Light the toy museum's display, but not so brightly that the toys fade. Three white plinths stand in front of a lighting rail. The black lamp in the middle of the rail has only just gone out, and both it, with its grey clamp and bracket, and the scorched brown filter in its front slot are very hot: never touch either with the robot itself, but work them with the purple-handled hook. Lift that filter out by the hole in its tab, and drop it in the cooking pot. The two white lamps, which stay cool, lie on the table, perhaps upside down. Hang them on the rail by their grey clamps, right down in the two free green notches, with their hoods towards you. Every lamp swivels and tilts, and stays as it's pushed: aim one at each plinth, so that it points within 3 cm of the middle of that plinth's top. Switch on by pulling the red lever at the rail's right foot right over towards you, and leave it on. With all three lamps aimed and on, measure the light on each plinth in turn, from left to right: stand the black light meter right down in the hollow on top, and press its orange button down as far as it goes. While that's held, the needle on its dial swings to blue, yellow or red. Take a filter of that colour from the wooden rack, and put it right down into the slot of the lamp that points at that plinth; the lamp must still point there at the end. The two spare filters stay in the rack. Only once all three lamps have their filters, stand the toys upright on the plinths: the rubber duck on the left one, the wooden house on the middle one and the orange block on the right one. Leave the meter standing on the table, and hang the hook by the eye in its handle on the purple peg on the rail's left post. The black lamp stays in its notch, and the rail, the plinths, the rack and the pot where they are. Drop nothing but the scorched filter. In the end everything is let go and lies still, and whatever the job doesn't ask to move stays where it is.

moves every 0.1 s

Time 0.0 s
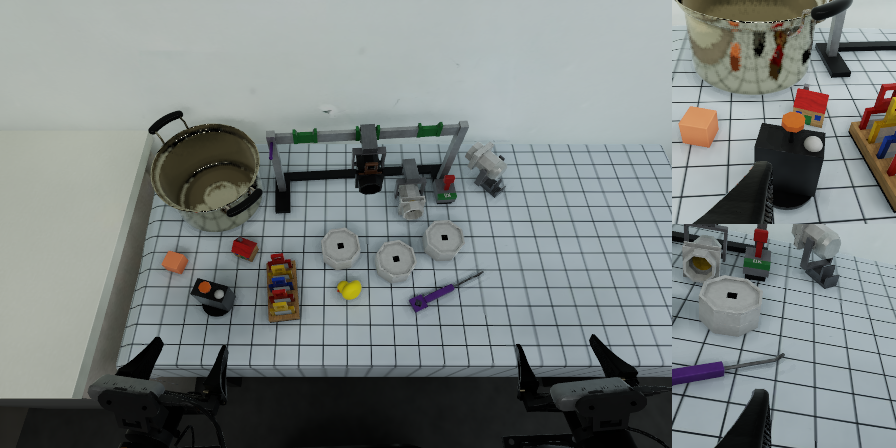C563 R579654276498535594598481509100 L441656276515534593599492487100

L509499501498504499500
L517498502495509498500
L534497504490517497500
L547493507487523496500
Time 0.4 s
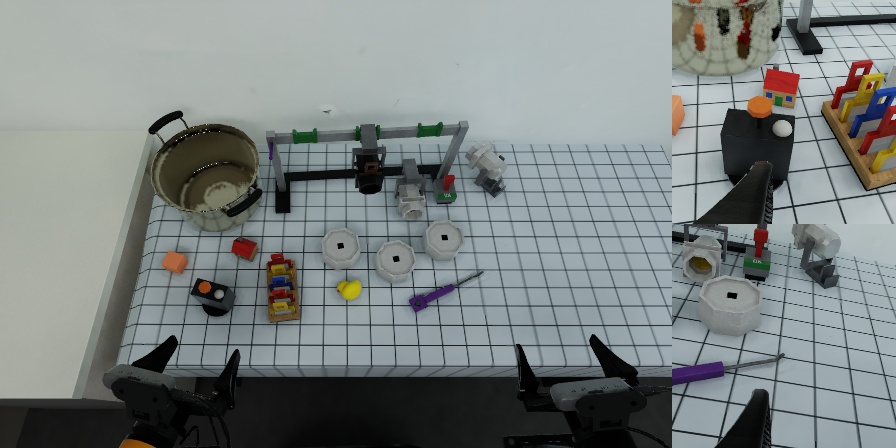C563 R579654276498535594598481509100 L447658275527543586596489476100

L557492511486525498500
L563494513485526500500
L567498516486524504460
L569501518488524507460
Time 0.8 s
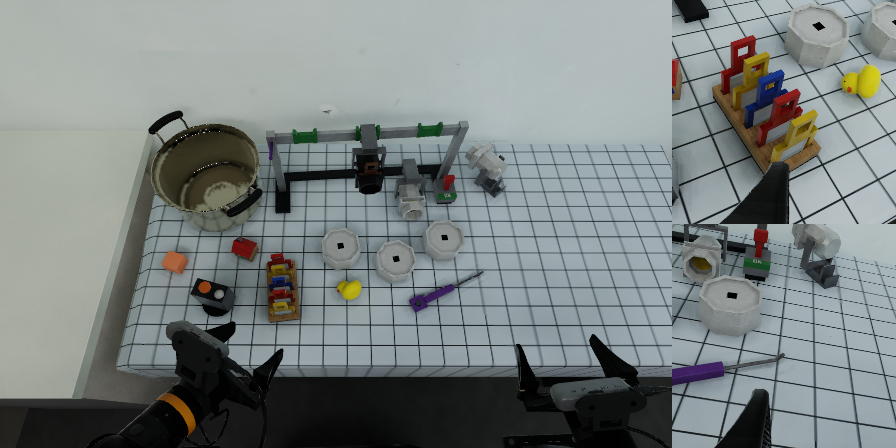C563 R579654276498535594598481509100 L468658279548559565586484451076

L572505520491522508460
L575507521493521509473
L577511522496520509486
L578514523498519508500
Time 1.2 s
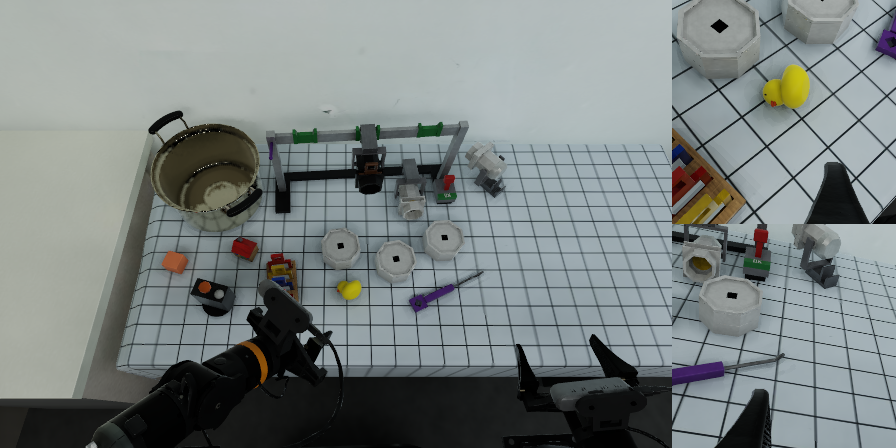C563 R579654276498535594598481509100 L492662285554571545573487432040

L578518523499518507500
L578519523501517506500
L577522524502516505500
L576525524502515505500
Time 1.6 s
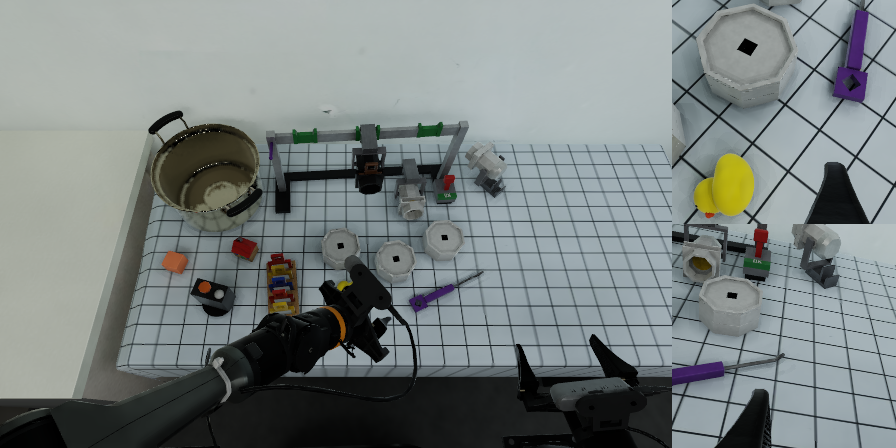C563 R579654276498535594598481509100 L517669294556575534559493420040

L573529525503514505500
L571531525503513504500
L561532525503511503500
L553530524503510502500
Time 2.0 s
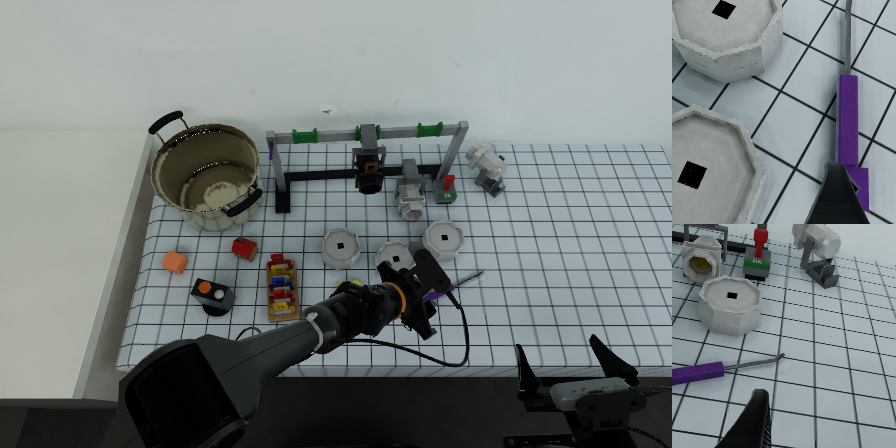C563 R579654276498535594598481509100 L539679304557576530548498412040

L539525518502507502500
L529519511501505501500
L516511504
L508505500
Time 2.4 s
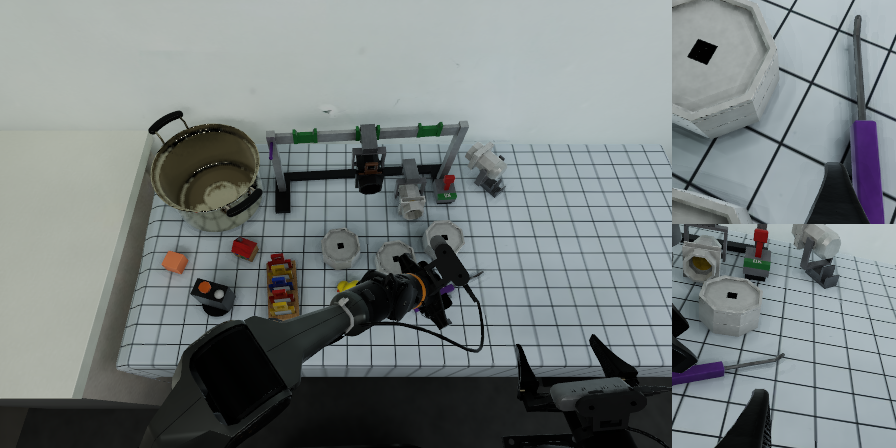C563 R579654276498535594598481509100 L547685308558577528544500410040

L505502498
L504501497
L504501497
L503501497
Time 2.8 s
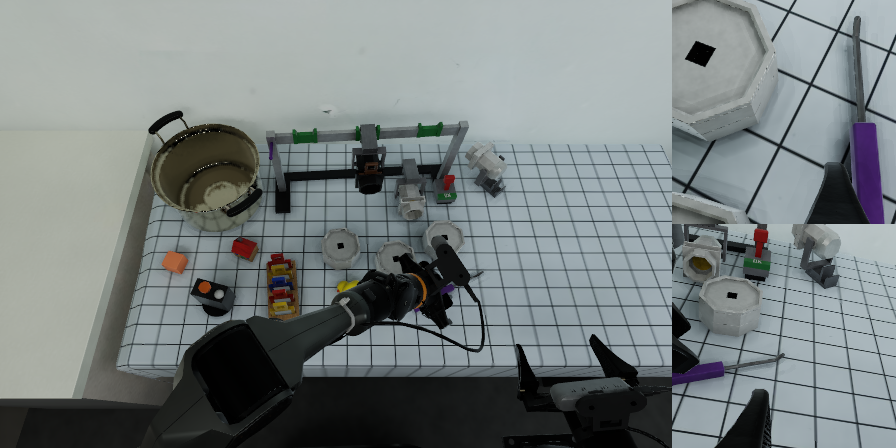C563 R579654276498535594598481509100 L547685308558577528544500410040

L503501497
L502501498
hold
hold
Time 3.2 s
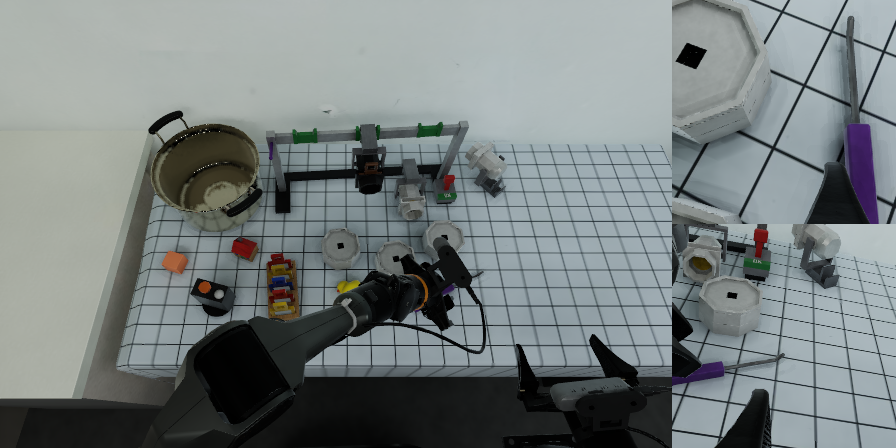C563 R579654276498535594598481509100 L548686308558577527543500410040

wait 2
L504508504
L509516507
L513522509
L515523509
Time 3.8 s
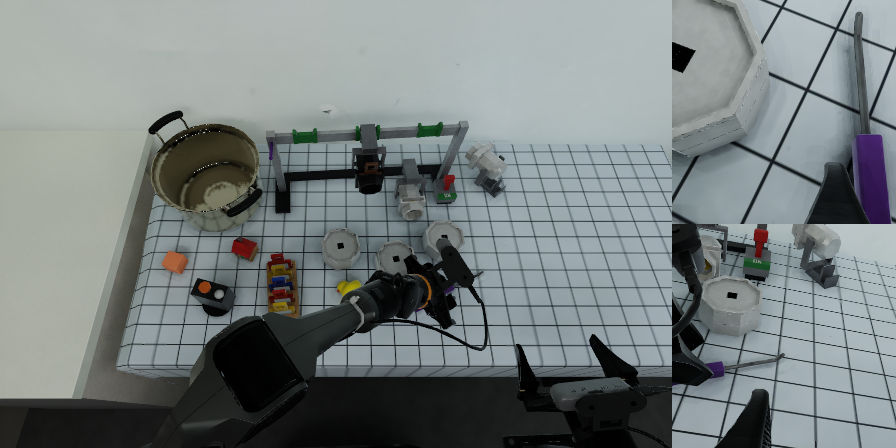C563 R579654276498535594598481509100 L550690309558577527543499410040

L514518508
L512512507
L507505505
L503501504
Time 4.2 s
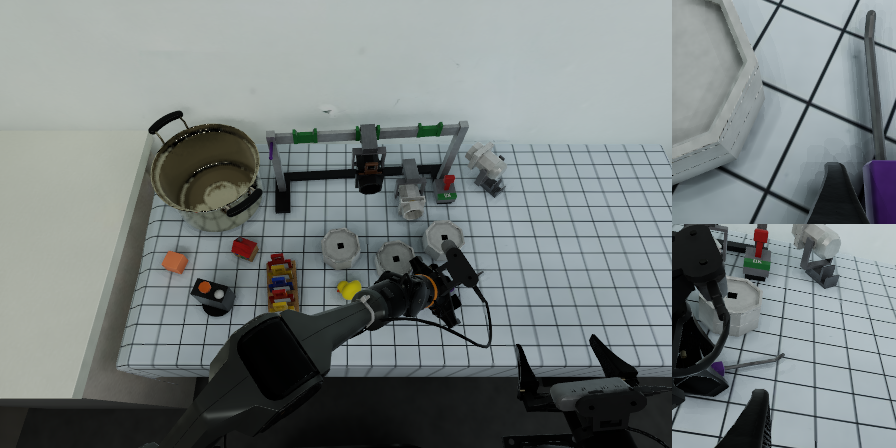C563 R579654276498535594598481509100 L554696311558577526543499410040

L501499503
L501499503
L500499502501500500461
L500499502501500500461
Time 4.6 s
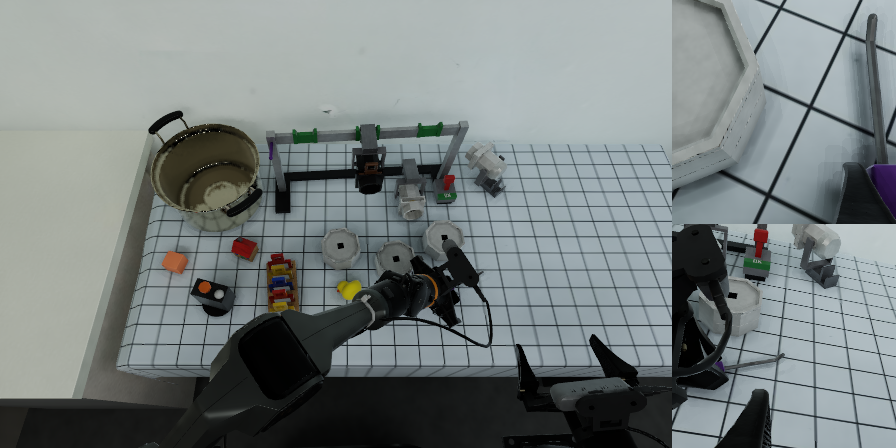C563 R579654276498535594598481509100 L555696311558577526543499410019

L500499502501500500476
L500499501501499500488
L500499501500499500488
L500499501500500500488
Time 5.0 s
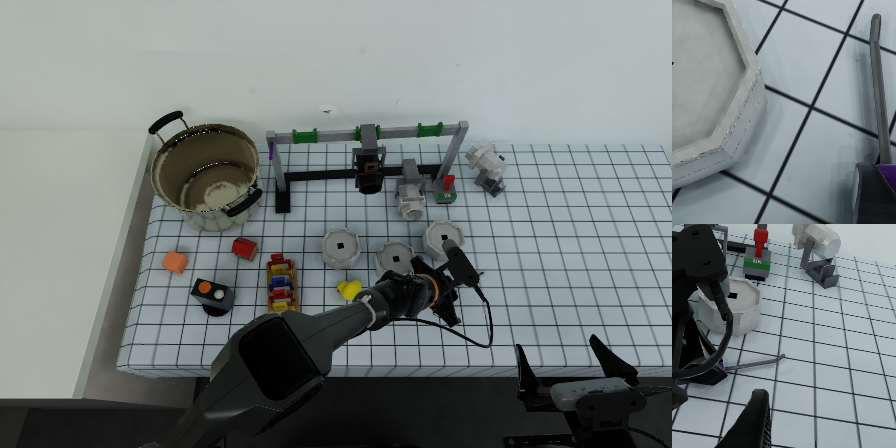C563 R579654276498535594598481509100 L555696311558577527543500410014

L500497501
L500496501
L500496501
L499496501
L499497500
L499497500
L499497501
L499497501
L499497501
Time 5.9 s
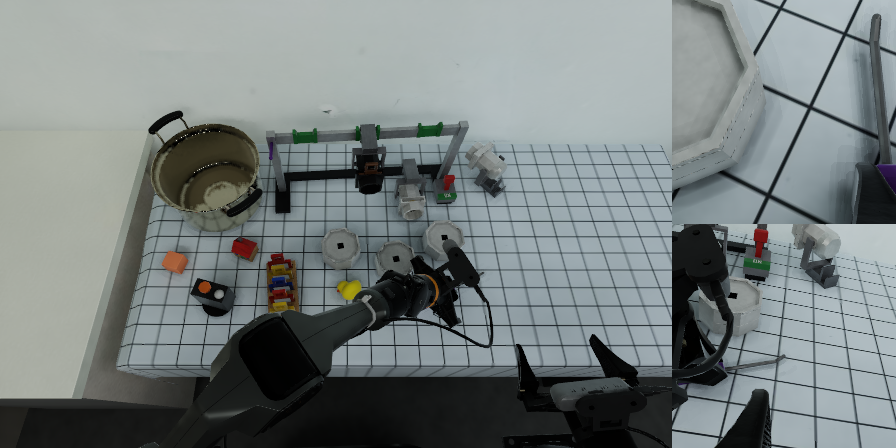C563 R579654276498535594598481509100 L555696311557577527543499410014

L500497501
L500497501
L500497501
L500497501
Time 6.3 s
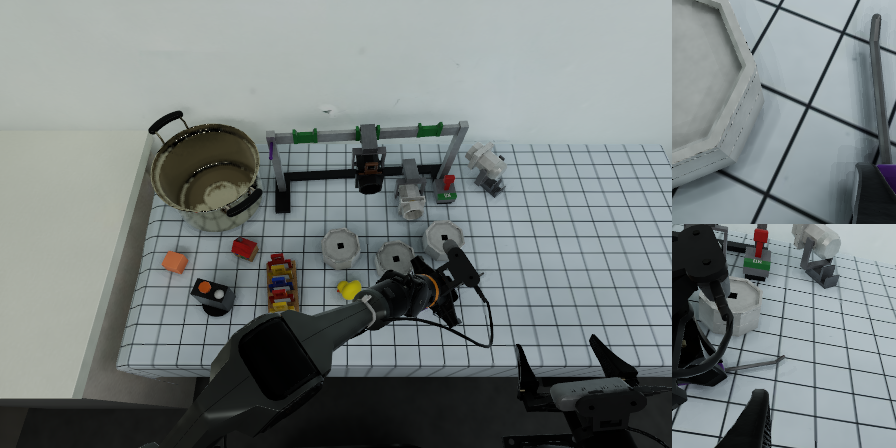C563 R579654276498535594598481509100 L555696311557578526542499409014

L501497500
L501498500
hold
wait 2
R493489501501496502500 L500491500
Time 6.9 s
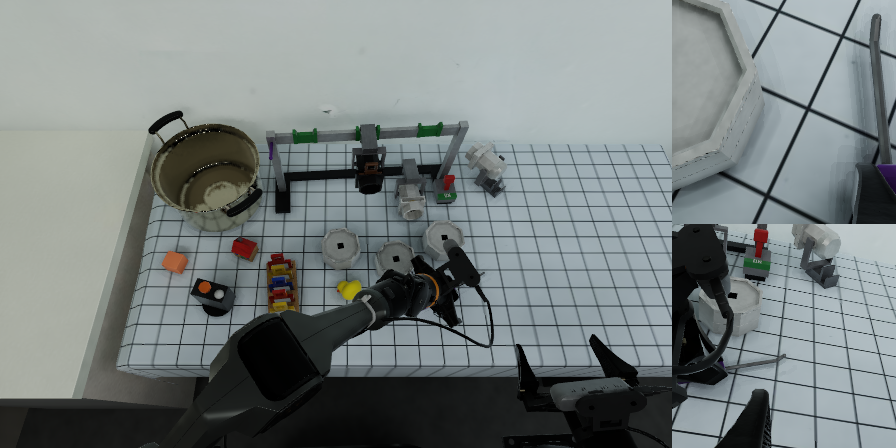C563 R579654276498535594598481509100 L555695311558577526542499409014

R487479501503493503500 L500482499
R474457501505486507500 L496472500498497500490
R465443501505481510500 L492465502497494499490
R461438499504479513500 L479462509493485497490
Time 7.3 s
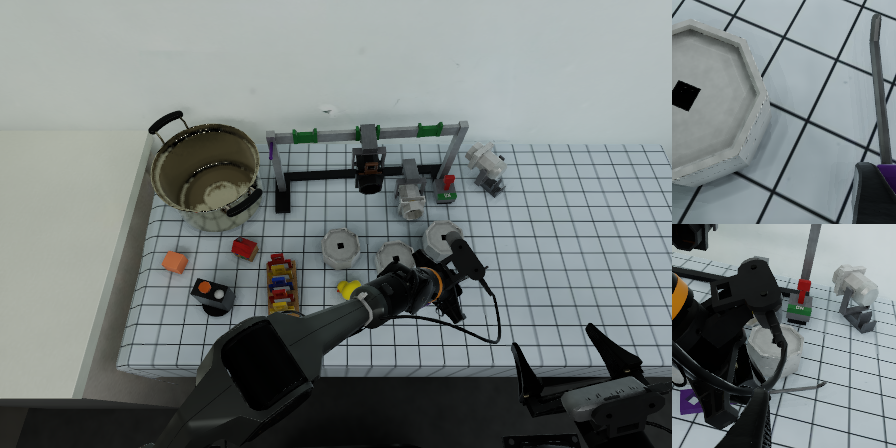C563 R570640276480528594596487524100 L554685311557577527545498411014

R462440497504480513500 L469461515490478496490
R471455496502484510500 L461463519489472495490
R479468496501488506500 L458465520489469496490
R489483498499494503500 L459465517491468496490
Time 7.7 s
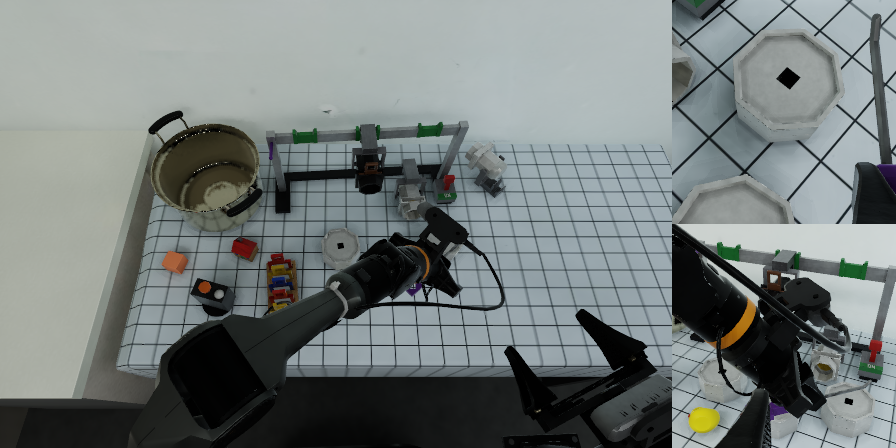C563 R561625274460520589591497542100 L543670318552577537569487429014

R496494500 L460465515492468496490
R499499502 L460468514494467497490
R500501502 L459472512495466498490
L457479512496464498490
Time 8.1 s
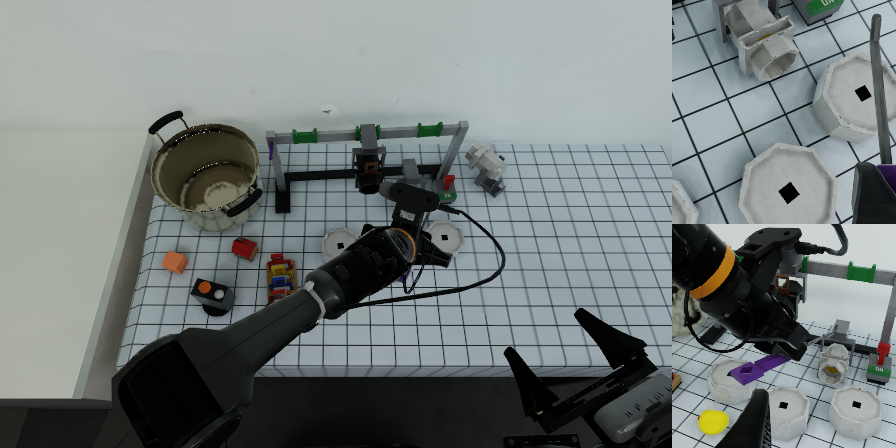C563 R560624274459521589591498542100 L530657323539577550590482460014

L456484512497463498490
L460491512497464498490
L463497512498467498490
L474500514499476499490
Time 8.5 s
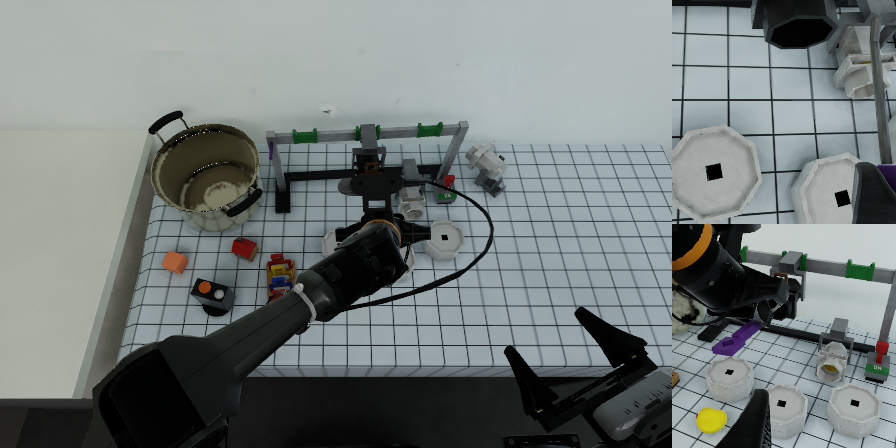C563 R560624275459521589591498542100 L518653327520578559598479494014

L483500517499484499490
L492502513499492500490
L495507507499496501490
L497511502498498502490
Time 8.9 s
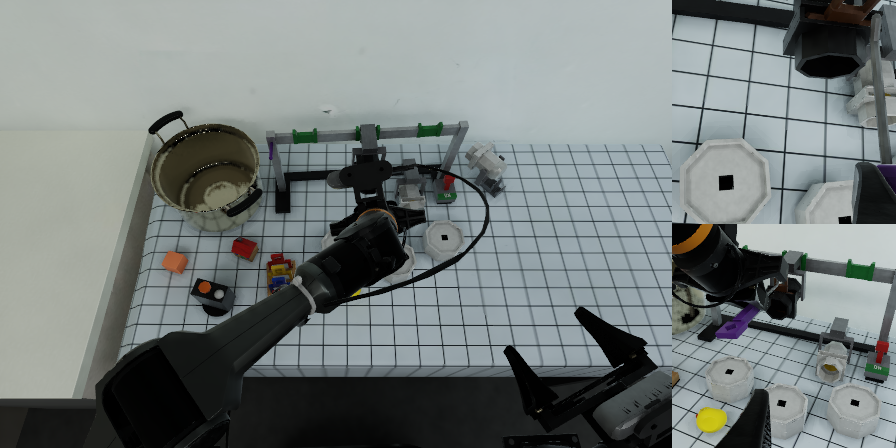C563 R560624275459522589591498542100 L514650331514577563597477506014

L498512500
L499511500
L499511500
L499509500
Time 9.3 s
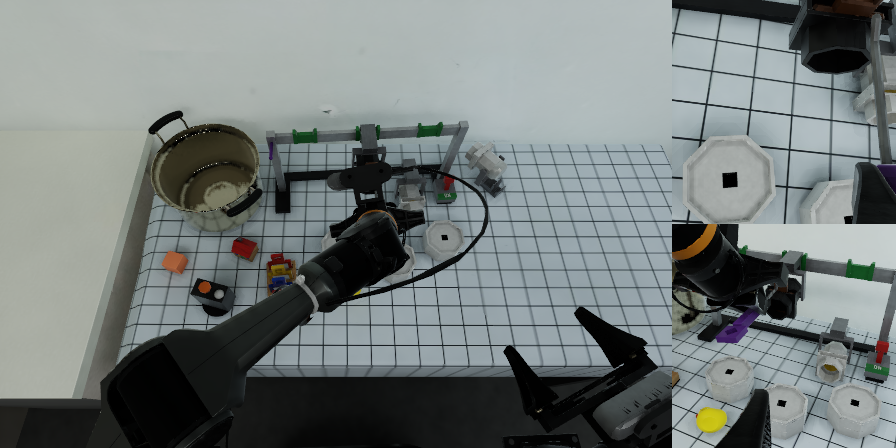C563 R560624275459522589591498542100 L514652331513578562597478507014

L499505500
hold
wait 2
L499500504
L499500507500499502490
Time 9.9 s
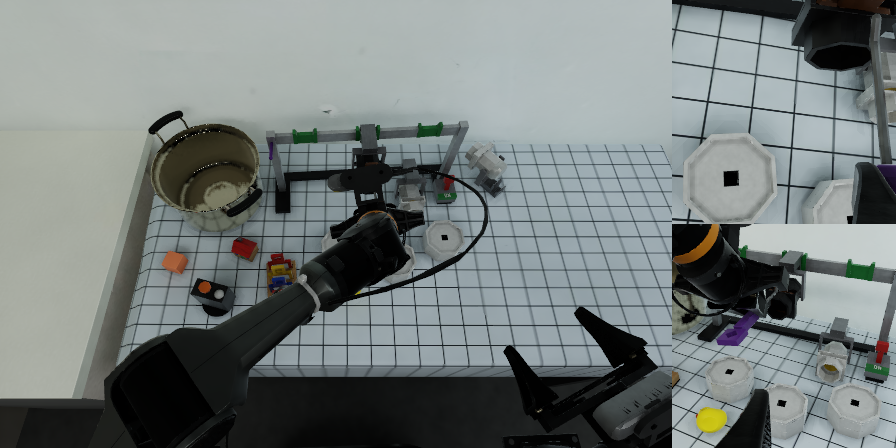C563 R560624275459522589591498542100 L514653331512578561597479508014

L500499506
L500499504
L499498502
L500498501
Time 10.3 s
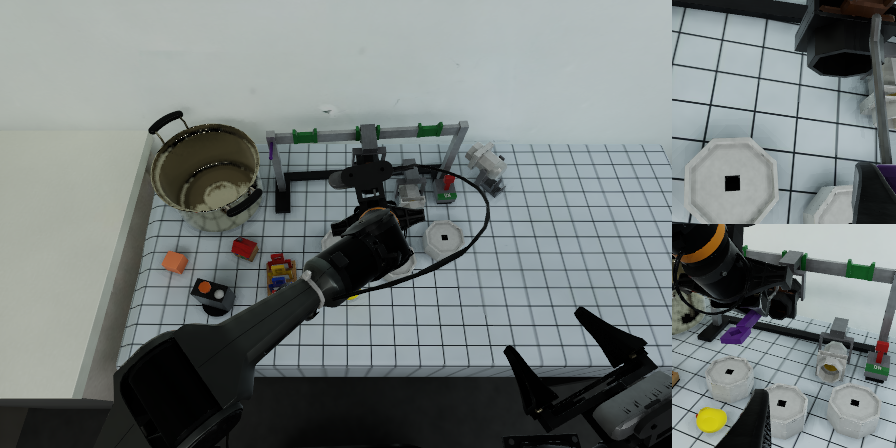C563 R560624275459522589591498542100 L514653332511578561597480509014

hold
hold
hold
hold
hold
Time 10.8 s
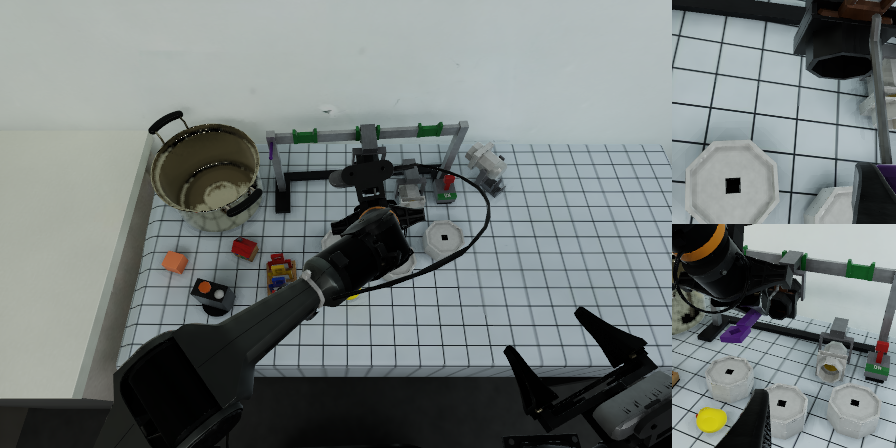C563 R560624275459522589591498542100 L514653333511578562598480508014

hold
L499499503
L499499506
L499499510
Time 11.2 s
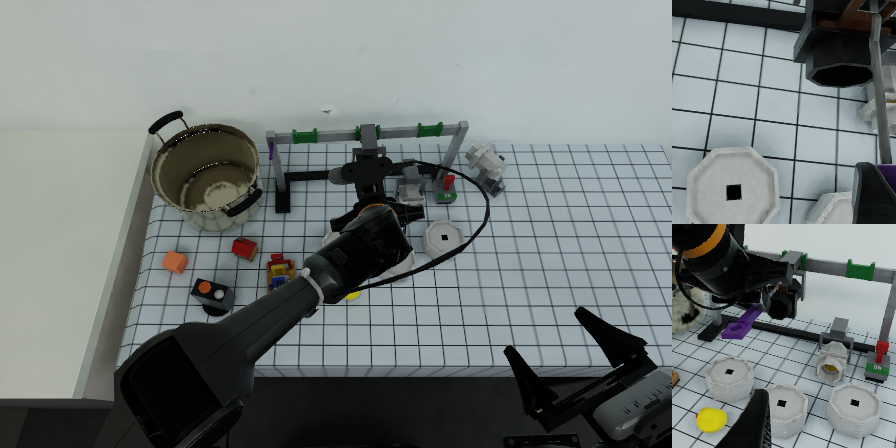C563 R560624275459522589591498542100 L514652334511578562598480508014

L499499511
L499499511
L499499510
L499496507
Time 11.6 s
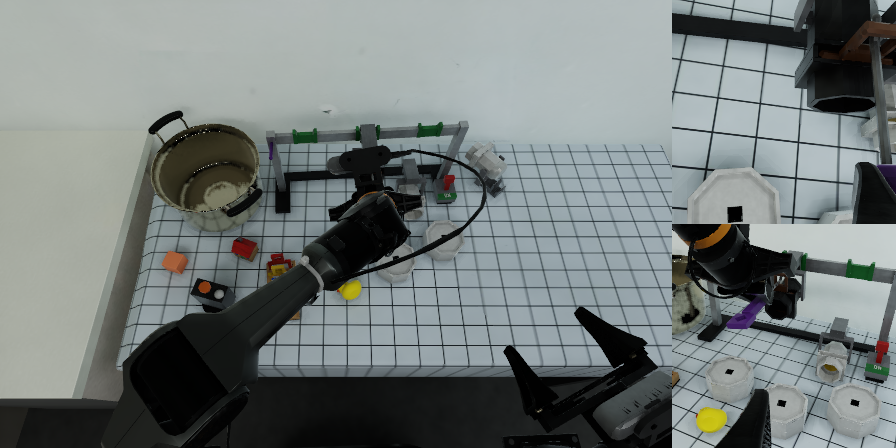C563 R560624275459522589591498542100 L513651338510578562598481508014

L500493503
L501488500
L501484498
L501482497
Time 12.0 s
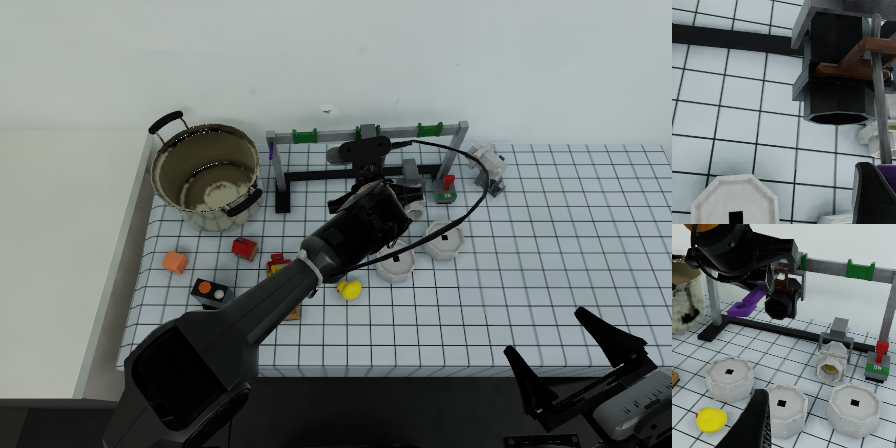C563 R560624275459522589591498542100 L513648339510578562598481508014

L501481496
L501477496
L501473496
L501472496
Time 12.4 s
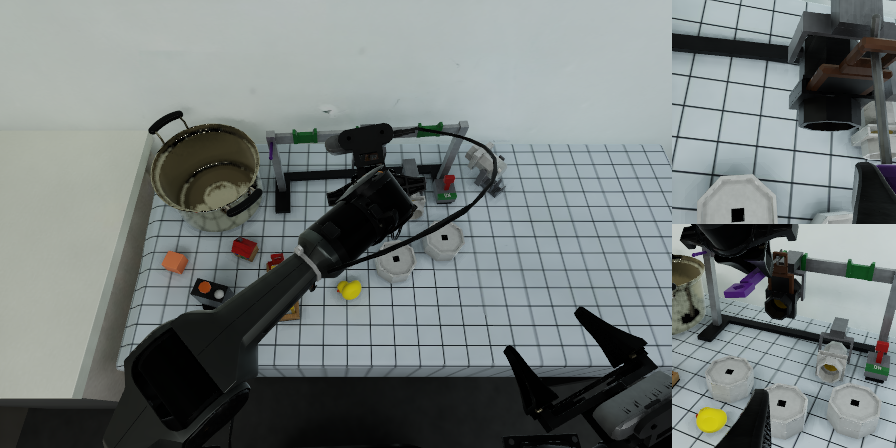C563 R560624275459522589591498542100 L512640339510578562598481509014

L502474495
L502483496
L502492496
L502498497
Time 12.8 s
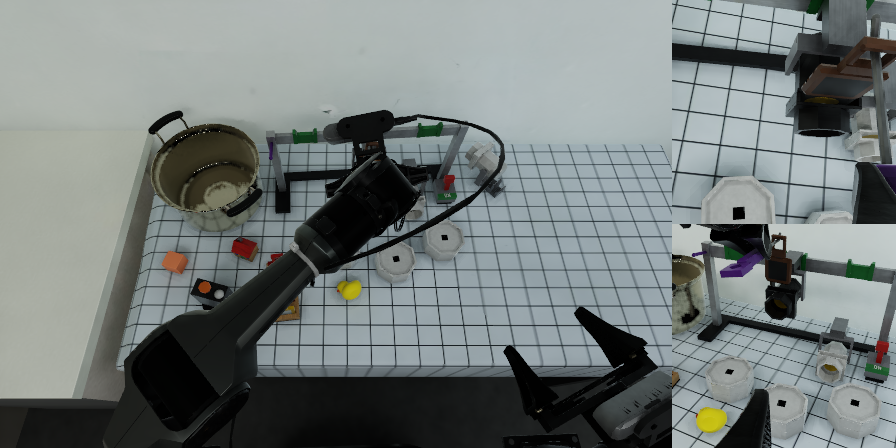C563 R560624275459522589591498542100 L512635339509578562598481509014

L502499498
L503499498
L503499498
L502499498
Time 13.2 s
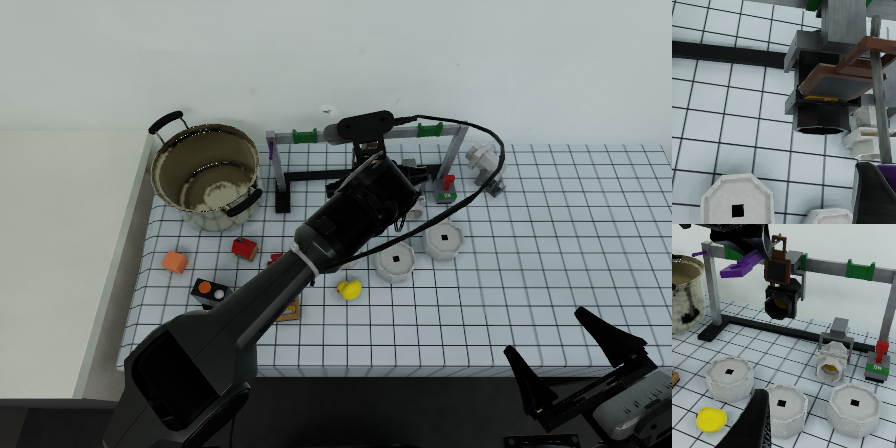C563 R560624275459522589591498542100 L512635339510578561598481509014

L502499499
hold
hold
hold
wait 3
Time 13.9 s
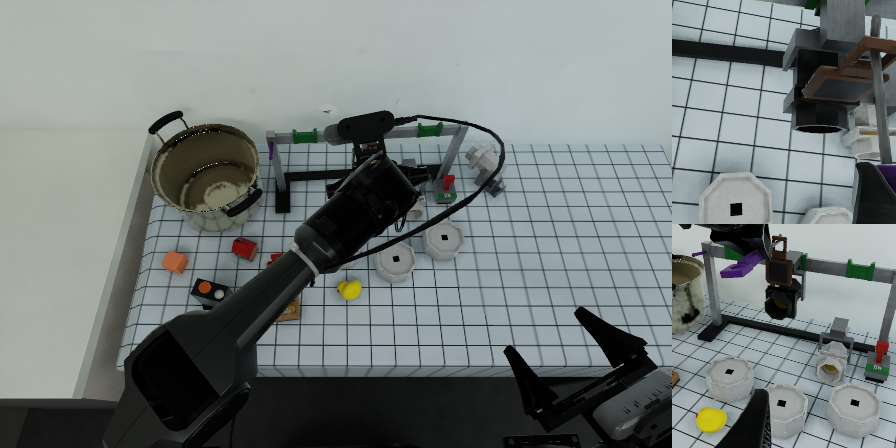C563 R560624275459522589591498542100 L512635339510578561598480509014

hold
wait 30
L491496495499498500490
L482492490499497499490
L467487483499495499490
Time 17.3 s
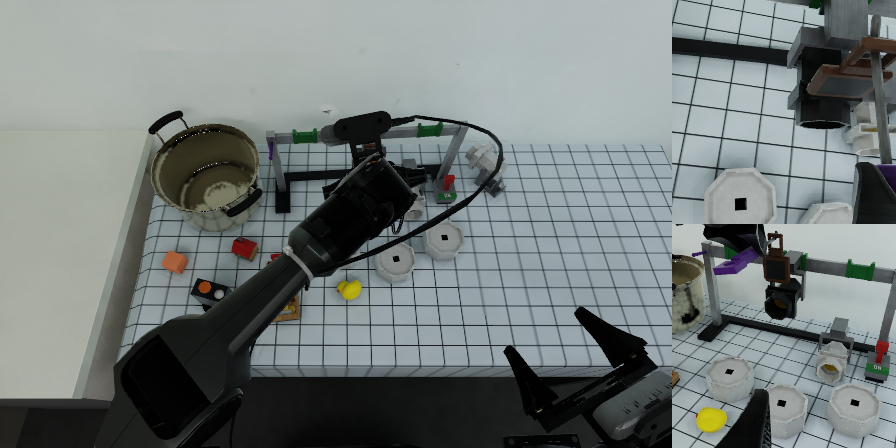C563 R560624275459522589591498542100 L510633336510579561598480509014

L456484479499493498490
L448485482500491497490
L443486486501490497490
L441490493503489498490
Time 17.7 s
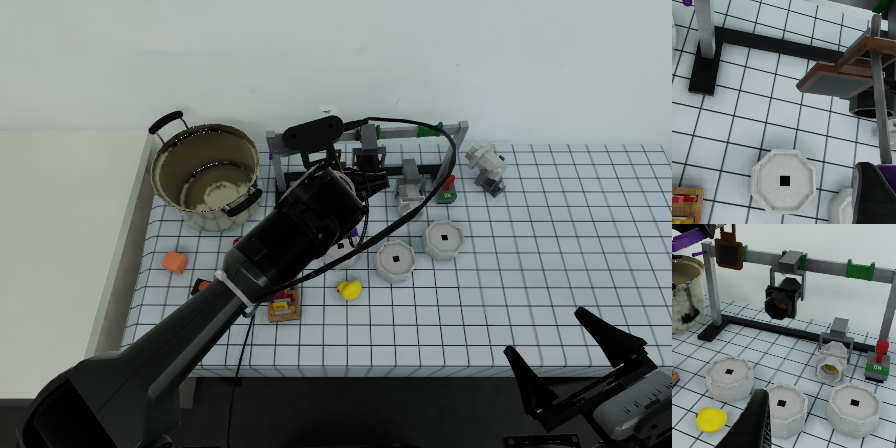C563 R560624275459522589591498542100 L497628330508579561596478516014

L440494498504489500490
L438498505505489502490
L437501510505489503490
L438506516505488505490
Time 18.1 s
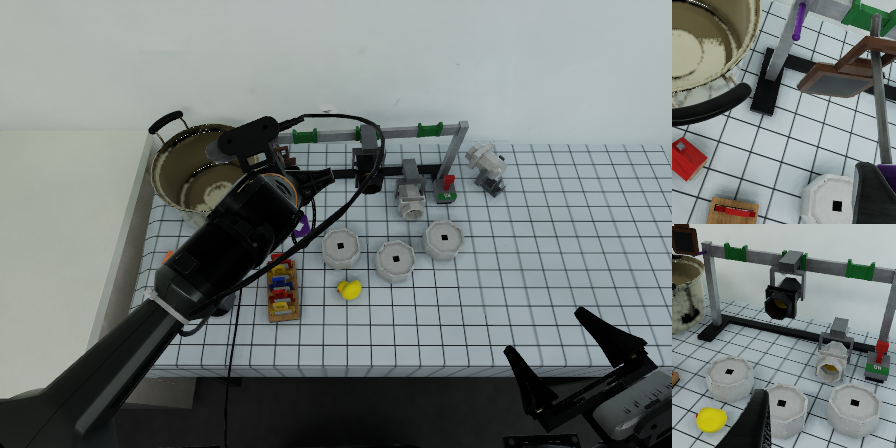C563 R560624275459522589591498542100 L475626330499576565593477528014

L439510519504488506490
L442516523502489508490
L444520525500489509490
L448526526497490510490
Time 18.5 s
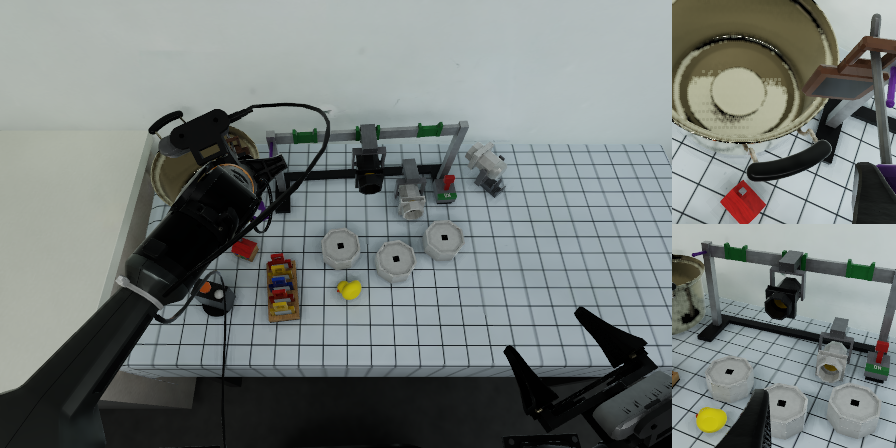C563 R560624275459522589591498542100 L457629337486573566590482539014

L451535528494490511490
L455541527492491512490
L457541527491491511490
L462538523492491507490
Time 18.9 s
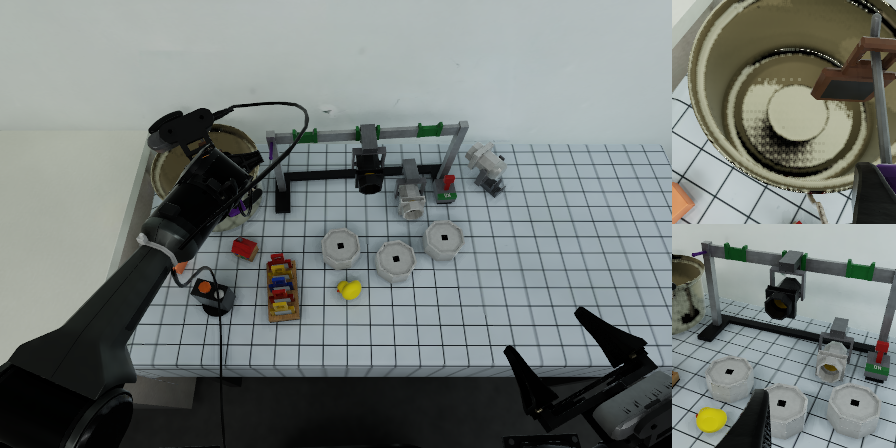C563 R560624275459522589591498542100 L444641345472576558586494550014

L465535518492490503490
L474527512494487493490
L482521507496484484490
L490515503498482476490
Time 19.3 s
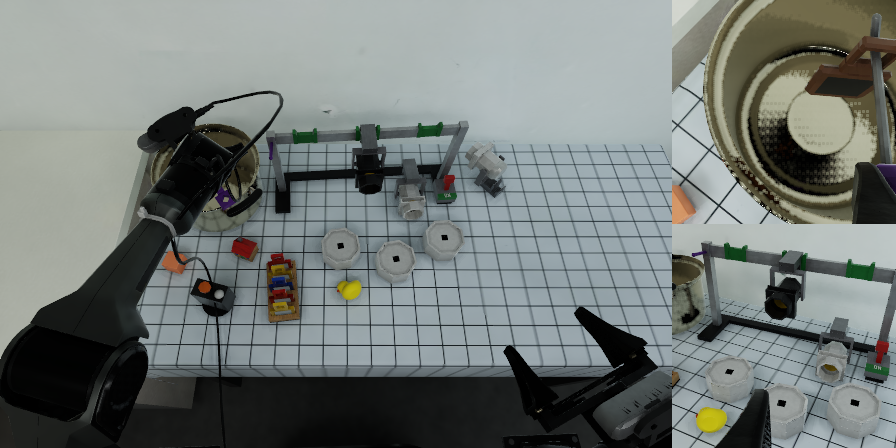C563 R560624275459522589591498542100 L437648350472581551578488561014

L495513501499481473490
L498512501499481471490
L500511503499482471490
L502509504500482471490
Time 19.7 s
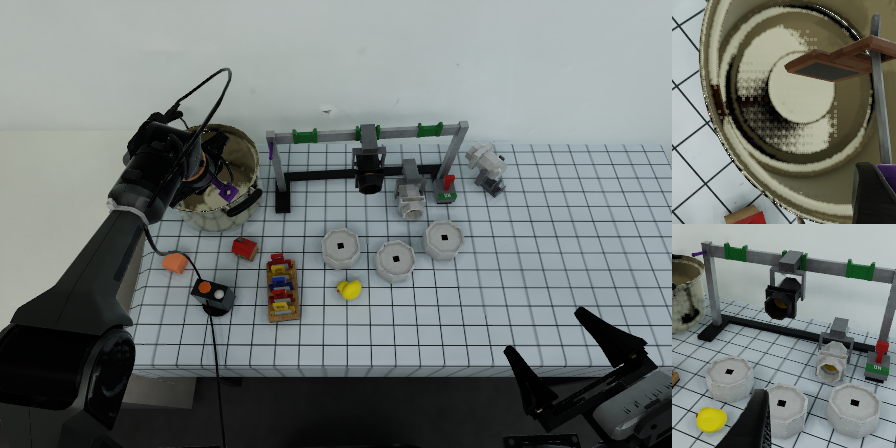C563 R560624275459522589591498542100 L437650350486587547560469574014

L502508505500482471490
L502507506499481471490
L502507506499481470490
L501507506499481470490
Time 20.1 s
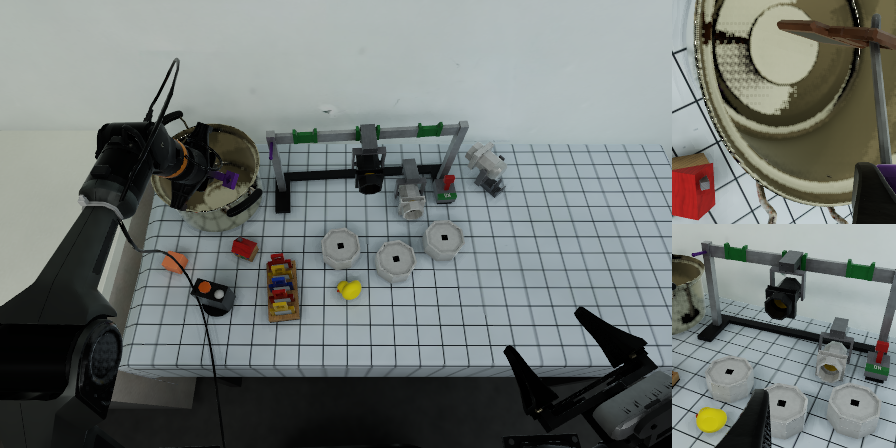C563 R560624275459522589591498542100 L438651351505588547532454583014

L501507506498482470490
L500509505497482471490
L499511504496482471490
L498511504495481470490
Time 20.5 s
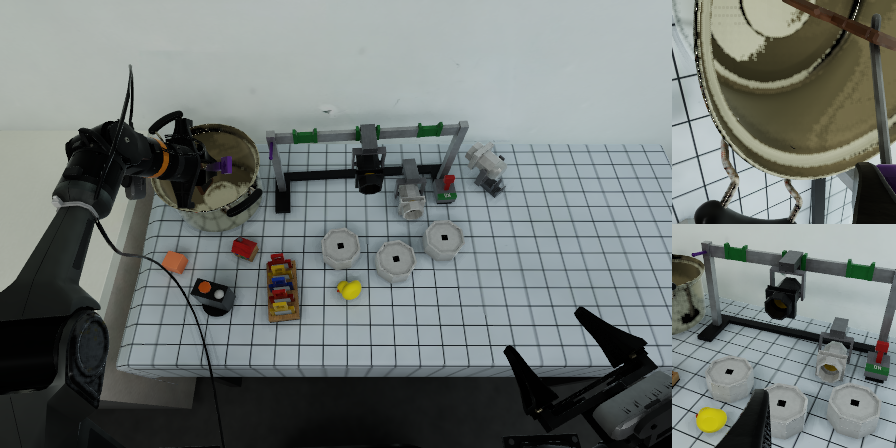C563 R560624275459522589591498542100 L438651354525583550495450586014

L496512504495481470490
L495512503495481470490
L494513503494481470490
L494513503494481470490
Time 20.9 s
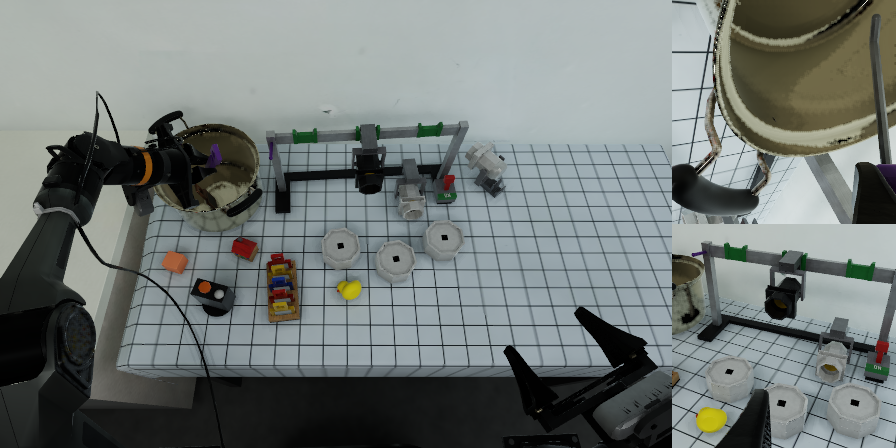C563 R560624275459522589591498542100 L437652355540575554463460584014

L493513503494481470490
L492512504494481470490
L491511504494481470490
L489509505495480471490
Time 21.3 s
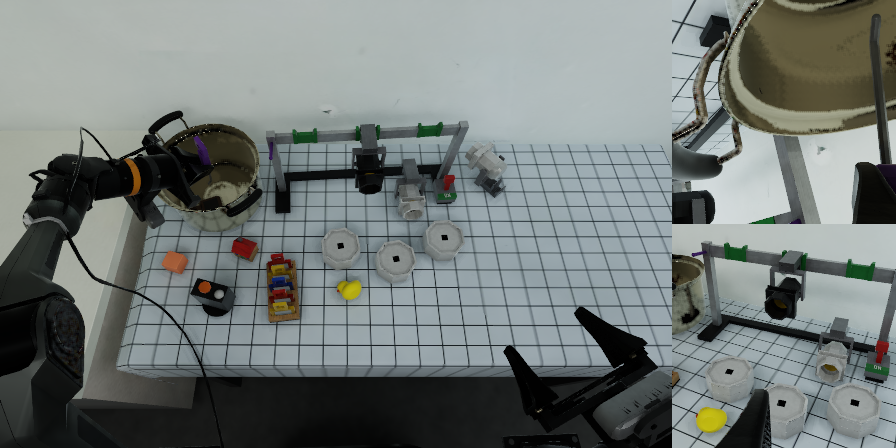C563 R560624275459522589591498542100 L435653357549563560437479574014

L488507505495480471490
L486504506496480471490
L484502507497480472490
L485501506498483477490
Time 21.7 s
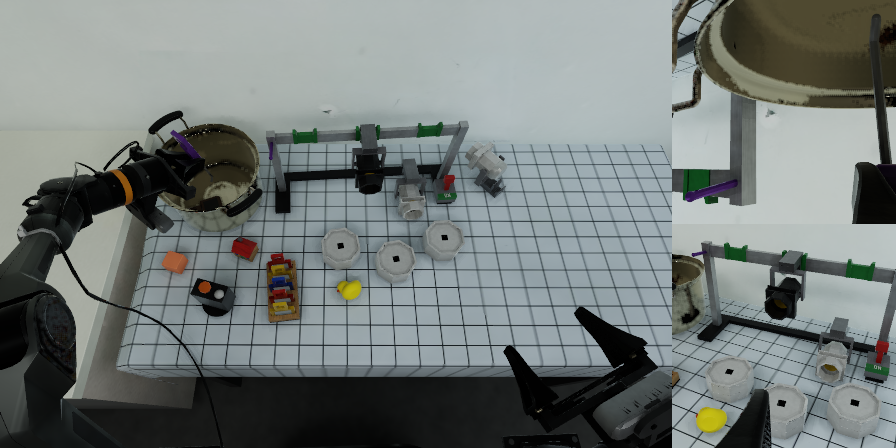C563 R560624275459522589591498542100 L430652360551550570419500558014

L487502505498486481490
L492504502498491488490
L495506500498495493490
L497508498498498496490
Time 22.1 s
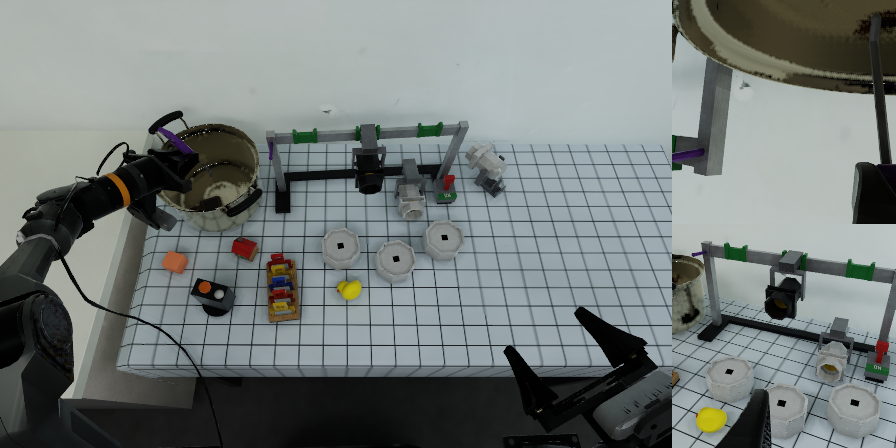C563 R560624275459522589591498542100 L428651361549544575414509551014

L498508497498499497490
L498508497498499497490
L498508497498499497490
L499507498498500497490
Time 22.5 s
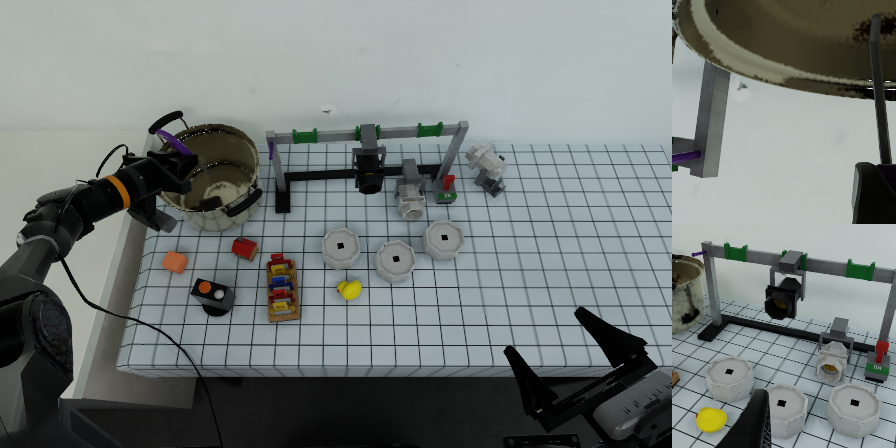C563 R560624275459522589591498542100 L428653361549545575414511549014

L500504499
L501501499
L502499499
L502498499
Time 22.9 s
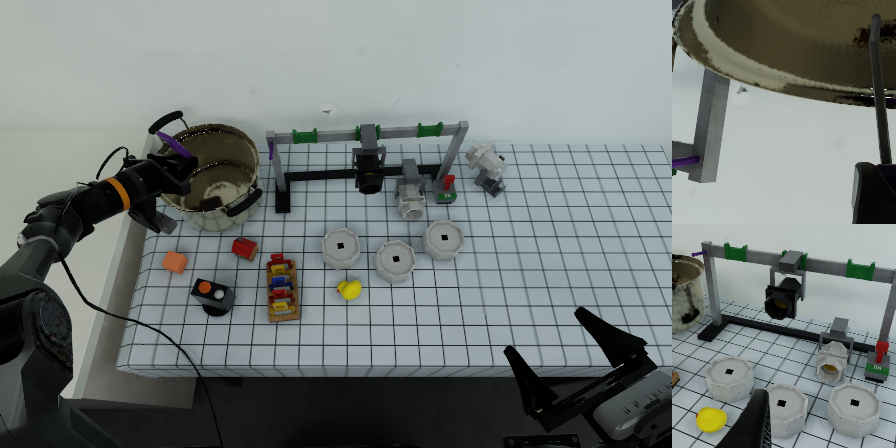C563 R560624275459522589591498542100 L427654360549545575414512549014

L502499500
L501499500
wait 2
L506492497502502504490
L513485494503505508490
L525470487506510516490
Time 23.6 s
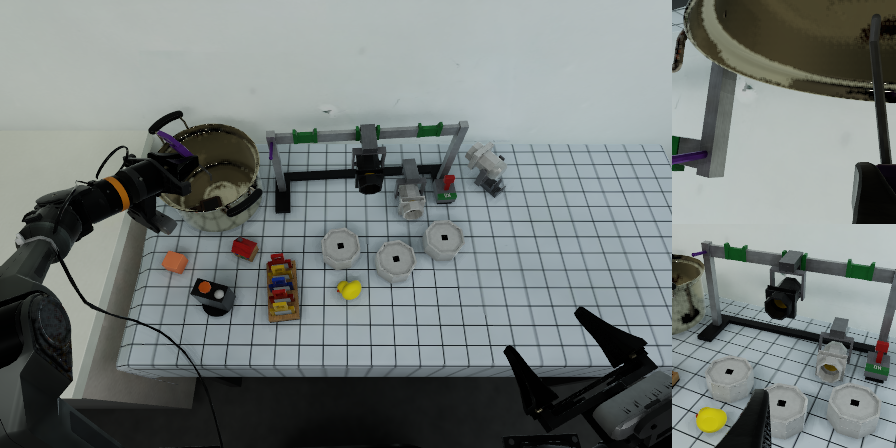C563 R560624275459522589591498542100 L429651359550545574415509552014

L536459481509515523490
L546455475511519528490
L549456472513521530490
L551465469513523530490
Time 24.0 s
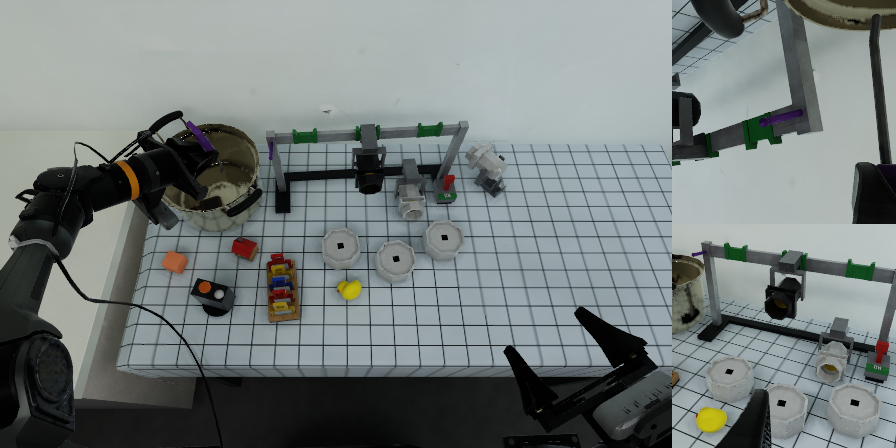C563 R560624275459522589591498542100 L444637352553550568430481569014

L552471467513524531490
L553482466512527532490
L553489466512529532490
L552498468512531532490
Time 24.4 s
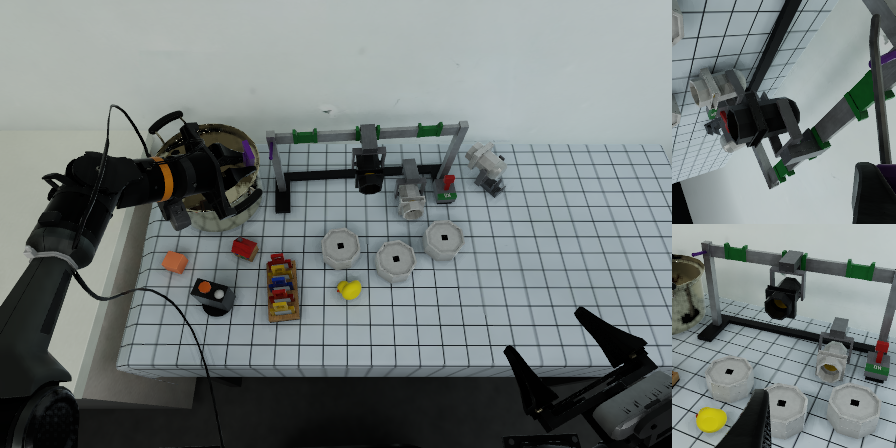C563 R560624275459522589591498542100 L463632341555561556465456583014

L551503468512533531490
L549510470512534531490
L547514472512534531490
L545519476513535531490
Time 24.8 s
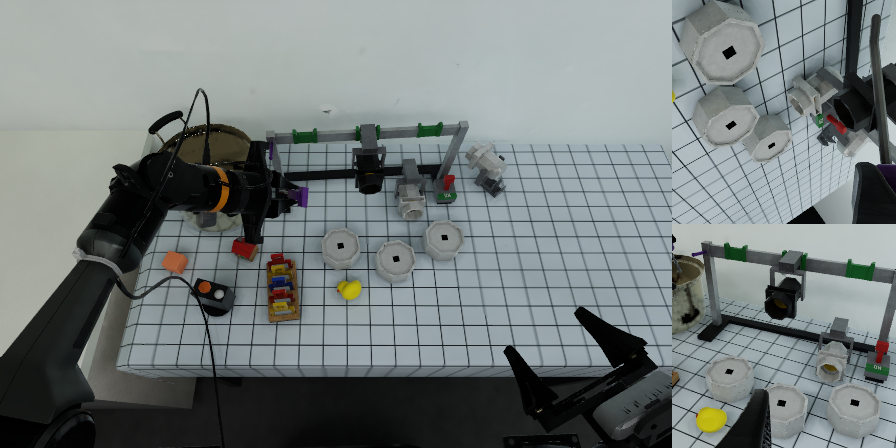C563 R560624275459522589591498542100 L480636329553574541514445582014

L543524480513535531490
L543530485514535530490
L543534488515535529490
L546534493517535528490
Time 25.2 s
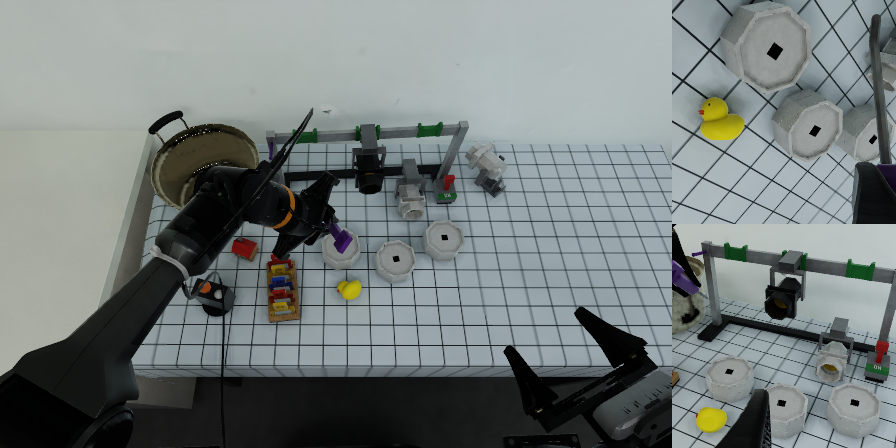C563 R560624275459522589591498542100 L495647322541586530560450562014

L548532498519535526490
L547525506520532521490
L544520512520529517490
L533511518517521510490
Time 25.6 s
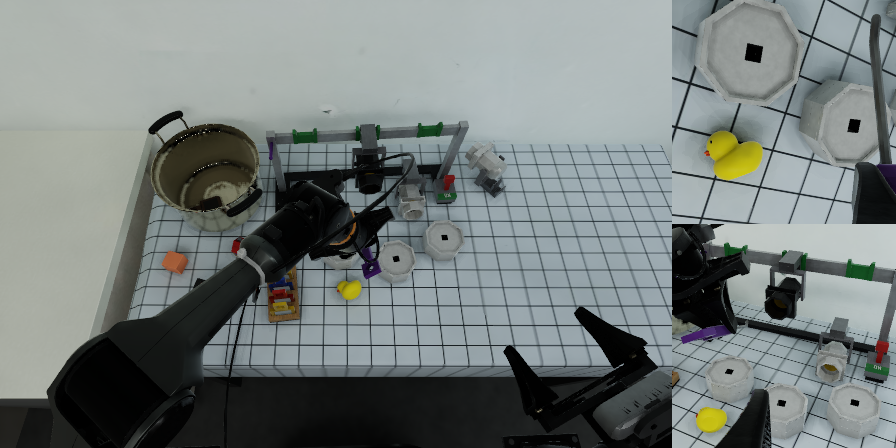C563 R560624275459522589591498542100 L509658321531590530587460529014

L524504522514515506490
L514497519510508502490
L509494514507505501490
L506493509506503500490
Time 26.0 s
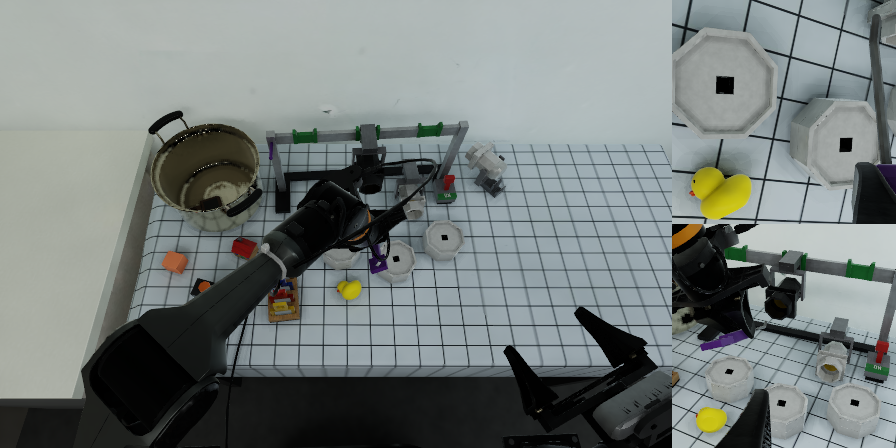C563 R560624275459522589591498542100 L512659325530590532590462521014

L505494507505503500490
L504495505505503500490
L504495505505503500490
L504496505504502500490
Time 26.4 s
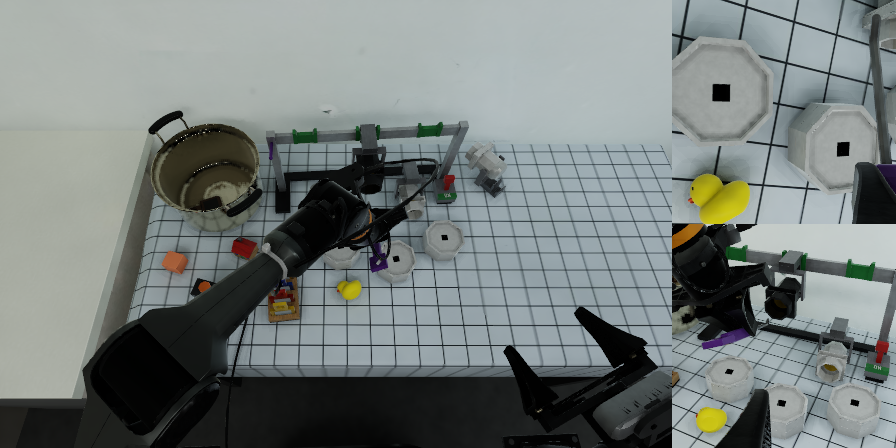C563 R560624275459522589591498542100 L513659326530589534591462518014

L504496504503502499490
L503497502
L501499501
hold
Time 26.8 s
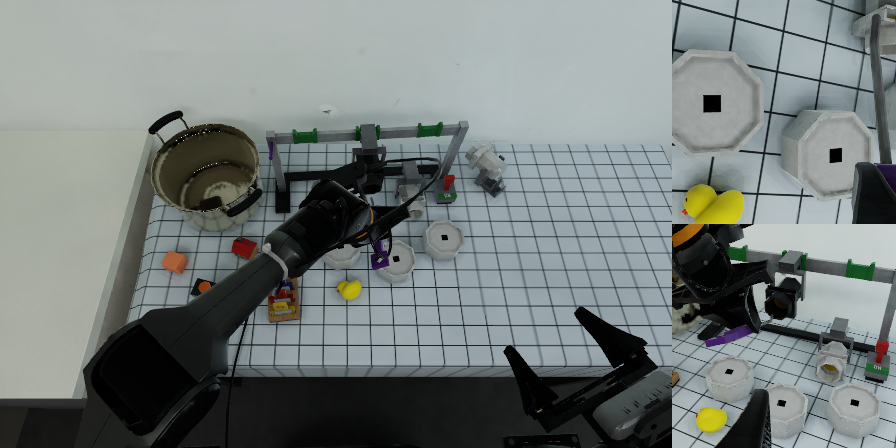C563 R560624275459522589591498542100 L514658327531588536591461516014

hold
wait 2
L499500509
L497499518
L503498522
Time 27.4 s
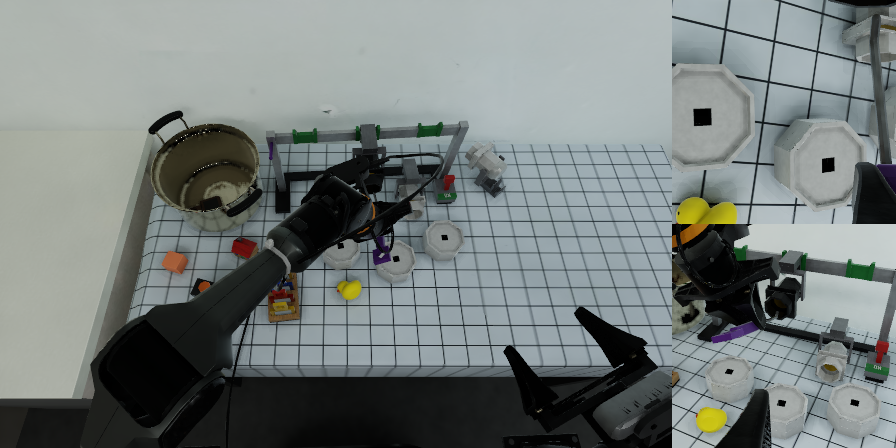C563 R560624275459522589591498542100 L515657330532587537591461514014

L506499520
L511500514
L512501509
L513501506
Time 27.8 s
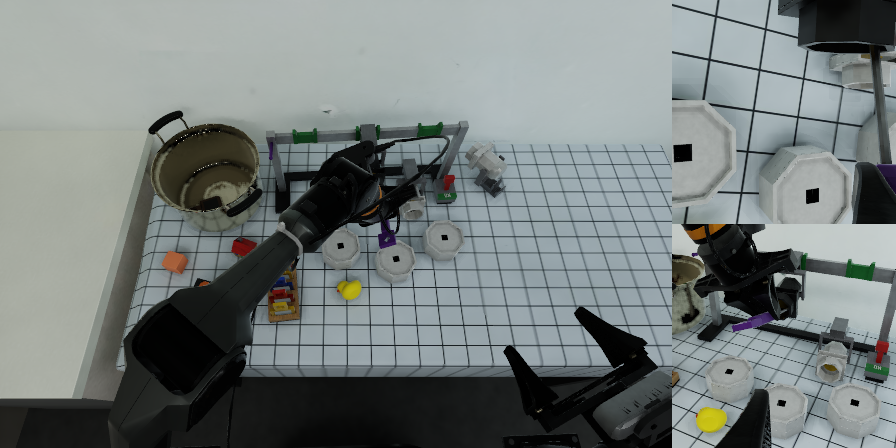C563 R560624275459522589591498542100 L518657336532587537591461515014

L514501504499499500490
L510501500
L505501498
L502501498
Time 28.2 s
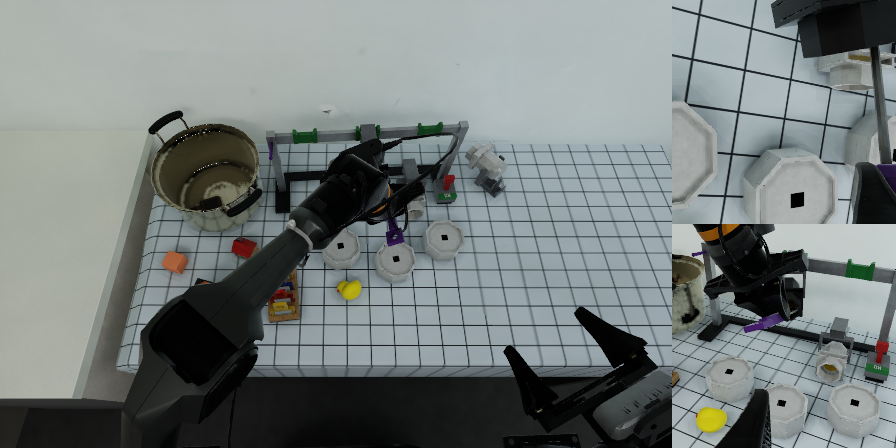C563 R560624275459522589591498542100 L520657337532587536590460516014

hold
L497504497
L493507496
L490511495
L488509496
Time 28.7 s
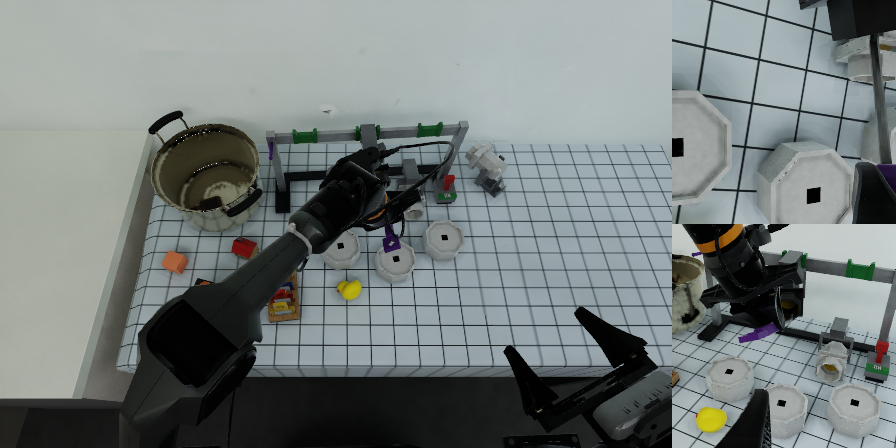C563 R560624275459522589591498542100 L519661335531589535591462516014

L490508503
L492512506
L492514510
L491516512
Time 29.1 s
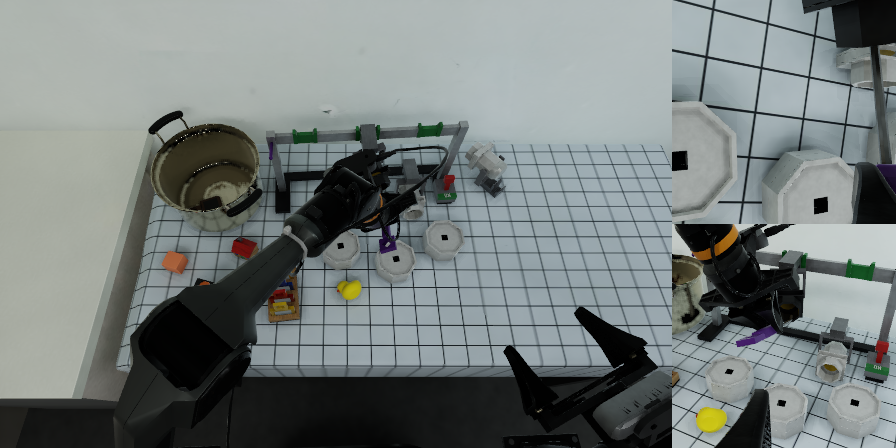C563 R560624275459522589591498542100 L518663336532587537591460514014

L492515509
L493512505
L495509502
L495507501
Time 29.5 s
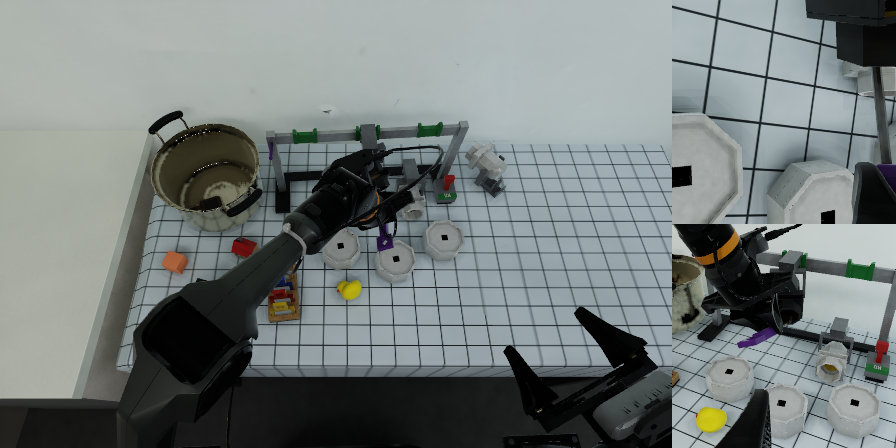C563 R560624275459522589591498542100 L517665338533587537591460514014

L495507501
L495507501
L495507501
L496506500
L497505500
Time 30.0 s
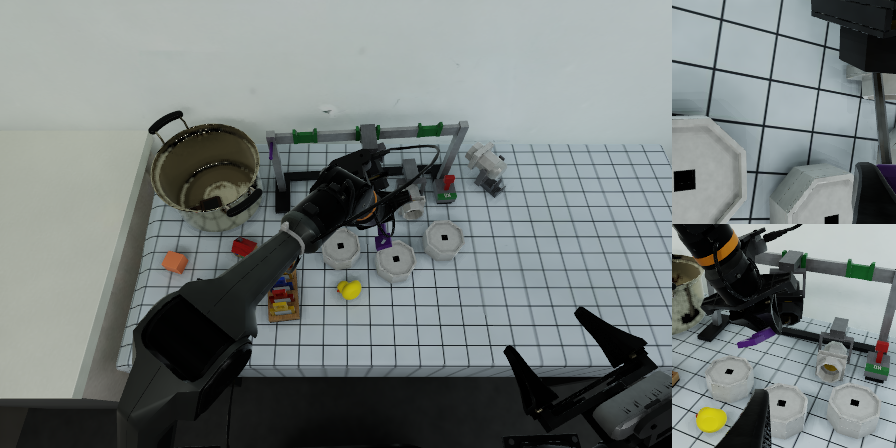C563 R560624275459522589591498542100 L516665338533587537590460515014

L498504499
L499503498
L500502498
hold
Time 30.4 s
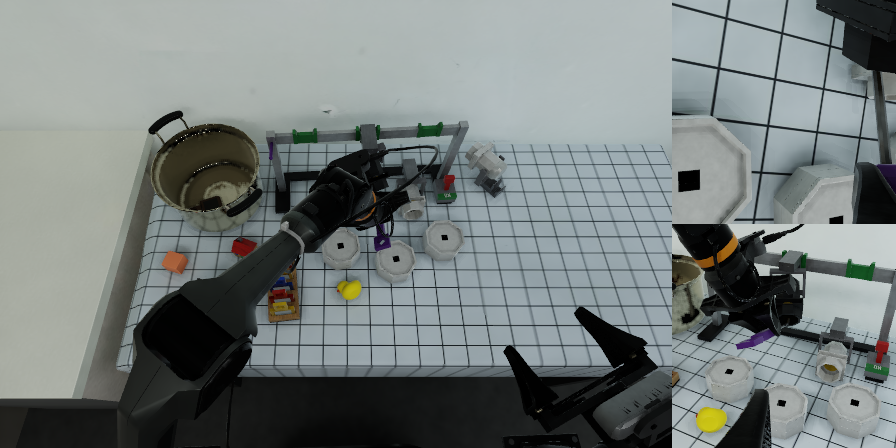C563 R560624275459522589591498542100 L516666338532587537591460515014

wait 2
L502497491
L503494484
L505495474
L508493469
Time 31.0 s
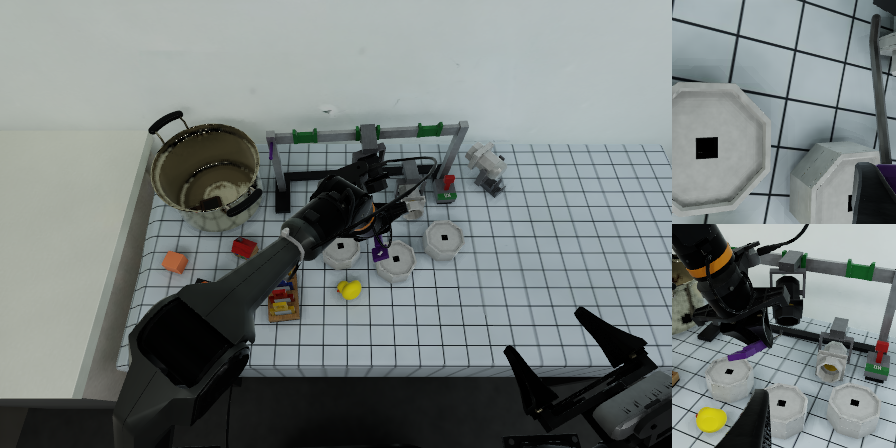C563 R560624275459522589591498542100 L515670332530590532591463518014

L509490469504505501490
L509487473507509502490
L501488480510519509490
L495489486512528514490
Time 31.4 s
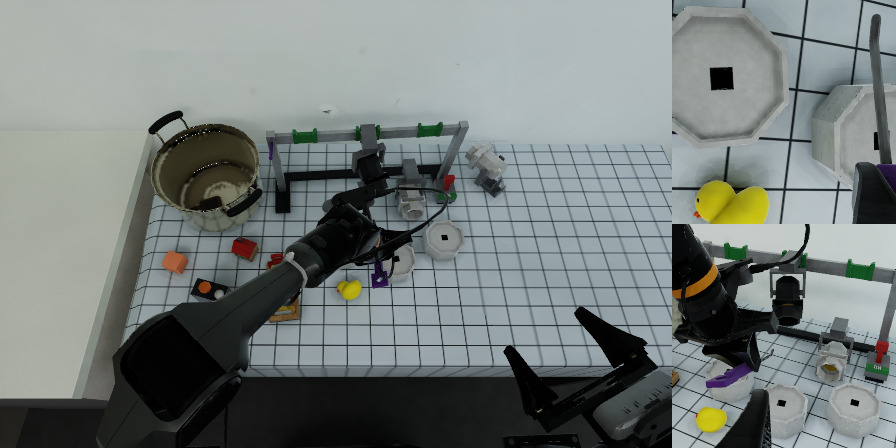C563 R560624275459522589591498542100 L515672322526592530595470508014

L489489493514536519490
L484489497514540522490
L481487501513542523490
L480485505513542523490
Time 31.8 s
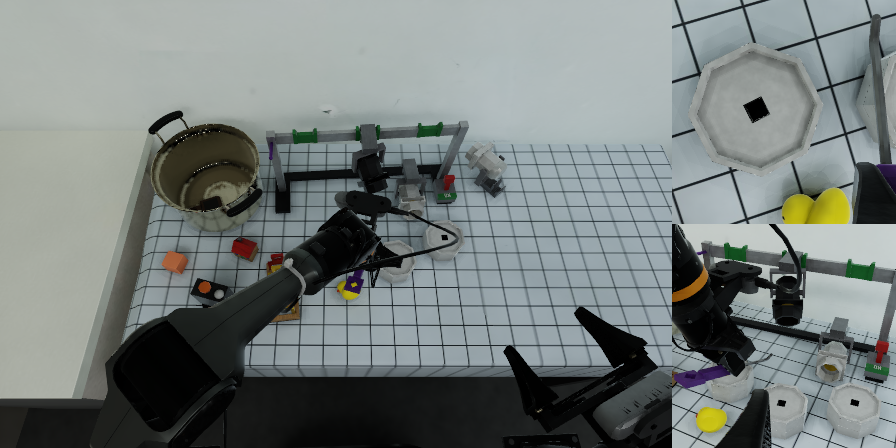C563 R560624275459522589591498542100 L509673320517594530593494465014

L479483509512542523490
L478482513513542523490
L477480516513542524490
L476478520513541524490
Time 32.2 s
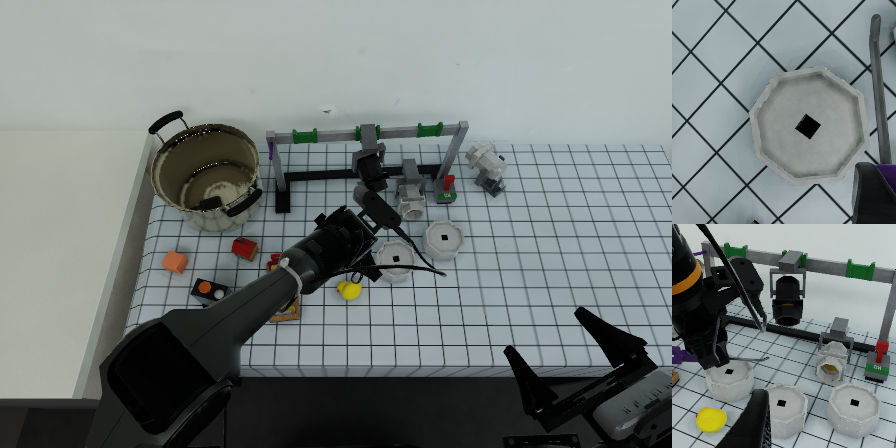C563 R560624275459522589591498542100 L502671322508594532565520427014

L474477522513541524490
L474476524512540525490
L474476526512540525490
L473476527512540526490
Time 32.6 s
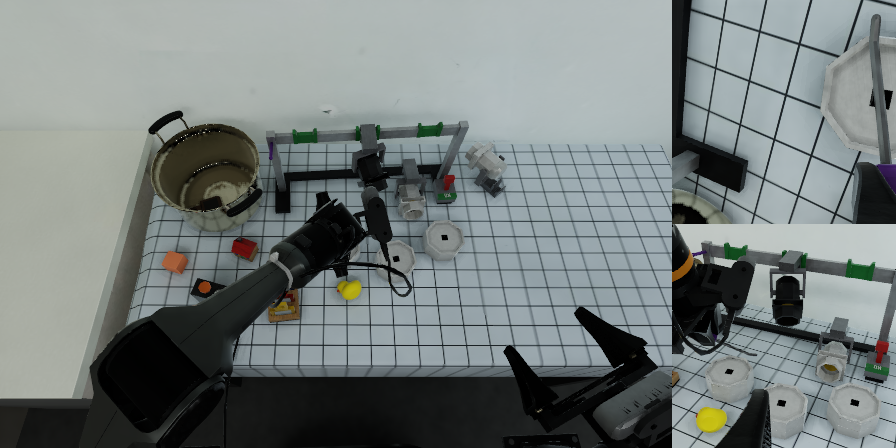C563 R560624275459522589591498542100 L494669328499593538525537410014

L473476528512540527490
L473476530512540527490
L474478531512540527490
L475479531511539528490
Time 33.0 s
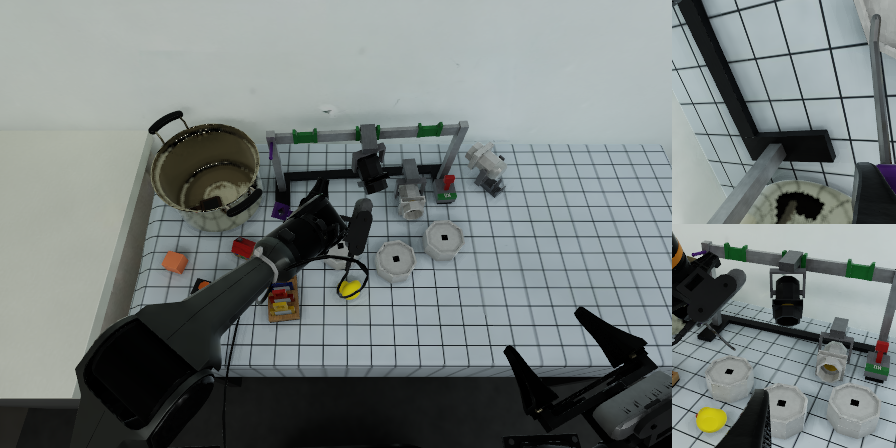C563 R560624275459522589591498542100 L483667336489588547467542415014

L476483530510539529490
L477486530509539529490
L479491529507536527490
L482494529506532524490
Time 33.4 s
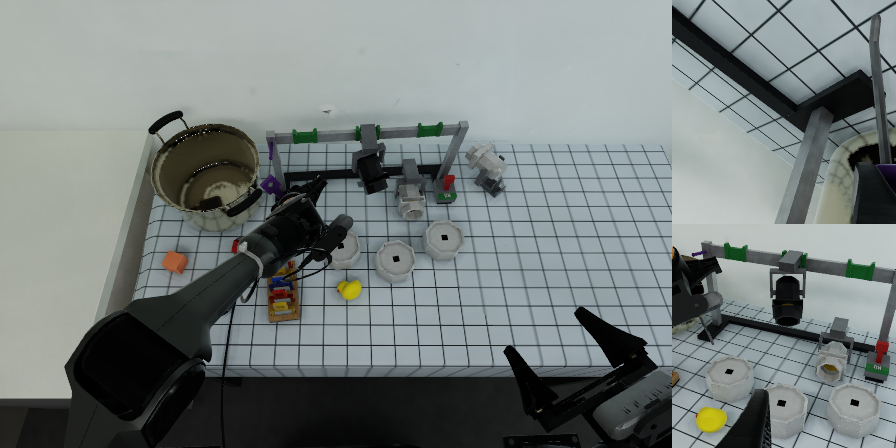C563 R560624275459522589591498542100 L474667344484581556426528439014

L489495528505524517490
L495497526503517511490
L500495518503510506490
L504490513504506502490
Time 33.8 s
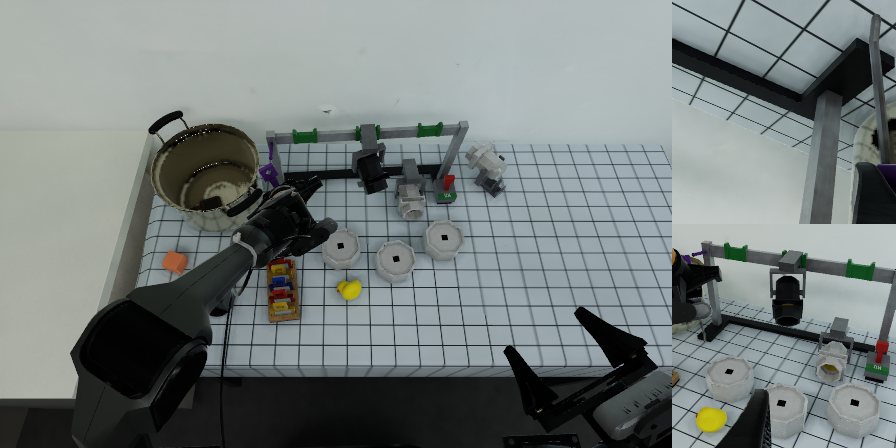C563 R560624275459522589591498542100 L470669350483580558414517451014

L506488509504503500490
L506487508504503499490
L506487508504503499490
L506487507504503499490
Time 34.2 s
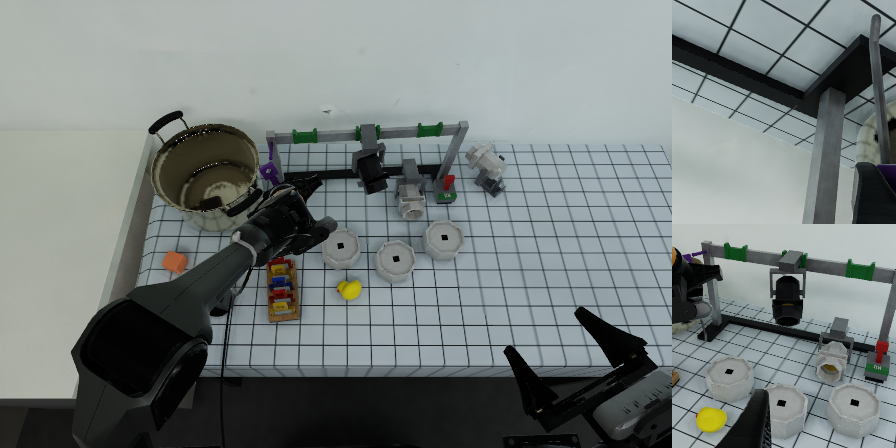C563 R560624275459522589591498542100 L470669350483579558414517452014

L505489506504502499490
L503491504
L502493502
L501495501
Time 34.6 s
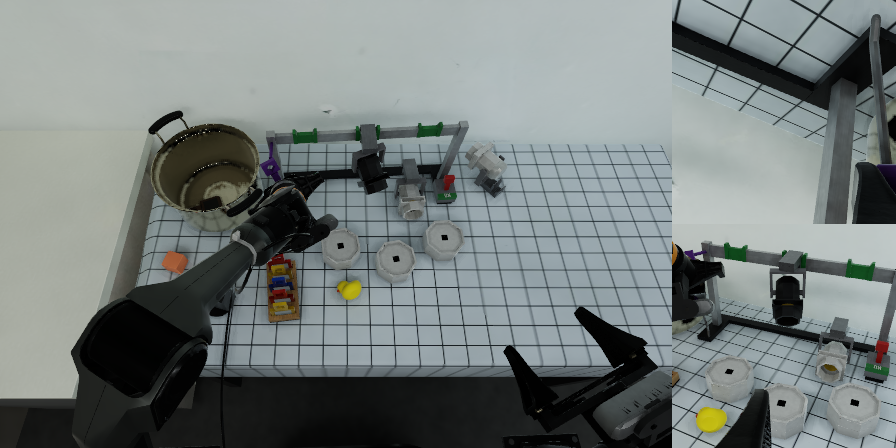C563 R560624275459522589591498542100 L471667352484578561413518454014

L501496501
L501497500
L501498500
hold
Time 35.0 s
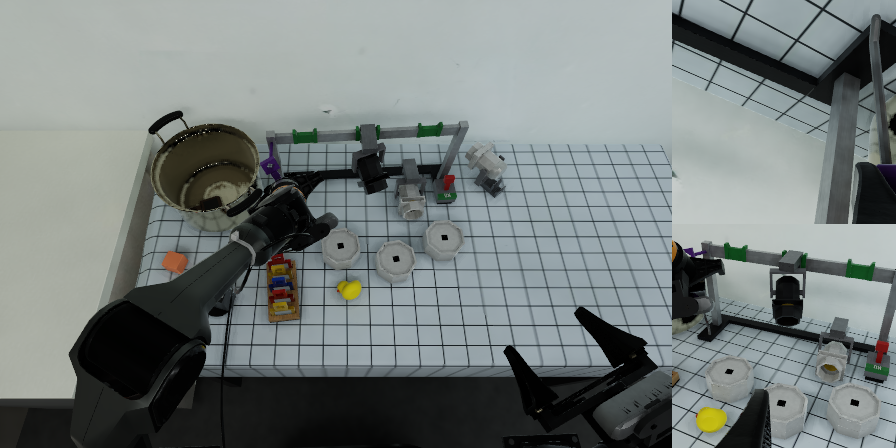C563 R560624275459522589591498542100 L471666352485577561413519454014

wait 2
L500500502
L501500505500501500490
L500500505
L499503503
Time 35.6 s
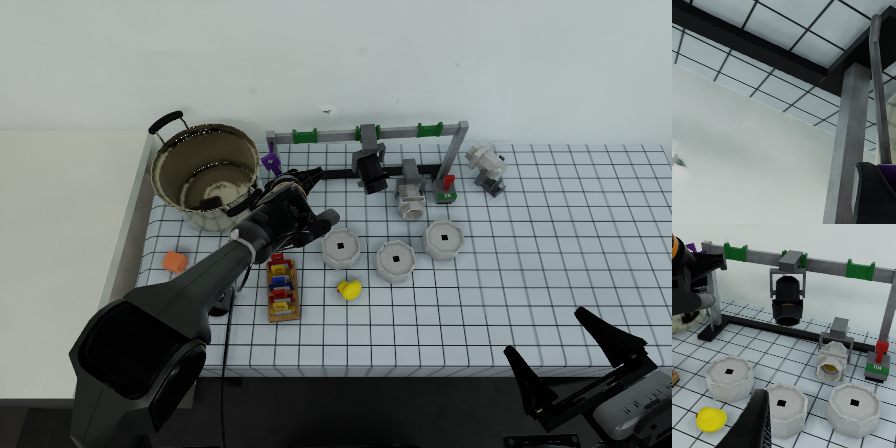C563 R560624275459522589591498542100 L472665353486576563413521455014

L499506500
L499507499
L499507499
L499507499
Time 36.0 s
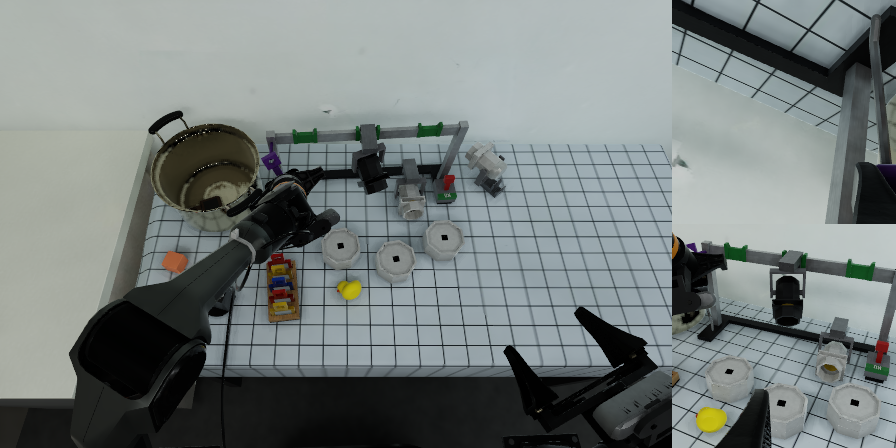C563 R560624275459522589591498542100 L472665353486577563413520455014

L499506499
L499504500
L499502500
hold
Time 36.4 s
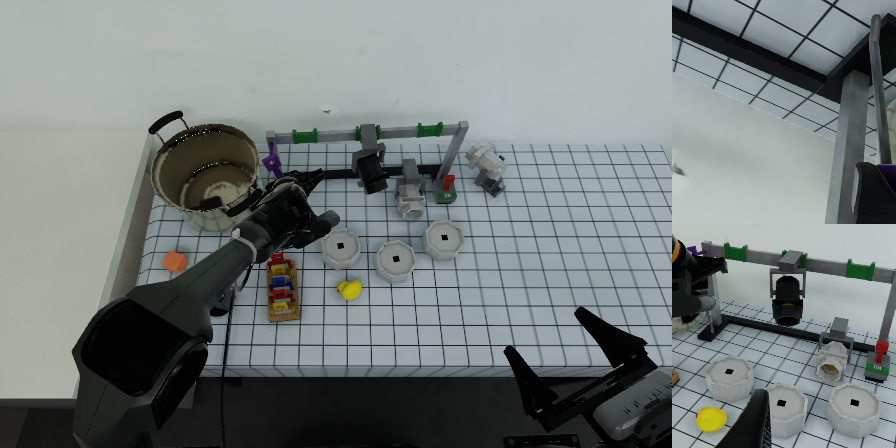C563 R560624275459522589591498542100 L472666353486577562413520455014

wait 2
L499501502
L499502505500501501490
L499502509
L499501511
L499501514
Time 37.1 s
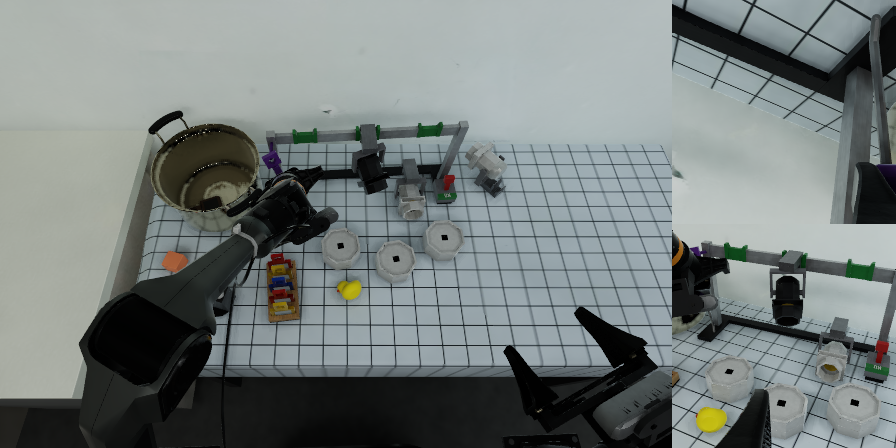C563 R560624275459522589591498542100 L471667355485577562412519456014

L499501515
L499503514
L499504513
L500504507
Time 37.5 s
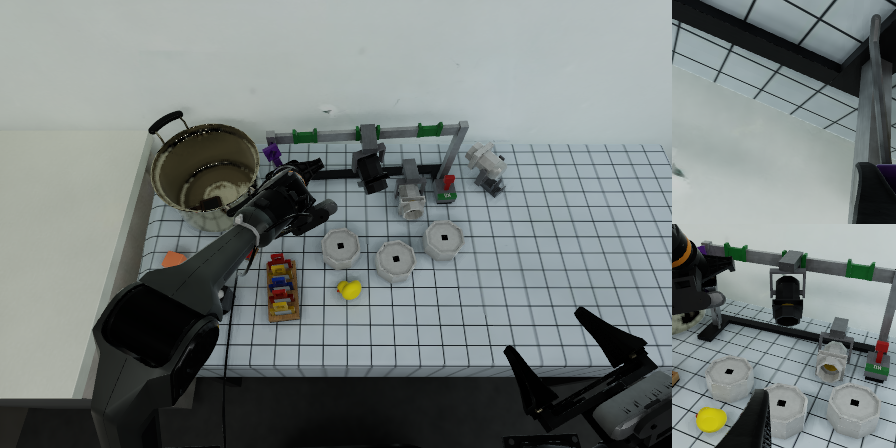C563 R560624275459522589591498542100 L471668361486577562412519456014

L500502503
hold
hold
hold
L500499500500500500515
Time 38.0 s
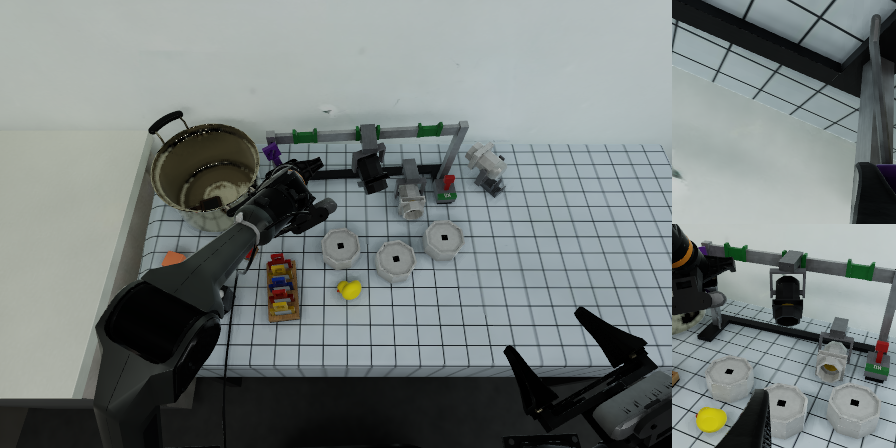C563 R560624275459522589591498542100 L471669361486577562412519456014

L500499500500500500515
L500499500500500500512
hold
hold
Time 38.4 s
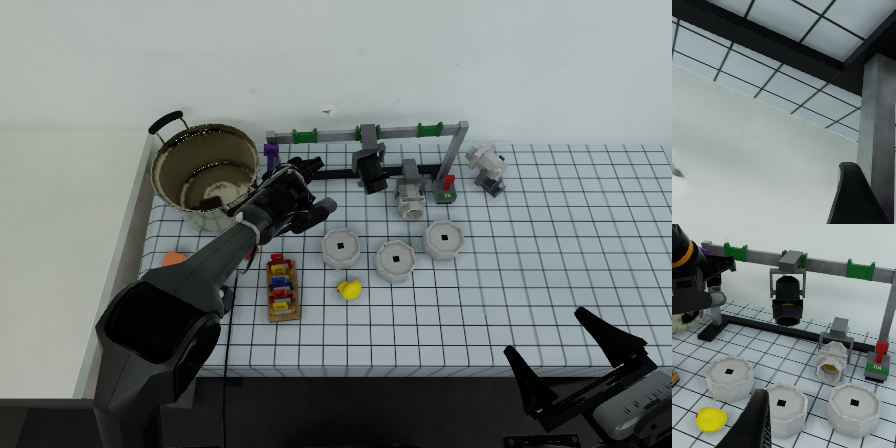C563 R560624275459522589591498542100 L471668361486577562412519456028

hold
hold
hold
hold
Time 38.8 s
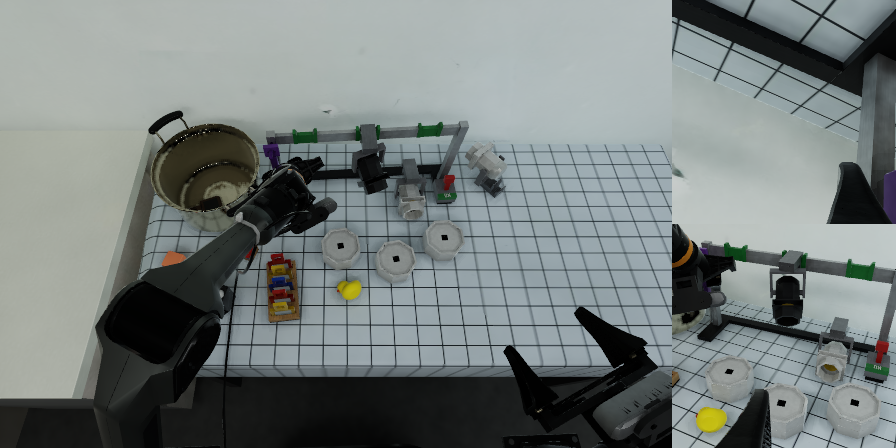C563 R560624275459522589591498542100 L471668361486577562412519456028

hold
hold
hold
hold
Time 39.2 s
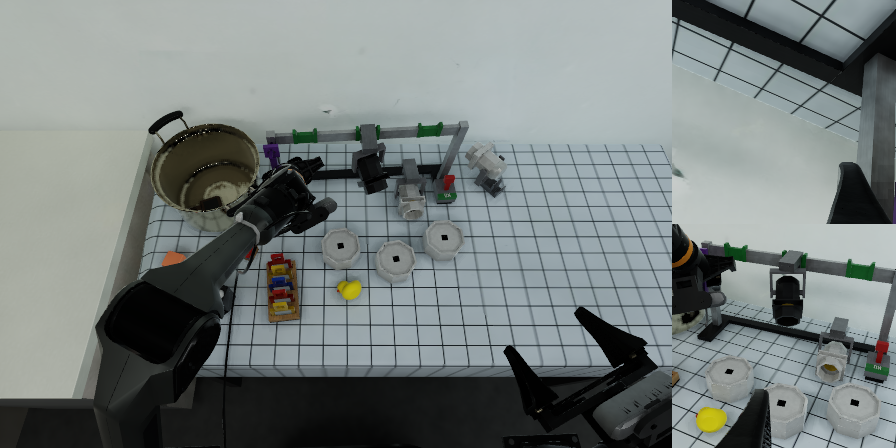C563 R560624275459522589591498542100 L471668361486577562412519456028

hold
hold
hold
hold
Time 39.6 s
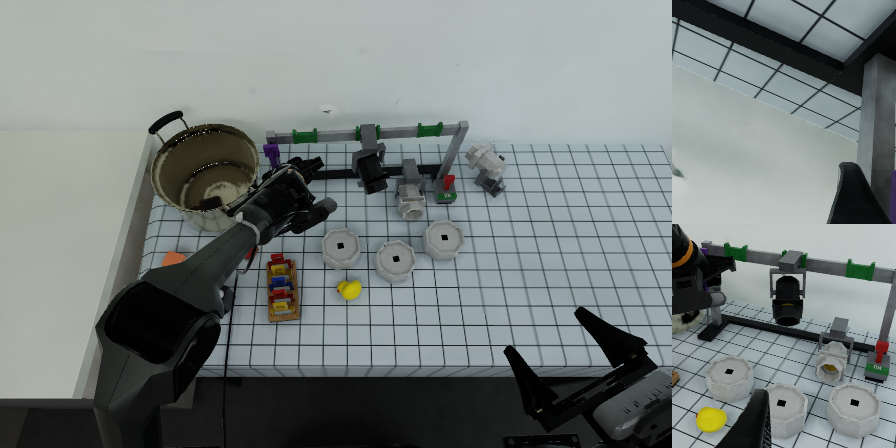C563 R560624275459522589591498542100 L471668361486577562412519456028

hold
hold
hold
hold
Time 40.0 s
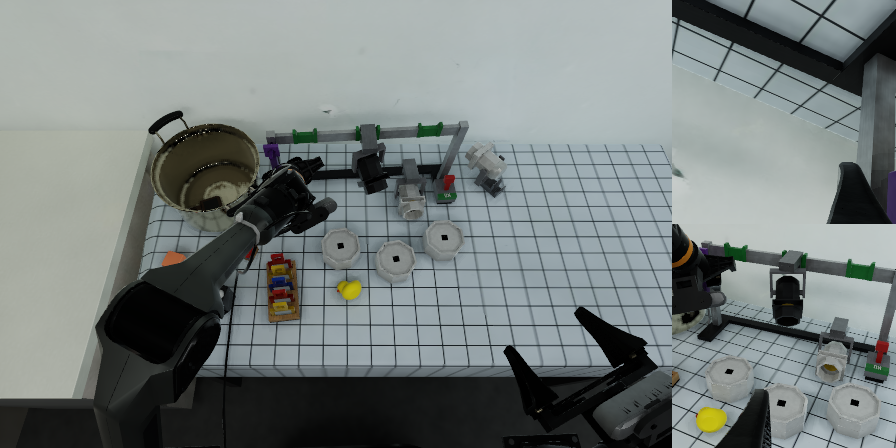C563 R560624275459522589591498542100 L471668361486577562412519456028

hold
hold
hold
hold
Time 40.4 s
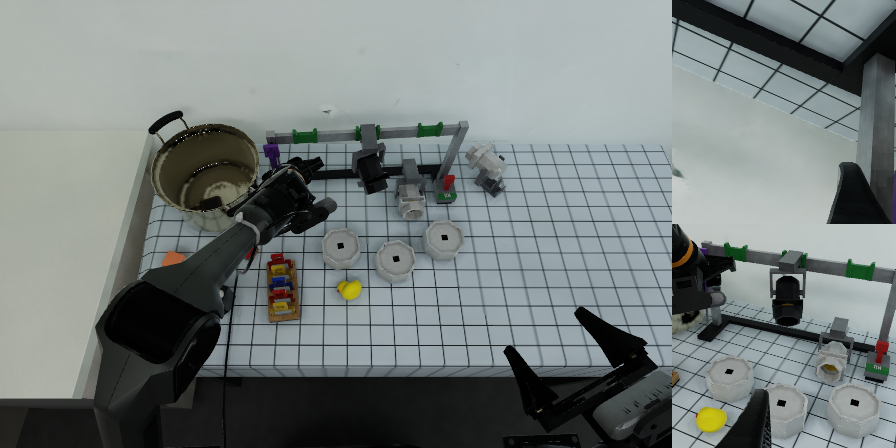C563 R560624275459522589591498542100 L471668361486577562412519456028

hold
hold
hold
hold
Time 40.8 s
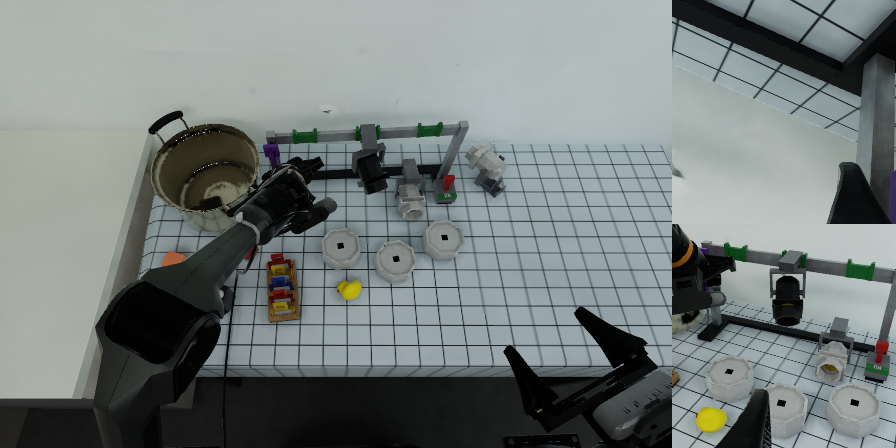C563 R560624275459522589591498542100 L471668361486577562412519456028

hold
hold
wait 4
R494496507499499501500 L501493493
R488492514497498501500 L502487486
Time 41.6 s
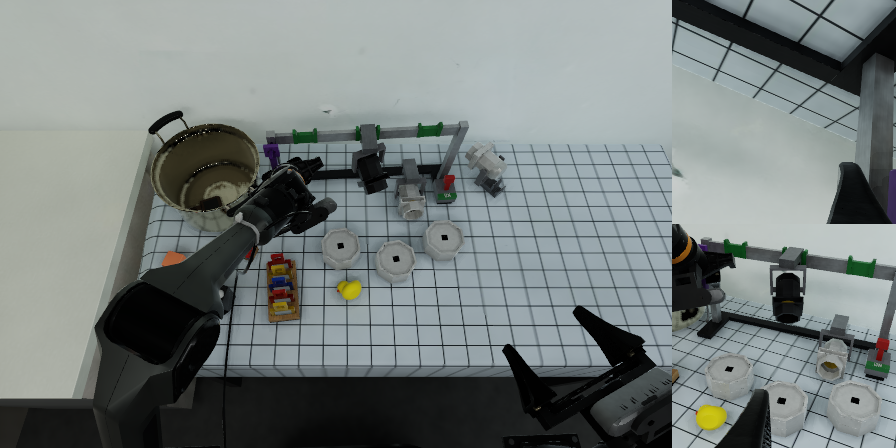C563 R559624276459524588590498543100 L470668361486577562412519456028

R477486531495497503500 L510476477501498494500
R469480544494497505500 L521468471502497487500
R465485557494498507500 L532463464503493475500
R464491564493500508500 L537461460503490466500
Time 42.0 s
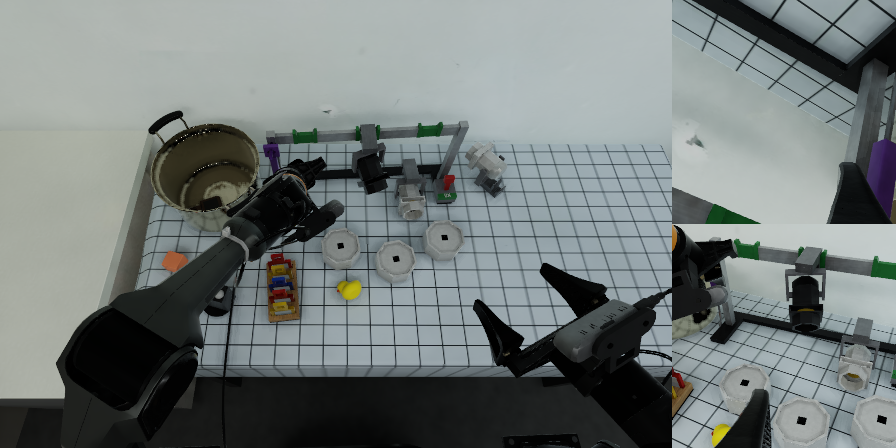C563 R550621290456531584589505545100 L475658351493578563419532451028

R467505568493503507480 L535463457502487460500
R470514570494505506480 L531465456500485458500
R476526568494507504490 L521469454498482458500
R479534566494508502500 L514471452496481458500
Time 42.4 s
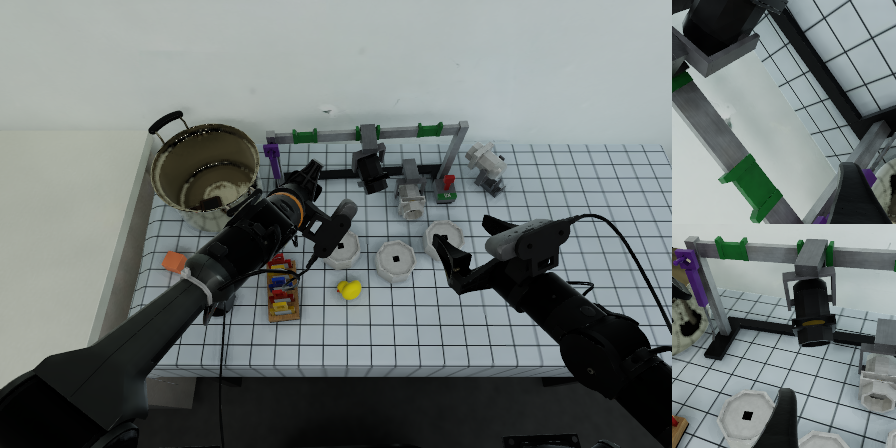C563 R541627311458538582591512540080 L482648338513576563445559440028

R485545562494510500500 L504475450494479459500
R489549558495512499500 L497477449493478460500
R496556552496513496500 L489481449492476462500
R500561548496514495500 L482484449492475463500
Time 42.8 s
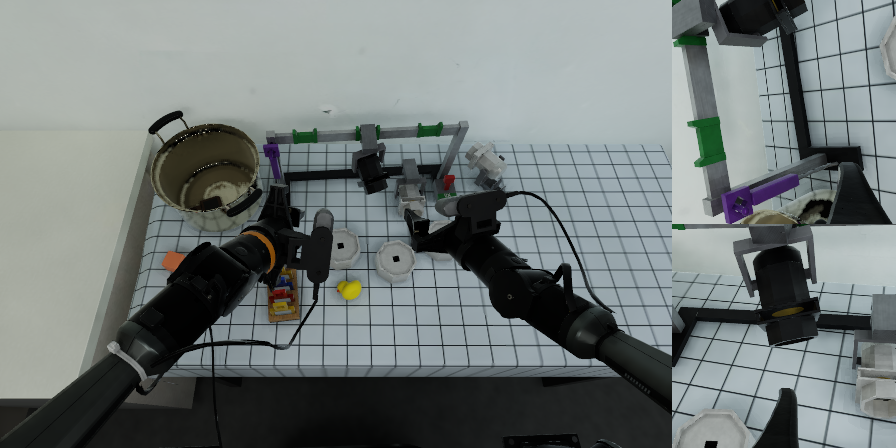C563 R535649332470549582595513527080 L480640318529572563495567426028

R505566542496513493500 L477486449492475464500
R508568538496513492500 L474487449492475465500
R509562533497511492500 L474487449494476465500
R509555529498510492500 L474487449495476464500
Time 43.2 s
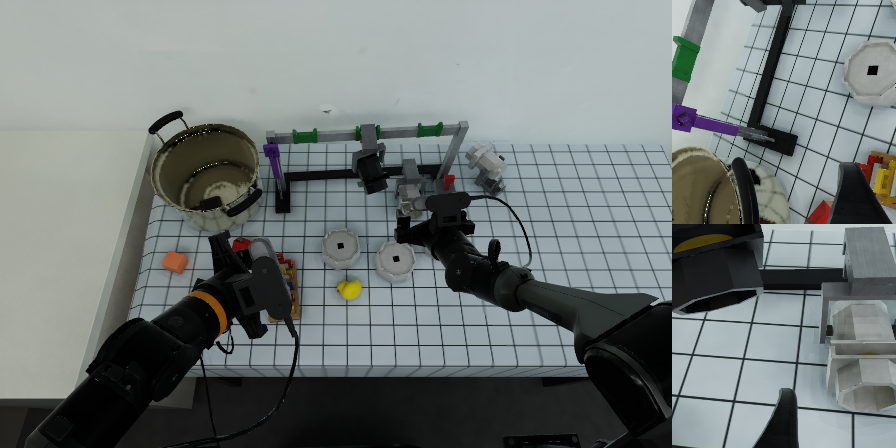C563 R537674344486557581599505514080 L471636300537565566538554425028

R507538524500507494500 L475487450497477463500
R505524520501505496500 L475485452499478463500
R503508513502503498500 L478484455501481462500
R502499508 L479484457502483461500
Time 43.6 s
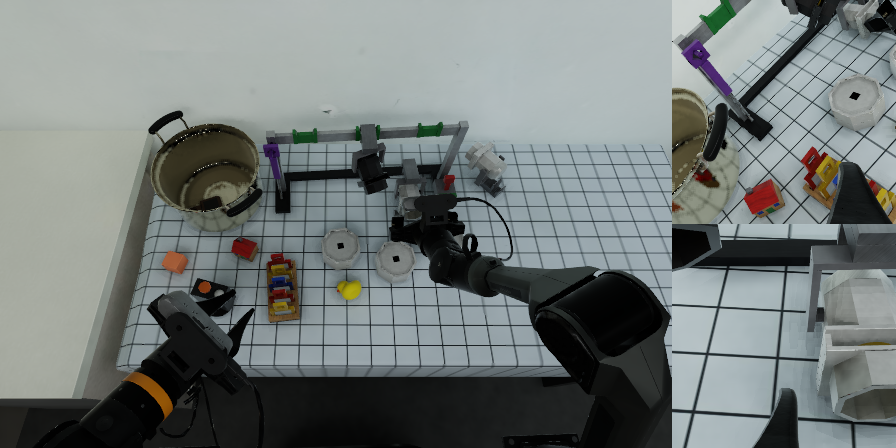C563 R538684349491558581600501510080 L463631283544547576573531439028

R502496504 L483486464503487464500
R503495503 L486487470503489467500
R503496502 L491492479502493474500
R503496502 L494494486502495480500
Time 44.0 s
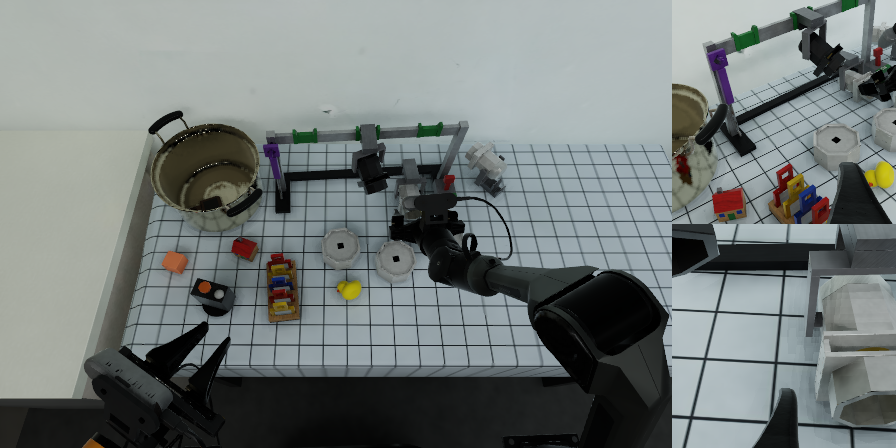C563 R538683349492558581600501509080 L458627274548528583586507449028

R502496502 L497497493501497488500
R501497501 L499498498500499494500
R500498501 L500498500500499497500
R500498501
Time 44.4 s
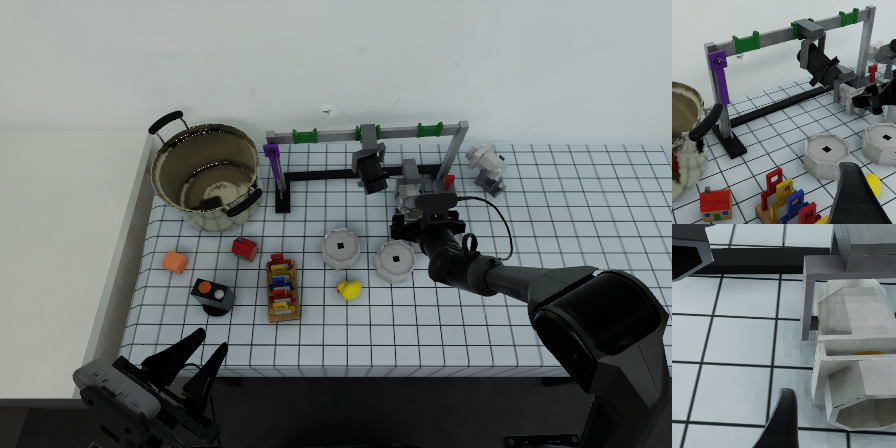C563 R538683349493557582600500509080 L458626272548525584587500450028

R500498501
hold
hold
hold
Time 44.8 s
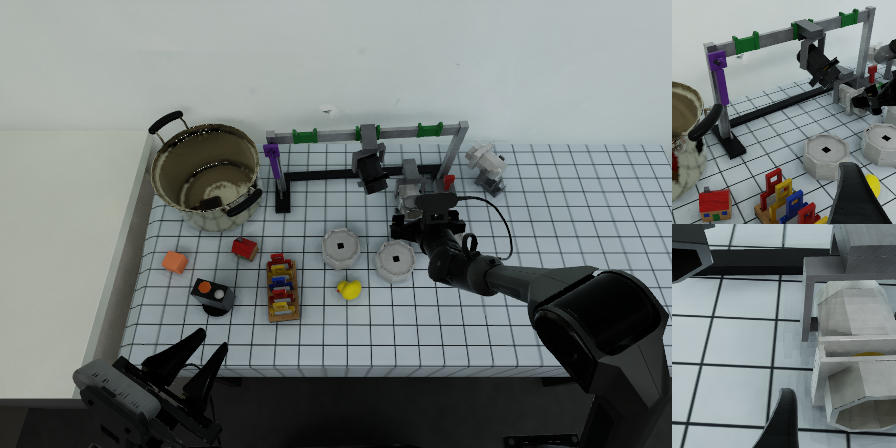C563 R538683350493557582600501508080 L458626272548525584587500450028

hold
R499504508
R499509515
R499513520
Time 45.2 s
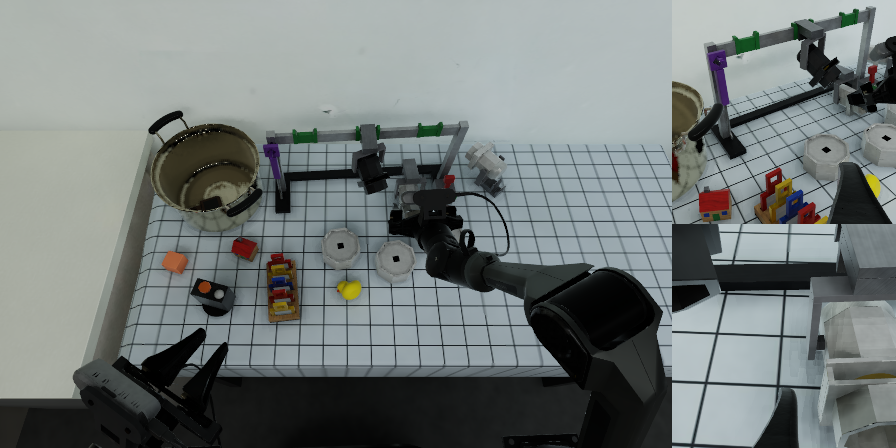C563 R537683353493556583600501508080 L458626272548525584587500450028

R501517520
R501517516
R500516512
R500513506497498499500
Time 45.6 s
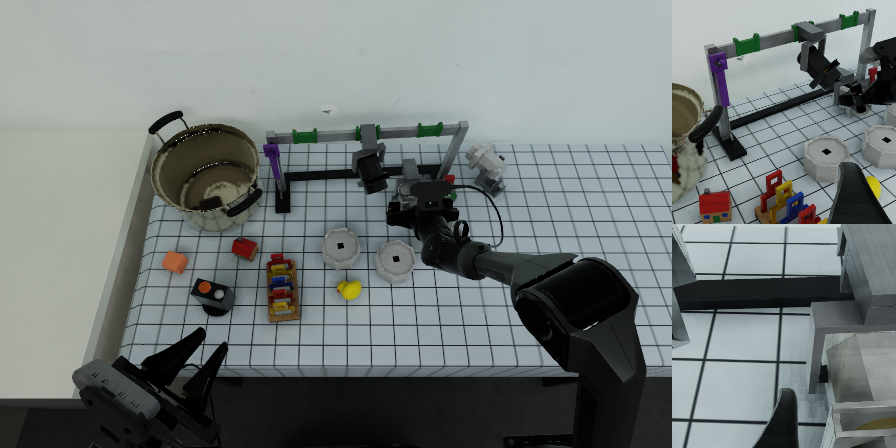C563 R537686359493555583600501507080 L458626272548524584587500451028

R500510501497498499500
R501509499498498499500
R501508498
R501508498498499499460
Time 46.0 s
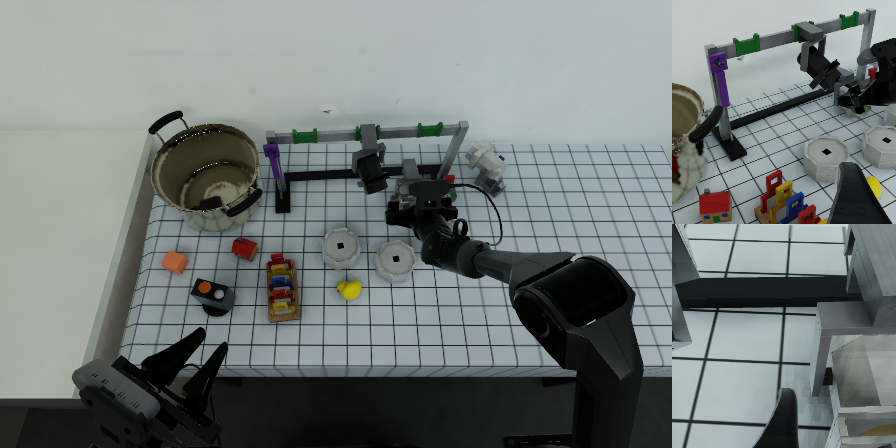C563 R537686359493555583600501508072 L458626272548524584587500451028

R502508498497500500460
R502507498498500500475
R501505498498500500487
R501505498498500500487
R501505498498500500487
R501503498
R501501498
hold
R501501498
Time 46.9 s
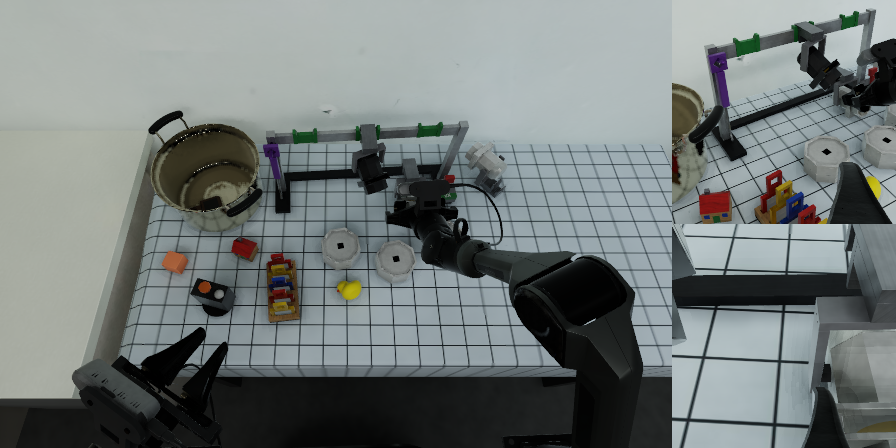C563 R537687359492556583600501509054 L458626272548524584587500451028

R501501498
R501501498
R501501498
R501501498
R500501498
R500501498
R500501498
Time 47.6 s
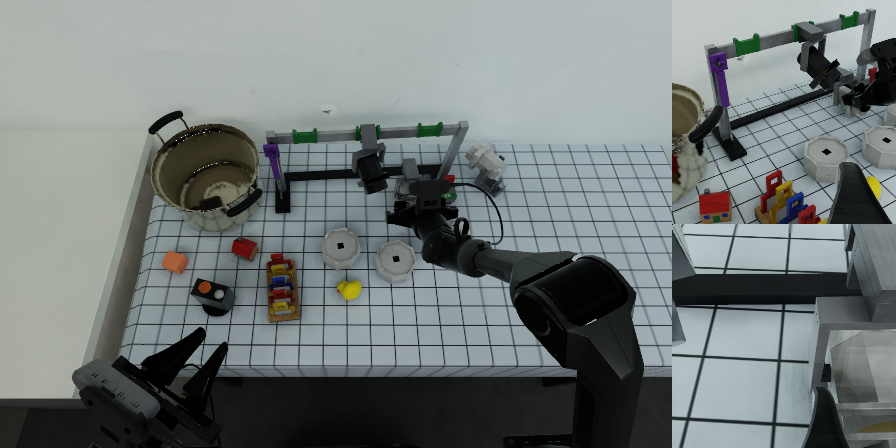C563 R537686359492556582600500509054 L458626272548524584587500451028

R500501498
hold
hold
R499491500
R499482501501500500490
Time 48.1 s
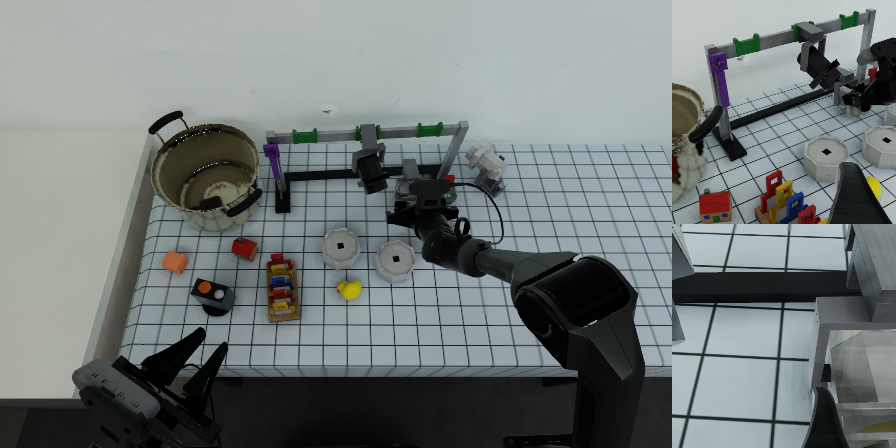C563 R537686359493557582600501509054 L458626272548524584587500451028

R499472501
R499461503503500501490
R501455499504500502490
R504449495505500503490
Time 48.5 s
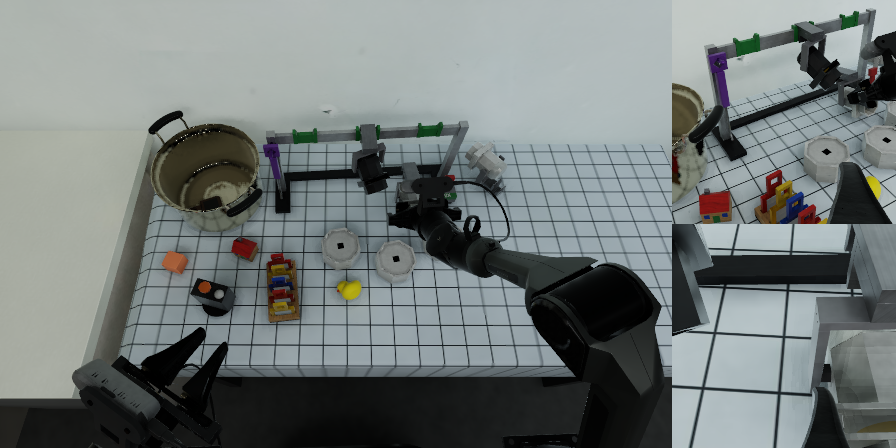C563 R537683355491563577599503510054 L458626272548524584587500451028

R504448480504498506490
R502450467501496508490
R491453453498493512490
R481455445496489513490
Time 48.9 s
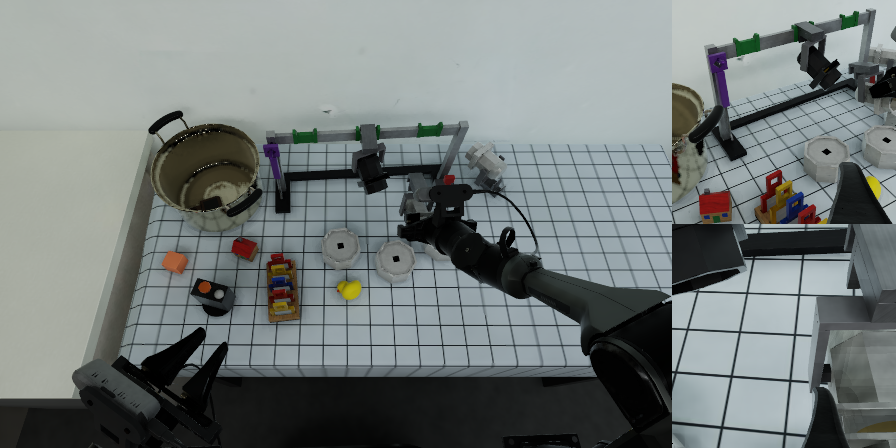C563 R538673339480568570598514514054 L458626272548524584587500451028

R470458443494486513490
R462460443493484512490
R456461451493482508490
R467467470497488504490
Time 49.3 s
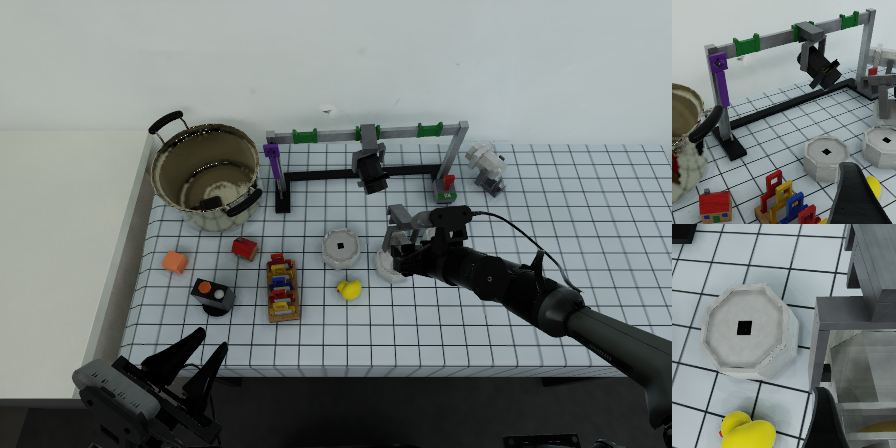C563 R527666318461575553592529527054 L458626272548524584587500451028

R466467472496488501490
R461461484498489498490
R454453491499489496490
R451447512505494493490
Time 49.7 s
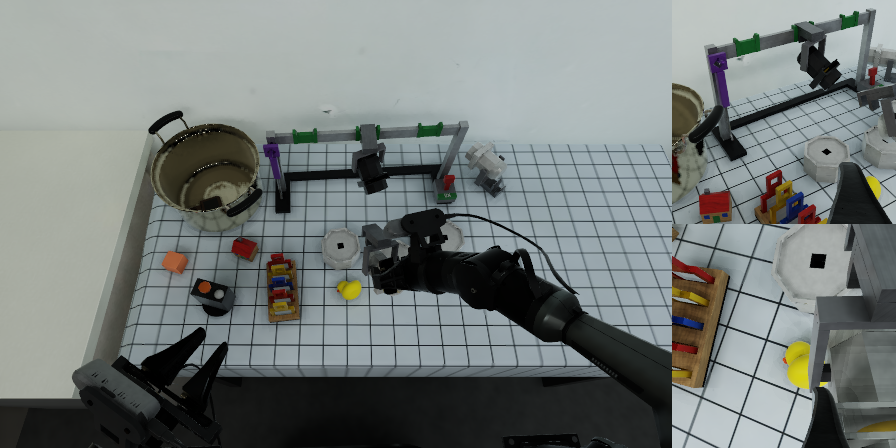C563 R517659309460583538590526536054 L458626272548524584587500451028

R452447529510498490490
R452451547515505490490
R453454557519509491490
R453457564524513495490
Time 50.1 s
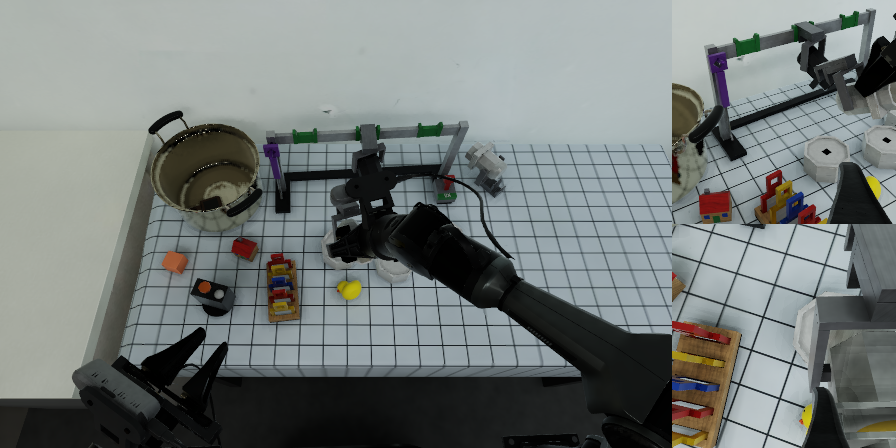C563 R503649322476585548594508533054 L458626272548524584587500451028

R453459566527515498490
R454464567529516502490
R455468568531516504490
R461476561530513506490
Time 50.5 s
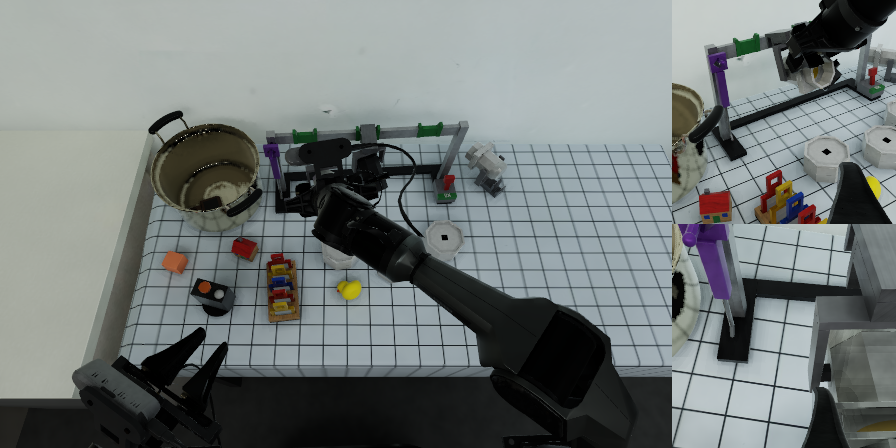C563 R491647343492570570599497515054 L458626272548524584587500451028

R466482553529511507490
R474487537523506506490
R480488524517502506490
R484480513513499506490
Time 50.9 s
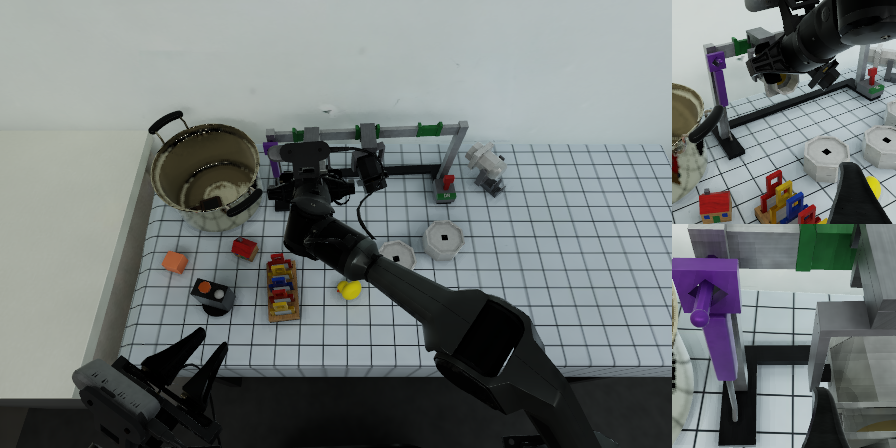C563 R485653353499558581600495504054 L458626272548524584587500451028

R487474510510498506490
R489472509509497506490
R490472509508496505490
R491472508508496505490
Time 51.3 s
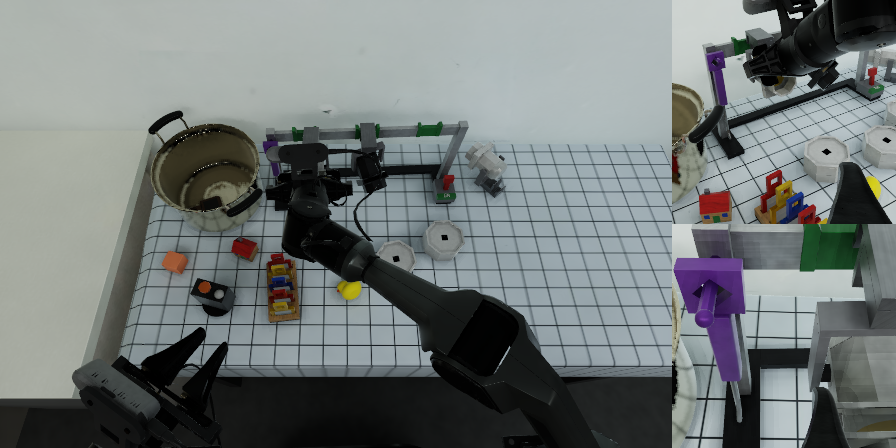C563 R484653353499557582600496504054 L458626272548524584587500451028

R491472508508496505490
R492474507508497504490
R494478506506498503490
R497484503504499502490
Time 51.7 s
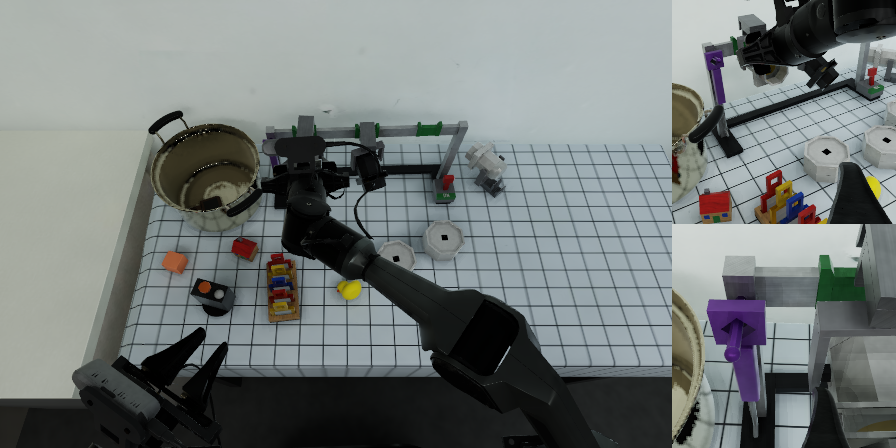C563 R482648356495551586600499506054 L458626272548524584587500451028

R499493500
R499500497
R499502497
R499502497
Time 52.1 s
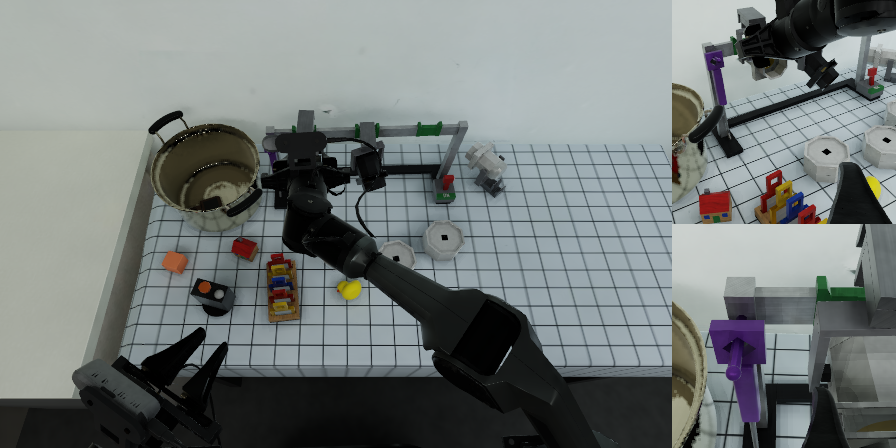C563 R482646356495550586600500506054 L458626272548524584587500451028

R499502497
R499502497
R499502497
R500503498
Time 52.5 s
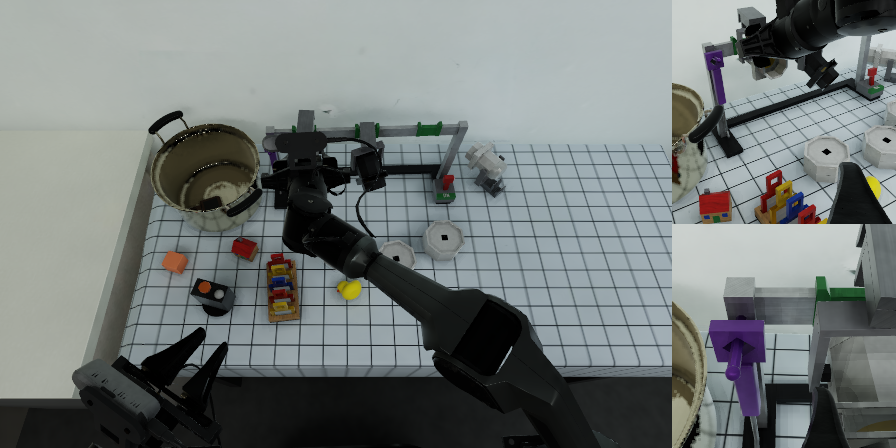C563 R482646356495550586600500506054 L458626272548524584587500451028

R500502499
hold
hold
hold
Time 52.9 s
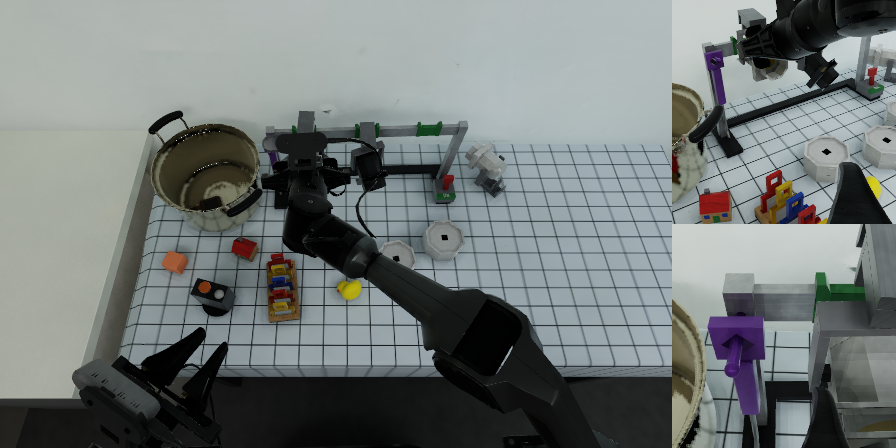C563 R482646356495551586600500506054 L458626272548524584587500451028

hold
hold
hold
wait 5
R499501501499500500490
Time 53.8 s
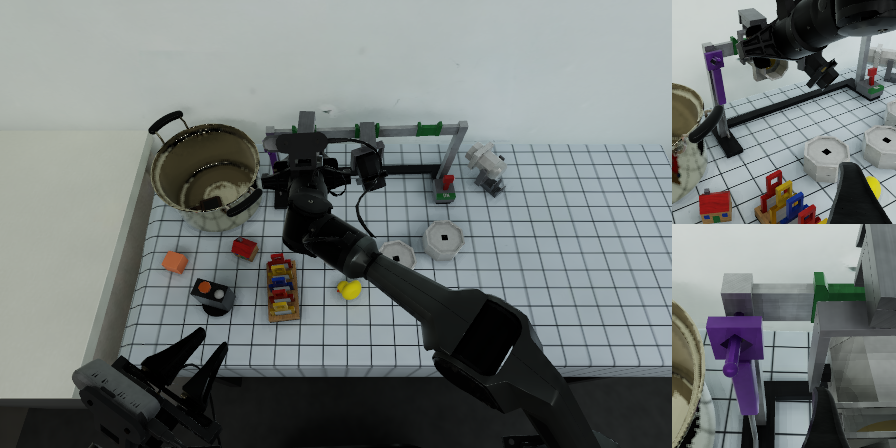C563 R483646356495551586600500506054 L458626272548524584587500451028

R498501502498499501490
R498503503497499500490
R498507503496499500490
R499509503496500499490
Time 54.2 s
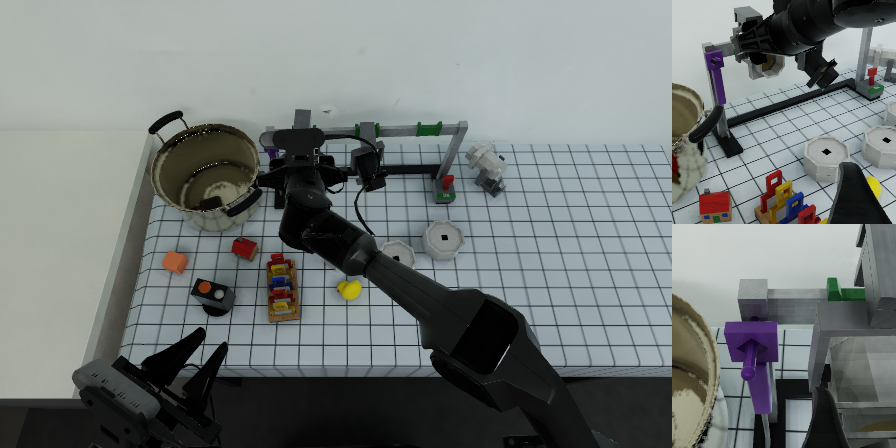C563 R481645356493553585600502507054 L458626272548524584587500451028

R501510504496500499490
R502509505496500499490
R503507506496500499490
R503506506
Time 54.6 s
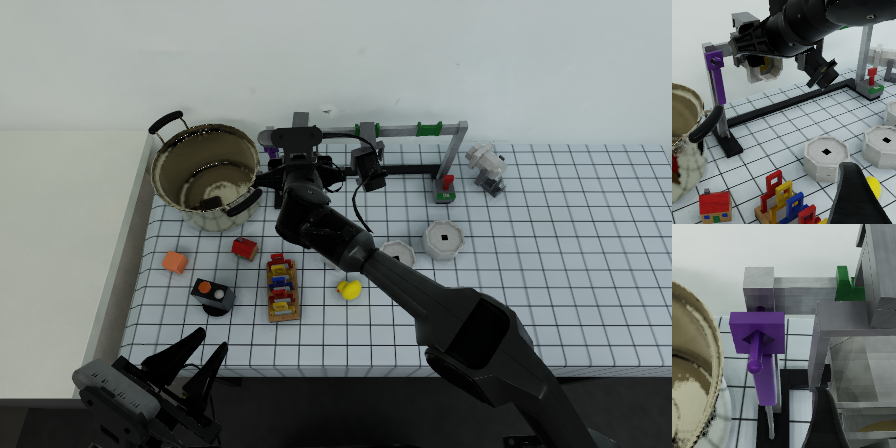C563 R480646356493556583600502508054 L458626272548524584587500451028

R504506505
R504505504
R503505504
R503505504
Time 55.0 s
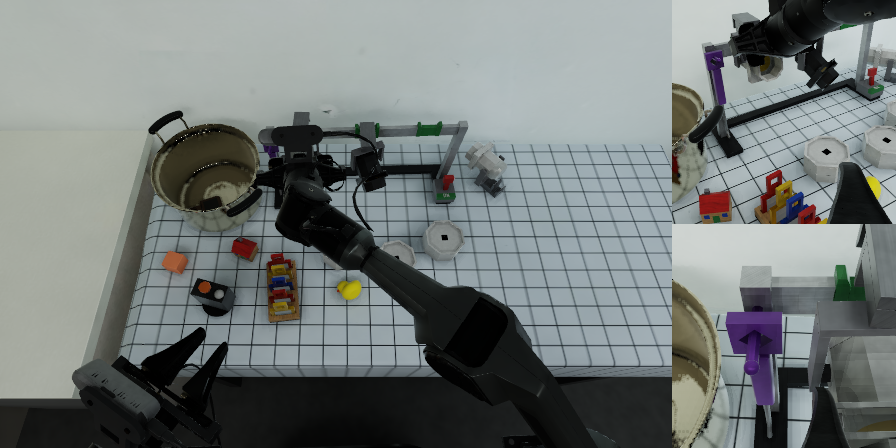C563 R480647356493557582600501508054 L458626272548524584587500451028

R503504503
R502503502
hold
hold
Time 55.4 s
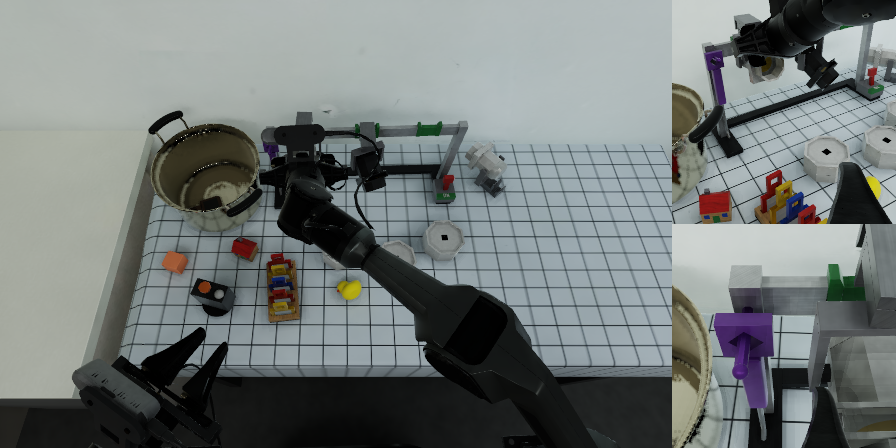C563 R481648357494557582600501507054 L458626272548524584587500451028

hold
hold
hold
hold
hold
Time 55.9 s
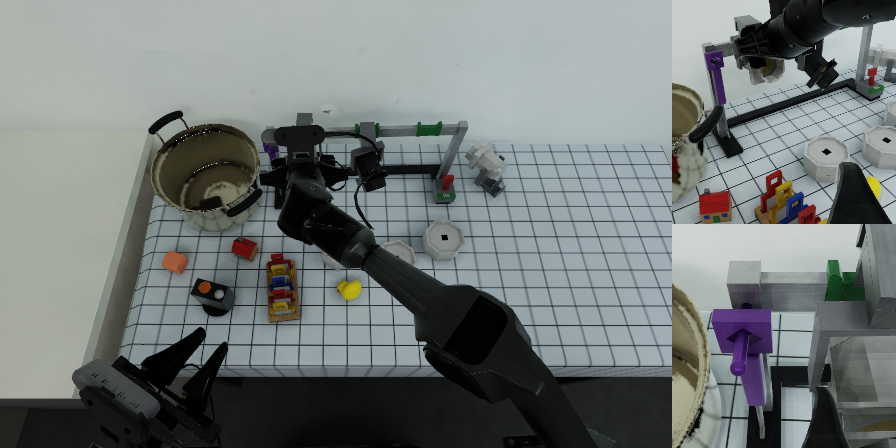C563 R481648357494557582600501507054 L458626272548524584587500451028

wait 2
R499500500
R500501500500498500490
R501502500
R502502501500497500490
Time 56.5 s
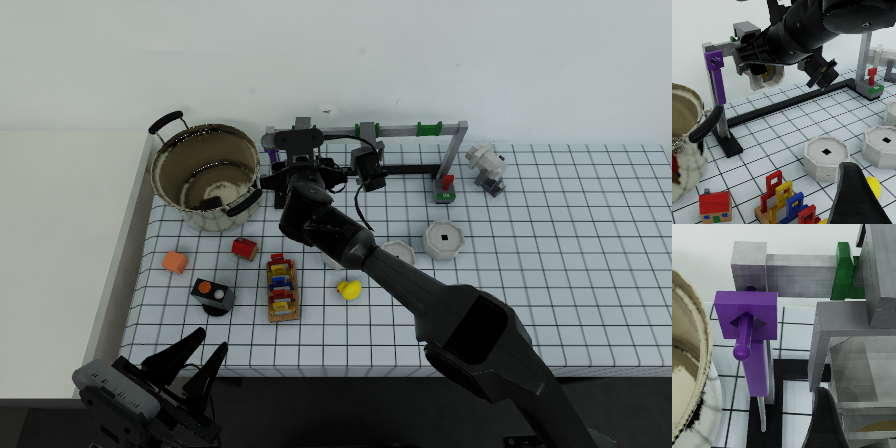C563 R481651357493558581600500509054 L458626272548524584587500451028

R502498502501497501490
R502496502502497502490
R502497502502497501490
R502498501502497501490
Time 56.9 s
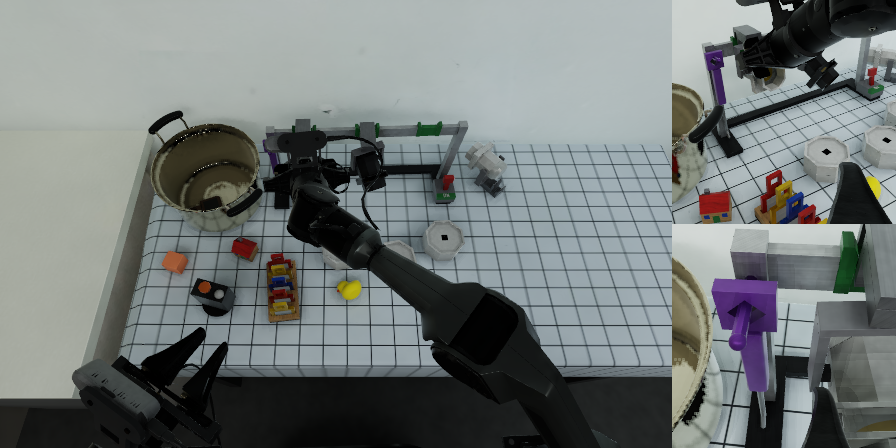C563 R481652357489558581599500513054 L458626272548524584587500451028

R501499501501497501490
R501499501
R501503500
R500507500
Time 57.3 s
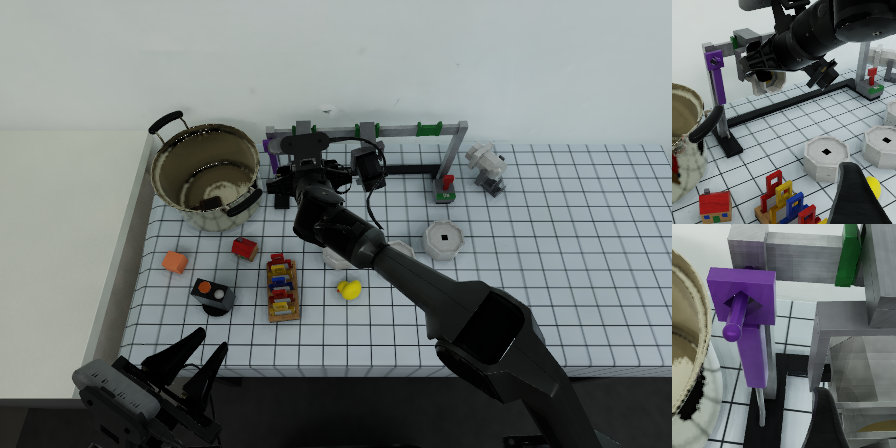C563 R482654357487558580599501516054 L458626272548524584587500451028

R500508500
R500508500
R500505500
R500502500
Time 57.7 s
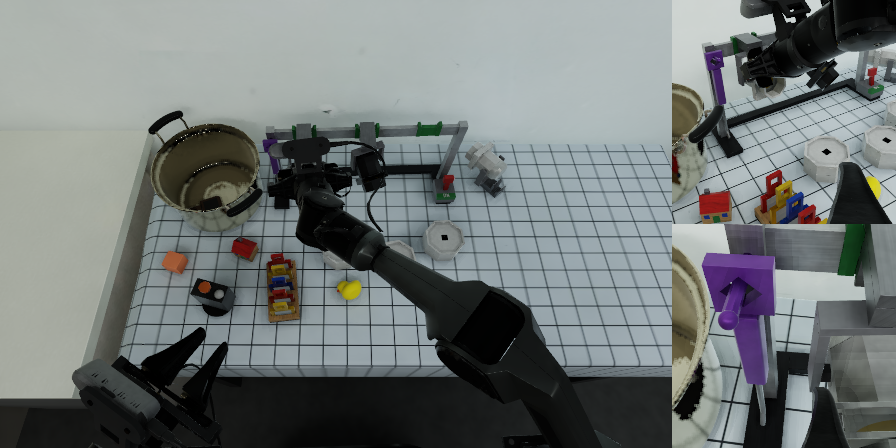C563 R482656357486557581599501516054 L458626272548524584587500451028

R500502499
R500502499
R500502499
R500502499
R500502499
hold
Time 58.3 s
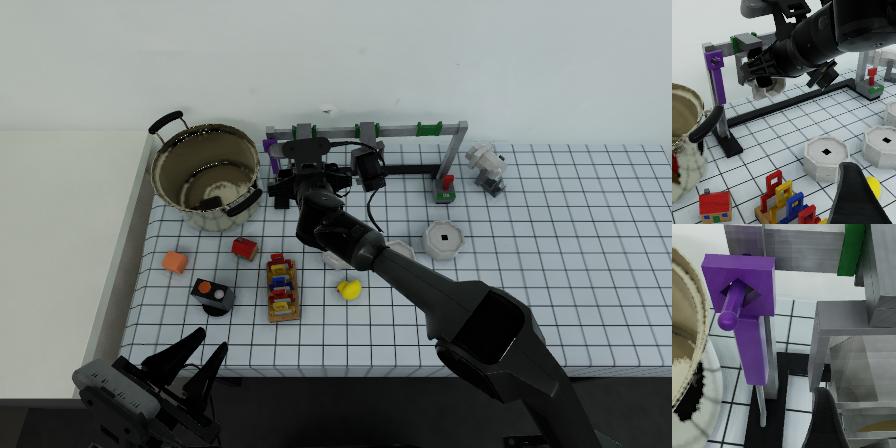C563 R482656357486557581599502516054 L458626272548524584587500451028

hold
hold
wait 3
R501501500500500500521
R501501500500500500521
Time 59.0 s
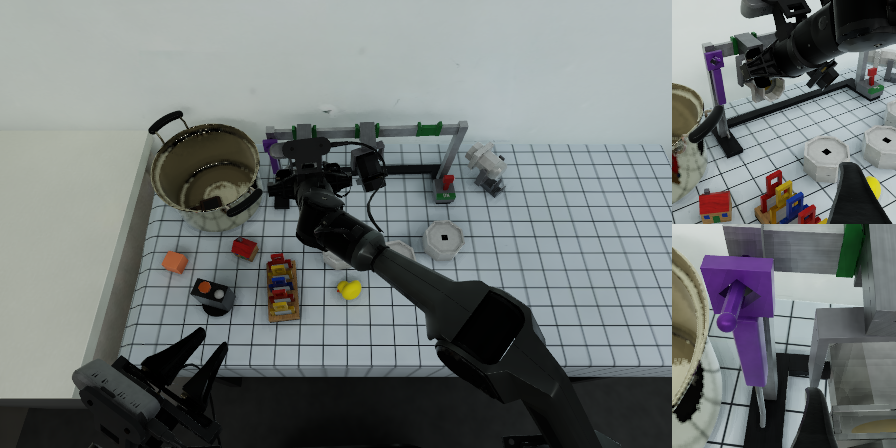C563 R482656358486556581599502515066 L458626272548524584587500451028

R501501500500500500514
hold
hold
hold
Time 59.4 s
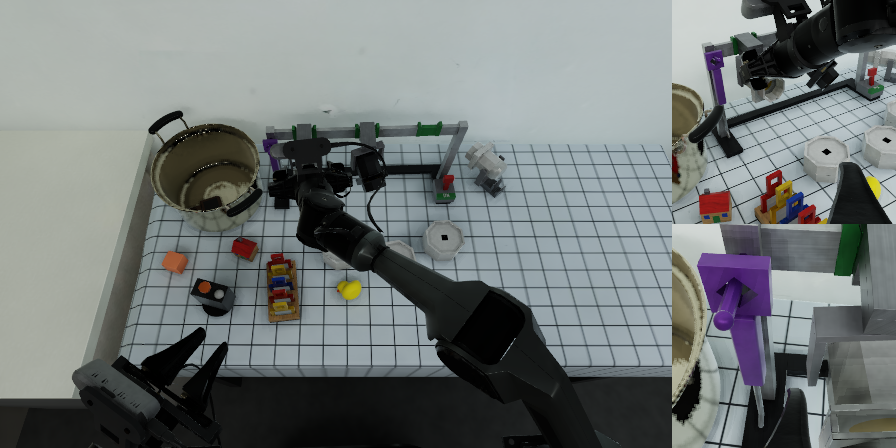C563 R482656357487557581599501515073 L458626272548524584587500451028

hold
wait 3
R501496492
R502492484
R503491482499501500500
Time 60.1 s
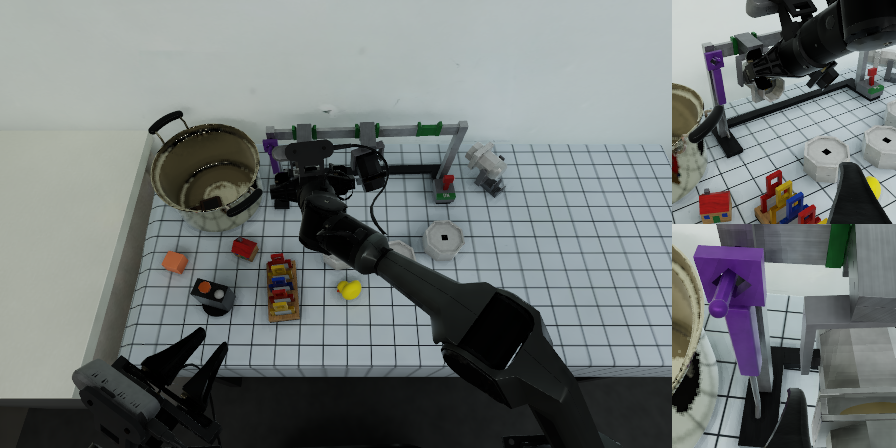C563 R483655355487557581599502515073 L458626272548524584587500451028

R500492482
R501503485496505499500
R504513488493510498500
R506518489492512497500
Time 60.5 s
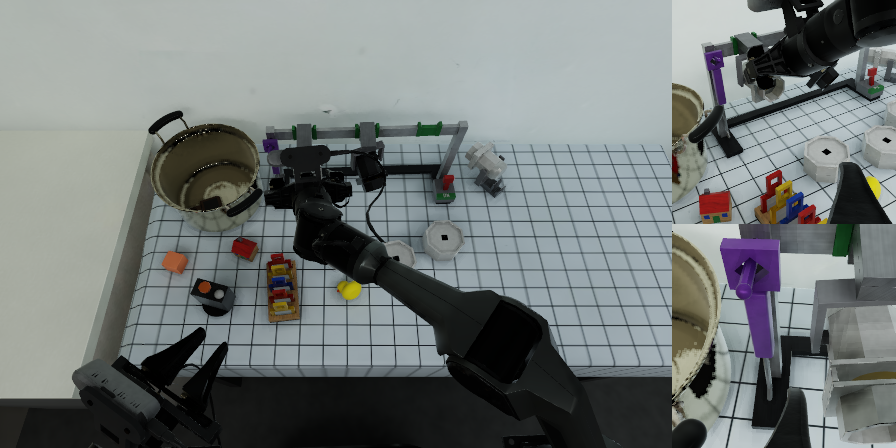C563 R482653350489559580599503512073 L458626272548524584587500451028

R506523489491512497500
R507524497493508498500
R508523505495505498500
R510519509497503499500
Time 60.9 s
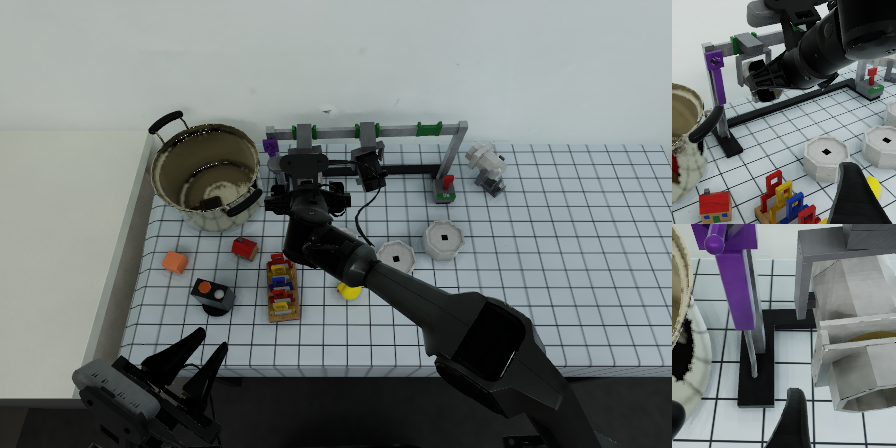C563 R483658349496563577600501505073 L458626272548524584587500451028

R513515510498503499500
R516511507
R517511502
R517507500
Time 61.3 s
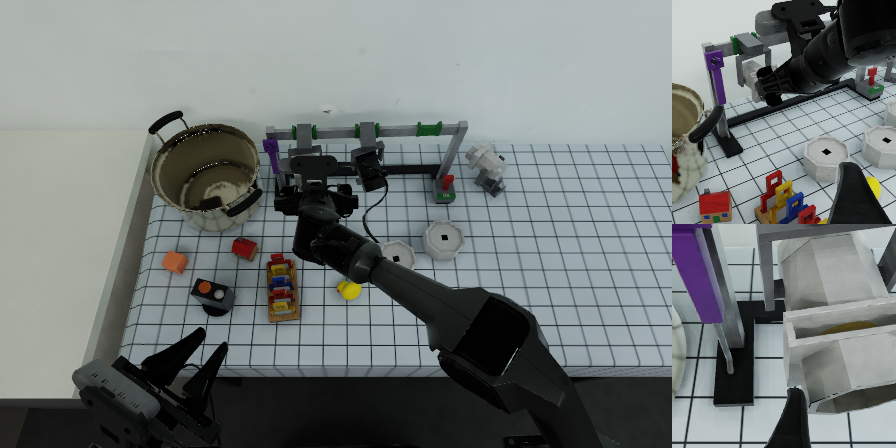C563 R487662349498565576600500503074 L458626272548524584587500451028

R516501501
R513499503
R509500504
R507500504
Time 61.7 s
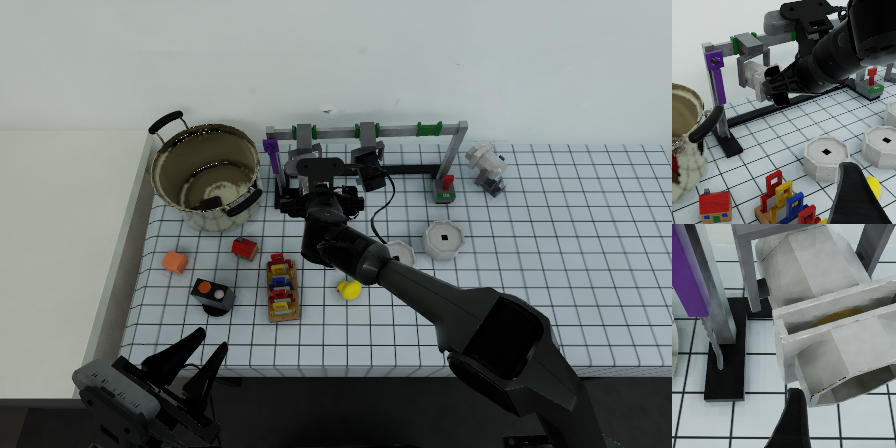C563 R489662349497565576600501504074 L458626272548524584587500451028

R506499504
R506499504
R506499504
R506500504
R505500504
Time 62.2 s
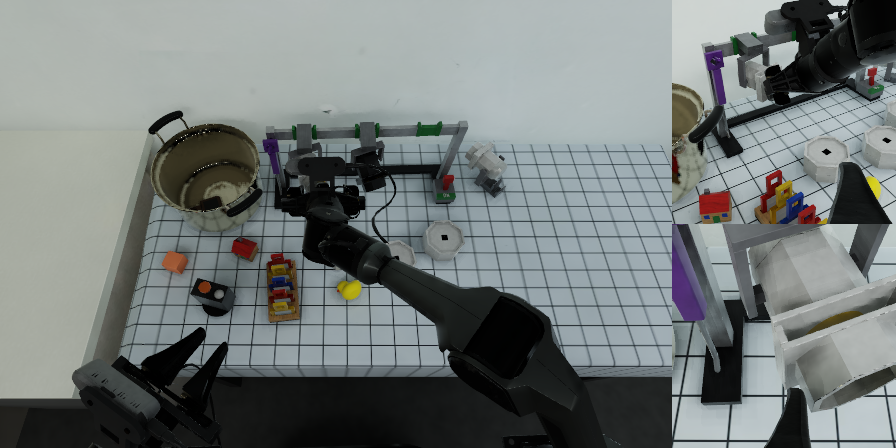C563 R490662349497565576600501503074 L458626272548524584587500451028

R504500502
R502500501
hold
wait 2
R499500494
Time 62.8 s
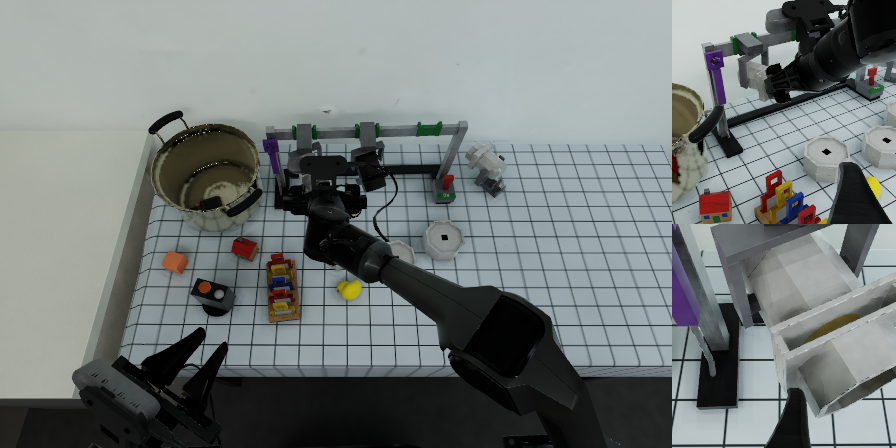C563 R491662350498565576600501502074 L458626272548524584587500451028

R498501488
R501502481
R501503476
R496501480501496500500
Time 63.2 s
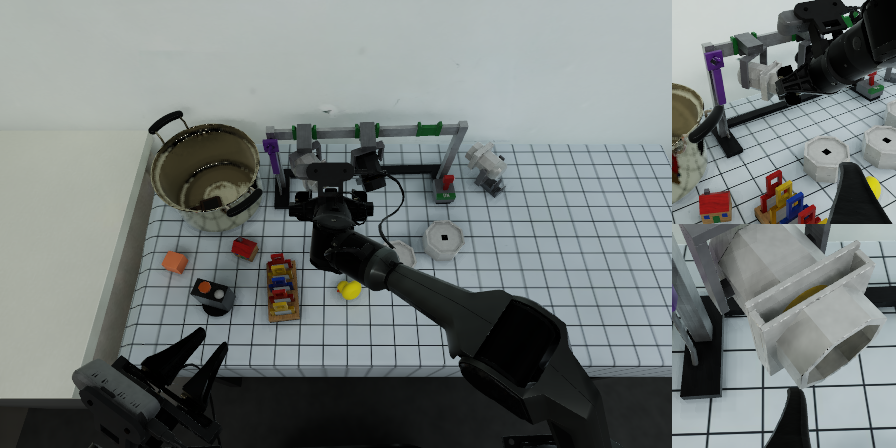C563 R494662346500564576600500500074 L458626272548524584587500451028

R491498486502494501500
R478489497504489502500
R469481505507486502500
R461472509509483502500
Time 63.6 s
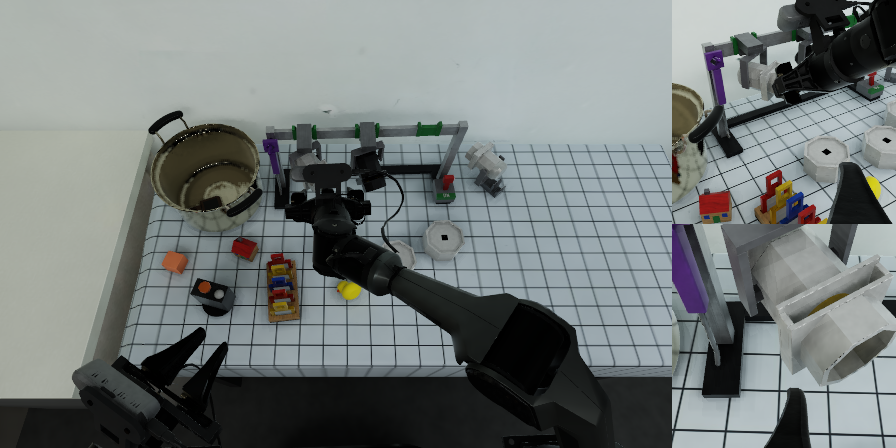C563 R491659346495562579600501506074 L458626272548524584587500451028

R458466511511480502500
R463476508510482500500
R469486505508486499500
R479502504504491499500
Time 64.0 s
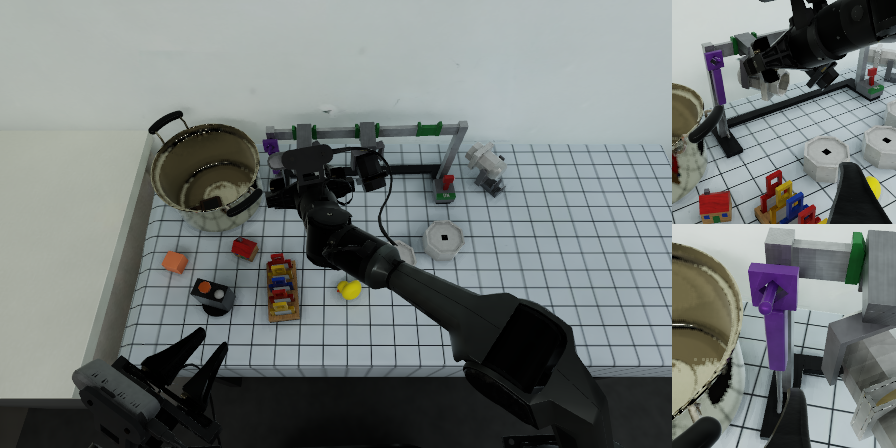C563 R481648350479551583597502523074 L458626272548524584587500451028

R484513504502494499500
R488520503501495499500
R490523502500497499500
R493523499
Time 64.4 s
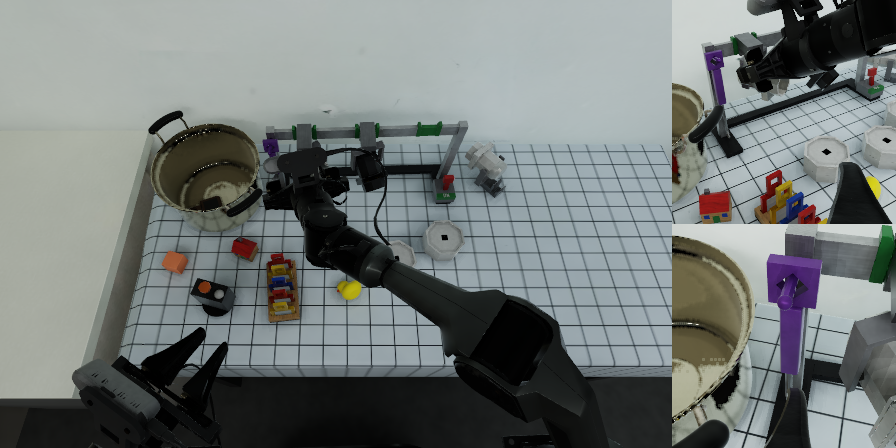C563 R479652352477549584596501527074 L458626272548524584587500451028

R495524496
R495525495
R495526496
R495526497
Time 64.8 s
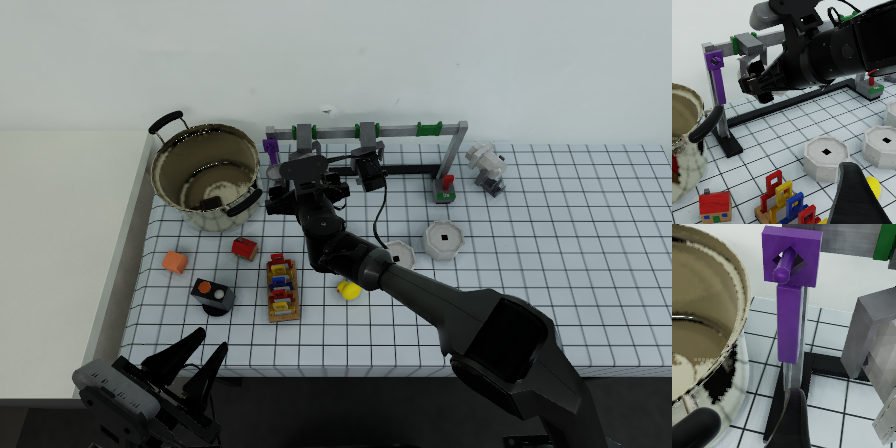C563 R479655352476548584596501526074 L458626272548524584587500451028

R494527496498497499500
R495526496497498499500
R495523495497498499500
R496521495497498499500
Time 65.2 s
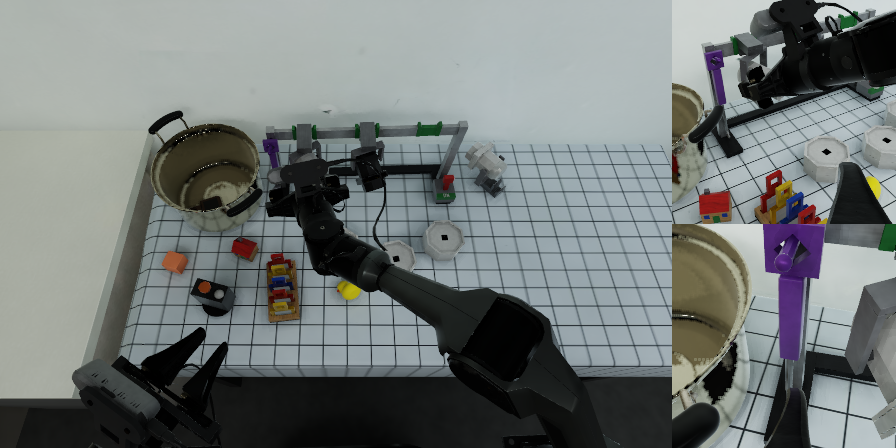C563 R479657352476547585596501527074 L458626272548524584587500451028

R496519495497498499500
R495518495497498499500
R495518496497498499500
R496515496497498499500
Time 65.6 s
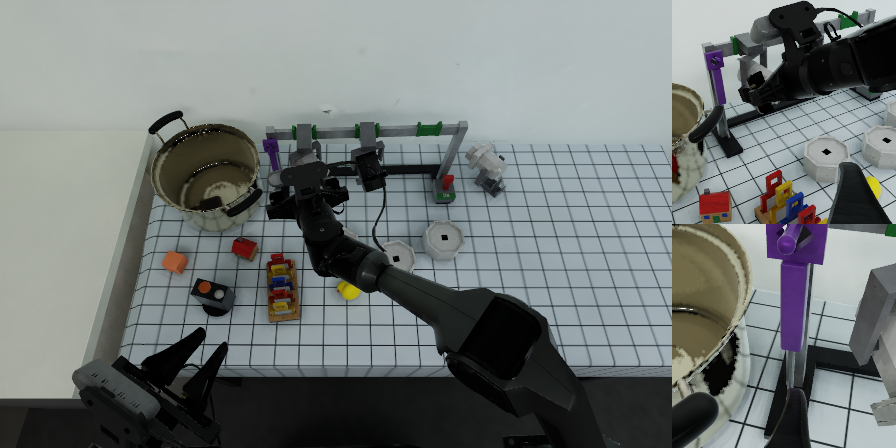C563 R478660352476549584596500528074 L458626272548524584587500451028

R497511496
R497505497
R498500498
hold
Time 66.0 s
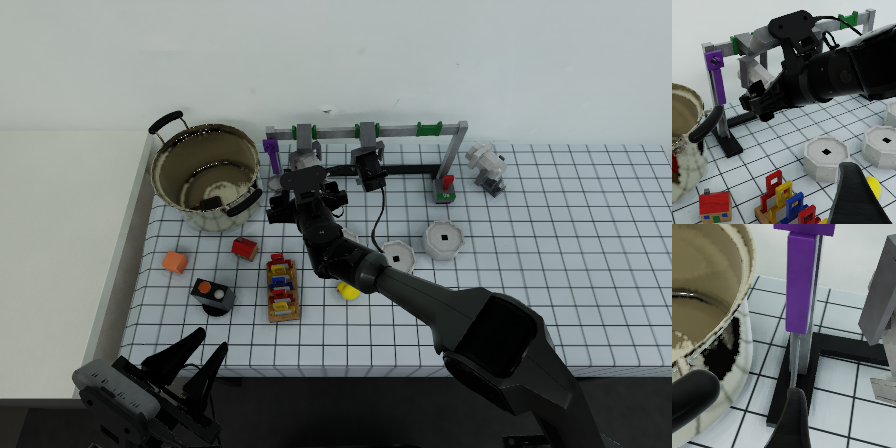C563 R478662351475550583596500529074 L458626272548524584587500451028

hold
R499498499
R499498500
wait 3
R500498501
hold
R501492496
R502486492
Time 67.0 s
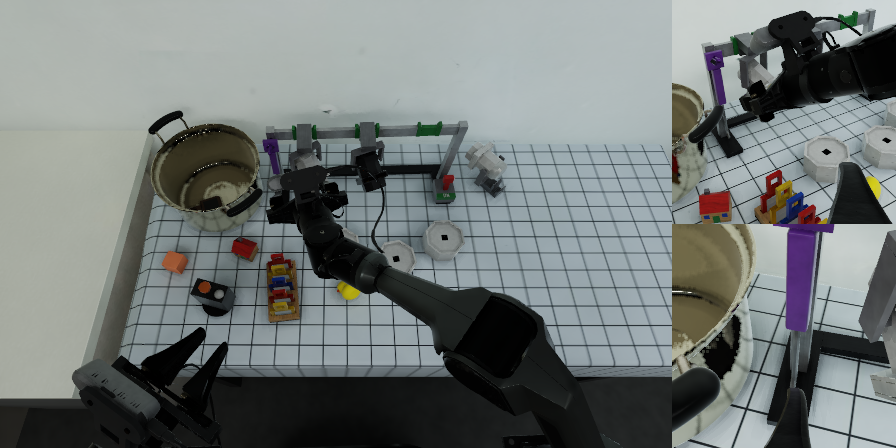C563 R478663351475551583596501529074 L458626272548524584587500451028

R506481484
R508475477
R521475479498502498500
R535477485496505497500
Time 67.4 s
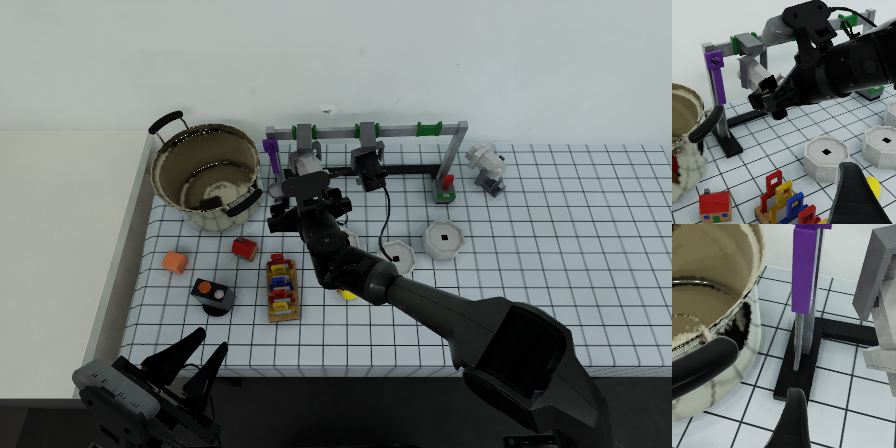C563 R479658344474552581595501530074 L458626272548524584587500451028

R554481495492507493500
R571484503490508491500
R581486511489508489500
R583488513488506489500
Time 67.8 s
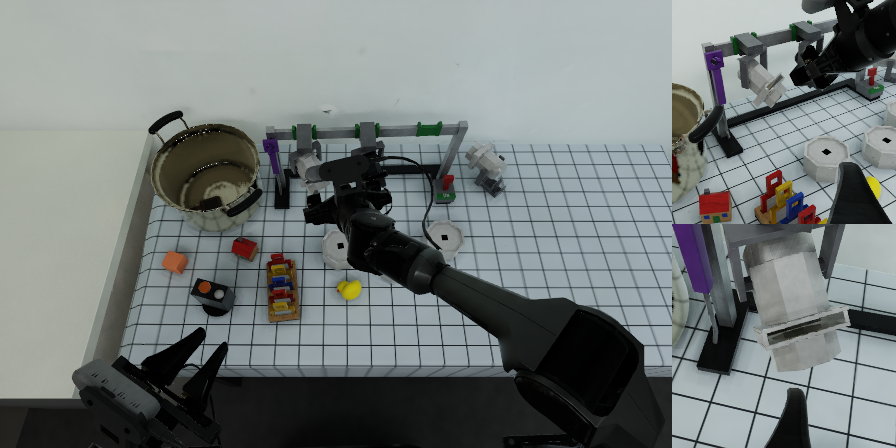C563 R500653345484564576597496524074 L458626272548524584587500451028

R580490515489504490516
R577491515489502490516
R575492516490500490508
R573493517491499491500
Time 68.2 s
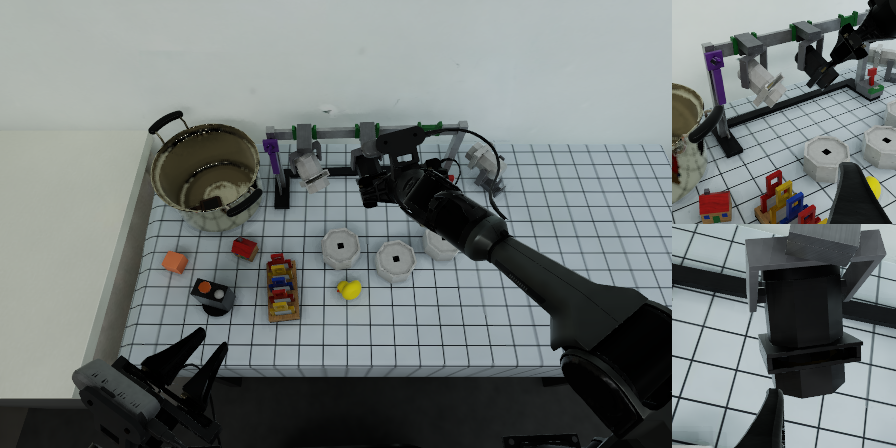C563 R525652350493574567597488523089 L458626272548524584587500451028

R572493519492497492500
R571493521493496492500
R571496521493495493500
R570501521493494493500
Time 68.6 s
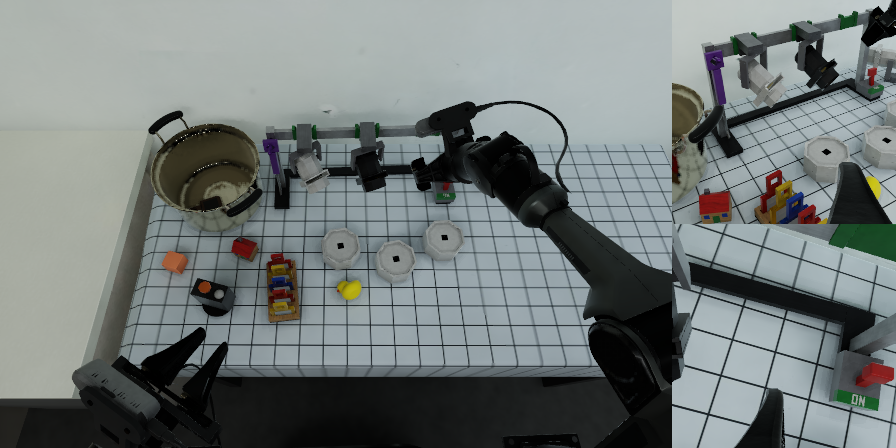C563 R548651358496580560594483528089 L458626272548524584587500451028

R568512520491492494500
R567519519490490495500
R563526517490488498500
R561530517490487501500
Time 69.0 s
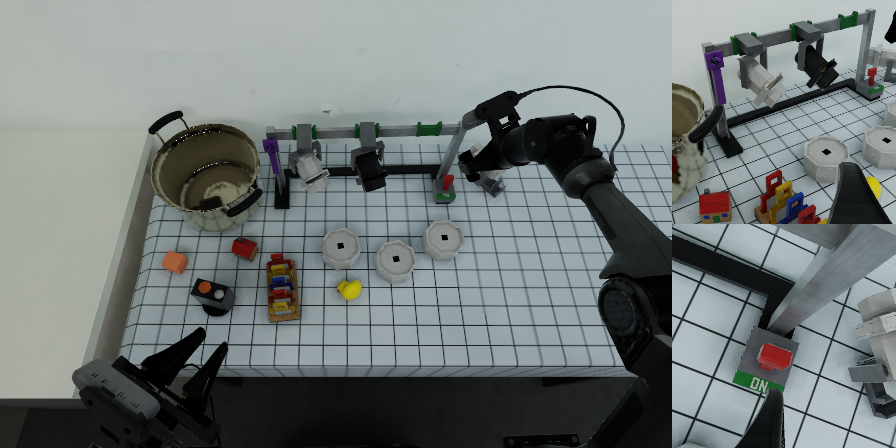C563 R570657365494586551590483540089 L458626272548524584587500451028

R554537515492485504500
R548542514493484507500
R535544512495484509500
R524544512496485510500
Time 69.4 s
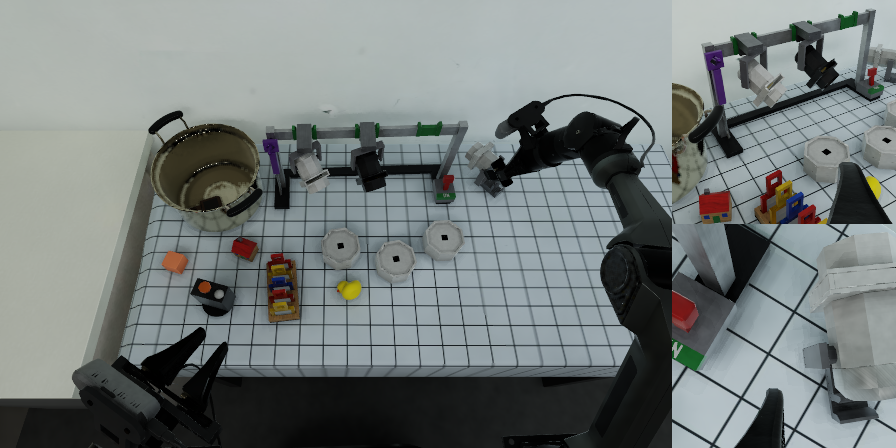C563 R585672371479588543583493555089 L458626272548524584587500451028

R510535509498489508500
R501525507499492506500
R498512504500496504500
R498501502
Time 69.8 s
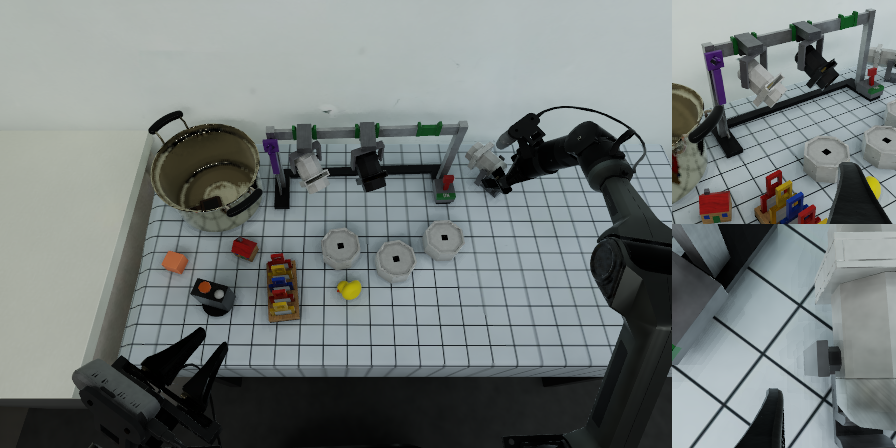C563 R586682373470587539579499562089 L458626272548524584587500451028

R501497500
R502496499
R502497498
R502497498
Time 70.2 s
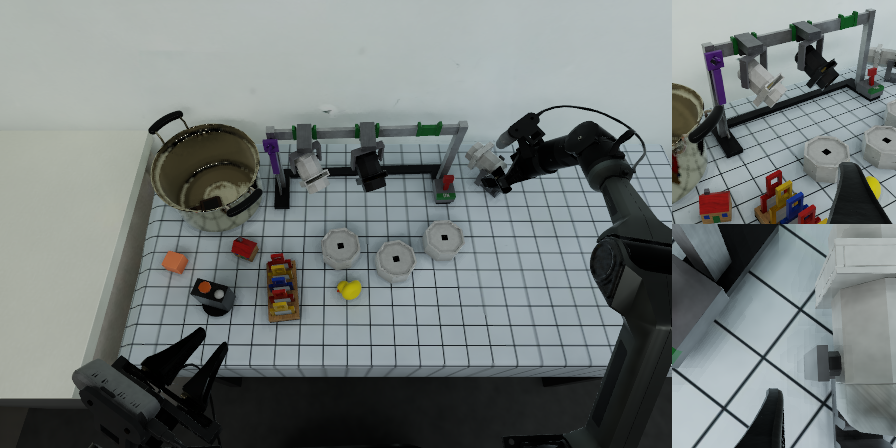C563 R586682374470587540578499562089 L458626272548524584587500451028

R502497499
R501497499
R501497500
hold
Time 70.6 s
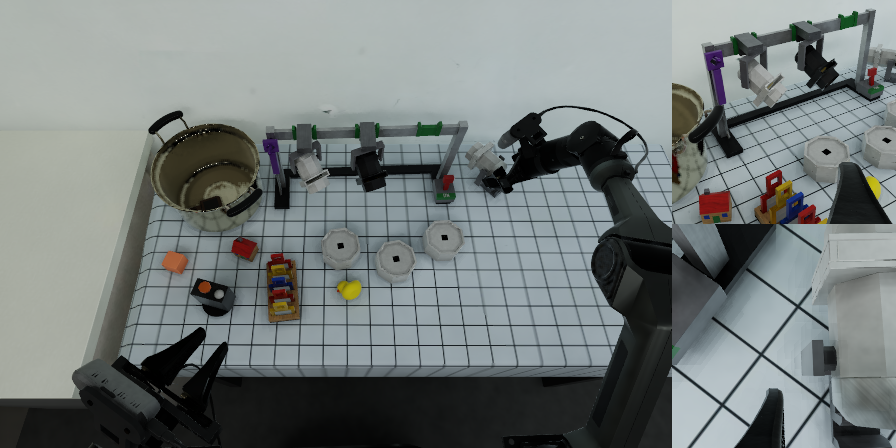C563 R586681373469587540578499562089 L458626272548524584587500451028

R500498500
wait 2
R497507504
R493516508
R491523511
R488529511
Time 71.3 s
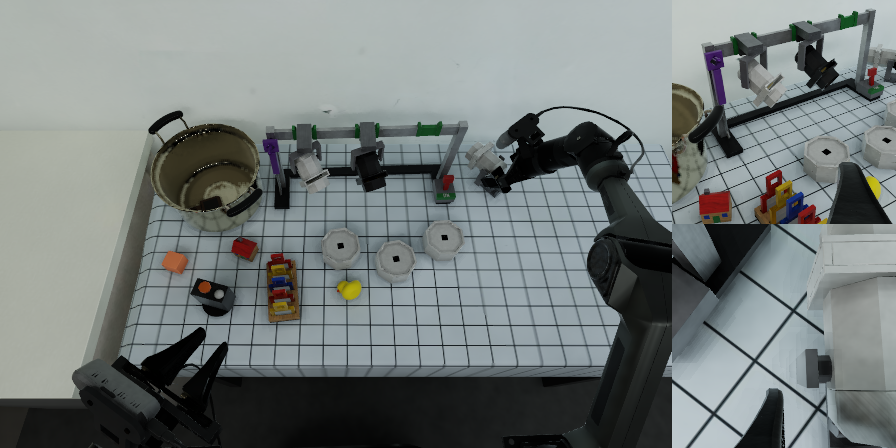C563 R586684375469587539578500562089 L458626272548524584587500451028

R488527511
R489522511
R493514508
R495508506
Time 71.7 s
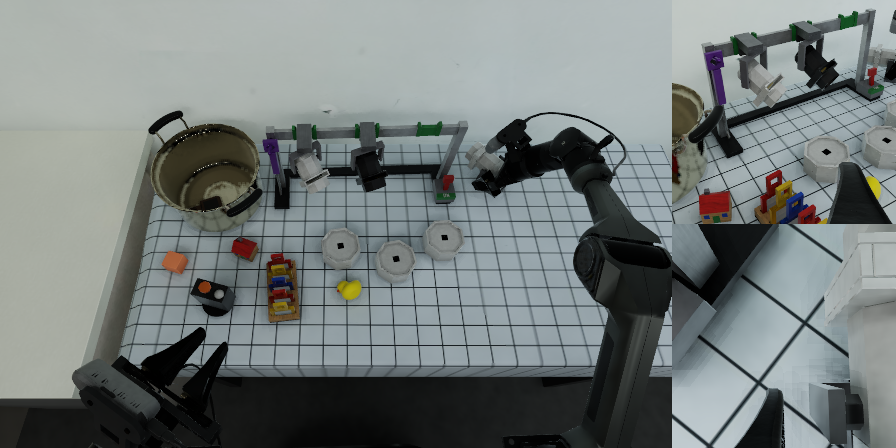C563 R584690377469587538578501563089 L458626272548524584587500451028

R497505504
R497504504
R497505503500501500460
R497505503500501499460
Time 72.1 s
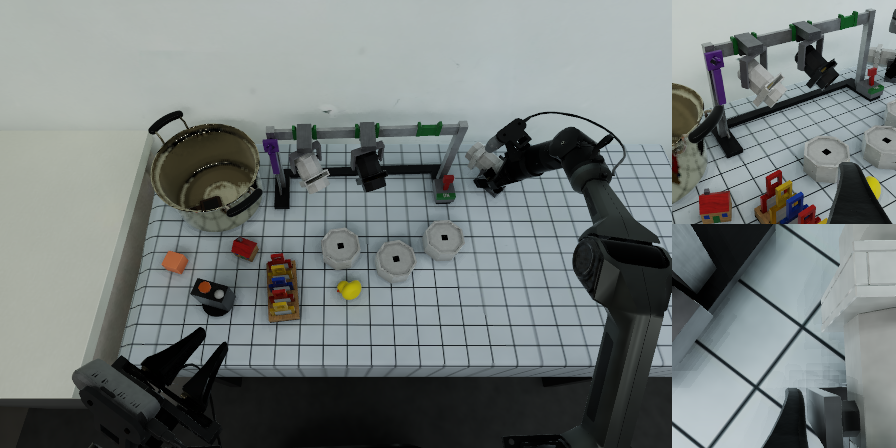C563 R583690377469587539578500562069 L458626272548524584587500451028

R497505502500501499475
R498504501500500499487
R499504500500500500487
R499504500499500500487
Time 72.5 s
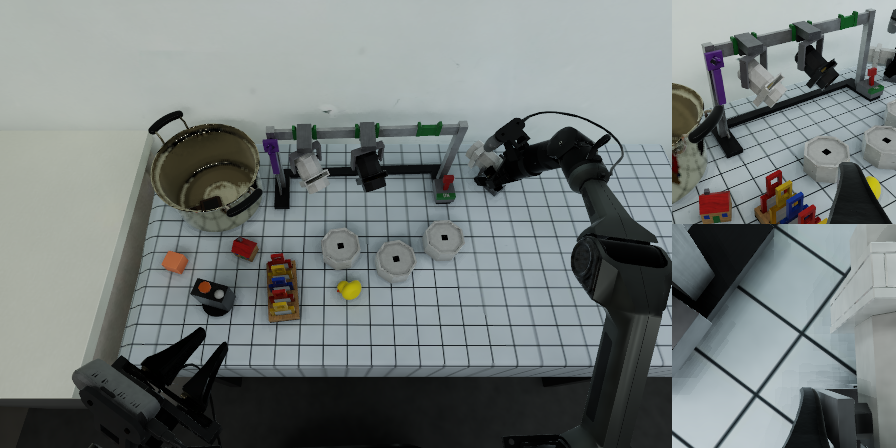C563 R583690378469587539579500562064 L458626272548524584587500451028

R499502500
R499499499
R500500498
R500500498
R500500498
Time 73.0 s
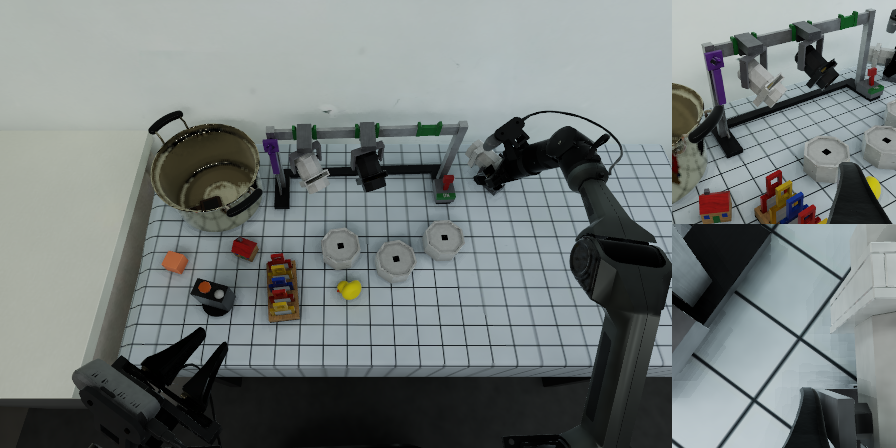C563 R583690378469586540579500561064 L458626272548524584587500451028

R500500498
R500500497
R500500497
R500500497
R500500497
R500500497
R500500498
hold
R501490500501500500490
R502481502
R502469501
R502456502
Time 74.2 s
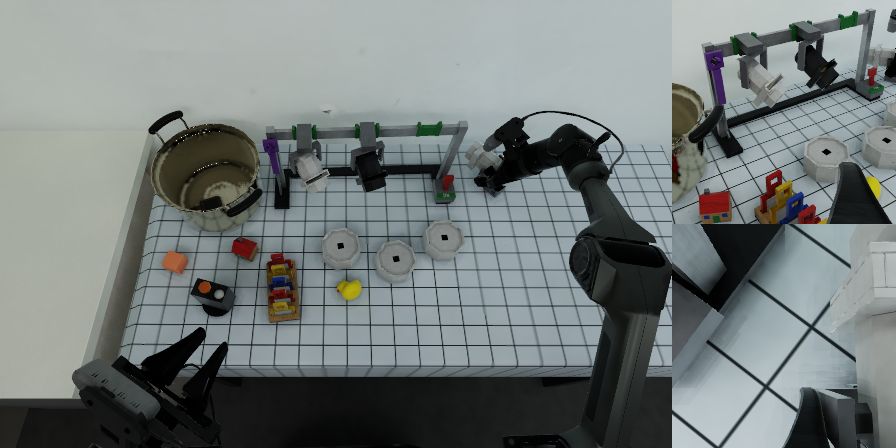C563 R583689376469588535578503563064 L458626272548524584587500451028

R504453493502498500490
R507453484502496501490
R498455466501489503490
R491459452501483505490
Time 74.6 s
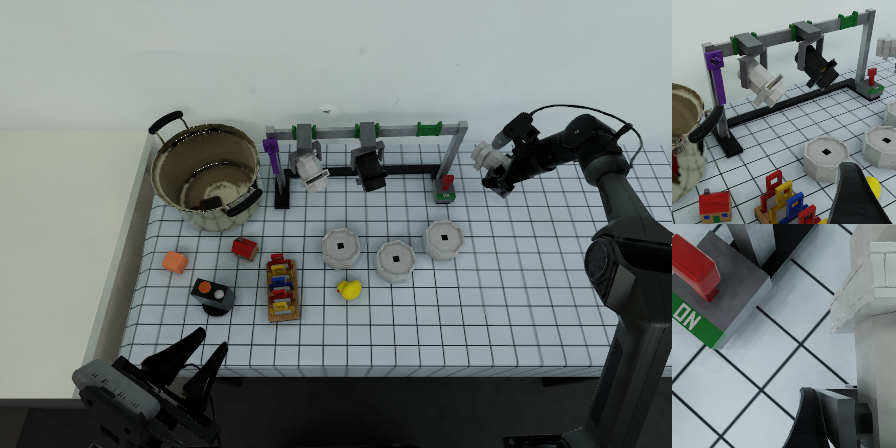C563 R582680368465589529572506569064 L458626272548524584587500451028

R472457449504479507490
R455452452507478509490
R441447461510479510490
R432444467512479511490
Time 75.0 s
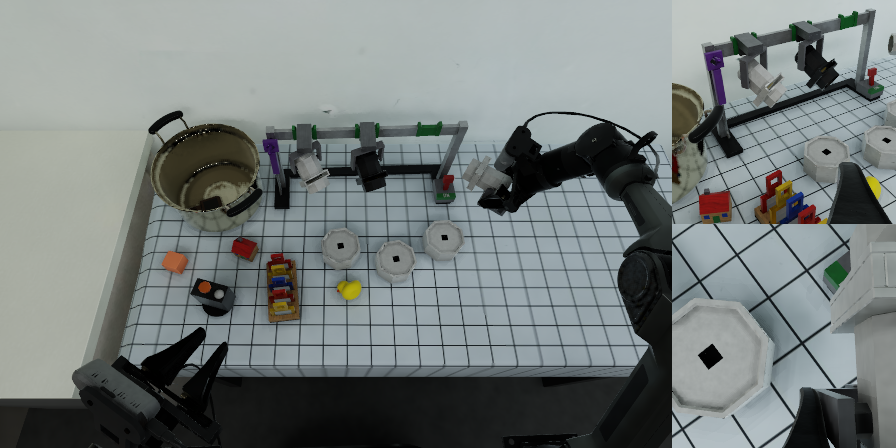C563 R570668351452585521553509584064 L458626272548524584587500451028

R425443472513481512490
R424444475513483513490
R424445478513486515490 L502493504498499497500
R424445479513487516490 L505484507495498494500
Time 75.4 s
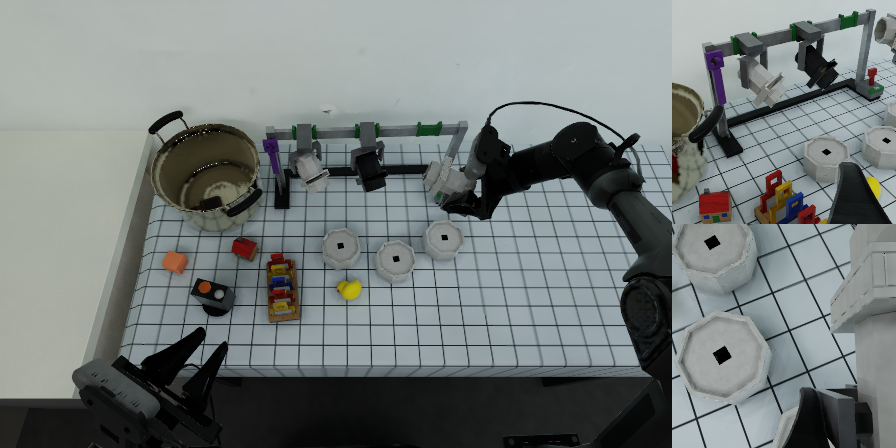C563 R545655342438576518534505594064 L458625273548524584587499451028

R424444480513489517490 L510470517491497487500
R424442481513491518490 L515459525487496482500
R425441482512493520490 L520456535484494478500
R426440483511495521490 L522454542481493475500
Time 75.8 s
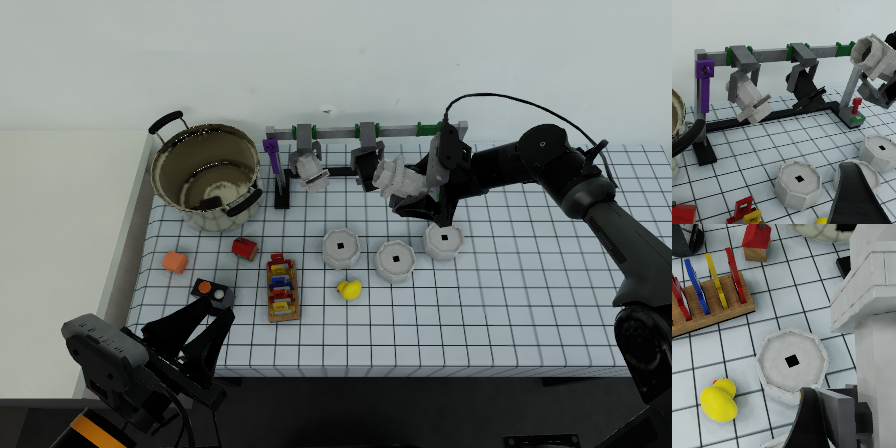C563 R520641334423562515520501598064 L462613281549527583587475457028

R428440483509496522490 L524458548480492473536
R429439481507497523490 L525462552480491473536
R436441482506499523490 L526470555481491475522
R443441484505501522490 L527475557481492476500
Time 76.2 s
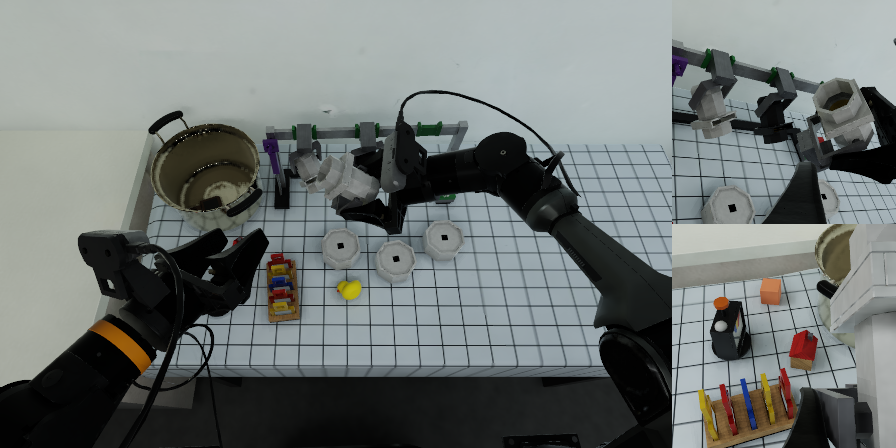C563 R497629326412545511514502599064 L470600299548530582578442475063

R458448490504502519490 L525484553485493480500
R471455494504503515490 L523491549488495484500
R485465499504503511490 L519499538491496490500
R494471503504504507490 L515500529495498494500
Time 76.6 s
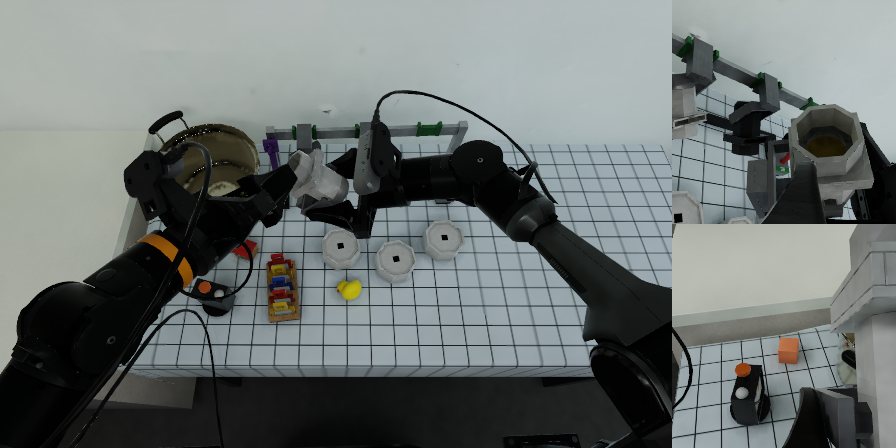C563 R487623323407535512513503599064 L477599314549535580569428490064

R499474504504503506490 L508499516499499497500
R500476504504503505490 L505498508
R501476503504503505490 L503498504
R500476503503503505490 L503498503
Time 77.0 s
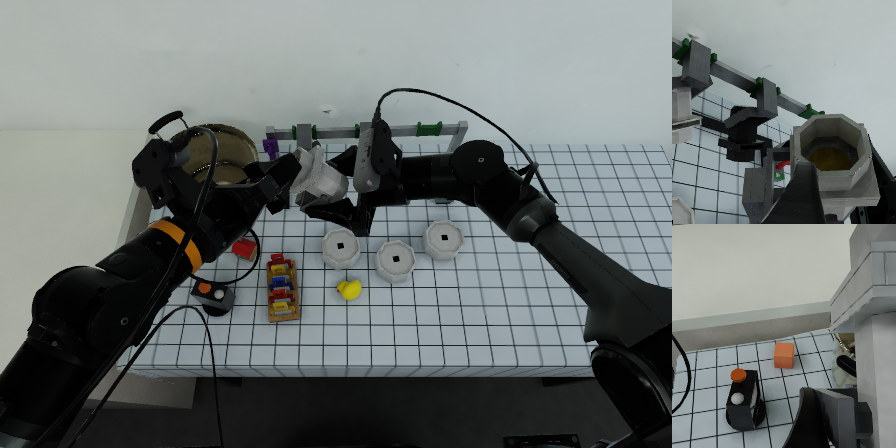C563 R487621323407534513515502599064 L478599316548534581568427491064

R500479502503502504490 L503498502
R500486502502501503490 L503499502
R501495501 L503499502
L502499501
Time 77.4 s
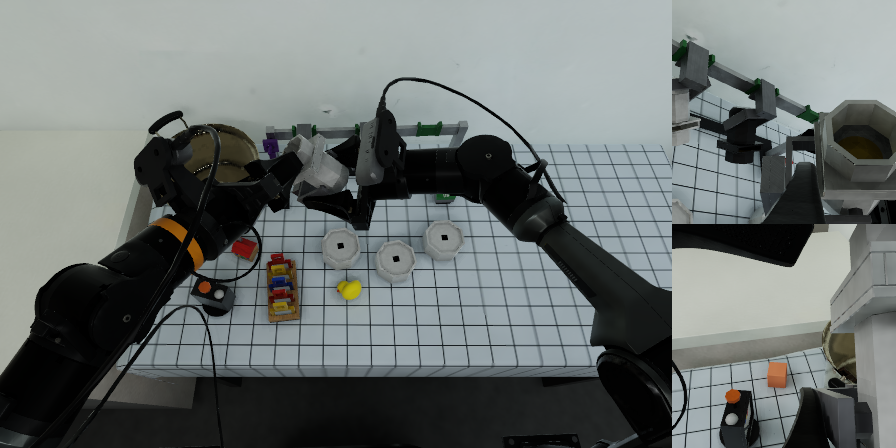C563 R487616324406530515516500599064 L478599317548534581568427490064

hold
hold
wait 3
L502502507499500499500
L503504513499501498500
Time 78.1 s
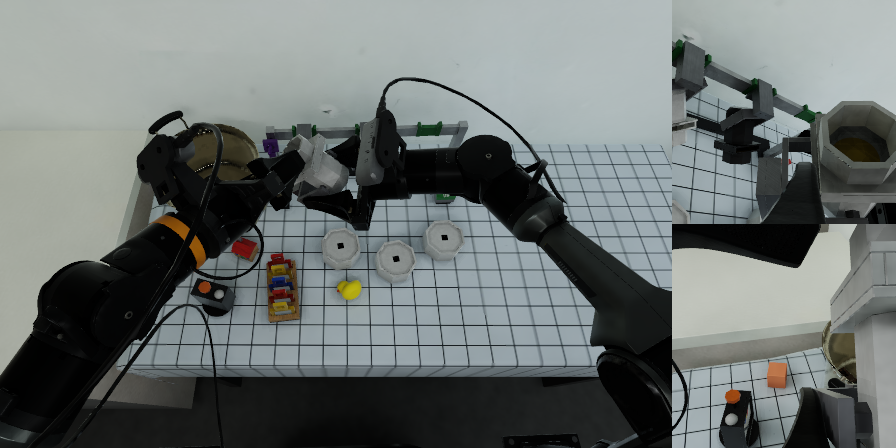C563 R487616324406530515516500599064 L479599318549534580567427490064

L507507521
L509509525
L509508524
L507506519
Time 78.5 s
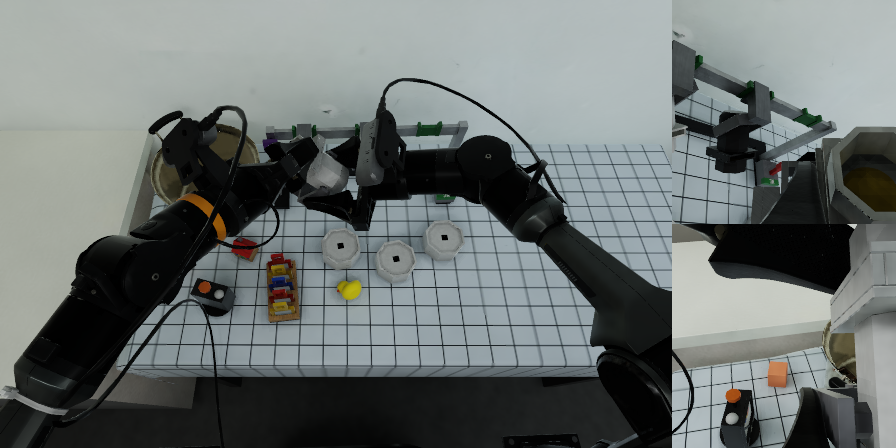C563 R487616324406530515516500599064 L483602325550534579566426490064

L503502512
L501500505
hold
hold
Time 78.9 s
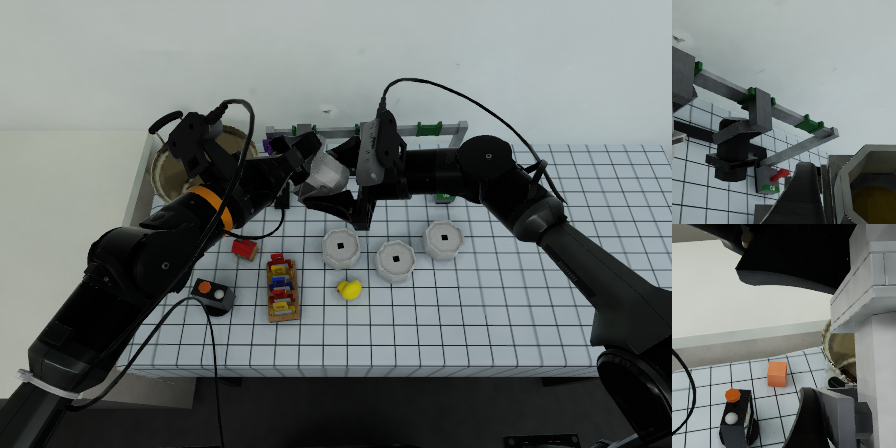C563 R487616324406530515516500599064 L483602327550534580566426490064

L500499500500500499467
L500499500499500499467
L500500500500500500480
L499500500500500500487
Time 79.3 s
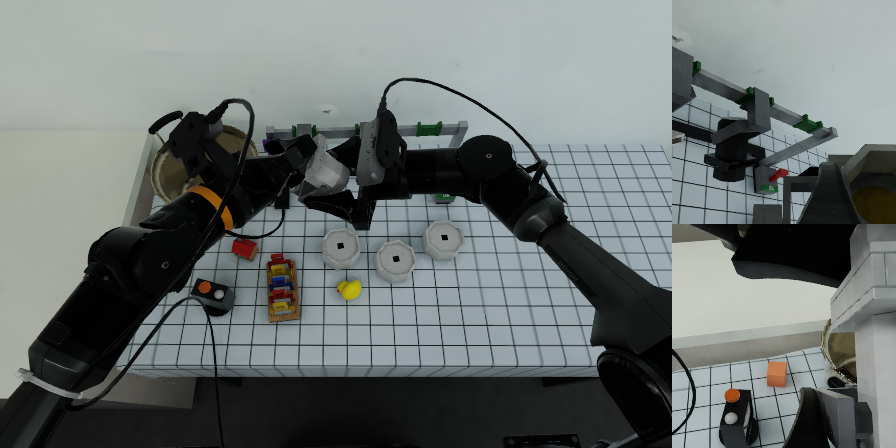C563 R487616324406530515516500599064 L484602327550534580566426490044

L499500500500500500487
L499500500500500500487
hold
hold
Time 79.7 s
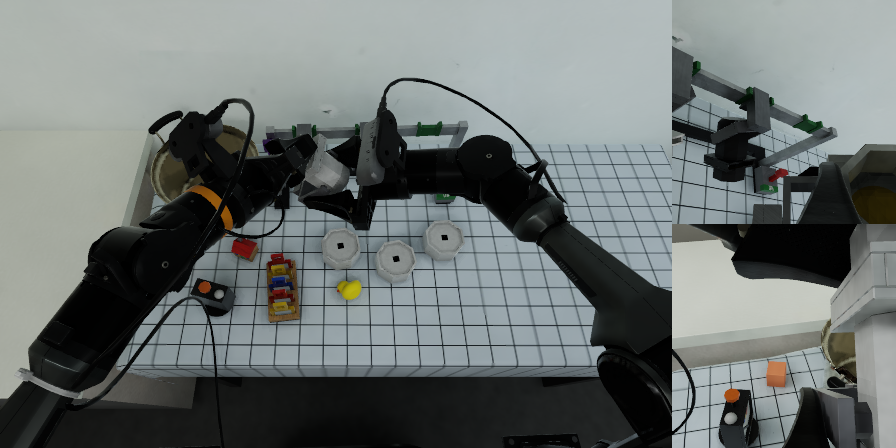C563 R487616324406530515516500599064 L484602327550534580566426490044

hold
hold
R499500500500500500519
R499500499500500500519
R499500499500500500512
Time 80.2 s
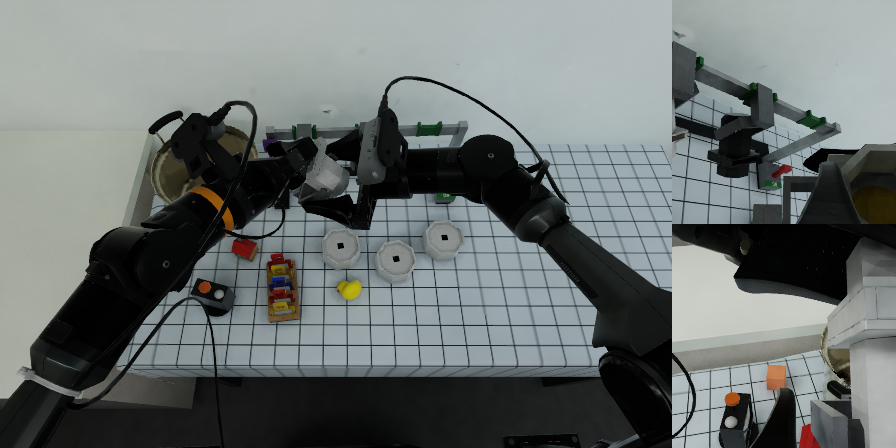C563 R487615324406529516516500599081 L484603327551535579567426490044

R499503500 L500496500
R499505500 L500494500
R499504500 L499494500
R500504501 L499495501
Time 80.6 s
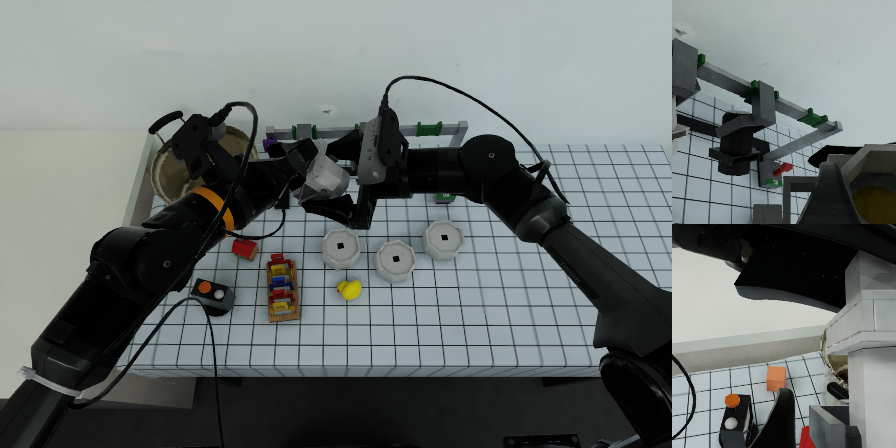C563 R487615324406529516517500599081 L484604327551536579567426491044

R500504501 L499495501
R500503501 L499495501
R500503501 L499495501
R500503501 L499496501
R500503500 L499496500
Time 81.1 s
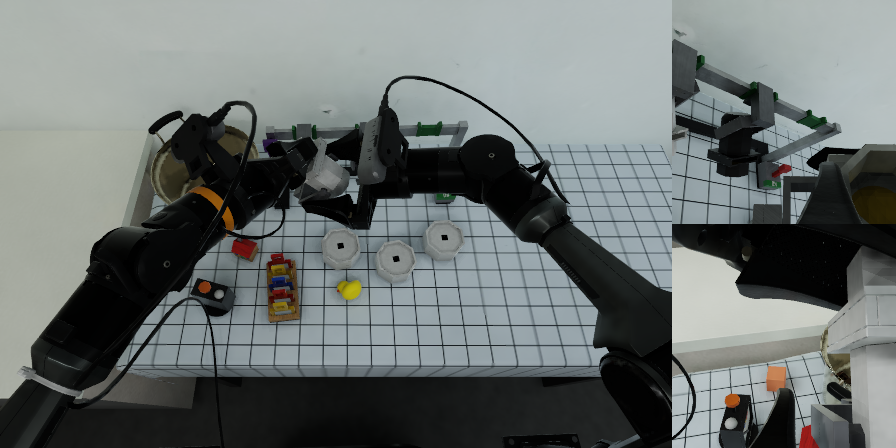C563 R487615324406529516517500599081 L484603327550535579566426491044

R500503500 L500497500
R500503501 L500497500
R500502501 L499498500
hold
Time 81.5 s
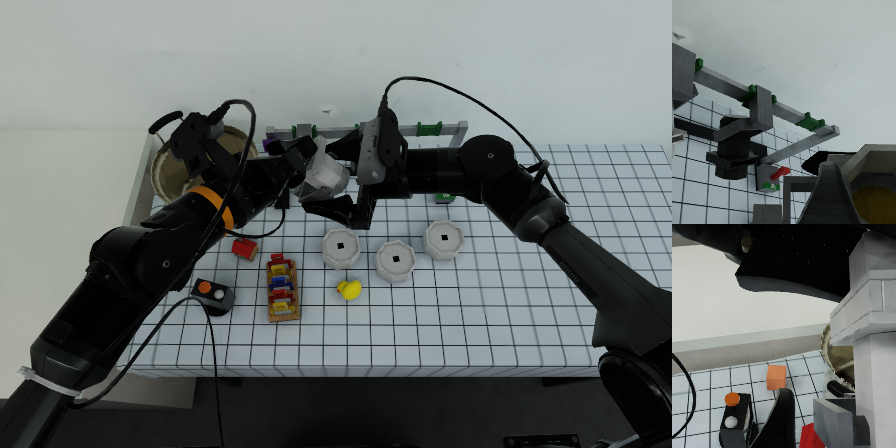C563 R487615324406529516516500599081 L484603327550535579566426490044

hold
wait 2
R510497498
R519495497
R530492495
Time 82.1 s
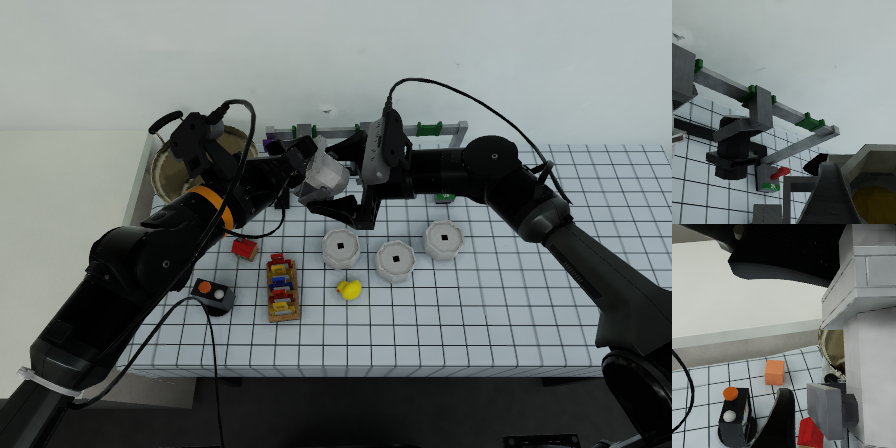C563 R490616324406530517518501598081 L484603327550534579566426490044

R537488492
R542487484498502498500
R545488477495505496500
R549494465490513492500 L505502500504502503490
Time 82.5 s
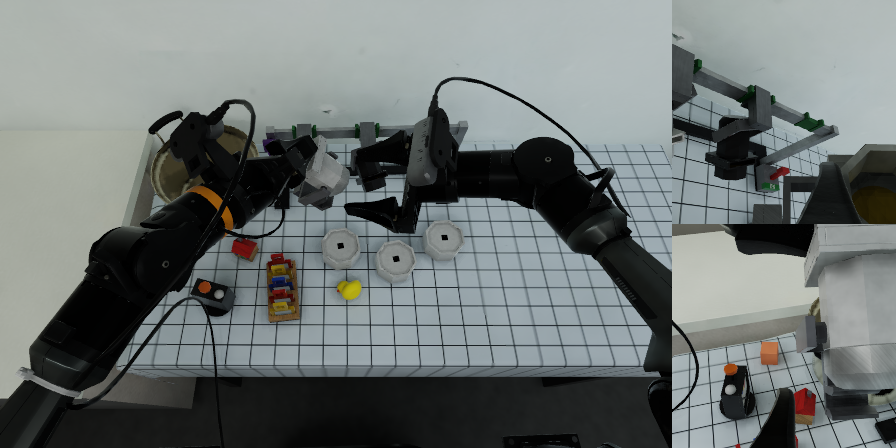C563 R504613320408534520523503597081 L484603327550534579566426490044

R553499456486520490500 L510503501508503507490
R556504453487527489500 L519507501516506515490
R558507456490532490500 L528512501522508521490
R560510459496534492500 L534519503528510528490
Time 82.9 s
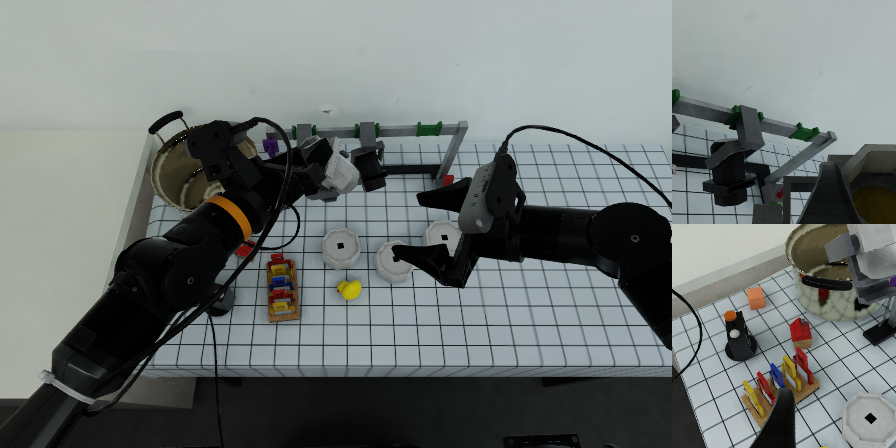C563 R519613305419547535544510589081 L488602327551527581573435476044

R561511460500534494500 L538525506530511531490
R561511460505532496500 L541529508531511533490
R561510460509530498500 L543529509531511534490
R558512459514527501500 L545528509532511533490
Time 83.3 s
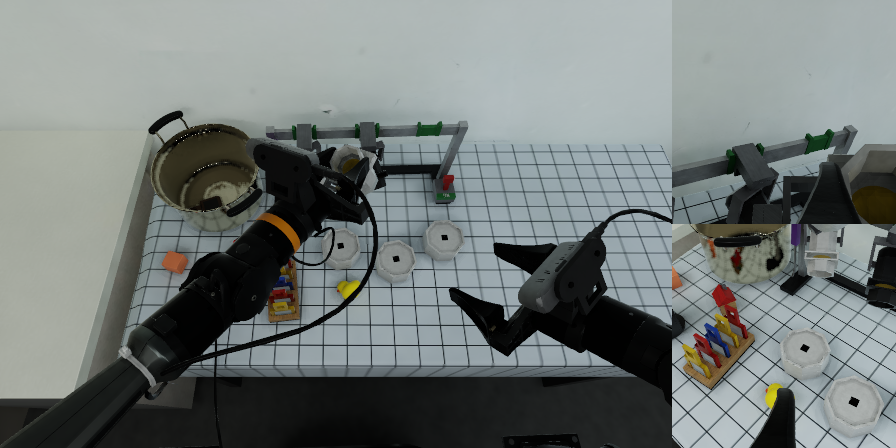C563 R542618289443549566576502565081 L502610330555517582583481448044

R555514459517525504500 L546526510532512532490
R546516465518520507500 L549526510533514532490
R538516470518515508500 L550526509533515532490
R526514480514510507500 L552524510534515530490
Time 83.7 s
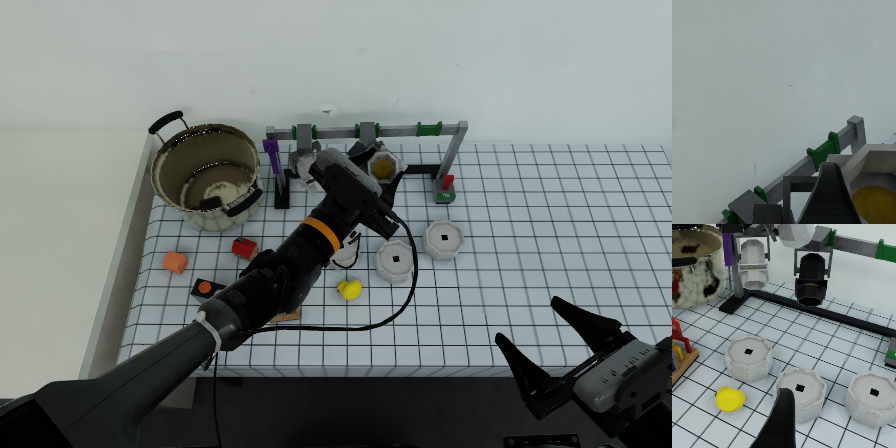C563 R556623277456531584588497547081 L516620334562510578573527438044

R520510487511507507500 L552523510535516529490
R511504495507504505500 L550524512536516529490
R506500499504502503500 L548526513536516528490
R503498501503501502500 L543529516537515528490
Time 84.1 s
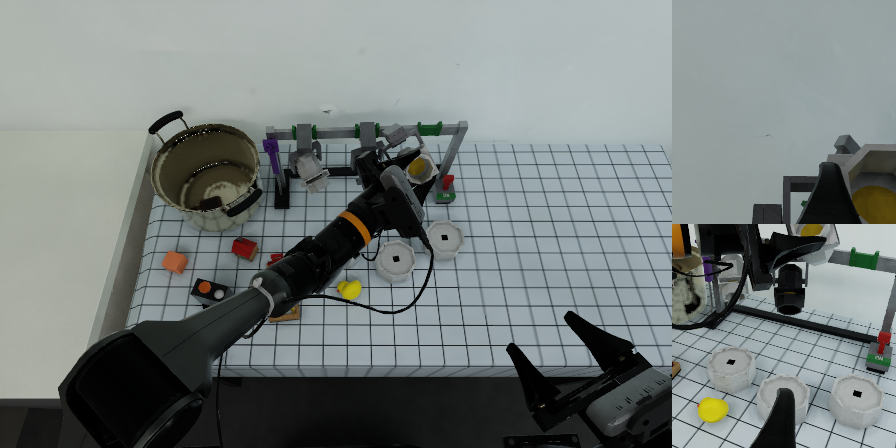C563 R560626275459524588590498543081 L530627339572505570551564443044

R501497500 L539531519538514527490
R501498500 L530534524538512527490
L525537526538511526490
L517537526534509523490
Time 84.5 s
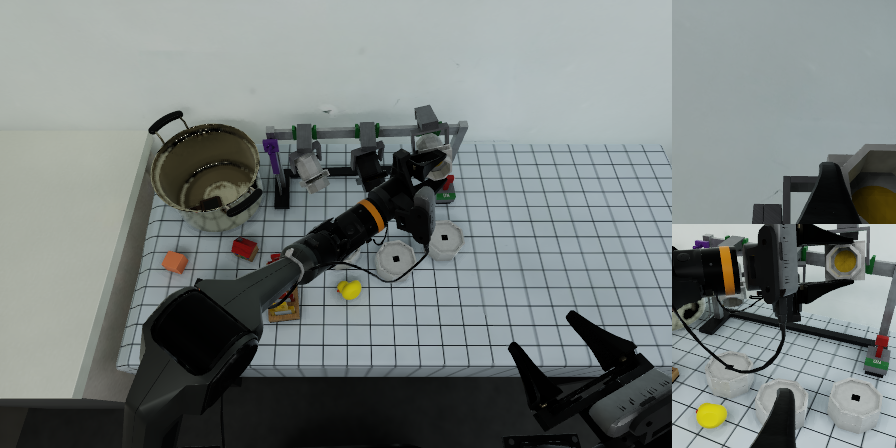C563 R560625275459523589591498542081 L542640348581501558518595473044

L511535524530507520490
L506530516522505514490
L504525510515503510490
L502515503509502505490
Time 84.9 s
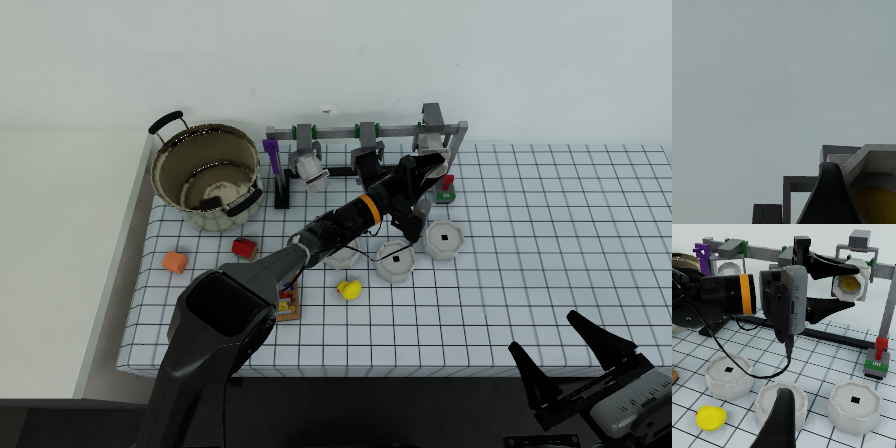C563 R560625275459522589591498542081 L543650354584502555502600494044

L502507500505502503490
L502501498503502501490
L502500498503502501490
L502500498
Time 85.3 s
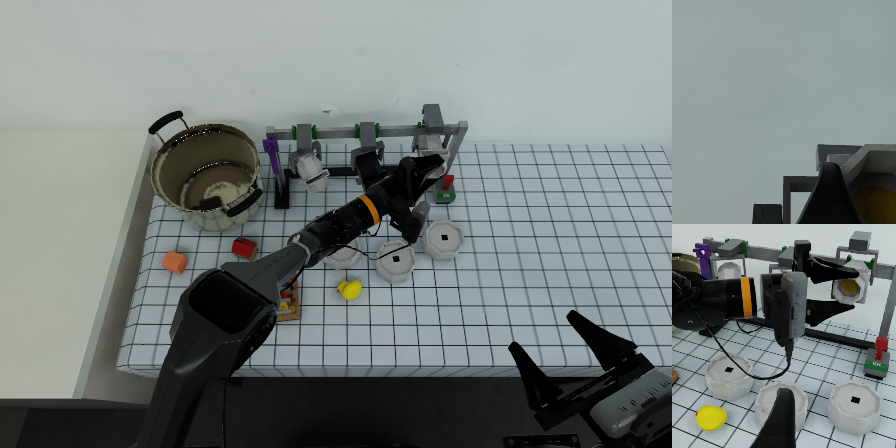C563 R560625275459522589591498542081 L543650354584501554501600496044

L502501498
L502502499
L501502499
hold
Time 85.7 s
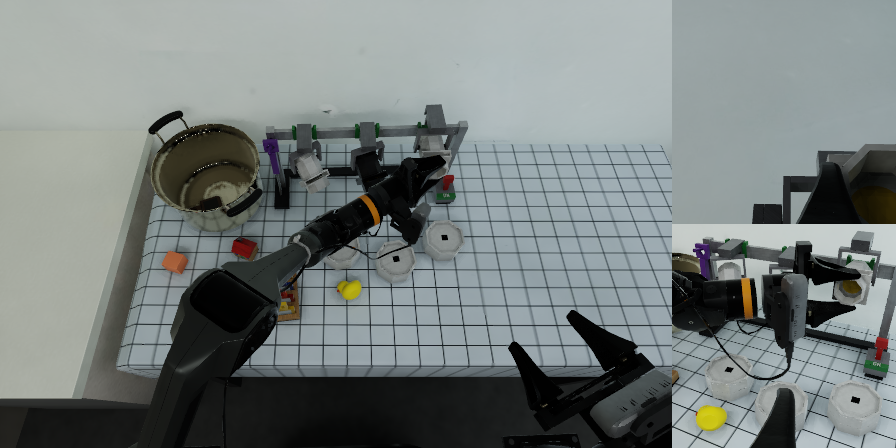C563 R560625275459522589591498542081 L543651354585501553501600497044

hold
hold
L500504500
L500508499498500500490
L500508499
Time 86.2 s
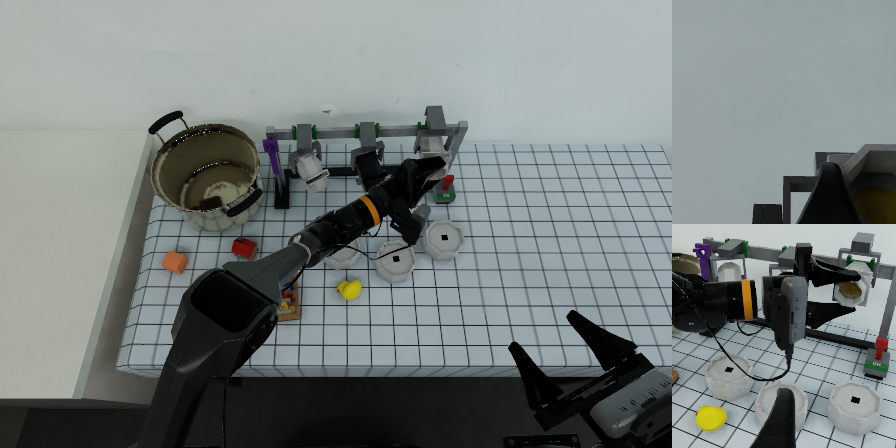C563 R560625275459522589591498542081 L543651354585501553500600497044

L499505500
L499503500
L499503500
L499502500
L499502500
L499502500
L499502500
L499502500
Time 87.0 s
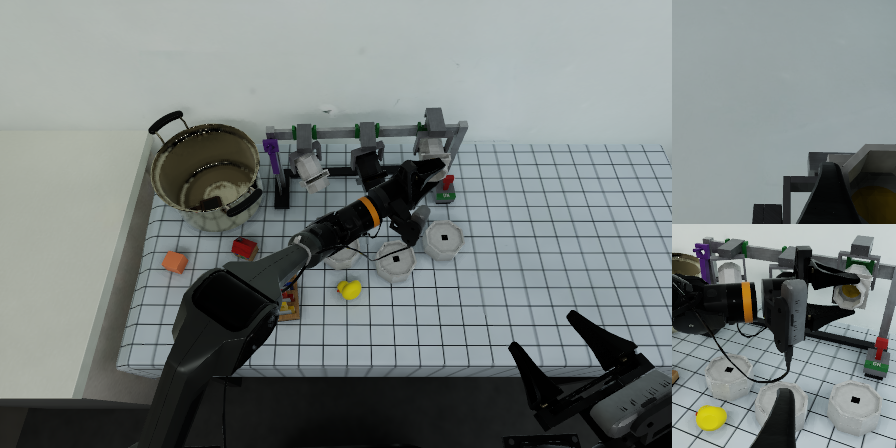C563 R560625275459522589591498542081 L543652354585502553500600497044

hold
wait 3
L500502500
L500504500
L500507500
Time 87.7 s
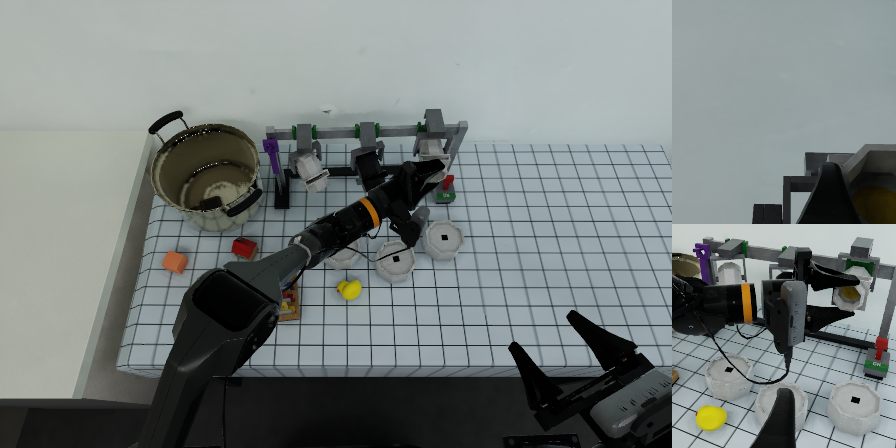C563 R560625275459522589591498542081 L543653353585502553500600496044

L500509501
L500510501
L500511501
L500511502
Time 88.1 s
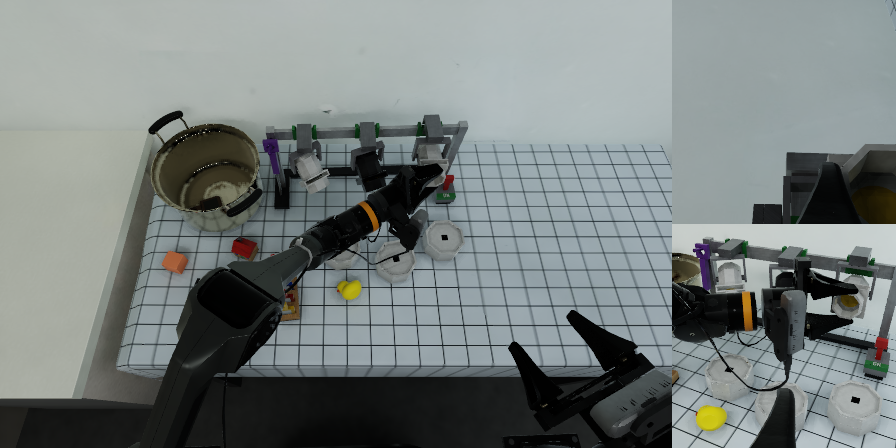C563 R560625275459522589591498542081 L543657353585502552500600495044

L500512502
L500511502
L500511501
L500505502
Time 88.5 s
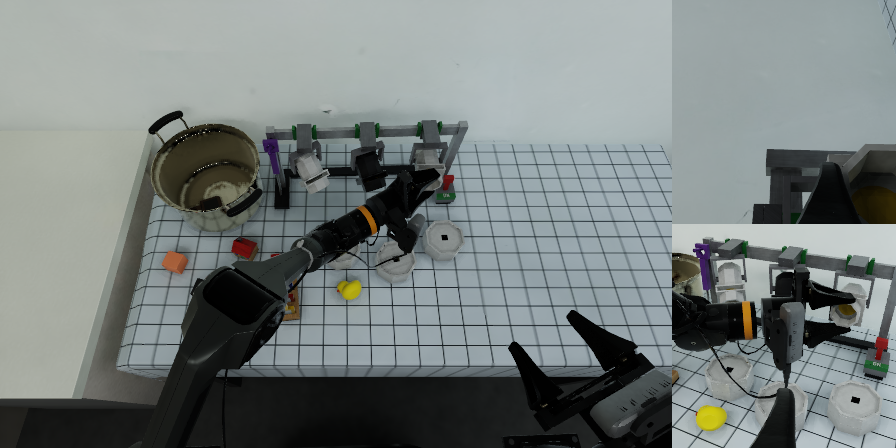C563 R560625275459522589591498542081 L543660353585502553500600495044

L500502502
L501501501
hold
hold
hold
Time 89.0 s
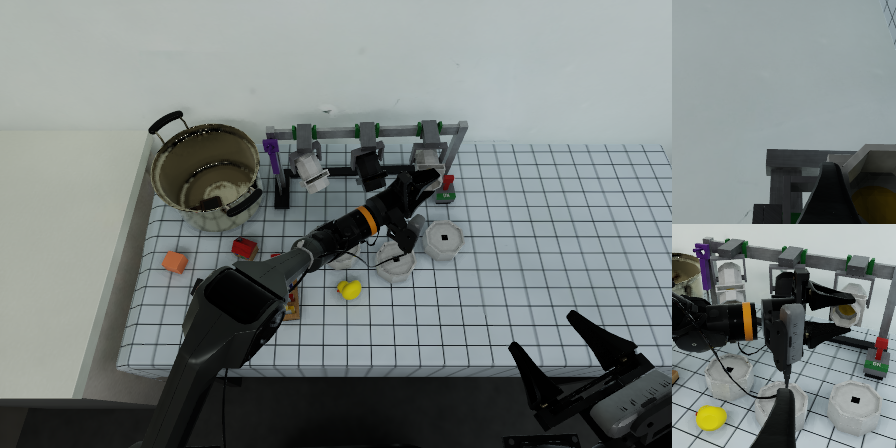C563 R560625275459522589591498542081 L543661354585502553500600496044

hold
hold
hold
L501500501501496500490
L502500501501493500490
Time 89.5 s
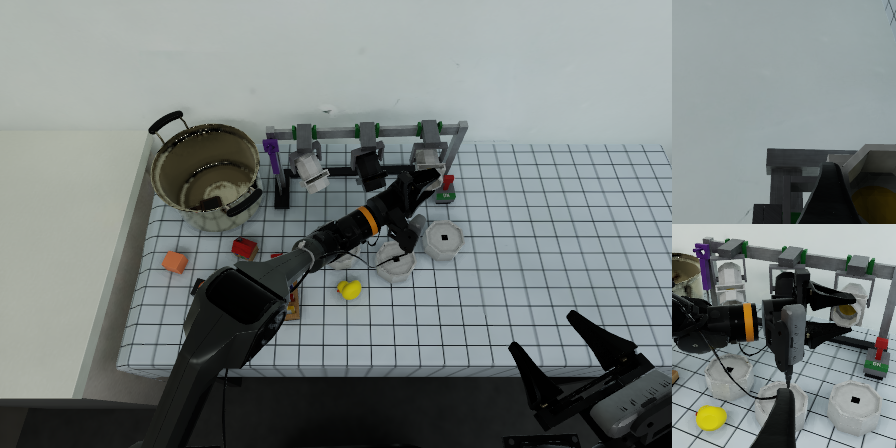C563 R560625275459522589591498542081 L543661354584501554501600497044

L504501502502489500490
L504502504503487500490
L504502504503486501490
L503503504503486501490
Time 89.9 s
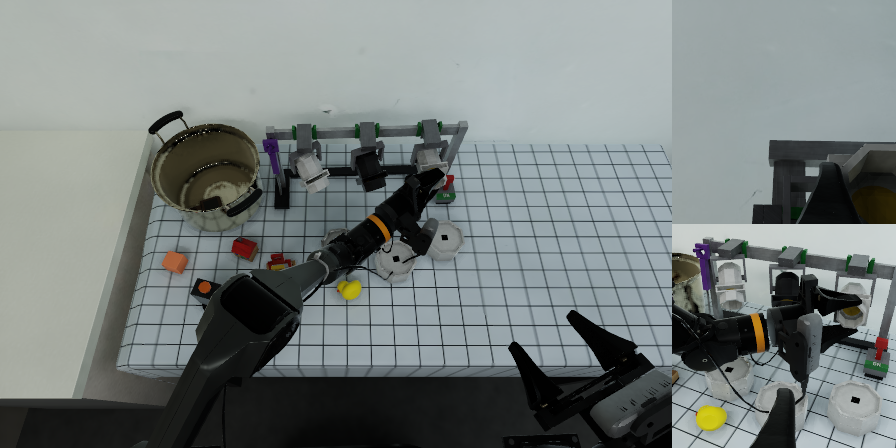C563 R560625275459522589591498542081 L545661355576498565502600500044

L503502505503486501490
L503502505503486500490
L504501505503487500490
L503500504502488499490
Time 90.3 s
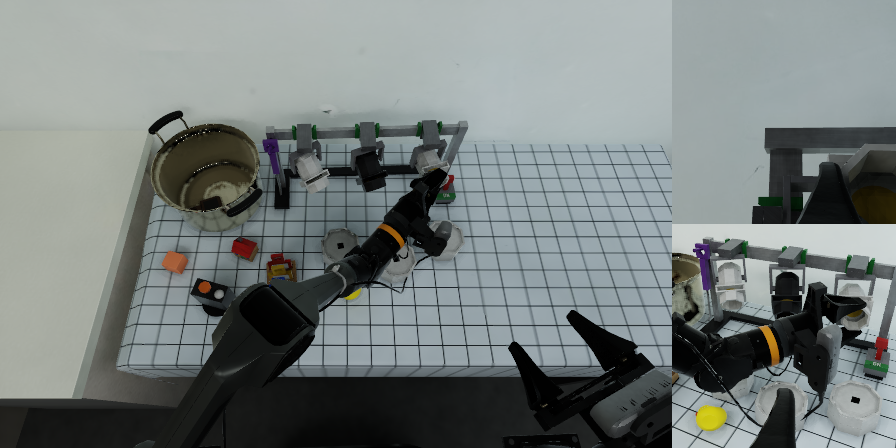C563 R560625275459522589591498542081 L547662356565497576501600504044

L502499503502493500490
L500499502501497500490
hold
hold
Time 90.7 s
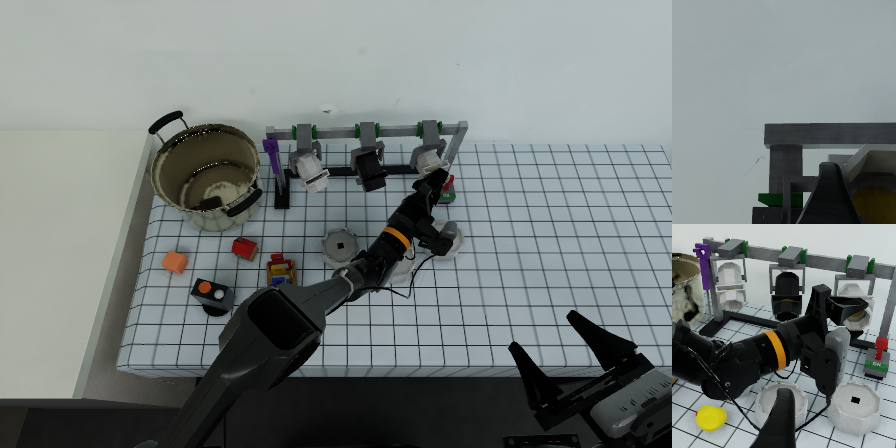C563 R560625275459522589591498542081 L547662356562496578500600505044

hold
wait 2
L500499500500500500521
L501499500500500500521
L501500500500500500514
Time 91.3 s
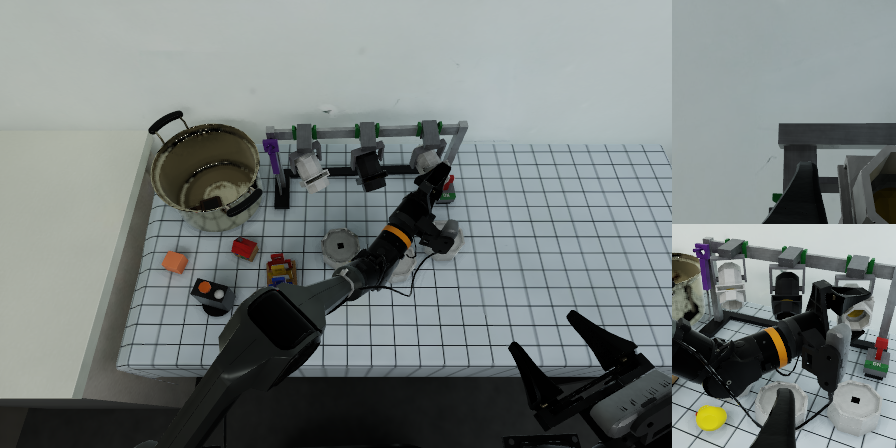C563 R560625275459522589591498542081 L548660357562493578502600507063

L500506499
L500507499
L499507499
L499507499
L499507499
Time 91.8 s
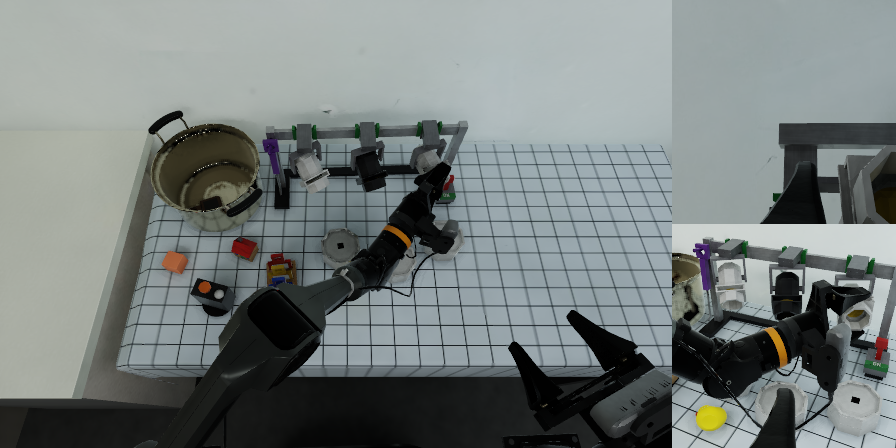C563 R560625275459522589591498542081 L547660357562494578502600507064

L500506500
L500504500
L500502500
hold
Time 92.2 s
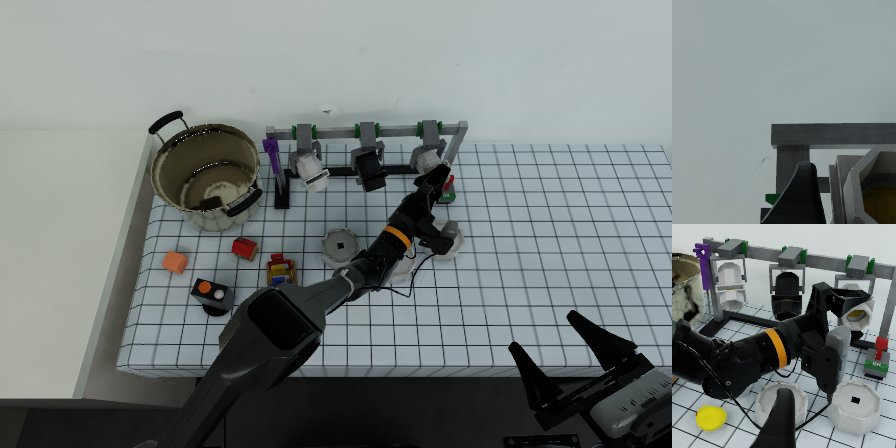C563 R560625275459522589591498542081 L547661356562495578501600506064

hold
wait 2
L495502494
L490503487
L484503481
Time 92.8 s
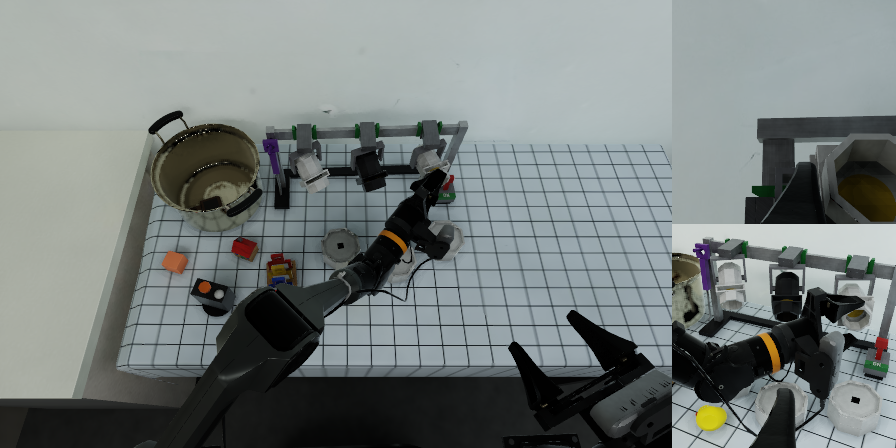C563 R560625275459522589591498542081 L545664354562498579499600504064

L483500479500500499500
L485492482500500497500
L487486485500501497500
L491476488499501495500
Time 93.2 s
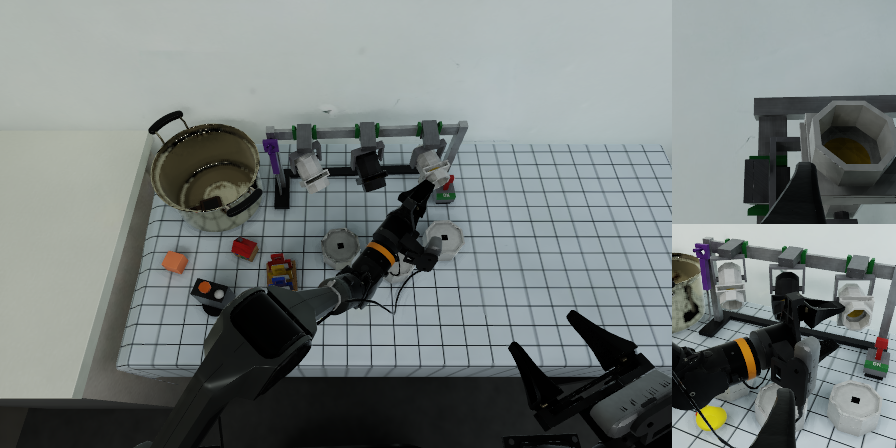C563 R560625275459522589591498542081 L539664349561500579499600501064

L492469490498501494500
L499463493498501494500
L504462495497501494500
L511465500498501497500
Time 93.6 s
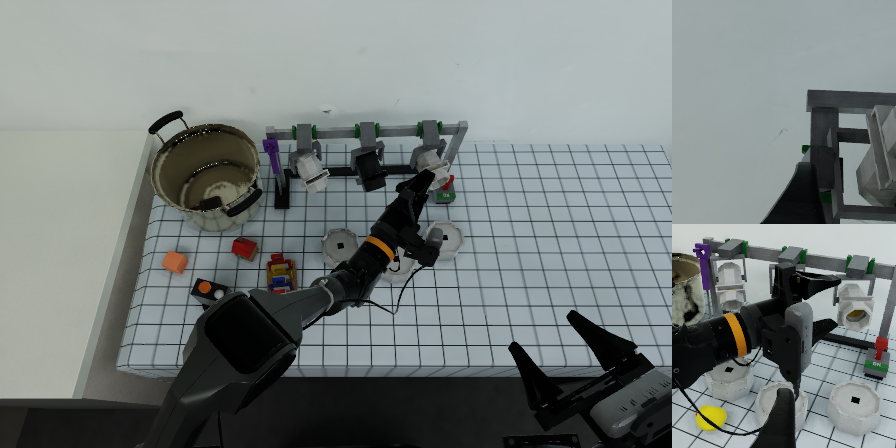C563 R560625275459522589591498542081 L538652347561498579505600499064

L517468503
L518474508503501501500
L516478512506501503500
L512487513507500504500
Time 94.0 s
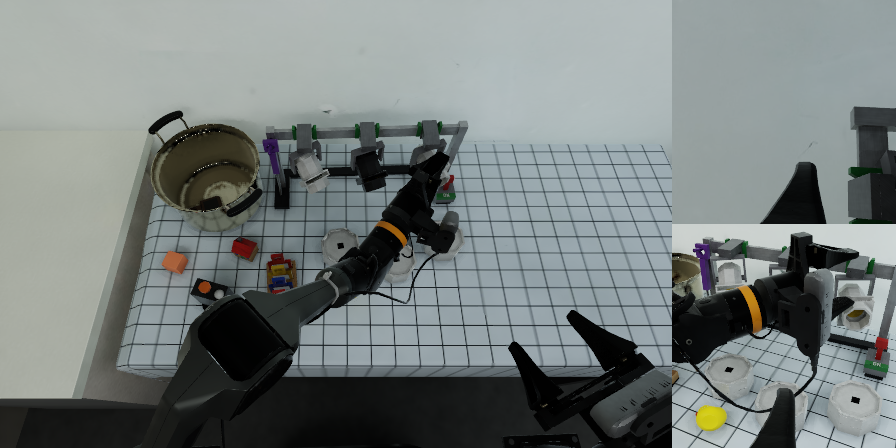C563 R560625275459522589591498542081 L543643350561496579505600501064

L508498515507500505500
L508513512504500505500
L508522511502500504500
L509524504501501503500
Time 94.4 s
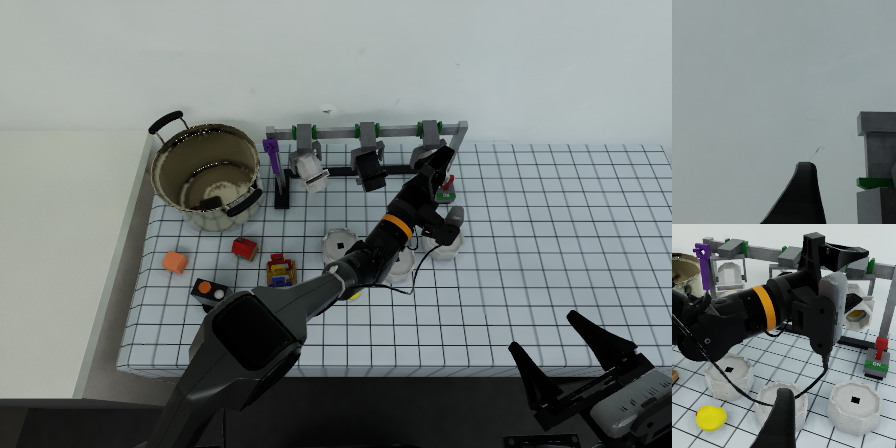C563 R560625275459522589591498542081 L545646354561495579503600504064

L510522498
L509520495
L508519496
L508523496
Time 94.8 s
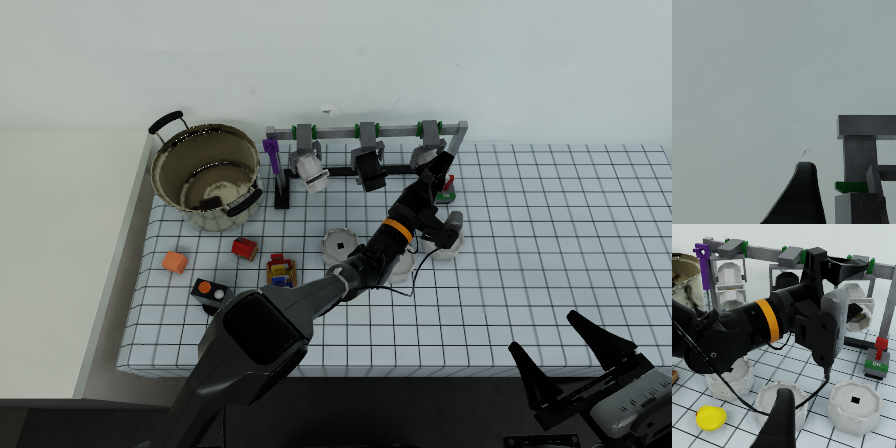C563 R560625275459522589591498542081 L546649354561494579502600506064

L507526498
L505522498
L504516498
L504511498
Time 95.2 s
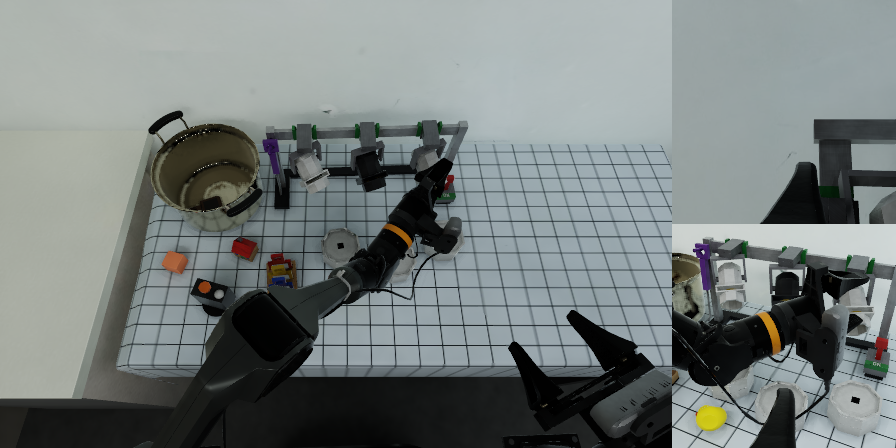C563 R560625275459522589591498542081 L546653354561495579502600505064

L504509498
L504509498
L503508498
L503505498
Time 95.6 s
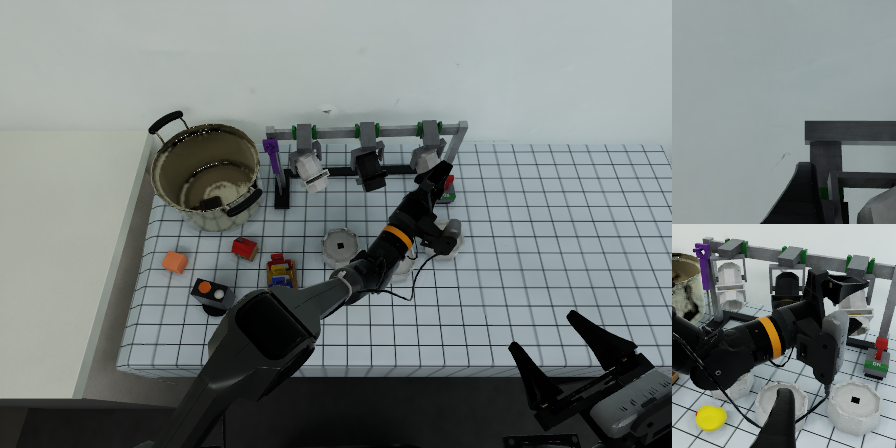C563 R560625275459522589591498542081 L547655354561495579501600505064

L502502499
hold
hold
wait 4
R501500509498502498500 L497495496
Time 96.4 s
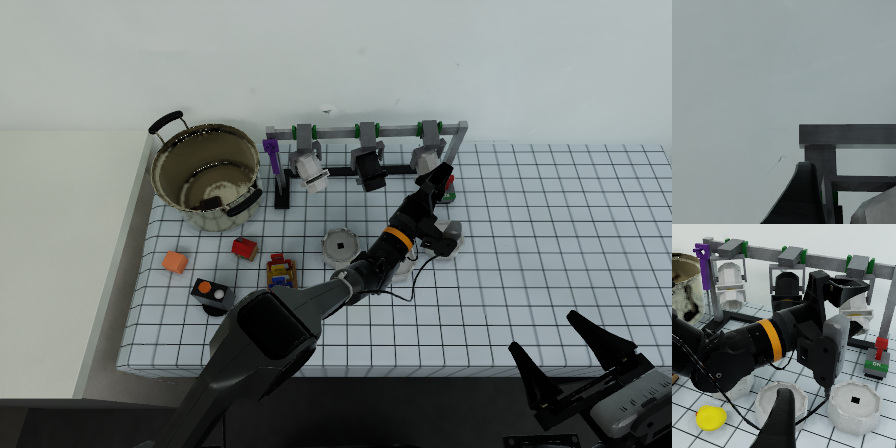C563 R560625275459522589591498542081 L547656353562495579501600505064

R502501518496504496500 L494491492
R502505536492507492500 L487491485
R502506550490509489500 L483489479
R502514561490509488500 L478473479498500495500
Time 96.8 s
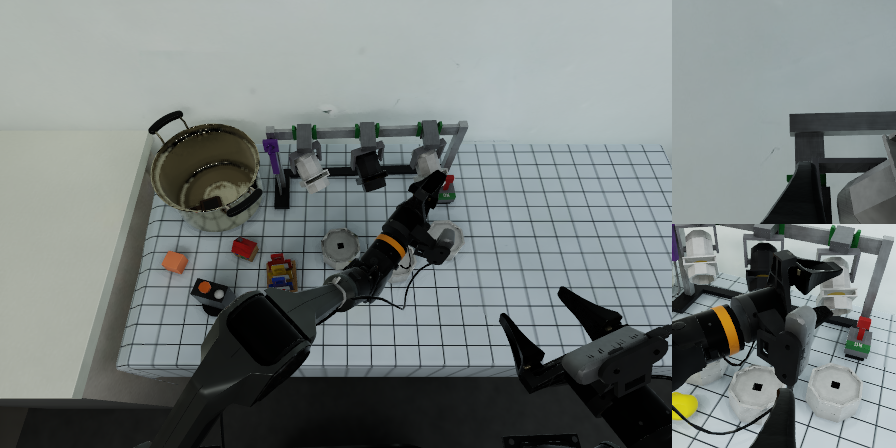C563 R560628284467533588593494537081 L544657350562498579498600503064

R502520566489509488500 L476457480495500491500
R503527568490508490460 L470438482489501485500
R504530568490507492460 L464427483485501482500
R505532569491504496460 L458428481482500481500
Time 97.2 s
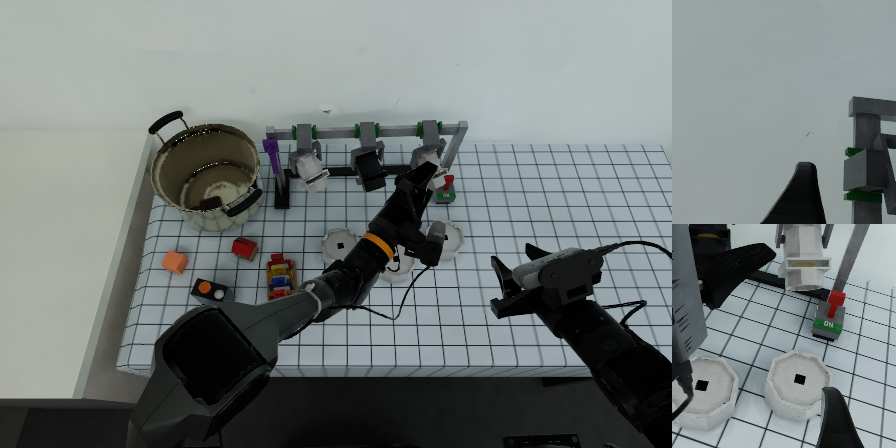C563 R561639308481551584594486530040 L535638342562499578512599492064

R506533570492502499460 L453432480480500481500
R506533571494500502466 L450440474479499482500
R505532572494498504485 L448446470478499482500
R503532572495495506500 L445453464478498482500
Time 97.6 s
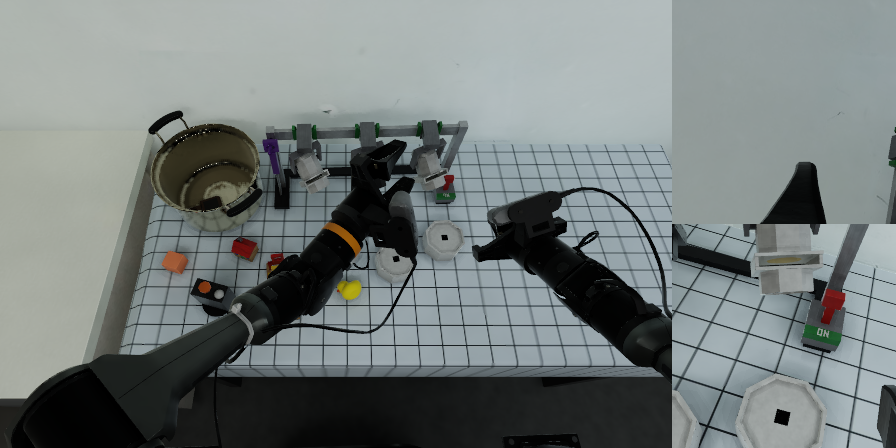C563 R563651331481558579595489531000 L519617334561503579532590471064

R502534572495493507500 L443459460478498481500
R500534566496492507500 L442468456478497481500
R499533561497493506500 L441474452478497481500
R498526548498494505500 L441484449478496481500
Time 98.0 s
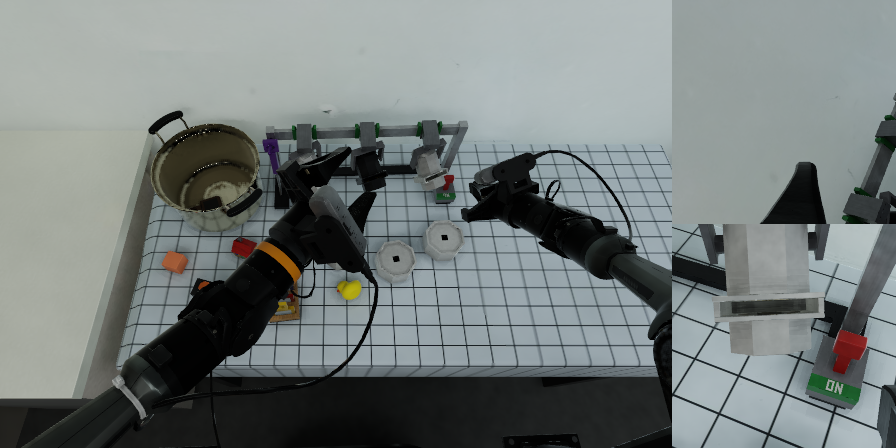C563 R561663353470560574592497540000 L501605319560509579550573454064

R497521537499496504500 L441491446478495481500
R498515527500497503500 L442502444478494481500
R499512522 L443510443478493481500
R500510519 L446520443478492479500
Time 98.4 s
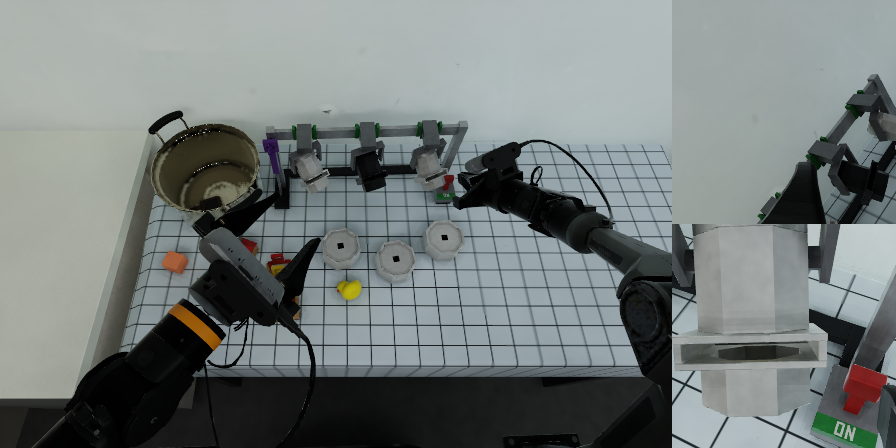C563 R559669361465559572590500544000 L482604300557514581566551444064

R500509518 L448527443478492479500
R501506513 L453536445478491479500
R501503508 L456543447478490479500
R502501504 L463545455480490480500
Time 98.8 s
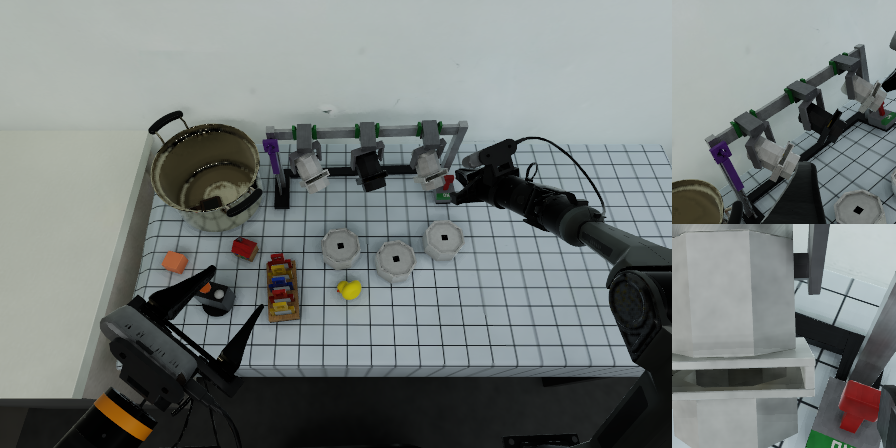C563 R559671364464559572590501544000 L465613282552519583580523444064

R503501503 L470545462482491482500
R503501503 L479537472486493485500
R503501503 L485529480489495488500
R502501502 L490517490494496494500
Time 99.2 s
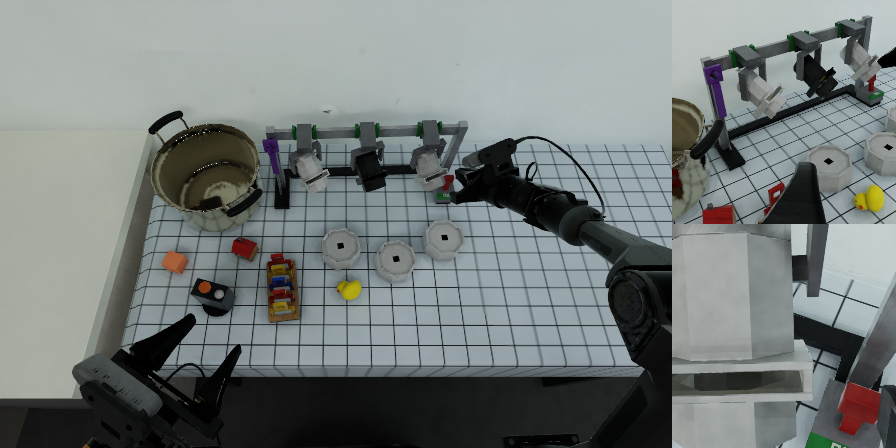C563 R559671365464559572590501544000 L458624273548523584586502450064

R502500502 L495509496497498497500
R501500501 L498505498
L500503498
L500503499
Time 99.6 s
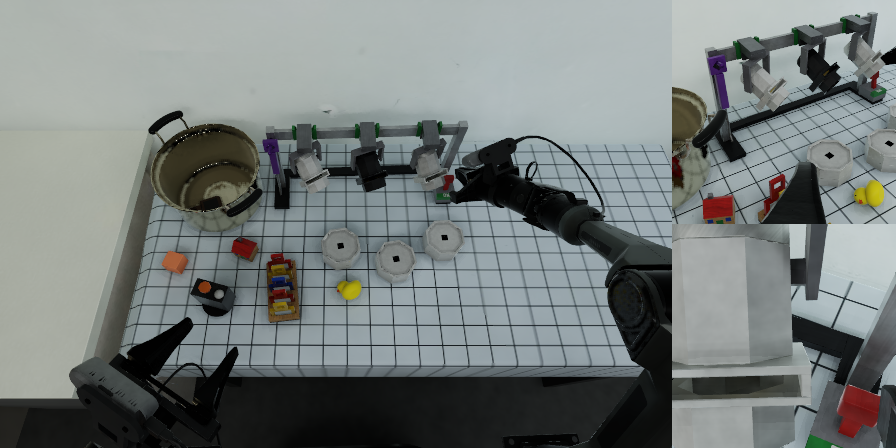C563 R559671365465559572590501543000 L457625273548524585587501451064

L500503499
L500503499
L500502499
hold
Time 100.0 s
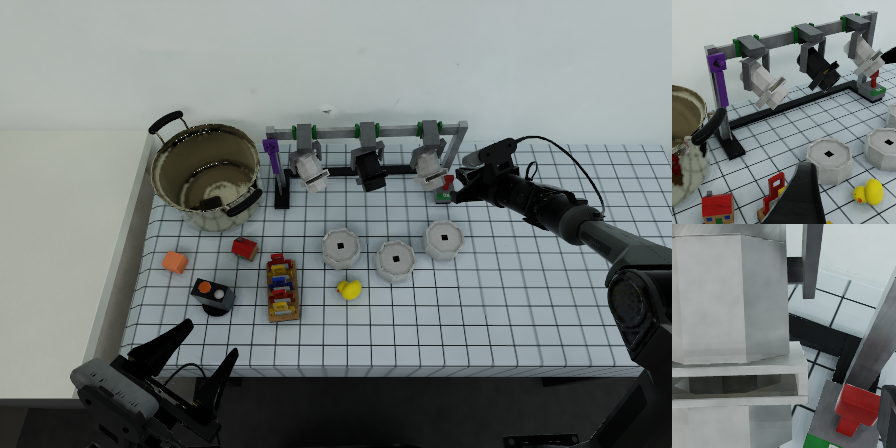C563 R559671365465559573590500543000 L457626273548524585587500451064

hold
hold
hold
R497505507
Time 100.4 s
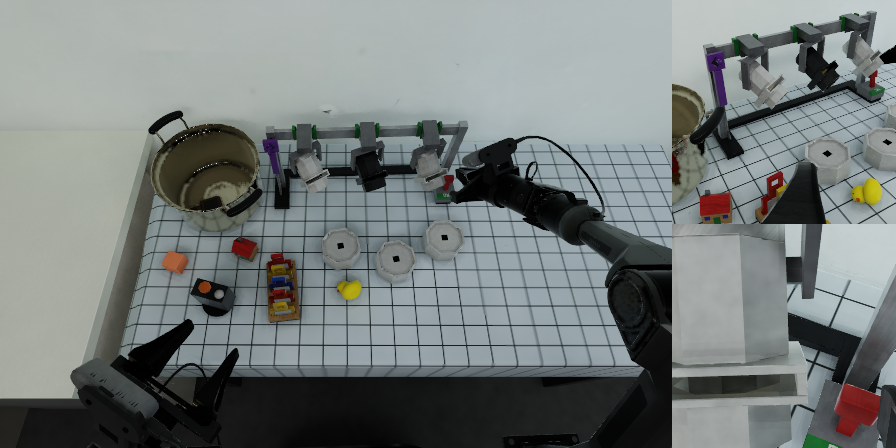C563 R559671365465559573590500543000 L457626273548524585587500451064

R494510514
R492515517
R491517516
R494517511
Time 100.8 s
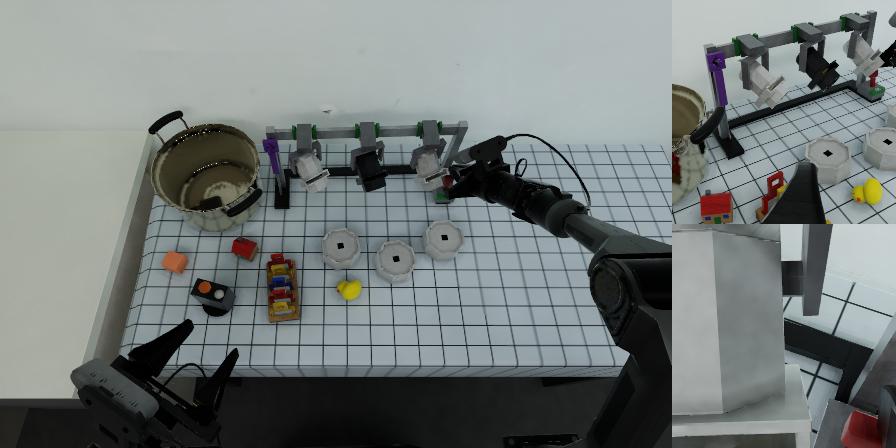C563 R558676370465560572590501543000 L457626273548524585587500451064

R497515506
R499514502
R499513501
R498512500
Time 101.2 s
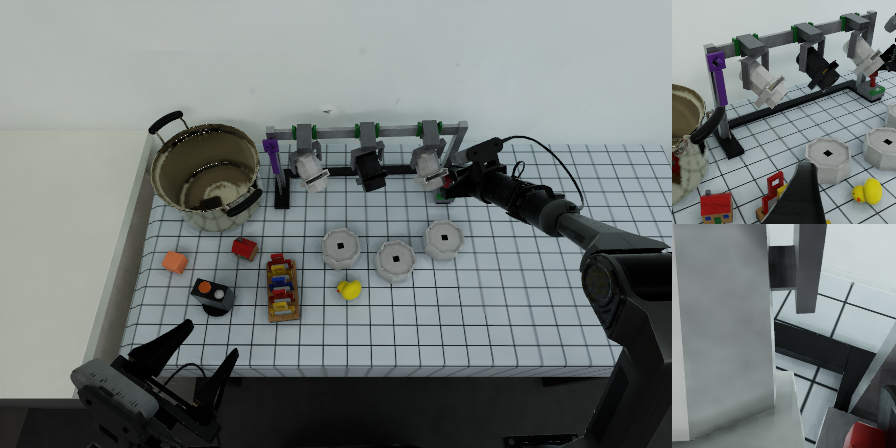C563 R558678372466558574591500542000 L457626273548524585587500451064

R498511498
R498511497
R497511496
R498512494
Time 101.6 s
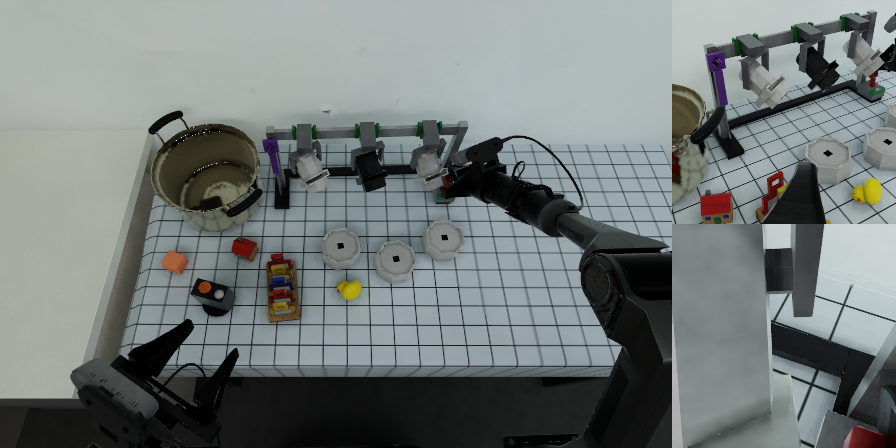C563 R558678372466558574591500542000 L457626273548524585587500451064

R498512491
R498512489
R498512487
R498513484498498500500
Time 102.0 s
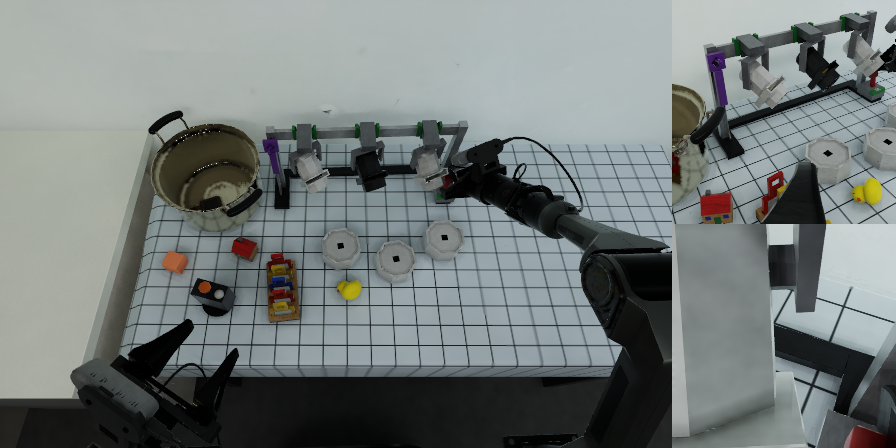C563 R558678372466557575591500542000 L457626273548524585587500451064

R498514483497498500500
R498515483497498500500
R499516483497499499500
R499517482496499499500
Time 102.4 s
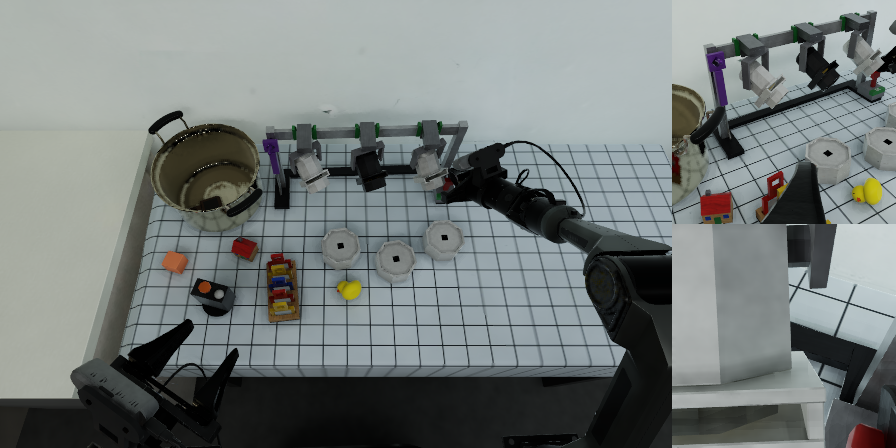C563 R557678370465555575591500542000 L457626273548524585587500451064

R499518482496499499500
R499518482496499499500
R499519481496498498500
R499520481495499498500
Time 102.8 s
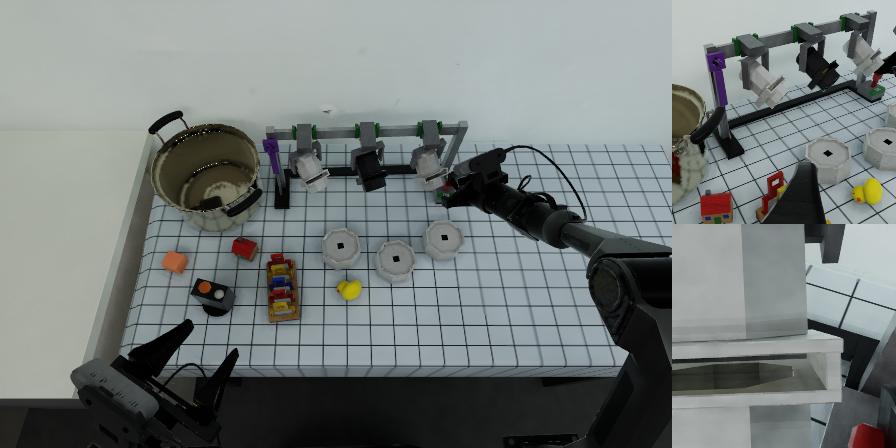C563 R557678367464555576591500542000 L457626273548524585587500451064

R499522481495499498500
R500522482495499498500
R500523482495499498500
R501521483496499498500
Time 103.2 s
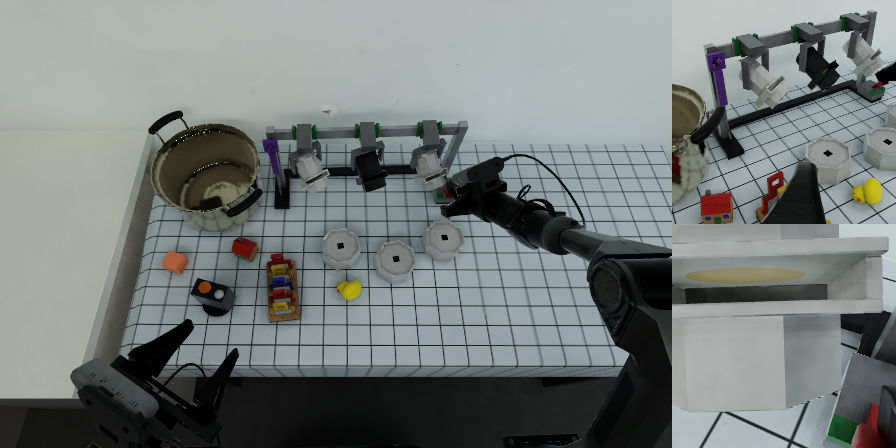C563 R557681364464556574590500543000 L457626273548524585587500451064

R500515486
R500515487497500499500
R501516487496500499500
R501516488495500498500
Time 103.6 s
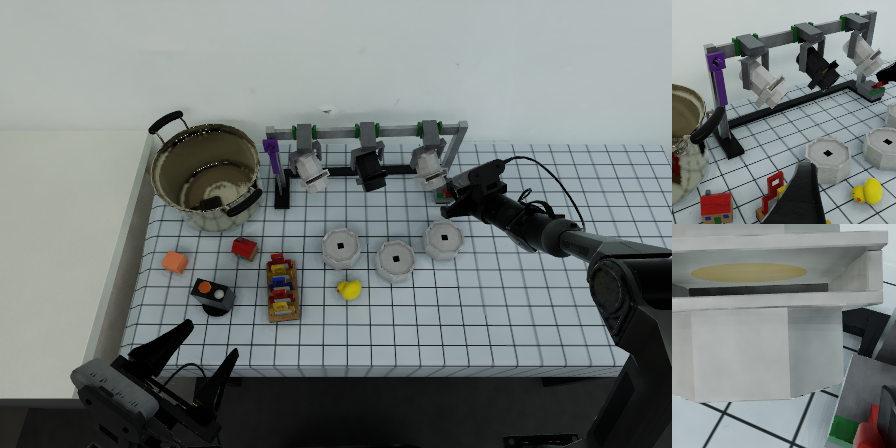C563 R557681364464555576590500543000 L457626273548524585587500451064

R501516488495499498500
R501510487495499498500
R502505487495499498500
R503499488495500498500
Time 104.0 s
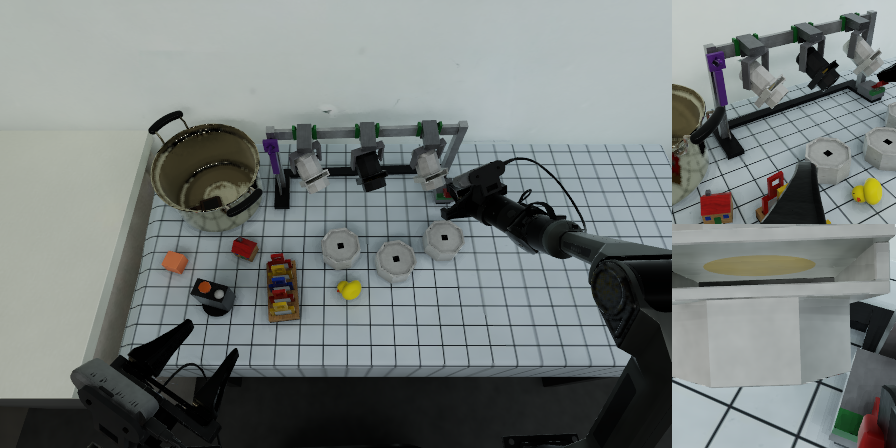C563 R557681362464556575590501543000 L457626273548524585587500451064

R504494490496500498500
R505488490497500498500
R505483490
R506480490
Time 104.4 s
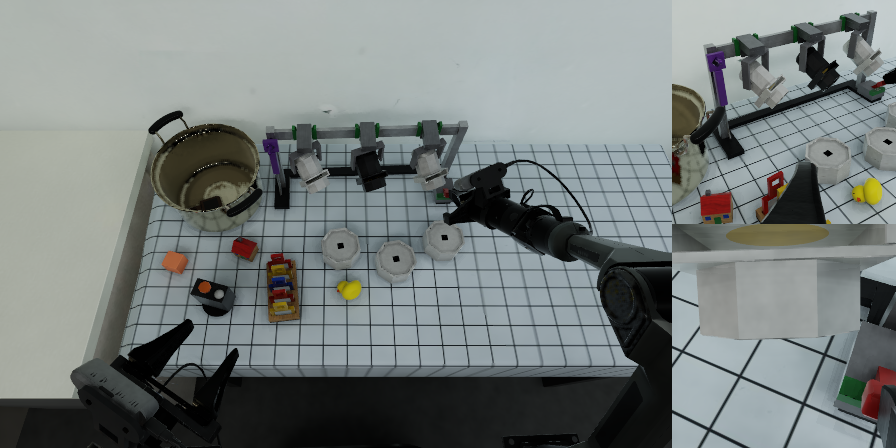C563 R558680358465561571590501544000 L457626273548524585587500451064

R506475492
R505477496
R505482500503501501500
R504486503
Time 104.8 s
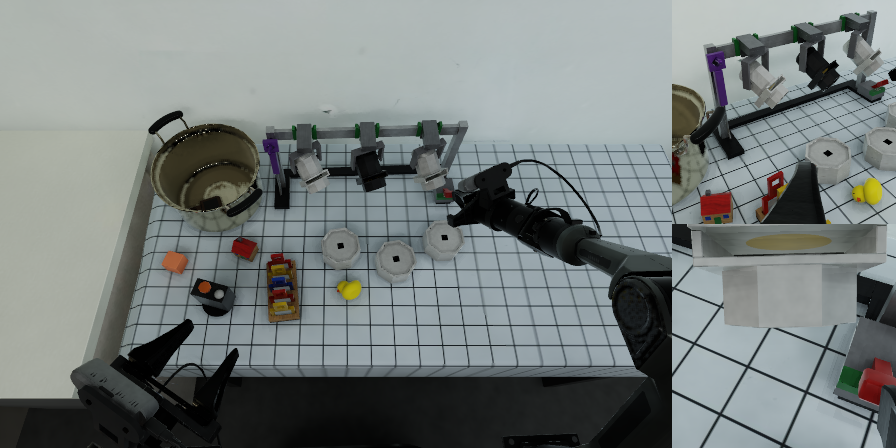C563 R558677355464561571590501544000 L457626273548524585587500451064

R504488503
R503487504
R504487504
R502489503
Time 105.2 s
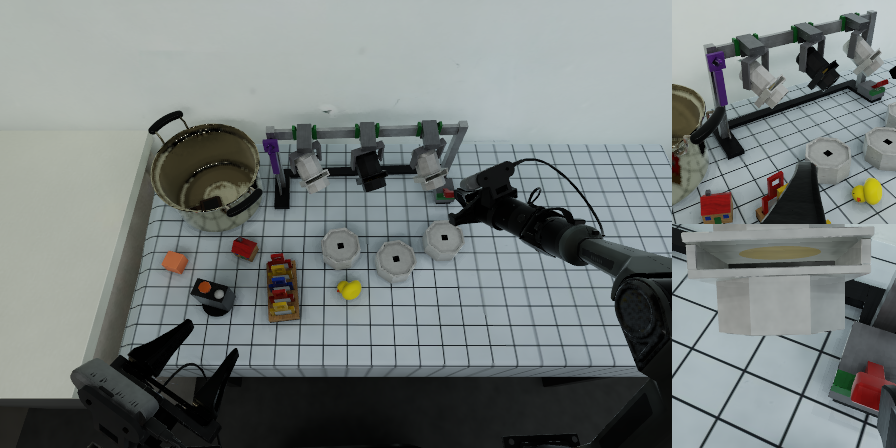C563 R559675356465560572590501544000 L457626273548524585587500451064

R501492503
R500496502
R500497501
R499498501
R499498501
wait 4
R501494491499502498500 L500503503494498498500
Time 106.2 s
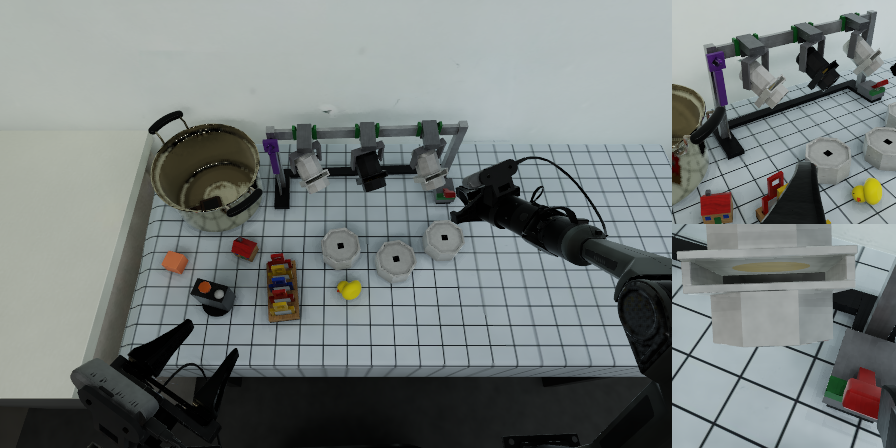C563 R559674356465560572590501543000 L457626273548524585587500451064

R502489482497505495500 L500506507489496496500
R504482461495509492500 L500512515478491493500
R505478445493512491500 L499515521471486490500
R504474433494512494500 L497520525465481488500
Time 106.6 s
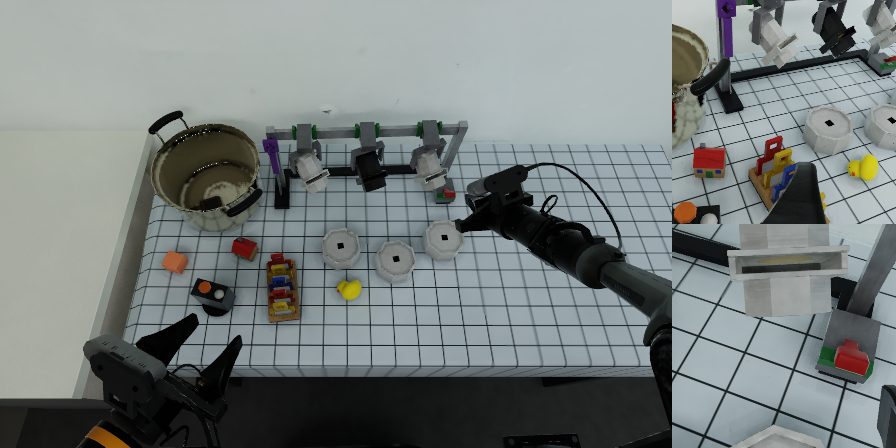C563 R561664344476563574593495535000 L457631277542541581591484462064

R504471429496511496500 L497523527463477487500
R502471427499509500500 L495525527464473488495
R500472426501507503500 L492526528465470491495
R500472427505505507500 L489528527468467493500
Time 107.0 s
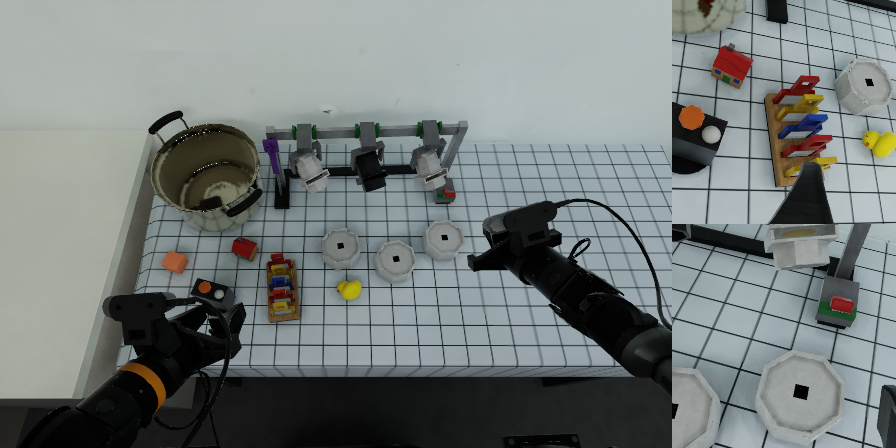C563 R561651321482560578596493528000 L455639285526568568593463502059

R500472429507503508500 L488529527469466494500
R501471433510501509500 L486531526472463496500
R502470435512499509500 L485531525473462498500
R503470437513495508500 L482533524476460501500
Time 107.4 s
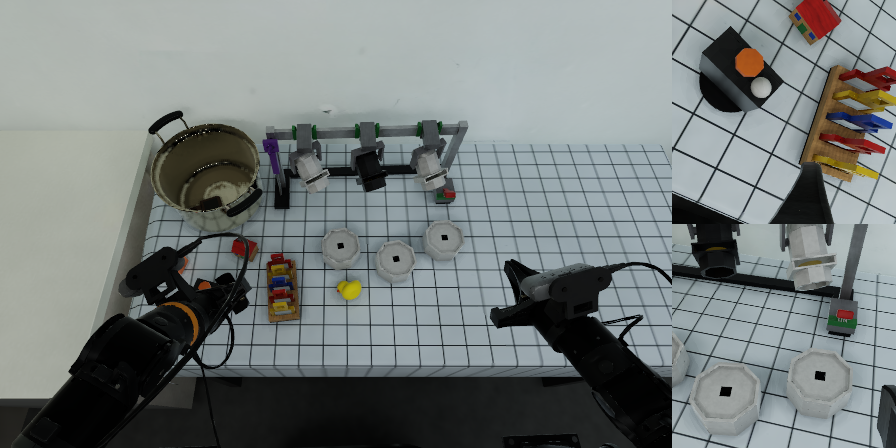C563 R561637299476543587596499526000 L452649293506587548581468549059

R503471438514493506500 L480534523477459503500
R501477444512490504500 L478537521480458506500
R499481449511488502500 L476538519482458509500
R498491461507490500500 L475539516486462510500
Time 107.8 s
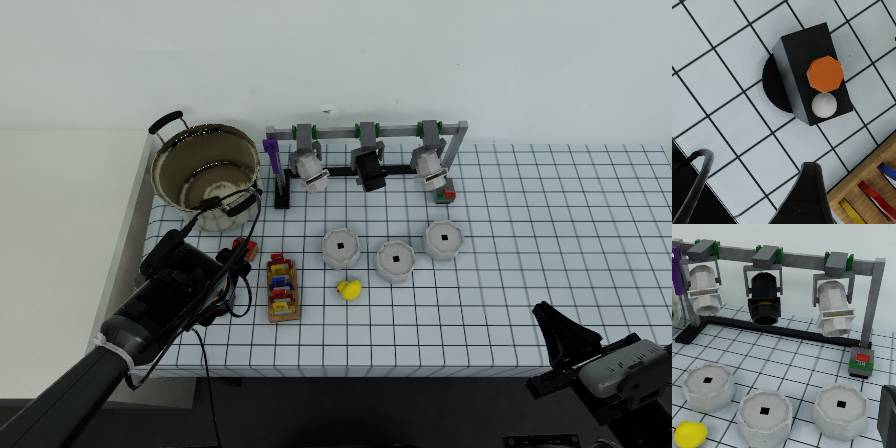C563 R561624281464523591593500537000 L447662301483595525551487585059

R497498471504492499500 L474539514489466511500
R497504484500495498500 L477533508492477509500
R497507493498497498500 L481527505495485507500
R498508498497499498500 L487515502497492505500
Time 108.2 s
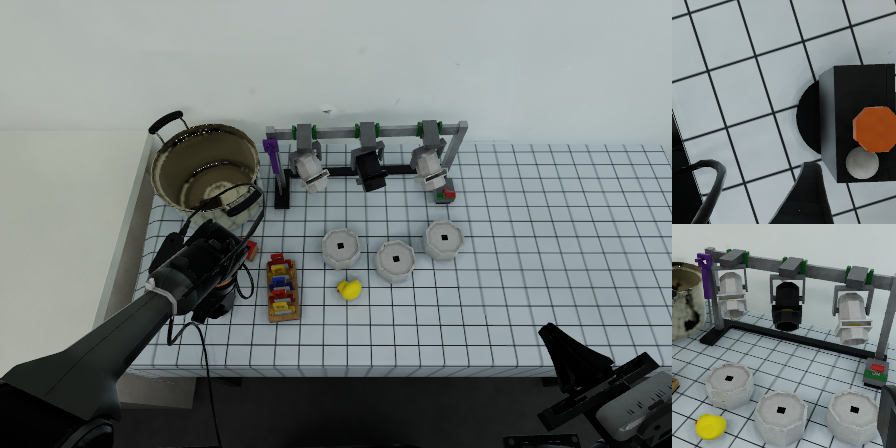C563 R560623275459519589591498542000 L441672303470595511529498596059

R499507499 L492507502498496503500
R499507500 L495503502
R499506500 L496502502
R499505500 L496501501
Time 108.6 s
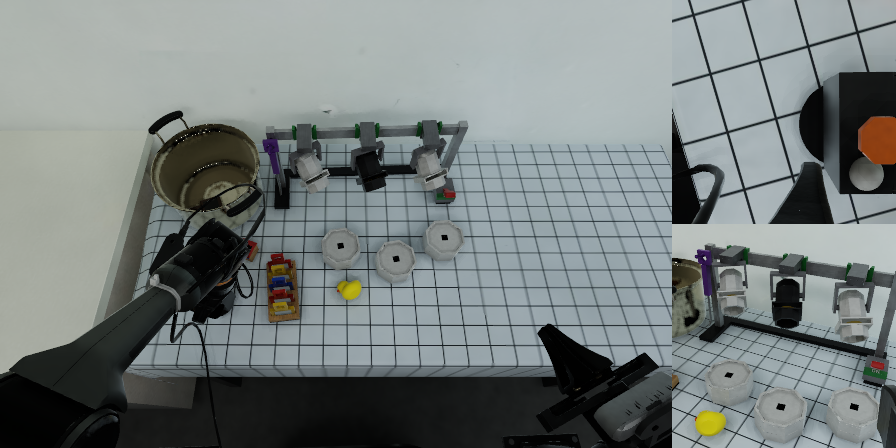C563 R560624275459520589590497543000 L440673303469594510527499596059

R499505500 L496501501
R500504500 L497501500
R500503501 L498501500
R500502501
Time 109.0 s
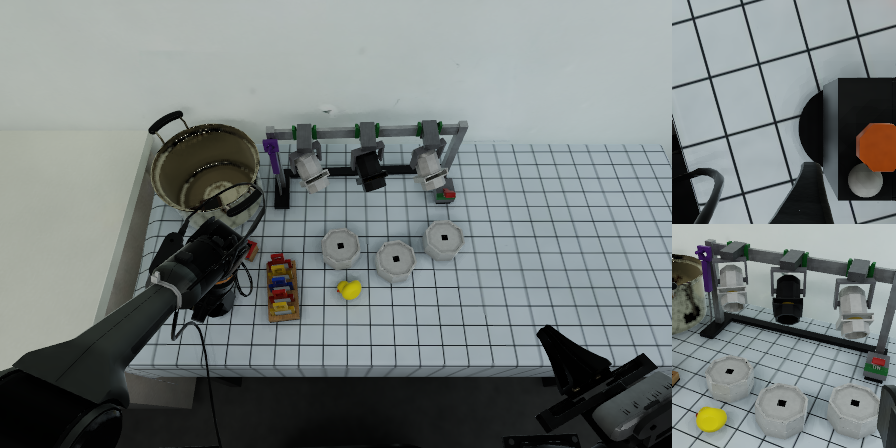C563 R560624275459521589590498543000 L440674304468594509527500596059

hold
hold
hold
hold
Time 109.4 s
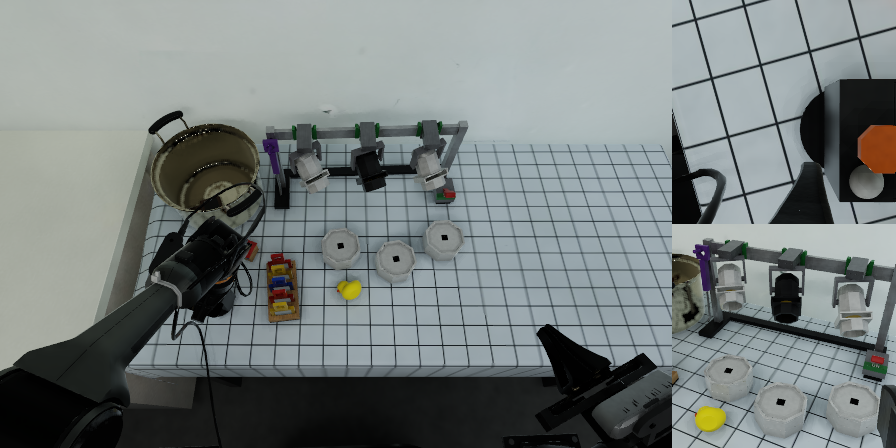C563 R560624275459522589591498542000 L440674304468594509527500596059

hold
hold
L497509501
L493517502
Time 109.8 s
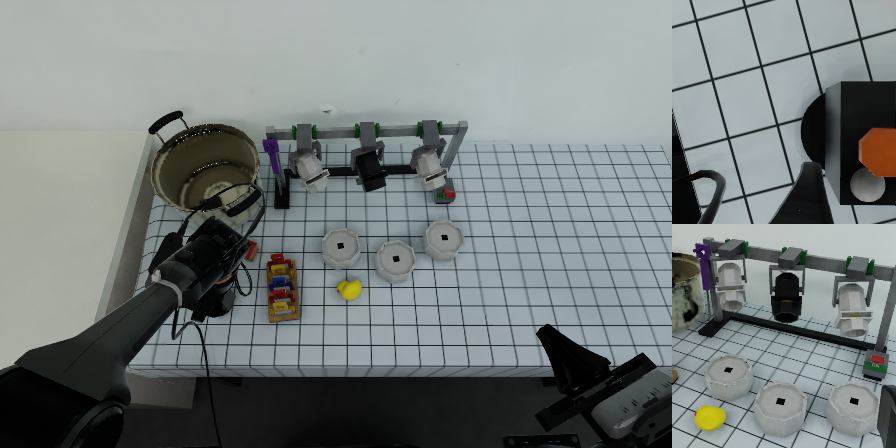C563 R560624275459522589591498542000 L439674304468594509526500596059

L491523503
L491526503
L493523502
L495519502
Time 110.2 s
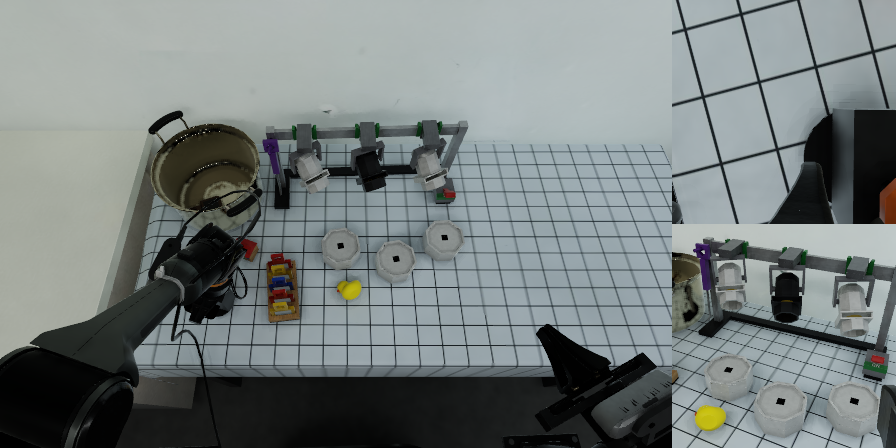C563 R560624275459522589591498542000 L436682304467594508526501597059

L498512501
L500507500
L501504500
L501503499
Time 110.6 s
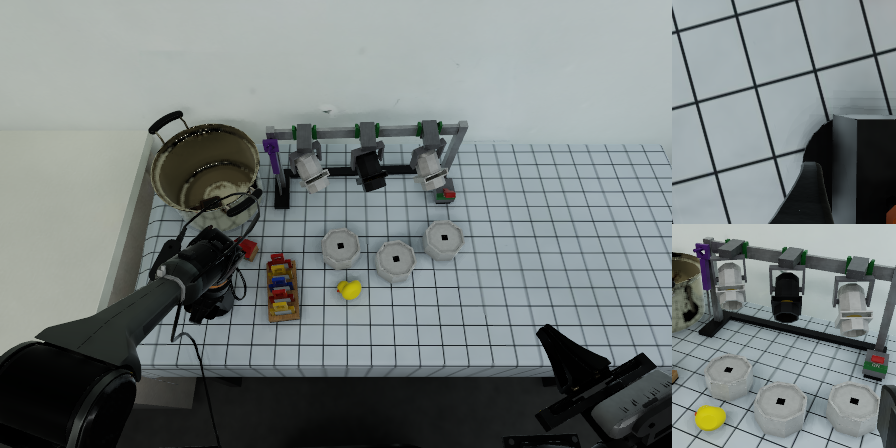C563 R560624275459522589591498542000 L435683305467594508526500597059

L501503499501500499460
L501503499501500499460
L501502500500500500475
L501502500500500500487
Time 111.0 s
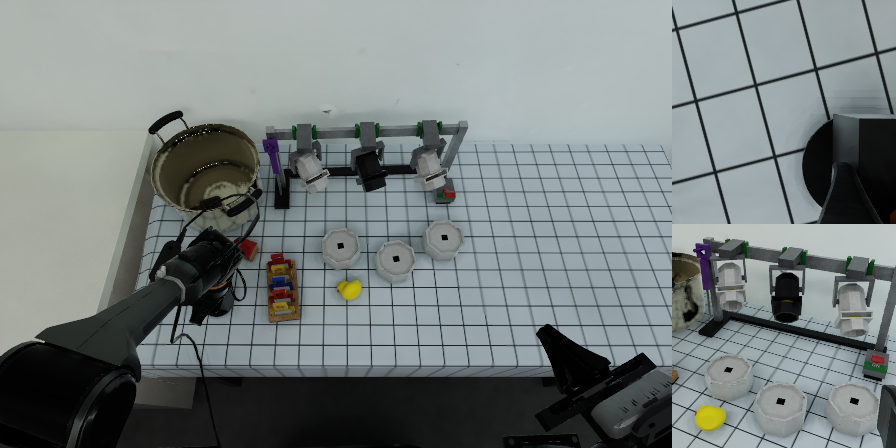C563 R560624275459522589591498542000 L435684305467594509526500597033

L501501500500501500487
L501501500500501500487
L501498500
L500494499
L500494499
L500495500
L500495500
L500495500
L500495500
L500495500
L500495500
L500495500
L500496500
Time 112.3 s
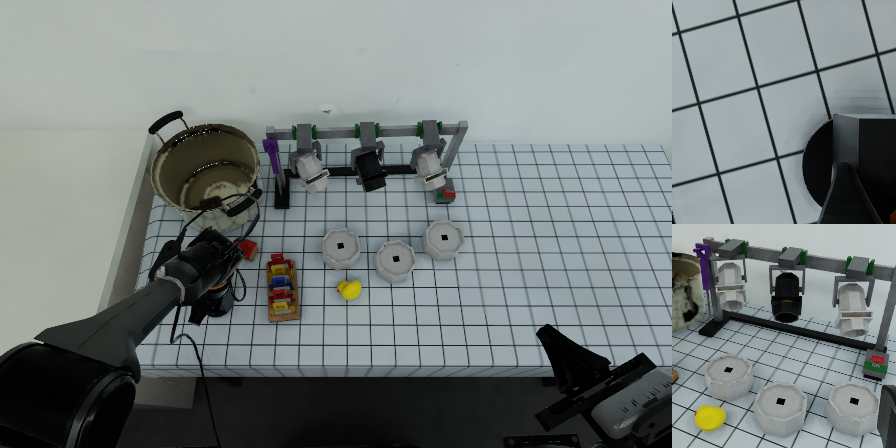C563 R560624275459522589591498542000 L435683304467594508527501596033

L500497501
L501498501
L501499501
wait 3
L500490500
L499481499
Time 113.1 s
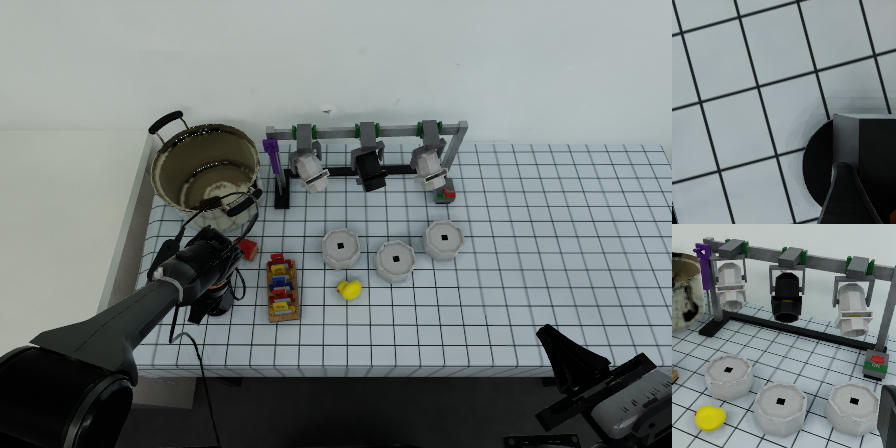C563 R560624275459522589591498542000 L435681304467594509526500597033

L500467499500502500490
L503458500500505499490
L516453505502516496490
L528453509504526493490
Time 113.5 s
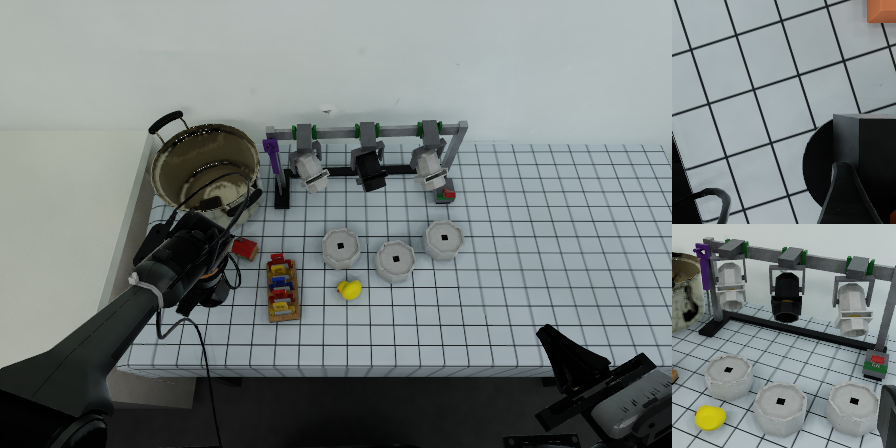C563 R560624275459522589591498542000 L437667306471595514534497594033

L543459515505535491490
L553464520506539491490
L560471523506541493490
L564475525506542494490
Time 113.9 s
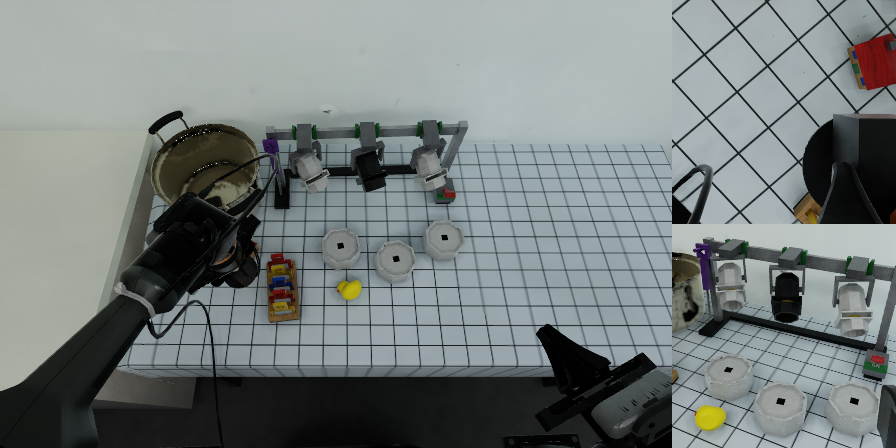C563 R560624275459522589591498542000 L450656311486596525564489576033

L565483526506542497490
L567491529505543498490
L565504529505544501490
L563511529505544503490
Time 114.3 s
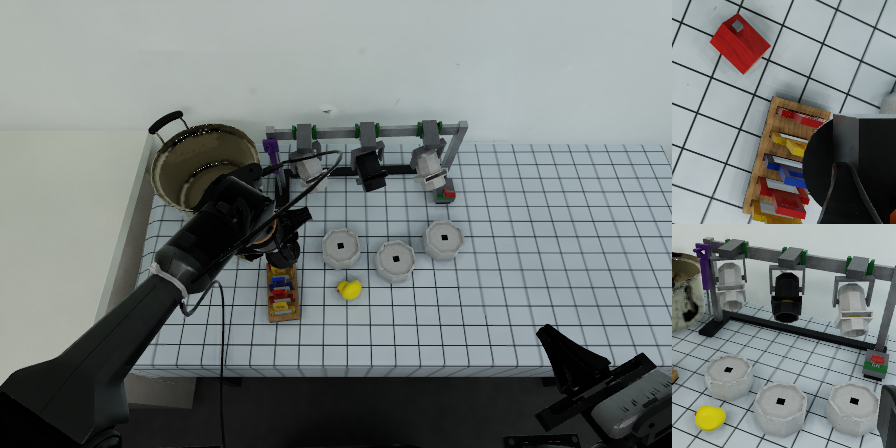C563 R560624275459522589591498542000 L472652320504595532593485532033

L556521528506544506490
L551527527506544509490
L542532525507540510490
L535533523507536510490
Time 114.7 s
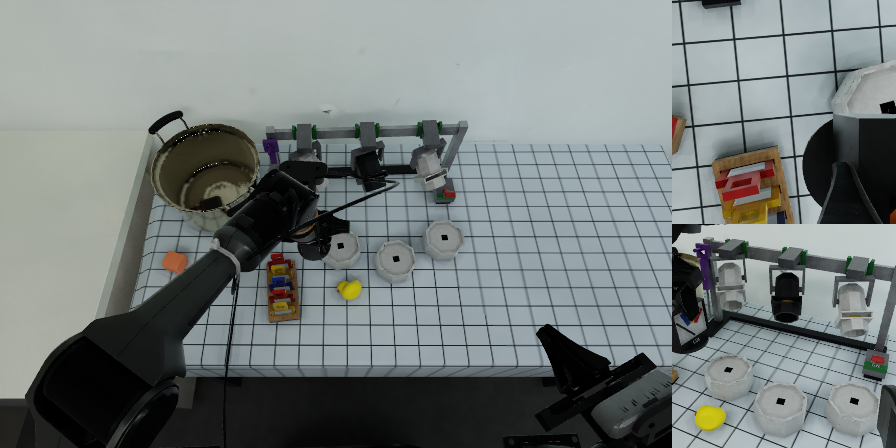C563 R560624275459522589591498542000 L485659326510595531599493491033

L530526519506525507490
L526519516505517504490
L518510512505509502490
L511504509504505500490
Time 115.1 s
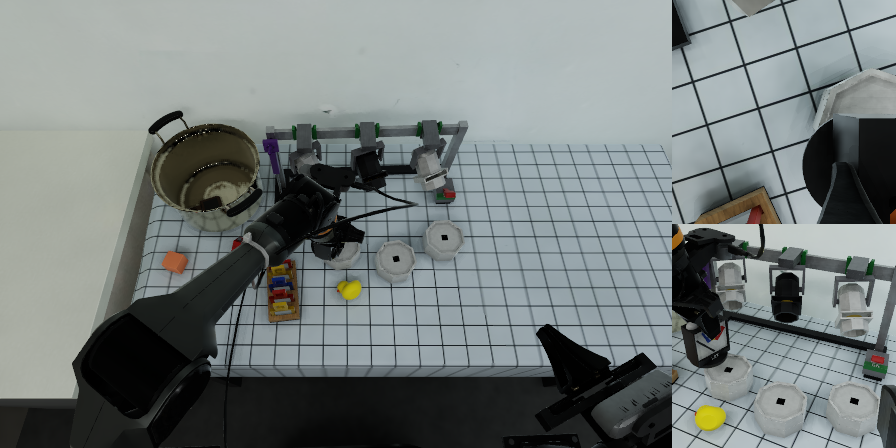C563 R560624275459522589591498542000 L492667329510595530595499469033

L507501508504503500490
L506500507504502499490
L506501507503502499490
L506501506503502499490
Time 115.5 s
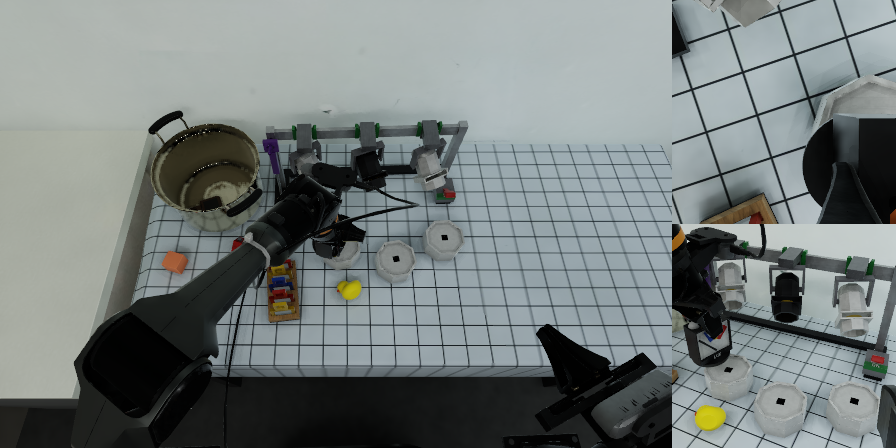C563 R560624275459522589591498542000 L493667330511594531595499469033

L505501505
L503500503
L502500502
hold
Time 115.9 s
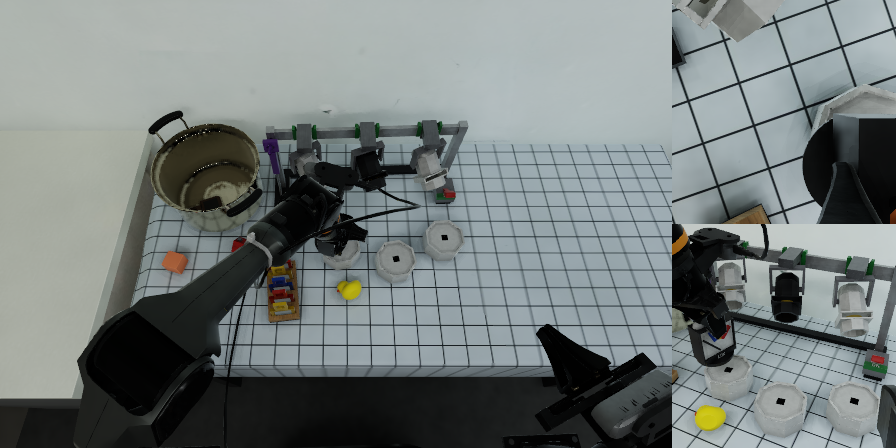C563 R560625275459522589591498542000 L494667331512594533594500467033

hold
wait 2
L507504502501500500490
L515508504502501499490
L516511504
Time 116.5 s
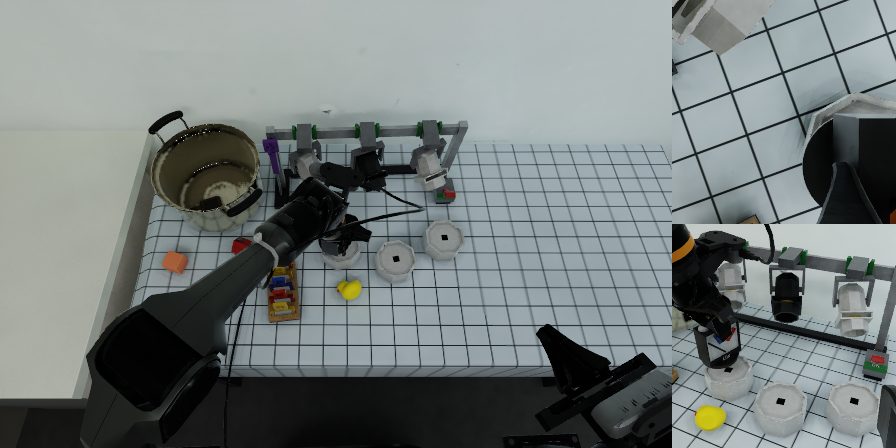C563 R560625275459522589591498542000 L496669332512593534594500465033

L513512503
L506511502
L502510501
L500510501
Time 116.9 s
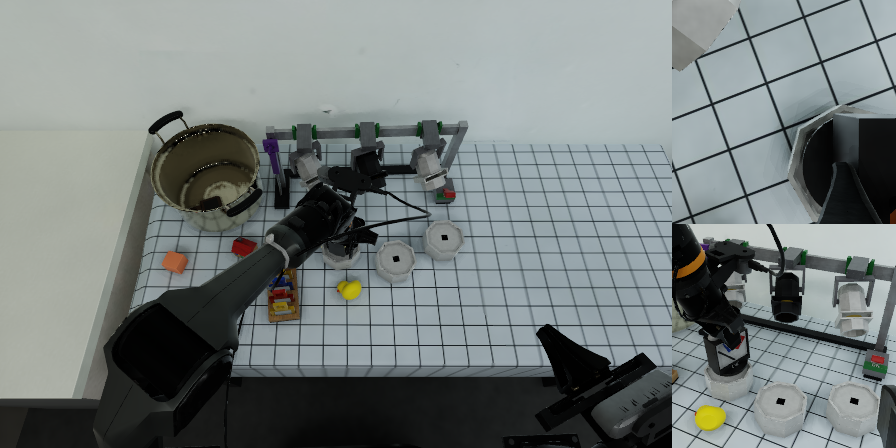C563 R560625275459522589591498542000 L499672333513593535594500465033

L499511500
L498510498
L498507497
L498505497
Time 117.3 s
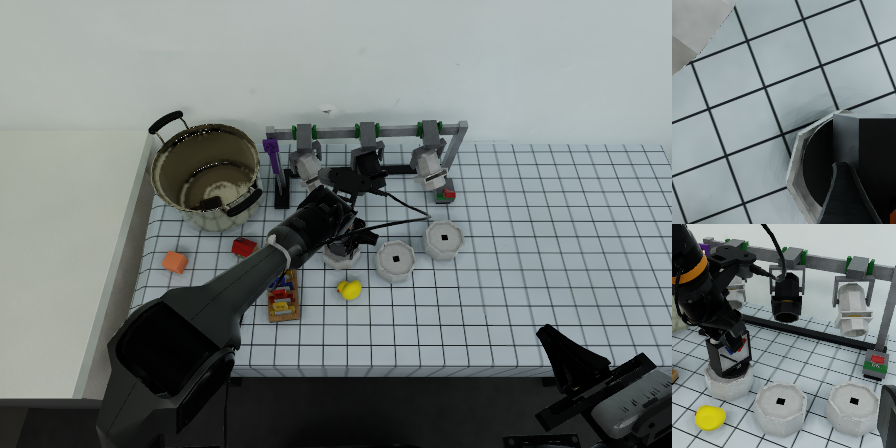C563 R560625275459522589591498542000 L499674333514592536594500465033

L498504497
L498504497
L498504497
L498504497
L498504497
L498503497
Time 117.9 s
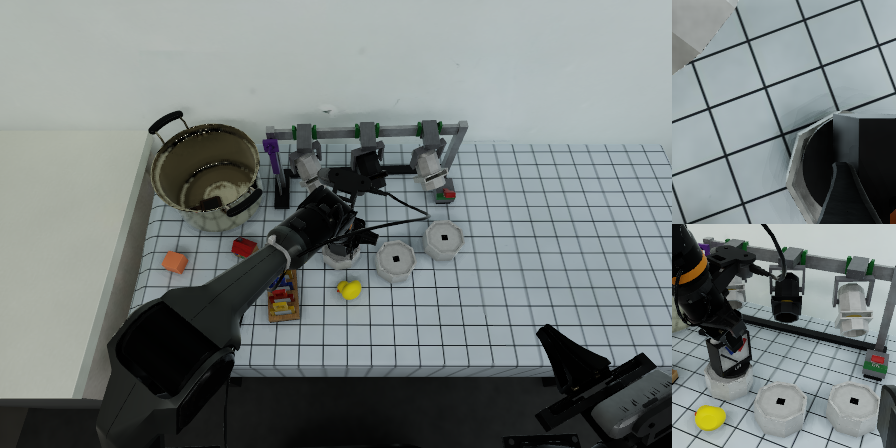C563 R560625275459522589591498542000 L499674334514592536594500466033

L498503497
L498503497
L498503497
L498503498
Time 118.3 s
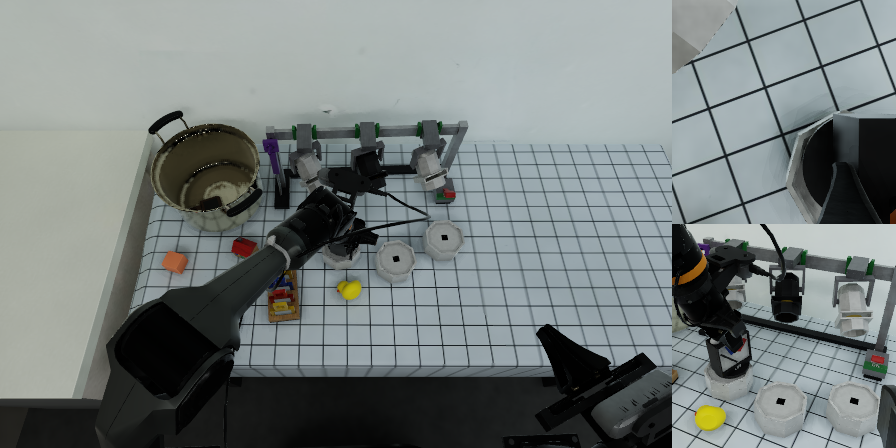C563 R560625275459522589591498542000 L499674333514592536594499465033

L498503498
L498503498
L498503498
L498503498
L499502498
L499502498
L499502498
L499502498
L499502499
L499502499
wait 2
L500495501501500500490
L501488503502501499490
L501490501501500500490
L500492499
L500491500
L502490502
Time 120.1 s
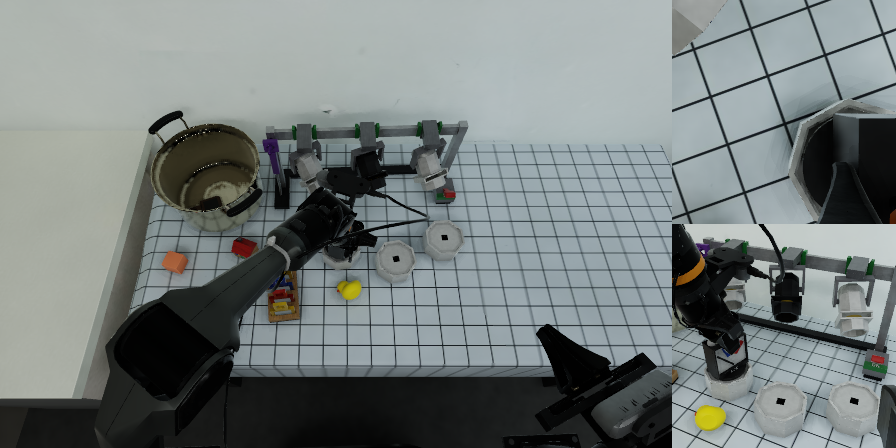C563 R560625275459522589591498542000 L499674332512593534594500466033

L502492503
L502493503
L502497503
L502501503
L503500504
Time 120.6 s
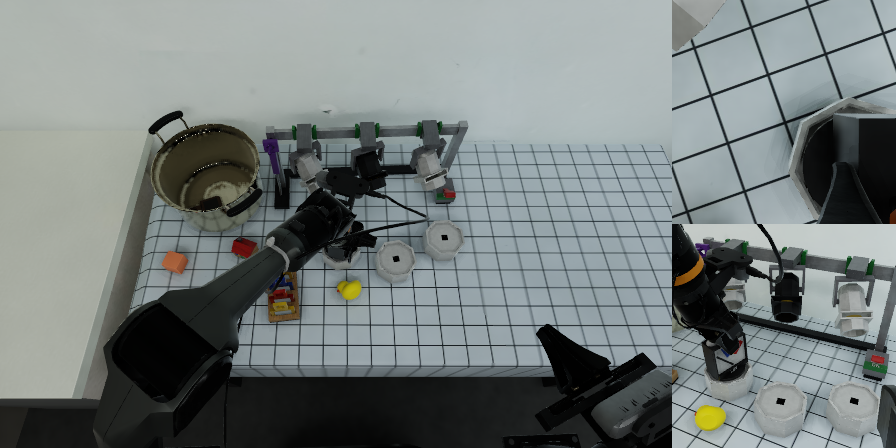C563 R560625275459522589591498542000 L498674332513593535594500467033

L503500504
L503500504
L503500504
L503500504
L503500504
L503500504
L503500504
L502500503
L502500503
L502500503
L502500504
L502500504
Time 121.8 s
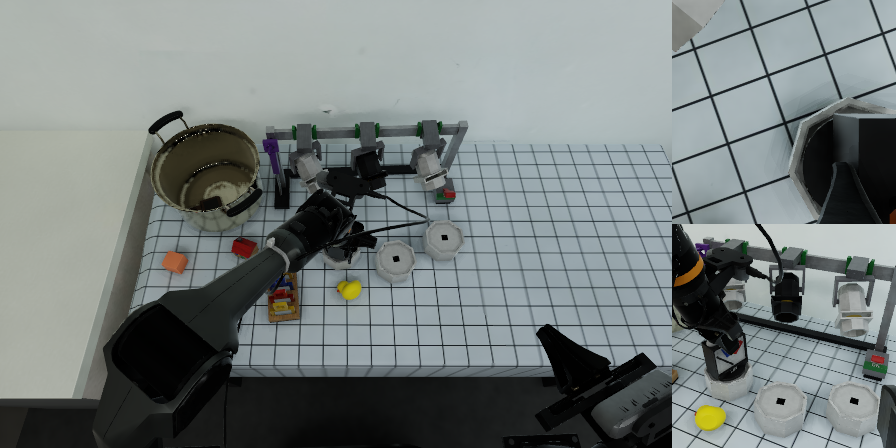C563 R560625275459522589591498542000 L499674332512593535594500466033

L502500504501501500519
L502500503501501500519
L502499502500501500513
L502491503
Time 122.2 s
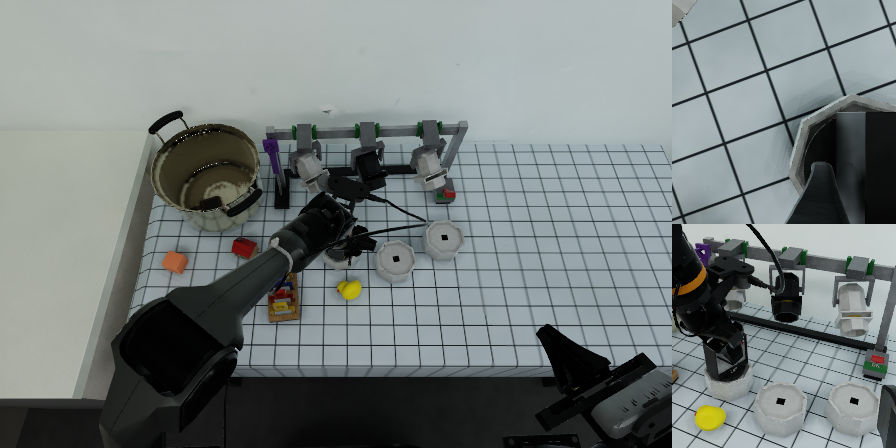C563 R560625275459522589591498542000 L499677332512593534594501466051

L502489504
L501490503
L498482497
L496473493499498500500
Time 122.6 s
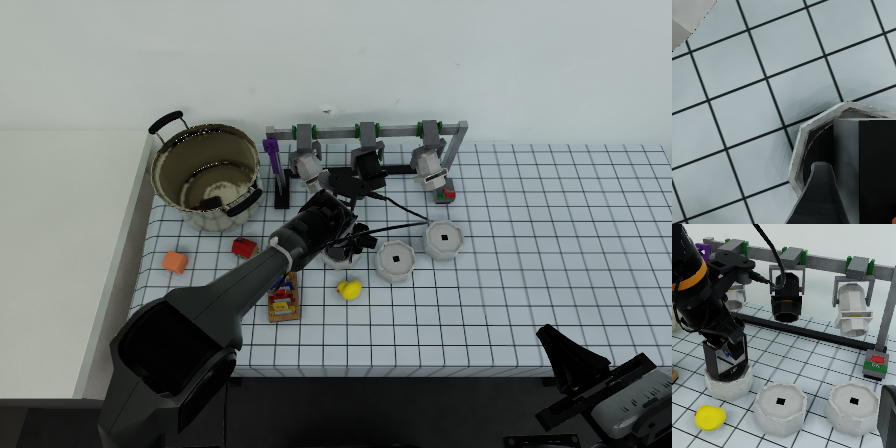C563 R560625275459522589591498542000 L499675332512593535594501465051

L498464495501497498500
L500460499502496496500
L506465500503497494500
L510470500503497492500
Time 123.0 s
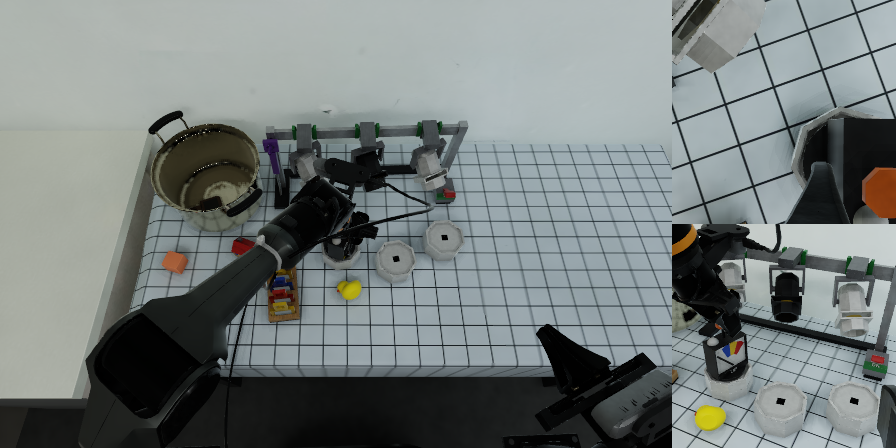C563 R560625275459522589591498542000 L498664333514591538594499467051

L516478497501498491500
L521483495499499490500
L519490495499499491500
L514496495499499493500
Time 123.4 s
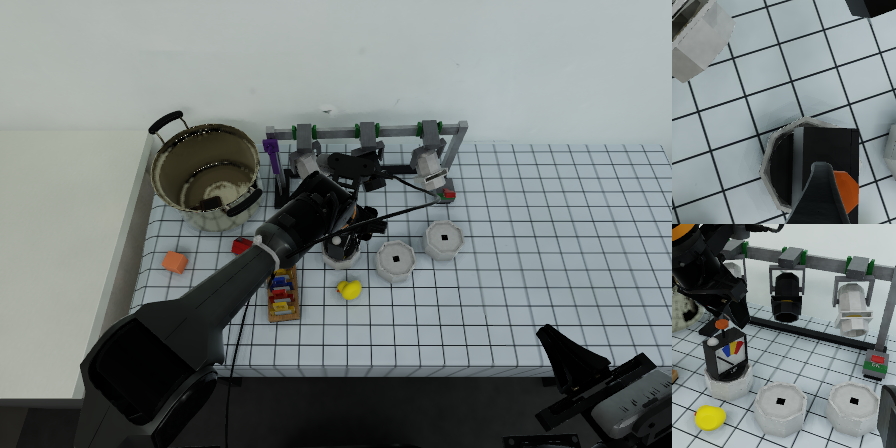C563 R560625275459522589591498542000 L503660332520590538595492469051

L508501497500500496500
L506505498500500497500
L504509498
L504512498
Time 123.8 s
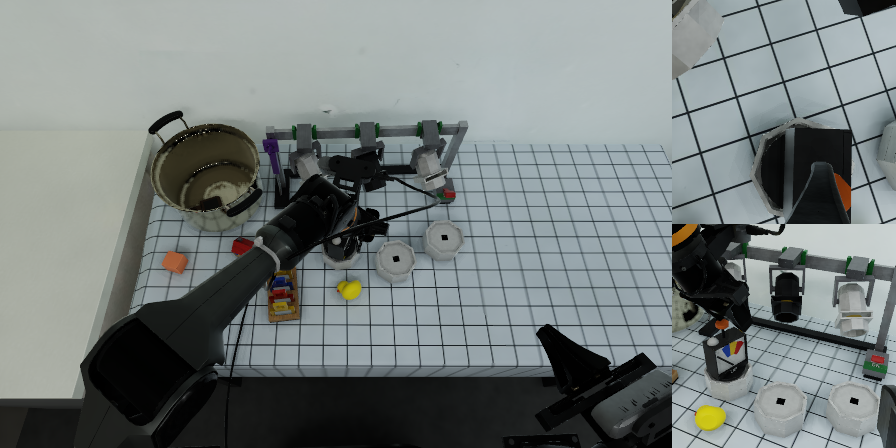C563 R560625275459522589591498542000 L504662332522590538594490468051

L503514497
L502516496
L502512497
L502509497
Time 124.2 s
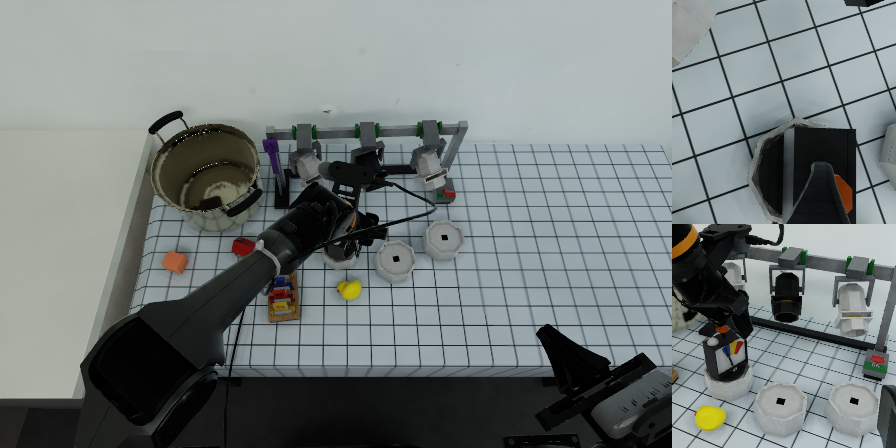C563 R560625275459522589591498542000 L504664332523589539594490468051

L501507497
L501506497
L501506497
L501505497
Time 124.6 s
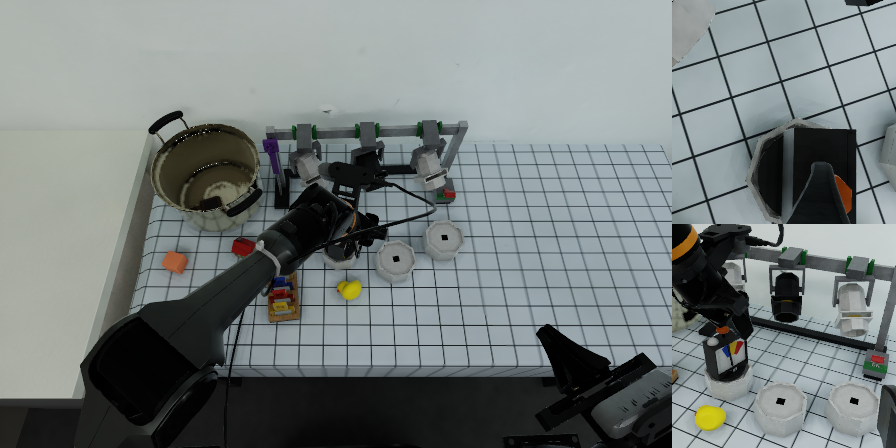C563 R560625275459522589591498542000 L504665332523589539594489468051

L501505497
L501504497
L500503497
L500503498
L500503498
L500502498
L500502499
L500502499
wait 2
L499506499
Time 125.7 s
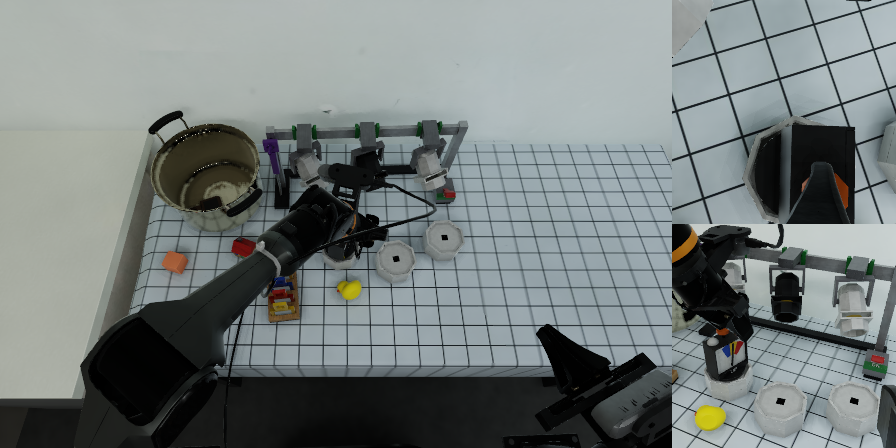C563 R560625275459522589591498542000 L504665331524589539594489469051

L499510498
L499509499
L499506500
L499505500
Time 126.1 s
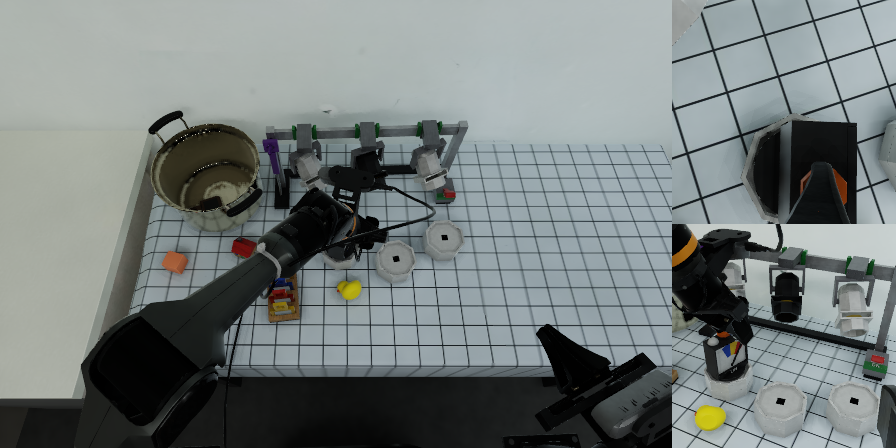C563 R560625275459522589591498542000 L504666331524589539594488468051

L499505500
L499505500
L499505500
L499505500
L499504499
L498504499
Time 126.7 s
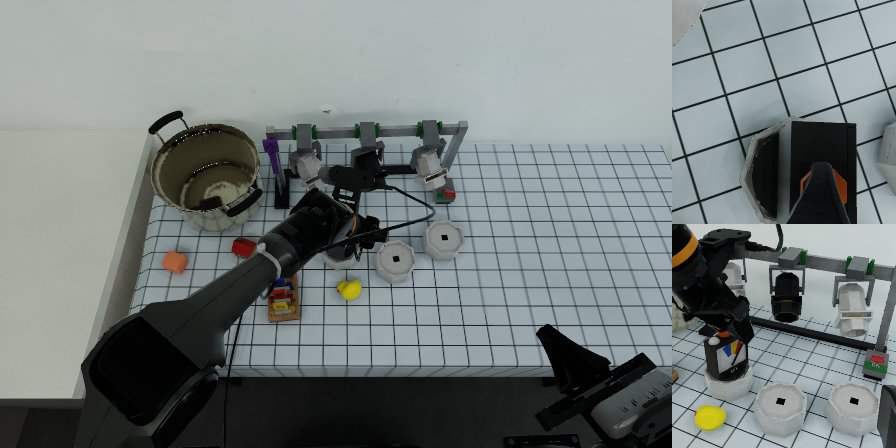C563 R560625275459522589591498542000 L505666331524589539594488468051

L498504499
L498504499
L498504499
L498504499
L499493500
L500482500500500500500
L500472501
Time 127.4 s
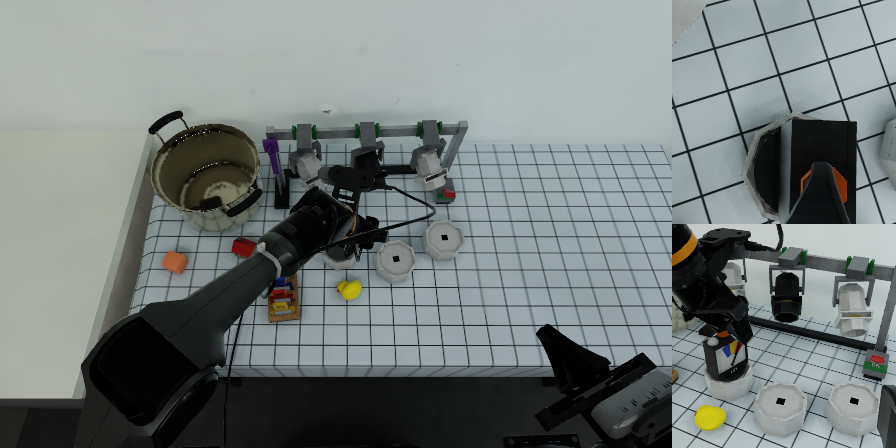C563 R560625275459522589591498542000 L504666331523589538594489469051

L501462502
L499460502501500500500
L498460501501500501500
L489470498502500504500
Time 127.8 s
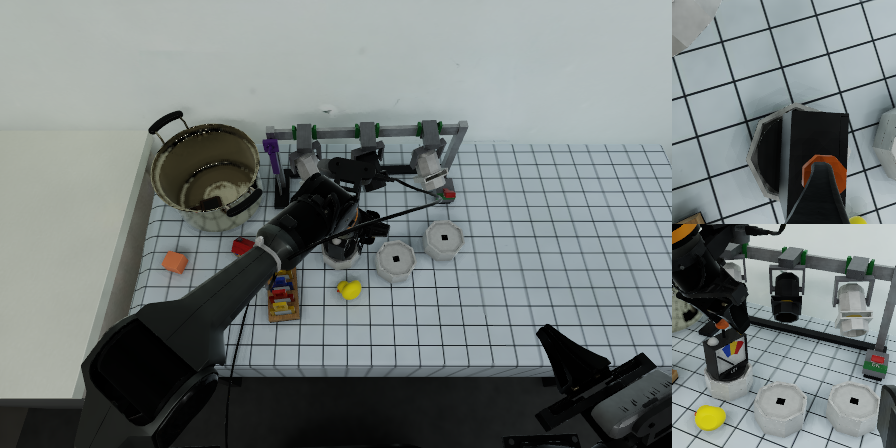C563 R560625275459522589591498542000 L503661329520592534595490471051

L480478497504500506500
L479490499503503507500
L481498501502505508500
L489500505501506506508
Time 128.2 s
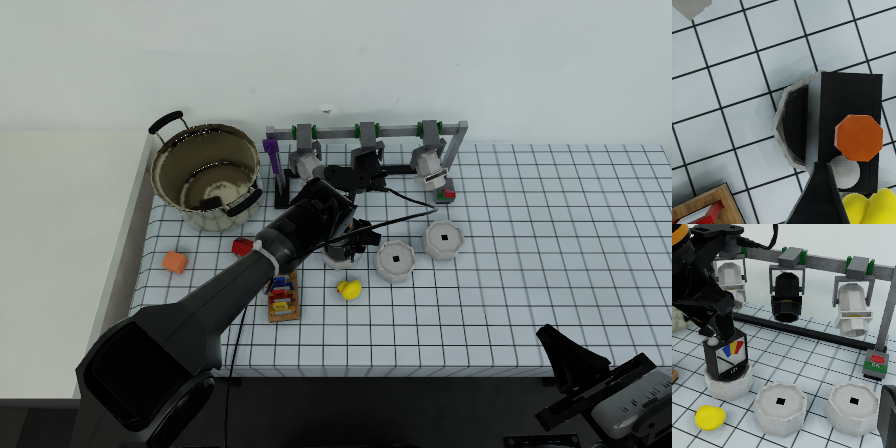C563 R560625275459522589591498542000 L499664326514594531595497469052

L494501508501506505508
L496496509502504503500
L498488510504502500500
L499481511505501499500
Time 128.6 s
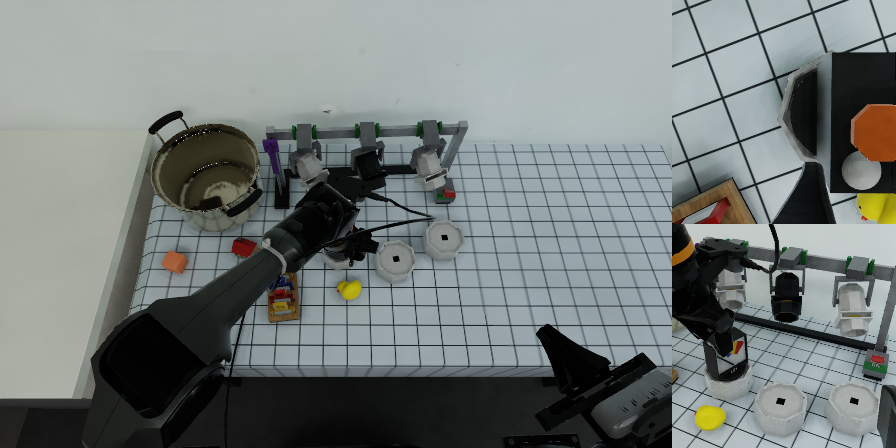C563 R560625275459522589591498542000 L498669325510596527594499466058

L499479511506501498500
L499479511506501498500
L499479511506501498500
L500480511505501498500
L500483508504501499500
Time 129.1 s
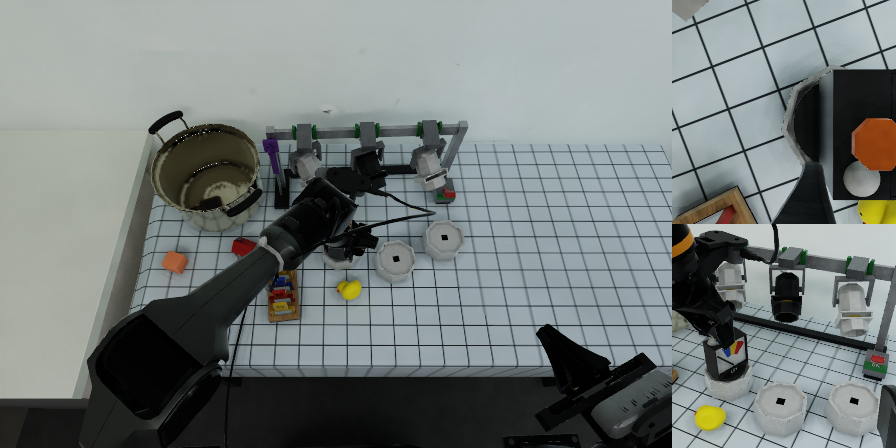C563 R560625275459522589591498542000 L498666327512595530594499465058

L500489504
L499496500
hold
hold
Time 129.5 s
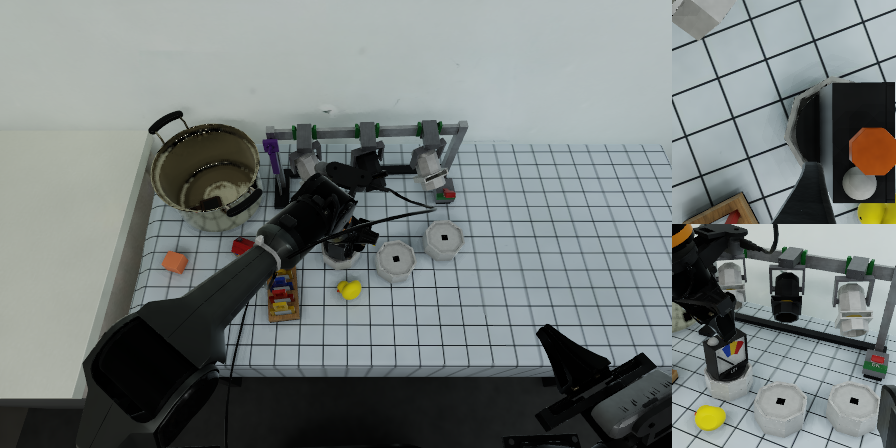C563 R560625275459522589591498542000 L498664328512594531594500465058

hold
L500509503
L501517507500499500500
L502525510
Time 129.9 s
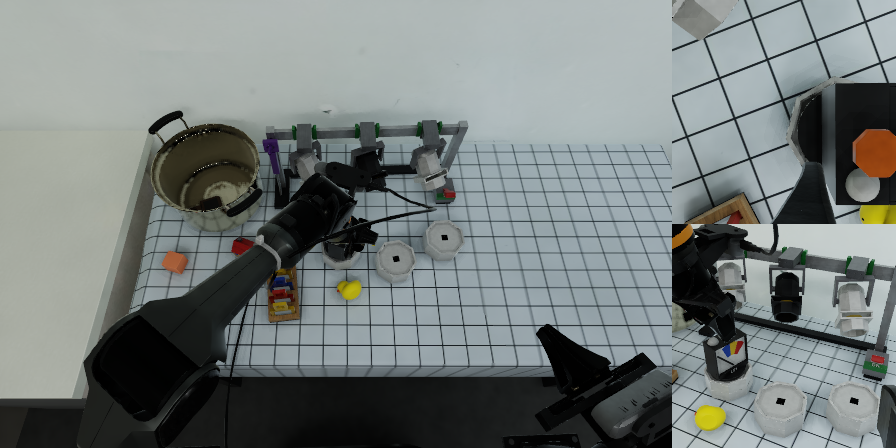C563 R560625275459522589591497542000 L498665329512594531594500465058

L504531512
L504530510
L503526508
L502518505
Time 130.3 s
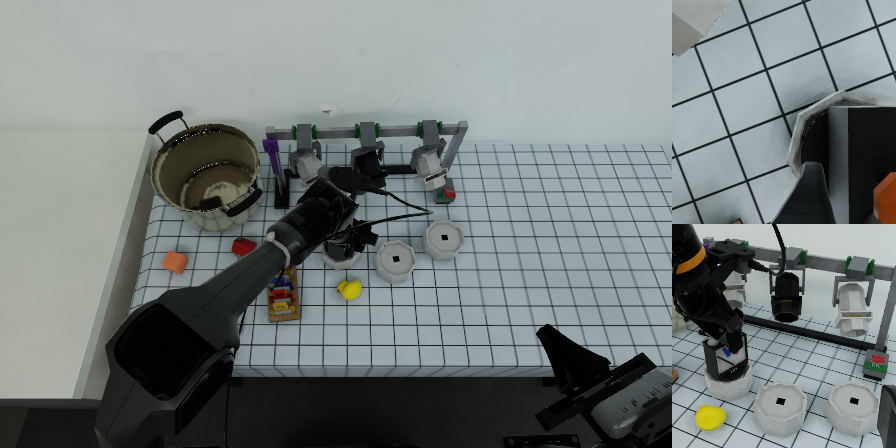C563 R560625275459522589591497542000 L499672331511594531593500464058

L501512503
L501509502
L501509501
L501509501500499499461
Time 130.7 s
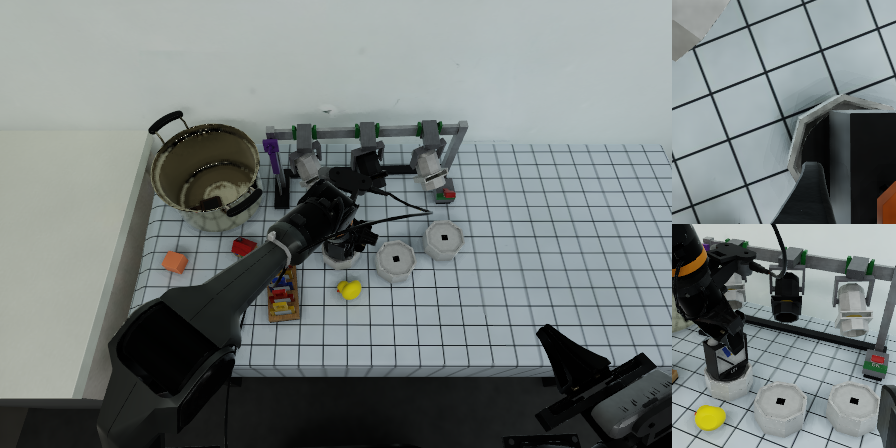C563 R560625275459522589591497542000 L499673332512594531593500464051

L501509501500499499461
L500508500500499500475
L500506500499499500487
L500506500499500500487
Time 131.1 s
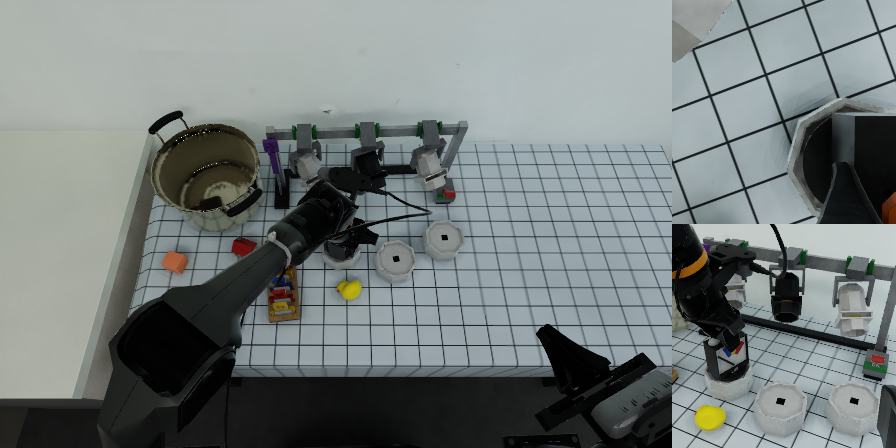C563 R560625275459522589591497542000 L499673332512594532594500465033

L500506499499500500487
L500502499
L500498499
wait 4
L500490500500500500490
L500481501501501500490
L501470500
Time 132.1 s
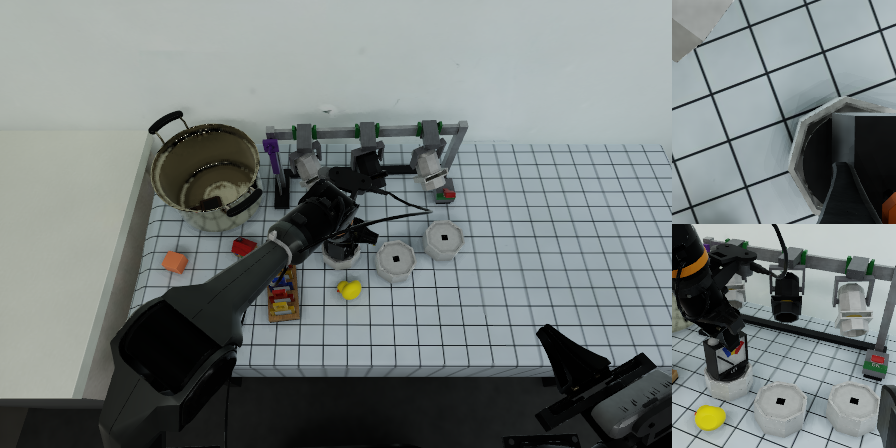C563 R560625275459522589591497542000 L499673332511594531594500465033

L501460499
L512464498503507499490
L522471496504513498490
L538479495505523497490
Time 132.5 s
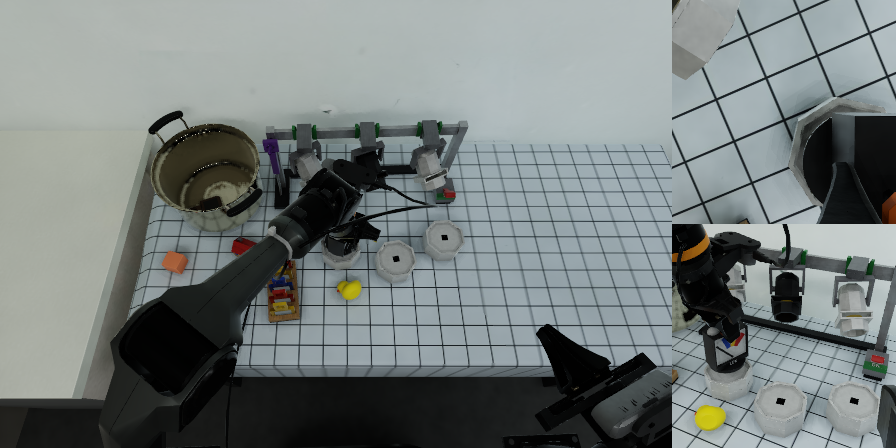C563 R560625275459522589591497542000 L500668332512595530591502458033

L554485492506532496490
L558490489504534495490
L557492488503533495490
L546492489503523495490
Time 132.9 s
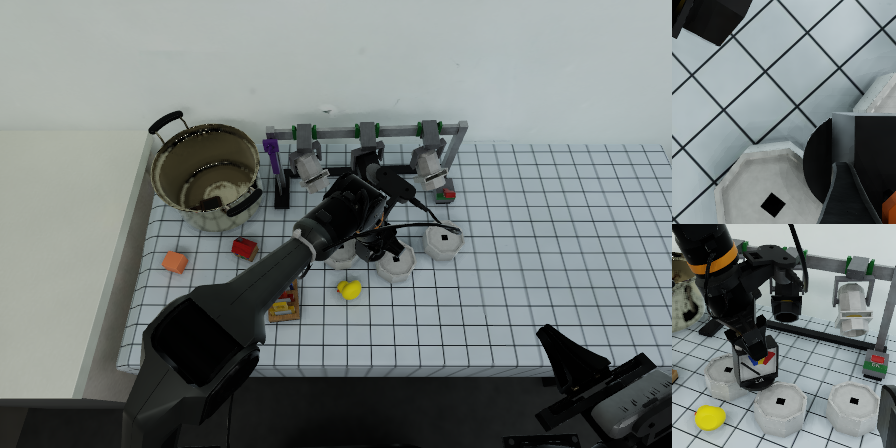C563 R560625275459522589591497542000 L516670329524594524571500430033

L536492490502515496490
L523489493502507496490
L514485496502504496490
L509484498502502497490
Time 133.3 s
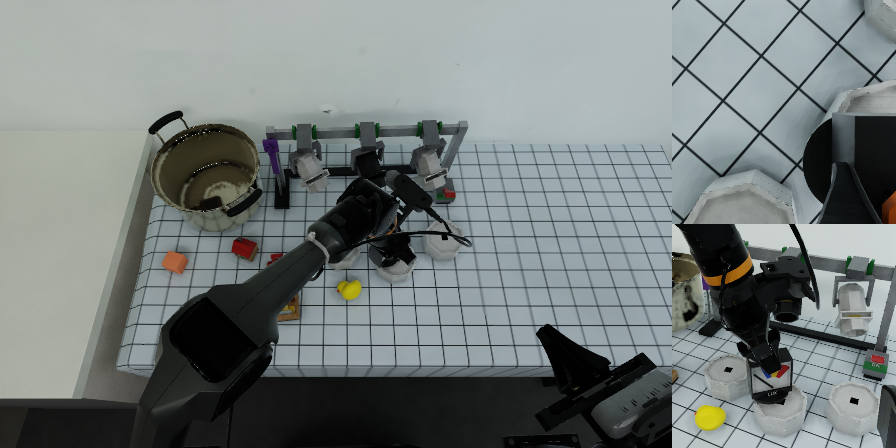C563 R560625275459522589591497542000 L521672327527594521565499424033

L508484499502502497490
L508484499502501497490
L507484498502501497490
L506485498502501498490
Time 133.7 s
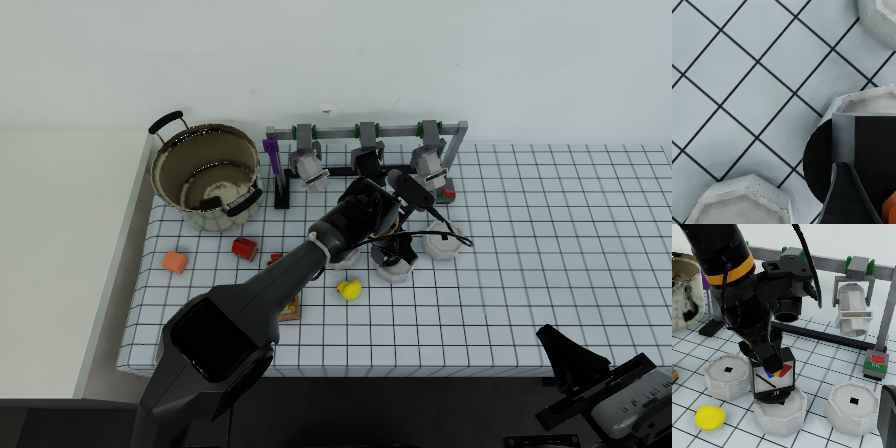C563 R560625275459522589591497542000 L522671327527594521565498424033

L504487499
L503489500
L501492500
L500496500
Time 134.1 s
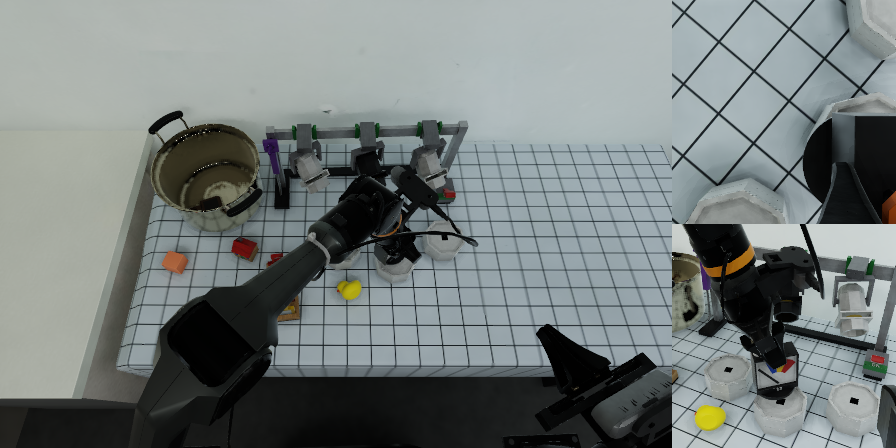C563 R560625275459522589591497542000 L524668327529593523564499424033

hold
hold
hold
L506502496
L513504493
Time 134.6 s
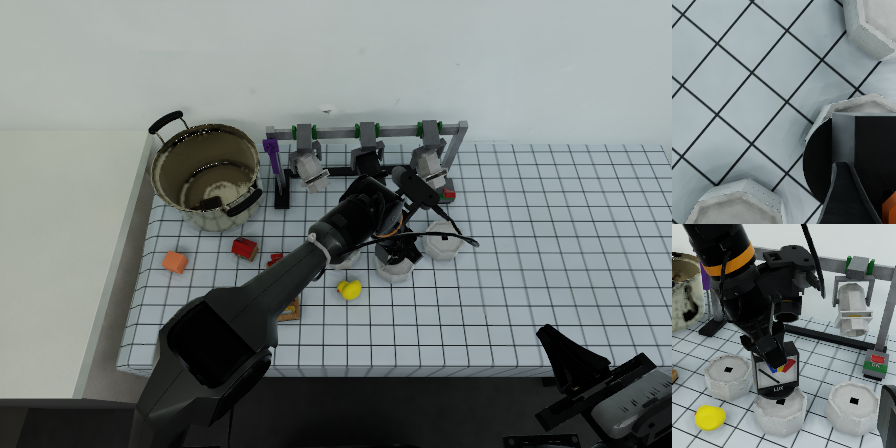C563 R560625275459522589591497542000 L524668326529593523564498423033

L513506493
L510510495
L503516500
L500518503
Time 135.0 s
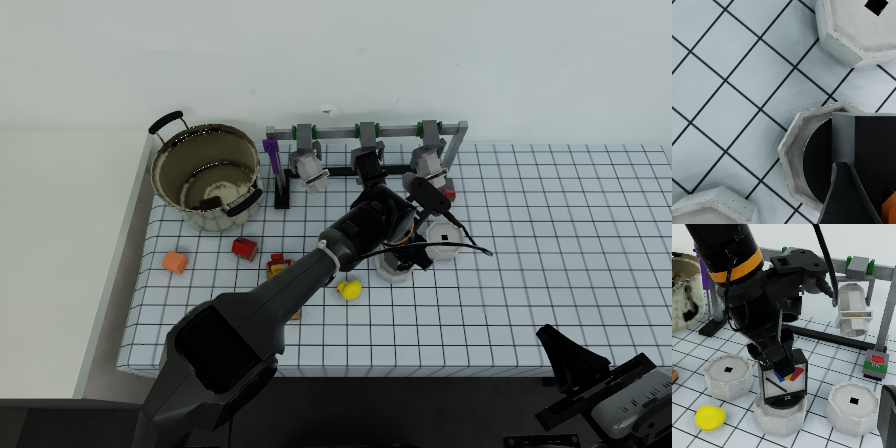C563 R560625275459522589591497542000 L528668324530593522564497423033

L499519504
L498519504
L498517504
L498514503
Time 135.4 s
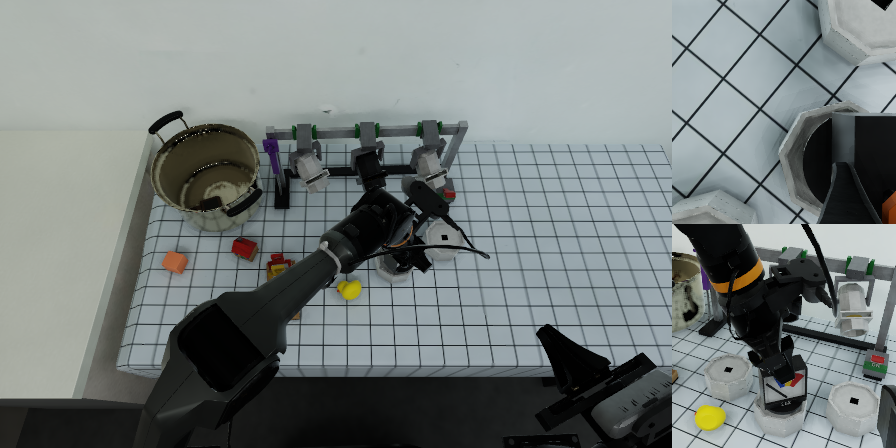C563 R560625275459522589591497542000 L528671324530593522564497423033

L498511503
L498509504
L498509504
L498509504
L499508503
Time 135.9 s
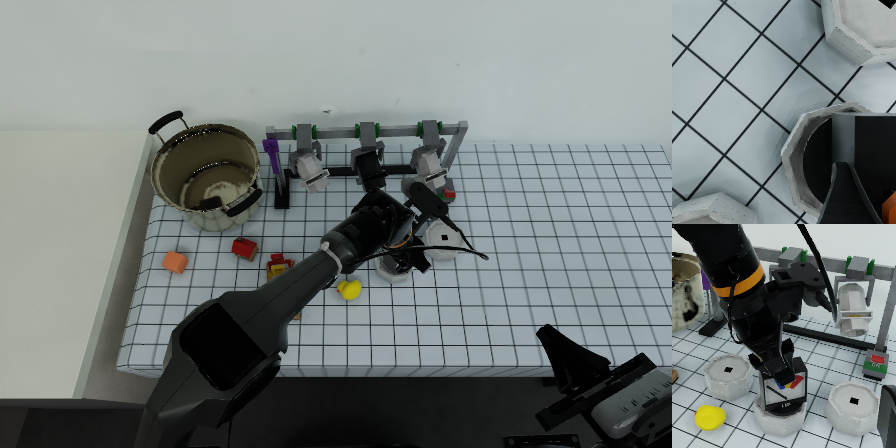C563 R560625275459522589591497542000 L528672324530593522564498423033

L498506502
L499503501
L499502500
L499502500
L499502500
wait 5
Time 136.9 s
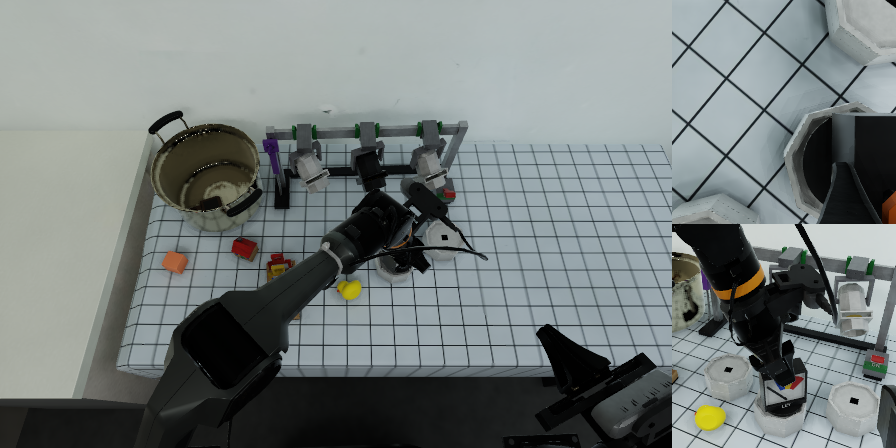C563 R560625275459522589591497542000 L528673325529593523564498423033

L500501500500501500519
L500501500500501500519
L500501500500501500513
hold
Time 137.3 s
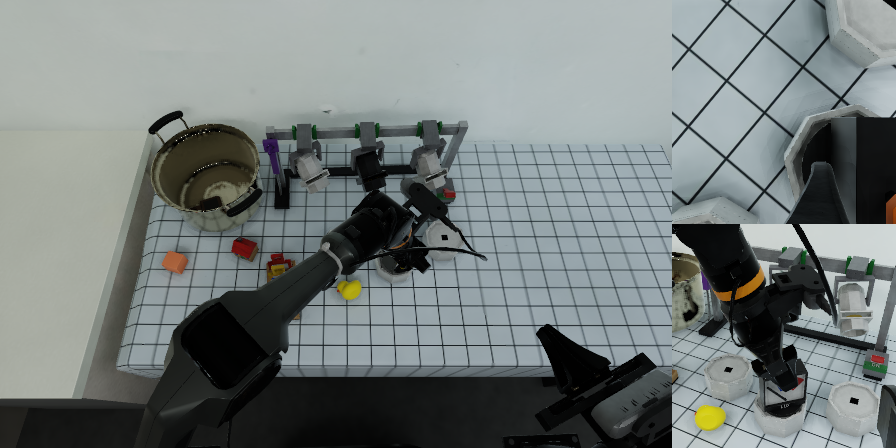C563 R560625275459522589591497542000 L528673325530593523564499423051

hold
hold
hold
L498491497
L497483496499499501500
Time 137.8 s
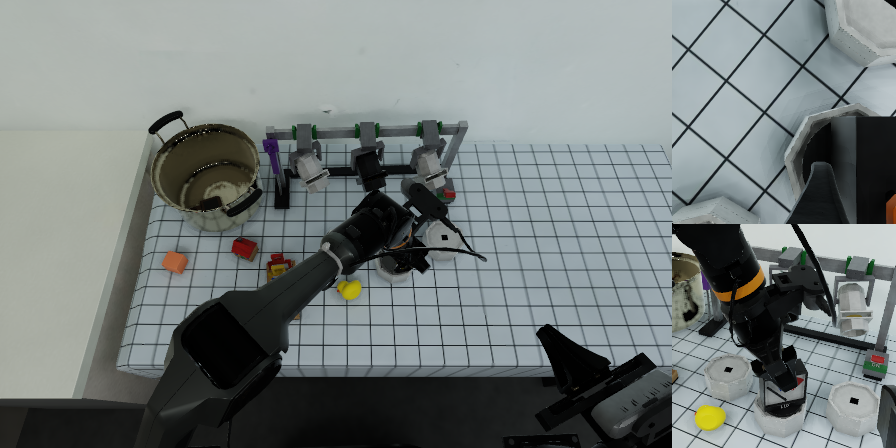C563 R560625275459522589591497542000 L528673324529593523564499423051

L499478498500499499500
L502473502501500497500
L503469506505504497500
L503467508508508498500
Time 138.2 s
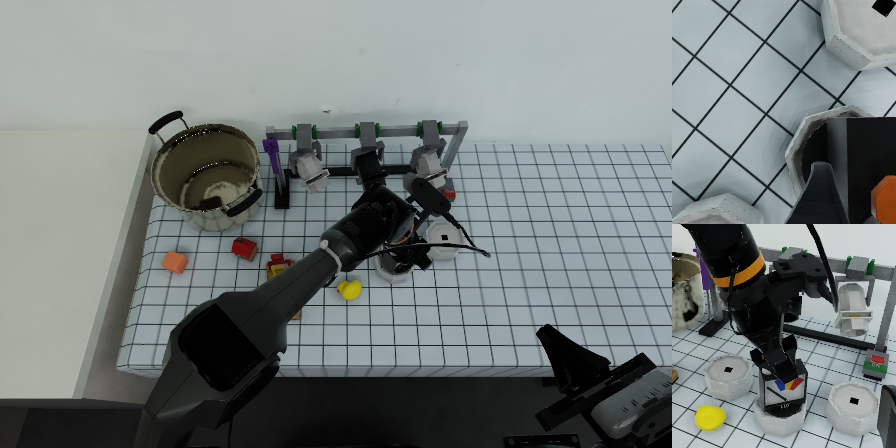C563 R560625275459522589591497542000 L528668325530592524562500421051

L499467510509509499500
L494468512510508501500
L489473514509506502500
L487479514508504502500
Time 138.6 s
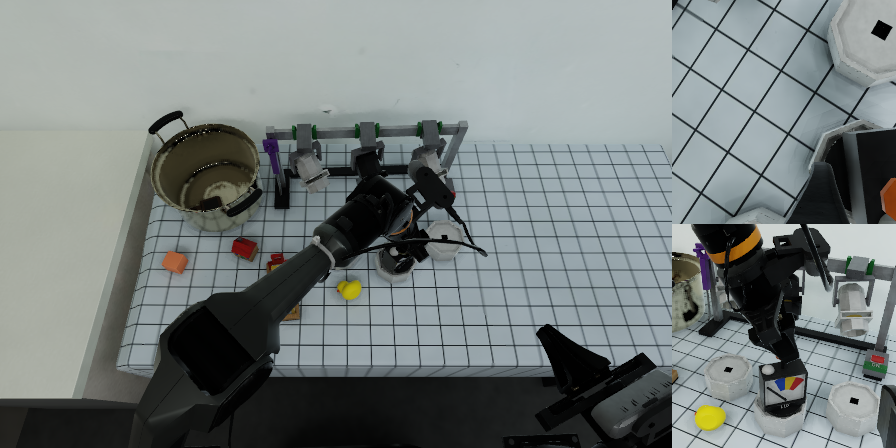C563 R560625275459522589591497542000 L527662328532590528554507416051

L489487511506502501500
L492494507504500500500
L497499504503500500500
L499501503
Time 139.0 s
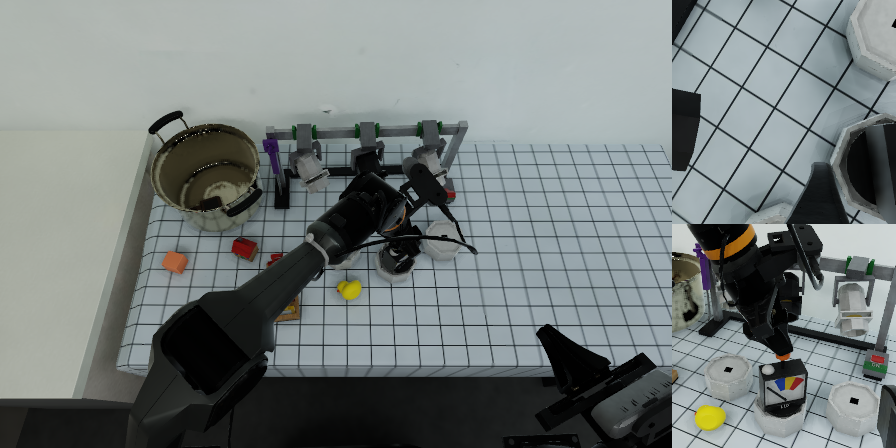C563 R560625275459522589591497542000 L525662330531590530553510416051

L500503502
L500507502
L499508501
L498509500
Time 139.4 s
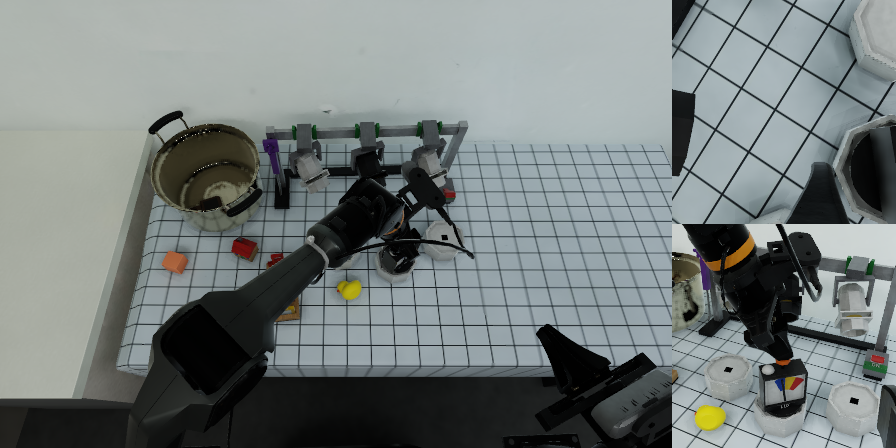C563 R560625275459522589591497542000 L525665331531590531553511416051

L498506500
L498502499
L498502499
L498502499
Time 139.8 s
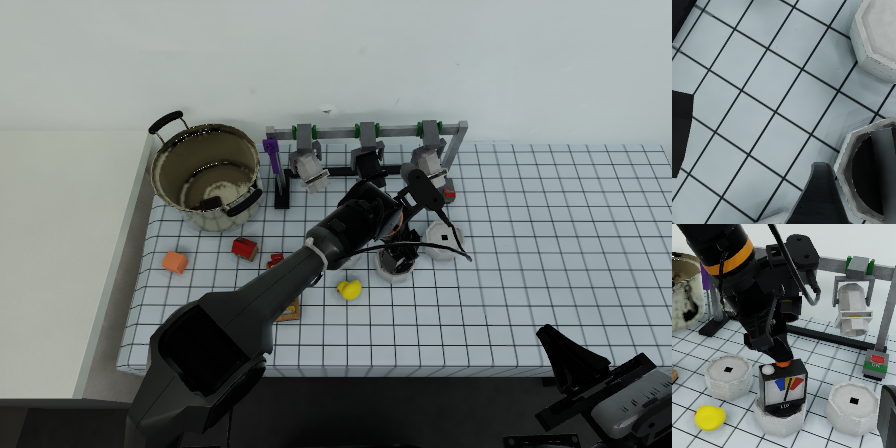C563 R560625275459522589591497542000 L525665331532589532553511416051

L497502500
L497502500
L498502499
L498502499
L498502499
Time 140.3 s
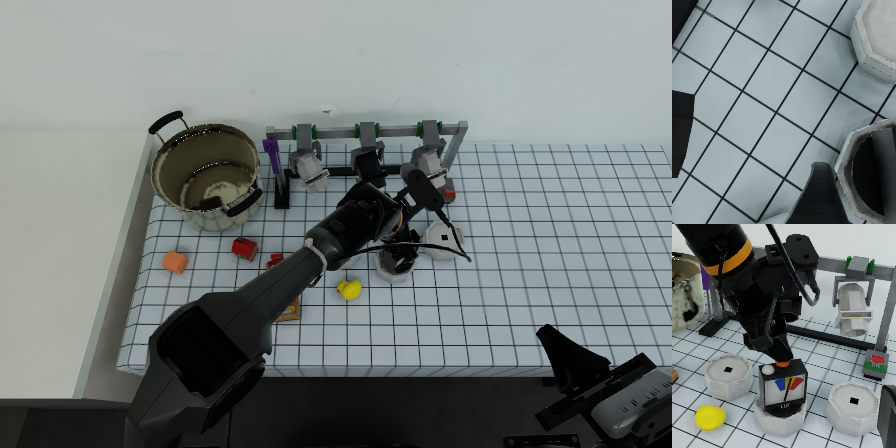C563 R560625275459522589591497542000 L525665331532589533553511416051

L498502499
L499502499
L499502499
L499501499
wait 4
L499505499
L499509499
L499508499
L499508499
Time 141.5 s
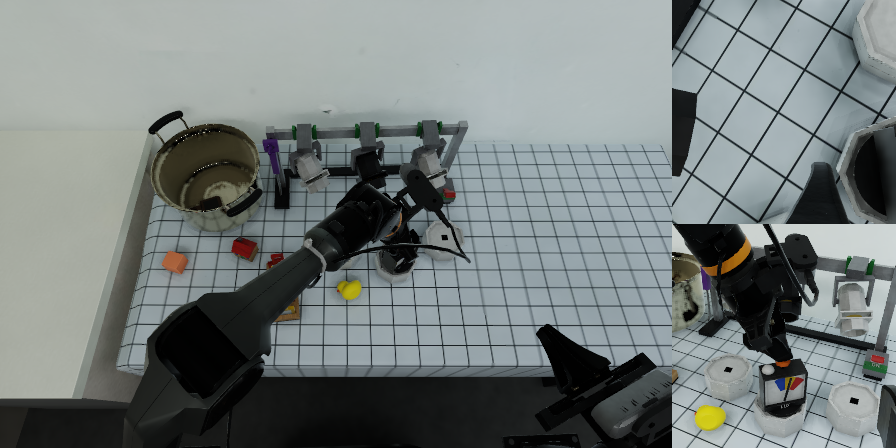C563 R560625275459522589591497542000 L525665331532589533553512416051

L499508499
L499508499
L499508499
L499508499
L499507499
L500507499
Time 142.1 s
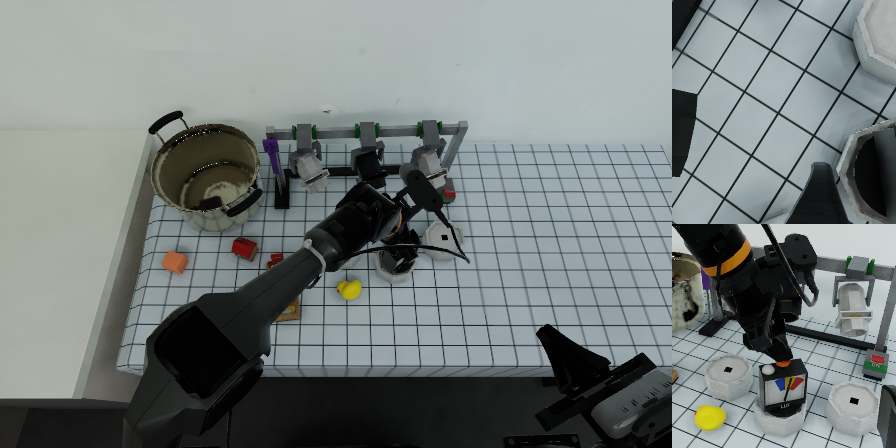C563 R560625275459522589591497542000 L525665331533588534554512416051

L500507499
L499507499
L499507499
L499506499
L499506499
L499506499
L500494499
L500481500500500500500
L500471500
L502461502500500500500
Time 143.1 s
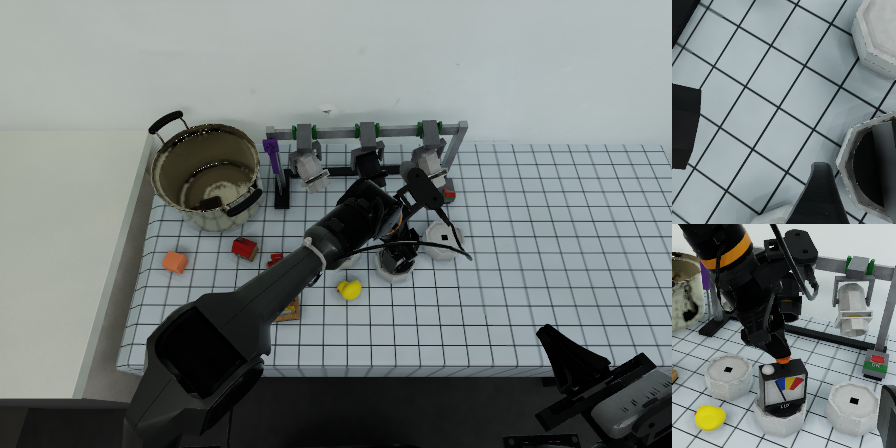C563 R560625275459522589591497542000 L524664330531589532553512416051

L502460500500499498500
L502462499501499496500
L501473494502497490500
L502478490504495485500
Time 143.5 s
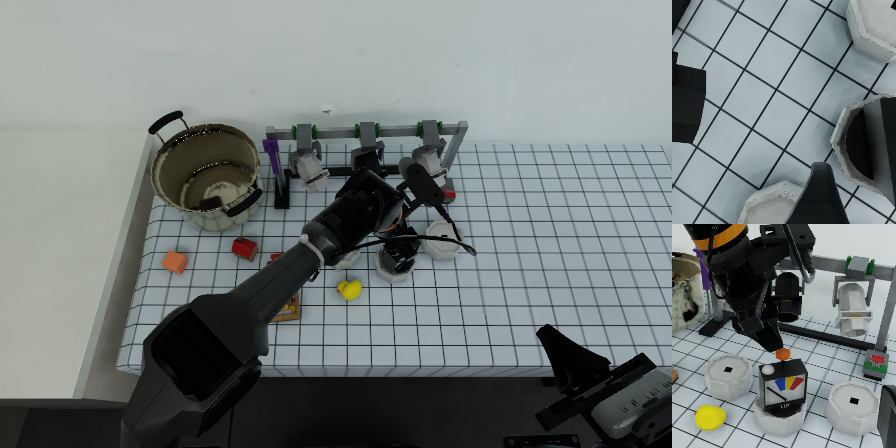C563 R560625275459522589591497542000 L521660327529591529554510416051

L502481485507494479500
L504483482509493475500
L506491486509493476508
L509498491509493479508
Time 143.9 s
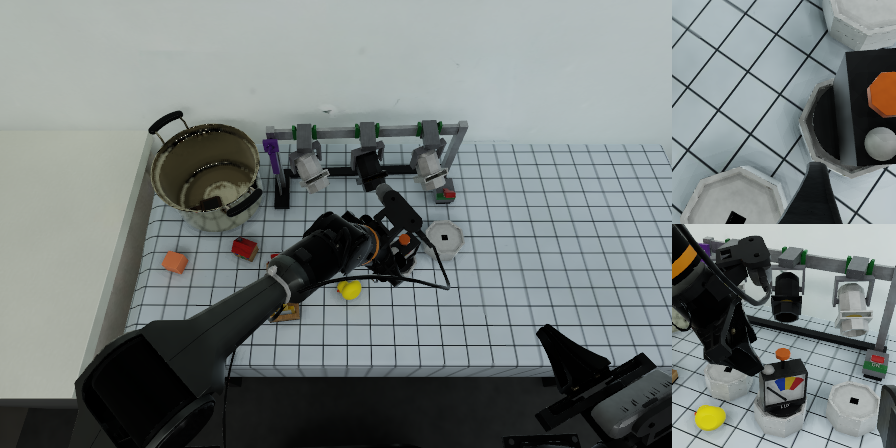C563 R560625275459522589591497542000 L518665319540585534560503420056

L513499501507494484500
L515496508506496488500
L516486509506497490500
L515483508505498492500
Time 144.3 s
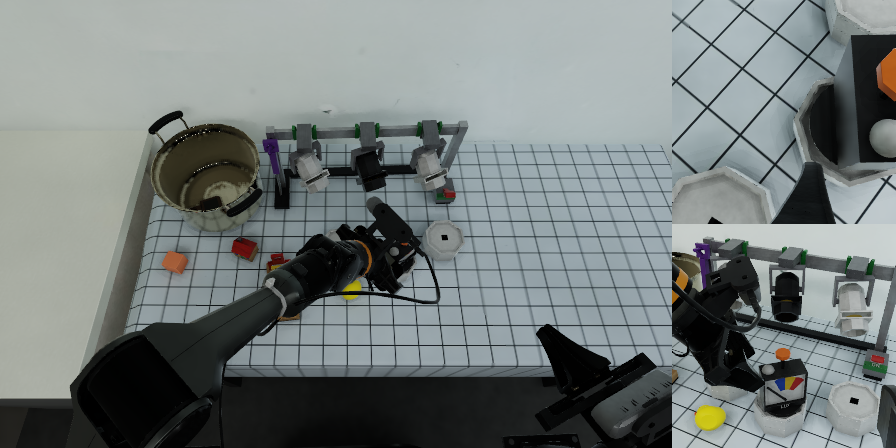C563 R560625275459522589591497542000 L519670319545581538563501423058

L513482507504499493500
L512481506504499494500
L512481507504499494500
L511481507504499494500
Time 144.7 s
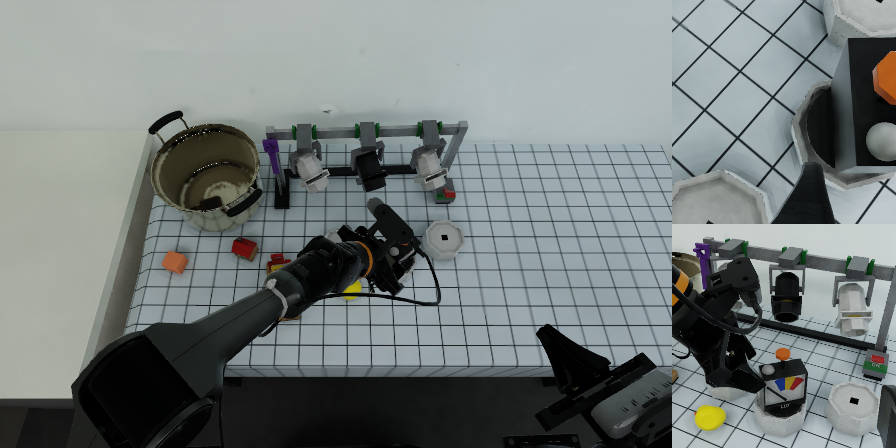C563 R560625275459522589591497542000 L520670319546580538563501423058

L510482506504499494500
L508485505503499495500
L505488503502500497500
L502491502
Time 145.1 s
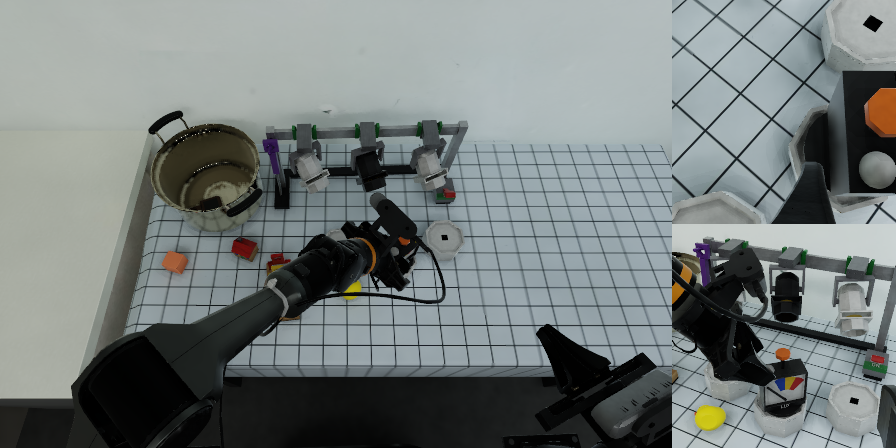C563 R560625275459522589591497542000 L522667320548578540564500423058

L500495501
hold
hold
hold
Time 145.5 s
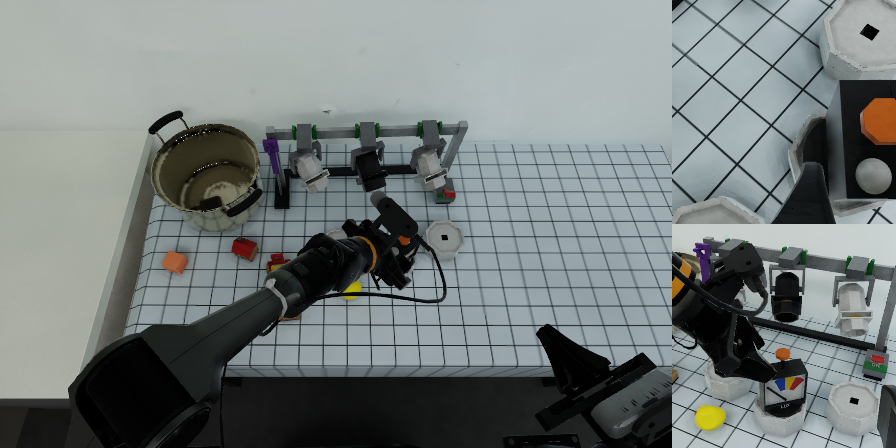C563 R560625275459522589591497542000 L522666320549577541564500423058

hold
L504507504
L510514508
L514520511
L515526511
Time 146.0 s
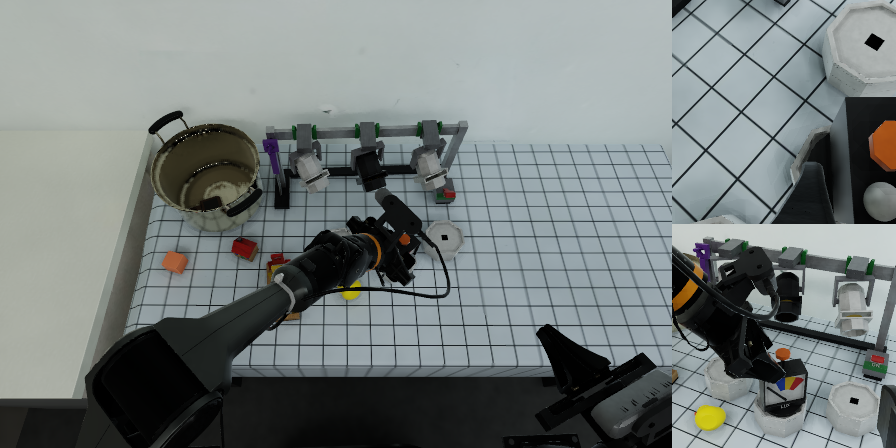C563 R560625275459522589591497542000 L525668323549577541564500423058

L514524508
L512520507
L508514504
L505509502
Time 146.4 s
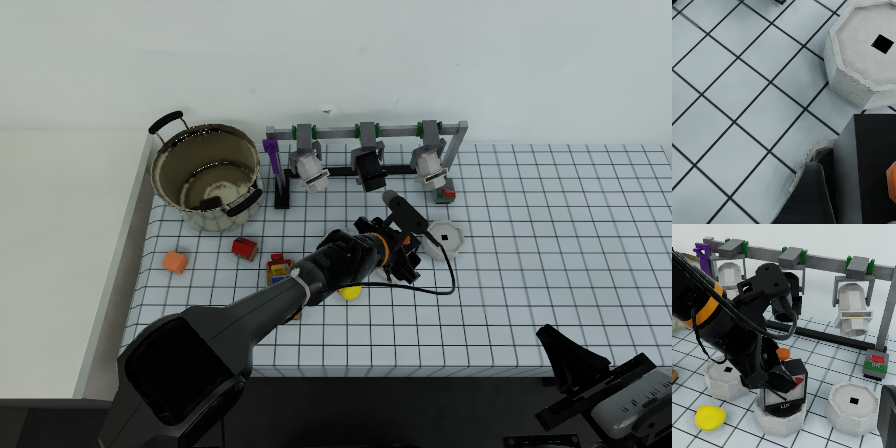C563 R560625275459522589591497542000 L528673325549577541564500423058

L502507501
L502506500
L502507500500499500461
L502507500500499500461
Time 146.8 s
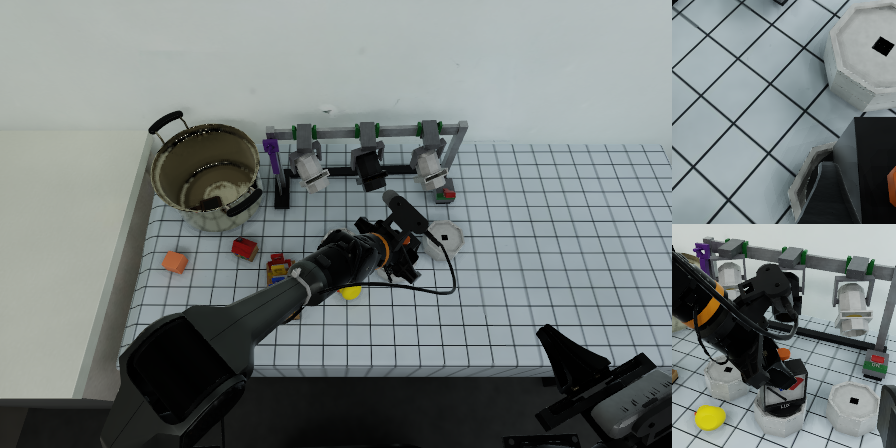C563 R560625275459522589591497542000 L528673325550576541564500424039

L501506500500500500475
L500506499500500501487
L499505499500501501487
L499505499499500501487
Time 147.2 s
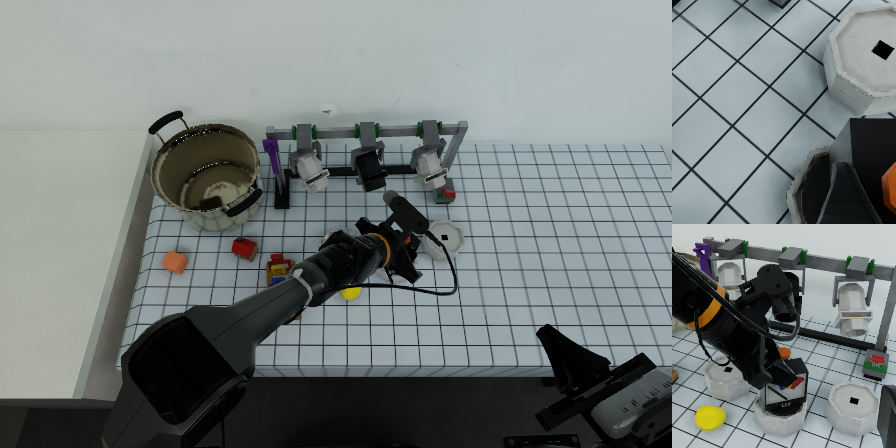C563 R560625275459522589591497542000 L529673325550576542565499424033

L499501499
L499498499
L499498499
L499498499
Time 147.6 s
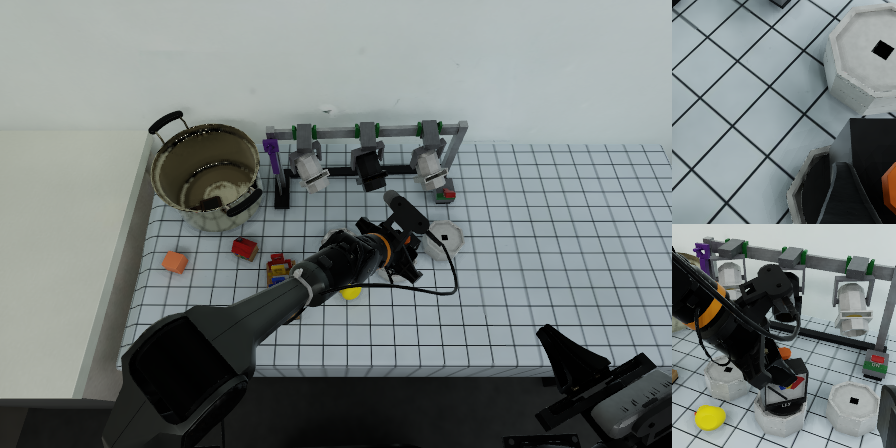C563 R560625275459522589591497542000 L529673325549576542565500424033

L499498499
L499499499
L499498499
L499498499
L499498499
L499499499
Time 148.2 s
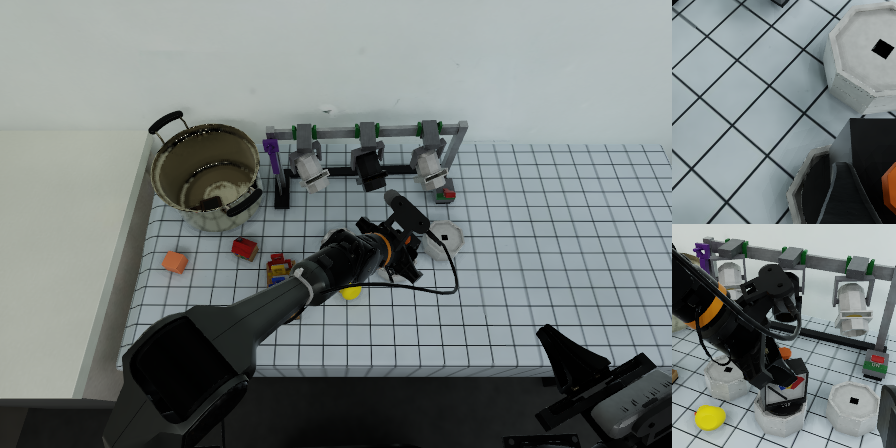C563 R560625275459522589591497542000 L529673325549577541565500424033

hold
hold
hold
L500490500
L500481501501500499490
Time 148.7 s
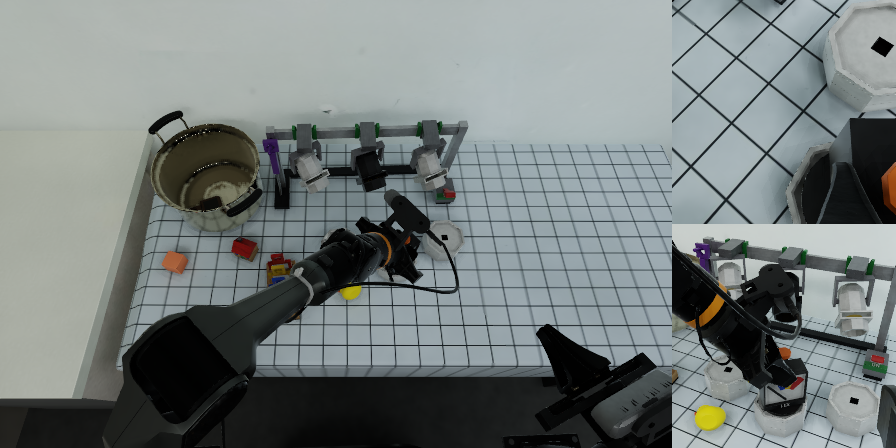C563 R560625275459522589591497542000 L528673325548578540565499424033

L501470502
L502458503
L512461513502501497490
L521467522502503497490
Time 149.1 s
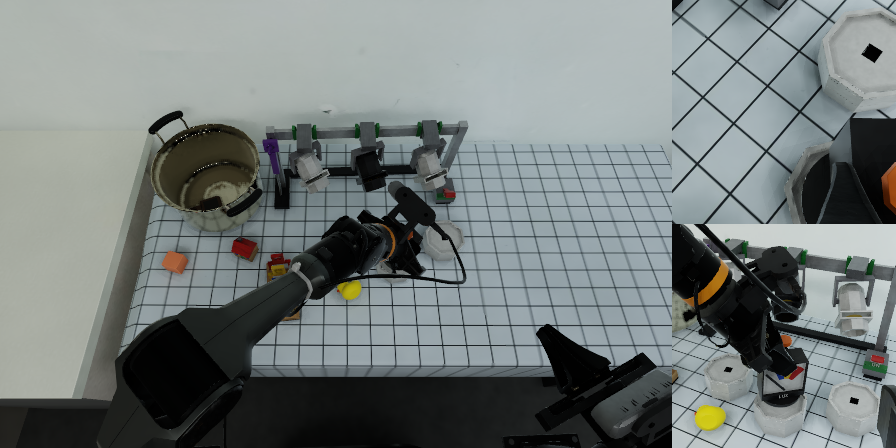C563 R560625275459522589591497542000 L530666326547579538563499423033

L536479532504506497490
L546492537503509497490
L545499534503509498490
L539500528503507498490
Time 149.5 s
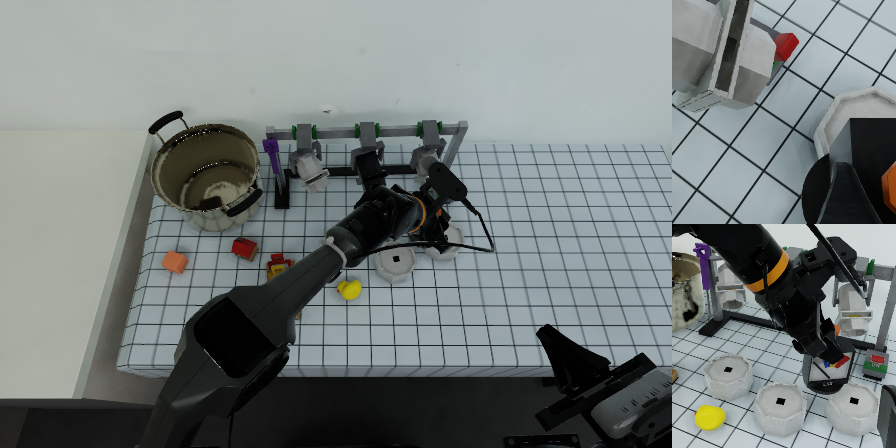C563 R560625275459522589591497542000 L543666336551579535556501417033

L529500516502504498490
L523499508501501498490
L516496503
L511491501502500497490
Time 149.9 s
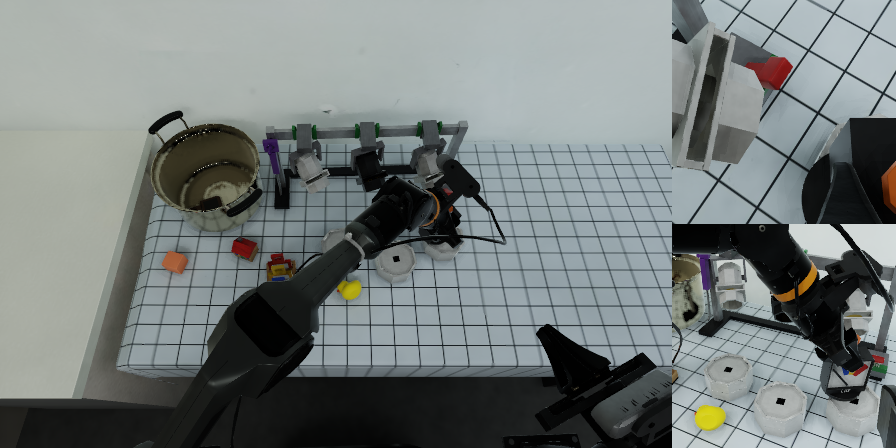C563 R560625275459522589591497542000 L549670339551580533554500416033

L507488502503500497490
L505486504503500496490
L505486504503500496490
L505486504503500496490
L504487504503500497490
L504488504503500497490
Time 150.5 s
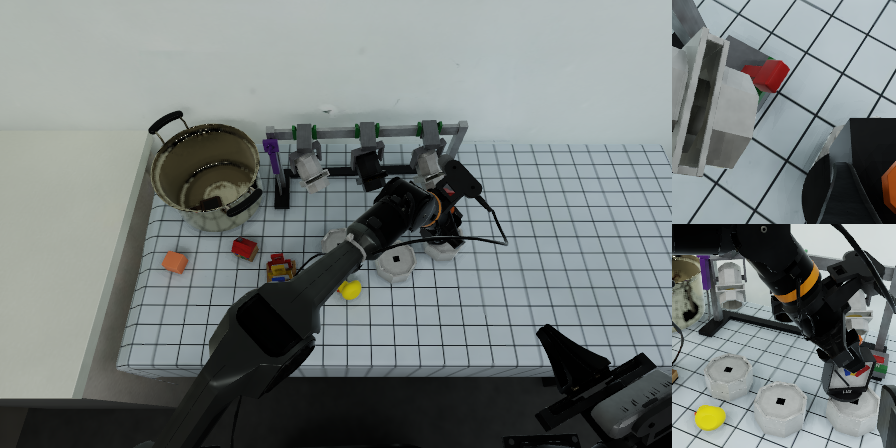C563 R560625275459522589591497542000 L550669339551579533554500416033

L503490503502500497490
L502493502
L501495500
L500496500
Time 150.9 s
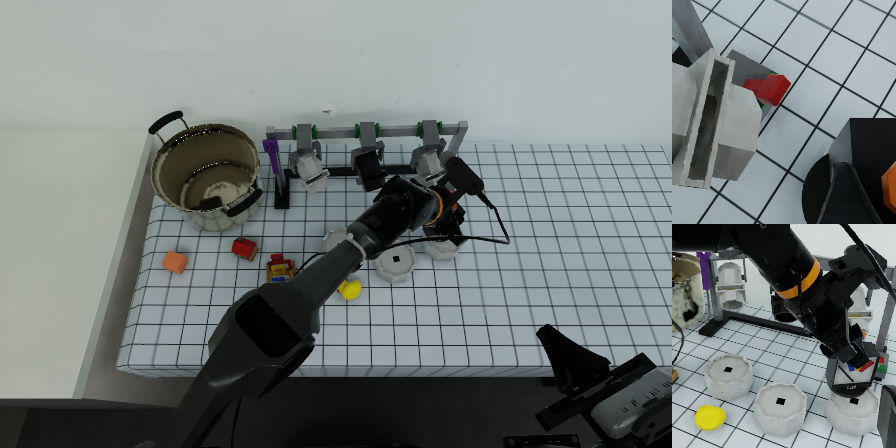C563 R560625275459522589591497542000 L550667340553578534554500416033

L500498500
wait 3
L506504496
L512506492500500499490
L513509491
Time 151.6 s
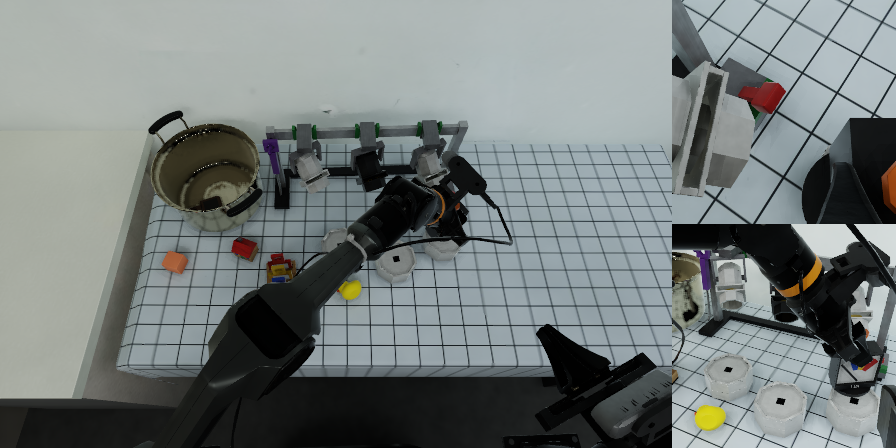C563 R560625275459522589591497542000 L552666339554577535554500416033

L512513492
L506518495
L502522497
L499524499
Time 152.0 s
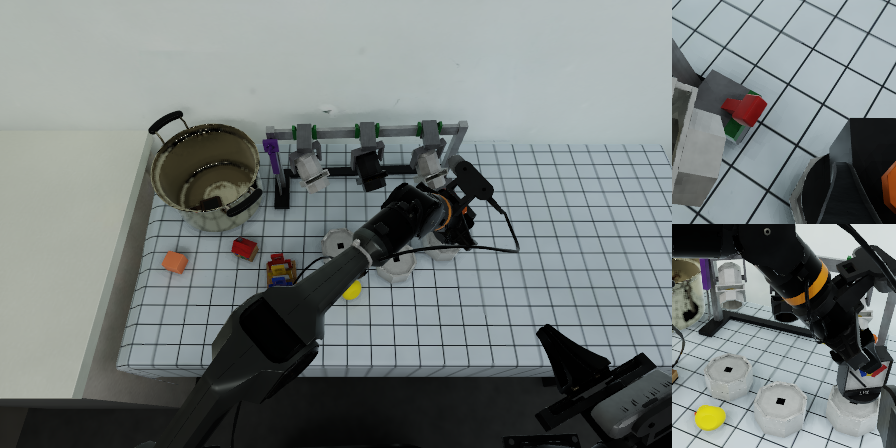C563 R560625275459522589591497542000 L555667338555575535554500416033

L499525498
L499521498
L500517498
L500513498
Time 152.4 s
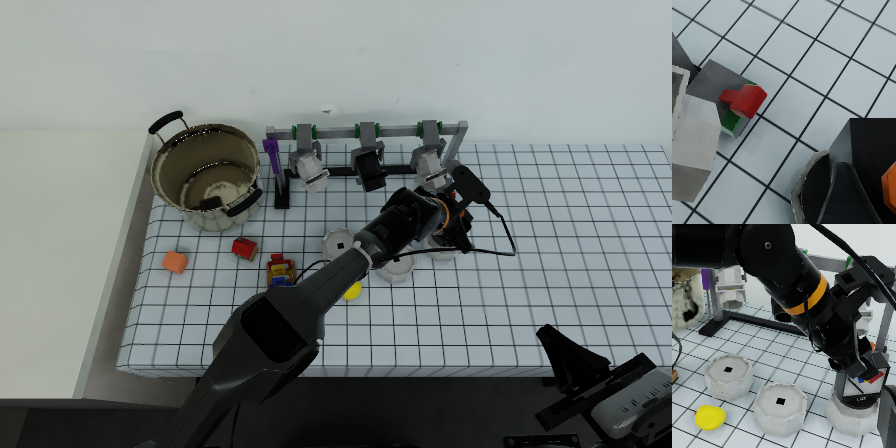C563 R560625275459522589591497542000 L554670338555576535554500416033

L500512498
L500512498
L500512498
L500510498
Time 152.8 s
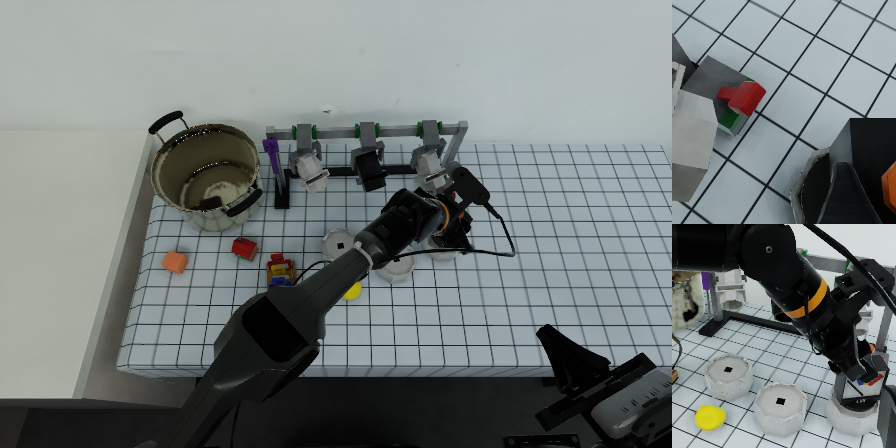C563 R560625275459522589591497542000 L555672337555576535554500416033

L500508498
L500504499
hold
hold
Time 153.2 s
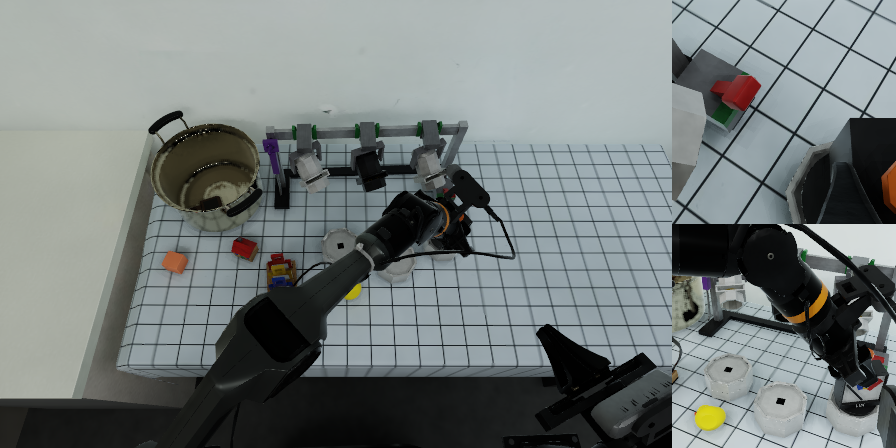C563 R560625275459522589591497542000 L555673337554577534554500416033

hold
L499500501500500500519
L499501501500500500519
L499501500500500500513
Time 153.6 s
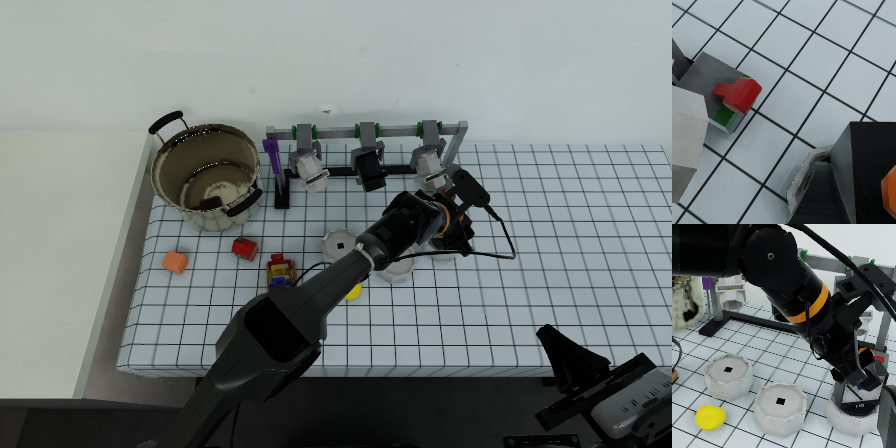C563 R560625275459522589591497542000 L555672337554576535554500416050

hold
L498502499
L498502499
L496493498
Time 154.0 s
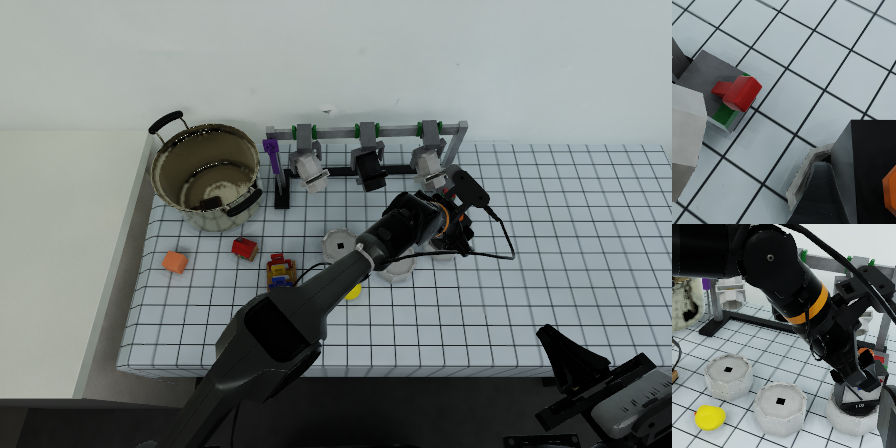C563 R560625275459522589591497542000 L555673337554576535554500416050

L495484496
L495480499
L495480502501500500500
L498483504503501500500
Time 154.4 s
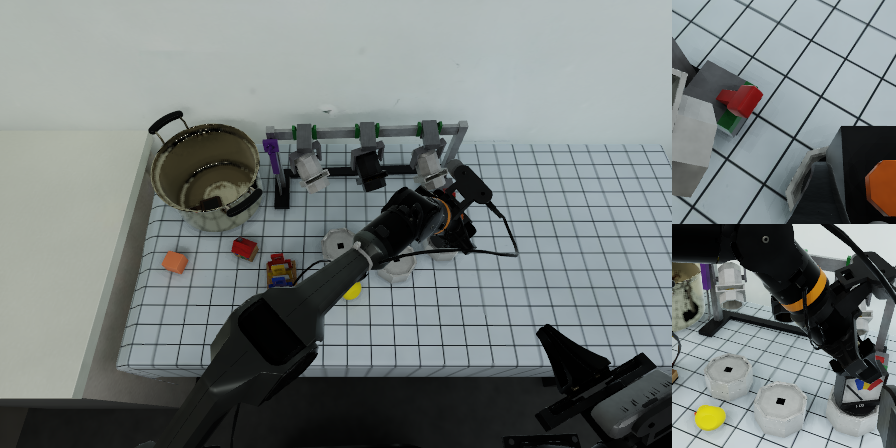C563 R560625275459522589591497542000 L554668337555576535554500416050

L501484505505502499500
L500480505508503501500
L498476505509503502500
L494473509511502502500
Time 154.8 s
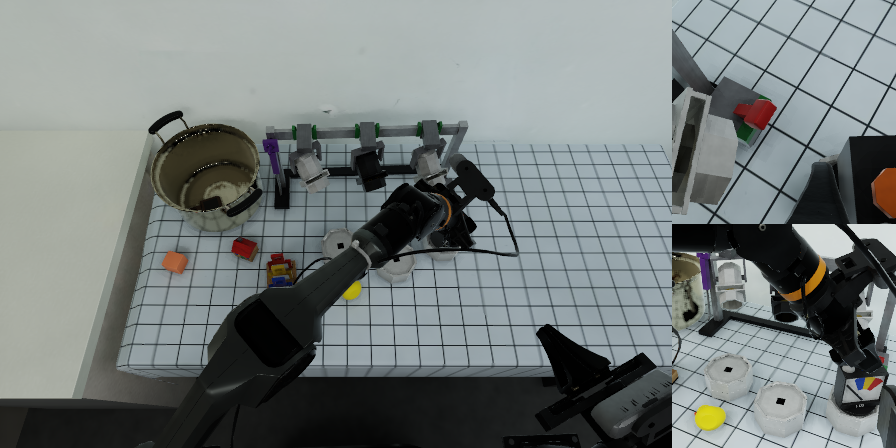C563 R560625275459522589591497542000 L553664338554574539552506415050

L493473511511501503500
L492480512509500503500
L492487513508499502500
L494496509505499501500
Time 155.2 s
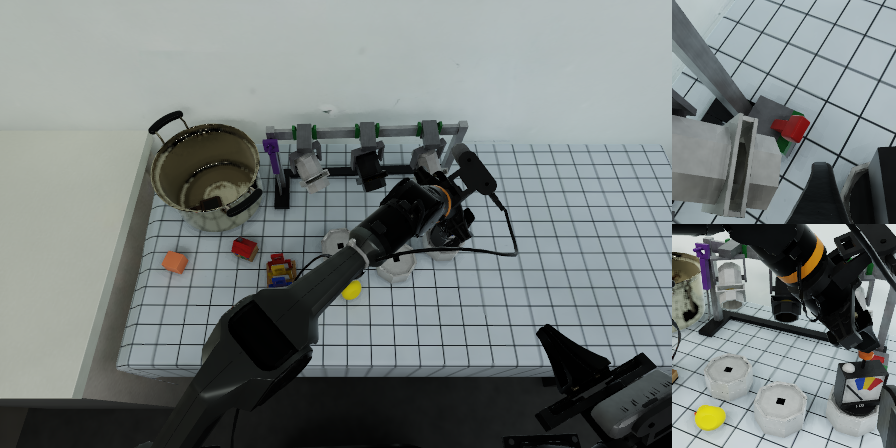C563 R560625275459522589591497542000 L552659342552572546551517415050

L496501506
L497505504
L498507503
L499509502
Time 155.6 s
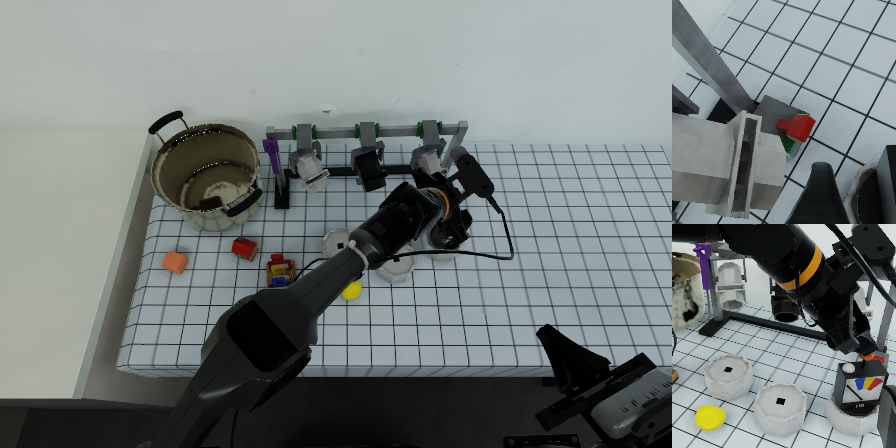C563 R560625275459522589591497542000 L551660342552571547551518416050

L499511502
L498512502
L497513501
L496511501
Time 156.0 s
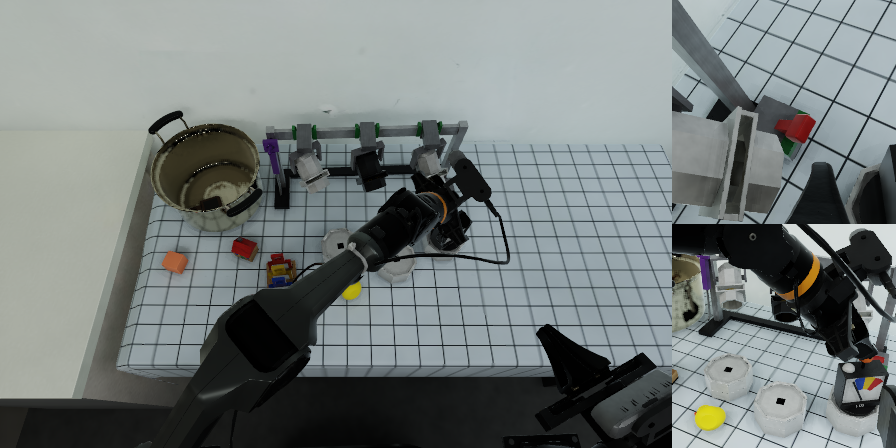C563 R560625275459522589591497542000 L552663342553570548551519416050

L497509501
L497507500
L497507500
L496507500
L496507500
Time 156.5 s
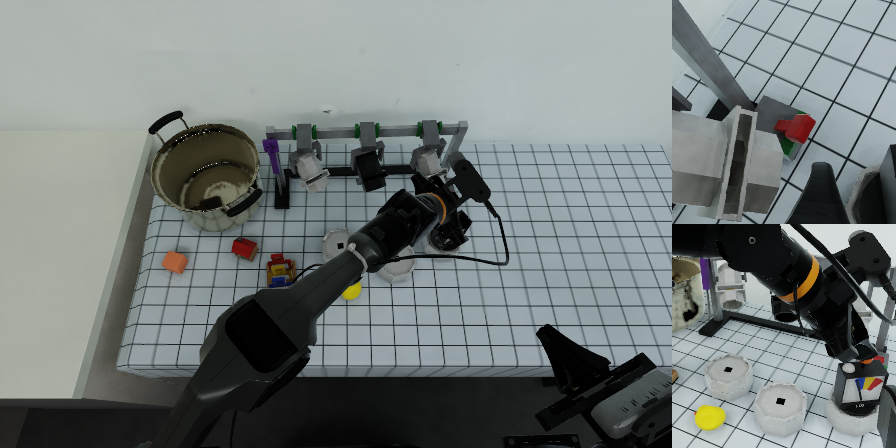C563 R560625275459522589591497542000 L552663342553570548551518416050

L497507500
L498506499
L498506499
L498506500
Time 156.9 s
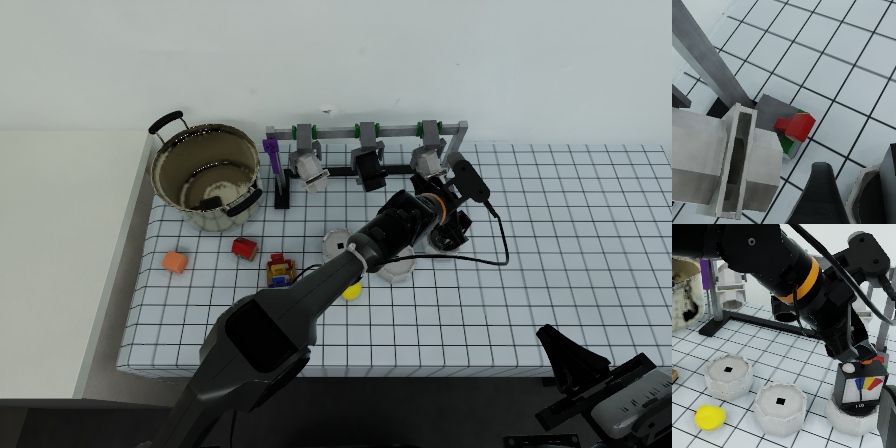C563 R560625275459522589591497542000 L551664342553570548552518416050

L498505500
L498505500
L498504500
L498504500
L498504500
L499504500
L499503500
L498503500
L499503500
L499503500
L499503500
L499503500
L499502500
L499502499
L499502500
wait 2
L499503500
L500504500
L499504500
L499505499
L499505499
L499505499
L499505499
L499505499
L499504499
L499504499
L499504499
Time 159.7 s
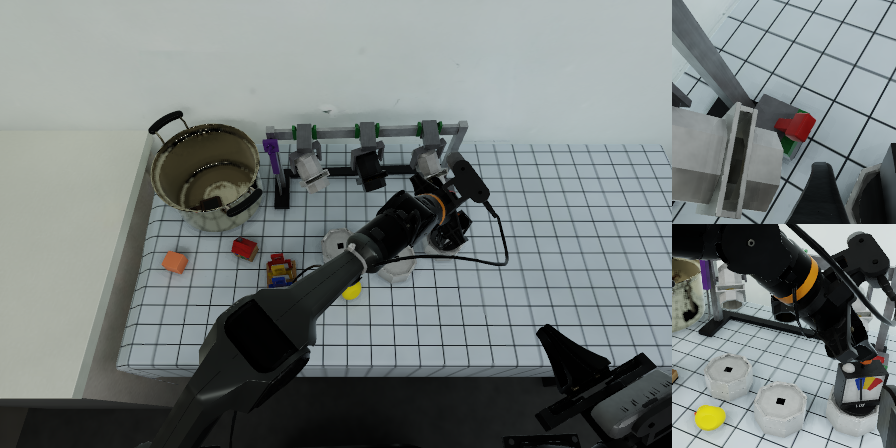C563 R560625275459522589591497542000 L551664342554569548552518416050

L499504499
L499504500
L499503500
L499503500
L499503499
L499503500
L500502500
L499502500
L499502500
L500502500
L500502500
L500502500
L500502500
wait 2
L500491500
L500480500
L500469501
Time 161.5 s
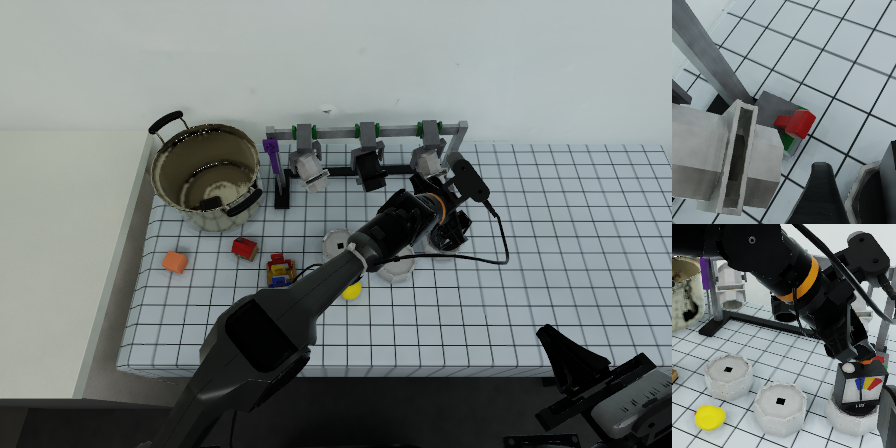C563 R560625275459522589591497542000 L551664342552571547552517416050

L501459501
L502455500500499498500
L503453499500498495500
L497465487496497495500
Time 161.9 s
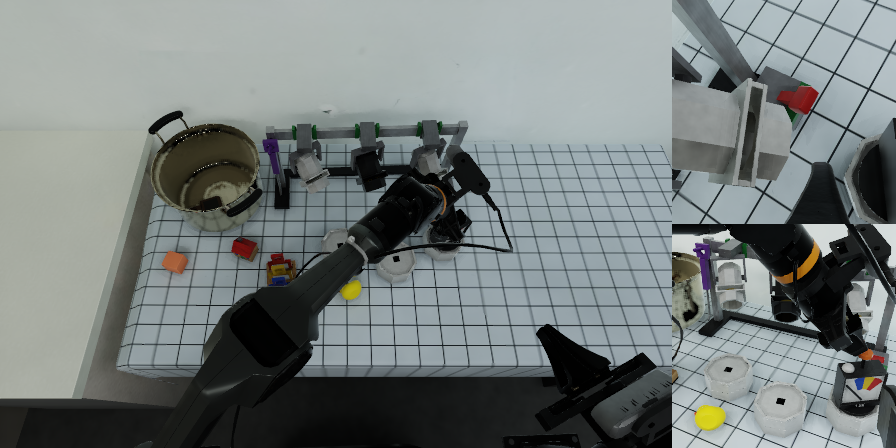C563 R560625275459522589591497542000 L548662341547577543551516416050

L493475477492496495500
L500483474492498491508
L511483476495499486508
L521479489500500483505
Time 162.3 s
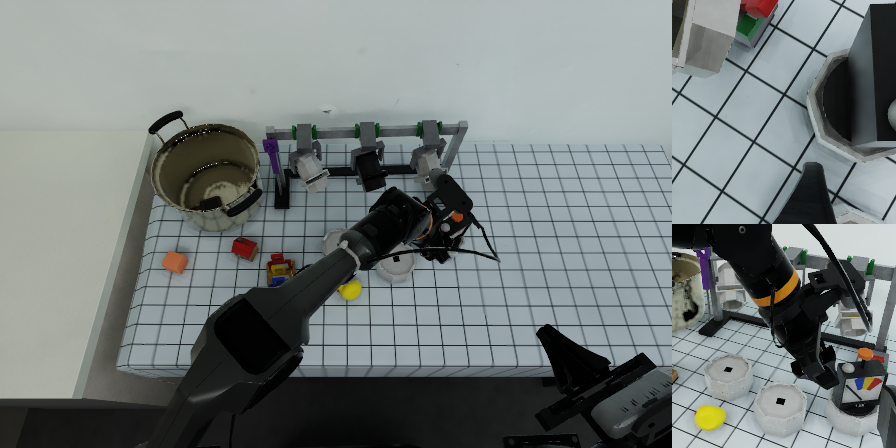C563 R560625275459522589591497542000 L541673331542586529554503416058

L527474502505499482500
L527462509508499484500
L523458510509499486500
L519459509508499488500
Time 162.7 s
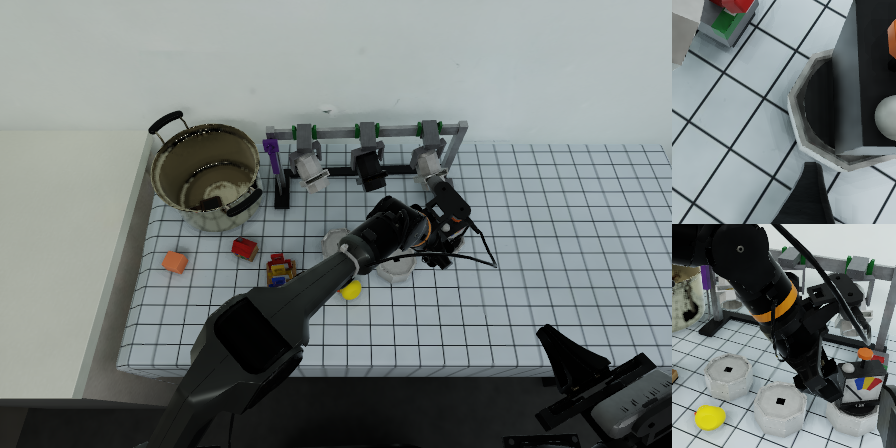C563 R560625275459522589591497542000 L544675330546584528554499416059

L519458508508499489500
L518458508508499489500
L518457508508499489500
L516460508507499490500
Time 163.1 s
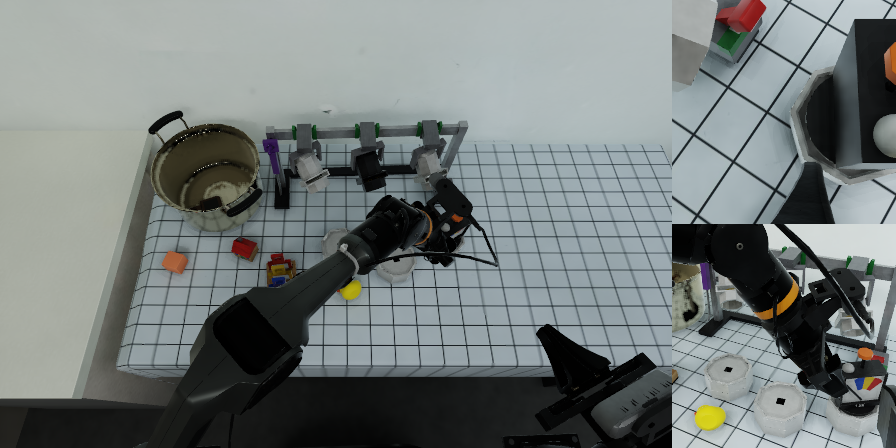C563 R560625275459522589591497542000 L545672332549581531554500416059

L512467506506499492500
L507479502503500495500
L504493499
L502501497
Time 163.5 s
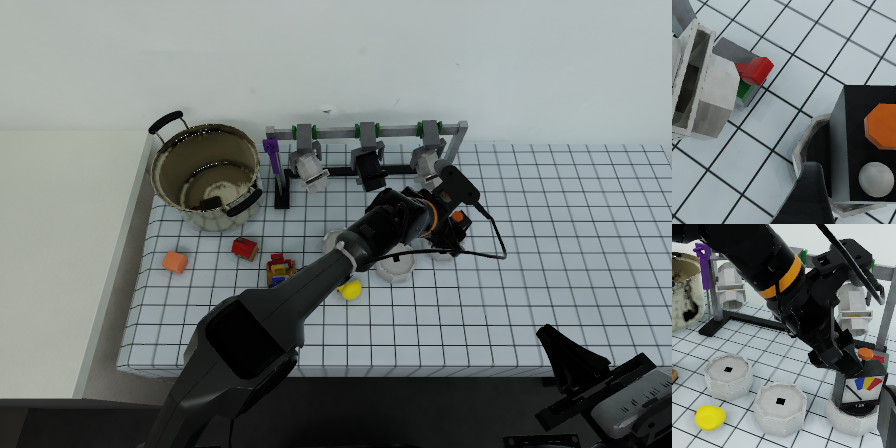C563 R560625275459522589591497542000 L548665334554577535555500417059

L501503497
L500503498
L499503498
L499503499
L499503499
L499503499
L499503499
L499503499
L499503499
L504510502
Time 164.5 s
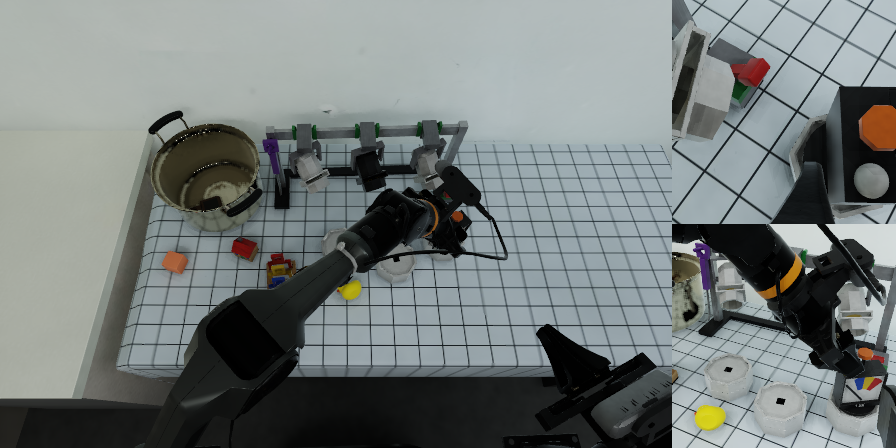C563 R560625275459522589591497542000 L548665333554577535555500416059

L510517505
L514522508
L516524509
L513520508
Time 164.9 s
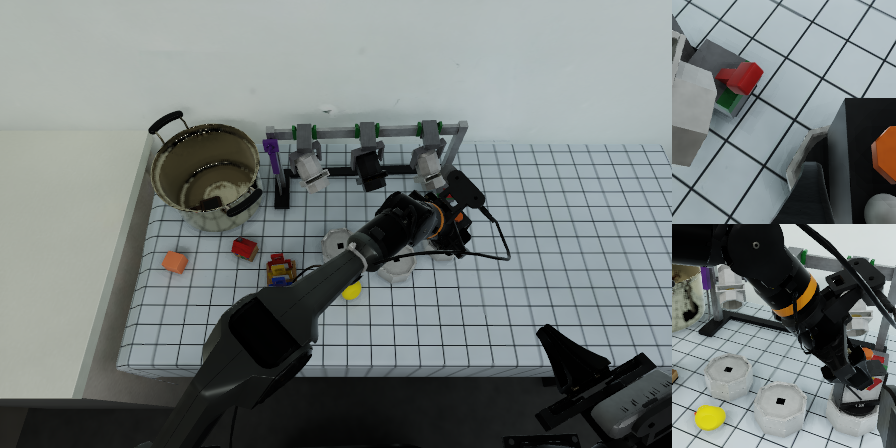C563 R560625275459522589591497542000 L552671335554577534554499416059

L510515507
L506508505
L502503504
L500501503
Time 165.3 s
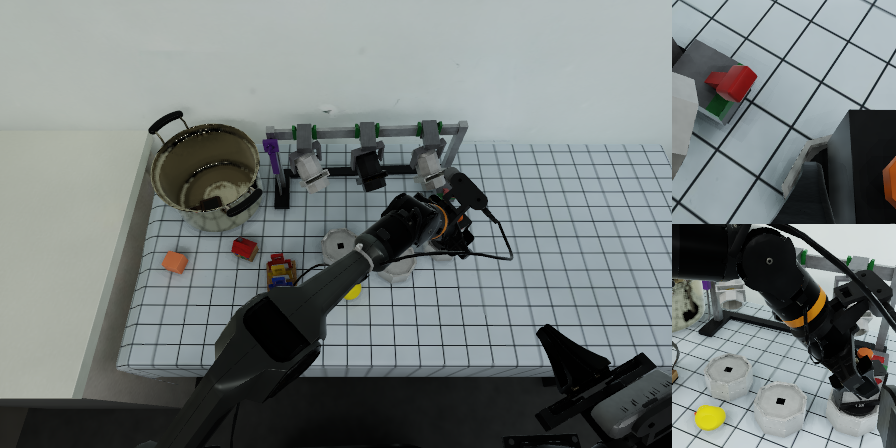C563 R560625275459522589591497542000 L554674336554577533554498416059

L500500503
L500501503501500501460
L500501503501500501460
L499502502501500501475
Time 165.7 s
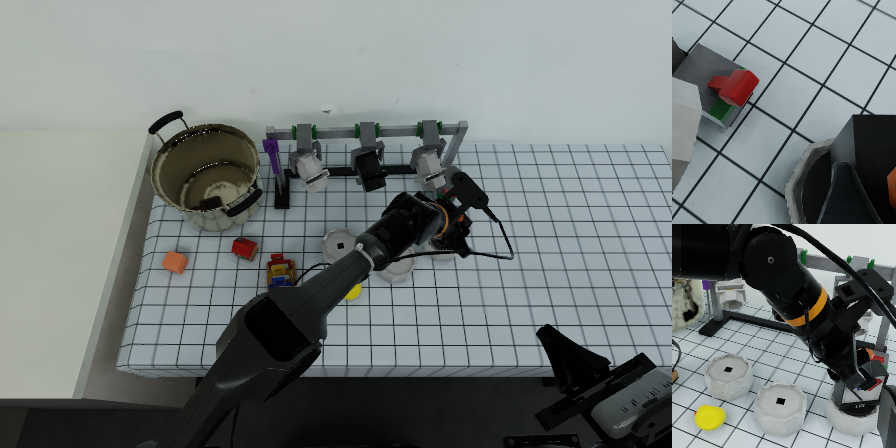C563 R560625275459522589591497542000 L555674337554577534554499416033

L499502501500500500487
L499502501500500500487
L499502501500500500487
L499498501
L499495501
L499495501
L499495500
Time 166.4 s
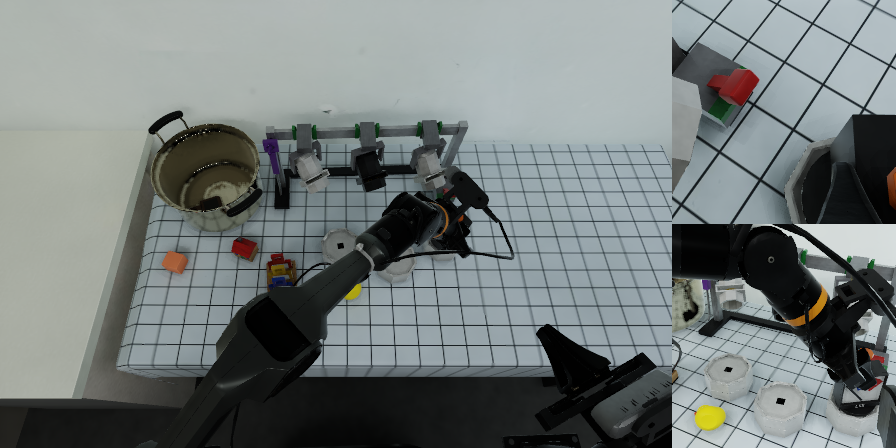C563 R560625275459522589591497542000 L555674337554577534554499416033

L499495501
L499495501
L499495501
L499495501
L500496501
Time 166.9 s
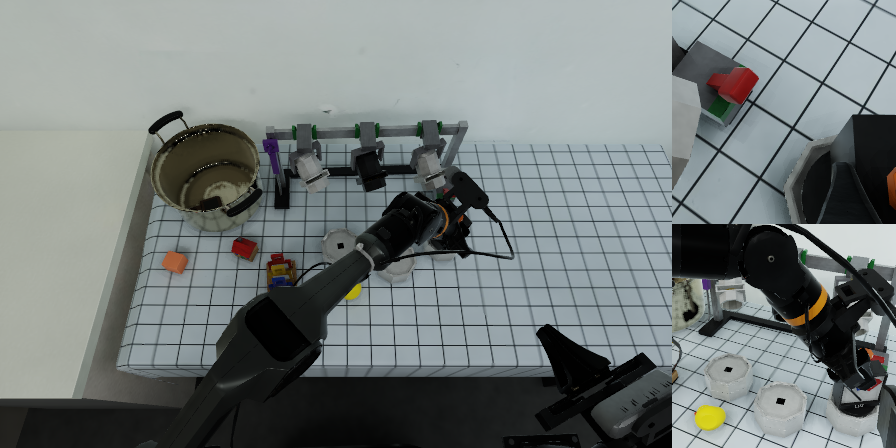C563 R560625275459522589591497542000 L554674336554578533554499416033

L500496501
L500496501
L500496501
L500497501
L500497501
L501497501
L501497501
L501497501
L501497501
L501497501
L500497501
L500498500
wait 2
L500490499
L500482498
L500472497500501500490
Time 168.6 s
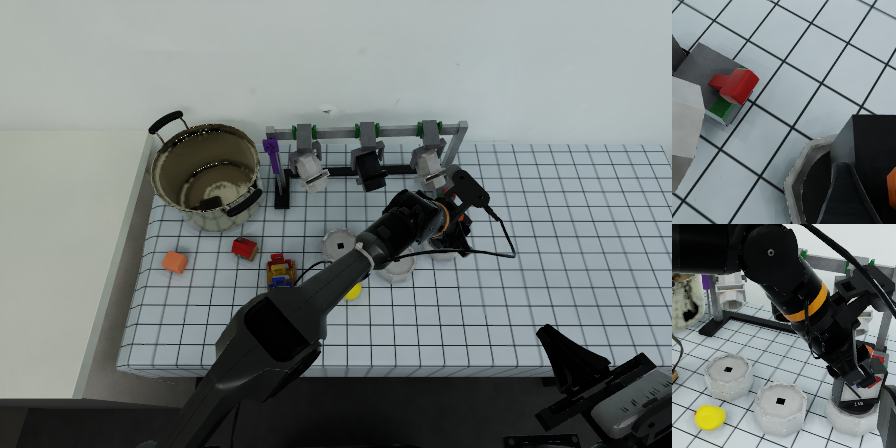C563 R560625275459522589591497542000 L554672336553578533554499416033

L500465497
L505473487500506498490
L510485477500511497490
L515498460503520498490
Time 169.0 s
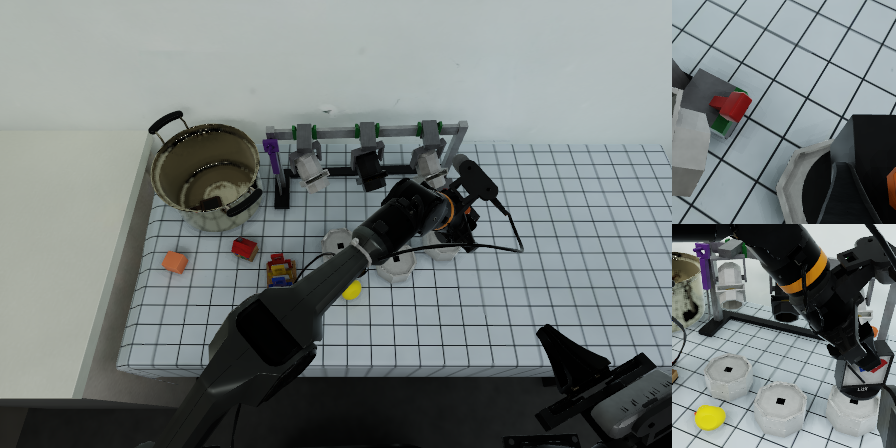C563 R560625275459522589591497542000 L555664333556577530548499412033

L521507447505526498490
L521513438505530499490
L520515435503532500490
L513522446500525501490
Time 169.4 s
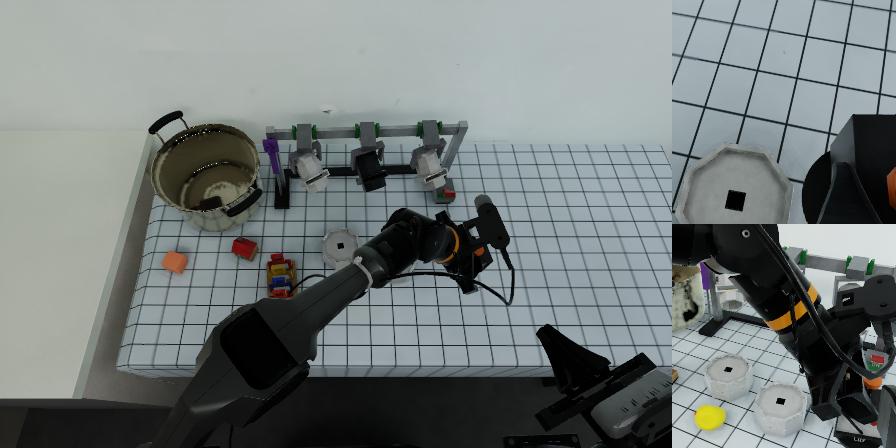C563 R560625275459522589591497542000 L559668317562577515522502402033

L507528458497518501490
L504529474496510500490
L503527486497505499490
L504525494
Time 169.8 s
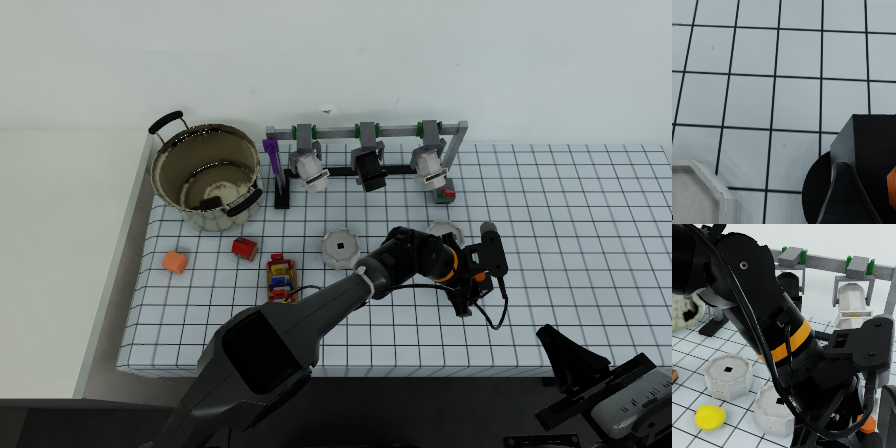C563 R560625275459522589591497542000 L560675307563577504505501400033

L503527496
L502526496
L501524496
L501517496
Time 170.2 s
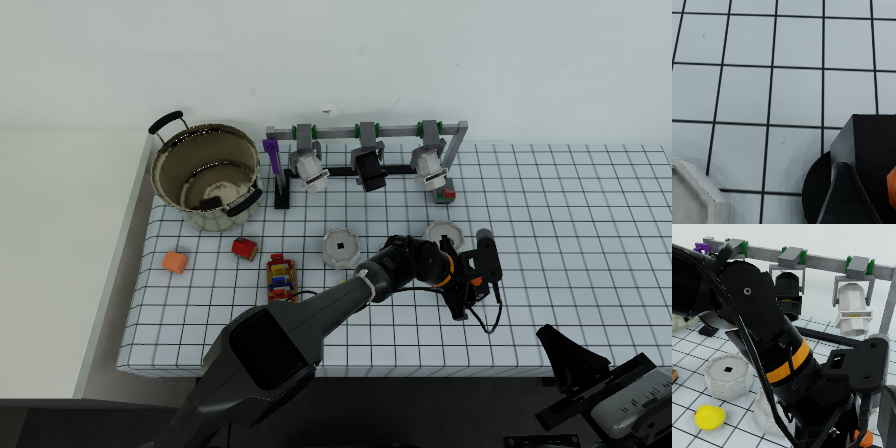C563 R560625275459522589591497542000 L561681307564577504505501400033

L501512496
L501509497
L501509496
L501509496
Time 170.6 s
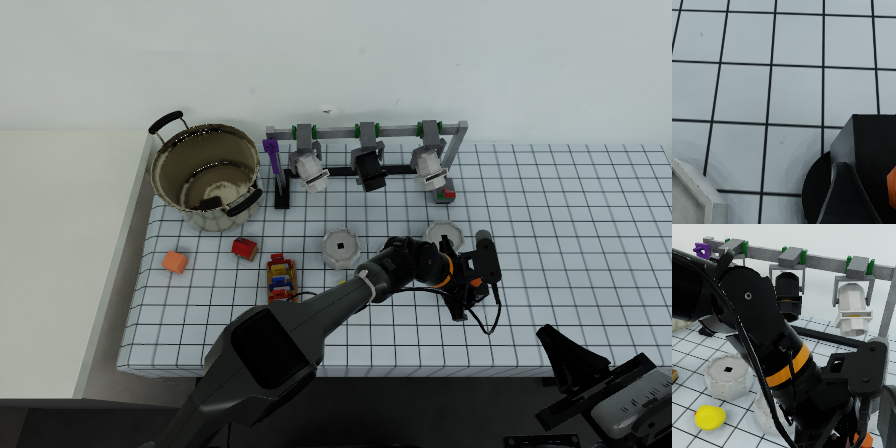C563 R560625275459522589591497542000 L561682307564577504505500400033

L501508497
L500505497
L500502498
L500501498
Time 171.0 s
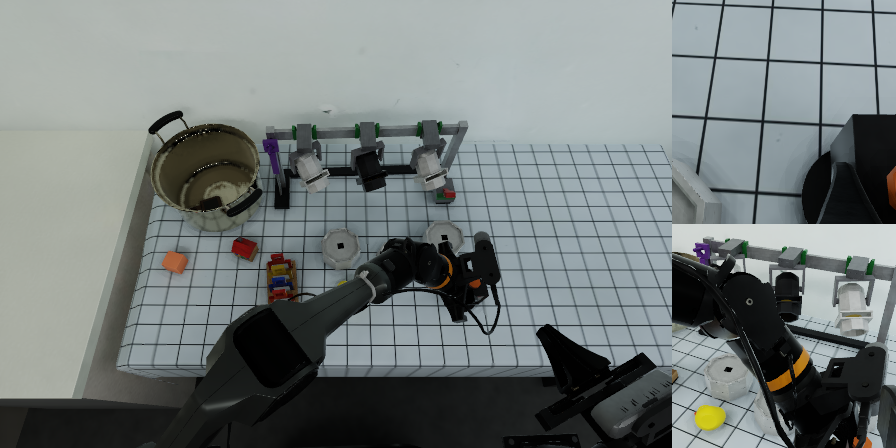C563 R560625275459522589591497542000 L561683306564577503505499400033

hold
hold
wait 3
L500501499500500501521
L500501499500500501521
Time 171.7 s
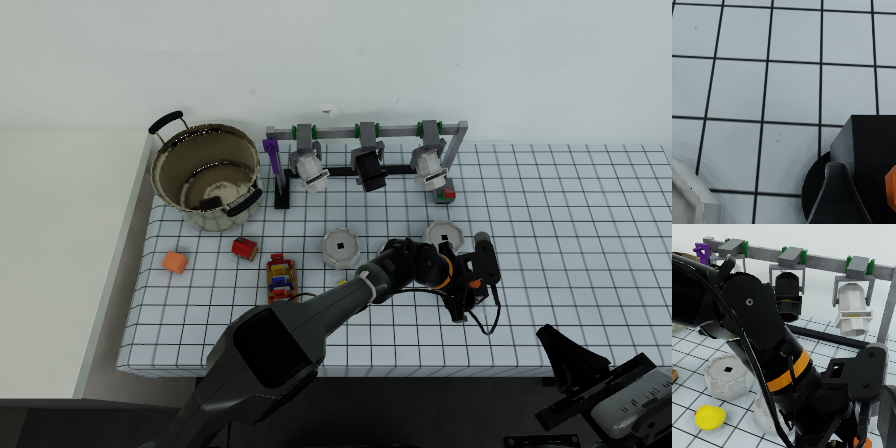C563 R560625275459522589591497542000 L561683306564577503505499400045

L500501499500500501514
hold
L499501502
L499500502
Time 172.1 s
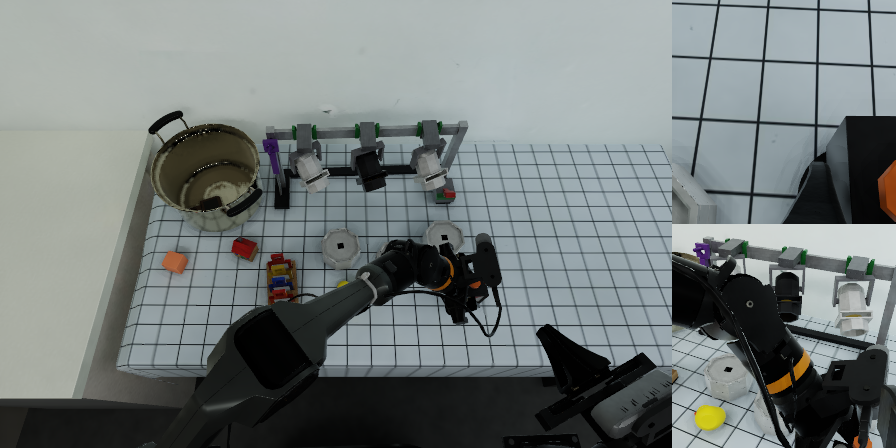C563 R560625275459522589591497542000 L561683306564577503505499400052

hold
hold
hold
hold
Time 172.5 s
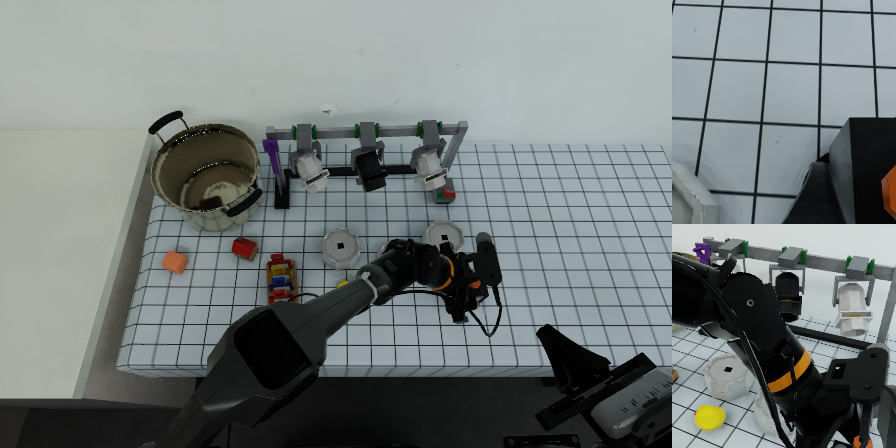C563 R560625275459522589591497542000 L561683306564577503505500400052

hold
hold
L499502499
L499502500
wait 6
L493494499
L486487499
L479479499
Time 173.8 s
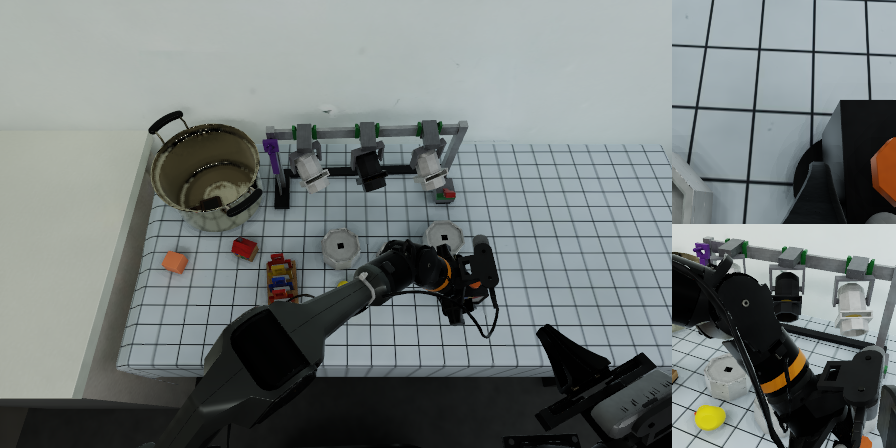C563 R560625275459522589591497542000 L560684305562578502505499400052

L476469501
L469461511501496497500
L463457519501492497500
L453454528502487497500
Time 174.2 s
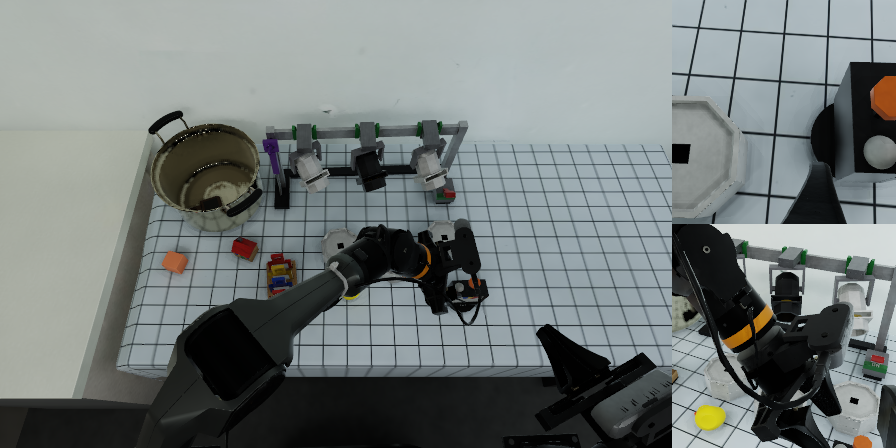C563 R560625275459522589591497542000 L548672309563577506509500400052

L446451533503484497500
R495496504496499501500 L440452533503482497500
R491492508491498501500 L437454533504480497500
R479486518483497502500 L435456529504479497500
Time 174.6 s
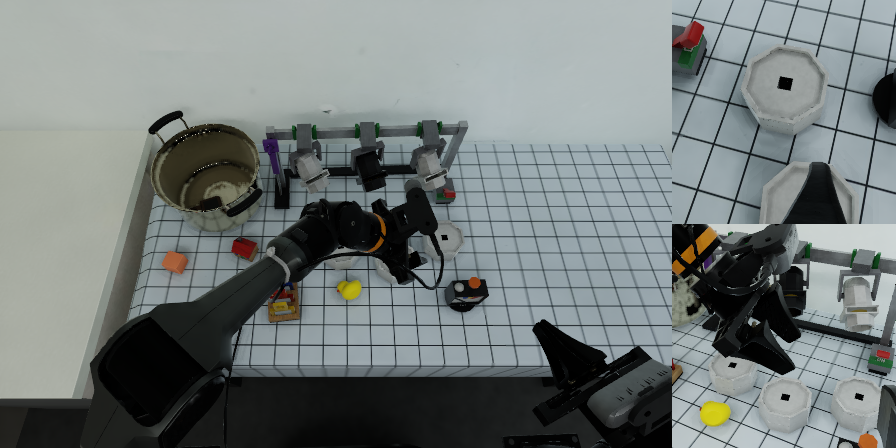C563 R559624276459525587590499543000 L531659318563576518526501403052

R469483525477497503500 L433457528505479497500
R457487532474499502500 L431457524505478497500
R449492535473501501500 L429458521506478497500
R444500536476504498540 L428460515506477497500
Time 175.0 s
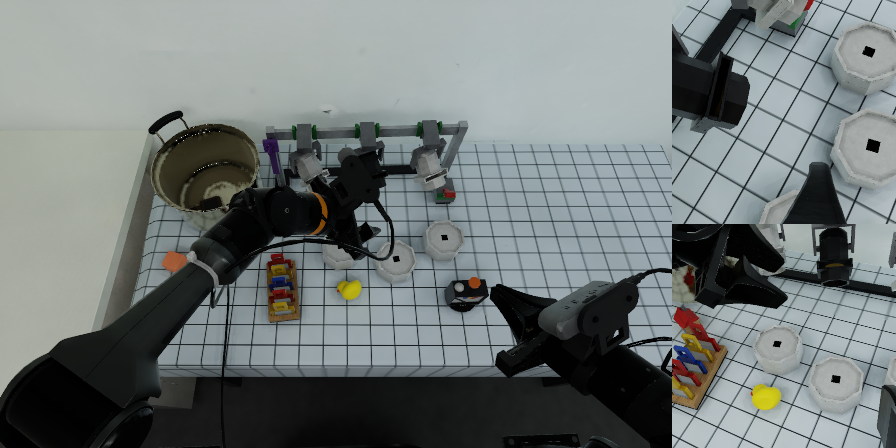C563 R545619285455548575588513545000 L509646326558573535548504412052

R442506536479506495540 L426461512507477497500
R438514530482507495538 L425463506507476497500
R437518526484507494518 L424464502507475497500
R435526521487508493505 L424466496508475496500
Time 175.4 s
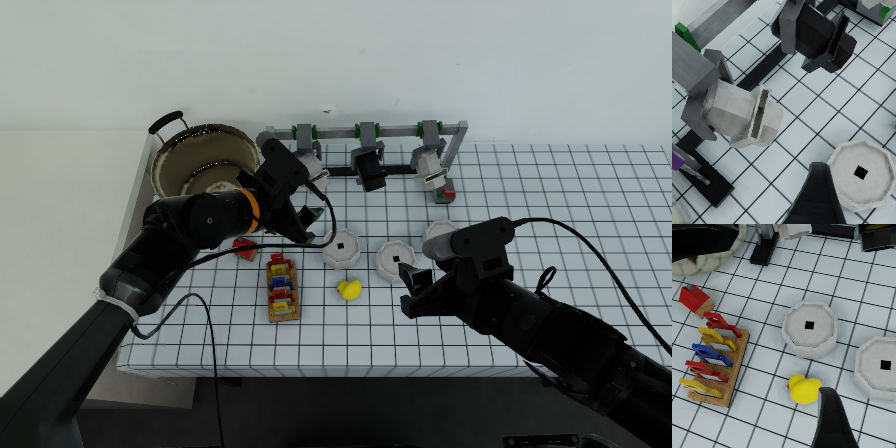C563 R521625297464569563592517535049 L481634328547569555571507430052

R436528516490508493500 L424468492508475496500
R436533510493509493500 L425470485509474496500
R438536506494510492500 L426472481509474497500
R440540501497510493500 L428475474510473497500
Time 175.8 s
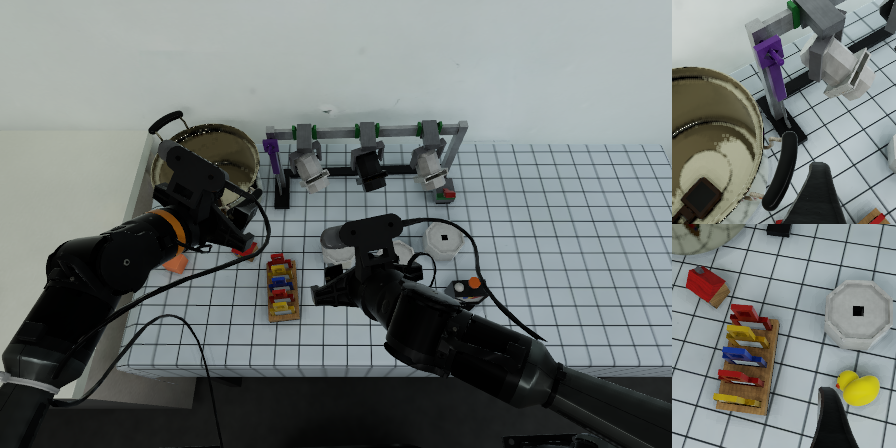C563 R498638300475578558596511526049 L457625322531563571588509453052

R442543497499510493500 L429478470511473497500
R446546494501509494500 L431482464511472497500
R449548492502509494500 L433484460512472497500
R458546493503508495500 L438488455513471498500
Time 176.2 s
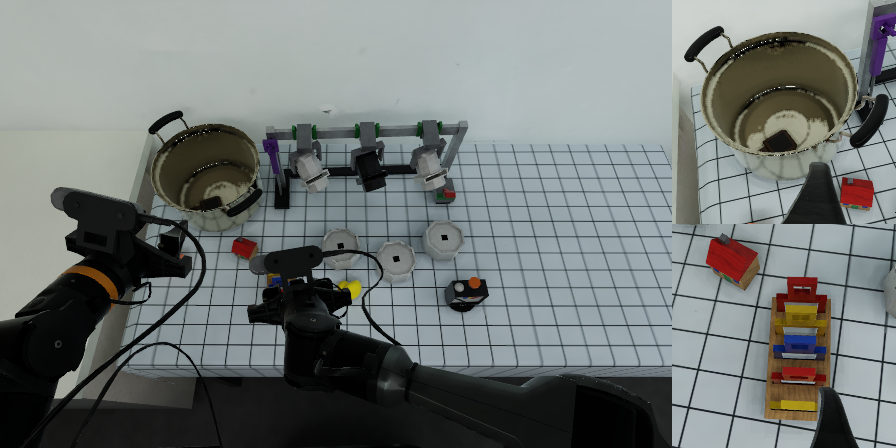C563 R478656297485579559598505519049 L434621309508555583598509484052

R466543495504507496500 L441491451513471498500
R479532501504506497500 L445496447514470499500
R488521506504504498500 L449499444515470499500
R496508506503503499500 L455504443516469500500
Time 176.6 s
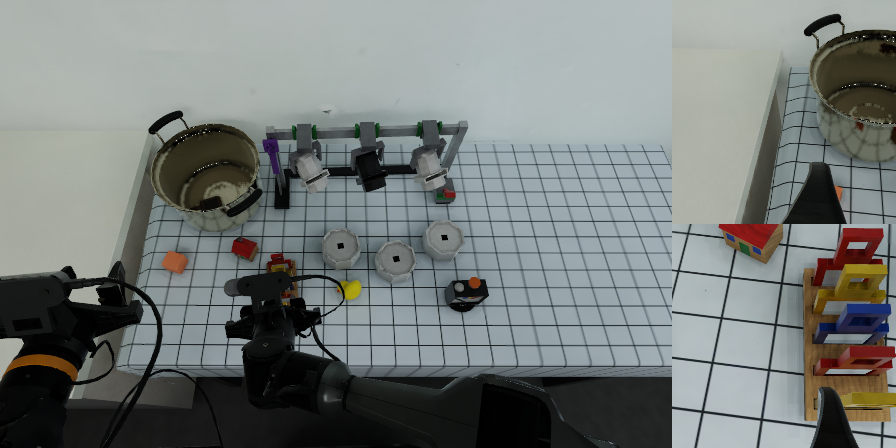C563 R470669296490579561599501515049 L416621290480544588598508519052

R500498506503502500500 L459508442516469501500
R501494504 L467510448516472501500
R501493504 L472512454514474502500
R501494503 L480508467512481502500
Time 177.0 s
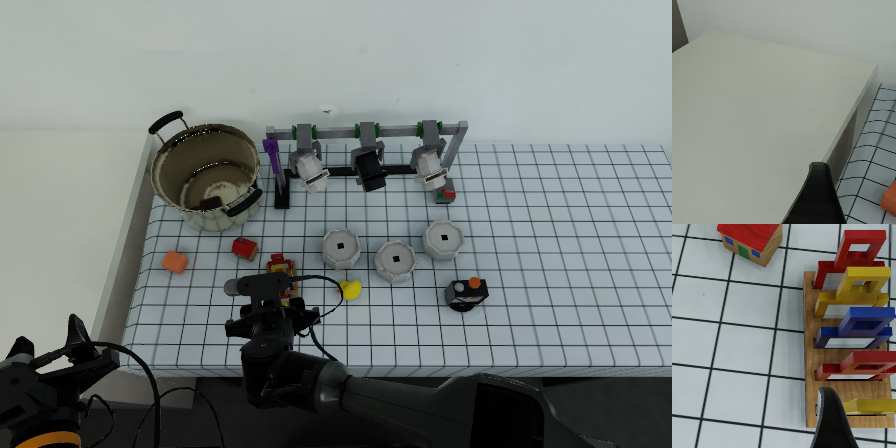C563 R470670297491578562599501515049 L406626273452531582587503550052

R501494503 L486505476510486503500
R501495502 L492500487507492503500
R502496502 L496496494505496502500
R502497501 L497494499503498502500
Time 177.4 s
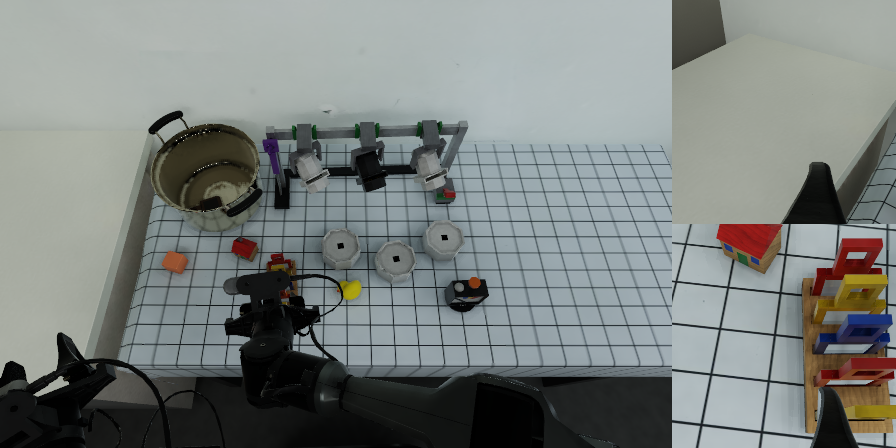C563 R470669297491577563599500514049 L404628268444527578582501558052

R501497500 L498494500503499502500
R500498500 L499494500503500502500
R500498500 L500494501503500502500
L499496501
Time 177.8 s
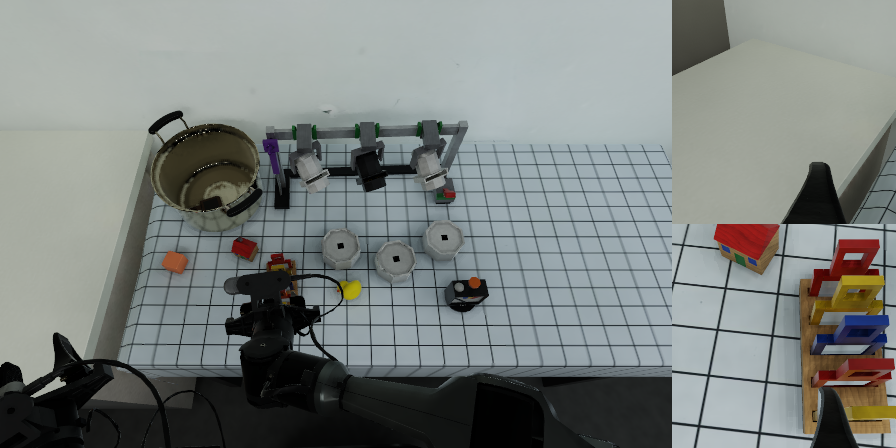C563 R470669297491577563599500514049 L403627268443525578581501558052

L500498501
hold
hold
hold
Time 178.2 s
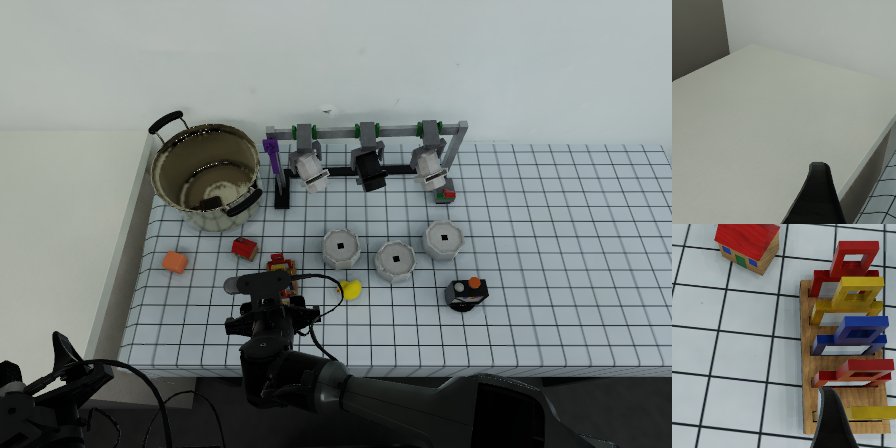C563 R470668297491577563599500514049 L403626269443524579581501558052

hold
hold
hold
R500508506
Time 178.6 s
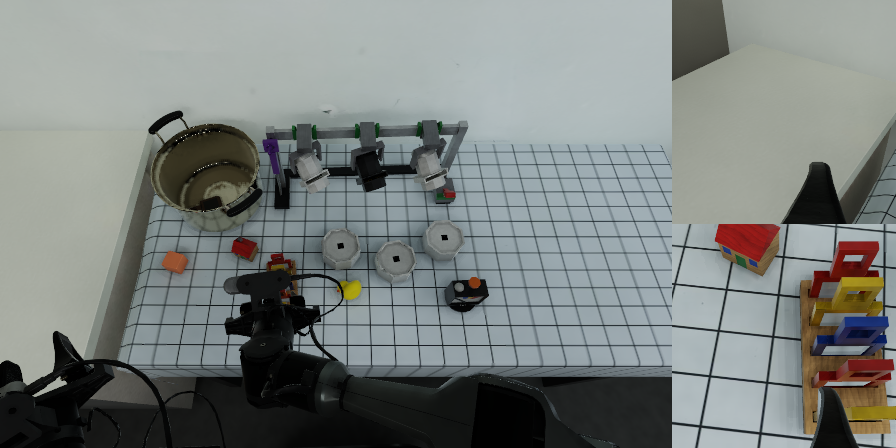C563 R470668297491577563599500514049 L403626269443524579581501558052

R499515512
R498521517500501500500
R499526520
R498525517
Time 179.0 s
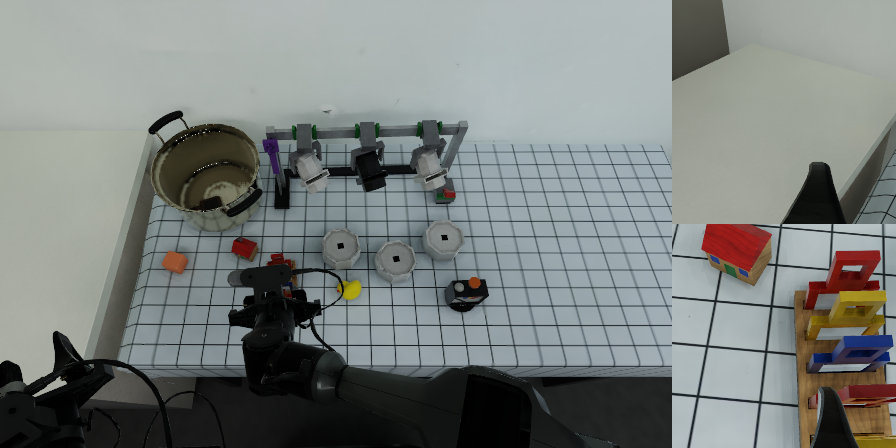C563 R470673302493577564599499512049 L403626269443524579581501558052

R498522514500501500500
R497515509
R498510506
R498507503
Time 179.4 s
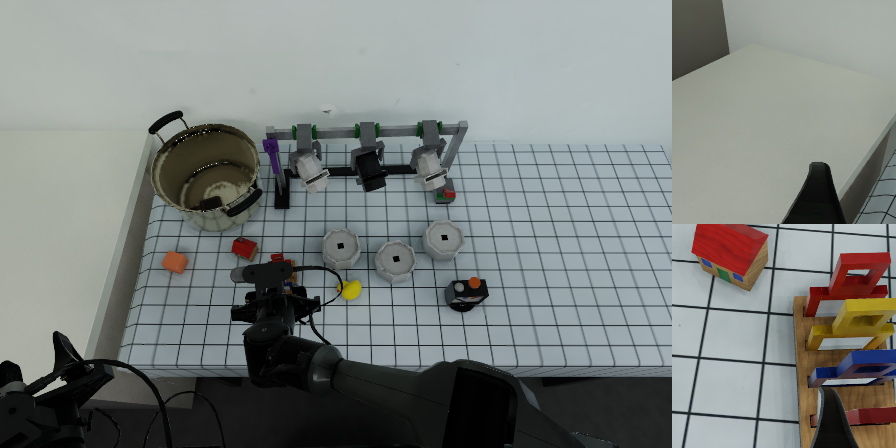C563 R470675304494577564599499511049 L403626269443524579581501558052

R499507503
R499507503499499501460
R499507503499499500460
R500507502499499500475
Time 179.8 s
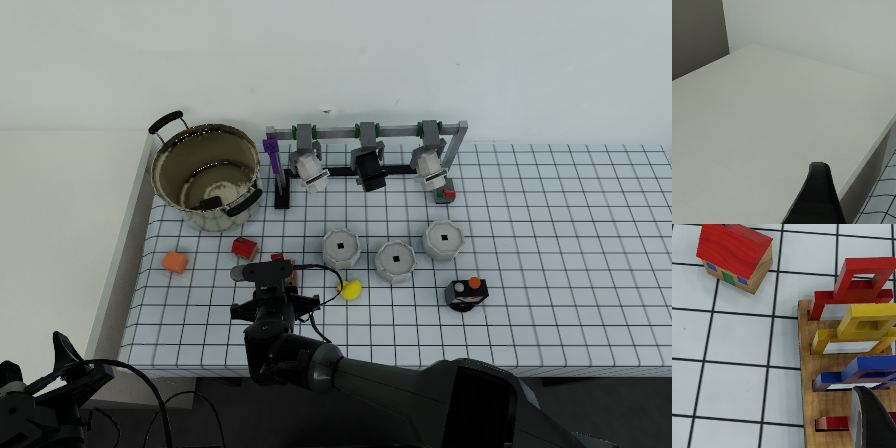C563 R470676304493577564599500511023 L403626269443524579581501558052

R501506501500500499488
R501506500500500499488
R501505500499500499488
R501496500
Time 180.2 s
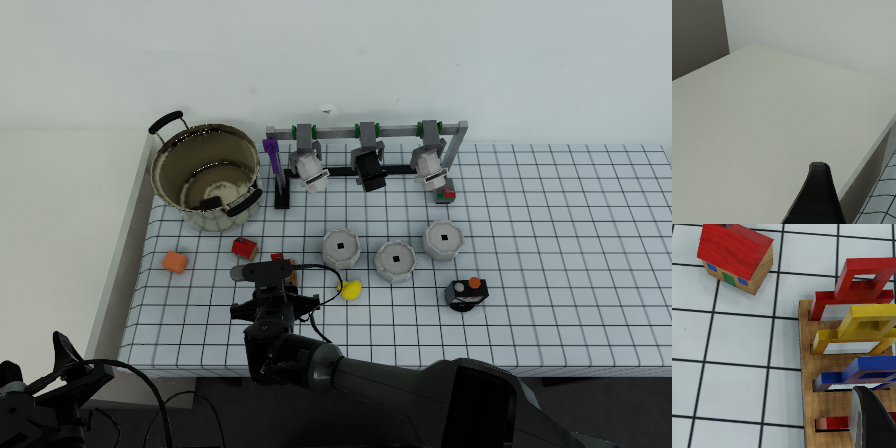C563 R470676305492576564599500511023 L403626269443524579581501558052

R501487500
R501487500
R501489500
R501490499
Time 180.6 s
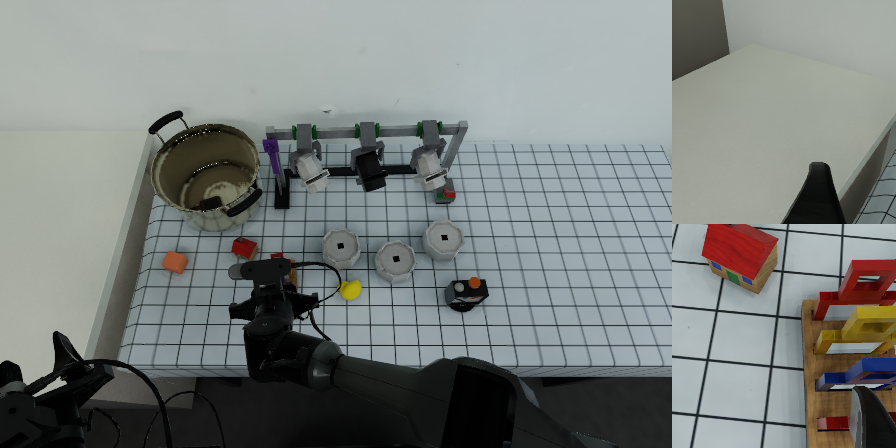C563 R469675305492577563599500513023 L403626269443524579581501558052

R502490499
R501490499
R502490499
R501491499
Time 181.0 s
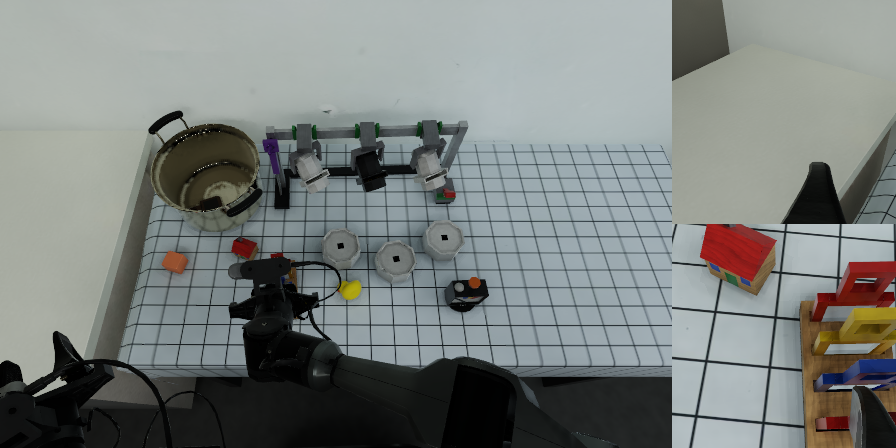C563 R469675305493577563599500512023 L403626269443524579581501558052

R501493499
R500494499
R499495499
R499498499
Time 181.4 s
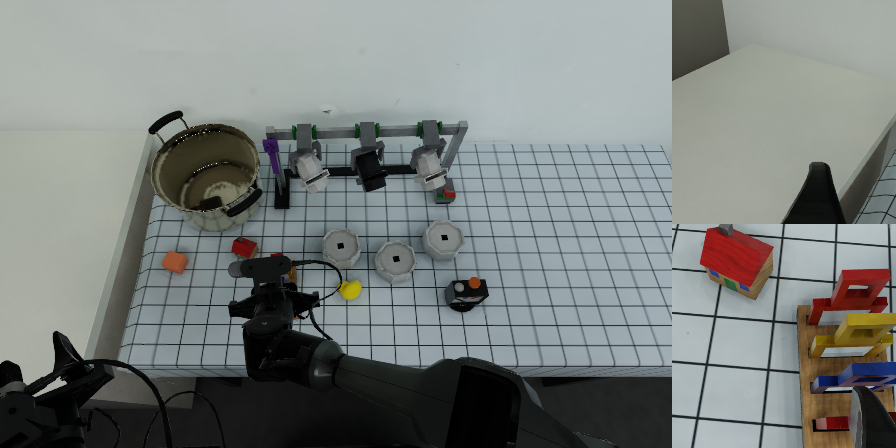C563 R470673305493577563599500511023 L403626269443524579581501558052

hold
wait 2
R500489499
R500477499
R502461500499498502490
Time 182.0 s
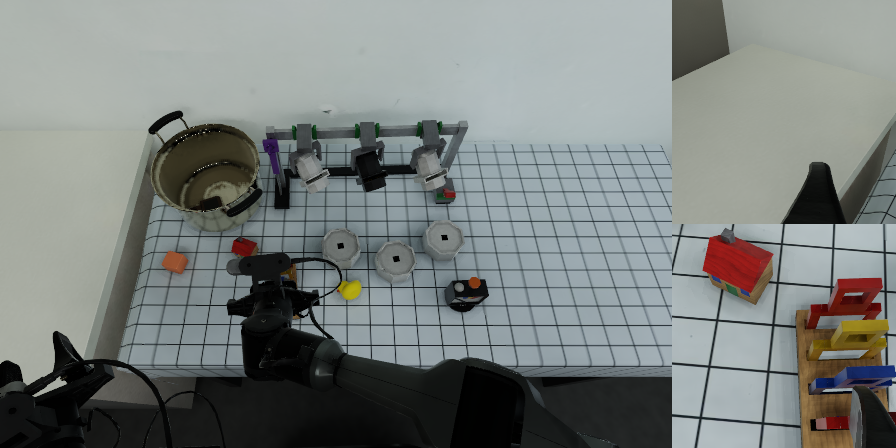C563 R470669305493577563599500511023 L403626269443524579581501558052

R503451501498496503490
R507445503495490506490
R511442506492485508490
R512450505491478511490
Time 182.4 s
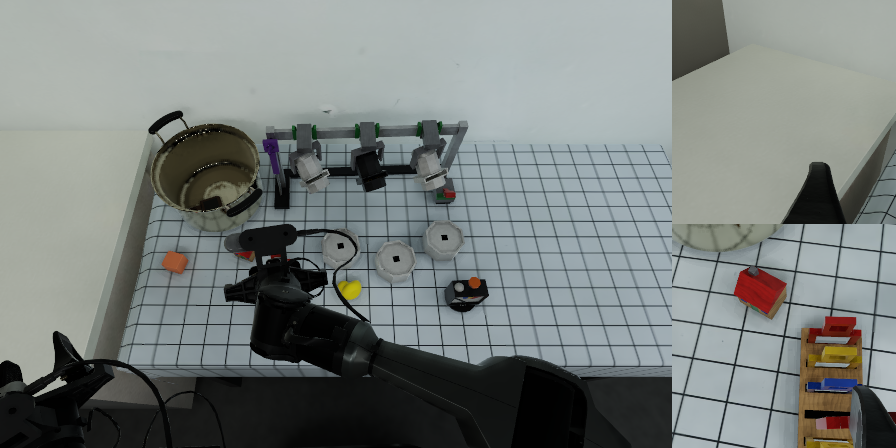C563 R472650305481580556597508522023 L403626269443524579581501558052

R510460503492472514490
R504476502496469517490
R498486503501470520490
R495494511508477521490
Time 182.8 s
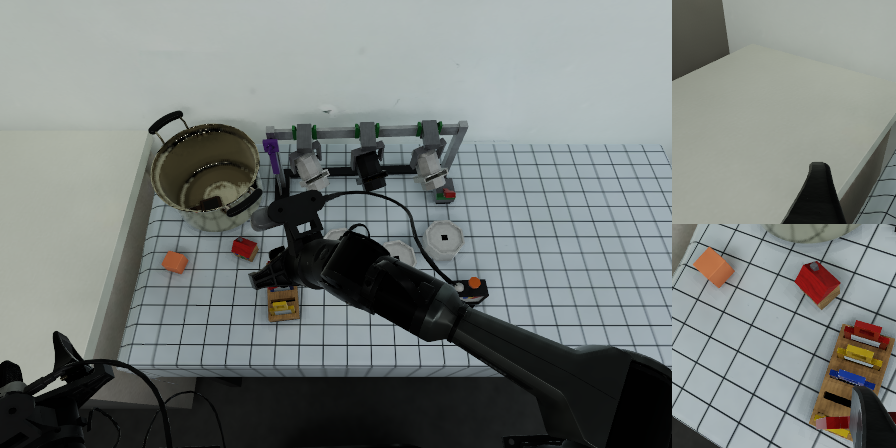C563 R475641306451577540583526550023 L403626269443524579581501558052

R495498520514483522490
R501499533521493520490
R508499544527500517490
R519498552531509510490
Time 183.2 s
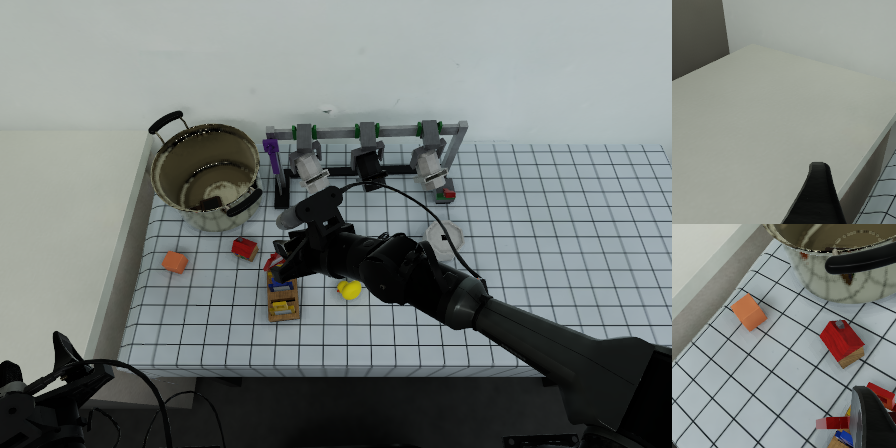C563 R476642314433557547570530565023 L403626269443524579581501558052

R527497556534514503490
R534497556534520495490
R539499555533523489490
R539501549529524485490
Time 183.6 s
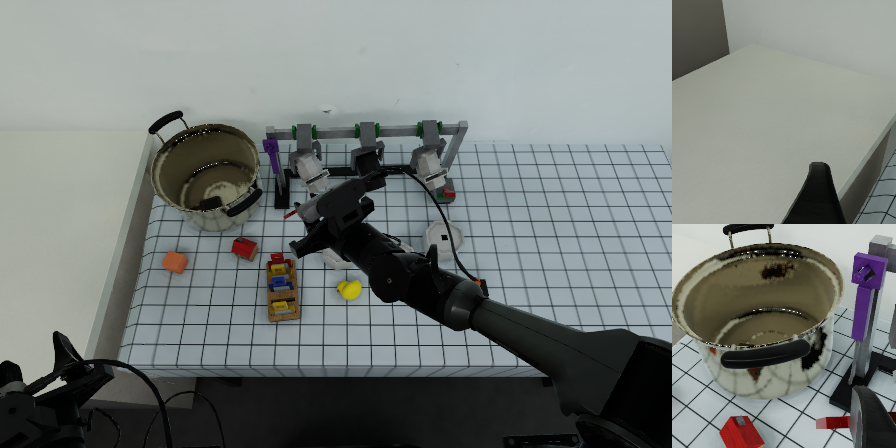C563 R483640329441538572579509560023 L403626269443524579581501558052

R535501541525523484490
R523503532518517486490
R512505526513512490490
R504504516507507495490
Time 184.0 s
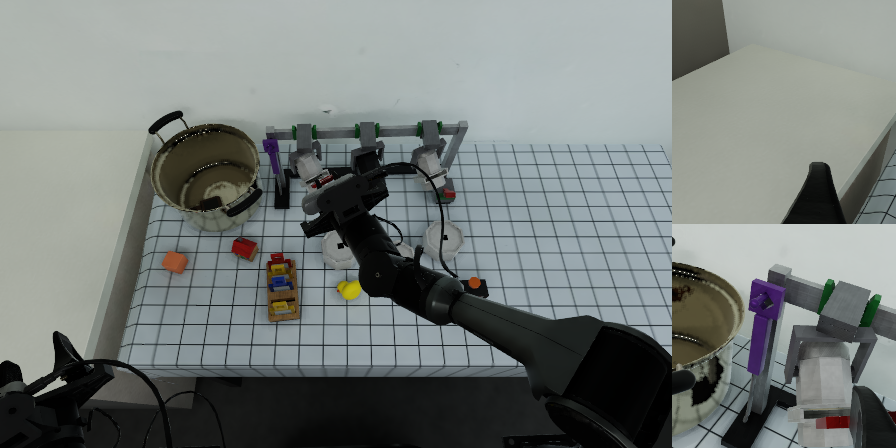C563 R491640341462526589589483543023 L403626269443524579581501558052

R502503508504504497490
R502502504502503499490
R502502503502503499490
R501502502502502499490
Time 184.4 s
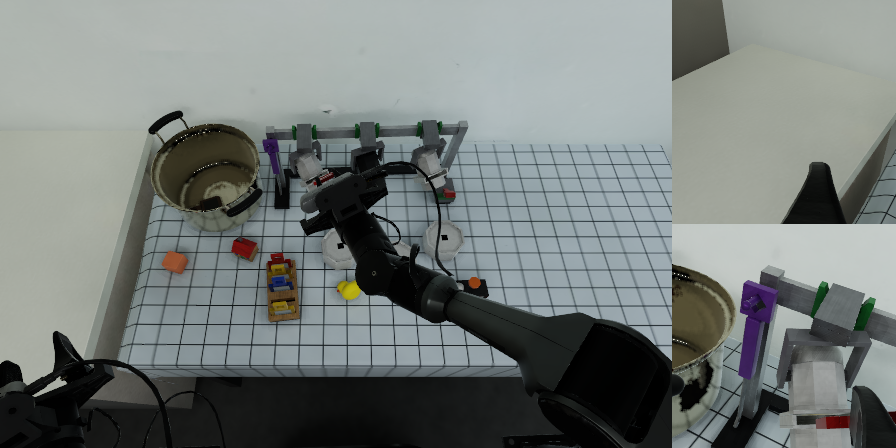C563 R491641342464526590589482541023 L403626269443524579581501558052

R501502502
R501502502
R501502501
hold
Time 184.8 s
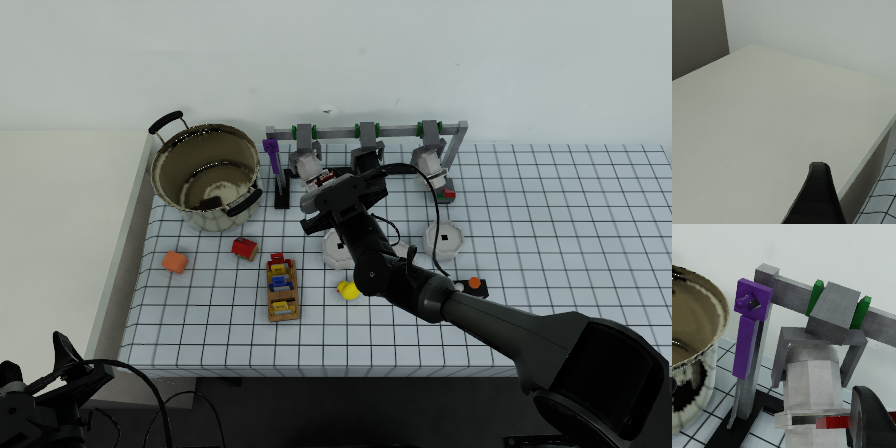C563 R492641343465525590590480540023 L403626269443524579581501558052

hold
hold
hold
R498503501
R496505503
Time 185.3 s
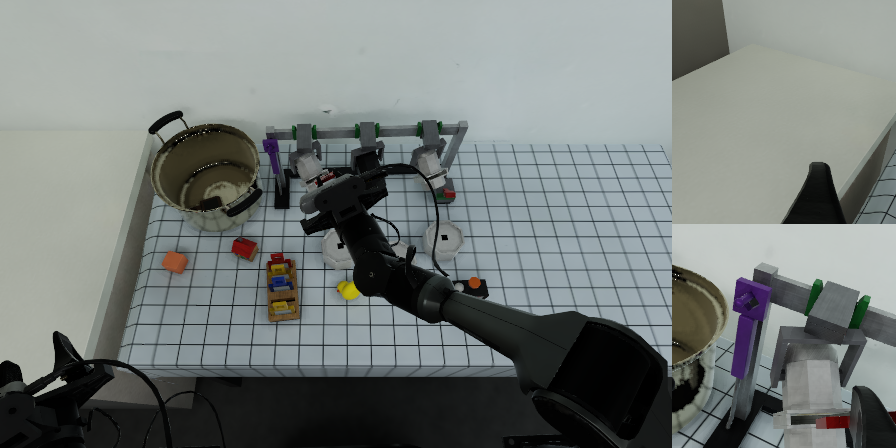C563 R492642343465525590590480540023 L403626269443524579581501558052

R495506504
R494505505
R496502503
R498500502
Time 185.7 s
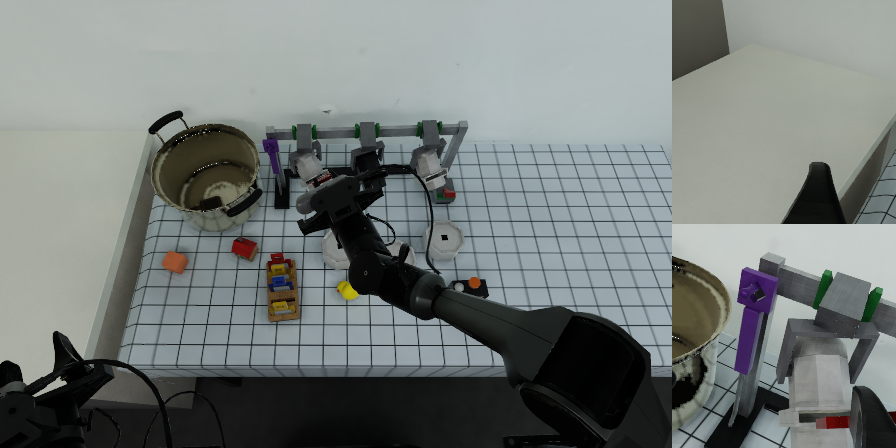C563 R490644344465526590589480540023 L403626269443524579581501558052

hold
R499498501
R499498501
R499498501
hold
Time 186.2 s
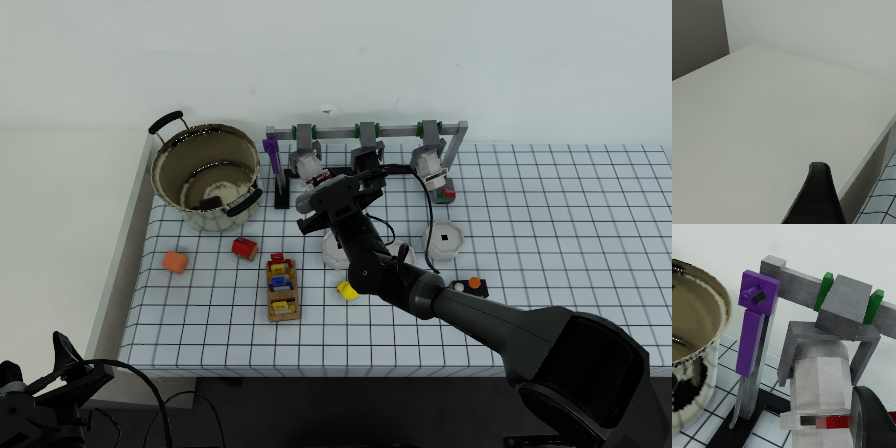C563 R490644344465525590589480540023 L403626269443524579581501558052

hold
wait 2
R500501501
R498503502
R497503502
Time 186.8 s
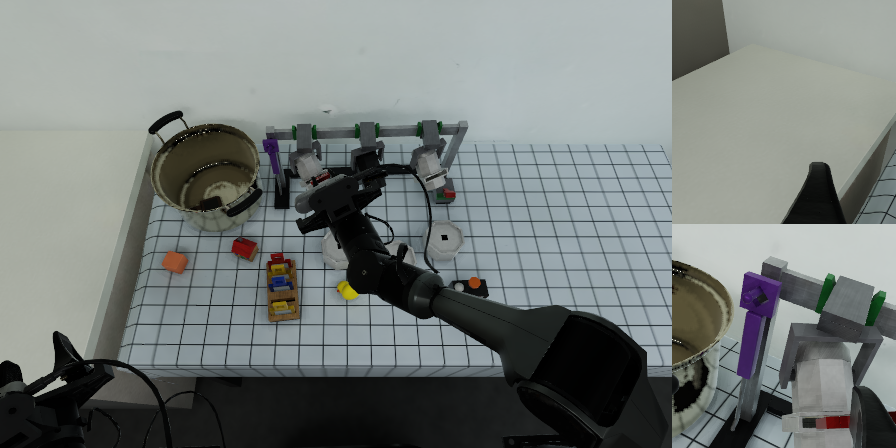C563 R490644345465525590589480540023 L403626269443524579581501558052

R498504503
R498503503
R499503502
R499502502
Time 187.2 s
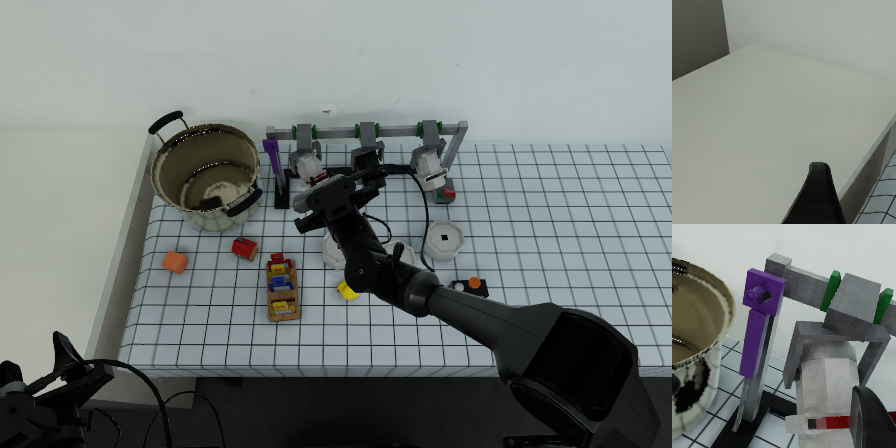C563 R489645345465525590589480540023 L403626269443524579581501558052

R499502502
hold
hold
hold
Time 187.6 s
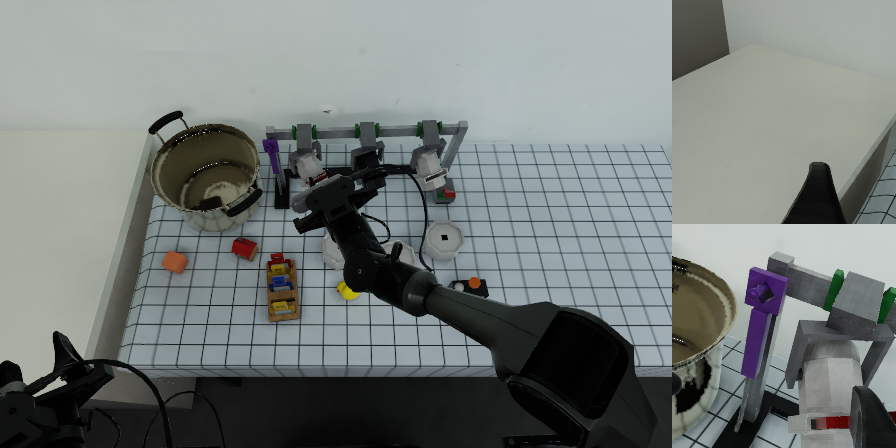C563 R488646346465525590589480540023 L403626269443524579581501558052

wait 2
R500501500
R500502501501500500490
R499503501
R499503501
R498503500
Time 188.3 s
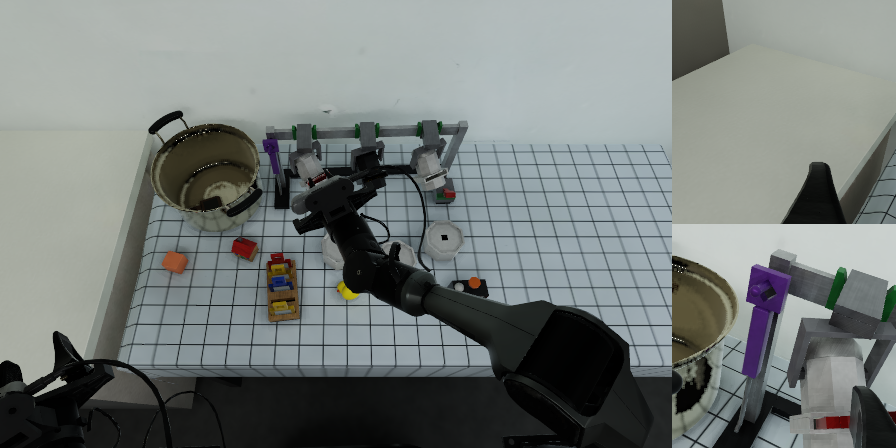C563 R488647346465524590589480540023 L403626269443524579581501558052

R497501499
R496500499
R497500499
R498501499500499500490
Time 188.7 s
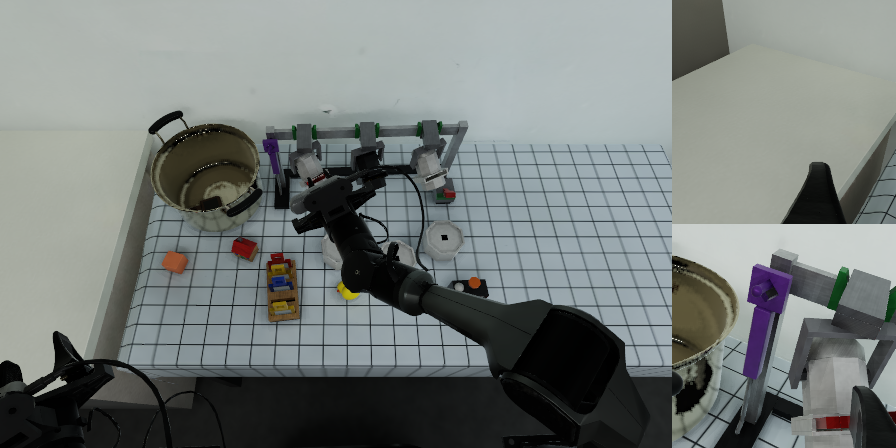C563 R488647346465524590589480540023 L403626269443524579581501558052

R499501499499499501490
R500501501498498503490
R501502501497496504490
R502502502496494505490
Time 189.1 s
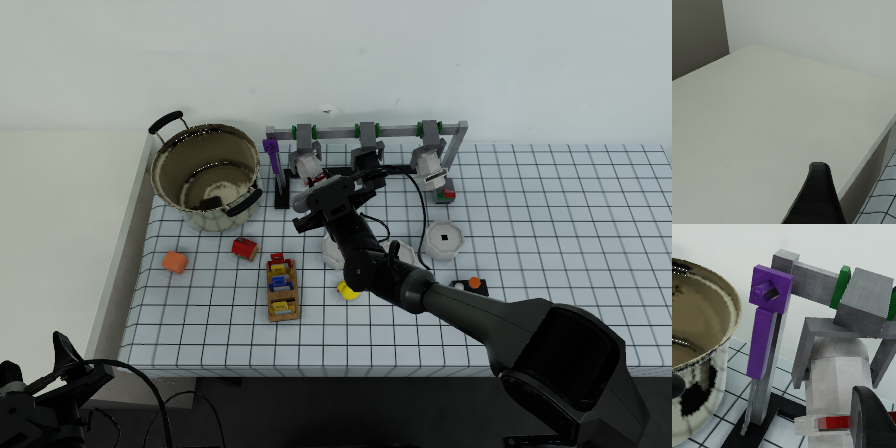C563 R488648347463524590589483542023 L403626269443524579581501558052

R502502502496493506490
R503501502495493506490
R503501502495493507490
R503500501496494506490
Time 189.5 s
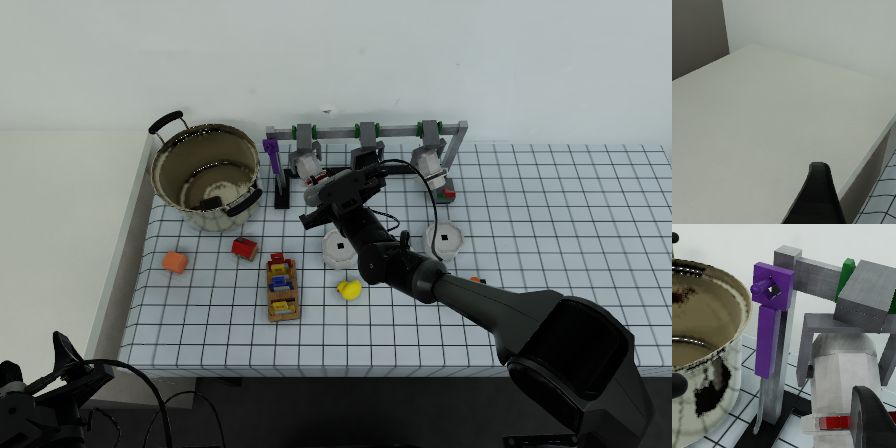C563 R489649349455525586587491548023 L403626269443524579581501558052

R504500501496495505490
R503498500497496503490
R503498500498497502490
R503498499
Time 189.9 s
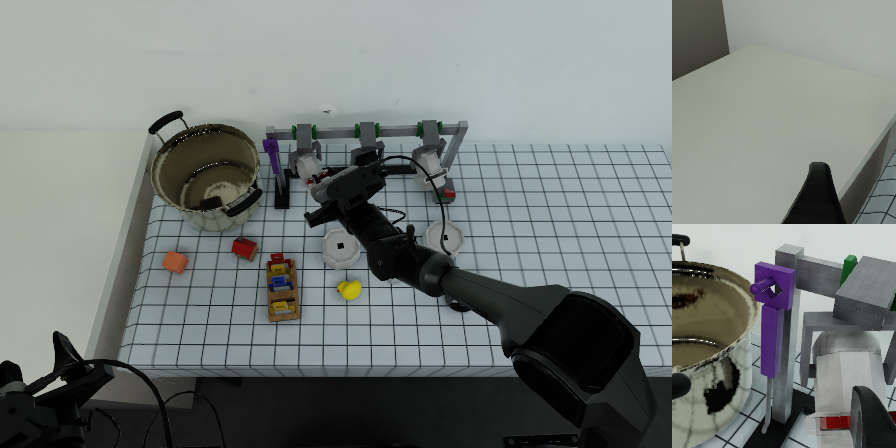C563 R489650349451526583586496552023 L403626269443524579581501558052

R503497498
R502497498
R502497498
R502497498
R502497498
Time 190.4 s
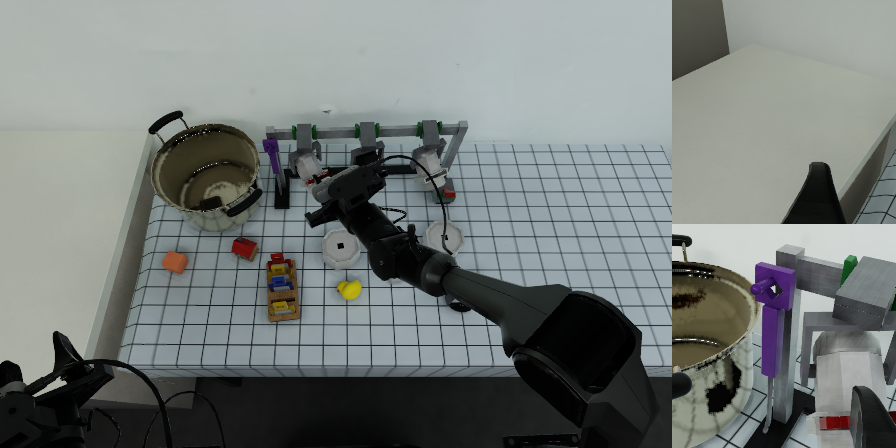C563 R489649349450526583585496552023 L403626269443524579581501558052

R502497498
R502498499
R501499500
hold
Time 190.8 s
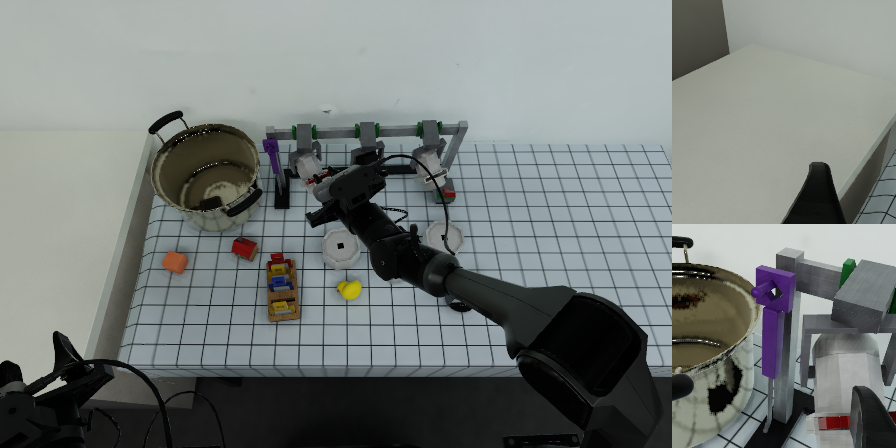C563 R490649349450526583585496552023 L403626269443524579581501558052

hold
hold
R499504502500501500509
R498507504
R496510506
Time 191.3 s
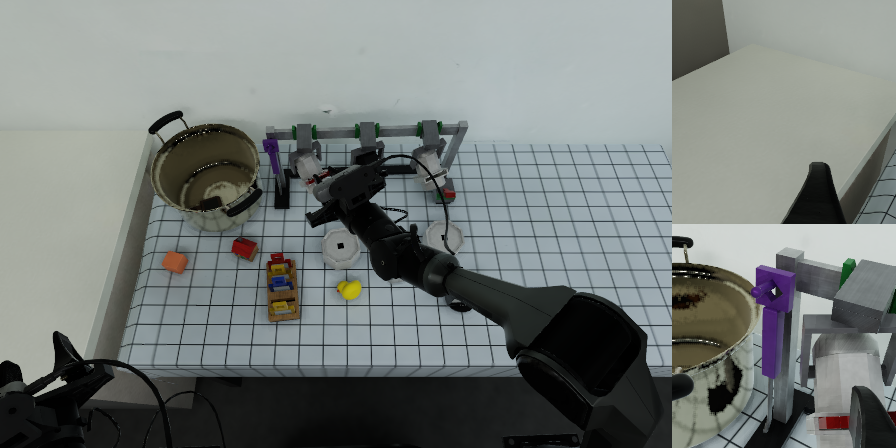C563 R490649349450526583585496552023 L403626269443524579581501558052

R495513509
R495514510500501501500
R496514509
R497510507
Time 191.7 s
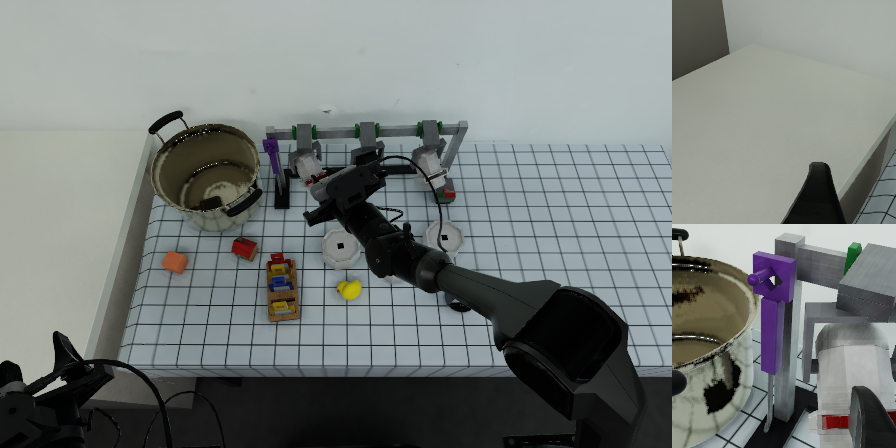C563 R488652351451526583586497552023 L403626269443524579581501558052

R498506505
R499504503
R499503503
R499503503
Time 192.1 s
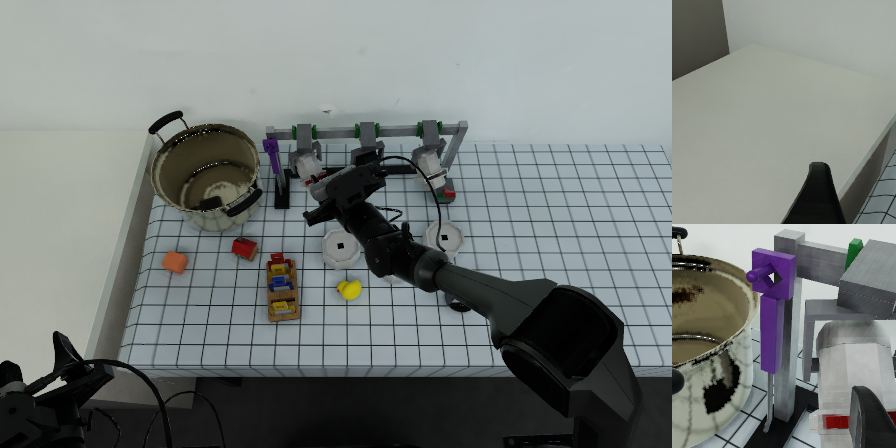C563 R488653351451526583586498552023 L403626269443524579581501558052

R499503503
R499502502
hold
hold
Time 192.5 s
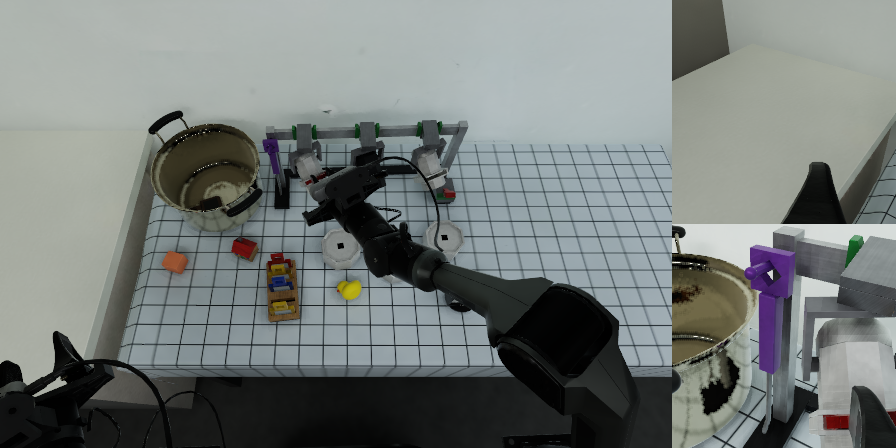C563 R488654352451526583586497551023 L403626269443524579581501558052

hold
R500500500500501500517
R500500500500501500517
R500501500500501500509
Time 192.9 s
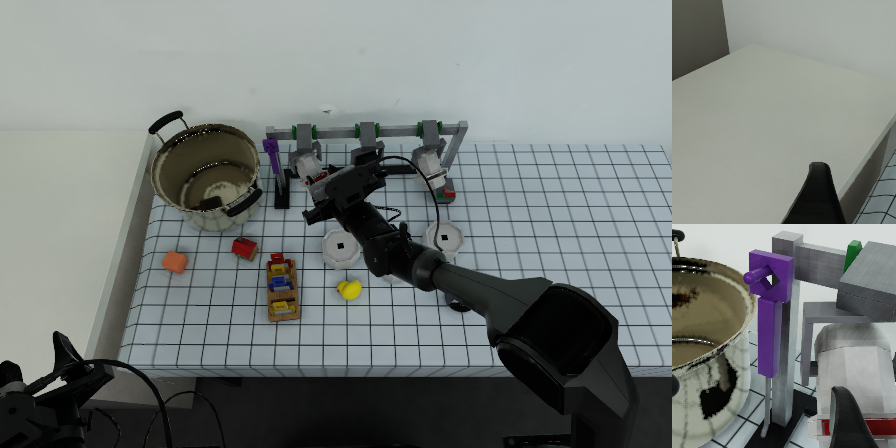C563 R488653352451525584586497551039 L403626269443524579581501558052

R500502499
R499502499
hold
hold
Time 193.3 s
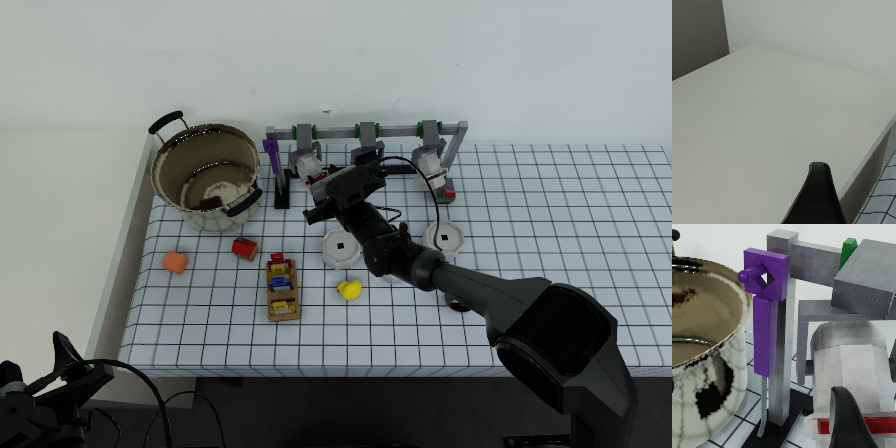C563 R489654353452525584586497550040 L403626269443524579581501558052

hold
hold
hold
R504499491499499500500
R509497482
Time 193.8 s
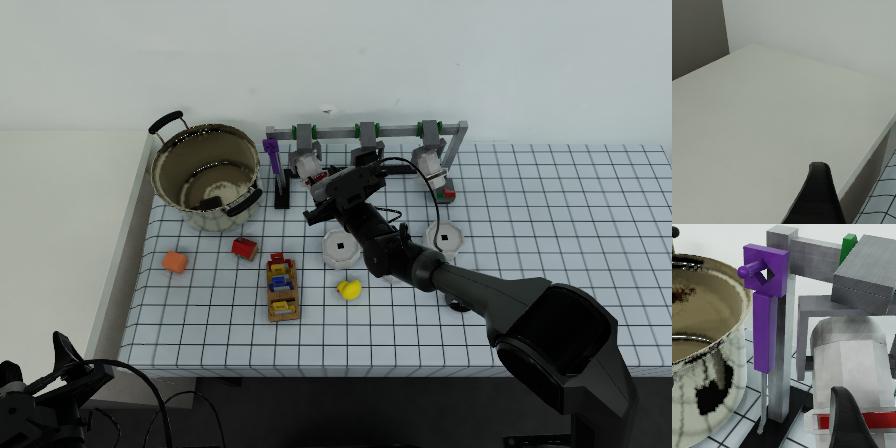C563 R489654352452526584586497550040 L403626269443524579581501558052

R509498471495495500500
R505496465492490501500
R494501458483486500500
R486511453475483497500
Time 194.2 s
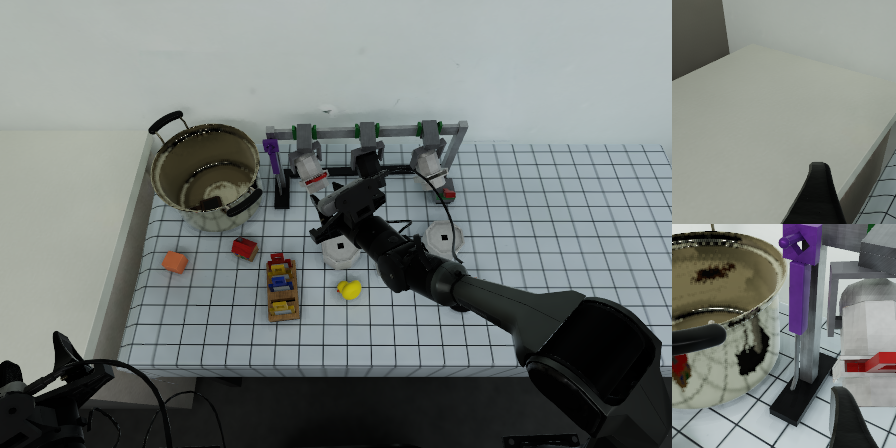C563 R489654341444535575581504559040 L403626269443524579581501558052

R482519449470487491500
R483523448469492486500
R482518451474496486510
R487509462482504488510
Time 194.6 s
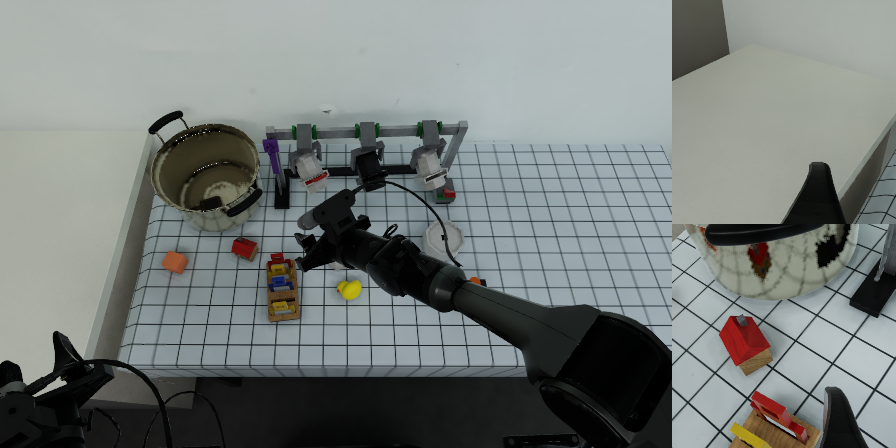C563 R483661325443562554576515563047 L403626269443524579581501558053

R488507462485510486505
R487505456488517484500
R484505448489522484500
R486508443492528486500
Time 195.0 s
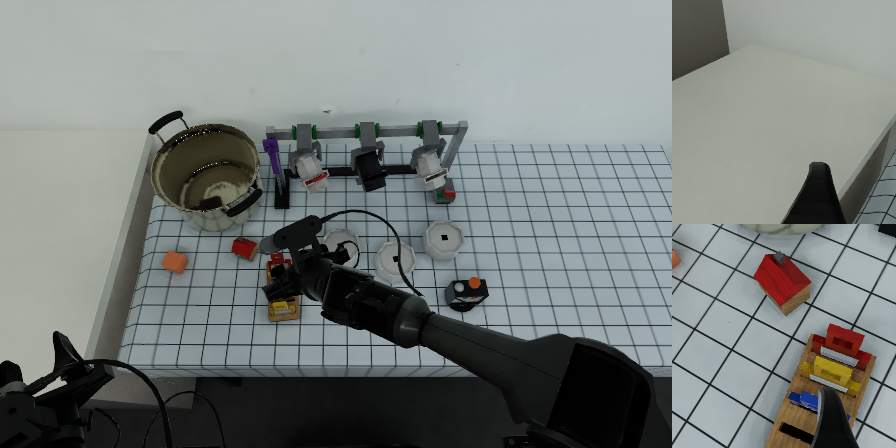C563 R475661308461577551587511549049 L403626269443524579581501558053

R489510443496531487500
R496512452501531491500
R501512461504529493500
R504513480505522495500
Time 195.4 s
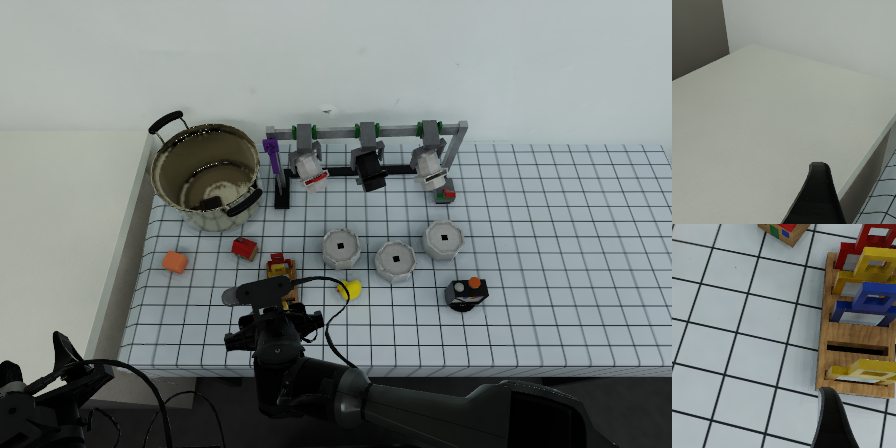C563 R469665291481580557597504525049 L403626269443524579581501558053

R506513496505516497500
R508509505505510497500
R508503507504506498500
R507499506503504498500
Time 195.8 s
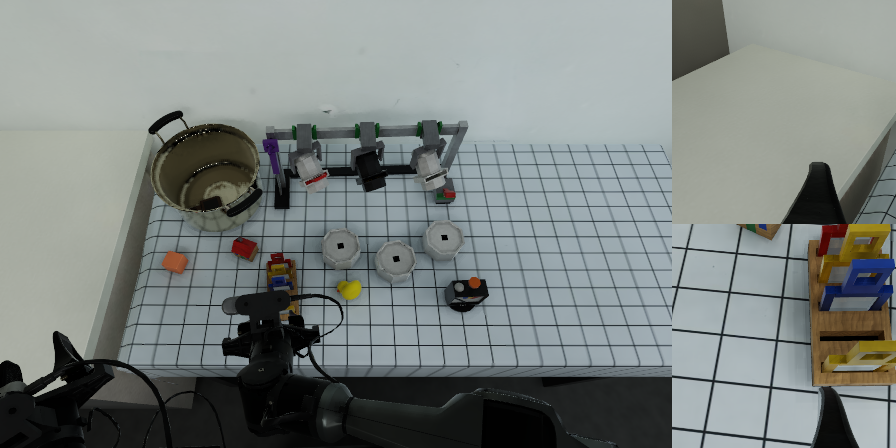C563 R470669289490579561599503514049 L403626269443524579581501558053

R507497506502503498500
R507497505502503497500
R507498505502502497500
R506499504502502498500
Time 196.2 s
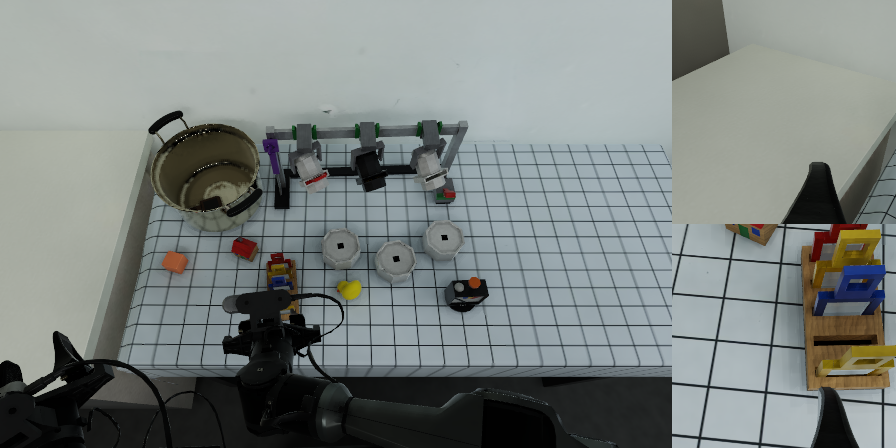C563 R470668290491578562599501512049 L403626269443524579581501558053

R504500502
R502500501
R502501500
R502501500
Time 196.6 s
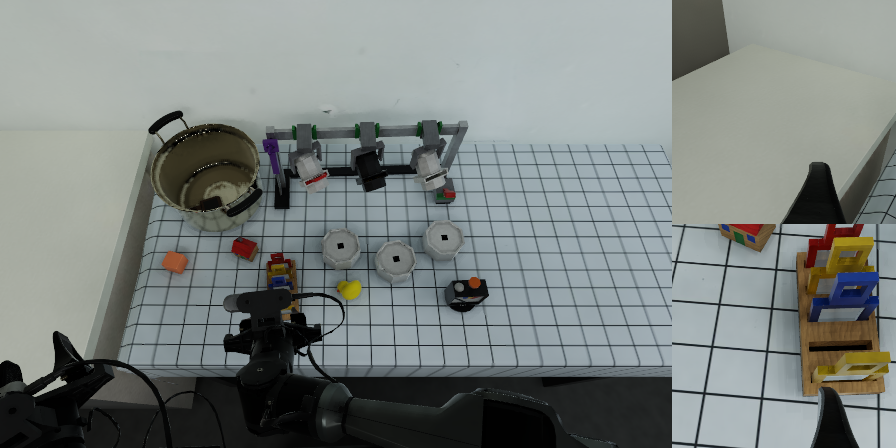C563 R471668290492577563599501511049 L403626269443524579581501558053

hold
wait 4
R499507506
R498514512
R497521517
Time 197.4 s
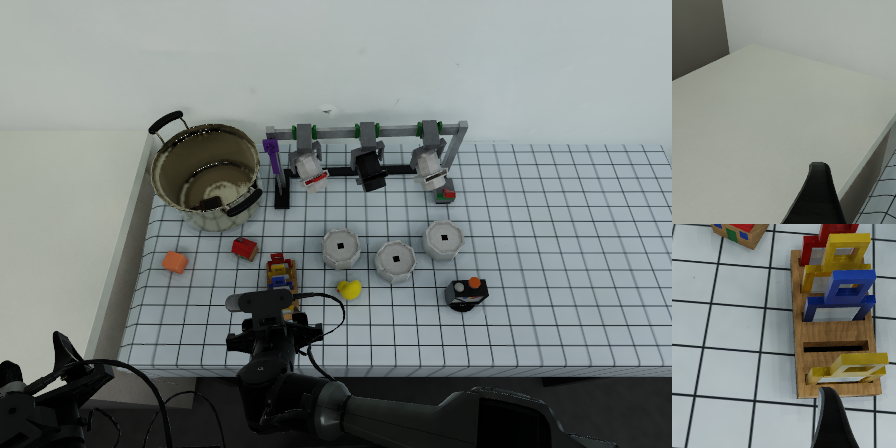C563 R472671292494577563599499511049 L403626269443524579581501558053

R497524520
R496520518
R495515515
R495508510
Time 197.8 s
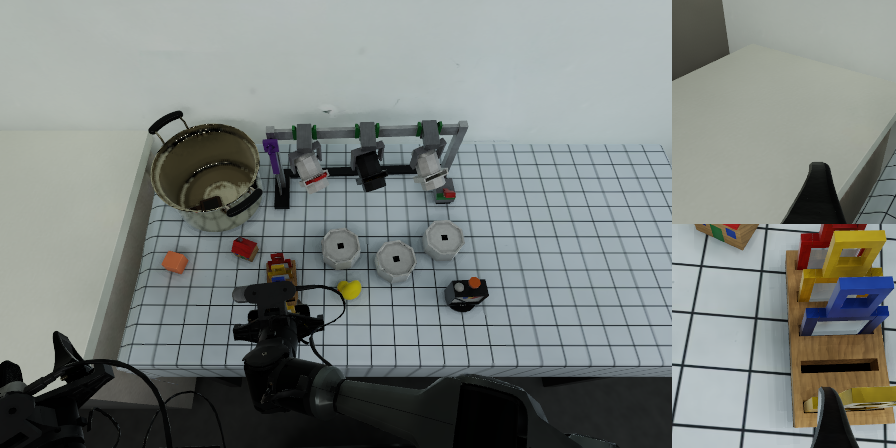C563 R472677297495577563599498510049 L403626269443524579581501558053

R495503506
R495499504
R495498503
R495498503500499502460
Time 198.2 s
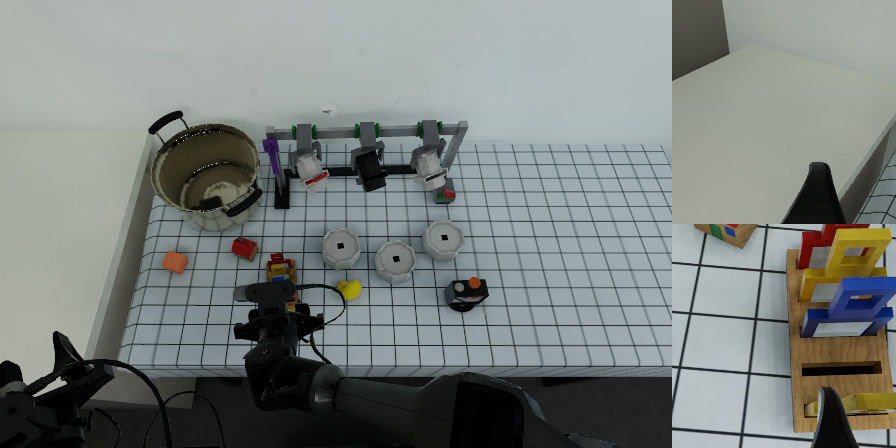C563 R472678297495577563599498511042 L403626269443524579581501558053

R495498503500499502460
R496498503500500502475
R498499502500500501486
R498499501500500501487
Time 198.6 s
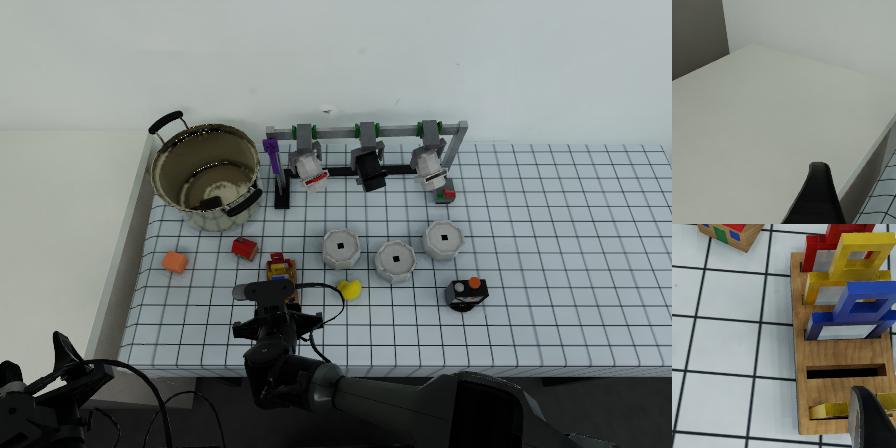C563 R471678297494577563599499511024 L403626269443524579581501558053

R499499501500500501487
R499494501
R500489501
R500486500
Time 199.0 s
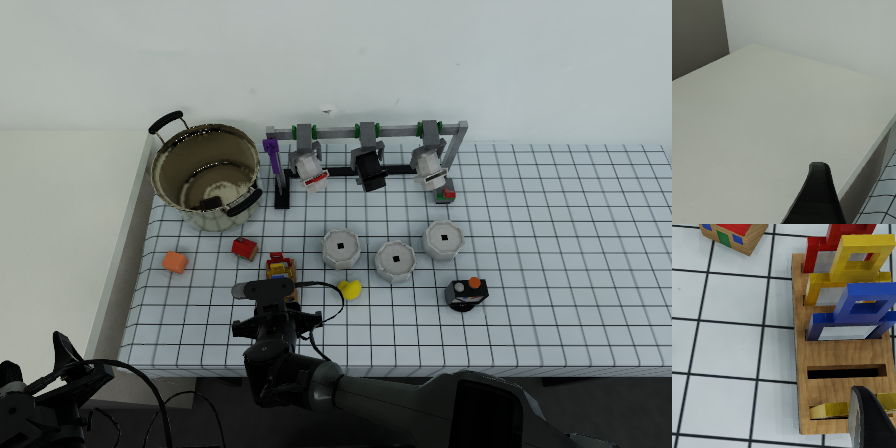C563 R471678298494577563599499511024 L403626269443524579581501558053

R500484499
R500485499
R501487499
R501488498
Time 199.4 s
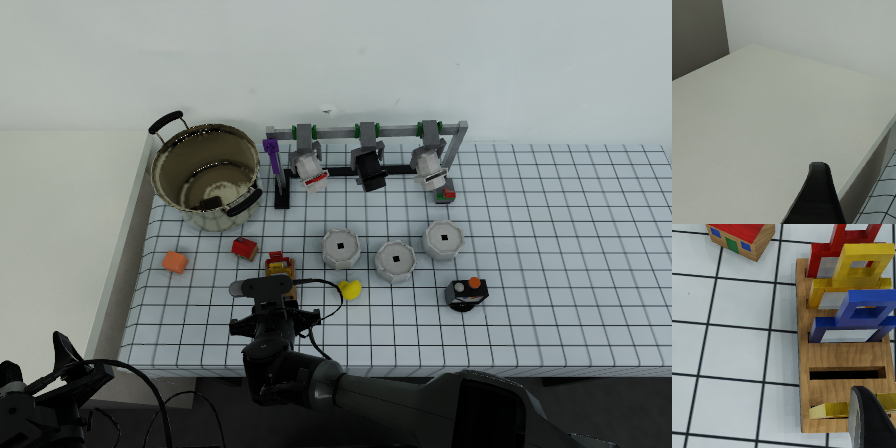C563 R470676298492577563599500512024 L403626269443524579581501558053

R502491498
R502493498
R502495498
R502497498
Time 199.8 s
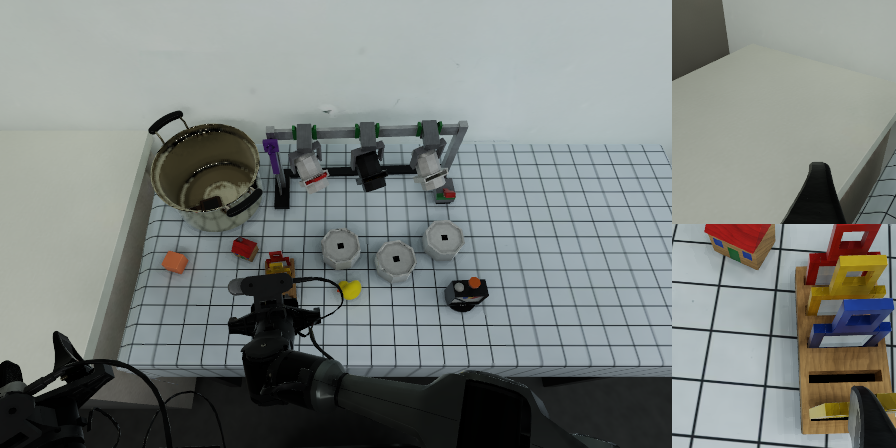C563 R470673298492577563599501511024 L403626269443524579581501558053

R502500498
R501501498
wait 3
R502490498
R503479498499502500490
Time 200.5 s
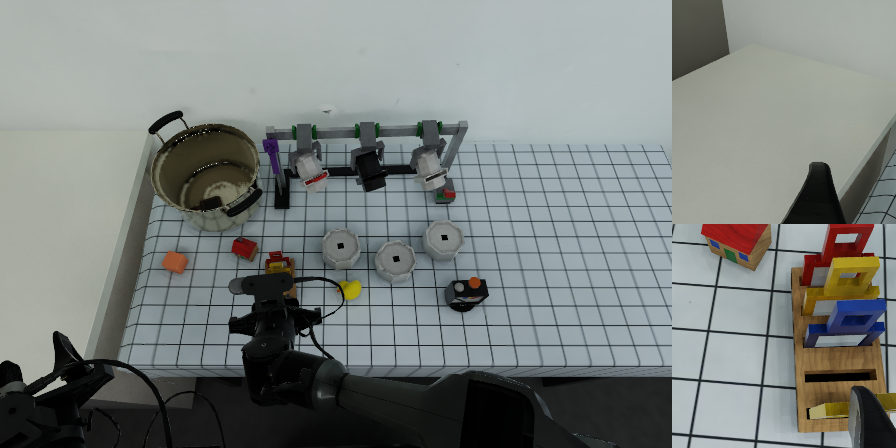C563 R471672298493577563599500511024 L403626269443524579581501558053

R507471502498499500490
R510467507496496502490
R521473514492488506490
R534481521489482509490
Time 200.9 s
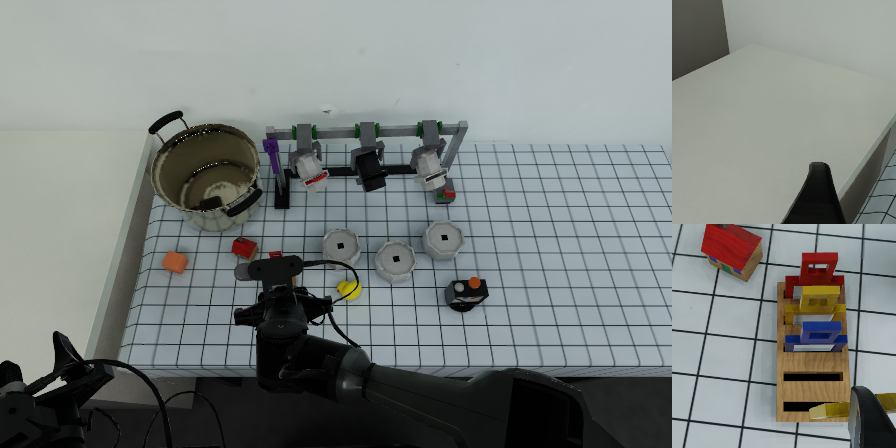C563 R476662299488581557599503517024 L403626269443524579581501558053

R538490520490477516490
R536493516493475521490
R529490513502478524490
R525485515510482525490
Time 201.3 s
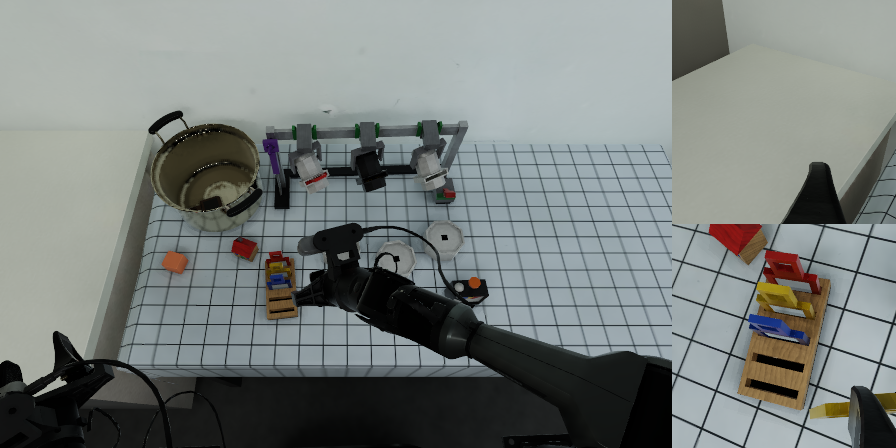C563 R491660304459580543589524539024 L403626269443524579581501558053

R522479522519490522490
R522474531525496519490
R517473531525500515490
R516477529522503508490
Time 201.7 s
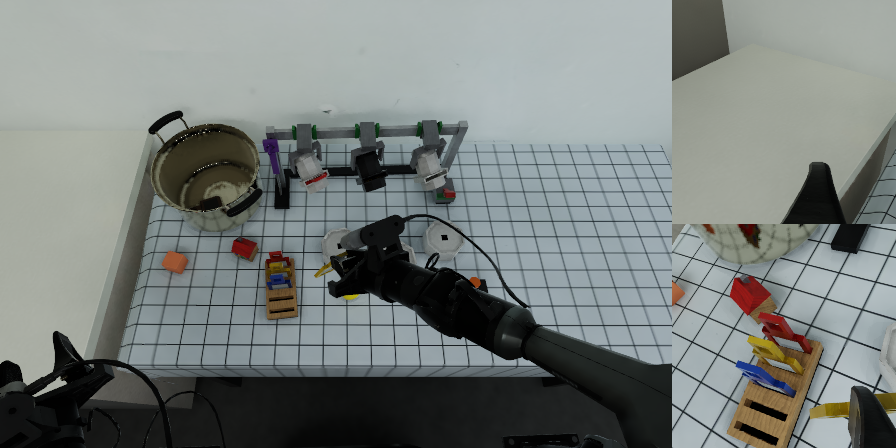C563 R498655311444563553581531549024 L403626269443524579581501558053

R520475533525507504490
R529474541528513498490
R537472549531518494490
R541473550530521488490
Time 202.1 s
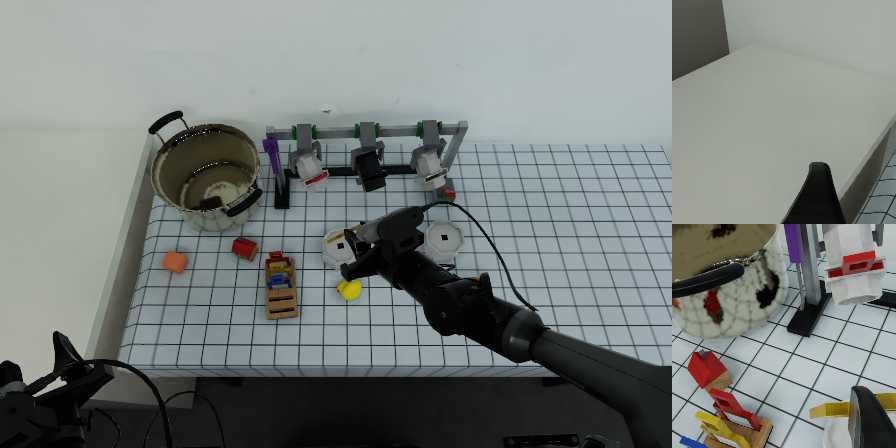C563 R505646322450544575586516549024 L403626269443524579581501558053

R543475549528523484490
R539483545522522481490
R534487542518522480490
R523495535513517484490
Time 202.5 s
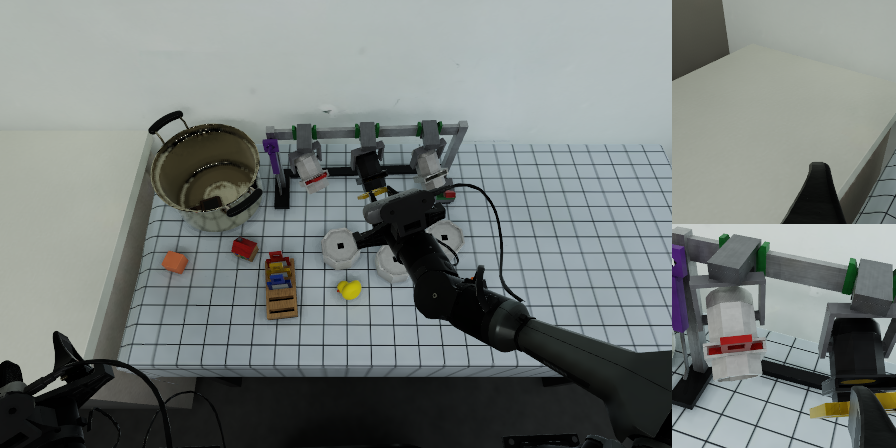C563 R515641336474531591595489531024 L403626269443524579581501558053

R515502529509513488490
R508503518505508494490
R505502511503505497490
R505499506502503499490
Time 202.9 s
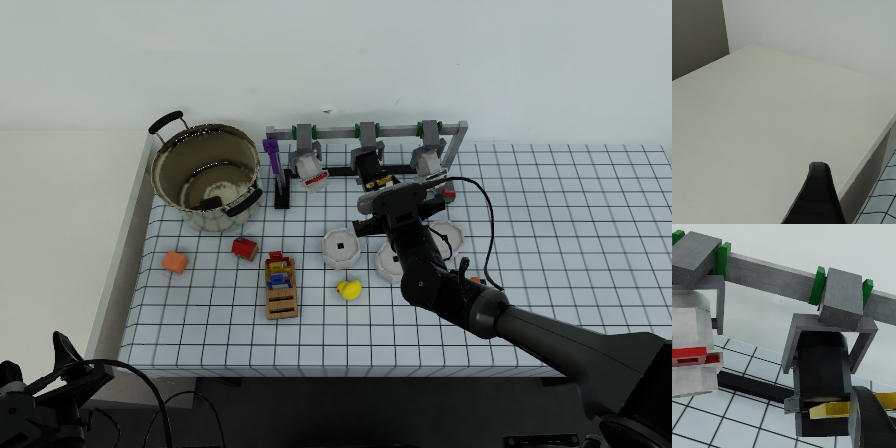C563 R516642340482529594595481524024 L403626269443524579581501558053

R505499505502503499490
R505499505502503499490
R505499505502503499490
R504499505502502499490
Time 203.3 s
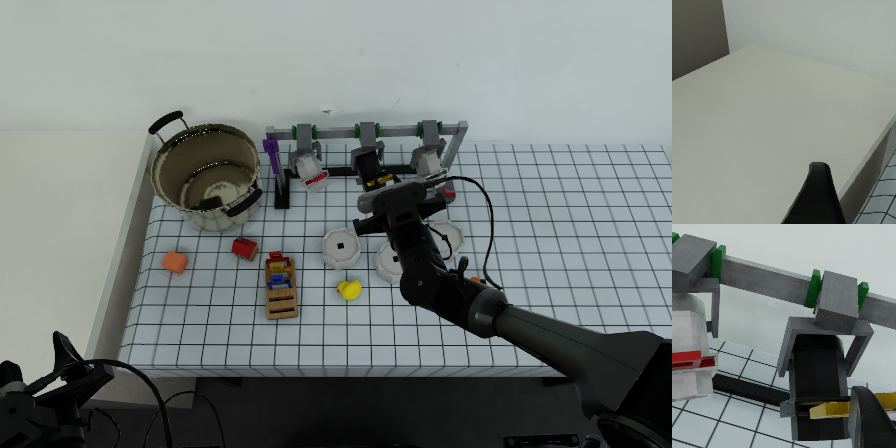C563 R517642341483528594595480523024 L403626269443524579581501558053

R503500503
R502500502
hold
hold
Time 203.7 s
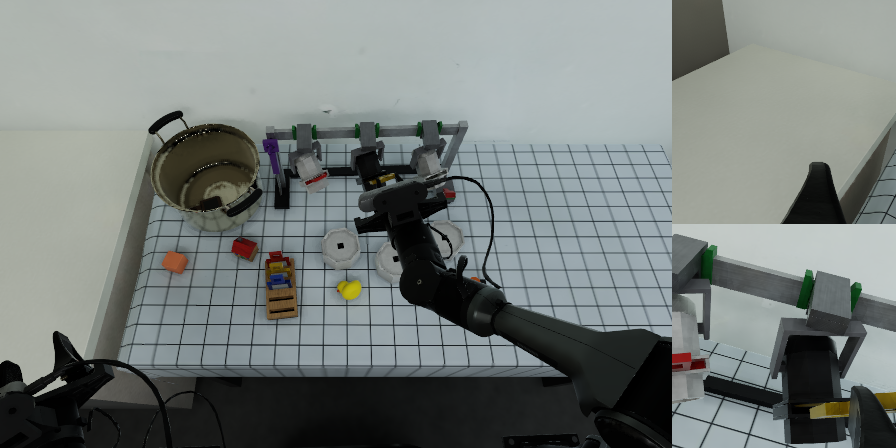C563 R518642342484527595595480522024 L403626269443524579581501558053

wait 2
R499502502499500500490
R498504503497501500490
R498506504496501499490
R498508504495501499490
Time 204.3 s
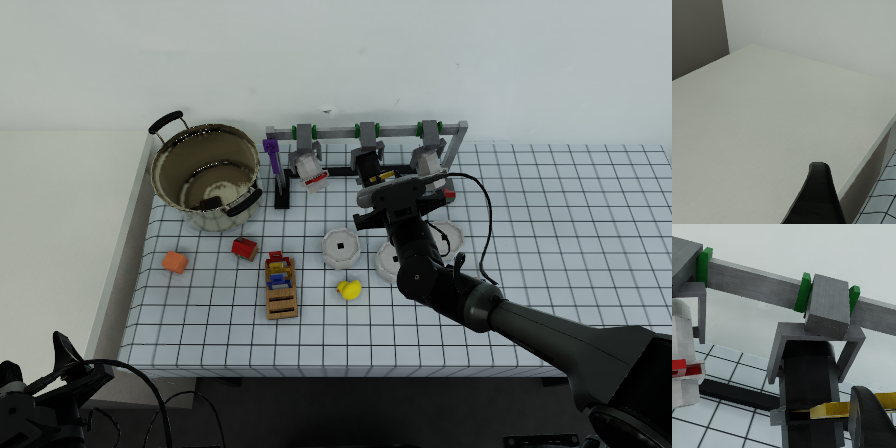C563 R518642343486528595596479520024 L403626269443524579581501558053

R498508502495500500490
R498507500496500500490
R498506498
R497505498
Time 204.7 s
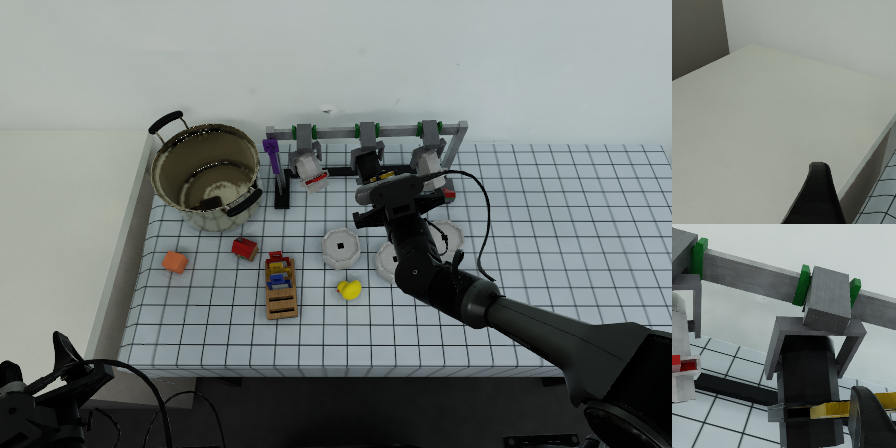C563 R518643344487530595596478520024 L403626269443524579581501558053

R497504498
R497504498
R497503498
R497502498
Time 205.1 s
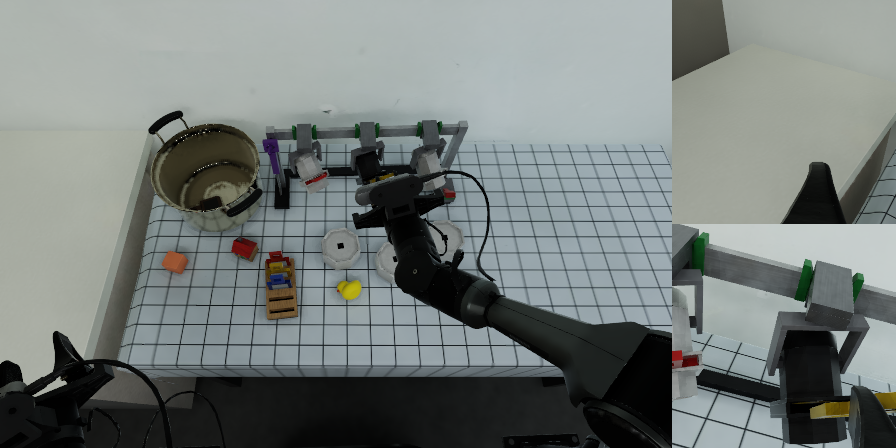C563 R518644344487531594596479520024 L403626269443524579581501558053

R498501499
hold
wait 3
R499502501
R498504502
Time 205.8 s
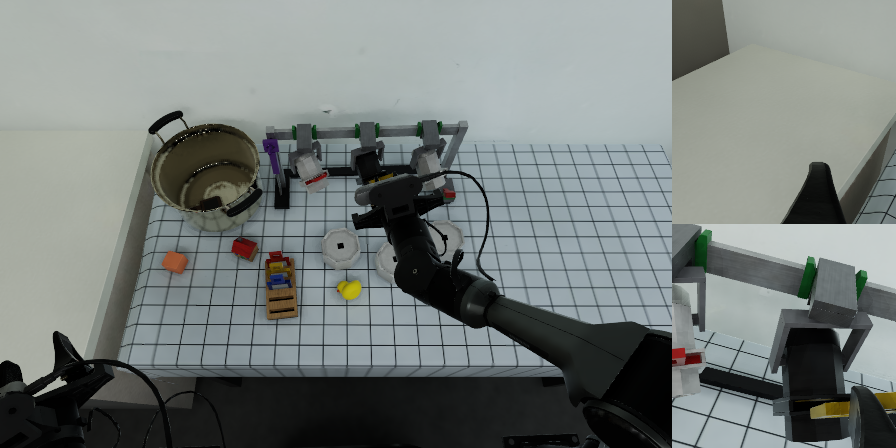C563 R517644344487532594596479521024 L403626269443524579581501558053

R498505503
R498504504
R499502504
R499500503
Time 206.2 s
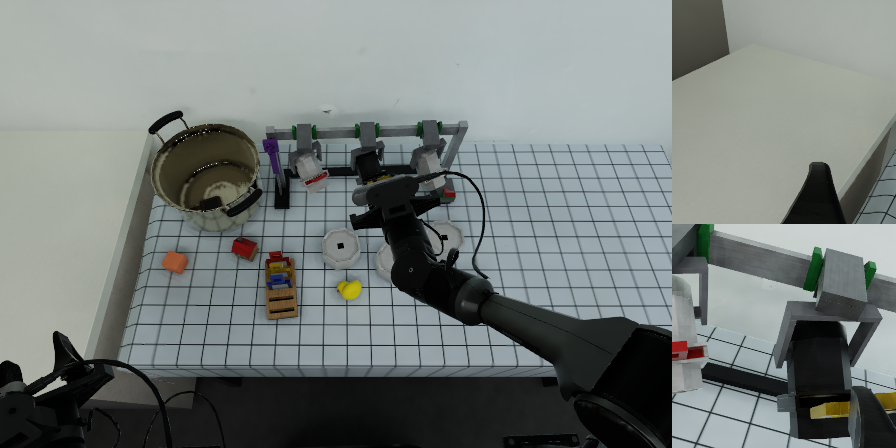C563 R517646344487533594596479521024 L403626269443524579581501558053

R499500503
R499500503
R500500502
R500499502
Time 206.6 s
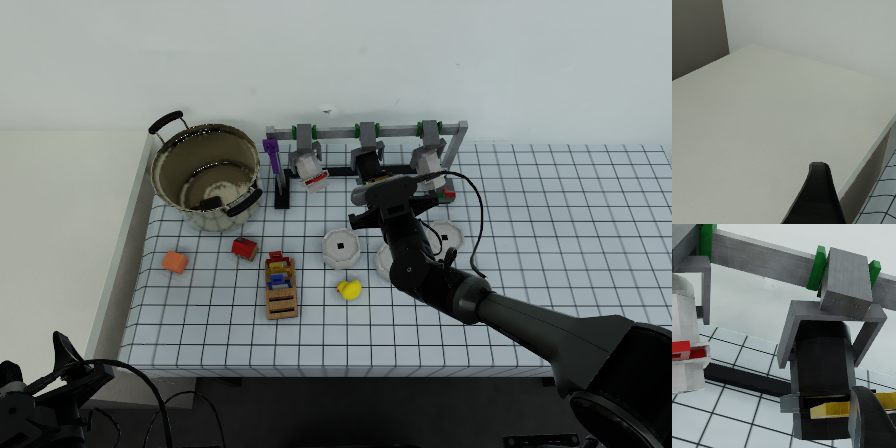C563 R516647345487533594596479521024 L403626269443524579581501558053

R501499502
R501499502
R501498501
R501499501
R502499501
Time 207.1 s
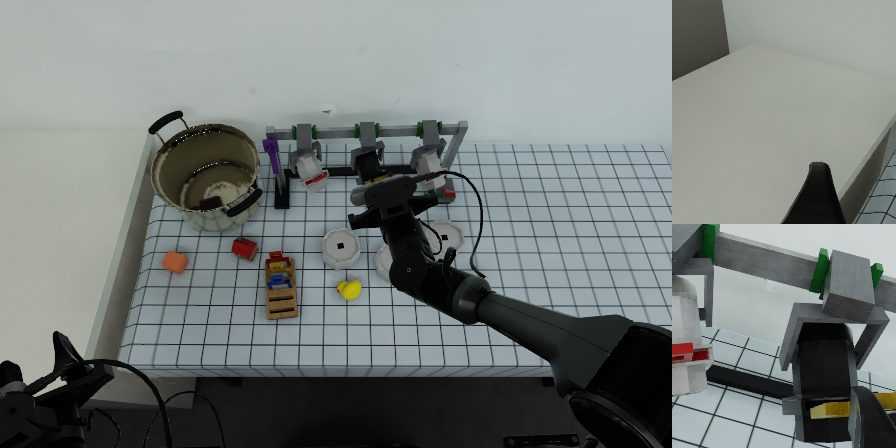C563 R516646345486532594595479521024 L403626269443524579581501558053

R502499501
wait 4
R500501501
R500501502
R499502502
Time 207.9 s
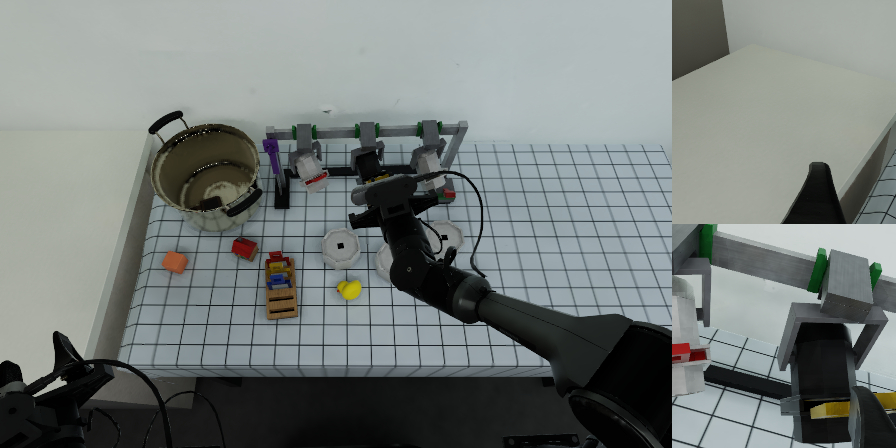C563 R516647345486532594596479521024 L403626269443524579581501558053

R498502502
R497501502
R496502501
R496503500
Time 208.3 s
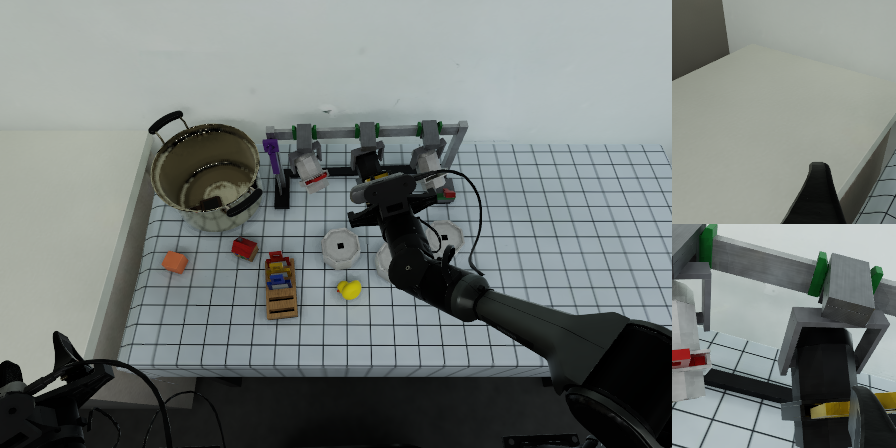C563 R516646346487531594596479521024 L403626269443524579581501558053

R495503499
R496503498499499501490
R497504499
R498504500498497503490
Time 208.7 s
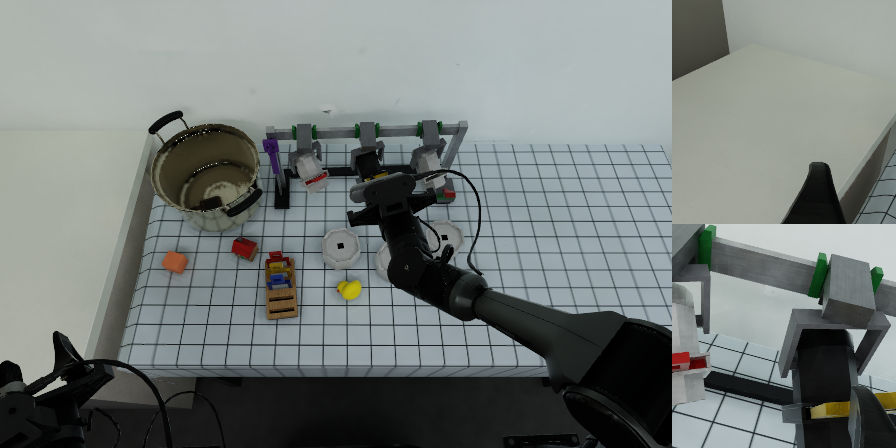C563 R515647346486531594596480520024 L403626269443524579581501558053

R499505500497496505490
R502505501496495506490
R504505502496495507490
R504504501496494507490
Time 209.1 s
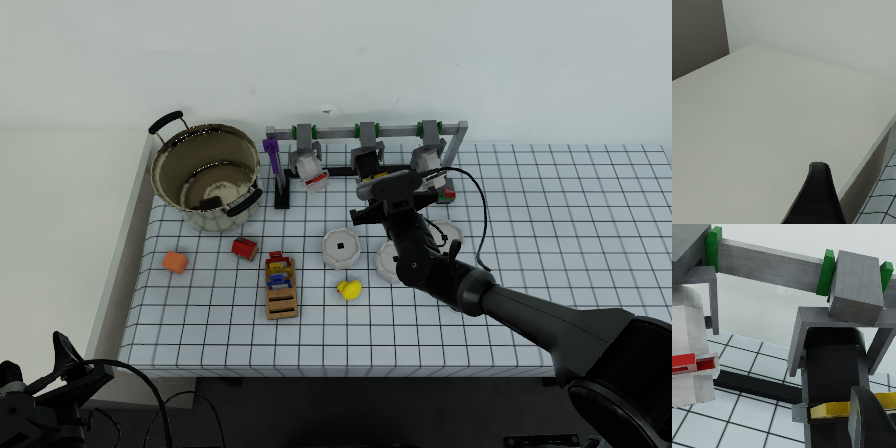C563 R516648347480533592596487525024 L403626269443524579581501558053

R505505502496494507490
R505504502496494506490
R504504502497495505490
R504502501498496503490
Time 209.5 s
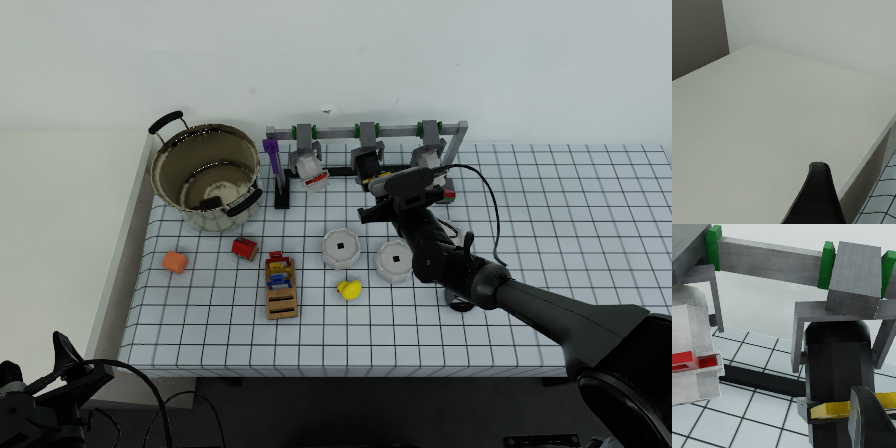C563 R517649348473534590595495530024 L403626269443524579581501558053

R503501501499497502490
R502500500
hold
hold
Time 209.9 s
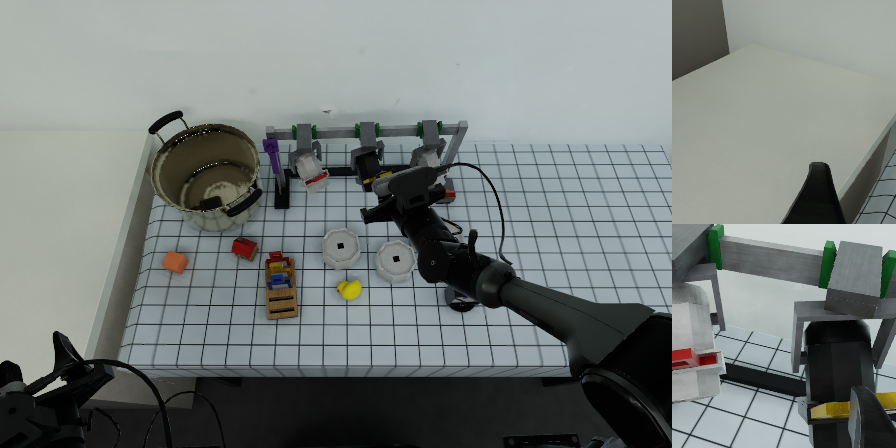C563 R518649348471534589595496532024 L403626269443524579581501558053

hold
hold
R501501499500500501509
R501501499502500501500
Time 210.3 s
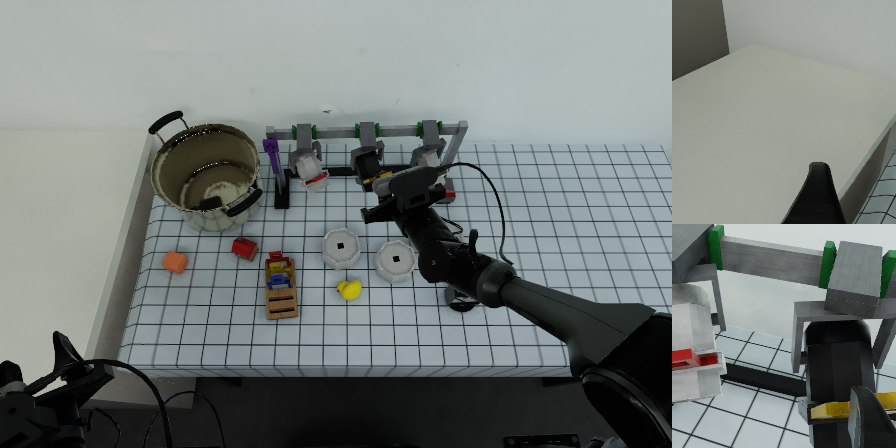C563 R518649348471534589594496533024 L403626269443524579581501558053

R501501498504500501500
R501502498505500501500
R501502498506500501500
R501503497506499501500
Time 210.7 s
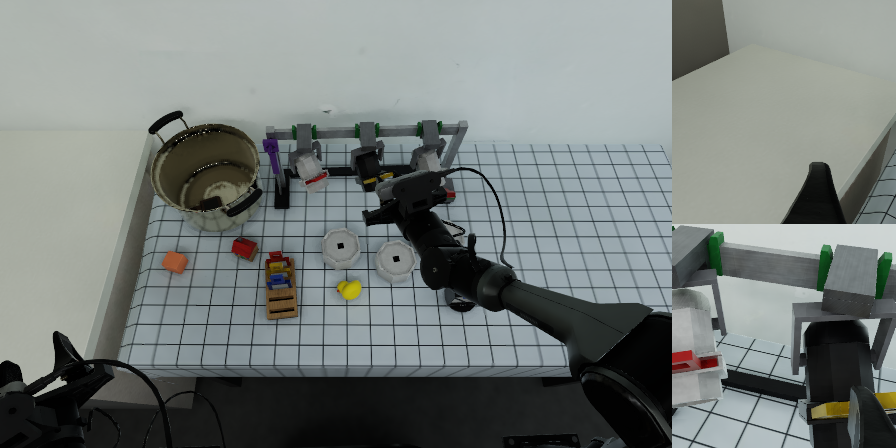C563 R518649348470530591595498532024 L403626269443524579581501558053

R501503497507499501500
R501503497507499501500
R502503498506500501500
R502502498506500501500
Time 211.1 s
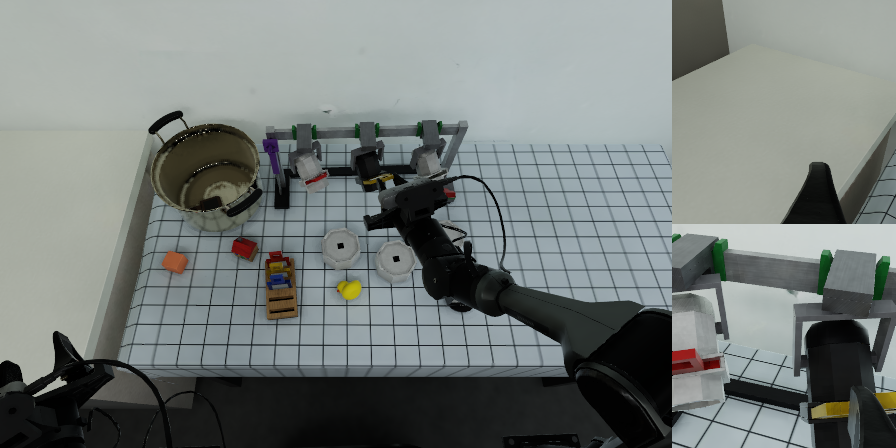C563 R519650347468524592594498533024 L403626269443524579581501558053

R502502499504500501500
hold
hold
hold
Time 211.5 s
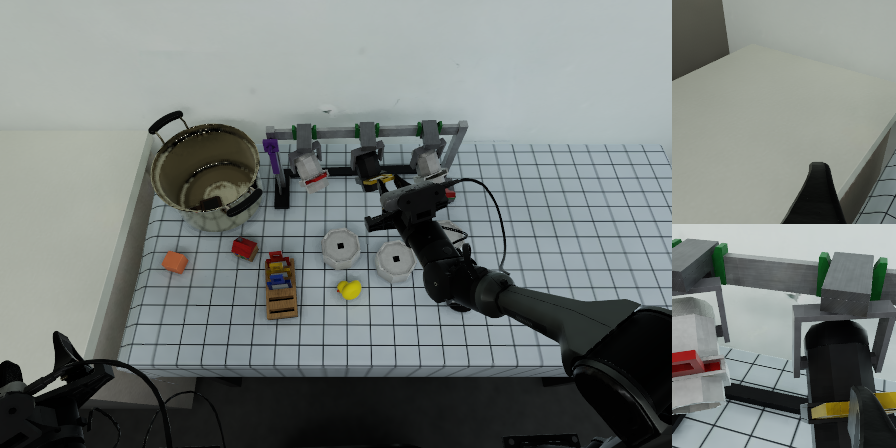C563 R519650347468522592594499533024 L403626269443524579581501558053

hold
R499504503
R497507506500500500500
R496510508
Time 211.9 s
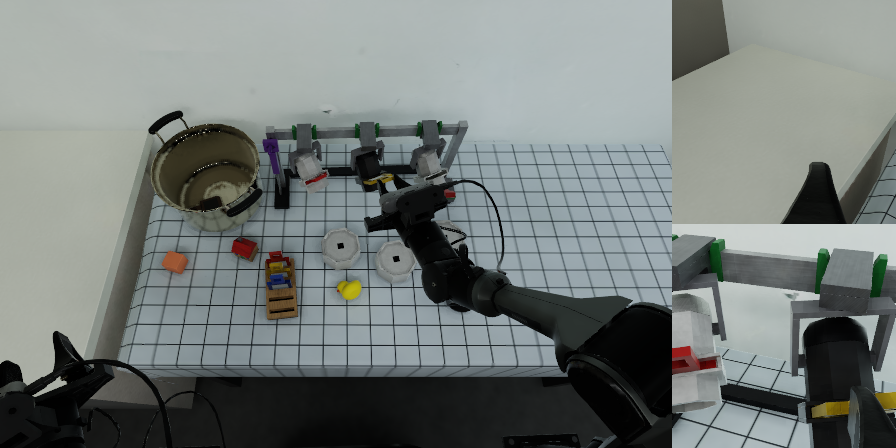C563 R519652348468521592594498533024 L403626269443524579581501558053

R496512510500500500500
R496512510
R496511510501500499500
R497506507
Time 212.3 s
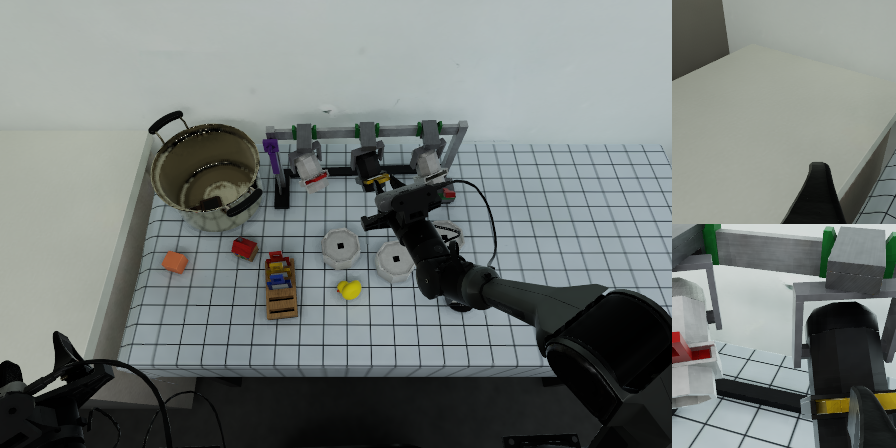C563 R518656350468521592594498533024 L403626269443524579581501558053

R498503505
R499500503
R499499502
R499499502
R499498502
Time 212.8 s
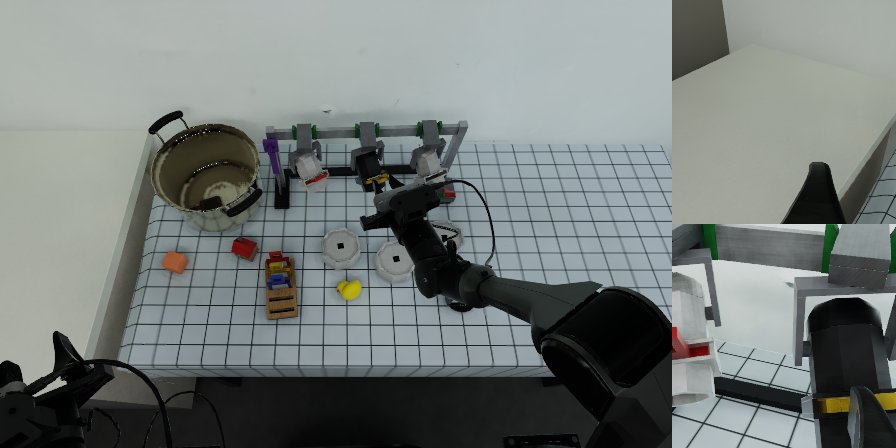C563 R517657351468521592594498533024 L403626269443524579581501558053

R499498502
R499498501
hold
hold
R500498500498500499490
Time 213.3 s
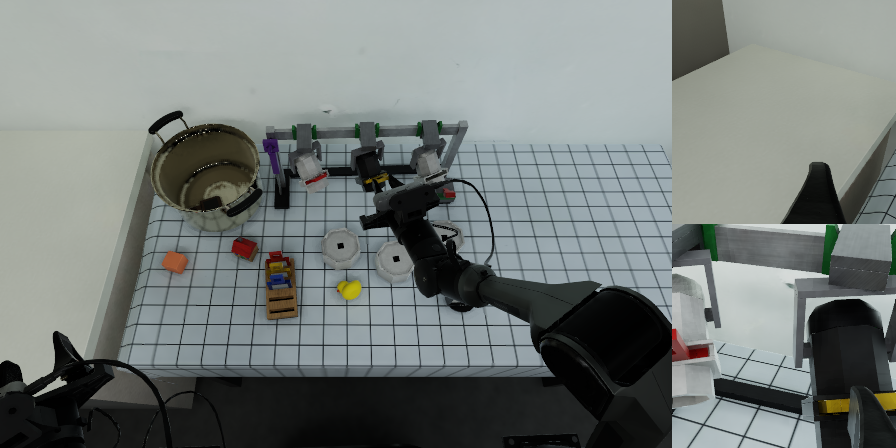C563 R517657351468521592594497533024 L403626269443524579581501558053

R499498500496501498490
R499497500494502498490
R500495500493502498490
R499494499492502498490
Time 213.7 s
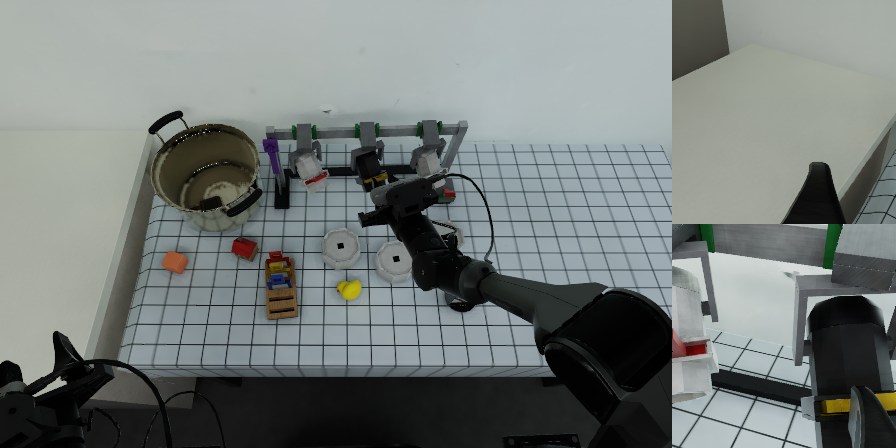C563 R517656352470527591595496532024 L403626269443524579581501558053

R499494499492502498490
R499494499493502499490
R499494499494502499490
R499495499494501499490
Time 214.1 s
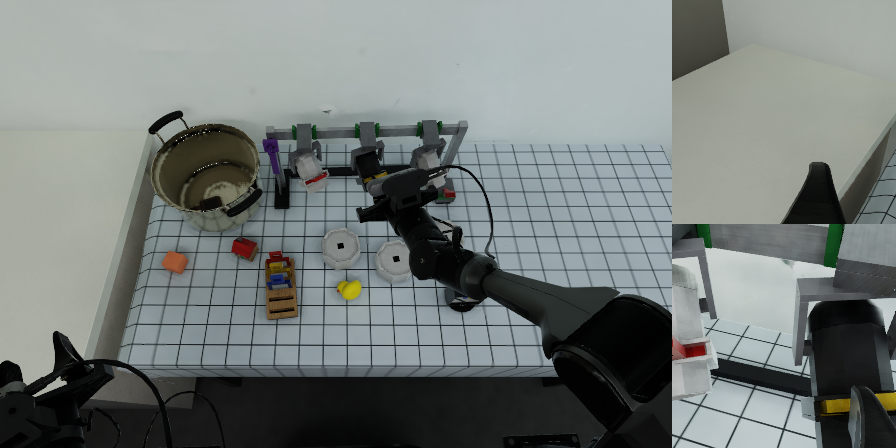C563 R517655352472534590595496531024 L403626269443524579581501558053

R499495499495501500490
R499496499497501500490
R500497498
R500497498
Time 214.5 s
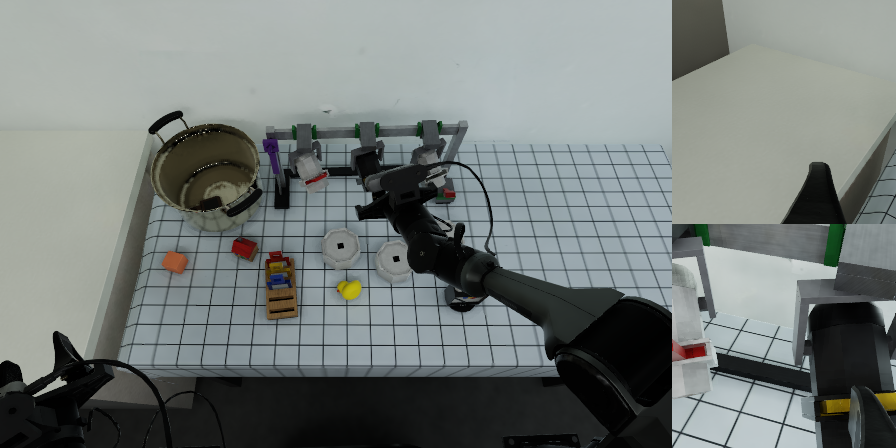C563 R516655352474538589595495530024 L403626269443524579581501558053

R500497498
R500497498
R500498498
R499498498
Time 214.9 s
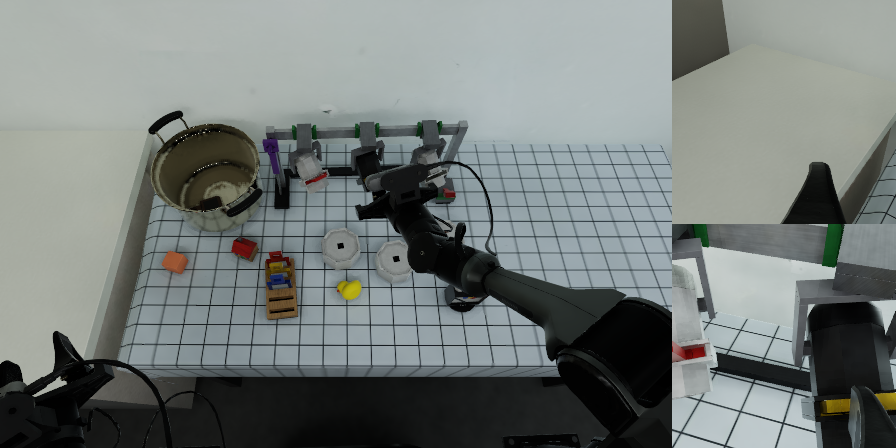C563 R517655352474538589595496530024 L403626269443524579581501558053

R499498499
hold
R500499499500500500517
R500500499500500500517
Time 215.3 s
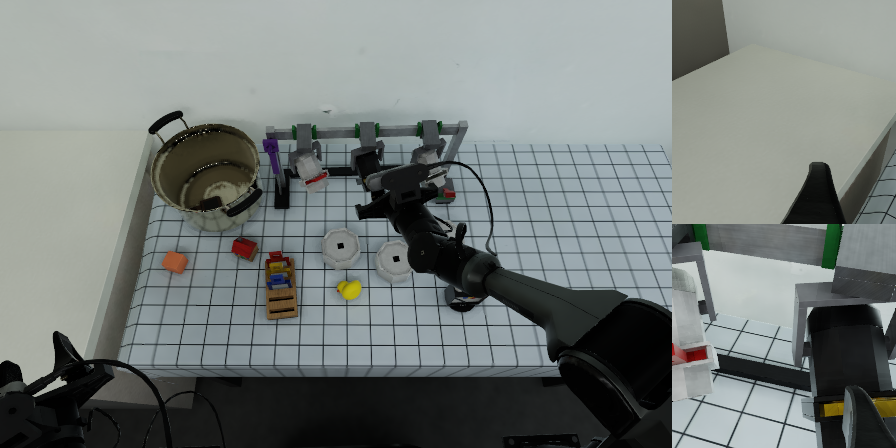C563 R516654352474538589595497530034 L403626269443524579581501558053

R500500500500500500511
R500502500
R500503500
R500503500
R500502500
R500502500
R500502500
R500502500
R500502500
R500502500
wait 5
R503499491
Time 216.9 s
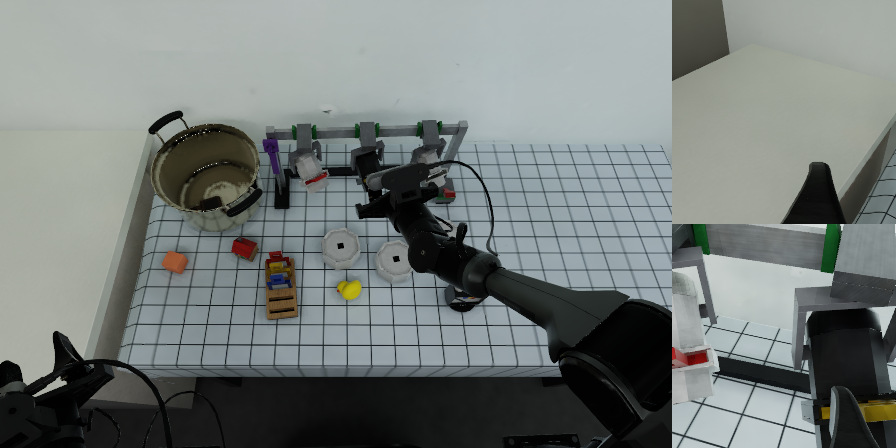C563 R517654352474538589595497530039 L403626269443524579581501558053

R506496482
R502495474498496501500
R495490472498493504500
R478494472493488508500
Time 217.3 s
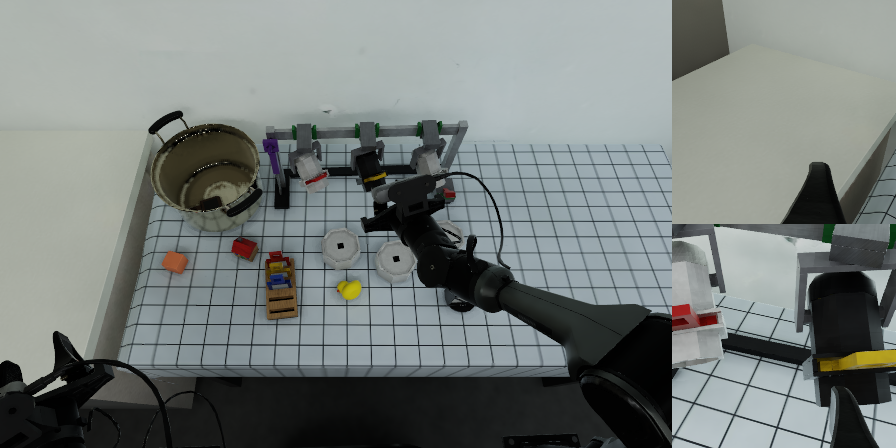C563 R517654345470541586594499533039 L403626269443524579581501558053

R464501470488483510500
R455510467482481509500
R453514466478482507500
R452515467477487502510
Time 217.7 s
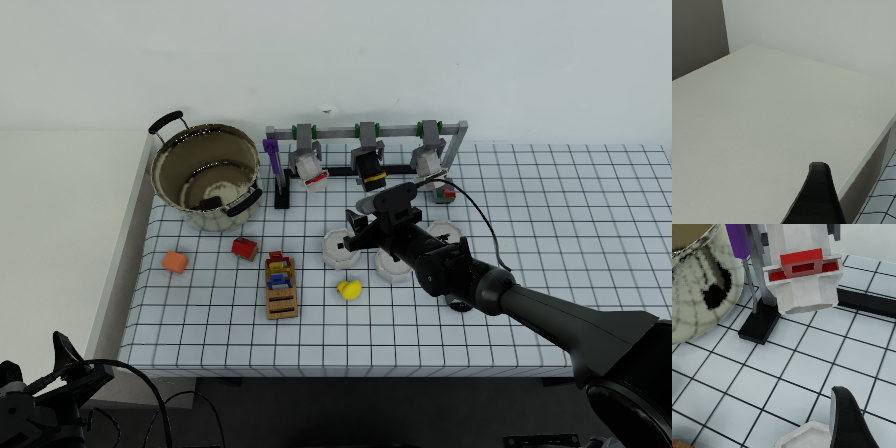C563 R504658334451553570586516549042 L403626269443524579581501558053

R454518468476491498510
R460520469478495495505
R471516476483501494500
R471515476485504490500
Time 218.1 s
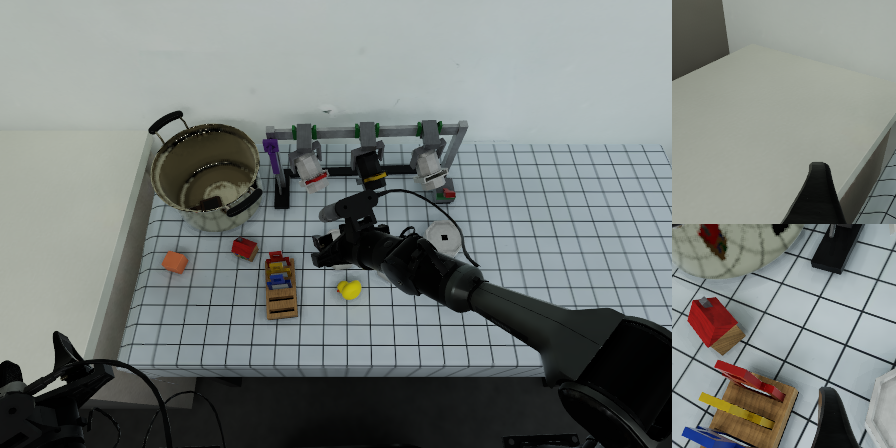C563 R491663325450569553584523549049 L403626269443524579581501558053

R467513473489509486500
R462512466490513484500
R463508460495520484500
R466503459500523485500
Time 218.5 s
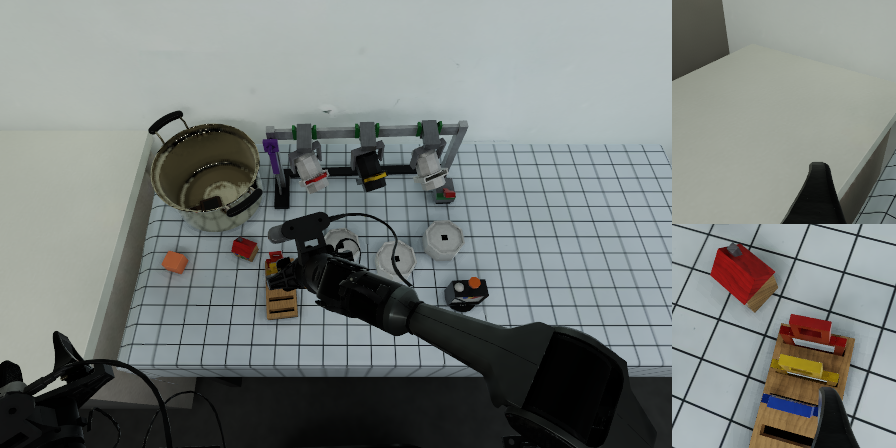C563 R477667312470581550593513535049 L403626269443524579581501558053

R475500464505524488500
R482499470509522491500
R491503485509517494500
R496506498508513496500
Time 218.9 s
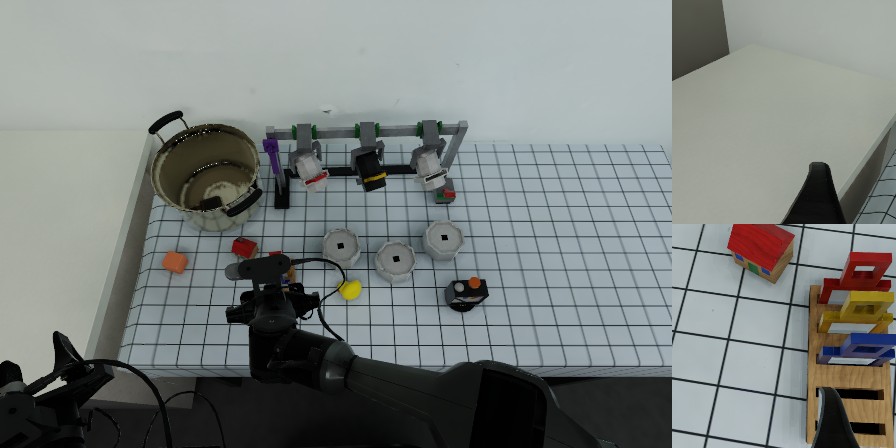C563 R468669301487579560598503517049 L403626269443524579581501558053

R501503505505508497500
R504499507503505498500
R504496505502503499500
R503495504502502500500
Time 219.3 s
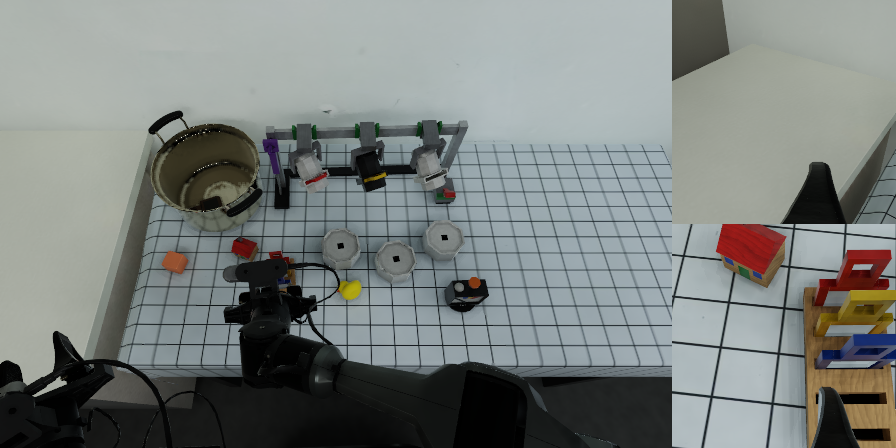C563 R468671302491578562599501514049 L403626269443524579581501558053

R503495504502502500500
R503495504502502500500
R502496503
R502496502
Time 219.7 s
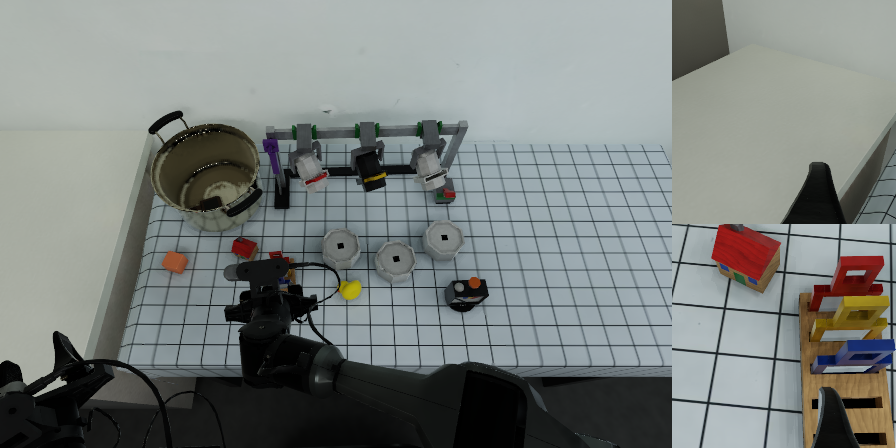C563 R469670302492577563599500512049 L403626269443524579581501558053

R501497502
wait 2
R499505507
R499512514
R498518518
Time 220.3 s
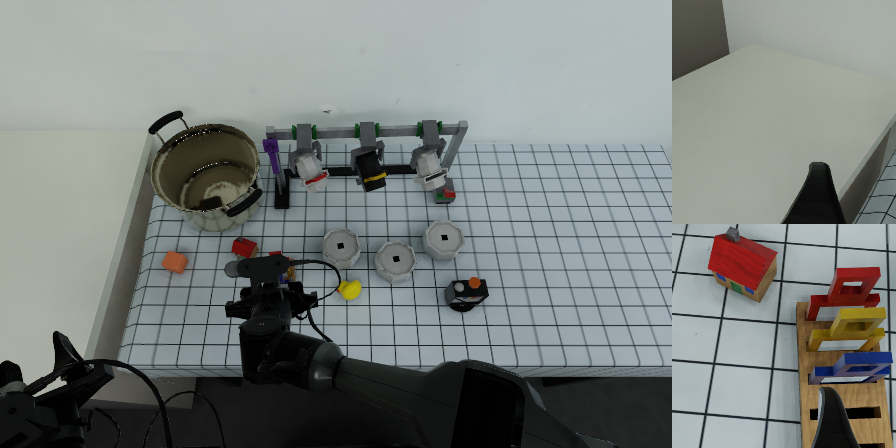C563 R469671305493577563599500511049 L403626269443524579581501558053

R497524520
R496523517
R495519513
R495512508
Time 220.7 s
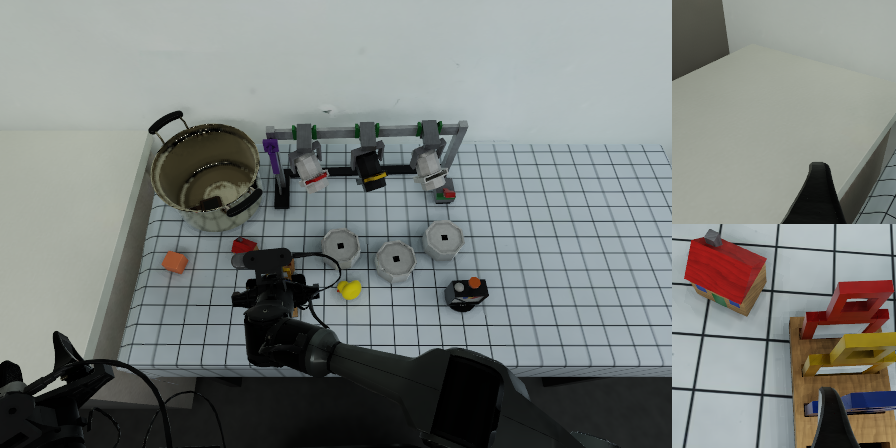C563 R470677310495577563600499510049 L403626269443524579581501558053

R496506504
R496504502
R496503501
R496503501500499501461
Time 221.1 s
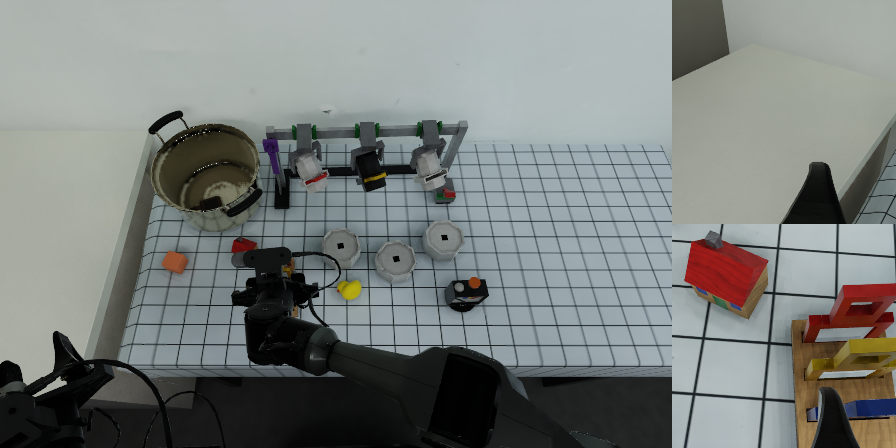C563 R469678310494577563600499510042 L403626269443524579581501558053

R497504501500499501461
R498504501500499500475
R499503500500499500487
R500503500500500500487
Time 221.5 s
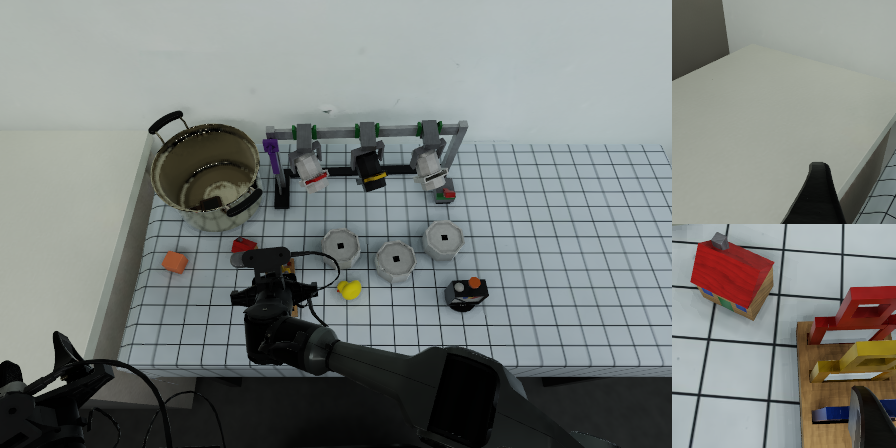C563 R469678311493577564599500511024 L403626269443524579581501558053

R499503500500500500487
R500494500
R500484500
R500486500
R501487500
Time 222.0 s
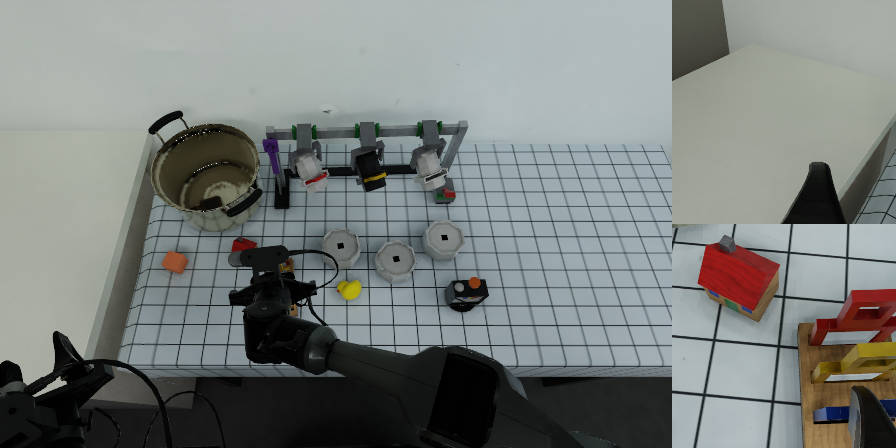C563 R468677311493577564599500512024 L403626269443524579581501558053

R501489499
R501490499
R501490499
R501489499
R501490499
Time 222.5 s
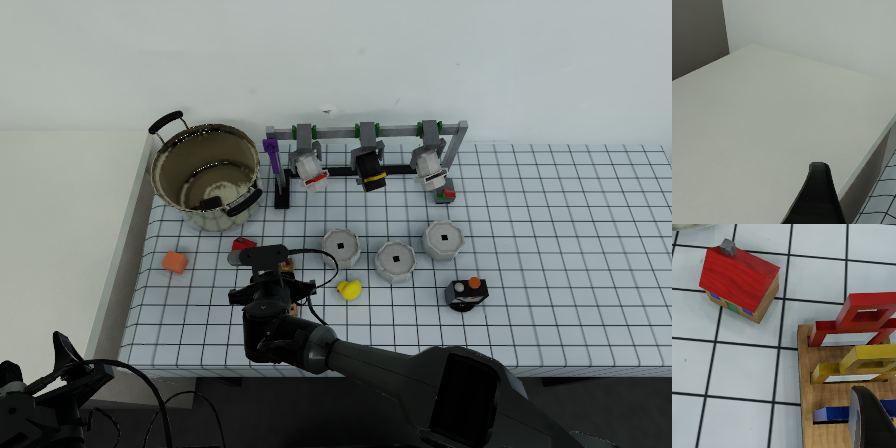C563 R468676311493577564599500512024 L403626269443524579581501558053

R501493499
R501496499
hold
hold
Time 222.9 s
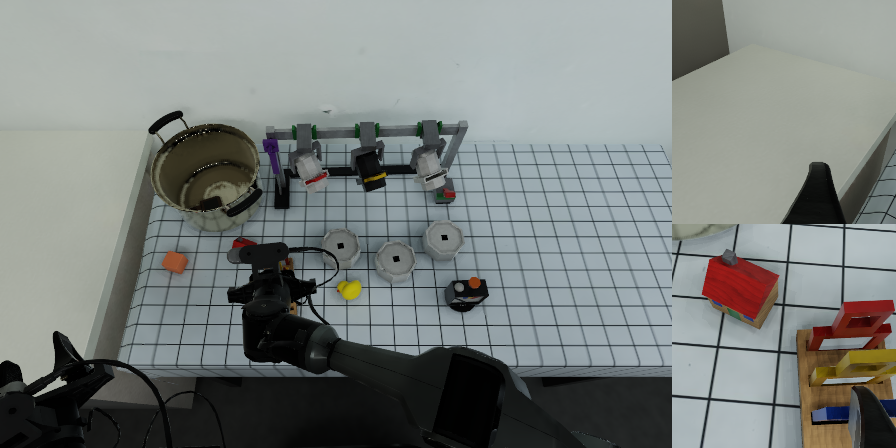C563 R468674311493577564599500511024 L403626269443524579581501558053

hold
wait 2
R500489499
R501477499
R504469496499497500490
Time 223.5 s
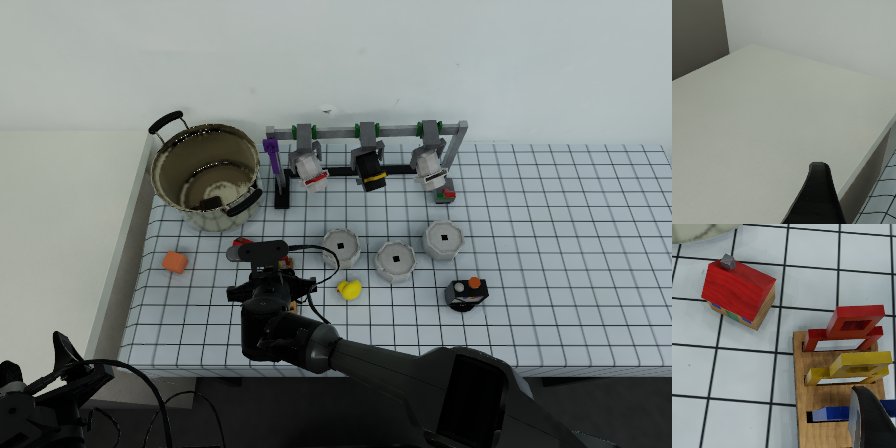C563 R468670311493577563599500511024 L403626269443524579581501558053

R507466492497494501490
R521475491494487502490
R536485491492482503490
R550493502495481507490
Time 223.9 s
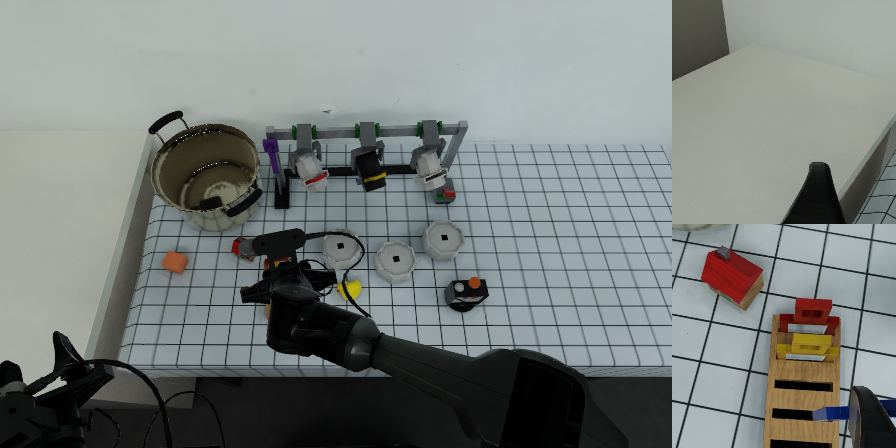C563 R475661307486580558598501522024 L403626269443524579581501558053

R558494512498483511490
R562492523504487514490
R563489530508490515490
R562486534513494515490
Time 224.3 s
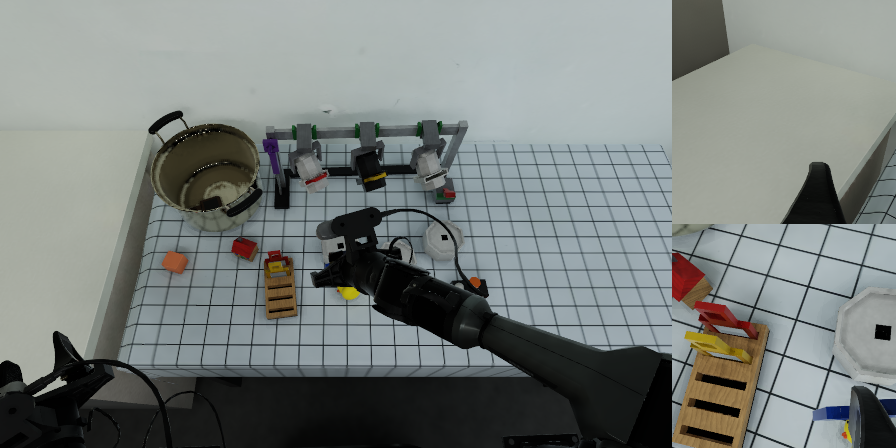C563 R500658315467576556592514536024 L403626269443524579581501558053

R561483536516496515490
R561480536518498514490
R561477536520497512490
R561475534522497510490
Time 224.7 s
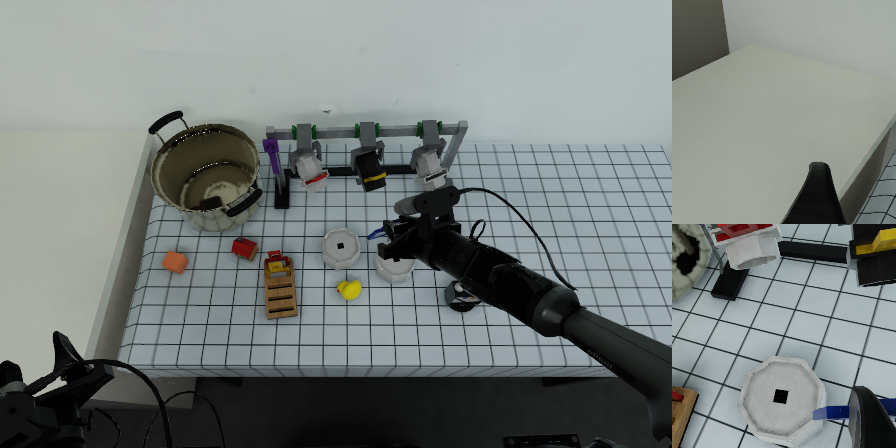C563 R520653327458562567590520538024 L403626269443524579581501558053

R561473532524497509490
R561473529524496508490
R561474526524495508490
R550481521521493507490
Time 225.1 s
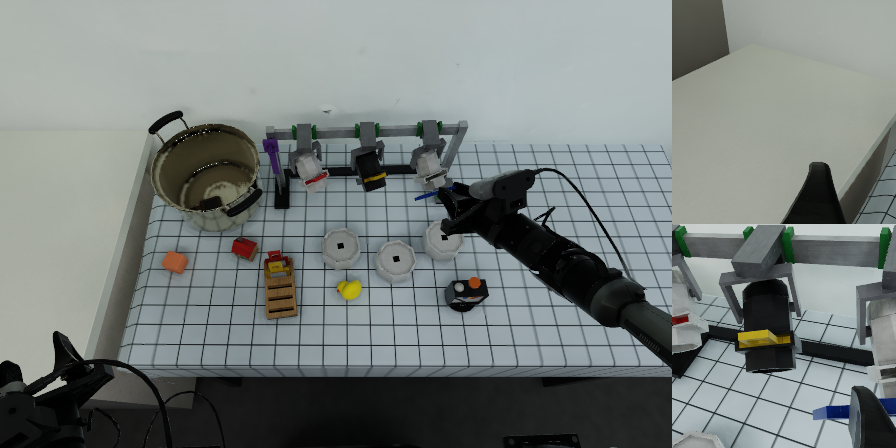C563 R546643339453536581588517543024 L403626269443524579581501558053

R539490517518491507490
R521503514512492505490
R508508514508493505490
R500506509505495503490
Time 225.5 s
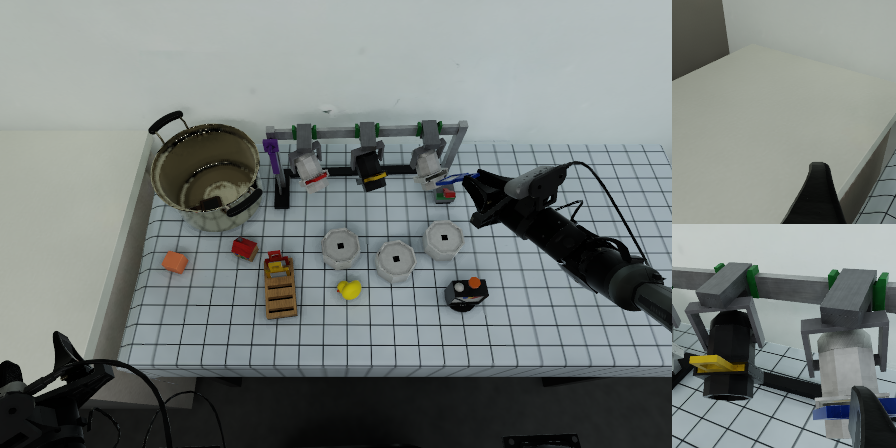C563 R554643344447524582585515551024 L403626269443524579581501558053

R497502504503496502490
R498500501502498502490
R498500501501498502490
R498500501501498502490
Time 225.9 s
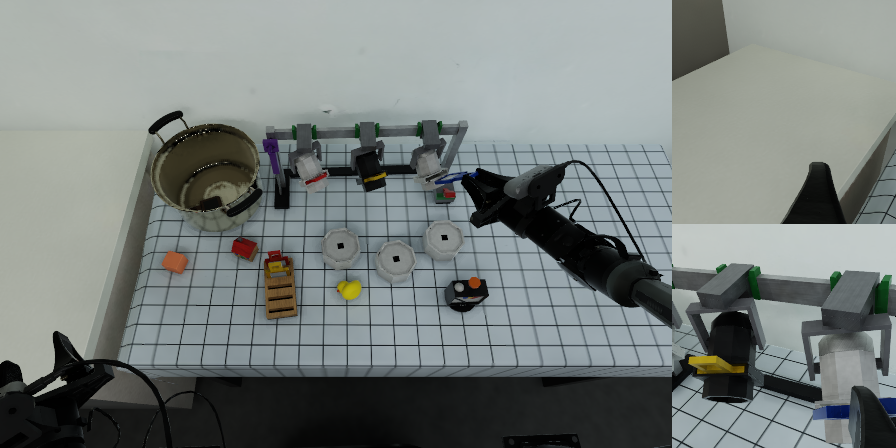C563 R554644345446523581584515552024 L403626269443524579581501558053

R498500501501498502490
R498500500
hold
hold
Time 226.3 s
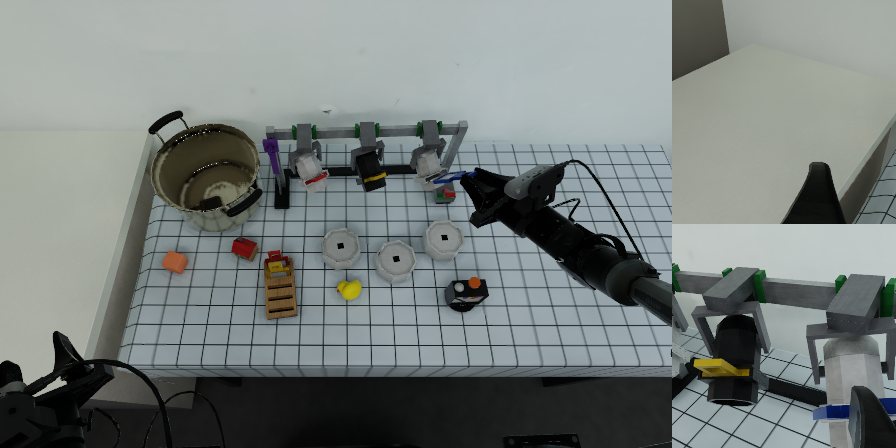C563 R554644345445521581583515553024 L403626269443524579581501558053

hold
hold
hold
R499503502
R499505504499501500490
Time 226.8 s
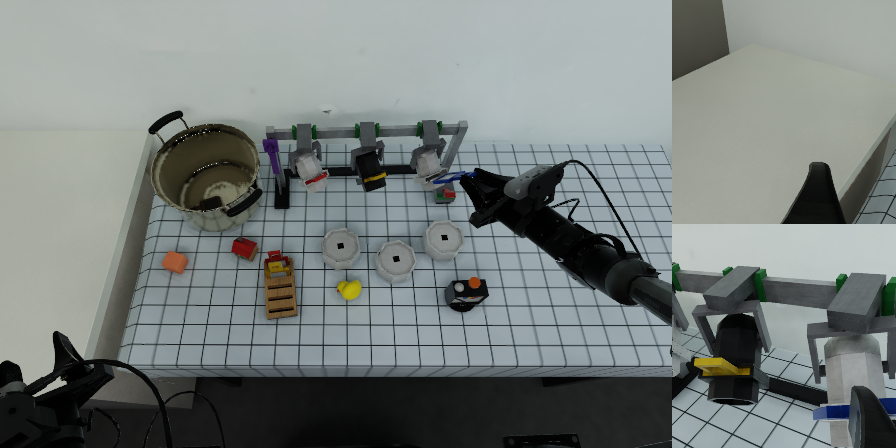C563 R554644345444521580583515553024 L403626269443524579581501558053

R498507505498502500490
R497506506
R499505505
R499504503
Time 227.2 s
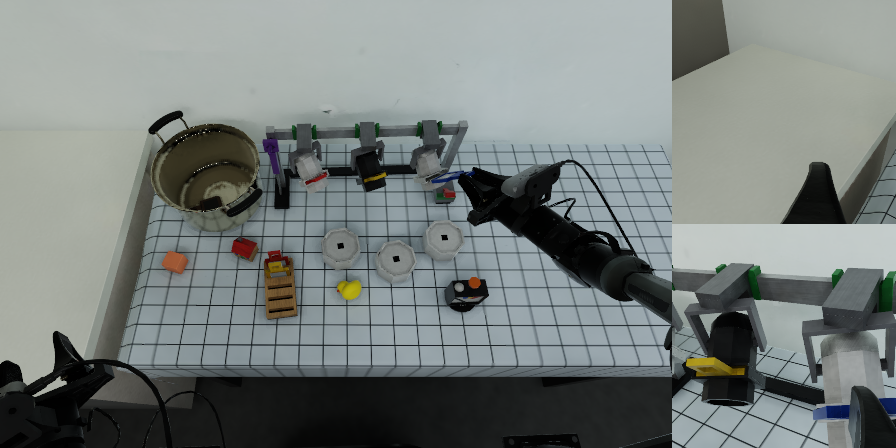C563 R553646347445521581583516553024 L403626269443524579581501558053

R499503502
R499502501
R499502501
R500502501
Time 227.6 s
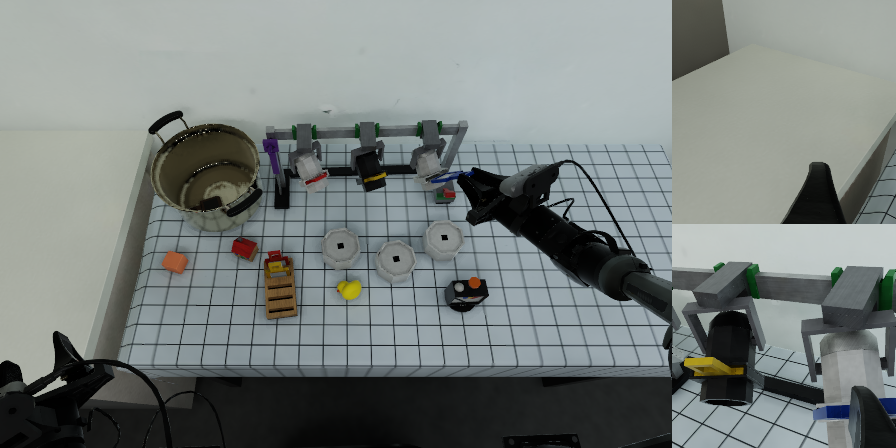C563 R553646347446522581584516552024 L403626269443524579581501558053

hold
hold
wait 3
R499501501
R498503503
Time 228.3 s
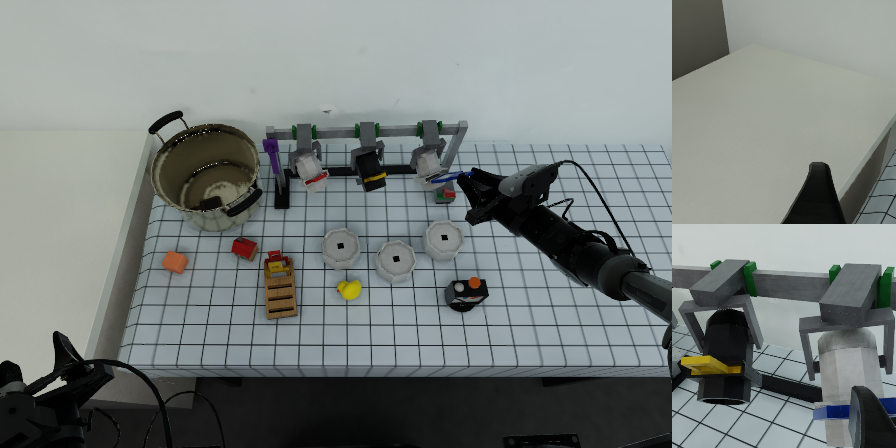C563 R553646347446523581584516551024 L403626269443524579581501558053

R498504504
R498504504
R499503503
R499502503
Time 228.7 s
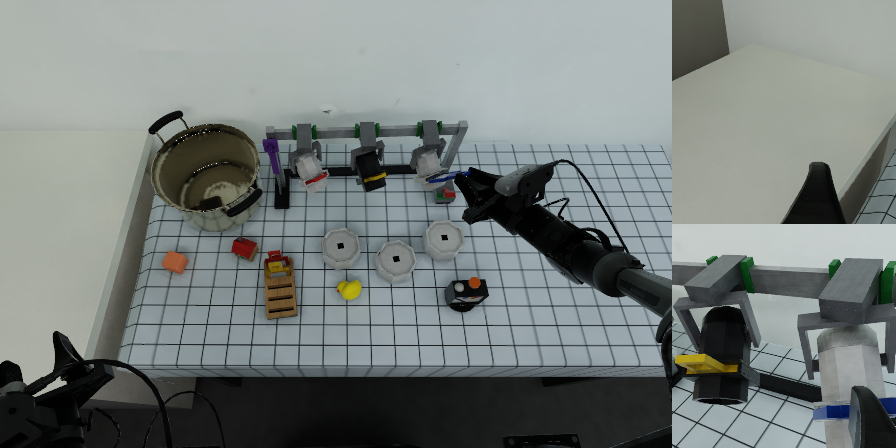C563 R553648348446523581584516551024 L403626269443524579581501558053

R499501502
R499502502
R499502501
hold
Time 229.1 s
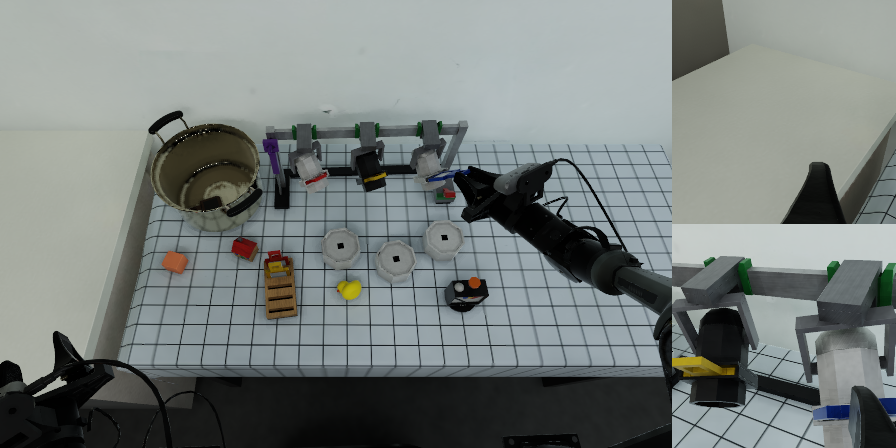C563 R553648349446523581584516551024 L403626269443524579581501558053

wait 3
R499501500499500500490
R498502501
R499503502
R500503503
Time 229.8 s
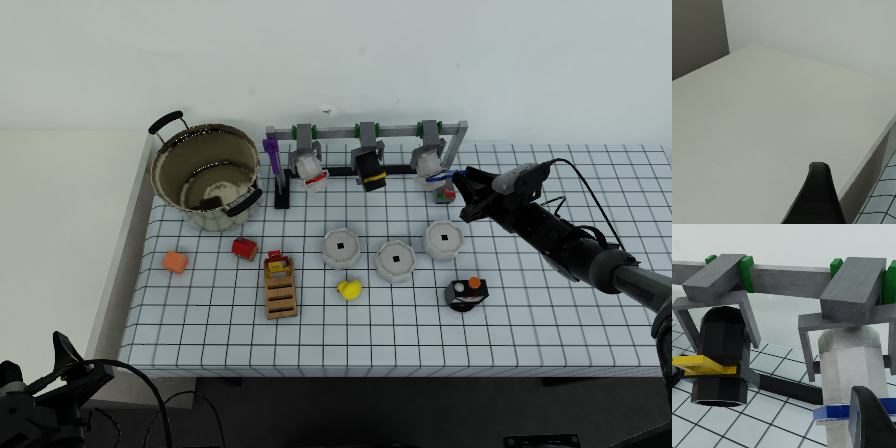C563 R552649350446523581584516552024 L403626269443524579581501558053

R502502503
R503501503
R504501502
R504500502
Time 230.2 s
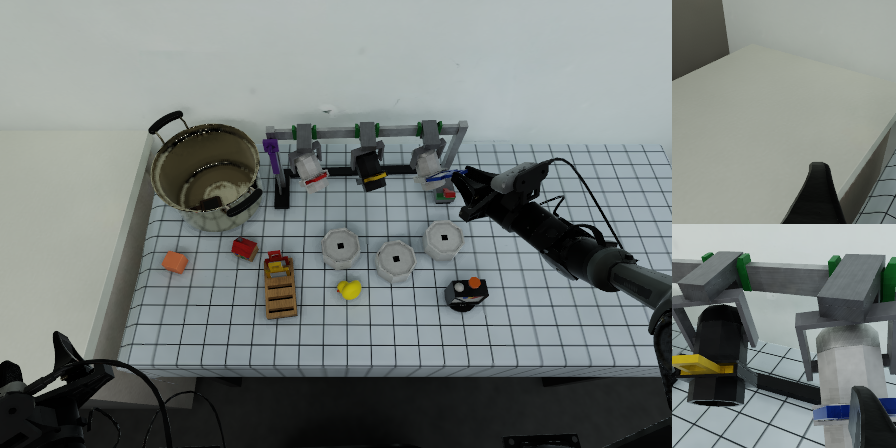C563 R552649350446523581584516551024 L403626269443524579581501558053

R503500502
R503500501500501499490
R501500501501503497490
R500501500502504495490
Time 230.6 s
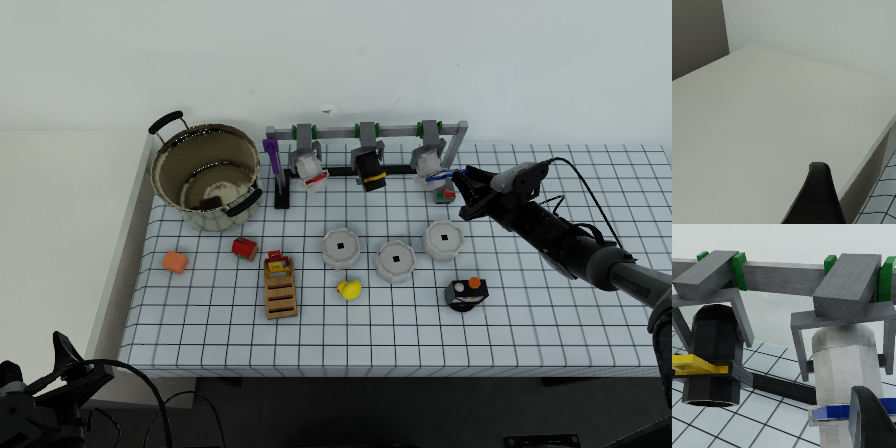C563 R552650351447523582585515551024 L403626269443524579581501558053

R498502500503505494490
R497502499503506493490
R497501498503507493490
R497501498503507493490
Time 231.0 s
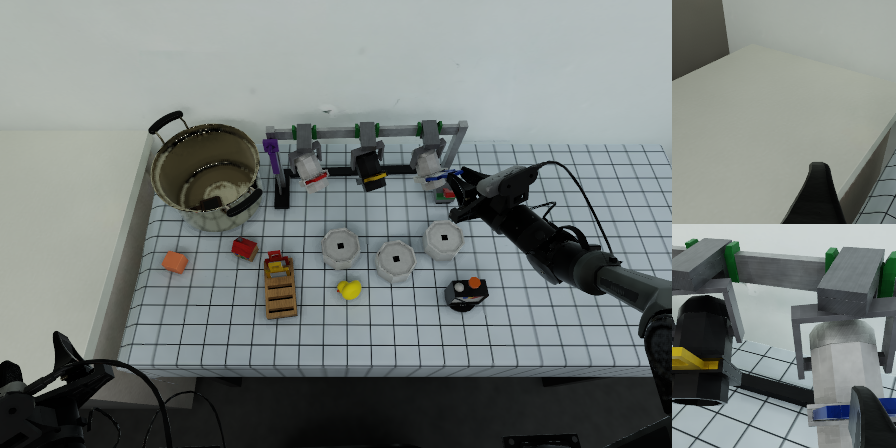C563 R551651351453524585588508547024 L403626269443524579581501558053

R497500497503506494490
R497500497502505494490
R498499497502504496490
R499498497501503497490
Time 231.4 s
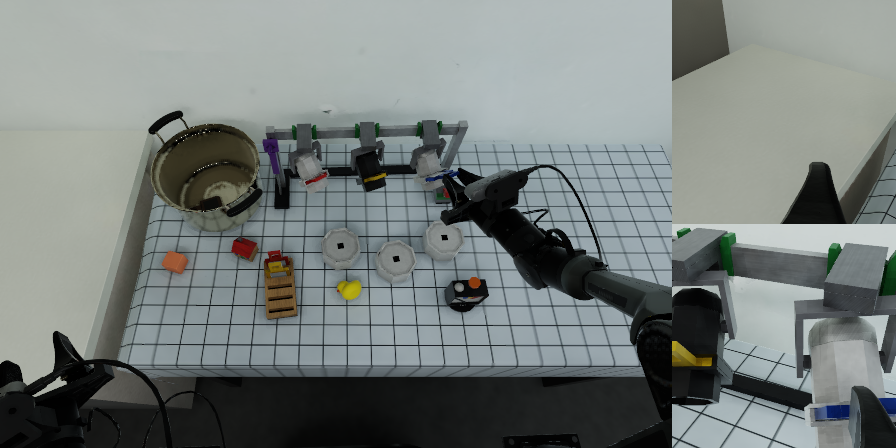C563 R549652351459524588591501542024 L403626269443524579581501558053

R500498497
R501498497
R501497497
R501497497
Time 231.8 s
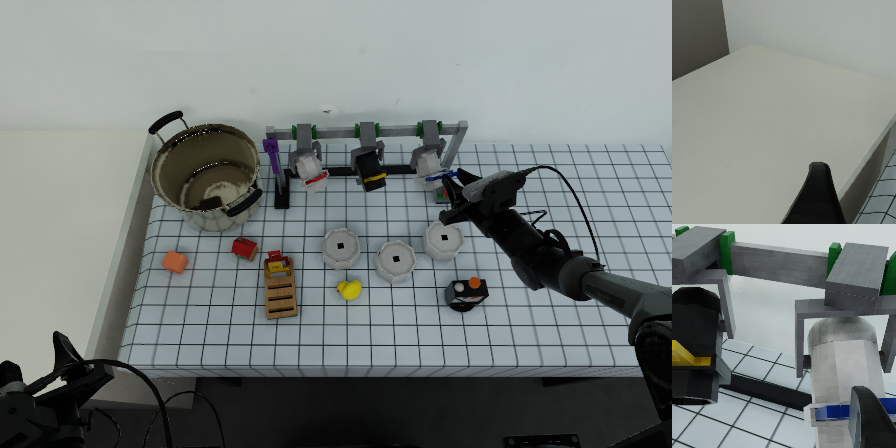C563 R549652351460524589591500541024 L403626269443524579581501558053

R501497497
R501498498
hold
hold
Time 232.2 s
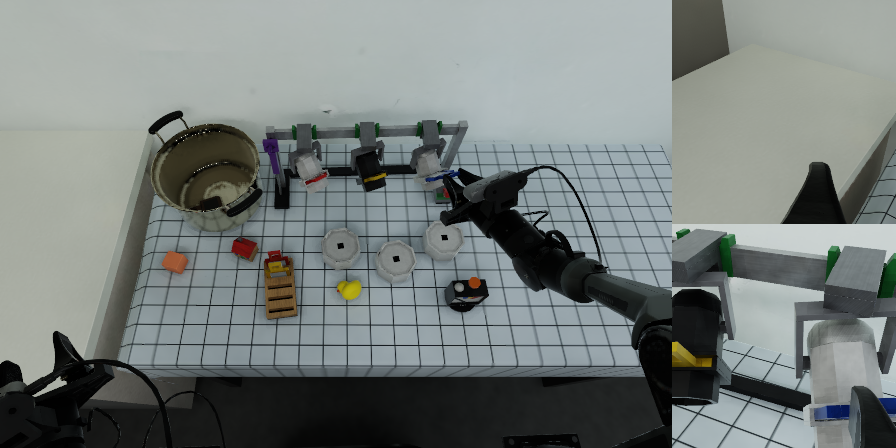C563 R549651350460524589591500541024 L403626269443524579581501558053

hold
hold
R498505503500500500509
R497510507
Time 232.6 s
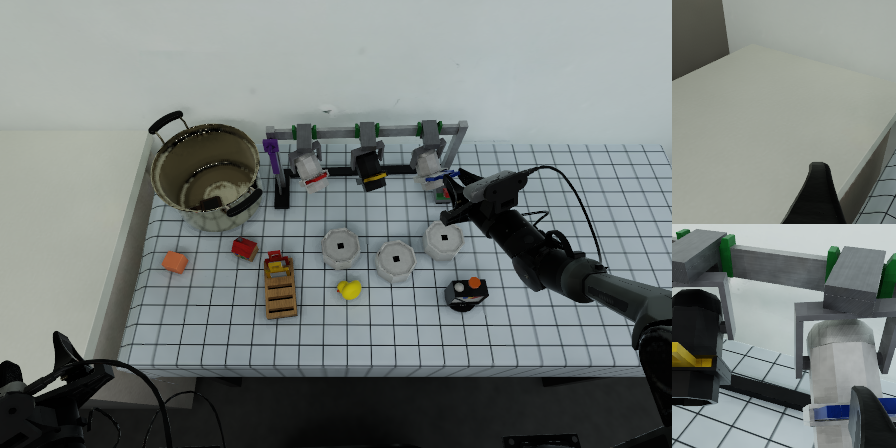C563 R549651351461524589591500541024 L403626269443524579581501558053

R495514510
R494517512
R495512509
R497507506
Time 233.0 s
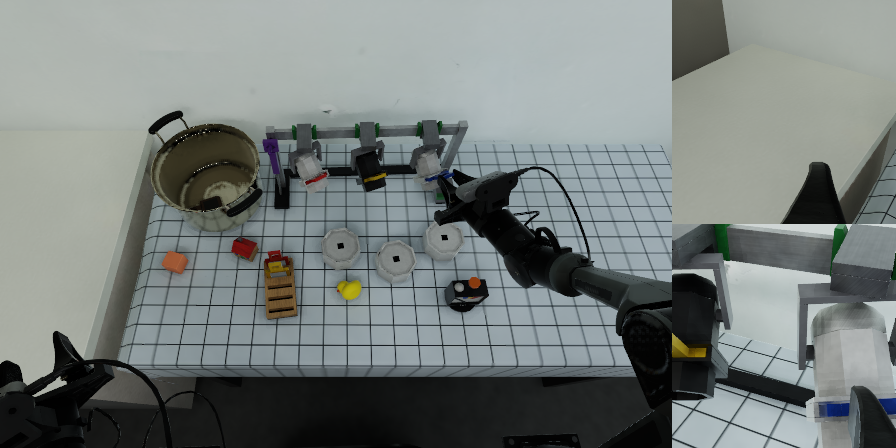C563 R548655353461525589591500541024 L403626269443524579581501558053

R498503504
R499502503
R499502503
R498502503
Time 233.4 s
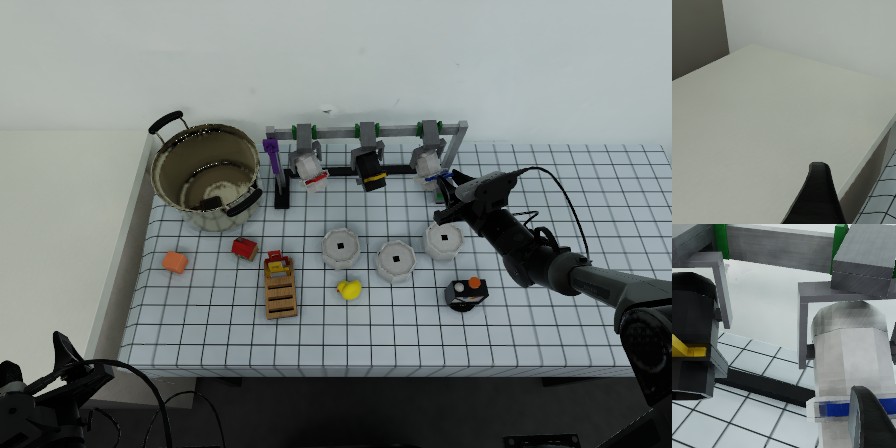C563 R548656353461525589591500541024 L403626269443524579581501558053

R499501502
hold
hold
hold
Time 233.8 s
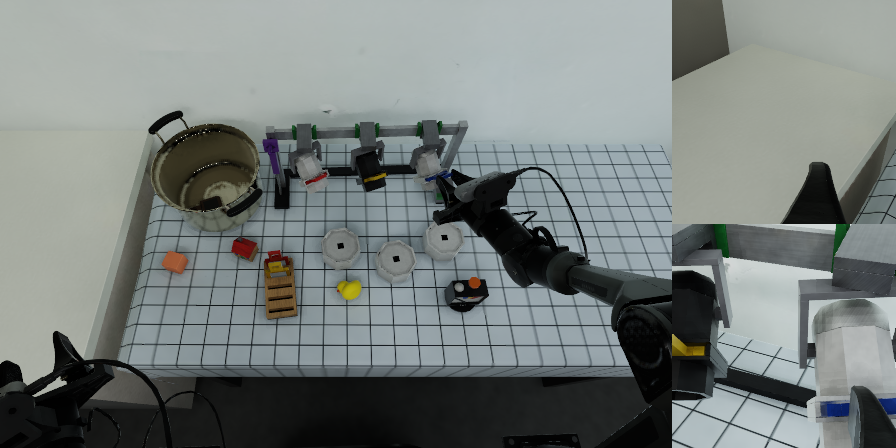C563 R547656353461525589591500541024 L403626269443524579581501558053

R500499501501500501516
R500499501501500501516
R500499501501500500509
hold
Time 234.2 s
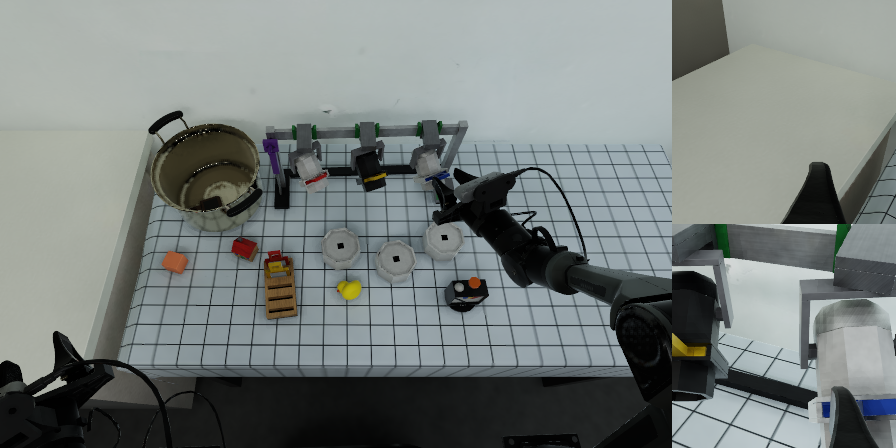C563 R547657353460524589591500541040 L403626269443524579581501558053

hold
hold
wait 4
R503498491
R507497483499500500500
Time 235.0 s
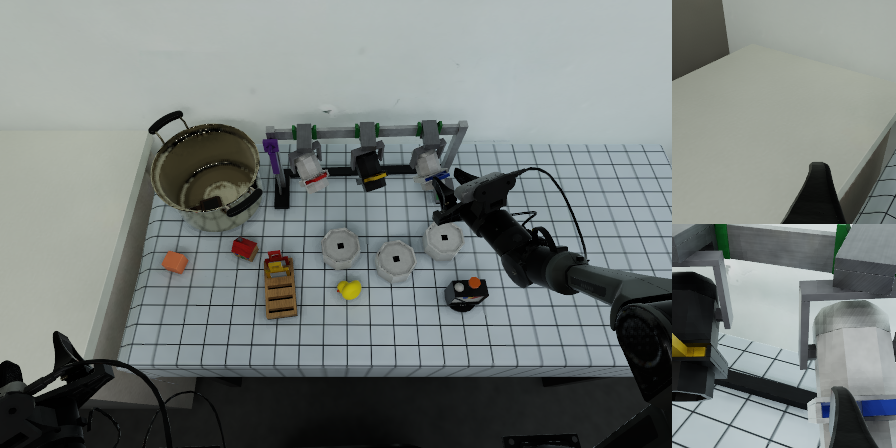C563 R547656353460524589591500541040 L403626269443524579581501558053

R507500475496500498500
R506503471493500497500
R497514472486500493500
R487525472480500489500
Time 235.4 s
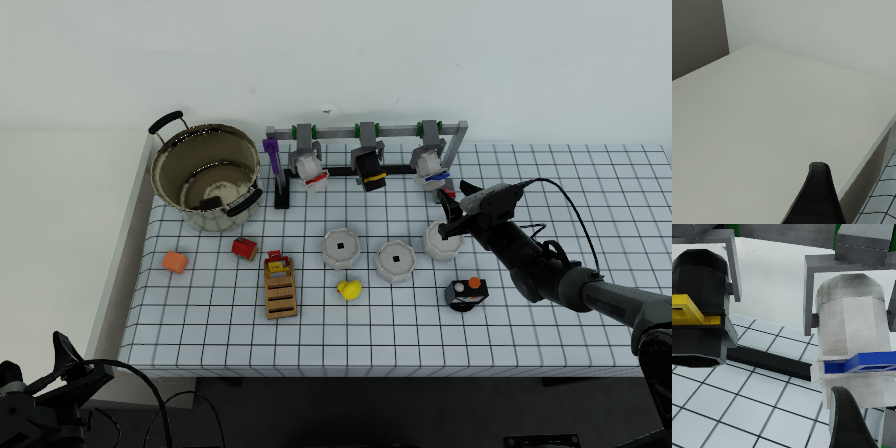C563 R548657345462532587591499540040 L403626269443524579581501558053

R472531471474498487500
R463532470471497486500
R458526470470497487519
R456521469470496488519
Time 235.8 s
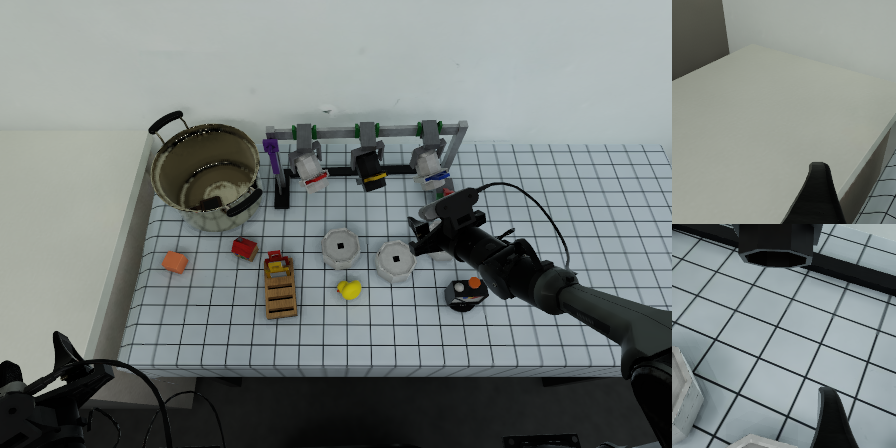C563 R535666336465561571589499545054 L403626269443524579581501558053

R456518466469496490509
R457517464468496490500
R459519461466495490500
R461520458464496490500
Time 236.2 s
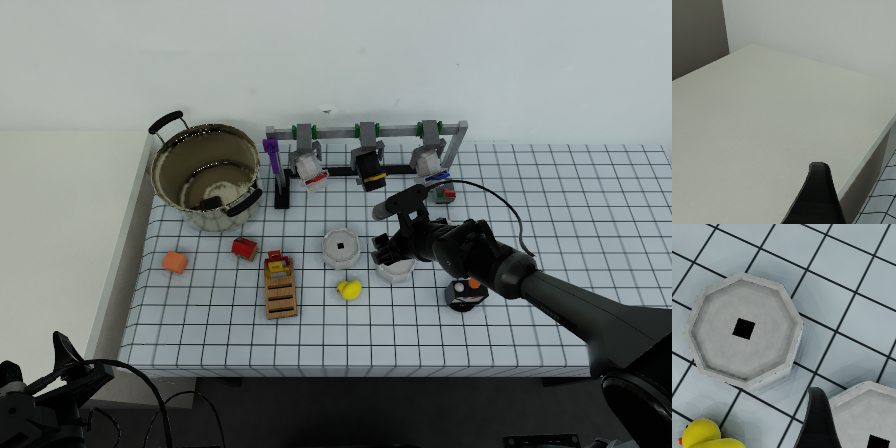C563 R521669328468581549587504549058 L403626269443524579581501558053

R466521456463496489500
R469521455462496489500
R477523458465497489500
R483525462468497489500
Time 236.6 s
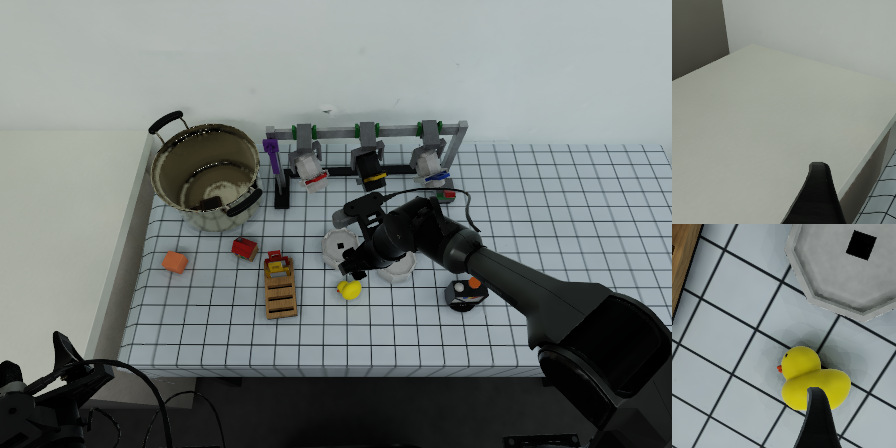C563 R508676315477597510586515549058 L403626269443524579581501558053

R491524471477498492500
R496523479484499494500
R499514487491500496500
R501507492495501497500
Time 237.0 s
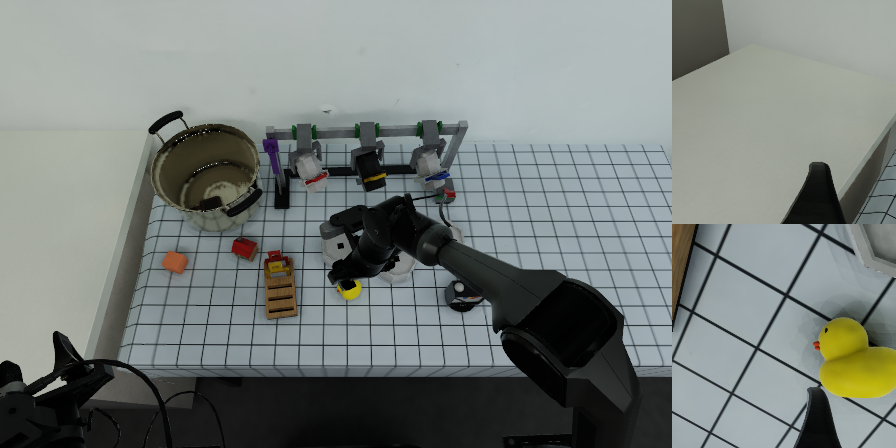C563 R505682311482598496586518548058 L403626269443524579581501558053

R502502494497501498500
R503500494497500498500
R503500494497500498500
R503501494497500498500
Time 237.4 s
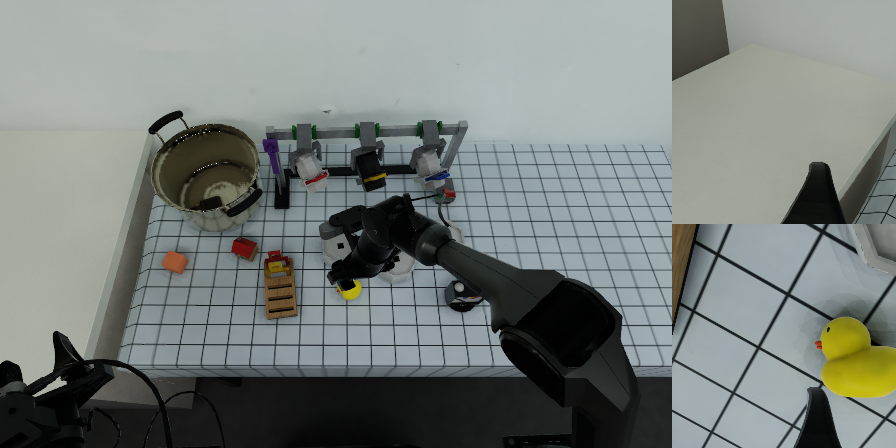C563 R505682311482598495586518548058 L403626269443524579581501558053

R503501494497500498500
R502501496
R501501498
hold
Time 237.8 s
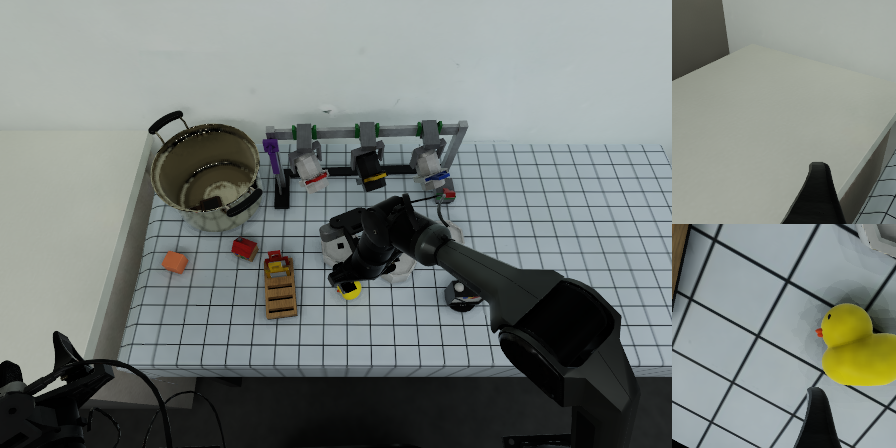C563 R506683309484598493586518547058 L403626269443524579581501558053

hold
hold
R497509500
R495518500500501501500
R494524500
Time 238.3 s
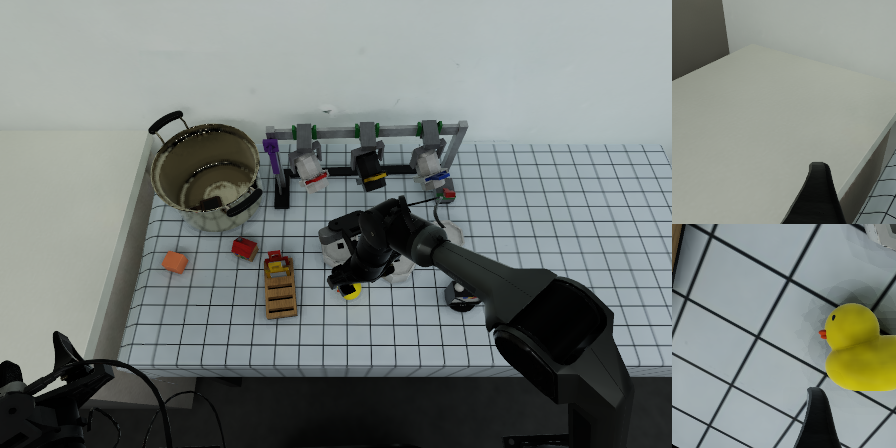C563 R505686309484598492586518547058 L403626269443524579581501558053

R493527500
R494524500
R496520500
R498512500
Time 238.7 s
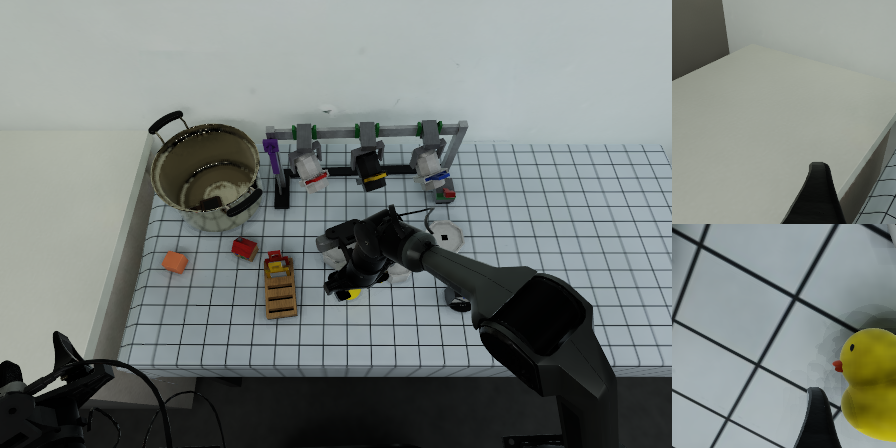C563 R504693308484598492587518546058 L403626269443524579581501558053

R499506501
R499503501
R499502501
R499502501501500501477
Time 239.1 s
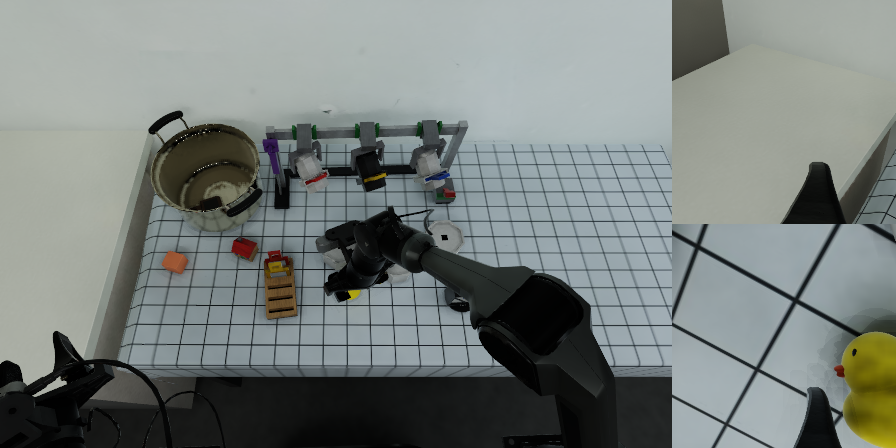C563 R504693308484598492587518546058 L403626269443524579581501558053

R499502501501500501477
R500502501501500500489
R500502500501499500493
R500501500500499500494
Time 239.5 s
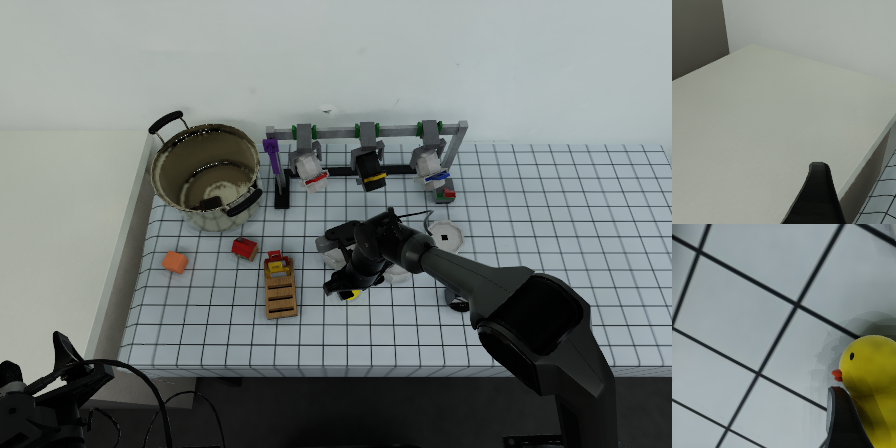C563 R503694308483598492587518546042 L403626269443524579581501558053

R501501500500499500494
R501499500500499500504
R501497500
R501497500
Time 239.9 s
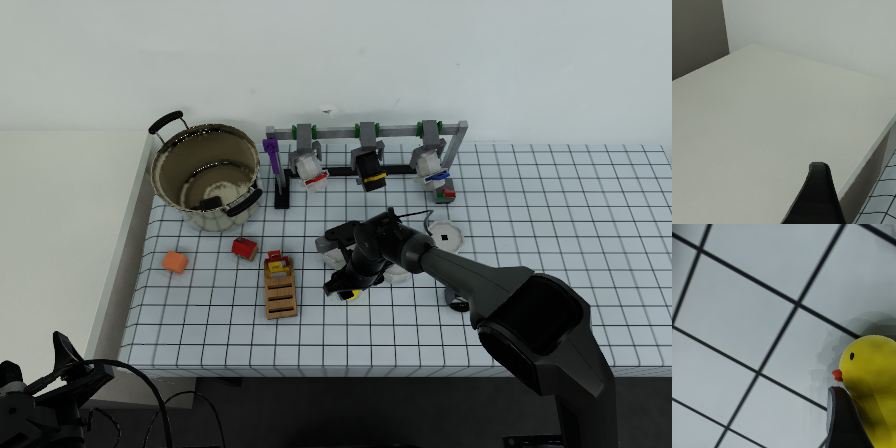C563 R503694308483598492586518547042 L403626269443524579581501558053

R501497500
R501498500
R501498500
R501498500
R500498500
R500498500
R500498500
R499498501
R499498501
R499498501
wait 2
R502488501
R504478500
R502467497503499500500
R500460495507497500500
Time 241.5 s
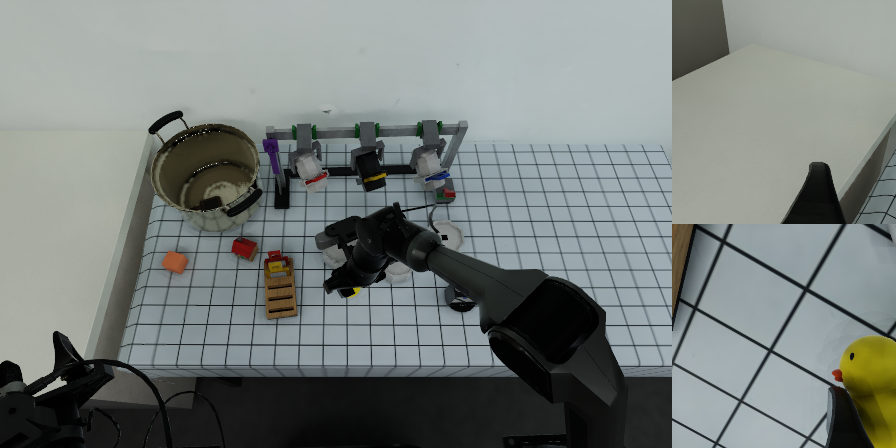C563 R503686308482598494586519548042 L403626269443524579581501558053

R493458491518493503500
R488461486528488505500
R482463490536485509500
R477462498539484513500
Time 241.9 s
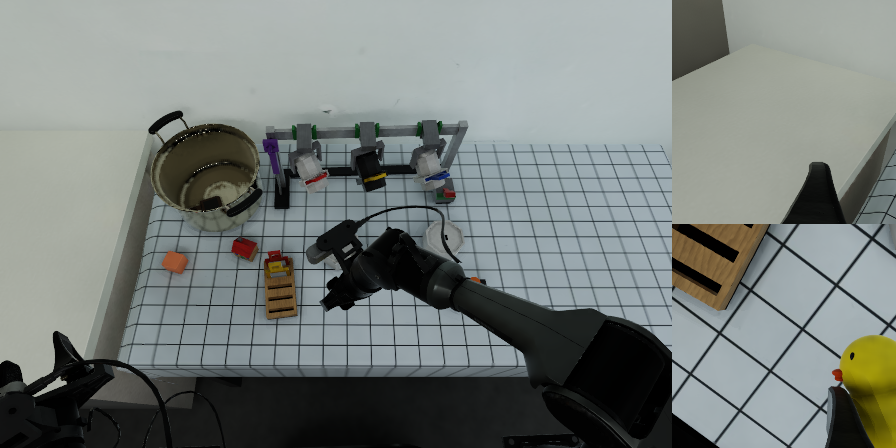C563 R500674304477596514579509561042 L403626269443524579581501558053

R474458505539484518500 L505496506499504497500
R472455508537483521500 L510493513498507494500
R469450510534482523500 L521486526496515489500
R466446510532480524500 L530483536495520485500
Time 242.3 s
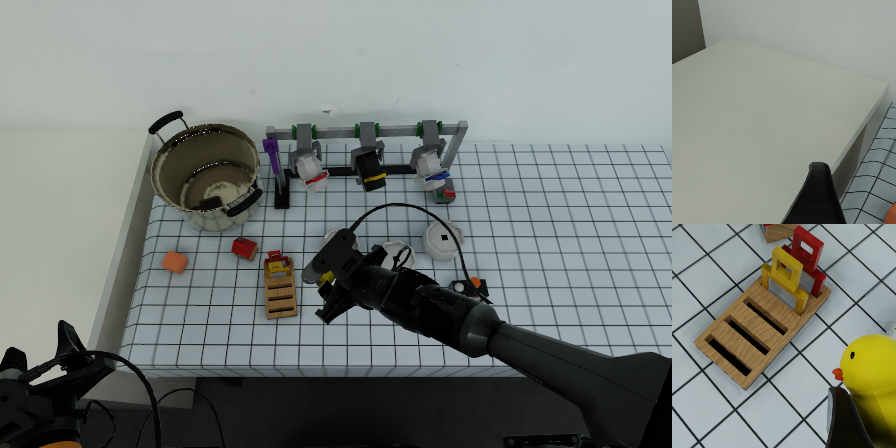C563 R491658306450573546563494577042 L407623273453529583586497550053

R464441510529479525500 L542480543493526482500
R463439510527478526500 L548479545491528481500
R465437513524476525500 L554480543490529481495
R467436514522475524500 L559480541490530482495
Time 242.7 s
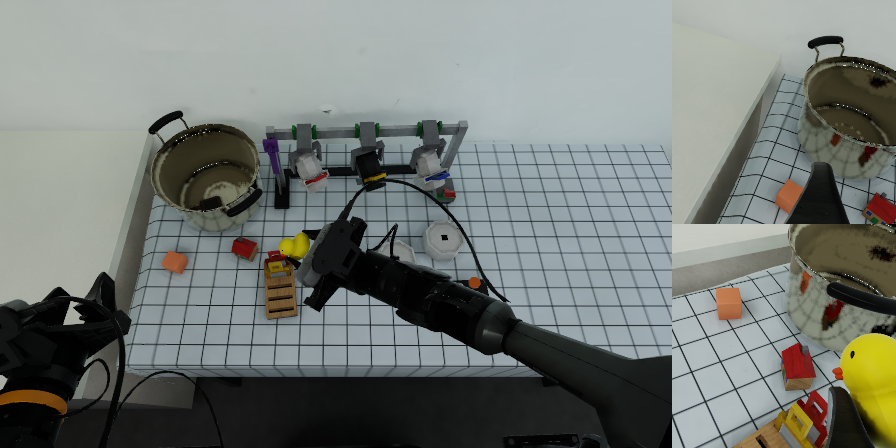C563 R480639311422540549546484587041 L422615288486543589595481523050

R468436516521473523500 L564480536490531483500
R470440516520472521500 L566479532490532484500
R476450513518472518500 L568480528491532485500
R482459508516473514500 L570480525491532485500
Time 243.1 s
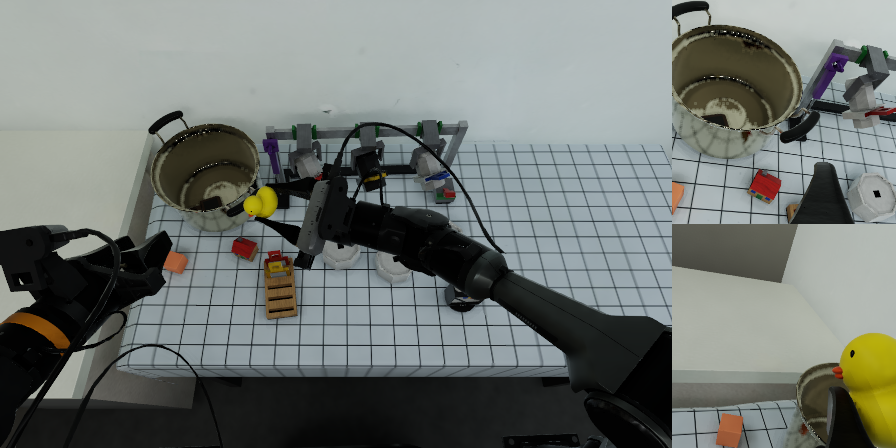C563 R470618317405510529525470592041 L442608299525550583594465493048

R489473503512478510500 L564485522492528487500
R494484500508483506500 L557489520494524489500
R497495498503489503500 L542496517496516493500
R499501498500494501500 L530501515497510496500
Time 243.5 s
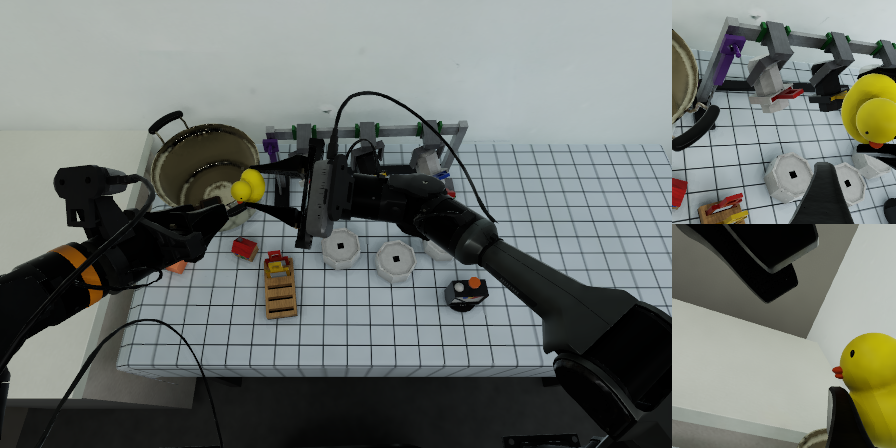C563 R467611318401500514512462592041 L458605306549552570585454475048

R500504499499497500500 L517503510498506498500
R500504500 L509500506500502498500
R500504501 L504498504
R500505501 L503497503
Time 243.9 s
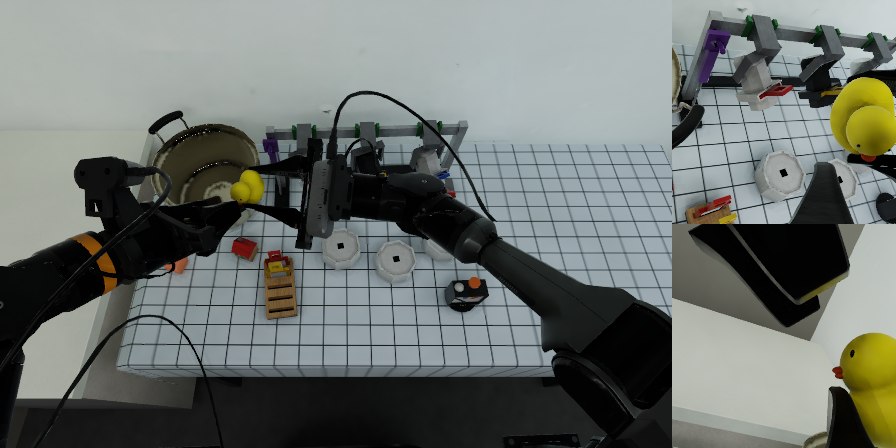C563 R467612318401500512511462592041 L460606308551552569584453473048

R501504501 L503498502
R501502501 L503499502
L503499502
L502499501
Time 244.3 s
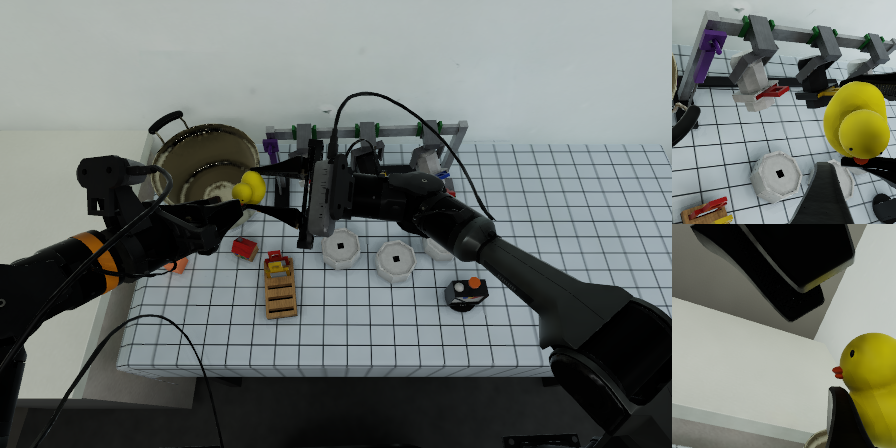C563 R467612318401501512511463592041 L461606308552551569584452473048

hold
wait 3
L503502507500498502500
L506504514499496503500
L509508519499496503500
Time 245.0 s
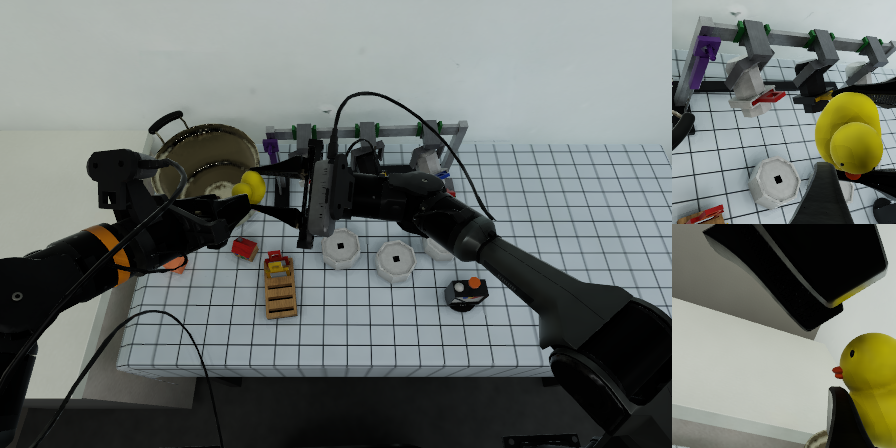C563 R467612318401501512510463592041 L463606310551551569584453472048

L508513522499496502500
L507514519
L506512515
L503508508
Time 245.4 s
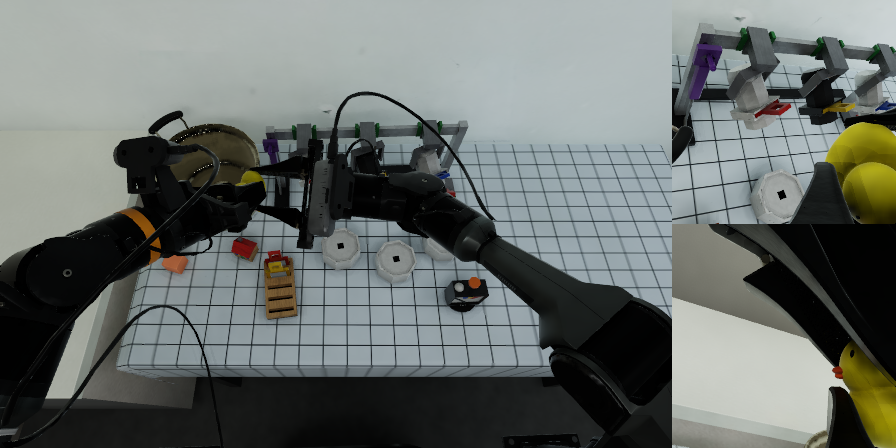C563 R467612318401501512510463592041 L467609317549552570585454474048

L500506503
L498505501
L497505500
L497505500499500501471
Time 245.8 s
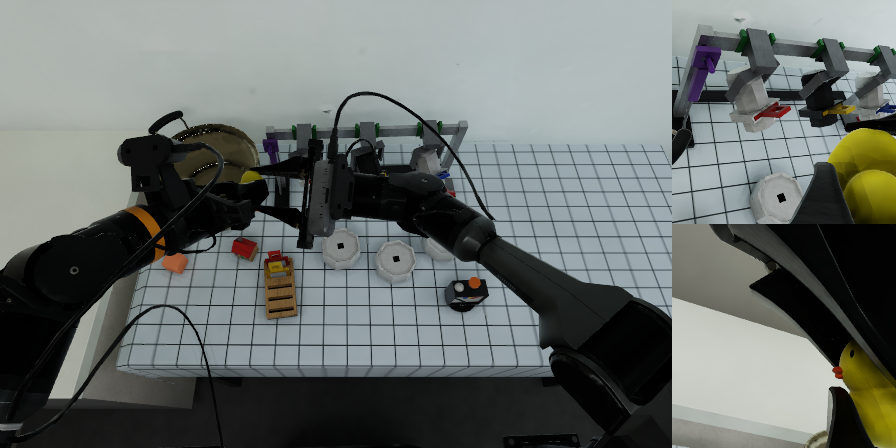C563 R467612318401501512510463592041 L467609317549552570585454475042

L497505500499500501471
L497505500499499501484
L500503498
L500503498
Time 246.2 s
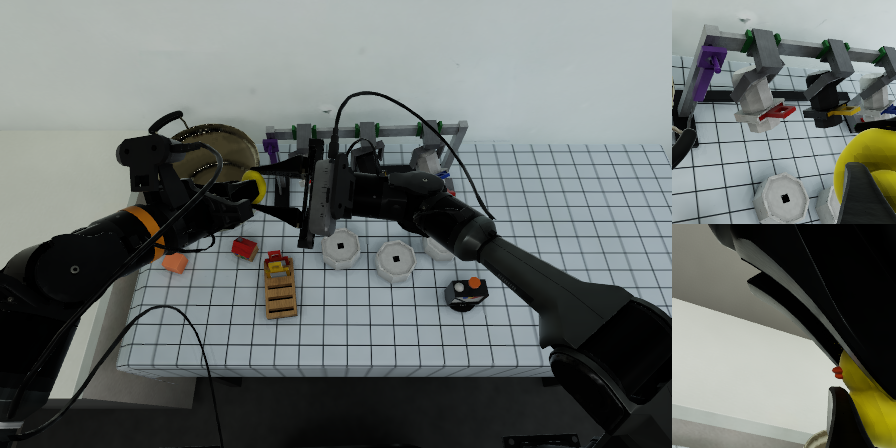C563 R468612318401500511510463592041 L466610318548552571586454476022

L500502498
L500502498500501501507
L500502498
L500501498
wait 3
R500499500500500500521
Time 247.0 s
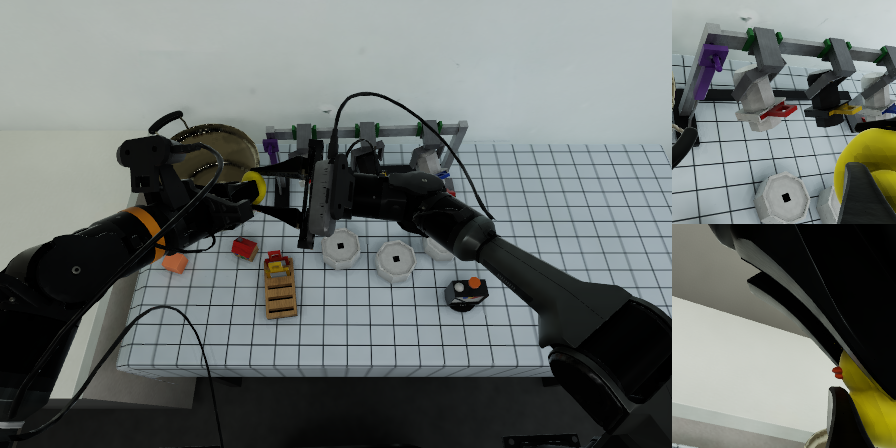C563 R467613318401501511510463592046 L466610318548553570586455476022

R500499500500500500521
R500499500500500500512
L501496501
L500495502
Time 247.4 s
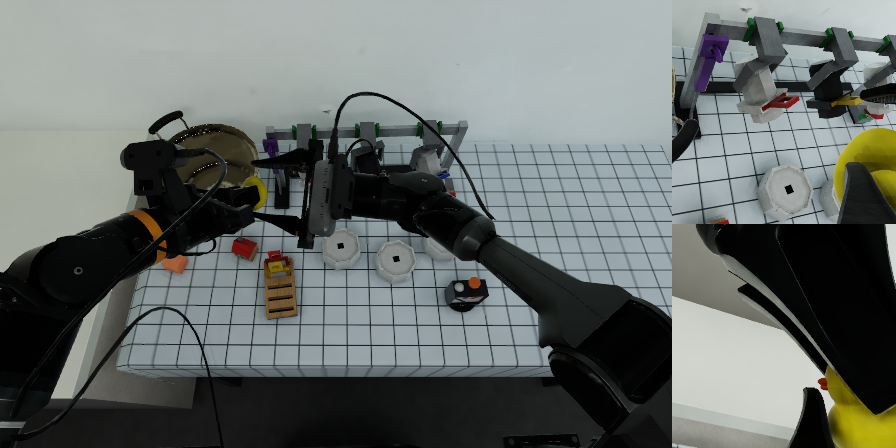C563 R467613318401501511510463592061 L467612317548554569586455475022

L500495502
L499495502
L500495502
L500496502
L500496502
L499497502
L499498501
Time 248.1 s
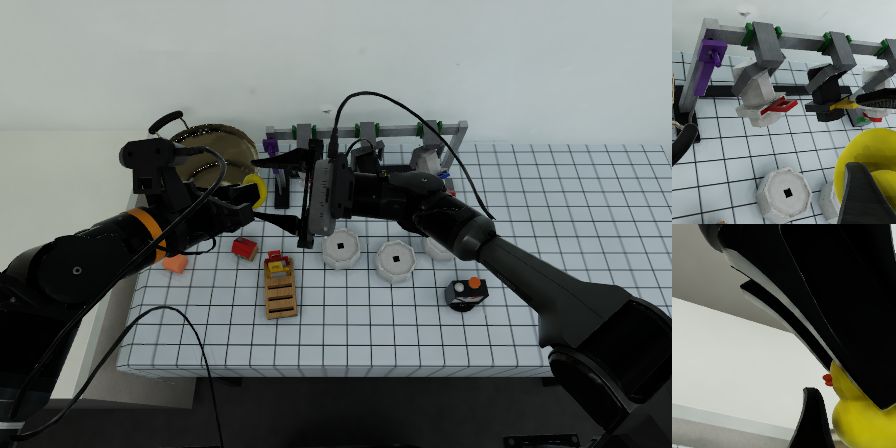C563 R467613318401501511510463592061 L467611317548553570586455475022

hold
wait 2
R510501499
R521501497
R535500494500503500500 L504509506498501502500
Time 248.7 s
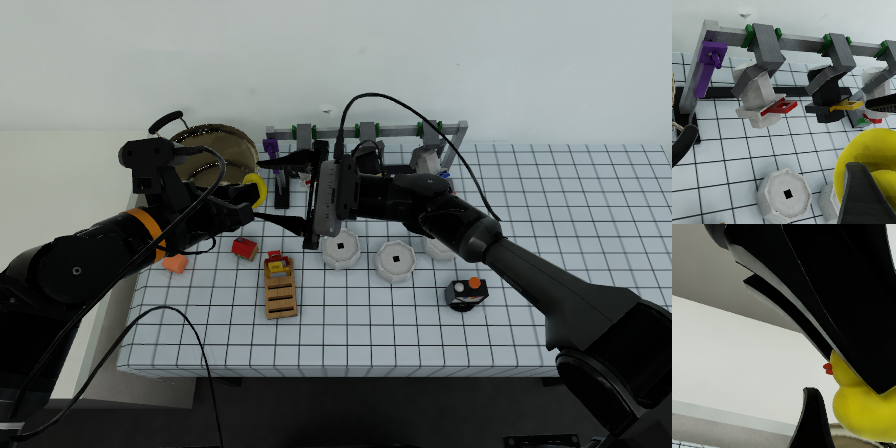C563 R471613318401502512511464593061 L467611317548553570586456475022

R545498492500506501500 L508519512497502505500
R555493484499514501500 L517539523495505510500
R562489479498522501500 L523559531493507514500
R567491474497528500500 L530573532492510517500
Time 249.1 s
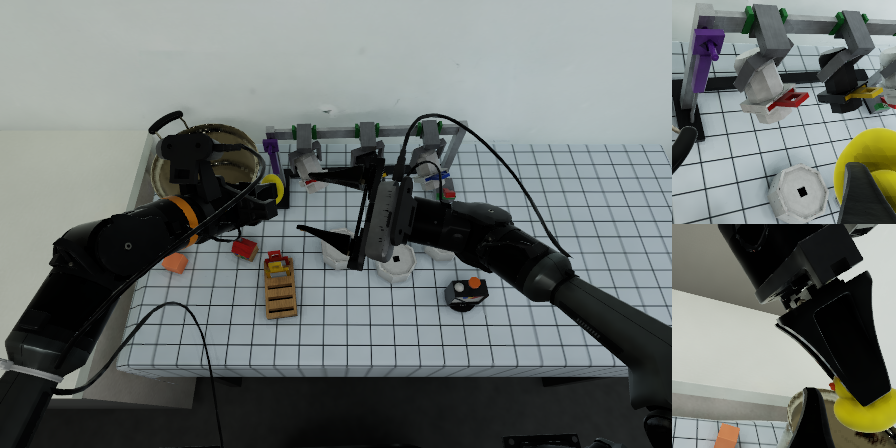C563 R489610311404503528525465590061 L472622324546561565588462472022

R569497474496531499500 L534577530492512519500
R571507473493531498500 L538578523494514521500
R571514471491530497500 L540577518495516521500
R571520470490528498500 L541578511496517520500
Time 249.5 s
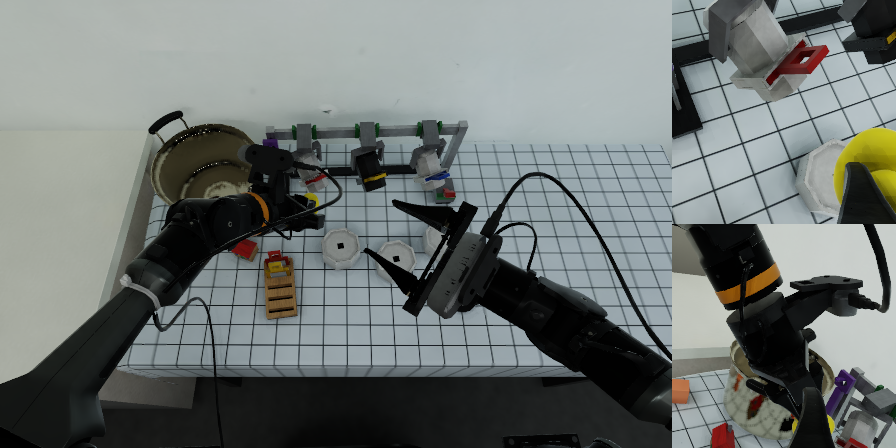C563 R510610303417506556551468580061 L483644331542573554590477462022

R571524469489527499500 L541579506497517519500
R571527470487525501500 L537574501498516516500
R571529470486524502500 L532568498499514514500
R569529468485523504500 L520553498499510509500
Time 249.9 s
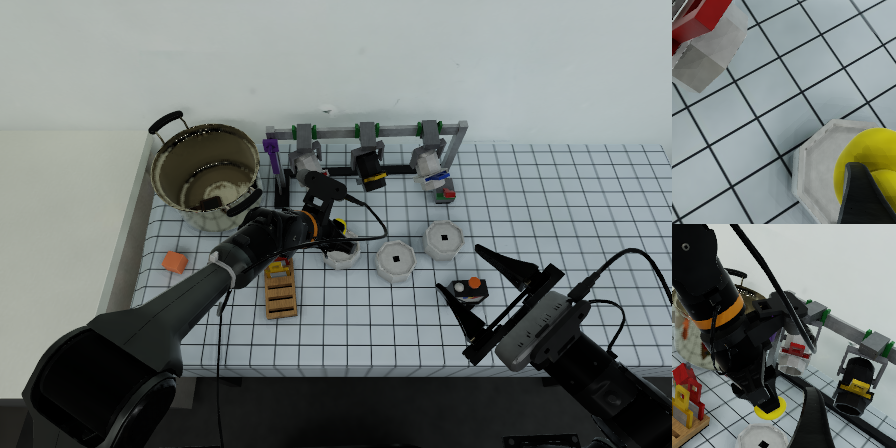C563 R537616290439515578575477562061 L496670332536582543584491446022

R568529467485522506500 L513540499500507506500
R560527467485520508500 L505524500500504503500
R551523466487516510500 L503514499500503502500
R533520472490511508500 L501509497
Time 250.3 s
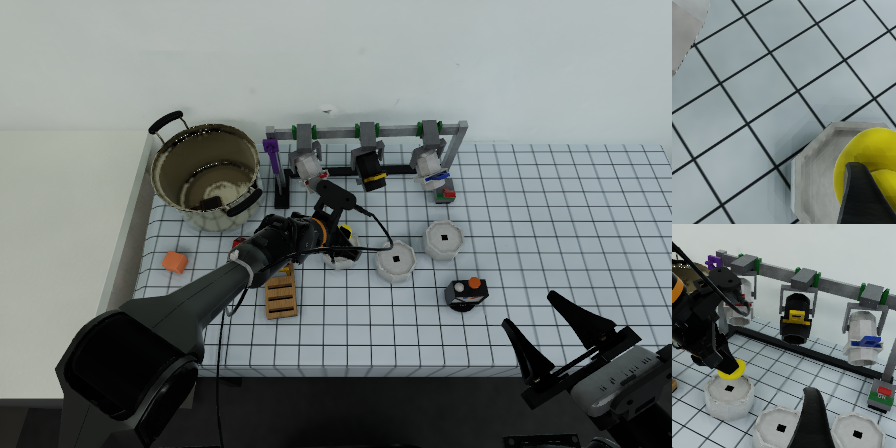C563 R557621279456519588589493546061 L498676333536583543582494443022

R520516477493507506500 L501509496
R508511487496503502500 L501509496
R501508494 L500509496
R498506498 L500508496
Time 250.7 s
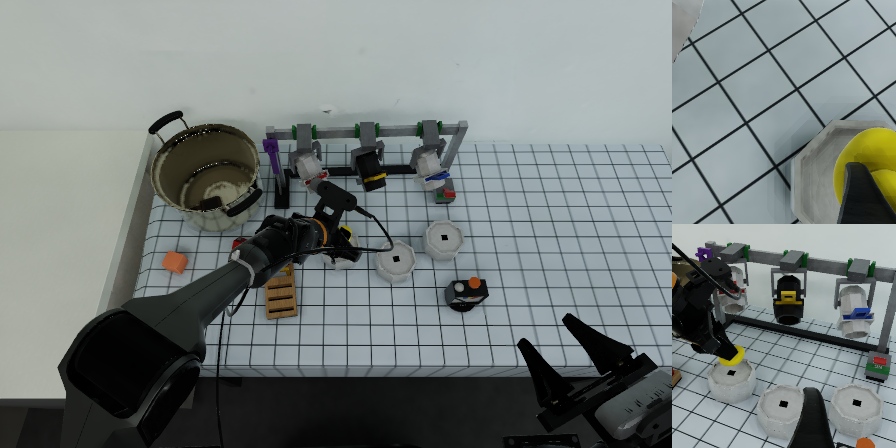C563 R560624275459521589591499542061 L498677333536583543582495442022

R499505500 L500505497
R499504501 L500504497
R500504501 L500502498
R500503501
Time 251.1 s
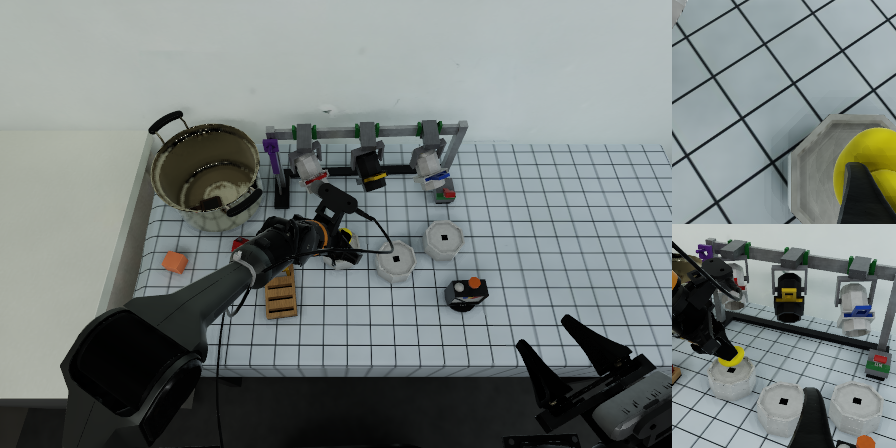C563 R560624274459522588590498543061 L498678332535584542581495442022

R500502501
hold
hold
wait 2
L499506500
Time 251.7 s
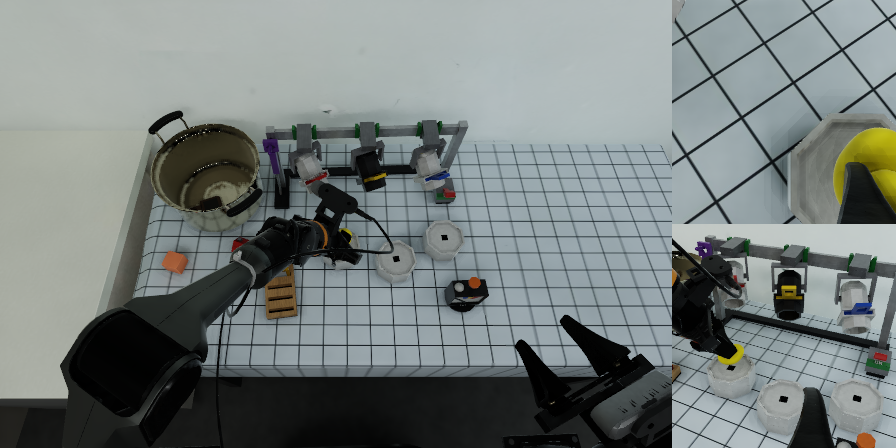C563 R560625274459522588590498543061 L498678332535584542581495442022

L499512499499499500500
L499515500
L500514500
L500508501
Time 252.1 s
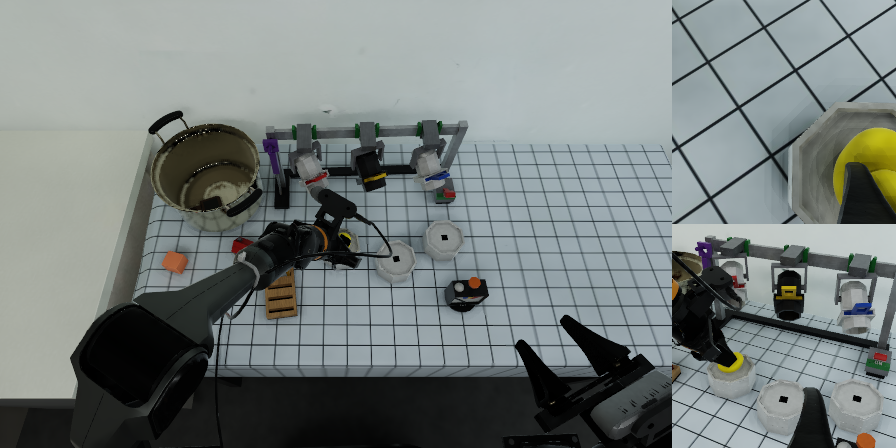C563 R560625274459522588590498543061 L498682331535584541582494443022

L500503501
L500504500
L500504500
L499503500
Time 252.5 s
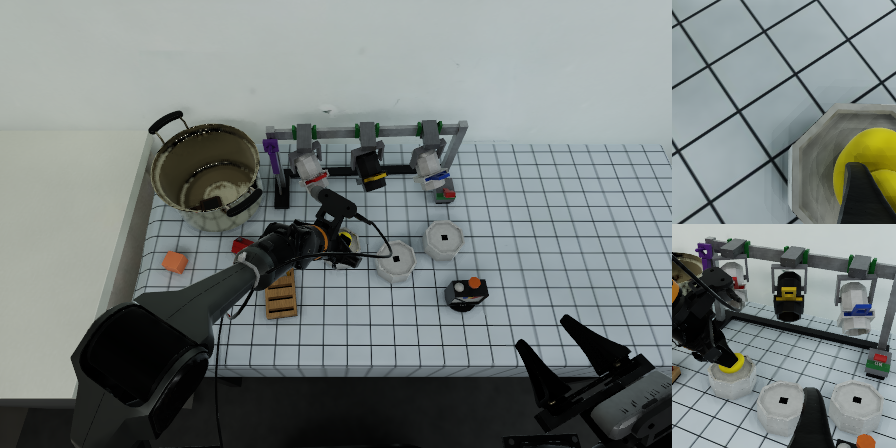C563 R560625275459522588590498543061 L498682332535584542582494443022

L499503500
L499503499
L499503499
L499503499
L499503499
L499503499
L499502499
L499502499
L499502499
L499502499
L499502500
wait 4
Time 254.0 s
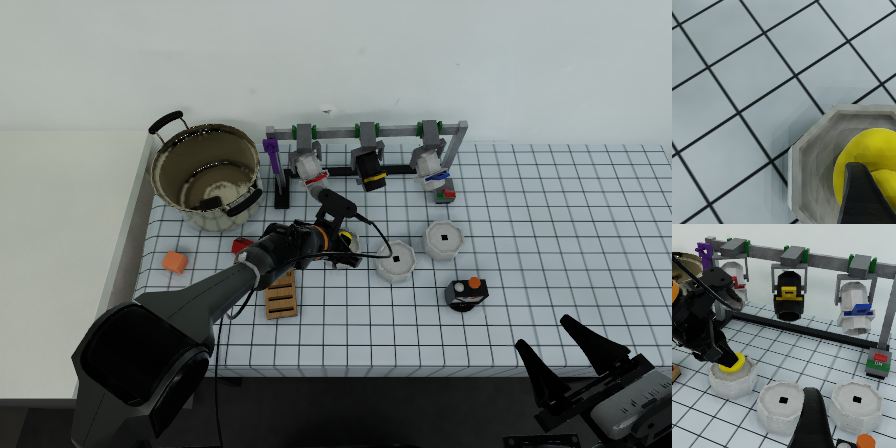C563 R560625275459522588590498543061 L498682332535584542582494443022

L500502499500500501526
L500501499500500501526
L500499499500500500515
L502491502
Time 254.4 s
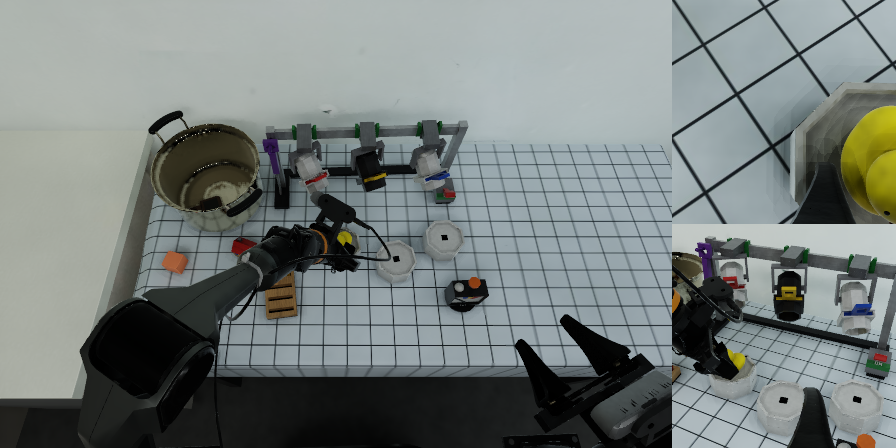C563 R560625275459522588590498543061 L498686331534585540582494443047

L503488504
L503488504
L503489503
L502490503
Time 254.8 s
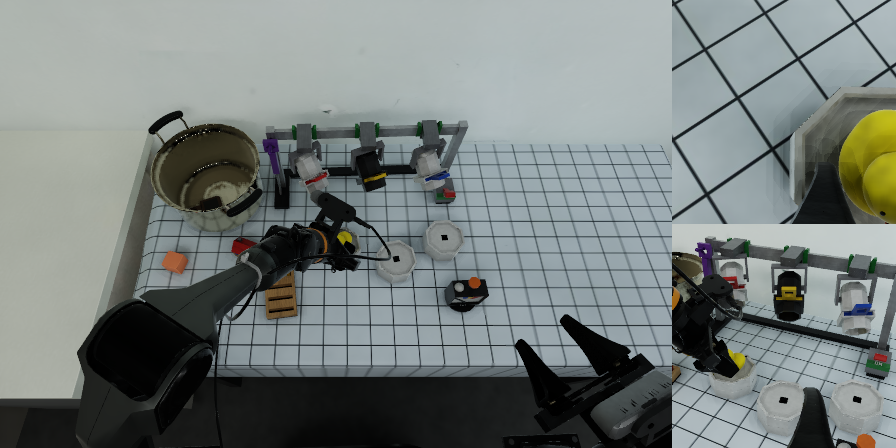C563 R560625275459522588590498543061 L498685331534585540582494443048

L502493503
L501497501
L501499500
hold
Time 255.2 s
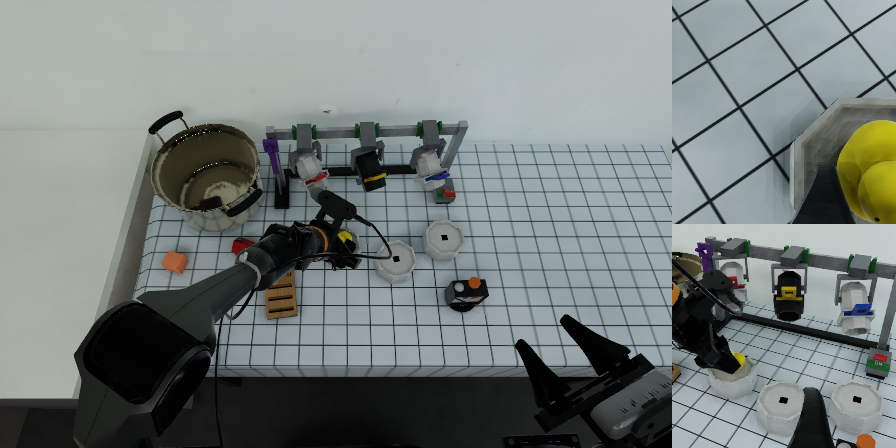C563 R560625275459522588590498543061 L498683331535584541582494443048

hold
L497492497
L494484494
L488476489501499499500
L481473486502498500500
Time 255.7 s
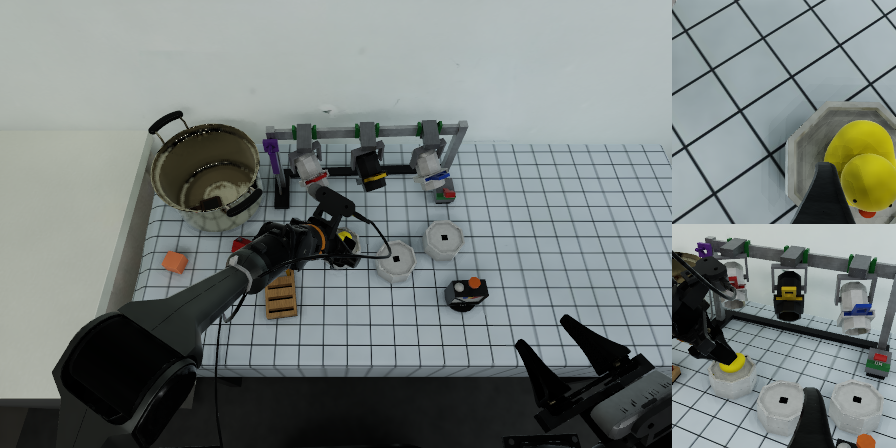C563 R560625275459522588590498543061 L497676330536583543582494442048

L463474485507496500500
L448475486512493500500
L435479489519490500500
L431481493523490501500
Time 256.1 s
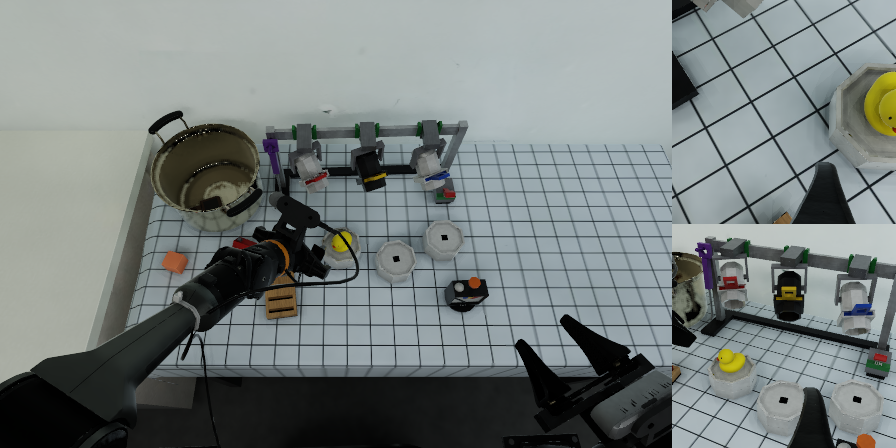C563 R560625275459522588590498543061 L481668324533576556586501449048

L430486494525490500521
L431490495525490500521
L437499494523492498510
L442507494520494497500
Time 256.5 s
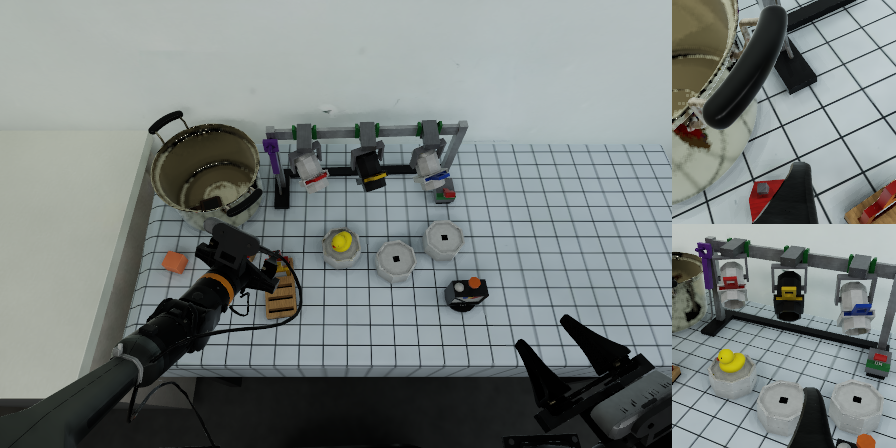C563 R560625275459522588590498543061 L457666321524559577591514461068

L453521495513497493500
L464534496507500490500
L479544499500501487500
L489546502497502486500
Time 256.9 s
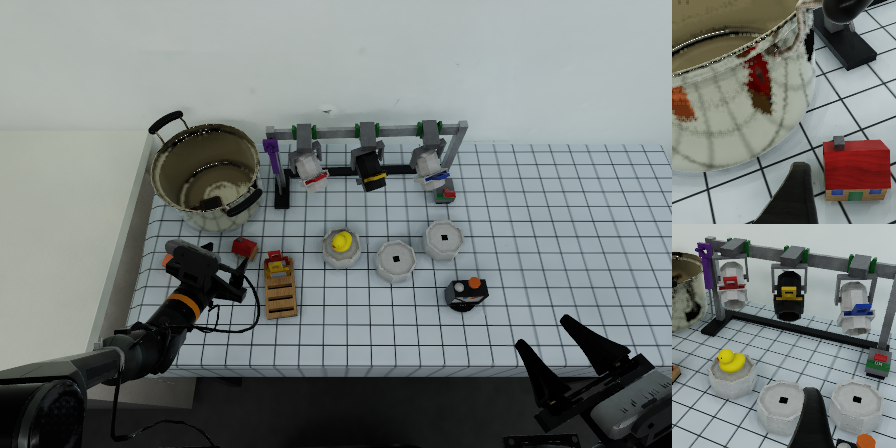C563 R560625275459522588590498543061 L444676321526551582593508465068

L498535506497501489500
L502525510498501492500
L503512508500501495500
L503506504500501497500
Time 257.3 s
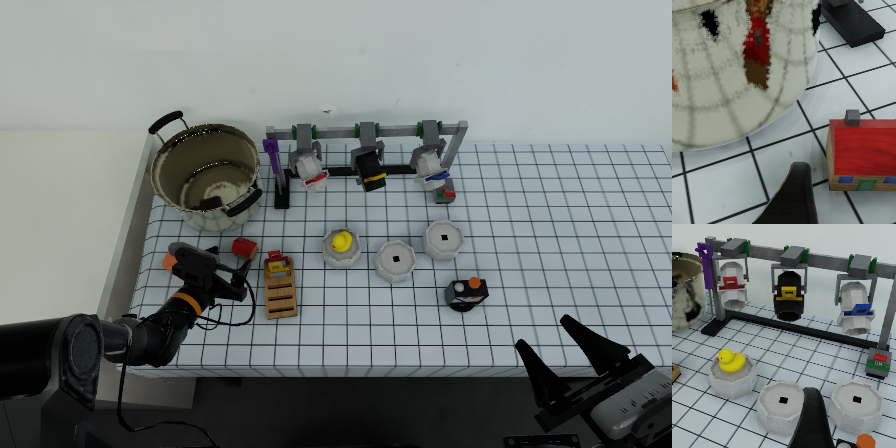C563 R560625275459522588590498543061 L444684324530551580593502464068

L503503500
L502503500
L502503499
L502504499
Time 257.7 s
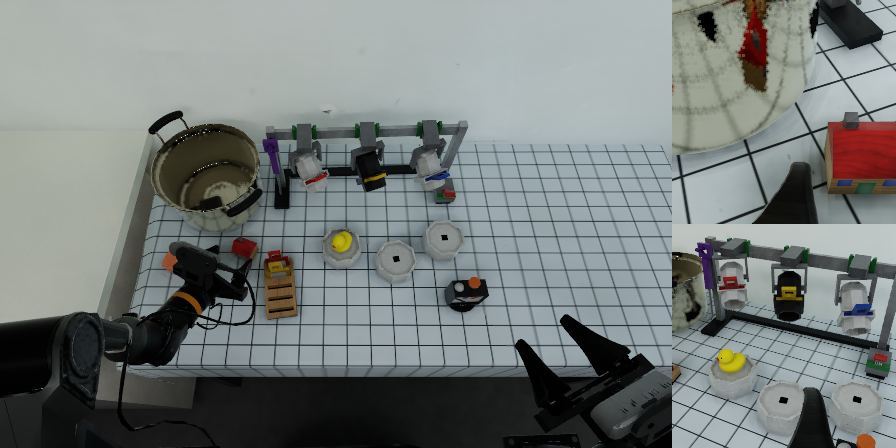C563 R560625275459522588590498543061 L444684324531551580593501464068

L502503499
L501502499
hold
hold
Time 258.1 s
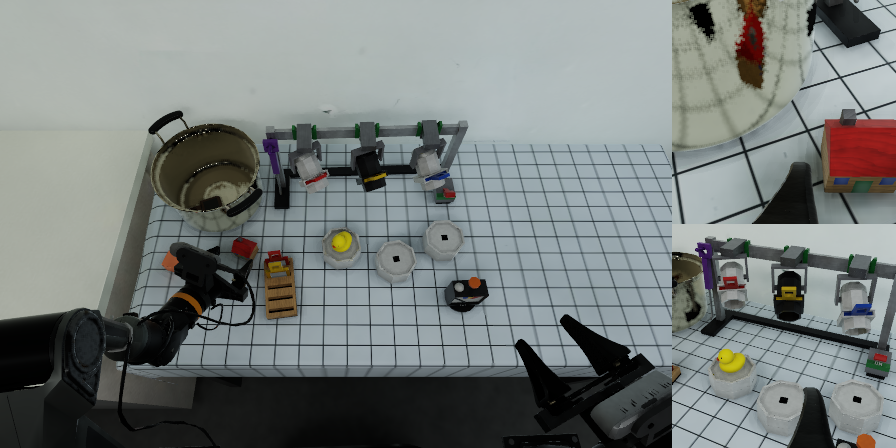C563 R560625275459522588590498543061 L444684324532551580593500463068

hold
hold
L503505507
L506509515
L508511521
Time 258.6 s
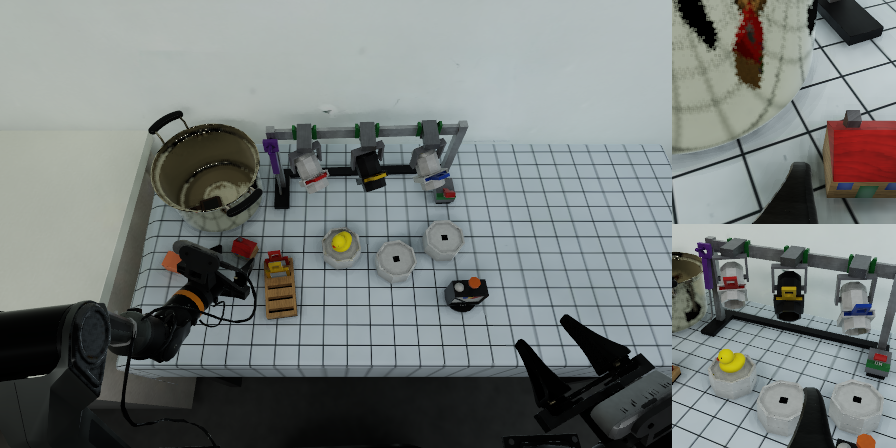C563 R560625275459522588590498543061 L445687326532551580593499463068

L509512523
L507510520
L505509517
L503506510
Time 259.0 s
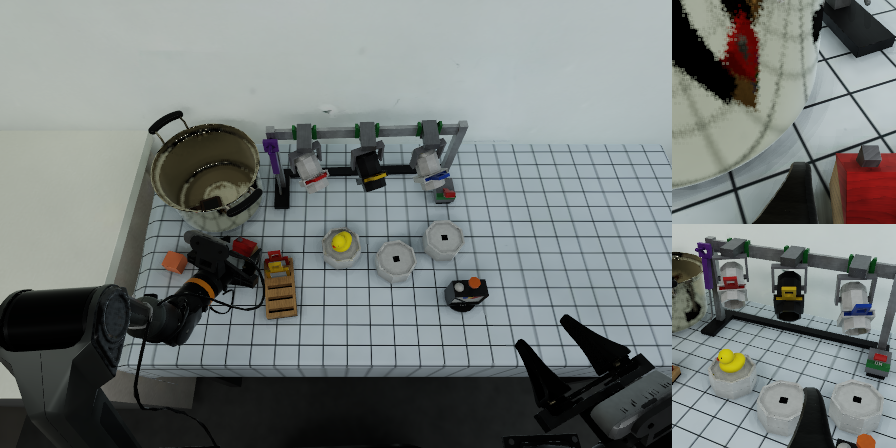C563 R560625275459522588590498543061 L447689332533550580593499463068

L501504505
L500502501
hold
L500501501500499501460
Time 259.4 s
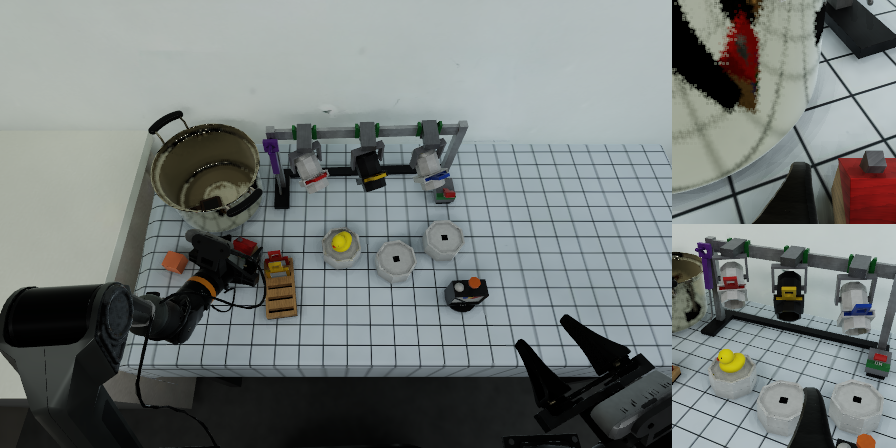C563 R560625275459522588590498543061 L448690333532550580593499463061

L500501501500499501460
L500501500500499501475
L500501500500500501487
L500501500500500501487
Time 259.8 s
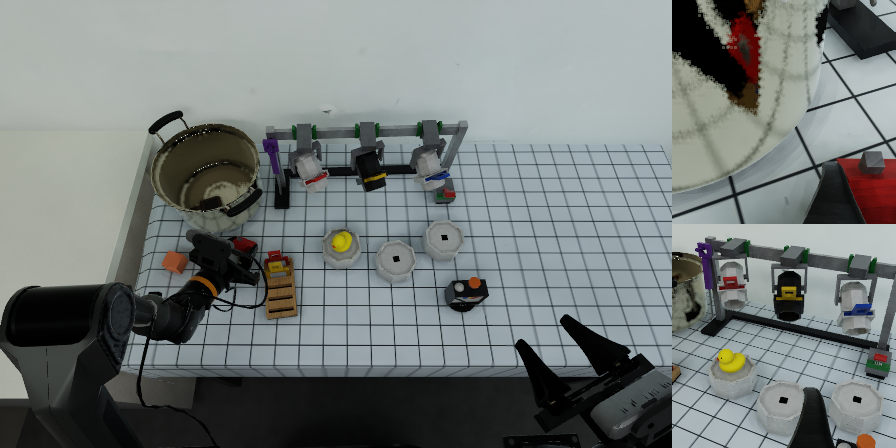C563 R560625275459522588590498543061 L448690333531550581593499464042

L500501500499500500487
L500499500
L500497500
L500497499
L500498499
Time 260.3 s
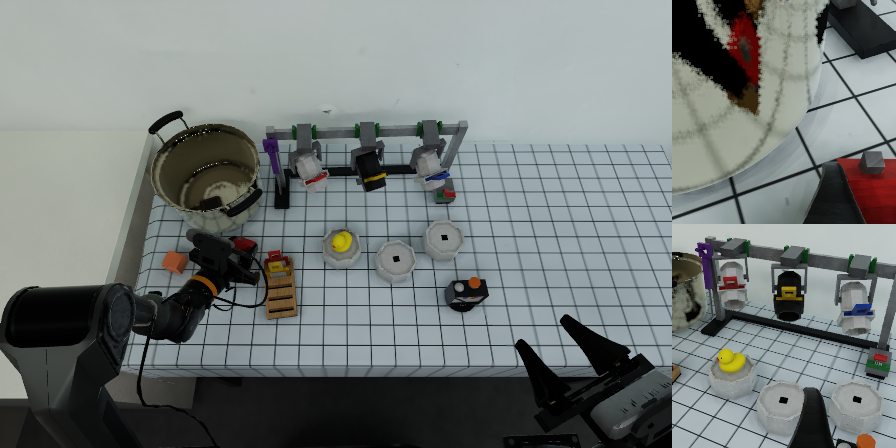C563 R560625275459522588590498543061 L448690333531551580593500464042

L500498499
L500497499
L500497499
L500498499
L500498499
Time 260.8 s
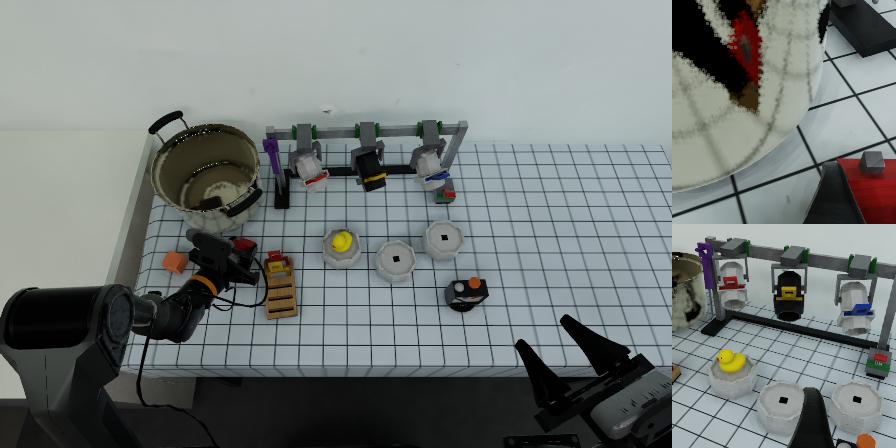C563 R560625275459522588590498543061 L448690333531551580593500464042

L500498500
L500498500
L500498500
L500498500
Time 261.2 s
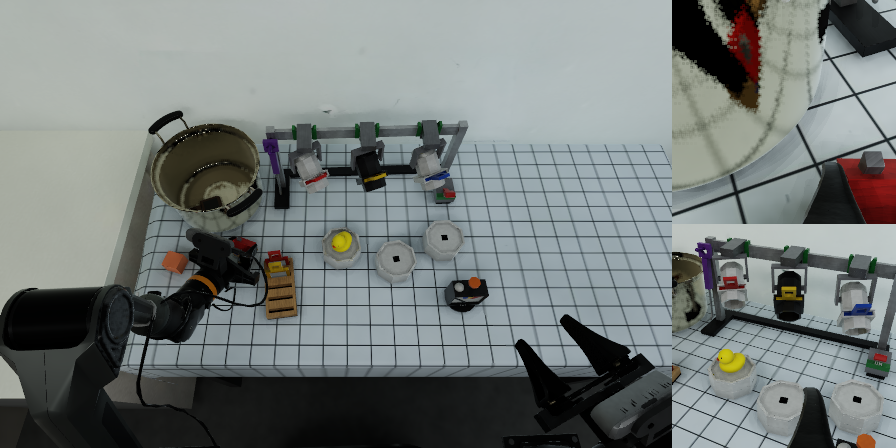C563 R560625275459522588590498543061 L448690333531552580593499464042

hold
hold
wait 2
L497492493
L494485486
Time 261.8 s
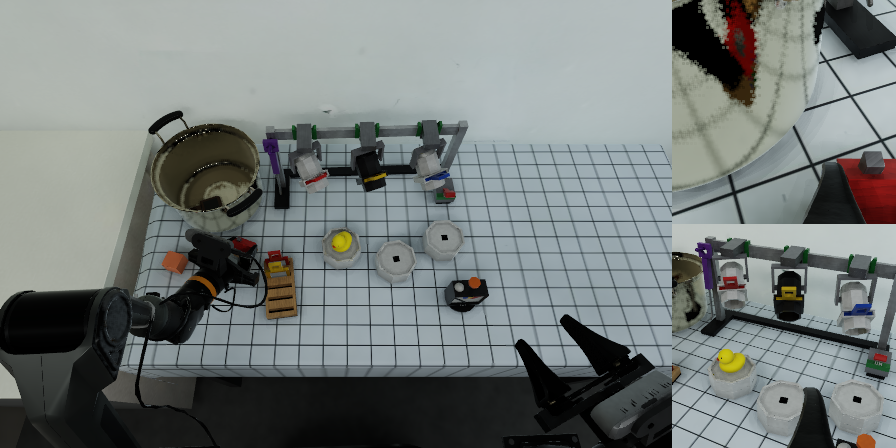C563 R560625275459522588590498543061 L448689333531551580593499464042

L490472475
L488462468501498500490
L495456460501499498490
L504454456502501496490
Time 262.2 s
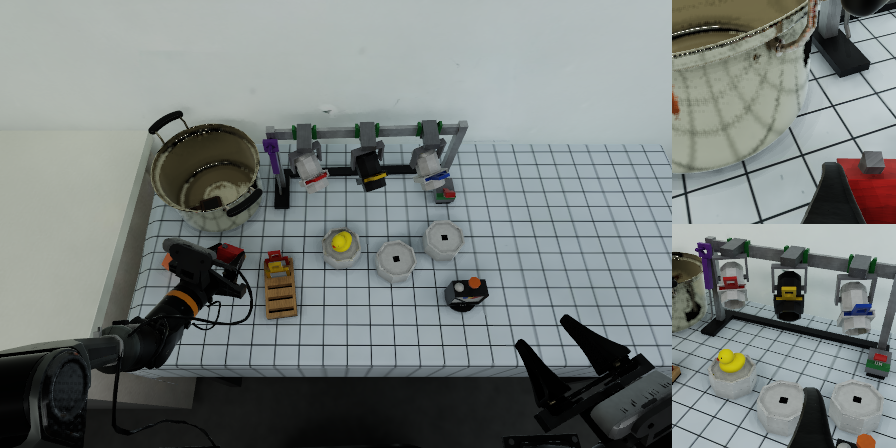C563 R560625275459522588590498543061 L445674321532548582593499464042

L522460461501508495490
L536467467500513495490
L554474482498521497490
L568479493497526498490
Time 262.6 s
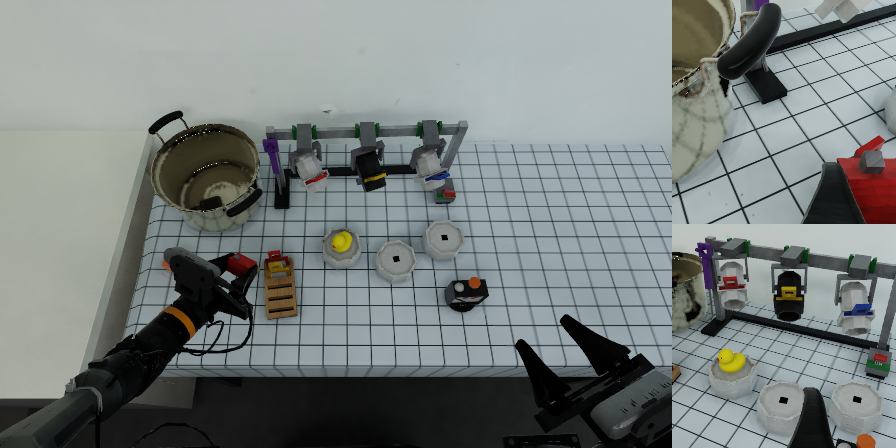C563 R560625275459522588590498543061 L458662312547545576586495449042

L575483507497529500490
L577485516498530501490
L578494520498529502490
L578502521498528503490
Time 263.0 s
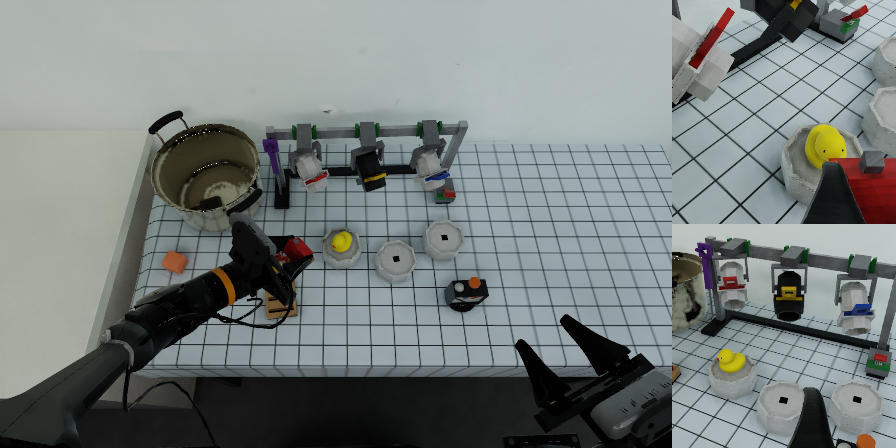C563 R560625275459522588590498543061 L484657317570546555563494423042

L578510520499527504490
L577516519500526504490
L577524515501525504490
L576530512501525504490
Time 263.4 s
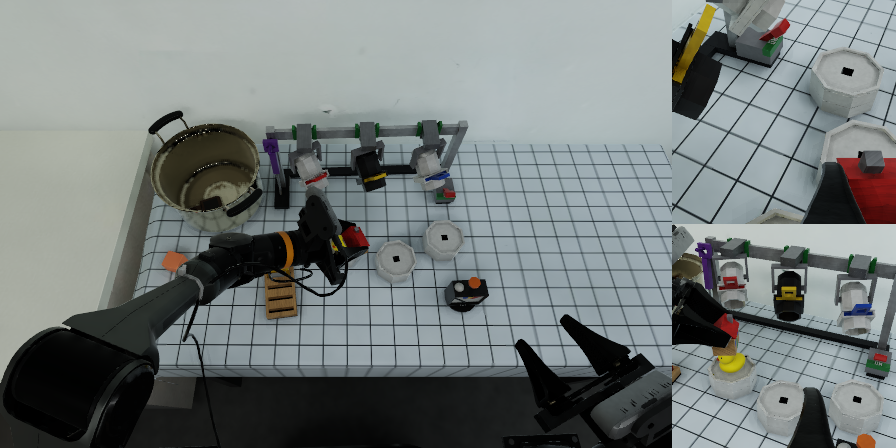C563 R560625275459522588590498543061 L506661323580549535541497409042

L568534507501522503490
L558537504501519503490
L540533501501513501490
L526528500500509500490
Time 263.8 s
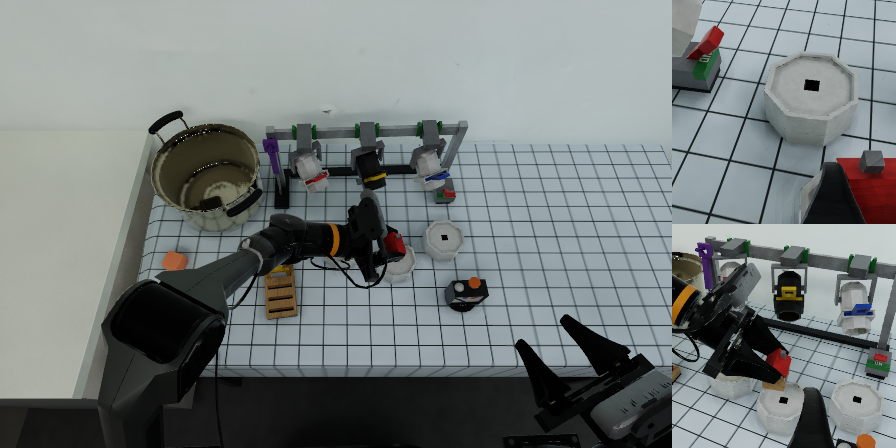C563 R560625275459522588590498543061 L526673325584552516519499402042

L514517500500505500490
L508508501
L505502501
L505501501
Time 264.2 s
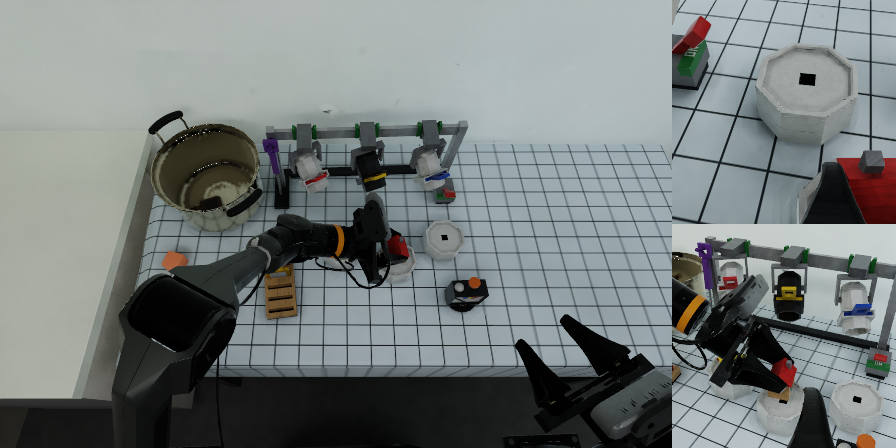C563 R560625275459522588590498543061 L528676325584552514517499402042

L505501500
L504501500
L502501500
hold
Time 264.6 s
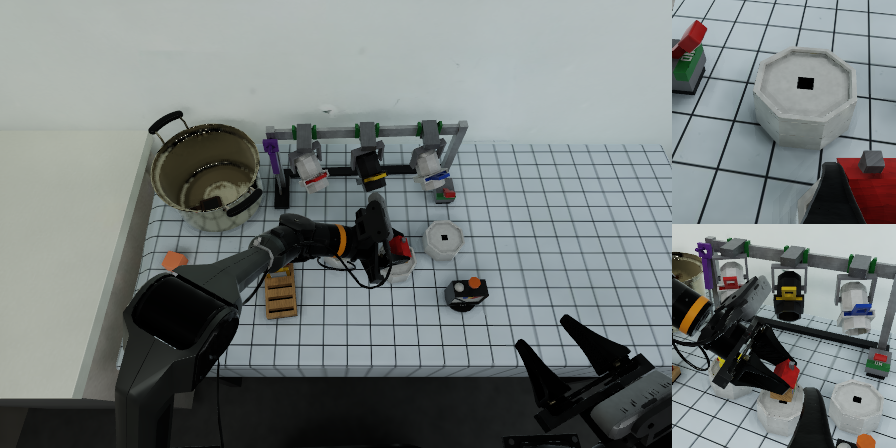C563 R560625275459522588590498543061 L529676325585552513516499401042

hold
hold
hold
L500506499
L500513498499500500490
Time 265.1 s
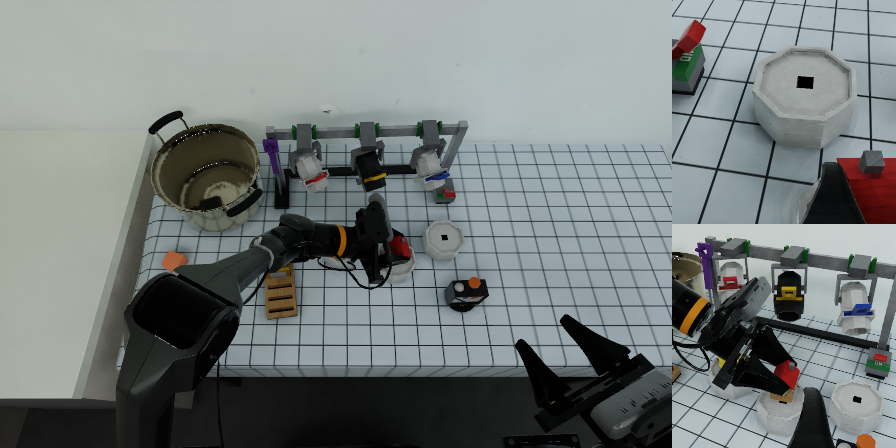C563 R560625275459522588590498543061 L529677325585552513515500401042

L500516499
L500517499
L499511499
L499505499
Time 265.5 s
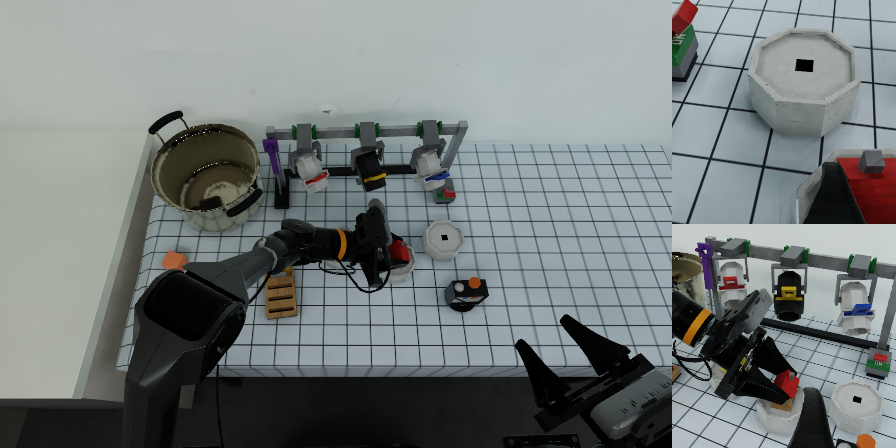C563 R560625275459522588590498543061 L529681325585552513515499401042

L499502499
L499502499
L499502499
L499502499
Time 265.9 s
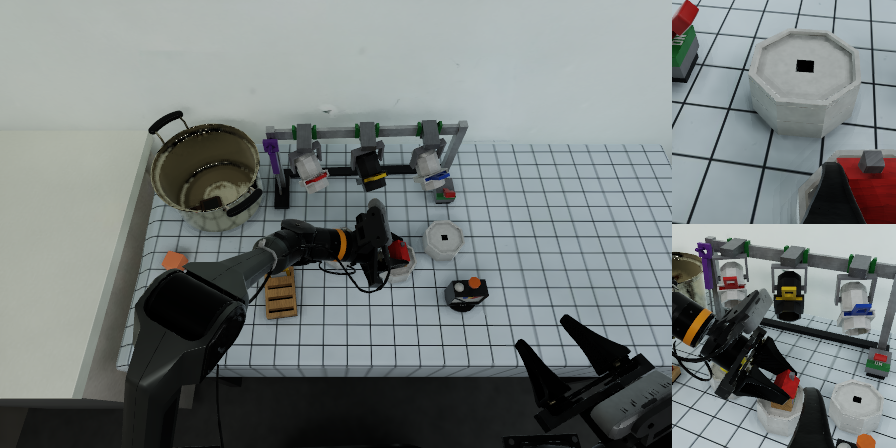C563 R560625275459522588590498543061 L529681325585551513515499401042

L499502499
L499502499
L499502499
L499502499
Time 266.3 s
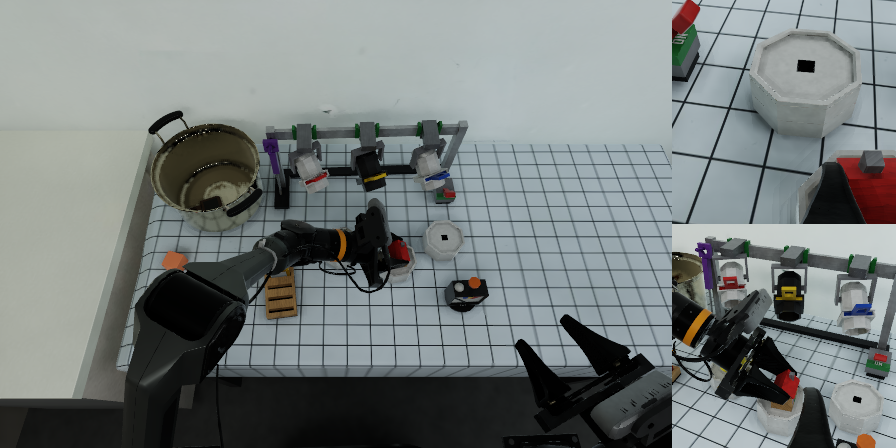C563 R560625275459522588590498543061 L529681325585551513516499401042

L499502499
L499502499
L499502499
L499502499500500500521
L499502499500500500521
L499501500500500500515
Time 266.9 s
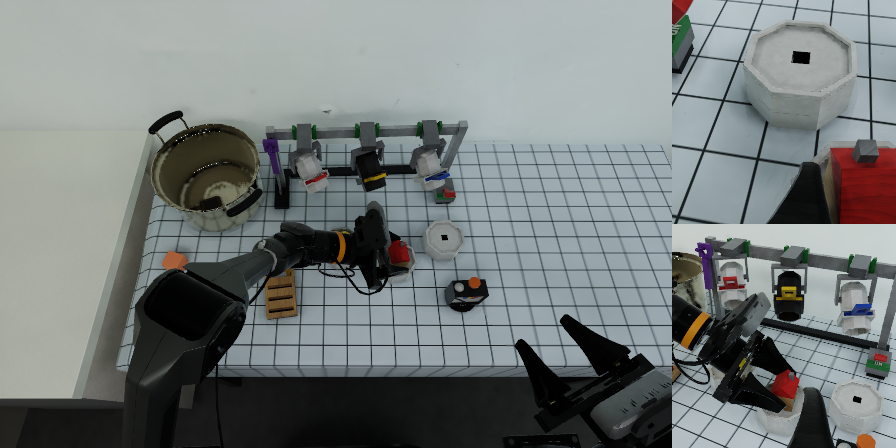C563 R560625275459522588590498543061 L528683324585552512516498401061

L501497502
L501496503
L501496503
L501496503
L501497503
L501497502
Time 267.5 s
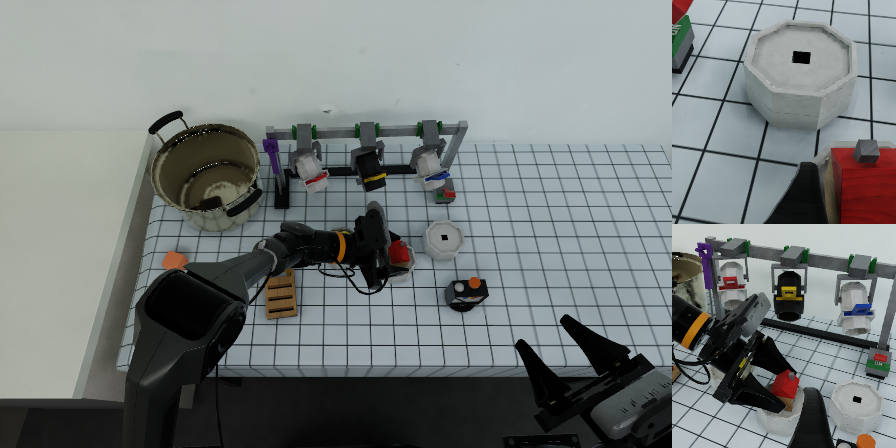C563 R560625275459522588590498543061 L528682324585552512516498401062

L501498502
hold
hold
hold
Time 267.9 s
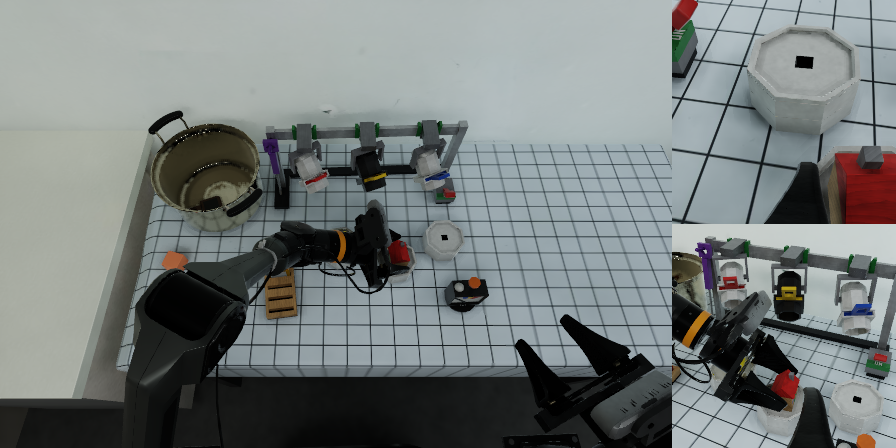C563 R560625275459522588590498543061 L529682325585551513516498401062

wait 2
L492495499
L484490497
L476484495
L469479495
L460474495499497500500
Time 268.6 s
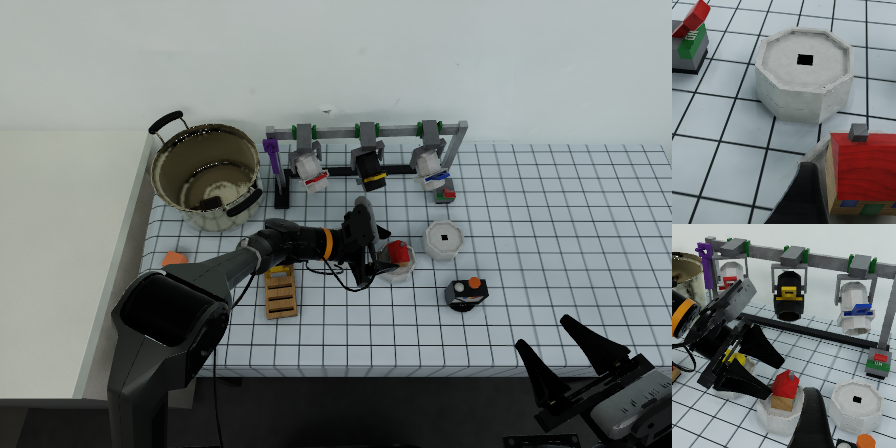C563 R560625275459522588590498543061 L522677324585551513517498401062

L452470495497493499500
L439469495496487498500
L431471494496482498500
L425479492496479500500
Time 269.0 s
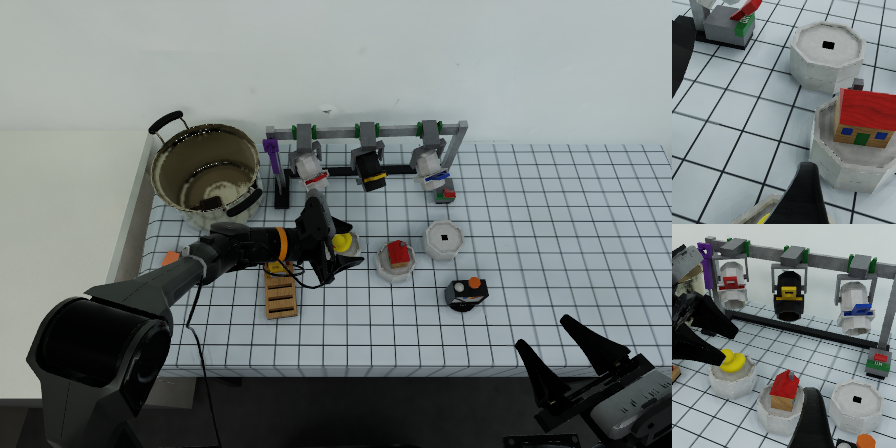C563 R560625275459522588590498543061 L502667323583550525531495405062

L423485491496477500500
L422496491497477502500
L420504491498476505500
L419511491498476507500
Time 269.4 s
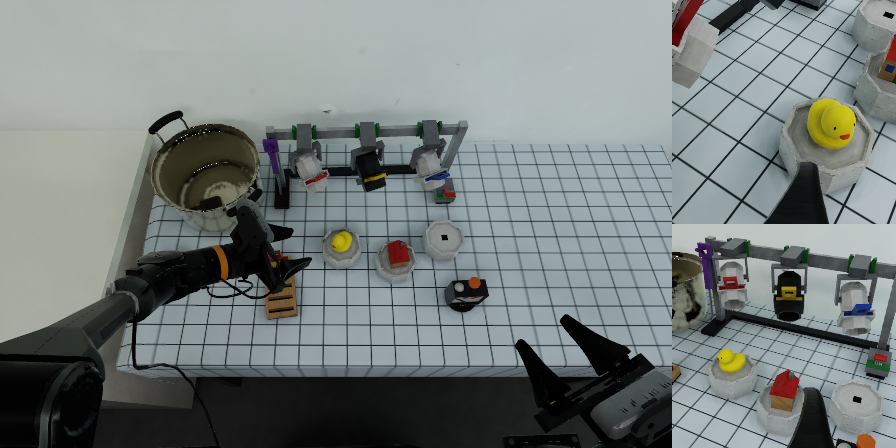C563 R560625275459522588590498543061 L476664320574552543555492417062

L418516491498476509500
L419521491498477509500
L420523490498477510500
L420524490497477509500
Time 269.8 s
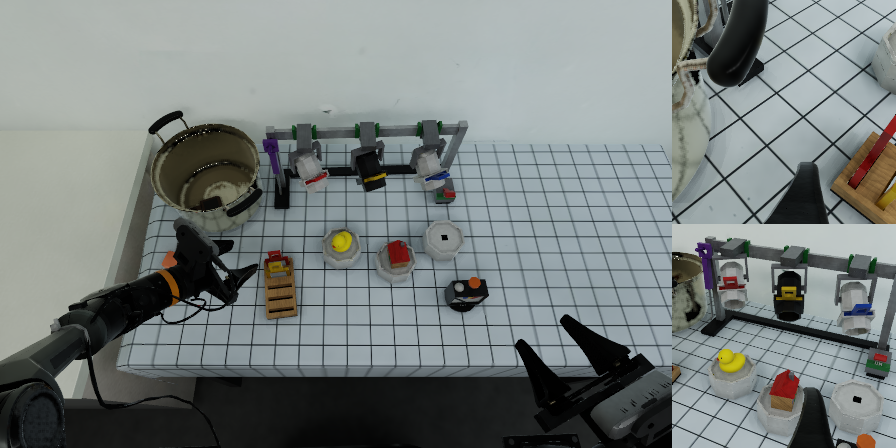C563 R560625275459522588590498543061 L450670318556558559575495434062

L420525490497477508500
L421525491497477507500
L422527491496477505500
L431529493495478503500
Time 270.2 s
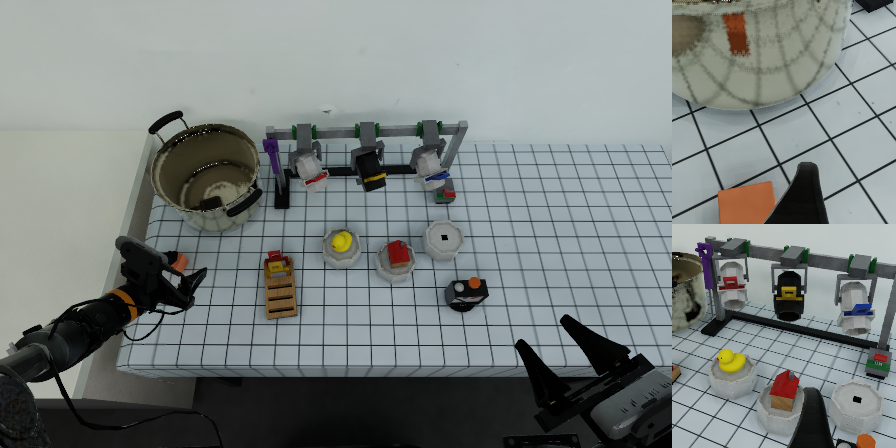C563 R560625275459522588590498543061 L423676316535562571590500456062

L440528495496480502500
L459524500497486501500
L473519506498491501500
L486513505499496501500
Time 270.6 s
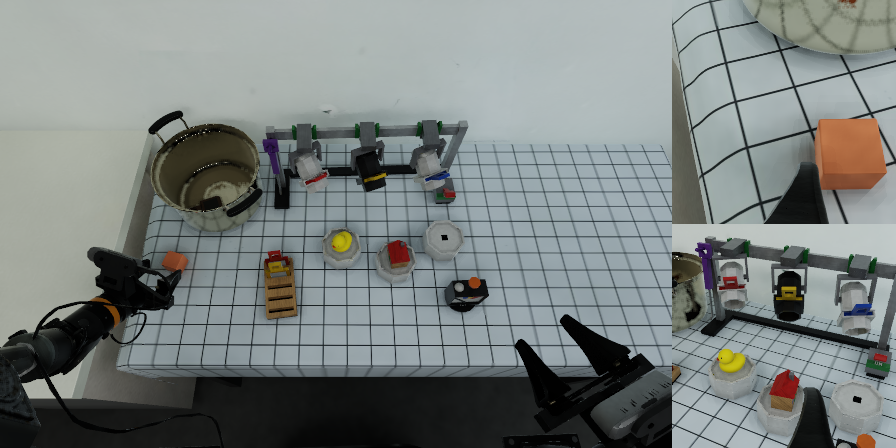C563 R560625275459522588590498543061 L411683317523563574596499471062

L493508501
L497506498
L499504498
L500504498
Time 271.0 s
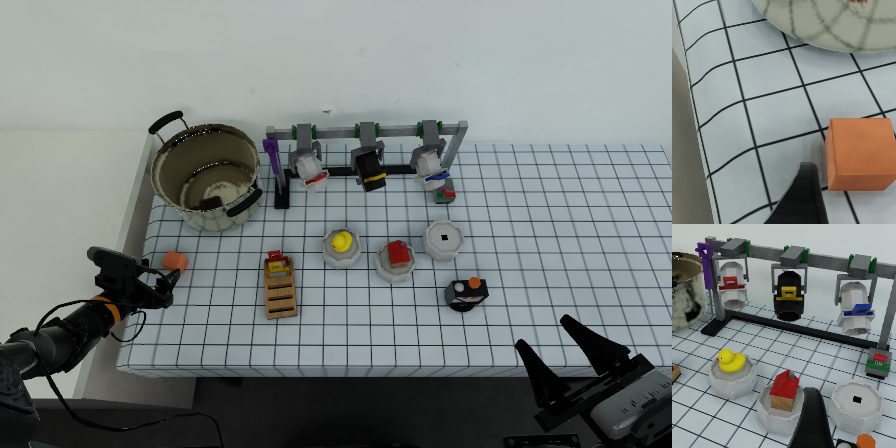C563 R560625275459522588590498543061 L410684317522563574596500471062

L499504498
L500504498
L499503498
L499502498
hold
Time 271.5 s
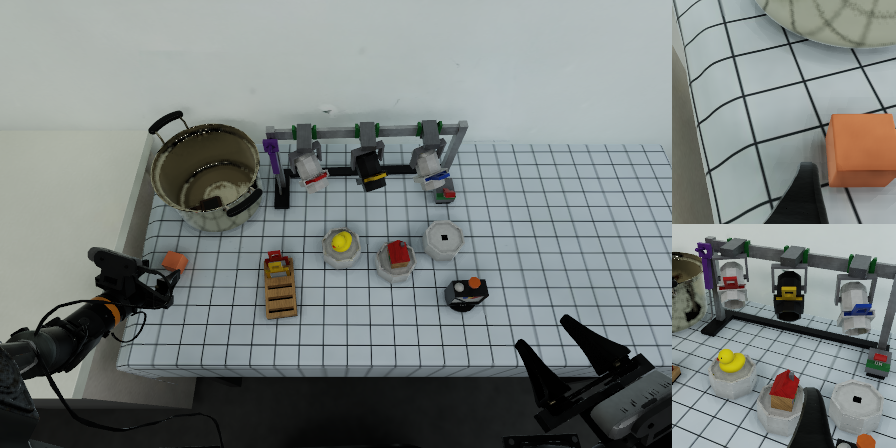C563 R560625275459522588590498543061 L410684317522564574596500471062

hold
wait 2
L503506507
L505511514
L505515520
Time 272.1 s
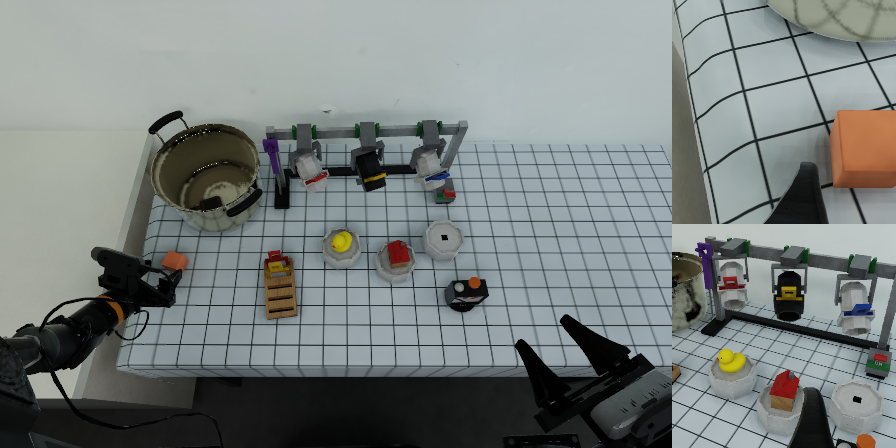C563 R560625275459522588590498543061 L410687319522565573596499472062

L506515523
L505513520
L504510517501499501500
L503505511
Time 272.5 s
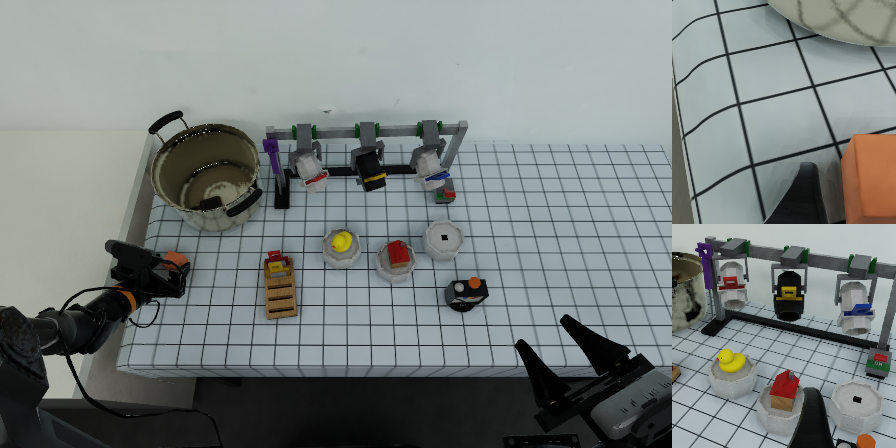C563 R560625275459522588590498543061 L411692324521565573596499473062

L502501507
L502498504
L502498504
L502498503501501500463
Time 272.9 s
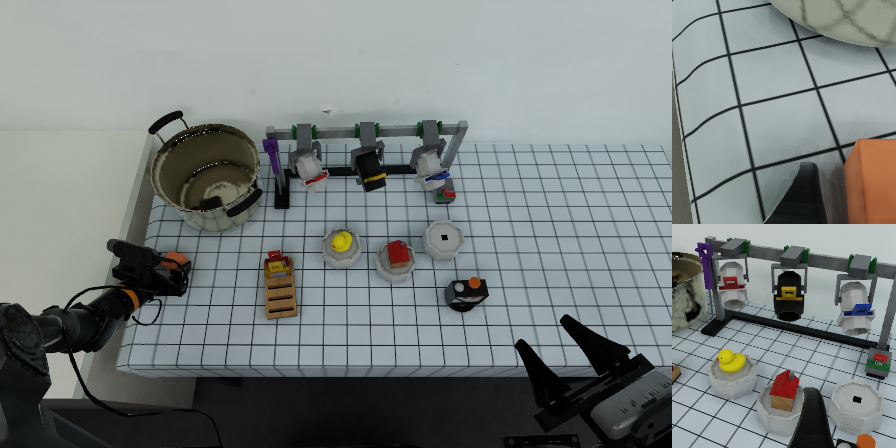C563 R560625275459522588590498543061 L411693325520565573596500473055

L502498503501501500463
L502498503500501500477
L502499502500501500495
hold
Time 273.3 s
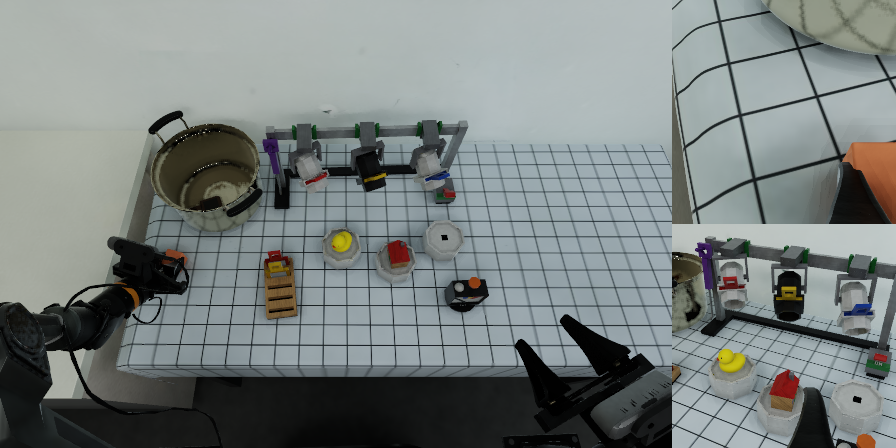C563 R560625275459522588590498543061 L411692326521565574596501473028

hold
hold
L501498499
L500496500
L500496500
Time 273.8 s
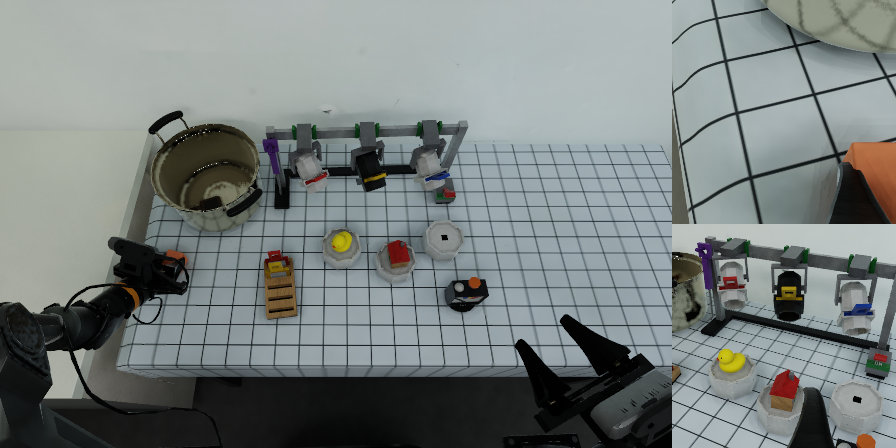C563 R560625275459522588590498543061 L412693325521565573596499472028

L499495500
L499495501
L499495501
L498495501
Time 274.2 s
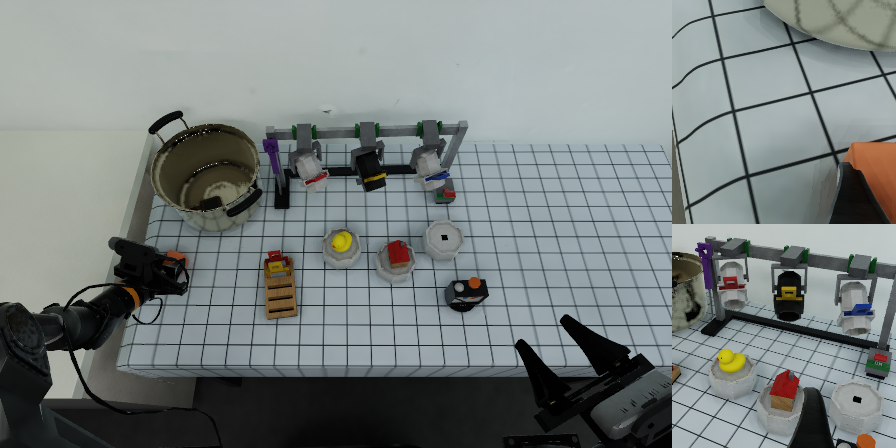C563 R560625275459522588590498543061 L412692325522565573596499472028

L498495501
L499496501
L499498500
hold
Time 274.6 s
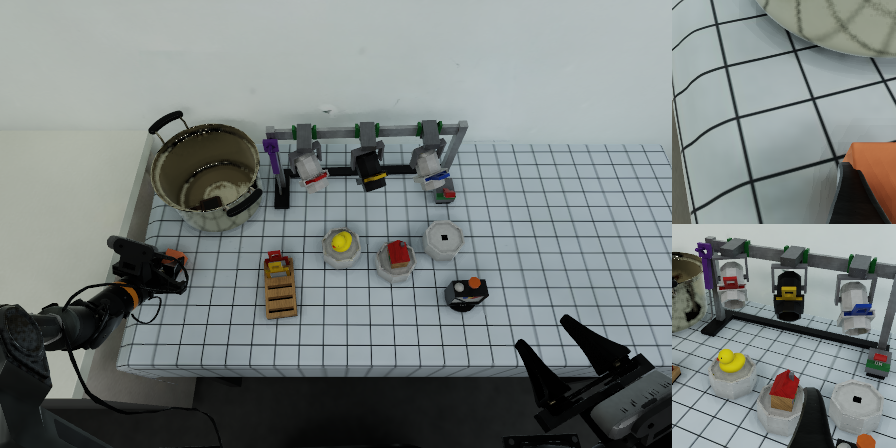C563 R560625275459522588590498543061 L412691326521565573596500472028

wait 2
L498492494
L497484488
L501475483499500502500
L503471480498499503500
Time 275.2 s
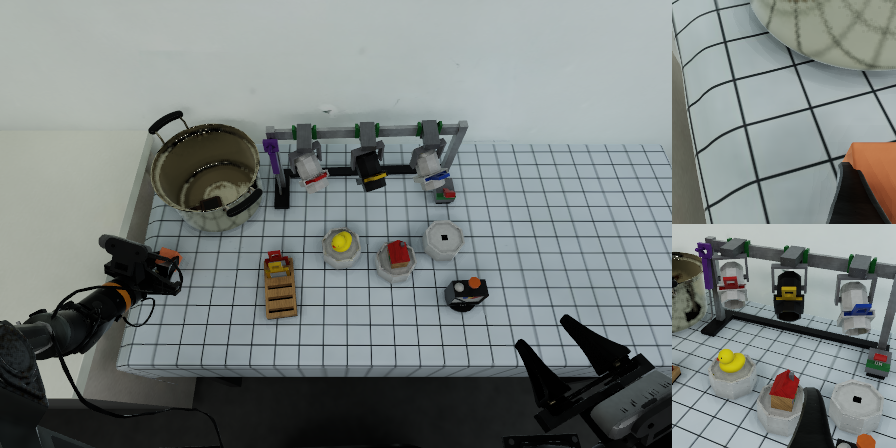C563 R560625275459522588590498543061 L411684323520564574596503472028

L517463485498495509500
L528456490499492514500
L543457492498493514500
L549460492497493510500
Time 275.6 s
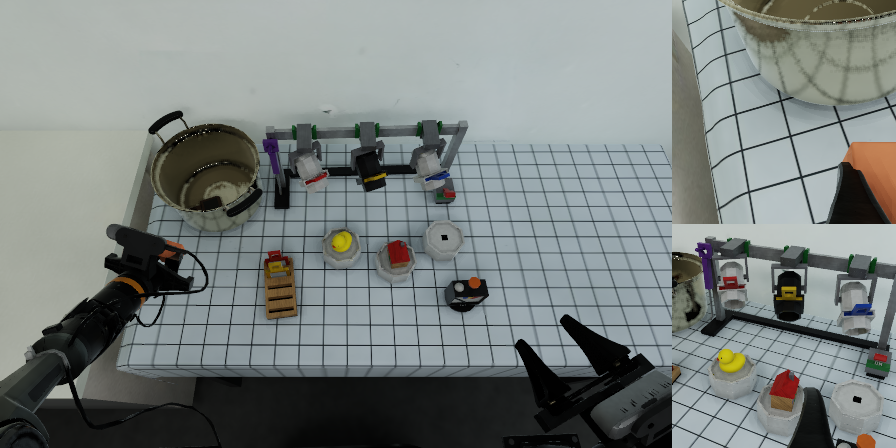C563 R560625275459522588590498543061 L421669321506566575595518476028

L558471492494497505500
L564478493491500501500
L570483497489505497500
L575486499487510495500
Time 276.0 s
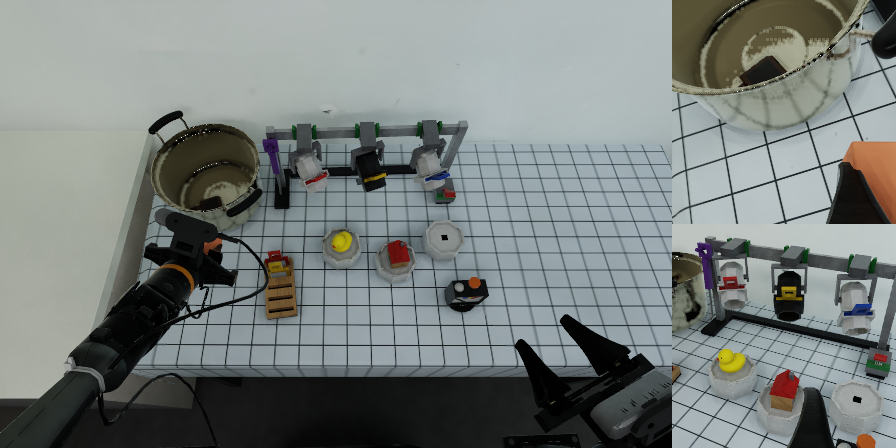C563 R560625275459522588590498543061 L443660320506572569594519472028

L581490500487516494500
L583494501487518494500
L584498502488520495500
L584499503489521495500
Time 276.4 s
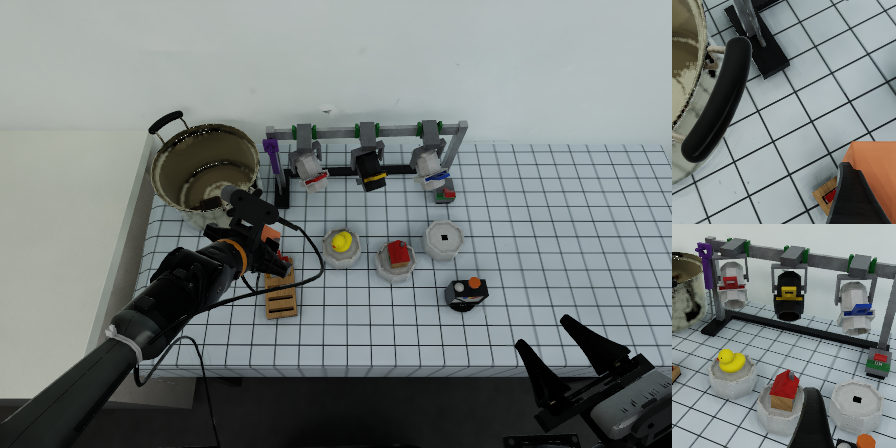C563 R560625275459522588590498543061 L466656321521578559589510455028

L585500505491522494500
L585501506493522494500
L585504507495522494500
L585505508496522494500
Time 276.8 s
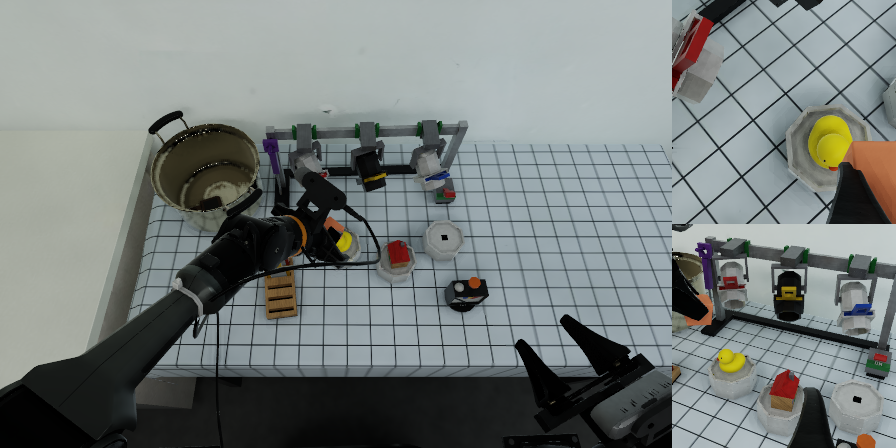C563 R560625275459522588590498543061 L497655325541580544574499432028

L584509510498522494500
L584512510499522494500
L583518511501521493500
L581522512502521493500
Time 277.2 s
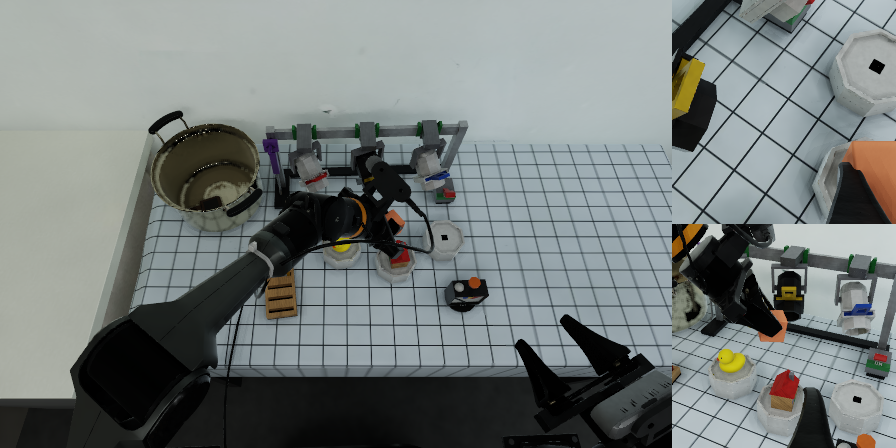C563 R560625275459522588590498543061 L524658330556576533555495417028

L577529514504520493500
L574535515506519493500
L562540514506515493500
L552542512506513494500
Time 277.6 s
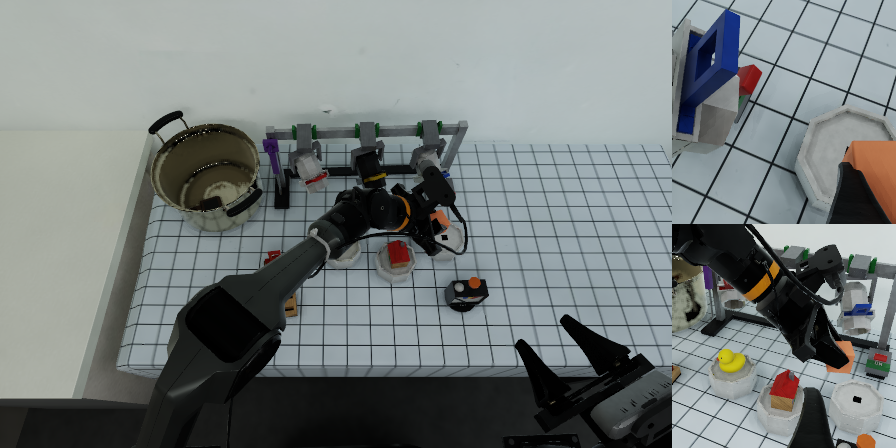C563 R560625275459522588590498543061 L546670335568569525537497407028

L535536509505508495500
L522528507504505497500
L512516505503502498500
L507506503
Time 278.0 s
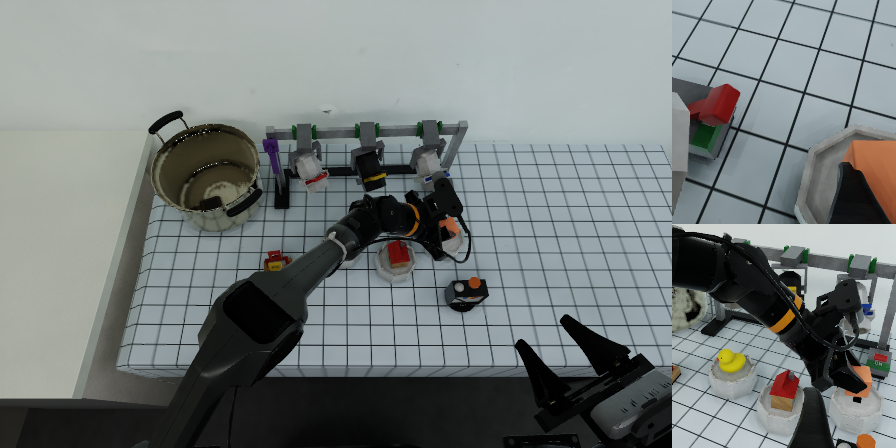C563 R560625275459522588590498543061 L552679337570567523531500405028

L505502502
L505501501
L505501501
L504501500
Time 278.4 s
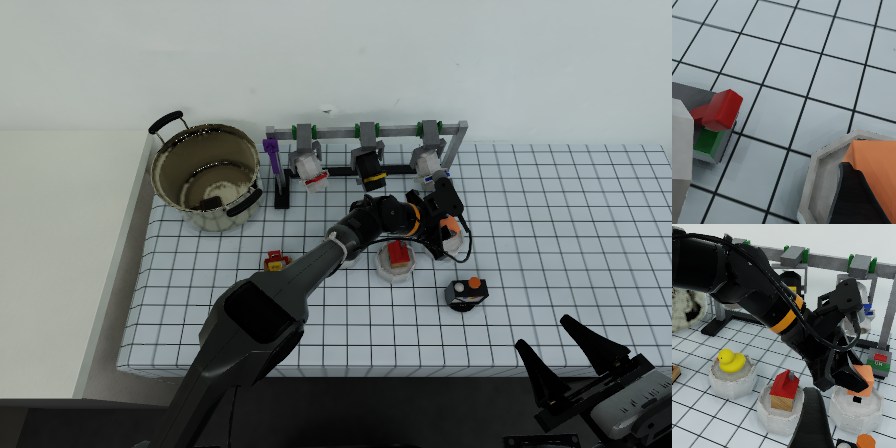C563 R560625275459522588590498543061 L553678338571566523531500405028

L503502500
L502502499
L501502500
hold
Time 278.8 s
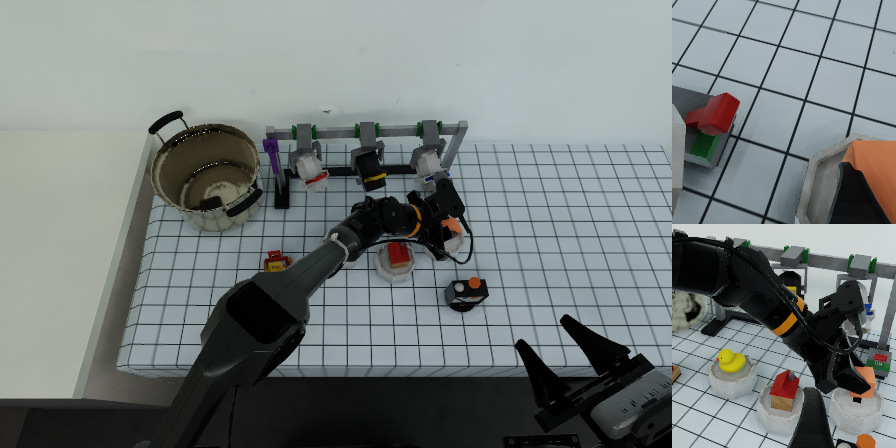C563 R560625275459522588590498543061 L554679338571566524531500405028

hold
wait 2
L500506499
L499513498499500500500
L499517498
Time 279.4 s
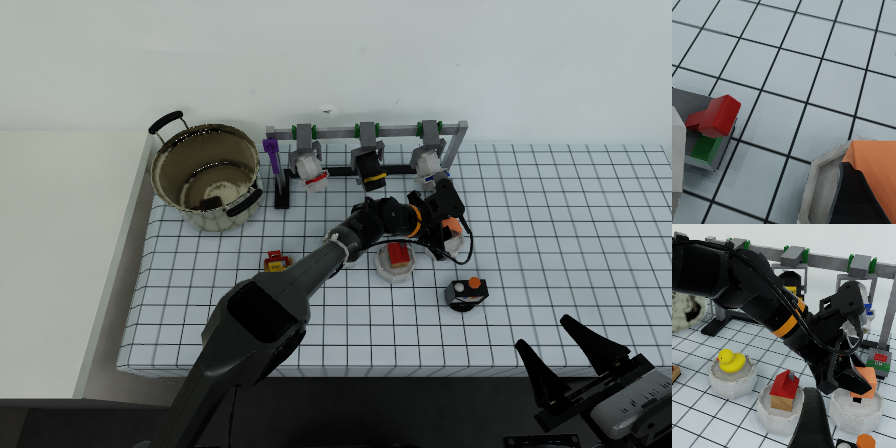C563 R560625275459522588590498543061 L554680338572565524531500405028

L498519498
L498515498
L498510498
L498505499
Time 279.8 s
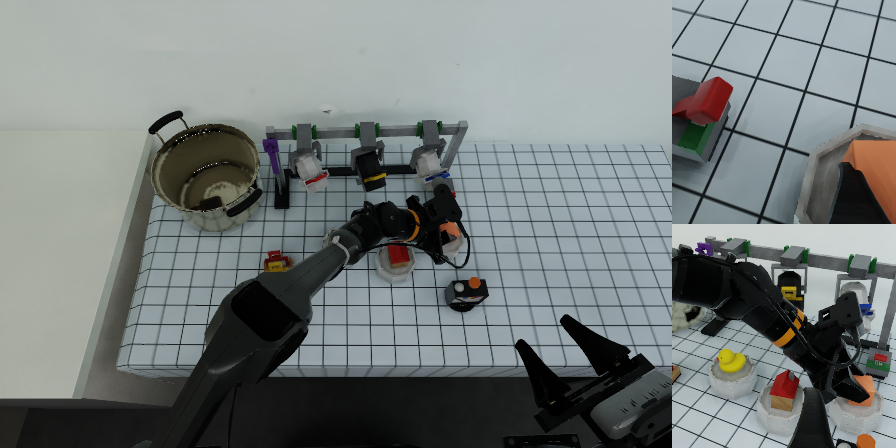C563 R560625275459522588590498543061 L554683338572565523531500405028

L498504499
L498504499
L498504499
L498504499
L499503499
L499502500
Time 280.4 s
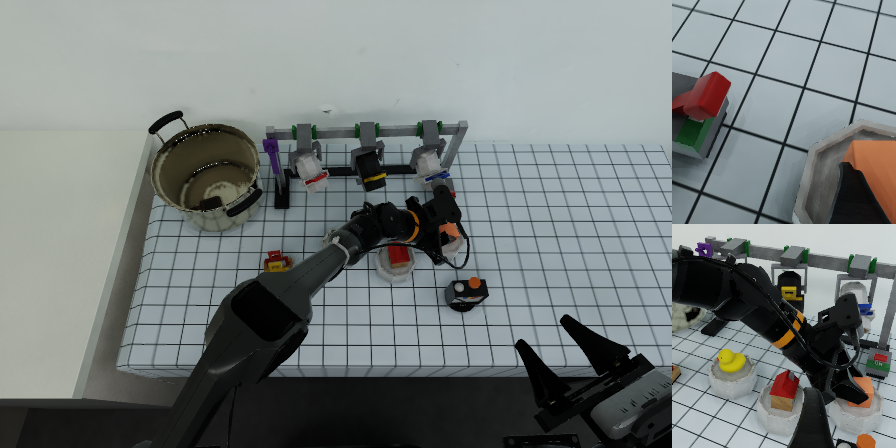C563 R560625275459522588590498543061 L554684337572566523531499405028

hold
hold
L499501500500499501526
L499501500500499500526
L500500500500500500515
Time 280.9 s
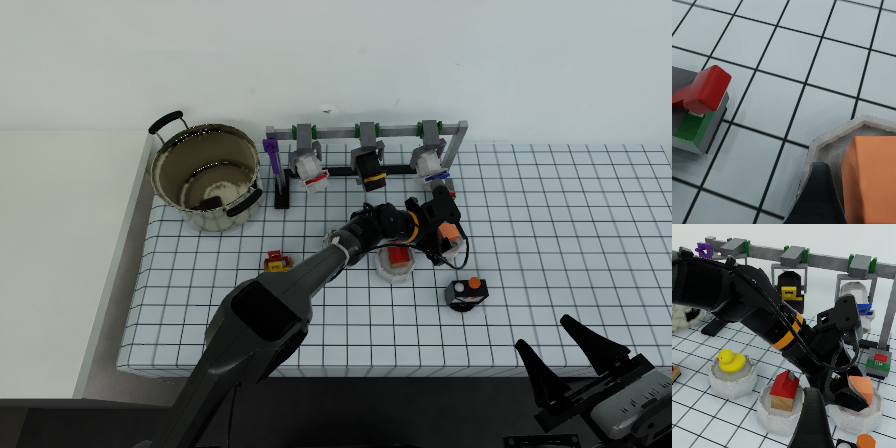C563 R560625275459522588590498543061 L554685337571566523532499405053

hold
L501497500
L501498500
L501498500
L501498500
L501498500
hold
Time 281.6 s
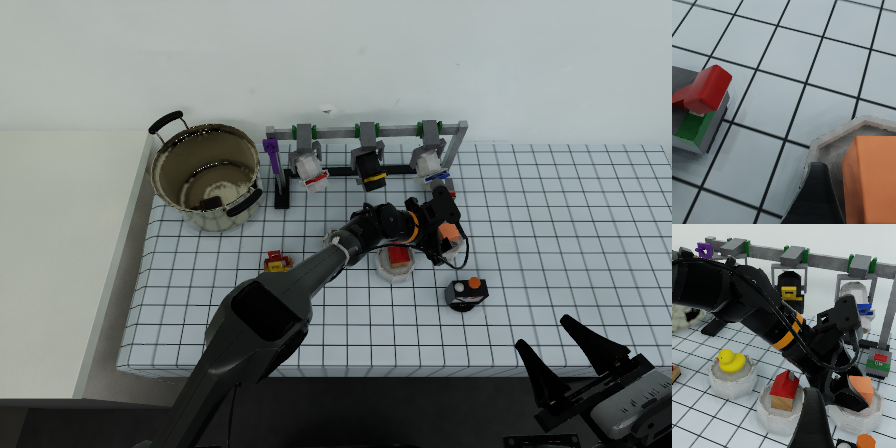C563 R560625275459522588590498543061 L554684337571566524532499405054

hold
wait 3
L493494497
L487488496
L480481493
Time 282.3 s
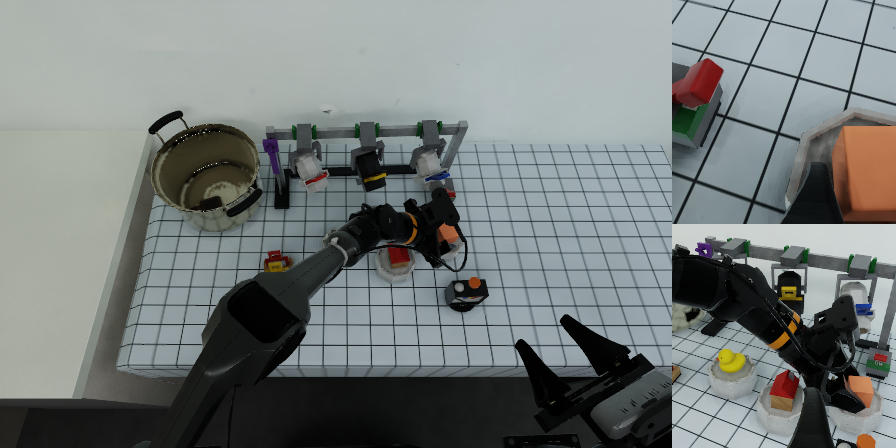C563 R560625275459522588590498543061 L552684335571567522531499405054

L476474493
L471468486500498500500
L469466479500496502500
L463464468501492503500
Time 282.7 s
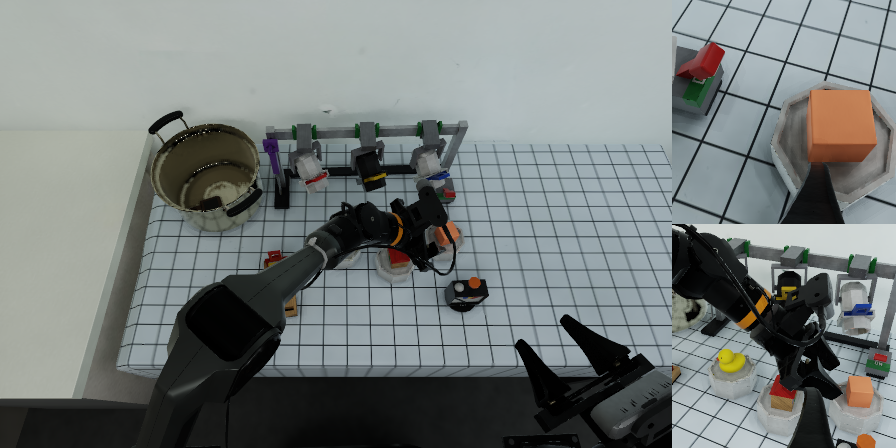C563 R560625275459522588590498543061 L543674329570568523532499405054

L457463463502488504500
L451465459503487504500
L448467459504486503500
L443469461505486502540
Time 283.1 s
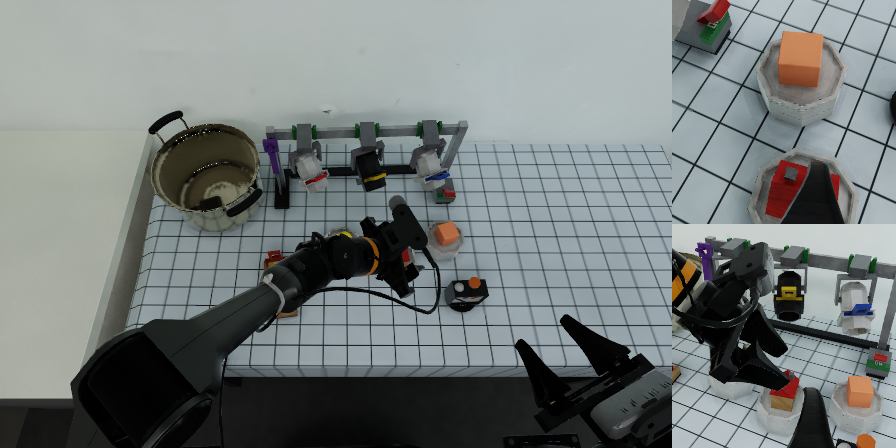C563 R560625275459522588590498543061 L530664317564570531542501409054

L439471463506486500540
L437471465507486497532
L436471467508486496512
L437470469508486493500
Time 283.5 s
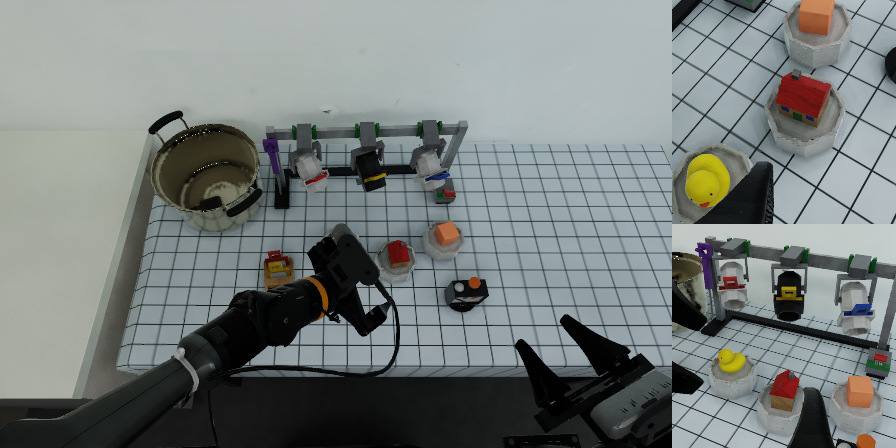C563 R560625275459522588590498543061 L507653301559567545557506418099

L436469470509487492500
L438468470509487489500
L439466471509486488500
L441466471510486487500
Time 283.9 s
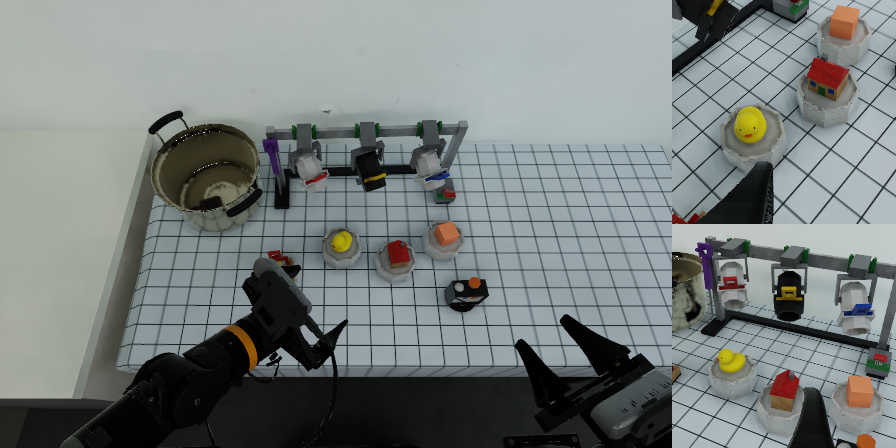C563 R560625275459522588590498543061 L487641290559555559568506427099

L443467470510486487500
L444471468510486487500
L445474467510486487500
L451480470510486488500
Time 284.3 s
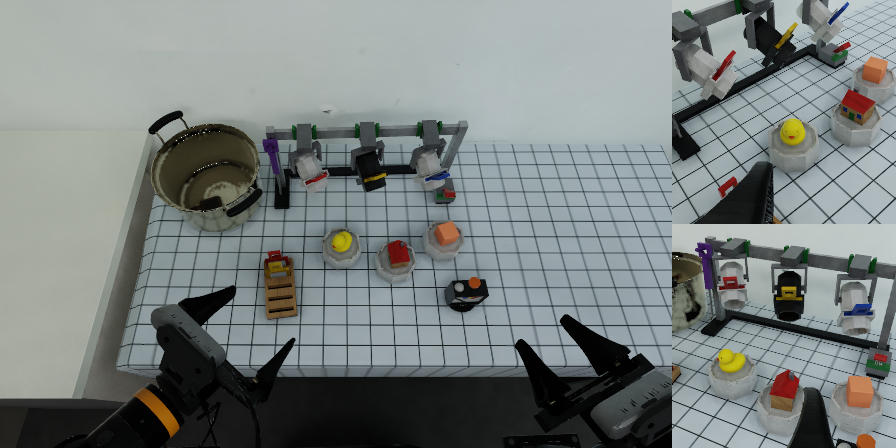C563 R560625275459522588590498543061 L469629279556536574579503439099

L457485473509486489500
L467493481507489492500
L475497487505491494500
L485501495502495497500
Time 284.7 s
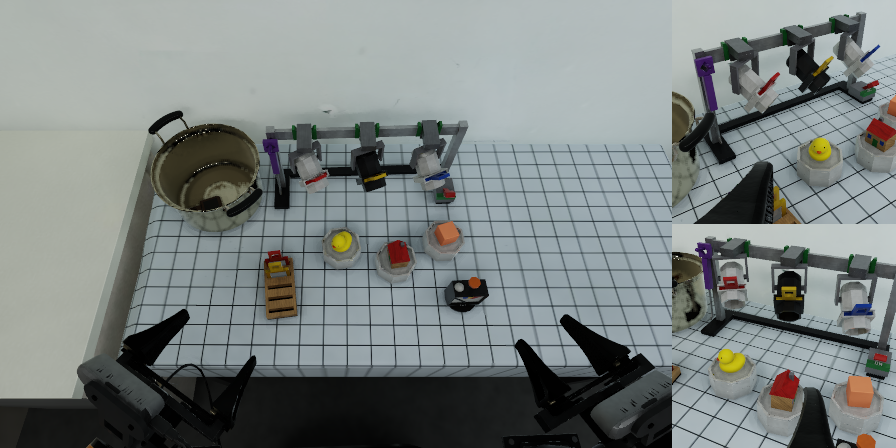C563 R560625275459522588590498543061 L459625273550523584586500449099

L492503499500497499500
L497503500
L498503500
L499502500
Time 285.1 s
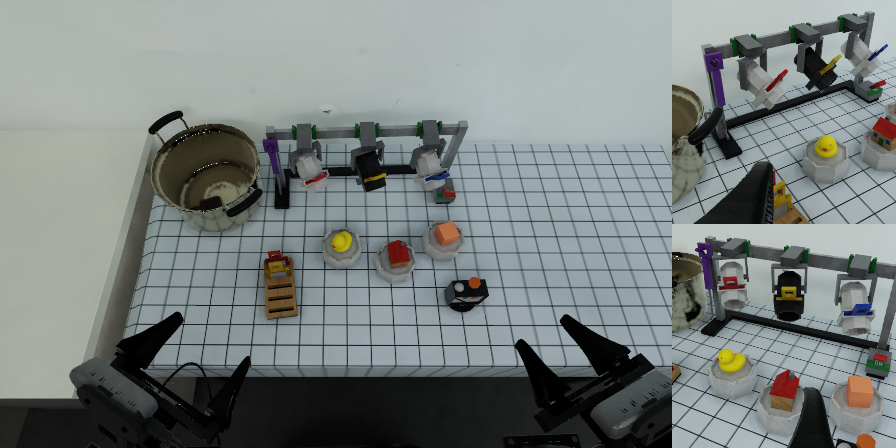C563 R560625275459522588590498543061 L458625272548524584587499450099

hold
hold
hold
hold
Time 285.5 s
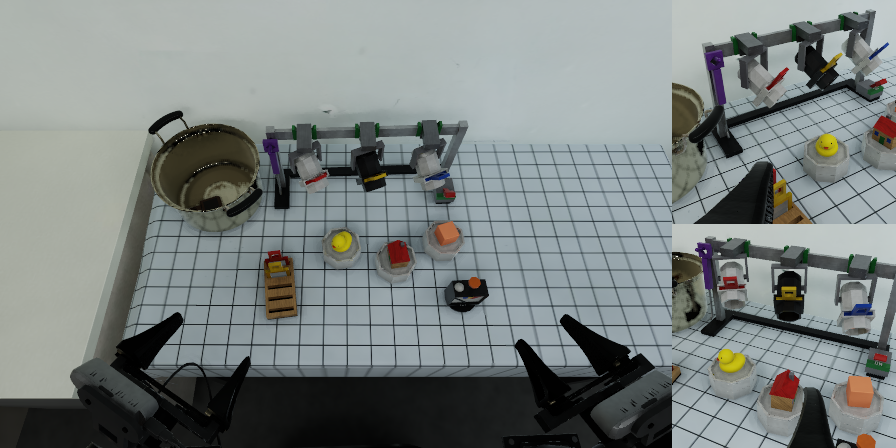C563 R560625275459522588590498543061 L457626272548524584587499451099

hold
hold
hold
hold
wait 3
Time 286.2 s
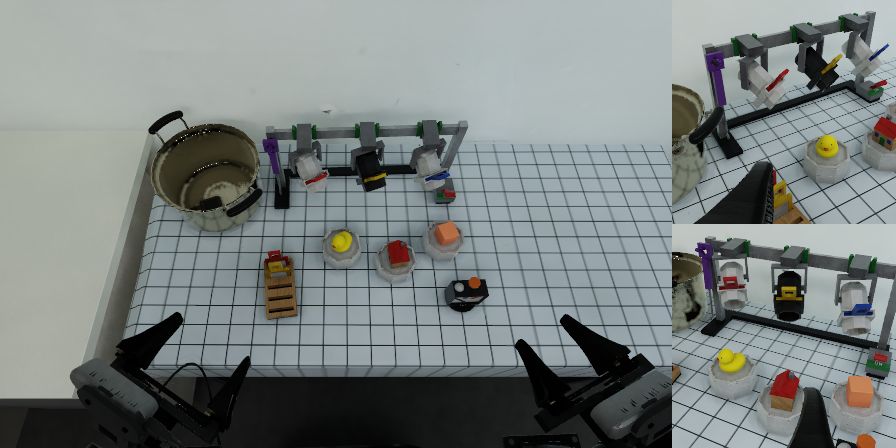C563 R560625275459522588590498543061 L457626273548524584587499451099

hold
hold
hold
hold
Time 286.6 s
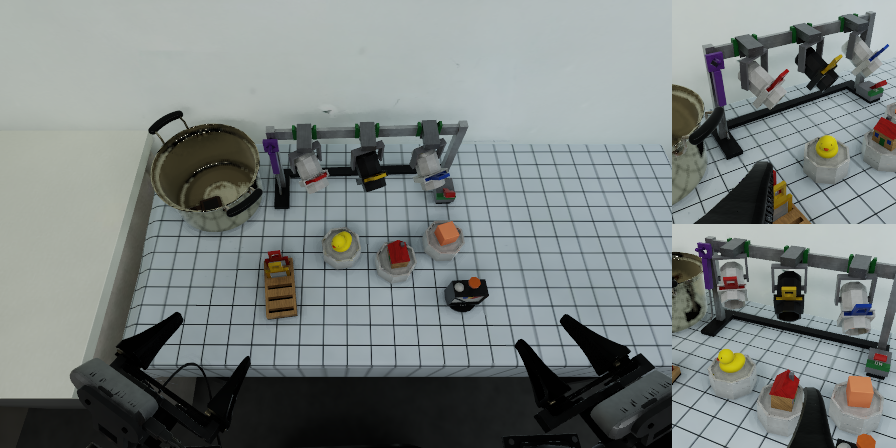C563 R560625275459522588590498543061 L457626273548524584587499451099

hold
hold
hold
hold
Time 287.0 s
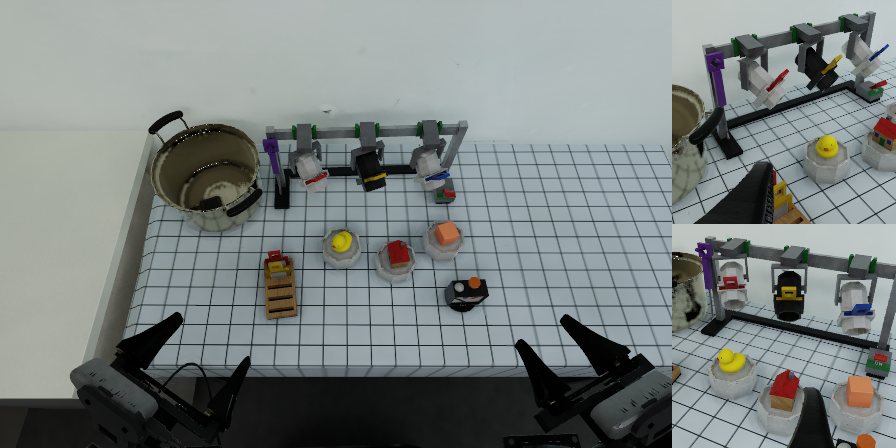C563 R560625275459522588590498543061 L457626273548524584587499451099

done
